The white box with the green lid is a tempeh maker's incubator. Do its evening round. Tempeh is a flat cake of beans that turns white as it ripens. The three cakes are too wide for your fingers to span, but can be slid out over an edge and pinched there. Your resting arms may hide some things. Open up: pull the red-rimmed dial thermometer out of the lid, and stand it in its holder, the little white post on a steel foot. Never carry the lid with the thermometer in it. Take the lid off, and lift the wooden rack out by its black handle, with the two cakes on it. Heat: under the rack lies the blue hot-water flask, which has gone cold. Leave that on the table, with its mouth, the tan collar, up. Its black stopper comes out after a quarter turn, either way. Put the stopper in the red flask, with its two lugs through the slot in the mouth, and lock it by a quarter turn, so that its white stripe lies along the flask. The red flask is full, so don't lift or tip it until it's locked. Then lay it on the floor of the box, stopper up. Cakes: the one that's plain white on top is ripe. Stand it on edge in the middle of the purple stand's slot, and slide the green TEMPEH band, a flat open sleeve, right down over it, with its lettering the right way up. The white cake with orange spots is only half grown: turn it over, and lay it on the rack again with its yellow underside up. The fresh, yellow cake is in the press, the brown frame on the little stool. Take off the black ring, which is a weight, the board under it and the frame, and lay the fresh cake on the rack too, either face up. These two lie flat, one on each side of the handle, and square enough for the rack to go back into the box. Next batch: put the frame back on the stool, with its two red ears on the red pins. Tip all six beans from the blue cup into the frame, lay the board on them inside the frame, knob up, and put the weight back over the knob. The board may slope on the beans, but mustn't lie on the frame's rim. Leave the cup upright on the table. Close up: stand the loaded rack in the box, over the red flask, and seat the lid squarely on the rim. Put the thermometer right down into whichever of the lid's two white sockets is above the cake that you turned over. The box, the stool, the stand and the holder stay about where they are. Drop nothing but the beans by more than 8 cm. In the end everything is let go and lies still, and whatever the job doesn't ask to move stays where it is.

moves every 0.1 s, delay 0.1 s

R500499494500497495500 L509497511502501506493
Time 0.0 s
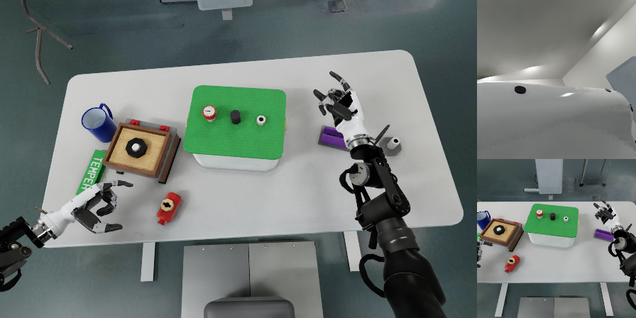C568 R553668364454433558549535580089e574660247 L423678290600501493507515599092e379622217

R500498489501494489500 L518495523503501512493
R503498489501494489500 L519491524504501511500
R503499489501494489500 L520490523504501510495
R501498487501494488500 L521491526504502512495
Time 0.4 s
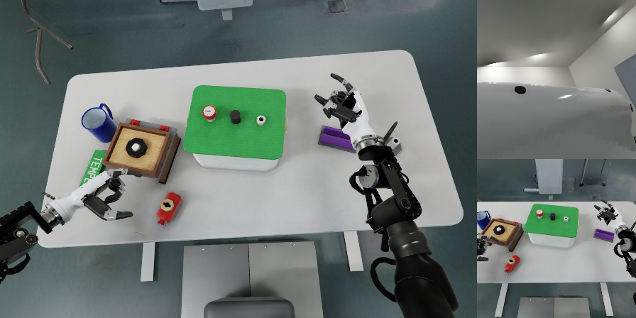C568 R553666361442438553547528584089e579660245 L429676298598516493505514599086e379621219

R502498489501495490500 L520491524505502511500
R502499489501494490500 L521490525505502511500
R501499487501493488500 L523491526504502512495
R502498488501494489500 L522489524504502510495
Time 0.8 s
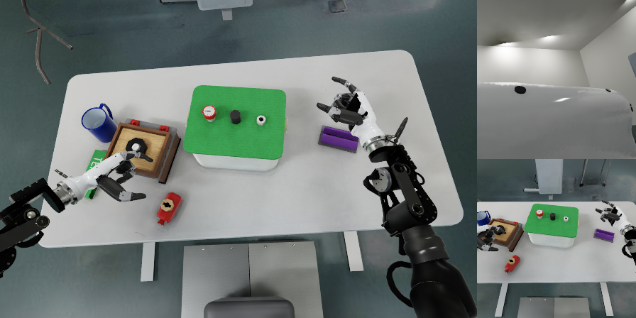C568 R554665357429447547543520588089e585658243 L435674308594534492505511599082e380621225

R502498488501494489500 L523490524504502510494
R501499487501493488500 L524491526505502512500
R501498489500494489500 L524490522504502510500
R501498489500494489500 L524490523504502510495
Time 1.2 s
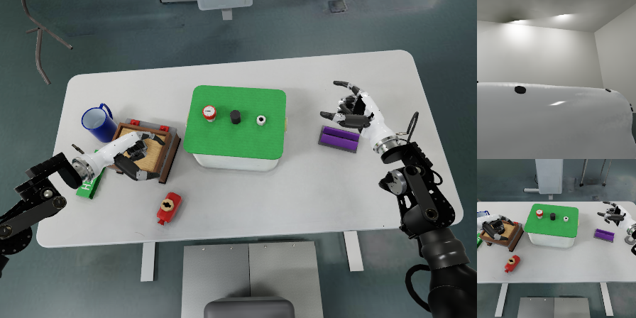C568 R555663353418459539538512592089e592655241 L443670319587549493504507600075e384623234

R501498487501493488500 L525492526504502512495
R502498489501495489500 L523491524504502510500
R502498489501495489500 L524490524504503510500
R500498487501493488500 L524491526504502512500
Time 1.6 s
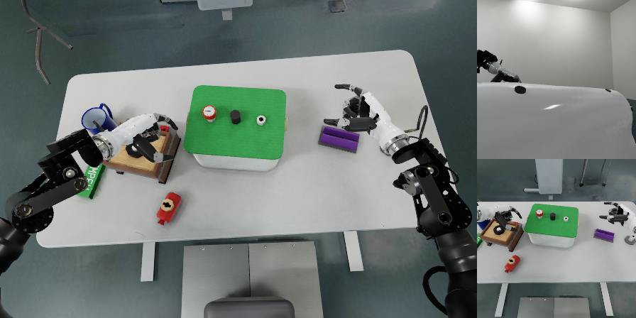C568 R555661348409473530531504595089e598651239 L451667330576565493505504600070e391623246

R501498489501494489500 L524490523504502510495
R501497489501494489500 L525491523504502511491
R501498487501493488500 L525492526504502513494
R501497489501494490500 L525490523504503510500
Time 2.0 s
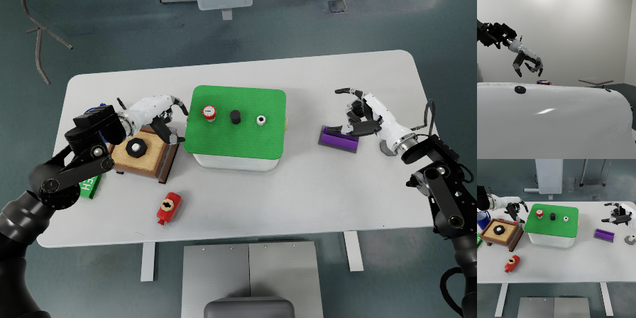C568 R555659344404486523523499597089e602648238 L458665339565576495506501600062e399622256

R501497489501494489500 L525490523504502510500
R500497487501493487500 L524492526504501512495
R501497489501494489500 L525491522503502510495
R501497488501493488500 L516494511502502505500
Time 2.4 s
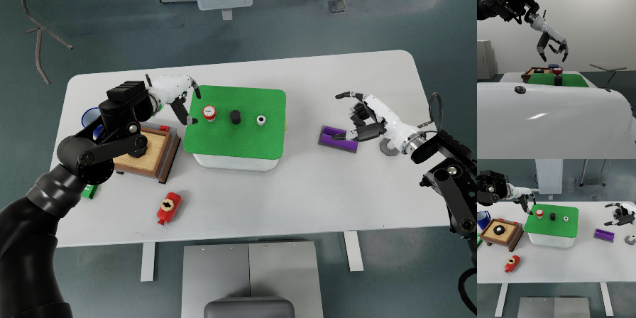C568 R555658340401502514514494599089e606643237 L466662349552586498508498600058e411619265

R501497485501492485500 L507497503
R502495484502491484500
R502495483502491484500
R501497490501495490500
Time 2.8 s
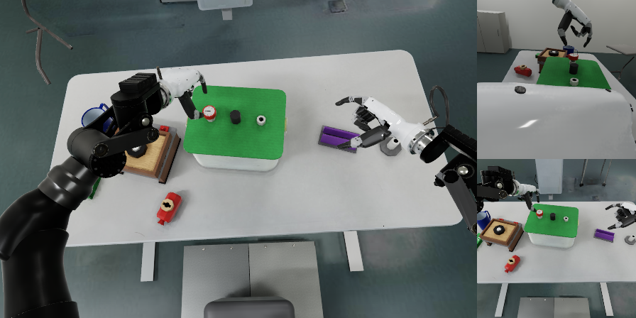C568 R555656334402522502500491600089e609637236 L468660350549587498510497599057e416617267

R501497492501495491500
R500499489501494490500
R500496490501494490500
R500499494500497494500
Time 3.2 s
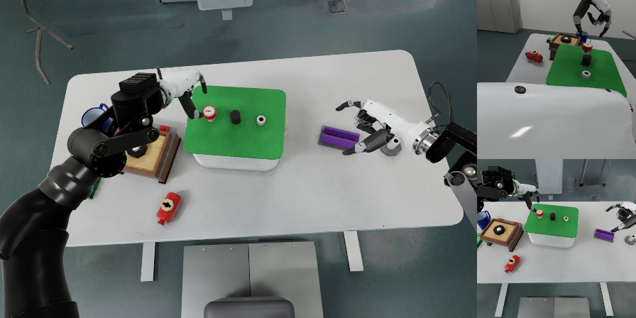C568 R554654331406535495491490599089e611633236 L468660351549587498510497599057e416617267

R500498496501498495500 Le500494500
R500499494501497495500 Le500493500
R500499493501496494500 L499496501
R500499494500497494500
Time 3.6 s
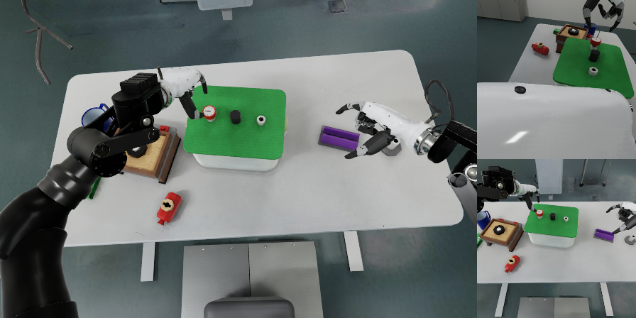C568 R554653328410542492486489598089e612630236 L469660351549587498510496599057e416616267

R500498494500497494500
R500498495501497495500
R500499497501498497500
hold
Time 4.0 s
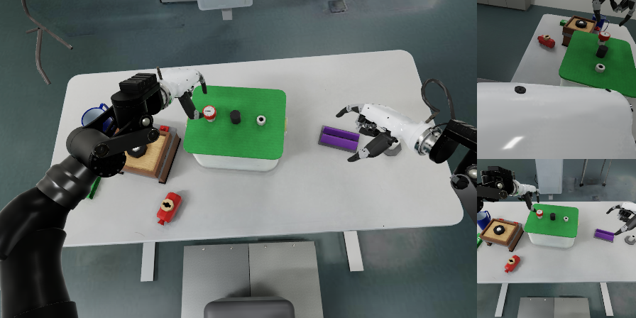C568 R554652326413549489482489598089e613629236 L468661350549587498510497599057e416616267

hold
hold
L502509500
L503516500
L503517498
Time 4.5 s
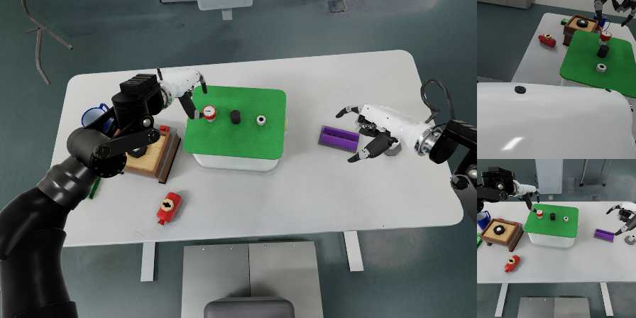C568 R554653326414549489481490598089e613628236 L469662351549587499510496599057e416616267

L503514499
L503513499
L503512499
L502510499
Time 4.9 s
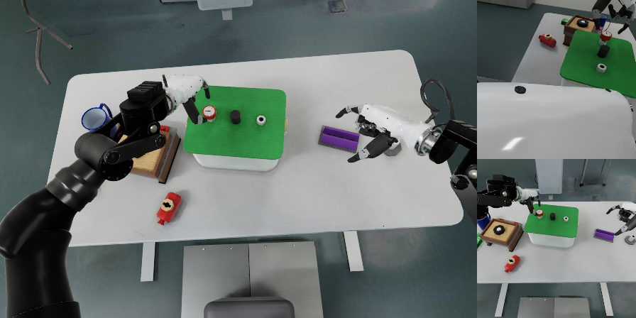C568 R554653326414549489481490598089e613628236 L470667351549587498510496599057e417619268

L501508499
L501507499
L502507499
L502507499
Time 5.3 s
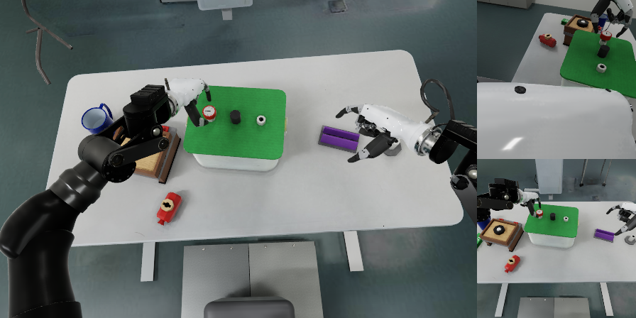C568 R554653326414549489481490598089e613628236 L470670350549587498510496599057e417620268

L502507499
L501505500
L501503500
L500502499499501500460
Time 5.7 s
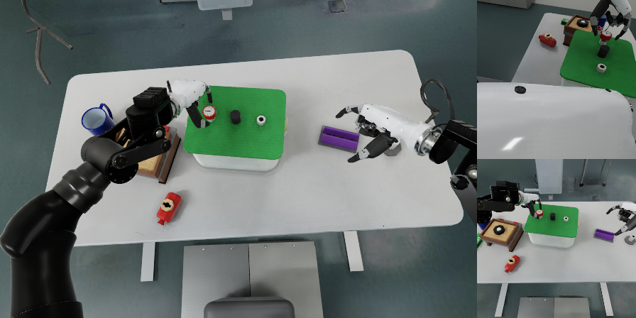C568 R554653326414549489481490598089e613628236 L470671350549587498510496599057e417621268

L500502499499501500460
L500501500500500500470
L500501500500500501472
L500501500500500501472
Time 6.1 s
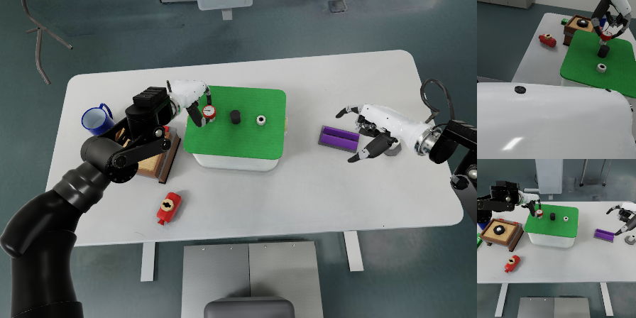C568 R554653326414549489481490598089e613628236 L470671350549587498510497599032e418621268

L500501499500500500472
hold
hold
hold
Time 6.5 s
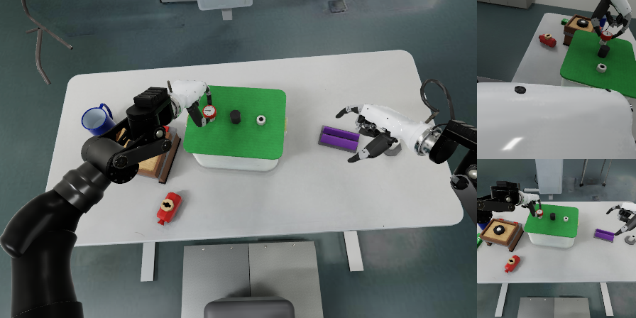C568 R554653326414549489481490598089e613628236 L471671350549587498510496599032e418621268

hold
L500496500
L500492501
L500483502
L501475503
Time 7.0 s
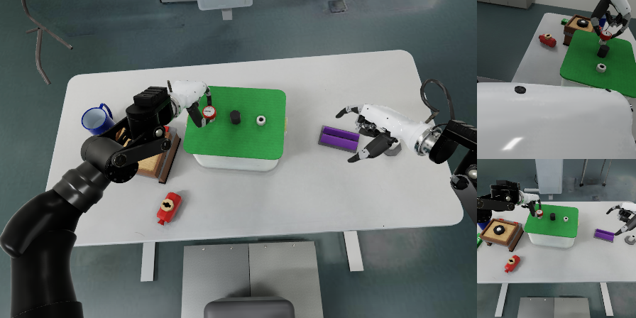C568 R554653326414549489481490598089e613628236 L471670350549587497510498599032e418620268

L501472504
L501472503
L511468501501502500490
L522465500501503500490
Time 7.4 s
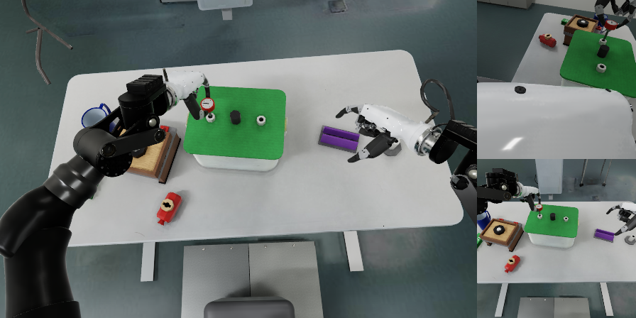C568 R554653326414549489481490598089e613628236 L471660350549587496511498599032e419615269

L532470498501504499490
L536479497501505499490
L534485496501505500490
L535496496501505500490
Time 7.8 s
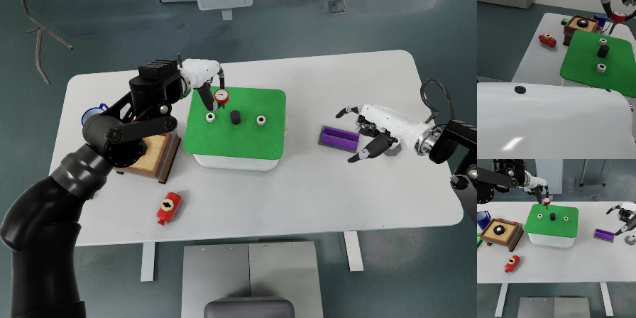C568 R554653326414549489481490598089e613628236 L484652349548587493517498599032e426611271

L535505496501505499490e522496504
L532509495501505499490e520497503
L526505498501504499490
L520507498501503500490
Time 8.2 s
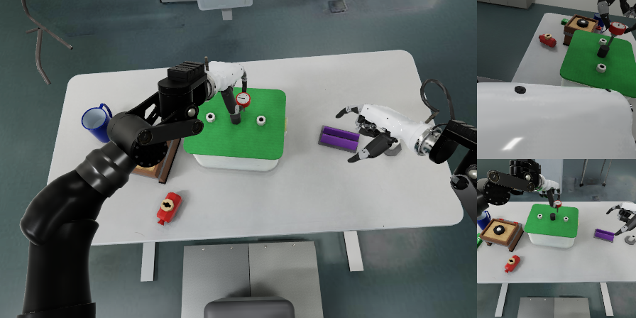C568 R554653326414549489481490598089e613628236 L494655348548587491522498598032e432611272

L516507498
L513506499501502499490
L510505500
L508504500
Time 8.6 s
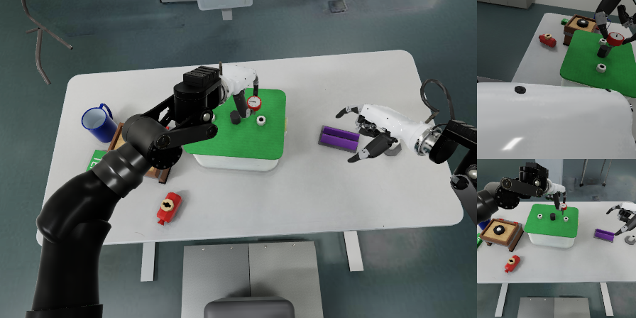C568 R554653326414549489481490598089e613628236 L500659348548587490525497597032e437612273

L507503499500501500490
L506502500
L506501500
L506501500
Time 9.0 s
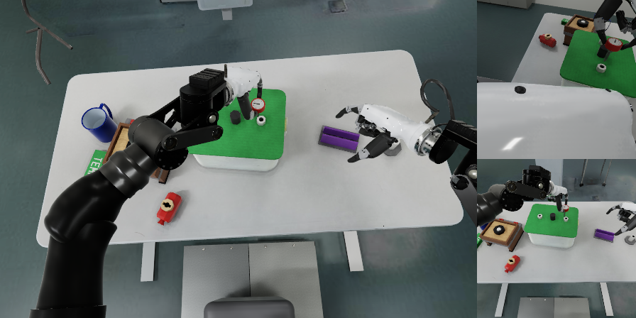C568 R554653326414549489481490598089e613628236 L502660348548587489525498597032e438613273

L506502500501501500490
L504501500
L503499500e501494500
L502498501e501494500
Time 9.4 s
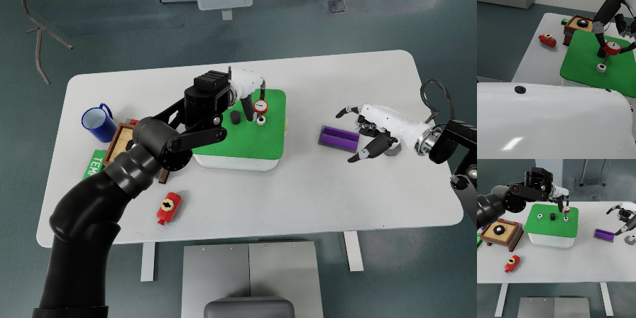C568 R554653326414549489481490598089e613628236 L503663347547587488526498596032e440613273

L502493503
L501495502
L501496502
L500498501
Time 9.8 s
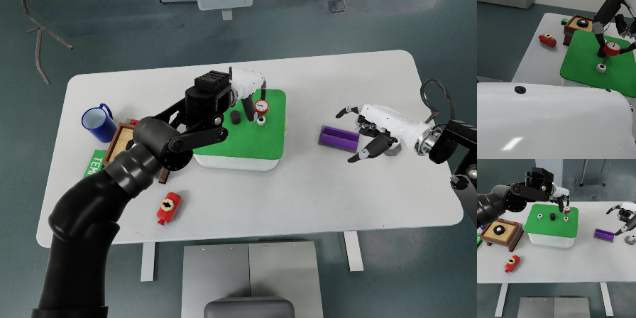C568 R554653326414549489481490598089e613628236 L504661347548587489527497596032e440612273

hold
hold
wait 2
L500500499503500497490
L500501499506500494490
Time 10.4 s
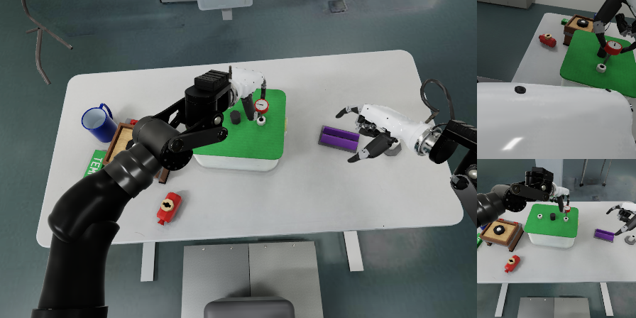C568 R554653326414549489481490598089e613628236 L504661347549587491527496596032e439612273

L497506499503500496490
L496508500
L499507500
L500507500
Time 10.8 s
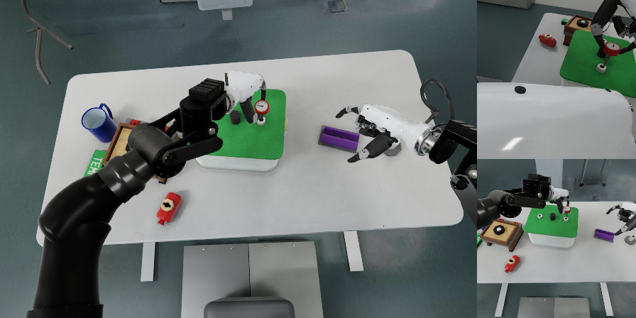C568 R554653326414549489481490598089e613628236 L503662347552585494526491596032e435614272

L500507499
L500508499
L500508499
L501508499
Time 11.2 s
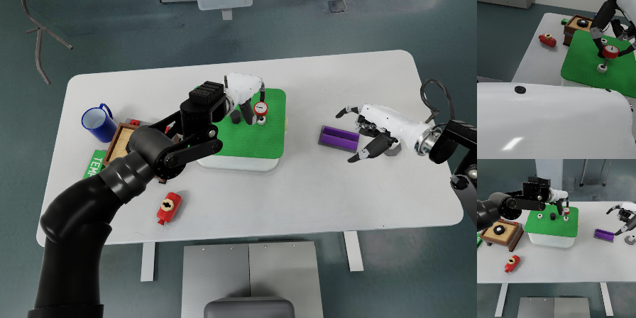C568 R554653326414549489481490598089e613628236 L503664347552585494526491596032e435616272

L501507500
L501508500
L501507499
L500507499e502498500
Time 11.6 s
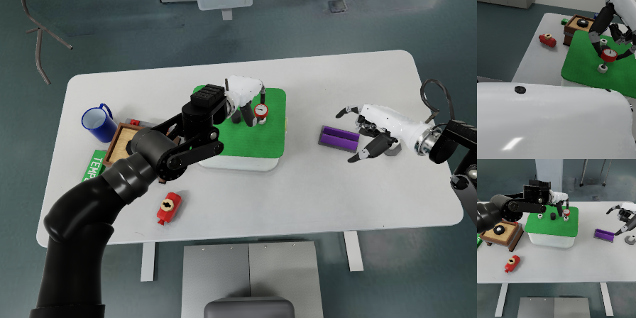C568 R554653326414549489481490598089e613628236 L503667347552585494526491596032e436617272

L500508499e502498500
L501504501
L501505500
L501506499
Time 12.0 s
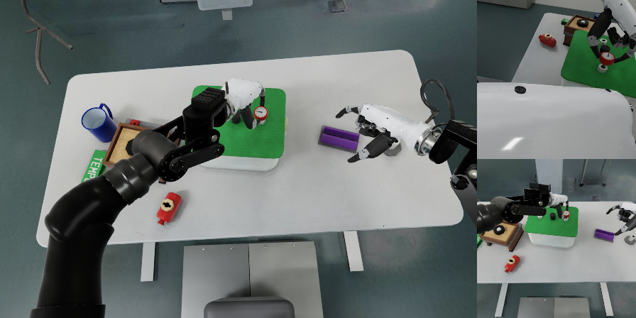C568 R554653326414549489481490598089e613628236 L503669347552585494526491596032e436617272

L501506499
L501506499
L500505500
L500505500
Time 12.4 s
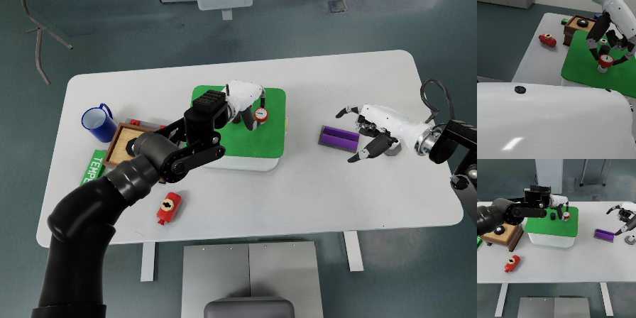C568 R554653326414549489481490598089e613628236 L503671347552585494526491596032e436617272

L500504500
L501503499
L501502499
L500500500
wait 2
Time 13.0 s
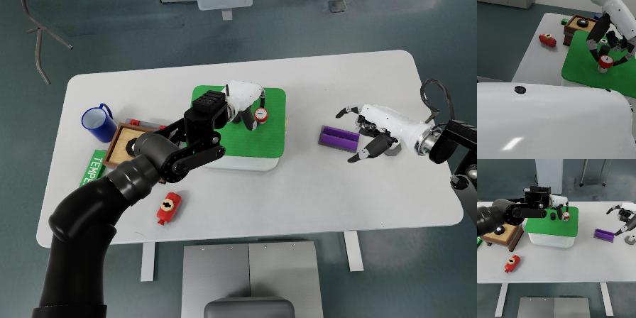C568 R554653326414549489481490598089e613628236 L503671348552585494526491596032e437618272

hold
L500500500500500500522
L500500500500500500522
L500500500500500500518
L500500500500500500506
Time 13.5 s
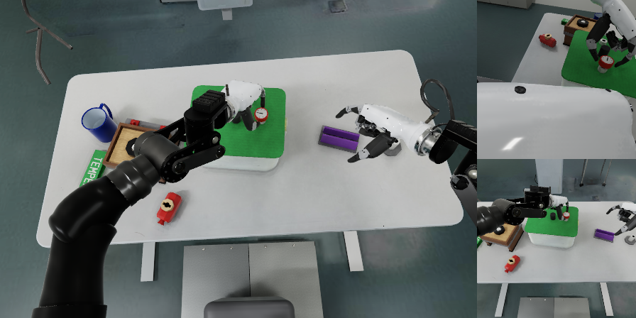C568 R554653326414549489481490598089e613628236 L503671348552585494526491596043e437618272

hold
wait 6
R488502508501498494494 L499496500
R475504516501496488494 L498492500
R475500513502496492500 L498492501
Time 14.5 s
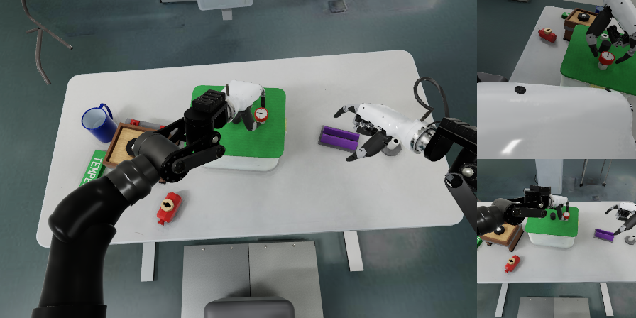C568 R549654329419557487478491597086e610629240 L503670347552585494527491596044e436617272

R474498514503496492495 L492482501
R473503517502497488494 L486472500501499500500
R474500513501496491500 L485474503
R477499512502496492494 L477485500502498502500
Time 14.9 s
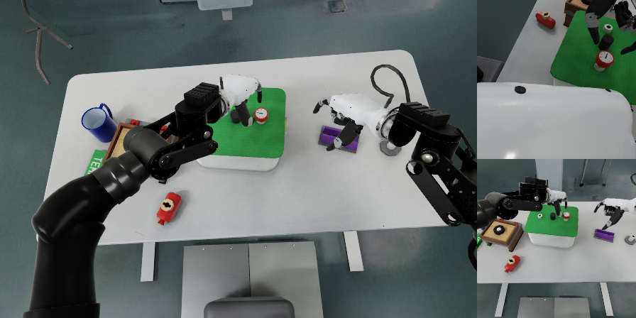C568 R539654334428568485472491596080e602629251 L499662347552585495526490596044e431613272

R478501514502497490495 L468492495502497503500
R473501513502496490500 L462493495503496502500
R474501514502496490494 L461495496503496502500
R475502514501497490494e474486522 L460496495502496503500
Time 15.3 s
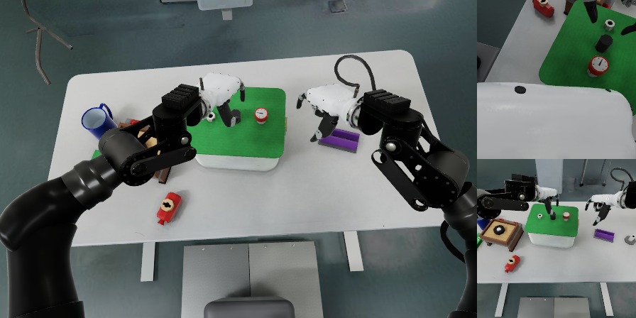C568 R530655339440578484467493594073e593627259 L487659344549587499523488596044e421610269

R474501514502497490500e473484521 L460496495502496503500
R483497510502498494500 L474497497502497502500
R483499509501497494494 L474498497502497502500e483488491
R481503512501497491494 L469497494502497502500e479486488
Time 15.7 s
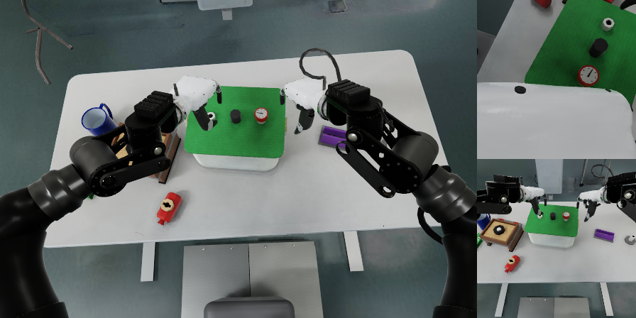C568 R522656343448584484463495593069e585623265 L477658342546589503520486597044e412608265

R473502513502496490500 L462490496504496502500
R482500508501498494500 L475494498503497502500
R482501508501498494493 L475497497502498502500
R481503512501497491493e469484509 L469497494502498502500
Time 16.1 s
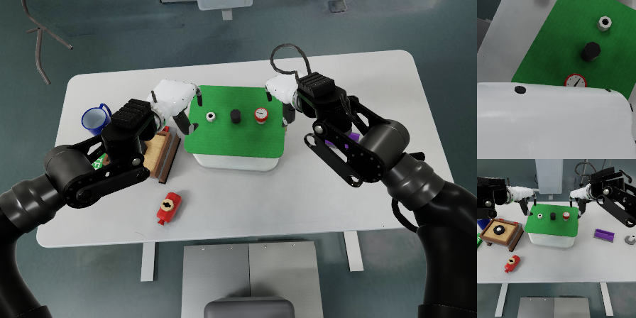C568 R514657348460591485460498592061e572619270 L465656339543590508518483597044e404604260

R473502512501496490500e460481509 L460496494502496502500
R483497509502498494500 L475497496501497501500
R492498503 L476497496502497502500e489490488
L470497494502497503500e485489483
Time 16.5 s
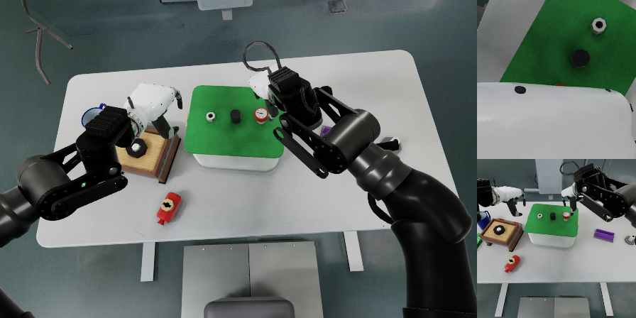C568 R506657350469594485456500590058e563615272 L455655337540591511515482597044e398602255

L463491495503496502500
L476495497502498501500
L475497496502498501500
Re501493500 L470497493502497502500
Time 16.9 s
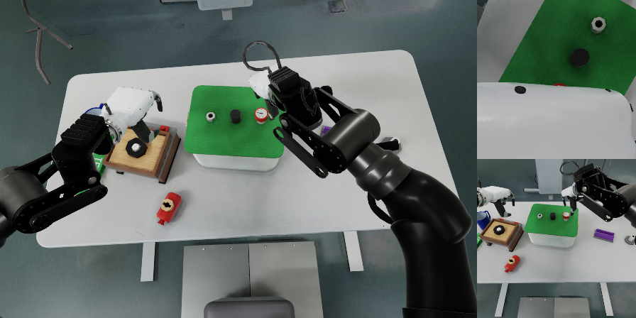C568 R507658350469594485456500590058e563614272 L444653334537592515513479597044e392599247

Re501492500 L461496493503496503500
R501497501 L476497496502497502500
L475498495501497501500
L470497493502497502500
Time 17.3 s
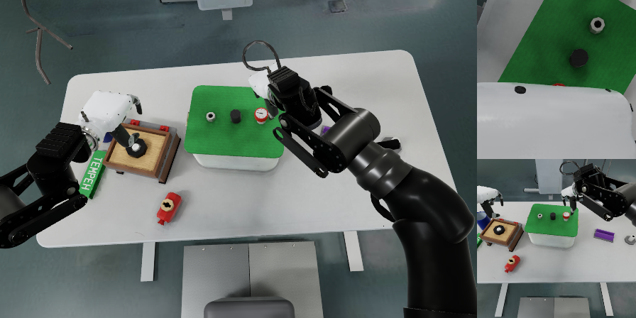C568 R506657350469594485456500590058e563613272 L433651332534592519510476597044e388598241

L463496493502496503500
L476497495501498501500
L480498496501498501500
L481499496501498501500
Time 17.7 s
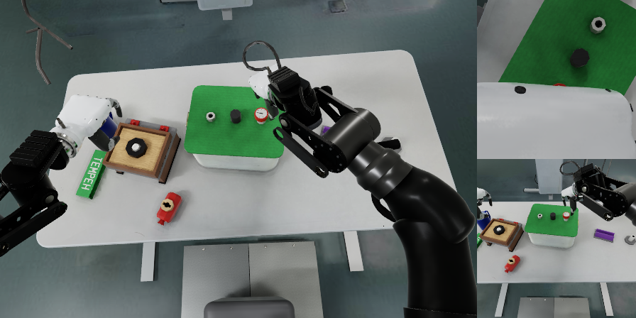C568 R507658350469594485456500590058e563613272 L423650329530593522507474596044e385597235

L482499496501498501500
L485499497501498501500
Re501494500 L488500497
Re501493500 L491500497
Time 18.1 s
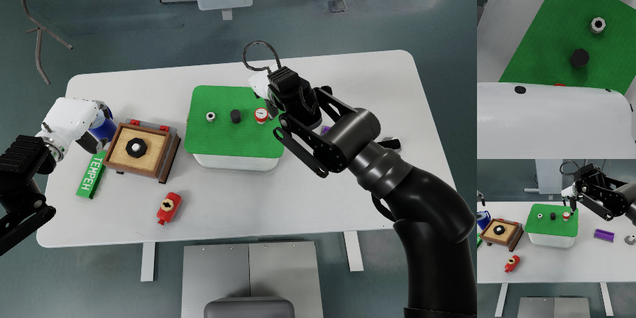C568 R506658350469594485456500590058e563613272 L417649328528593524506473596044e384597231

L492500498501499501500
L492500498
L493500498
L494500498
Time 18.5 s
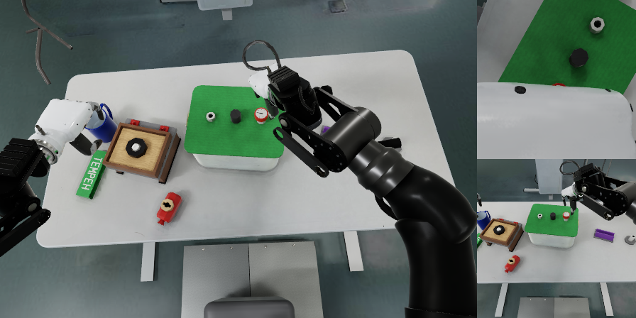C568 R506657350469594485456500590058e563611272 L414649327527593525505472596044e383597229

L493500499
L495501499
L497501499
L499501499
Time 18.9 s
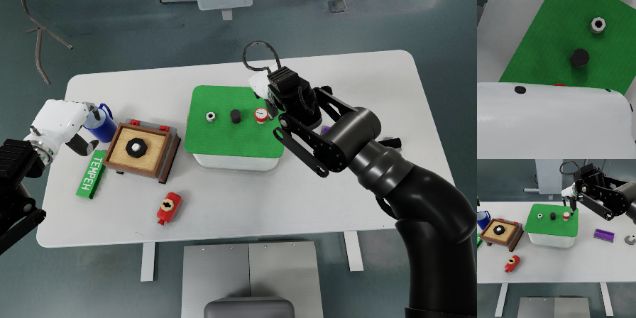C568 R506657350469594485456500590058e563611272 L412648327527593526505472596044e383597228

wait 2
R499509502
R498515503
R499516502
R499513500
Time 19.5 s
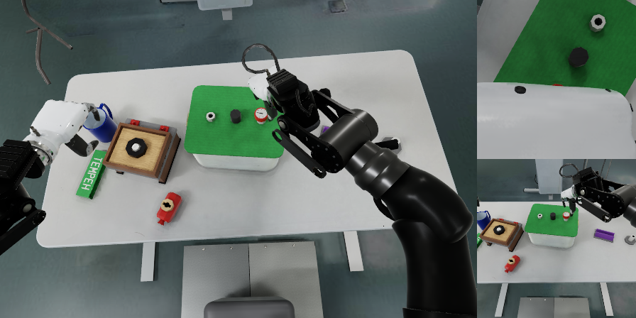C568 R506661351469594485456500590058e562613272 L412649327527593525505472596044e383597228

R499512499
R499511499
R499509499
R499508499
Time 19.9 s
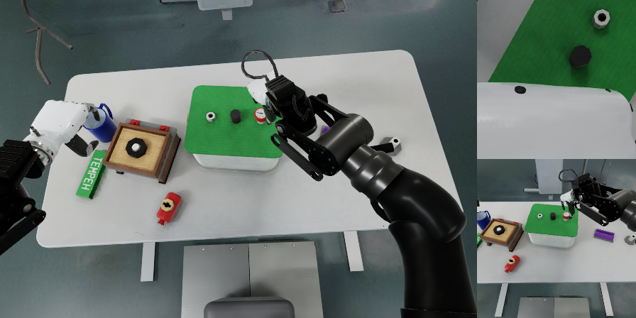C568 R505665351469594485456500590058e562615272 L412649327527593525505472596044e382597228

R500508500
R500509500
R500507500
R499504499
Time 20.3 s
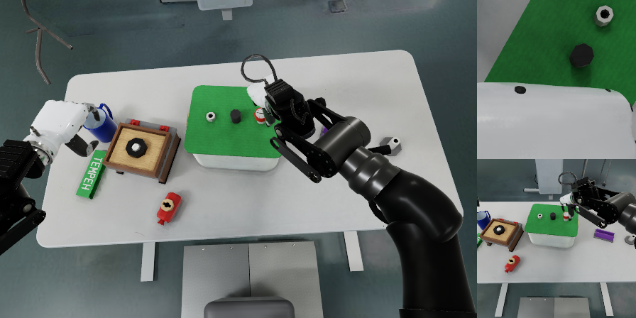C568 R505667351469594485456500590058e561616272 L412649327527593525505472596044e382597228

hold
R500501500500500500460
R500501500500500500460
R500501500500500500468
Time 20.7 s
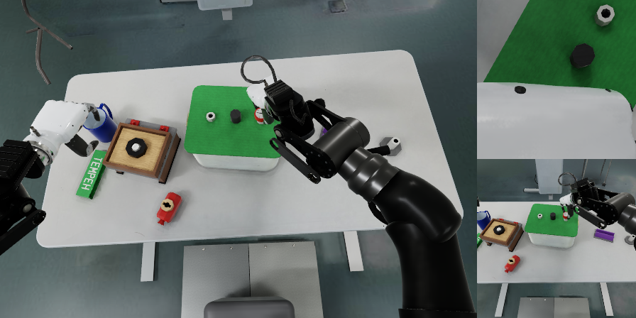C568 R505668351469594485456500590034e561616272 L412649327527593525505472596044e382597228

R500501500500500500470
R500501500500500500470
R500501499500500500470
hold
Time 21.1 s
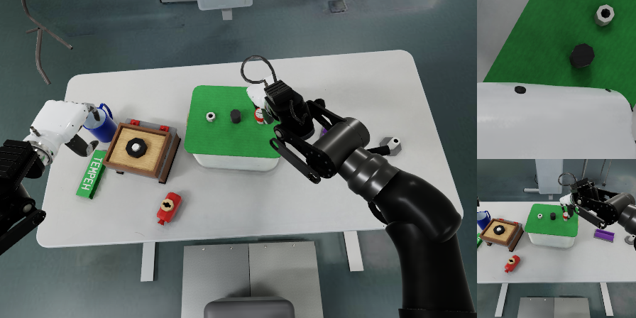C568 R505668351469594485456500590034e561616272 L412649327527593525505472596044e382597228

hold
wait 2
R500497500
R500493501
R500484501
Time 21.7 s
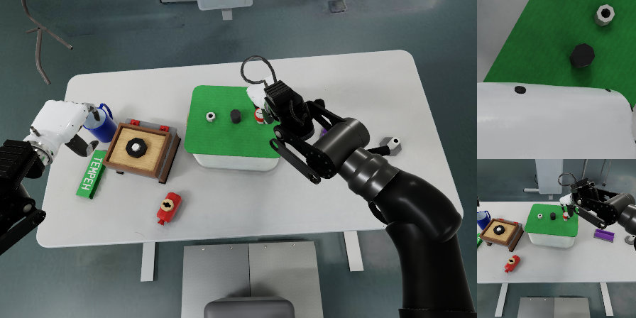C568 R505667351469594485456500590034e561616272 L412649327527593525505472596044e382597228

R499476502
R500473503
R500473503
R513479501501502500490
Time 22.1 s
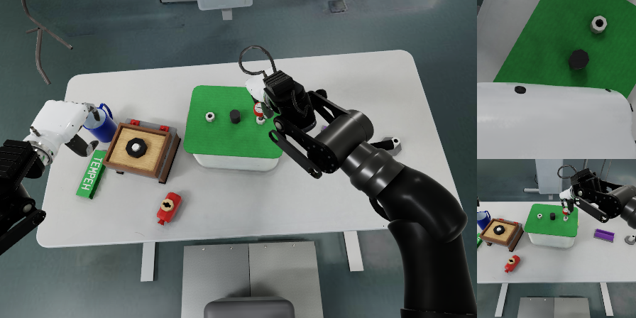C568 R505659351469594484456501590034e563612272 L412649327527593525505472596044e382597228

R525485499501504501490
R534497497500505500490
R537506497500505500490
R537510496500504500490
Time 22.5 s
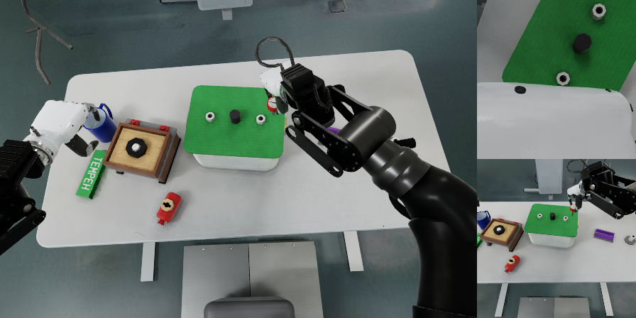C568 R514656350469594487460500592034e569611271 L412649327527593525505472596045e382597228

R524505498
R523505498500503501490
R529507497500504501490
R538510497500506500490e525498490
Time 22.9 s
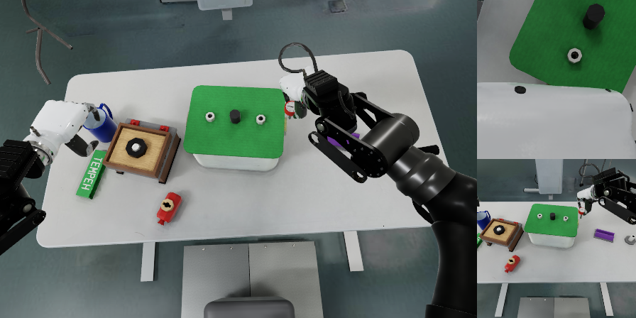C568 R525659349468594488464500593034e578612269 L412649327527593525505472596045e382597228

R524506498500504500490e515495494
R524505498500503499490
R529505498501503500490
R537510497500505500490
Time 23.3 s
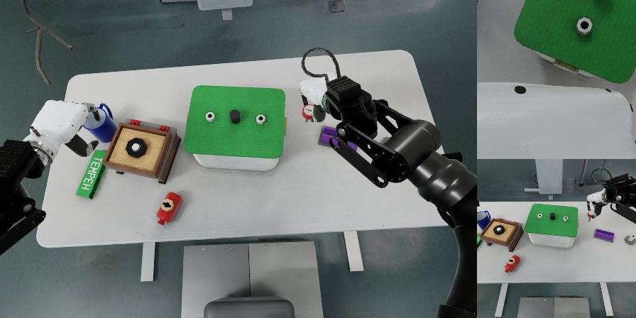C568 R538663349467594490470500595034e586612265 L412649327527593525505472596045e382597228

R524507497500503500490
R523506497500503500490
R529507497500504500490
R538510496500505500490
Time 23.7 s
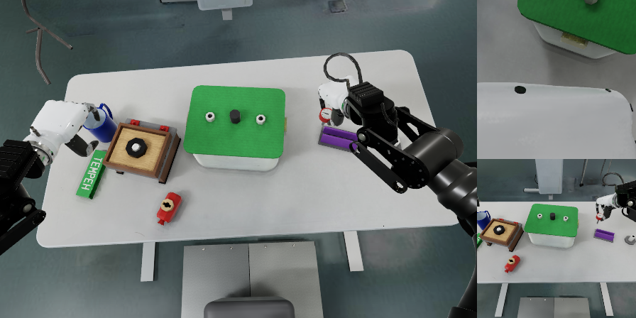C568 R549666348467594491475500597034e592613262 L412649327527593525505472596045e382597228

R523506497
R524507497500503500490
R529508497500504500490
R538511496500505499490
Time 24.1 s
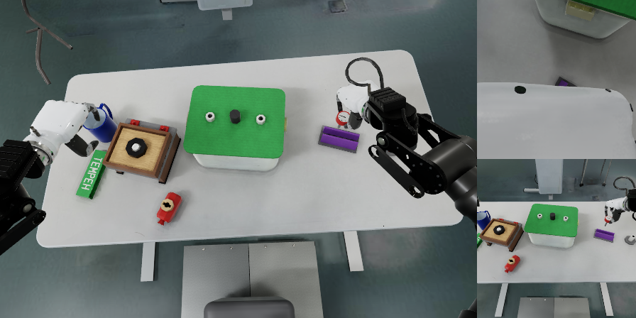C568 R560670347466594493479500598034e597613259 L412649327527593525505472596045e382597228

R523506498500503500490
R524506497500504500490
R530507497500504500490
R539510496500505500490
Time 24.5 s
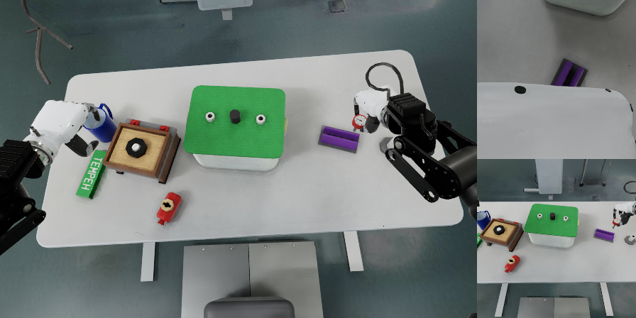C568 R571673346466594494484500599034e601614255 L412649327527593525505472596045e382597228

R525506498500504500490
R525506497500504500490
R529508497501504500490
R537510496500505499490
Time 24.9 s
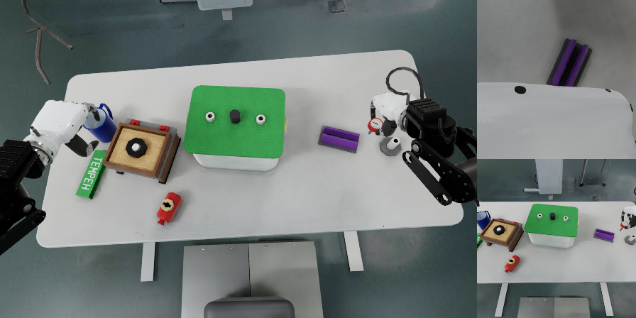C568 R582676345465594497489499599034e604615252 L412649327527593525505472596045e382597228

R524506496500503499490
R520504498500503500490
R518504498
R519504498500503500490
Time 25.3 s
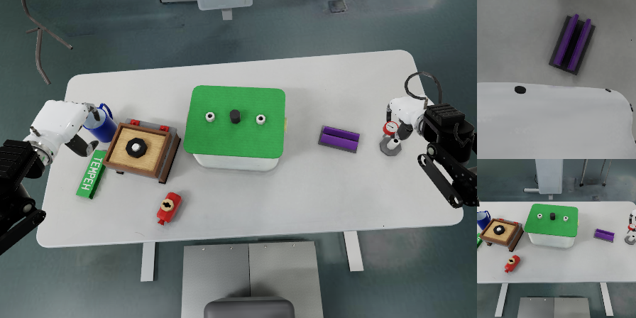C568 R591679344465594497492500600034e605615250 L412649327527593525505472596045e382597228

R516503499
R513503499
R511502499500502499490
R509501499
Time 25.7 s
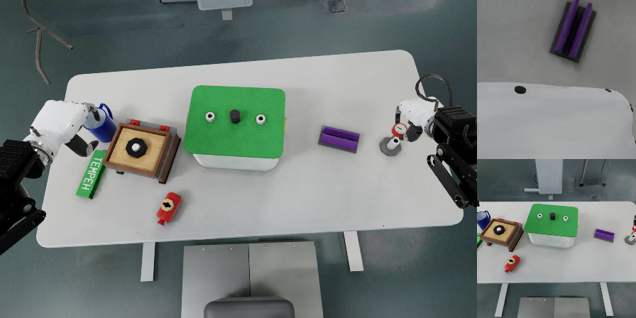C568 R595680344465594498494500600034e606616249 L412649327527593525505472596045e382597228

R508501500
R509501500
R509501499501501500490
R506500499
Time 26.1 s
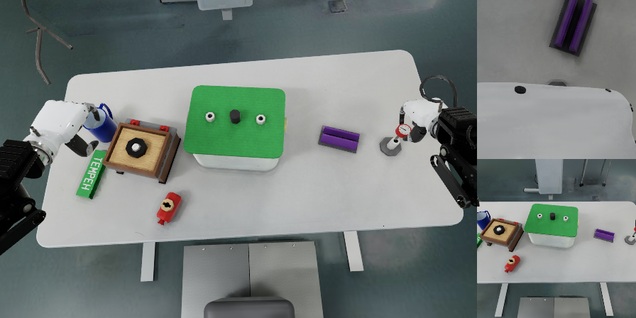C568 R598681344466594498495500600034e606616249 L412649327527593525505472596045e382597228

R504500500
hold
hold
hold
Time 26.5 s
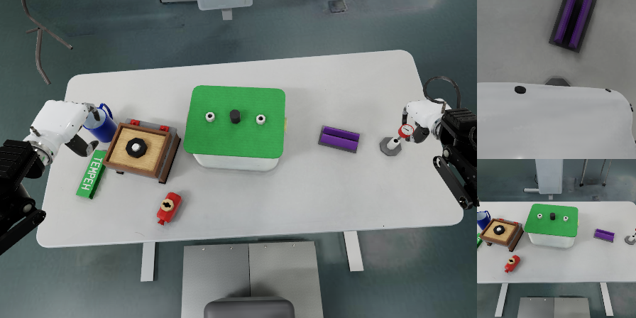C568 R599681344466594499496500600034e607616249 L412649327527593525505472596045e382597228

hold
R499500500499501500490
hold
R499503501
R500506501
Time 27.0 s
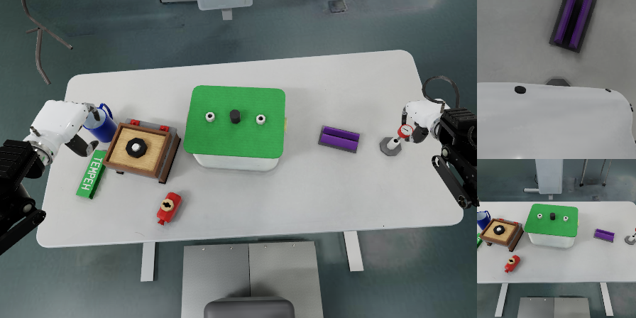C568 R599681344466594498497500600034e606616249 L412649327527593525505472596045e382597228

R499508500
R499508499
R500508499
R501508500
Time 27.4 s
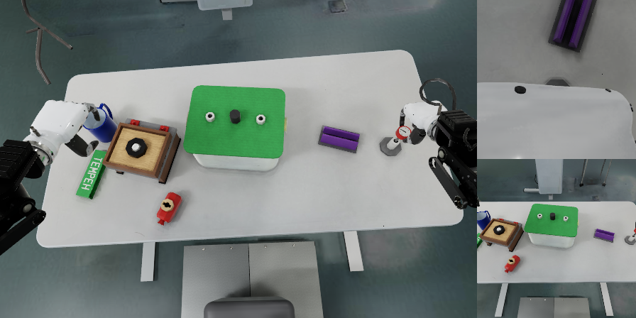C568 R599684344466594499497500600034e606618250 L412649327527593525505472596045e382597228

R500508500
R500508500
R500508500
R500508499
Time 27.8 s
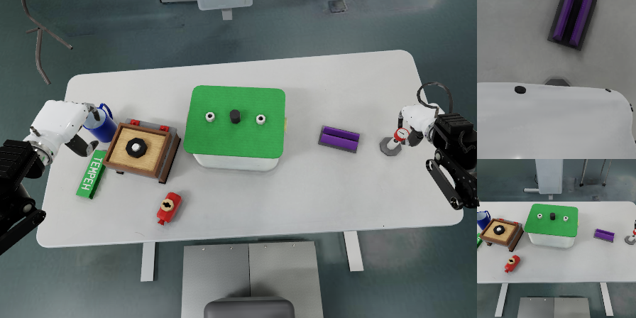C568 R599687344466594498497500600034e605619250 L412649327527593525505472596045e382597228

R500508499
R500508500
R500507500
R499506500
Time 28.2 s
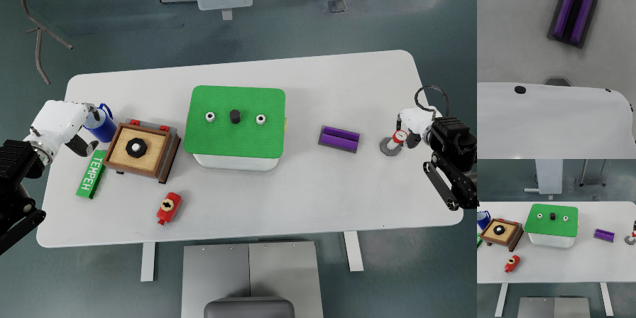C568 R599690344466594498497500600034e604621251 L412649327527593525505472596045e382597228

R500505500
R500504500
R500503499
R500502500
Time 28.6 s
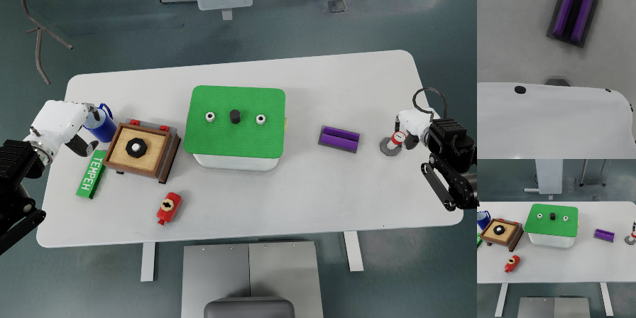C568 R599692344466594498497501600034e604622251 L412649327527593525505472596045e382597228

hold
R500500500
hold
hold
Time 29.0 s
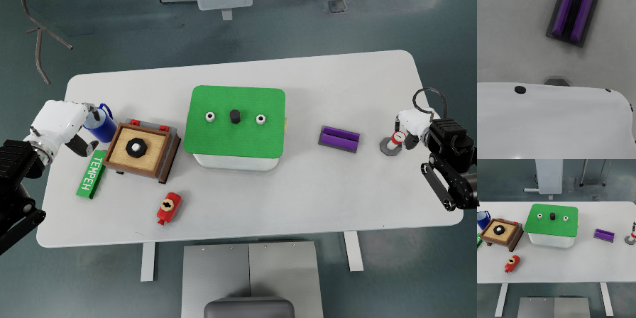C568 R599692344465594499497500600034e604622251 L412649327527593525505472596045e382597228

hold
R500500500500500500522
R500500500500500500522
R500500500500500500518
R500500500500500500506
hold
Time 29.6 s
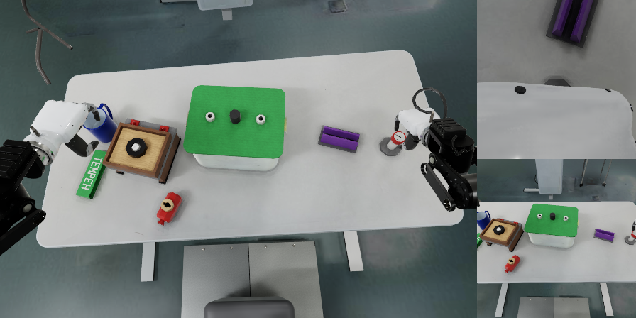C568 R599692344466594498497500600045e604622251 L412649327527593525505472596045e382597228

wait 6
R501495500
R502490500
R500476501
R498464502501499500500
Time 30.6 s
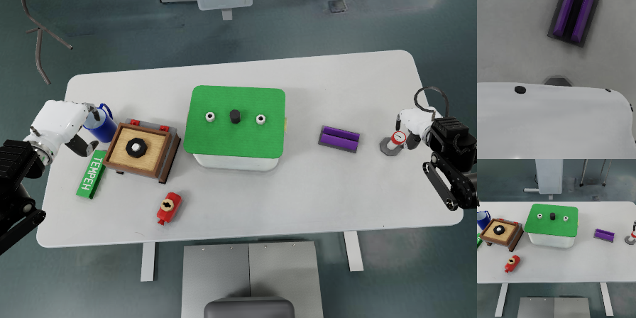C568 R599690344466594498497501600046e604620251 L412649327527593525505472596045e382597228

R483469505503496501500
R471482506503495501500
R466491504501494501500
R465491505502494501500
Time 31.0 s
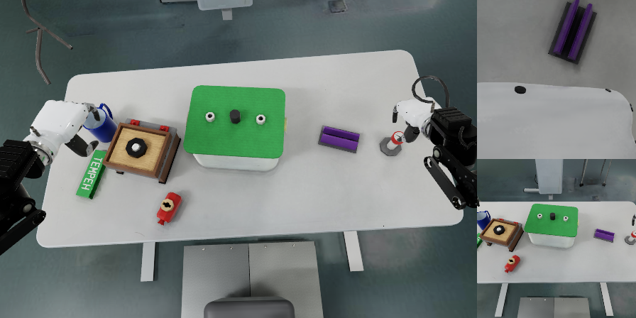C568 R590680345466594497491499600046e605616250 L412649327527593525505472596045e382597228

R464491505502494501500
R463491505502494501500
R463491505502494501500
R461492505502494501500
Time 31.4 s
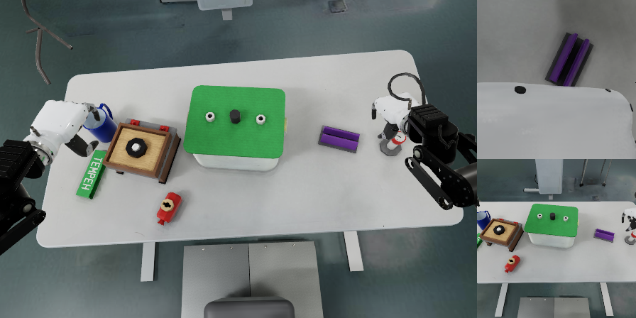C568 R578677346465594497484497599046e603616252 L412649327527593525505472596045e382597228

R462492504501494501500
R462492504501493501500
R462491505502493501500
R462491504502494501500
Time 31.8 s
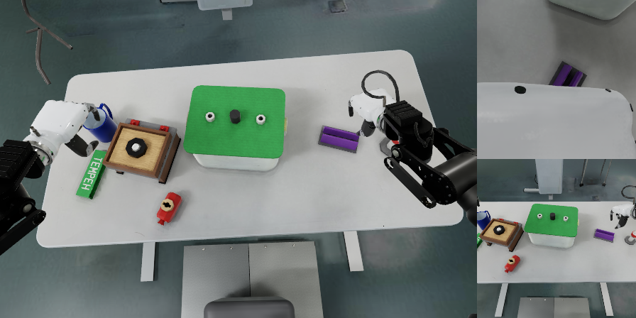C568 R562674347465593496474495596046e599616256 L412649327527593525505472596045e382597228

R463492504502494501500
R462492504502494501500
R463492504502494501500
R462491504502493501500
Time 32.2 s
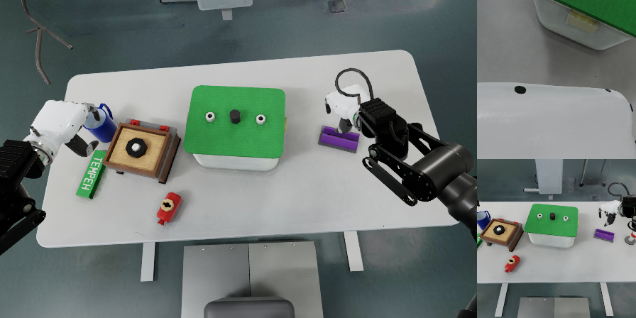C568 R547672348464593495467492594046e594616260 L412649327527593525505472596045e382597228

R462491505502493501500
R463491505502494501500
R463491504501494501500
R463491505501494501500
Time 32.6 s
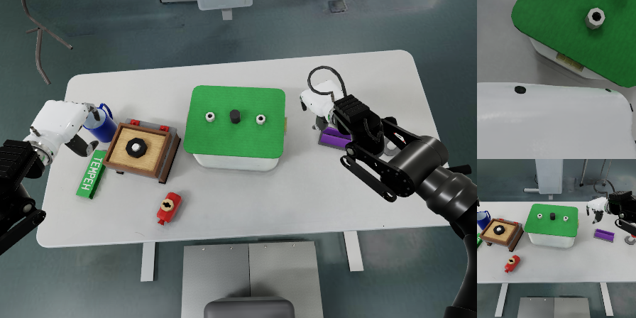C568 R532669348464593493459490590046e587616264 L412649327527593525505472596045e382597228

R463491505502494501500
R463492504502494501500e480504509
R462492504502494501500
R463493503501494501500
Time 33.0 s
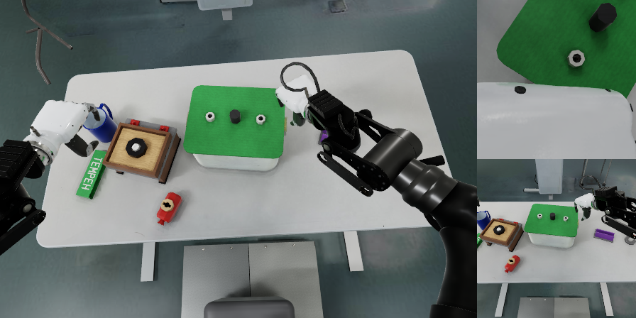C568 R518666350464593493451488587046e579616268 L412649327527593525505472596045e382597228

R463492503501494501500
R463491504502494501500
R466493504502494501500
R478495503501496500500
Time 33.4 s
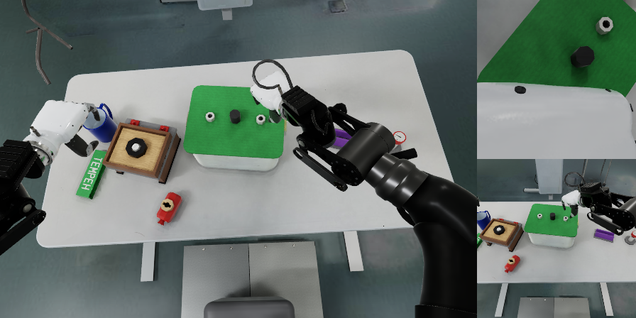C568 R505663350463593491445486582046e571616270 L412649327527593525505472596045e382597228

R483496502501497500500
R483496502
R482496502501497501500
R485496501
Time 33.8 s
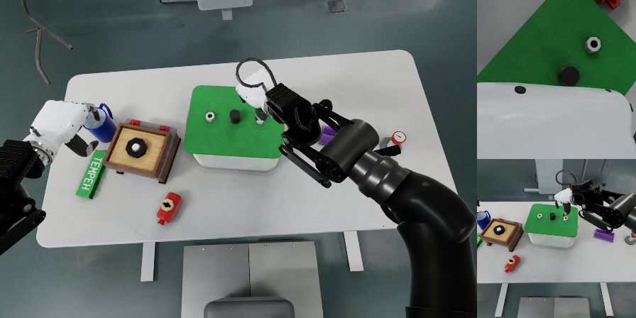C568 R497662351463593491442485580046e565616271 L412649327527593525505472596045e382597228

R489497502501498500500
R491498501
R492498501
R493497501500499500500
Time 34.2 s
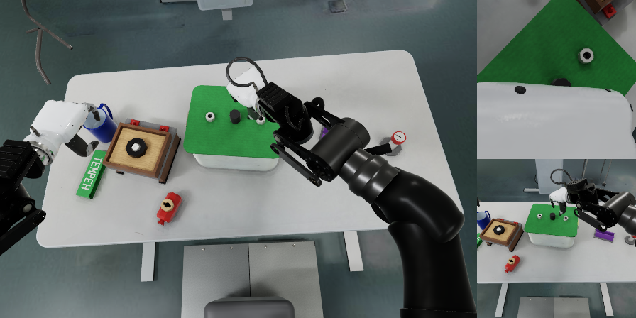C568 R493661351463593491440484578046e561616272 L412649327527593525505472596045e382597228

R493497501
R493498501501499500500
R495499501
hold
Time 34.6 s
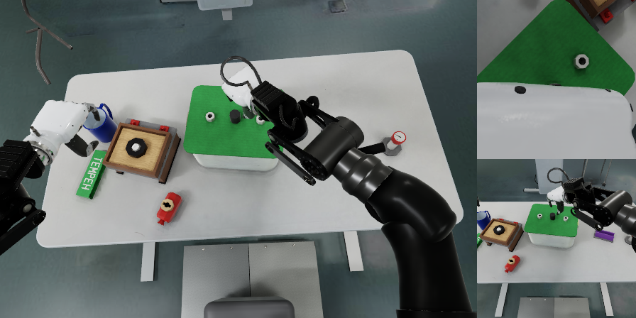C568 R490660351463593491439484577046e559615272 L412649327527593525505472596045e382597228

hold
hold
hold
R499508500
R498515500
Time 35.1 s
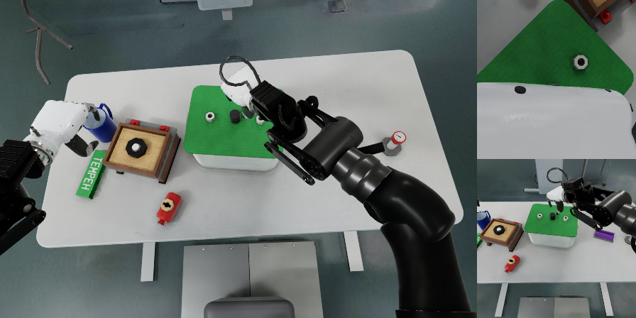C568 R490660351463593491439483577046e559616272 L412649327527593525505472596045e382597228

R498515498
R498512499
R498511500
R498510499499501500500
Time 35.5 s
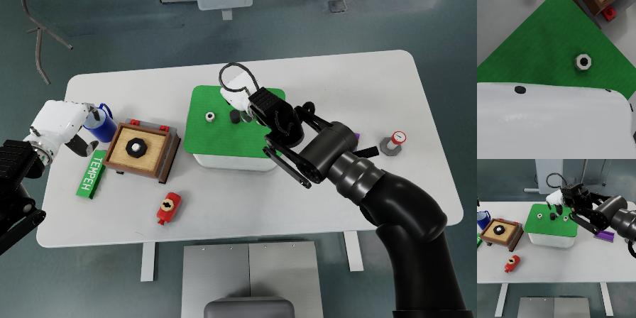C568 R489665351463593491439483577046e557618272 L412649327527593525505472596045e382597228

R499509499
R499508500
R499508500
R498508499
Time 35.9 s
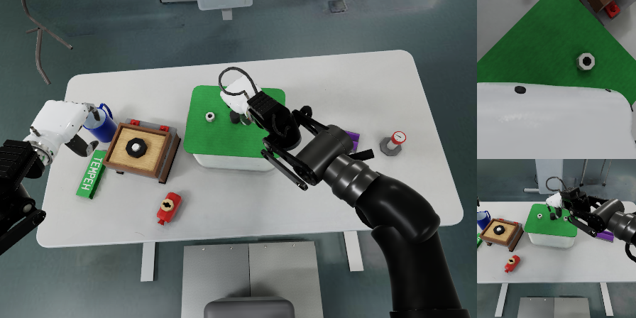C568 R489668351463593491439483578046e556620272 L412649327527593525505472596045e382597228

R499507499
R500504499
hold
R500501500500500500460
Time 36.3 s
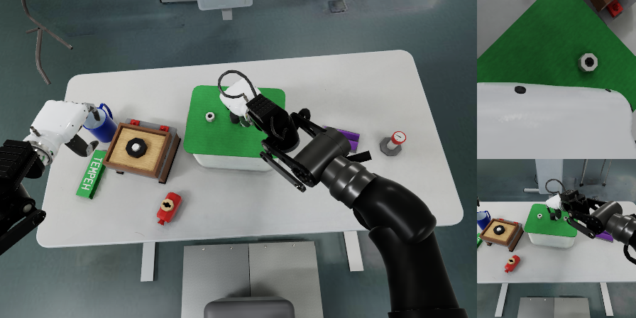C568 R488670351463593491439484578046e555621271 L412649327527593525505472596045e382597228

R500501500500500500460
R500501500500500500473
R500500500500500500477
R500500500500500500477
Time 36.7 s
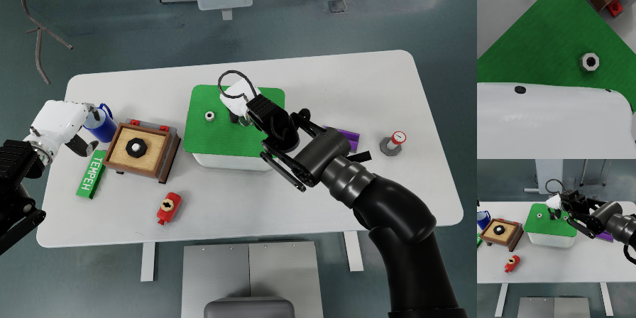C568 R488670351463593491439484578027e555621271 L412649327527593525505472596045e382597228

R500500500500500500477
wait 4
R500496500
R500492501
R500486502
R499481502
R511477496
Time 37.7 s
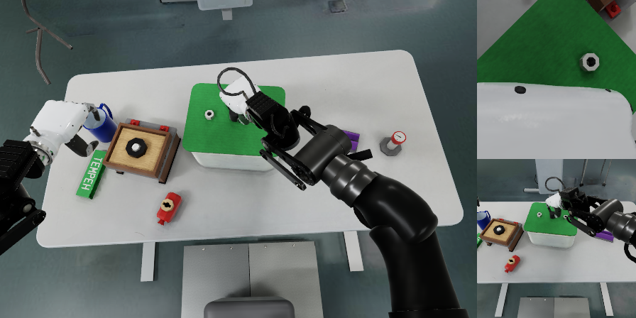C568 R488668351464593491439484578027e557619272 L412649327527593525505472596045e382597228

R523476490
R534482488
R535488487
R536493486
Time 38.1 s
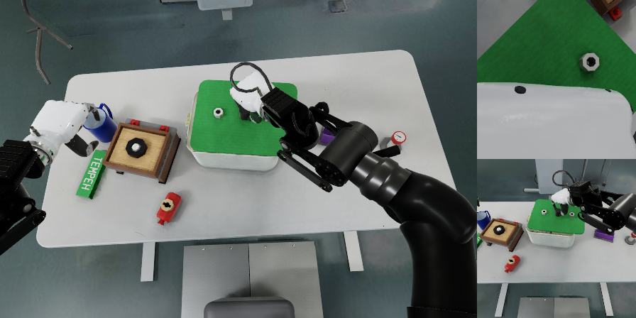C568 R497660347464593491439484577027e568615271 L412649327527593525505472596045e382597228

R523495492
R523495491500500501490
R527494486
R536493486
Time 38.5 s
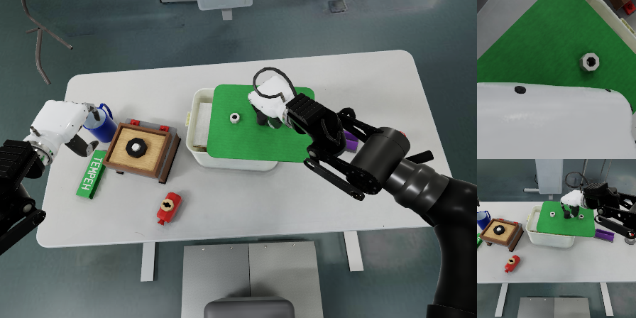C568 R507659342463593490438484577027e580614268 L412649327527593525505472596045e382597228

R523494492
R522494491
R526493486500499500490
R535492486
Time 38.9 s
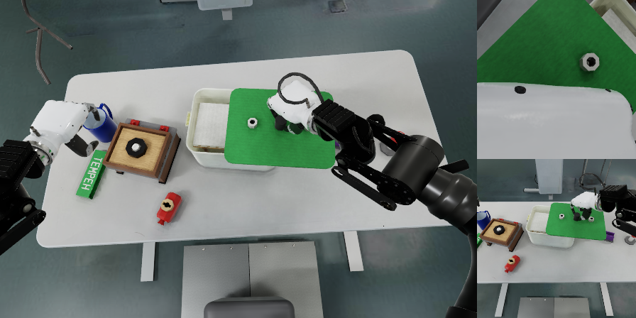C568 R519657337463592490438484577027e591612262 L412649327527593525505472596046e382597228

R523494492
R523496491
R528496487
R536495486501500500490
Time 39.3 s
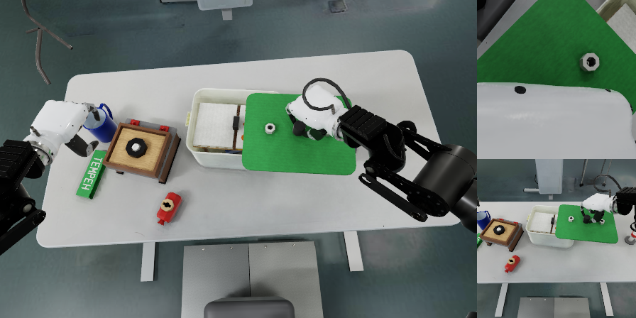C568 R528656333463592489438484577027e599610256 L412649327527593525505472596046e382597228

R535499485
R535504485
R534506485
R533509486500500500490
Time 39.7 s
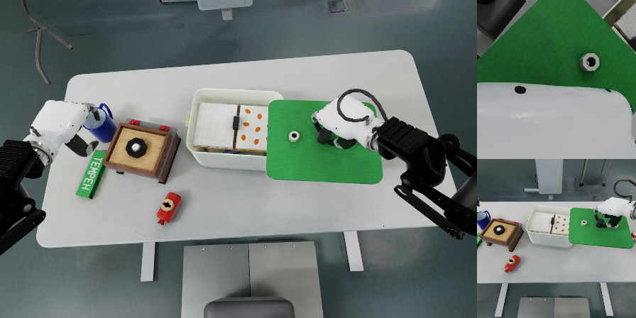C568 R542656327463592490437483576027e608608247 L412649327527593525505472596046e382597228

R532513486
R532515485
R530517486
R529519486500500500490
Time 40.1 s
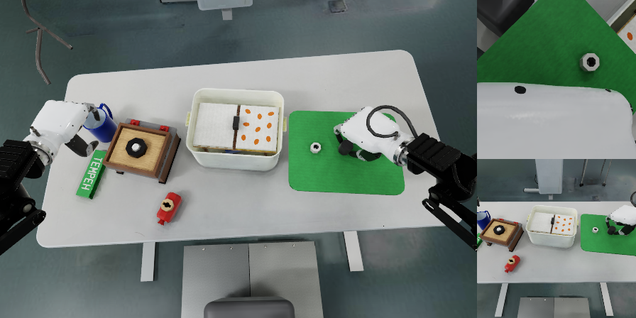C568 R554661322463592490437483576027e613608238 L412649327527593525505472596046e382597228

R530521486
R521513492
R520513492
R523516489500499500490
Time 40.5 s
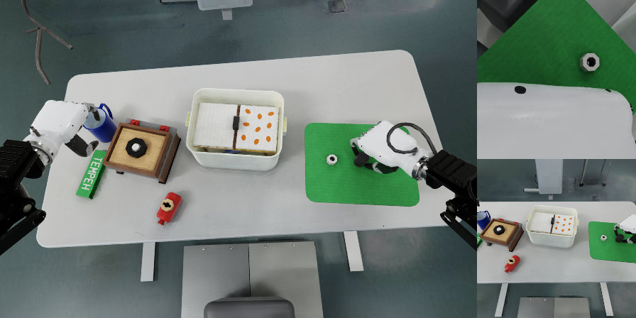C568 R563668318463592490436482575027e616608232 L412649327527593525505472596046e382597228

R531522486
R520513492
R520513492
R524516490
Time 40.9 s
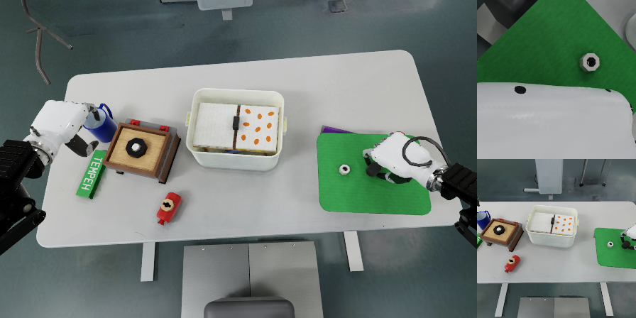C568 R571675314463592489436483575027e618608229 L412649327527593525505472596046e382597228

R531522486
R519513491
R519513491500500499490
R524516490
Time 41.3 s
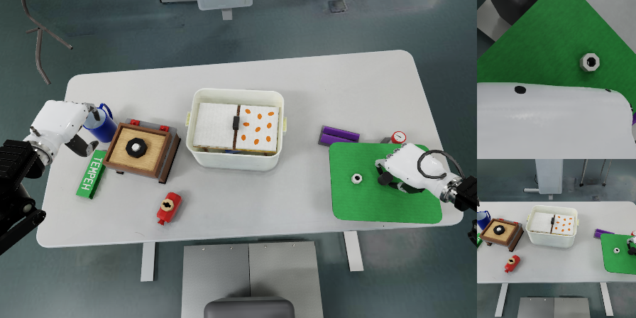C568 R581681310463592490435482574027e618609226 L412649327527593525505472596046e382597228

R529521487
R519514491
R514511493
R513509494500499501490
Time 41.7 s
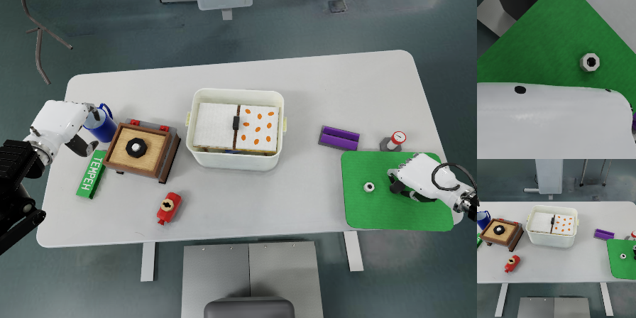C568 R589688306464593490435483574027e619611226 L412649327527593525505472596046e382597228

R514510493
R511508495
R509507496
R507505497
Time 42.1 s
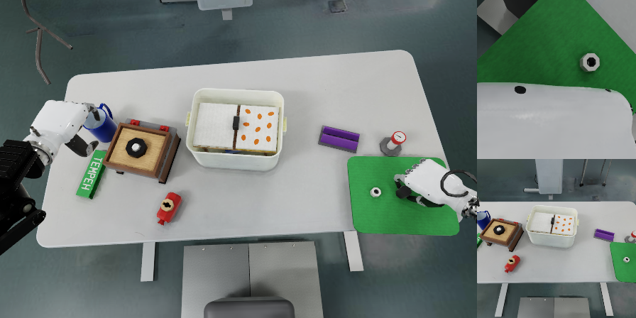C568 R594691304463592489435483574027e619612226 L412649327527593525505472596046e382597228

R506504498
R505504498
R506504498
R506504498
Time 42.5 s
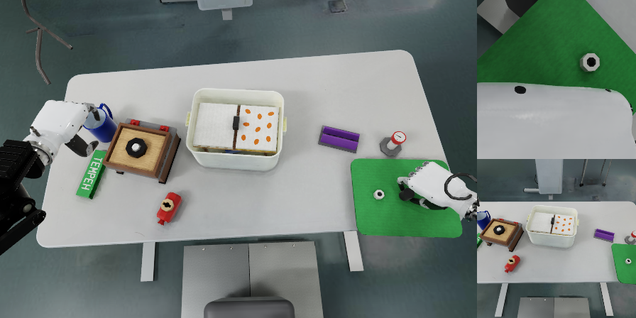C568 R597693303463592489435483574027e619613226 L412649327527593525505472596046e382597228

R503502499
hold
hold
hold
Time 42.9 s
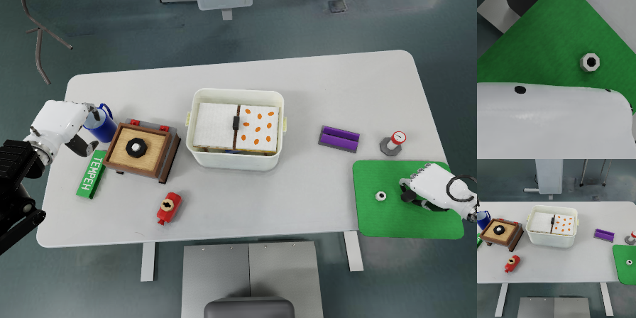C568 R597694303463592489435483574027e618614226 L412649327527593525505472596046e382597228

hold
R500503501
R499506500499499500490
R500508500
R500508500499499501490
R500505500
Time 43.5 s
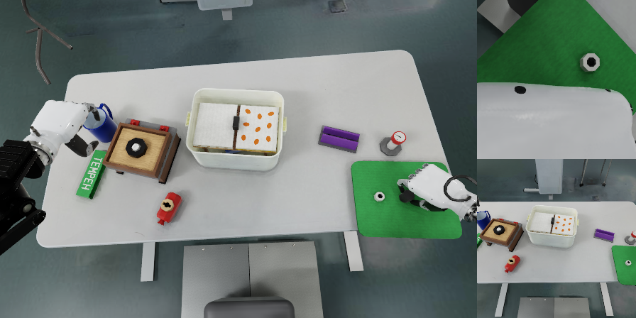C568 R597696303463592488434483573027e618615227 L412649327527593525505472596046e382597228

R500505500
R500506500
R500505500500500500521
R500502500500500500521
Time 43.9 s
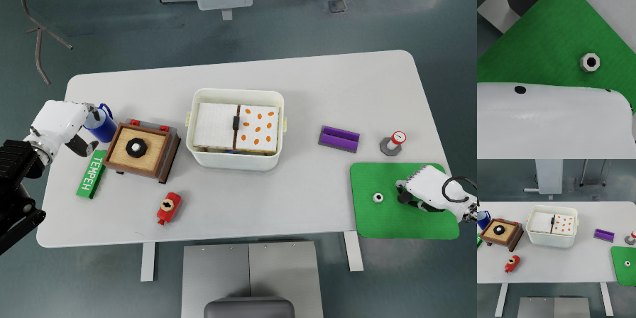C568 R597698303463592487434483573027e618617228 L412649327527593525505472596046e382597228

R501501500500500500517
R501501500500500500505
hold
hold
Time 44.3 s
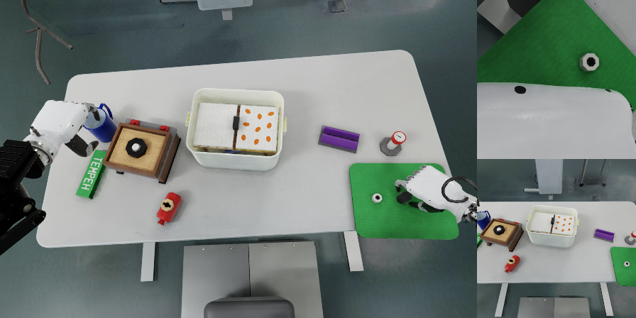C568 R597698303463592487434483573037e618617228 L412649327527593525505472596046e382597228

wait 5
R500495500
R500490500
R496474502
R493461504500501501500
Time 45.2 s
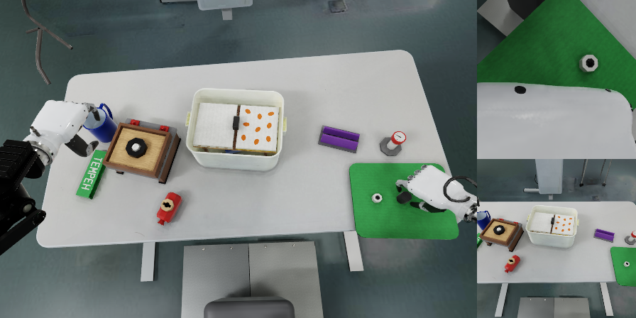C568 R597696302462592487434484573037e618616227 L412649327527593525505472596046e382597228

R484464512500504502507
R476475516499507503507
R468481516498506504505
R481488510499503502500
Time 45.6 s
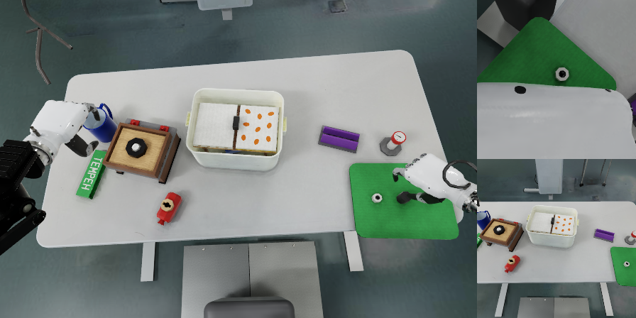C568 R590685306459590487440484578040e619610225 L412649327527593525505472596046e382597228

R481488510500503502506
R475486513498506503506
R467482516498505505500
R478488511499502503500
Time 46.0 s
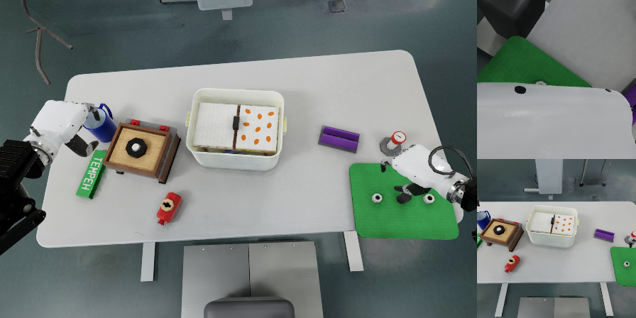C568 R580679312453587488448484584043e618609227 L412649327527593525505472596046e382597228

R479488511499503502505
R474486514498506503505
R466482516499505505505
R478489509500503503500
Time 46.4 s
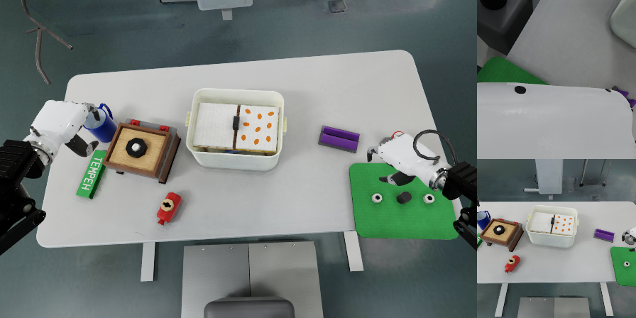C568 R572675316449585489454484587045e617609230 L412649327527593525505472596046e382597228

R478489510499503502506
R474487513498505503505
R466482516498505504500
R478489509499503503500
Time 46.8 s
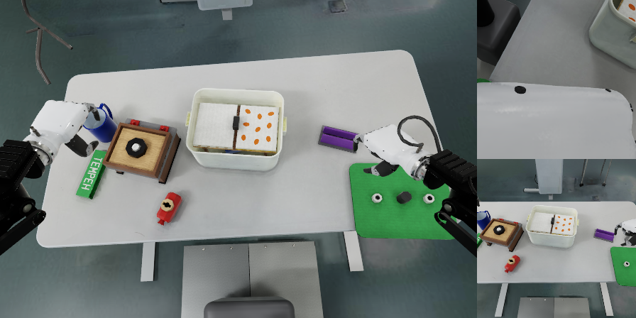C568 R563671321445583490461485591047e616610234 L412649327527593525505472596046e382597228

R476490510500502503506
R473491514498505503506
R465489516498505504505
R464492516498506504500e486513524
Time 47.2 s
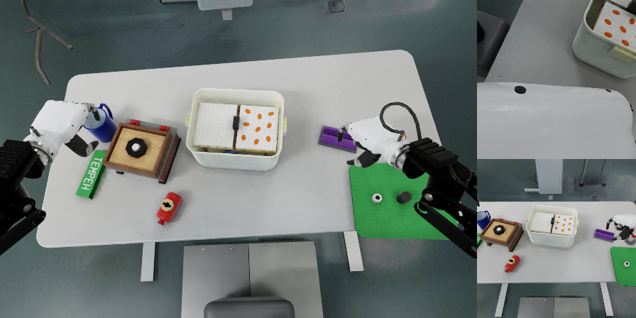C568 R554667325441580492468486594049e612612241 L412649327527593525505472596046e382597228

R465495517498506504500e483514525
R464498515497505505500
R465500516498506504500
R464501517498506504500
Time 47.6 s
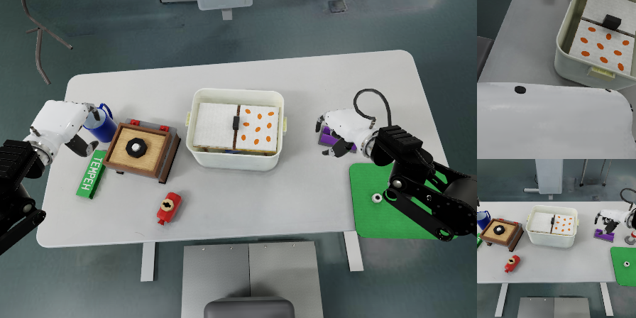C568 R540666333435576496480488597050e604617251 L412649327527593525505472596046e382597228

R464503516498506504500
R477500510499503503500
R476501510499503503500
R473502515498506503500e475499519
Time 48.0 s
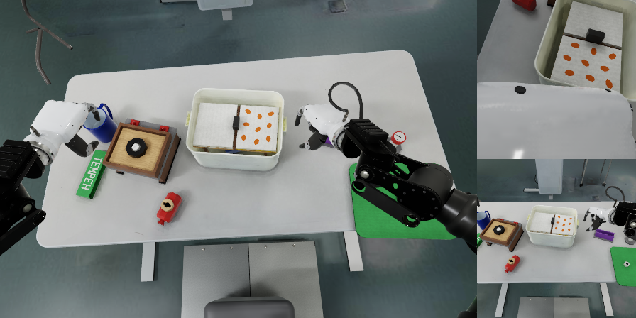C568 R530668338432573498488491599050e595620259 L412649327527593525505472596046e382597228

R464503516498506504500e469499522
R477500511500503502500
R477502510499503503500
R473505514497506503500
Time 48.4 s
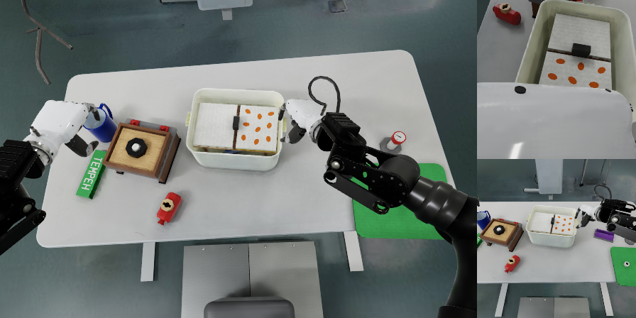C568 R521670342429570501494493600050e586621264 L412649327527593525505472596046e382597228

R467504514497505504500e465497516
R475501510499503503500e475491511
R483499510501503501500
R483500509500503501500
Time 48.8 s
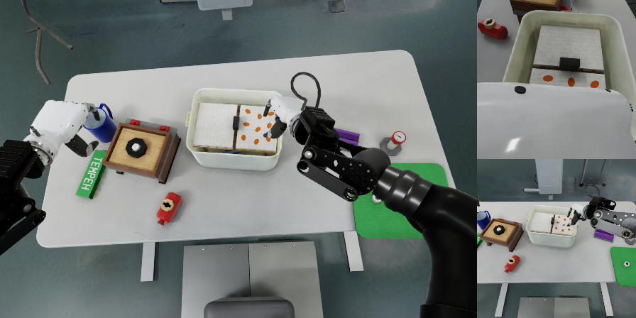C568 R511672346426567504501496600050e576620269 L412649327527593525505472596046e382597228

R483502507499502502500
R486501506499502502500
R489500505e485490504
R490500504499502501500e486487504
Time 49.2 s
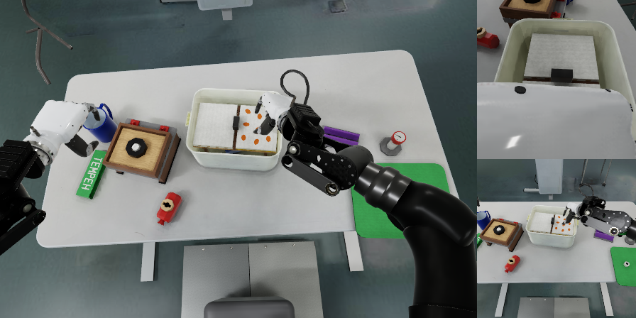C568 R506673349424565505505498600050e569621270 L412649327527593525505472596046e382597228

R493496506
R492498504
R493500503500501501500
R493501503
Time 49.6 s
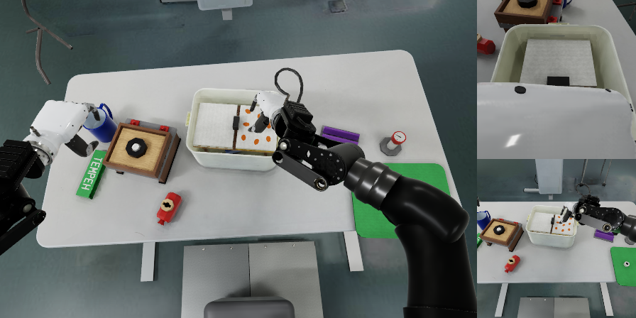C568 R503673350424565506507498600050e565618271 L412649327527593525505472596046e382597228

R495500502e491491502
R497500500e494490501
R500496502
R500497501
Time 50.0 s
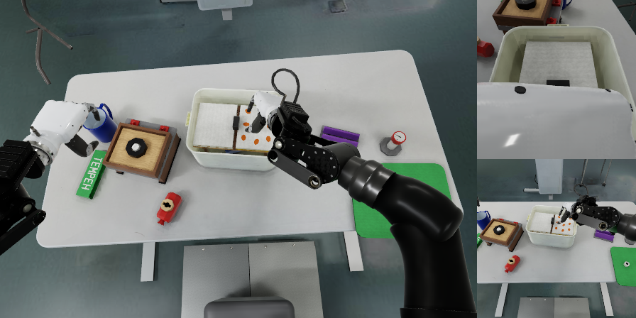C568 R501674351423564507508499600050e562617272 L412649327527593525505472596046e382597228

hold
hold
R494505501
R489510502
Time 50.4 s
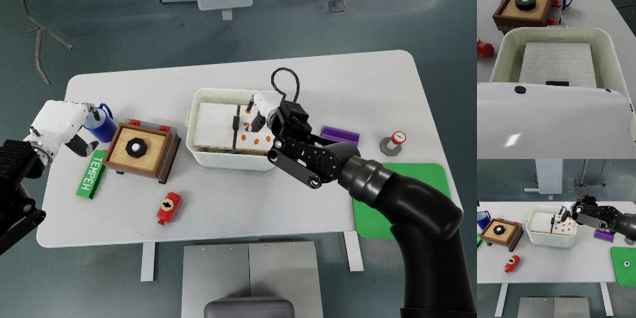C568 R501673351423564507508499600050e562617272 L412649327527593525505472596046e382597228

R489510501
R491508500
R492507500e487499500
R492507500e487498500
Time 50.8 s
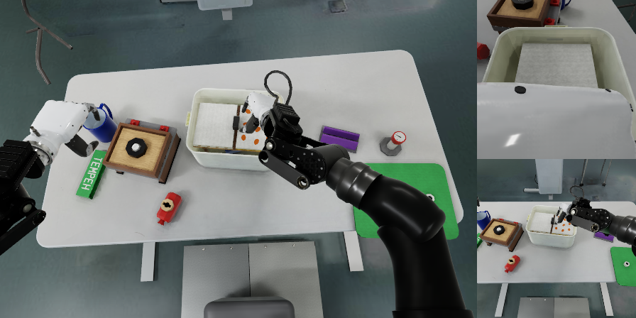C568 R497677352423564507508499600050e557619272 L412649327527593525505472596046e382597228

R493503502
R494503501
R494504500
R494506500
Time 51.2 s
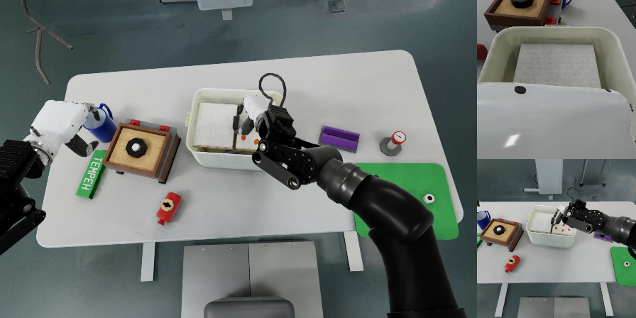C568 R495678352423564507508498600050e554619272 L412649327527593525505472596046e382597228

R495505500
R498503499
hold
R500501500499501500460
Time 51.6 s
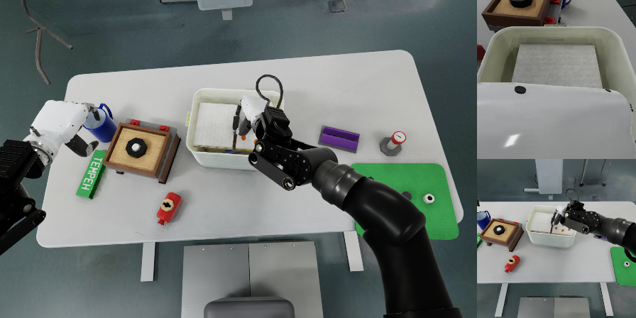C568 R493680352423564507508498600050e552620271 L412649327527593525505472596046e382597228

R500501500499501500460
R499501499500500500469
R500500499500500500470
R500500499500500500470
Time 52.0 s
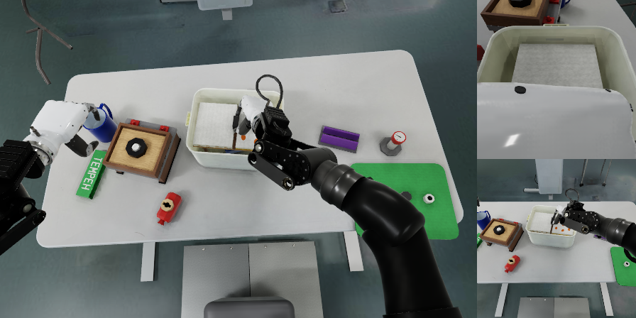C568 R493680352423564507508498600034e551620271 L412649327527593525505472596046e382597228

R500500500500500500470
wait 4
R500496501
R500492501
R499478501
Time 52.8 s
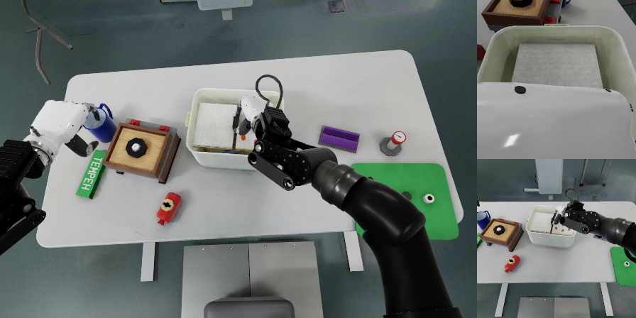C568 R494679352424564507508499600034e552619271 L412649327527593525505472596046e382597228

R499465502
R499458503
R500458503
R499458503e500470498
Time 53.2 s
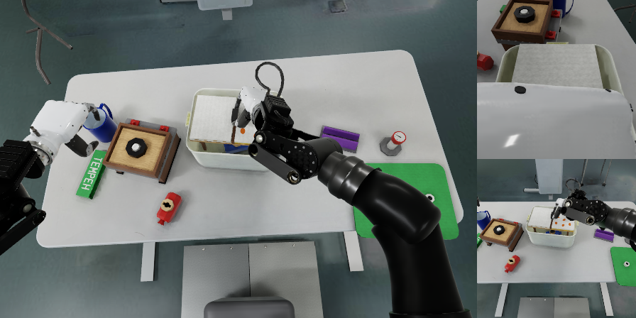C568 R493668352424564507508500600034e554612272 L412649327527593525505472596046e382597228

R499458503e498469497
R500457504
R500458503
R507466495501498500490
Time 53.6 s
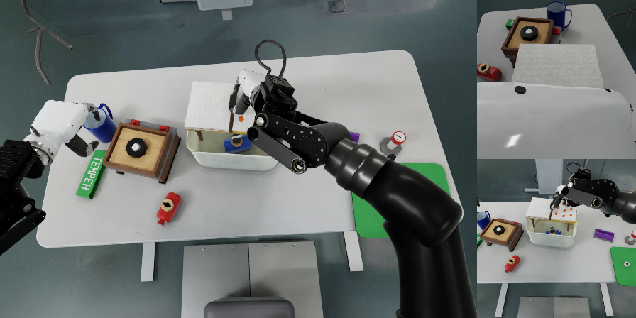C568 R493651352424565506508500600034e556601270 L412649327527593525505472596046e382597228

R514474487501497500490
R523486480501496501490e532470489
R525492477501495501490e533470486
R525494482502496499490
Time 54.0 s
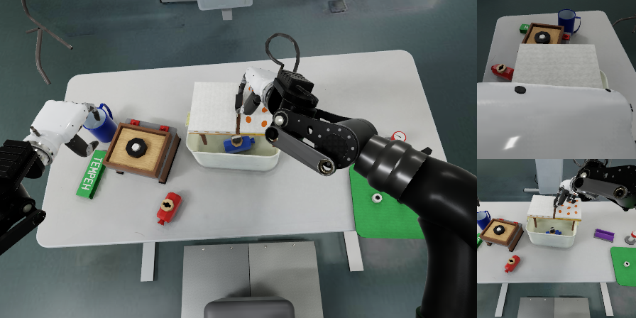C568 R501646344424565501502500600034e565592268 L412649327527593525505472596046e382597228

R523493481502496501490
R525496477501495501490
R524496480500496500490e523482483
R523496481501496500490e520481482
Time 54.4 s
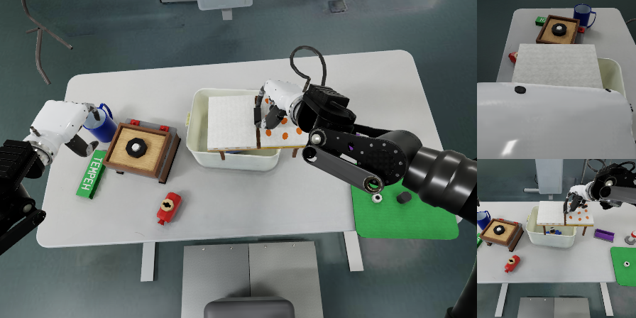C568 R508646336423564496495500600034e576587263 L412649327527593525505472596046e382597228

R524494478502495500490
R522495480501496501490
R523496480501496501490
R524497477501495501490
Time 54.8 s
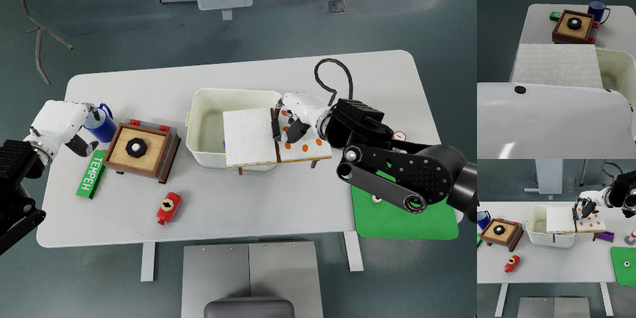C568 R517645328424564492489500599034e585582256 L412649327527593525505472596046e382597228

R523498479500496501490
R522499479501495501490
R524501477501494500490e523499476
R519502483500496500490e517499481
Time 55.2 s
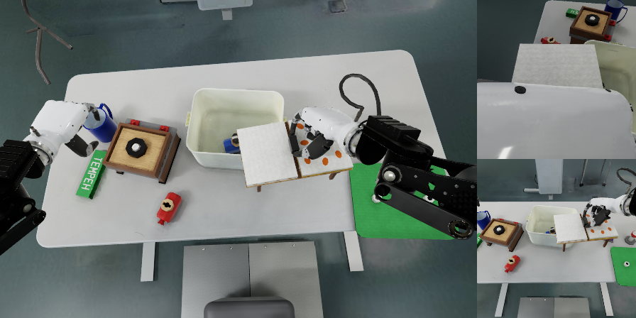C568 R527646317425565484479500598034e596582248 L412649327527593525505472596046e382597228

R515506486501496501490
R516514483501494501490
R516526485499494501490
R511532490499494501490
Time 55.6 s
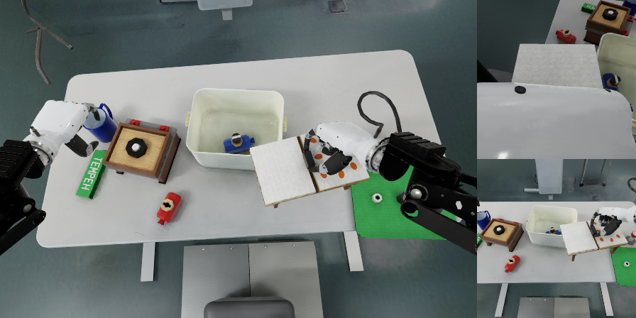C568 R533652312427564479471499596034e602584243 L412649327527593525505472596046e382597228

R506521495500496501490
R503522498500497500490
R501526501501496500490
R501531499499496500490
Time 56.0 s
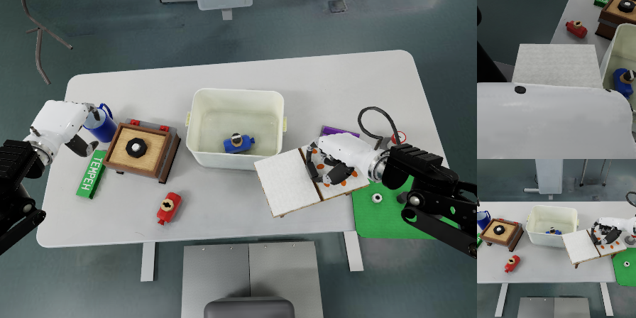C568 R535662310428564474465499594034e603588245 L412649327527593525505472596046e382597228

R500518500
R500514500500498500490
R500513501501497500490
R500515500
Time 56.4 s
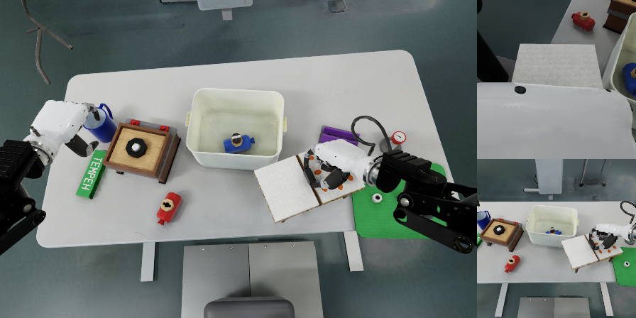C568 R535668310429564471462499593034e602591249 L412649327527593525505472596046e382597228

R500512501500498501490
R500510500
R500508501
R499507501500499500490
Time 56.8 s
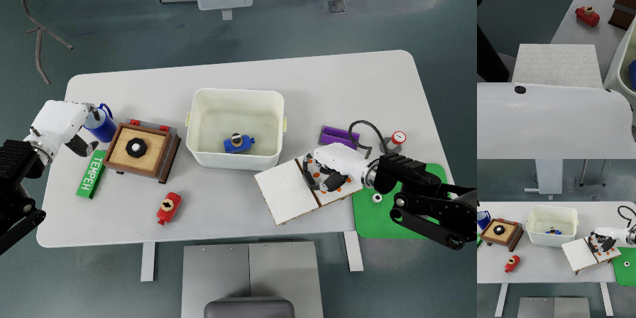C568 R535674310429564470460499592034e601594251 L412649327527593525505472596046e382597228

R500507501
R500507501501498500490e501508502
R500505500
hold
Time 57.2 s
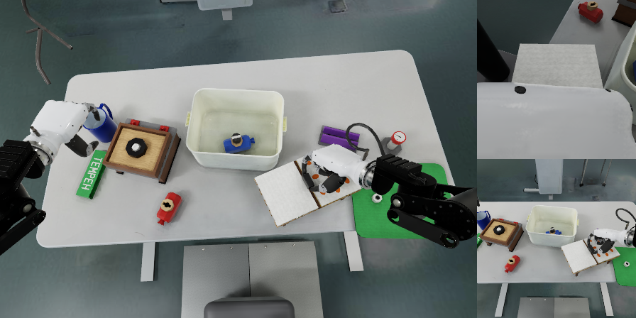C568 R535676310430564468458499591034e601596252 L412649327527593525505472596046e382597228

hold
R499498502
R499498502
R499498502
R499499501
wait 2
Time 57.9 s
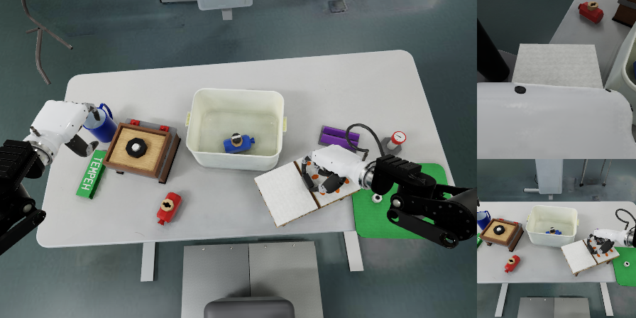C568 R534676310430564468458499591034e601597252 L412649327527593525505472596046e382597228

hold
R500504500
R501507500
R501509500
R501509500
R501507499500500500490
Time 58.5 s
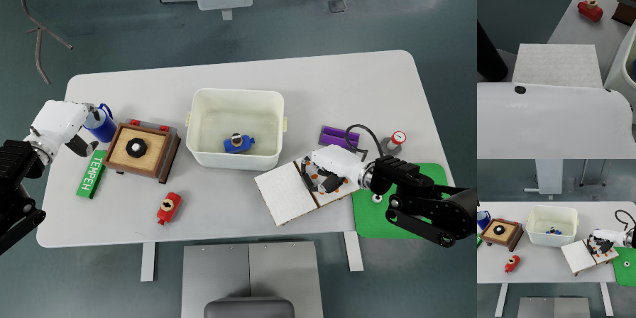C568 R534679311430564469458498591034e600598253 L412649327527593525505472596046e382597228

R501508498
R501509498
R501507498
R501503499500500500521
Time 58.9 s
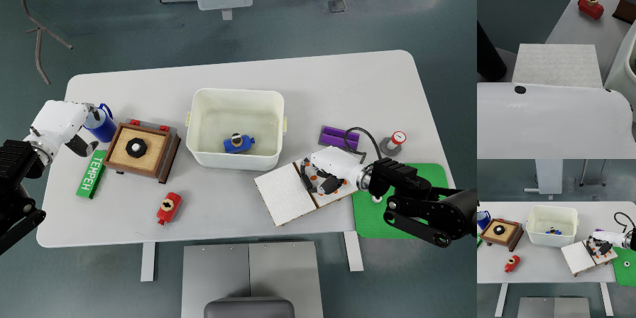C568 R534681311430564469458498591034e600599254 L412649327527593525505472596046e382597228

R501502499500500500521
R501502499500500500517
R501502499499500499506
R502502499
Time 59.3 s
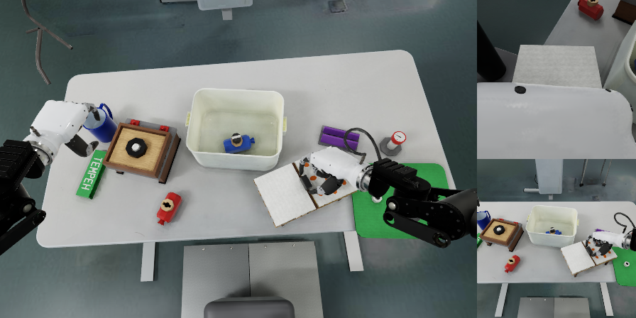C568 R534681311430564469458497591044e600600254 L412649327527593525505472596047e382597228

R501502499
hold
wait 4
R501497500 L513506503499503501500
R502494501 L526513505498506502500
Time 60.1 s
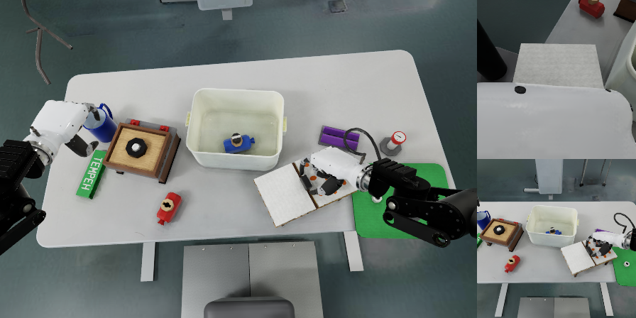C568 R535681311430564469458498591045e600599254 L413649327527593525506472596047e383597230

R503492502 L535517506498508503500
R502494501 L524512504498506502500
R506487502 L525511504498506501500
R510479503501501500500 L528514505498507502500
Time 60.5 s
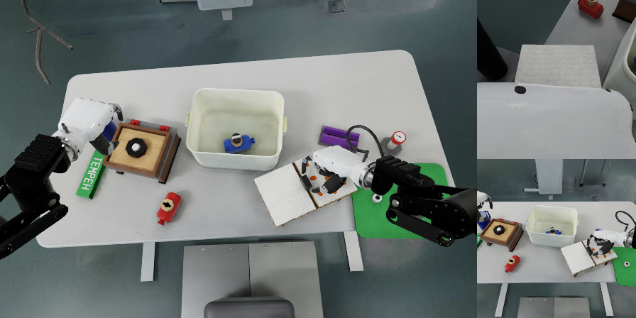C568 R536678311430564468458499591045e601597252 L424654330527594520515475596047e386598237

R513473506 L535517505497509503500
R509481504 L525512504498506502500
R515484506503503500500 L526512504498507501500
R523485508504505499500 L529514506498508502500
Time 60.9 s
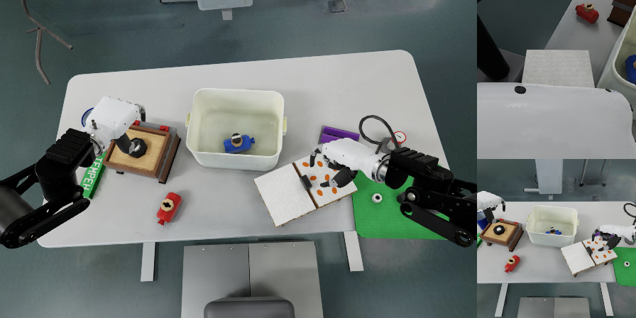C568 R540671313430565471459497591045e604594248 L434659332526595515524478595047e389600244

R529483509504506498500 L535517505497509502500
R519488506502504499500 L525512503498506502500
R519488507503505499500 L525512503498506502500
R525486508504506498500 L529514505498507502500
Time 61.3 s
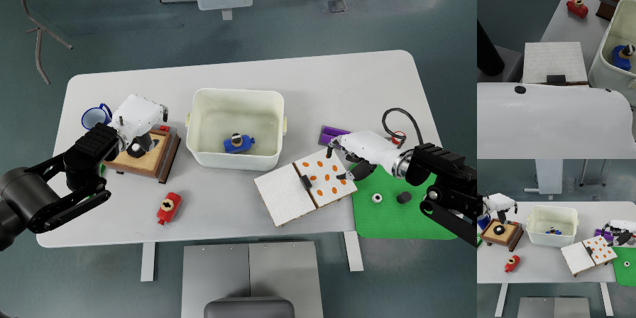C568 R550665316429567479467494594045e607592242 L445664335524597510534482592047e395602252

R530483509504506498500 L536516505497509502500
R520488506503504499500 L525512503498507502500
R520487507503504499500 L526512503498507502496
R525486508504505498500 L529514505498507502500
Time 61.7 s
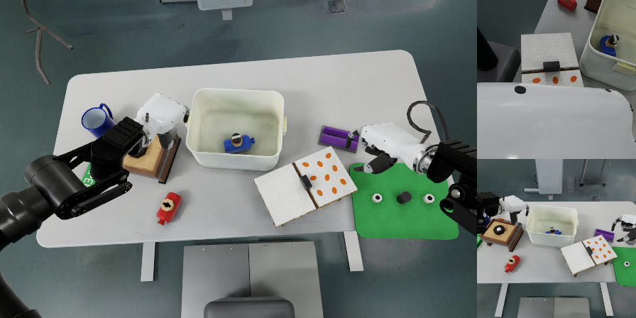C568 R559661318429569486472491596045e610591237 L455669337523597505543485589047e401605258

R530483511505507498500 L536516505497509503500
R521488507503505499500 L525511503498506502500
R521488507503504499500e506504489 L526510503498506501500e519511511
R525486508503505498500e507505487 L530513505498508502500e524513513
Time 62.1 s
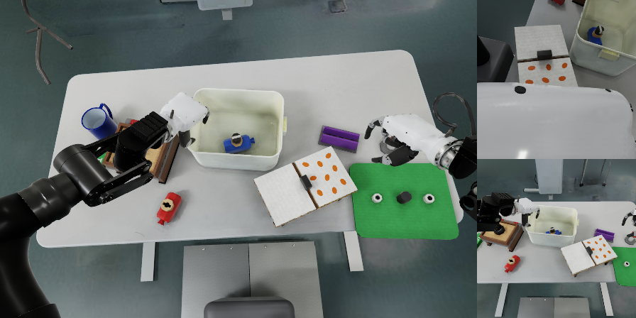C568 R568655321430571494478487597045e612591232 L466673340520598500551489585047e410608264

R529485509504507499500 L534518503497508502500
R521489506503505499500 L526513502498506502500
R517490505502504499500 L521510502499505502500
R515489505502503499500 L519509502499505502500
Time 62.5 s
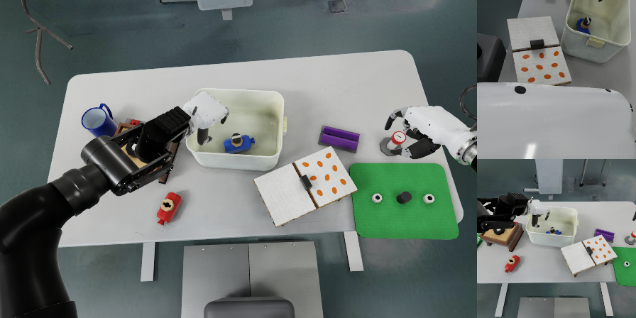C568 R577651324431573502485484598045e614592228 L476678343517598496559493580047e418612269

R515490506503503499500 L519508501498505501500
R512492505503502499500 L516506501499504501500
R509493504502502500500 L513505502499503501500
R507493503 L511504501
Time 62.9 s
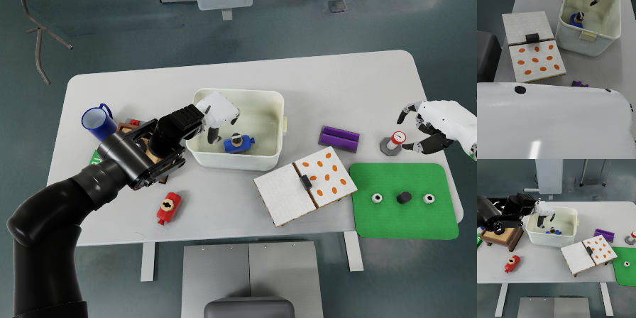C568 R583648326433574506489481598045e615592227 L483682344516599493564495577047e425614271

R506494503501501500500 L508503501500502501500
R505495503502501499500 L507503500
R505495502 L506502501500502500500
R505495502501501500500 L506502501
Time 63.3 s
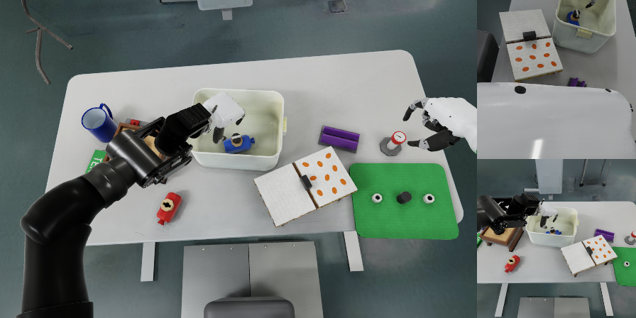C568 R585647326433574508490480598045e615592226 L486683344515599492566496575047e429615271

R504495502 L506503501499501501500
R503496502501501500500 L505503500
R501497501 L503501499
R500497501
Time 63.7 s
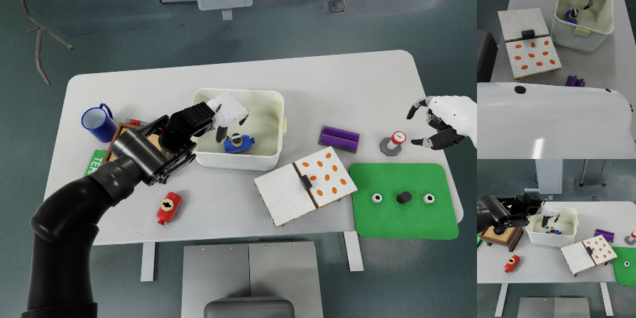C568 R587646327433574509492480598045e615592226 L487684345514599491566497575047e431615272

R499497501
R500498501
R500498501
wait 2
L501508500
L501515500
L501515499
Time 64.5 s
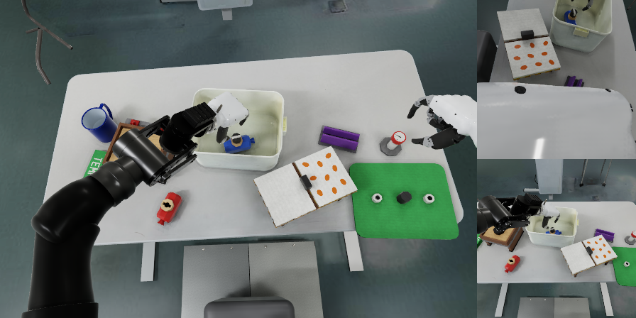C568 R587645327433574509491480598045e615592226 L487686345514599492566497575047e431616272

L502513498
L502511499
L501511499
L501509499
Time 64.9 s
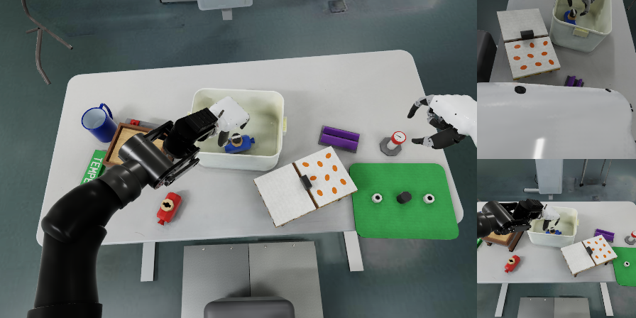C568 R587645327433574510491480598045e615592226 L487690345514599492566497575046e433619272

L501508499
L501505499
L501505499
L501506499
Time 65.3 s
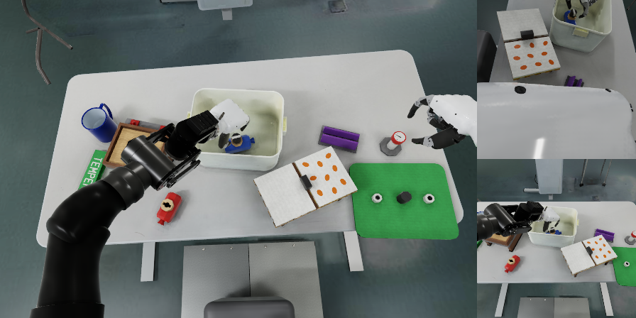C568 R587645327433574510491480598045e615592226 L488692345514599491566497575046e434621272

L501507498
L501504499
L501502500
L501501500500501499460
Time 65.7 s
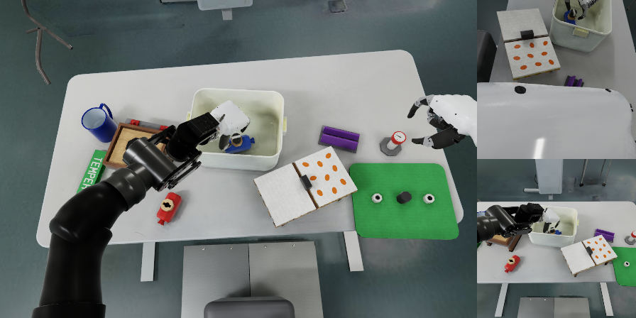C568 R587645327433574510491480598045e615592226 L488694345514599491566497575046e434622272

L501501499500501499460
L500501499500500500481
L499501500500500500481
L500501500500500500481
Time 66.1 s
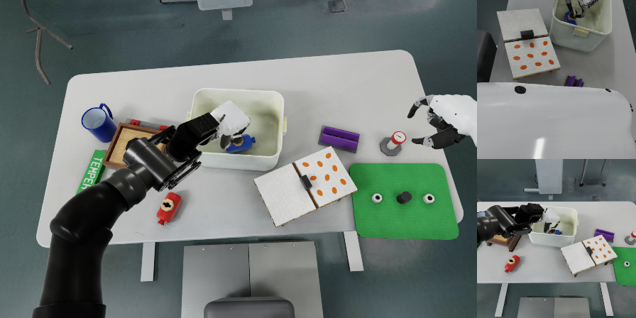C568 R587645327433574510491480598045e615592226 L488694345514599492567497575023e434622272

hold
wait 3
L500496500
L500492500
L500478501
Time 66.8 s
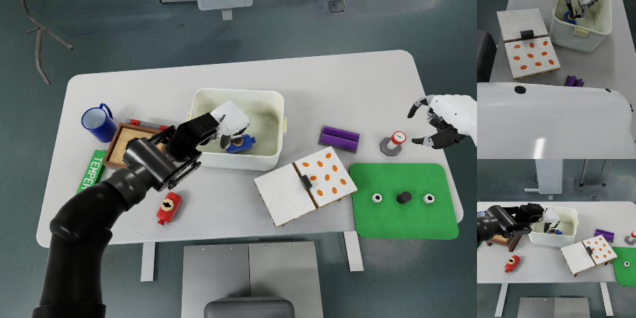C568 R587645327433574510491480598045e615592226 L488693344514599491567497574023e434621272

L501465503
L501457505
L500457504
L500457504
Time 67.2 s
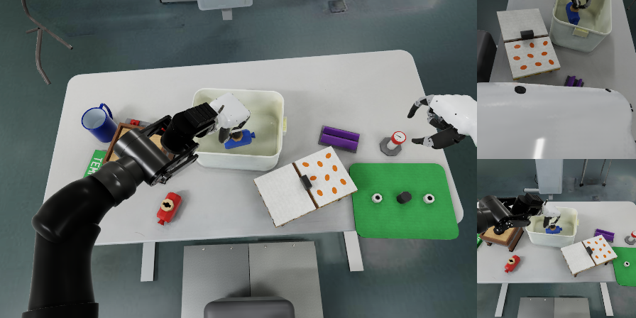C568 R587645327433574510491480598045e615592226 L488682344514599490567498574023e431614272

L500457503
L501457503
L501457503
L494465499
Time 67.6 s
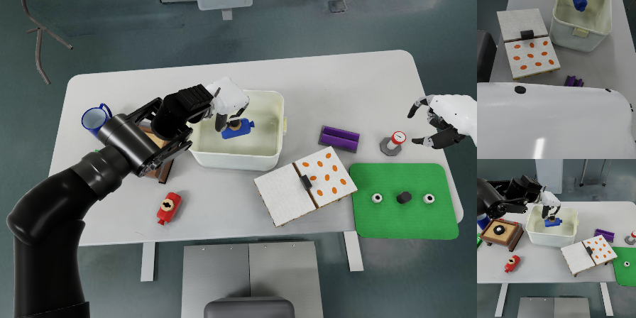C568 R587645327433574510491480598045e615592226 L488665345513599491566498575023e427605271

L486474494
L482485482
L484491473
L485496468
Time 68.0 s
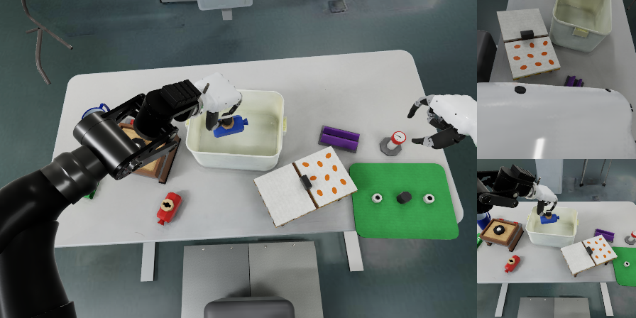C568 R587645327433574510491480598045e615592226 L483659339514599491567498574023e421600268

L489497481
L489498481
L488498473
L486499467
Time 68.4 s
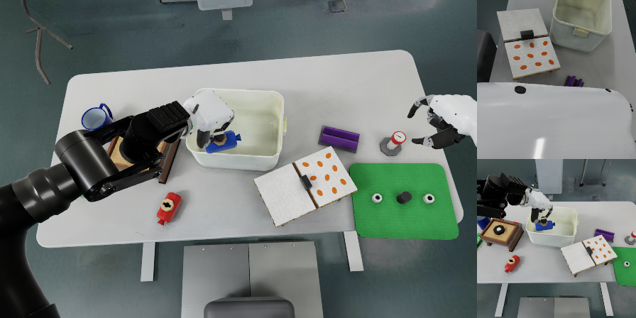C568 R587645327433574510491480598045e615592226 L479660328513599491567498574023e412599264

L486503469
L487508470
L489510474e481508488
L491515476e484511490
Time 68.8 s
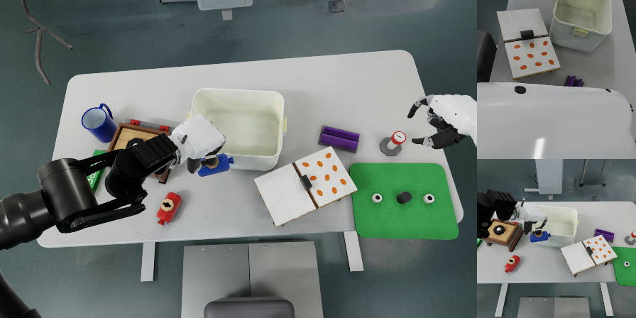C568 R587645327433574510491480598045e615592226 L475662315514599492567497574023e403599258

L491522476
L493522478
L495524481
L496528483
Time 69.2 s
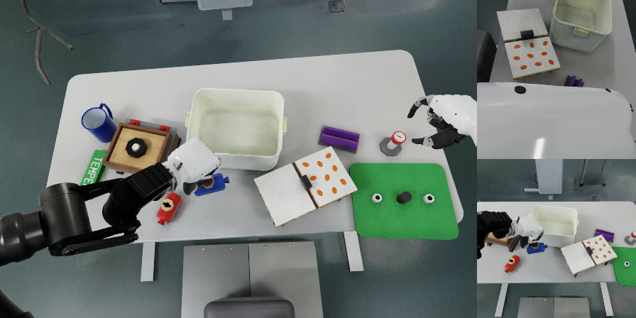C568 R587645327433574510491480598045e615592226 L472671306514599492567497574023e398603255

L497529483
L499518489
L500515490
L500515492
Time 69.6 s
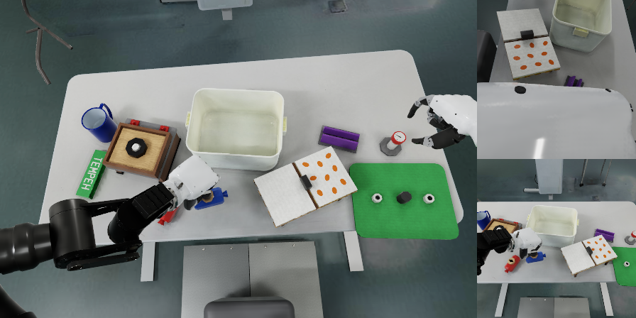C568 R587645327433574510491480598045e615592226 L470681301514599492566497575023e397608255

L500515491
L501511493
L501508495
L501506496
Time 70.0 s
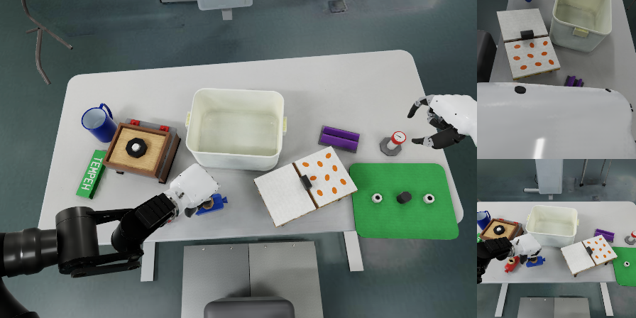C568 R587645327433574510491480598045e615592226 L469686298514599491566497575023e397611255

L501505497
L501504497
L502504497e498508498
L502504497e498509497
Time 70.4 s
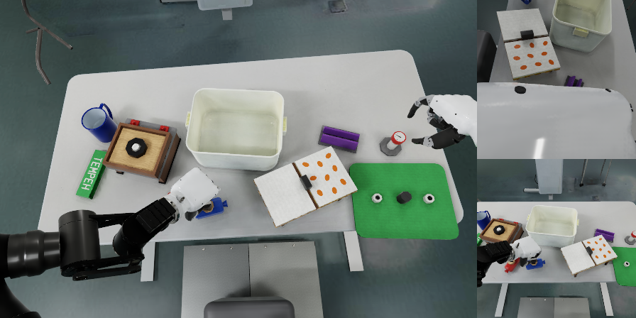C568 R587645327433574510491480598046e615592226 L470689297514599492567497575023e396613254

L500506496
L501502498
hold
L502498501
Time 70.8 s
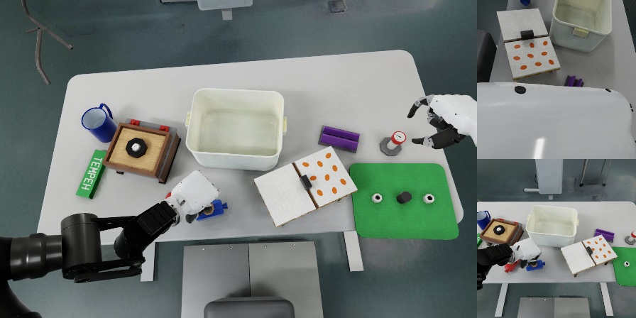C568 R587645327433574510491480598046e615592226 L469690296514599491566498575023e396615254

L501498501
L501498501
L501499501
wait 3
L501503500
L501507499
L500509498
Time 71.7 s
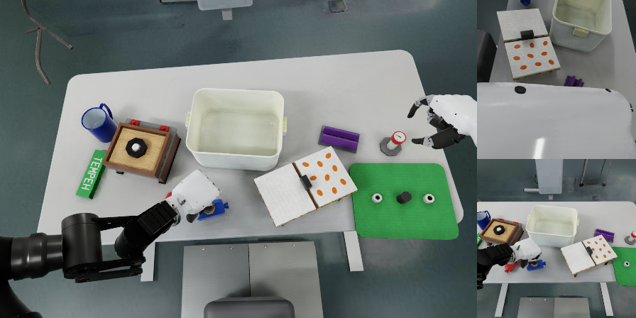C568 R587645327433574510491480598046e615592226 L470691296514599492567496574023e396616254

L499509498
L499507499
L499507499
L500507500
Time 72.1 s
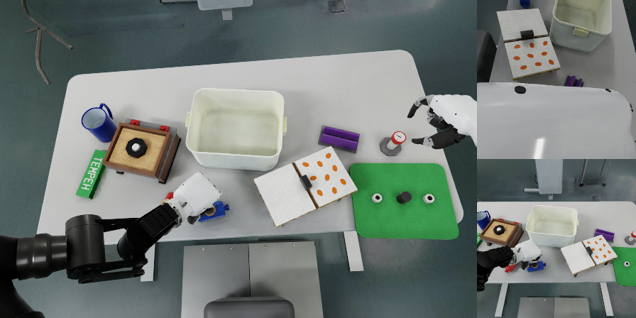C568 R587645327433574510491480598046e615592226 L470693295514599492567497574023e397617254

L499507499
L499504499e498508497
L499502499e498506497
L498504498
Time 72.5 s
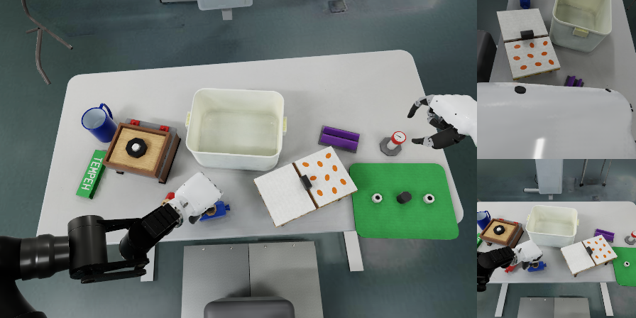C568 R587645327433574510491480598046e615592226 L470694296515599492567496574023e397619254

L498503499
L498502499
L499502499
L499502499
L499502499
L499501499500508500490
L499500499500515500490
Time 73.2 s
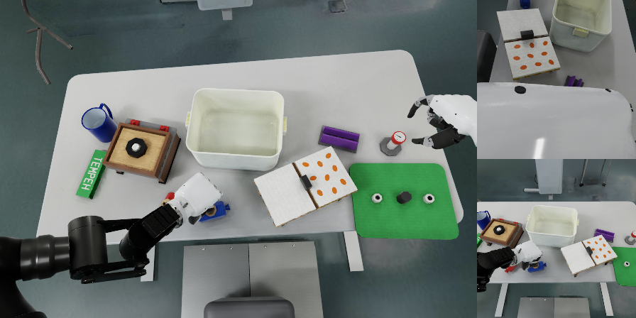C568 R587645327433574510491480598046e615592226 L471695296514599492570496571023e396618254

L497500500499517501490
L497500501500517501490
L498500501500517501490
L498500501500517501490
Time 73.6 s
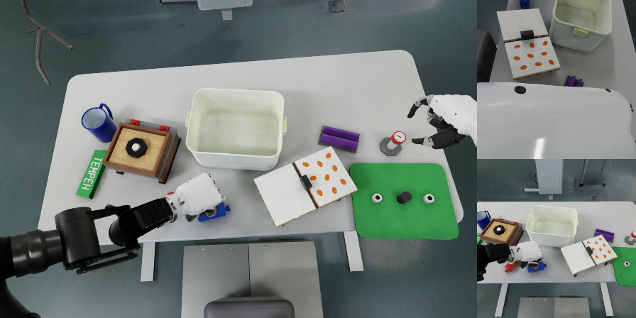C568 R587645327433574510491480598046e615592226 L471695296512599488584496554023e396615253

L498500501500517500490
L499500502500517500490
L499500502501517501490
L500500502501517501490
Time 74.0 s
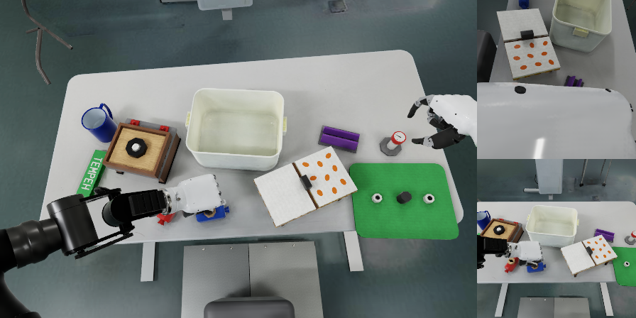C568 R587645327433574510491480598046e615592226 L471695296508599485595496531023e397614255

L500500502500518500490
L500500502500518500490
L500500502501517501490
L501500502501517501490
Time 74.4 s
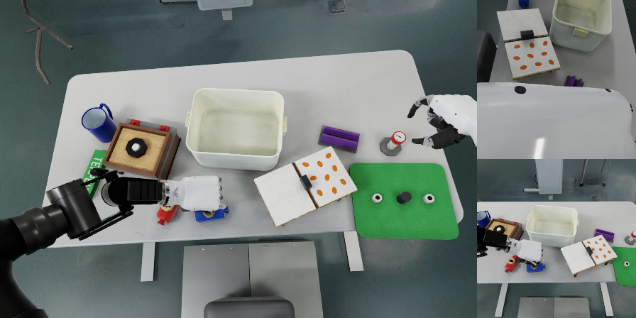C568 R587645327433574510491480598046e615592226 L471695296504599484600497505023e400614257

L501500502500511500490
L501500502500503500490
L501500501501500500522
L501500500501500500522
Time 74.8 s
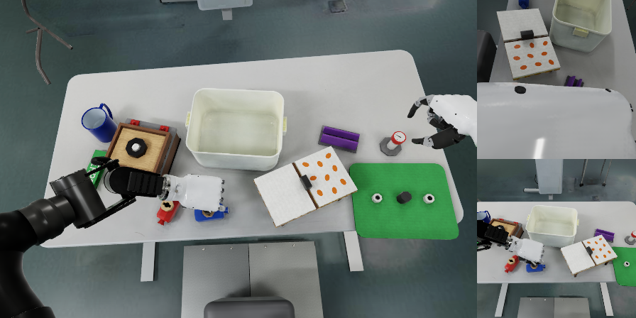C568 R587645327433574510491480598046e615592226 L472695296502599483600497493023e402614260

L500500500500500500517
L500500501500500500506
hold
hold
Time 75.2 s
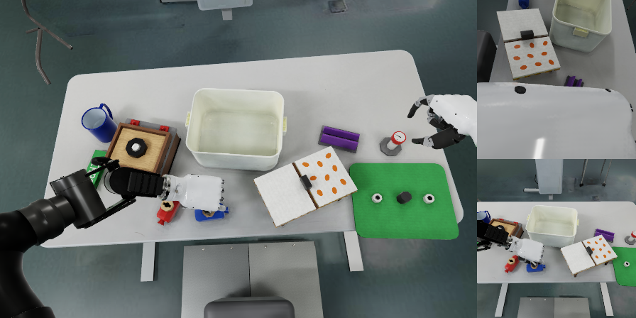C568 R587645327433574510491480598046e615592226 L472695296502599484600497493035e402614259

hold
L501499498502493500500
L502498497503486500500
L499498497503484500500
L498500499504484500500
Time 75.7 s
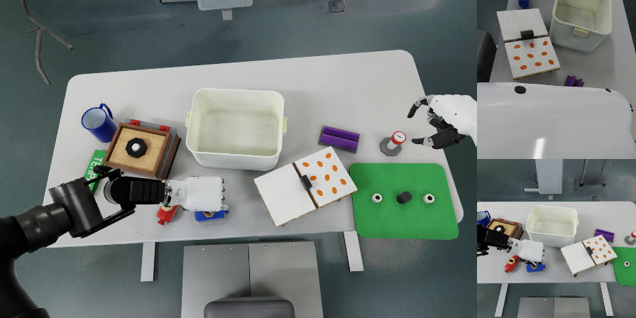C568 R587645327433574510491480598046e615592226 L472694296504599488600497509035e399613257

L498500499504483500500
L498500497503483501500
L499500498503484501500
L500500498503484501500
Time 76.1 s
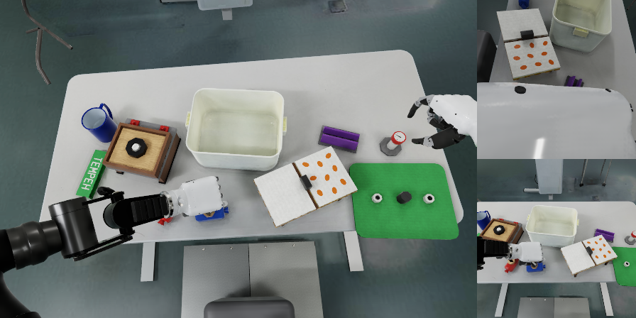C568 R587645327433574510491480598046e615592226 L471694296505600494595497530035e396613254

L500501498503483501500
L500501497503484501500
L501502496503485502500
L502503496503484502500
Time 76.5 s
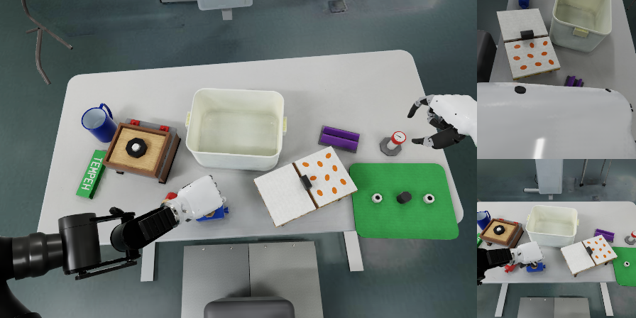C568 R587645327433574510491480598046e615592226 L470694296502600502583497555035e396617254

L503503496501491501500
L503503495
hold
hold
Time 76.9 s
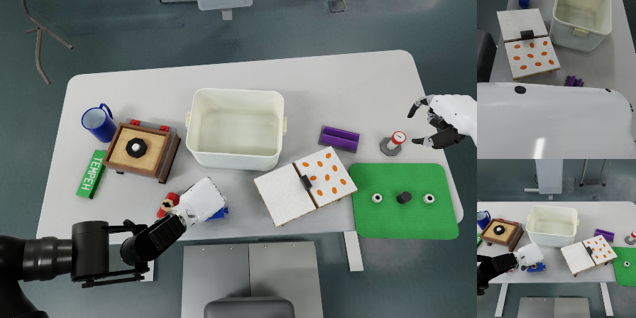C568 R587645327433574510491480598046e615592226 L471694295501600503579497561035e397619255

hold
L500500500500500500463
L500500500500500500463
L500500500500500500481
L500500500500500500481
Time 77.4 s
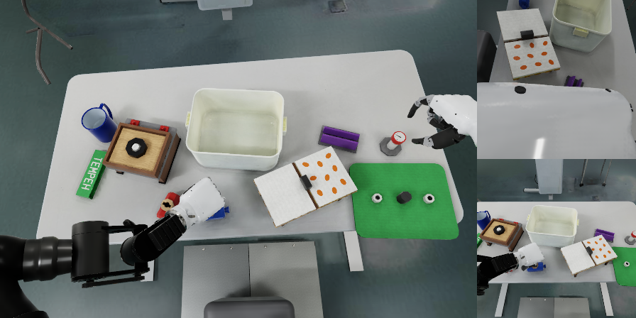C568 R587645327433574510491480598046e615592226 L471694295501600503579497561023e397619255

L500500500500500500481
L500500500500507500490
L500501500500515500490
L497501502500517500490
L496500502500516500490
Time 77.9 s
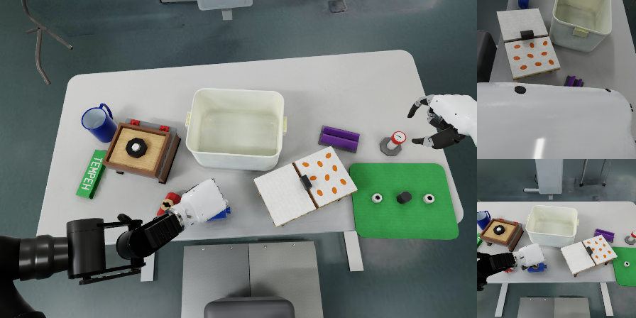C568 R587645327433574510491480598046e615592226 L472695294502600503587497549023e397617254

L496500502500516501490
L497500502500516501490
L497500502500516501490
L497500502501517501490
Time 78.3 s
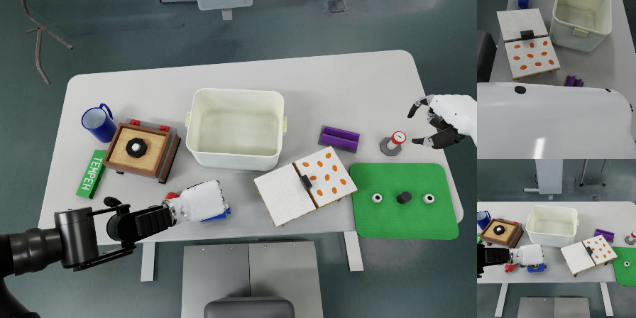C568 R587645327433574510491480598046e615592226 L472695294503600501597497524023e396614254

L497501503501517501490
L498500503500517500490
L498500502500517500490
L499500502501517501490
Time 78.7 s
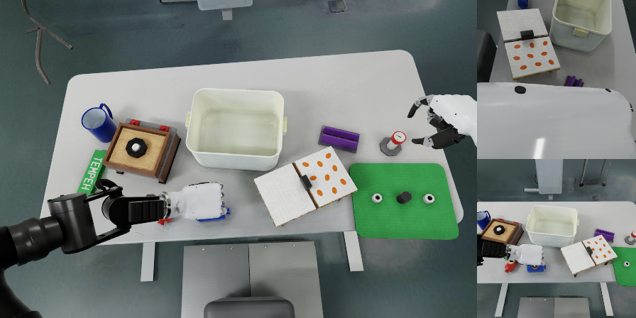C568 R587645327433574510491480598046e615592226 L472695295504600501600496502023e398612256

L499500502501517501490e513494511
L500500502501517500490e515494512
L500500503501510501490
L500500503
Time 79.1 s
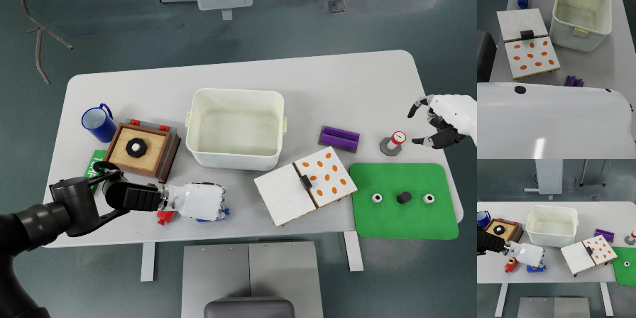C568 R587645327433574510491480598046e615592226 L472695295504600501598497479023e402611259

hold
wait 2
L499501500500496500490
L499501500500492500490
L499496499500494500490
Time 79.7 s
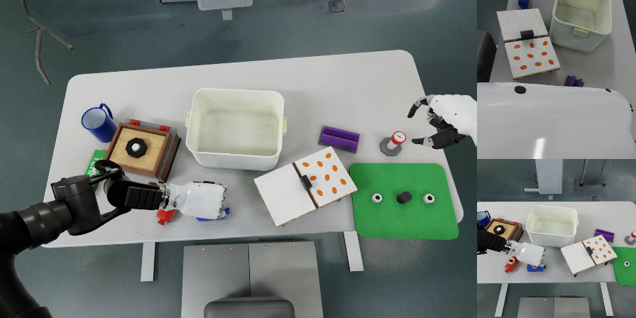C568 R587645327433574510491480598046e615592226 L473694295503600501598497483023e402610259

L498492499
L499486501
L499482501e500484499
L500487502e501487500
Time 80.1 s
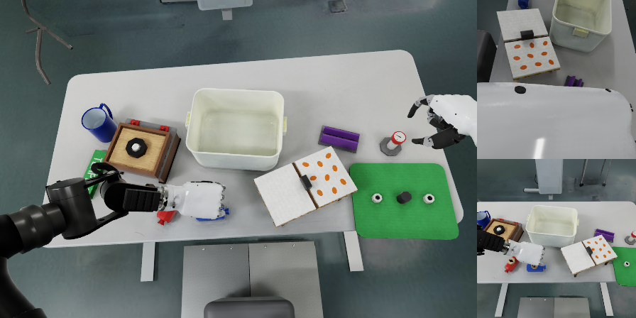C568 R587645327433574510491480598046e615592226 L472691294503600500599497485023e401608258

L502493504
L501498501
hold
hold
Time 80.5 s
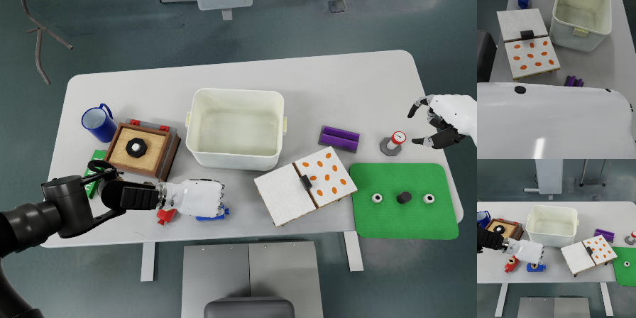C568 R587645327433574510491480598046e615592226 L472689295503600501599498485023e400606258

L493499502500493500490
L486500503500485500490
L481501503500481500490
L481501501499481500490
L480501501499481500490
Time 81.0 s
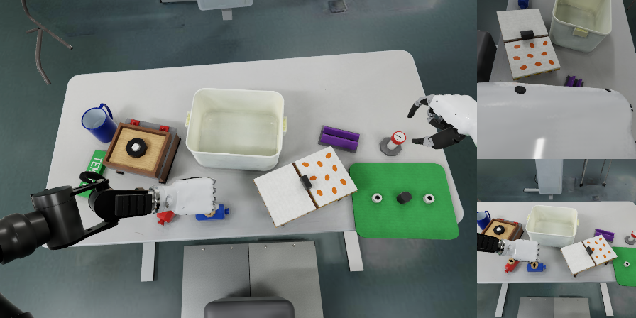C568 R587645327433574510491480598046e615592226 L467689296503600502600497505023e397605254

L481501502500481500490
L481501502500481500490
L481501501499482500490
L481501501499482500490
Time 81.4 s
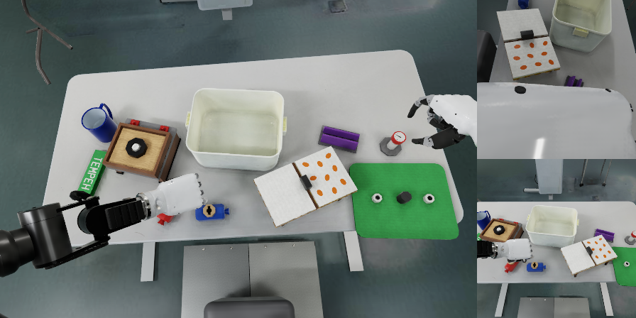C568 R587645327433574510491480598046e615592226 L458689298502600503594497535023e392604248

L481501501500482500490
L481502501500482500490
L482502501499481500490
L484501501499483500490
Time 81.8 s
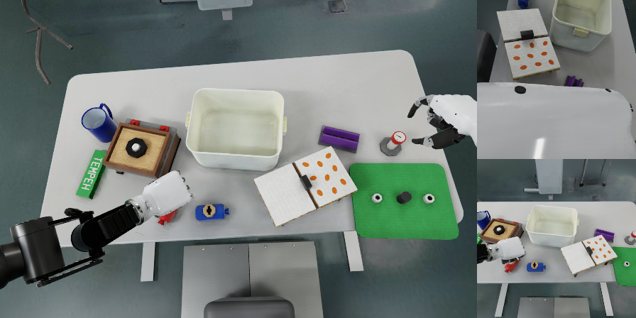C568 R587645327433574510491480598046e615592226 L451689298502600503583497556023e389604245

L487501500500486500490
L489501500500489500490
L494501499499494500490
L495500500500495500490
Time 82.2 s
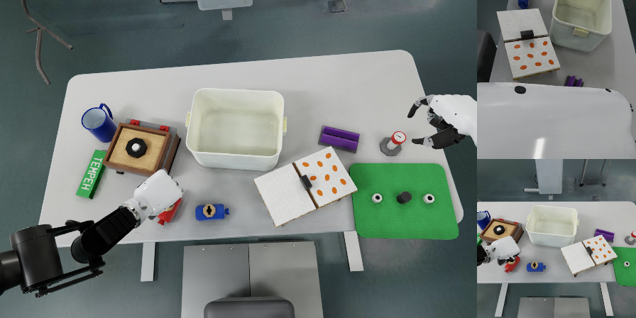C568 R587645327433574510491480598046e615592226 L446690298501600503571497570023e388605243

L494500501500494500490
L494501500499494500490
L494500500500494500490
L494500500500494500490
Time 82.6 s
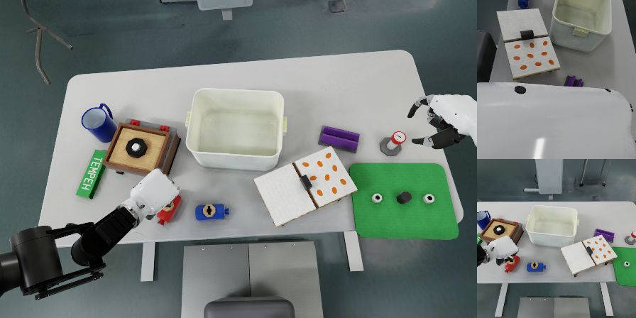C568 R587645327433574510491480598046e615592226 L443689299501600503565497576023e388605243

L494501500500494500490
L497501500500497500490
hold
hold
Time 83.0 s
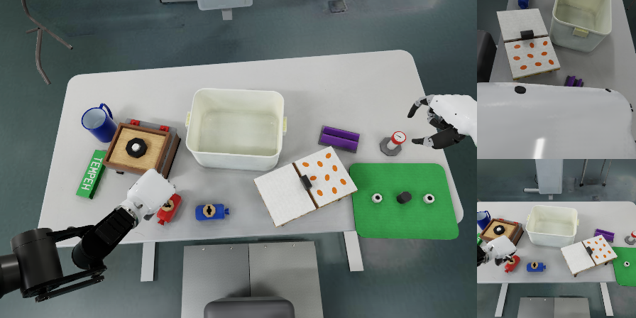C568 R587645327433574510491480598046e615592226 L442690299501600503560497580023e387606242

hold
L501501498499498500490
L502501496499496500490
L503503497
L502505498
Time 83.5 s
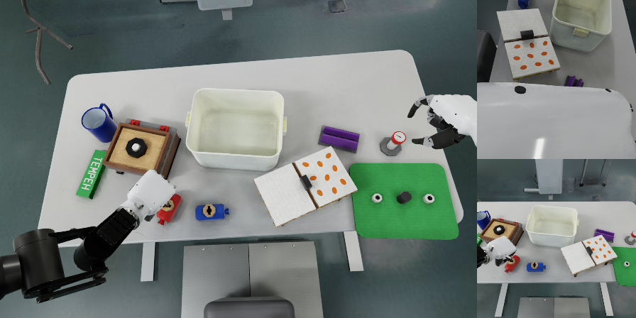C568 R587645327433574510491480598046e615592226 L442690298501600502558498582023e388606243

L500506499
L499507500
L499507500e498509498
L499507500e498510498
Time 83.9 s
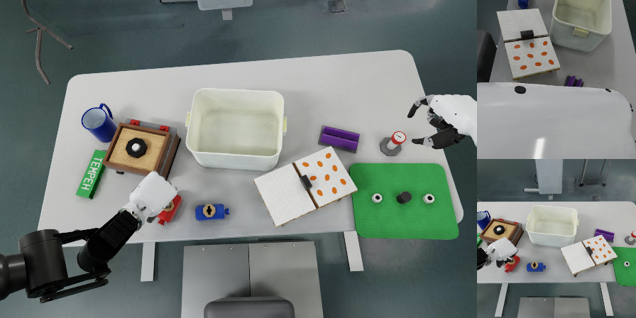C568 R587645327433574510491480598046e615592226 L442692298501600503558497581023e388608244

L498509497
L499506498
L500504500
L500503501
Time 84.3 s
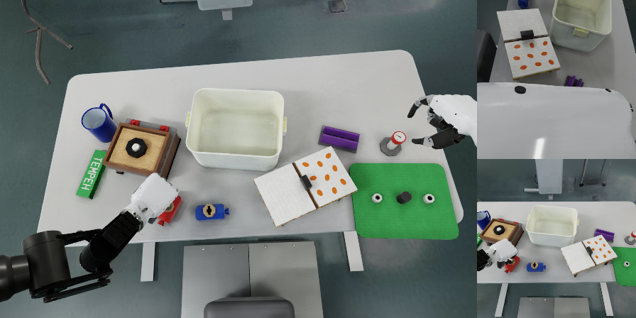C568 R587645327433574510491480598046e615592226 L442694298501600502558498581023e388610243

L499502500
Le498504497
hold
L498502498
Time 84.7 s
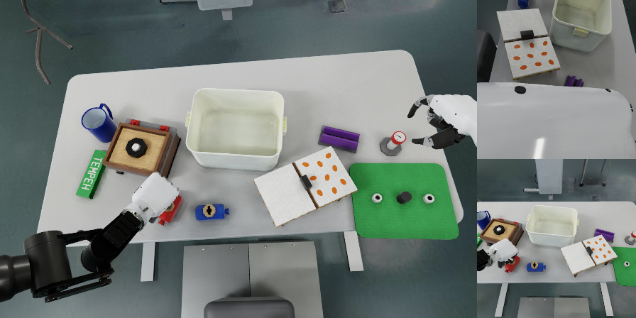C568 R587645327433574510491480598046e615592226 L443694298501600503558497581023e388611243

hold
L500500500
hold
hold
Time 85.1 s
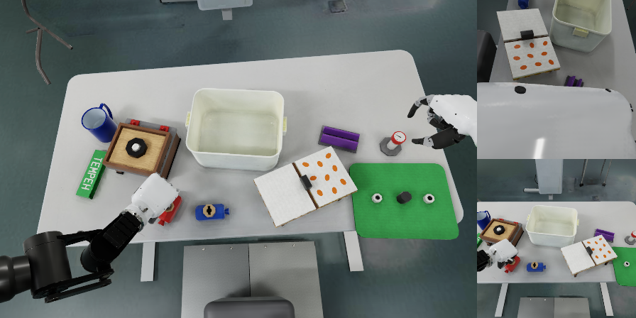C568 R587645327433574510491480598046e615592226 L442695298501600502558498582023e387611243

hold
L500500500500508500490
L500500500500515500490
L496500500500516500490
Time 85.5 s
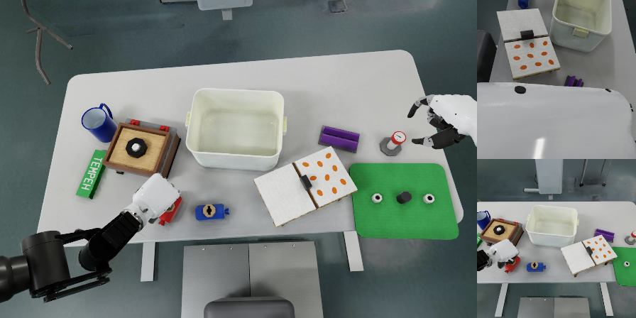C568 R587645327433574510491480598046e615592226 L443695298501600503564497577023e387611242

L497500500500517500490
L497500501500517501490
L497500501500517501490
L497500501500517500490
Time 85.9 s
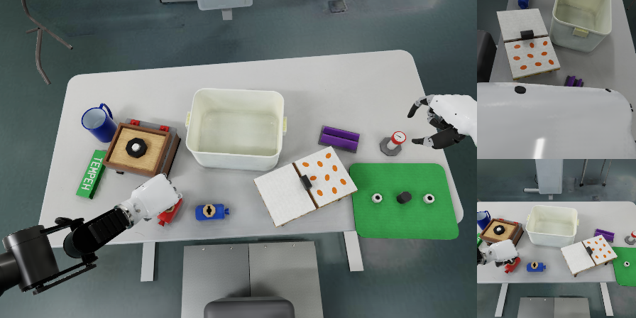C568 R587645327433574510491480598046e615592226 L443695298502600502583497555023e386608241

L497500501500517500490
L497500502500517501490
L497500502501517501490
L498500502501517500490
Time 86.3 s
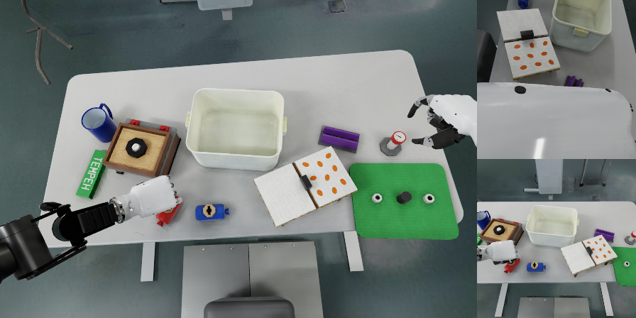C568 R587645327433574510491480598046e615592226 L443695298502600502594497533023e387607242

L499500502500517500490
L499500502500518501490
L499500502501518501490
L500500502501518500490
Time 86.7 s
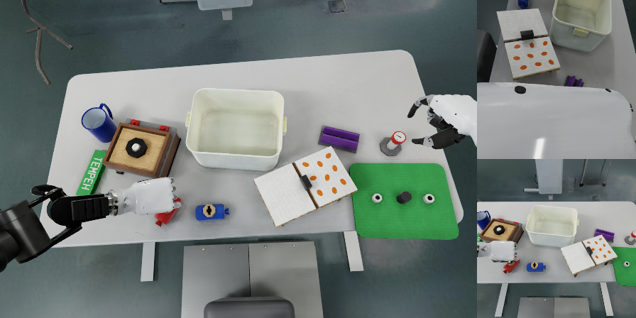C568 R587645327433574510491480598046e615592226 L443695298502600501600497508023e389608245

L500500502500518500490
L500500502500510501490
L501500502
L501500501501500500522
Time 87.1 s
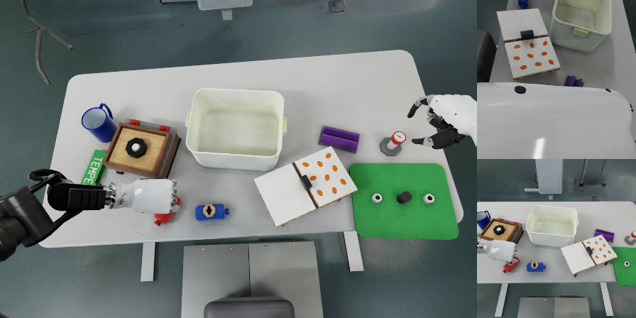C568 R587645327433574510491480598046e615592226 L443695298502600500600498493023e391609248

L500500501500500500522
L500500500500500500517
L500500500500501500505
hold
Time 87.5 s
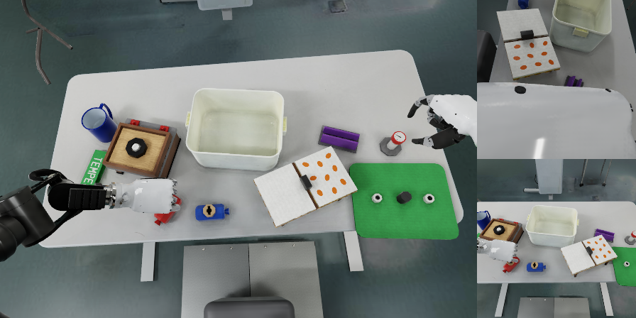C568 R587645327433574510491480598046e615592226 L443695298502600501600498493034e391609248

hold
hold
L502498501500493499500
L503496501501486497500
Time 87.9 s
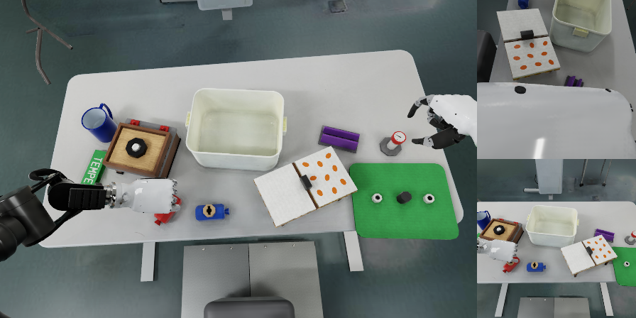C568 R587645327433574510491480598047e615592226 L444695299503600501600497496034e390609247

L501496499501483497500
L498499498500483498500
L498500498500483498500
L498500499500483497500
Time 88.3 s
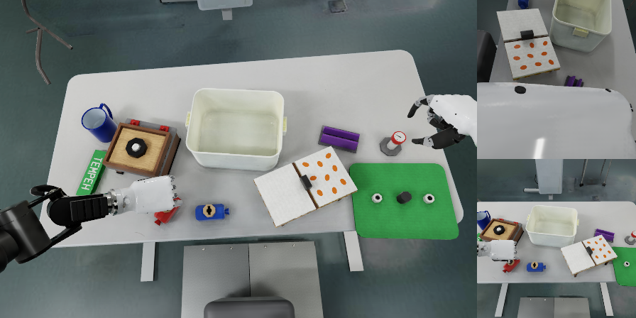C568 R587645327433574510491480598047e615592226 L444694299506600503598494517035e388608243

L498500498500483497500
L499500498500483498500
L499500498500483498500
L500500498501483498500
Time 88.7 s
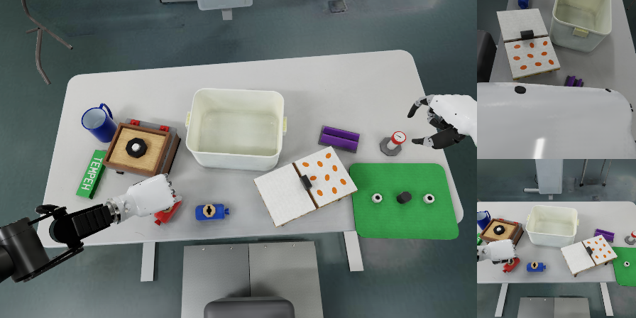C568 R587645327433574510491480598047e615592226 L443693299508600506591490541035e385608239

L499500498501483498500
L500500497501483497500
L500501498501483498500
L501501497500483498500
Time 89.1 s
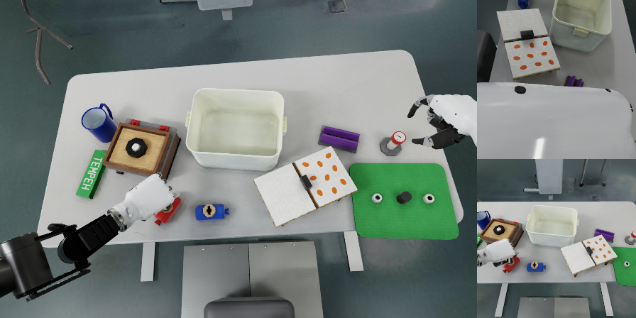C568 R587645327433574510491480598047e615592226 L442693298509599510577486562035e384609238

L502502497501484498500
L502504497501484498500
L503504497500491498500
L503503497
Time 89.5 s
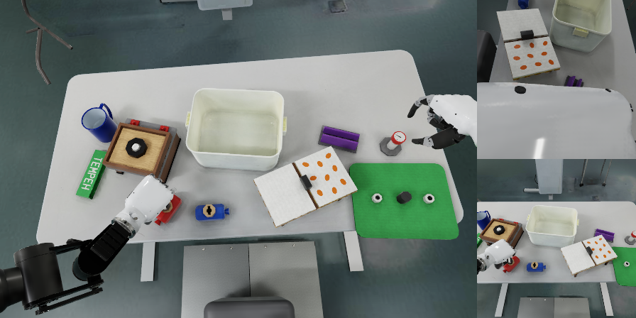C568 R587645327433574510491480598047e615592226 L442694298509599514560483579035e385612239

hold
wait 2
L499499500
L497499500
L497500500500500501463
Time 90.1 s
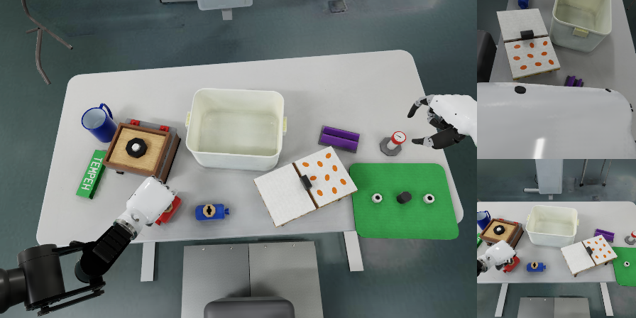C568 R587645327433574510491480598047e615592226 L442694297509599514560483578035e385613239

L498500500500500501463
L499500500500500500481
L499500500500500500481
L499500500500500500481
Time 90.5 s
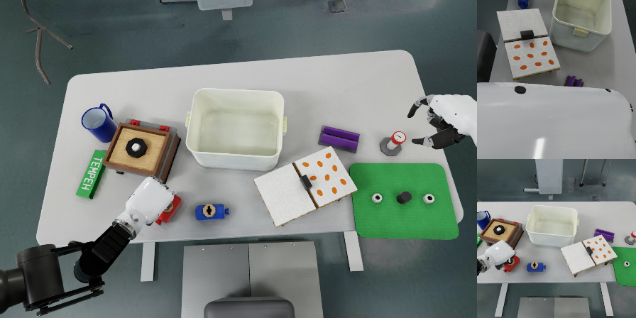C568 R587645327433574510491480598047e615592226 L441694297509599514560483578023e385612238

L499501499500508500490
L500501500500516500490
L497501501500518501490
L497501501500518501490
L497501500500517501490
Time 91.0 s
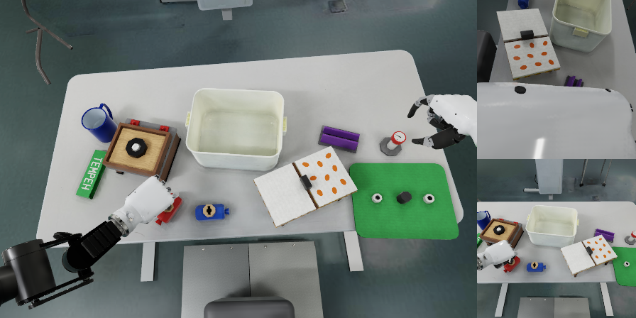C568 R587645327433574510491480598047e615592226 L442694298512598512576483563023e384610237

L497500500500518501490
L498500500500518500490
L498501502500518500490
L499501502500518501490
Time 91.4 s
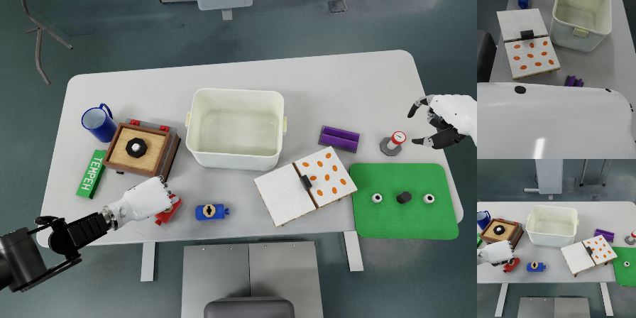C568 R587645327433574510491480598047e615592226 L442694298515598508591483538023e385610238

L499501501500518501490
L500501501500519500490e504509508
L500501501500519500490e505512509
L499503499499510500490
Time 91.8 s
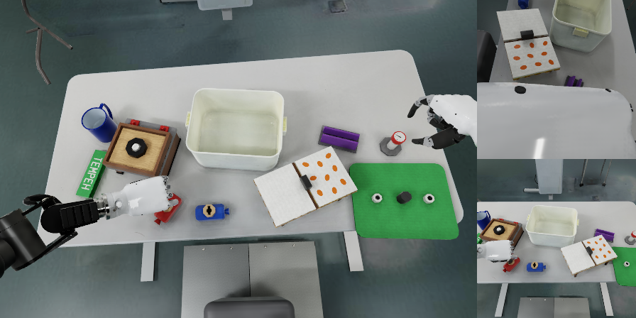C568 R587645327433574510491480598047e615592226 L442694298516599504598483512023e386611241

hold
L501501500500500500522
L501500500500500500522
L501500499500500500516
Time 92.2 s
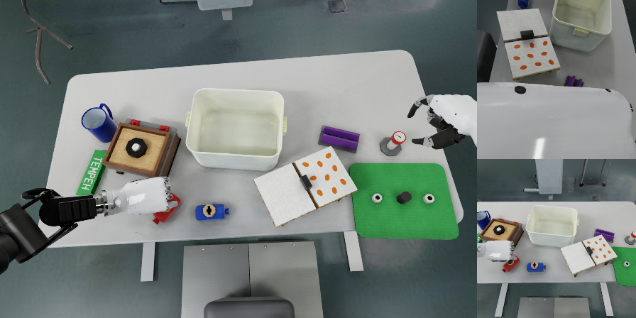C568 R587645327433574510491480598047e615592226 L442694299516599503598483510033e387613243

L501500500500500500505
hold
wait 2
L500498499498493500500
L501496498495487499500
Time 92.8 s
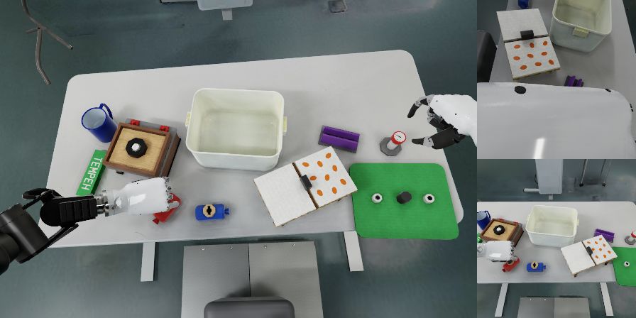C568 R587645327433574510491480598047e615592226 L443694298516599503598484512034e387613242

L500497497494485498500
L499499499495484499500
L499500498494484499500
L500500498494484498500
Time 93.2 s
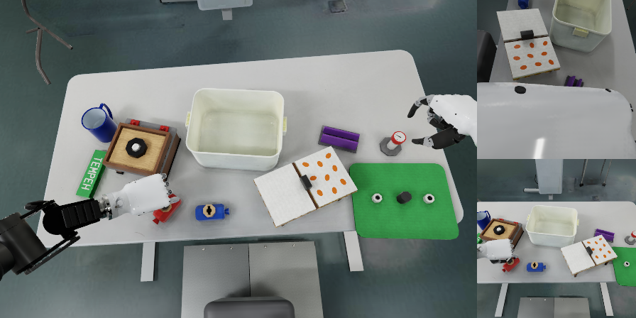C568 R587645327433574510491480598047e615592226 L442694298518598499592483534034e385611239

L499501498495484497500e495503491
L500502498495484497500e495504491
L498505496496491499500
L499502497
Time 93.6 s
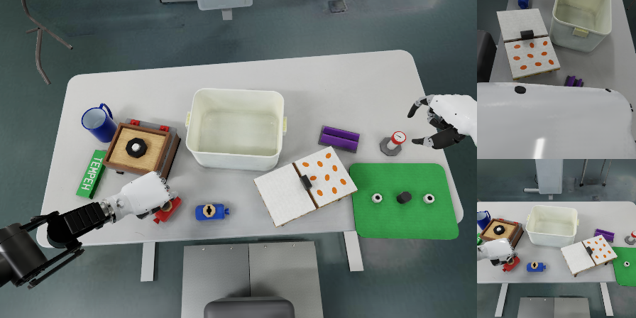C568 R587645327433574510491480598047e615592226 L442694298522597497582483555034e384611236

hold
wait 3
L499500501
L498500503
L498500504
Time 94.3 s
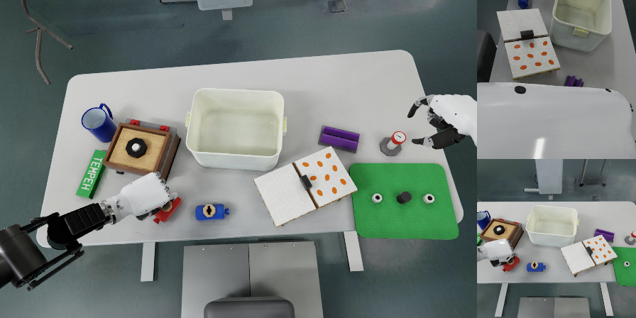C568 R587645327433574510491480598047e615592226 L441695298522597496582484555034e384611236

L500499503500500499463
L501499502500500499463
L501500501500500500480
L501500500500500500480
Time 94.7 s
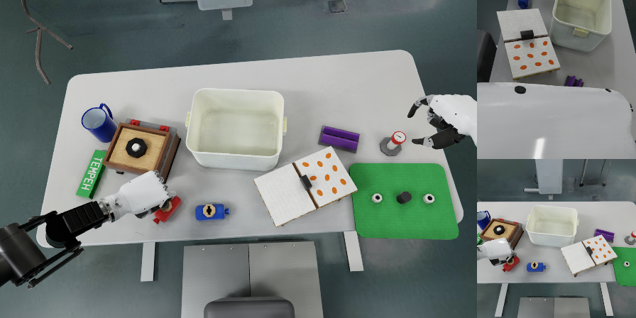C568 R587645327433574510491480598047e615592226 L441694299523597496582483555024e384612237

L501500500500500500480
L501500501500506500490
L501501501500513500490
L500501501500509500490
hold
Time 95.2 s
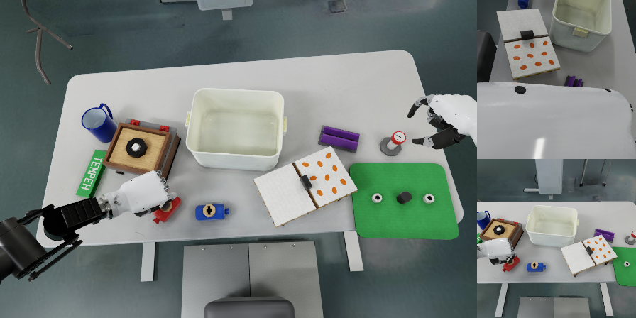C568 R587645327433574510491480598047e615592226 L441694299522597494587483547024e384612238

hold
hold
L500496500
L500492500
L502478503
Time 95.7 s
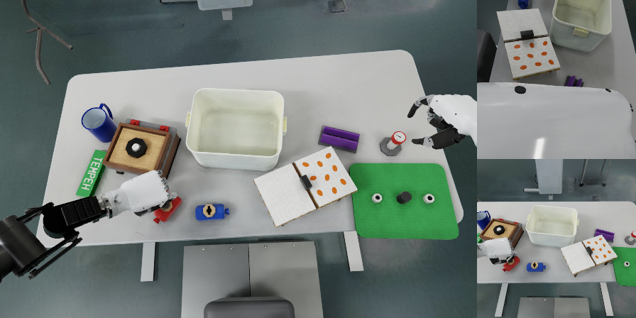C568 R587645327433574510491480598047e615592226 L441694299522597493587484546024e385611238

L504466506501499500490
L513457516501496500490
L521455523501494500490
L526453527502494500490
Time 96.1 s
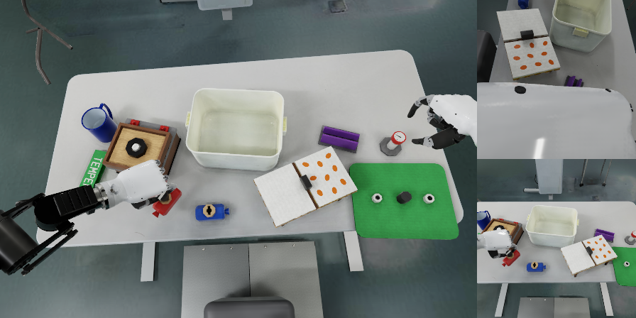C568 R587645327433574510491480598047e615592226 L446679304522597493585484551024e385606237

L527454526502495500490
L528453526502495499490
L528453526501495499490
L528458527501495500490
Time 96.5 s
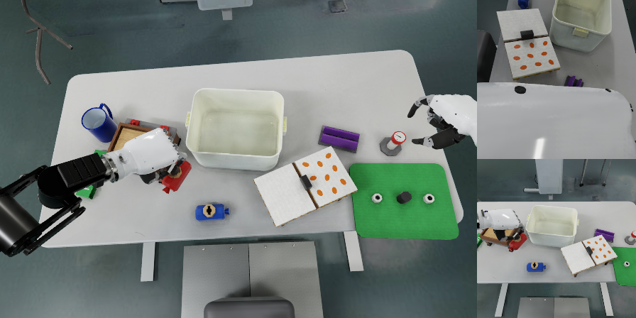C568 R587645327433574510491480598047e615592226 L455661314523597495579484559024e388602243

L529462528502495500490
L529474526501495500490
L529484525501496500490
L522491518501497500490
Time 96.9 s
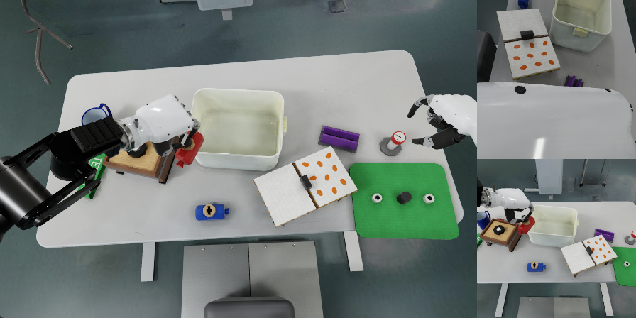C568 R587645327433574510491480598047e615592226 L464651324523597498575483564024e394599250

L523499518501497500490
L524505523500496500490
L525507520500497500490
L525510519500497500490e525513519
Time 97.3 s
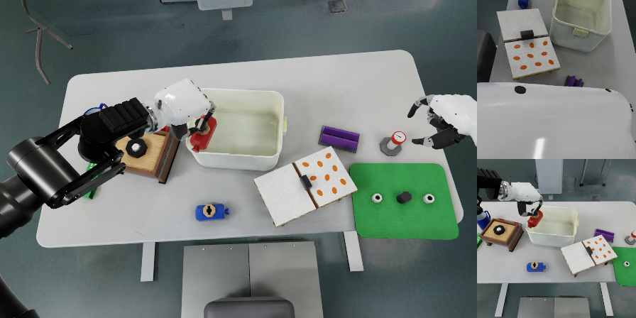C568 R587645327433574510491480598047e615592226 L473651334523597500571483569024e404602259

L525514521500497500490e527516519
L524519519499497500490
L518513512
L515509510500498500490
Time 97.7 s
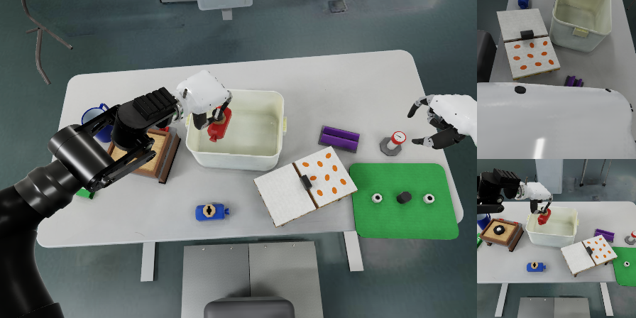C568 R587645327433574510491480598047e615592226 L480656341523597501568483571024e412606265

L513508512
L513508510500498500490
L511507508
L508506506
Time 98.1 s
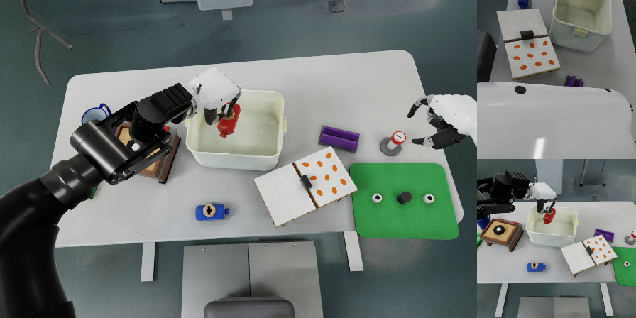C568 R587645327433574510491480598047e615592226 L485659345523597502566483573024e418608268

L506505505500499500490
L505503504
L505503504
L504503504
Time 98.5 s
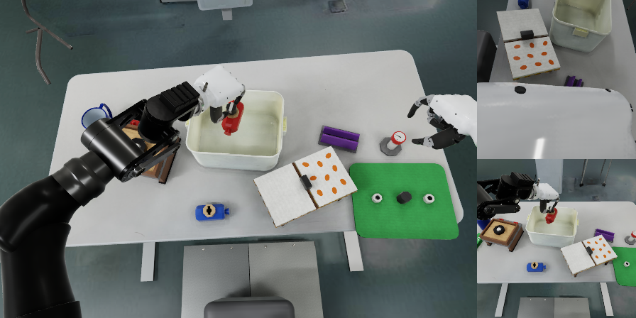C568 R587645327433574510491480598047e615592226 L487660348523597502565483574024e422609270

L505503504
L504503504500499500490
L503502502
hold
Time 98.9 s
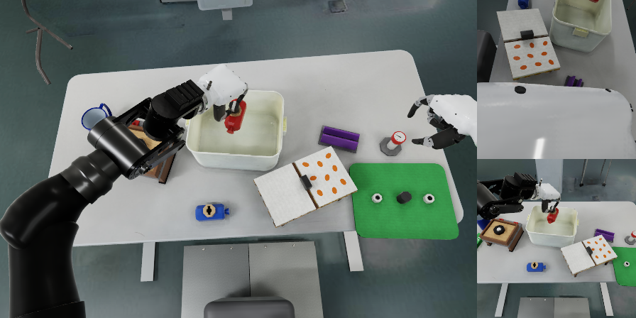C568 R587645327433574510491480598047e615592226 L489662349523597502565483575024e424610270

hold
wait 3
L499512500
L499524500
L500531499
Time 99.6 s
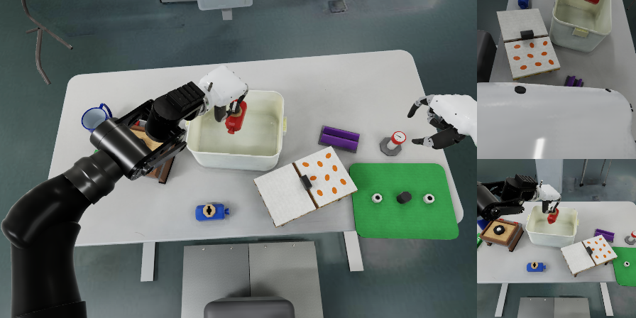C568 R587645327433574510491480598047e615592226 L488664349523597502564483575024e425612271

L501531499
L500531499498500500490
L500531498
L501529498
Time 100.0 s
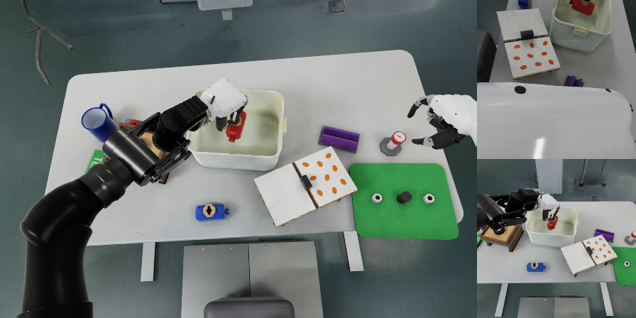C568 R587645327433574510491480598047e615592226 L488678350523597501564484576024e427619271

L502526498
L501520499
L501516498
L501514499
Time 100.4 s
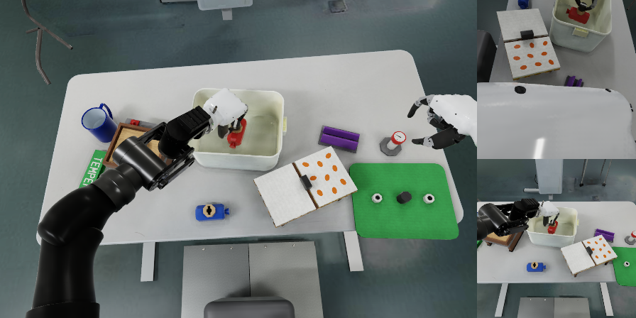C568 R587645327433574510491480598047e615592226 L488686349523597501564484576024e429623271

L501512499
L501510499
L501508499
L501507499499501500490
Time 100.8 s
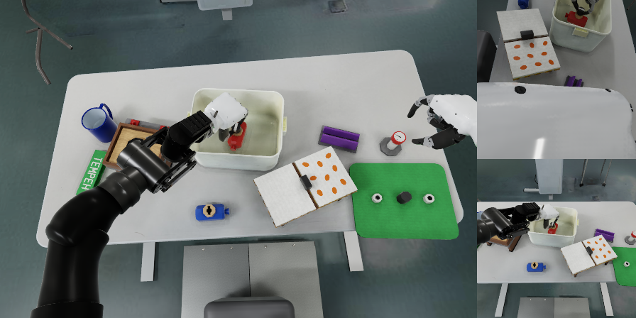C568 R587645327433574510491480598047e615592226 L488690349523597501564484576024e431626270

L501505499
L501505499
L501505499
L501505499
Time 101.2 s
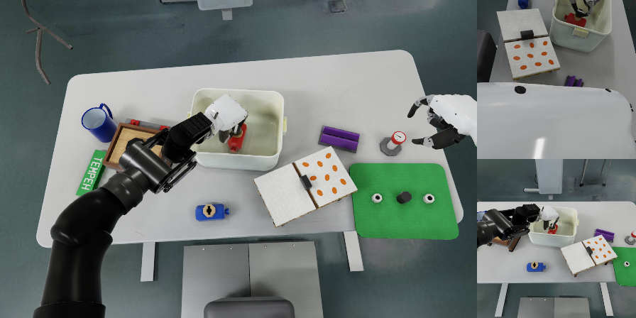C568 R587645327433574510491480598047e615592226 L488692349523597500564485575024e432627270

L501503499500501500521
L501501499500501500521
L501500500500501500516
L501500500500500500505
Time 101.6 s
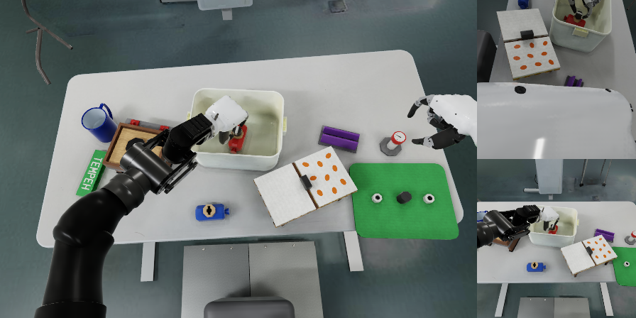C568 R587645327433574510491480598047e615592226 L488693349523597500564485575034e432628270

hold
hold
hold
hold
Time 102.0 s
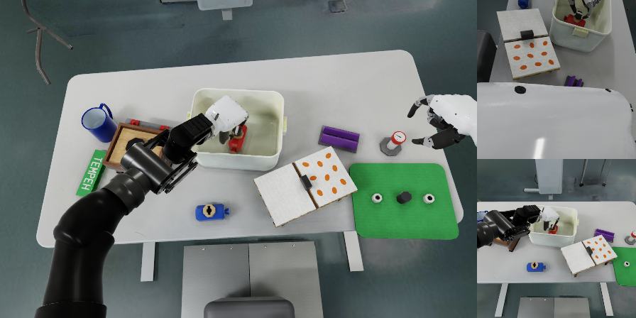C568 R587645327433574510491480598047e615592226 L488693349523597500564485575034e432627270

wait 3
L499495500
L499490500
L497474501501500500505
L496462500501501500505
L498454494502502503534
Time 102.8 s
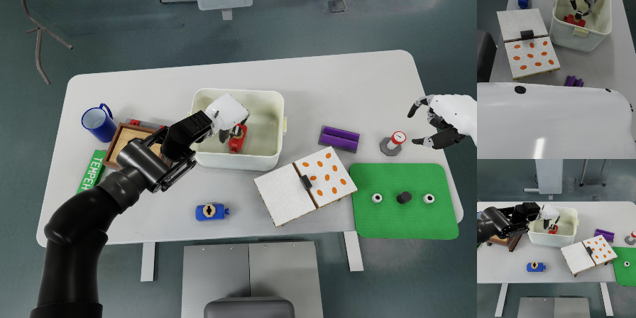C568 R587645327433574510491480598047e615592226 L489687348523597499565485574035e429624270

L501454487502503505534
L507464478502504505528
L507476474503504505514
L506488478502504504508
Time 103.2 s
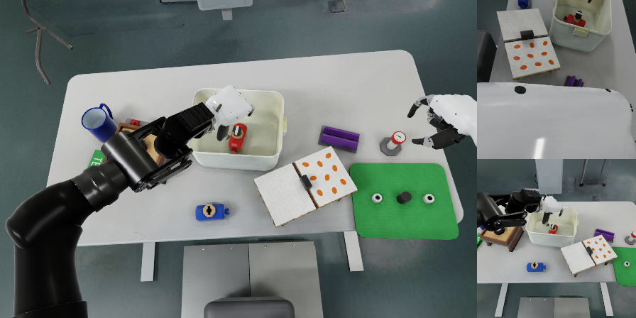C568 R587645327433574510491480598047e615592226 L491672341517599500569488571073e424614270

L507493477501503503500
L508497471501503504500
L510499469501504504500
L510501470501503504500
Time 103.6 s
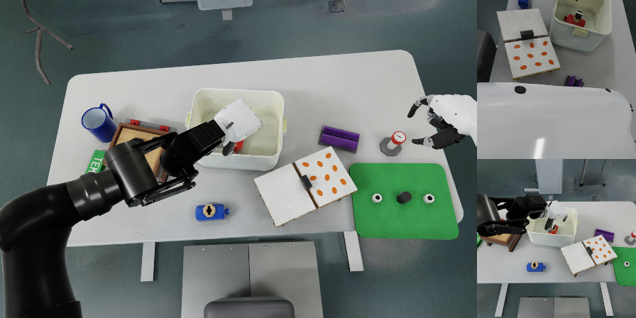C568 R587645327433574510491480598047e615592226 L495670330511599501573491567076e421611270

L510502470501503504500
L510503472501504503500
L506501484
L503507490500501502500
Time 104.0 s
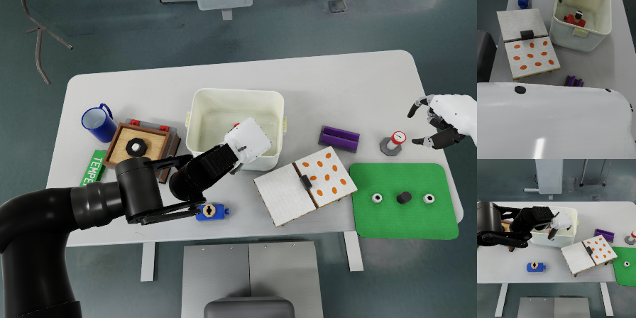C568 R587645327433574510491480598047e615592226 L499671319506600502577494564076e421611270

L502511491500501502500
L504513489500502502500
L503510492
L503508493500501501500
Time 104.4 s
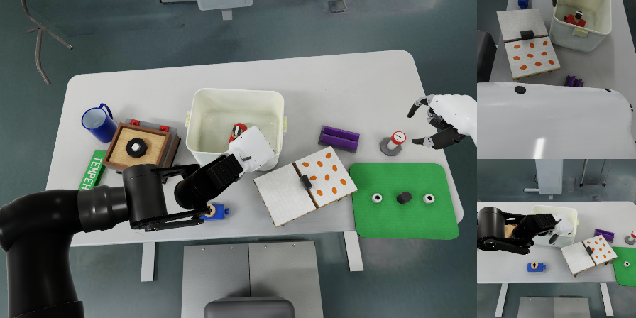C568 R587645327433574510491480598047e615592226 L500674316504600502578496563076e423612270

L502507495
L501506496500501501500
L501505496
L501505496
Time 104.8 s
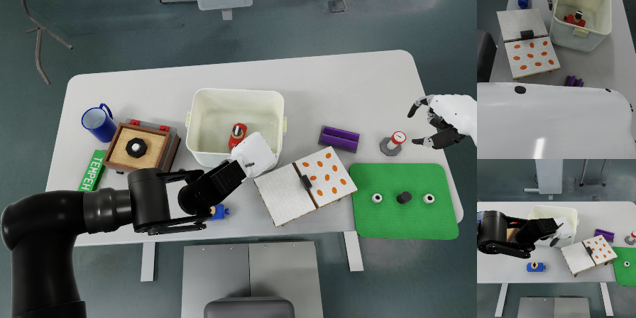C568 R587645327433574510491480598047e615592226 L501677314502600502578497562076e423613270

L501505496500501501500
L501504496
L501502498e499507500
Le499507499
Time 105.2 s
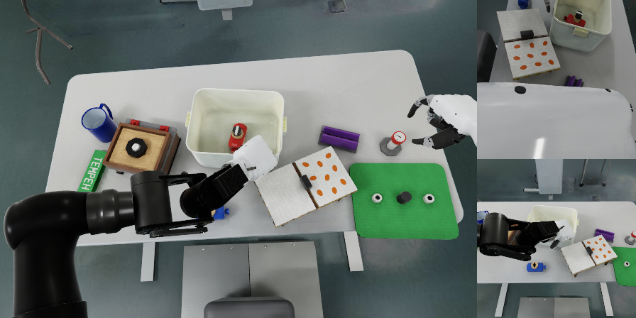C568 R587645327433574510491480598047e615592226 L502678313502600503579497561076e424614270

L499503498
hold
hold
hold
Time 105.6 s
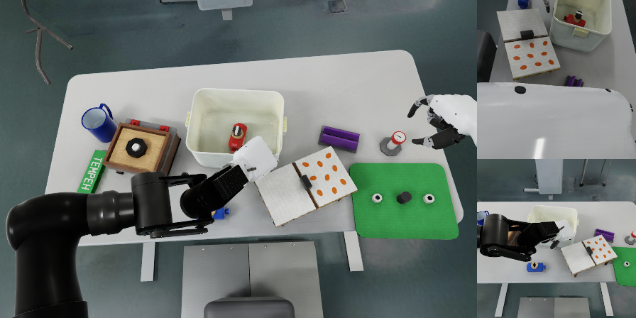C568 R587645327433574510491480598047e615592226 L501678313502600502579497561076e424616270

L500508500
L500515500
L500519500
L501519500
L501515499
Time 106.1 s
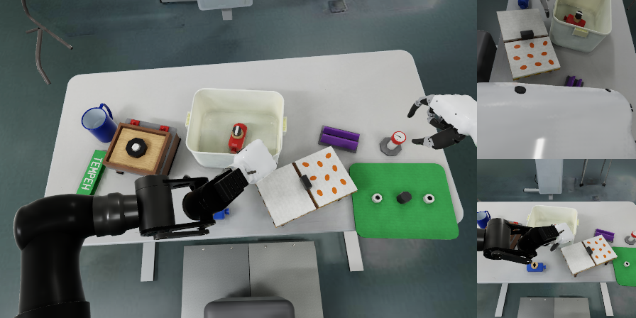C568 R587645327433574510491480598047e615592226 L501684313501600503579497561076e424618270

L500511499
L502505495
L504502490
L505500487e500510498
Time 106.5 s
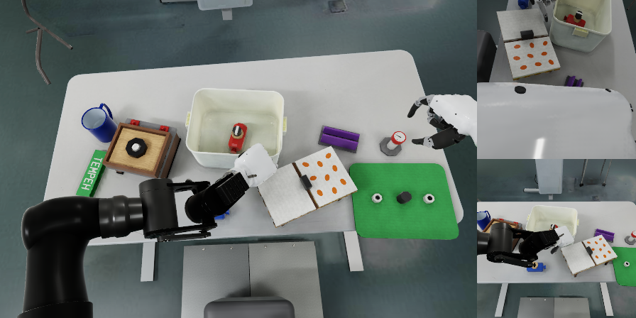C568 R587645327433574510491480598047e615592226 L502687312501600502579497561076e425621270

L504500489e499511498
L503503490
L502502494
L502500495
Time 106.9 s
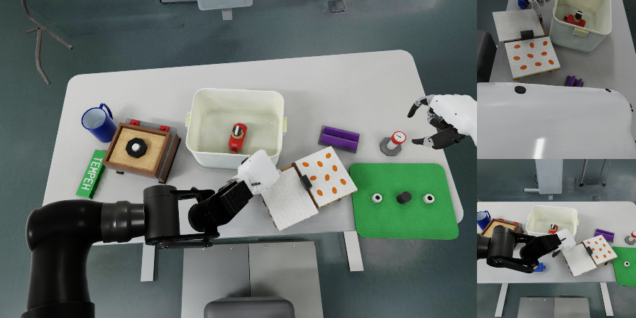C568 R587645327433574510491480598047e615592226 L503687308502600502579497561076e425624270

L502500495
L503500494
L502501494
L502500494e499511497
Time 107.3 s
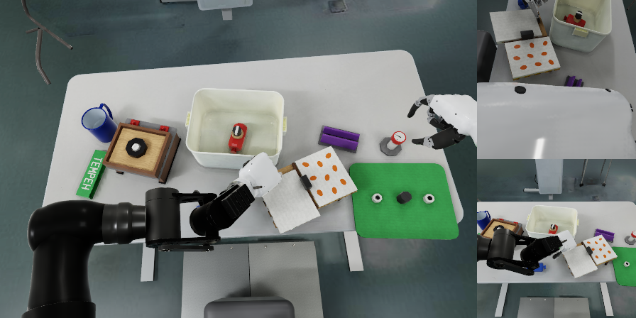C568 R587645327433574510491480598047e615592226 L504687307501600502579497561076e425624270

L501500497e499510497
L500503497
L500502499
hold
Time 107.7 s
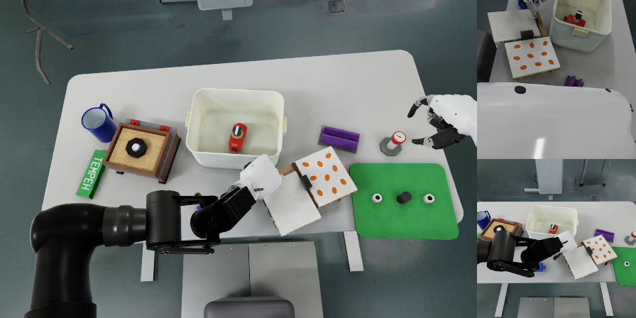C568 R587645327433574510491480598047e615592225 L505687306502600502579497561076e425626269

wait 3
R501500489495504505500 L499496502
R501500478490508509500 L498492504
R502498477490508510494 L493479506500499499500
R501497480492507509494 L488469507500498497500
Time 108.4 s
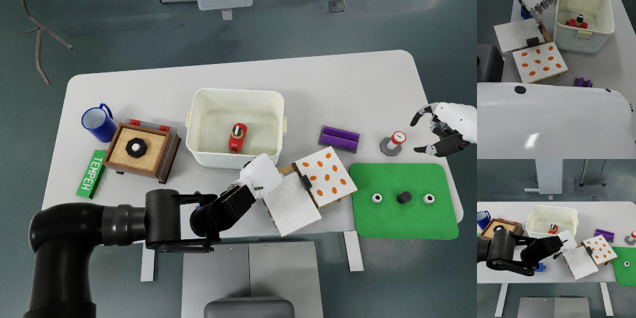C568 R588646322428569508500489599047e616593222 L504685306502600502579498561076e424626269

R502498484493506507500 L487469508501497497500e483492496
R500499486493506506495 L478479509500495496500e475499492
R500499486493506507495 L469489508498494494500
R499500484493505507500 L462491510498492493500
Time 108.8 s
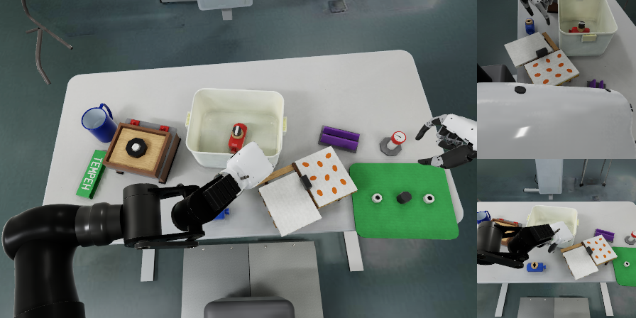C568 R589647314421561507511503599042e617594217 L496675308509600501575493565076e415623266

R500500490496504504500 L473493508499494495500
R499500492496504504495 L474493508498494495500
R497501489494505506495 L471490508498494493500
R497503487493505507500 L462489511498492493500
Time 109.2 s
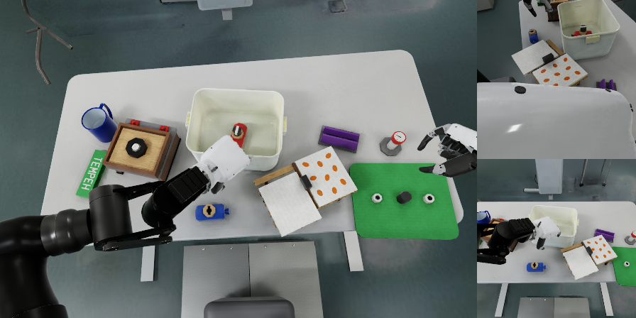C568 R590648310418557508517511598039e618595215 L486672311516599500570488571076e406621261

R498502492495503505500 L473493507498494496500
R497503493495504505500 L474493508499494495500
R495505491494506506500 L471490508499494493500e478498479
R494506490493506507500 L462489511498492493500
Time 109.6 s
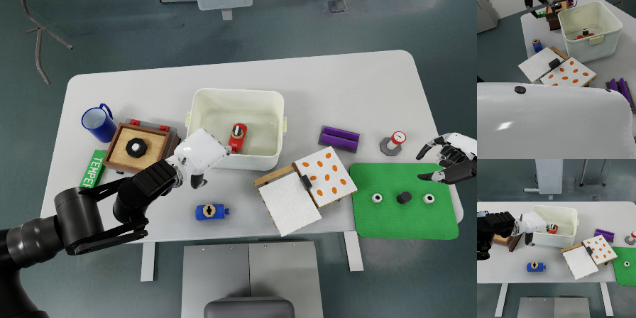C568 R589650307414550508522521595038e618595213 L475668313525597500563484576076e397619254

R497504493495503504500 L474495506498494496500
R496506494494503504500 L473494507499494496500
R493508493493505506500 L470490508498494493500
R492511492492506507500 L462489511498492493500
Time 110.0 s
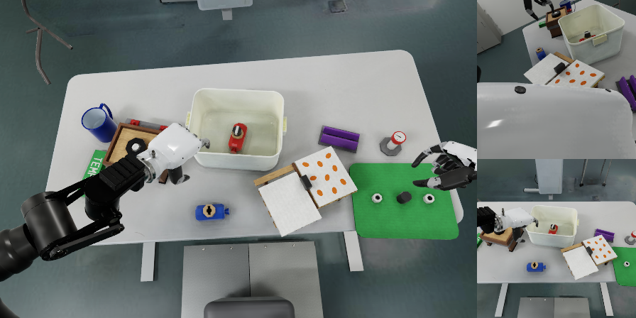C568 R587652304411544510526531592038e618595213 L464665316533594499555481581076e390618247

R494508494495504504500 L473493508499494496500
R493508495495504504500 L473493508499494495500
R490510494493505506500 L470489509498493493500
R489513493491505507500 L461489511498491493500
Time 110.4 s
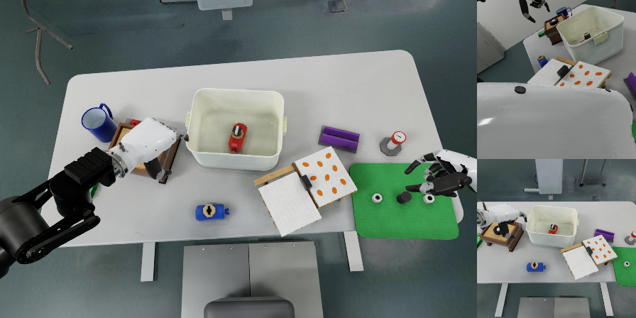C568 R585656301408538513529540587038e618595213 L453662318542591500546479586077e385615240

R493509495494503504500 L475492507499494496500
R493509496495504504500 L474493507499494496500
R490510495493506506500 L471489508499494493500
R488513493491506506500 L462488511499492493500
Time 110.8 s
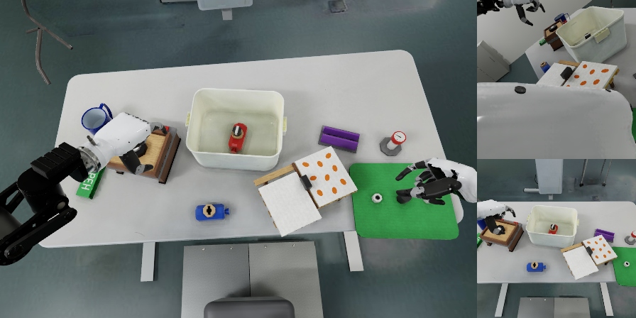C568 R581661299406531517532552579038e618595216 L440658321550586502535477591077e383612234

R493509495494503504500 L474493507499494496500
R493509495495503504500 L474492507499494495500
R490511495493505506500 L471489508498494493500
R488513493492506507500 L462488511498492493500
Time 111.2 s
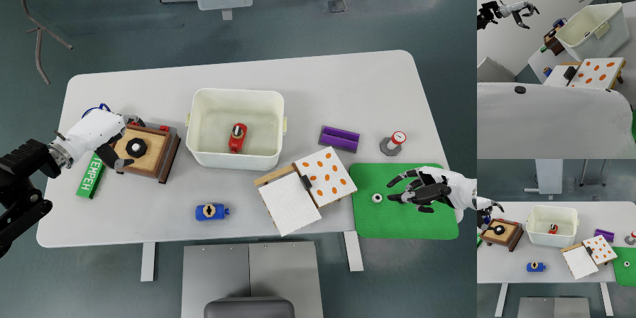C568 R578665297406525521532562572038e617594218 L429655324558582505525476594077e381610230

R492509495495503504500 L476492507499495496500
R493509495494503504500 L476492507499495496500
R490510495493505506500 L472489508499494493500
R490513494492506507500 L463488510499492493500
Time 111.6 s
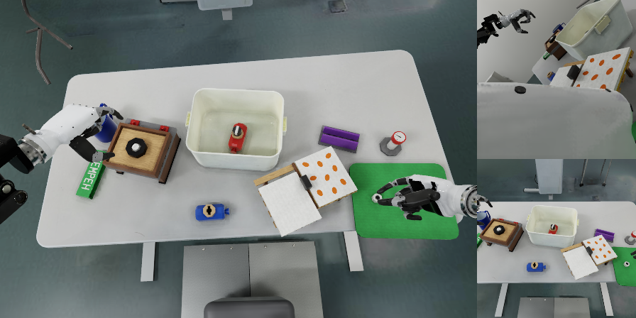C568 R575668295405521524532569565038e617594220 L419652326563577507518477596077e381609228

R493509495494504504500 L476492506499495496500
R490512494492505506500 L490496503
R484515492489508510500 L499498501
R483520490487509510500 L500498501
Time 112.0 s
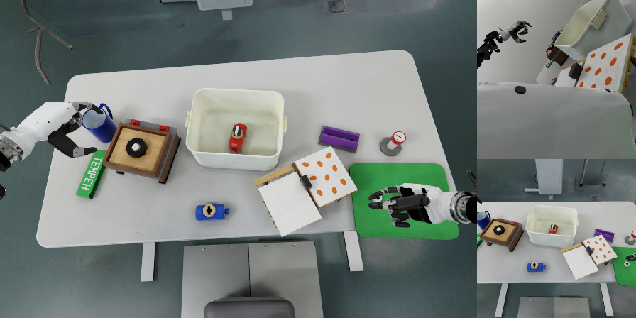C568 R570673292406514530529579554037e616594224 L411650327566574510511477597077e380609227

R483520490488509510500e494499519 L501498500
R482520489488508511500e494501520 L501498500
R481518490488508511500 L501498500
R482520490487508510500 L500498501
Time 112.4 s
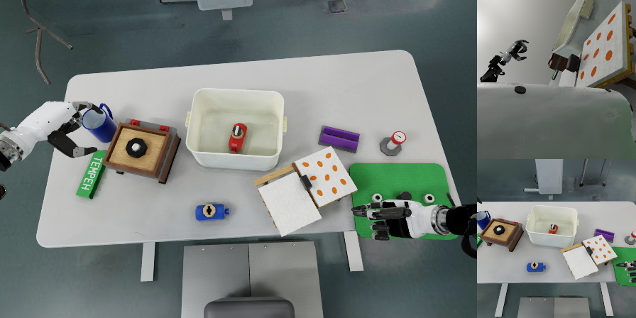C568 R562683287410505543521592533037e614595231 L411650327566574510511477597077e380609227

R483520489487508510500
R490513492492505506500
R491512493493504505500
R489511495493506507500
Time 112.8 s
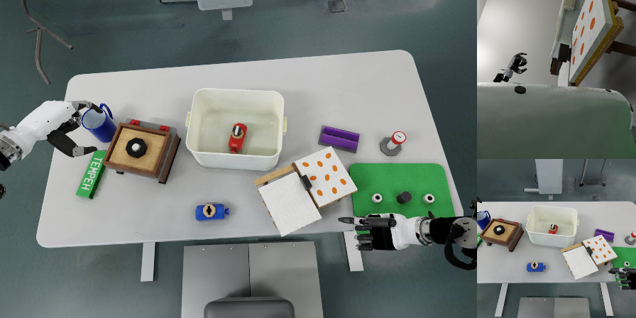C568 R557688283413502550514597520037e613598236 L411650328566574510511477597077e380609228

R488512494492505507500
R494507496495503504500
R495506496497502503500
R494505497496503503500
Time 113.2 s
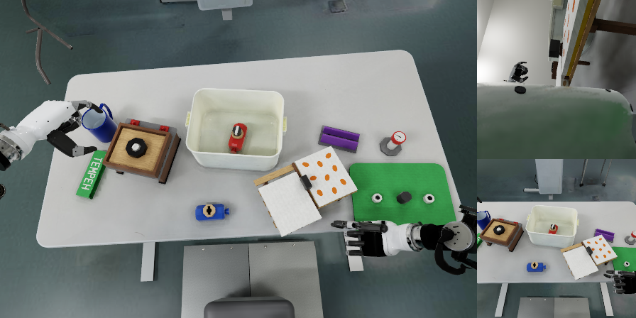C568 R554692280417500556507599510037e612601240 L411650328566574510511477597077e380609228

R494506497496502503500
R495505497497502503500
R495505498497502503500
R495504498497502503500
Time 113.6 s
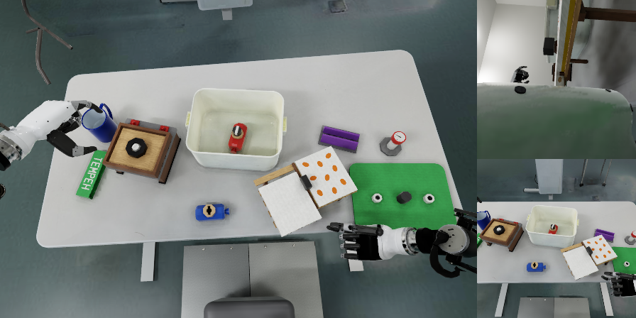C568 R552694279419500558504600506037e611603241 L411650328566574510511477597077e380609228

R495504498497502503500
R497503498498502502500
R498502499
hold
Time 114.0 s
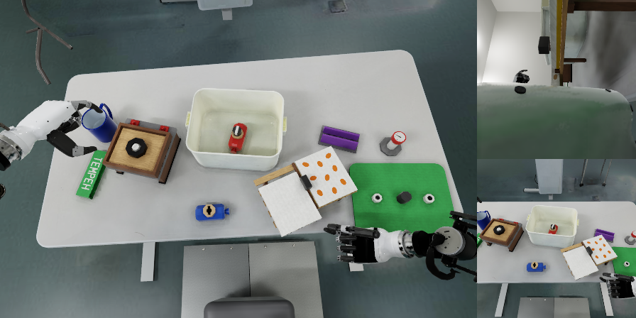C568 R550696278420500560501600502037e611604242 L411650328566574510511477597077e380609228

hold
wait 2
R493500505
R488500510500499500500
R490500508
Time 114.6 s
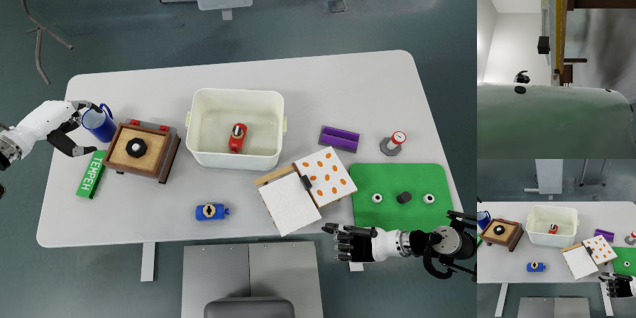C568 R548696279420499561501600502037e610605243 L411650328566574510511477597077e380609228

R493500507
R494500507
R494500507
R494500506500499500500
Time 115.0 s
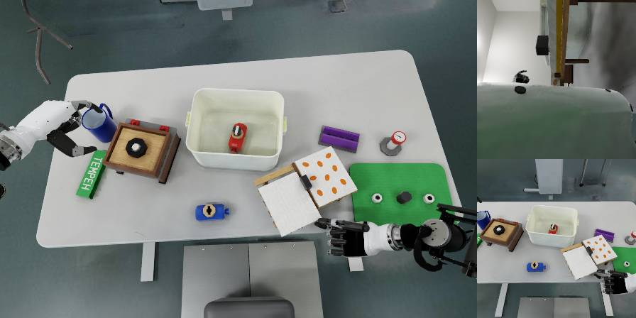C568 R545696282420499560501600502037e608606246 L411650328566574510511477597077e380609228

R495500506
R495501506
R495501505
R497500504
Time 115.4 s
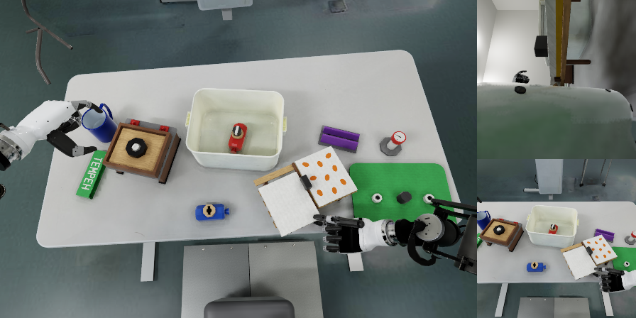C568 R542696284419499559500600502037e607606248 L411650328566574510511477597077e380609228

R499500503
hold
R501501501500500500465
R501501501500500500465
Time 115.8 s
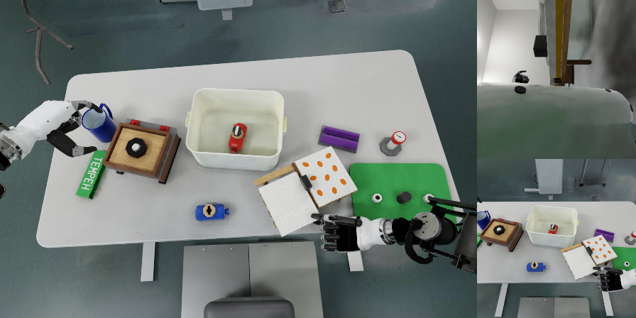C568 R541696284419499559500600502011e606606249 L411650328566574510511477597077e380609228

R501500501500500499492
R501501500500500499492
R501501500500500500492
hold
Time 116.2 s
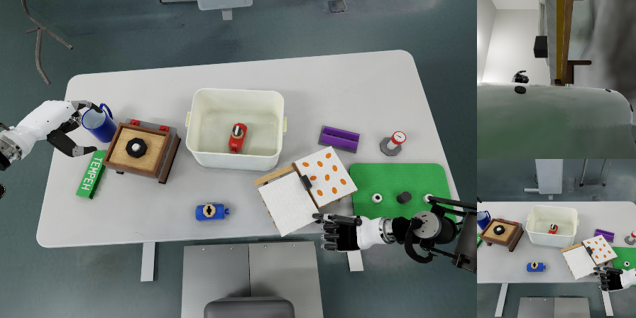C568 R542696285419499559500600502011e606606249 L411650328566574510511477597077e380609228

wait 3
R498500499
R495499498
R493498497
R492498496
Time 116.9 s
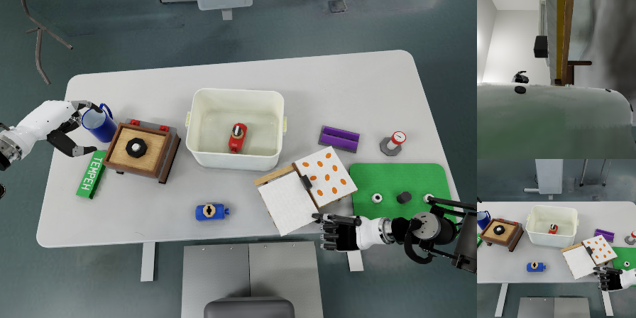C568 R541696285420499560501600502011e606606248 L411650328566574510511477597077e380609228

R493483497
R494468498
R503463504505498498492
R511466507510495495492
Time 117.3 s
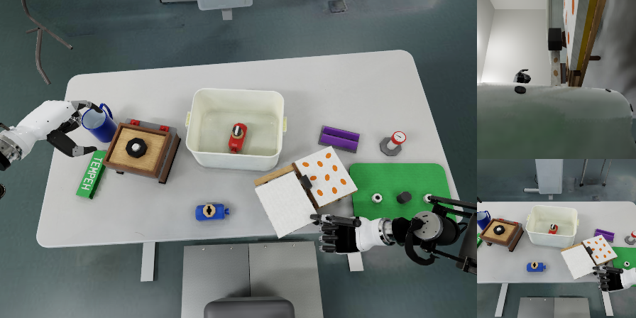C568 R540689283419500559502600502011e608602246 L411650328566574510511477597077e380609228

R518469510513494492492
R521471511514493491492
R522473513515492491492
R522474514515493491492
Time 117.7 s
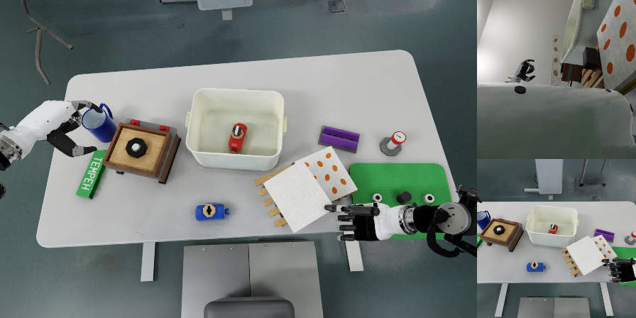C568 R549676289413501549514596523011e611594236 L411650328566574510511477597077e380609228

R522477516515493491492
R522479517515493491492
R522483520514493491492
R522486522514493490492
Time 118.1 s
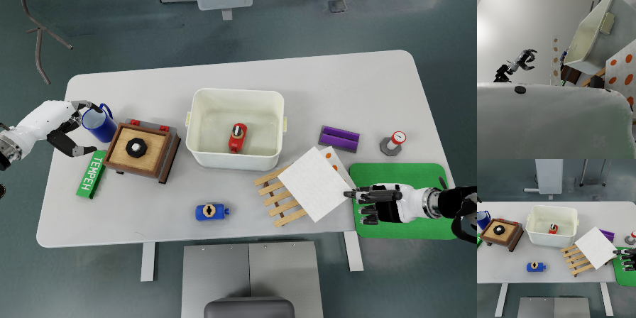C568 R559668297408504540523587544011e613591231 L411650328566574510511477597077e380609228

R522490525514493489492
R521493527514493490492
R520496528514493490492
R520498528513494489492
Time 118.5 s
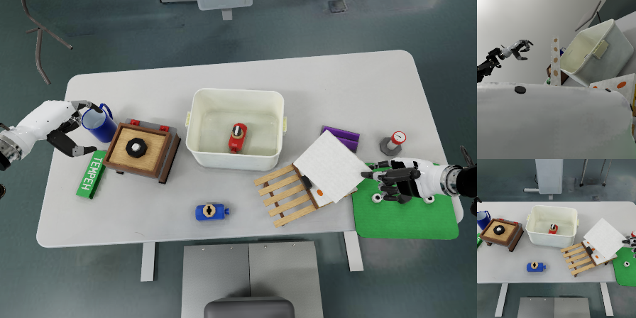C568 R568664309406511532531571563011e612591232 L411650328566574510511477597077e380609228

R511498517508496493492
R510498517508496494492
R516499523511494491492
R511499517508496494492
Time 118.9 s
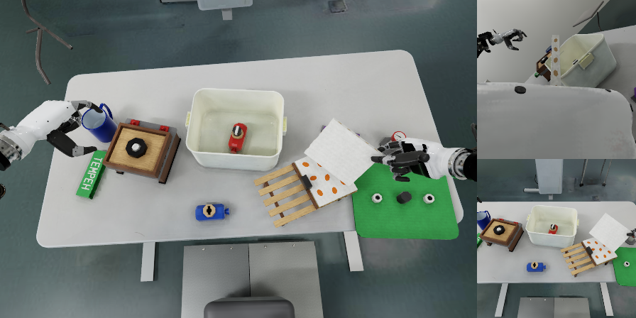C568 R575663319406519529534557575011e610591236 L411650328566574510511477597077e380609228

R511500517508496494492
R516500523511494490492
R511499517507496493492
R509501516507496494492
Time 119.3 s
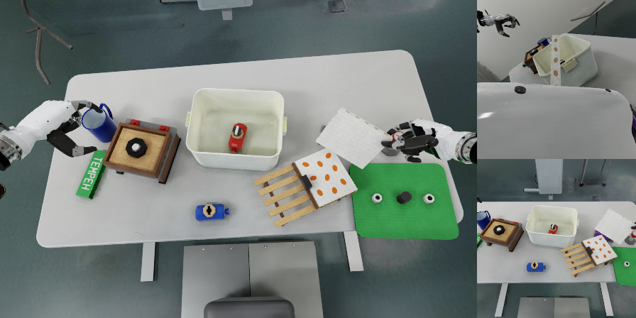C568 R581662327407525527536544583011e608592240 L411650328566574510511477597077e380609228

R515502523511494491492
R514508526512494488492
R508514524512494488492
R499522519510494488492
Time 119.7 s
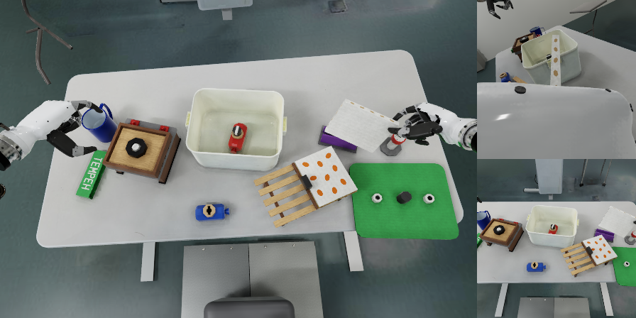C568 R585662336409533525534525591011e606594244 L411650328566574510511477597077e380609228

R496525514508495489492
R493522510506496492492
R495518507504498494492
R495516505503498495492
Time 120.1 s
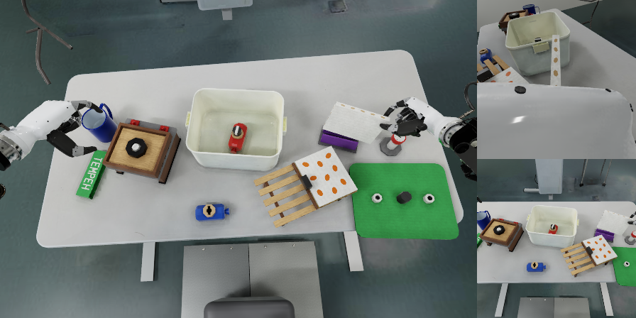C568 R584670342414544525531508595011e603598250 L411650328566574510511477597077e380609228

R495513504503498496492
R496511503502498496492
R496509502502498497492
R496507503502499498492
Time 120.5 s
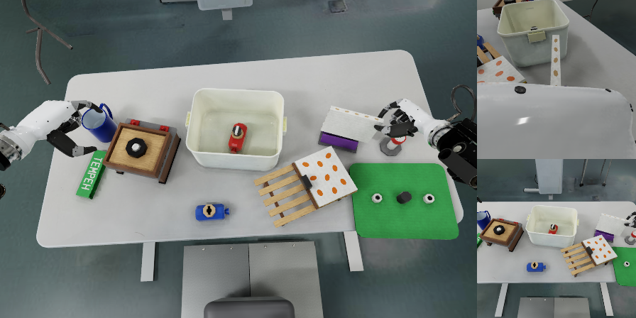C568 R582674344416547525529502596011e601600253 L411650328566574510511477597077e380609228

R497507502502499498492
R497507503502499498492
R497506502501499498492
R497504501
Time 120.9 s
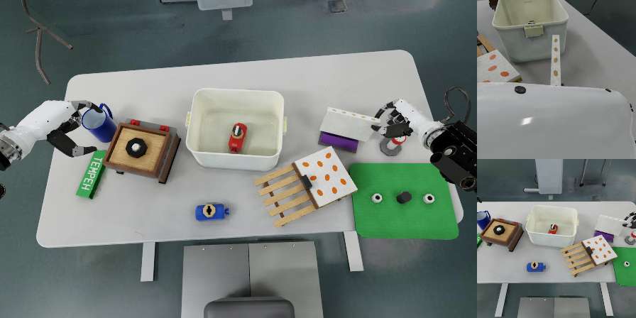C568 R582676345417549526529499596011e600602254 L411650328566574510511477597077e380609228

R498501500
hold
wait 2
R500501502
R501501505501499500492
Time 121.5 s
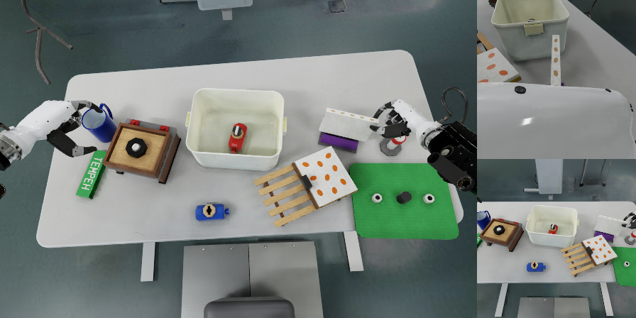C568 R581676346417550526529498596011e600602255 L411650328566574510511477597077e380609228

R500501506502499501492
R499504503
R499506500
R499507500
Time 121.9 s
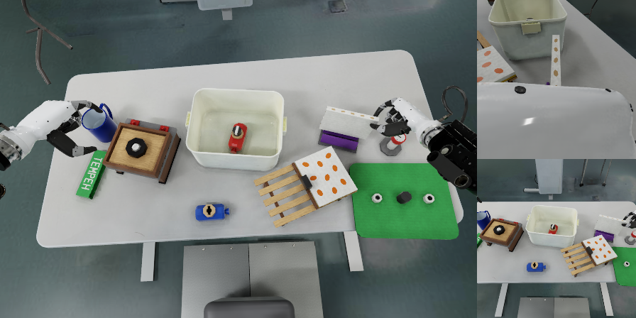C568 R582677347417549526528497596011e599604256 L411650328566574510511477597077e380609228

R498507501
R500500500
R500500500500500500492
hold
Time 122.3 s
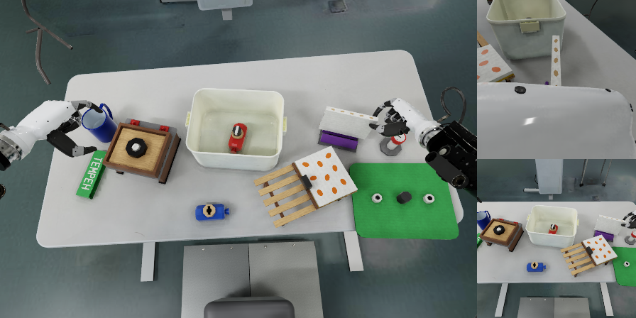C568 R582678348416548526528496596011e599605256 L411650328566574510511477597077e380609228

hold
R499498500
R499495500
R499495500
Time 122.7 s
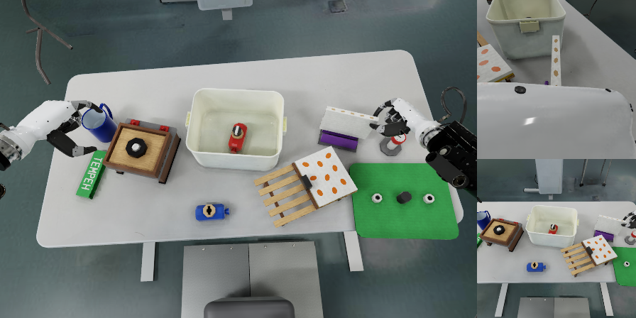C568 R582677348417548527528496596011e599605256 L411650328566574510511477597077e380609228

R500498499
hold
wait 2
R498500497
R496500495499499500492
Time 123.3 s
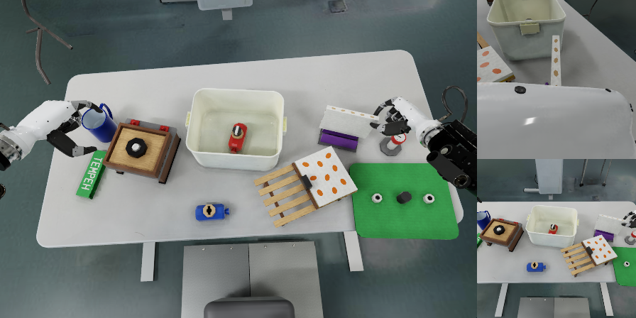C568 R582677347416548526528496596011e599604256 L411650328566574510511477597077e380609228

R497500495
R499503497
R500506499
R500508500
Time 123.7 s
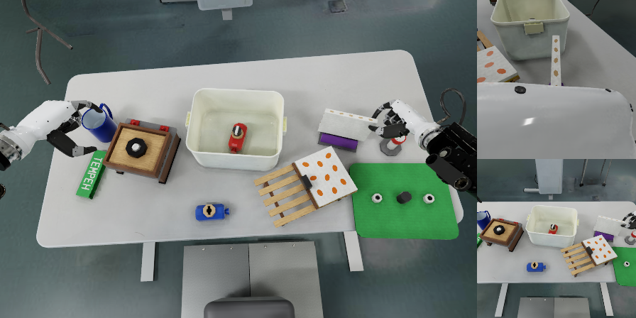C568 R581678346416549525527497596011e599604256 L411650328566574510511477597077e380609228

R500507500
R499508500
R499508500
R499507501
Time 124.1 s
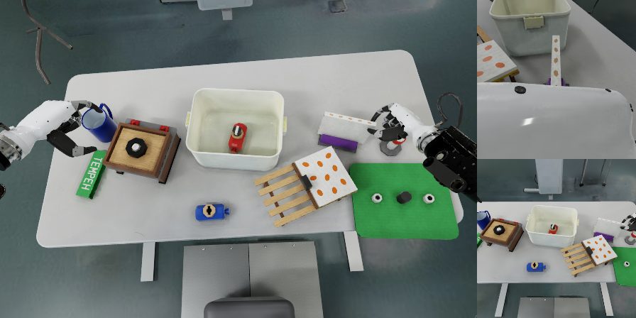C568 R581681346417549525527497596011e599606256 L411650328566574510511477597077e380609228

R499507501
R499505501
R499504501
R499503501
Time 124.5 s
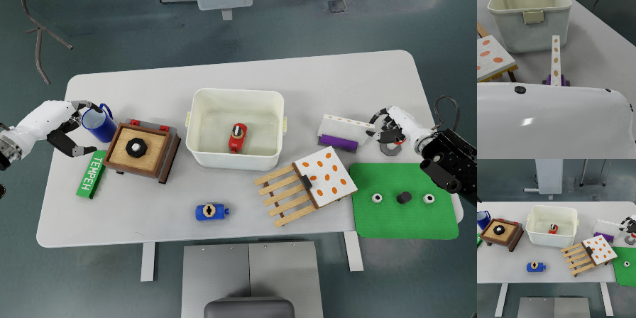C568 R581684346417549525527497596011e598608257 L411650328566574510511477597077e380609228

R499503501
R499502501
R499502501
R500500500
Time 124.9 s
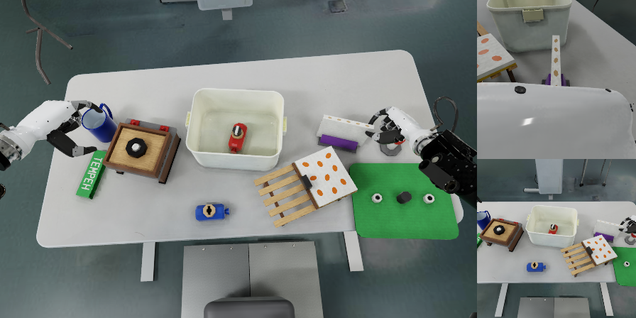C568 R581685346416549525527497596011e598609257 L411650328566574510511477597077e380609228

hold
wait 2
R500500500500500500523
R500500500500500500523
R500500500500500500515
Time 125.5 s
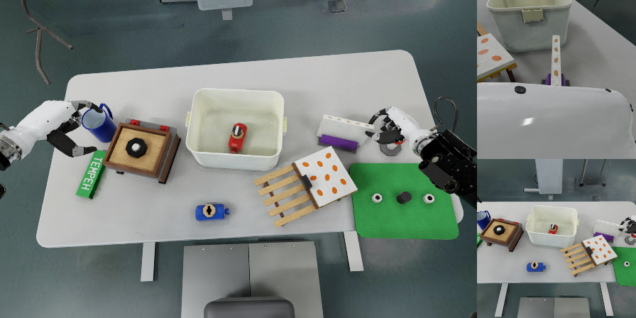C568 R581685346416549525527497596017e598609257 L411650328566574510511477597077e380609228

R500500500500500500505
hold
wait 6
R502496500 L492512496497492500500
R504491499 L483524493494485500500
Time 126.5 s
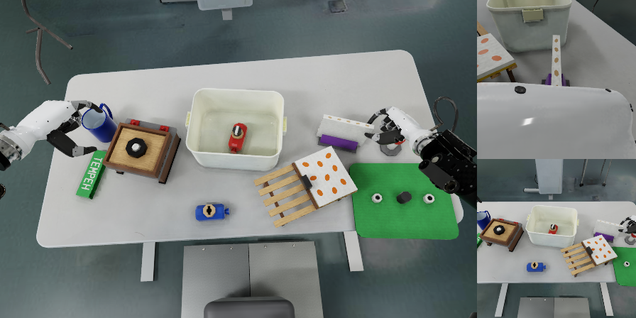C568 R581684346416549525527497596024e598609257 L411650328566574511509477597077e380609227

R503493499 L485520493495489501500
R508484497500501500500 L486519493495490501496
R514474494500502501500 L483522494495486500500
R514475496 L485520493495489501500
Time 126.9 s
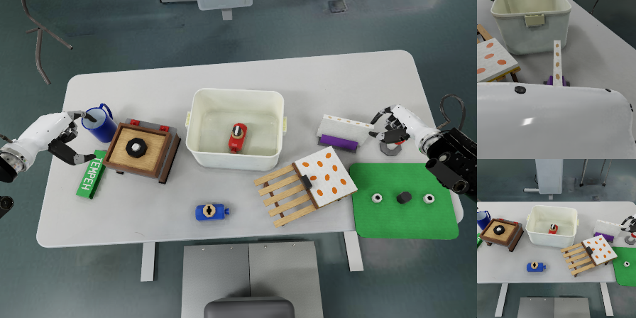C568 R585678344416548526528497596024e601604254 L404659324563575519488485598077e380608224

R515479493500508503500 L485521492494488501500
R517479487499513505500 L481526492494484501500
R513484492501509503500 L487520493495490501500
R512484492501510503500 L487519493495490500495
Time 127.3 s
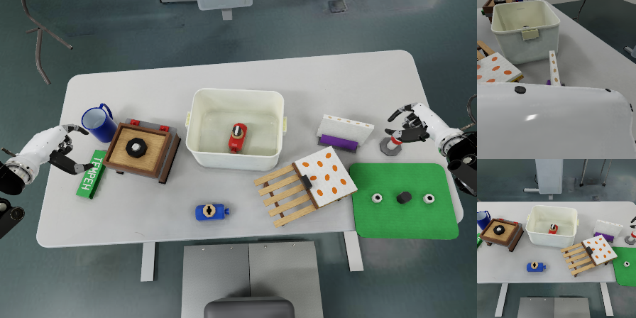C568 R590671341418545535539499592024e605599248 L399667322559577524473491596077e379609223

R515481487500514505500 L482524494494485500495
R512484491500510504500 L488520494495490500500
R513484491501510504500 L490520494495490500500
R516481488500514505500 L483525493494485500500
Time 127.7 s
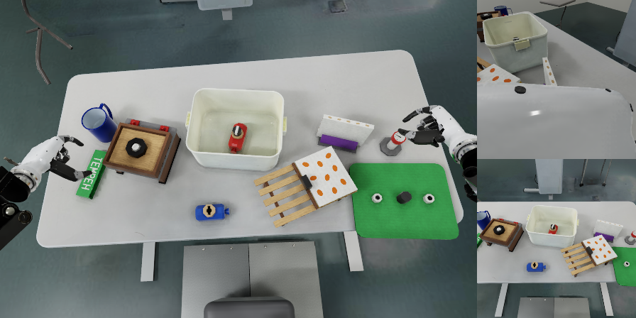C568 R596666336422541547552501585024e609595241 L393674319554579528458497591074e379610223

R513485491500510504500 L490520493495490500500
R512484491501510504500e509499480 L489520494495489500495
R516481487500514505500 L482525494494484501495
R512485491501510504500 L489520494496490500500
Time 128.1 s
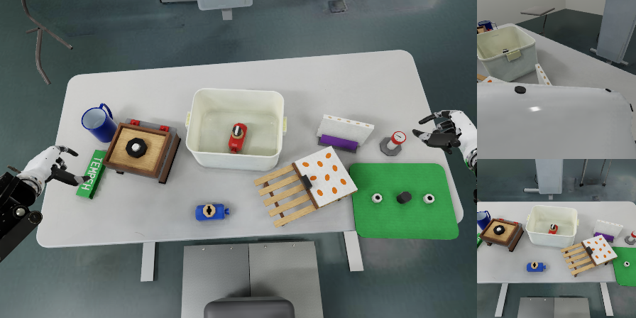C568 R603659330431537562568506573024e613593233 L386684315547582532439504579069e380613225

R510485494502509504500 L492517495496491500500
R511485492501511504500 L487519495495489500500
R512484491500510504500 L488520495495489500500
R506489496501505503500 L493512497497494500500
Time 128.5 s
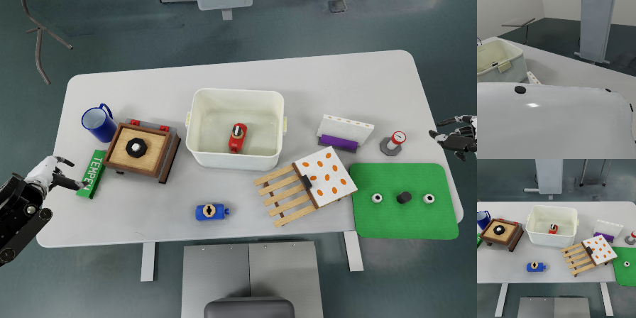C568 R607655326437533570576509564024e615592227 L382690314543584534430508571069e380616227

R502494500 L496510497498495500494e502497507
L494510497498494500494e502496508
L494502503500495500500
L495504501499495500500
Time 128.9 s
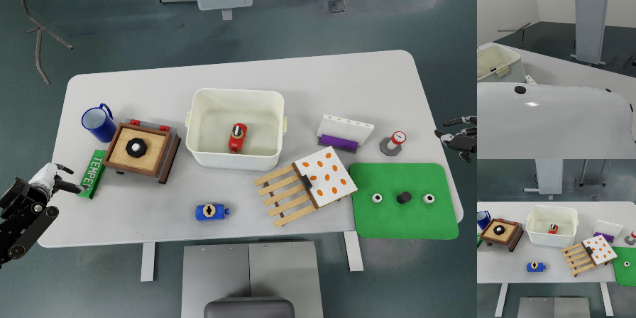C568 R609653325439532572578510562024e615592225 L380694312541585534424510564063e381616229

L496507498498496500500
L497506498499497500500
L496505498499497500500
L496506498498497500500e503494507
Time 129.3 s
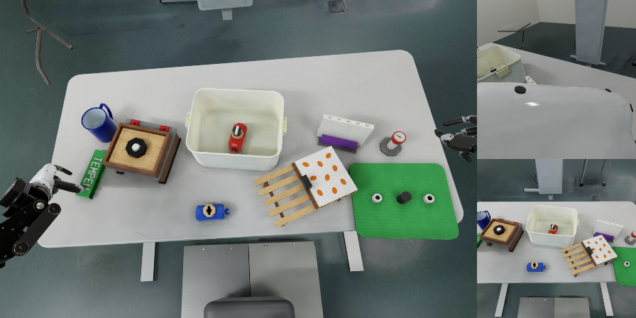C568 R609653325439532572578510562024e615592225 L379696312539585535421511560063e382617231

L496506498498497500500e503493509
L499496507
L500498503
hold
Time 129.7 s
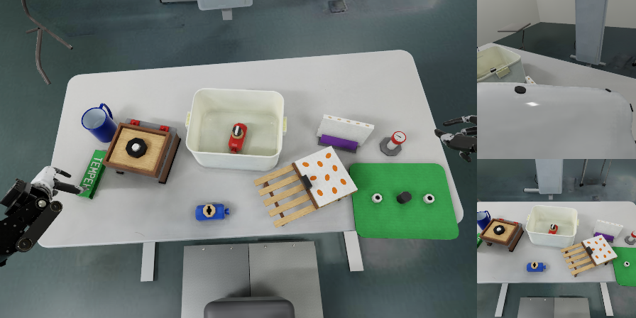C568 R609653326439532572578510562024e615592225 L378698311538586534419512558063e382616233

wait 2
L503507502
L506513505
L507513504
L506511503
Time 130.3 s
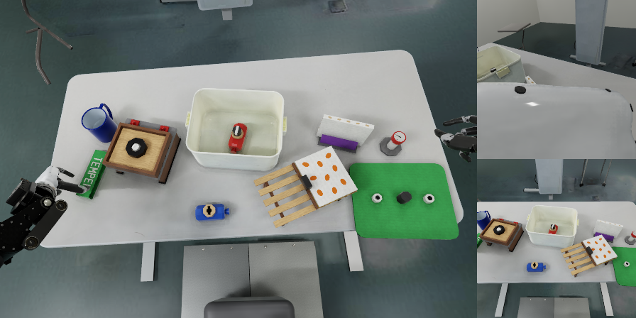C568 R609653326439532572578510562024e615592225 L379700312538586535419512557063e383617235

L504509503e505499511
L504509502e506497512
L505500509
L504502506
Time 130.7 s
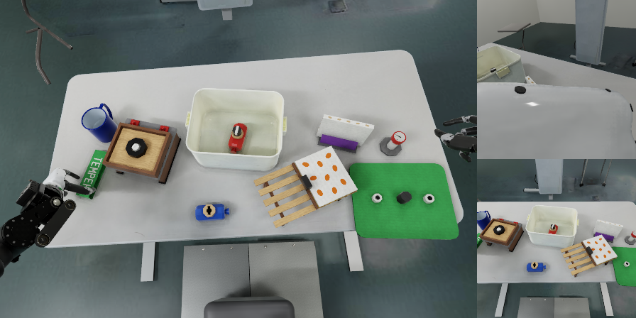C568 R609653326439532572578510562024e615592225 L380704313538586534419513557063e385618238

L502503502
L502504502
L502505502e505497509
L503506501e506496510
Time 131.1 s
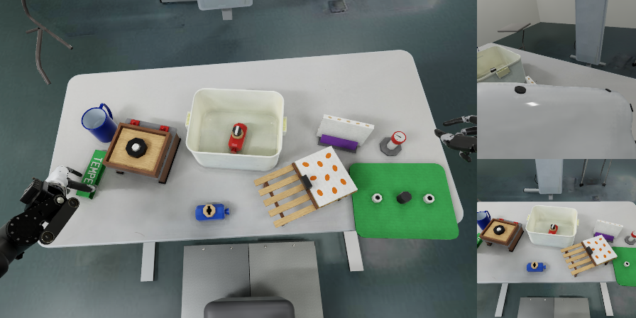C568 R609653326439532572578510562024e615592225 L381706313538586534419513557063e386619239

L503499506
L503499504
L500500501500499501460
L500500500500499501460
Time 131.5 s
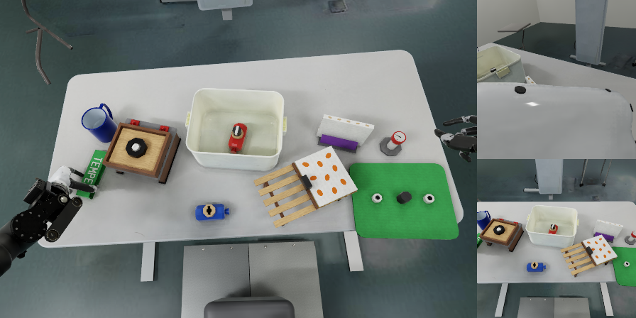C568 R609653326439532572578510562024e615592225 L382707314537586535419512557038e387618242

L501500500500500500464
L501500500500500500478
L500500500500500500478
L500500500500500500478
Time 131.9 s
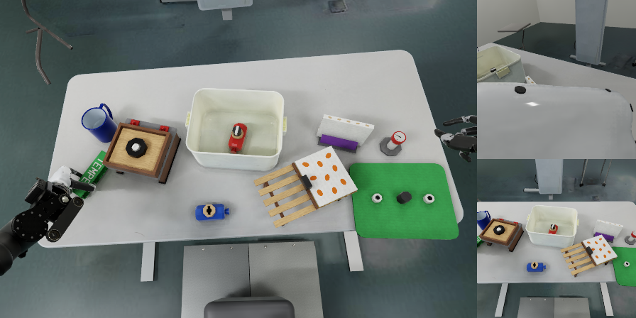C568 R609653326439532572578510562024e615592225 L382707314537586535419512557027e387617242

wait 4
L499496500
L499492501
L498484502
L499479502
L498479502e499481500
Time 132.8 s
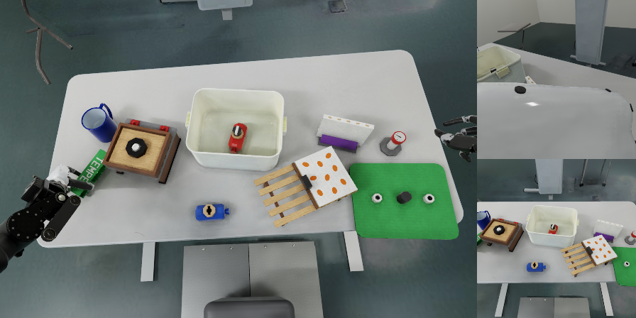C568 R609653326439532572578510562024e615592225 L382703314537586534419512557027e386615241

L498480502e500481501
L501482507
L500492503
L499500499
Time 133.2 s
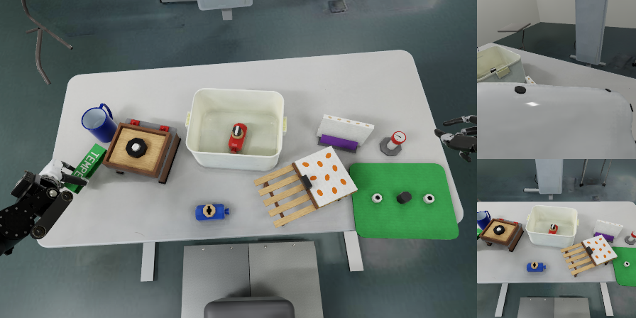C568 R609653326439532572578510562024e615592225 L382697315537586535419512557027e386609240

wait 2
R492498499502497496500 L498486497
R485497498505494493500 L497471496
R481498497505492492500 L495461497
R489500497502495495500 L496474500
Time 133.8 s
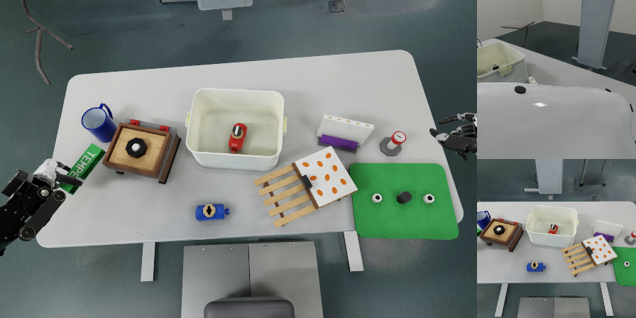C568 R604651326437532570575501567024e615592225 L381690313537586534419513557027e385606238

R487499497504495495505 L502475499501500499490e500481493
R481497497507492491505 L509470496500501498490e503472494
R482500496504493492500 L510464504503502498490
R484500496503494493500 L522472507504503496490
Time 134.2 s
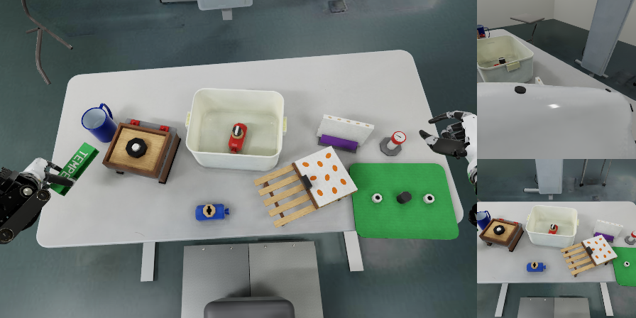C568 R597649325433533567567488573026e615592225 L383679312539586533420514558027e385598235

R482498497505493492500 L530486499501503494490
R480498497506492492500 L536487499501504493490
R481500497505492492505 L535488500501504494490
R481500497505492492505e501506502 L535489499501504494490
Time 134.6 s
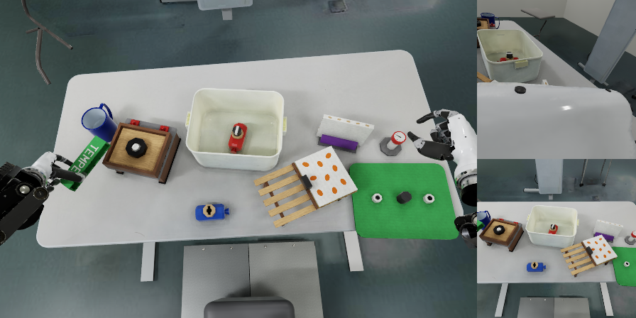C568 R589646324431535563557473578027e615593226 L395675311548582532424521561027e386593234

R481499497505492492500e505514498 L538489499501505493490
R492505495501496496500 L523494499500503496490
R493508494501497496505 L522495499500502496490e506490505
R486501497504494493500 L530493498500503494490e508489506
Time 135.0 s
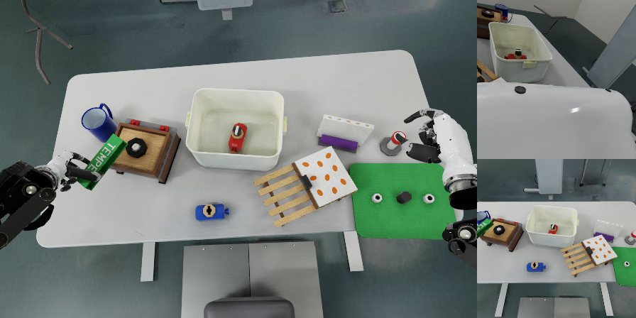C568 R582643323428537559546462580028e616597226 L406674309555578529427528563027e387591235

R484505495503493492500 L540486502502505493490
R492505496501496496500 L524492501501503497490
R489502497502496496500 L523494499500503497490
R485499497505494493500 L530493497500504494490
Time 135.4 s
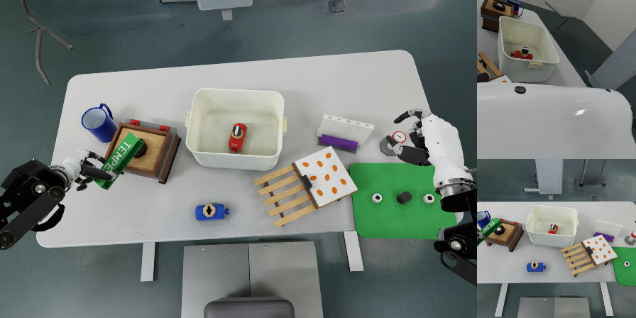C568 R577643322427540555537455581029e617600226 L416670310561574528432531567027e389588236

R482502496505493492500 L536492497500504493490e511488508
R490507496501496496500 L522496498500502496490e512486507
R489504497502496496505 L526489503502504497490
R484499497504494493505 L532490500501504495490
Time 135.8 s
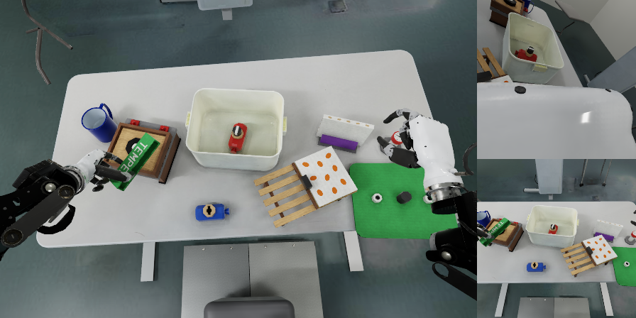C568 R571642321426542553526446580029e618603226 L427668309568569525437537569027e392585239

R481500496504492492500 L537492497501505493490
R488501498503495495500 L523496497500503496490e511490506
R488501499503495495500 L522497497500502496490e513488507
R484499498504494493500 L533489500502504495490
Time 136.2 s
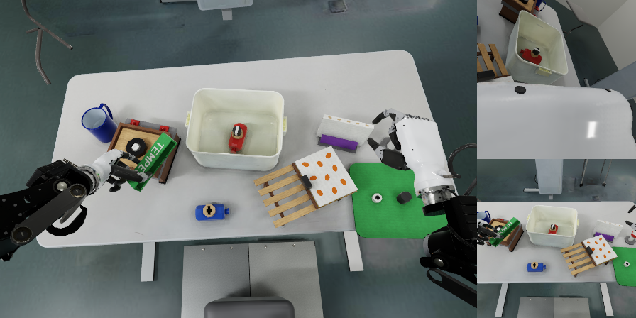C568 R565640320426546549514439578030e618605227 L438667308574564522443542571027e395583241

R482499497505493492500 L538490497501505494490
R488500498503495495500e501510500 L523495498500503496490
R488500498503495495505e502512499 L522497498499503496490
R487504497503494493505 L530495497499503494490e514493509
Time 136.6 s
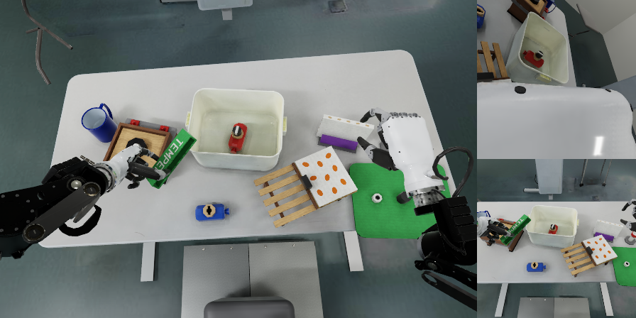C568 R558638319426549547502432574031e617606229 L449663308579558519449545574027e398581244

R483502497504493492500 L536494496500504494490e516492511
R489500499503496496500 L523494498501504497490
R489500499503496496505 L523496497500503496490
R485499498504494493505e500511501 L530494497500503494490
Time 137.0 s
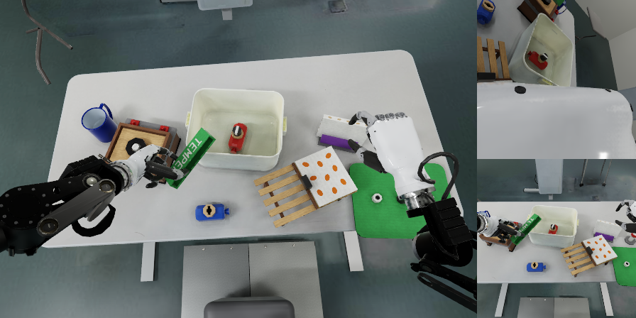C568 R552637318427552544490428569032e617609230 L460661307584552516456548576027e403579247

R482499498505493491500e500513501 L536494496500504494490
R490504498502496495500 L521498497500503497490
R490503499502496495500 L521498498500503496490
R485499499505494493500 L529494498500503494490
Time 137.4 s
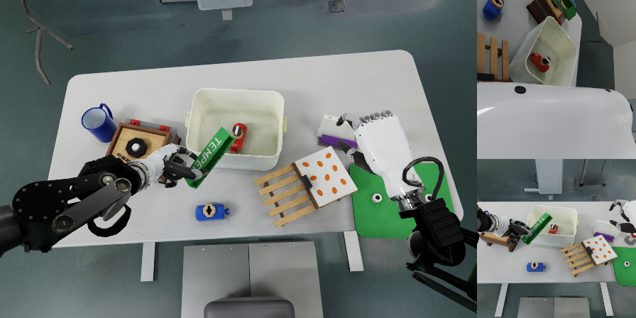C568 R546636317428556541478426563033e617612231 L472659306588545512463551577027e406580251

R481497498506492492500 L536494496499504494490e516500512
R489500499503495495500e500510501 L522498497500502497490
R490499500503496495505e500511500 L523496497500503496490
R487502498504494493505 L531494497500503494490
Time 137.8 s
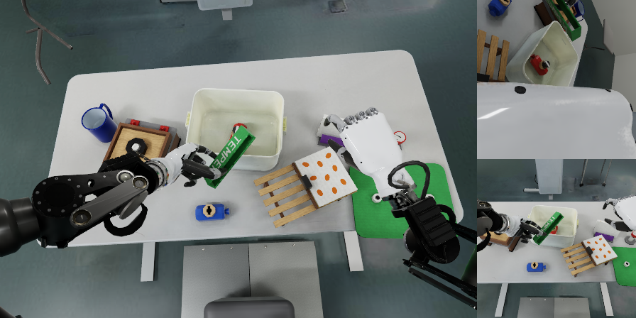C568 R539634316430560539465424554034e616614232 L484657306592538509470554579027e411580255

R482500498505492492500 L536494496500504493490
R489499500503496495500 L521498497500503497490
R485498499505494493500 L507501499
R477497497507490489500
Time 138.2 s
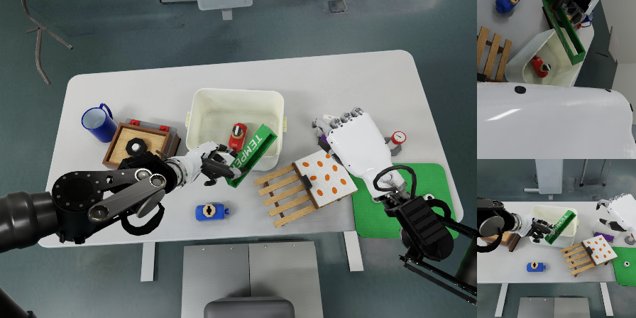C568 R533633314432563538455424546035e616616234 L493655305594533505477555580027e414581257

R475496498508490489505
R478496499507492490505e495506510
R482498499505493492505e496506508
R491499500503496496500
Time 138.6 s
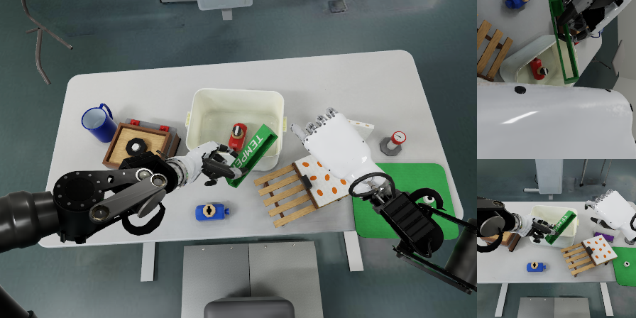C568 R523632312437569536439427531036e614616238 L493655305594533505477555580027e414581258

R493499500502497497500
R492499500503497496500
R491498500503497496500
R493499500502497497500
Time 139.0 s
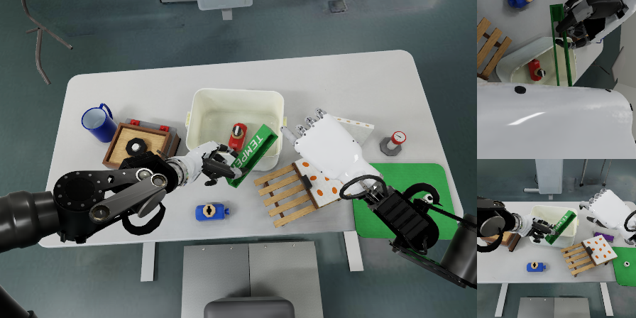C568 R519631311438570536434429524037e613617240 L493655305594533505477555580027e414581258

R494500500502497497500
R495500501502498497500
R495501500501498497500
R495501500501498497500
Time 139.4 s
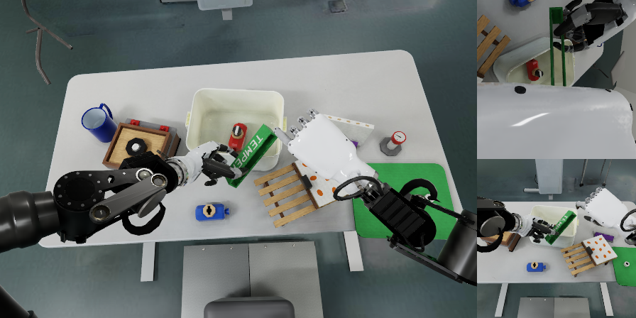C568 R517630311440572535430431519037e612617241 L493655305594533505476555580027e414581258

R497501501
R498502501
R500502501
R500502501
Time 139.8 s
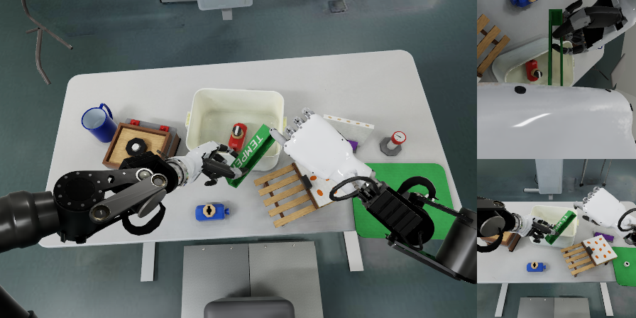C568 R515630310440572535429432518037e611617242 L493655305594533505476555580027e414581258

R501502501
R501502501
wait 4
R495507503
R491512506
R491511505
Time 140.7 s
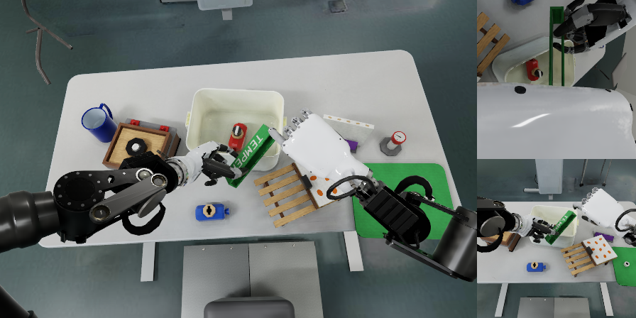C568 R514633312441572536428433518037e610618243 L493655305594533505476555580027e414581258

R492508504
R493508504
R494508504501500500500
R495506503
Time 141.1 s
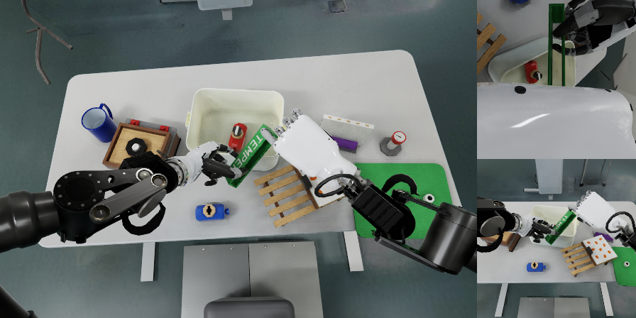C568 R511636314441572536428433518037e608621246 L493655305594533505476555580027e414581258

R495505502
R497503501
R497503502
R496504503e496497506
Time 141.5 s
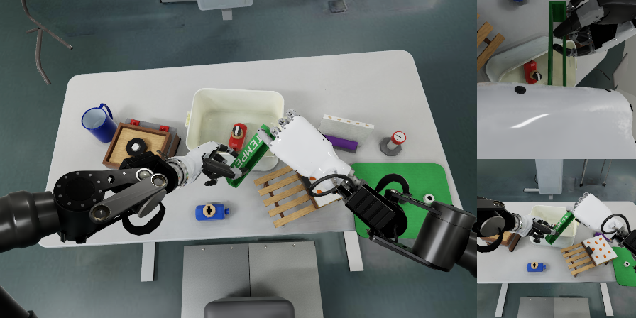C568 R510638314441572536428433518037e607622248 L493655305594533505476555580027e414581258

R496504502e497496505
R498499501
hold
R500499500500499501460
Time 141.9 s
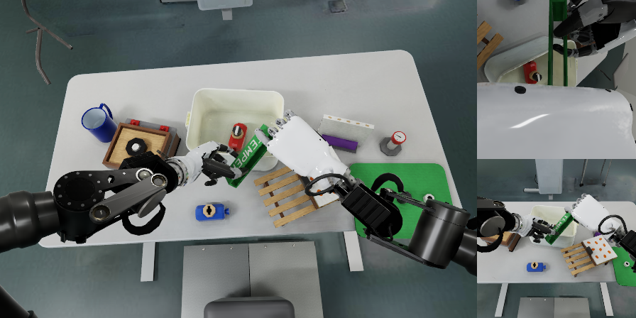C568 R509639315441572536428433518037e606622249 L493655305594533505476555580027e414581258

R500499500500499501460
R500500500500500500483
R500500499500500500483
R500500500500500500483
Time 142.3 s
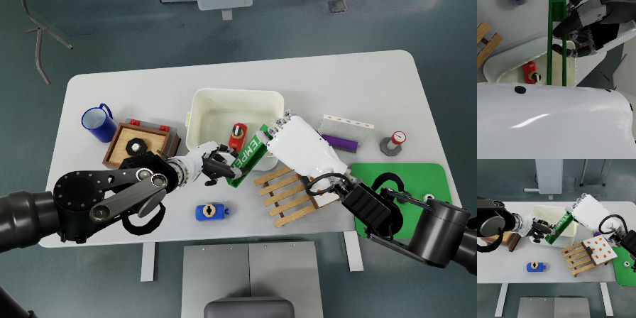C568 R509639315441572536428432517021e606622249 L493655305594533505476555580027e414581258

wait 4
L499500500500500500540
L500500500499500500540
L500500500500500500535
L500500500500500500529
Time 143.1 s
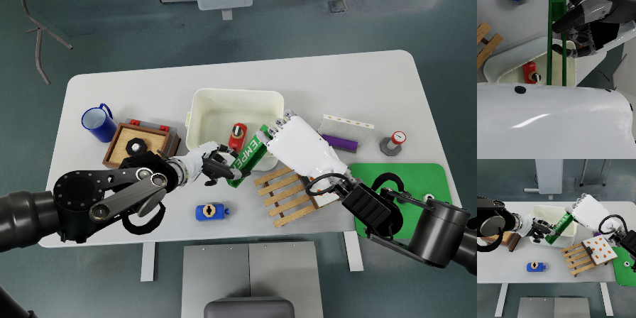C568 R509639315441572536428432517021e606622249 L493656305594533505477556580034e414581258

L500500500500500500527
L500500500500500500526
L500500500500500500526
L500500500500500500526
L500500500500500500526
L500500500500500500526
L500500500500500500526
L494498500500500500526
L488496500500500499526
L475493501501499500524
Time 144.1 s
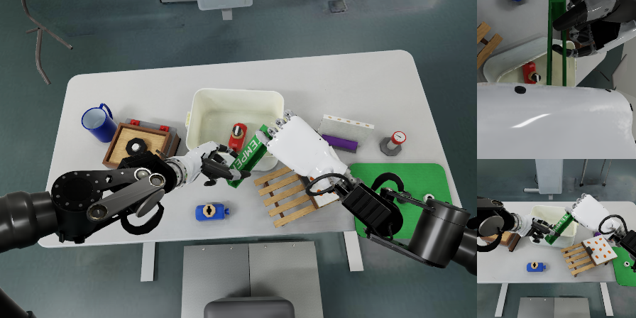C568 R509639315440572536428432517021e606622249 L492655305594533505477556580047e413581257

L468490501501500501508
L473490502
R508504507495504500490 L473492506505502502500
R516507515490508500490 L468495508508505505500
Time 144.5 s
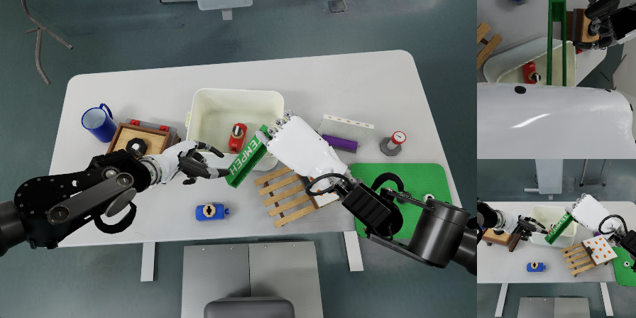C568 R510640316441573534429433521021e606621249 L479653305593535504477552582060e405580250

R514505514492508500490 L474495509507503503500
R514505514492508500490 L474495511508503503500
R517507516490509500490e499492502 L469497511510505506500
R514505514492507500490 L473497510509504505500
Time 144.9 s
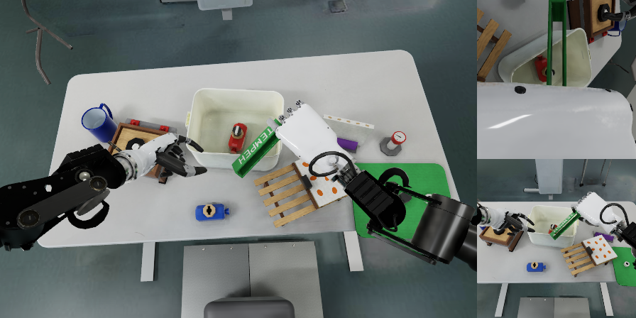C568 R515642323445577531432437537021e606620249 L469652308591542502479542588060e400580245

R516506513492507500490 L474496510509504504500
R519510514490509500490 L469498511510505506500
R516507512492508500490 L473498511508504505500
R516507511493508500490 L473497510508504505500e487509489
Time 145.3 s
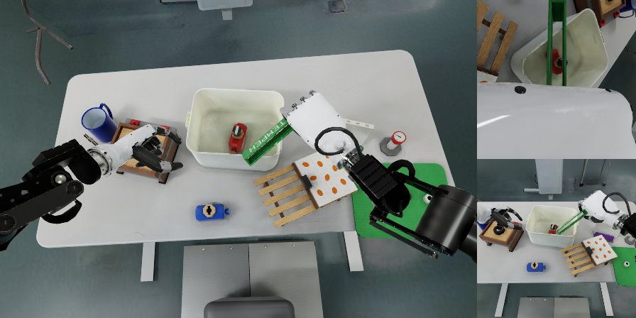C568 R522646329449582527437443553021e605618250 L457652312587549501483529594060e396581240

R520510512491509500490 L468498511510505506500e485510488
R517509510492508500490 L470501509508503504500
R517508509493508500490 L472501509508503504500
R520510510491510501490 L469500511510505506500
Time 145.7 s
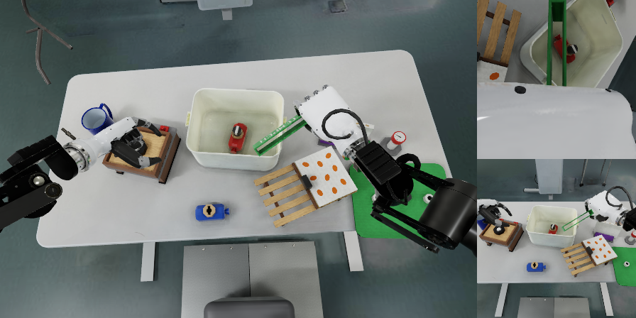C568 R530651335453585522445452568021e605617250 L444651317582557502489513599060e391584236

R518508509493509501490 L472500510508504505500
R518508508493509500490 L472500509508504505500
R521511507491510500490 L468500510510505506500
R518507507493508501490 L472500509508503505500
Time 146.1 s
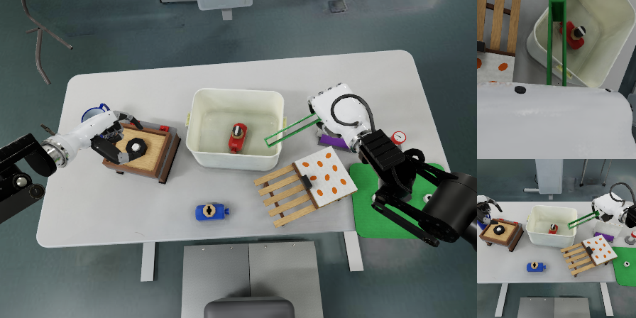C568 R538655339455588518454460579021e605617251 L434650320577564503495500600060e389585234

R518507506494509501490 L472501509507504505500
R522509506492511501490 L468500511509506506500
R518507504493509501490 L471501509508503505500
R519506504494509501490 L471501509508503505500
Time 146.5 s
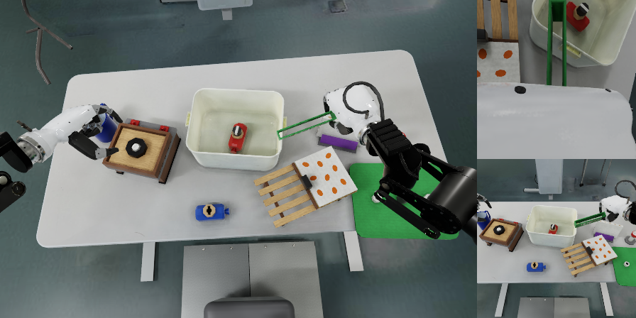C568 R547659342457589515466469589021e604617251 L422650324572569506503488599060e388587233

R522508504493511502490 L468501510510506506500
R519506504494510502490 L471502509508504506500
R520506503493511502490 L487504504503501503500
R525508503492514502490 L498502501e497505499
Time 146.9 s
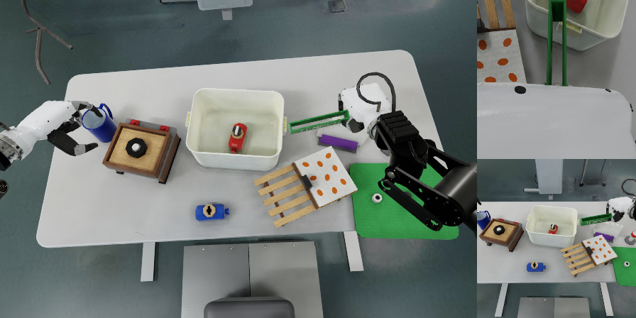C568 R556662344457590512481478596021e604617252 L411650327567574510510477597060e387589234

R529508503492515503490 Le497504498
R527508502492515504490 L497503498
R516504501495509502490 L498501499
R512504501497508503490
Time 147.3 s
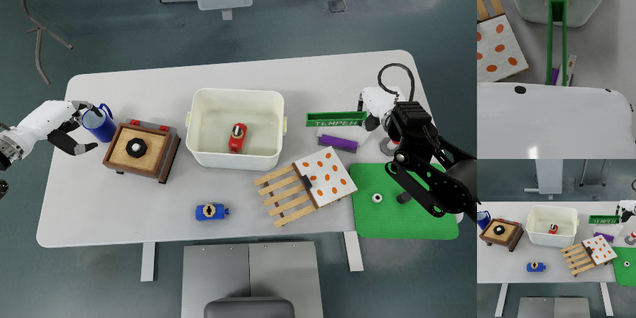C568 R568666346456589511501489599021e603617253 L411650328566574511510477597060e387590233

R513505501496510504490
R516506501496510503490
R508504500498505502490
R506504500498504502490
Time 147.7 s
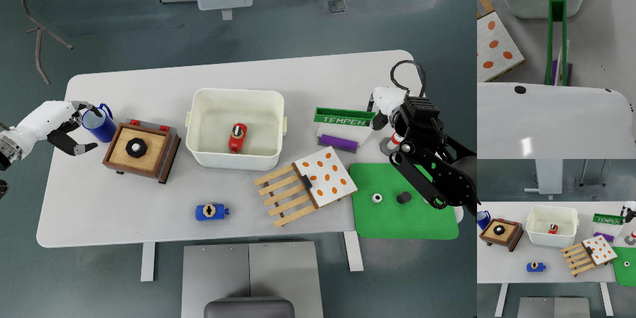C568 R574668346454588512514494599021e602617253 L411650328566574511510477597060e387590233

R507504500498505502490e498491503
R507503500498505502490e498489503
R507499502499504501490
R506500502499504501490
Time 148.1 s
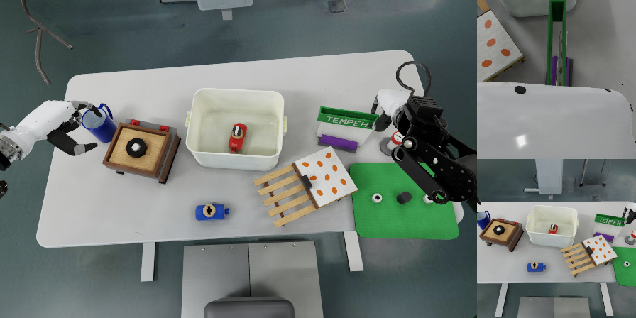C568 R577669346453587512521498598021e602616254 L411650328567574511510477597060e387590233

R505502500499504501490
R504503500499504502490
R504502500499503502490e498491502
R502501500e498491502
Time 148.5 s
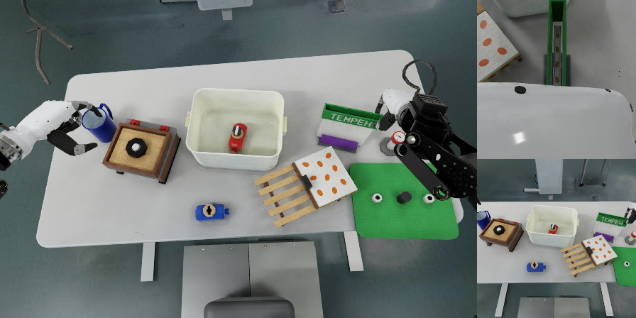C568 R579671346452587512526500597021e602615254 L411650328567574511510477597060e387590233

R502496503
R500498502
hold
hold
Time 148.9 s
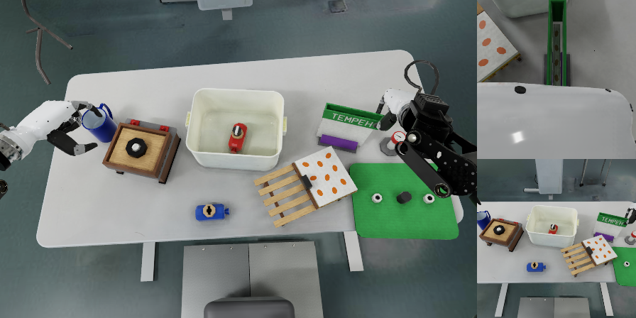C568 R580671346451586513526501596021e601613255 L411650328567574511510477597060e387590233

hold
R499500501
R499501501502499500490
R499504501
R500508499
R500509500e498494502
R500509500e497493503
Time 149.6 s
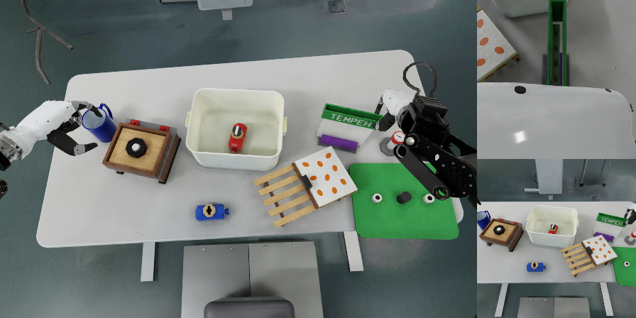C568 R580673346451586514526499597021e601614255 L411650328567574511510477597060e387590233

R500504502
R500505501
R500508500
R500509500
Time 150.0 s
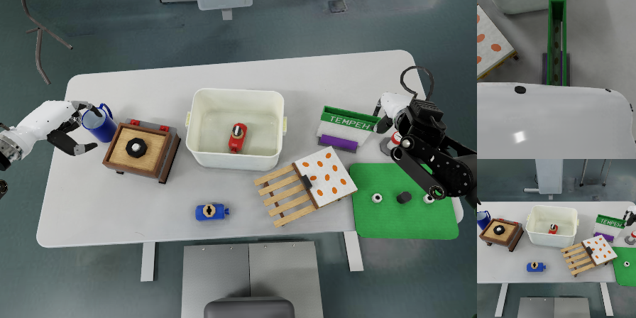C568 R580675346451586514526499597021e600612255 L411650328567574511510477597060e387590233

R500509500e496496503
R500509500e496494504
R500505502
R499505501
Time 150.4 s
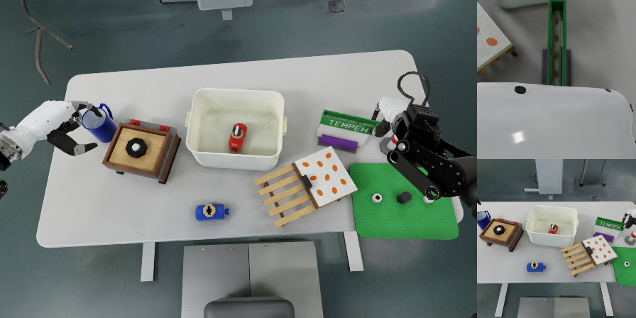C568 R580679346451586514526499597021e599612256 L411650328567574511510477597060e387590233

R500507500
R501508500
R500508500
R500508500e496497504
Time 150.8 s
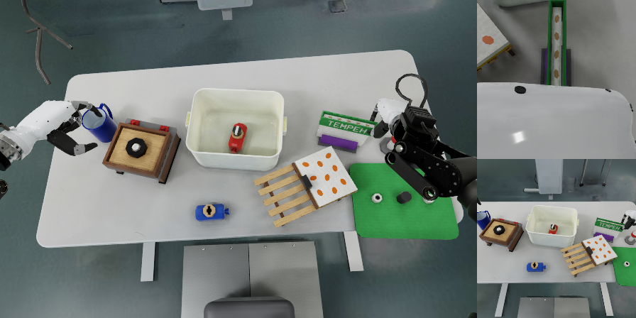C568 R580681346451586514526499597021e599613257 L411650328567574511510477597060e387590233

R500508500e495496504
R500505502
R499506501
R500508500
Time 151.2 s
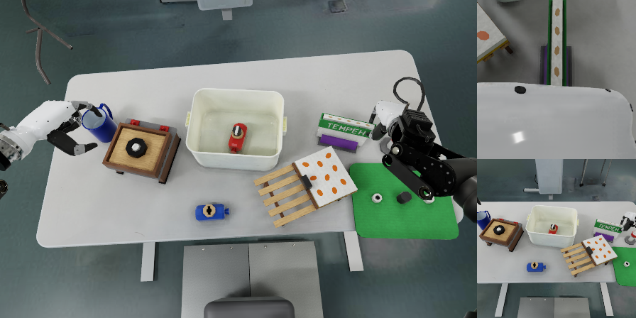C568 R580684346451586514526499597021e598612258 L411650328567574511510477597060e387590233

R500509500
R500509500
R500509499e495499504
R501509500e495498504
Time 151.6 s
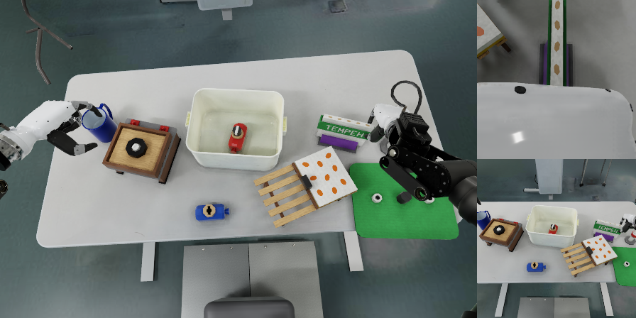C568 R580687346451586514526499597021e597614258 L411650328567574511510477597060e387590233

R500506502
R499506501
R500508499
R500507500
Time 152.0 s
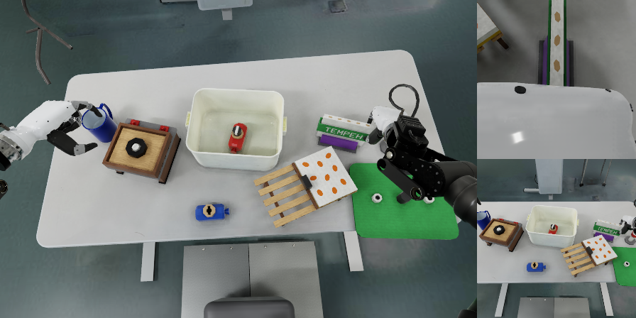C568 R580690346451586514526499597021e595614260 L411650328567574511510477597060e387590233

R500506500
R500505500
R500505500
R500504500e496497503
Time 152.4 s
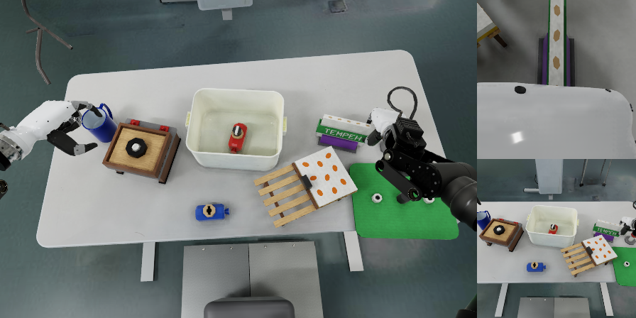C568 R580692346451586514526499597021e595615260 L411650328567574511510477597060e387590233

R500503500e496496503
R500500500
hold
hold
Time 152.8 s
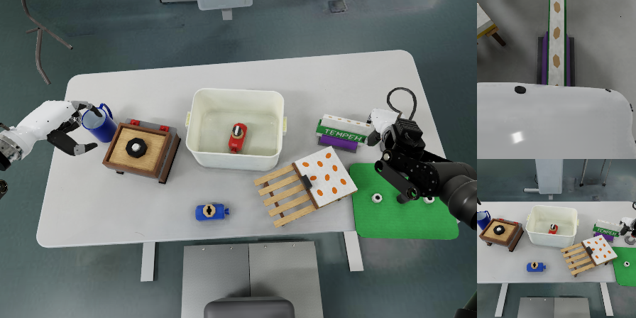C568 R580692346451586514526499597021e594614261 L411650328567574511510477597060e387590233

hold
R500500500500500500523
R500500500500500500523
R500500500500500500516
R500500500500500500505
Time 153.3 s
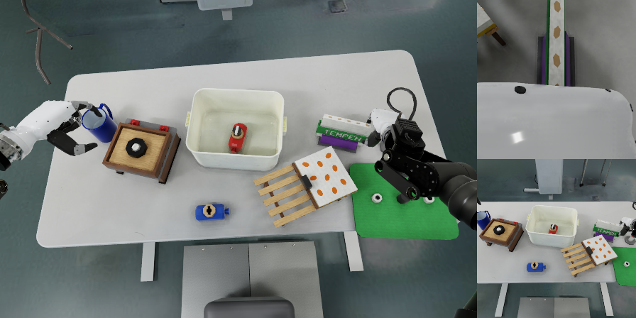C568 R580692346451586514526499597033e594614261 L411650328567574511510477597060e387590233

hold
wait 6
R501495500
R502490499
R504475497499500501505
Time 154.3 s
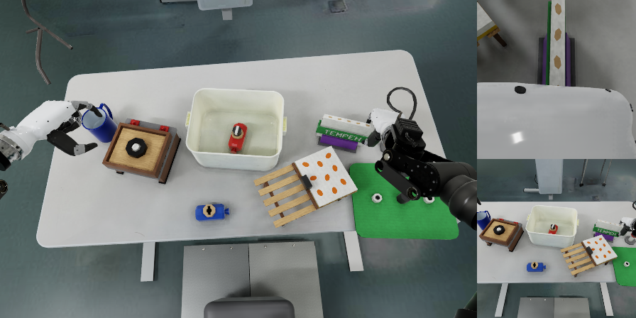C568 R580691346451586514525499597034e595612260 L411650328567574511510477597060e387590233

R504463496499499502505
R490458492497497505520
R475461486493494509520
R467463485492492511527
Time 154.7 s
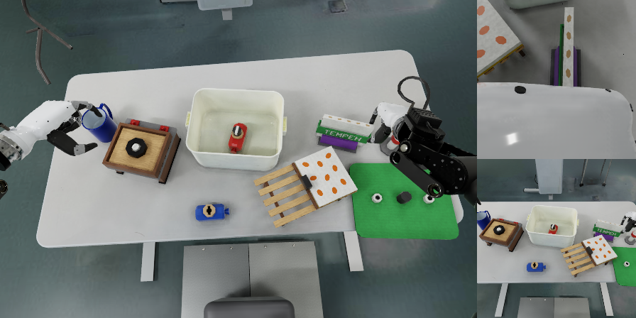C568 R575678341445583504520509598050e598604257 L411650328567574511510477597060e387590233

R467464485492493511520e499477495
R467474485492493509522e496482498
R470482486493493508515
R476490488494495507509
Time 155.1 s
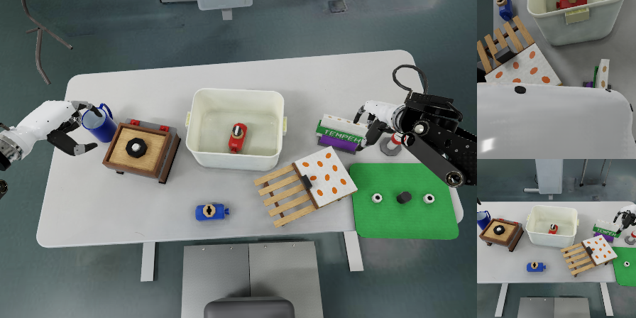C568 R564669336435575490510522597075e598598255 L411650328567574511510477597060e387590233

R475498488495495506500
R472504486494494507500
R472506486493494507500
R485504492496497504500
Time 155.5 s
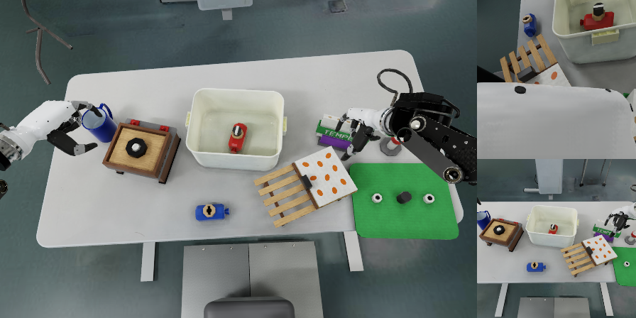C568 R553670330429566477499532595079e597598256 L411650328567574511510477597060e387590233

R488504495498498503500
R487505494497498503500e495497504
R486506493497498503500e494497504
R489504495498498502500
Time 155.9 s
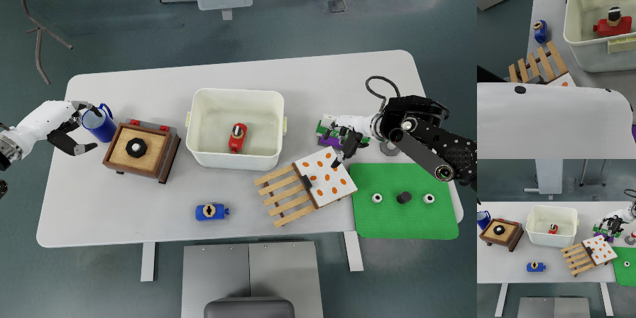C568 R548672327427562473495536593079e595599257 L411650328567574511510477597060e387590233

R491503496498498502500
R493503496498498502500
R494503497
R494503497499499502500
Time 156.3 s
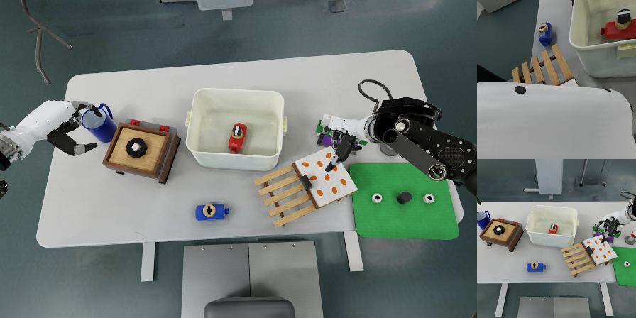C568 R545673326426560469492538592079e594599258 L411650328567574511510477597060e387590233

R493503496
R494502497498499502500
R496501499
hold
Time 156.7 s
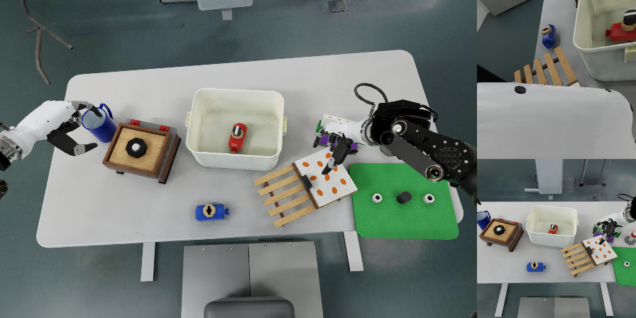C568 R543675324425557467490540591079e594600259 L411650328567574511510477597060e387590233

hold
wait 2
R500507500
R500515500
R500519500
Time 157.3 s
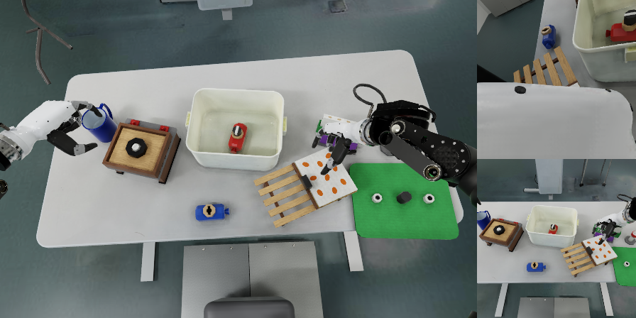C568 R542676325425557467490539591079e594601259 L411650328566574511510477597061e387590233

R501520500
R501515500
R501511499
R503506495
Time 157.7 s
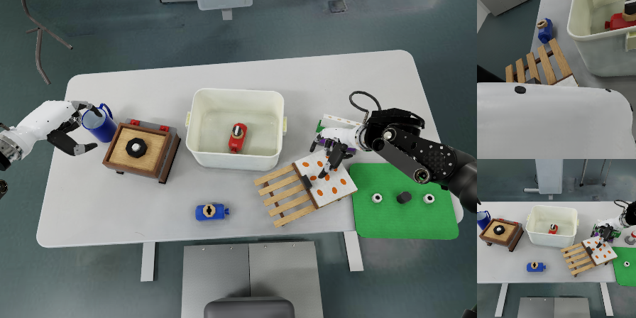C568 R542683325425557467490540591079e593604260 L411650328566574511510477597061e387590233

R506503490
R505501492
R505501493
R505501492
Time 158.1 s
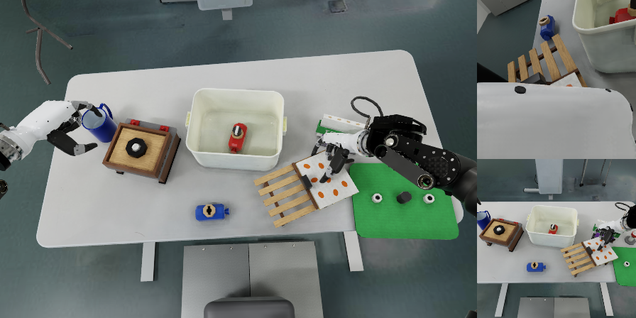C568 R543683322424556467490540591079e595604259 L411650328566574511510477597061e387590233

R505501492
R504500496
R504500496
R504500494
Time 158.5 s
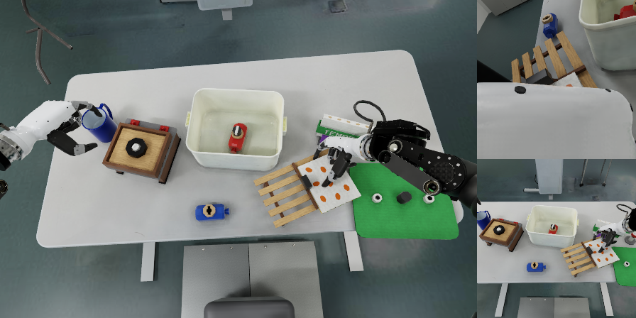C568 R544683319424556467490540591079e597603258 L411650328566574511510477597061e387590233

R505500493
R505500494
R504501496
R502501498
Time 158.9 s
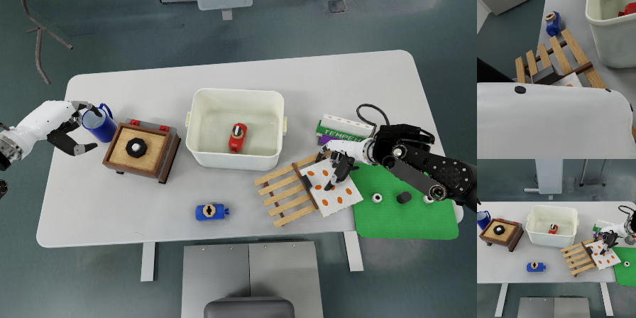C568 R545683317424556467490540591079e598602256 L411650328566574511510477597061e387590233

hold
hold
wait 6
R500496502
R499492504
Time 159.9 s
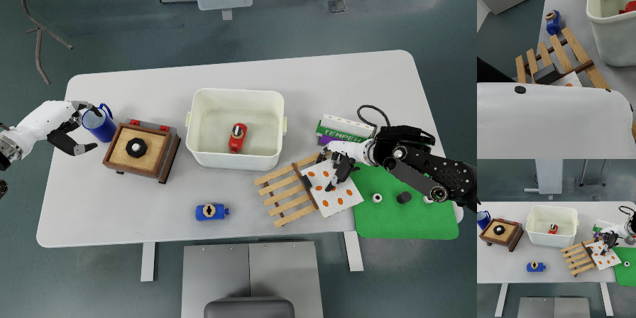C568 R546683317425557467490540591079e599602256 L411650328566574511510477597061e387590233

R498475505500502501495
R498459504499504502495
R498461503497509506473
R499471502495513509474
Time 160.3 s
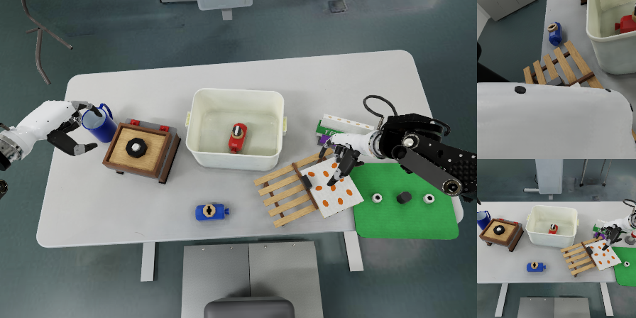C568 R546671318420553471495543590064e600598253 L411650328566574511510477597061e387590233

R503482498493514509472
R504484496494515509484
R507490491494515509493
R510494487493515510500e511492483
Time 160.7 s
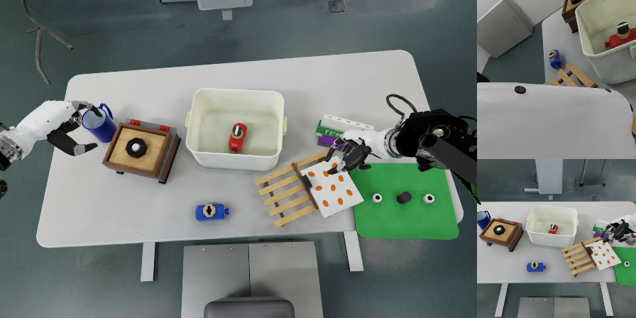C568 R548667316411541482507551586036e603596249 L411650328566574511510477597061e387590233

R512498485493515510500e511492481
R513497485494515509500
R512498484493515510500
R514500483493515509500
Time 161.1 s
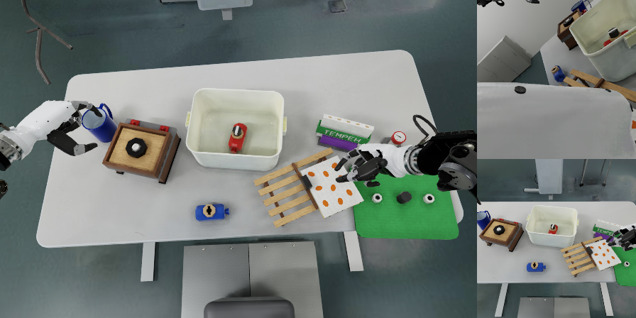C568 R555667308403526501518563576036e609594240 L411650328566574511510477597061e387590233

R514501482493515509500
R513500482492515510500
R513501482492516510500e509498476
R514501483493516509500e508498475
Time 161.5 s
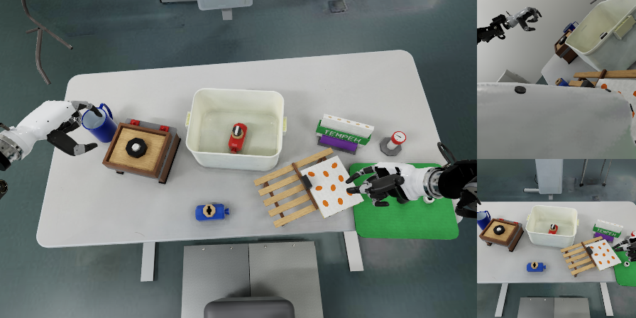C568 R560668300403515518523572565036e614595232 L411650328566574511510477597061e387590233

R511499486494515509500
R511501487494515510500
R510506487493515510500
R510508488492516509500
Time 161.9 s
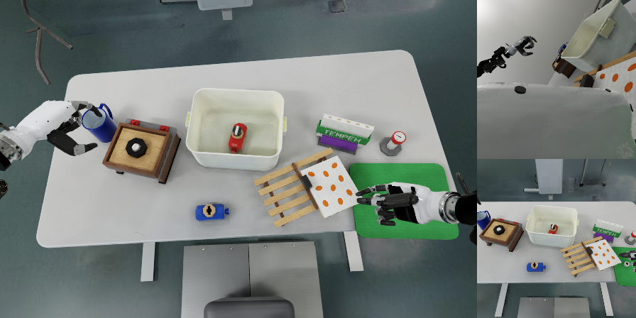C568 R565670293407505538526582552036e617595223 L411650328566574511510477597061e387590233

R508509489492516509500
R506511490493515510500
R505514492493515510500
R505516493492515509500
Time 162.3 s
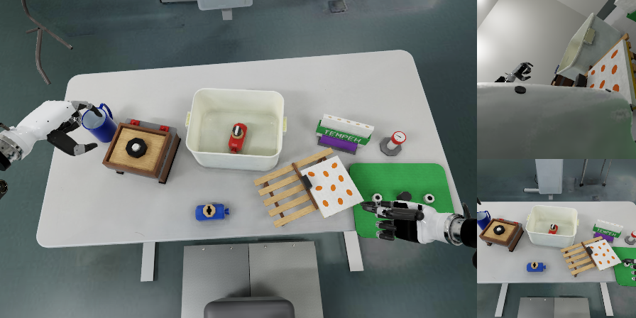C568 R568676287420498559523591535036e618597218 L411650328566574511510477597061e387590233

R503518495492515509500
R502519496492515509500
R500522496492514509500
R499523497492514510500
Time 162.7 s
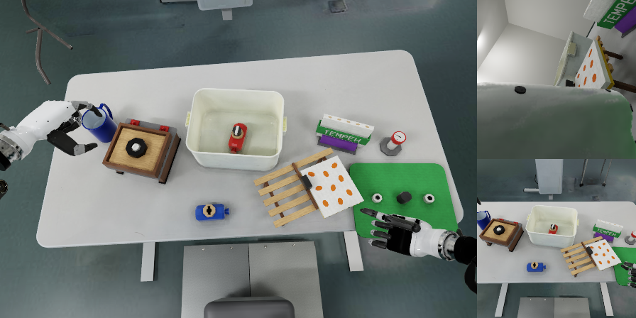C568 R568683285435496576517597520036e618598220 L411650328566574511510477597061e387590233

R499522498492513509500
R500519498494511507500
R499515499495509505500
R500510499497505503500
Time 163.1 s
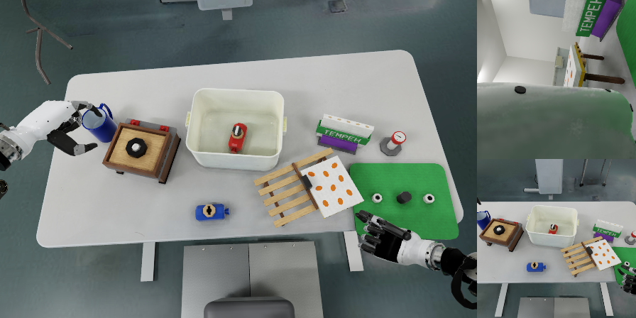C568 R567690283448497586509599510036e618600225 L411650328566574511510477597061e387590233

R500507499498504503500
R501507500498505503500
R500509500497505503500
R500509500497505503500
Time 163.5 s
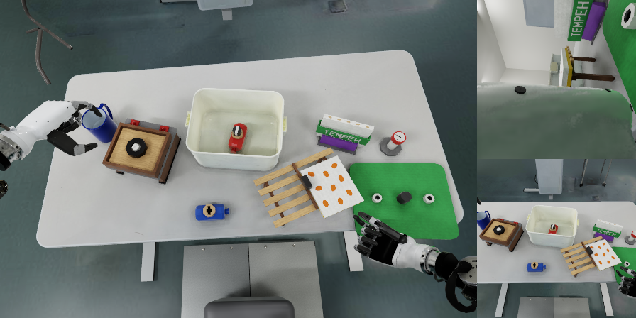C568 R567693283455498589505600505036e617602227 L411650328566574511510477597061e387590233

R500508500497505503500
R500507500498504503500
R500504501
hold
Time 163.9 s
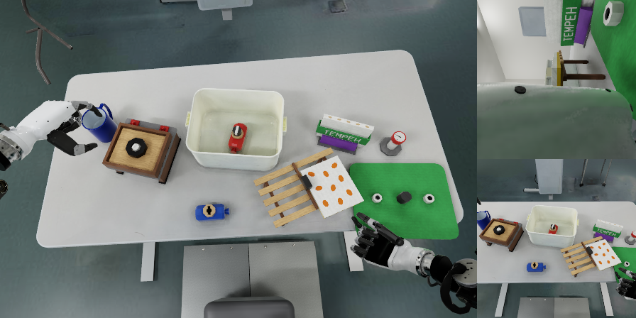C568 R566696282460500592502600501036e617604229 L411650328566574511510477597061e387590233

hold
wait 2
R497499508
R495499514500501500500
R495499511
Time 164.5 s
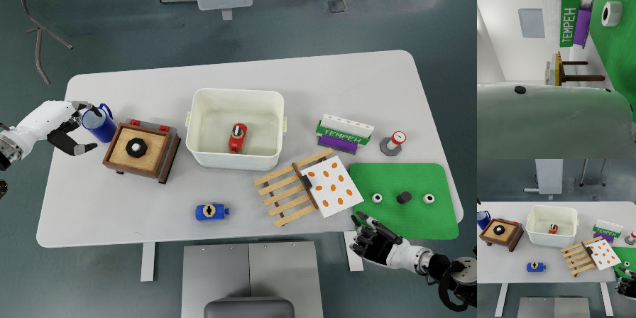C568 R566696284461500592501600501036e616604231 L411650328566574511510477597061e387590233

R495500509
R496500509500501499500
R496499509
R496499507
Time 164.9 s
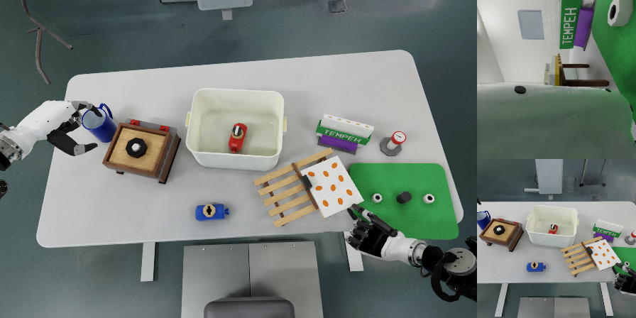C568 R564696288462500592502600501036e615605233 L411650328566574511510477597061e387590233

R497500506
R498500506
R497500507
R497500505
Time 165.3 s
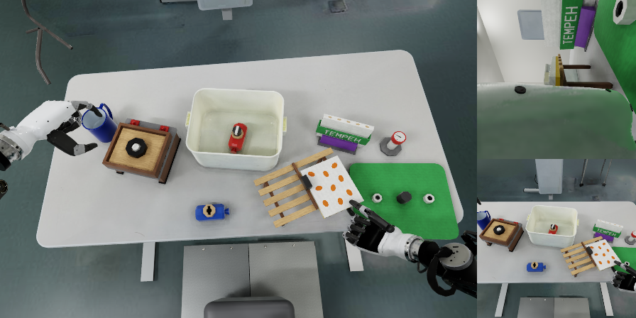C568 R563696290462500593502600501036e615605235 L411650328566574511510477597061e387590233

R498500502
hold
R500499501501500500466
R500499501501500500466
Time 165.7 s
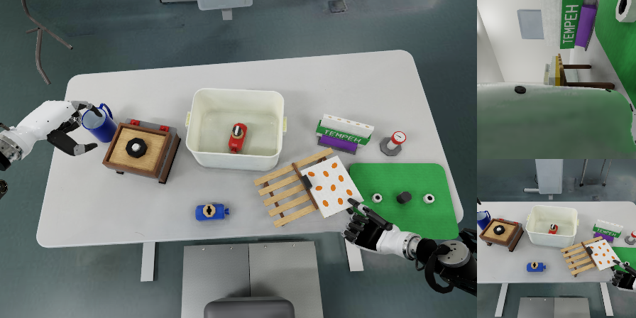C568 R562696291462499592502600501010e614606236 L411650328566574511510477597061e387590233

R500500500500500500492
R500501500500500500493
R500500500500500500493
hold
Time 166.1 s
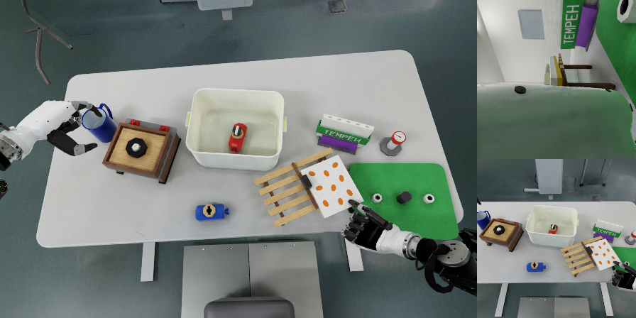C568 R562696291462499592502600502011e614606236 L411650328566574511510477597061e387590233

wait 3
R502499501 L514495496505505501496
R504499503 L527490493511510502500
R504499503 L523490495509508500500
R504498503 L522490494508507500492
R504498504 L528488493511509502492
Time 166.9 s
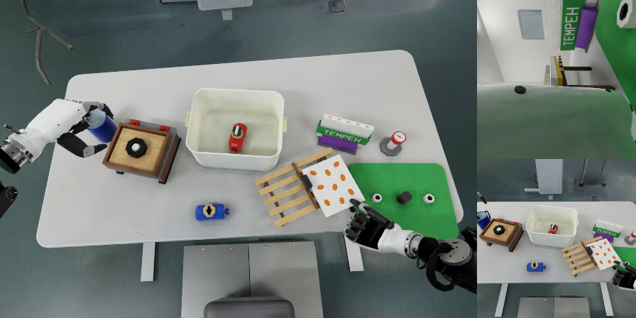C568 R563696291462500592502600501011e615605235 L419647326566574512521467592060e386590232

R504498504 L522490495509507501500
R503484502 L522490495509508500493
R502470502 L529489493512510501493
R501474503 L523493493508508501500
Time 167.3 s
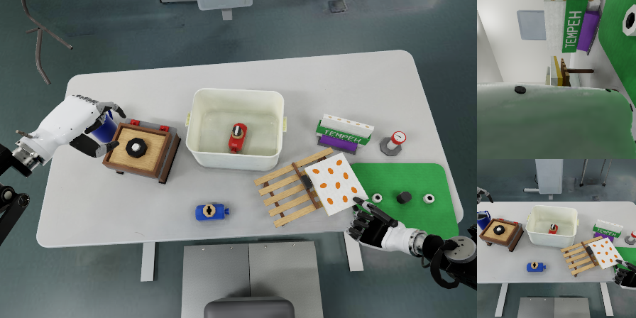C568 R565692292462501592503600500011e615604234 L429642324566574515532454583049e386590231

R488478504501501506492 L522494493507507501493
R476479503498501510492 L528492493511509502493
R478483502499501508492 L525493494509508501500
R476486502499501509492 L522496494507508501496e499507504
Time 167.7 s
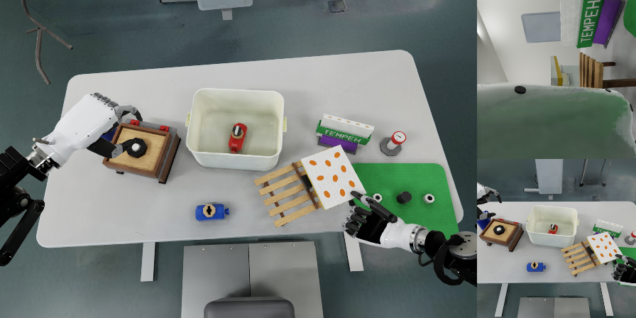C568 R559683293464498593493600499011e616601231 L440639322566573518543444571040e386590232

R469487502498501512492 L524496494508508501495e499508505
R466486501498500513492 L521502493507507501500
R467487500498501512492 L525500493508508501500
R466486501498501513492 L527498493509509501500
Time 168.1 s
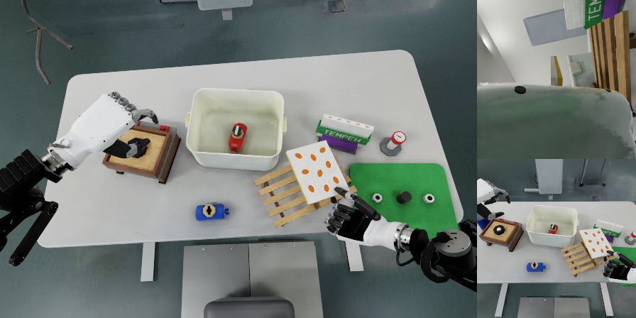C568 R546678294467496594477597496011e614602234 L450637320566572520552437558036e387592235

R466487501498501513492 L527498492509509501500
R466487501497501512492e496512512 L527499493509508501500e501511509
R465487500497501513492e496514513 L528500493509509501500e500515509
R468489499497501513492 L522508492506507502500
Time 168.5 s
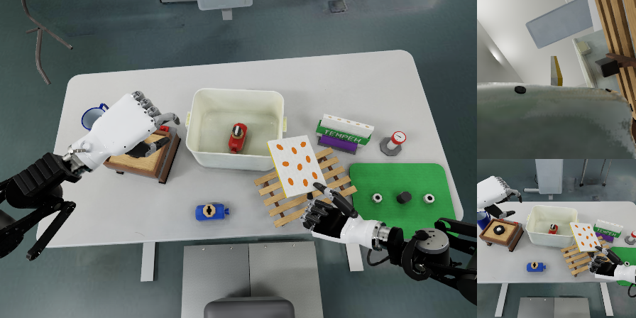C568 R532672294471493595459591494011e612606240 L461634318567571522560431540036e388594239

R467488499497501513492 L524505493508508502500
R466487500498501513492 L528501493509509501500
R468488500498500511492 L526501494508508501500e503515511
R479493499498500507492 L516501496505505500500e499517504
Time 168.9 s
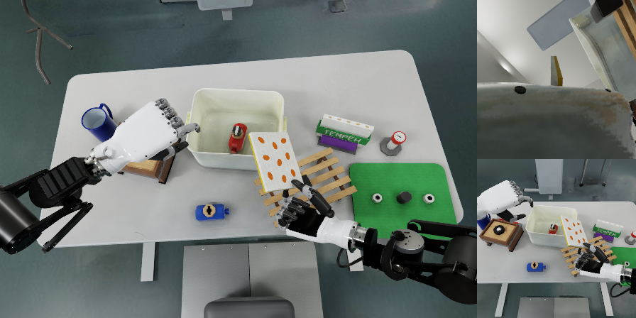C568 R518667294474493596444583491011e609610246 L472633316568569524565428523036e390597244

R483493499499500506492 L508509497501502500500
R484493500499500507492 L511505497503503501500
R483493500499500506492 L513500496504504500500
R487495500499501505492 L511499497504504500500e499514503
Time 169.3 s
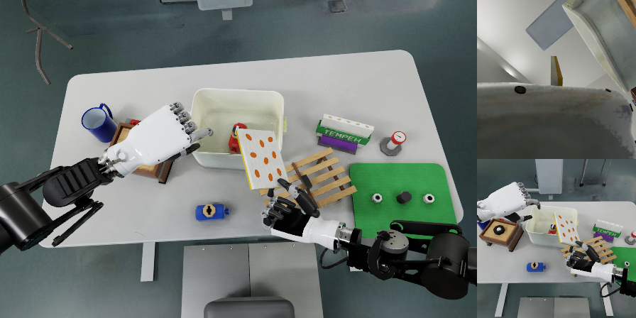C568 R512665294475492596438578490011e606613249 L476635314568569523567428518036e390602246

R490496500499501504492 L509500498503503500500e497517501
R491497499499500503492 L504509498500501501500
R492496500500500503492 L504505498
R493497500500500503492e499507501 L505500499501501500500
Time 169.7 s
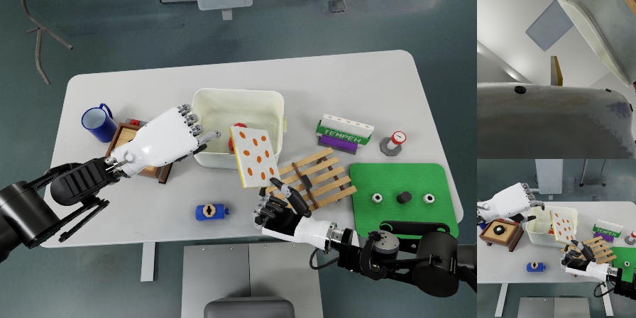C568 R508663294476492597434575490011e604615251 L479635314569569524568428513036e390606246

R494498500 L506500498501502500500e498514500
R495499500499500502492 L506499498502502500500e498517499
R495498500 L502509498
R497498500 L501505499
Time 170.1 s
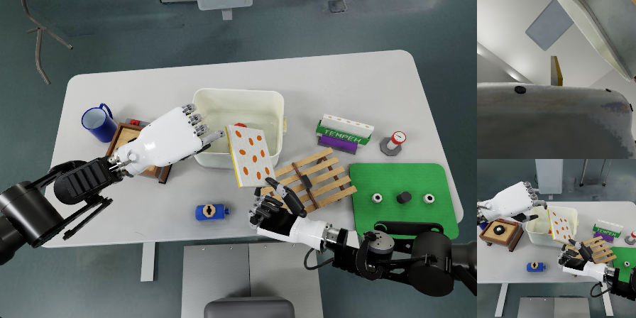C568 R506662294476492597433573489011e604617252 L481635314569568524568427510036e390609246

hold
hold
hold
L508506502501502501500
L513511503
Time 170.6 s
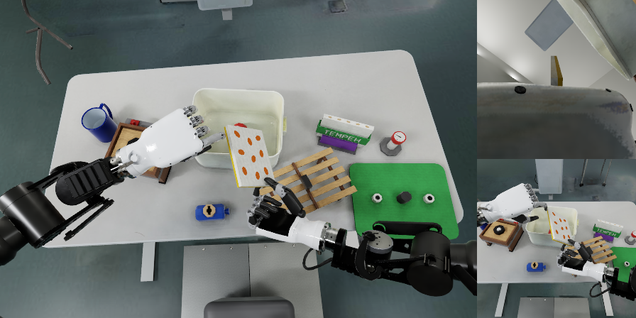C568 R506662294476493597432573489011e603617252 L481636314569569524569428510036e390610247

L512510501
L510508502500502500500e504519504
L509508502e504521503
L507515500
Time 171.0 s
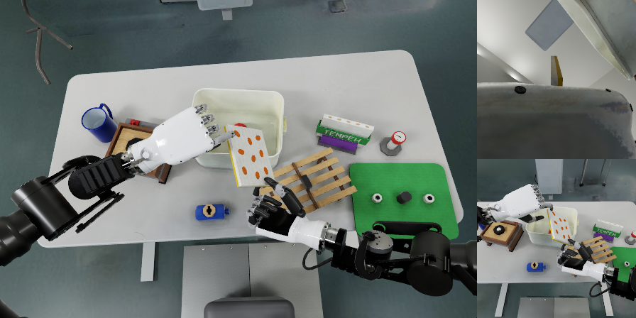C568 R506662294476492597432573489011e603617252 L486639315569569524569428507036e393615250

L507509500500501500500
L506504502
L504503501e502514500
L504504500e501516499
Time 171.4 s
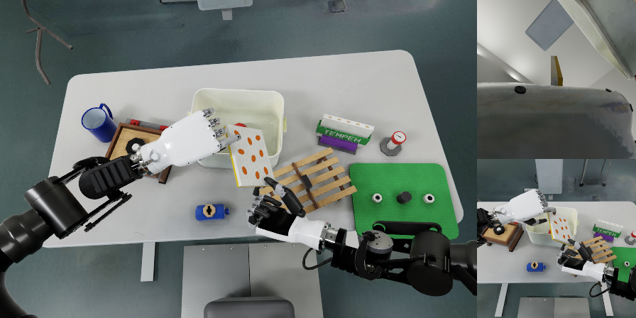C568 R506662294476492597432573489011e603617252 L488640316569568524569428505036e394619251

L503511499
L504507500
L503502500
Le501506499
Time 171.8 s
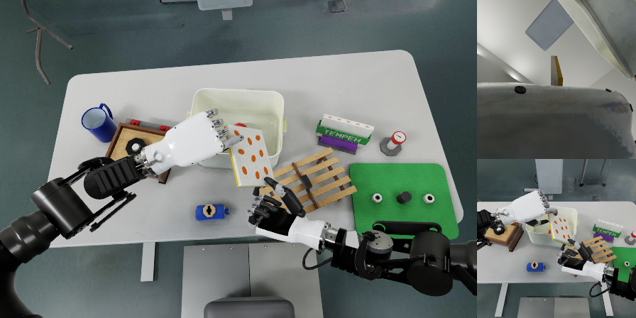C568 R506662294476492597432573489011e603617252 L489643316569569523569428506036e394622251

L501501500500500501467e500506499
L501503499499501501467
L501501499500501500493
L501501498500500500493
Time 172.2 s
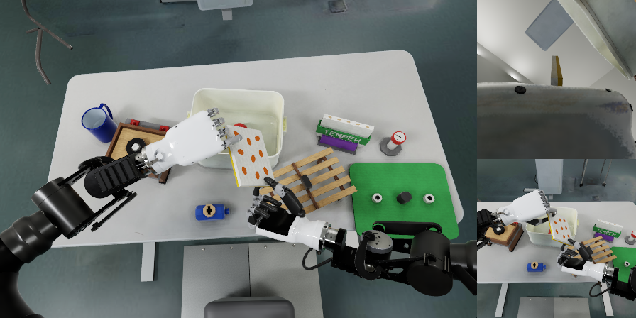C568 R506662294476492597432573489011e603617252 L489643317569569523570428506011e395623251

L500501499500500500493
hold
hold
hold
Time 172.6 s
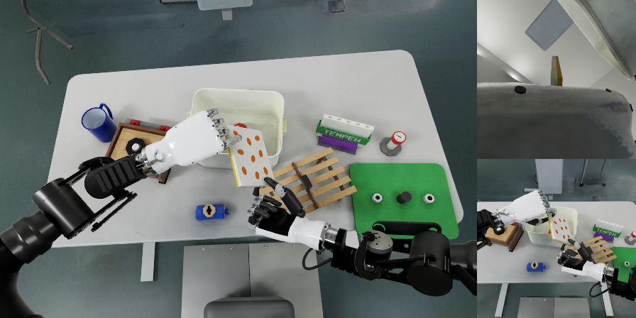C568 R506662294476492597432573489011e603617252 L489643316569569523569428506011e395623251

hold
R500500500500500501532
R500500500500500501532
R500500501500500500522
R500502500500500500506 L500498501
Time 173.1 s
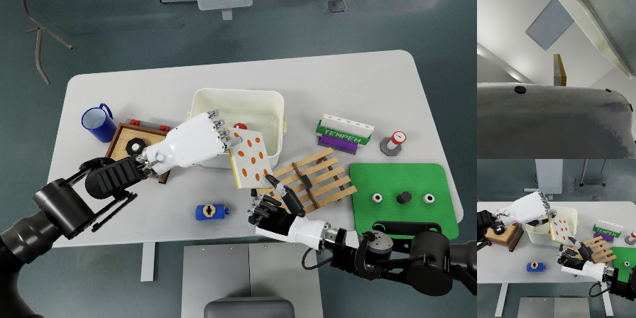C568 R505662294476492597432572489032e603617252 L489643316569569523570429506011e395624251

L500498501
hold
hold
hold
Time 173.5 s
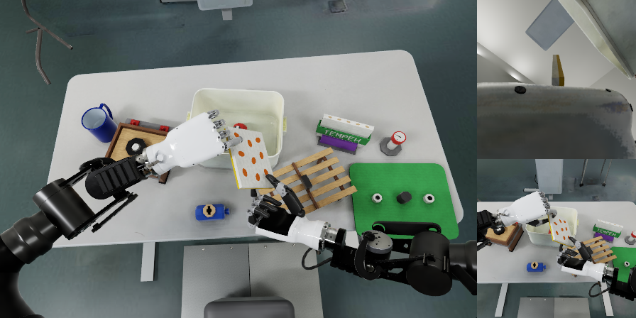C568 R505662294476492597431572489034e604617252 L489643316569569523570428506011e395624251

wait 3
R502500494
R503501488
R508503477
R511503469
R510503475 Le500510497
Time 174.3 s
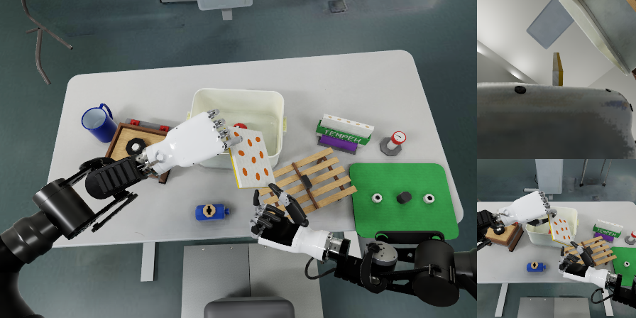C568 R507662288476491597431572490034e606617250 L489643316569569523569428506011e395624251

R520502487 L499501500495499497493e499513495
R532501493 L498509497489498495493
R536502496 L497504499489497495493
R536502498 L498501499490497494493
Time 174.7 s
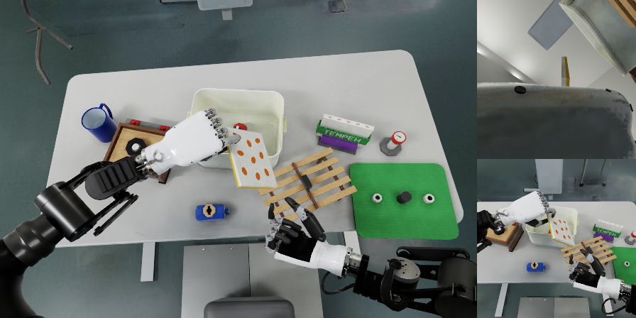C568 R516662282475491597431571489034e611614242 L489644316572567519566426514011e394627250

R538502499 L497500499490496494493
R540502500 L497501499490496494493e498513492
R526501501 L498500500495498496493e499512494
R524501502501502497500e506494481 L498505498491498495493
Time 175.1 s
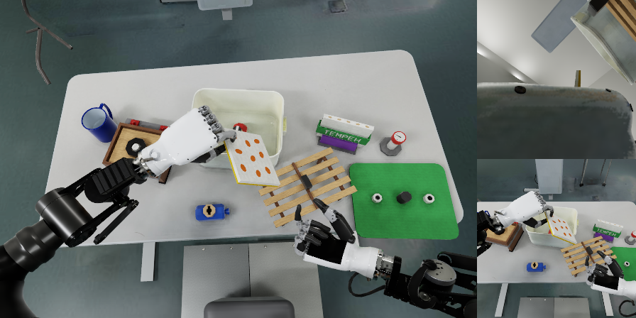C568 R531663282476492597431572489034e617608230 L487645316577562514558423528011e393630247

R528501501503502497500 L497503498486496492493
R522503502502503497500 L496502498484495491493
R509502501 L496503498485495491493
L495503499485495491493
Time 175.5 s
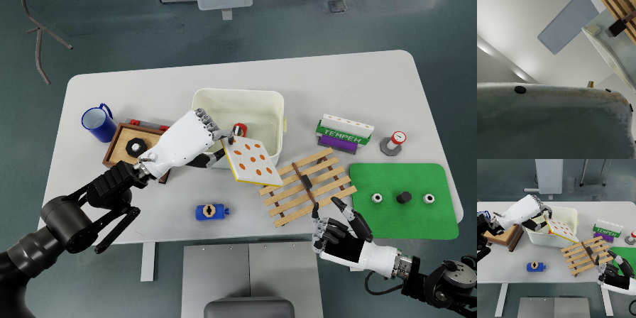C568 R538663282478489597433574493034e618606226 L486646316584554506545424548011e393633245

L495503499484495491493
L495502498485495491493
L496502498485495491493
L496502498485495490493
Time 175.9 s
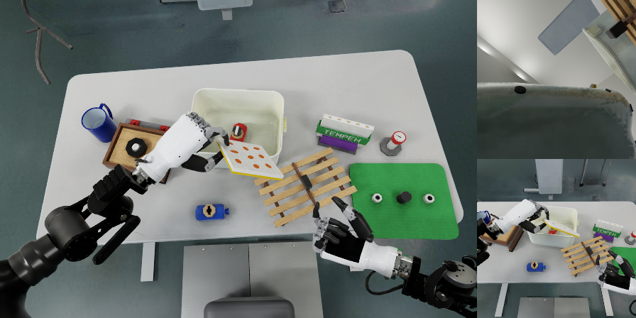C568 R538663282478490597433574493034e618606225 L484648315590544502532431565011e392635243

L496501498485495490493
L496502498484495491493
L496502498485496491493
L496501498485496491493
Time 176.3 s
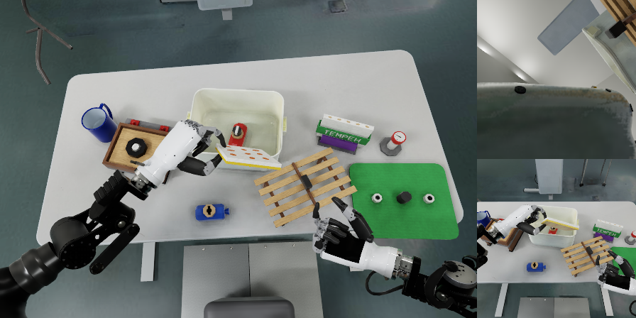C568 R538663282478490597433574492034e618606225 L483650314595531501517444581011e391637240

L496501498485495491493
L496501498485495490493
L496501498485495490493
L496501498485495491493
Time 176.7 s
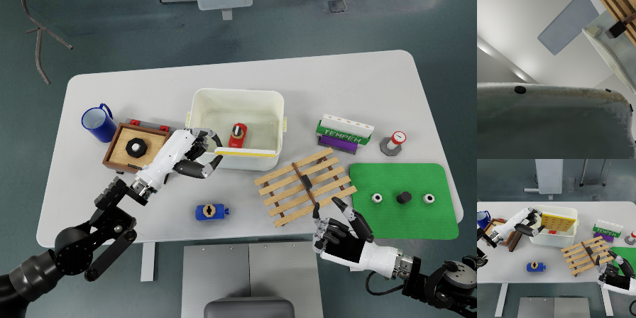C568 R538663282478490597433574492034e618606225 L481653313599516503502466594011e391639237

L496500498486495490493
R495500505505501497500 L496500498486495490493
R490501510510503493500 L496500498485495490493
R481501512513503491500 L497499498485495490493
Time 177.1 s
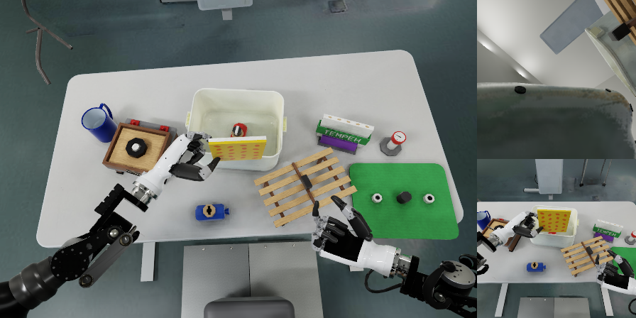C568 R537664284479486597437577497034e618607227 L480655312600504508493486599011e390640235

R475500512514503490500 L496499499486495490493
R472500512514503491500 L496499499486496490493
R472500512514503491500 L496499499486495490493
R472500513514503491500 L497499499486495490493
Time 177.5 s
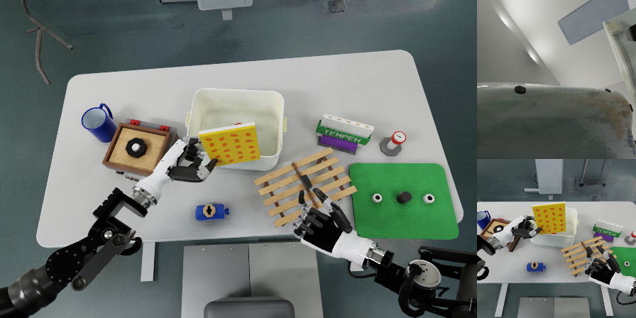C568 R528666291481467592451585521034e613615239 L478656311598491517484513598011e390642232

R472501513514504491500 L497499498485495490493
R472502513514504490500e480530523 L496499499485495490493
R471502512513503490500e480532518 L496498499486495490493
R474503513513504491500 L496499500486495490493
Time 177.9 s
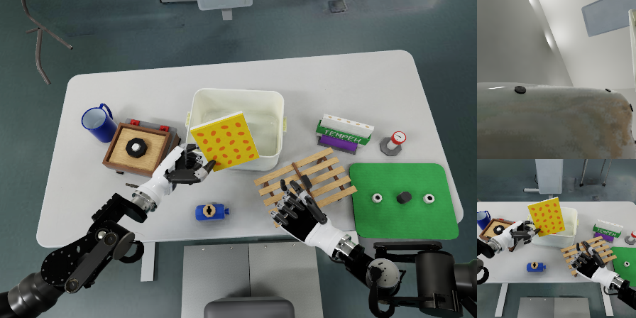C568 R520666297480452585464585539034e606624247 L478657309595483526481535592011e390643231

R474503513514504491500 L496499499486495490493
R483502507508502495500 L498497500493497494493
R488506506505503496496 L498497500494497495493
R486503509508503493500e489535487 L497497501492496494493
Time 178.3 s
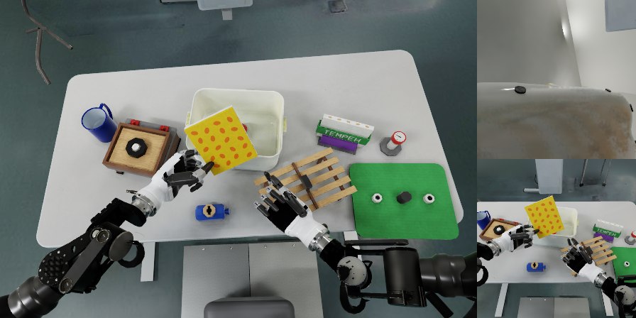C568 R512667302477440577475580555034e600637249 L477658308591479535481552583011e391645230

R486504508507503494500 L497497501492497494493
R492505504503502498500 L498496501496498496493
R493502504503502498500e492518492 L498496502498498497493
R493500505504502497500e491519490 L498496502497498496493
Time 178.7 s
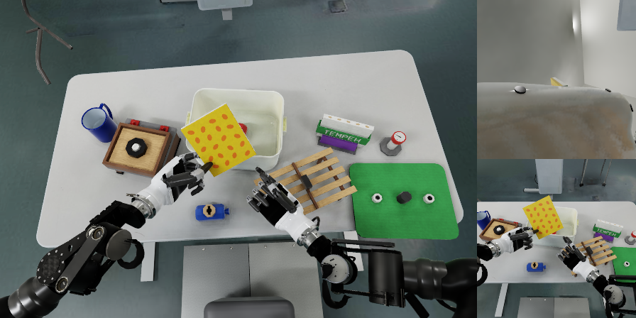C568 R507667305475435572483576563034e596646247 L477659308589477540482562576011e391645229

R493503504503502498500 L498496502497498496493
R494502504503501498500 L498496501498498497493
R495501504503501498500 L498496501498498497493
R495501504503501498500e492516490 L498496502498498497493e497495501
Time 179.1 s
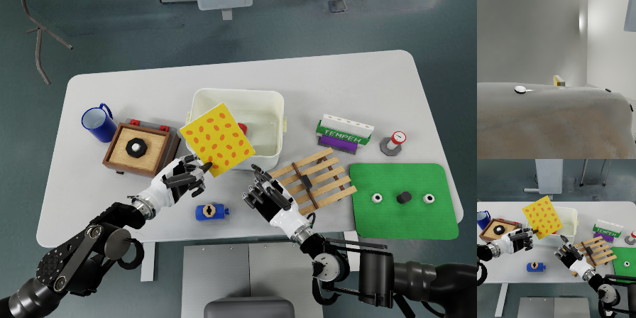C568 R505668306474432569487573567034e593651244 L476659307587476543483567572011e391646229

R494501503503501498500e492519486 L498496502498498497493e497494502
R496504503501502498500 L496493504500498498493
R497502502 L497494503
R500499502e497504497 L498494503
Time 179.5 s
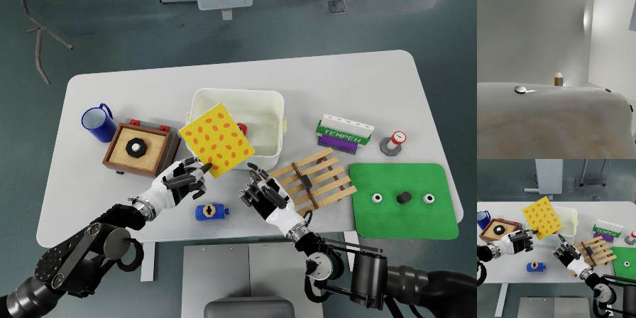C568 R503668307472431566490571570034e591656242 L476659307585475546484571568011e391645230

R501499502e498504496 L498495503
L498495502
L498495502
L499497501
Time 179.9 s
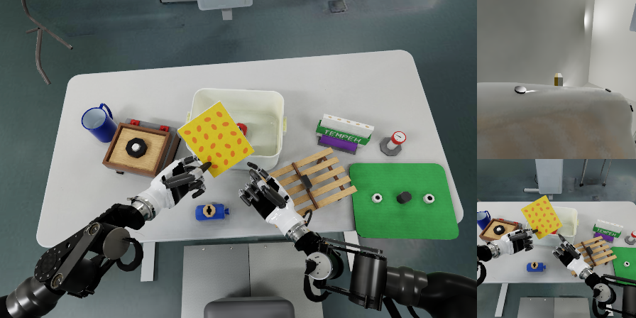C568 R503668308472430566490571570034e591657241 L476659307585475546484571569011e391645229

L499498501
hold
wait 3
R497494506
R495488513499500500500
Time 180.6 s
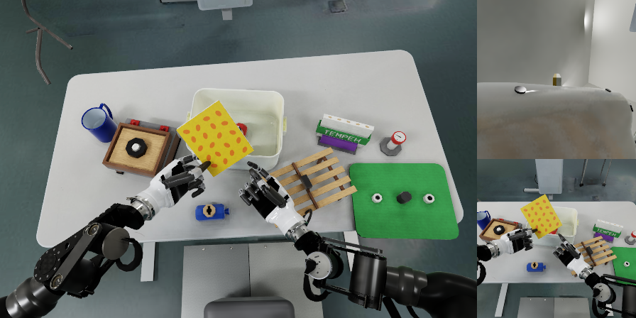C568 R503668308473431566490571570034e590657241 L476658307585474546484570569011e391645229

R494482516
R494482516499499500500e491506500
R495486512e491510495
R498494507
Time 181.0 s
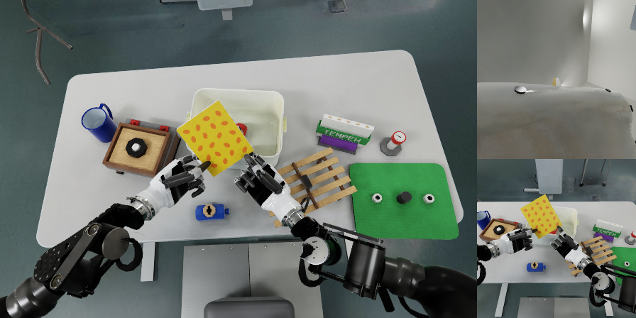C568 R501661314472431567490572569034e588657243 L476658307585474546484570569011e391645229

R498498502
hold
R500500500500500500467
R500500500500500500467
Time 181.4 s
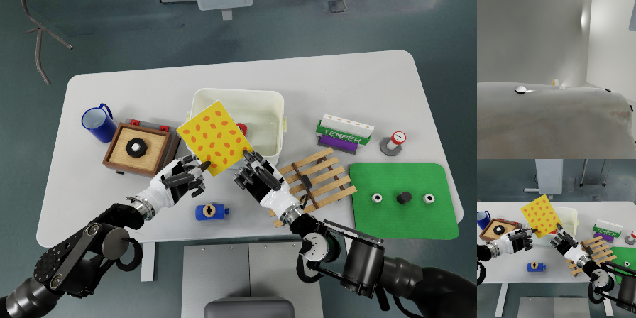C568 R500660315472432568490572568023e587658242 L476658307585474546484570569011e391645229

R500500500500500500492
R500500500500500500492
R500500500500500500492
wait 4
L500500500500500500532
L500500500500500500532
L500500500500500500521
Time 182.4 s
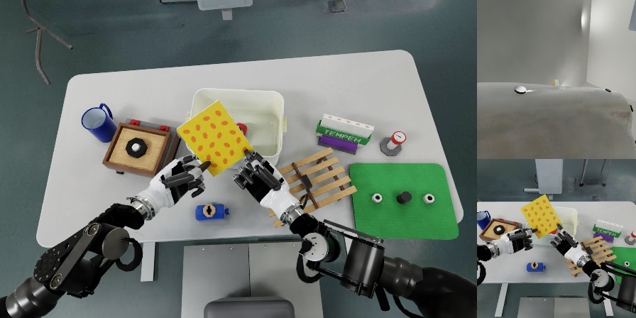C568 R500660315472432568490572568011e587658243 L476658307585474546484570569022e391645229

L500500500500500500506
hold
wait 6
L495501498
L490503495
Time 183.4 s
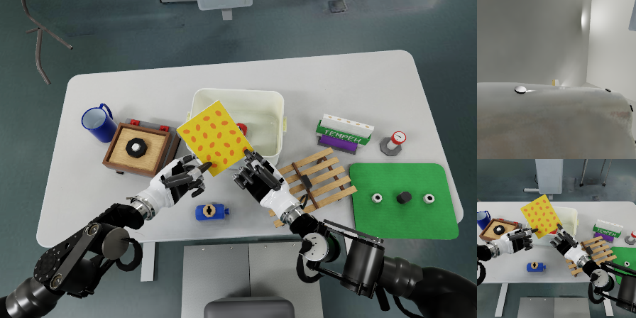C568 R500660315472432568490572568011e588658242 L475658307585474546484570570033e390644228

R514500496496501500492 L481507491
R529500492493502500492e520499480 L475509490499500502500
R537499490492502499492e526496475 L472512489499499503500
R523502493494502499492 L482508493
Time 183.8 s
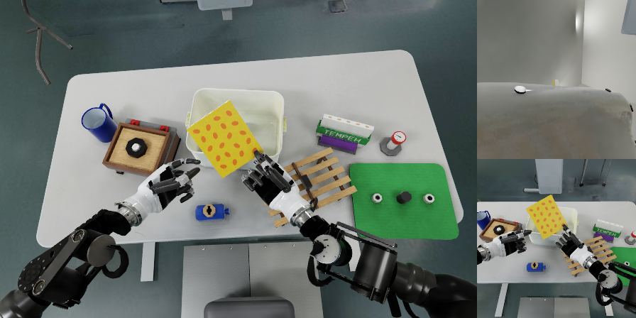C568 R507660313473436572491576564011e592657239 L468659304585474546483569570033e386641223

R522501494495502499492 L484505500501498505500
R529500492493502500492 L480499506504497508500
R537500490492502500492 L476498508505496510500
R523501493495501499492 L485500505503498506500
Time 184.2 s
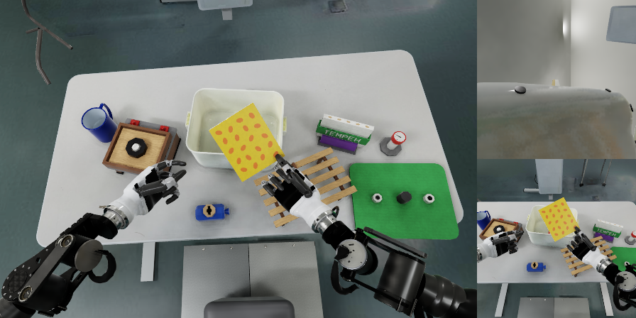C568 R518660310475444579493582556011e600654232 L460660305585480548475565572033e383637219

R523501493495501499492 L485499506503498506500
R529500491492502500492 L480498509504497509500
R537500490492503499492 L475497512506495511500
R522501493495501499492e518475491 L484498507504497507500
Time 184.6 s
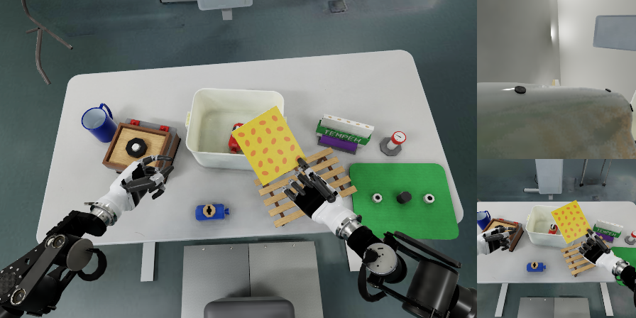C568 R529660307477452584495587548011e608647226 L453659307586487550466558574033e382632218

R522501493495501499492e518470492 L485498507503497507500
R529499492493501499492 L480497510504497509500
R537499491492502498492 L476496512506496511500
R537505490491503498492 L473495512506495512500
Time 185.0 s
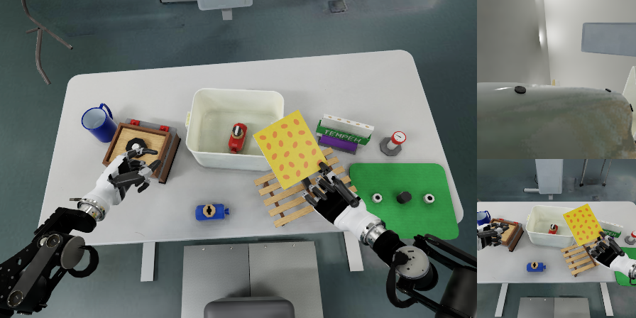C568 R540660304478461589496592540011e616634221 L445658311584494553456548576033e380628217

R535510490491503498492 L472495513506495512500
R529510491492502499492 L476497511505496511500
R526516493491502499492 L476497512506496511500
R526524493490502498492 L473496513507495512500
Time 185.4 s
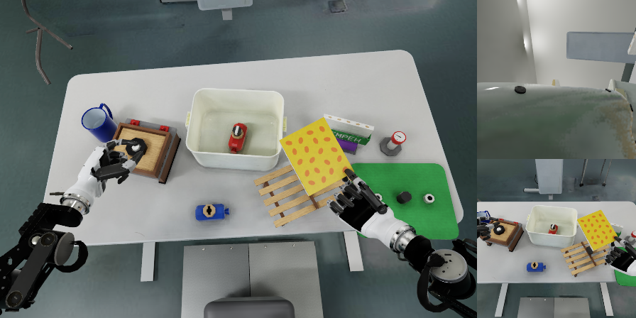C568 R553663300480472594498596528011e620621214 L435656315581503558445533576033e379624217

R522521495492502499492 L476496511505496510500
R517525496492502499492 L479496510505496509500
R514531496491502499492 L477496511506496510500
R512532496492502500492 L478496511505496510500
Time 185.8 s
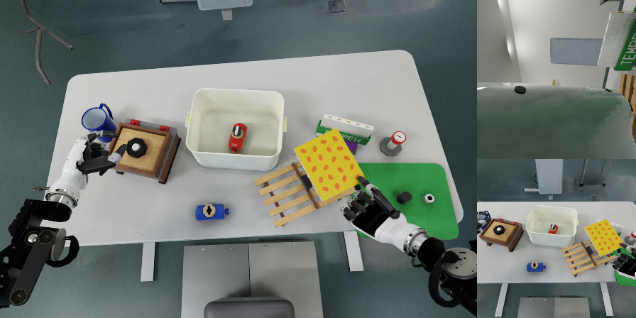C568 R561672297483484597501599516011e621616212 L425654320577510563436518575033e379621217

R506520497495502500492 L485498507503497506500
R504517498496501500492 L489498506502498505500
R504517498496501500492 L488499506503498505500e501506499
R505517498495501500492 L488498506503498505500e501507498
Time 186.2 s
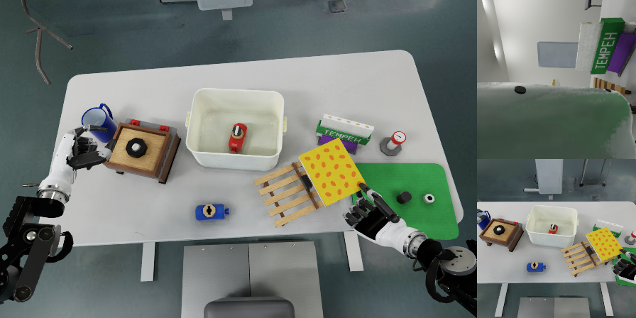C568 R564681296485492599502600508011e621619212 L418652323573515567432505573033e379621217

R504514498496501500492 L491504502500498503500
R503511499 L493502502500498502500
R502509499498500501492 L494500503501499502500
R501507499 L495500503501499502500
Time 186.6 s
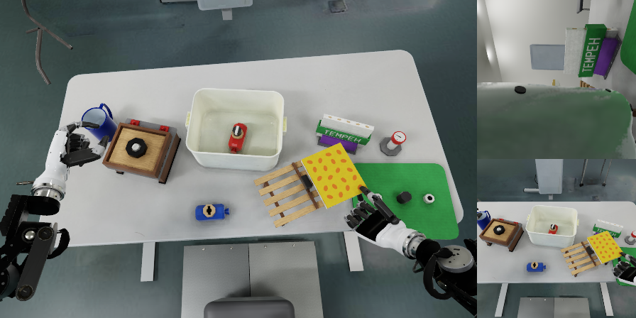C568 R566686295486496599502600504011e620621213 L415652324571517569430502572033e379622216

R501506499498500500492 L496500502501499502500
R501506499 L496500502e501508498
R501506499498501500492 L496500502501499502500e501509498
R501506499 L496506500
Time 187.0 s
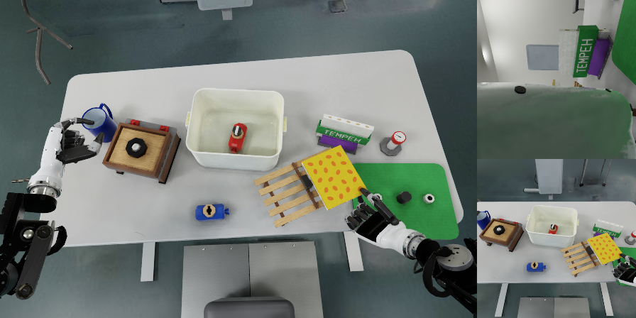C568 R567688295487499599502600502011e620622213 L413651325570518569430498571033e379623216

R500504499 L498503500
hold
hold
hold
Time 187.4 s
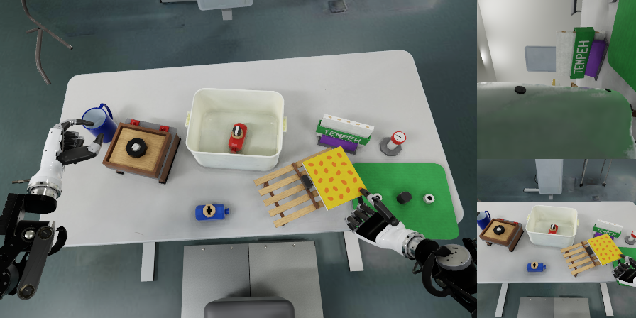C568 R567689295487499599502600501011e620623213 L412652325569518570429498571033e379624216

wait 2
R500505499
R500510499
R500512499499499500492
R500511499
R500506500
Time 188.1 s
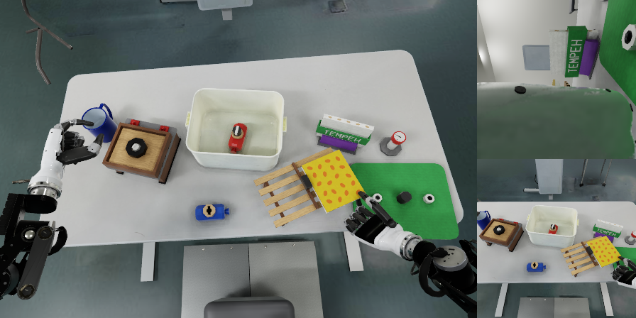C568 R567693294486500599502600501011e620625213 L412652325569518570429498571033e379624216

R500505500
R500506500
R500506500
R497503499
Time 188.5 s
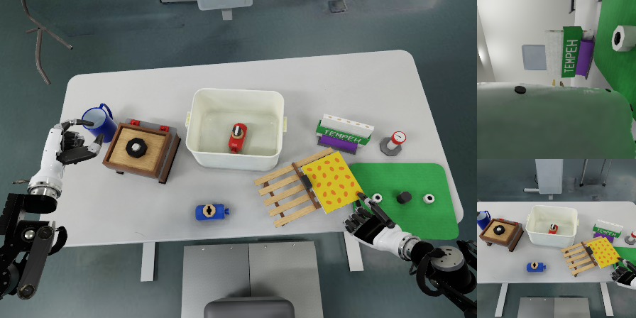C568 R567695295486500599502600501011e619627213 L412652325569518570429498571033e379624216

R494501498
R494501498
R496501498500500500522
R498501498499500500522
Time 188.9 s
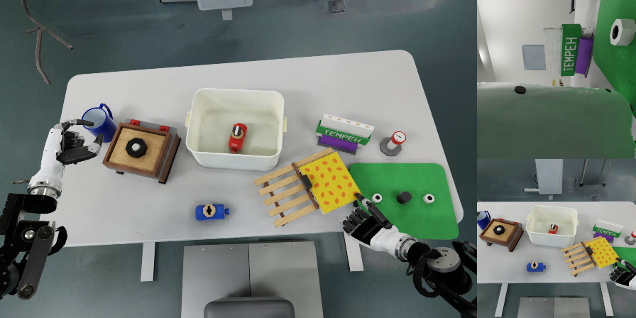C568 R566696294486499599502600501012e619628213 L412652325569518570429498571033e379624216

R499500498499500500515
R499500500500500500505
R500499500
hold
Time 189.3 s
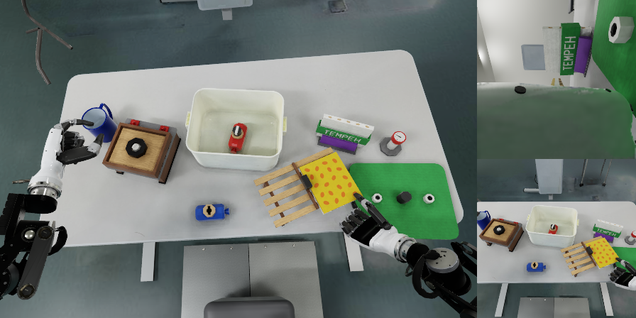C568 R565696294486500599502600501023e619627212 L412652325569518570429498571033e379624216

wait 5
R504500490
R508500480
R499507481
R487512487
R478513491
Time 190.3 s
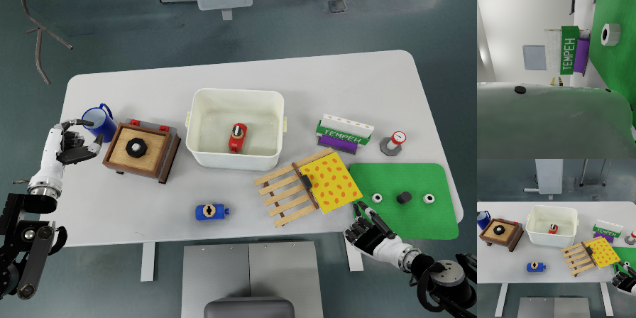C568 R565697288487499599503600501024e620626210 L412652325569518570429498571033e379624216

R480511492
R485508494
R491505501
R494502507
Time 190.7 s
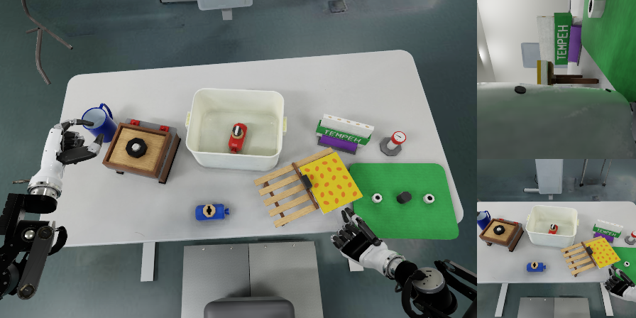C568 R559700286486500599502600501024e618632211 L412652325569518570429498571033e379624216

R497500507
R497500506
R497501507
R497501508
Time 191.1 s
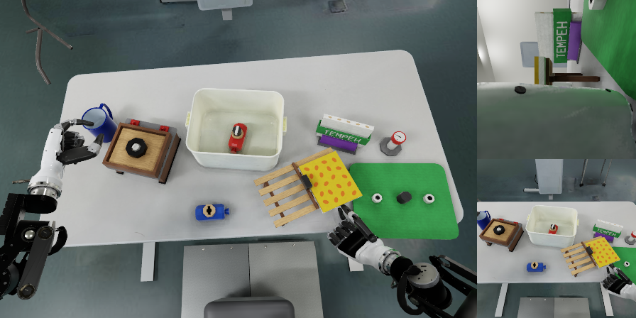C568 R558700288486500599502600501024e618633212 L412652325569518570429498571033e379624216

R498500506
R498500505
R497501506
R498500505
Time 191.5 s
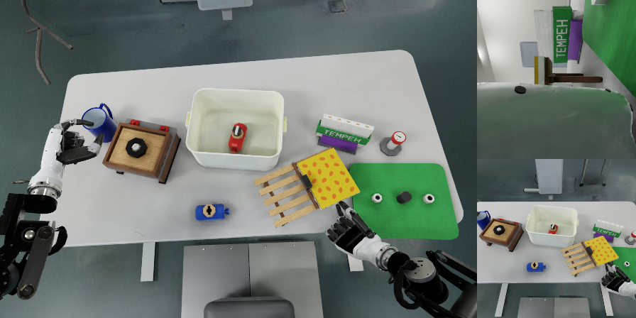C568 R557701290486500599502600501024e617635213 L412652325569518570429498571033e379624216

R499500502
hold
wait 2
R502501495 L501505501498503507505
R505501490 L503509502497507514505
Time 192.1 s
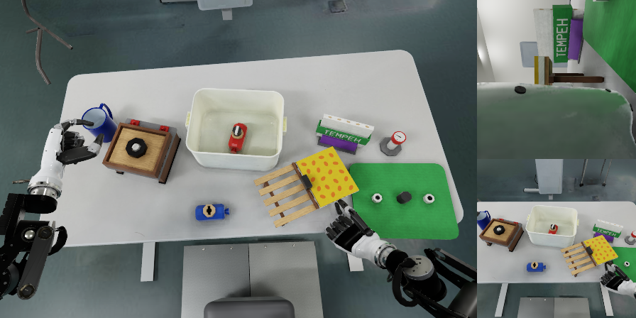C568 R557701291486500599502600501024e617635213 L413653325570520569430497571033e379624216

R506486487500499499500 L502506503498507515507
R506472487 L501503503498506513506
R506468490 L501503502498505511505
R511476497504496494500 L501505503498506513506
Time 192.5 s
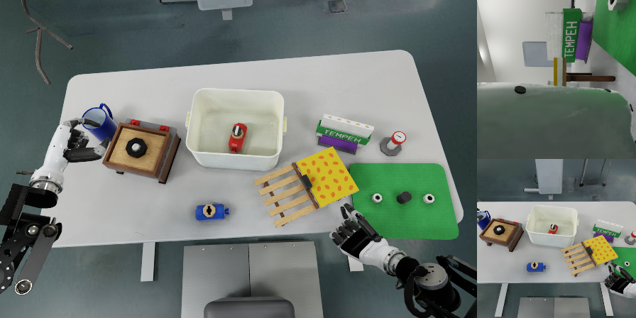C568 R559692286486500599502600501024e619627211 L414656326570538560440488579037e379622219

R515482505508494489500 L502508503497508516506
R518486510510493487500 L502506504497508517507
R518487513511492487500 L503506504497508516506
R519489514511492487500 L504506503497508516507
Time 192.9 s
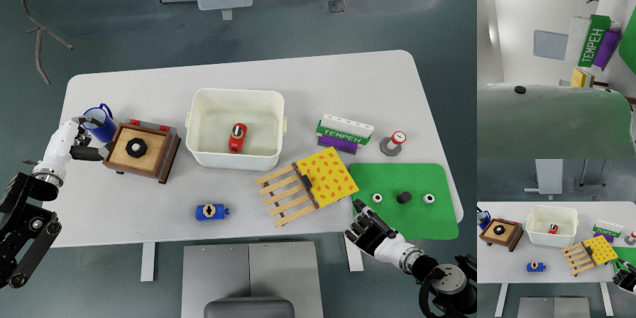C568 R565686290476490597515598514024e621619211 L414659327566556550451481585041e380620222

R519489513510493487500 L504507503497508516506
R519490513509493486500 L504507504497509516507
R519490513509493485500 L504507504497509516506e504494514
R519489513509493485500 L505506504497508516507e504494515
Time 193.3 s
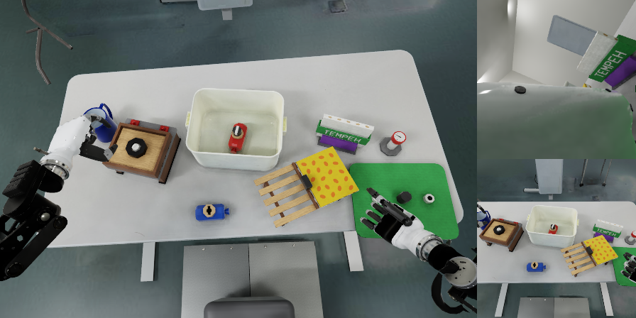C568 R573681297463482591531590531024e621614211 L415663328556573538468477592045e381620227

R518489513509493485500 L505502506498508517506
R519489513508494485500 L505505505497508516507
R519489513507494485500 L506507504497509516506
R518488514507494484500 L505507504497509516507
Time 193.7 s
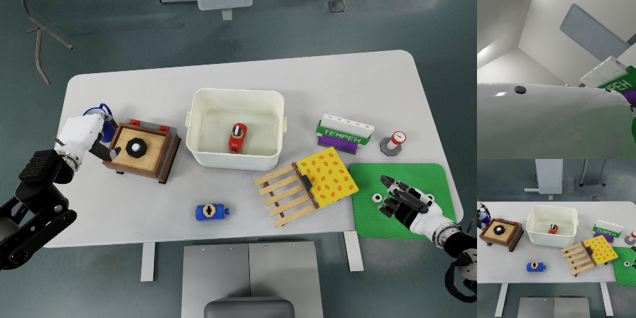C568 R582675304448480583547575547024e621611212 L417665330538589527487477596050e383619233

R518488514507494484500 L506507503496508516506
R519488514507495483500 L506507503496508516507
R519488514507495483500 L507507504497509516506
R519488513506496483500 L506507504497509516507
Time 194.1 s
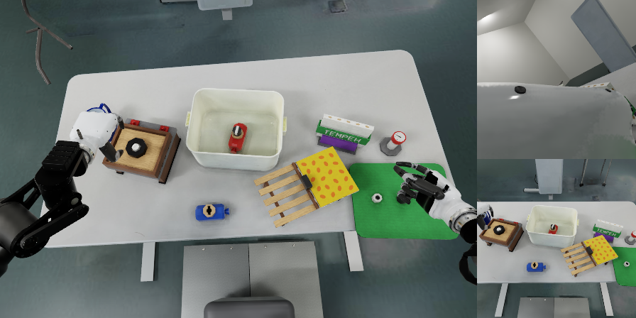C568 R590669310437486576558556559024e621609212 L418669331518597517503482598055e386619239

R519488513506497483500 L507508504497509515506
R518488514505497483500 L507508504497509515507
R518489514505497483500 L507509503496509516506
R518488514505498482500 L507508503496509516507
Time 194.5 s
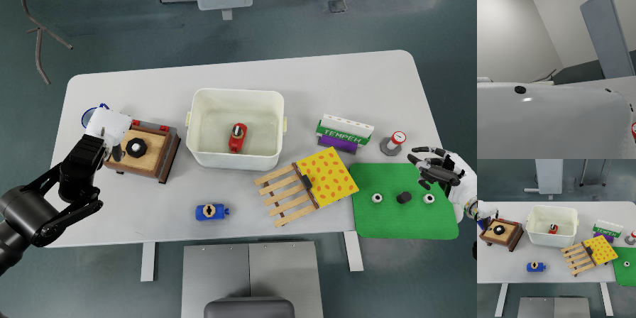C568 R597663316431496572566535566024e621608213 L420672332496599510519491598060e389619245

R518489513504498482500 L507507503496509516505
R516489513504499484500 L505504503498505509500
R514491511504500487500 L505500502
R510493508503499490500
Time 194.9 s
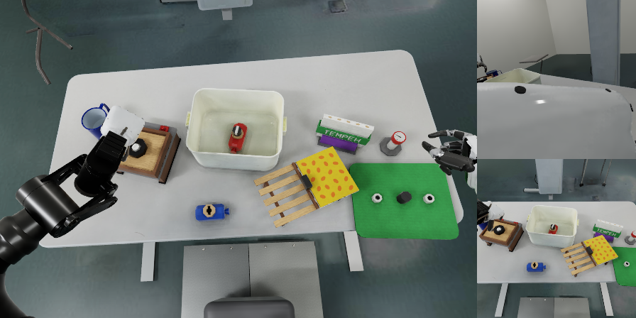C568 R603658321430507571571516569024e621609214 L423674333483598507527498596062e393619250

R506497504501500494500
R505497504501500495500
R505497504501500495500
R505497504501500495500
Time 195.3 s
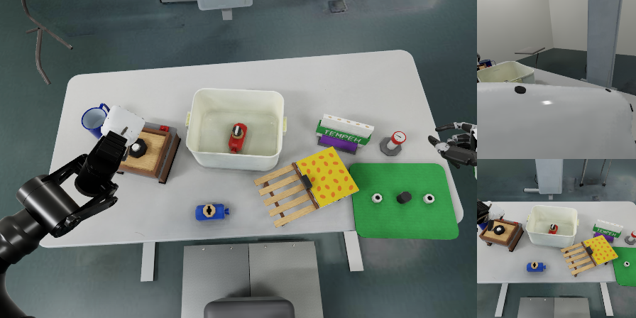C568 R606655323430512571572507569024e621609215 L423674333483598507527498596062e393619250

R505498503501500495500
R504498503501500496500
R504499503501500496500 Le499506498
R505499503501500496500 Le499506498
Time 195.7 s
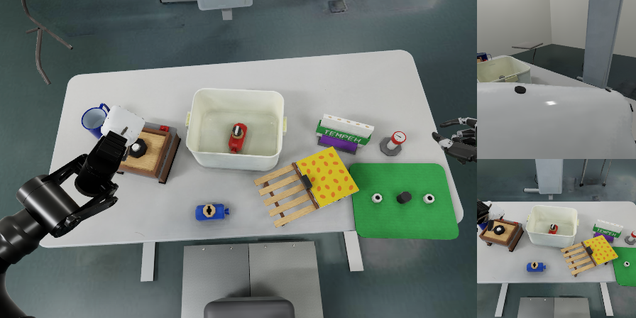C568 R607654325431515571572501570024e621609215 L423673334483598507527497596062e393619250

R504499503500500497500 L500505497
R502500501
L500498501
L500498501
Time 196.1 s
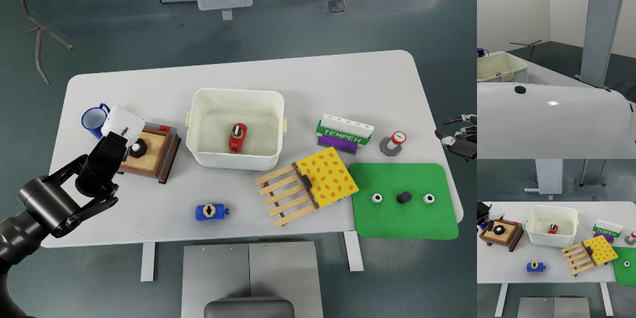C568 R608653326432517571572498570024e620610216 L423674333483598507527498596062e393620250

hold
hold
hold
L499509500
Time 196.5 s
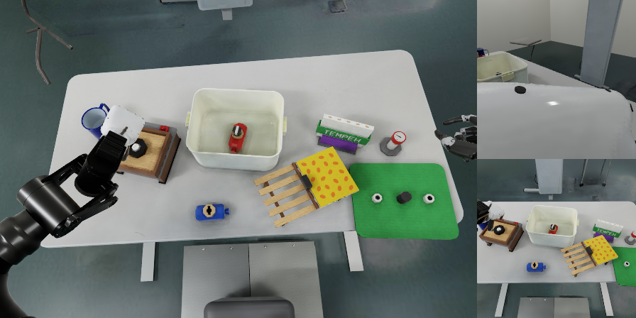C568 R608653325432517571572498570024e620610216 L423674333483598507527498596062e393621250

L498515500
L498515499500499500500
L499511500
L499511500
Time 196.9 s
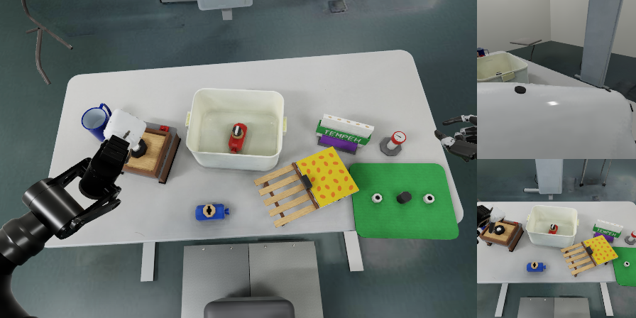C568 R608653325431517571572498570024e620610216 L422678333483598507527498596062e393622250

L499510500500498500500
L499508500
L499507500
L499505501e501509498
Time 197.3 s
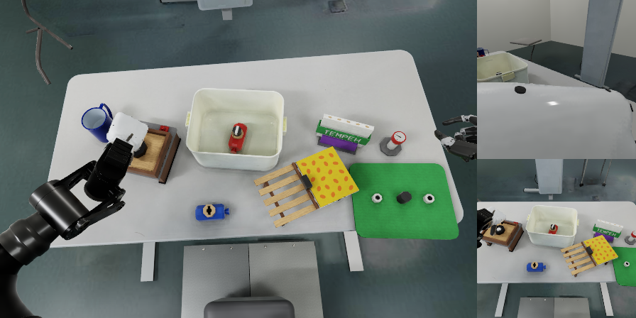C568 R608653325431517571572498570024e620610216 L422682333483598507525497597062e394625250

L499505501e501510498
L499509498
L499508498
L499504500
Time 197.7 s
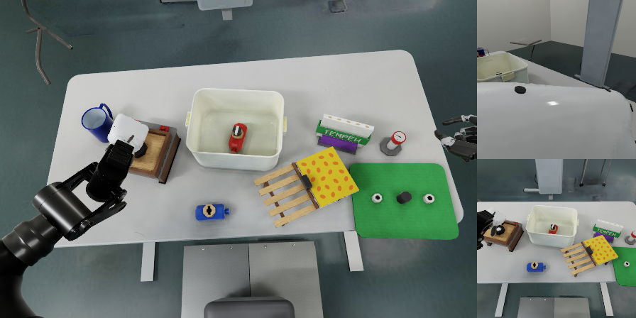C568 R608653325431517571572498570024e620610216 L422684333483598507525497597062e394627249

hold
L499500501500500500460
L500500500500500500460
L499500500500500500460
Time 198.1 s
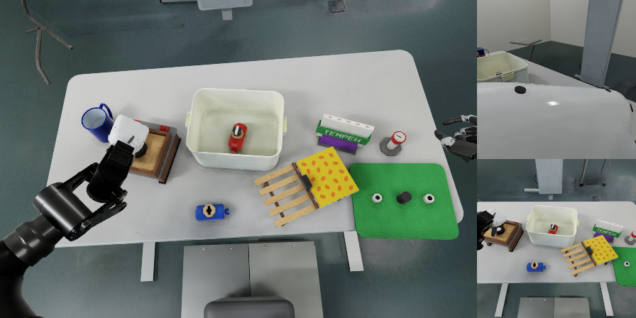C568 R608653325431517571572498570024e620610216 L422684333483598507525498597052e394627249

L499500500500500500460
L500500501500500500460
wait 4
L500496500
L500493500
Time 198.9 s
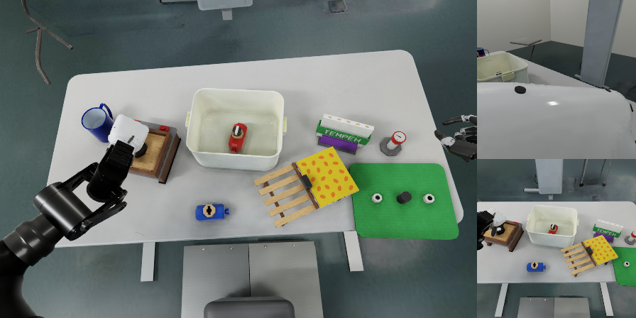C568 R608653325431517571572498570024e620610216 L422684334483598507525498597052e394627249

L500490501
L500488502
L500488502
L500488502
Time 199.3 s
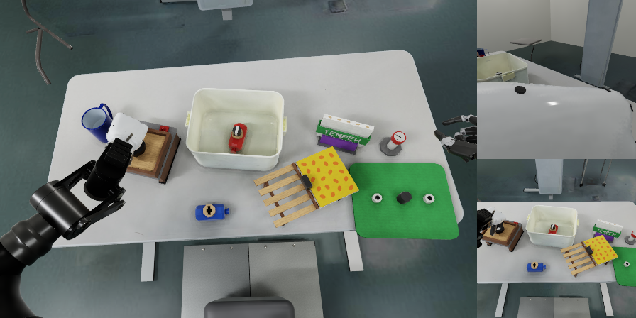C568 R608653325431517571572498570024e620610216 L422681333483598506525498597052e394626249

L500487502
L500486502
L509483496501502500490
L518481490501505500490
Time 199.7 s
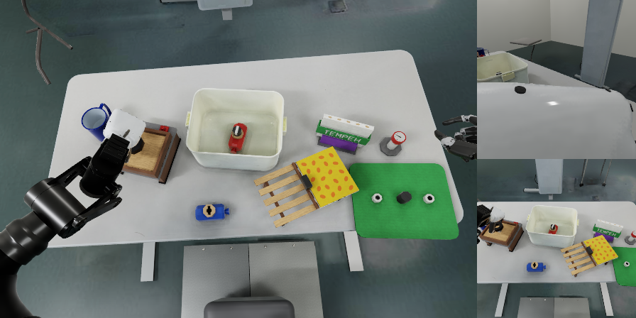C568 R608653325431517571572498570024e620610216 L423677333483598506526498597052e393624249

L526487485501507500490
L528494482501507500490
L529498481500507500490
L530499481500508500490
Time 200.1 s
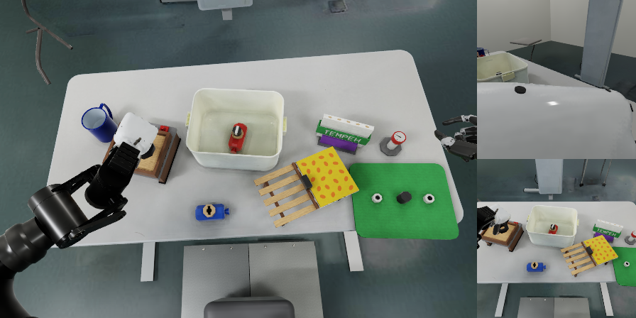C568 R608653325431517571572498570024e620610216 L434674326483598508535498594052e393624249

L532498481501508500490
L531499481500507500490
L531502480500508499490
L531503480500509499490
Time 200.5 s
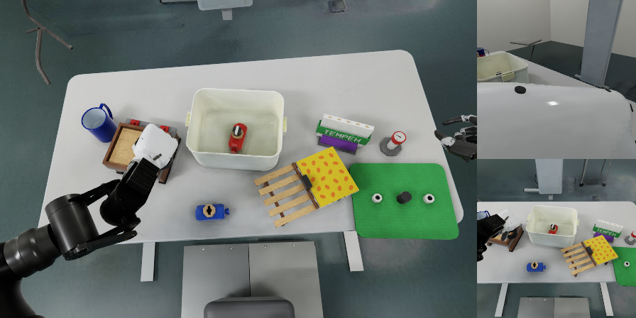C568 R608653325431517571572498570024e620610216 L445674320484598510544498590052e395626250

L526504483500508500490
L522512487501508500490
L521521487501510500490
L514516490499507499490
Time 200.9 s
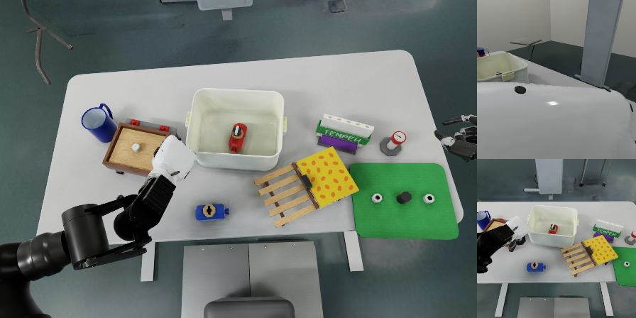C568 R608653325431517571572498570024e620610216 L455678314485598512554498584052e397629251

L508518496499506499490
L504526499501507500490e499513493
L502530497500506500490e499516492
L501527496498504499490
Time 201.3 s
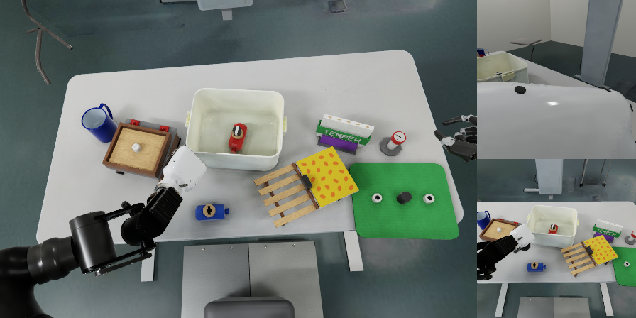C568 R608653325431517571572498570024e620610216 L458687313486598514563497578052e397632250

L500521498499504500490
L500515501500503500490
L501512500500502500490
L501509501501502500490
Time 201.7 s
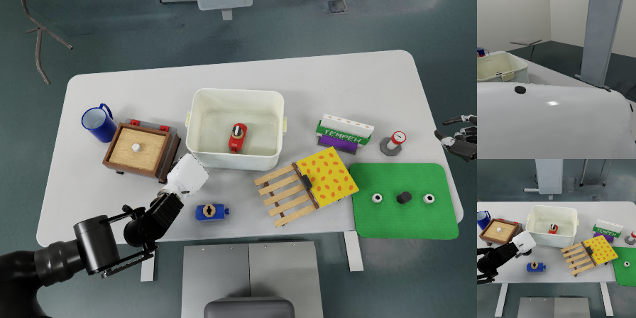C568 R608653325431517571572498570024e620610216 L458695312487598514567498574052e397635249

L501507500
L500506500500501499490
L501505500
L500505501500501500490
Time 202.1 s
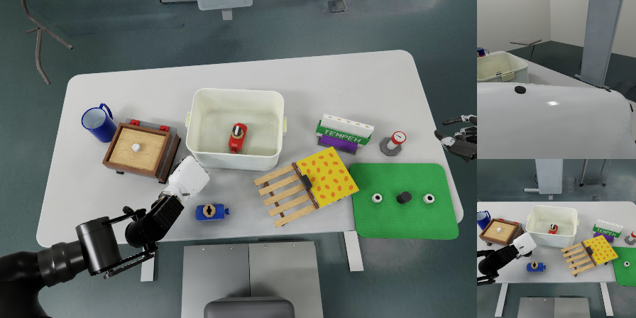C568 R608653325431517571572498570024e620610216 L458699312488598514568498573052e397635249

L501505501e501495504
L501504500500502500490e501494504
L501498504
L500498503
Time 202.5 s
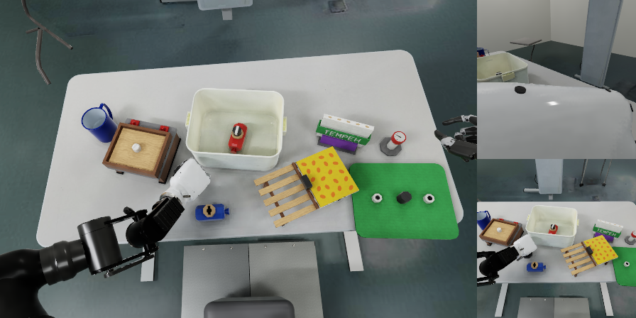C568 R608653325431517571572498570024e620610216 L458701312488598513570499572052e397635249

L500498502
L500498502
L500498501
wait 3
L500503501501499499490
L500506501
L500509499500500499490
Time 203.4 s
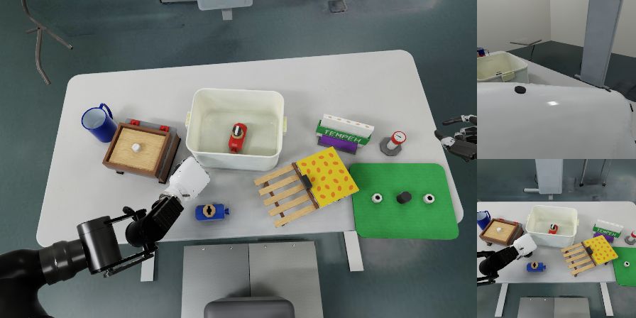C568 R608653325431517571572498570024e620610216 L458701313489598515570497572052e397635249

L501508498499500498490
L501507499
L501507499
L501507498e503498504
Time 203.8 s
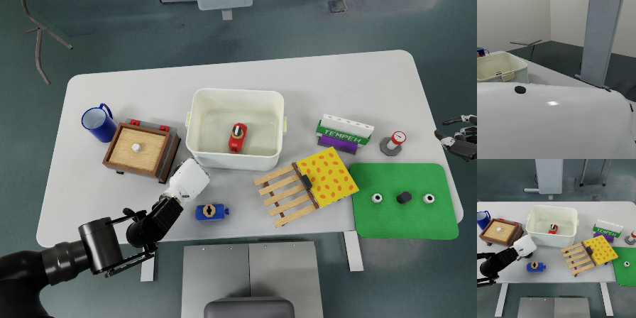C568 R608653325431517571572498570024e620610216 L458704313490598515569496572052e398636249

L501506498e503497505
L501500502501500500520
L501500501501500500520
L501501499500500500517
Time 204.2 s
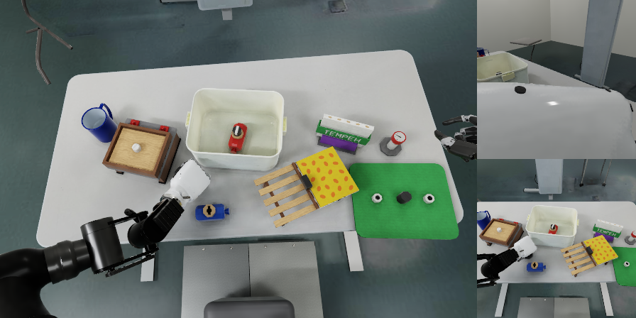C568 R608653325431517571572498570024e620610216 L458705313490598515569496572059e398635250

L501502498499500500506
L501502498
hold
hold
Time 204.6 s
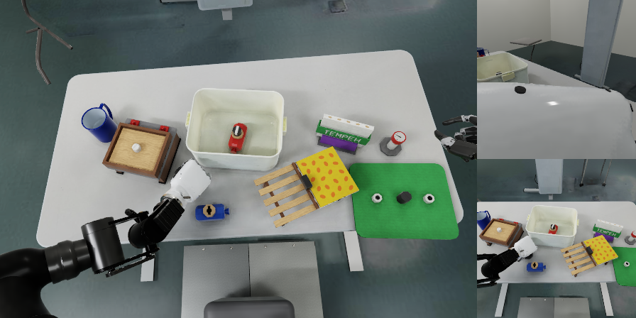C568 R608653325431517571572498570024e620610216 L459705312490598515569496572062e398635250

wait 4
L500495500
L500490500
L498473501500499499500
L495460501499498498500
L483455506498495493488
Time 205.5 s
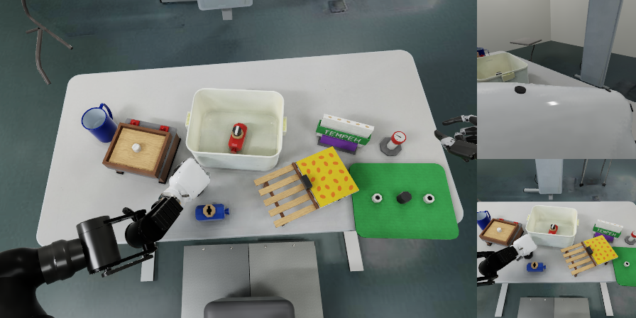C568 R608653325431517571572498570024e620610216 L459699312491599513568497573062e396632249

L471457509495492489488
L461461512494489489481
L460463514494489489487
L461473515494490490490
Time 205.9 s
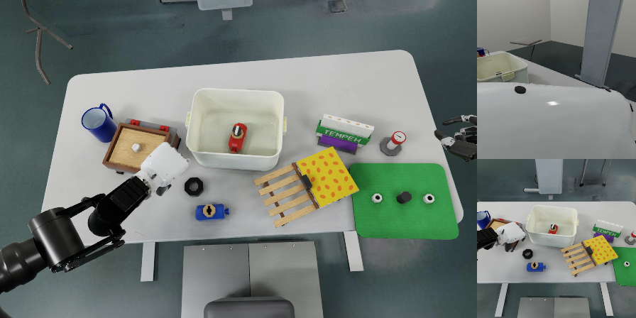C568 R608653325431517571572498570024e620610216 L448683314507600504559493580045e388622243

L461480518495490491500
L470487515496492493500
L471491517496492493500
L469495518495492491500
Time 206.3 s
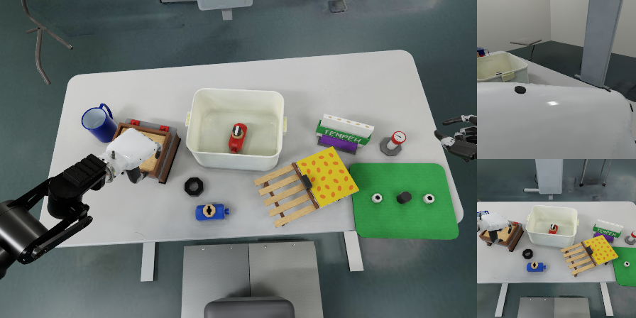C568 R608653325431517571572498570025e620610216 L435677319520598497548493587038e385616238

L468496519496492492500
L471497518496493493500
L475498517496494493500
L479498515497495494500
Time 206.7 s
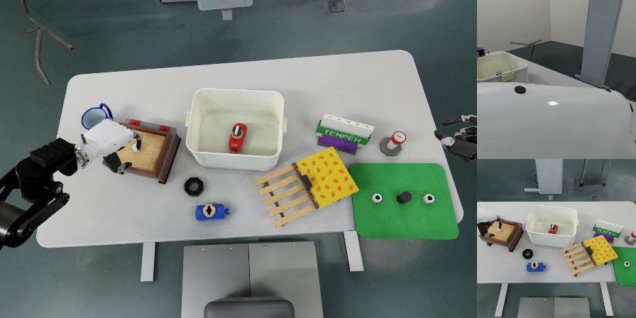C568 R608653325431517571572498570025e620610216 L423676325532594493538494592037e385616238

L484499512498496495500
L489499509499497496500
L496499509498497496500
L502499510498496496500
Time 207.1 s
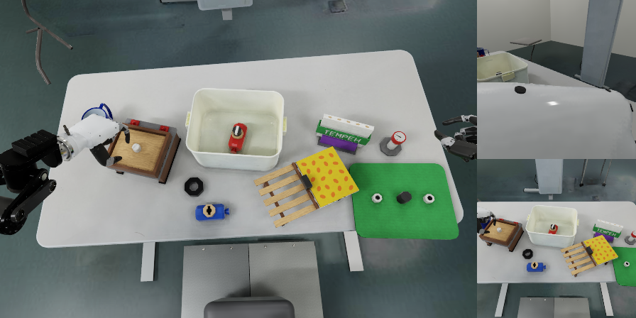C568 R608653325431517571572498570025e620610216 L416676329539592492533495594037e386617240

L505498510498497496500
L504499508498498496500
L503498507499498497500
L503499506499498497500
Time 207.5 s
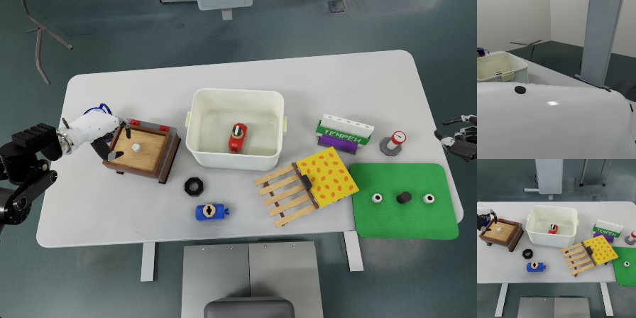C568 R608653325431517571572498570025e620610216 L417677332544589491528496596037e388618243

L502499507499498497500
L502499507499498497500
L502498504
L502498501
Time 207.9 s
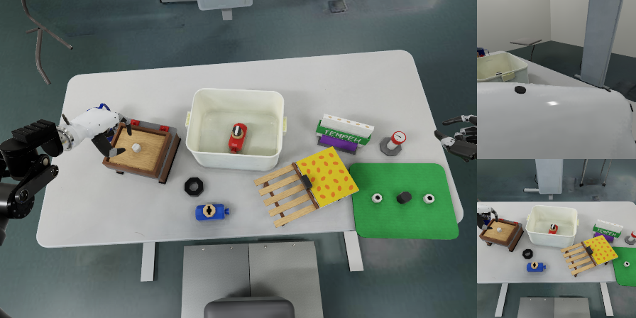C568 R608653325431517571572498570025e620610216 L417677335548587490525497597037e389619245

hold
hold
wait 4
L501508500
L503515500
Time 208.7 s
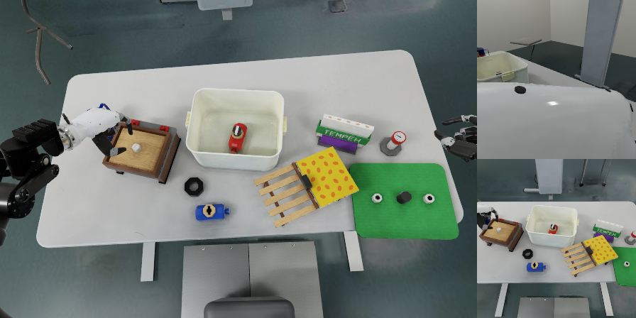C568 R608653325431517571572498570025e620610216 L418677335549587491525496597037e389620245

L503515499
L503513498
L502512499
L502512498
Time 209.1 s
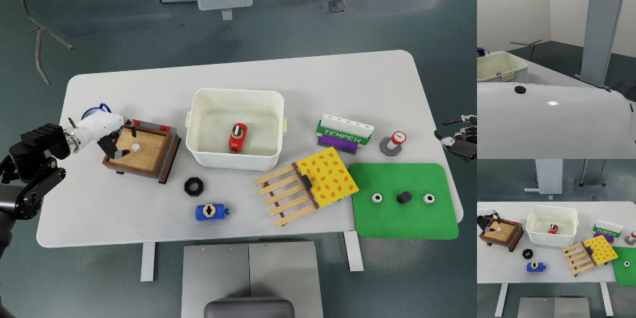C568 R608653325431517571572498570025e620610216 L419681335549587491525496597037e390622245

L502510499
L501508499
L501506499
L500506499
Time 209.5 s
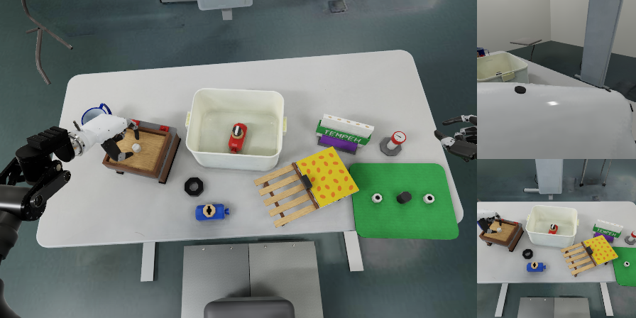C568 R608653325431517571572498570025e620610216 L420684334549587491525496597037e390623246

L501507499
L501508499
L501506499
L500504499
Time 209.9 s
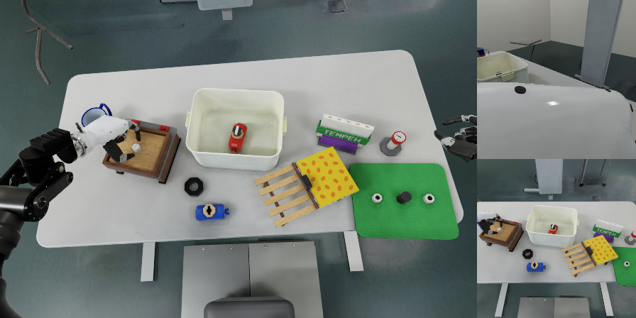C568 R608653325431517571572498570025e620610216 L420686334549587491525496597037e391624246

L500502500499499501465
L500502500499499501465
L501501499500500500486
L501501499500501500486
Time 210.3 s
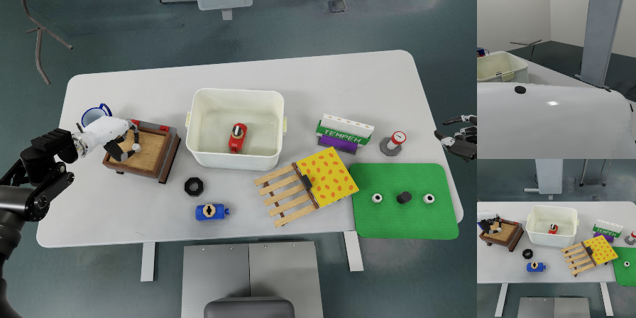C568 R608653325431517571572498570025e620610216 L420686334548587491524497597018e391624246

L501501499500500500486
hold
hold
hold
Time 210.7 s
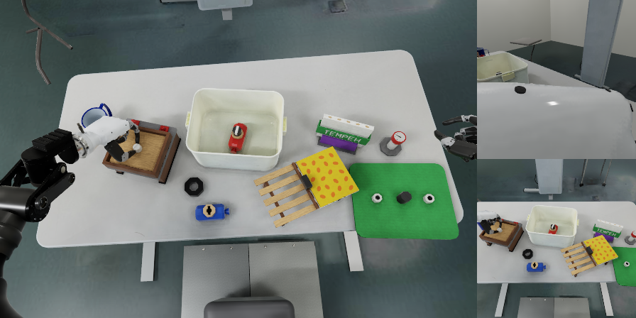C568 R608653325431517571572498570025e620610216 L420686334548587491524496597018e391624246

hold
L499497500
L499494500
L500491501
L500488503
L500487503
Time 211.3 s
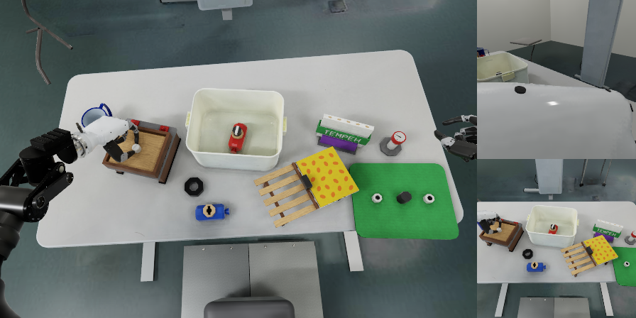C568 R608653325431517571572498570025e620610216 L420685334548587490524497597018e390623246

L500488503
L500486503
L500484503
L503481490
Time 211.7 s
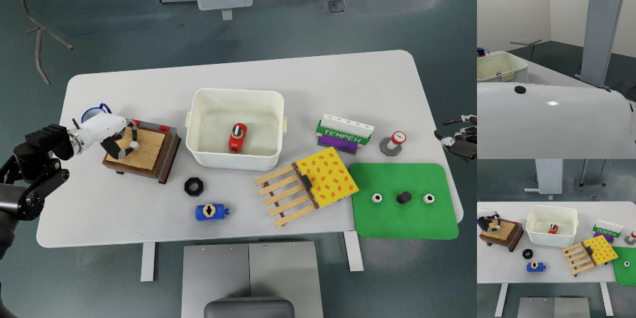C568 R608653325431517571572498570025e620610216 L420681334548587490525498597018e389621245

L507480477501498500490
L502488481
L501497478500497501490
L505499471500496500490
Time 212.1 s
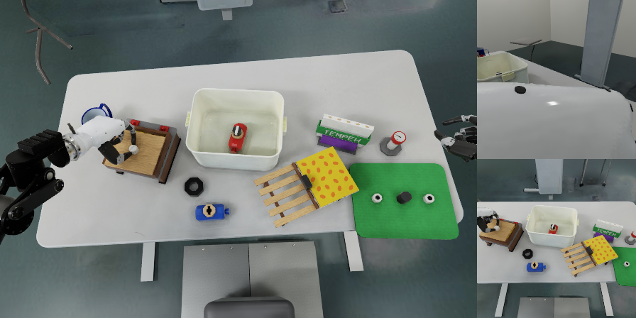C568 R608653325431517571572498570025e620610216 L423675326549587492521497598018e385617238

L507500463500496500490
L502500476
L503501476500498501490
L506500471500497500490
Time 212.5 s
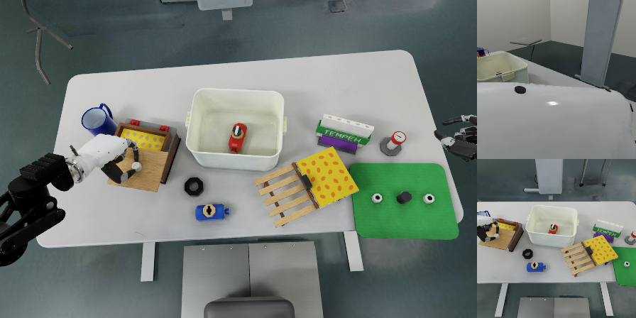C568 R608653325431517571572498570025e620610216 L426675315549587494517497598018e381614229

L508501464500496500490
L503500478500497501490
L503507479500497501490
L505513475500496500490
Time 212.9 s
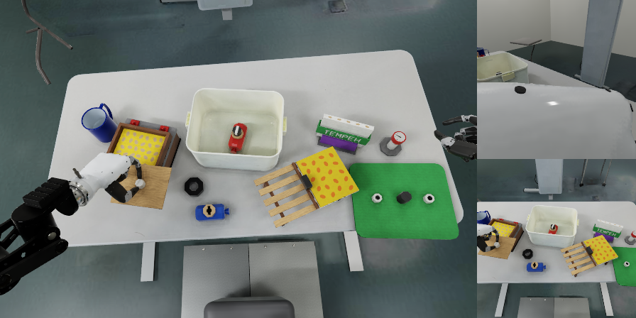C568 R608653325431517571572498570025e620610216 L429676304549587497513496599018e379611223

L506515473499497500490
L503521481500497500490
L503529485500496500490
L505531485499496499490
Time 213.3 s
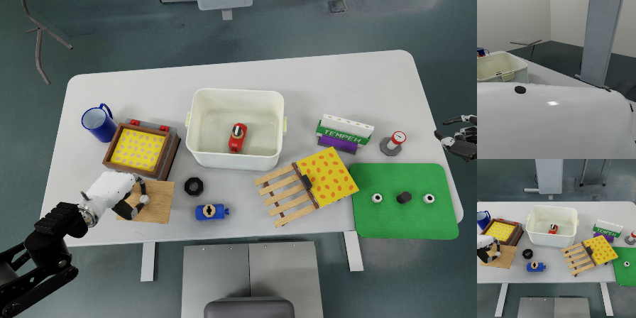C568 R608653325431517571572498570025e620610216 L430684296548588499508496600018e379611221

L506517491
L504514494500499499490
L502516496501498500490
L502518495
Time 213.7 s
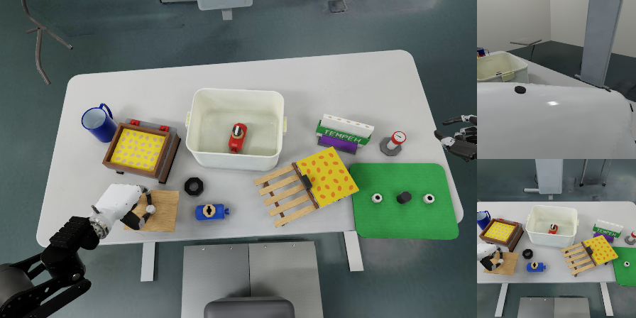C568 R608653325431517571572498570025e620610216 L432692292549587501505496600018e379616221

L502514497
L502511498500498500490
L501509499
L502506499
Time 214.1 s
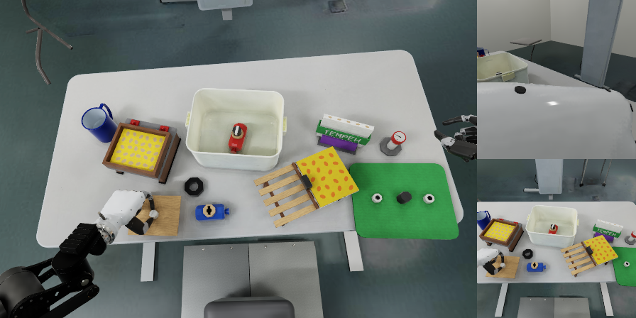C568 R608653325431517571572498570025e620610216 L432698291549587501503497600018e379620222

L501505499
L501505500
L501506500
L501505500500499500490
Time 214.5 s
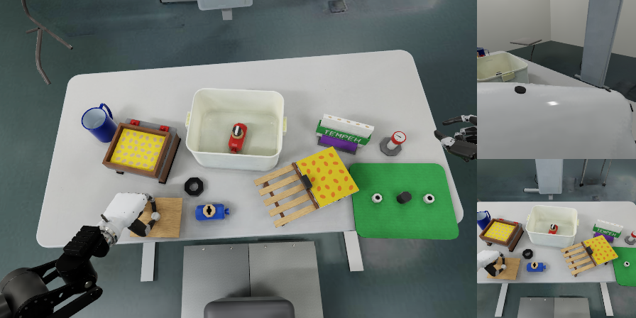C568 R608653325431517571572498570025e620610216 L433700290549587501503497600018e380621222

L501503500
hold
hold
hold
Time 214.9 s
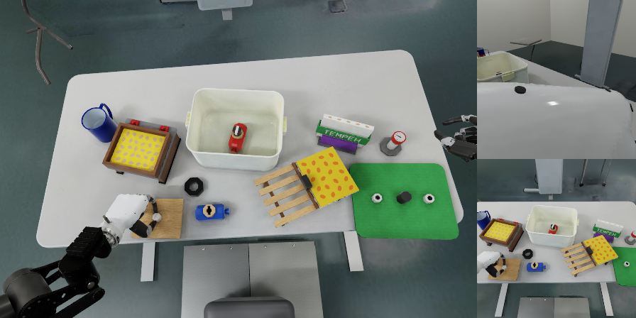C568 R608653325431517571572498570025e620610216 L433701290549587502502497600018e380623223

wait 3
L500504500
L500507500500499501490
L500507499
L501506499
L500505499499500501490
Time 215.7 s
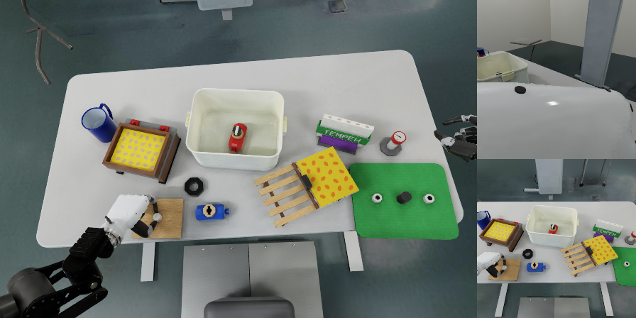C568 R608653325431517571572498570025e620610216 L433703290548588502501497600018e380624223

L501505499
L501505500
L500505500
L500503500500500500520
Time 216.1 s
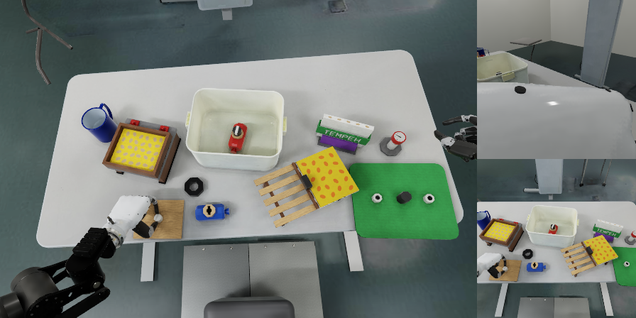C568 R608653325431517571572498570025e620610216 L433705290547588502501498600018e381625224

L500501499500500500520
L500501498500500500515
L500501499500500500505
hold
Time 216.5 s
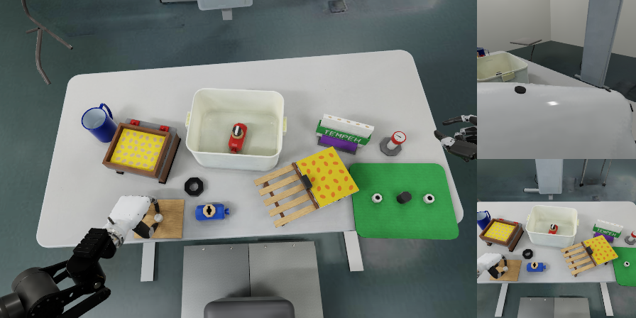C568 R608653325431517571572498570025e620610216 L433706290547588502501497600028e381626224

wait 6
L499495500
L498490500
L494473503500501501500
L491458506500501502500
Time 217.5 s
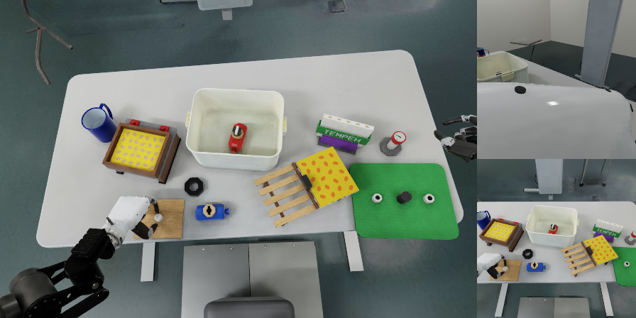C568 R608653325431517571572498570025e620610216 L432702289547588500501499600029e380622223

L491450517500504507500
L493450525498506511500
L496456537499507512496
L497464543500507512500
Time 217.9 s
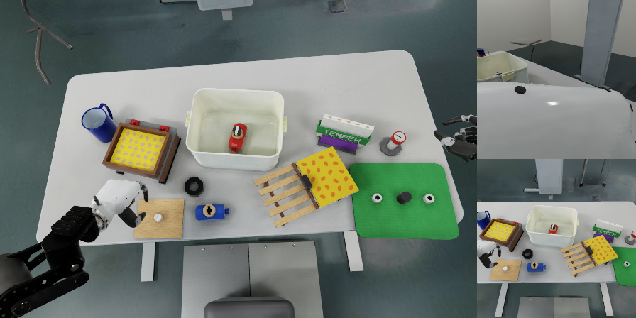C568 R608653325431517571572498570025e620610216 L430686295538592493507504600029e380614225

L499478544500506510500
L501488543500505508500
L502495539499505507500
L503496539498505506500
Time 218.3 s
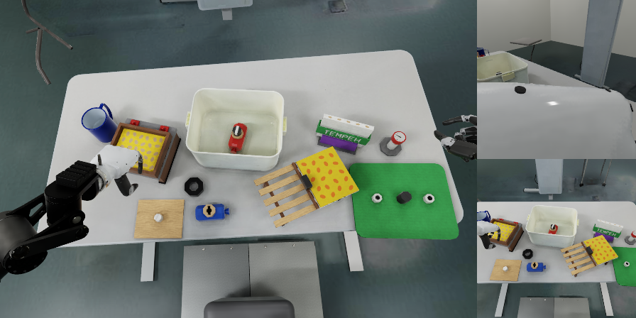C568 R608653325431517571572498570025e620610216 L427679312523597488514509599029e384616237

L502496539498505507500
L502496539499505507500
L504496524500503503500
L504496524499503504500
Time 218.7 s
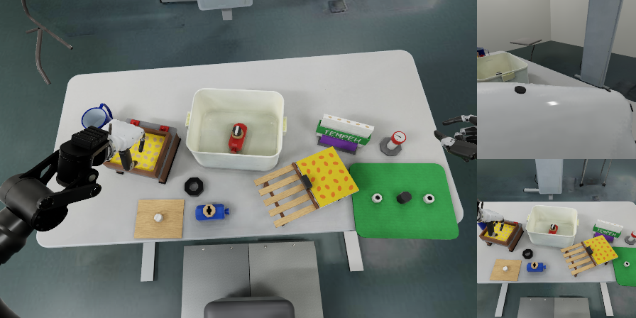C568 R608653325431517571572498570025e620610216 L426678326512598484519513597029e392617249

L499498532498504507500
L503496536499505506500
L505495524499503503500
L504496520499502503500e520489516
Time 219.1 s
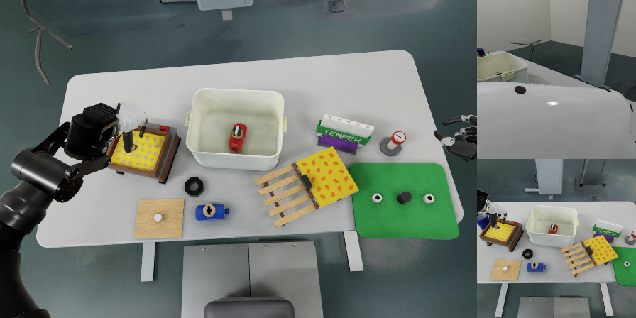C568 R608653325431517571572498570025e620610216 L426678338503598480522519596029e401616258

L501497520499503504500e521489515
L503492521501503503500
L503495516501502502500
L502498512500501502500
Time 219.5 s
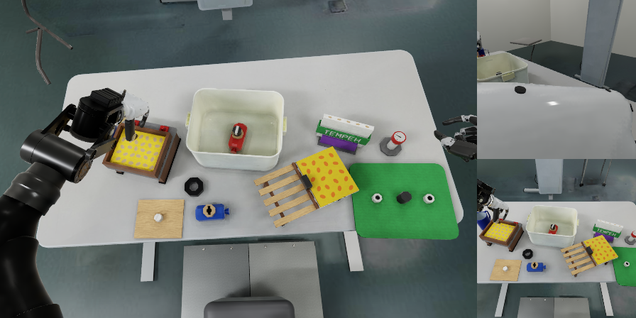C568 R608653325431517571572498570025e620610216 L425678344497598479524521595029e408614264

L502498511
L502498509500501501500
L501498507
L502498507500501501500
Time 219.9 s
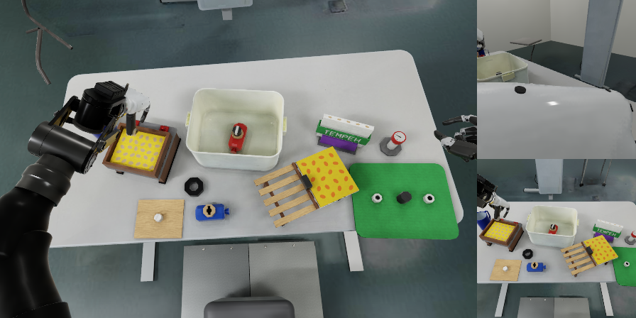C568 R608653325431517571572498570025e620610216 L425678348495597478525523594028e413614266

L501499507500501502500
L502498507
L502498505
L501498503
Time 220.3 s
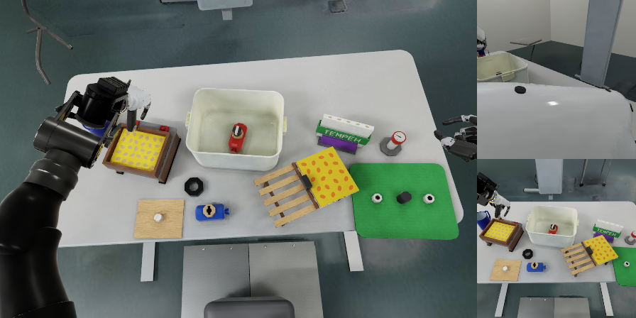C568 R608653325431517571572498570025e620610216 L425678349494597478525523594028e416614268

hold
hold
hold
L500507500
L500514499
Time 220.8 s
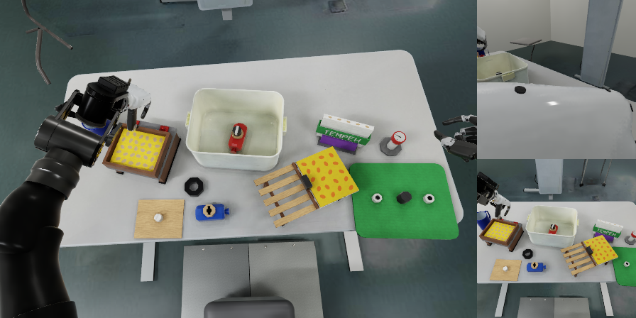C568 R608653325431517571572498570025e620610216 L425678350494597478525523594028e417614268

L499515497
L500512498
L500510499
L500510499
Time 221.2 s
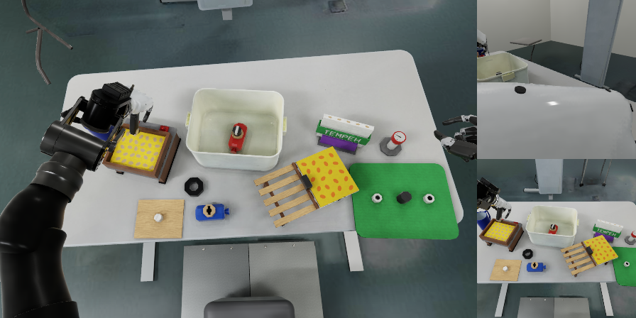C568 R608653325431517571572498570025e620610216 L425683350493597478525523594028e417616268

L499509499
L500507499
L500505499
L500505499
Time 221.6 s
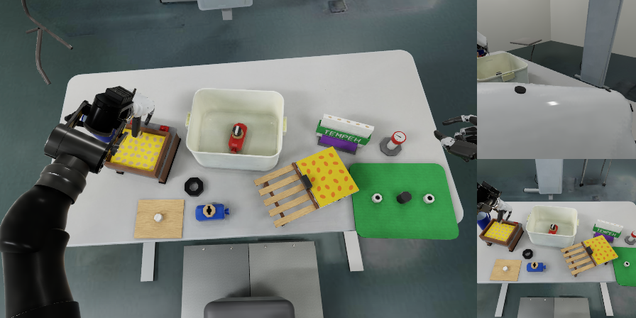C568 R608653325431517571572498570025e620610216 L425686349493597478525523594028e417618268

L500506499
L500506499
L500504499
hold
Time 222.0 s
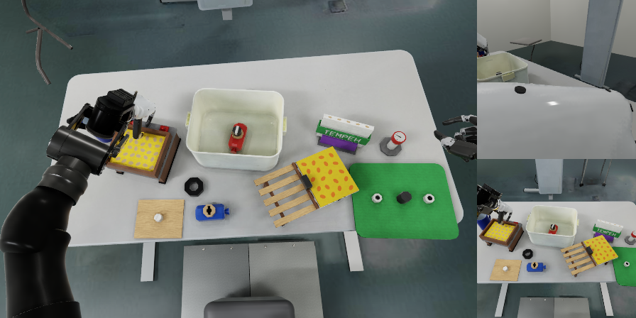C568 R608653325431517571572498570025e620610216 L425688349493597478525523594028e417619268

L500500500500500500473
L500500500500500500473
L500500500500500500495
hold
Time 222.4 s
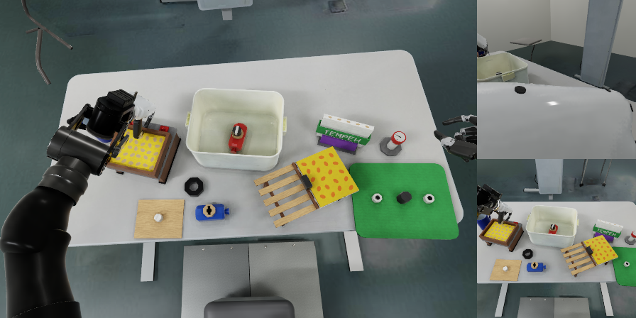C568 R608653325431517571572498570025e620610216 L425688349493597478525523594007e417619268

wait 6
L500497501
L500493501
L500490501
L500490501
L499490501
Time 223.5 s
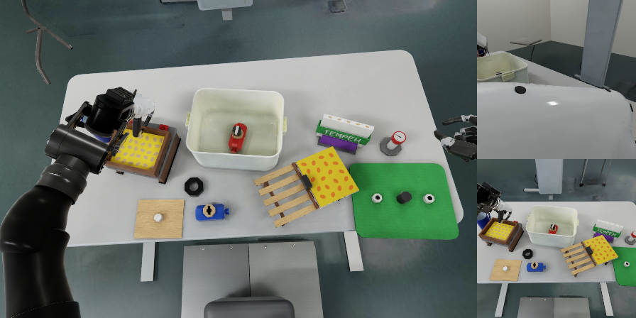C568 R608653325431517571572498570025e620610216 L425685349493597478525523594007e417618268

L499490501
L499486501
L500483502
L492480493500499500497
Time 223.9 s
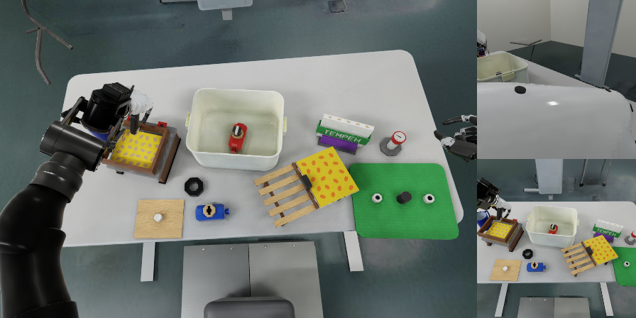C568 R608653325431517571572498570025e620610216 L425681349493597478526523594007e415615267

L484480482500497500497
L475487475501495500497
L471496472501494500497
L470502471499494501497
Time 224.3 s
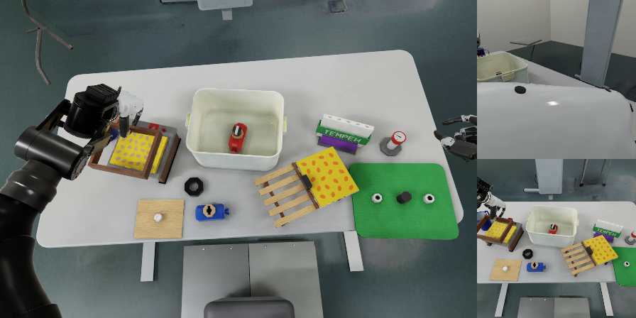C568 R608653325431517571572498570025e620610216 L419675340495598478521522595007e404611261

L471501471499495501497e472491477
L473500470500495500497e474489476
L472497473501494500497
L472500472500494501497
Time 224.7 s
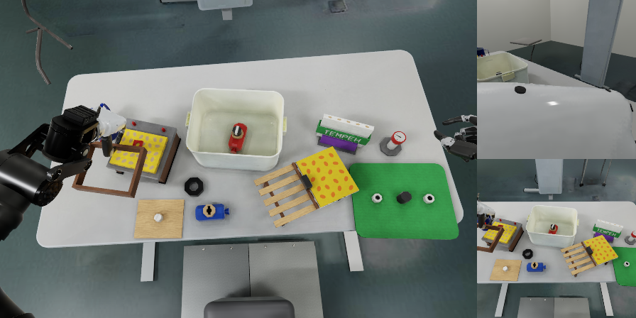C568 R608653325431517571572498570025e620610216 L411676330496597477516523596007e395609252

L473502471500494501497
L475502472500495500497
L475508474500494500497
L476515474500494500497
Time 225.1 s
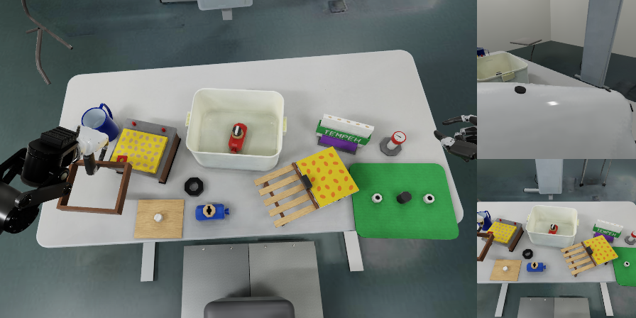C568 R608653325431517571572498570025e620610216 L401677318498597478508523597007e387608242

L482515479499495500497
L485521483499495501497
L488527487500495501497
L490530485499495500497
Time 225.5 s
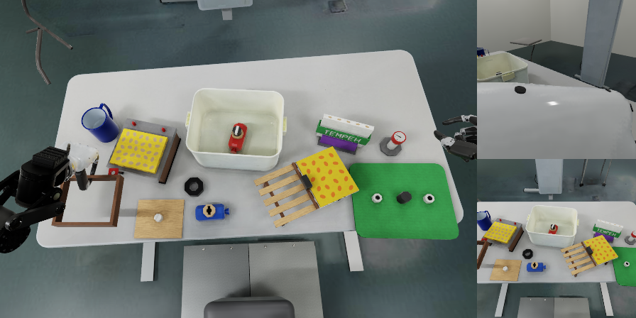C568 R608653325431517571572498570025e620610216 L396683312499598478502522598007e384608237

L494517491499497500497
L496515493499498500497
L497516495
L496518494499498500497
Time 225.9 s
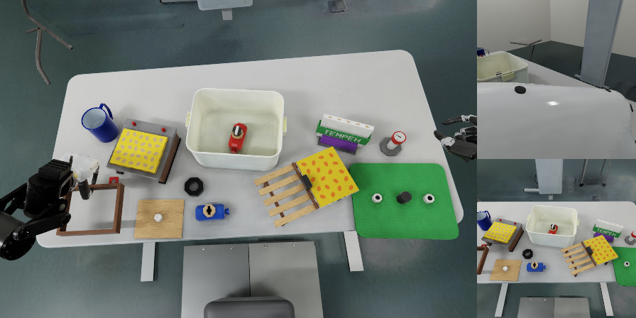C568 R608653325431517571572498570026e620610216 L394691308500597478498522597007e384611236

L496514496
L497511496499498500497
L498509497
L498508498
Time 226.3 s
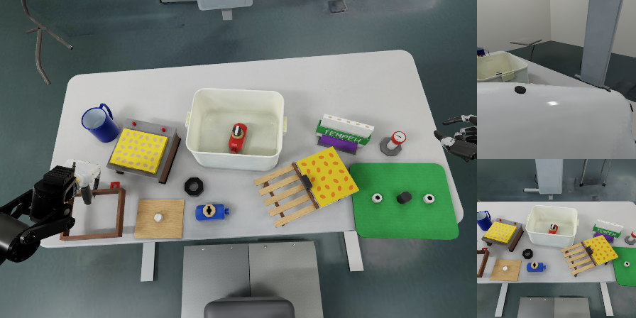C568 R608653325431517571572498570026e620610216 L392696306501597477496523597007e384613236

L498507498500499500497
L498506497
L498506497
L498506498500499500497
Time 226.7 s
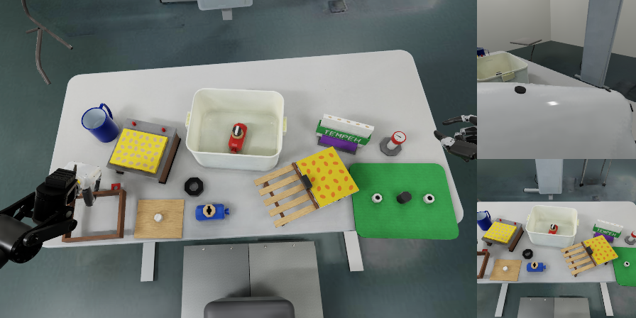C568 R608653325431517571572498570026e620610216 L392699306501597477495523597007e384614236

L499504499
L499502499
hold
hold
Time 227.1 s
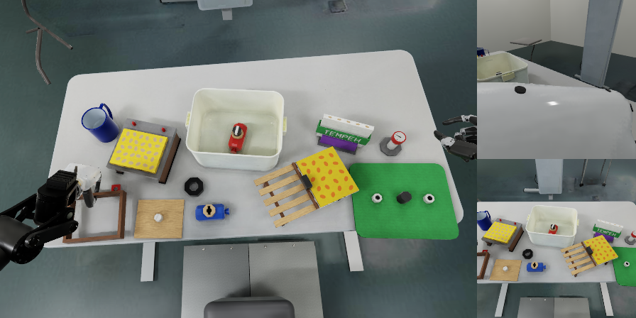C568 R608653325431517571572498570026e620610216 L392699306501597477494523597007e384614237

L500505499
L500508499
L500508499
L499507500500499501497
L499506500
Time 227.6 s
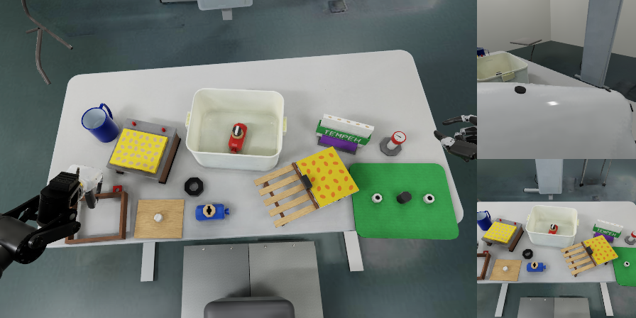C568 R608653325431517571572498570026e620610216 L392702305501597477494523597007e384615237

L500506499
L500506499
L499505499
L499503500500500500522
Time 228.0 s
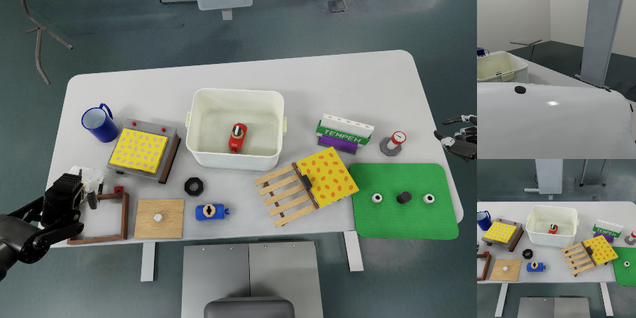C568 R608653325431517571572498570026e620610216 L392704305501597477493523597007e385617238

L499501500500500500522
L500500500500500500514
L500500499500500500505
L500500499
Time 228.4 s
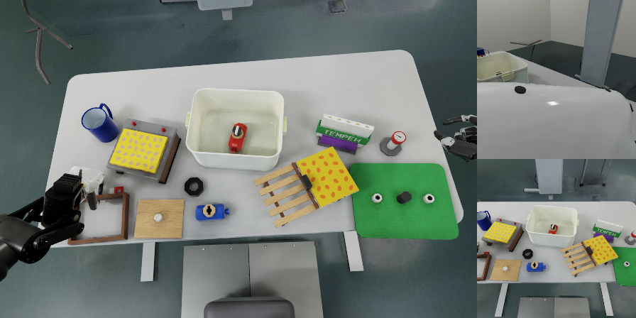C568 R608653325431517571572498570026e620610216 L392704305501597477493523597019e385617238

hold
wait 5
L500495501
L500490502
L501472505500499499507
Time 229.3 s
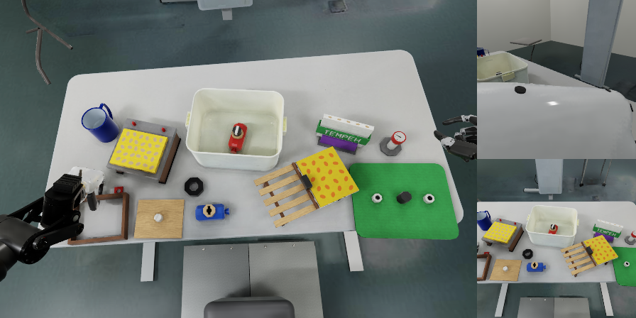C568 R608653325431517571572498570026e620610216 L392703305501597477493523597019e384615237

L503457508500499497507
L508448515501495493527
L514447518501492488526
L518460523501492488524
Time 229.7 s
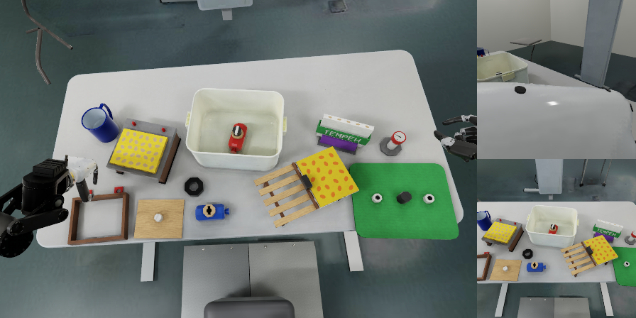C568 R608653325431517571572498570026e620610216 L395685309513596476489525596043e384610237

L520474525501493489514
L521484521500495491508
L523491522500495492500
L526497525500494491500
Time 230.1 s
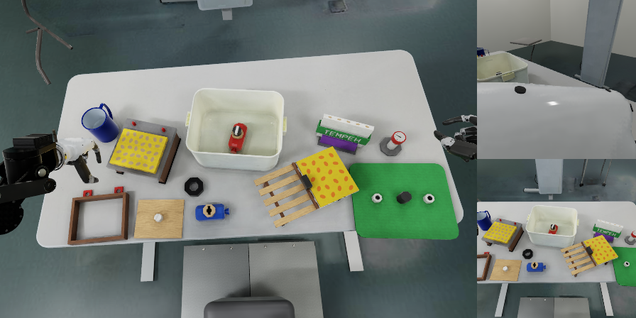C568 R608653325431517571572498570026e620610216 L401678316527594479484526595054e386609241

L530499527500495490500
L520499517500498494500
L520500517499497494500
L524500522499495492500e518501521
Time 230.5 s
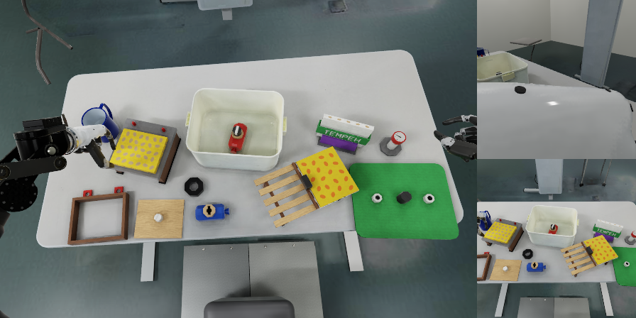C568 R608653325431517571572498570026e620610216 L409678325539590481480528594054e391612248

L529499525500495491500e521501522
L522495520501497493500
L518498516500498495500
L517499514500498495500
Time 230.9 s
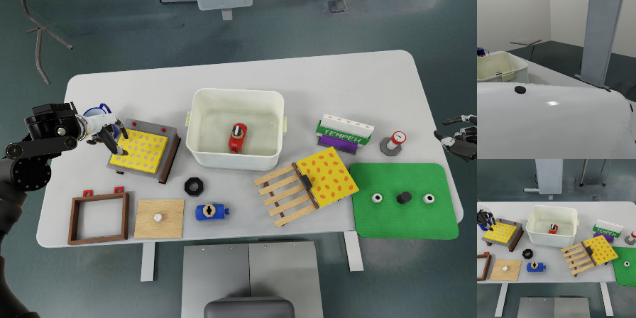C568 R608653325431517571572498570026e620610216 L417679333549585484476531592054e397613255

L518499513500498495500
L514499510500498496500
L512499508500499497500
L509499507500499497500e508496506
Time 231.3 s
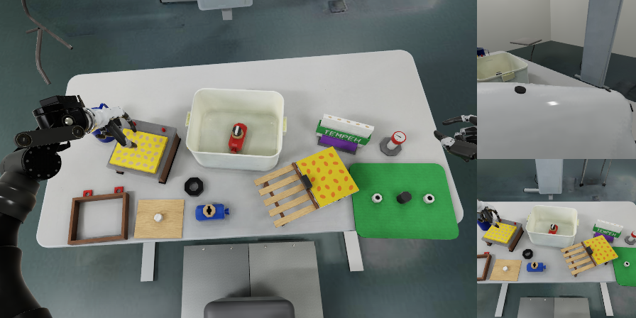C568 R608653325431517571572498570026e620610216 L421679337554583485475532591054e401614258

L508499506e507495506
L507496508501500498500
L508498506501500498500
L507499504500499498500
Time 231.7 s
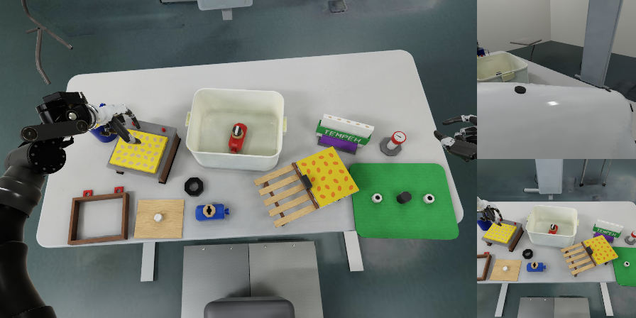C568 R608653325431517571572498570026e620610216 L424679339557581486475533591054e404614261

L506499504
L504499504
L504499502
L503499501
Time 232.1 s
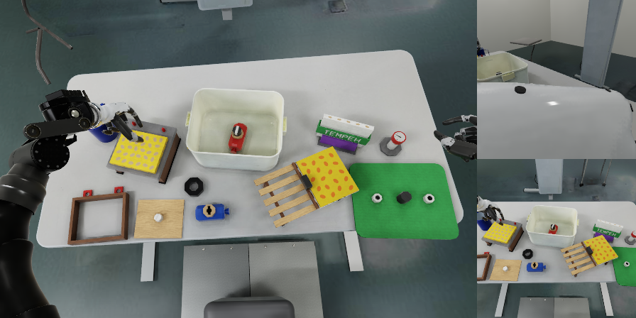C568 R608653325431517571572498570026e620610216 L425679341558580487474534591054e405614261

L502499500
L502499500
L502499500
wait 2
L500507500
L500515500
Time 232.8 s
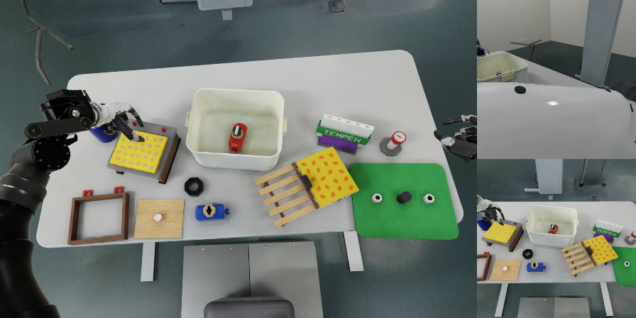C568 R608653325431517571572498570026e620610216 L425679341558580487475533591054e405614262

L500520499
L500520499
L500516499
L500512499
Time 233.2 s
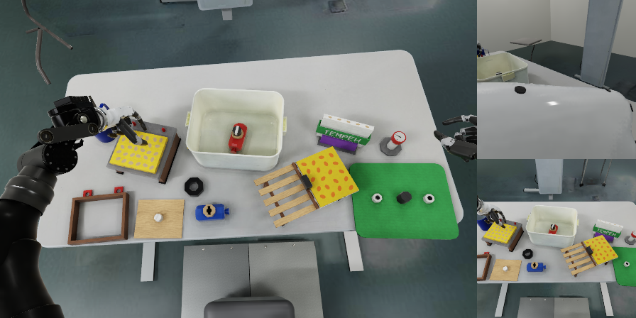C568 R608653325431517571572498570026e620610216 L425685341558580487475533591054e406617262

L498507494
L497503489
L494501486
L493501487
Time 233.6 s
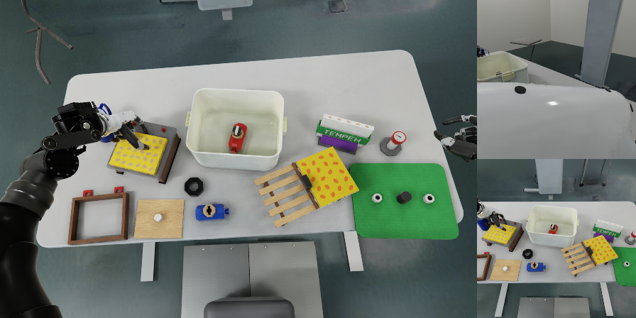C568 R608653325431517571572498570026e620610216 L426688338558580486475533591054e404618261

L494501492
L495501492
L496501492
L495501491
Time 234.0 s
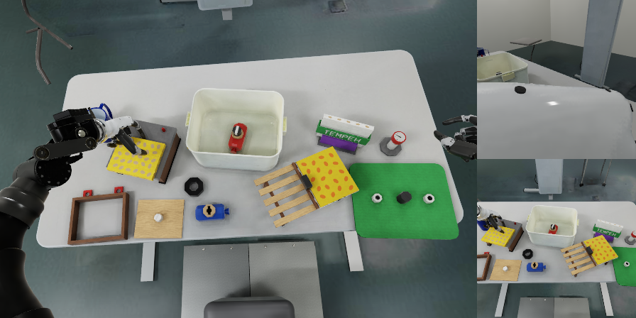C568 R608653325431517571572498570026e620610216 L424688335558580486475533591054e400617258

L496501495
L497501496
L497501495
L497501493
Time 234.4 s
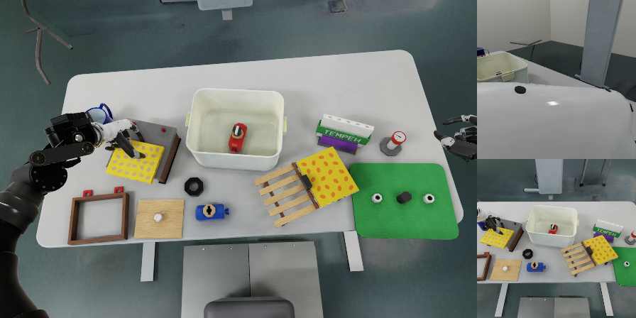C568 R608653325431517571572498570026e620610216 L424688332558580486475533591054e398616256

L496501493e495492496
L497501495e497492498
L498498499
hold
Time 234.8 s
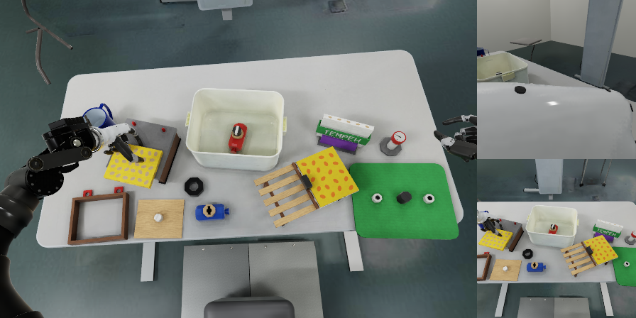C568 R608653325431517571572498570026e620610216 L423688330558580486475534591054e397615255

hold
hold
L499496502500500499500
L500492504
L500476504500498497500
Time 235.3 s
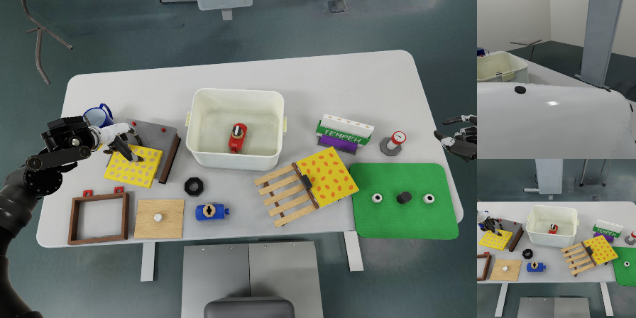C568 R608653325431517571572498570026e620610216 L423687331559580486475534591054e397614255

L501461503500497495500
L498464503500493491488
L498475502500490487488
L494485498499488486483
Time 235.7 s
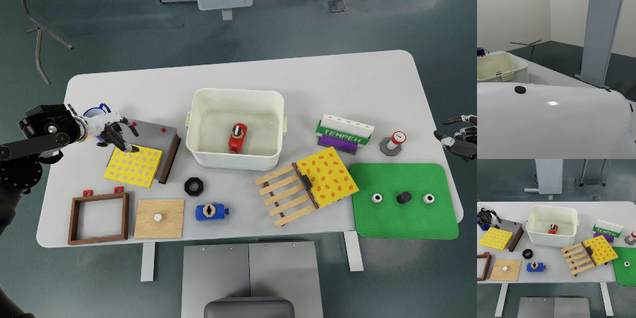C568 R608653325431517571572498570026e620610216 L424675332568572491473537589051e395610253

L492489496499487486488e489493487
L489493493498486487495e488492485
L489490494498486487500
L486496490497485488500
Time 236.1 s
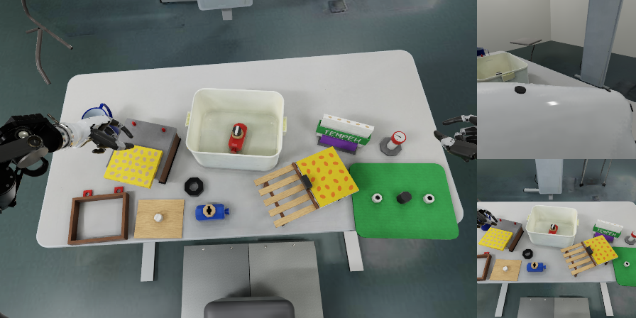C568 R608653325431517571572498570026e620610216 L422671329583556504466545583036e390608247

L483502486496485489500
L482503485495485490500
L482502485495484490500
L483502485496484489500e490491480
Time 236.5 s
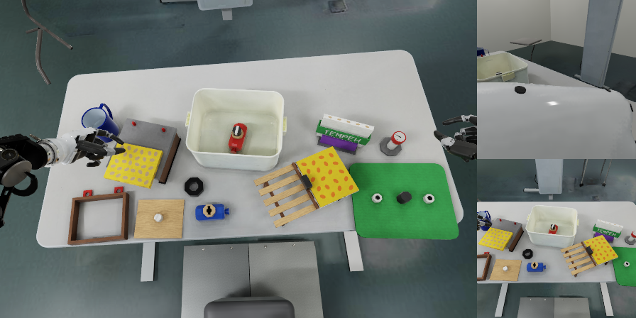C568 R608653325431517571572498570026e620610216 L417670323589540522457557570036e385607238

L482503485496484489500e491490481
L484497489497485489500
L485499487496485489500
L483503485496484489500
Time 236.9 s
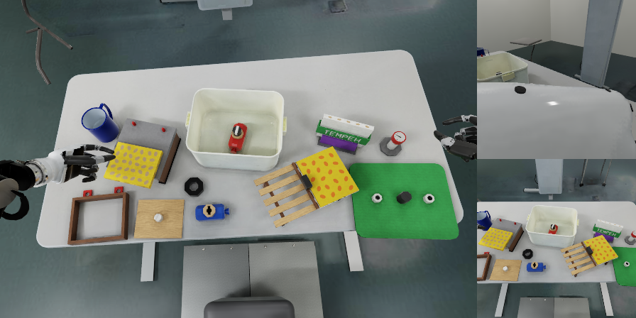C568 R608653325431517571572498570026e620610216 L413671317588526540454568557036e382604231

L483502485496484489500
L483503484495485490500
L484503485495485490500
L486505487495484490500
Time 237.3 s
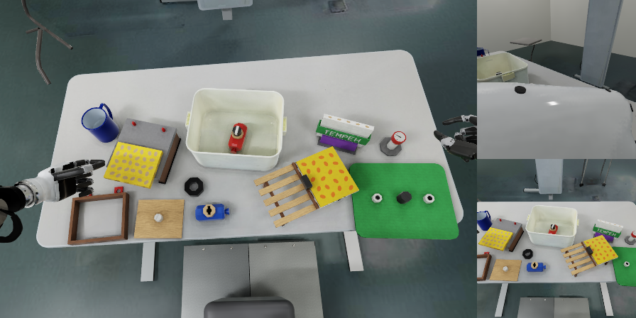C568 R608653325431517571572498570026e620610216 L409671312581516556455577544036e380603224

L487507488494485490500
L489509489493485490500
L490510491493485490500
L493512492493485491500
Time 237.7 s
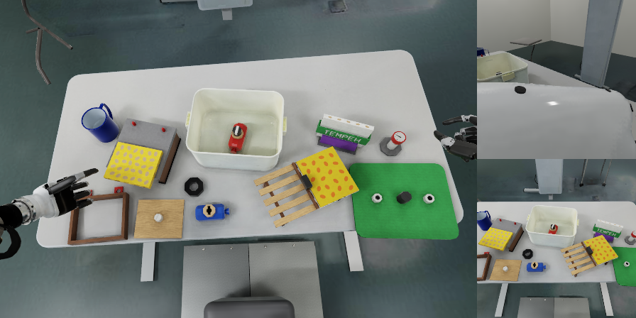C568 R608653325431517571572498570026e620610216 L405673307567508574461588526036e379602220

L494514493492485491500
L496516494491486491500
L497518495490487492500
L500520497490487491500
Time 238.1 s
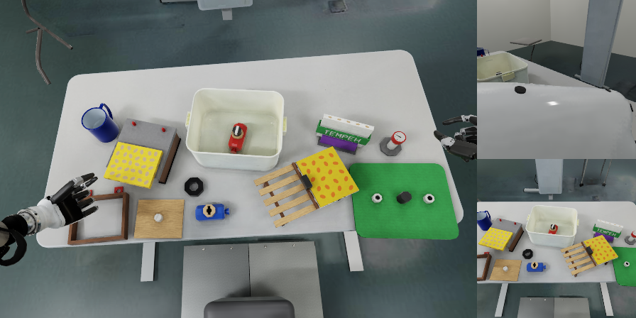C568 R608653325431517571572498570026e620610216 L403679305551510586469595507036e379602220

L501521498490487491500
L501520499490488492500
L501517499492490494500
L501514499493492495500
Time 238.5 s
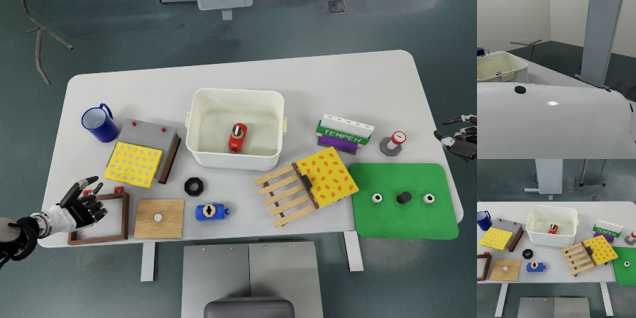C568 R608653325431517571572498570026e620610216 L404685305538515591480598492036e379604222

L501508500496495497500
L501506500497496497500
L500507500497496497500
L500508500497496498500
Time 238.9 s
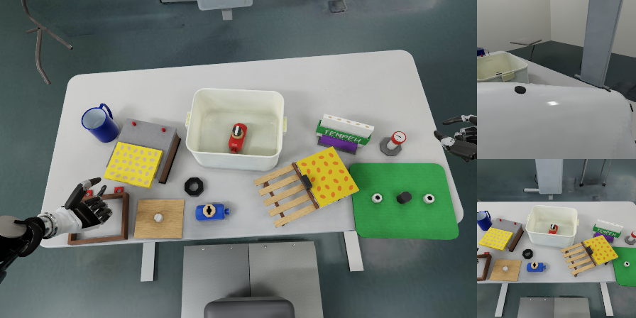C568 R608653325431517571572498570026e620610216 L405688304531519593487598485036e380606223

L501507500497496498500
L501506500497496497500
L500507500497496497500
L500506500497497498500
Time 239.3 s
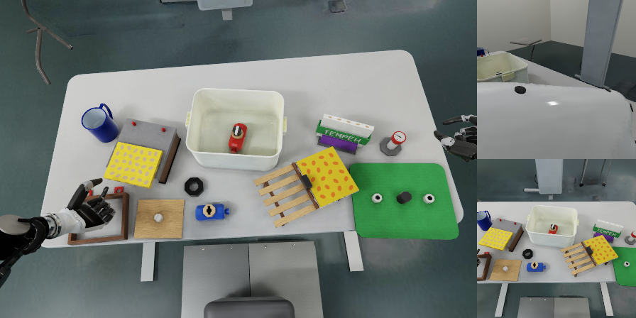C568 R608653325431517571572498570026e620610216 L405690305526522594491598480036e380607225

L501503500
hold
hold
hold
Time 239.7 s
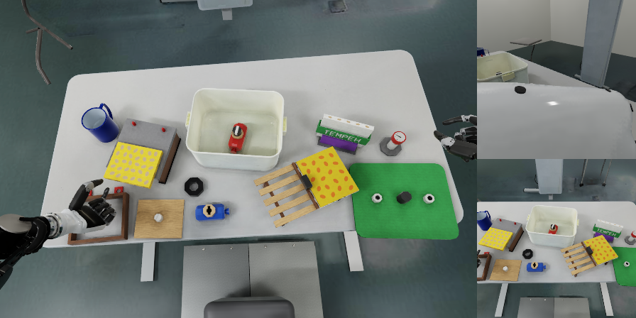C568 R608653325431517571572498570026e620610216 L405691304525523594493597478036e380608225

L502502507
L504503512
L505502510
L504502509
L503502509
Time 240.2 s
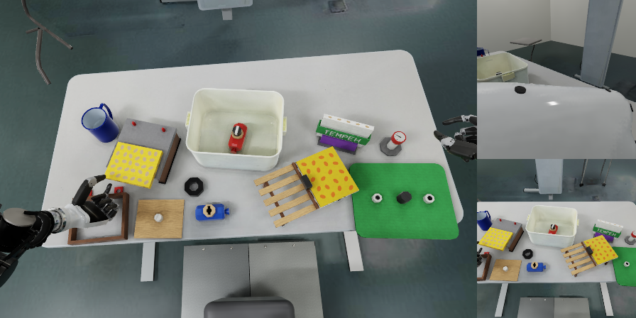C568 R608653325431517571572498570026e620610216 L406692308525523594493597478036e381609228

L504502508
L503502506
L502501505
L502501505
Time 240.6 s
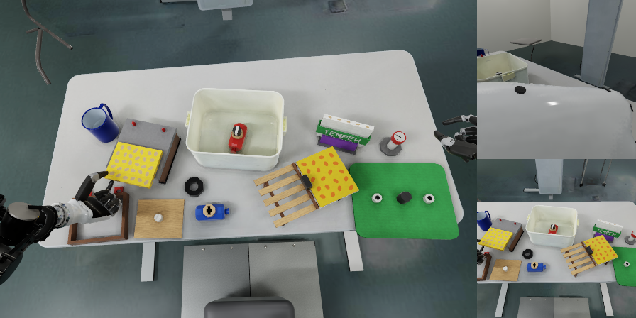C568 R608653325431517571572498570026e620610216 L406693311525523594493597478036e381611230

L502501506
L502501506
L502501504
hold
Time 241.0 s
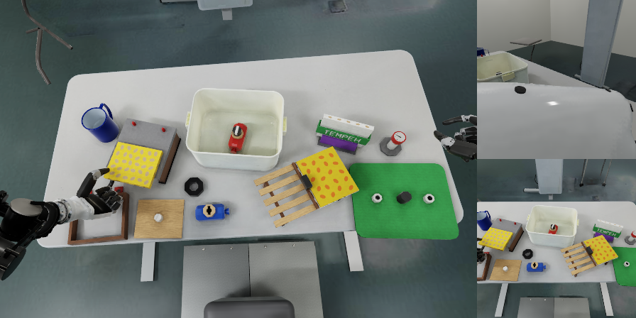C568 R608653325431517571572498570026e620610216 L407693313525523594493597478035e382612232

L501500500500499500467
L500500500500499500467
L500500499500500500493
L499500499500500501493
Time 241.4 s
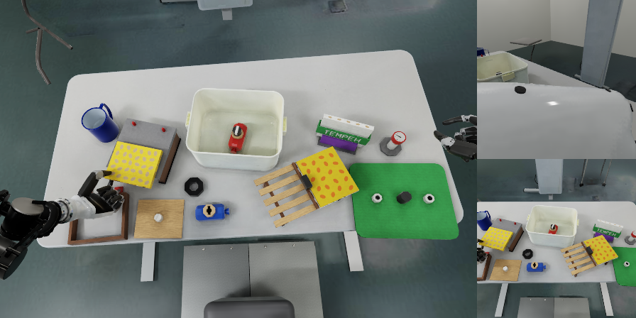C568 R608653325431517571572498570026e620610216 L408693313524523594494597478011e382612232

L499500500500500501493
hold
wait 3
L500499500
L500498500
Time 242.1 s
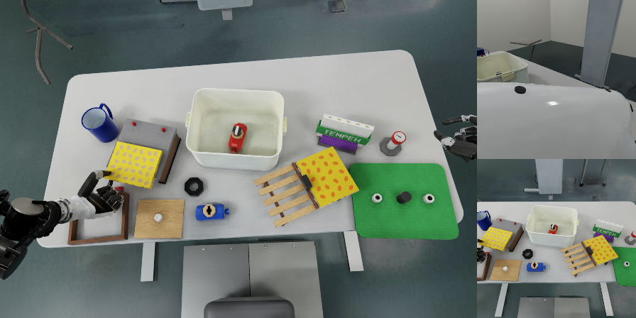C568 R608653325431517571572498570026e620610216 L407693313524523594493597478011e382612232

L500482500
L500467500
L502454502502504498493
L504450501501507497493
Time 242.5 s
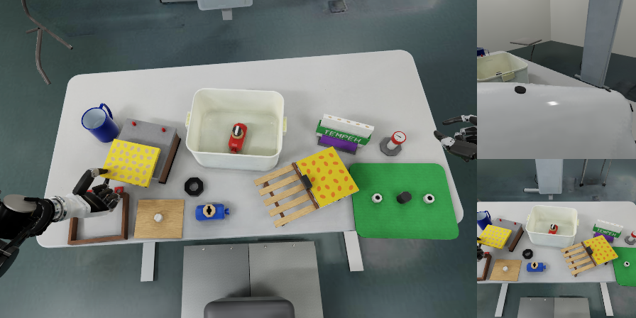C568 R608653325431517571572498570026e620610216 L408683312527524593493597477011e381608229

L516465500501508498493
L530482500502509499493
L537494496501509499493
L538496496501509499493
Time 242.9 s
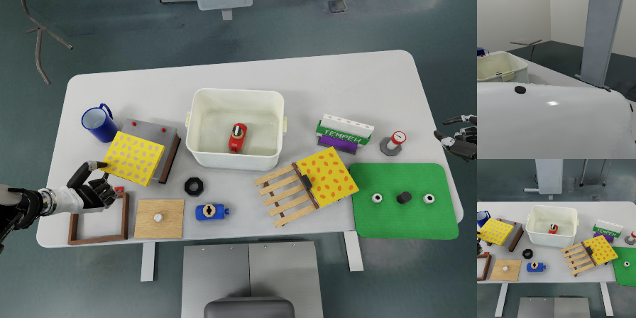C568 R608653325431517571572498570026e620610216 L414675312536523590492597478011e381604228

L538498496500509499493
L540498496500509499493
L528497498501506499493e505495511
L528498498501507499493e506494512
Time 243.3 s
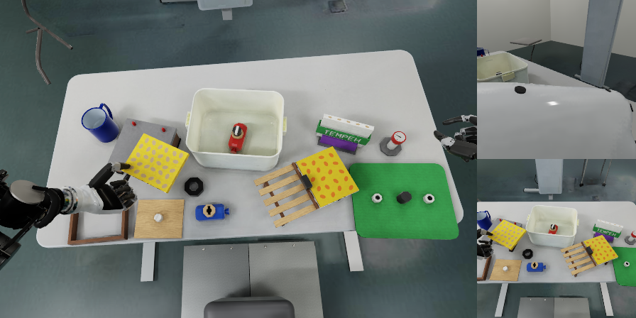C568 R608653325431517571572498570026e620610216 L429676309547525585490597478011e382605232

L535491502503508499493
L542495497501510499493
L528498496500506499493
L528497497500506499493
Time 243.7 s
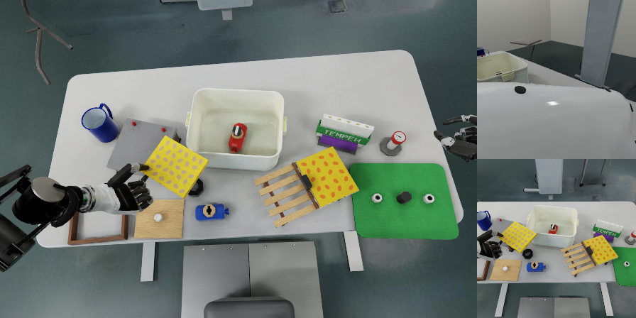C568 R608653325431517571572498570026e620610216 L439674309554523581488597481011e384604236

L533498496500508499493
L541498495501510499493e513496520
L528499497501506500493e511493516
L531492500502507499493
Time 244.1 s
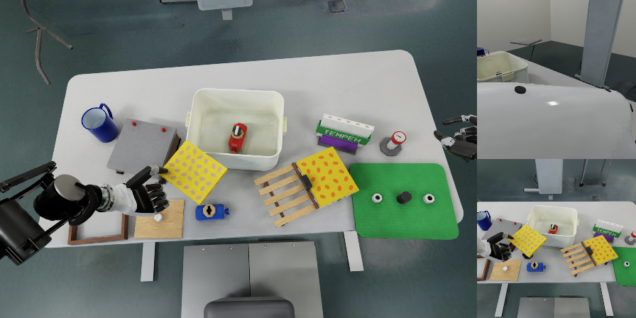C568 R608653325431517571572498570026e620610216 L450675307561523576486597481011e387604241

L535495497501508499493
L540498494500509499493
L528498496500507499493
L528499496500507499493e515493516
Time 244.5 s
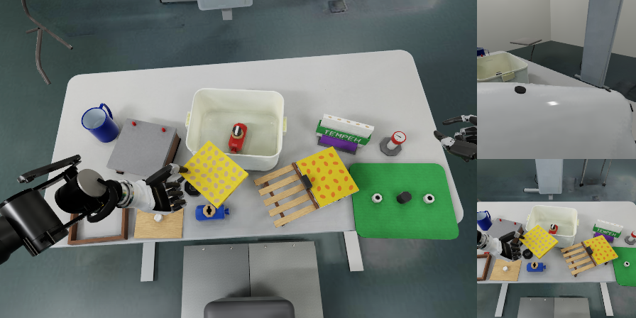C568 R608653325431517571572498570026e620610216 L462674307569522569485597484011e391603248

L533499496500508499493e520492519
L543493497502510499493
L529496498501506500493
L528498496500506500493
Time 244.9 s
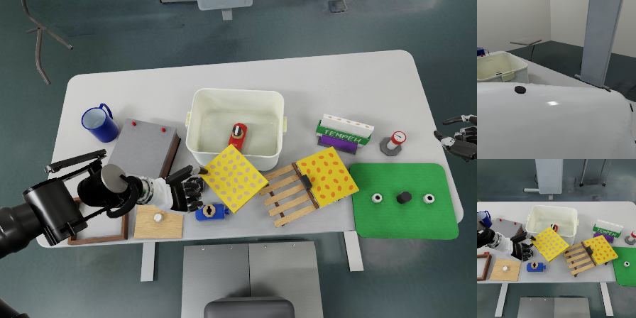C568 R608653325431517571572498570026e620610216 L474674306575522562483598485011e398602254

L533498496500508499493
L540498494500509499493e528494519
L528499495500506499493e523490514
L530496497501507499493
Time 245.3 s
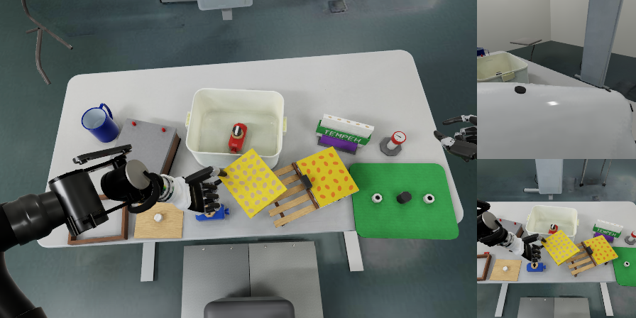C568 R608653325431517571572498570026e620610216 L485675304580523555482597486011e405602260

L533499497501508500493
L536500494500509500493
L526500495500507499493
L515507497500506500493
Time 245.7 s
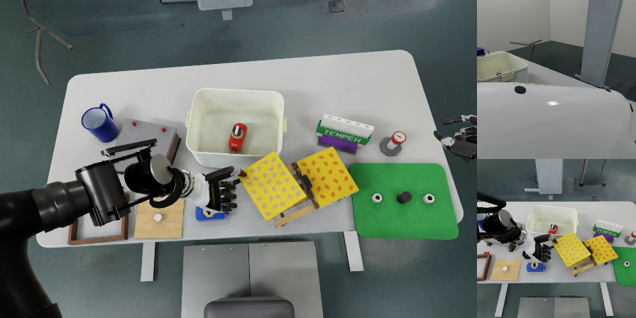C568 R608653325431517571572498570026e620610216 L495675304585522547481597489011e413601265

L507513498500505500493e515500506
L505515497500504500493e514500505
L507508499501504500493
L506507499501503500493
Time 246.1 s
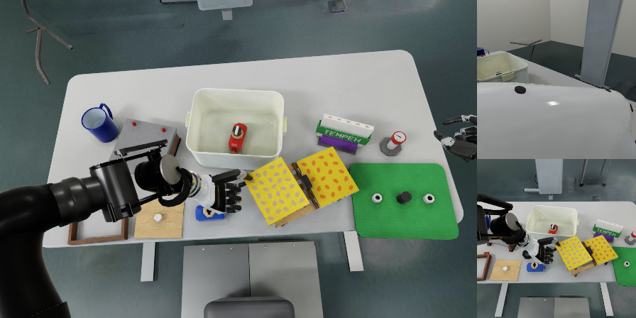C568 R608653325431517571572498570026e620610216 L498680304588523542479597491011e419602268

L504507499500503500493
L503506499
L503505499
L503506498500502500493
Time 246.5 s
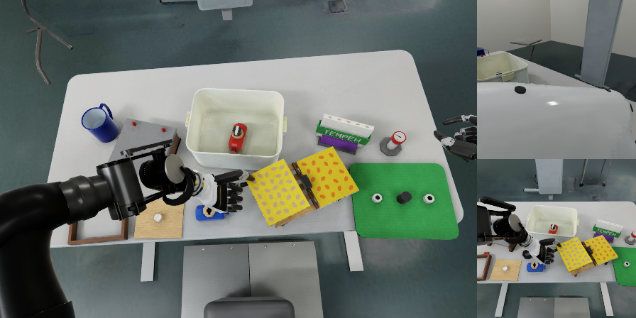C568 R608653325431517571572498570026e620610216 L499682304589523540478597492011e420603269

L502506498
L503504498499502500493
L502502498
L502500499
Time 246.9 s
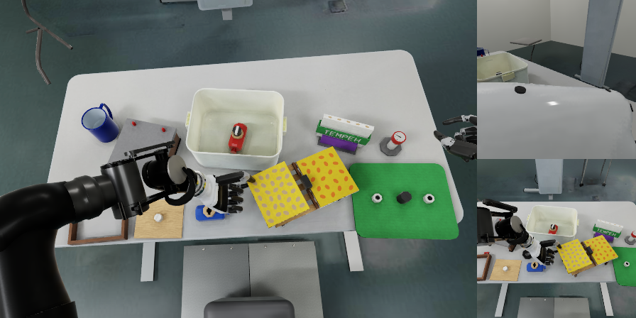C568 R608653325431517571572498570026e620610216 L499684304589524538478597493011e421604269

hold
L501500499
L501500499
L501500499
hold
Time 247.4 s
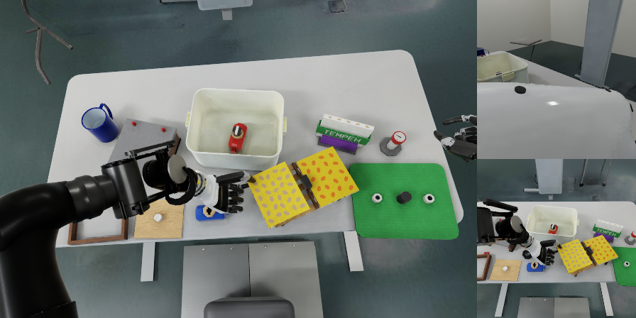C568 R608653325431517571572498570026e620610216 L499684304590524537478597492011e422604269

L501504499500500501493
L500509500499500502493
L500508500
L500507500499500502493
L500507500
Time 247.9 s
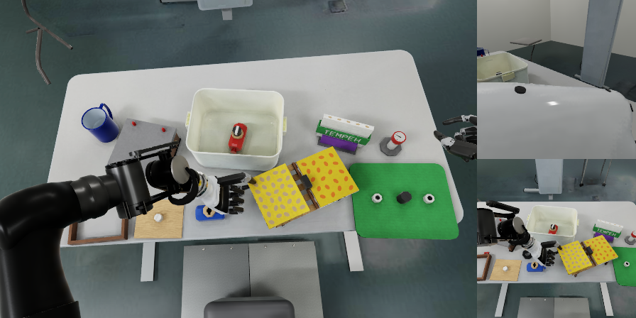C568 R608653325431517571572498570026e620610216 L499687303589525537476597491011e423605270

L500507500499500502493
L500505500
L500504500
L500506500e506498501
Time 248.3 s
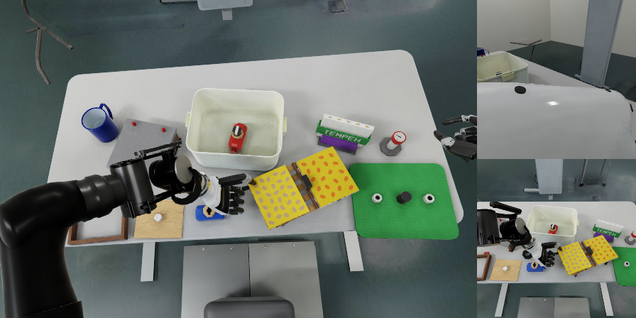C568 R608653325431517571572498570026e620610216 L499689303589528537474596490011e425606270

L499507500e507499501
L502501501
hold
L500501501500500501522
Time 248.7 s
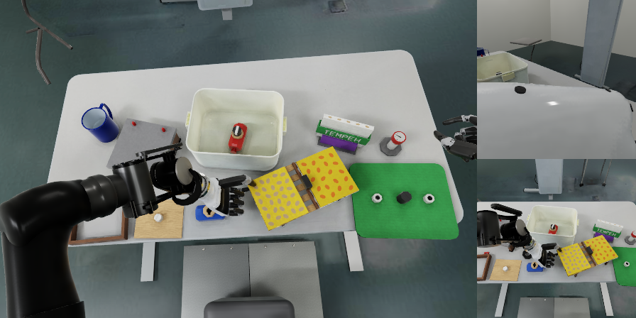C568 R608653325431517571572498570026e620610216 L499691303589528537474596490011e426606271

L500501501500500501522
L500501501500500500514
L500499500500500500505
hold
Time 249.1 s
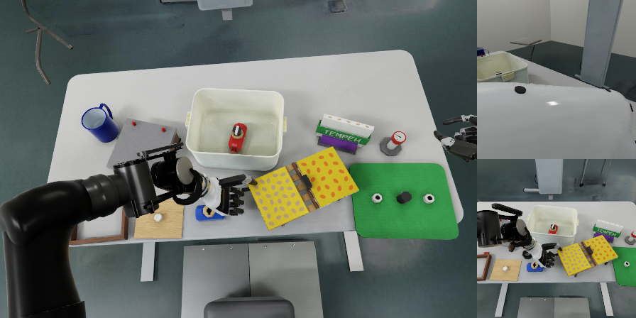C568 R608653325431517571572498570026e620610216 L499691303589528537474596490023e426606271

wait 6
L493500498
L487500495
L482500494
L482500494
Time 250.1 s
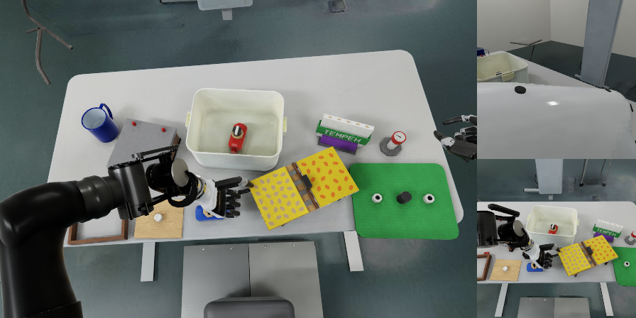C568 R608653325431517571572498570026e620610216 L496691302589529536473596490023e424605270

L492503490
L503506485
L508508480
L508508479
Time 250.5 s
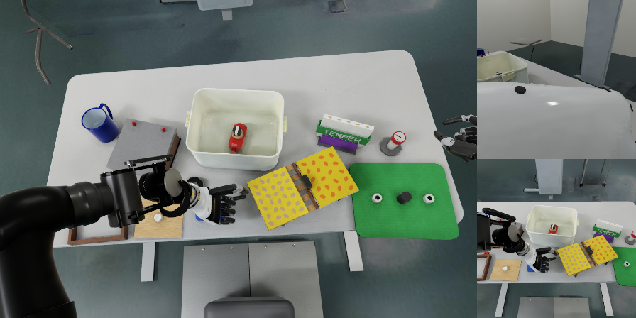C568 R608653325431517571572498570026e620610216 L494692297588528537473596491023e421605269

L508508478
L508508480
L505506486
L507504494
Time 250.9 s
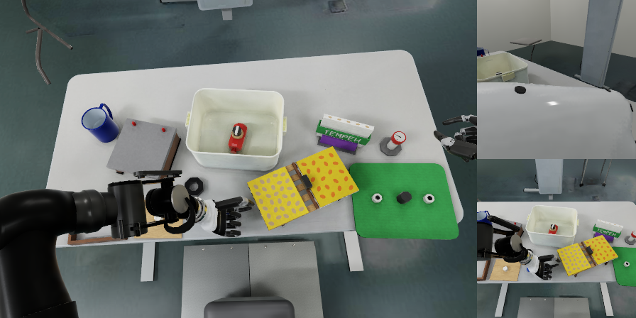C568 R608653325431517571572498570026e620610216 L497694290589528537474596491023e421606269

L509503500
L508501502
L507501502
L507501502
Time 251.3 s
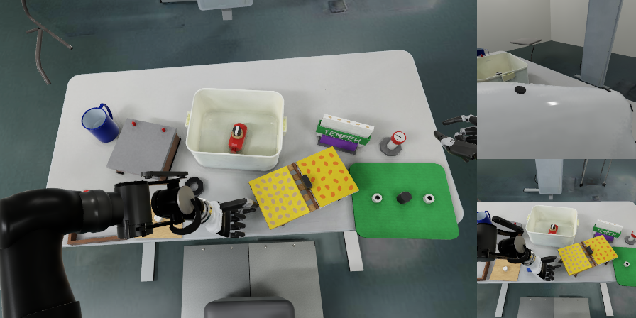C568 R608653325431517571572498570026e620610216 L500695290589528537473596490023e423607270

L507501501
L506501501
L506500501
L506500501
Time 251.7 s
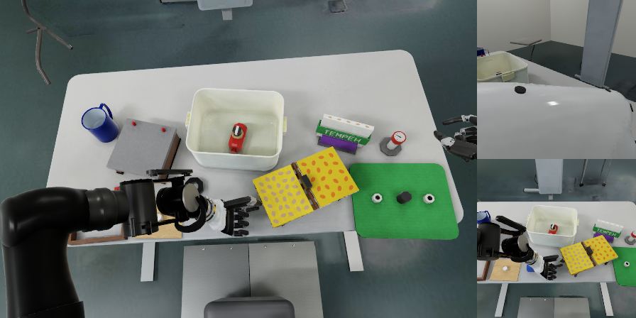C568 R608653325431517571572498570026e620610216 L502695291589528537473596490023e425608270

L505501501
L503501500
L502500499
hold
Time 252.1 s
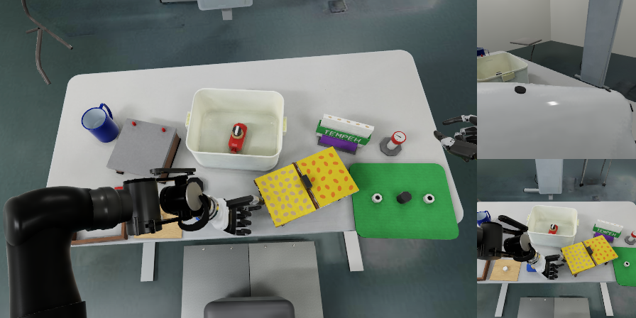C568 R608653325431517571572498570027e620610216 L504695292589528537473596490024e426608271

hold
L496501497
L490501495
L486485496
L486469496
L489460500
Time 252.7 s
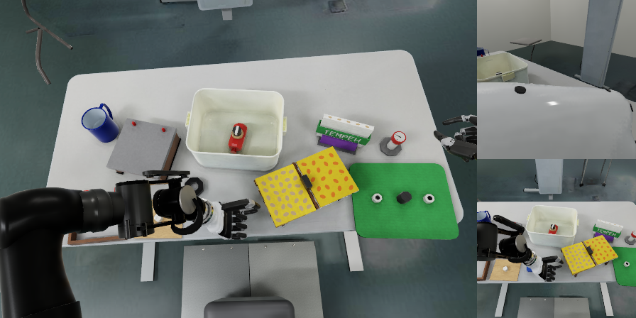C568 R608653325431517571572498570027e620610216 L500690289589529536473596489024e422604269

L491459501
L495458502
L497458503
L499474503
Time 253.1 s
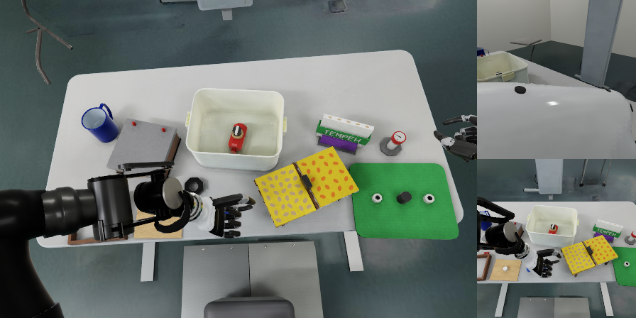C568 R608653325431517571572498570027e620610216 L498674288589529536473596489024e417594265

L499490503
hold
hold
Le499501500
L501500500501500499500e498502500
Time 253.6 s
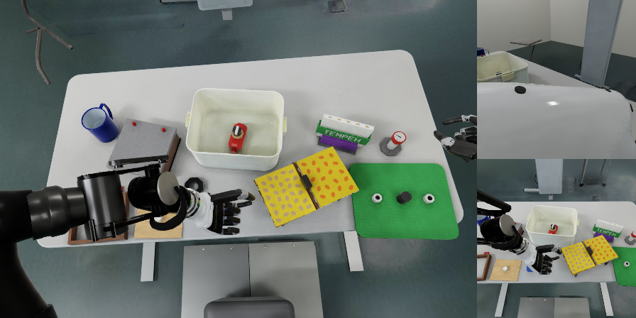C568 R608653325431517571572498570027e620610216 L498671289589528537473596490024e416591264

L502500500502502498500e498504500
L503500500502503498500e497506501
L504500500503503498500e495508501
L504500500504504497500e494511501
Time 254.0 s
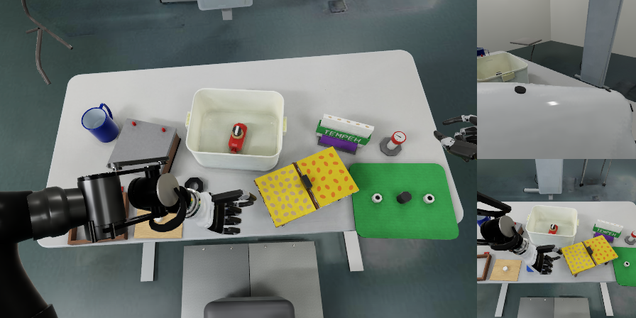C568 R608653325431517571572498570027e620610216 L499671289590525534475597494024e415593264

L504500500504504496500e493512501
L505500500505504496500e492514500
L505500501506505495500e491516500
L504500501507506495500e490517499
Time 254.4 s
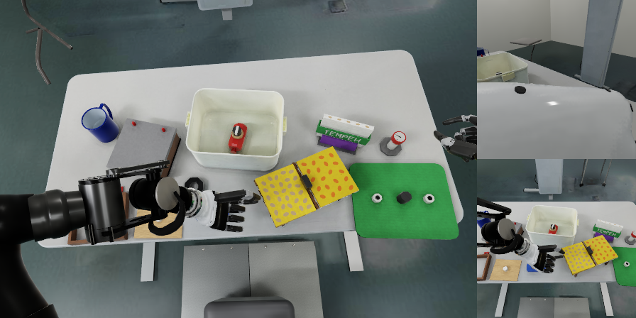C568 R608653325431517571572498570027e620610216 L501671289594518529480598504024e412598264

L504498502508505495500e489518498
L503498503508505494500e489519497
L502498504509505494500e488521496
L500498506510504494500e488522495
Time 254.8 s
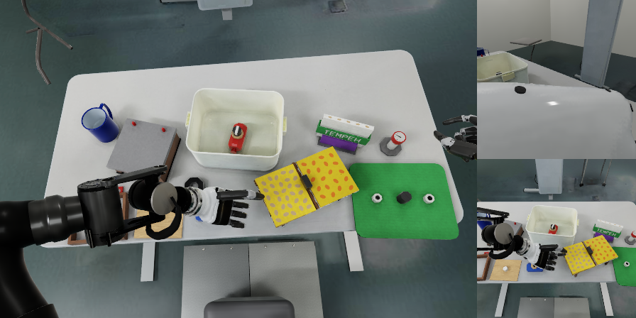C568 R608653325431517571572498570027e620610216 L503669291597507522489597519024e409605263

L499498506511504495500e487522494
L497498507512504495500e487523492
L495498507513504495500e486523490
L492499508513503496500e486523489
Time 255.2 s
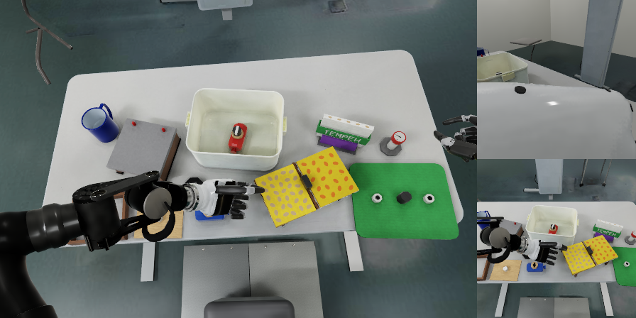C568 R608653325431517571572498570027e620610216 L503667295599495514499591541024e403614260

L489500510514502497500e486522487
L486501511515501498500e486522485
L484502511515500499500e486522484
L481504511515500501500e486521482
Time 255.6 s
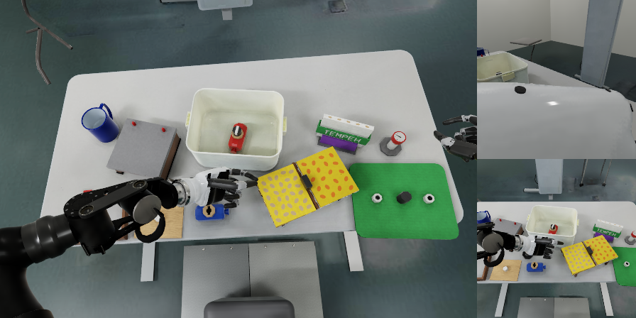C568 R608653325431517571572498570027e620610216 L498666300599490509502578562024e398623254

L477506511516499502500e486520480
L474508511516499504500e486519479
L472509511515499505500e487518478
L469512510515498507500e488516477
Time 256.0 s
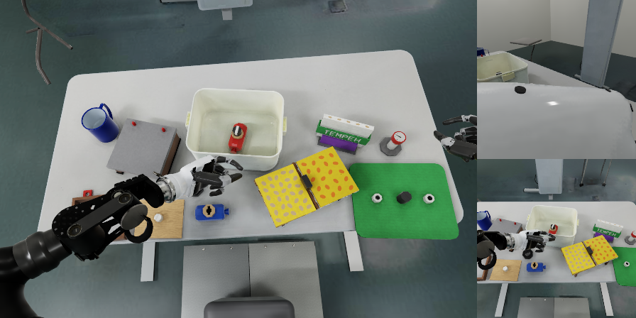C568 R608653325431517571572498570027e620610216 L488666306600493507499559580024e393630246

L465515510515497509500e488514475
L463516509514497511500e489513475
L461518507514497512500e490511474
L459520505513498514500e490509474
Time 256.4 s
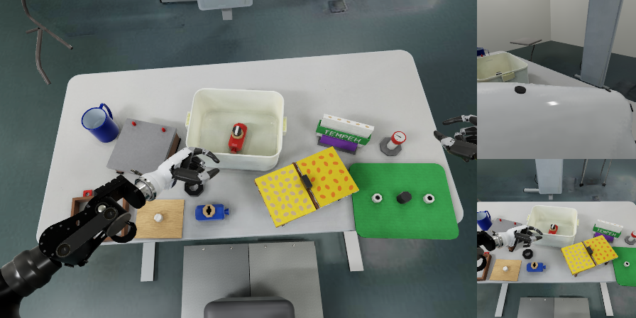C568 R608653325431517571572498570027e620610216 L476670310599505510489540591024e390635238

L457520504512498515500e491507474
L456521503511497517500e492506474
L454522502510497518500e492504475
L454521499509497519500e493502475
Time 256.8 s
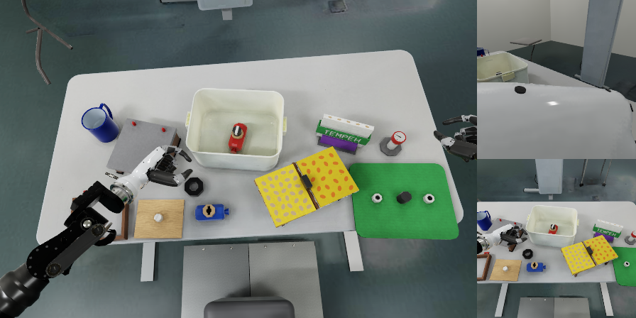C568 R608653325431517571572498570027e620610216 L458675313595527516479517596024e386638228

L452521498508497520500e493501475
L452521495506498520500e494500476
L452520494505498520500e495498477
L452518493505498521500e495497478
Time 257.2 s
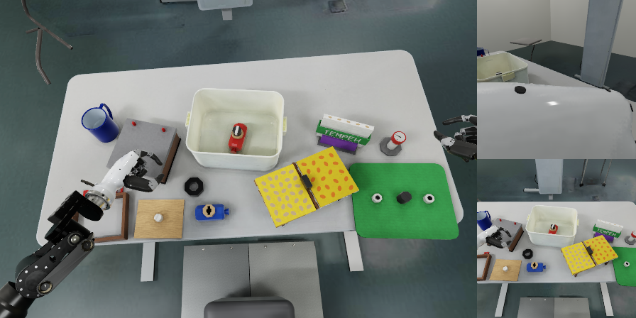C568 R608653325431517571572498570027e620610216 L438681313583551524474498596024e384638219

L454516492504499521500e496496479
L455514491502499520500e496495481
L456512490502499519500e497495482
L458510490502499519500e497494483
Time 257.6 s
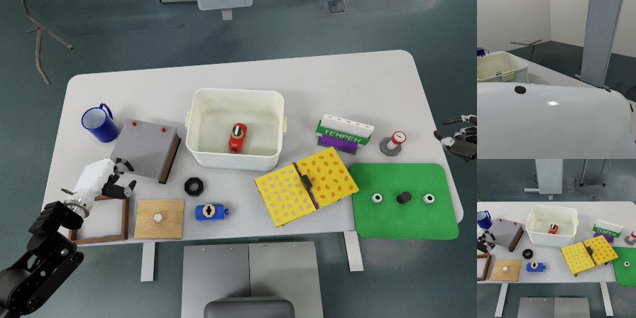C568 R608653325431517571572498570027e620610216 L419684311563572529475483595024e383637211

L461509489501500518500e498494485
L463507490500500517500e498494486
L466506490499499515500e498494488
L469504491500499514500e499495489
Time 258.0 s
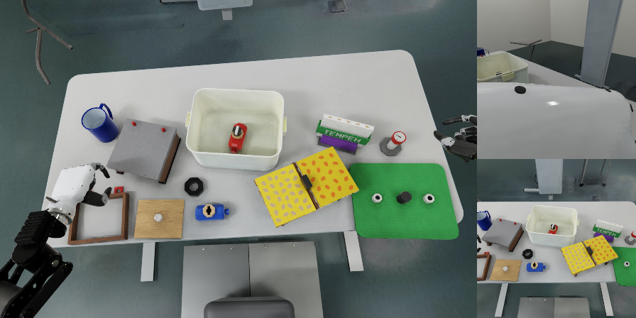C568 R608653325431517571572498570027e620610216 L402686307541586531480475595024e382634205

L472503491500500513500e499495490
L477503491499500511500e499495492
L481502493499500509500e499496494
L485500495499500507500e499497495
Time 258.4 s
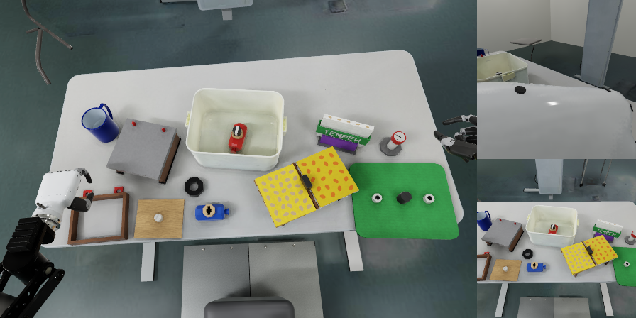C568 R608653325431517571572498570027e620610216 L393685304526591531484472595024e382633201

L489500496499500505500e500498497
L494501497500500503500e500498498
L498501498e500499499
hold
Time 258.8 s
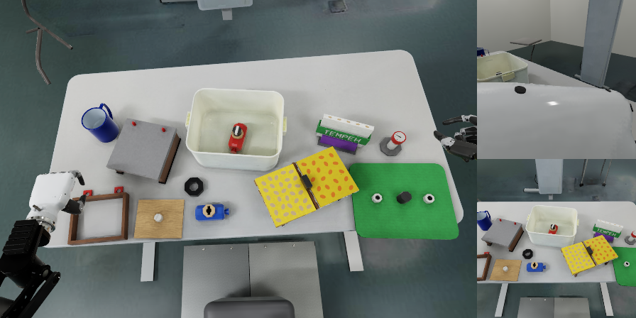C568 R608653325431517571572498570027e620610216 L390685303522593531485472595024e382632200

hold
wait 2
L500513500
L500527501
L502531502
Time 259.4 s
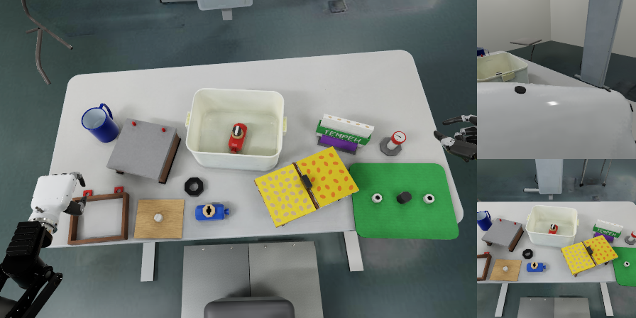C568 R608653325431517571572498570027e620610216 L390689303521593530486472595024e382634200

L503524503
L503518502
L502516502
L502514503
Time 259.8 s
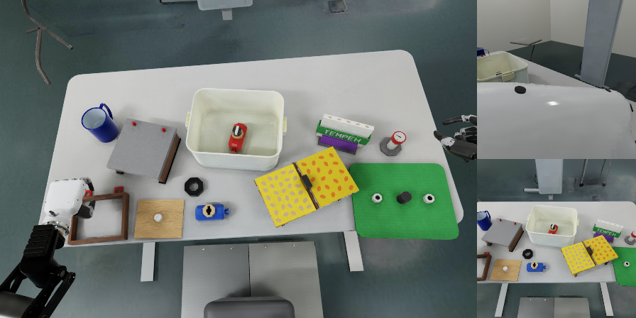C568 R608653325431517571572498570027e620610216 L390699303521593531486472595024e385640202

L503511503
L503508502
L502507501
L502506501
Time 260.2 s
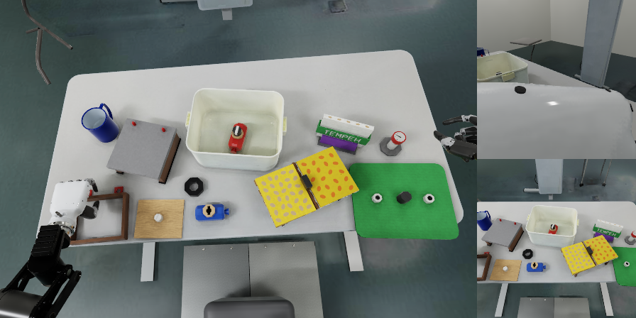C568 R608653325431517571572498570027e620610216 L391702304521593531485472595024e386643203

L502504501
L502504501
L502505501
L502506501
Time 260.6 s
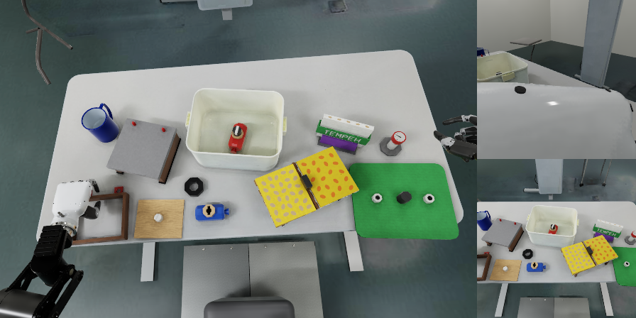C568 R608653325431517571572498570027e620610216 L391704304521593531485472595024e387644203

L501504501
L501502501
L501501501500500500474
L502501500500500500474
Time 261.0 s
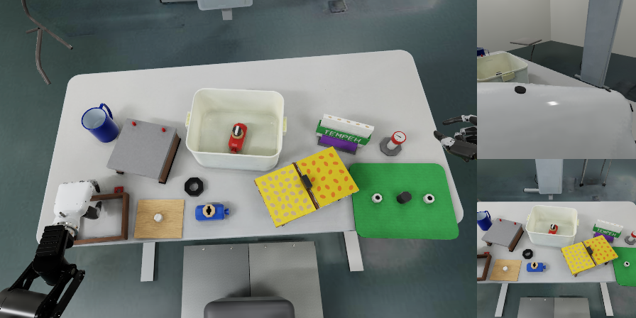C568 R608653325431517571572498570027e620610216 L391705304521593531486472595010e387645203

L501501500500500500492
hold
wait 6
L500496500
L500492501
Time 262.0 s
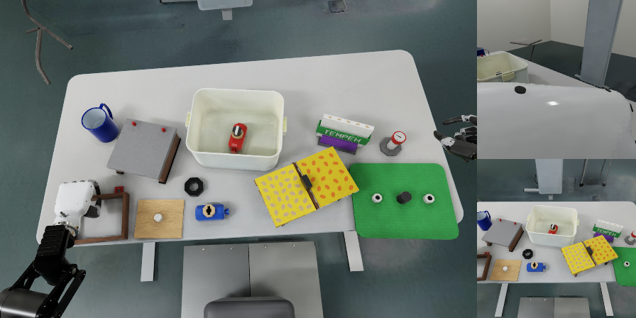C568 R608653325431517571572498570027e620610216 L391705304521593531485472595007e387644203

L499484502
L497479503
L500467505500502501497
L503457507500504501497
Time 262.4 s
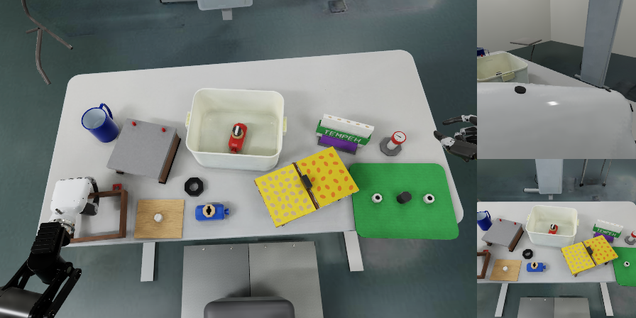C568 R608653325431517571572498570027e620610216 L392699305522593530485473595007e385642204

L507450512501506501497
L510449515501507501497
L516456523501508502497
L520464528501508502497
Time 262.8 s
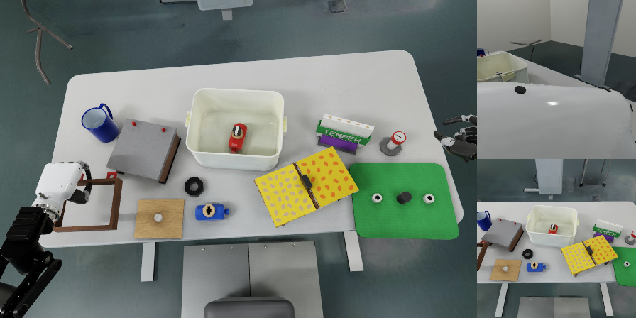C568 R608653325431517571572498570027e620610216 L395682310524593527493474596007e382634207

L523475531502507500497
L523484533503505500497
L523490530502505499497
L525490531502505499497
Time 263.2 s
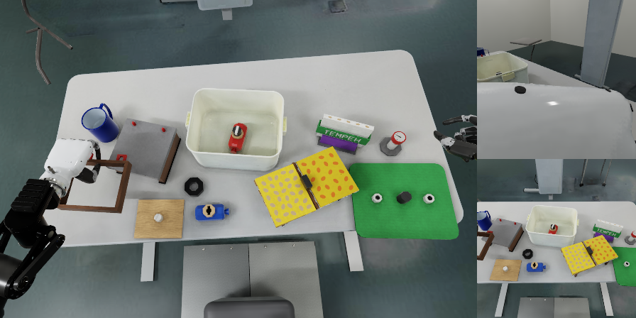C568 R608653325431517571572498570027e620610216 L405676322526593525503474596007e384636219

L524492531502505500497
L526492532502505499497
L525495532502505499497
L525497531502505499497
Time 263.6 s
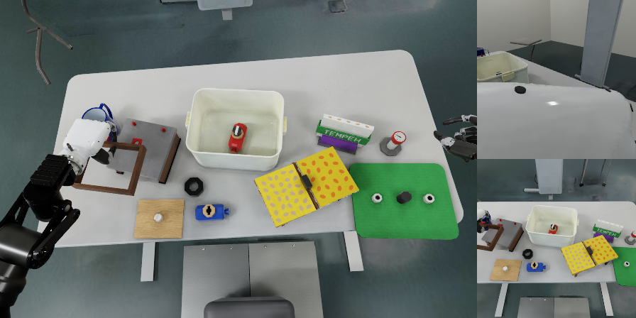C568 R608653325431517571572498570027e620610216 L412676332527593523509474596007e388639229

L523498527502504499497
L515496518502503499497
L511501513
L508507511501502500497
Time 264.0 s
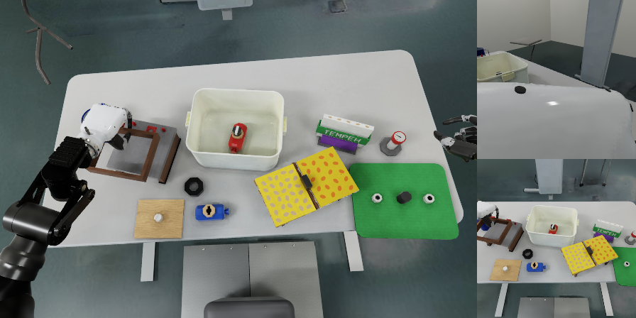C568 R608653325431517571572498570027e620610216 L419677342528593523514472595007e393641239

L509508510
L506505509500502499497
L506504508
L504502506
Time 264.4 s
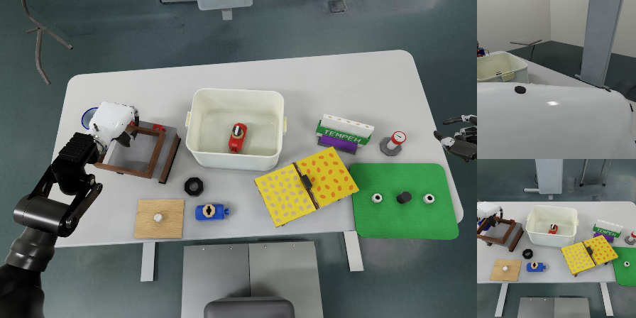C568 R608653325431517571572498570027e620610216 L422680345530593522516473595007e396642242

L504501505501501500497
L503501505
L503502505
L503502504501501500497
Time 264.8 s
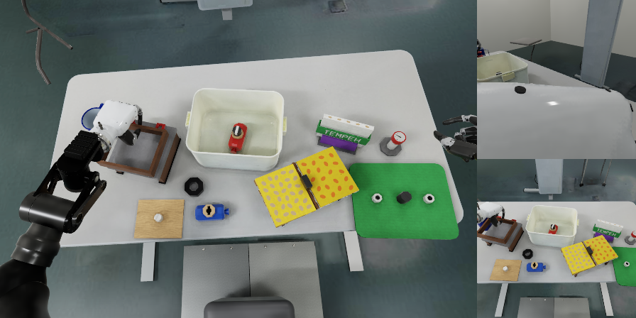C568 R608653325431517571572498570027e620610216 L423682347530593522517473595007e397643243

L503501504
L501499503
L500498502
L499498501
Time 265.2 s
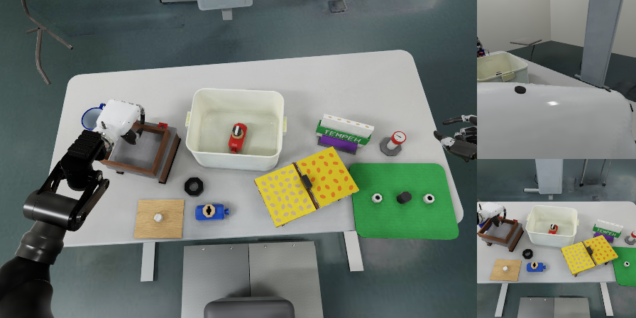C568 R608653325431517571572498570027e620610216 L424683347530593522518472594007e398643244

L499498501
L500498501
L500498501
L500498501
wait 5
L499500500
L498501500
L499503499
L499506499
L499508499
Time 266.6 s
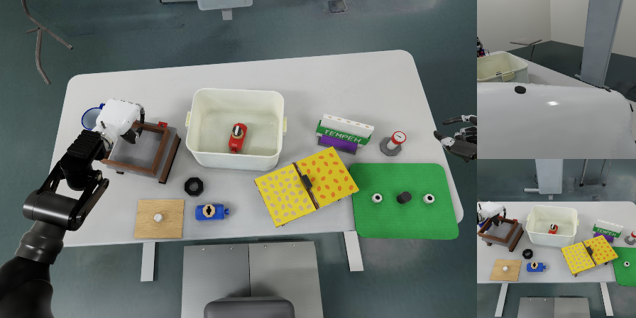C568 R608653325431517571572498570027e620610216 L424683348530593522518471594007e398643244

L499508499
L500508499e499497502
L500509499e499497502
L500500500
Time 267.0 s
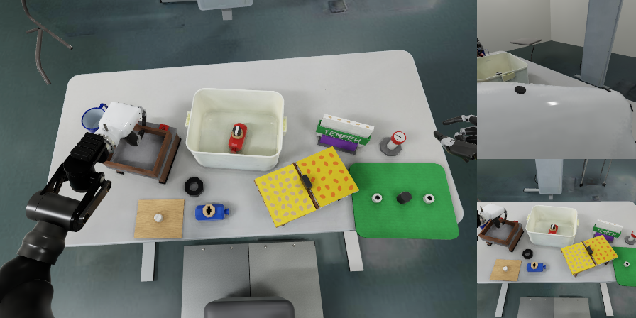C568 R608653325431517571572498570027e620610216 L424686348530593522518472594007e398643244

L500500500
hold
hold
hold
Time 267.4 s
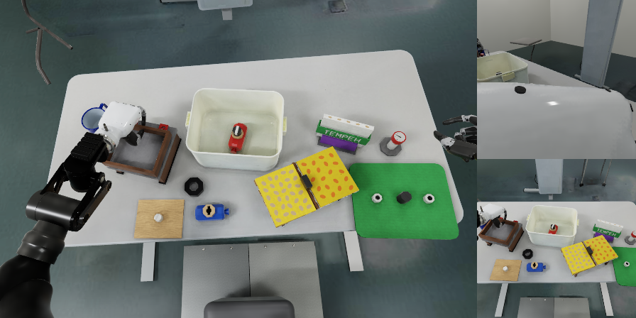C568 R608653325431517571572498570027e620610216 L424686348530593522518472594007e398643245

hold
L500499500
L500497500
L499498500
L498500500499501500497
L498502500
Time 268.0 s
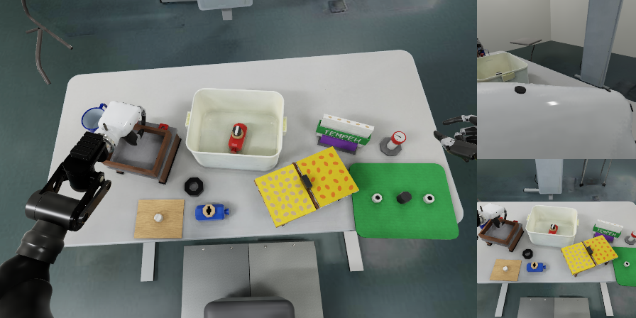C568 R608653325431517571572498570027e620610216 L424685348530593521519472594007e398642245

L498503500
L499504500
L499505499
L499506499
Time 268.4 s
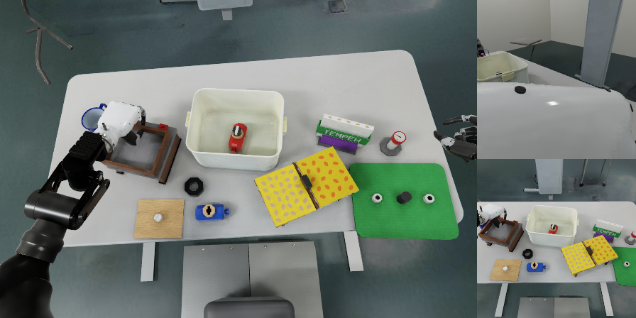C568 R608653325431517571572498570027e620610216 L424686348530593521519472594007e398642245

L500500500
L500500500
hold
hold
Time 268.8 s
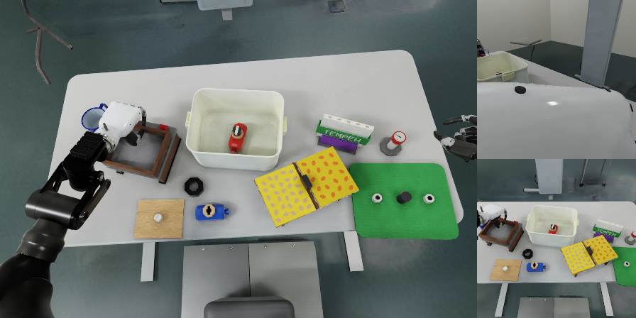C568 R608653325431517571572498570027e620610216 L424687348530593521519473594007e398642245

hold
L499500500
L498501500500499500497
L498503499
L499504499
L499505499
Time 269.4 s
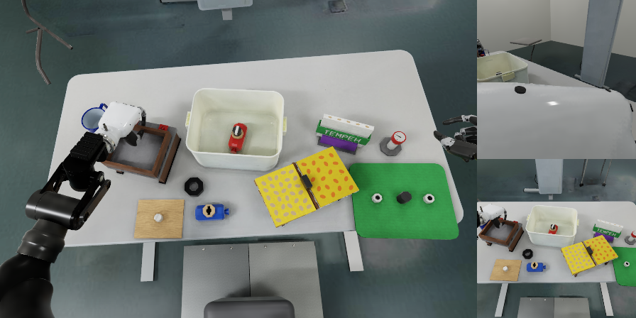C568 R608653325431517571572498570027e620610216 L423687348530593521518472594007e398643245

L499505500
L499505500
L499505499
L499504499
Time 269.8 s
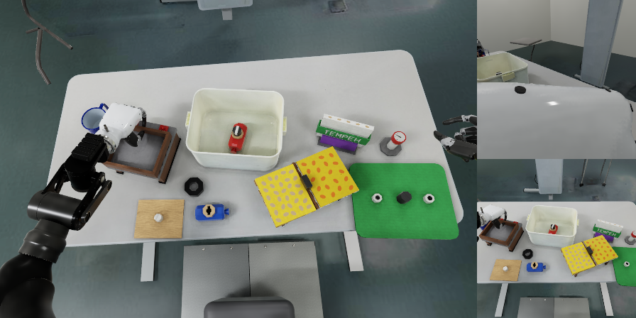C568 R608653325431517571572498570027e620610216 L423688348530593521518472594007e399643245

L499503499
L499503499
L499503499
L500500500
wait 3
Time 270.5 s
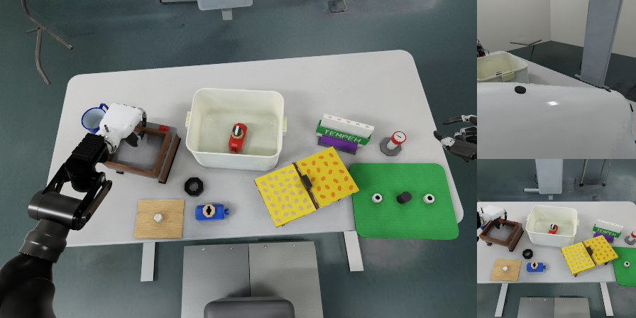C568 R608653325431517571572498570027e620610216 L423688348530593521518472594007e399643245

hold
L500500500500500500522
L500500500500500500522
L500500500501500500514
L500500500501500500505
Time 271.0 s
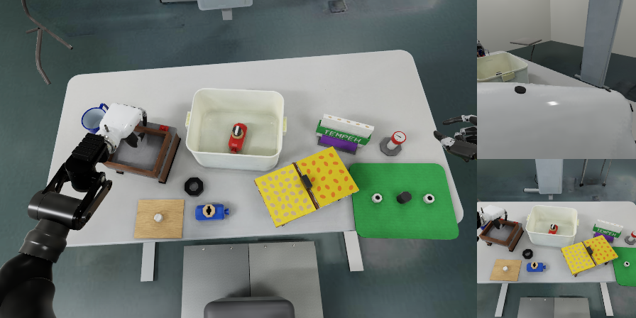C568 R608653325431517571572498570027e620610216 L423688348530593521518472594019e399643245

hold
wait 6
L499495500
L499490499
L495475499500501501517
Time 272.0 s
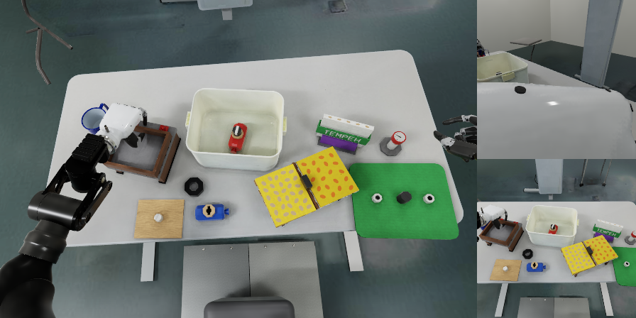C568 R608653325431517571572498570027e620610216 L423687348530593522518472594019e398642245

L492463500500501503517
L489466506502504510540
L488478510504507516540
L484488511504508517538
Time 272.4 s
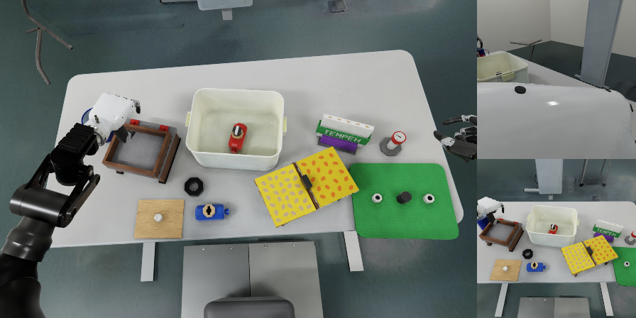C568 R608653325431517571572498570027e620610216 L421677348521595521525474593056e395637245

L480493511504507517522
L476496510504507518511
L475497509504507518500e496477506
L471498509503506517500e496476506
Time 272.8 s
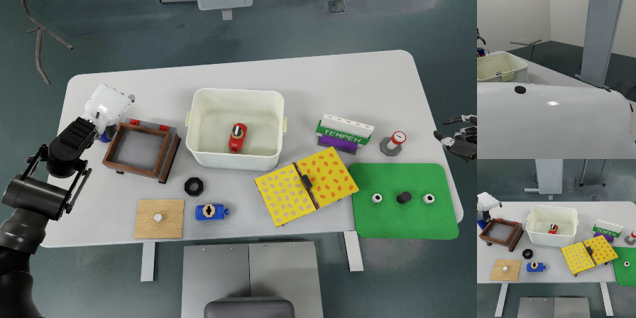C568 R608653325431517571572498570027e620610216 L413677352496597523545481587084e395631248

L465491512505506517500
L467496509504506517500
L471502506502505514500
L478501505502504511500
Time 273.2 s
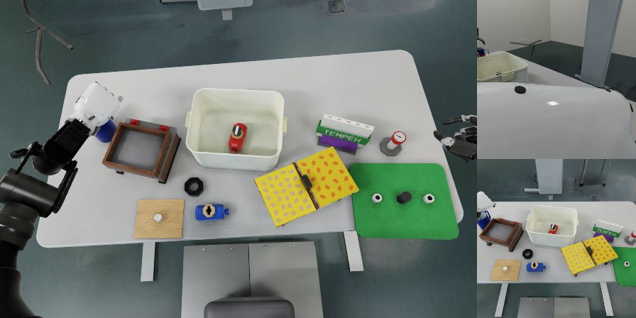C568 R608653325431517571572498570027e620610216 L402675355477593529555488583084e394626250

L482502503501503508500e501487505
L486502503501503506500e502487505
L486493507503501506500
L490498504502501505500
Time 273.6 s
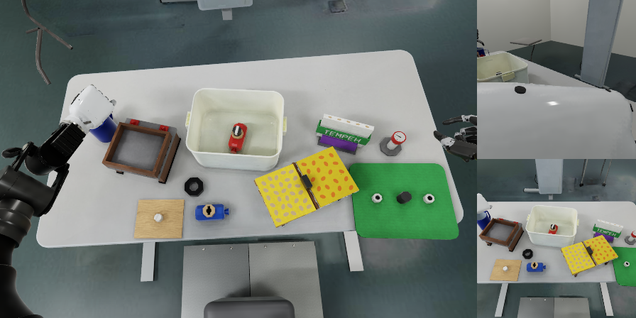C568 R608653325431517571572498570027e620610216 L396677355468590531560494580084e394622251

L492502501500501504500
L493502501500501503500e502492504
L495502501500501502500e503490505
L495494505502501502500
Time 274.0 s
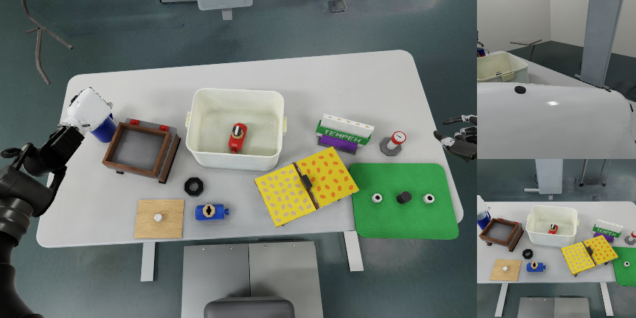C568 R608653325431517571572498570027e620610216 L392679355464588531562498578084e395621252

L495496504502501503500
L495500501
hold
Le502494503
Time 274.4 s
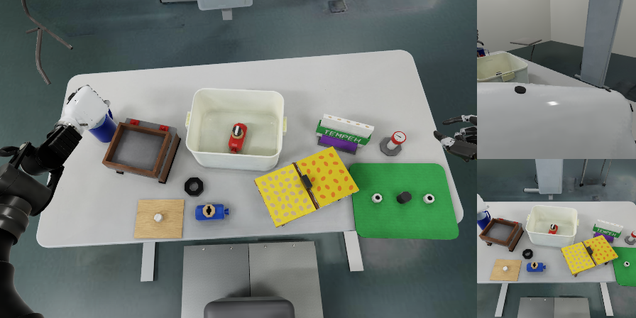C568 R608653325431517571572498570027e620610216 L391678356462586533563498578084e395620253

Le503494503
L501494504
L500497502
hold
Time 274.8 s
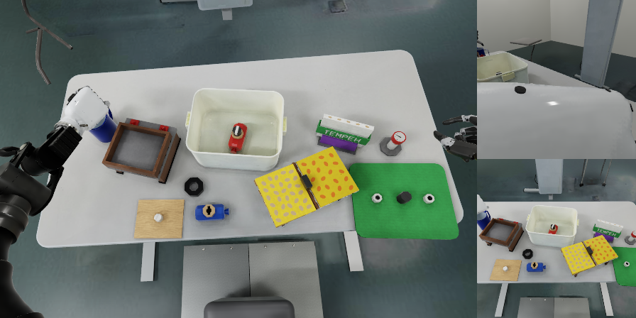C568 R608653325431517571572498570027e620610216 L391678356462586534563498578084e396619253

hold
L498508501
L497514503
L499515501
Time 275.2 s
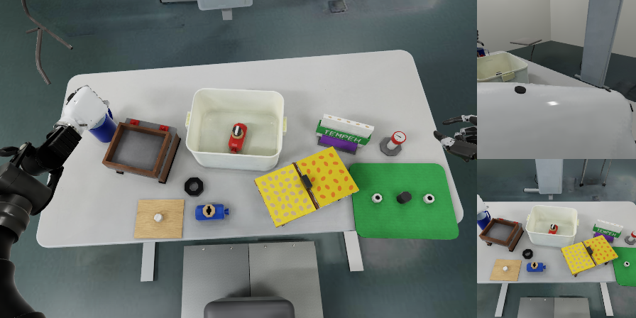C568 R608653325431517571572498570027e620610216 L390680357461586534563498578084e397620254

L500513500
L500511501e509500507
L499511500e509499508
L502502505
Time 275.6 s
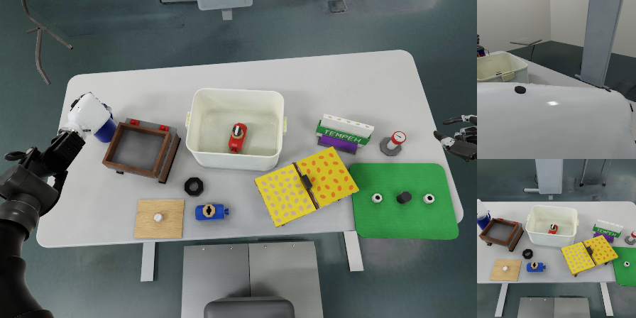C568 R608653325431517571572498570027e620610216 L389686356461586533562498578084e399622256

L501503503
L501505501
L500506500
L500506500
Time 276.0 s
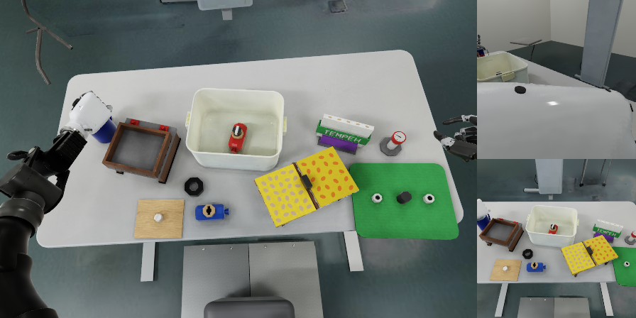C568 R608653325431517571572498570027e620610216 L389686357461586533563498578084e401623257

L500507500
L501505500
L501502500
L501500500499501500460
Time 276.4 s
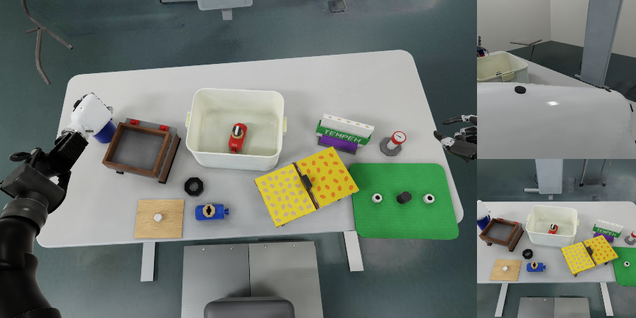C568 R608653325431517571572498570027e620610216 L389688357461586533563498578084e402625258

L501500500499501500460
L501500500500500500460
L501500500500500500460
L500500500500500500460
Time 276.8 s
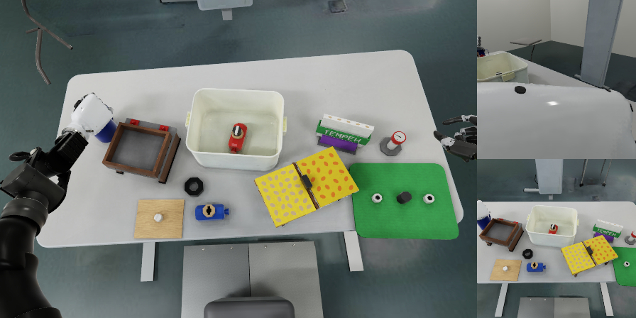C568 R608653325431517571572498570027e620610216 L389688357461586533563498578073e402624258

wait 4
L500496501
L500492501
L499484502
L498479502
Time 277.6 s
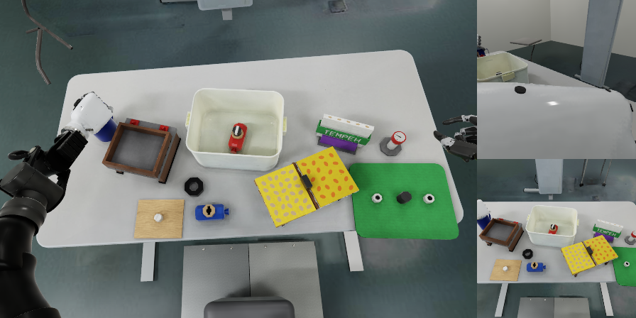C568 R608653325431517571572498570027e620610216 L389687358462586533563499578073e401623258

L501467501501498496490
L505457499500496493490
L507449497500493489490
L510446496501491485490
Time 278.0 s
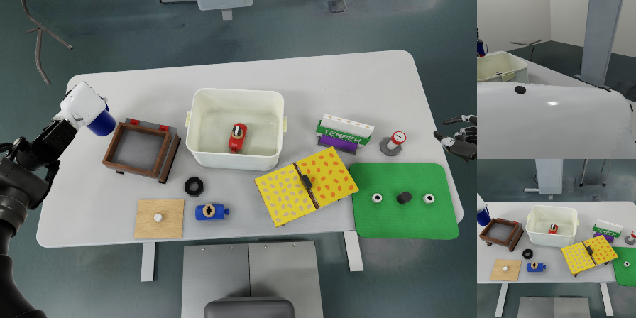C568 R608653325431517571572498570027e620610216 L391674357467589530559495580073e397615255

L514451494501491484490
L517456492500491485490
L523468490500491486490
L527475489500492486490
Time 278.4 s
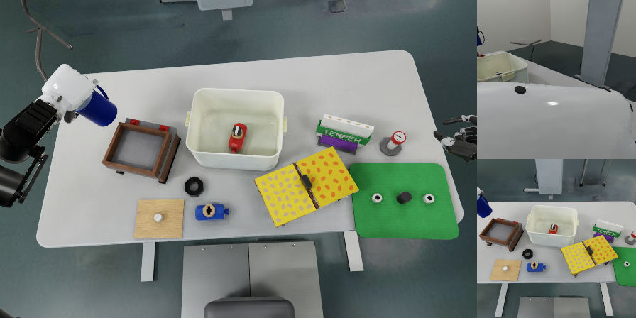C568 R608653325431517571572498570027e620610216 L398656354486595527543481588073e392606249

L520487491499495491490
L520492490500495492490
L528496487500494490490
L528498487500495490490
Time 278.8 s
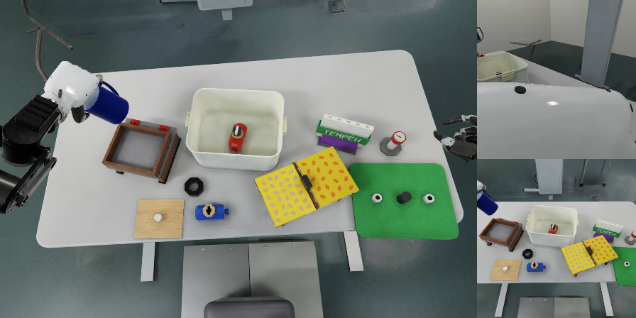C568 R608653325431517571572498570027e620610216 L409652349499597526532476592073e390604246

L527500486499495490490
L530500485499494490490
L530501486499494491490
L530504486499494490490
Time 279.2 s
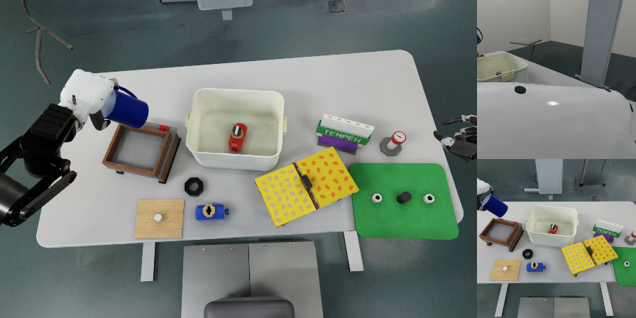C568 R608653325431517571572498570027e620610216 L419652344511596526519473594073e390605246

L531506486499495489490
L529507487499496490490
L516505493500498495490
L512508495500498496490
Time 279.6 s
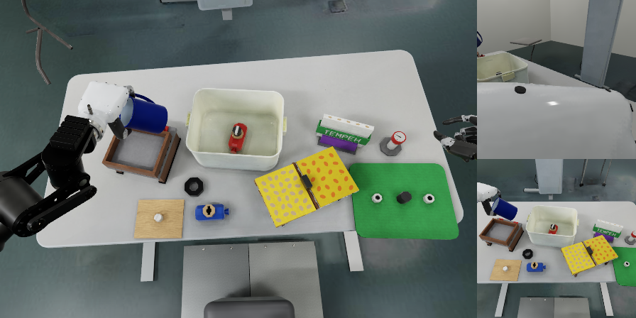C568 R608653325431517571572498570027e620610216 L429654340521594526510472595073e390606246

L511510496500497495490
L513511494499498495490
L510509495500498496490
L508507497500498497490
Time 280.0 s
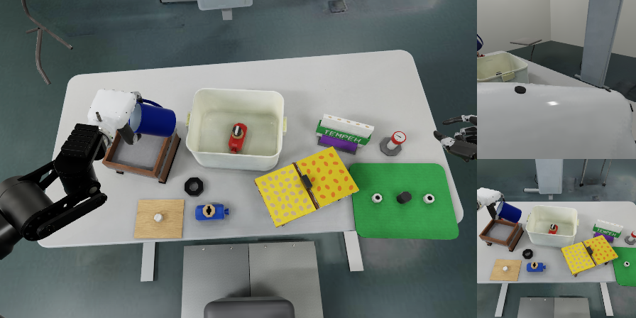C568 R608653325431517571572498570027e620610216 L433658338526593527504471596073e390609247

L507506497500499497490
L506504498
L505504498500499498490
L505504498
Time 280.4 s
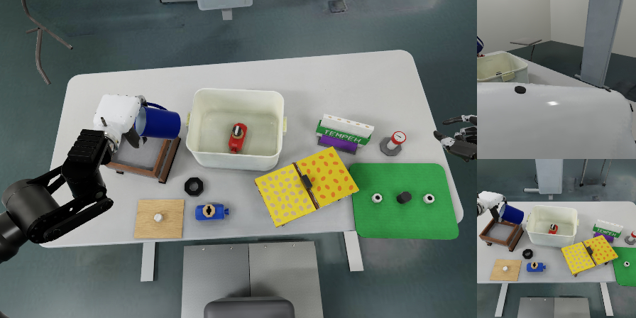C568 R608653325431517571572498570027e620610216 L434660337528592528501471596073e391610248

L506504498500499498490
L505503499
L503501499
hold
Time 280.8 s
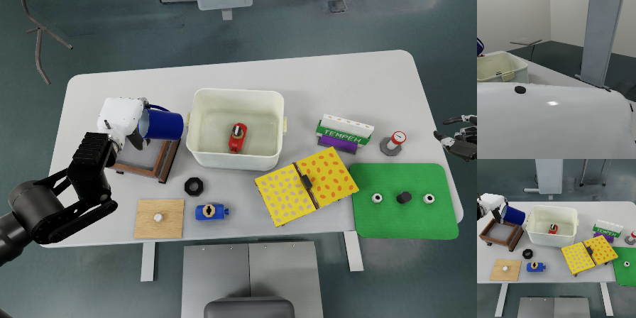C568 R608653325431517571572498570027e620610216 L436662337529592528500471596073e391611248

hold
hold
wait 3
L499503500501500492490
L497506499503500484490
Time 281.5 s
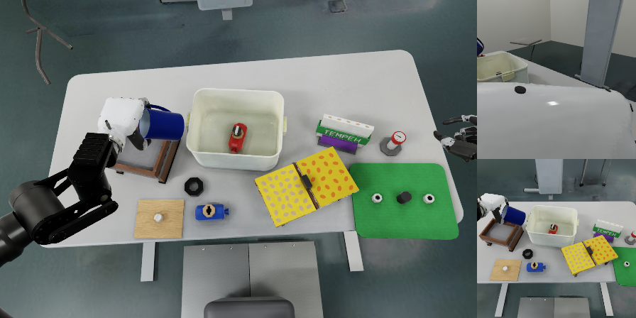C568 R608653325431517571572498570027e620610216 L437661337532590528500470595073e391612248

L491510498503499483490
L490511497503499483490
L491511497503499483490
L490512497502499483490
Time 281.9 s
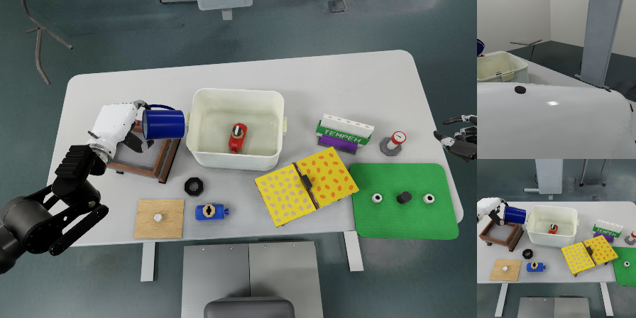C568 R608653325431517571572498570027e620610216 L435664336554577534492465593073e387615242

L491512498502499483490
L491512498503499483490
L492513497503499483490
L492514497503500483490
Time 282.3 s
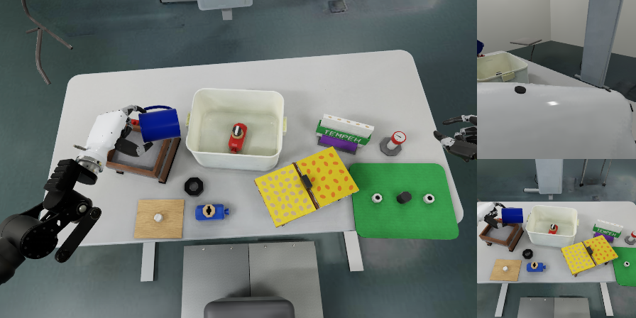C568 R608653325431517571572498570027e620610216 L432668336573556539480462591073e385622237

L493513497502500484490
L493513497502500484490
L495510497502500485490
L495510497502500486490
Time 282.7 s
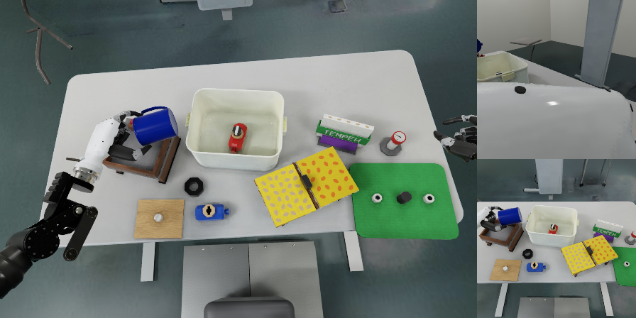C568 R608653325431517571572498570027e620610216 L430672335584536541472463589073e386629235

L496506498502500487490e505524492
L497506497502500487490e506524492
L498510495501500488490
L498507497501500489490
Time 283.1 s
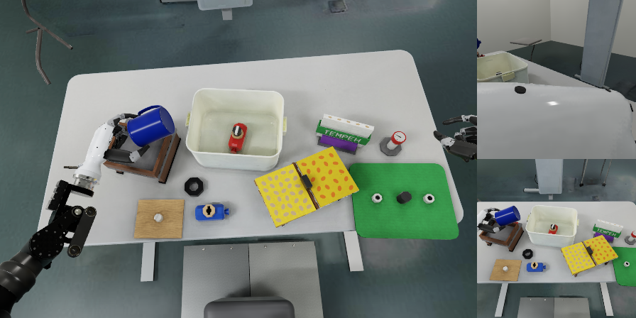C568 R608653325431517571572498570027e620610216 L428673335588520543466464587073e387637233

L498503499501500490490
L498503498501501491490
L499502498502501491490
L498502499502500491490e509517496
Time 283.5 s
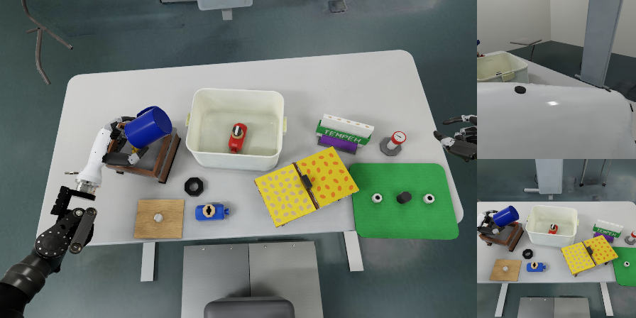C568 R608653325431517571572498570027e620610216 L427674334590506543461467586073e390642232

L499502499501500491490e510518495
L500506497500500491490
L501505497500501495490
L501502499
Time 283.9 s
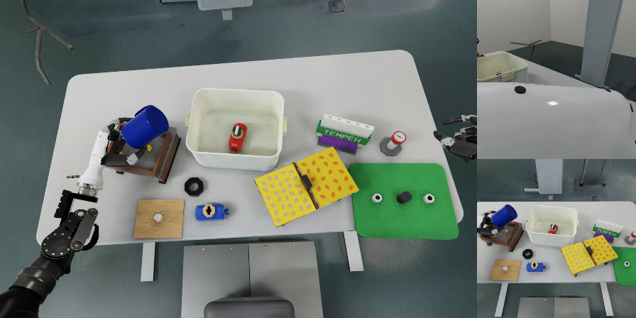C568 R608653325431517571572498570027e620610216 L426675334590494543457470585073e393647231

hold
hold
hold
hold
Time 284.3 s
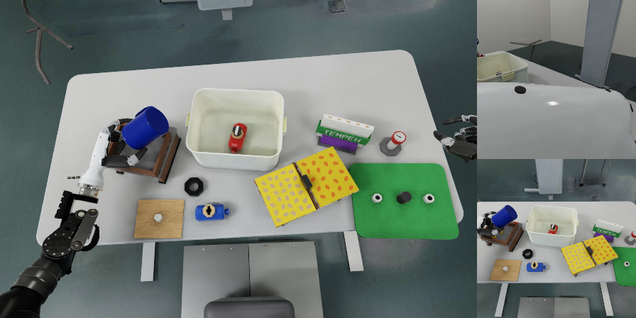C568 R608653325431517571572498570027e620610216 L426675334590494543457470585073e393648231

hold
hold
hold
hold
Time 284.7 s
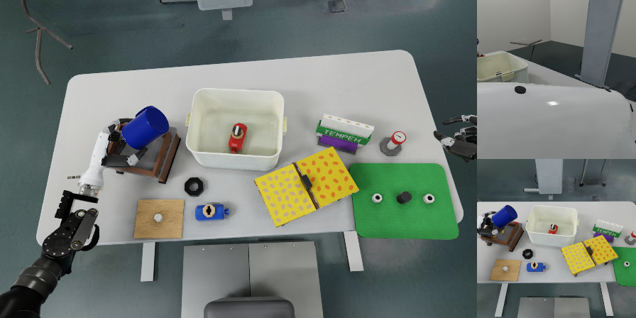C568 R608653325431517571572498570027e620610216 L427675334590494543458470585073e393648231

hold
hold
hold
hold
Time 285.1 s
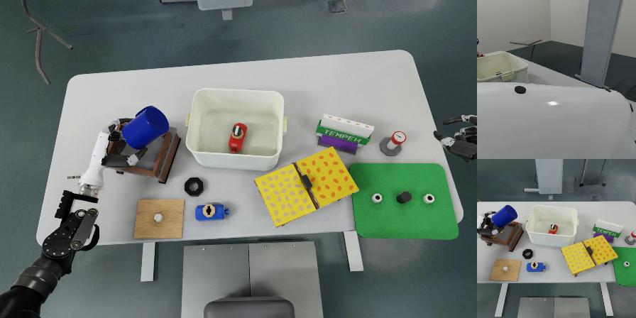C568 R608653325431517571572498570027e620610216 L427675334590494542458470585073e393648231

hold
hold
hold
hold
hold
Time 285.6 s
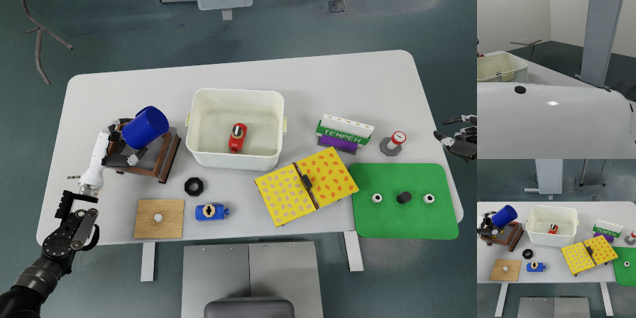C568 R608653325431517571572498570027e620610216 L427675334590494542458470585073e393647231

hold
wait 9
L502496500499500507490
L505492501497500515490
L504487502497499519490
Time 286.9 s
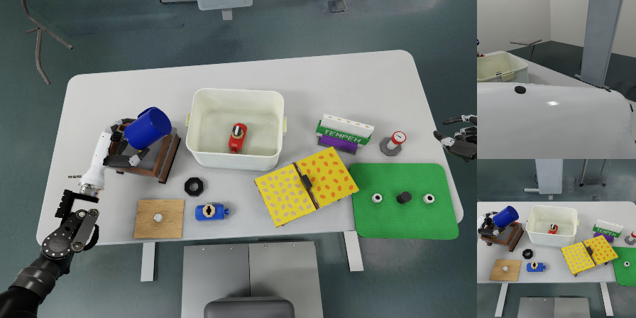C568 R608653325431517571572498570027e620610216 L428675334591504542461469587073e391644231

L503485502497499520490
L502485502497500520490
L500484503497500519490
L492485504497500519490
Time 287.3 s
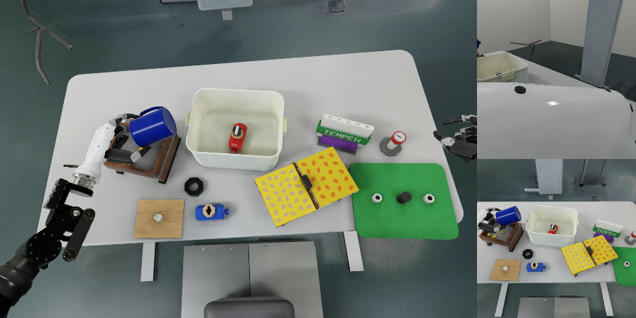C568 R608653325431517571572498570027e620610216 L430670334585532541470465589073e385633231

L485485504498500519490
L474487505498499519490e493478497
L469489505497499519490
L465491504496499519490
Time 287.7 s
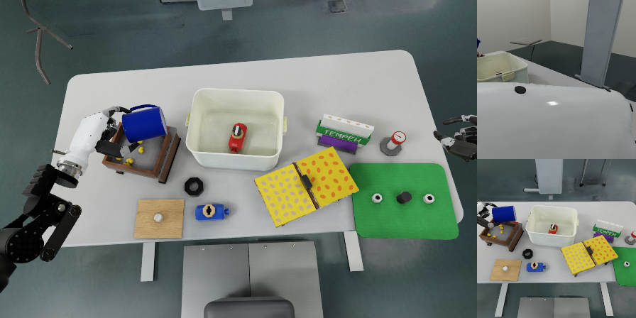C568 R608653325431517571572498570027e620610216 L423666335575553538479464591073e383624231

L465489505496499519490
L464488506497498519490
L466489506497499519490
L466489506497499519490
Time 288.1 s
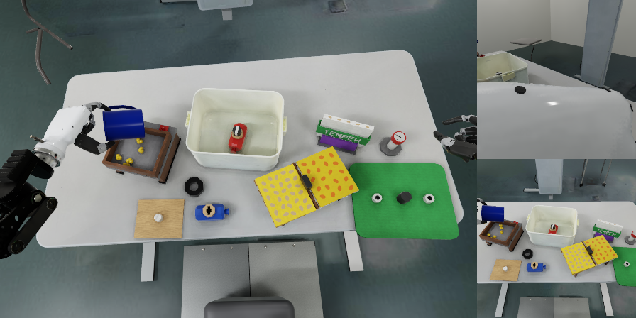C568 R608653325431517571572498570027e620610216 L408663336555577533490467594073e382616231

L466488506497499519490
L468489506497499519490
L469490506497499519490
L472495506497499519490
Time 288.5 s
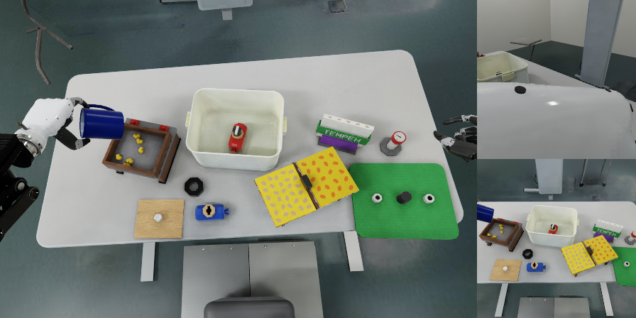C568 R608653325431517571572498570027e620610216 L397660337534590528497472596073e382612232

L475498506497499518490
L482504505497499518490
L484508505497499518490
L489514505496500518490
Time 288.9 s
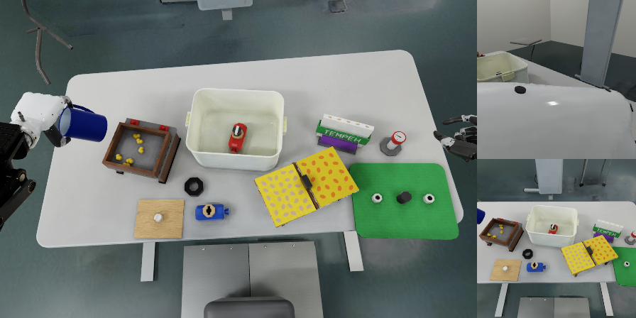C568 R608653325431517571572498570027e620610216 L387661339505598521504479598073e384611237

L491517505496500518490
L497523505496500518490
L499527505496500518490e512518518
L503528505496500516490e513520517
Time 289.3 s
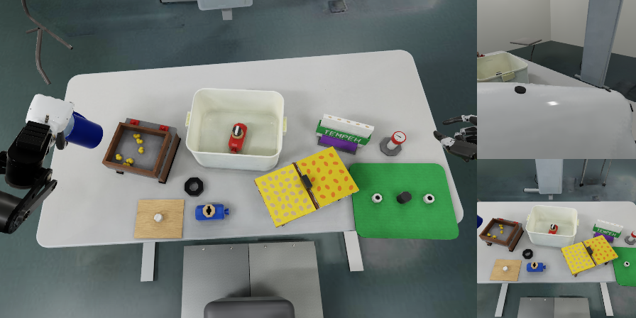C568 R608653325431517571572498570027e620610216 L384668341477596515508487599073e387615243

L503529502496500513490
L503523502497500511490
L502512501499500506490
L502510501499500505490
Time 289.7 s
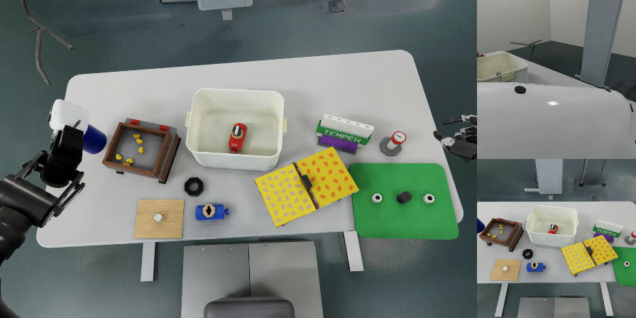C568 R608653325431517571572498570027e620610216 L385677341463592510509493599073e392620248

L498510501499500506490
L501511501498500506490
L500509501499500505490
L501507501499500504490
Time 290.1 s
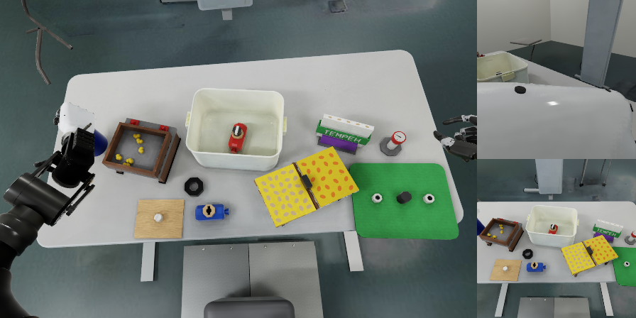C568 R608653325431517571572498570027e620610216 L385681342456589508510496599073e394622250

L499506501499500503490
L499506501500500503490
L500505501500500504490
L500506500499500503490
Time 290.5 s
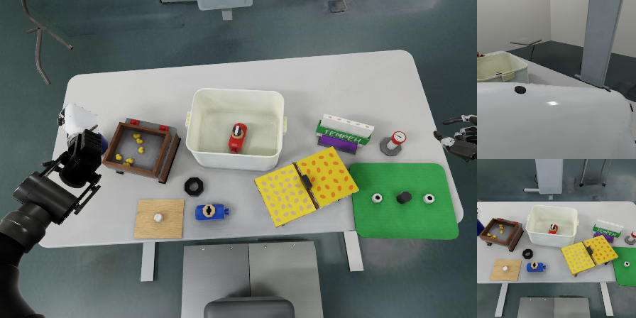C568 R608653325431517571572498570027e620610216 L385683342452588507510497599073e395624252

L500503500
hold
hold
hold
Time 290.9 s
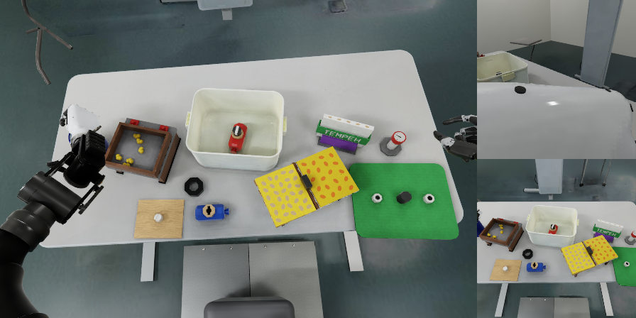C568 R608653325431517571572498570028e620610216 L385684342451587506510498600073e396625252

L500504500
L500507500
L500508500
L499507500
L499505500
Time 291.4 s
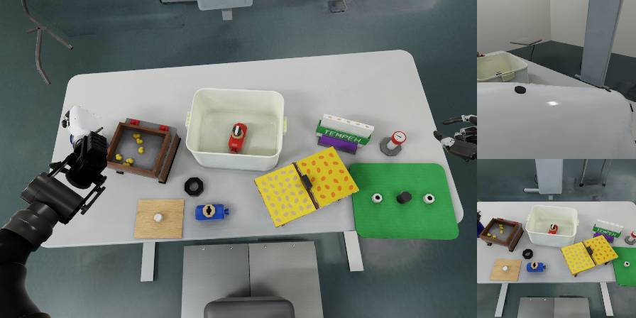C568 R608653325431517571572498570028e620610216 L385686342451587506510499600073e397626253

L500505499
L500505500
L500506500
L499503500501500500518
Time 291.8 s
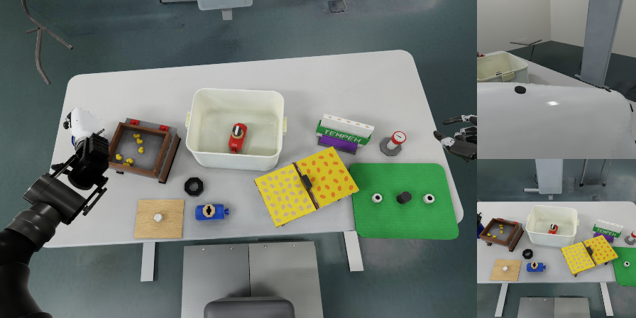C568 R608653325431517571572498570028e620610216 L385688342451587506510499600073e397627253

L500501499501500500518
L500502499500500500515
L499501499500500500505
hold
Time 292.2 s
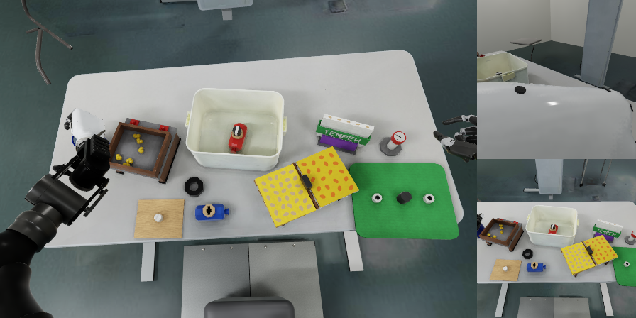C568 R608653325431517571572498570028e620610216 L385688342450587507510498599081e397627253

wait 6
L501495500
L502490500
L507477498500499499496
L511466496500500498500
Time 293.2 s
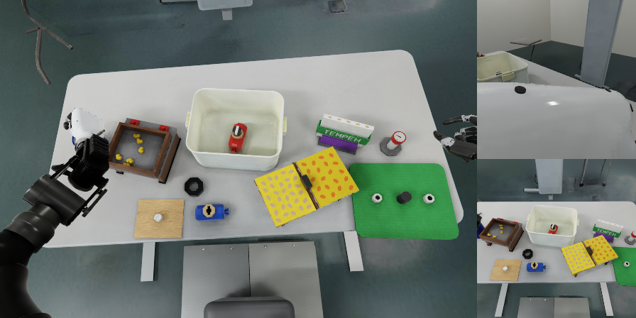C568 R608653325431517571572498570028e620610216 L386686342451587506510499600081e396626252

L516474488499501492460
L519488478498502487461
L511497482498501491484
L509499481498500492496
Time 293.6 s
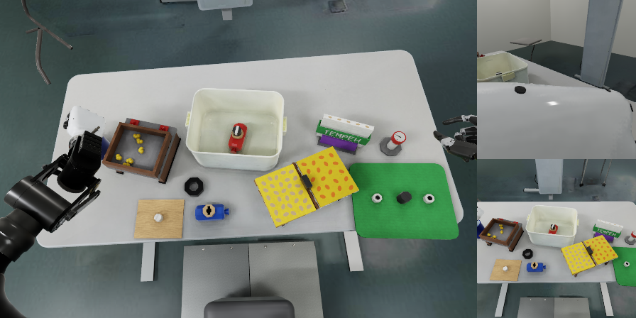C568 R608653325431517571572498570028e620610216 L393678336463593506512499599041e391621247

L517500476498500488495e487503481
L515500477499500490500e488505482
L513506473497499490500
L518504472498499488500
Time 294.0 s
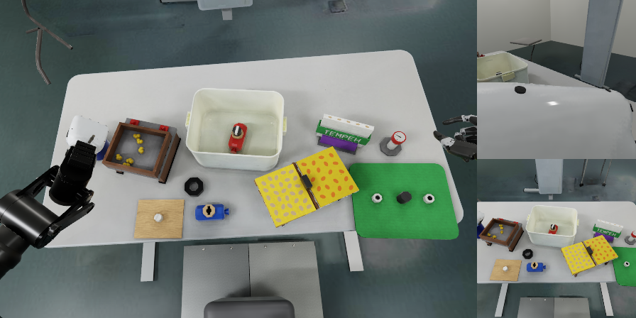C568 R608653325431517571572498570028e620610216 L401678327479598504511498599038e386621240

L515501477499499490500
L515502475498499489500
L519501473499499487500
L515501476499499490500
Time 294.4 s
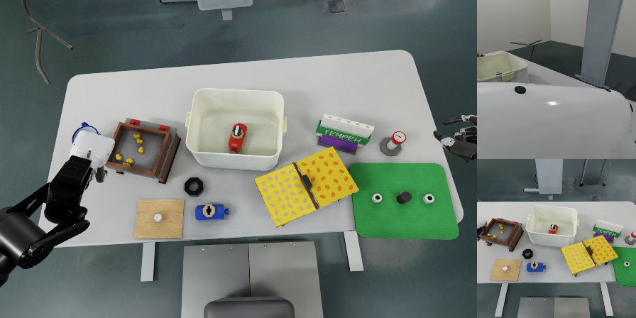C568 R608653325431517571572498570028e620610216 L408678319495600504510497599038e383620234

L515502476498500490500
L519501474498500488500e493499481
L516501476498499490500e494500483
L516508472497499489500
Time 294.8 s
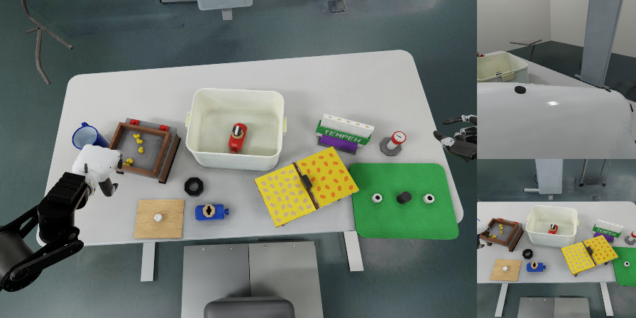C568 R608653325431517571572498570028e620610216 L416679308513599502509497600038e381618227

L520506472499499487500
L515506477498499490500
L512514479498498490500
L514519481499498488500
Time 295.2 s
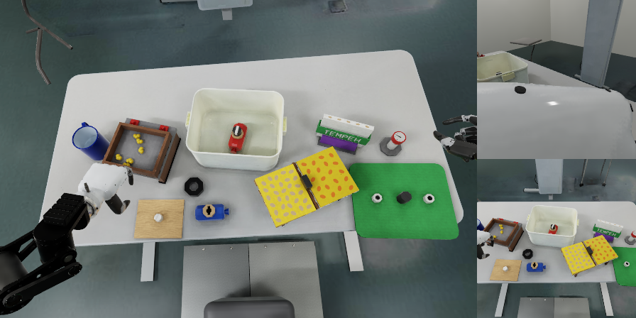C568 R608653325431517571572498570028e620610216 L423681300530595503506495600038e379617221

L513522480498499490500
L509519485498499492500
L507518489498499494500
L505516492499499495500
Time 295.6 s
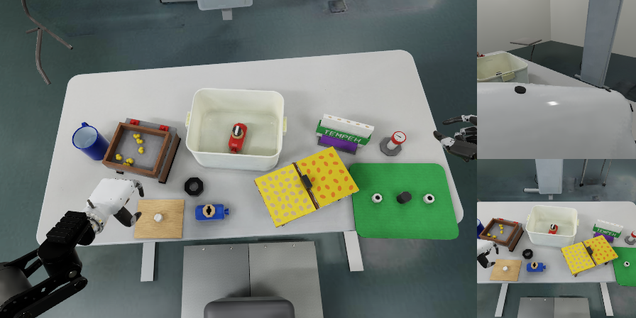C568 R608653325431517571572498570028e620610216 L427689294541591502504496600038e379619218

L506513493499499495500
L504511494499499497500
L503508496499499498500
L503506497500499498500
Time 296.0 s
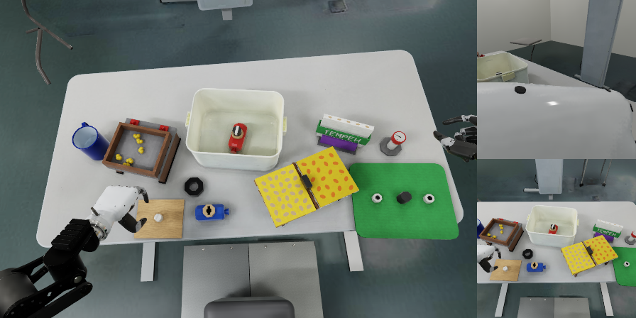C568 R608653325431517571572498570028e620610216 L429693292545589502502496600038e379621218

L503506497500500497500
L503507497
L502507497499499498500
L502505497
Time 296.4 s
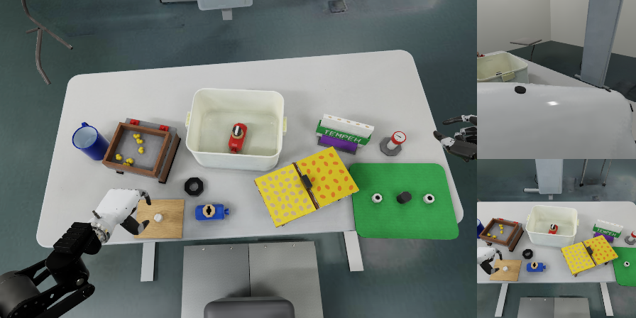C568 R608653325431517571572498570028e620610216 L430696291548588503501496600038e379622217

L501504498
L501502499
hold
hold
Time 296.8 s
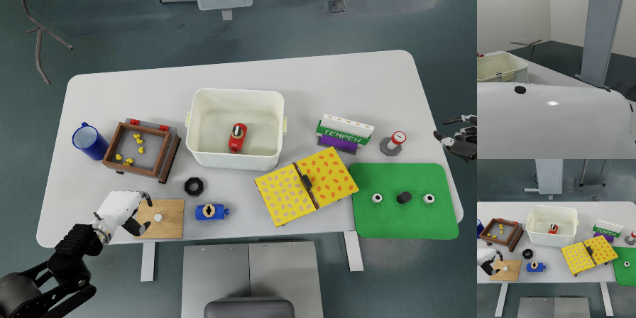C568 R608653325431517571572498570028e620610216 L430696291549587502501497600038e379624217

hold
L502509500
L504515500
L504513500
L504510500
L503510500
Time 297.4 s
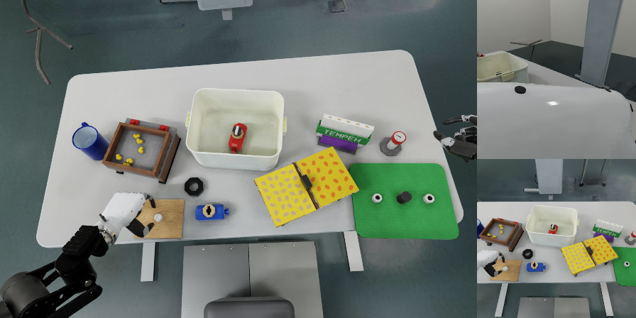C568 R608653325431517571572498570028e620610216 L431701291549587502501497600038e380626218

L503509500
L502507500
L501507500
L501505500
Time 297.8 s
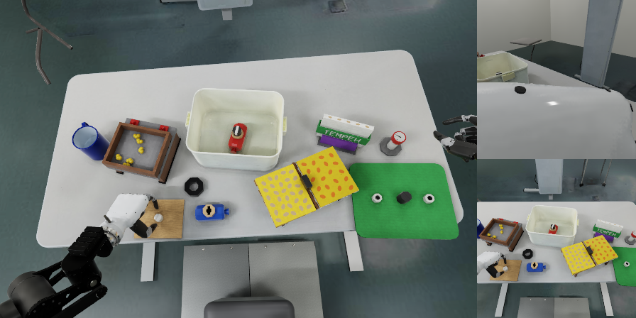C568 R608653325431517571572498570028e620610216 L432704291549587502501497600038e381629218

L501504500
L502505500
L502506500
L502504500
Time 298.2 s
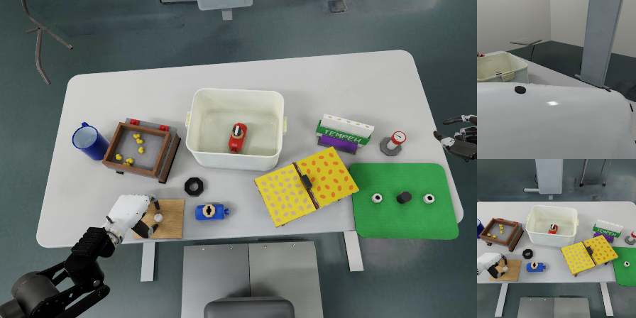C568 R608653325431517571572498570028e620610216 L433706291549587502501497600038e381631219

hold
L500501500500500499465
L500501500500500500465
L499500499500500500486
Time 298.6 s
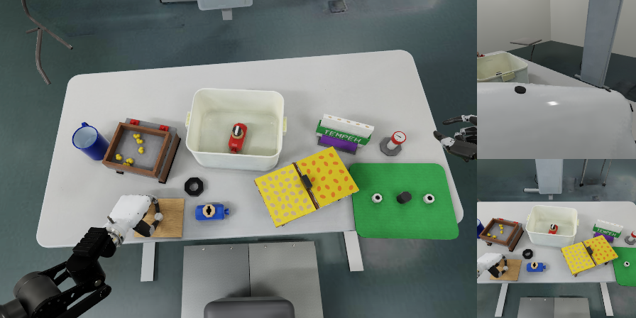C568 R608653325431517571572498570028e620610216 L433707291549587503501496600018e381631219

L500500500500500500486
L500500500500500500486
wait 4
L500496500
L500492501
L499485502
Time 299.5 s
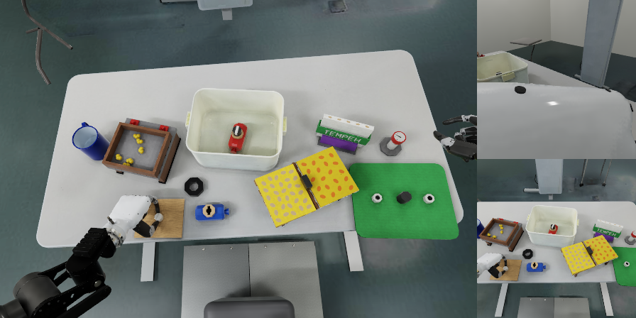C568 R608653325431517571572498570028e620610216 L433706291549587502501497600018e381631219

L499480503
L498469505500502500490
L497459507
L495452512502504501490
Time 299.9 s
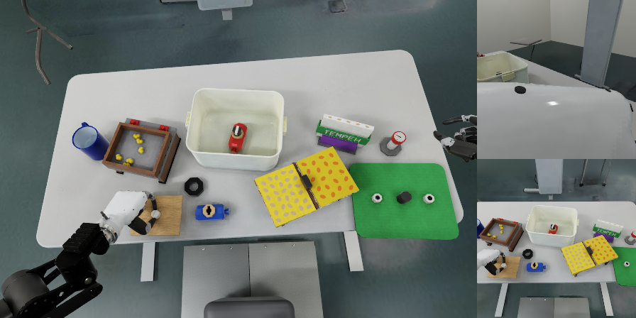C568 R608653325431517571572498570028e620610216 L433697292550586501502498600018e380625218

L495451514502505502490
L493455521501505501490
L492461525501506501490
L489472532502505501490
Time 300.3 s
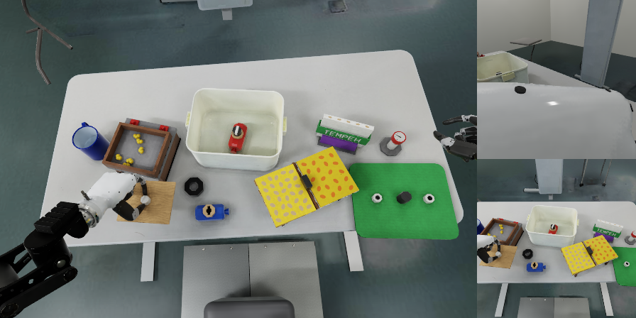C568 R608653325431517571572498570028e620610216 L431679297550587497509498600018e379615219

L490481535502504500490
L495488527501503500490
L496492528501503499490
L494496533501504499490
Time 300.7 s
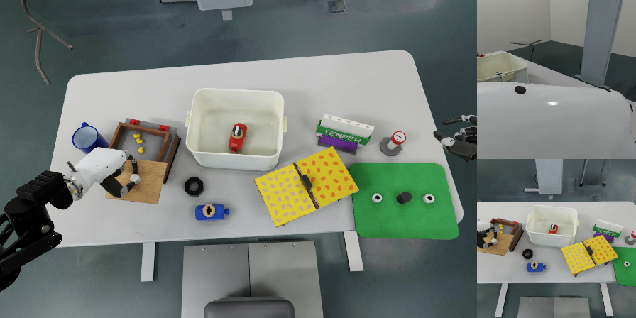C568 R608653325431517571572498570028e620610216 L426673310549587494515498599018e380617225

L494498534501503499490
L496499534501503499490
L495501534501504499490
L497501531501503499490
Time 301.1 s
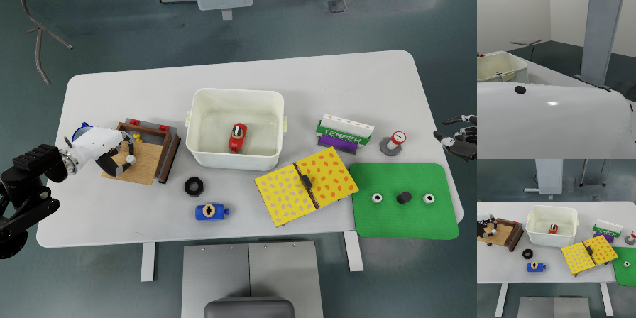C568 R608653325431517571572498570028e620610216 L422673322548587493519498598018e383621233

L500499519
L501504512500502499490
L499509511
L500509511500502500490
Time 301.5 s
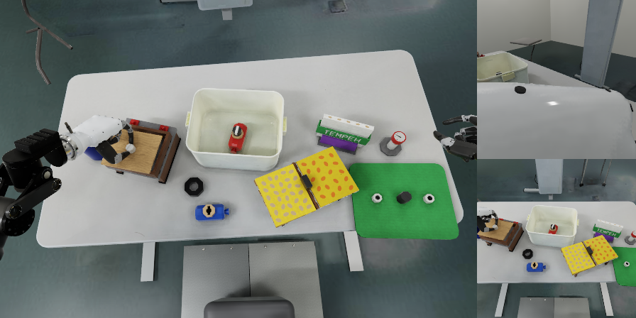C568 R608653325431517571572498570028e620610216 L420676330548587491522498598018e387624240

L501507509
L501505508e506508506
L501504506
L501506503500501499490
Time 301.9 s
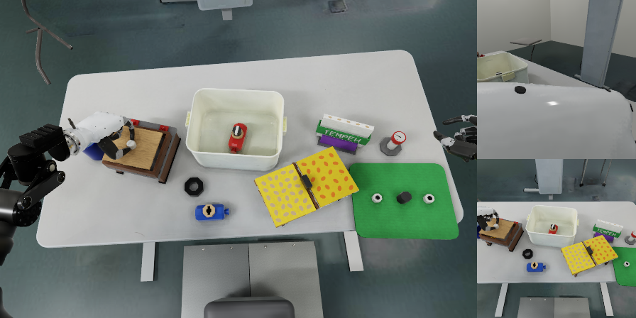C568 R608653325431517571572498570028e620610216 L420678333548587491523497597018e389625242

L500506503
L500504504
L501504505
L500502504
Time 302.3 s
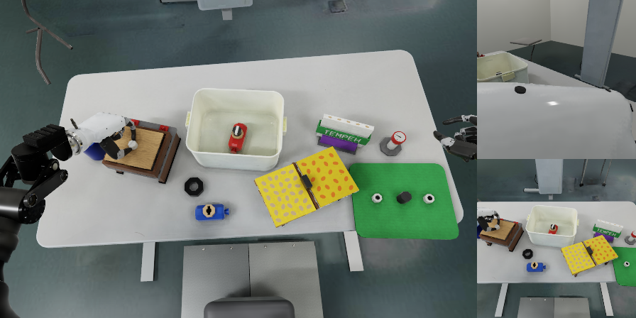C568 R608653325431517571572498570028e620610216 L420680334548587491524497597018e390627244

L501500502
hold
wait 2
L501502501501501500490
L500504501
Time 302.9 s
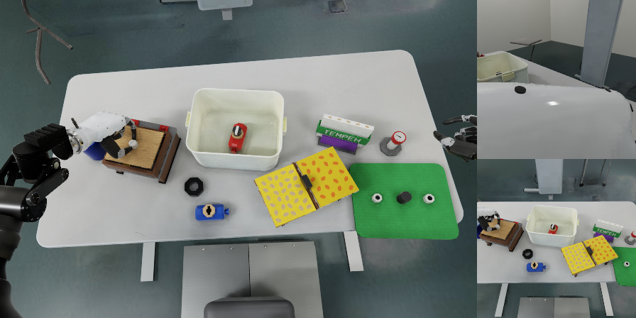C568 R608653325431517571572498570028e620610216 L420681335548587491524497597018e390627244

L500506500
L500507499
L500507499
L500507499
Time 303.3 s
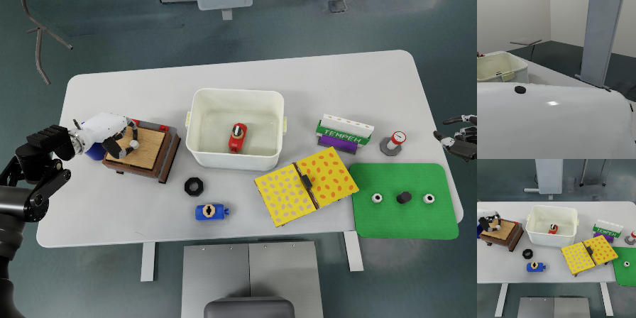C568 R608653325431517571572498570028e620610216 L420683335548587491525496597018e391628244

L500507499
L500507499
L500506499
L500505499
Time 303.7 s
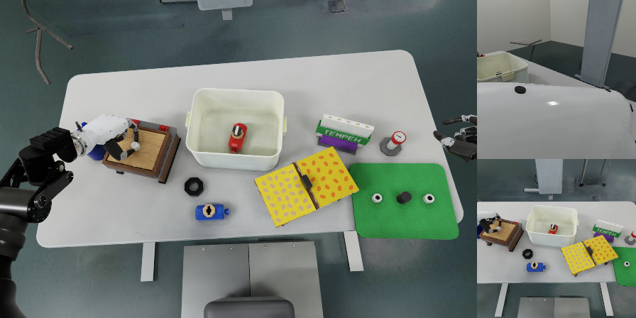C568 R608653325431517571572498570028e620610216 L420685335548587491525496597018e391629245

L500505499
L500505500
L500506500
L500504499
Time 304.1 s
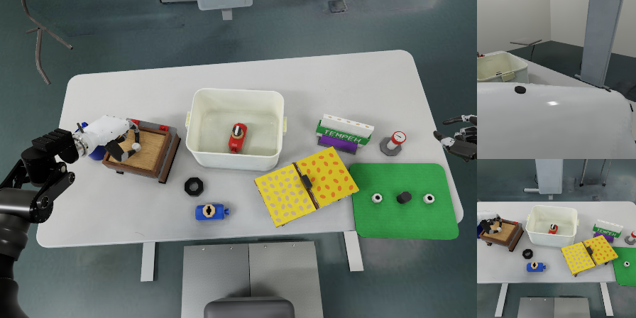C568 R608653325431517571572498570028e620610216 L420686335548587492525496597018e391630245

L500500500
hold
hold
hold
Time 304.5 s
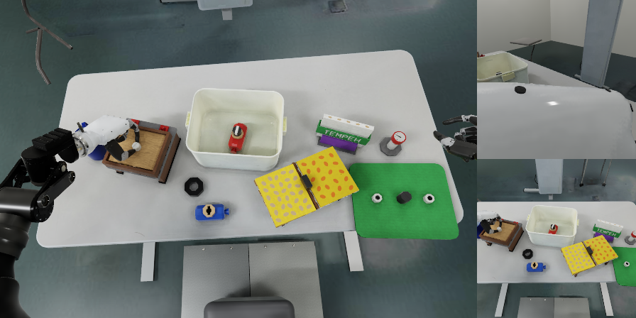C568 R608653325431517571572498570028e620610216 L420686335548587491525496597018e392630245

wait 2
L500500500501500500520
L500500500501500500520
L500501500500500500515
L499500500500500500505
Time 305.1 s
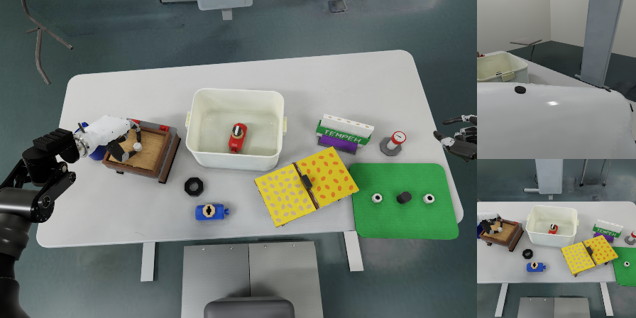C568 R608653325431517571572498570028e620610216 L420687335548587491525496597028e392630245

hold
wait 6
L499495501
L498490501
L495472502501500501511
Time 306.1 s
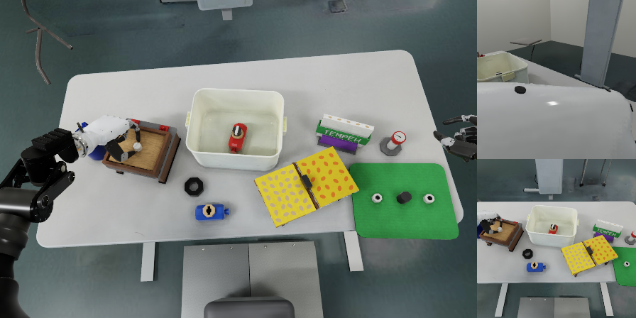C568 R608653325431517571572498570028e620610216 L420686335548587491525496597029e391629245

L492457502502501502511
L501455498505504506533
L513461492506508510530
L524479485506508510516
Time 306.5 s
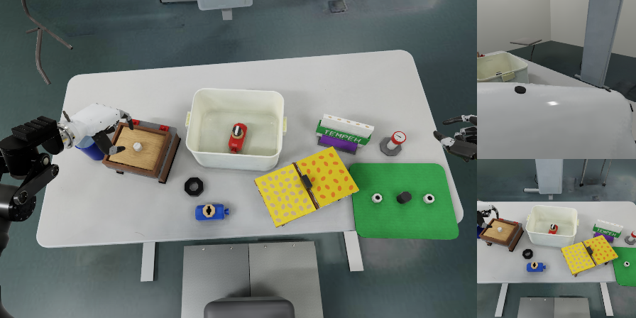C568 R608653325431517571572498570028e620610216 L420671334542590492530494595055e389623243

L527491483506506508505
L530501478504506507500
L518501486502504505500
L519501486502504505500
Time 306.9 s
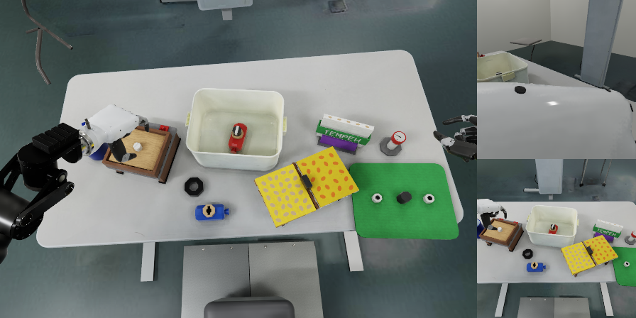C568 R608653325431517571572498570028e620610216 L431667328531595496539491592062e387621240

L524501483503504507500
L532501479504507507500
L522501486502505504500
L521504486502505505500
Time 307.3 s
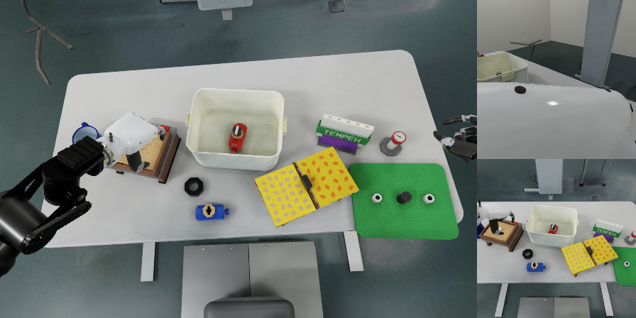C568 R608653325431517571572498570028e620610216 L442666322522598498547491588062e387622241

L526506484504505508500
L531505482504507507500
L527513484505508508500
L524522486506508510500
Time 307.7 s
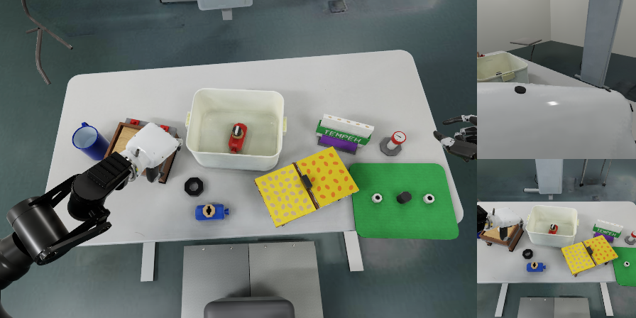C568 R608653325431517571572498570028e620610216 L452669316510599504554492584062e389625244

L518518489503506506500
L512522494502506505500
L505531498504506507500
L506534496503506506500
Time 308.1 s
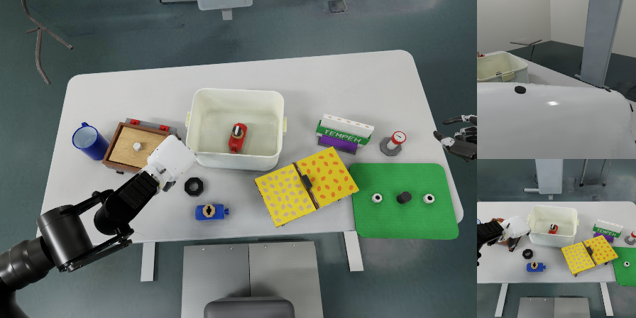C568 R608653325431517571572498570028e620610216 L457679314499600509563494578062e392629246

L504519497501503503500
L502515498501502503500
L501517500502503504500
L501519499501503503500
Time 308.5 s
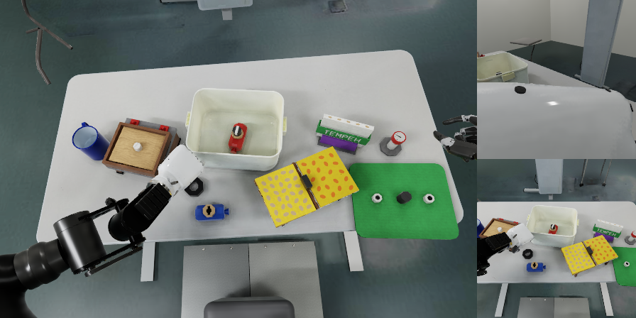C568 R608653325431517571572498570028e620610216 L458686313494599512566495575062e394632246

L501515500501502502500
L501512499501501502500
L501510499501501502500
L501508500
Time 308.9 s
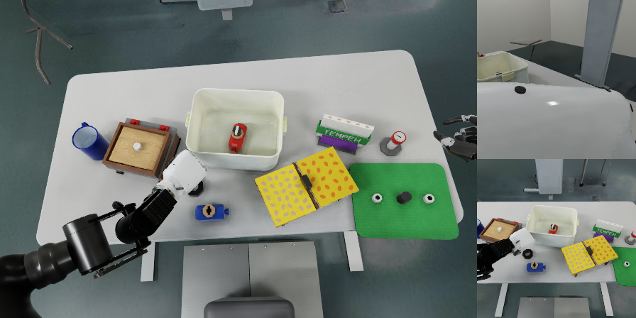C568 R608653325431517571572498570028e620610216 L458691313491599514569496573062e395633247

L500507500500501501500e502496505
L500506500e502494506
L500502504502501501500
L499504503
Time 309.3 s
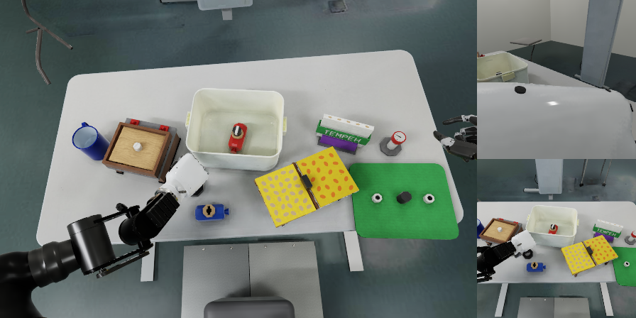C568 R608653325431517571572498570028e620610216 L458694312490599514570497571062e395633248

L500504501501500501500
L500502500
hold
hold
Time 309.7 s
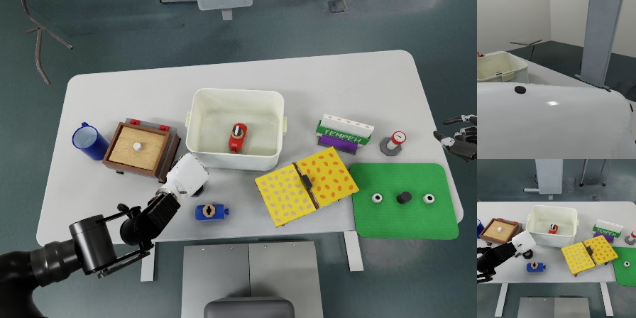C568 R608653325431517571572498570028e620610216 L458695313489598515570497571062e396634248

hold
L499509500
L500516500
L501514500
L501511500
L501510500e504497505
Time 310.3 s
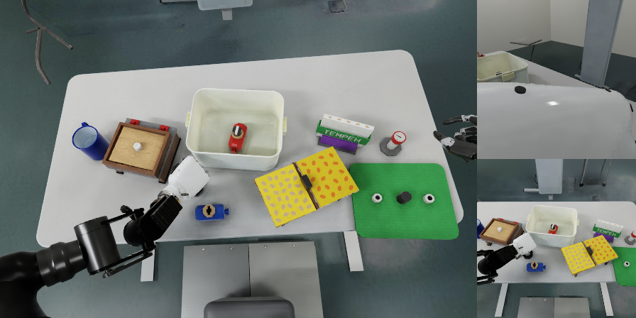C568 R608653325431517571572498570028e620610216 L458700313489598515570497571062e397635249

L500510500e504496506
L501503504501501500500
L501504502
L501503501
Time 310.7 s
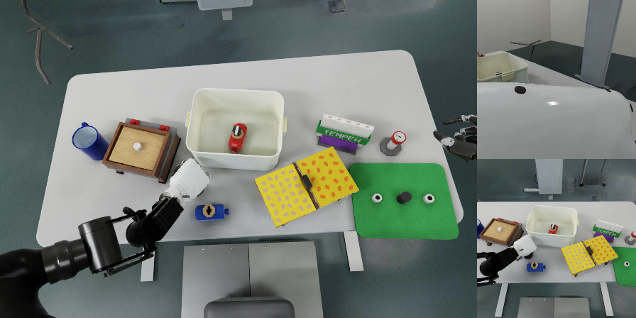C568 R608653325431517571572498570028e620610216 L458703313489598515570497571062e398635250

L501504500
L501506500
L501506500e504498505
L501504500e503497505
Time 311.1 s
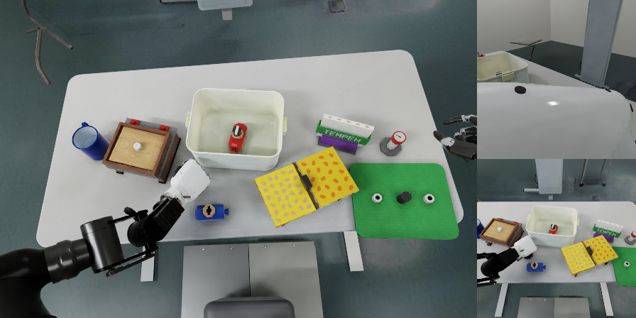C568 R608653325431517571572498570028e620610216 L458705313489598515571497571062e398635250

hold
L500500501500500500460
L500500500500500500460
L500500500500500500460
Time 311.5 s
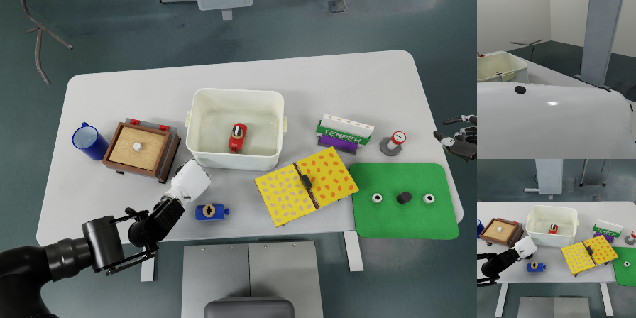C568 R608653325431517571572498570028e620610216 L458706313489598515571497571052e399634251

L500500500500500500460
L500500500500500500460
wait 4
L500496501
L501492501
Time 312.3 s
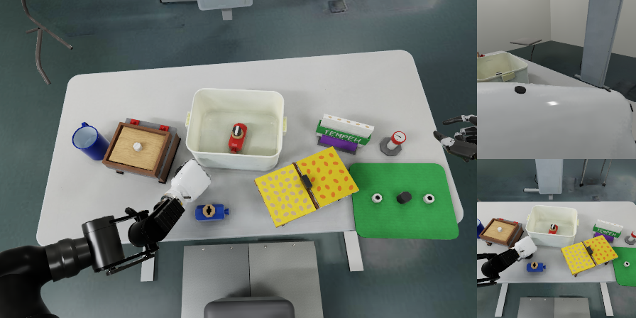C568 R608653325431517571572498570028e620610216 L458706313489598515571498571052e398634251

L501484502
L500478503
L497464505
L494452506
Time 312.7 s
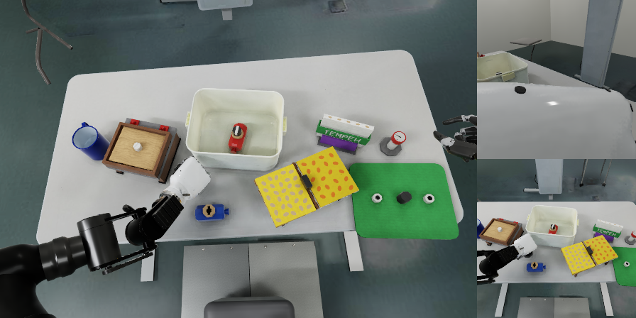C568 R608653325431517571572498570028e620610216 L459700313489598514571498571052e397631251

L489444510502500502490
L485443512
L479450517502500502490
L473458520
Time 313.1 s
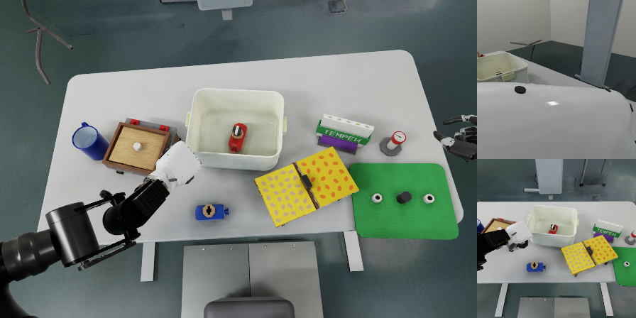C568 R608653325431517571572498570028e620610216 L455680315488598513571499570052e393620250

L468474522501500502490
L466484524
L467491522
L468494522
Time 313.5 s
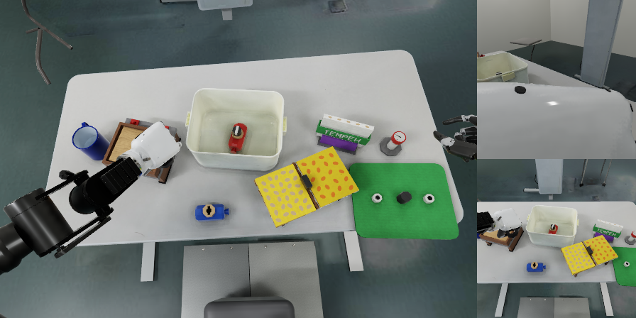C568 R608653325431517571572498570028e620610216 L443671323486598514572501569052e389612246

L468498521501499502490
L469499520
L479498514
L485504511
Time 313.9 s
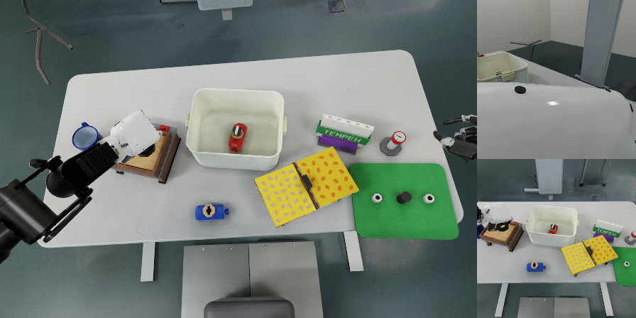C568 R608653325431517571572498570028e620610216 L431671330484598514571501570052e388611245

L488510508
L489513506
L492510505500501501490
L494508504
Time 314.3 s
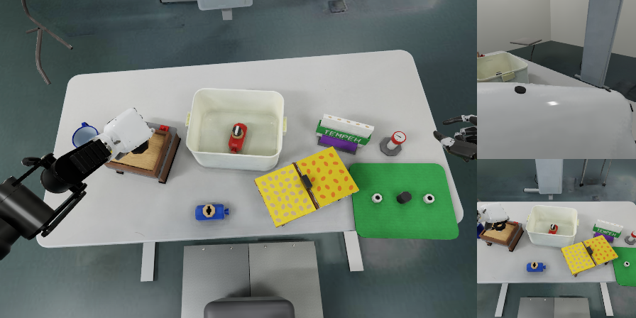C568 R608653325431517571572498570028e620610216 L426675333484598514572502570052e389612245

L496506504
L496505503
L497504502
L497504502
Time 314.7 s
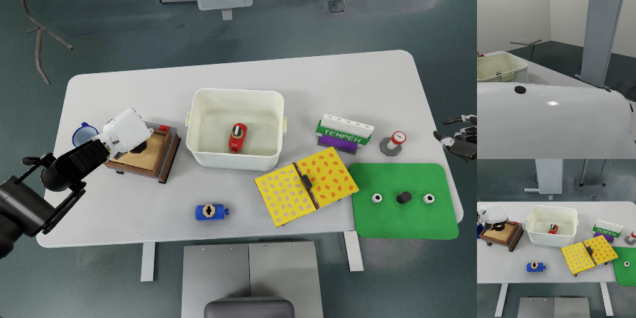C568 R608653325431517571572498570028e620610216 L425677334484598515572502570052e389613246

L497504502e502496503
L496504503e503495503
L499497505
L500496503
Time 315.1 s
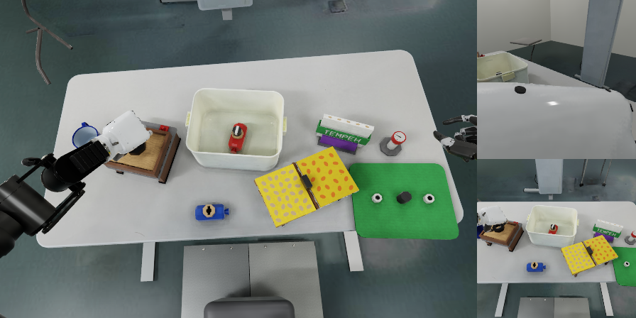C568 R608653325431517571572498570028e620610216 L423679335483598514572502570052e390612246

hold
L501498501
L501498501
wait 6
L500501500
L500501499
L500504499
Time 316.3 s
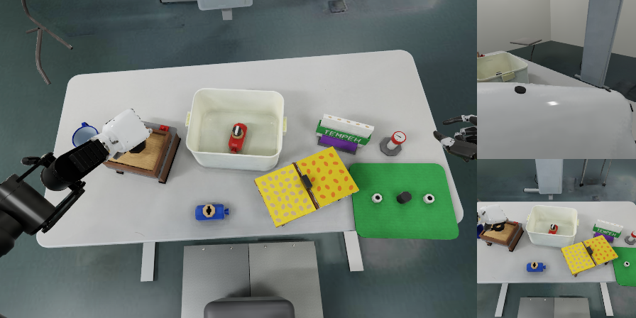C568 R608653325431517571572498570028e620610216 L423679335484598515572502569052e390612247

L499506499
L499507499
L499508499
L499508499
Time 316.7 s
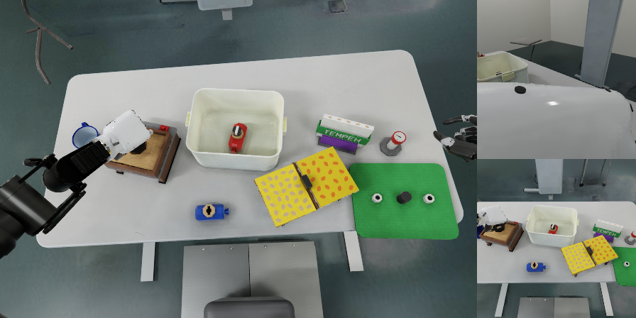C568 R608653325431517571572498570028e620610216 L423680335484598515572501570052e390613247

L499508499
L499508500
L499507500e503497503
L500506499e502496503
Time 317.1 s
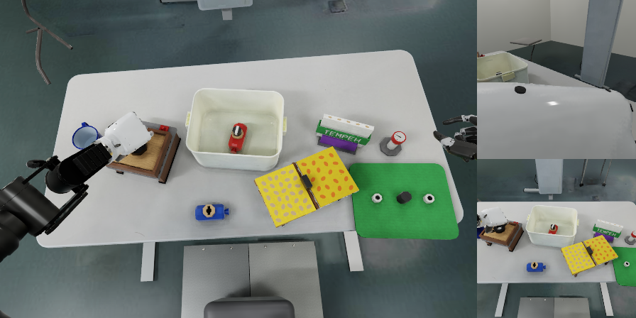C568 R608653325431517571572498570028e620610216 L423684334483598514572502570052e390613247

L501501502
L501503501
L499505500
L499506499
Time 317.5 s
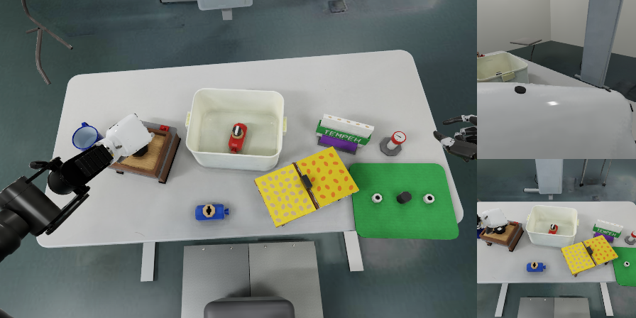C568 R608653325431517571572498570028e620610216 L423684335484598515572501570052e391613248

L499506499
L500505499
L499503500
L499503499
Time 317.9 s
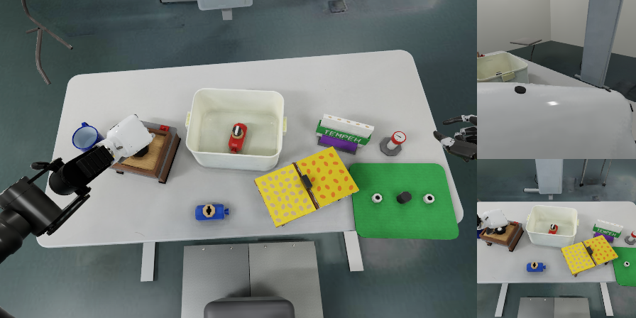C568 R608653325431517571572498570028e620610216 L423685335484597515572501570052e391613248

L500500500
hold
hold
hold
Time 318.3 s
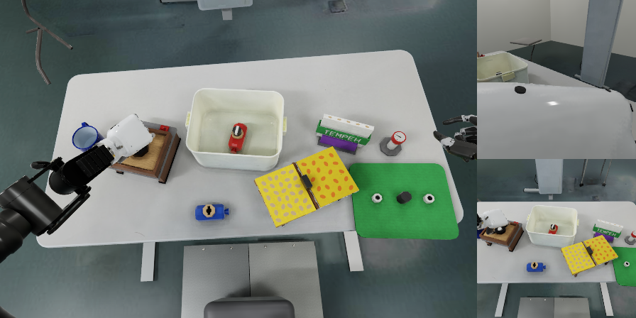C568 R608653325431517571572498570028e620610216 L423685335484598515572501570052e391613248

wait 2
L500500500501500500521
L500500500501500500521
L500501499500500500517
L499501499500500500505
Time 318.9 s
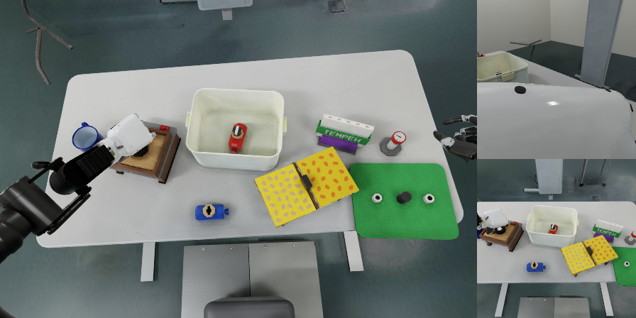C568 R608653325431517571572498570028e620610216 L423685335484597516572501570062e391613248

hold
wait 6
R486504497499493496500 L500496500
R472508494499486493500 L501491500
R478506495499489496500 L501491500
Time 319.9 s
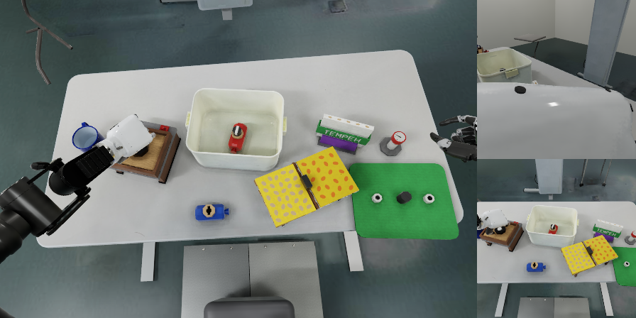C568 R605654325428520566567496574028e620610216 L423684335484597516572501569062e391613248

R479507495499490496507 L501480499500499499500
R473509493498486494507 L501469498500498498500
R476507494498488496505 L500471500501498498500
R476506495499488495506 L496478499501493494500
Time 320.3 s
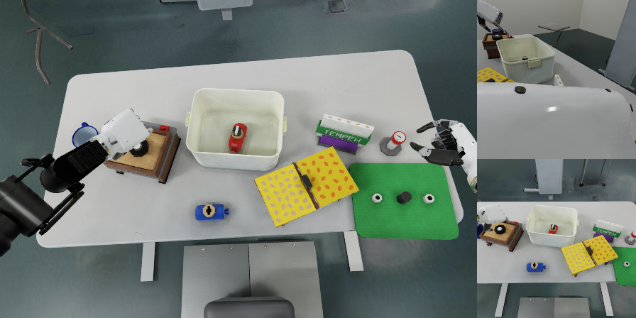C568 R595657323419527552553493585029e620610217 L424676334485598515571500571062e389610246

R469509493499485493506 L493480496501488490500
R477506495499489496505 L492486497501491494500
R477506495499489496507 L492488496500491494500
R471509493498485493506 L493483496500488489500
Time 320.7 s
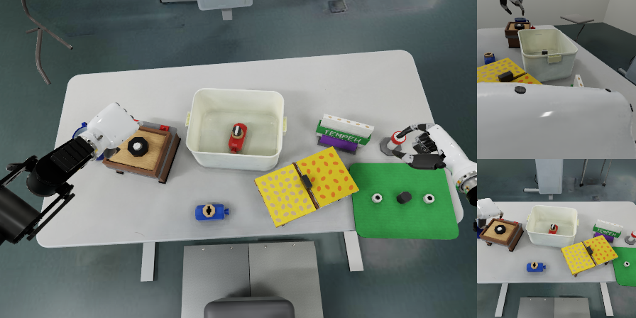C568 R584659321414536536535490593034e620612218 L422668333495599515559490580062e386607241

R477506495499490496505 L493488497500491493500
R477505496499490496507 L491489496500491494500
R471509493498485493506 L493483495501488490500
R476506495499489496505 L492487497501491493500
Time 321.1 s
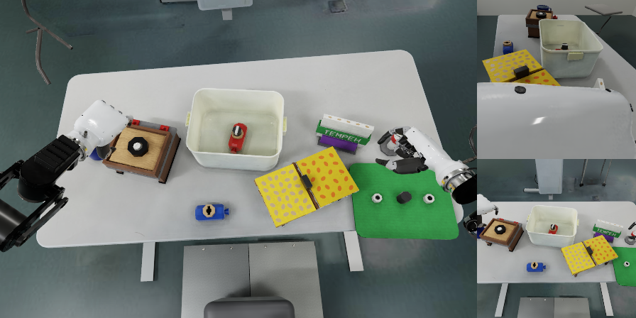C568 R573663319412544518515491598038e620614221 L419662331506598517544482588062e384606237

R477505496499490496507 L493489496500491493500
R471509493498485494507 L493484495500488490500
R476505495499489496505 L493488497501491493500
R477505496499489496506 L493488497501491493500
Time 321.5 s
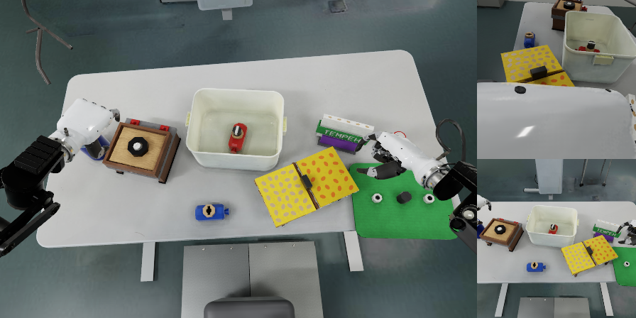C568 R564665318413550505501492600041e619617225 L416657330514597519531477592062e383604233

R471509493499485493506 L494483495501488490500
R477505496499489496505 L493487497501492493500
R479504497499491496507 L494489497500493494500
R478507496499489495506 L495488497500491492500
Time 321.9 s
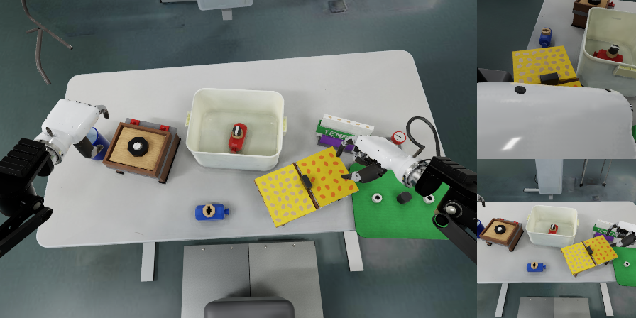C568 R553668316419557489482494598045e617620231 L414652328523595523514473595062e382603229

R476506495499489496505 L494487497501491493500
R486503498500494498500 L496492498501495496500
R489502499500495498506 L498497499
R489504498499494497506
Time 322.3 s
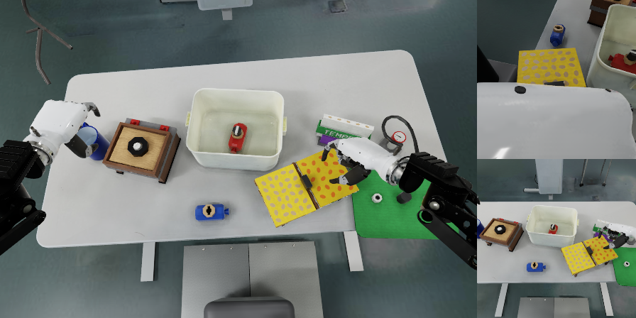C568 R546670314423560480472495596047e615622235 L412649327527593526505472596062e381602227

R488503498499494497505
R490502498499496498500
R493502498500497499500
R494502499500497499500
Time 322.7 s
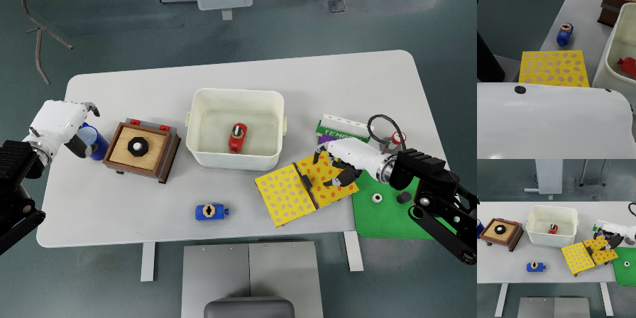C568 R541671313426562474465497594049e613623238 L412649327527593526505472596062e381602227

R494502499499497499500
R494502499500497498500
R494502499500497498500
R495502498
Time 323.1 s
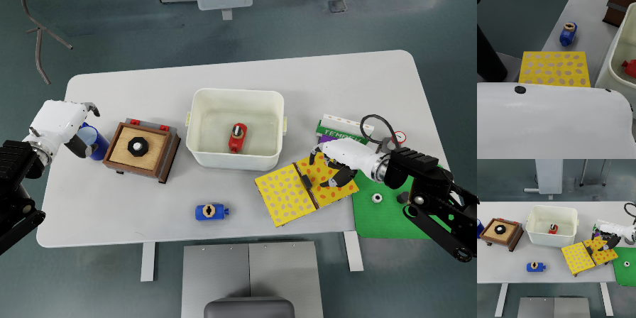C568 R539671313429564471461499592050e612623240 L412649327527593526505472596062e381602227

R498501499
hold
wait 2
R497508499
R495514498
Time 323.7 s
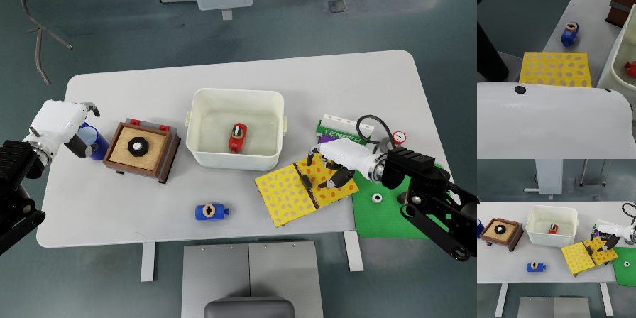C568 R538672313429564471461499592050e612624240 L412649327527593526505472596062e381602227

R494513497
R496511498
R497510499
R497510499
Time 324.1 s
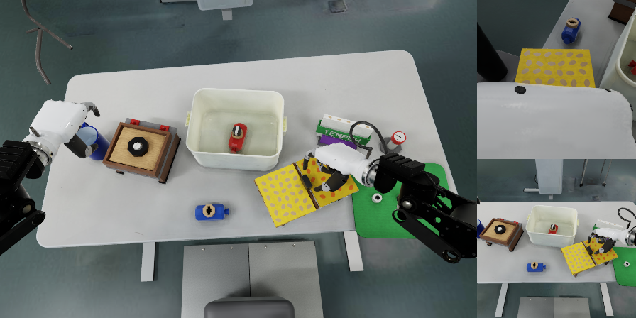C568 R536677312429564470460499592050e611626241 L412649327527593526505472596062e381602227

R497508499
R497507499
R497507499
R497507499
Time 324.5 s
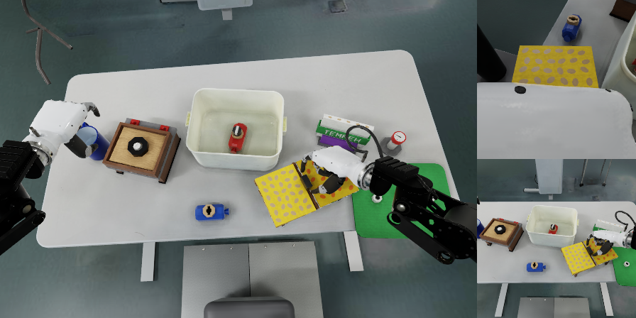C568 R535680311429564470460499592050e610627241 L412649327527593526505472596062e381602227

R498506499
R500503500
hold
R500501500500499500460
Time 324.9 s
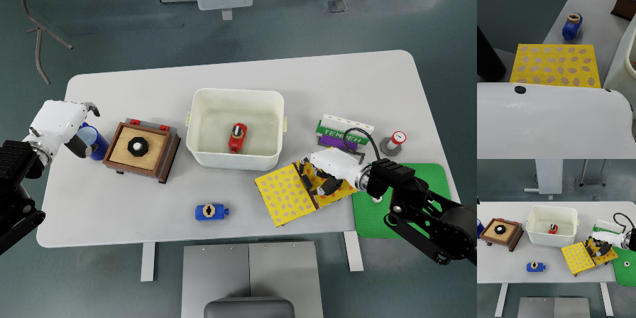C568 R534681311429564470460499592050e610628241 L412649327527593526505472596062e381602227

R500501500500499500460
R500501500500500500469
R500500500500500500470
R500500500500500500470
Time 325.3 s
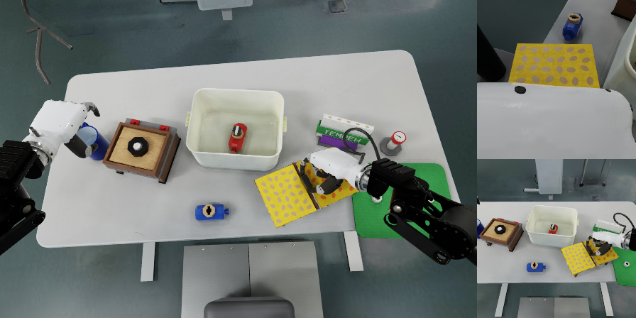C568 R534681311429564470460499592034e610628241 L412649327527593526505472596062e381602227

R500500500500500500470
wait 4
R500496500
R500492501
R500484502
R499478503
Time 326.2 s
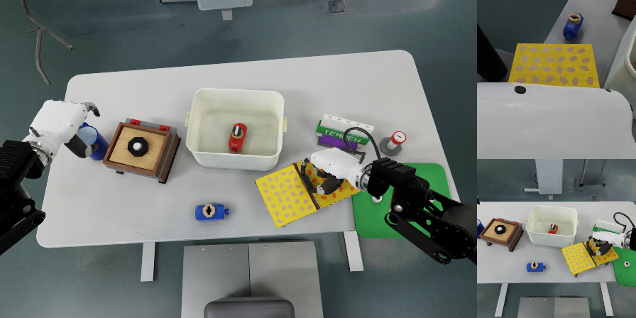C568 R535680311430564469460500592034e610627241 L412649327527593526505472596062e381602227

R499466503501501500490
R499457502501503500490
R499450503502504501490
R500450502502505500490
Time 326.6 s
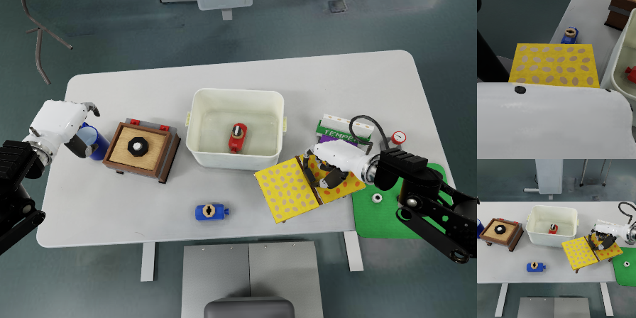C568 R535668311429564471463501593034e611622242 L412649327527593526505472596062e381602227

R498452504502506500490
R495453506503506500490
R491460510502505500490
R486465514502505500490
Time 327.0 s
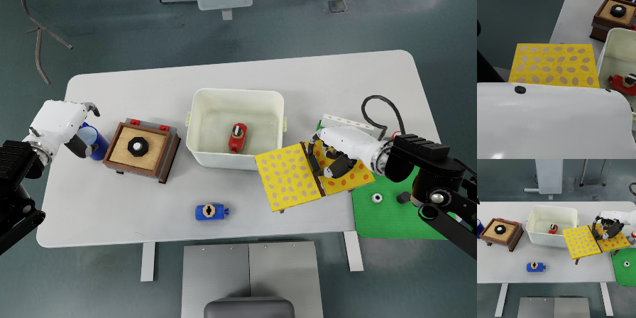C568 R534649313426564479473501596034e610614244 L412649327527593526505472596062e381602227

R479474520502505501490e485471521
R475479524503505501490
R474483527503505500490
R471489527502505500490e471473524
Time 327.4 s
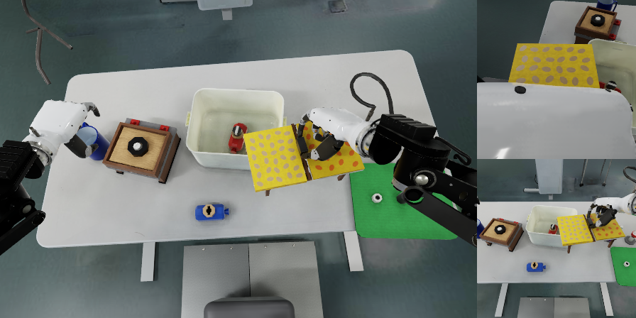C568 R527643320425564485481501598034e604606251 L412649327527593526505472596062e381602227

R477492522502503500490
R476492521502502501490
R474495525501504501490
R476497521501504500490e471485516
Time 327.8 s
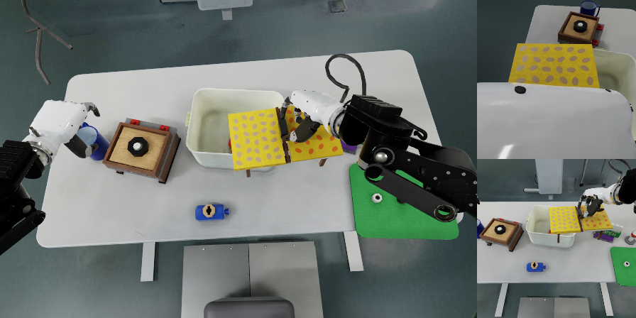C568 R517642330424564491488500599034e592599260 L412649327527593526505472596062e381602227

R475495521502503500490
R473494524502504501490
R476496520501503501490
R476498520500503500490e466490511
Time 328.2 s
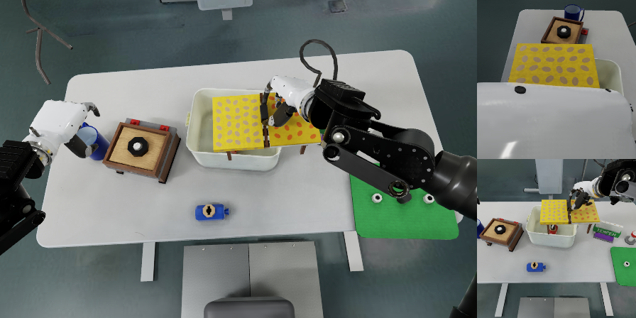C568 R508641338423564496493499600034e580596265 L412649327527593526505472596062e381602227

R474498524500504500490e460490510
R475494522502503500490
R475497520501503501490
R478500519500504501490
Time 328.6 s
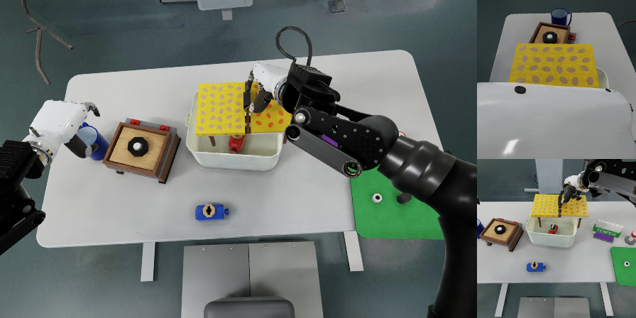C568 R500641347423564500500499600034e566595268 L412649327527593526505472596062e381602227

R479501516500503500490e464498503
R486501510e475493500
R492502506502501500490
R496507503501502501490
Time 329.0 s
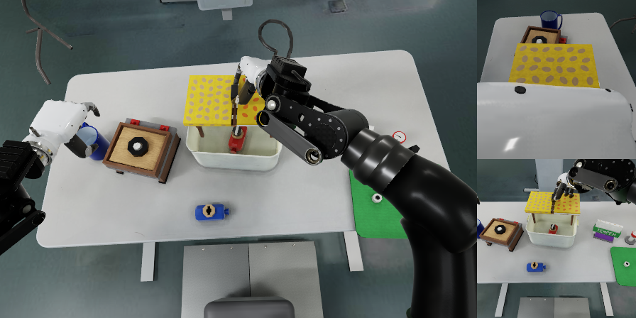C568 R495643351424564503503499600034e556595269 L412649327527593526505472596062e381602227

R497511501500502501490
R497510501
R498507501500501500490e492496499
R498506502e491494498
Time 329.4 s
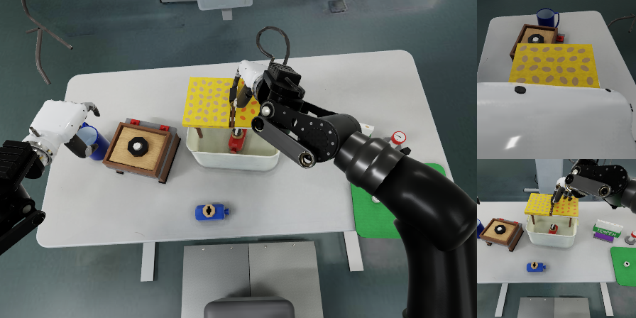C568 R494648351423564504506501600034e555597270 L412649327527593526505472596062e381602227

R497502503502501500490
R497503502
R498504501
R499502500
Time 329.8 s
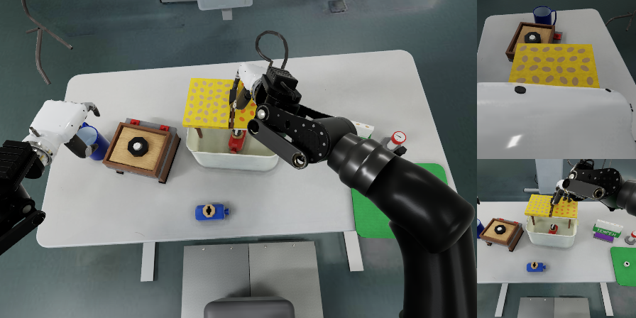C568 R494650352424564506507499600034e553596269 L412649327527593526505472596062e381602227

Re497496499
R499498501e497496499
R498497501
R497497501
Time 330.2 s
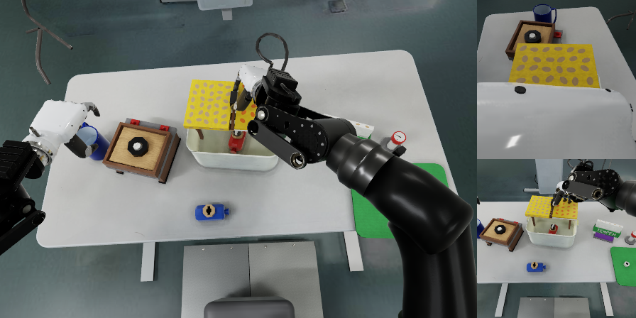C568 R494650352424564506507499600034e552595269 L412649327527593526505472596063e381602227

R499499500
hold
hold
hold
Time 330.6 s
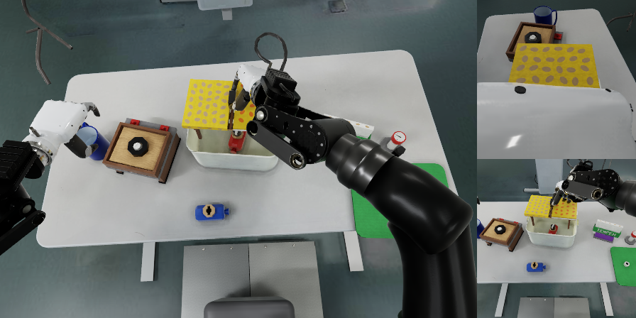C568 R493650352423564506507499600034e552596269 L412649327527593526505472596063e381602227

hold
R500511500500501500490
R500522501
R500531499
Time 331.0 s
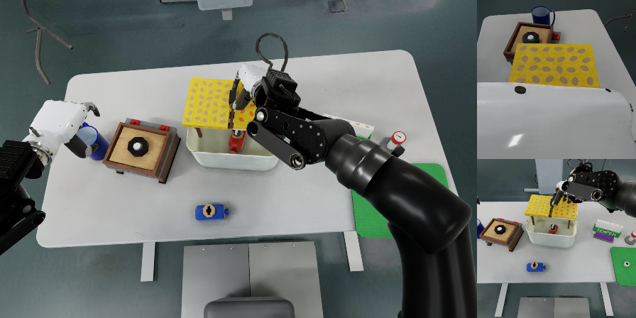C568 R493652352423564507508498600034e552597269 L412649327527593526505472596063e381602227

R500531499
R501530499
R500531499
R500530499500500499490
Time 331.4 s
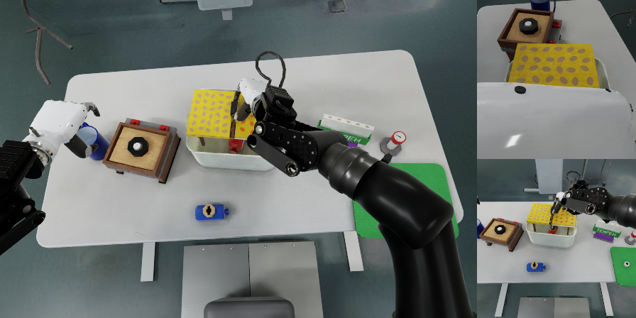C568 R493663352423564507508499600034e551603271 L412649327527593526505472596063e381602227

R500526499
R500519499
R500516500
R500514500
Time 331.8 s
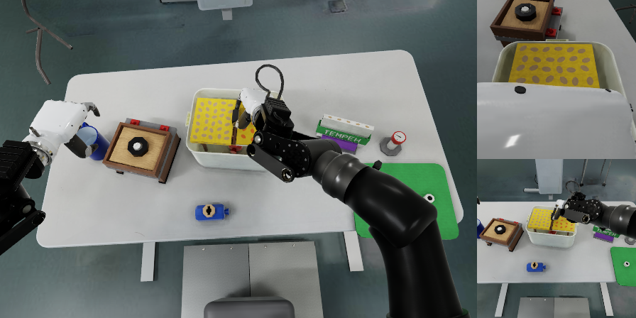C568 R494673352424564507508498600034e549609271 L412649327527593526505472596063e381602227

R500513499
R500510500
R500509500
R500508500
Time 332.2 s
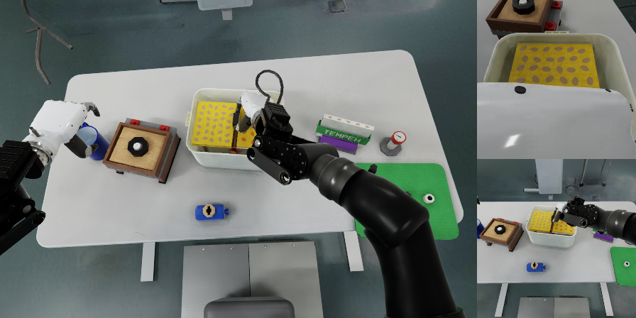C568 R494676352424564507508498600034e549612271 L412649327527593526505472596063e381602227

R500509499
R500509500
R499506500501500500521
R499502499500500500521
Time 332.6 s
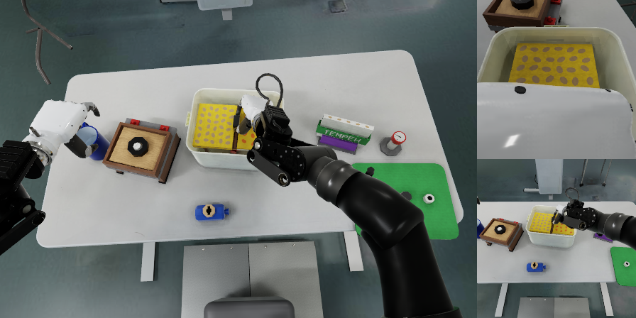C568 R494679352424564507508498600034e548614271 L412649327527593526505472596063e381602227

R499501498500500500517
R500502498500500499506
R500502499
hold
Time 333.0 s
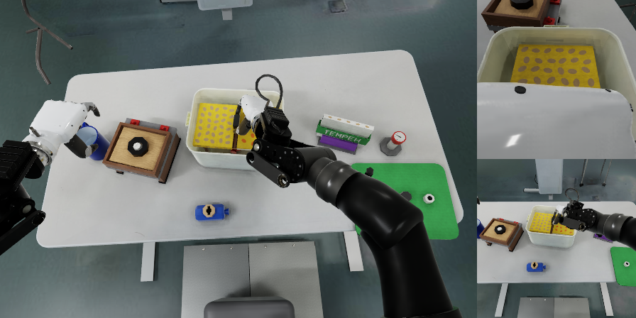C568 R493679352424564508508497600045e548614271 L412649327527593526505472596063e381602227

hold
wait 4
R504497499
R508494499
R517484499
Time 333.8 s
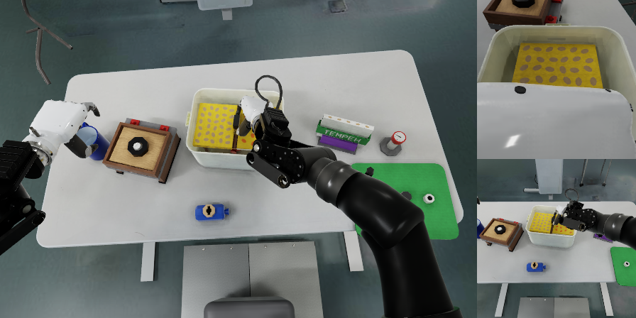C568 R494679352424565507508498600045e549612271 L412649327527593526505472596063e381602227

R523478499
R518468501
R510463501
R503458501
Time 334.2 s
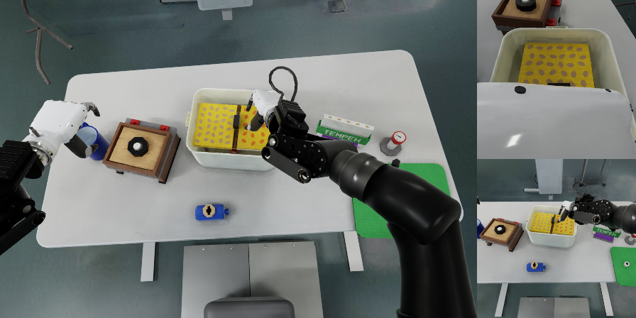C568 R501670351425565507508498600045e556605271 L412649327527593526505472596063e381602227

R501457501
R499472501
R499489501
hold
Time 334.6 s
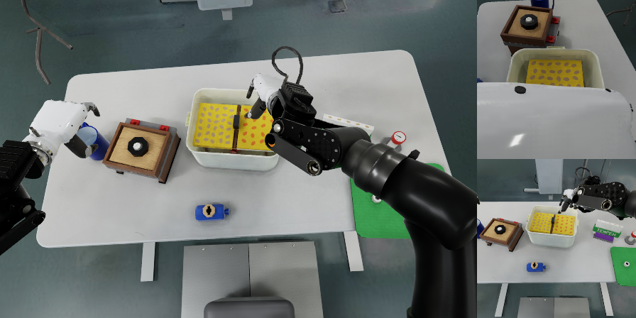C568 R502658351424565508508497600045e558597270 L412649327527593526505472596063e381602227

hold
R501500500e502501500
R504502501500500502500e507504501
R510506502500499503500e514509501
R516510503501499505500e522513501
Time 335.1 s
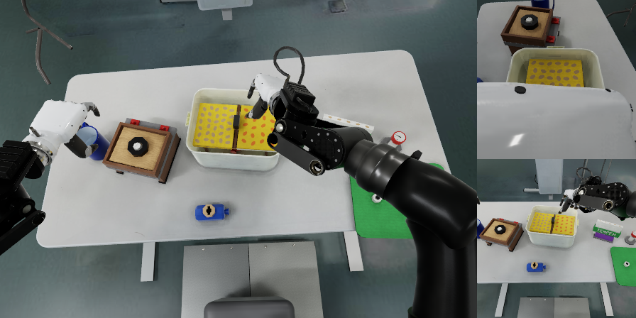C568 R503658352424564508507497600045e560598270 L412649327527593526505472596063e381602227

R523513504502499505500e528518500
R530515504503499506500e534522497
R537517504504499506500e539525494
R545518503505500505500e542527489
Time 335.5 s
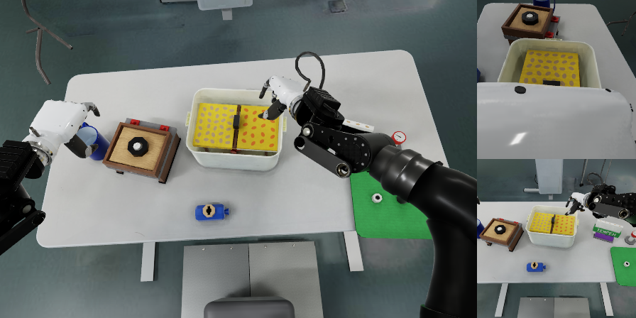C568 R514663354419557508504492600045e574607269 L412649327527593526505472596063e381602227

R552517500506500505500e545528483
R559517496508500503500e547528477
R565516492509501501500e547526470
R569515487510500498500e546523465
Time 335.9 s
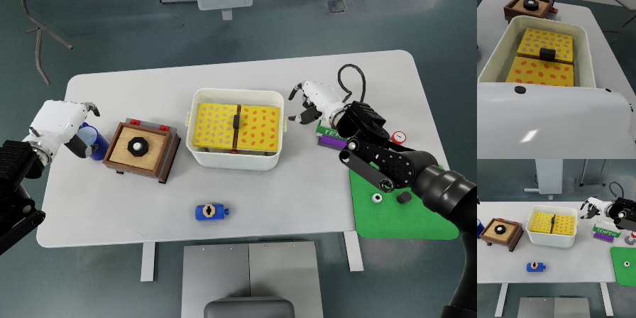C568 R535668353416553513502479598045e592617261 L412649327527593526505472596063e381602227

R573512481511499495500e544518459
R574510474511499492500e541513454
R573508468510497488500e536507452
R569507463509495485500e531500451
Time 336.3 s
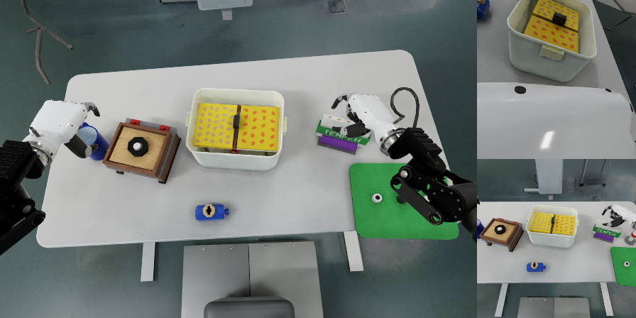C568 R559670346421558518495464593045e607622247 L412649327527593526505472596063e381602227

R564506458507494483500e526493451
R557505455506492480500e521488453
R550504453504491479500e516483457
R543504453502489478500e512479462
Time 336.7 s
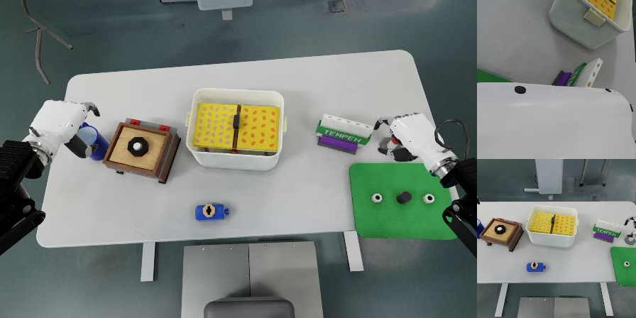C568 R583671327438577517470457585045e617618228 L412649327527593526505472596063e381602227

R537503455500488478500e508477467
R531503458498488480500e504476472
R525503461496489481500e502477478
R520503466496490483500e500479483
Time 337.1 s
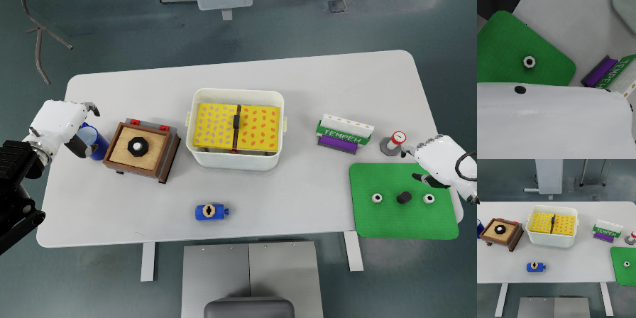C568 R592672312459591509447469579045e620611217 L412649327527593526505472596063e381602227

R515502472496491487500e499482488
R511501480497493491500e499487492
R506500489499496494500e499493495
R502500495e500497498
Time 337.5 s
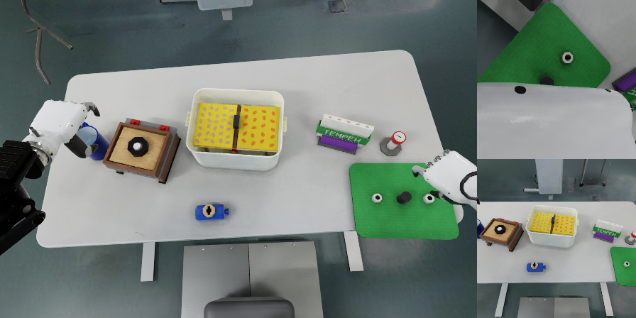C568 R597673303475597501434482573045e620605212 L412649327527593526505472596063e381602227

hold
hold
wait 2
R500511501
R500521501
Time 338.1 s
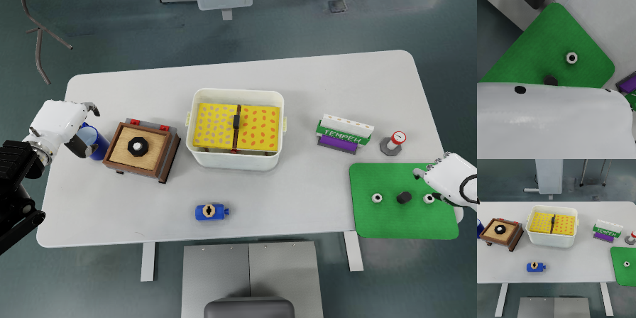C568 R597674302476597501433483572045e620605212 L412649327527593526505472596063e381602227

R499525499
R499515499
R500512499
R501512500
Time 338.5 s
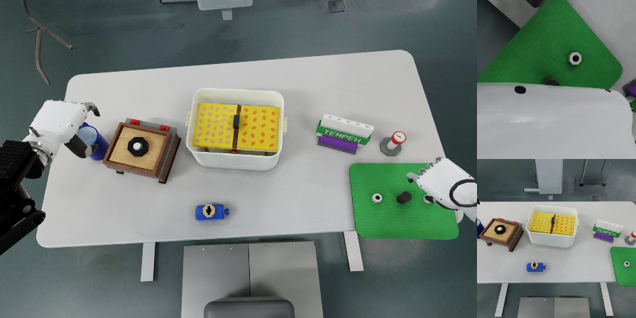C568 R597680302476597501433483572045e621609213 L412649327527593526505472596063e381602227

R500513499
R500511500
R500510500
R501509499
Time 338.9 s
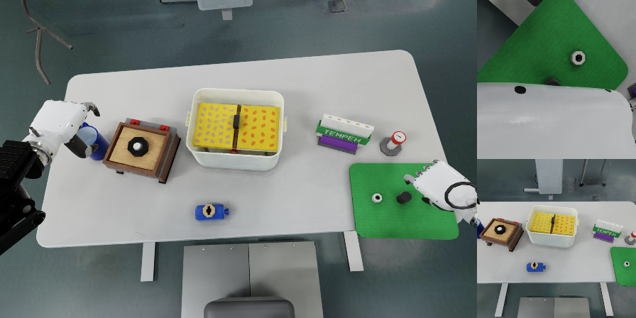C568 R597684302476597501433483572045e621612214 L412649327527593526505472596063e381602227

R501509499
R501509499
R500506500
R500503500
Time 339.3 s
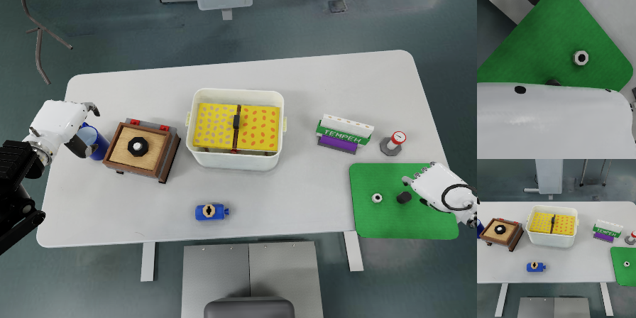C568 R597687302476597501433483572045e621614215 L412649327527593526505472596063e381602227

hold
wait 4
R500509500
R499516500
R497513500
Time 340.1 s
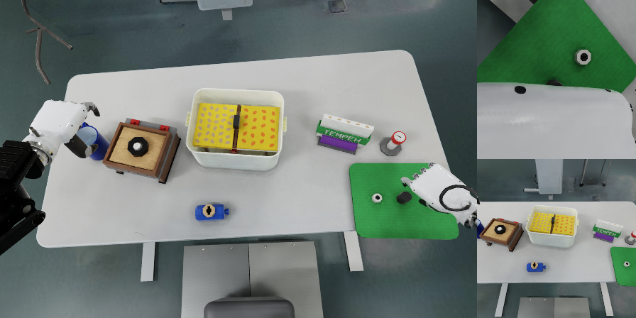C568 R597690302477597501433483572045e621616215 L412649327527593526505472596063e381602227

R498511500499499501500
R499510500
R498509500
R498508500
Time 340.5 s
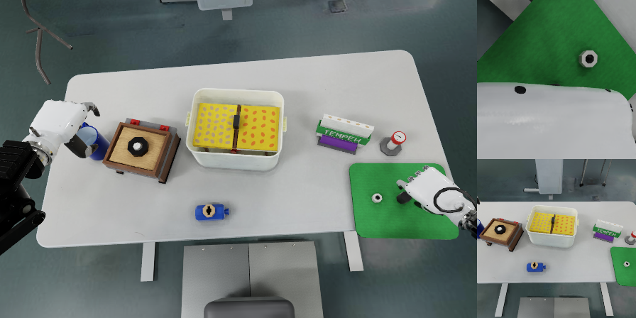C568 R597695302476597500433484572045e620620216 L412649327527593526505472596063e381602227

R499507500
R499507500
R499507500
R499506500
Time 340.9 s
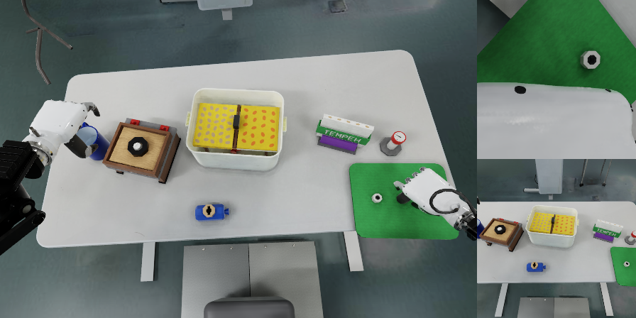C568 R596698302476597500432483572045e620622217 L412649327527593526505472596063e381602227

R499503500
hold
R500500500500500500460
R500500500500500500460
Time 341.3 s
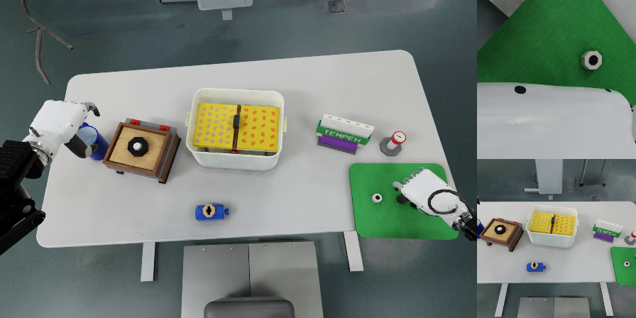C568 R596698302476597500432483572028e620623217 L412649327527593526505472596063e381602227

R500500500500500500474
R500500500500500500478
R500500500500500500478
R500500500500500500478
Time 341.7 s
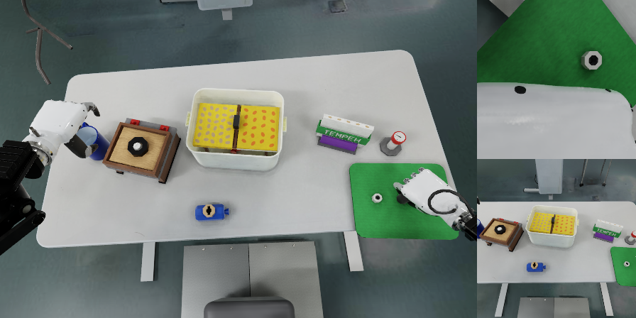C568 R596698302476597500432483572026e620622217 L412649327527593526505472596063e381602227

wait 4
R500496500
R500492501
R501485501
R501479503
R491470507
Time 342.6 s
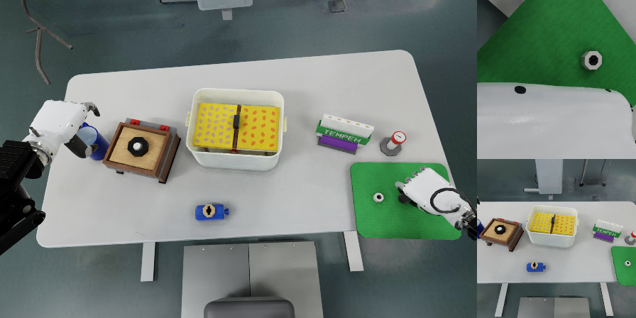C568 R596694302476597499433484572026e620619217 L412649327527593526505472596063e381602227

R481464511
R468462517
R461463520502501500490
R455463522
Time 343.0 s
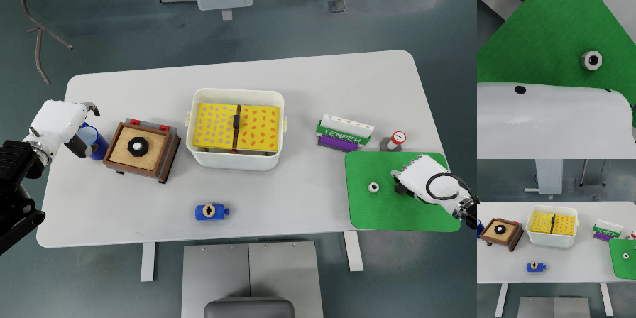C568 R588683306476597499433485573026e620615217 L412649327527593526505472596063e381602227

R455463522
R454463523
R453462523502500501490
R453462522
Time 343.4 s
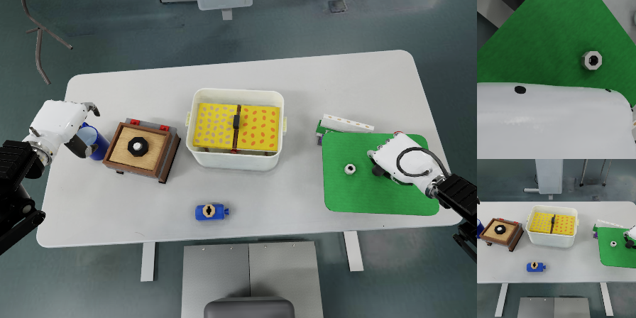C568 R571670314477597499435485574026e619617223 L412649327527593526505472596063e381602227

R452462522
R458468520
R462473517
R467477515501500501490
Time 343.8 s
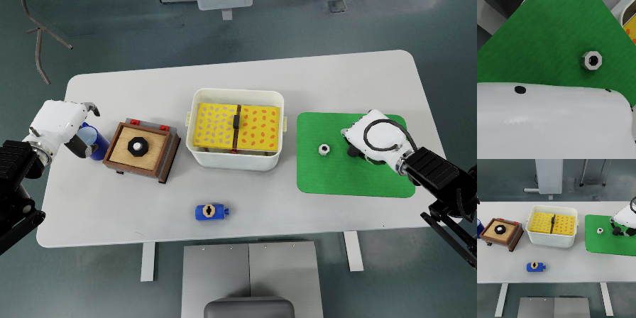C568 R554658321476597500435484574026e615621235 L412649327527593526505472596063e381602227

R467482516
R465486516
R466490514
R466495514
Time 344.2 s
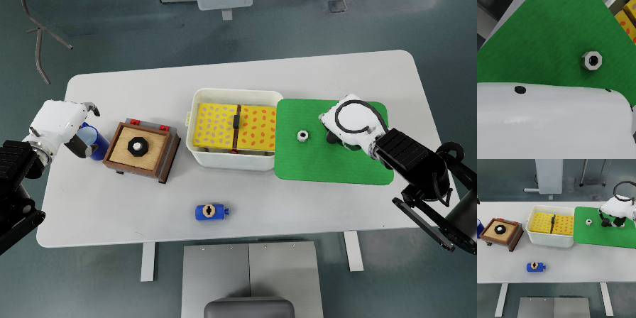C568 R540652327476597501436483575026e606625247 L412649327527593526505472596063e381602227

R465500515500500500490
R465502514
R465504514501500501490e475499523
R466507515e475497521
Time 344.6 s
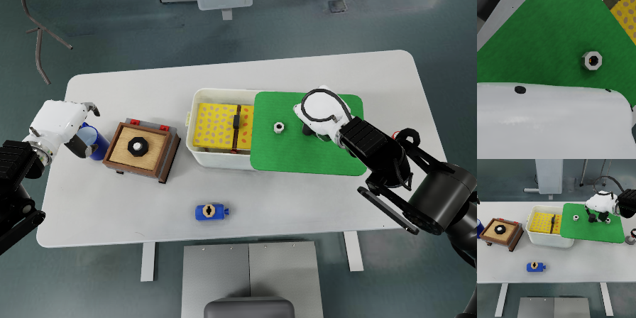C568 R529653332476597501436484575027e597627256 L412649327527593526505472596063e381602227

R466507515
R477503509
R476505509
R473507514500501500490
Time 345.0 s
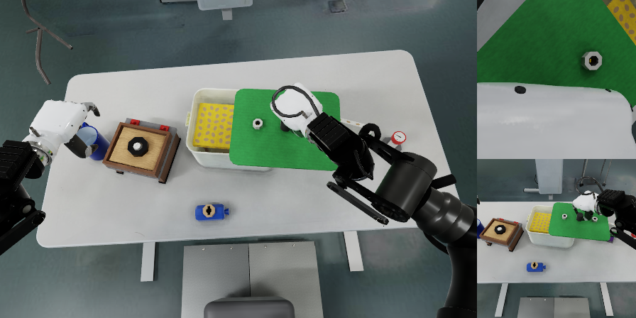C568 R517656338476597502437483575027e587627263 L412649327527593526505472596063e381602227

R465509514
R476504509
R477505509
R473507513
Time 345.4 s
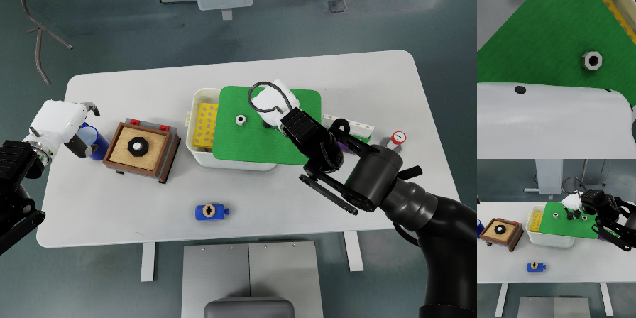C568 R508659342476597501437483576027e578628267 L412649327527593526505472596063e381602227

R467509512500500500490
R476505508
R480503507
R482503508
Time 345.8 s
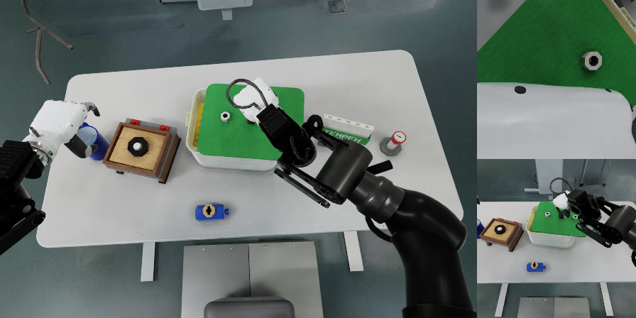C568 R498663346476597502438483576027e567628269 L412649327527593526505472596063e381602227

R482504506
R486503505e486492503
R489502504e489492503
R492499505
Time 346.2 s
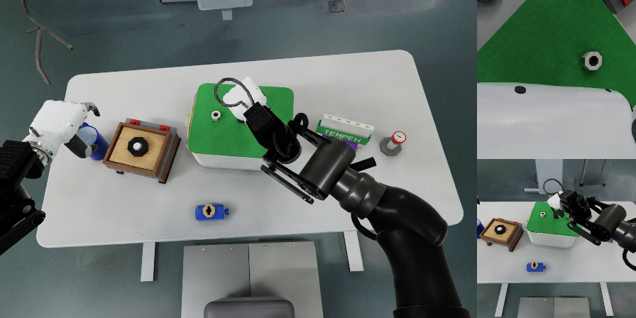C568 R492664348476597501437484576027e561627270 L412649327527593526505472596063e381602227

R492500504
R492501503
R492501503
R492501503500501501490
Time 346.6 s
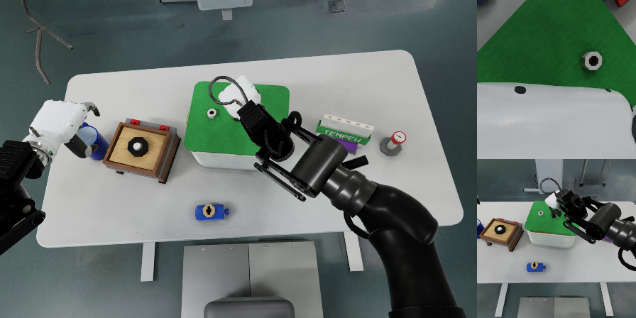C568 R489665349476597501438483576027e557626271 L412649327527593526505472596063e381602227

R495500502
R497499500
R499498500e501494501
R499498500e501494501
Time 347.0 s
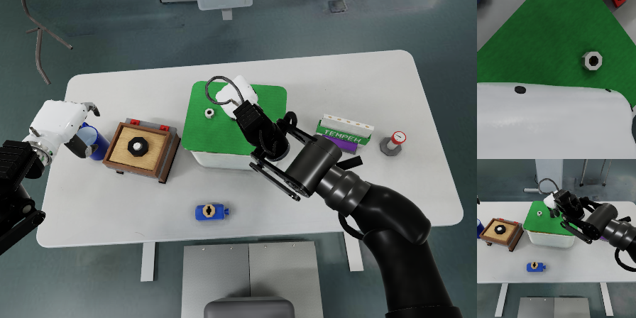C568 R488666350476597501438483577027e555626271 L412649327527593526505472596063e381602227

R501497502
R500498501
hold
hold
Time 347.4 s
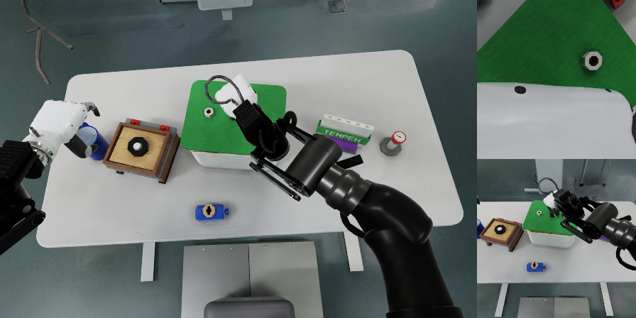C568 R488665350475597502438483577027e555625271 L412649327527593526505472596063e381602227

hold
hold
hold
hold
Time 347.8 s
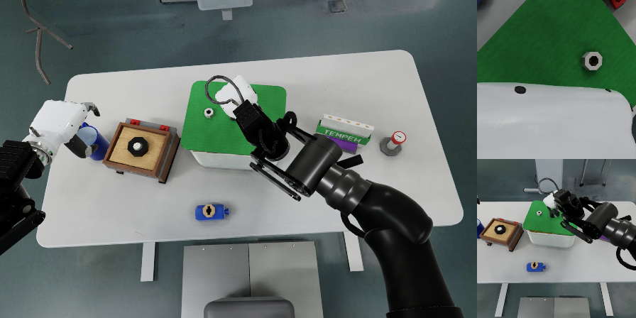C568 R488665350475597502438483577027e555625271 L412649327527593526505472596063e381602227

R500500501
R501501501499500500490
R501504501
R500507500
R499508500
R500509500
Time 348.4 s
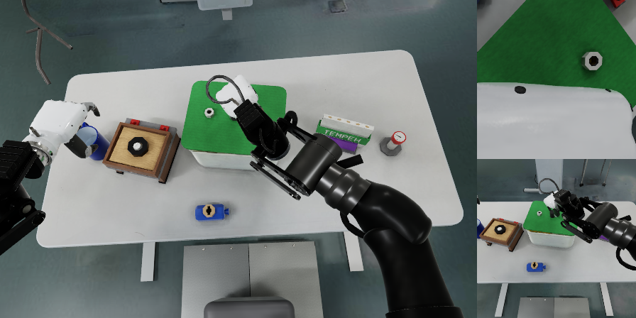C568 R488666350475597501438483577027e555625271 L412649327527593526505472596063e381602227

R500509500
R500508499
R500506499
R500505500e500496501
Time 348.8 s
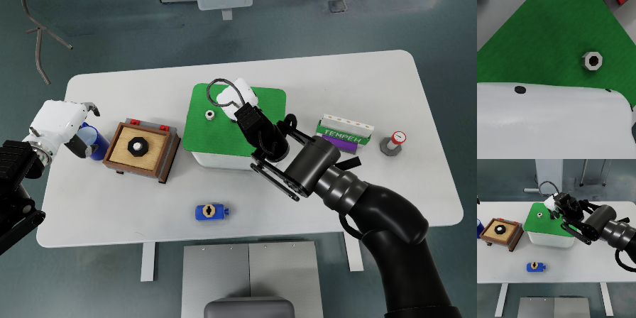C568 R488669350475597501438483577027e555626271 L412649327527593526505472596063e381602227

R500505500e500496501
R501504500
R500500500
hold
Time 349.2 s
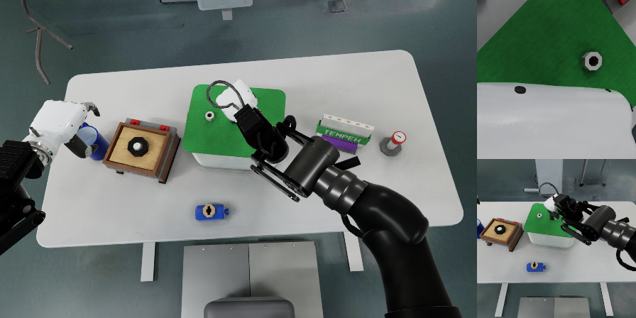C568 R488670350475597501438483577027e554625271 L412649327527593526505472596063e381602227

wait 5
R500502500
R500503500
R500503500
R500504500
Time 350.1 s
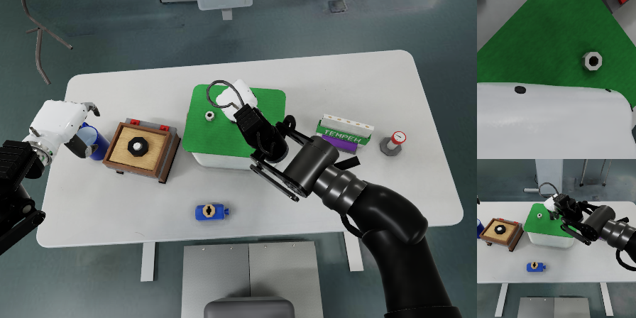C568 R488670350475597501438483577027e554625271 L412649327527593526505472596063e381602227

R500500500
hold
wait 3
R500501500500500500521
R500501500500500500521
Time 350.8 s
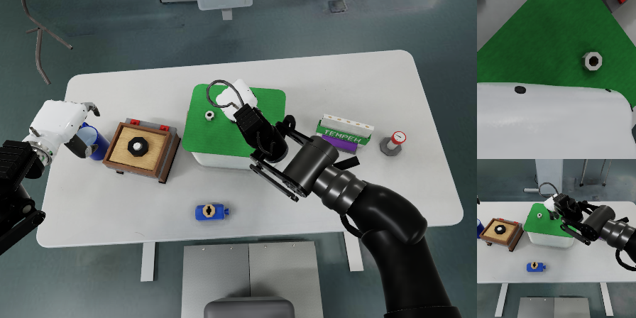C568 R488670351475597501438483577027e554625271 L412649327527593526505472596064e381602227

R500500500500500500517
R500500500500500500506
hold
hold
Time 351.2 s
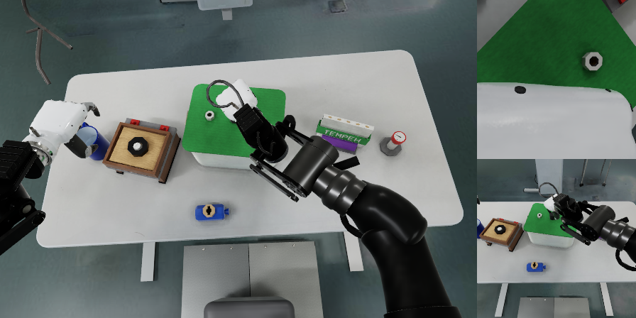C568 R488670351475597501438483577038e554625271 L412649327527593526505472596064e381602227

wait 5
R501495500
R502491500
R511477500
R519465499501501499500
R530474500501503498506
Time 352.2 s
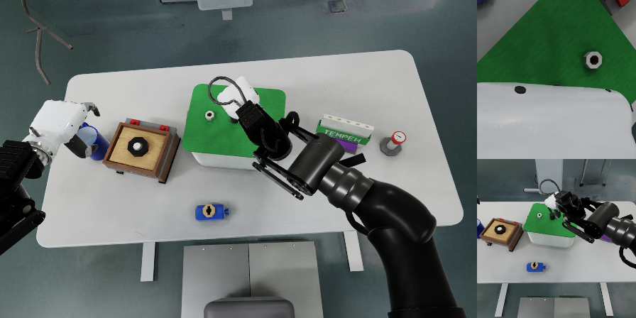C568 R491663350476597500438485577038e559623271 L412649327527593526505472596064e381602227

R535489498501503497506
R539498497501504496505
R526499498500503498500
R525499498500502498506
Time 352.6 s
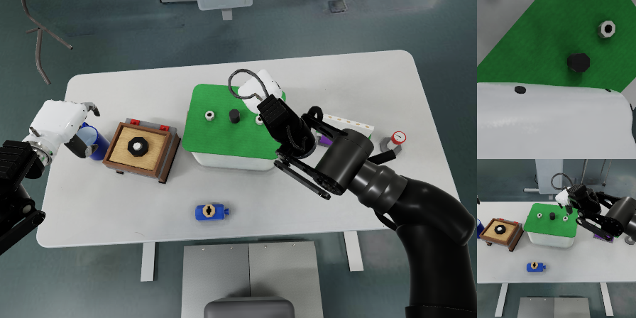C568 R504660349480598503441486580041e569620270 L412649327527593526505472596064e381602227

R531499497500502497506
R539499497500504496505
R528500498500503498500
R526500497501502498507
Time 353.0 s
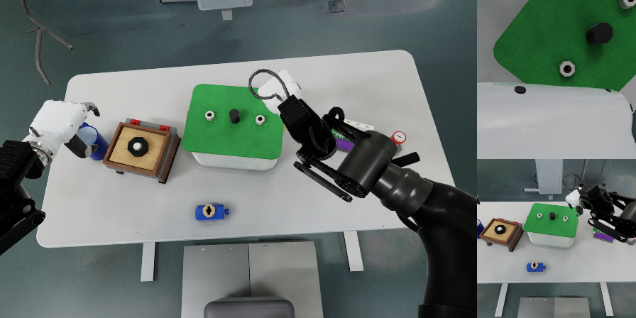C568 R514660349484599503443488581043e576620269 L412649327527593526505472596064e381602227

R532500496501503497506
R539500497500504496505
R527500498500502497500
R526501498500502497506
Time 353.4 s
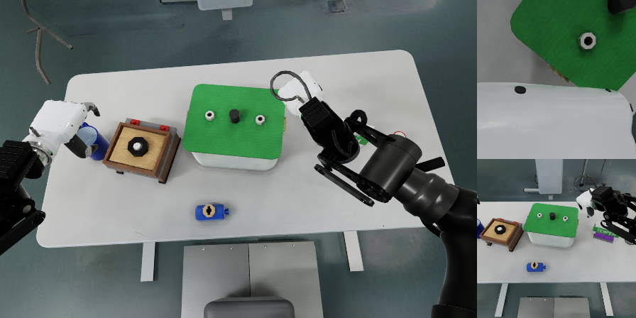C568 R526660348488599504446490583046e584619266 L412649327527593526505472596064e381602227

R532503496500503497506
R539503496501504496505
R526502497501502497500
R525504498500502497500
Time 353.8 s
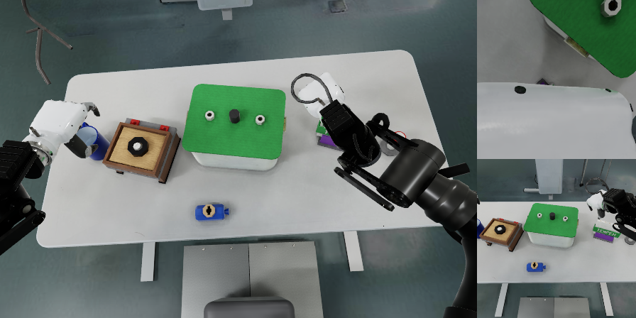C568 R538662347493600505448492585049e591618262 L412649327527593526505472596064e381602227

R530507497500503497500
R538508496500504496500
R525506497500502497500
R524507497501502498500
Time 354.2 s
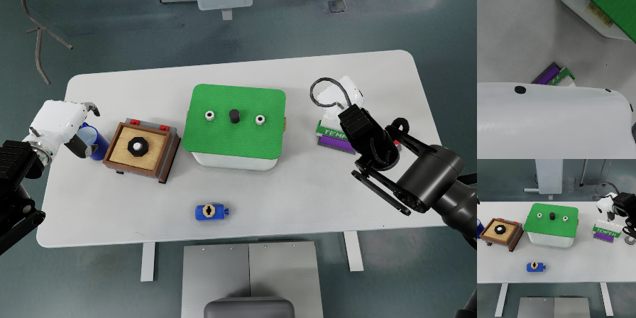C568 R551665346498600505451495587049e597618258 L412649327527593526505472596064e381602227

R528510496501503497500
R537513495500504496500
R524508497500502497500
R524509497500502497500
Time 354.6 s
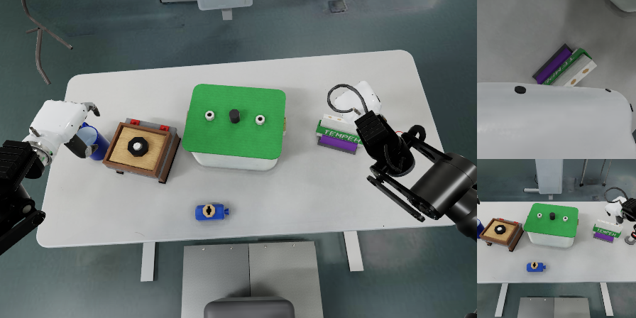C568 R560668345502600506454495589049e600618255 L412649327527593526505472596064e381602227

R529511497500503497500
R536515496500504496500
R525509498500503497500
R525510497500502498500
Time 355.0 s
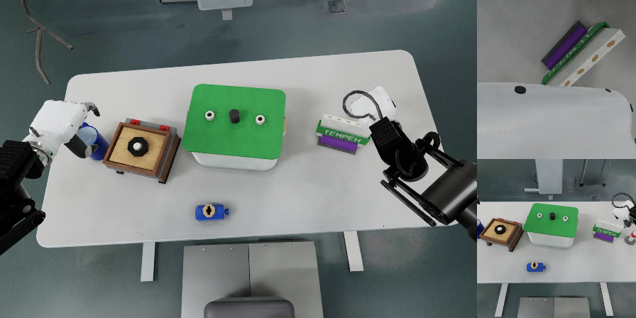C568 R572673344507600506457498590049e604619252 L412649327527593526505472596064e381602227

R530511497501502497500
R536514495500504496500
R525510497500503497500
R521508498500502498500
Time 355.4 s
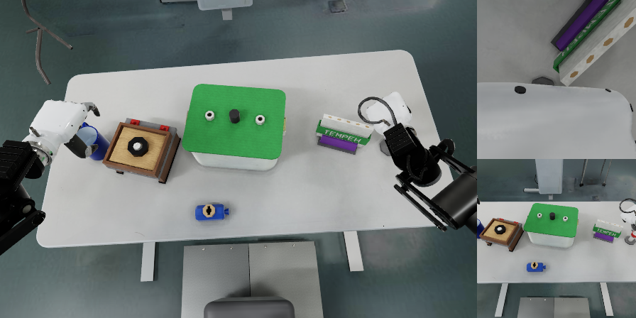C568 R583678343511599506460499592049e606619249 L412649327527593526505472596064e381602227

R519507498500502498500
R519506497500502498500
R515505498
R513504499500501499500
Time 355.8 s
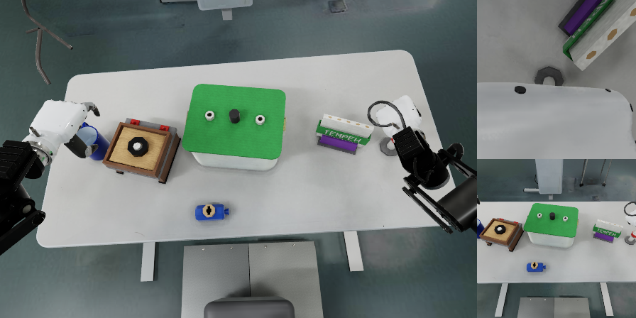C568 R588680343513599506461499592049e607620248 L412649327527593526505472596064e381602227

R511503499500502498500
R508503499
R508503499
R508503500
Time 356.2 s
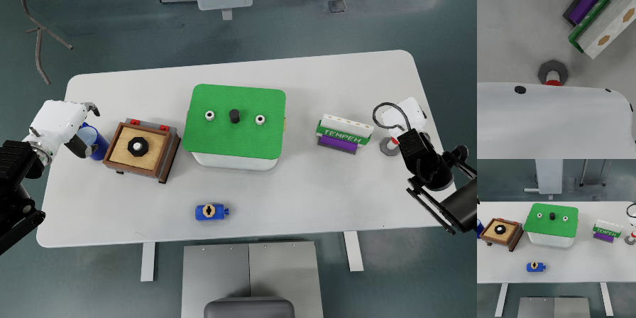C568 R592682342514599506462500593049e607620247 L412649327527593526505472596064e381602227

R509502500500501499500
R506501499
R503500500
hold
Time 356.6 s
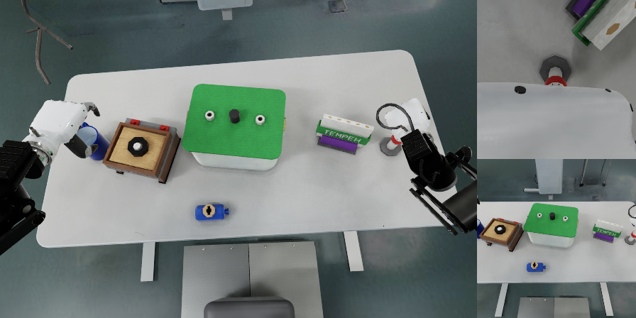C568 R594683342515599506463500593049e608620247 L412649327527593526505472596064e381602227

hold
hold
R502508500
R502515500
R501515499
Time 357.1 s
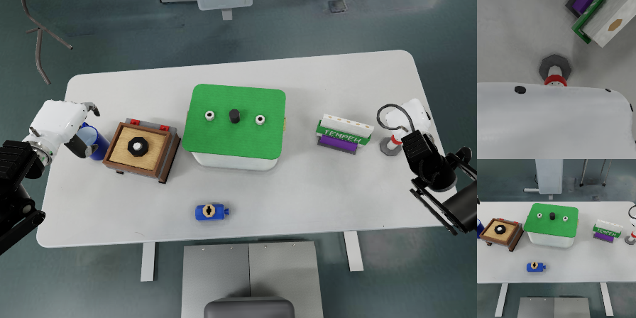C568 R595685342515599506463500593049e607621247 L412649327527593526505472596064e381602227

R500511500
R500510501
R500510500
R500509500
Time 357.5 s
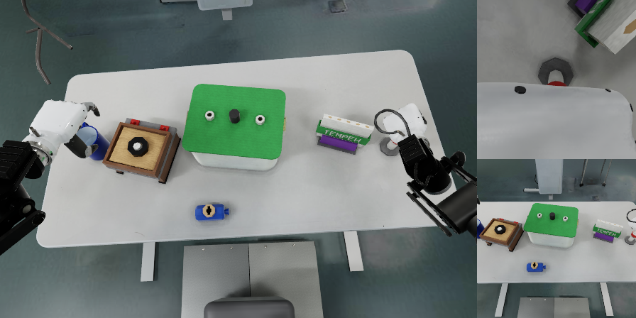C568 R595689342515599506463500593049e606623248 L412649327527593526505472596064e381602227

R501507500
R501507500
R500507500
R500506500
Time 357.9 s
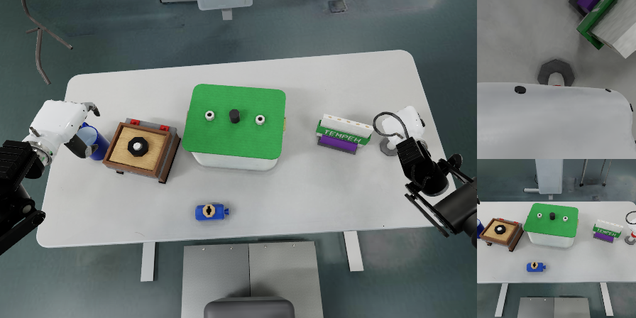C568 R595692342515599506463500593049e606625248 L412649327527593526505472596064e381602227

R500503501
hold
R499501500500500500460
R499500500500500500460
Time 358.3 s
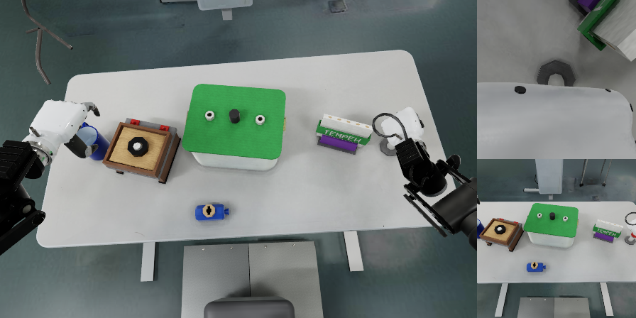C568 R596693343515599506463500593034e605625248 L412649327527593526505472596064e381602227

R499500500500500500469
R500500500500500500471
R500500500500500500471
R499500500500500500471
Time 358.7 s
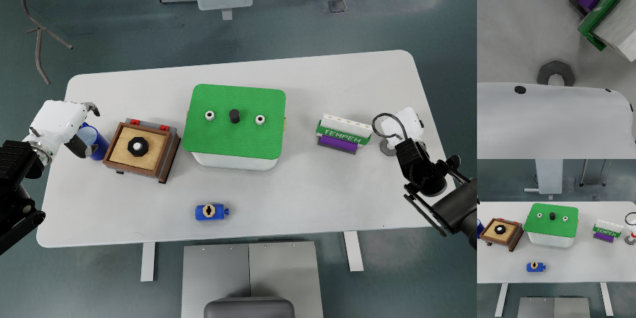C568 R596693343515599506463500593033e605625248 L412649327527593526505472596064e381602227

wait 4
R500496500
R501492501
R501484502
R501477502
R501473502
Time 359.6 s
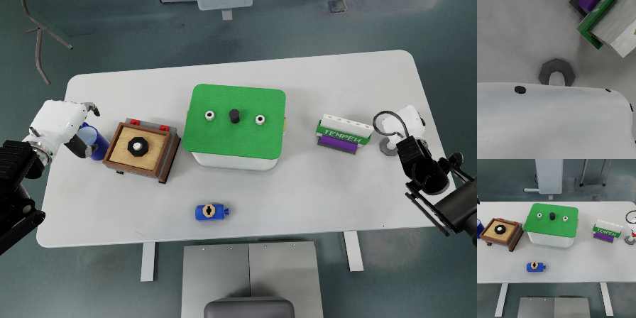C568 R595688343515599505463501593033e606623248 L412649327527593526505472596064e381602227

R502473502
R491472507501497500490
R481470512501493500490
R472474515501490500490
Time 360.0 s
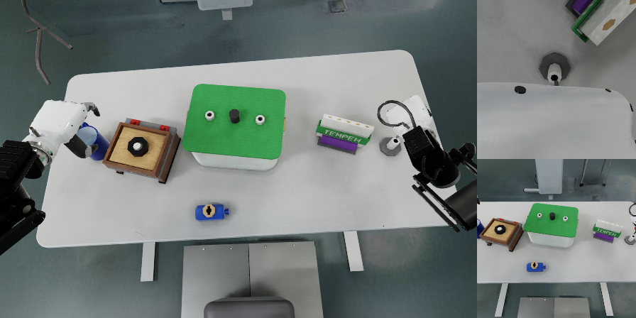C568 R593680344515599505461501592033e607619248 L412649327527593526505472596064e381602227

R470480516501489500490
R470485516501490500490
R471486516501490500490
R469485516501489500490
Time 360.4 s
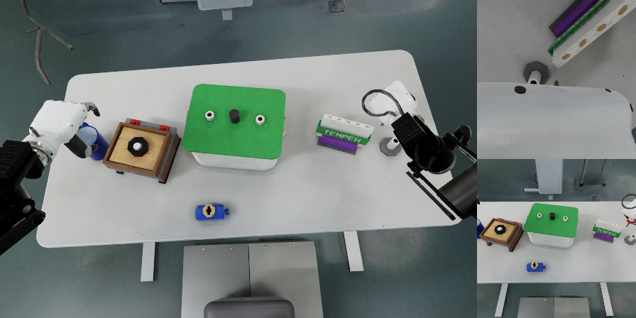C568 R581672348514599508447501585033e604616251 L412649327527593526505472596064e381602227

R470485516501490500490
R471485516501490500490
R470485516501489500490
R470485515501489500490
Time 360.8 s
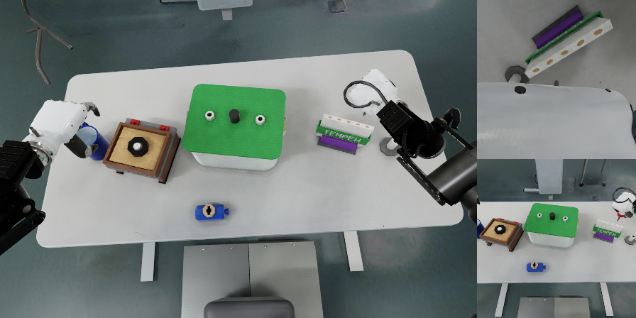C568 R567666354513599511434500575033e599614257 L412649327527593526505472596064e381602227

R469486514500489500490
R467487512500489500490
R469488511501490500490
R468490507501490500490
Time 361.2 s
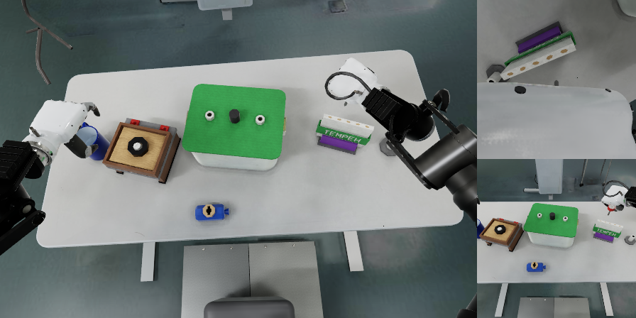C568 R555662357511599512424501565033e594612261 L412649327527593526505472596064e381602227

R467491505500489500490
R469492503500490500490
R469494500501490500490
R466496496501489500490
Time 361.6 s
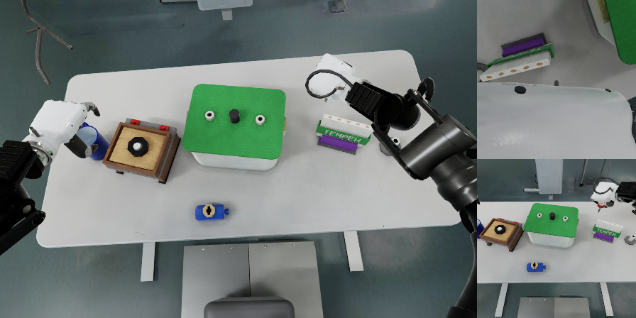C568 R542659357509599514415500553033e588611264 L412649327527593526505472596064e381602227

R467497496500489500490
R466498494500489500490
R466498492501490499490
R466499491500490499490e489493505
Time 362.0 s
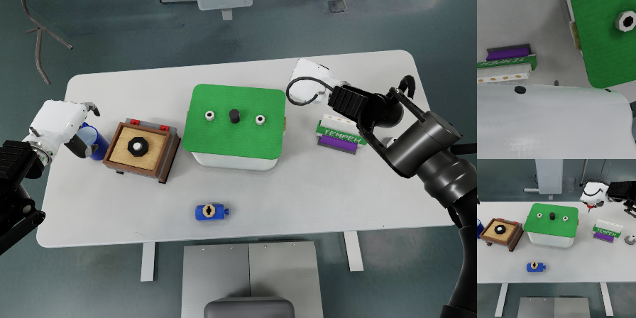C568 R527659353507599516408501539033e584610266 L412649327527593526505472596064e381602227

R464499490500489500490e487493505
R465498492501489500490
R468499492500490500490
R480499495500493500490
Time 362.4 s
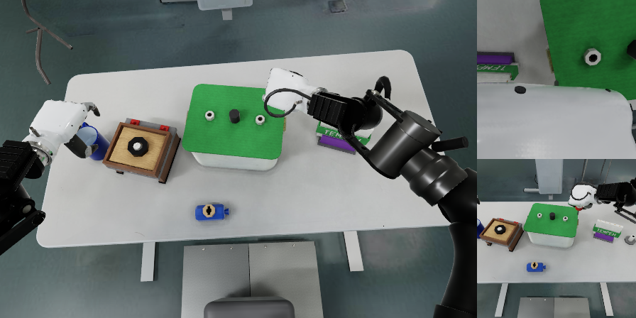C568 R514659348505599516403501524033e580609268 L412649327527593526505472596064e381602227

R484499497501495500490
R485499497500495500490
R484499496500495500490
R488499497501496500490
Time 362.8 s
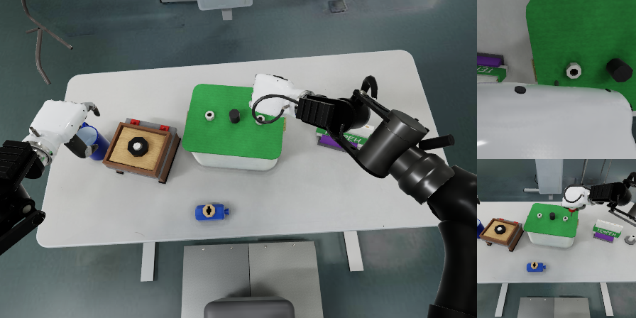C568 R508659346504599516402501517033e577609269 L412649327527593526505472596064e381602227

R489499498501497500490
R491499498500498500490e494494502
R492499498500498500490e494493501
R493497500501498500490
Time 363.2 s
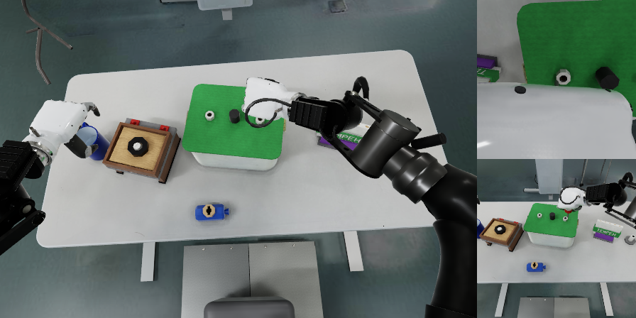C568 R504659344503599516401501514033e575608269 L412649327527593526505472596064e381602227

R493498500500497500490
R494499499
R496499500
hold
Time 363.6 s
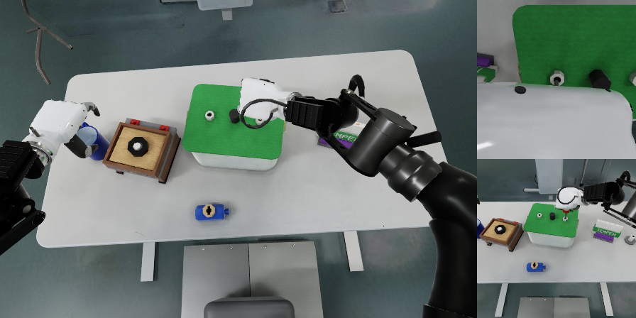C568 R502659344503599517401501511033e573608270 L412649327527593526505472596064e381602227

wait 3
R501500501
R502501501498500501490
R501504501
R500506500
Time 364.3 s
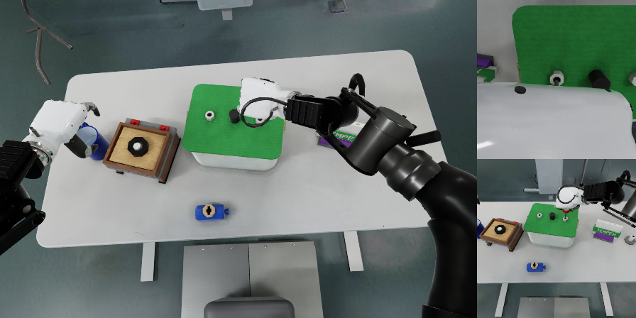C568 R502659344503599515401501511033e573608270 L412649327527593526505472596064e381602227

R499508499
R499508500
R499509499
R500508499
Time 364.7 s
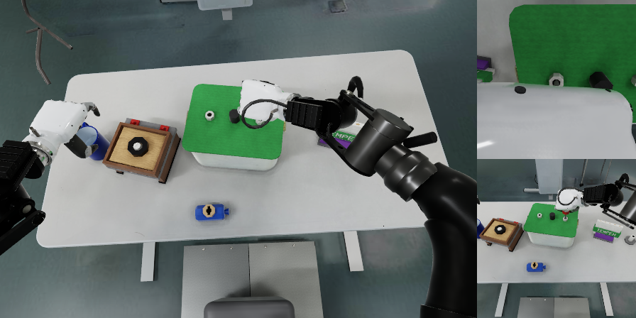C568 R502661344502599515401500511033e572610270 L412649327527593526505472596064e381602227

R500509499
R499510499
R499509499
R500509499
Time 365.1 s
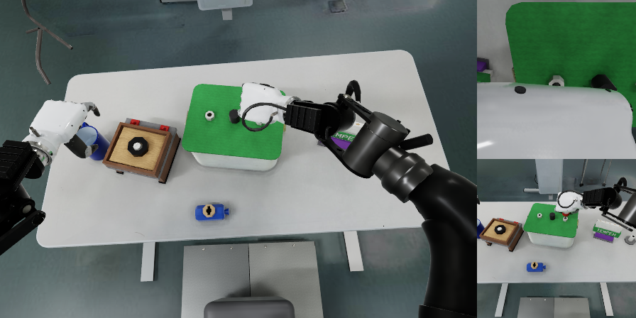C568 R502664344502599515401501511033e572611270 L412649327527593526505472596064e381602227

R500509499
R500509499
R499507499
R500505499
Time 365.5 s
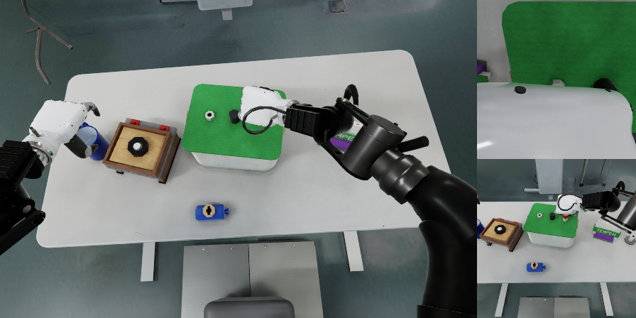C568 R502667344502599515401501511033e572612270 L412649327527593526505472596064e381602227

R500504499
R500505499
R500505499e497498501
R499504500e497497501
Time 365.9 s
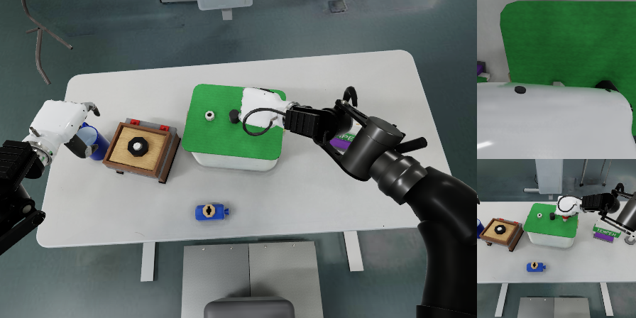C568 R502669344502599515401500512033e571613270 L412649327527593526505472596064e381602227

R500500500
R500500500
hold
hold
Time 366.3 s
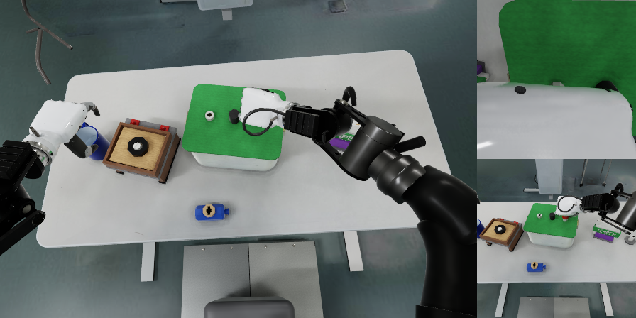C568 R502669344502599515401500511033e571612271 L412649327527593526505472596064e381602227

hold
hold
R500500500500500500523
R500500500500500500523
R500500500500500500518
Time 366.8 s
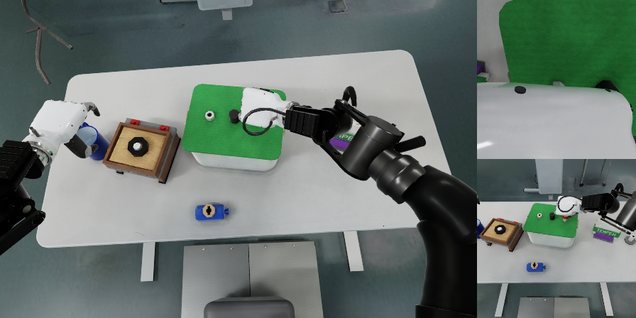C568 R502669345502599515401501511039e571612271 L412649327527593526505472596064e381602227

R500500500500500500505
hold
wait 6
R500495499
R500490499
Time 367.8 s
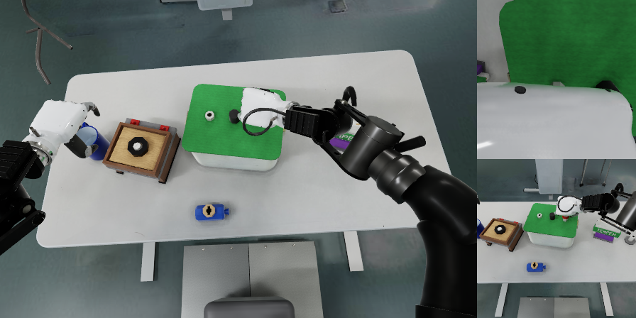C568 R502668344502599515401501511045e571611270 L412649327527593526505472596064e381602227

R504476498500502501500
R508465496500504502500
R521472495501508504500
R532487494500512505500
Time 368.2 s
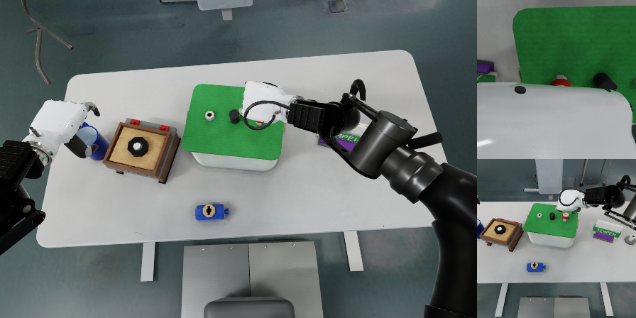C568 R504660343501599514401499515045e575607269 L412649327527593526505472596064e381602227

R531497493499512504500
R531497493499512504500
R533497491499513505500
R532497493499512505500
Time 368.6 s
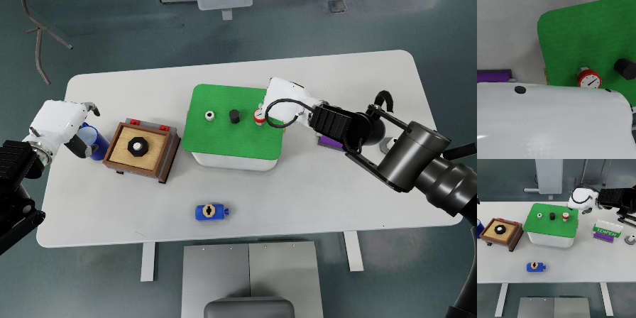C568 R519657341497599514407492535045e588605263 L412649327527593526505472596064e381602227

R531498492499512505500
R535498492499513505500
R532498493499512504500
R532498493499512505500
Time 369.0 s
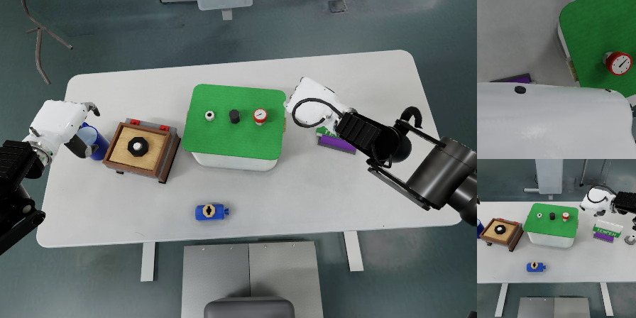C568 R530656340493599513413487548045e596605258 L412649327527593526505472596064e381602227

R533497491499513505500
R532498492499512504500
R531497493500512505500
R534498492499514505500
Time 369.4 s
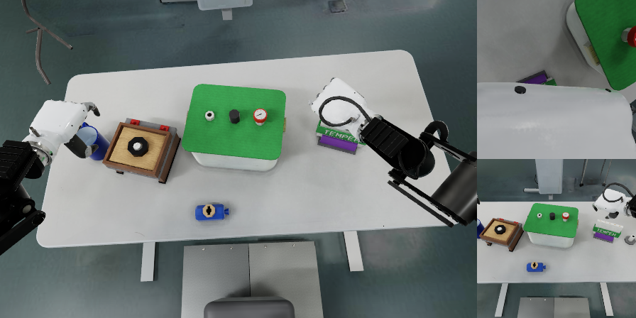C568 R544654338487598514426481564046e604605251 L412649327527593526505472596064e381602227

R531498492499512504500
R531498492500512504500
R534497492499513505500
R531498492499512505500
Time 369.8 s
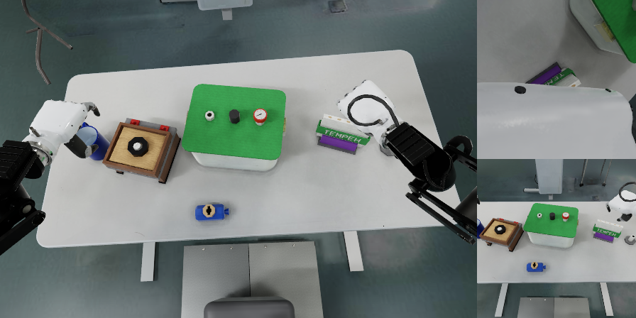C568 R556654336484598514438479576046e609604245 L412649327527593526505472596064e381602227

R531497493500512504500e511503482
R533497491499513505500
R531499491499512505500
R532498492499512504500
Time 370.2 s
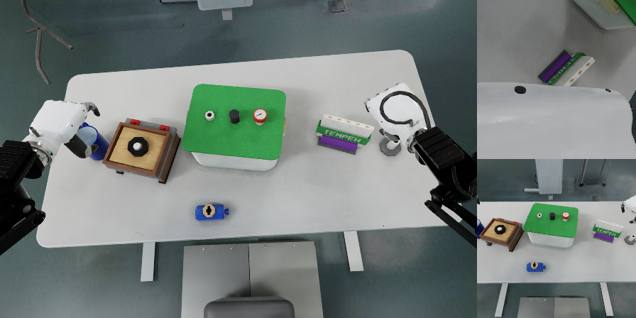C568 R569652334480597516454476585046e613605238 L412649327527593526505472596064e381602227

R534497492499513505500
R531497493500512504500
R530497492500512504500
R530497492499512505500
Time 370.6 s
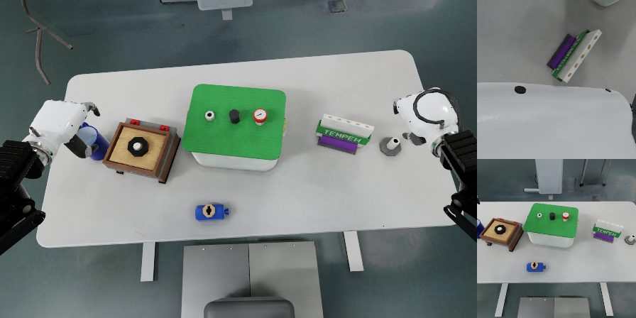C568 R584652331476595519473475593046e616603231 L412649327527593526505472596064e381602227

R530497493499512504500
R519497497500507502500
R515498497500505501500
R515498496500506502500
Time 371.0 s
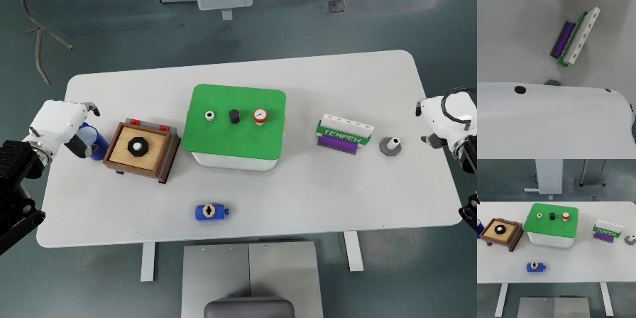C568 R593651330474594521485475596046e617603228 L412649327527593526505472596064e381602227

R516498497500507502500
R513498498500505502500
R510498498500504501500
R509498498500503501500
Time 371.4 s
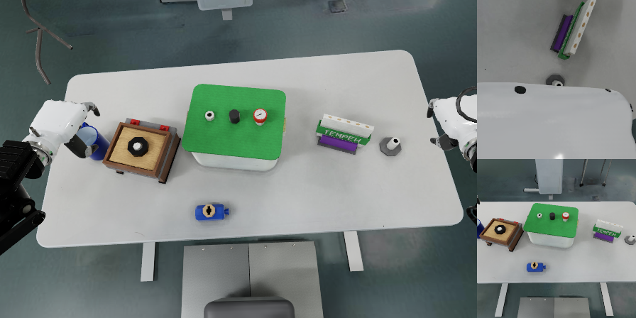C568 R598651329473594522492475597046e618602226 L412649327527593526505472596064e381602227

R508498498500503501500
R509498498500503501500
R509498498500503501500
R506499499
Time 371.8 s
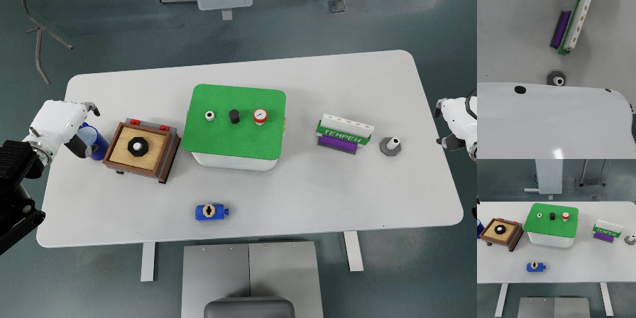C568 R601650328473593523497475597046e618602225 L412649327527593526505472596064e381602227

R503499500
hold
hold
hold
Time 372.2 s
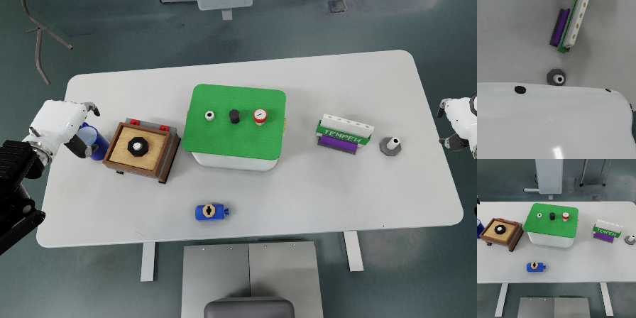C568 R602650328473593523498475597046e618602225 L412649327527593526505472596064e381602227

hold
hold
hold
hold
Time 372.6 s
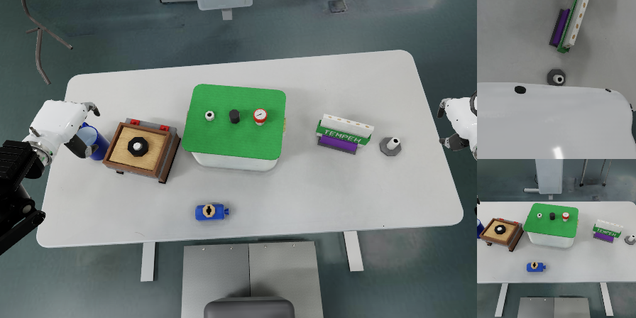C568 R602650328473593523498475597046e618602225 L412649327527593526505472596064e381602227

hold
hold
hold
hold
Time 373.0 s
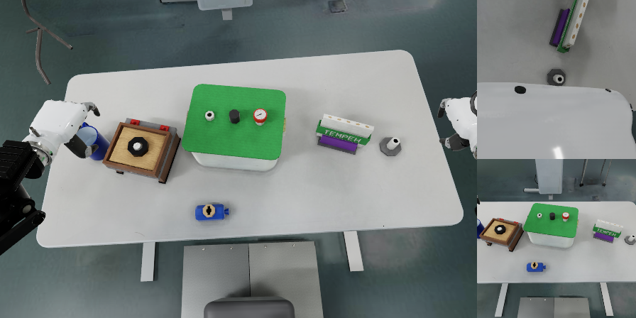C568 R602650328473593523498475597046e618602225 L412649327527593526505472596064e381602227

hold
hold
hold
hold
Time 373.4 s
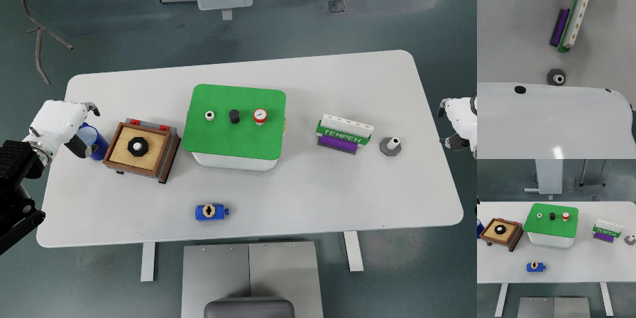C568 R602650328473593523498475597046e618602225 L412649327527593526505472596064e381602227

done
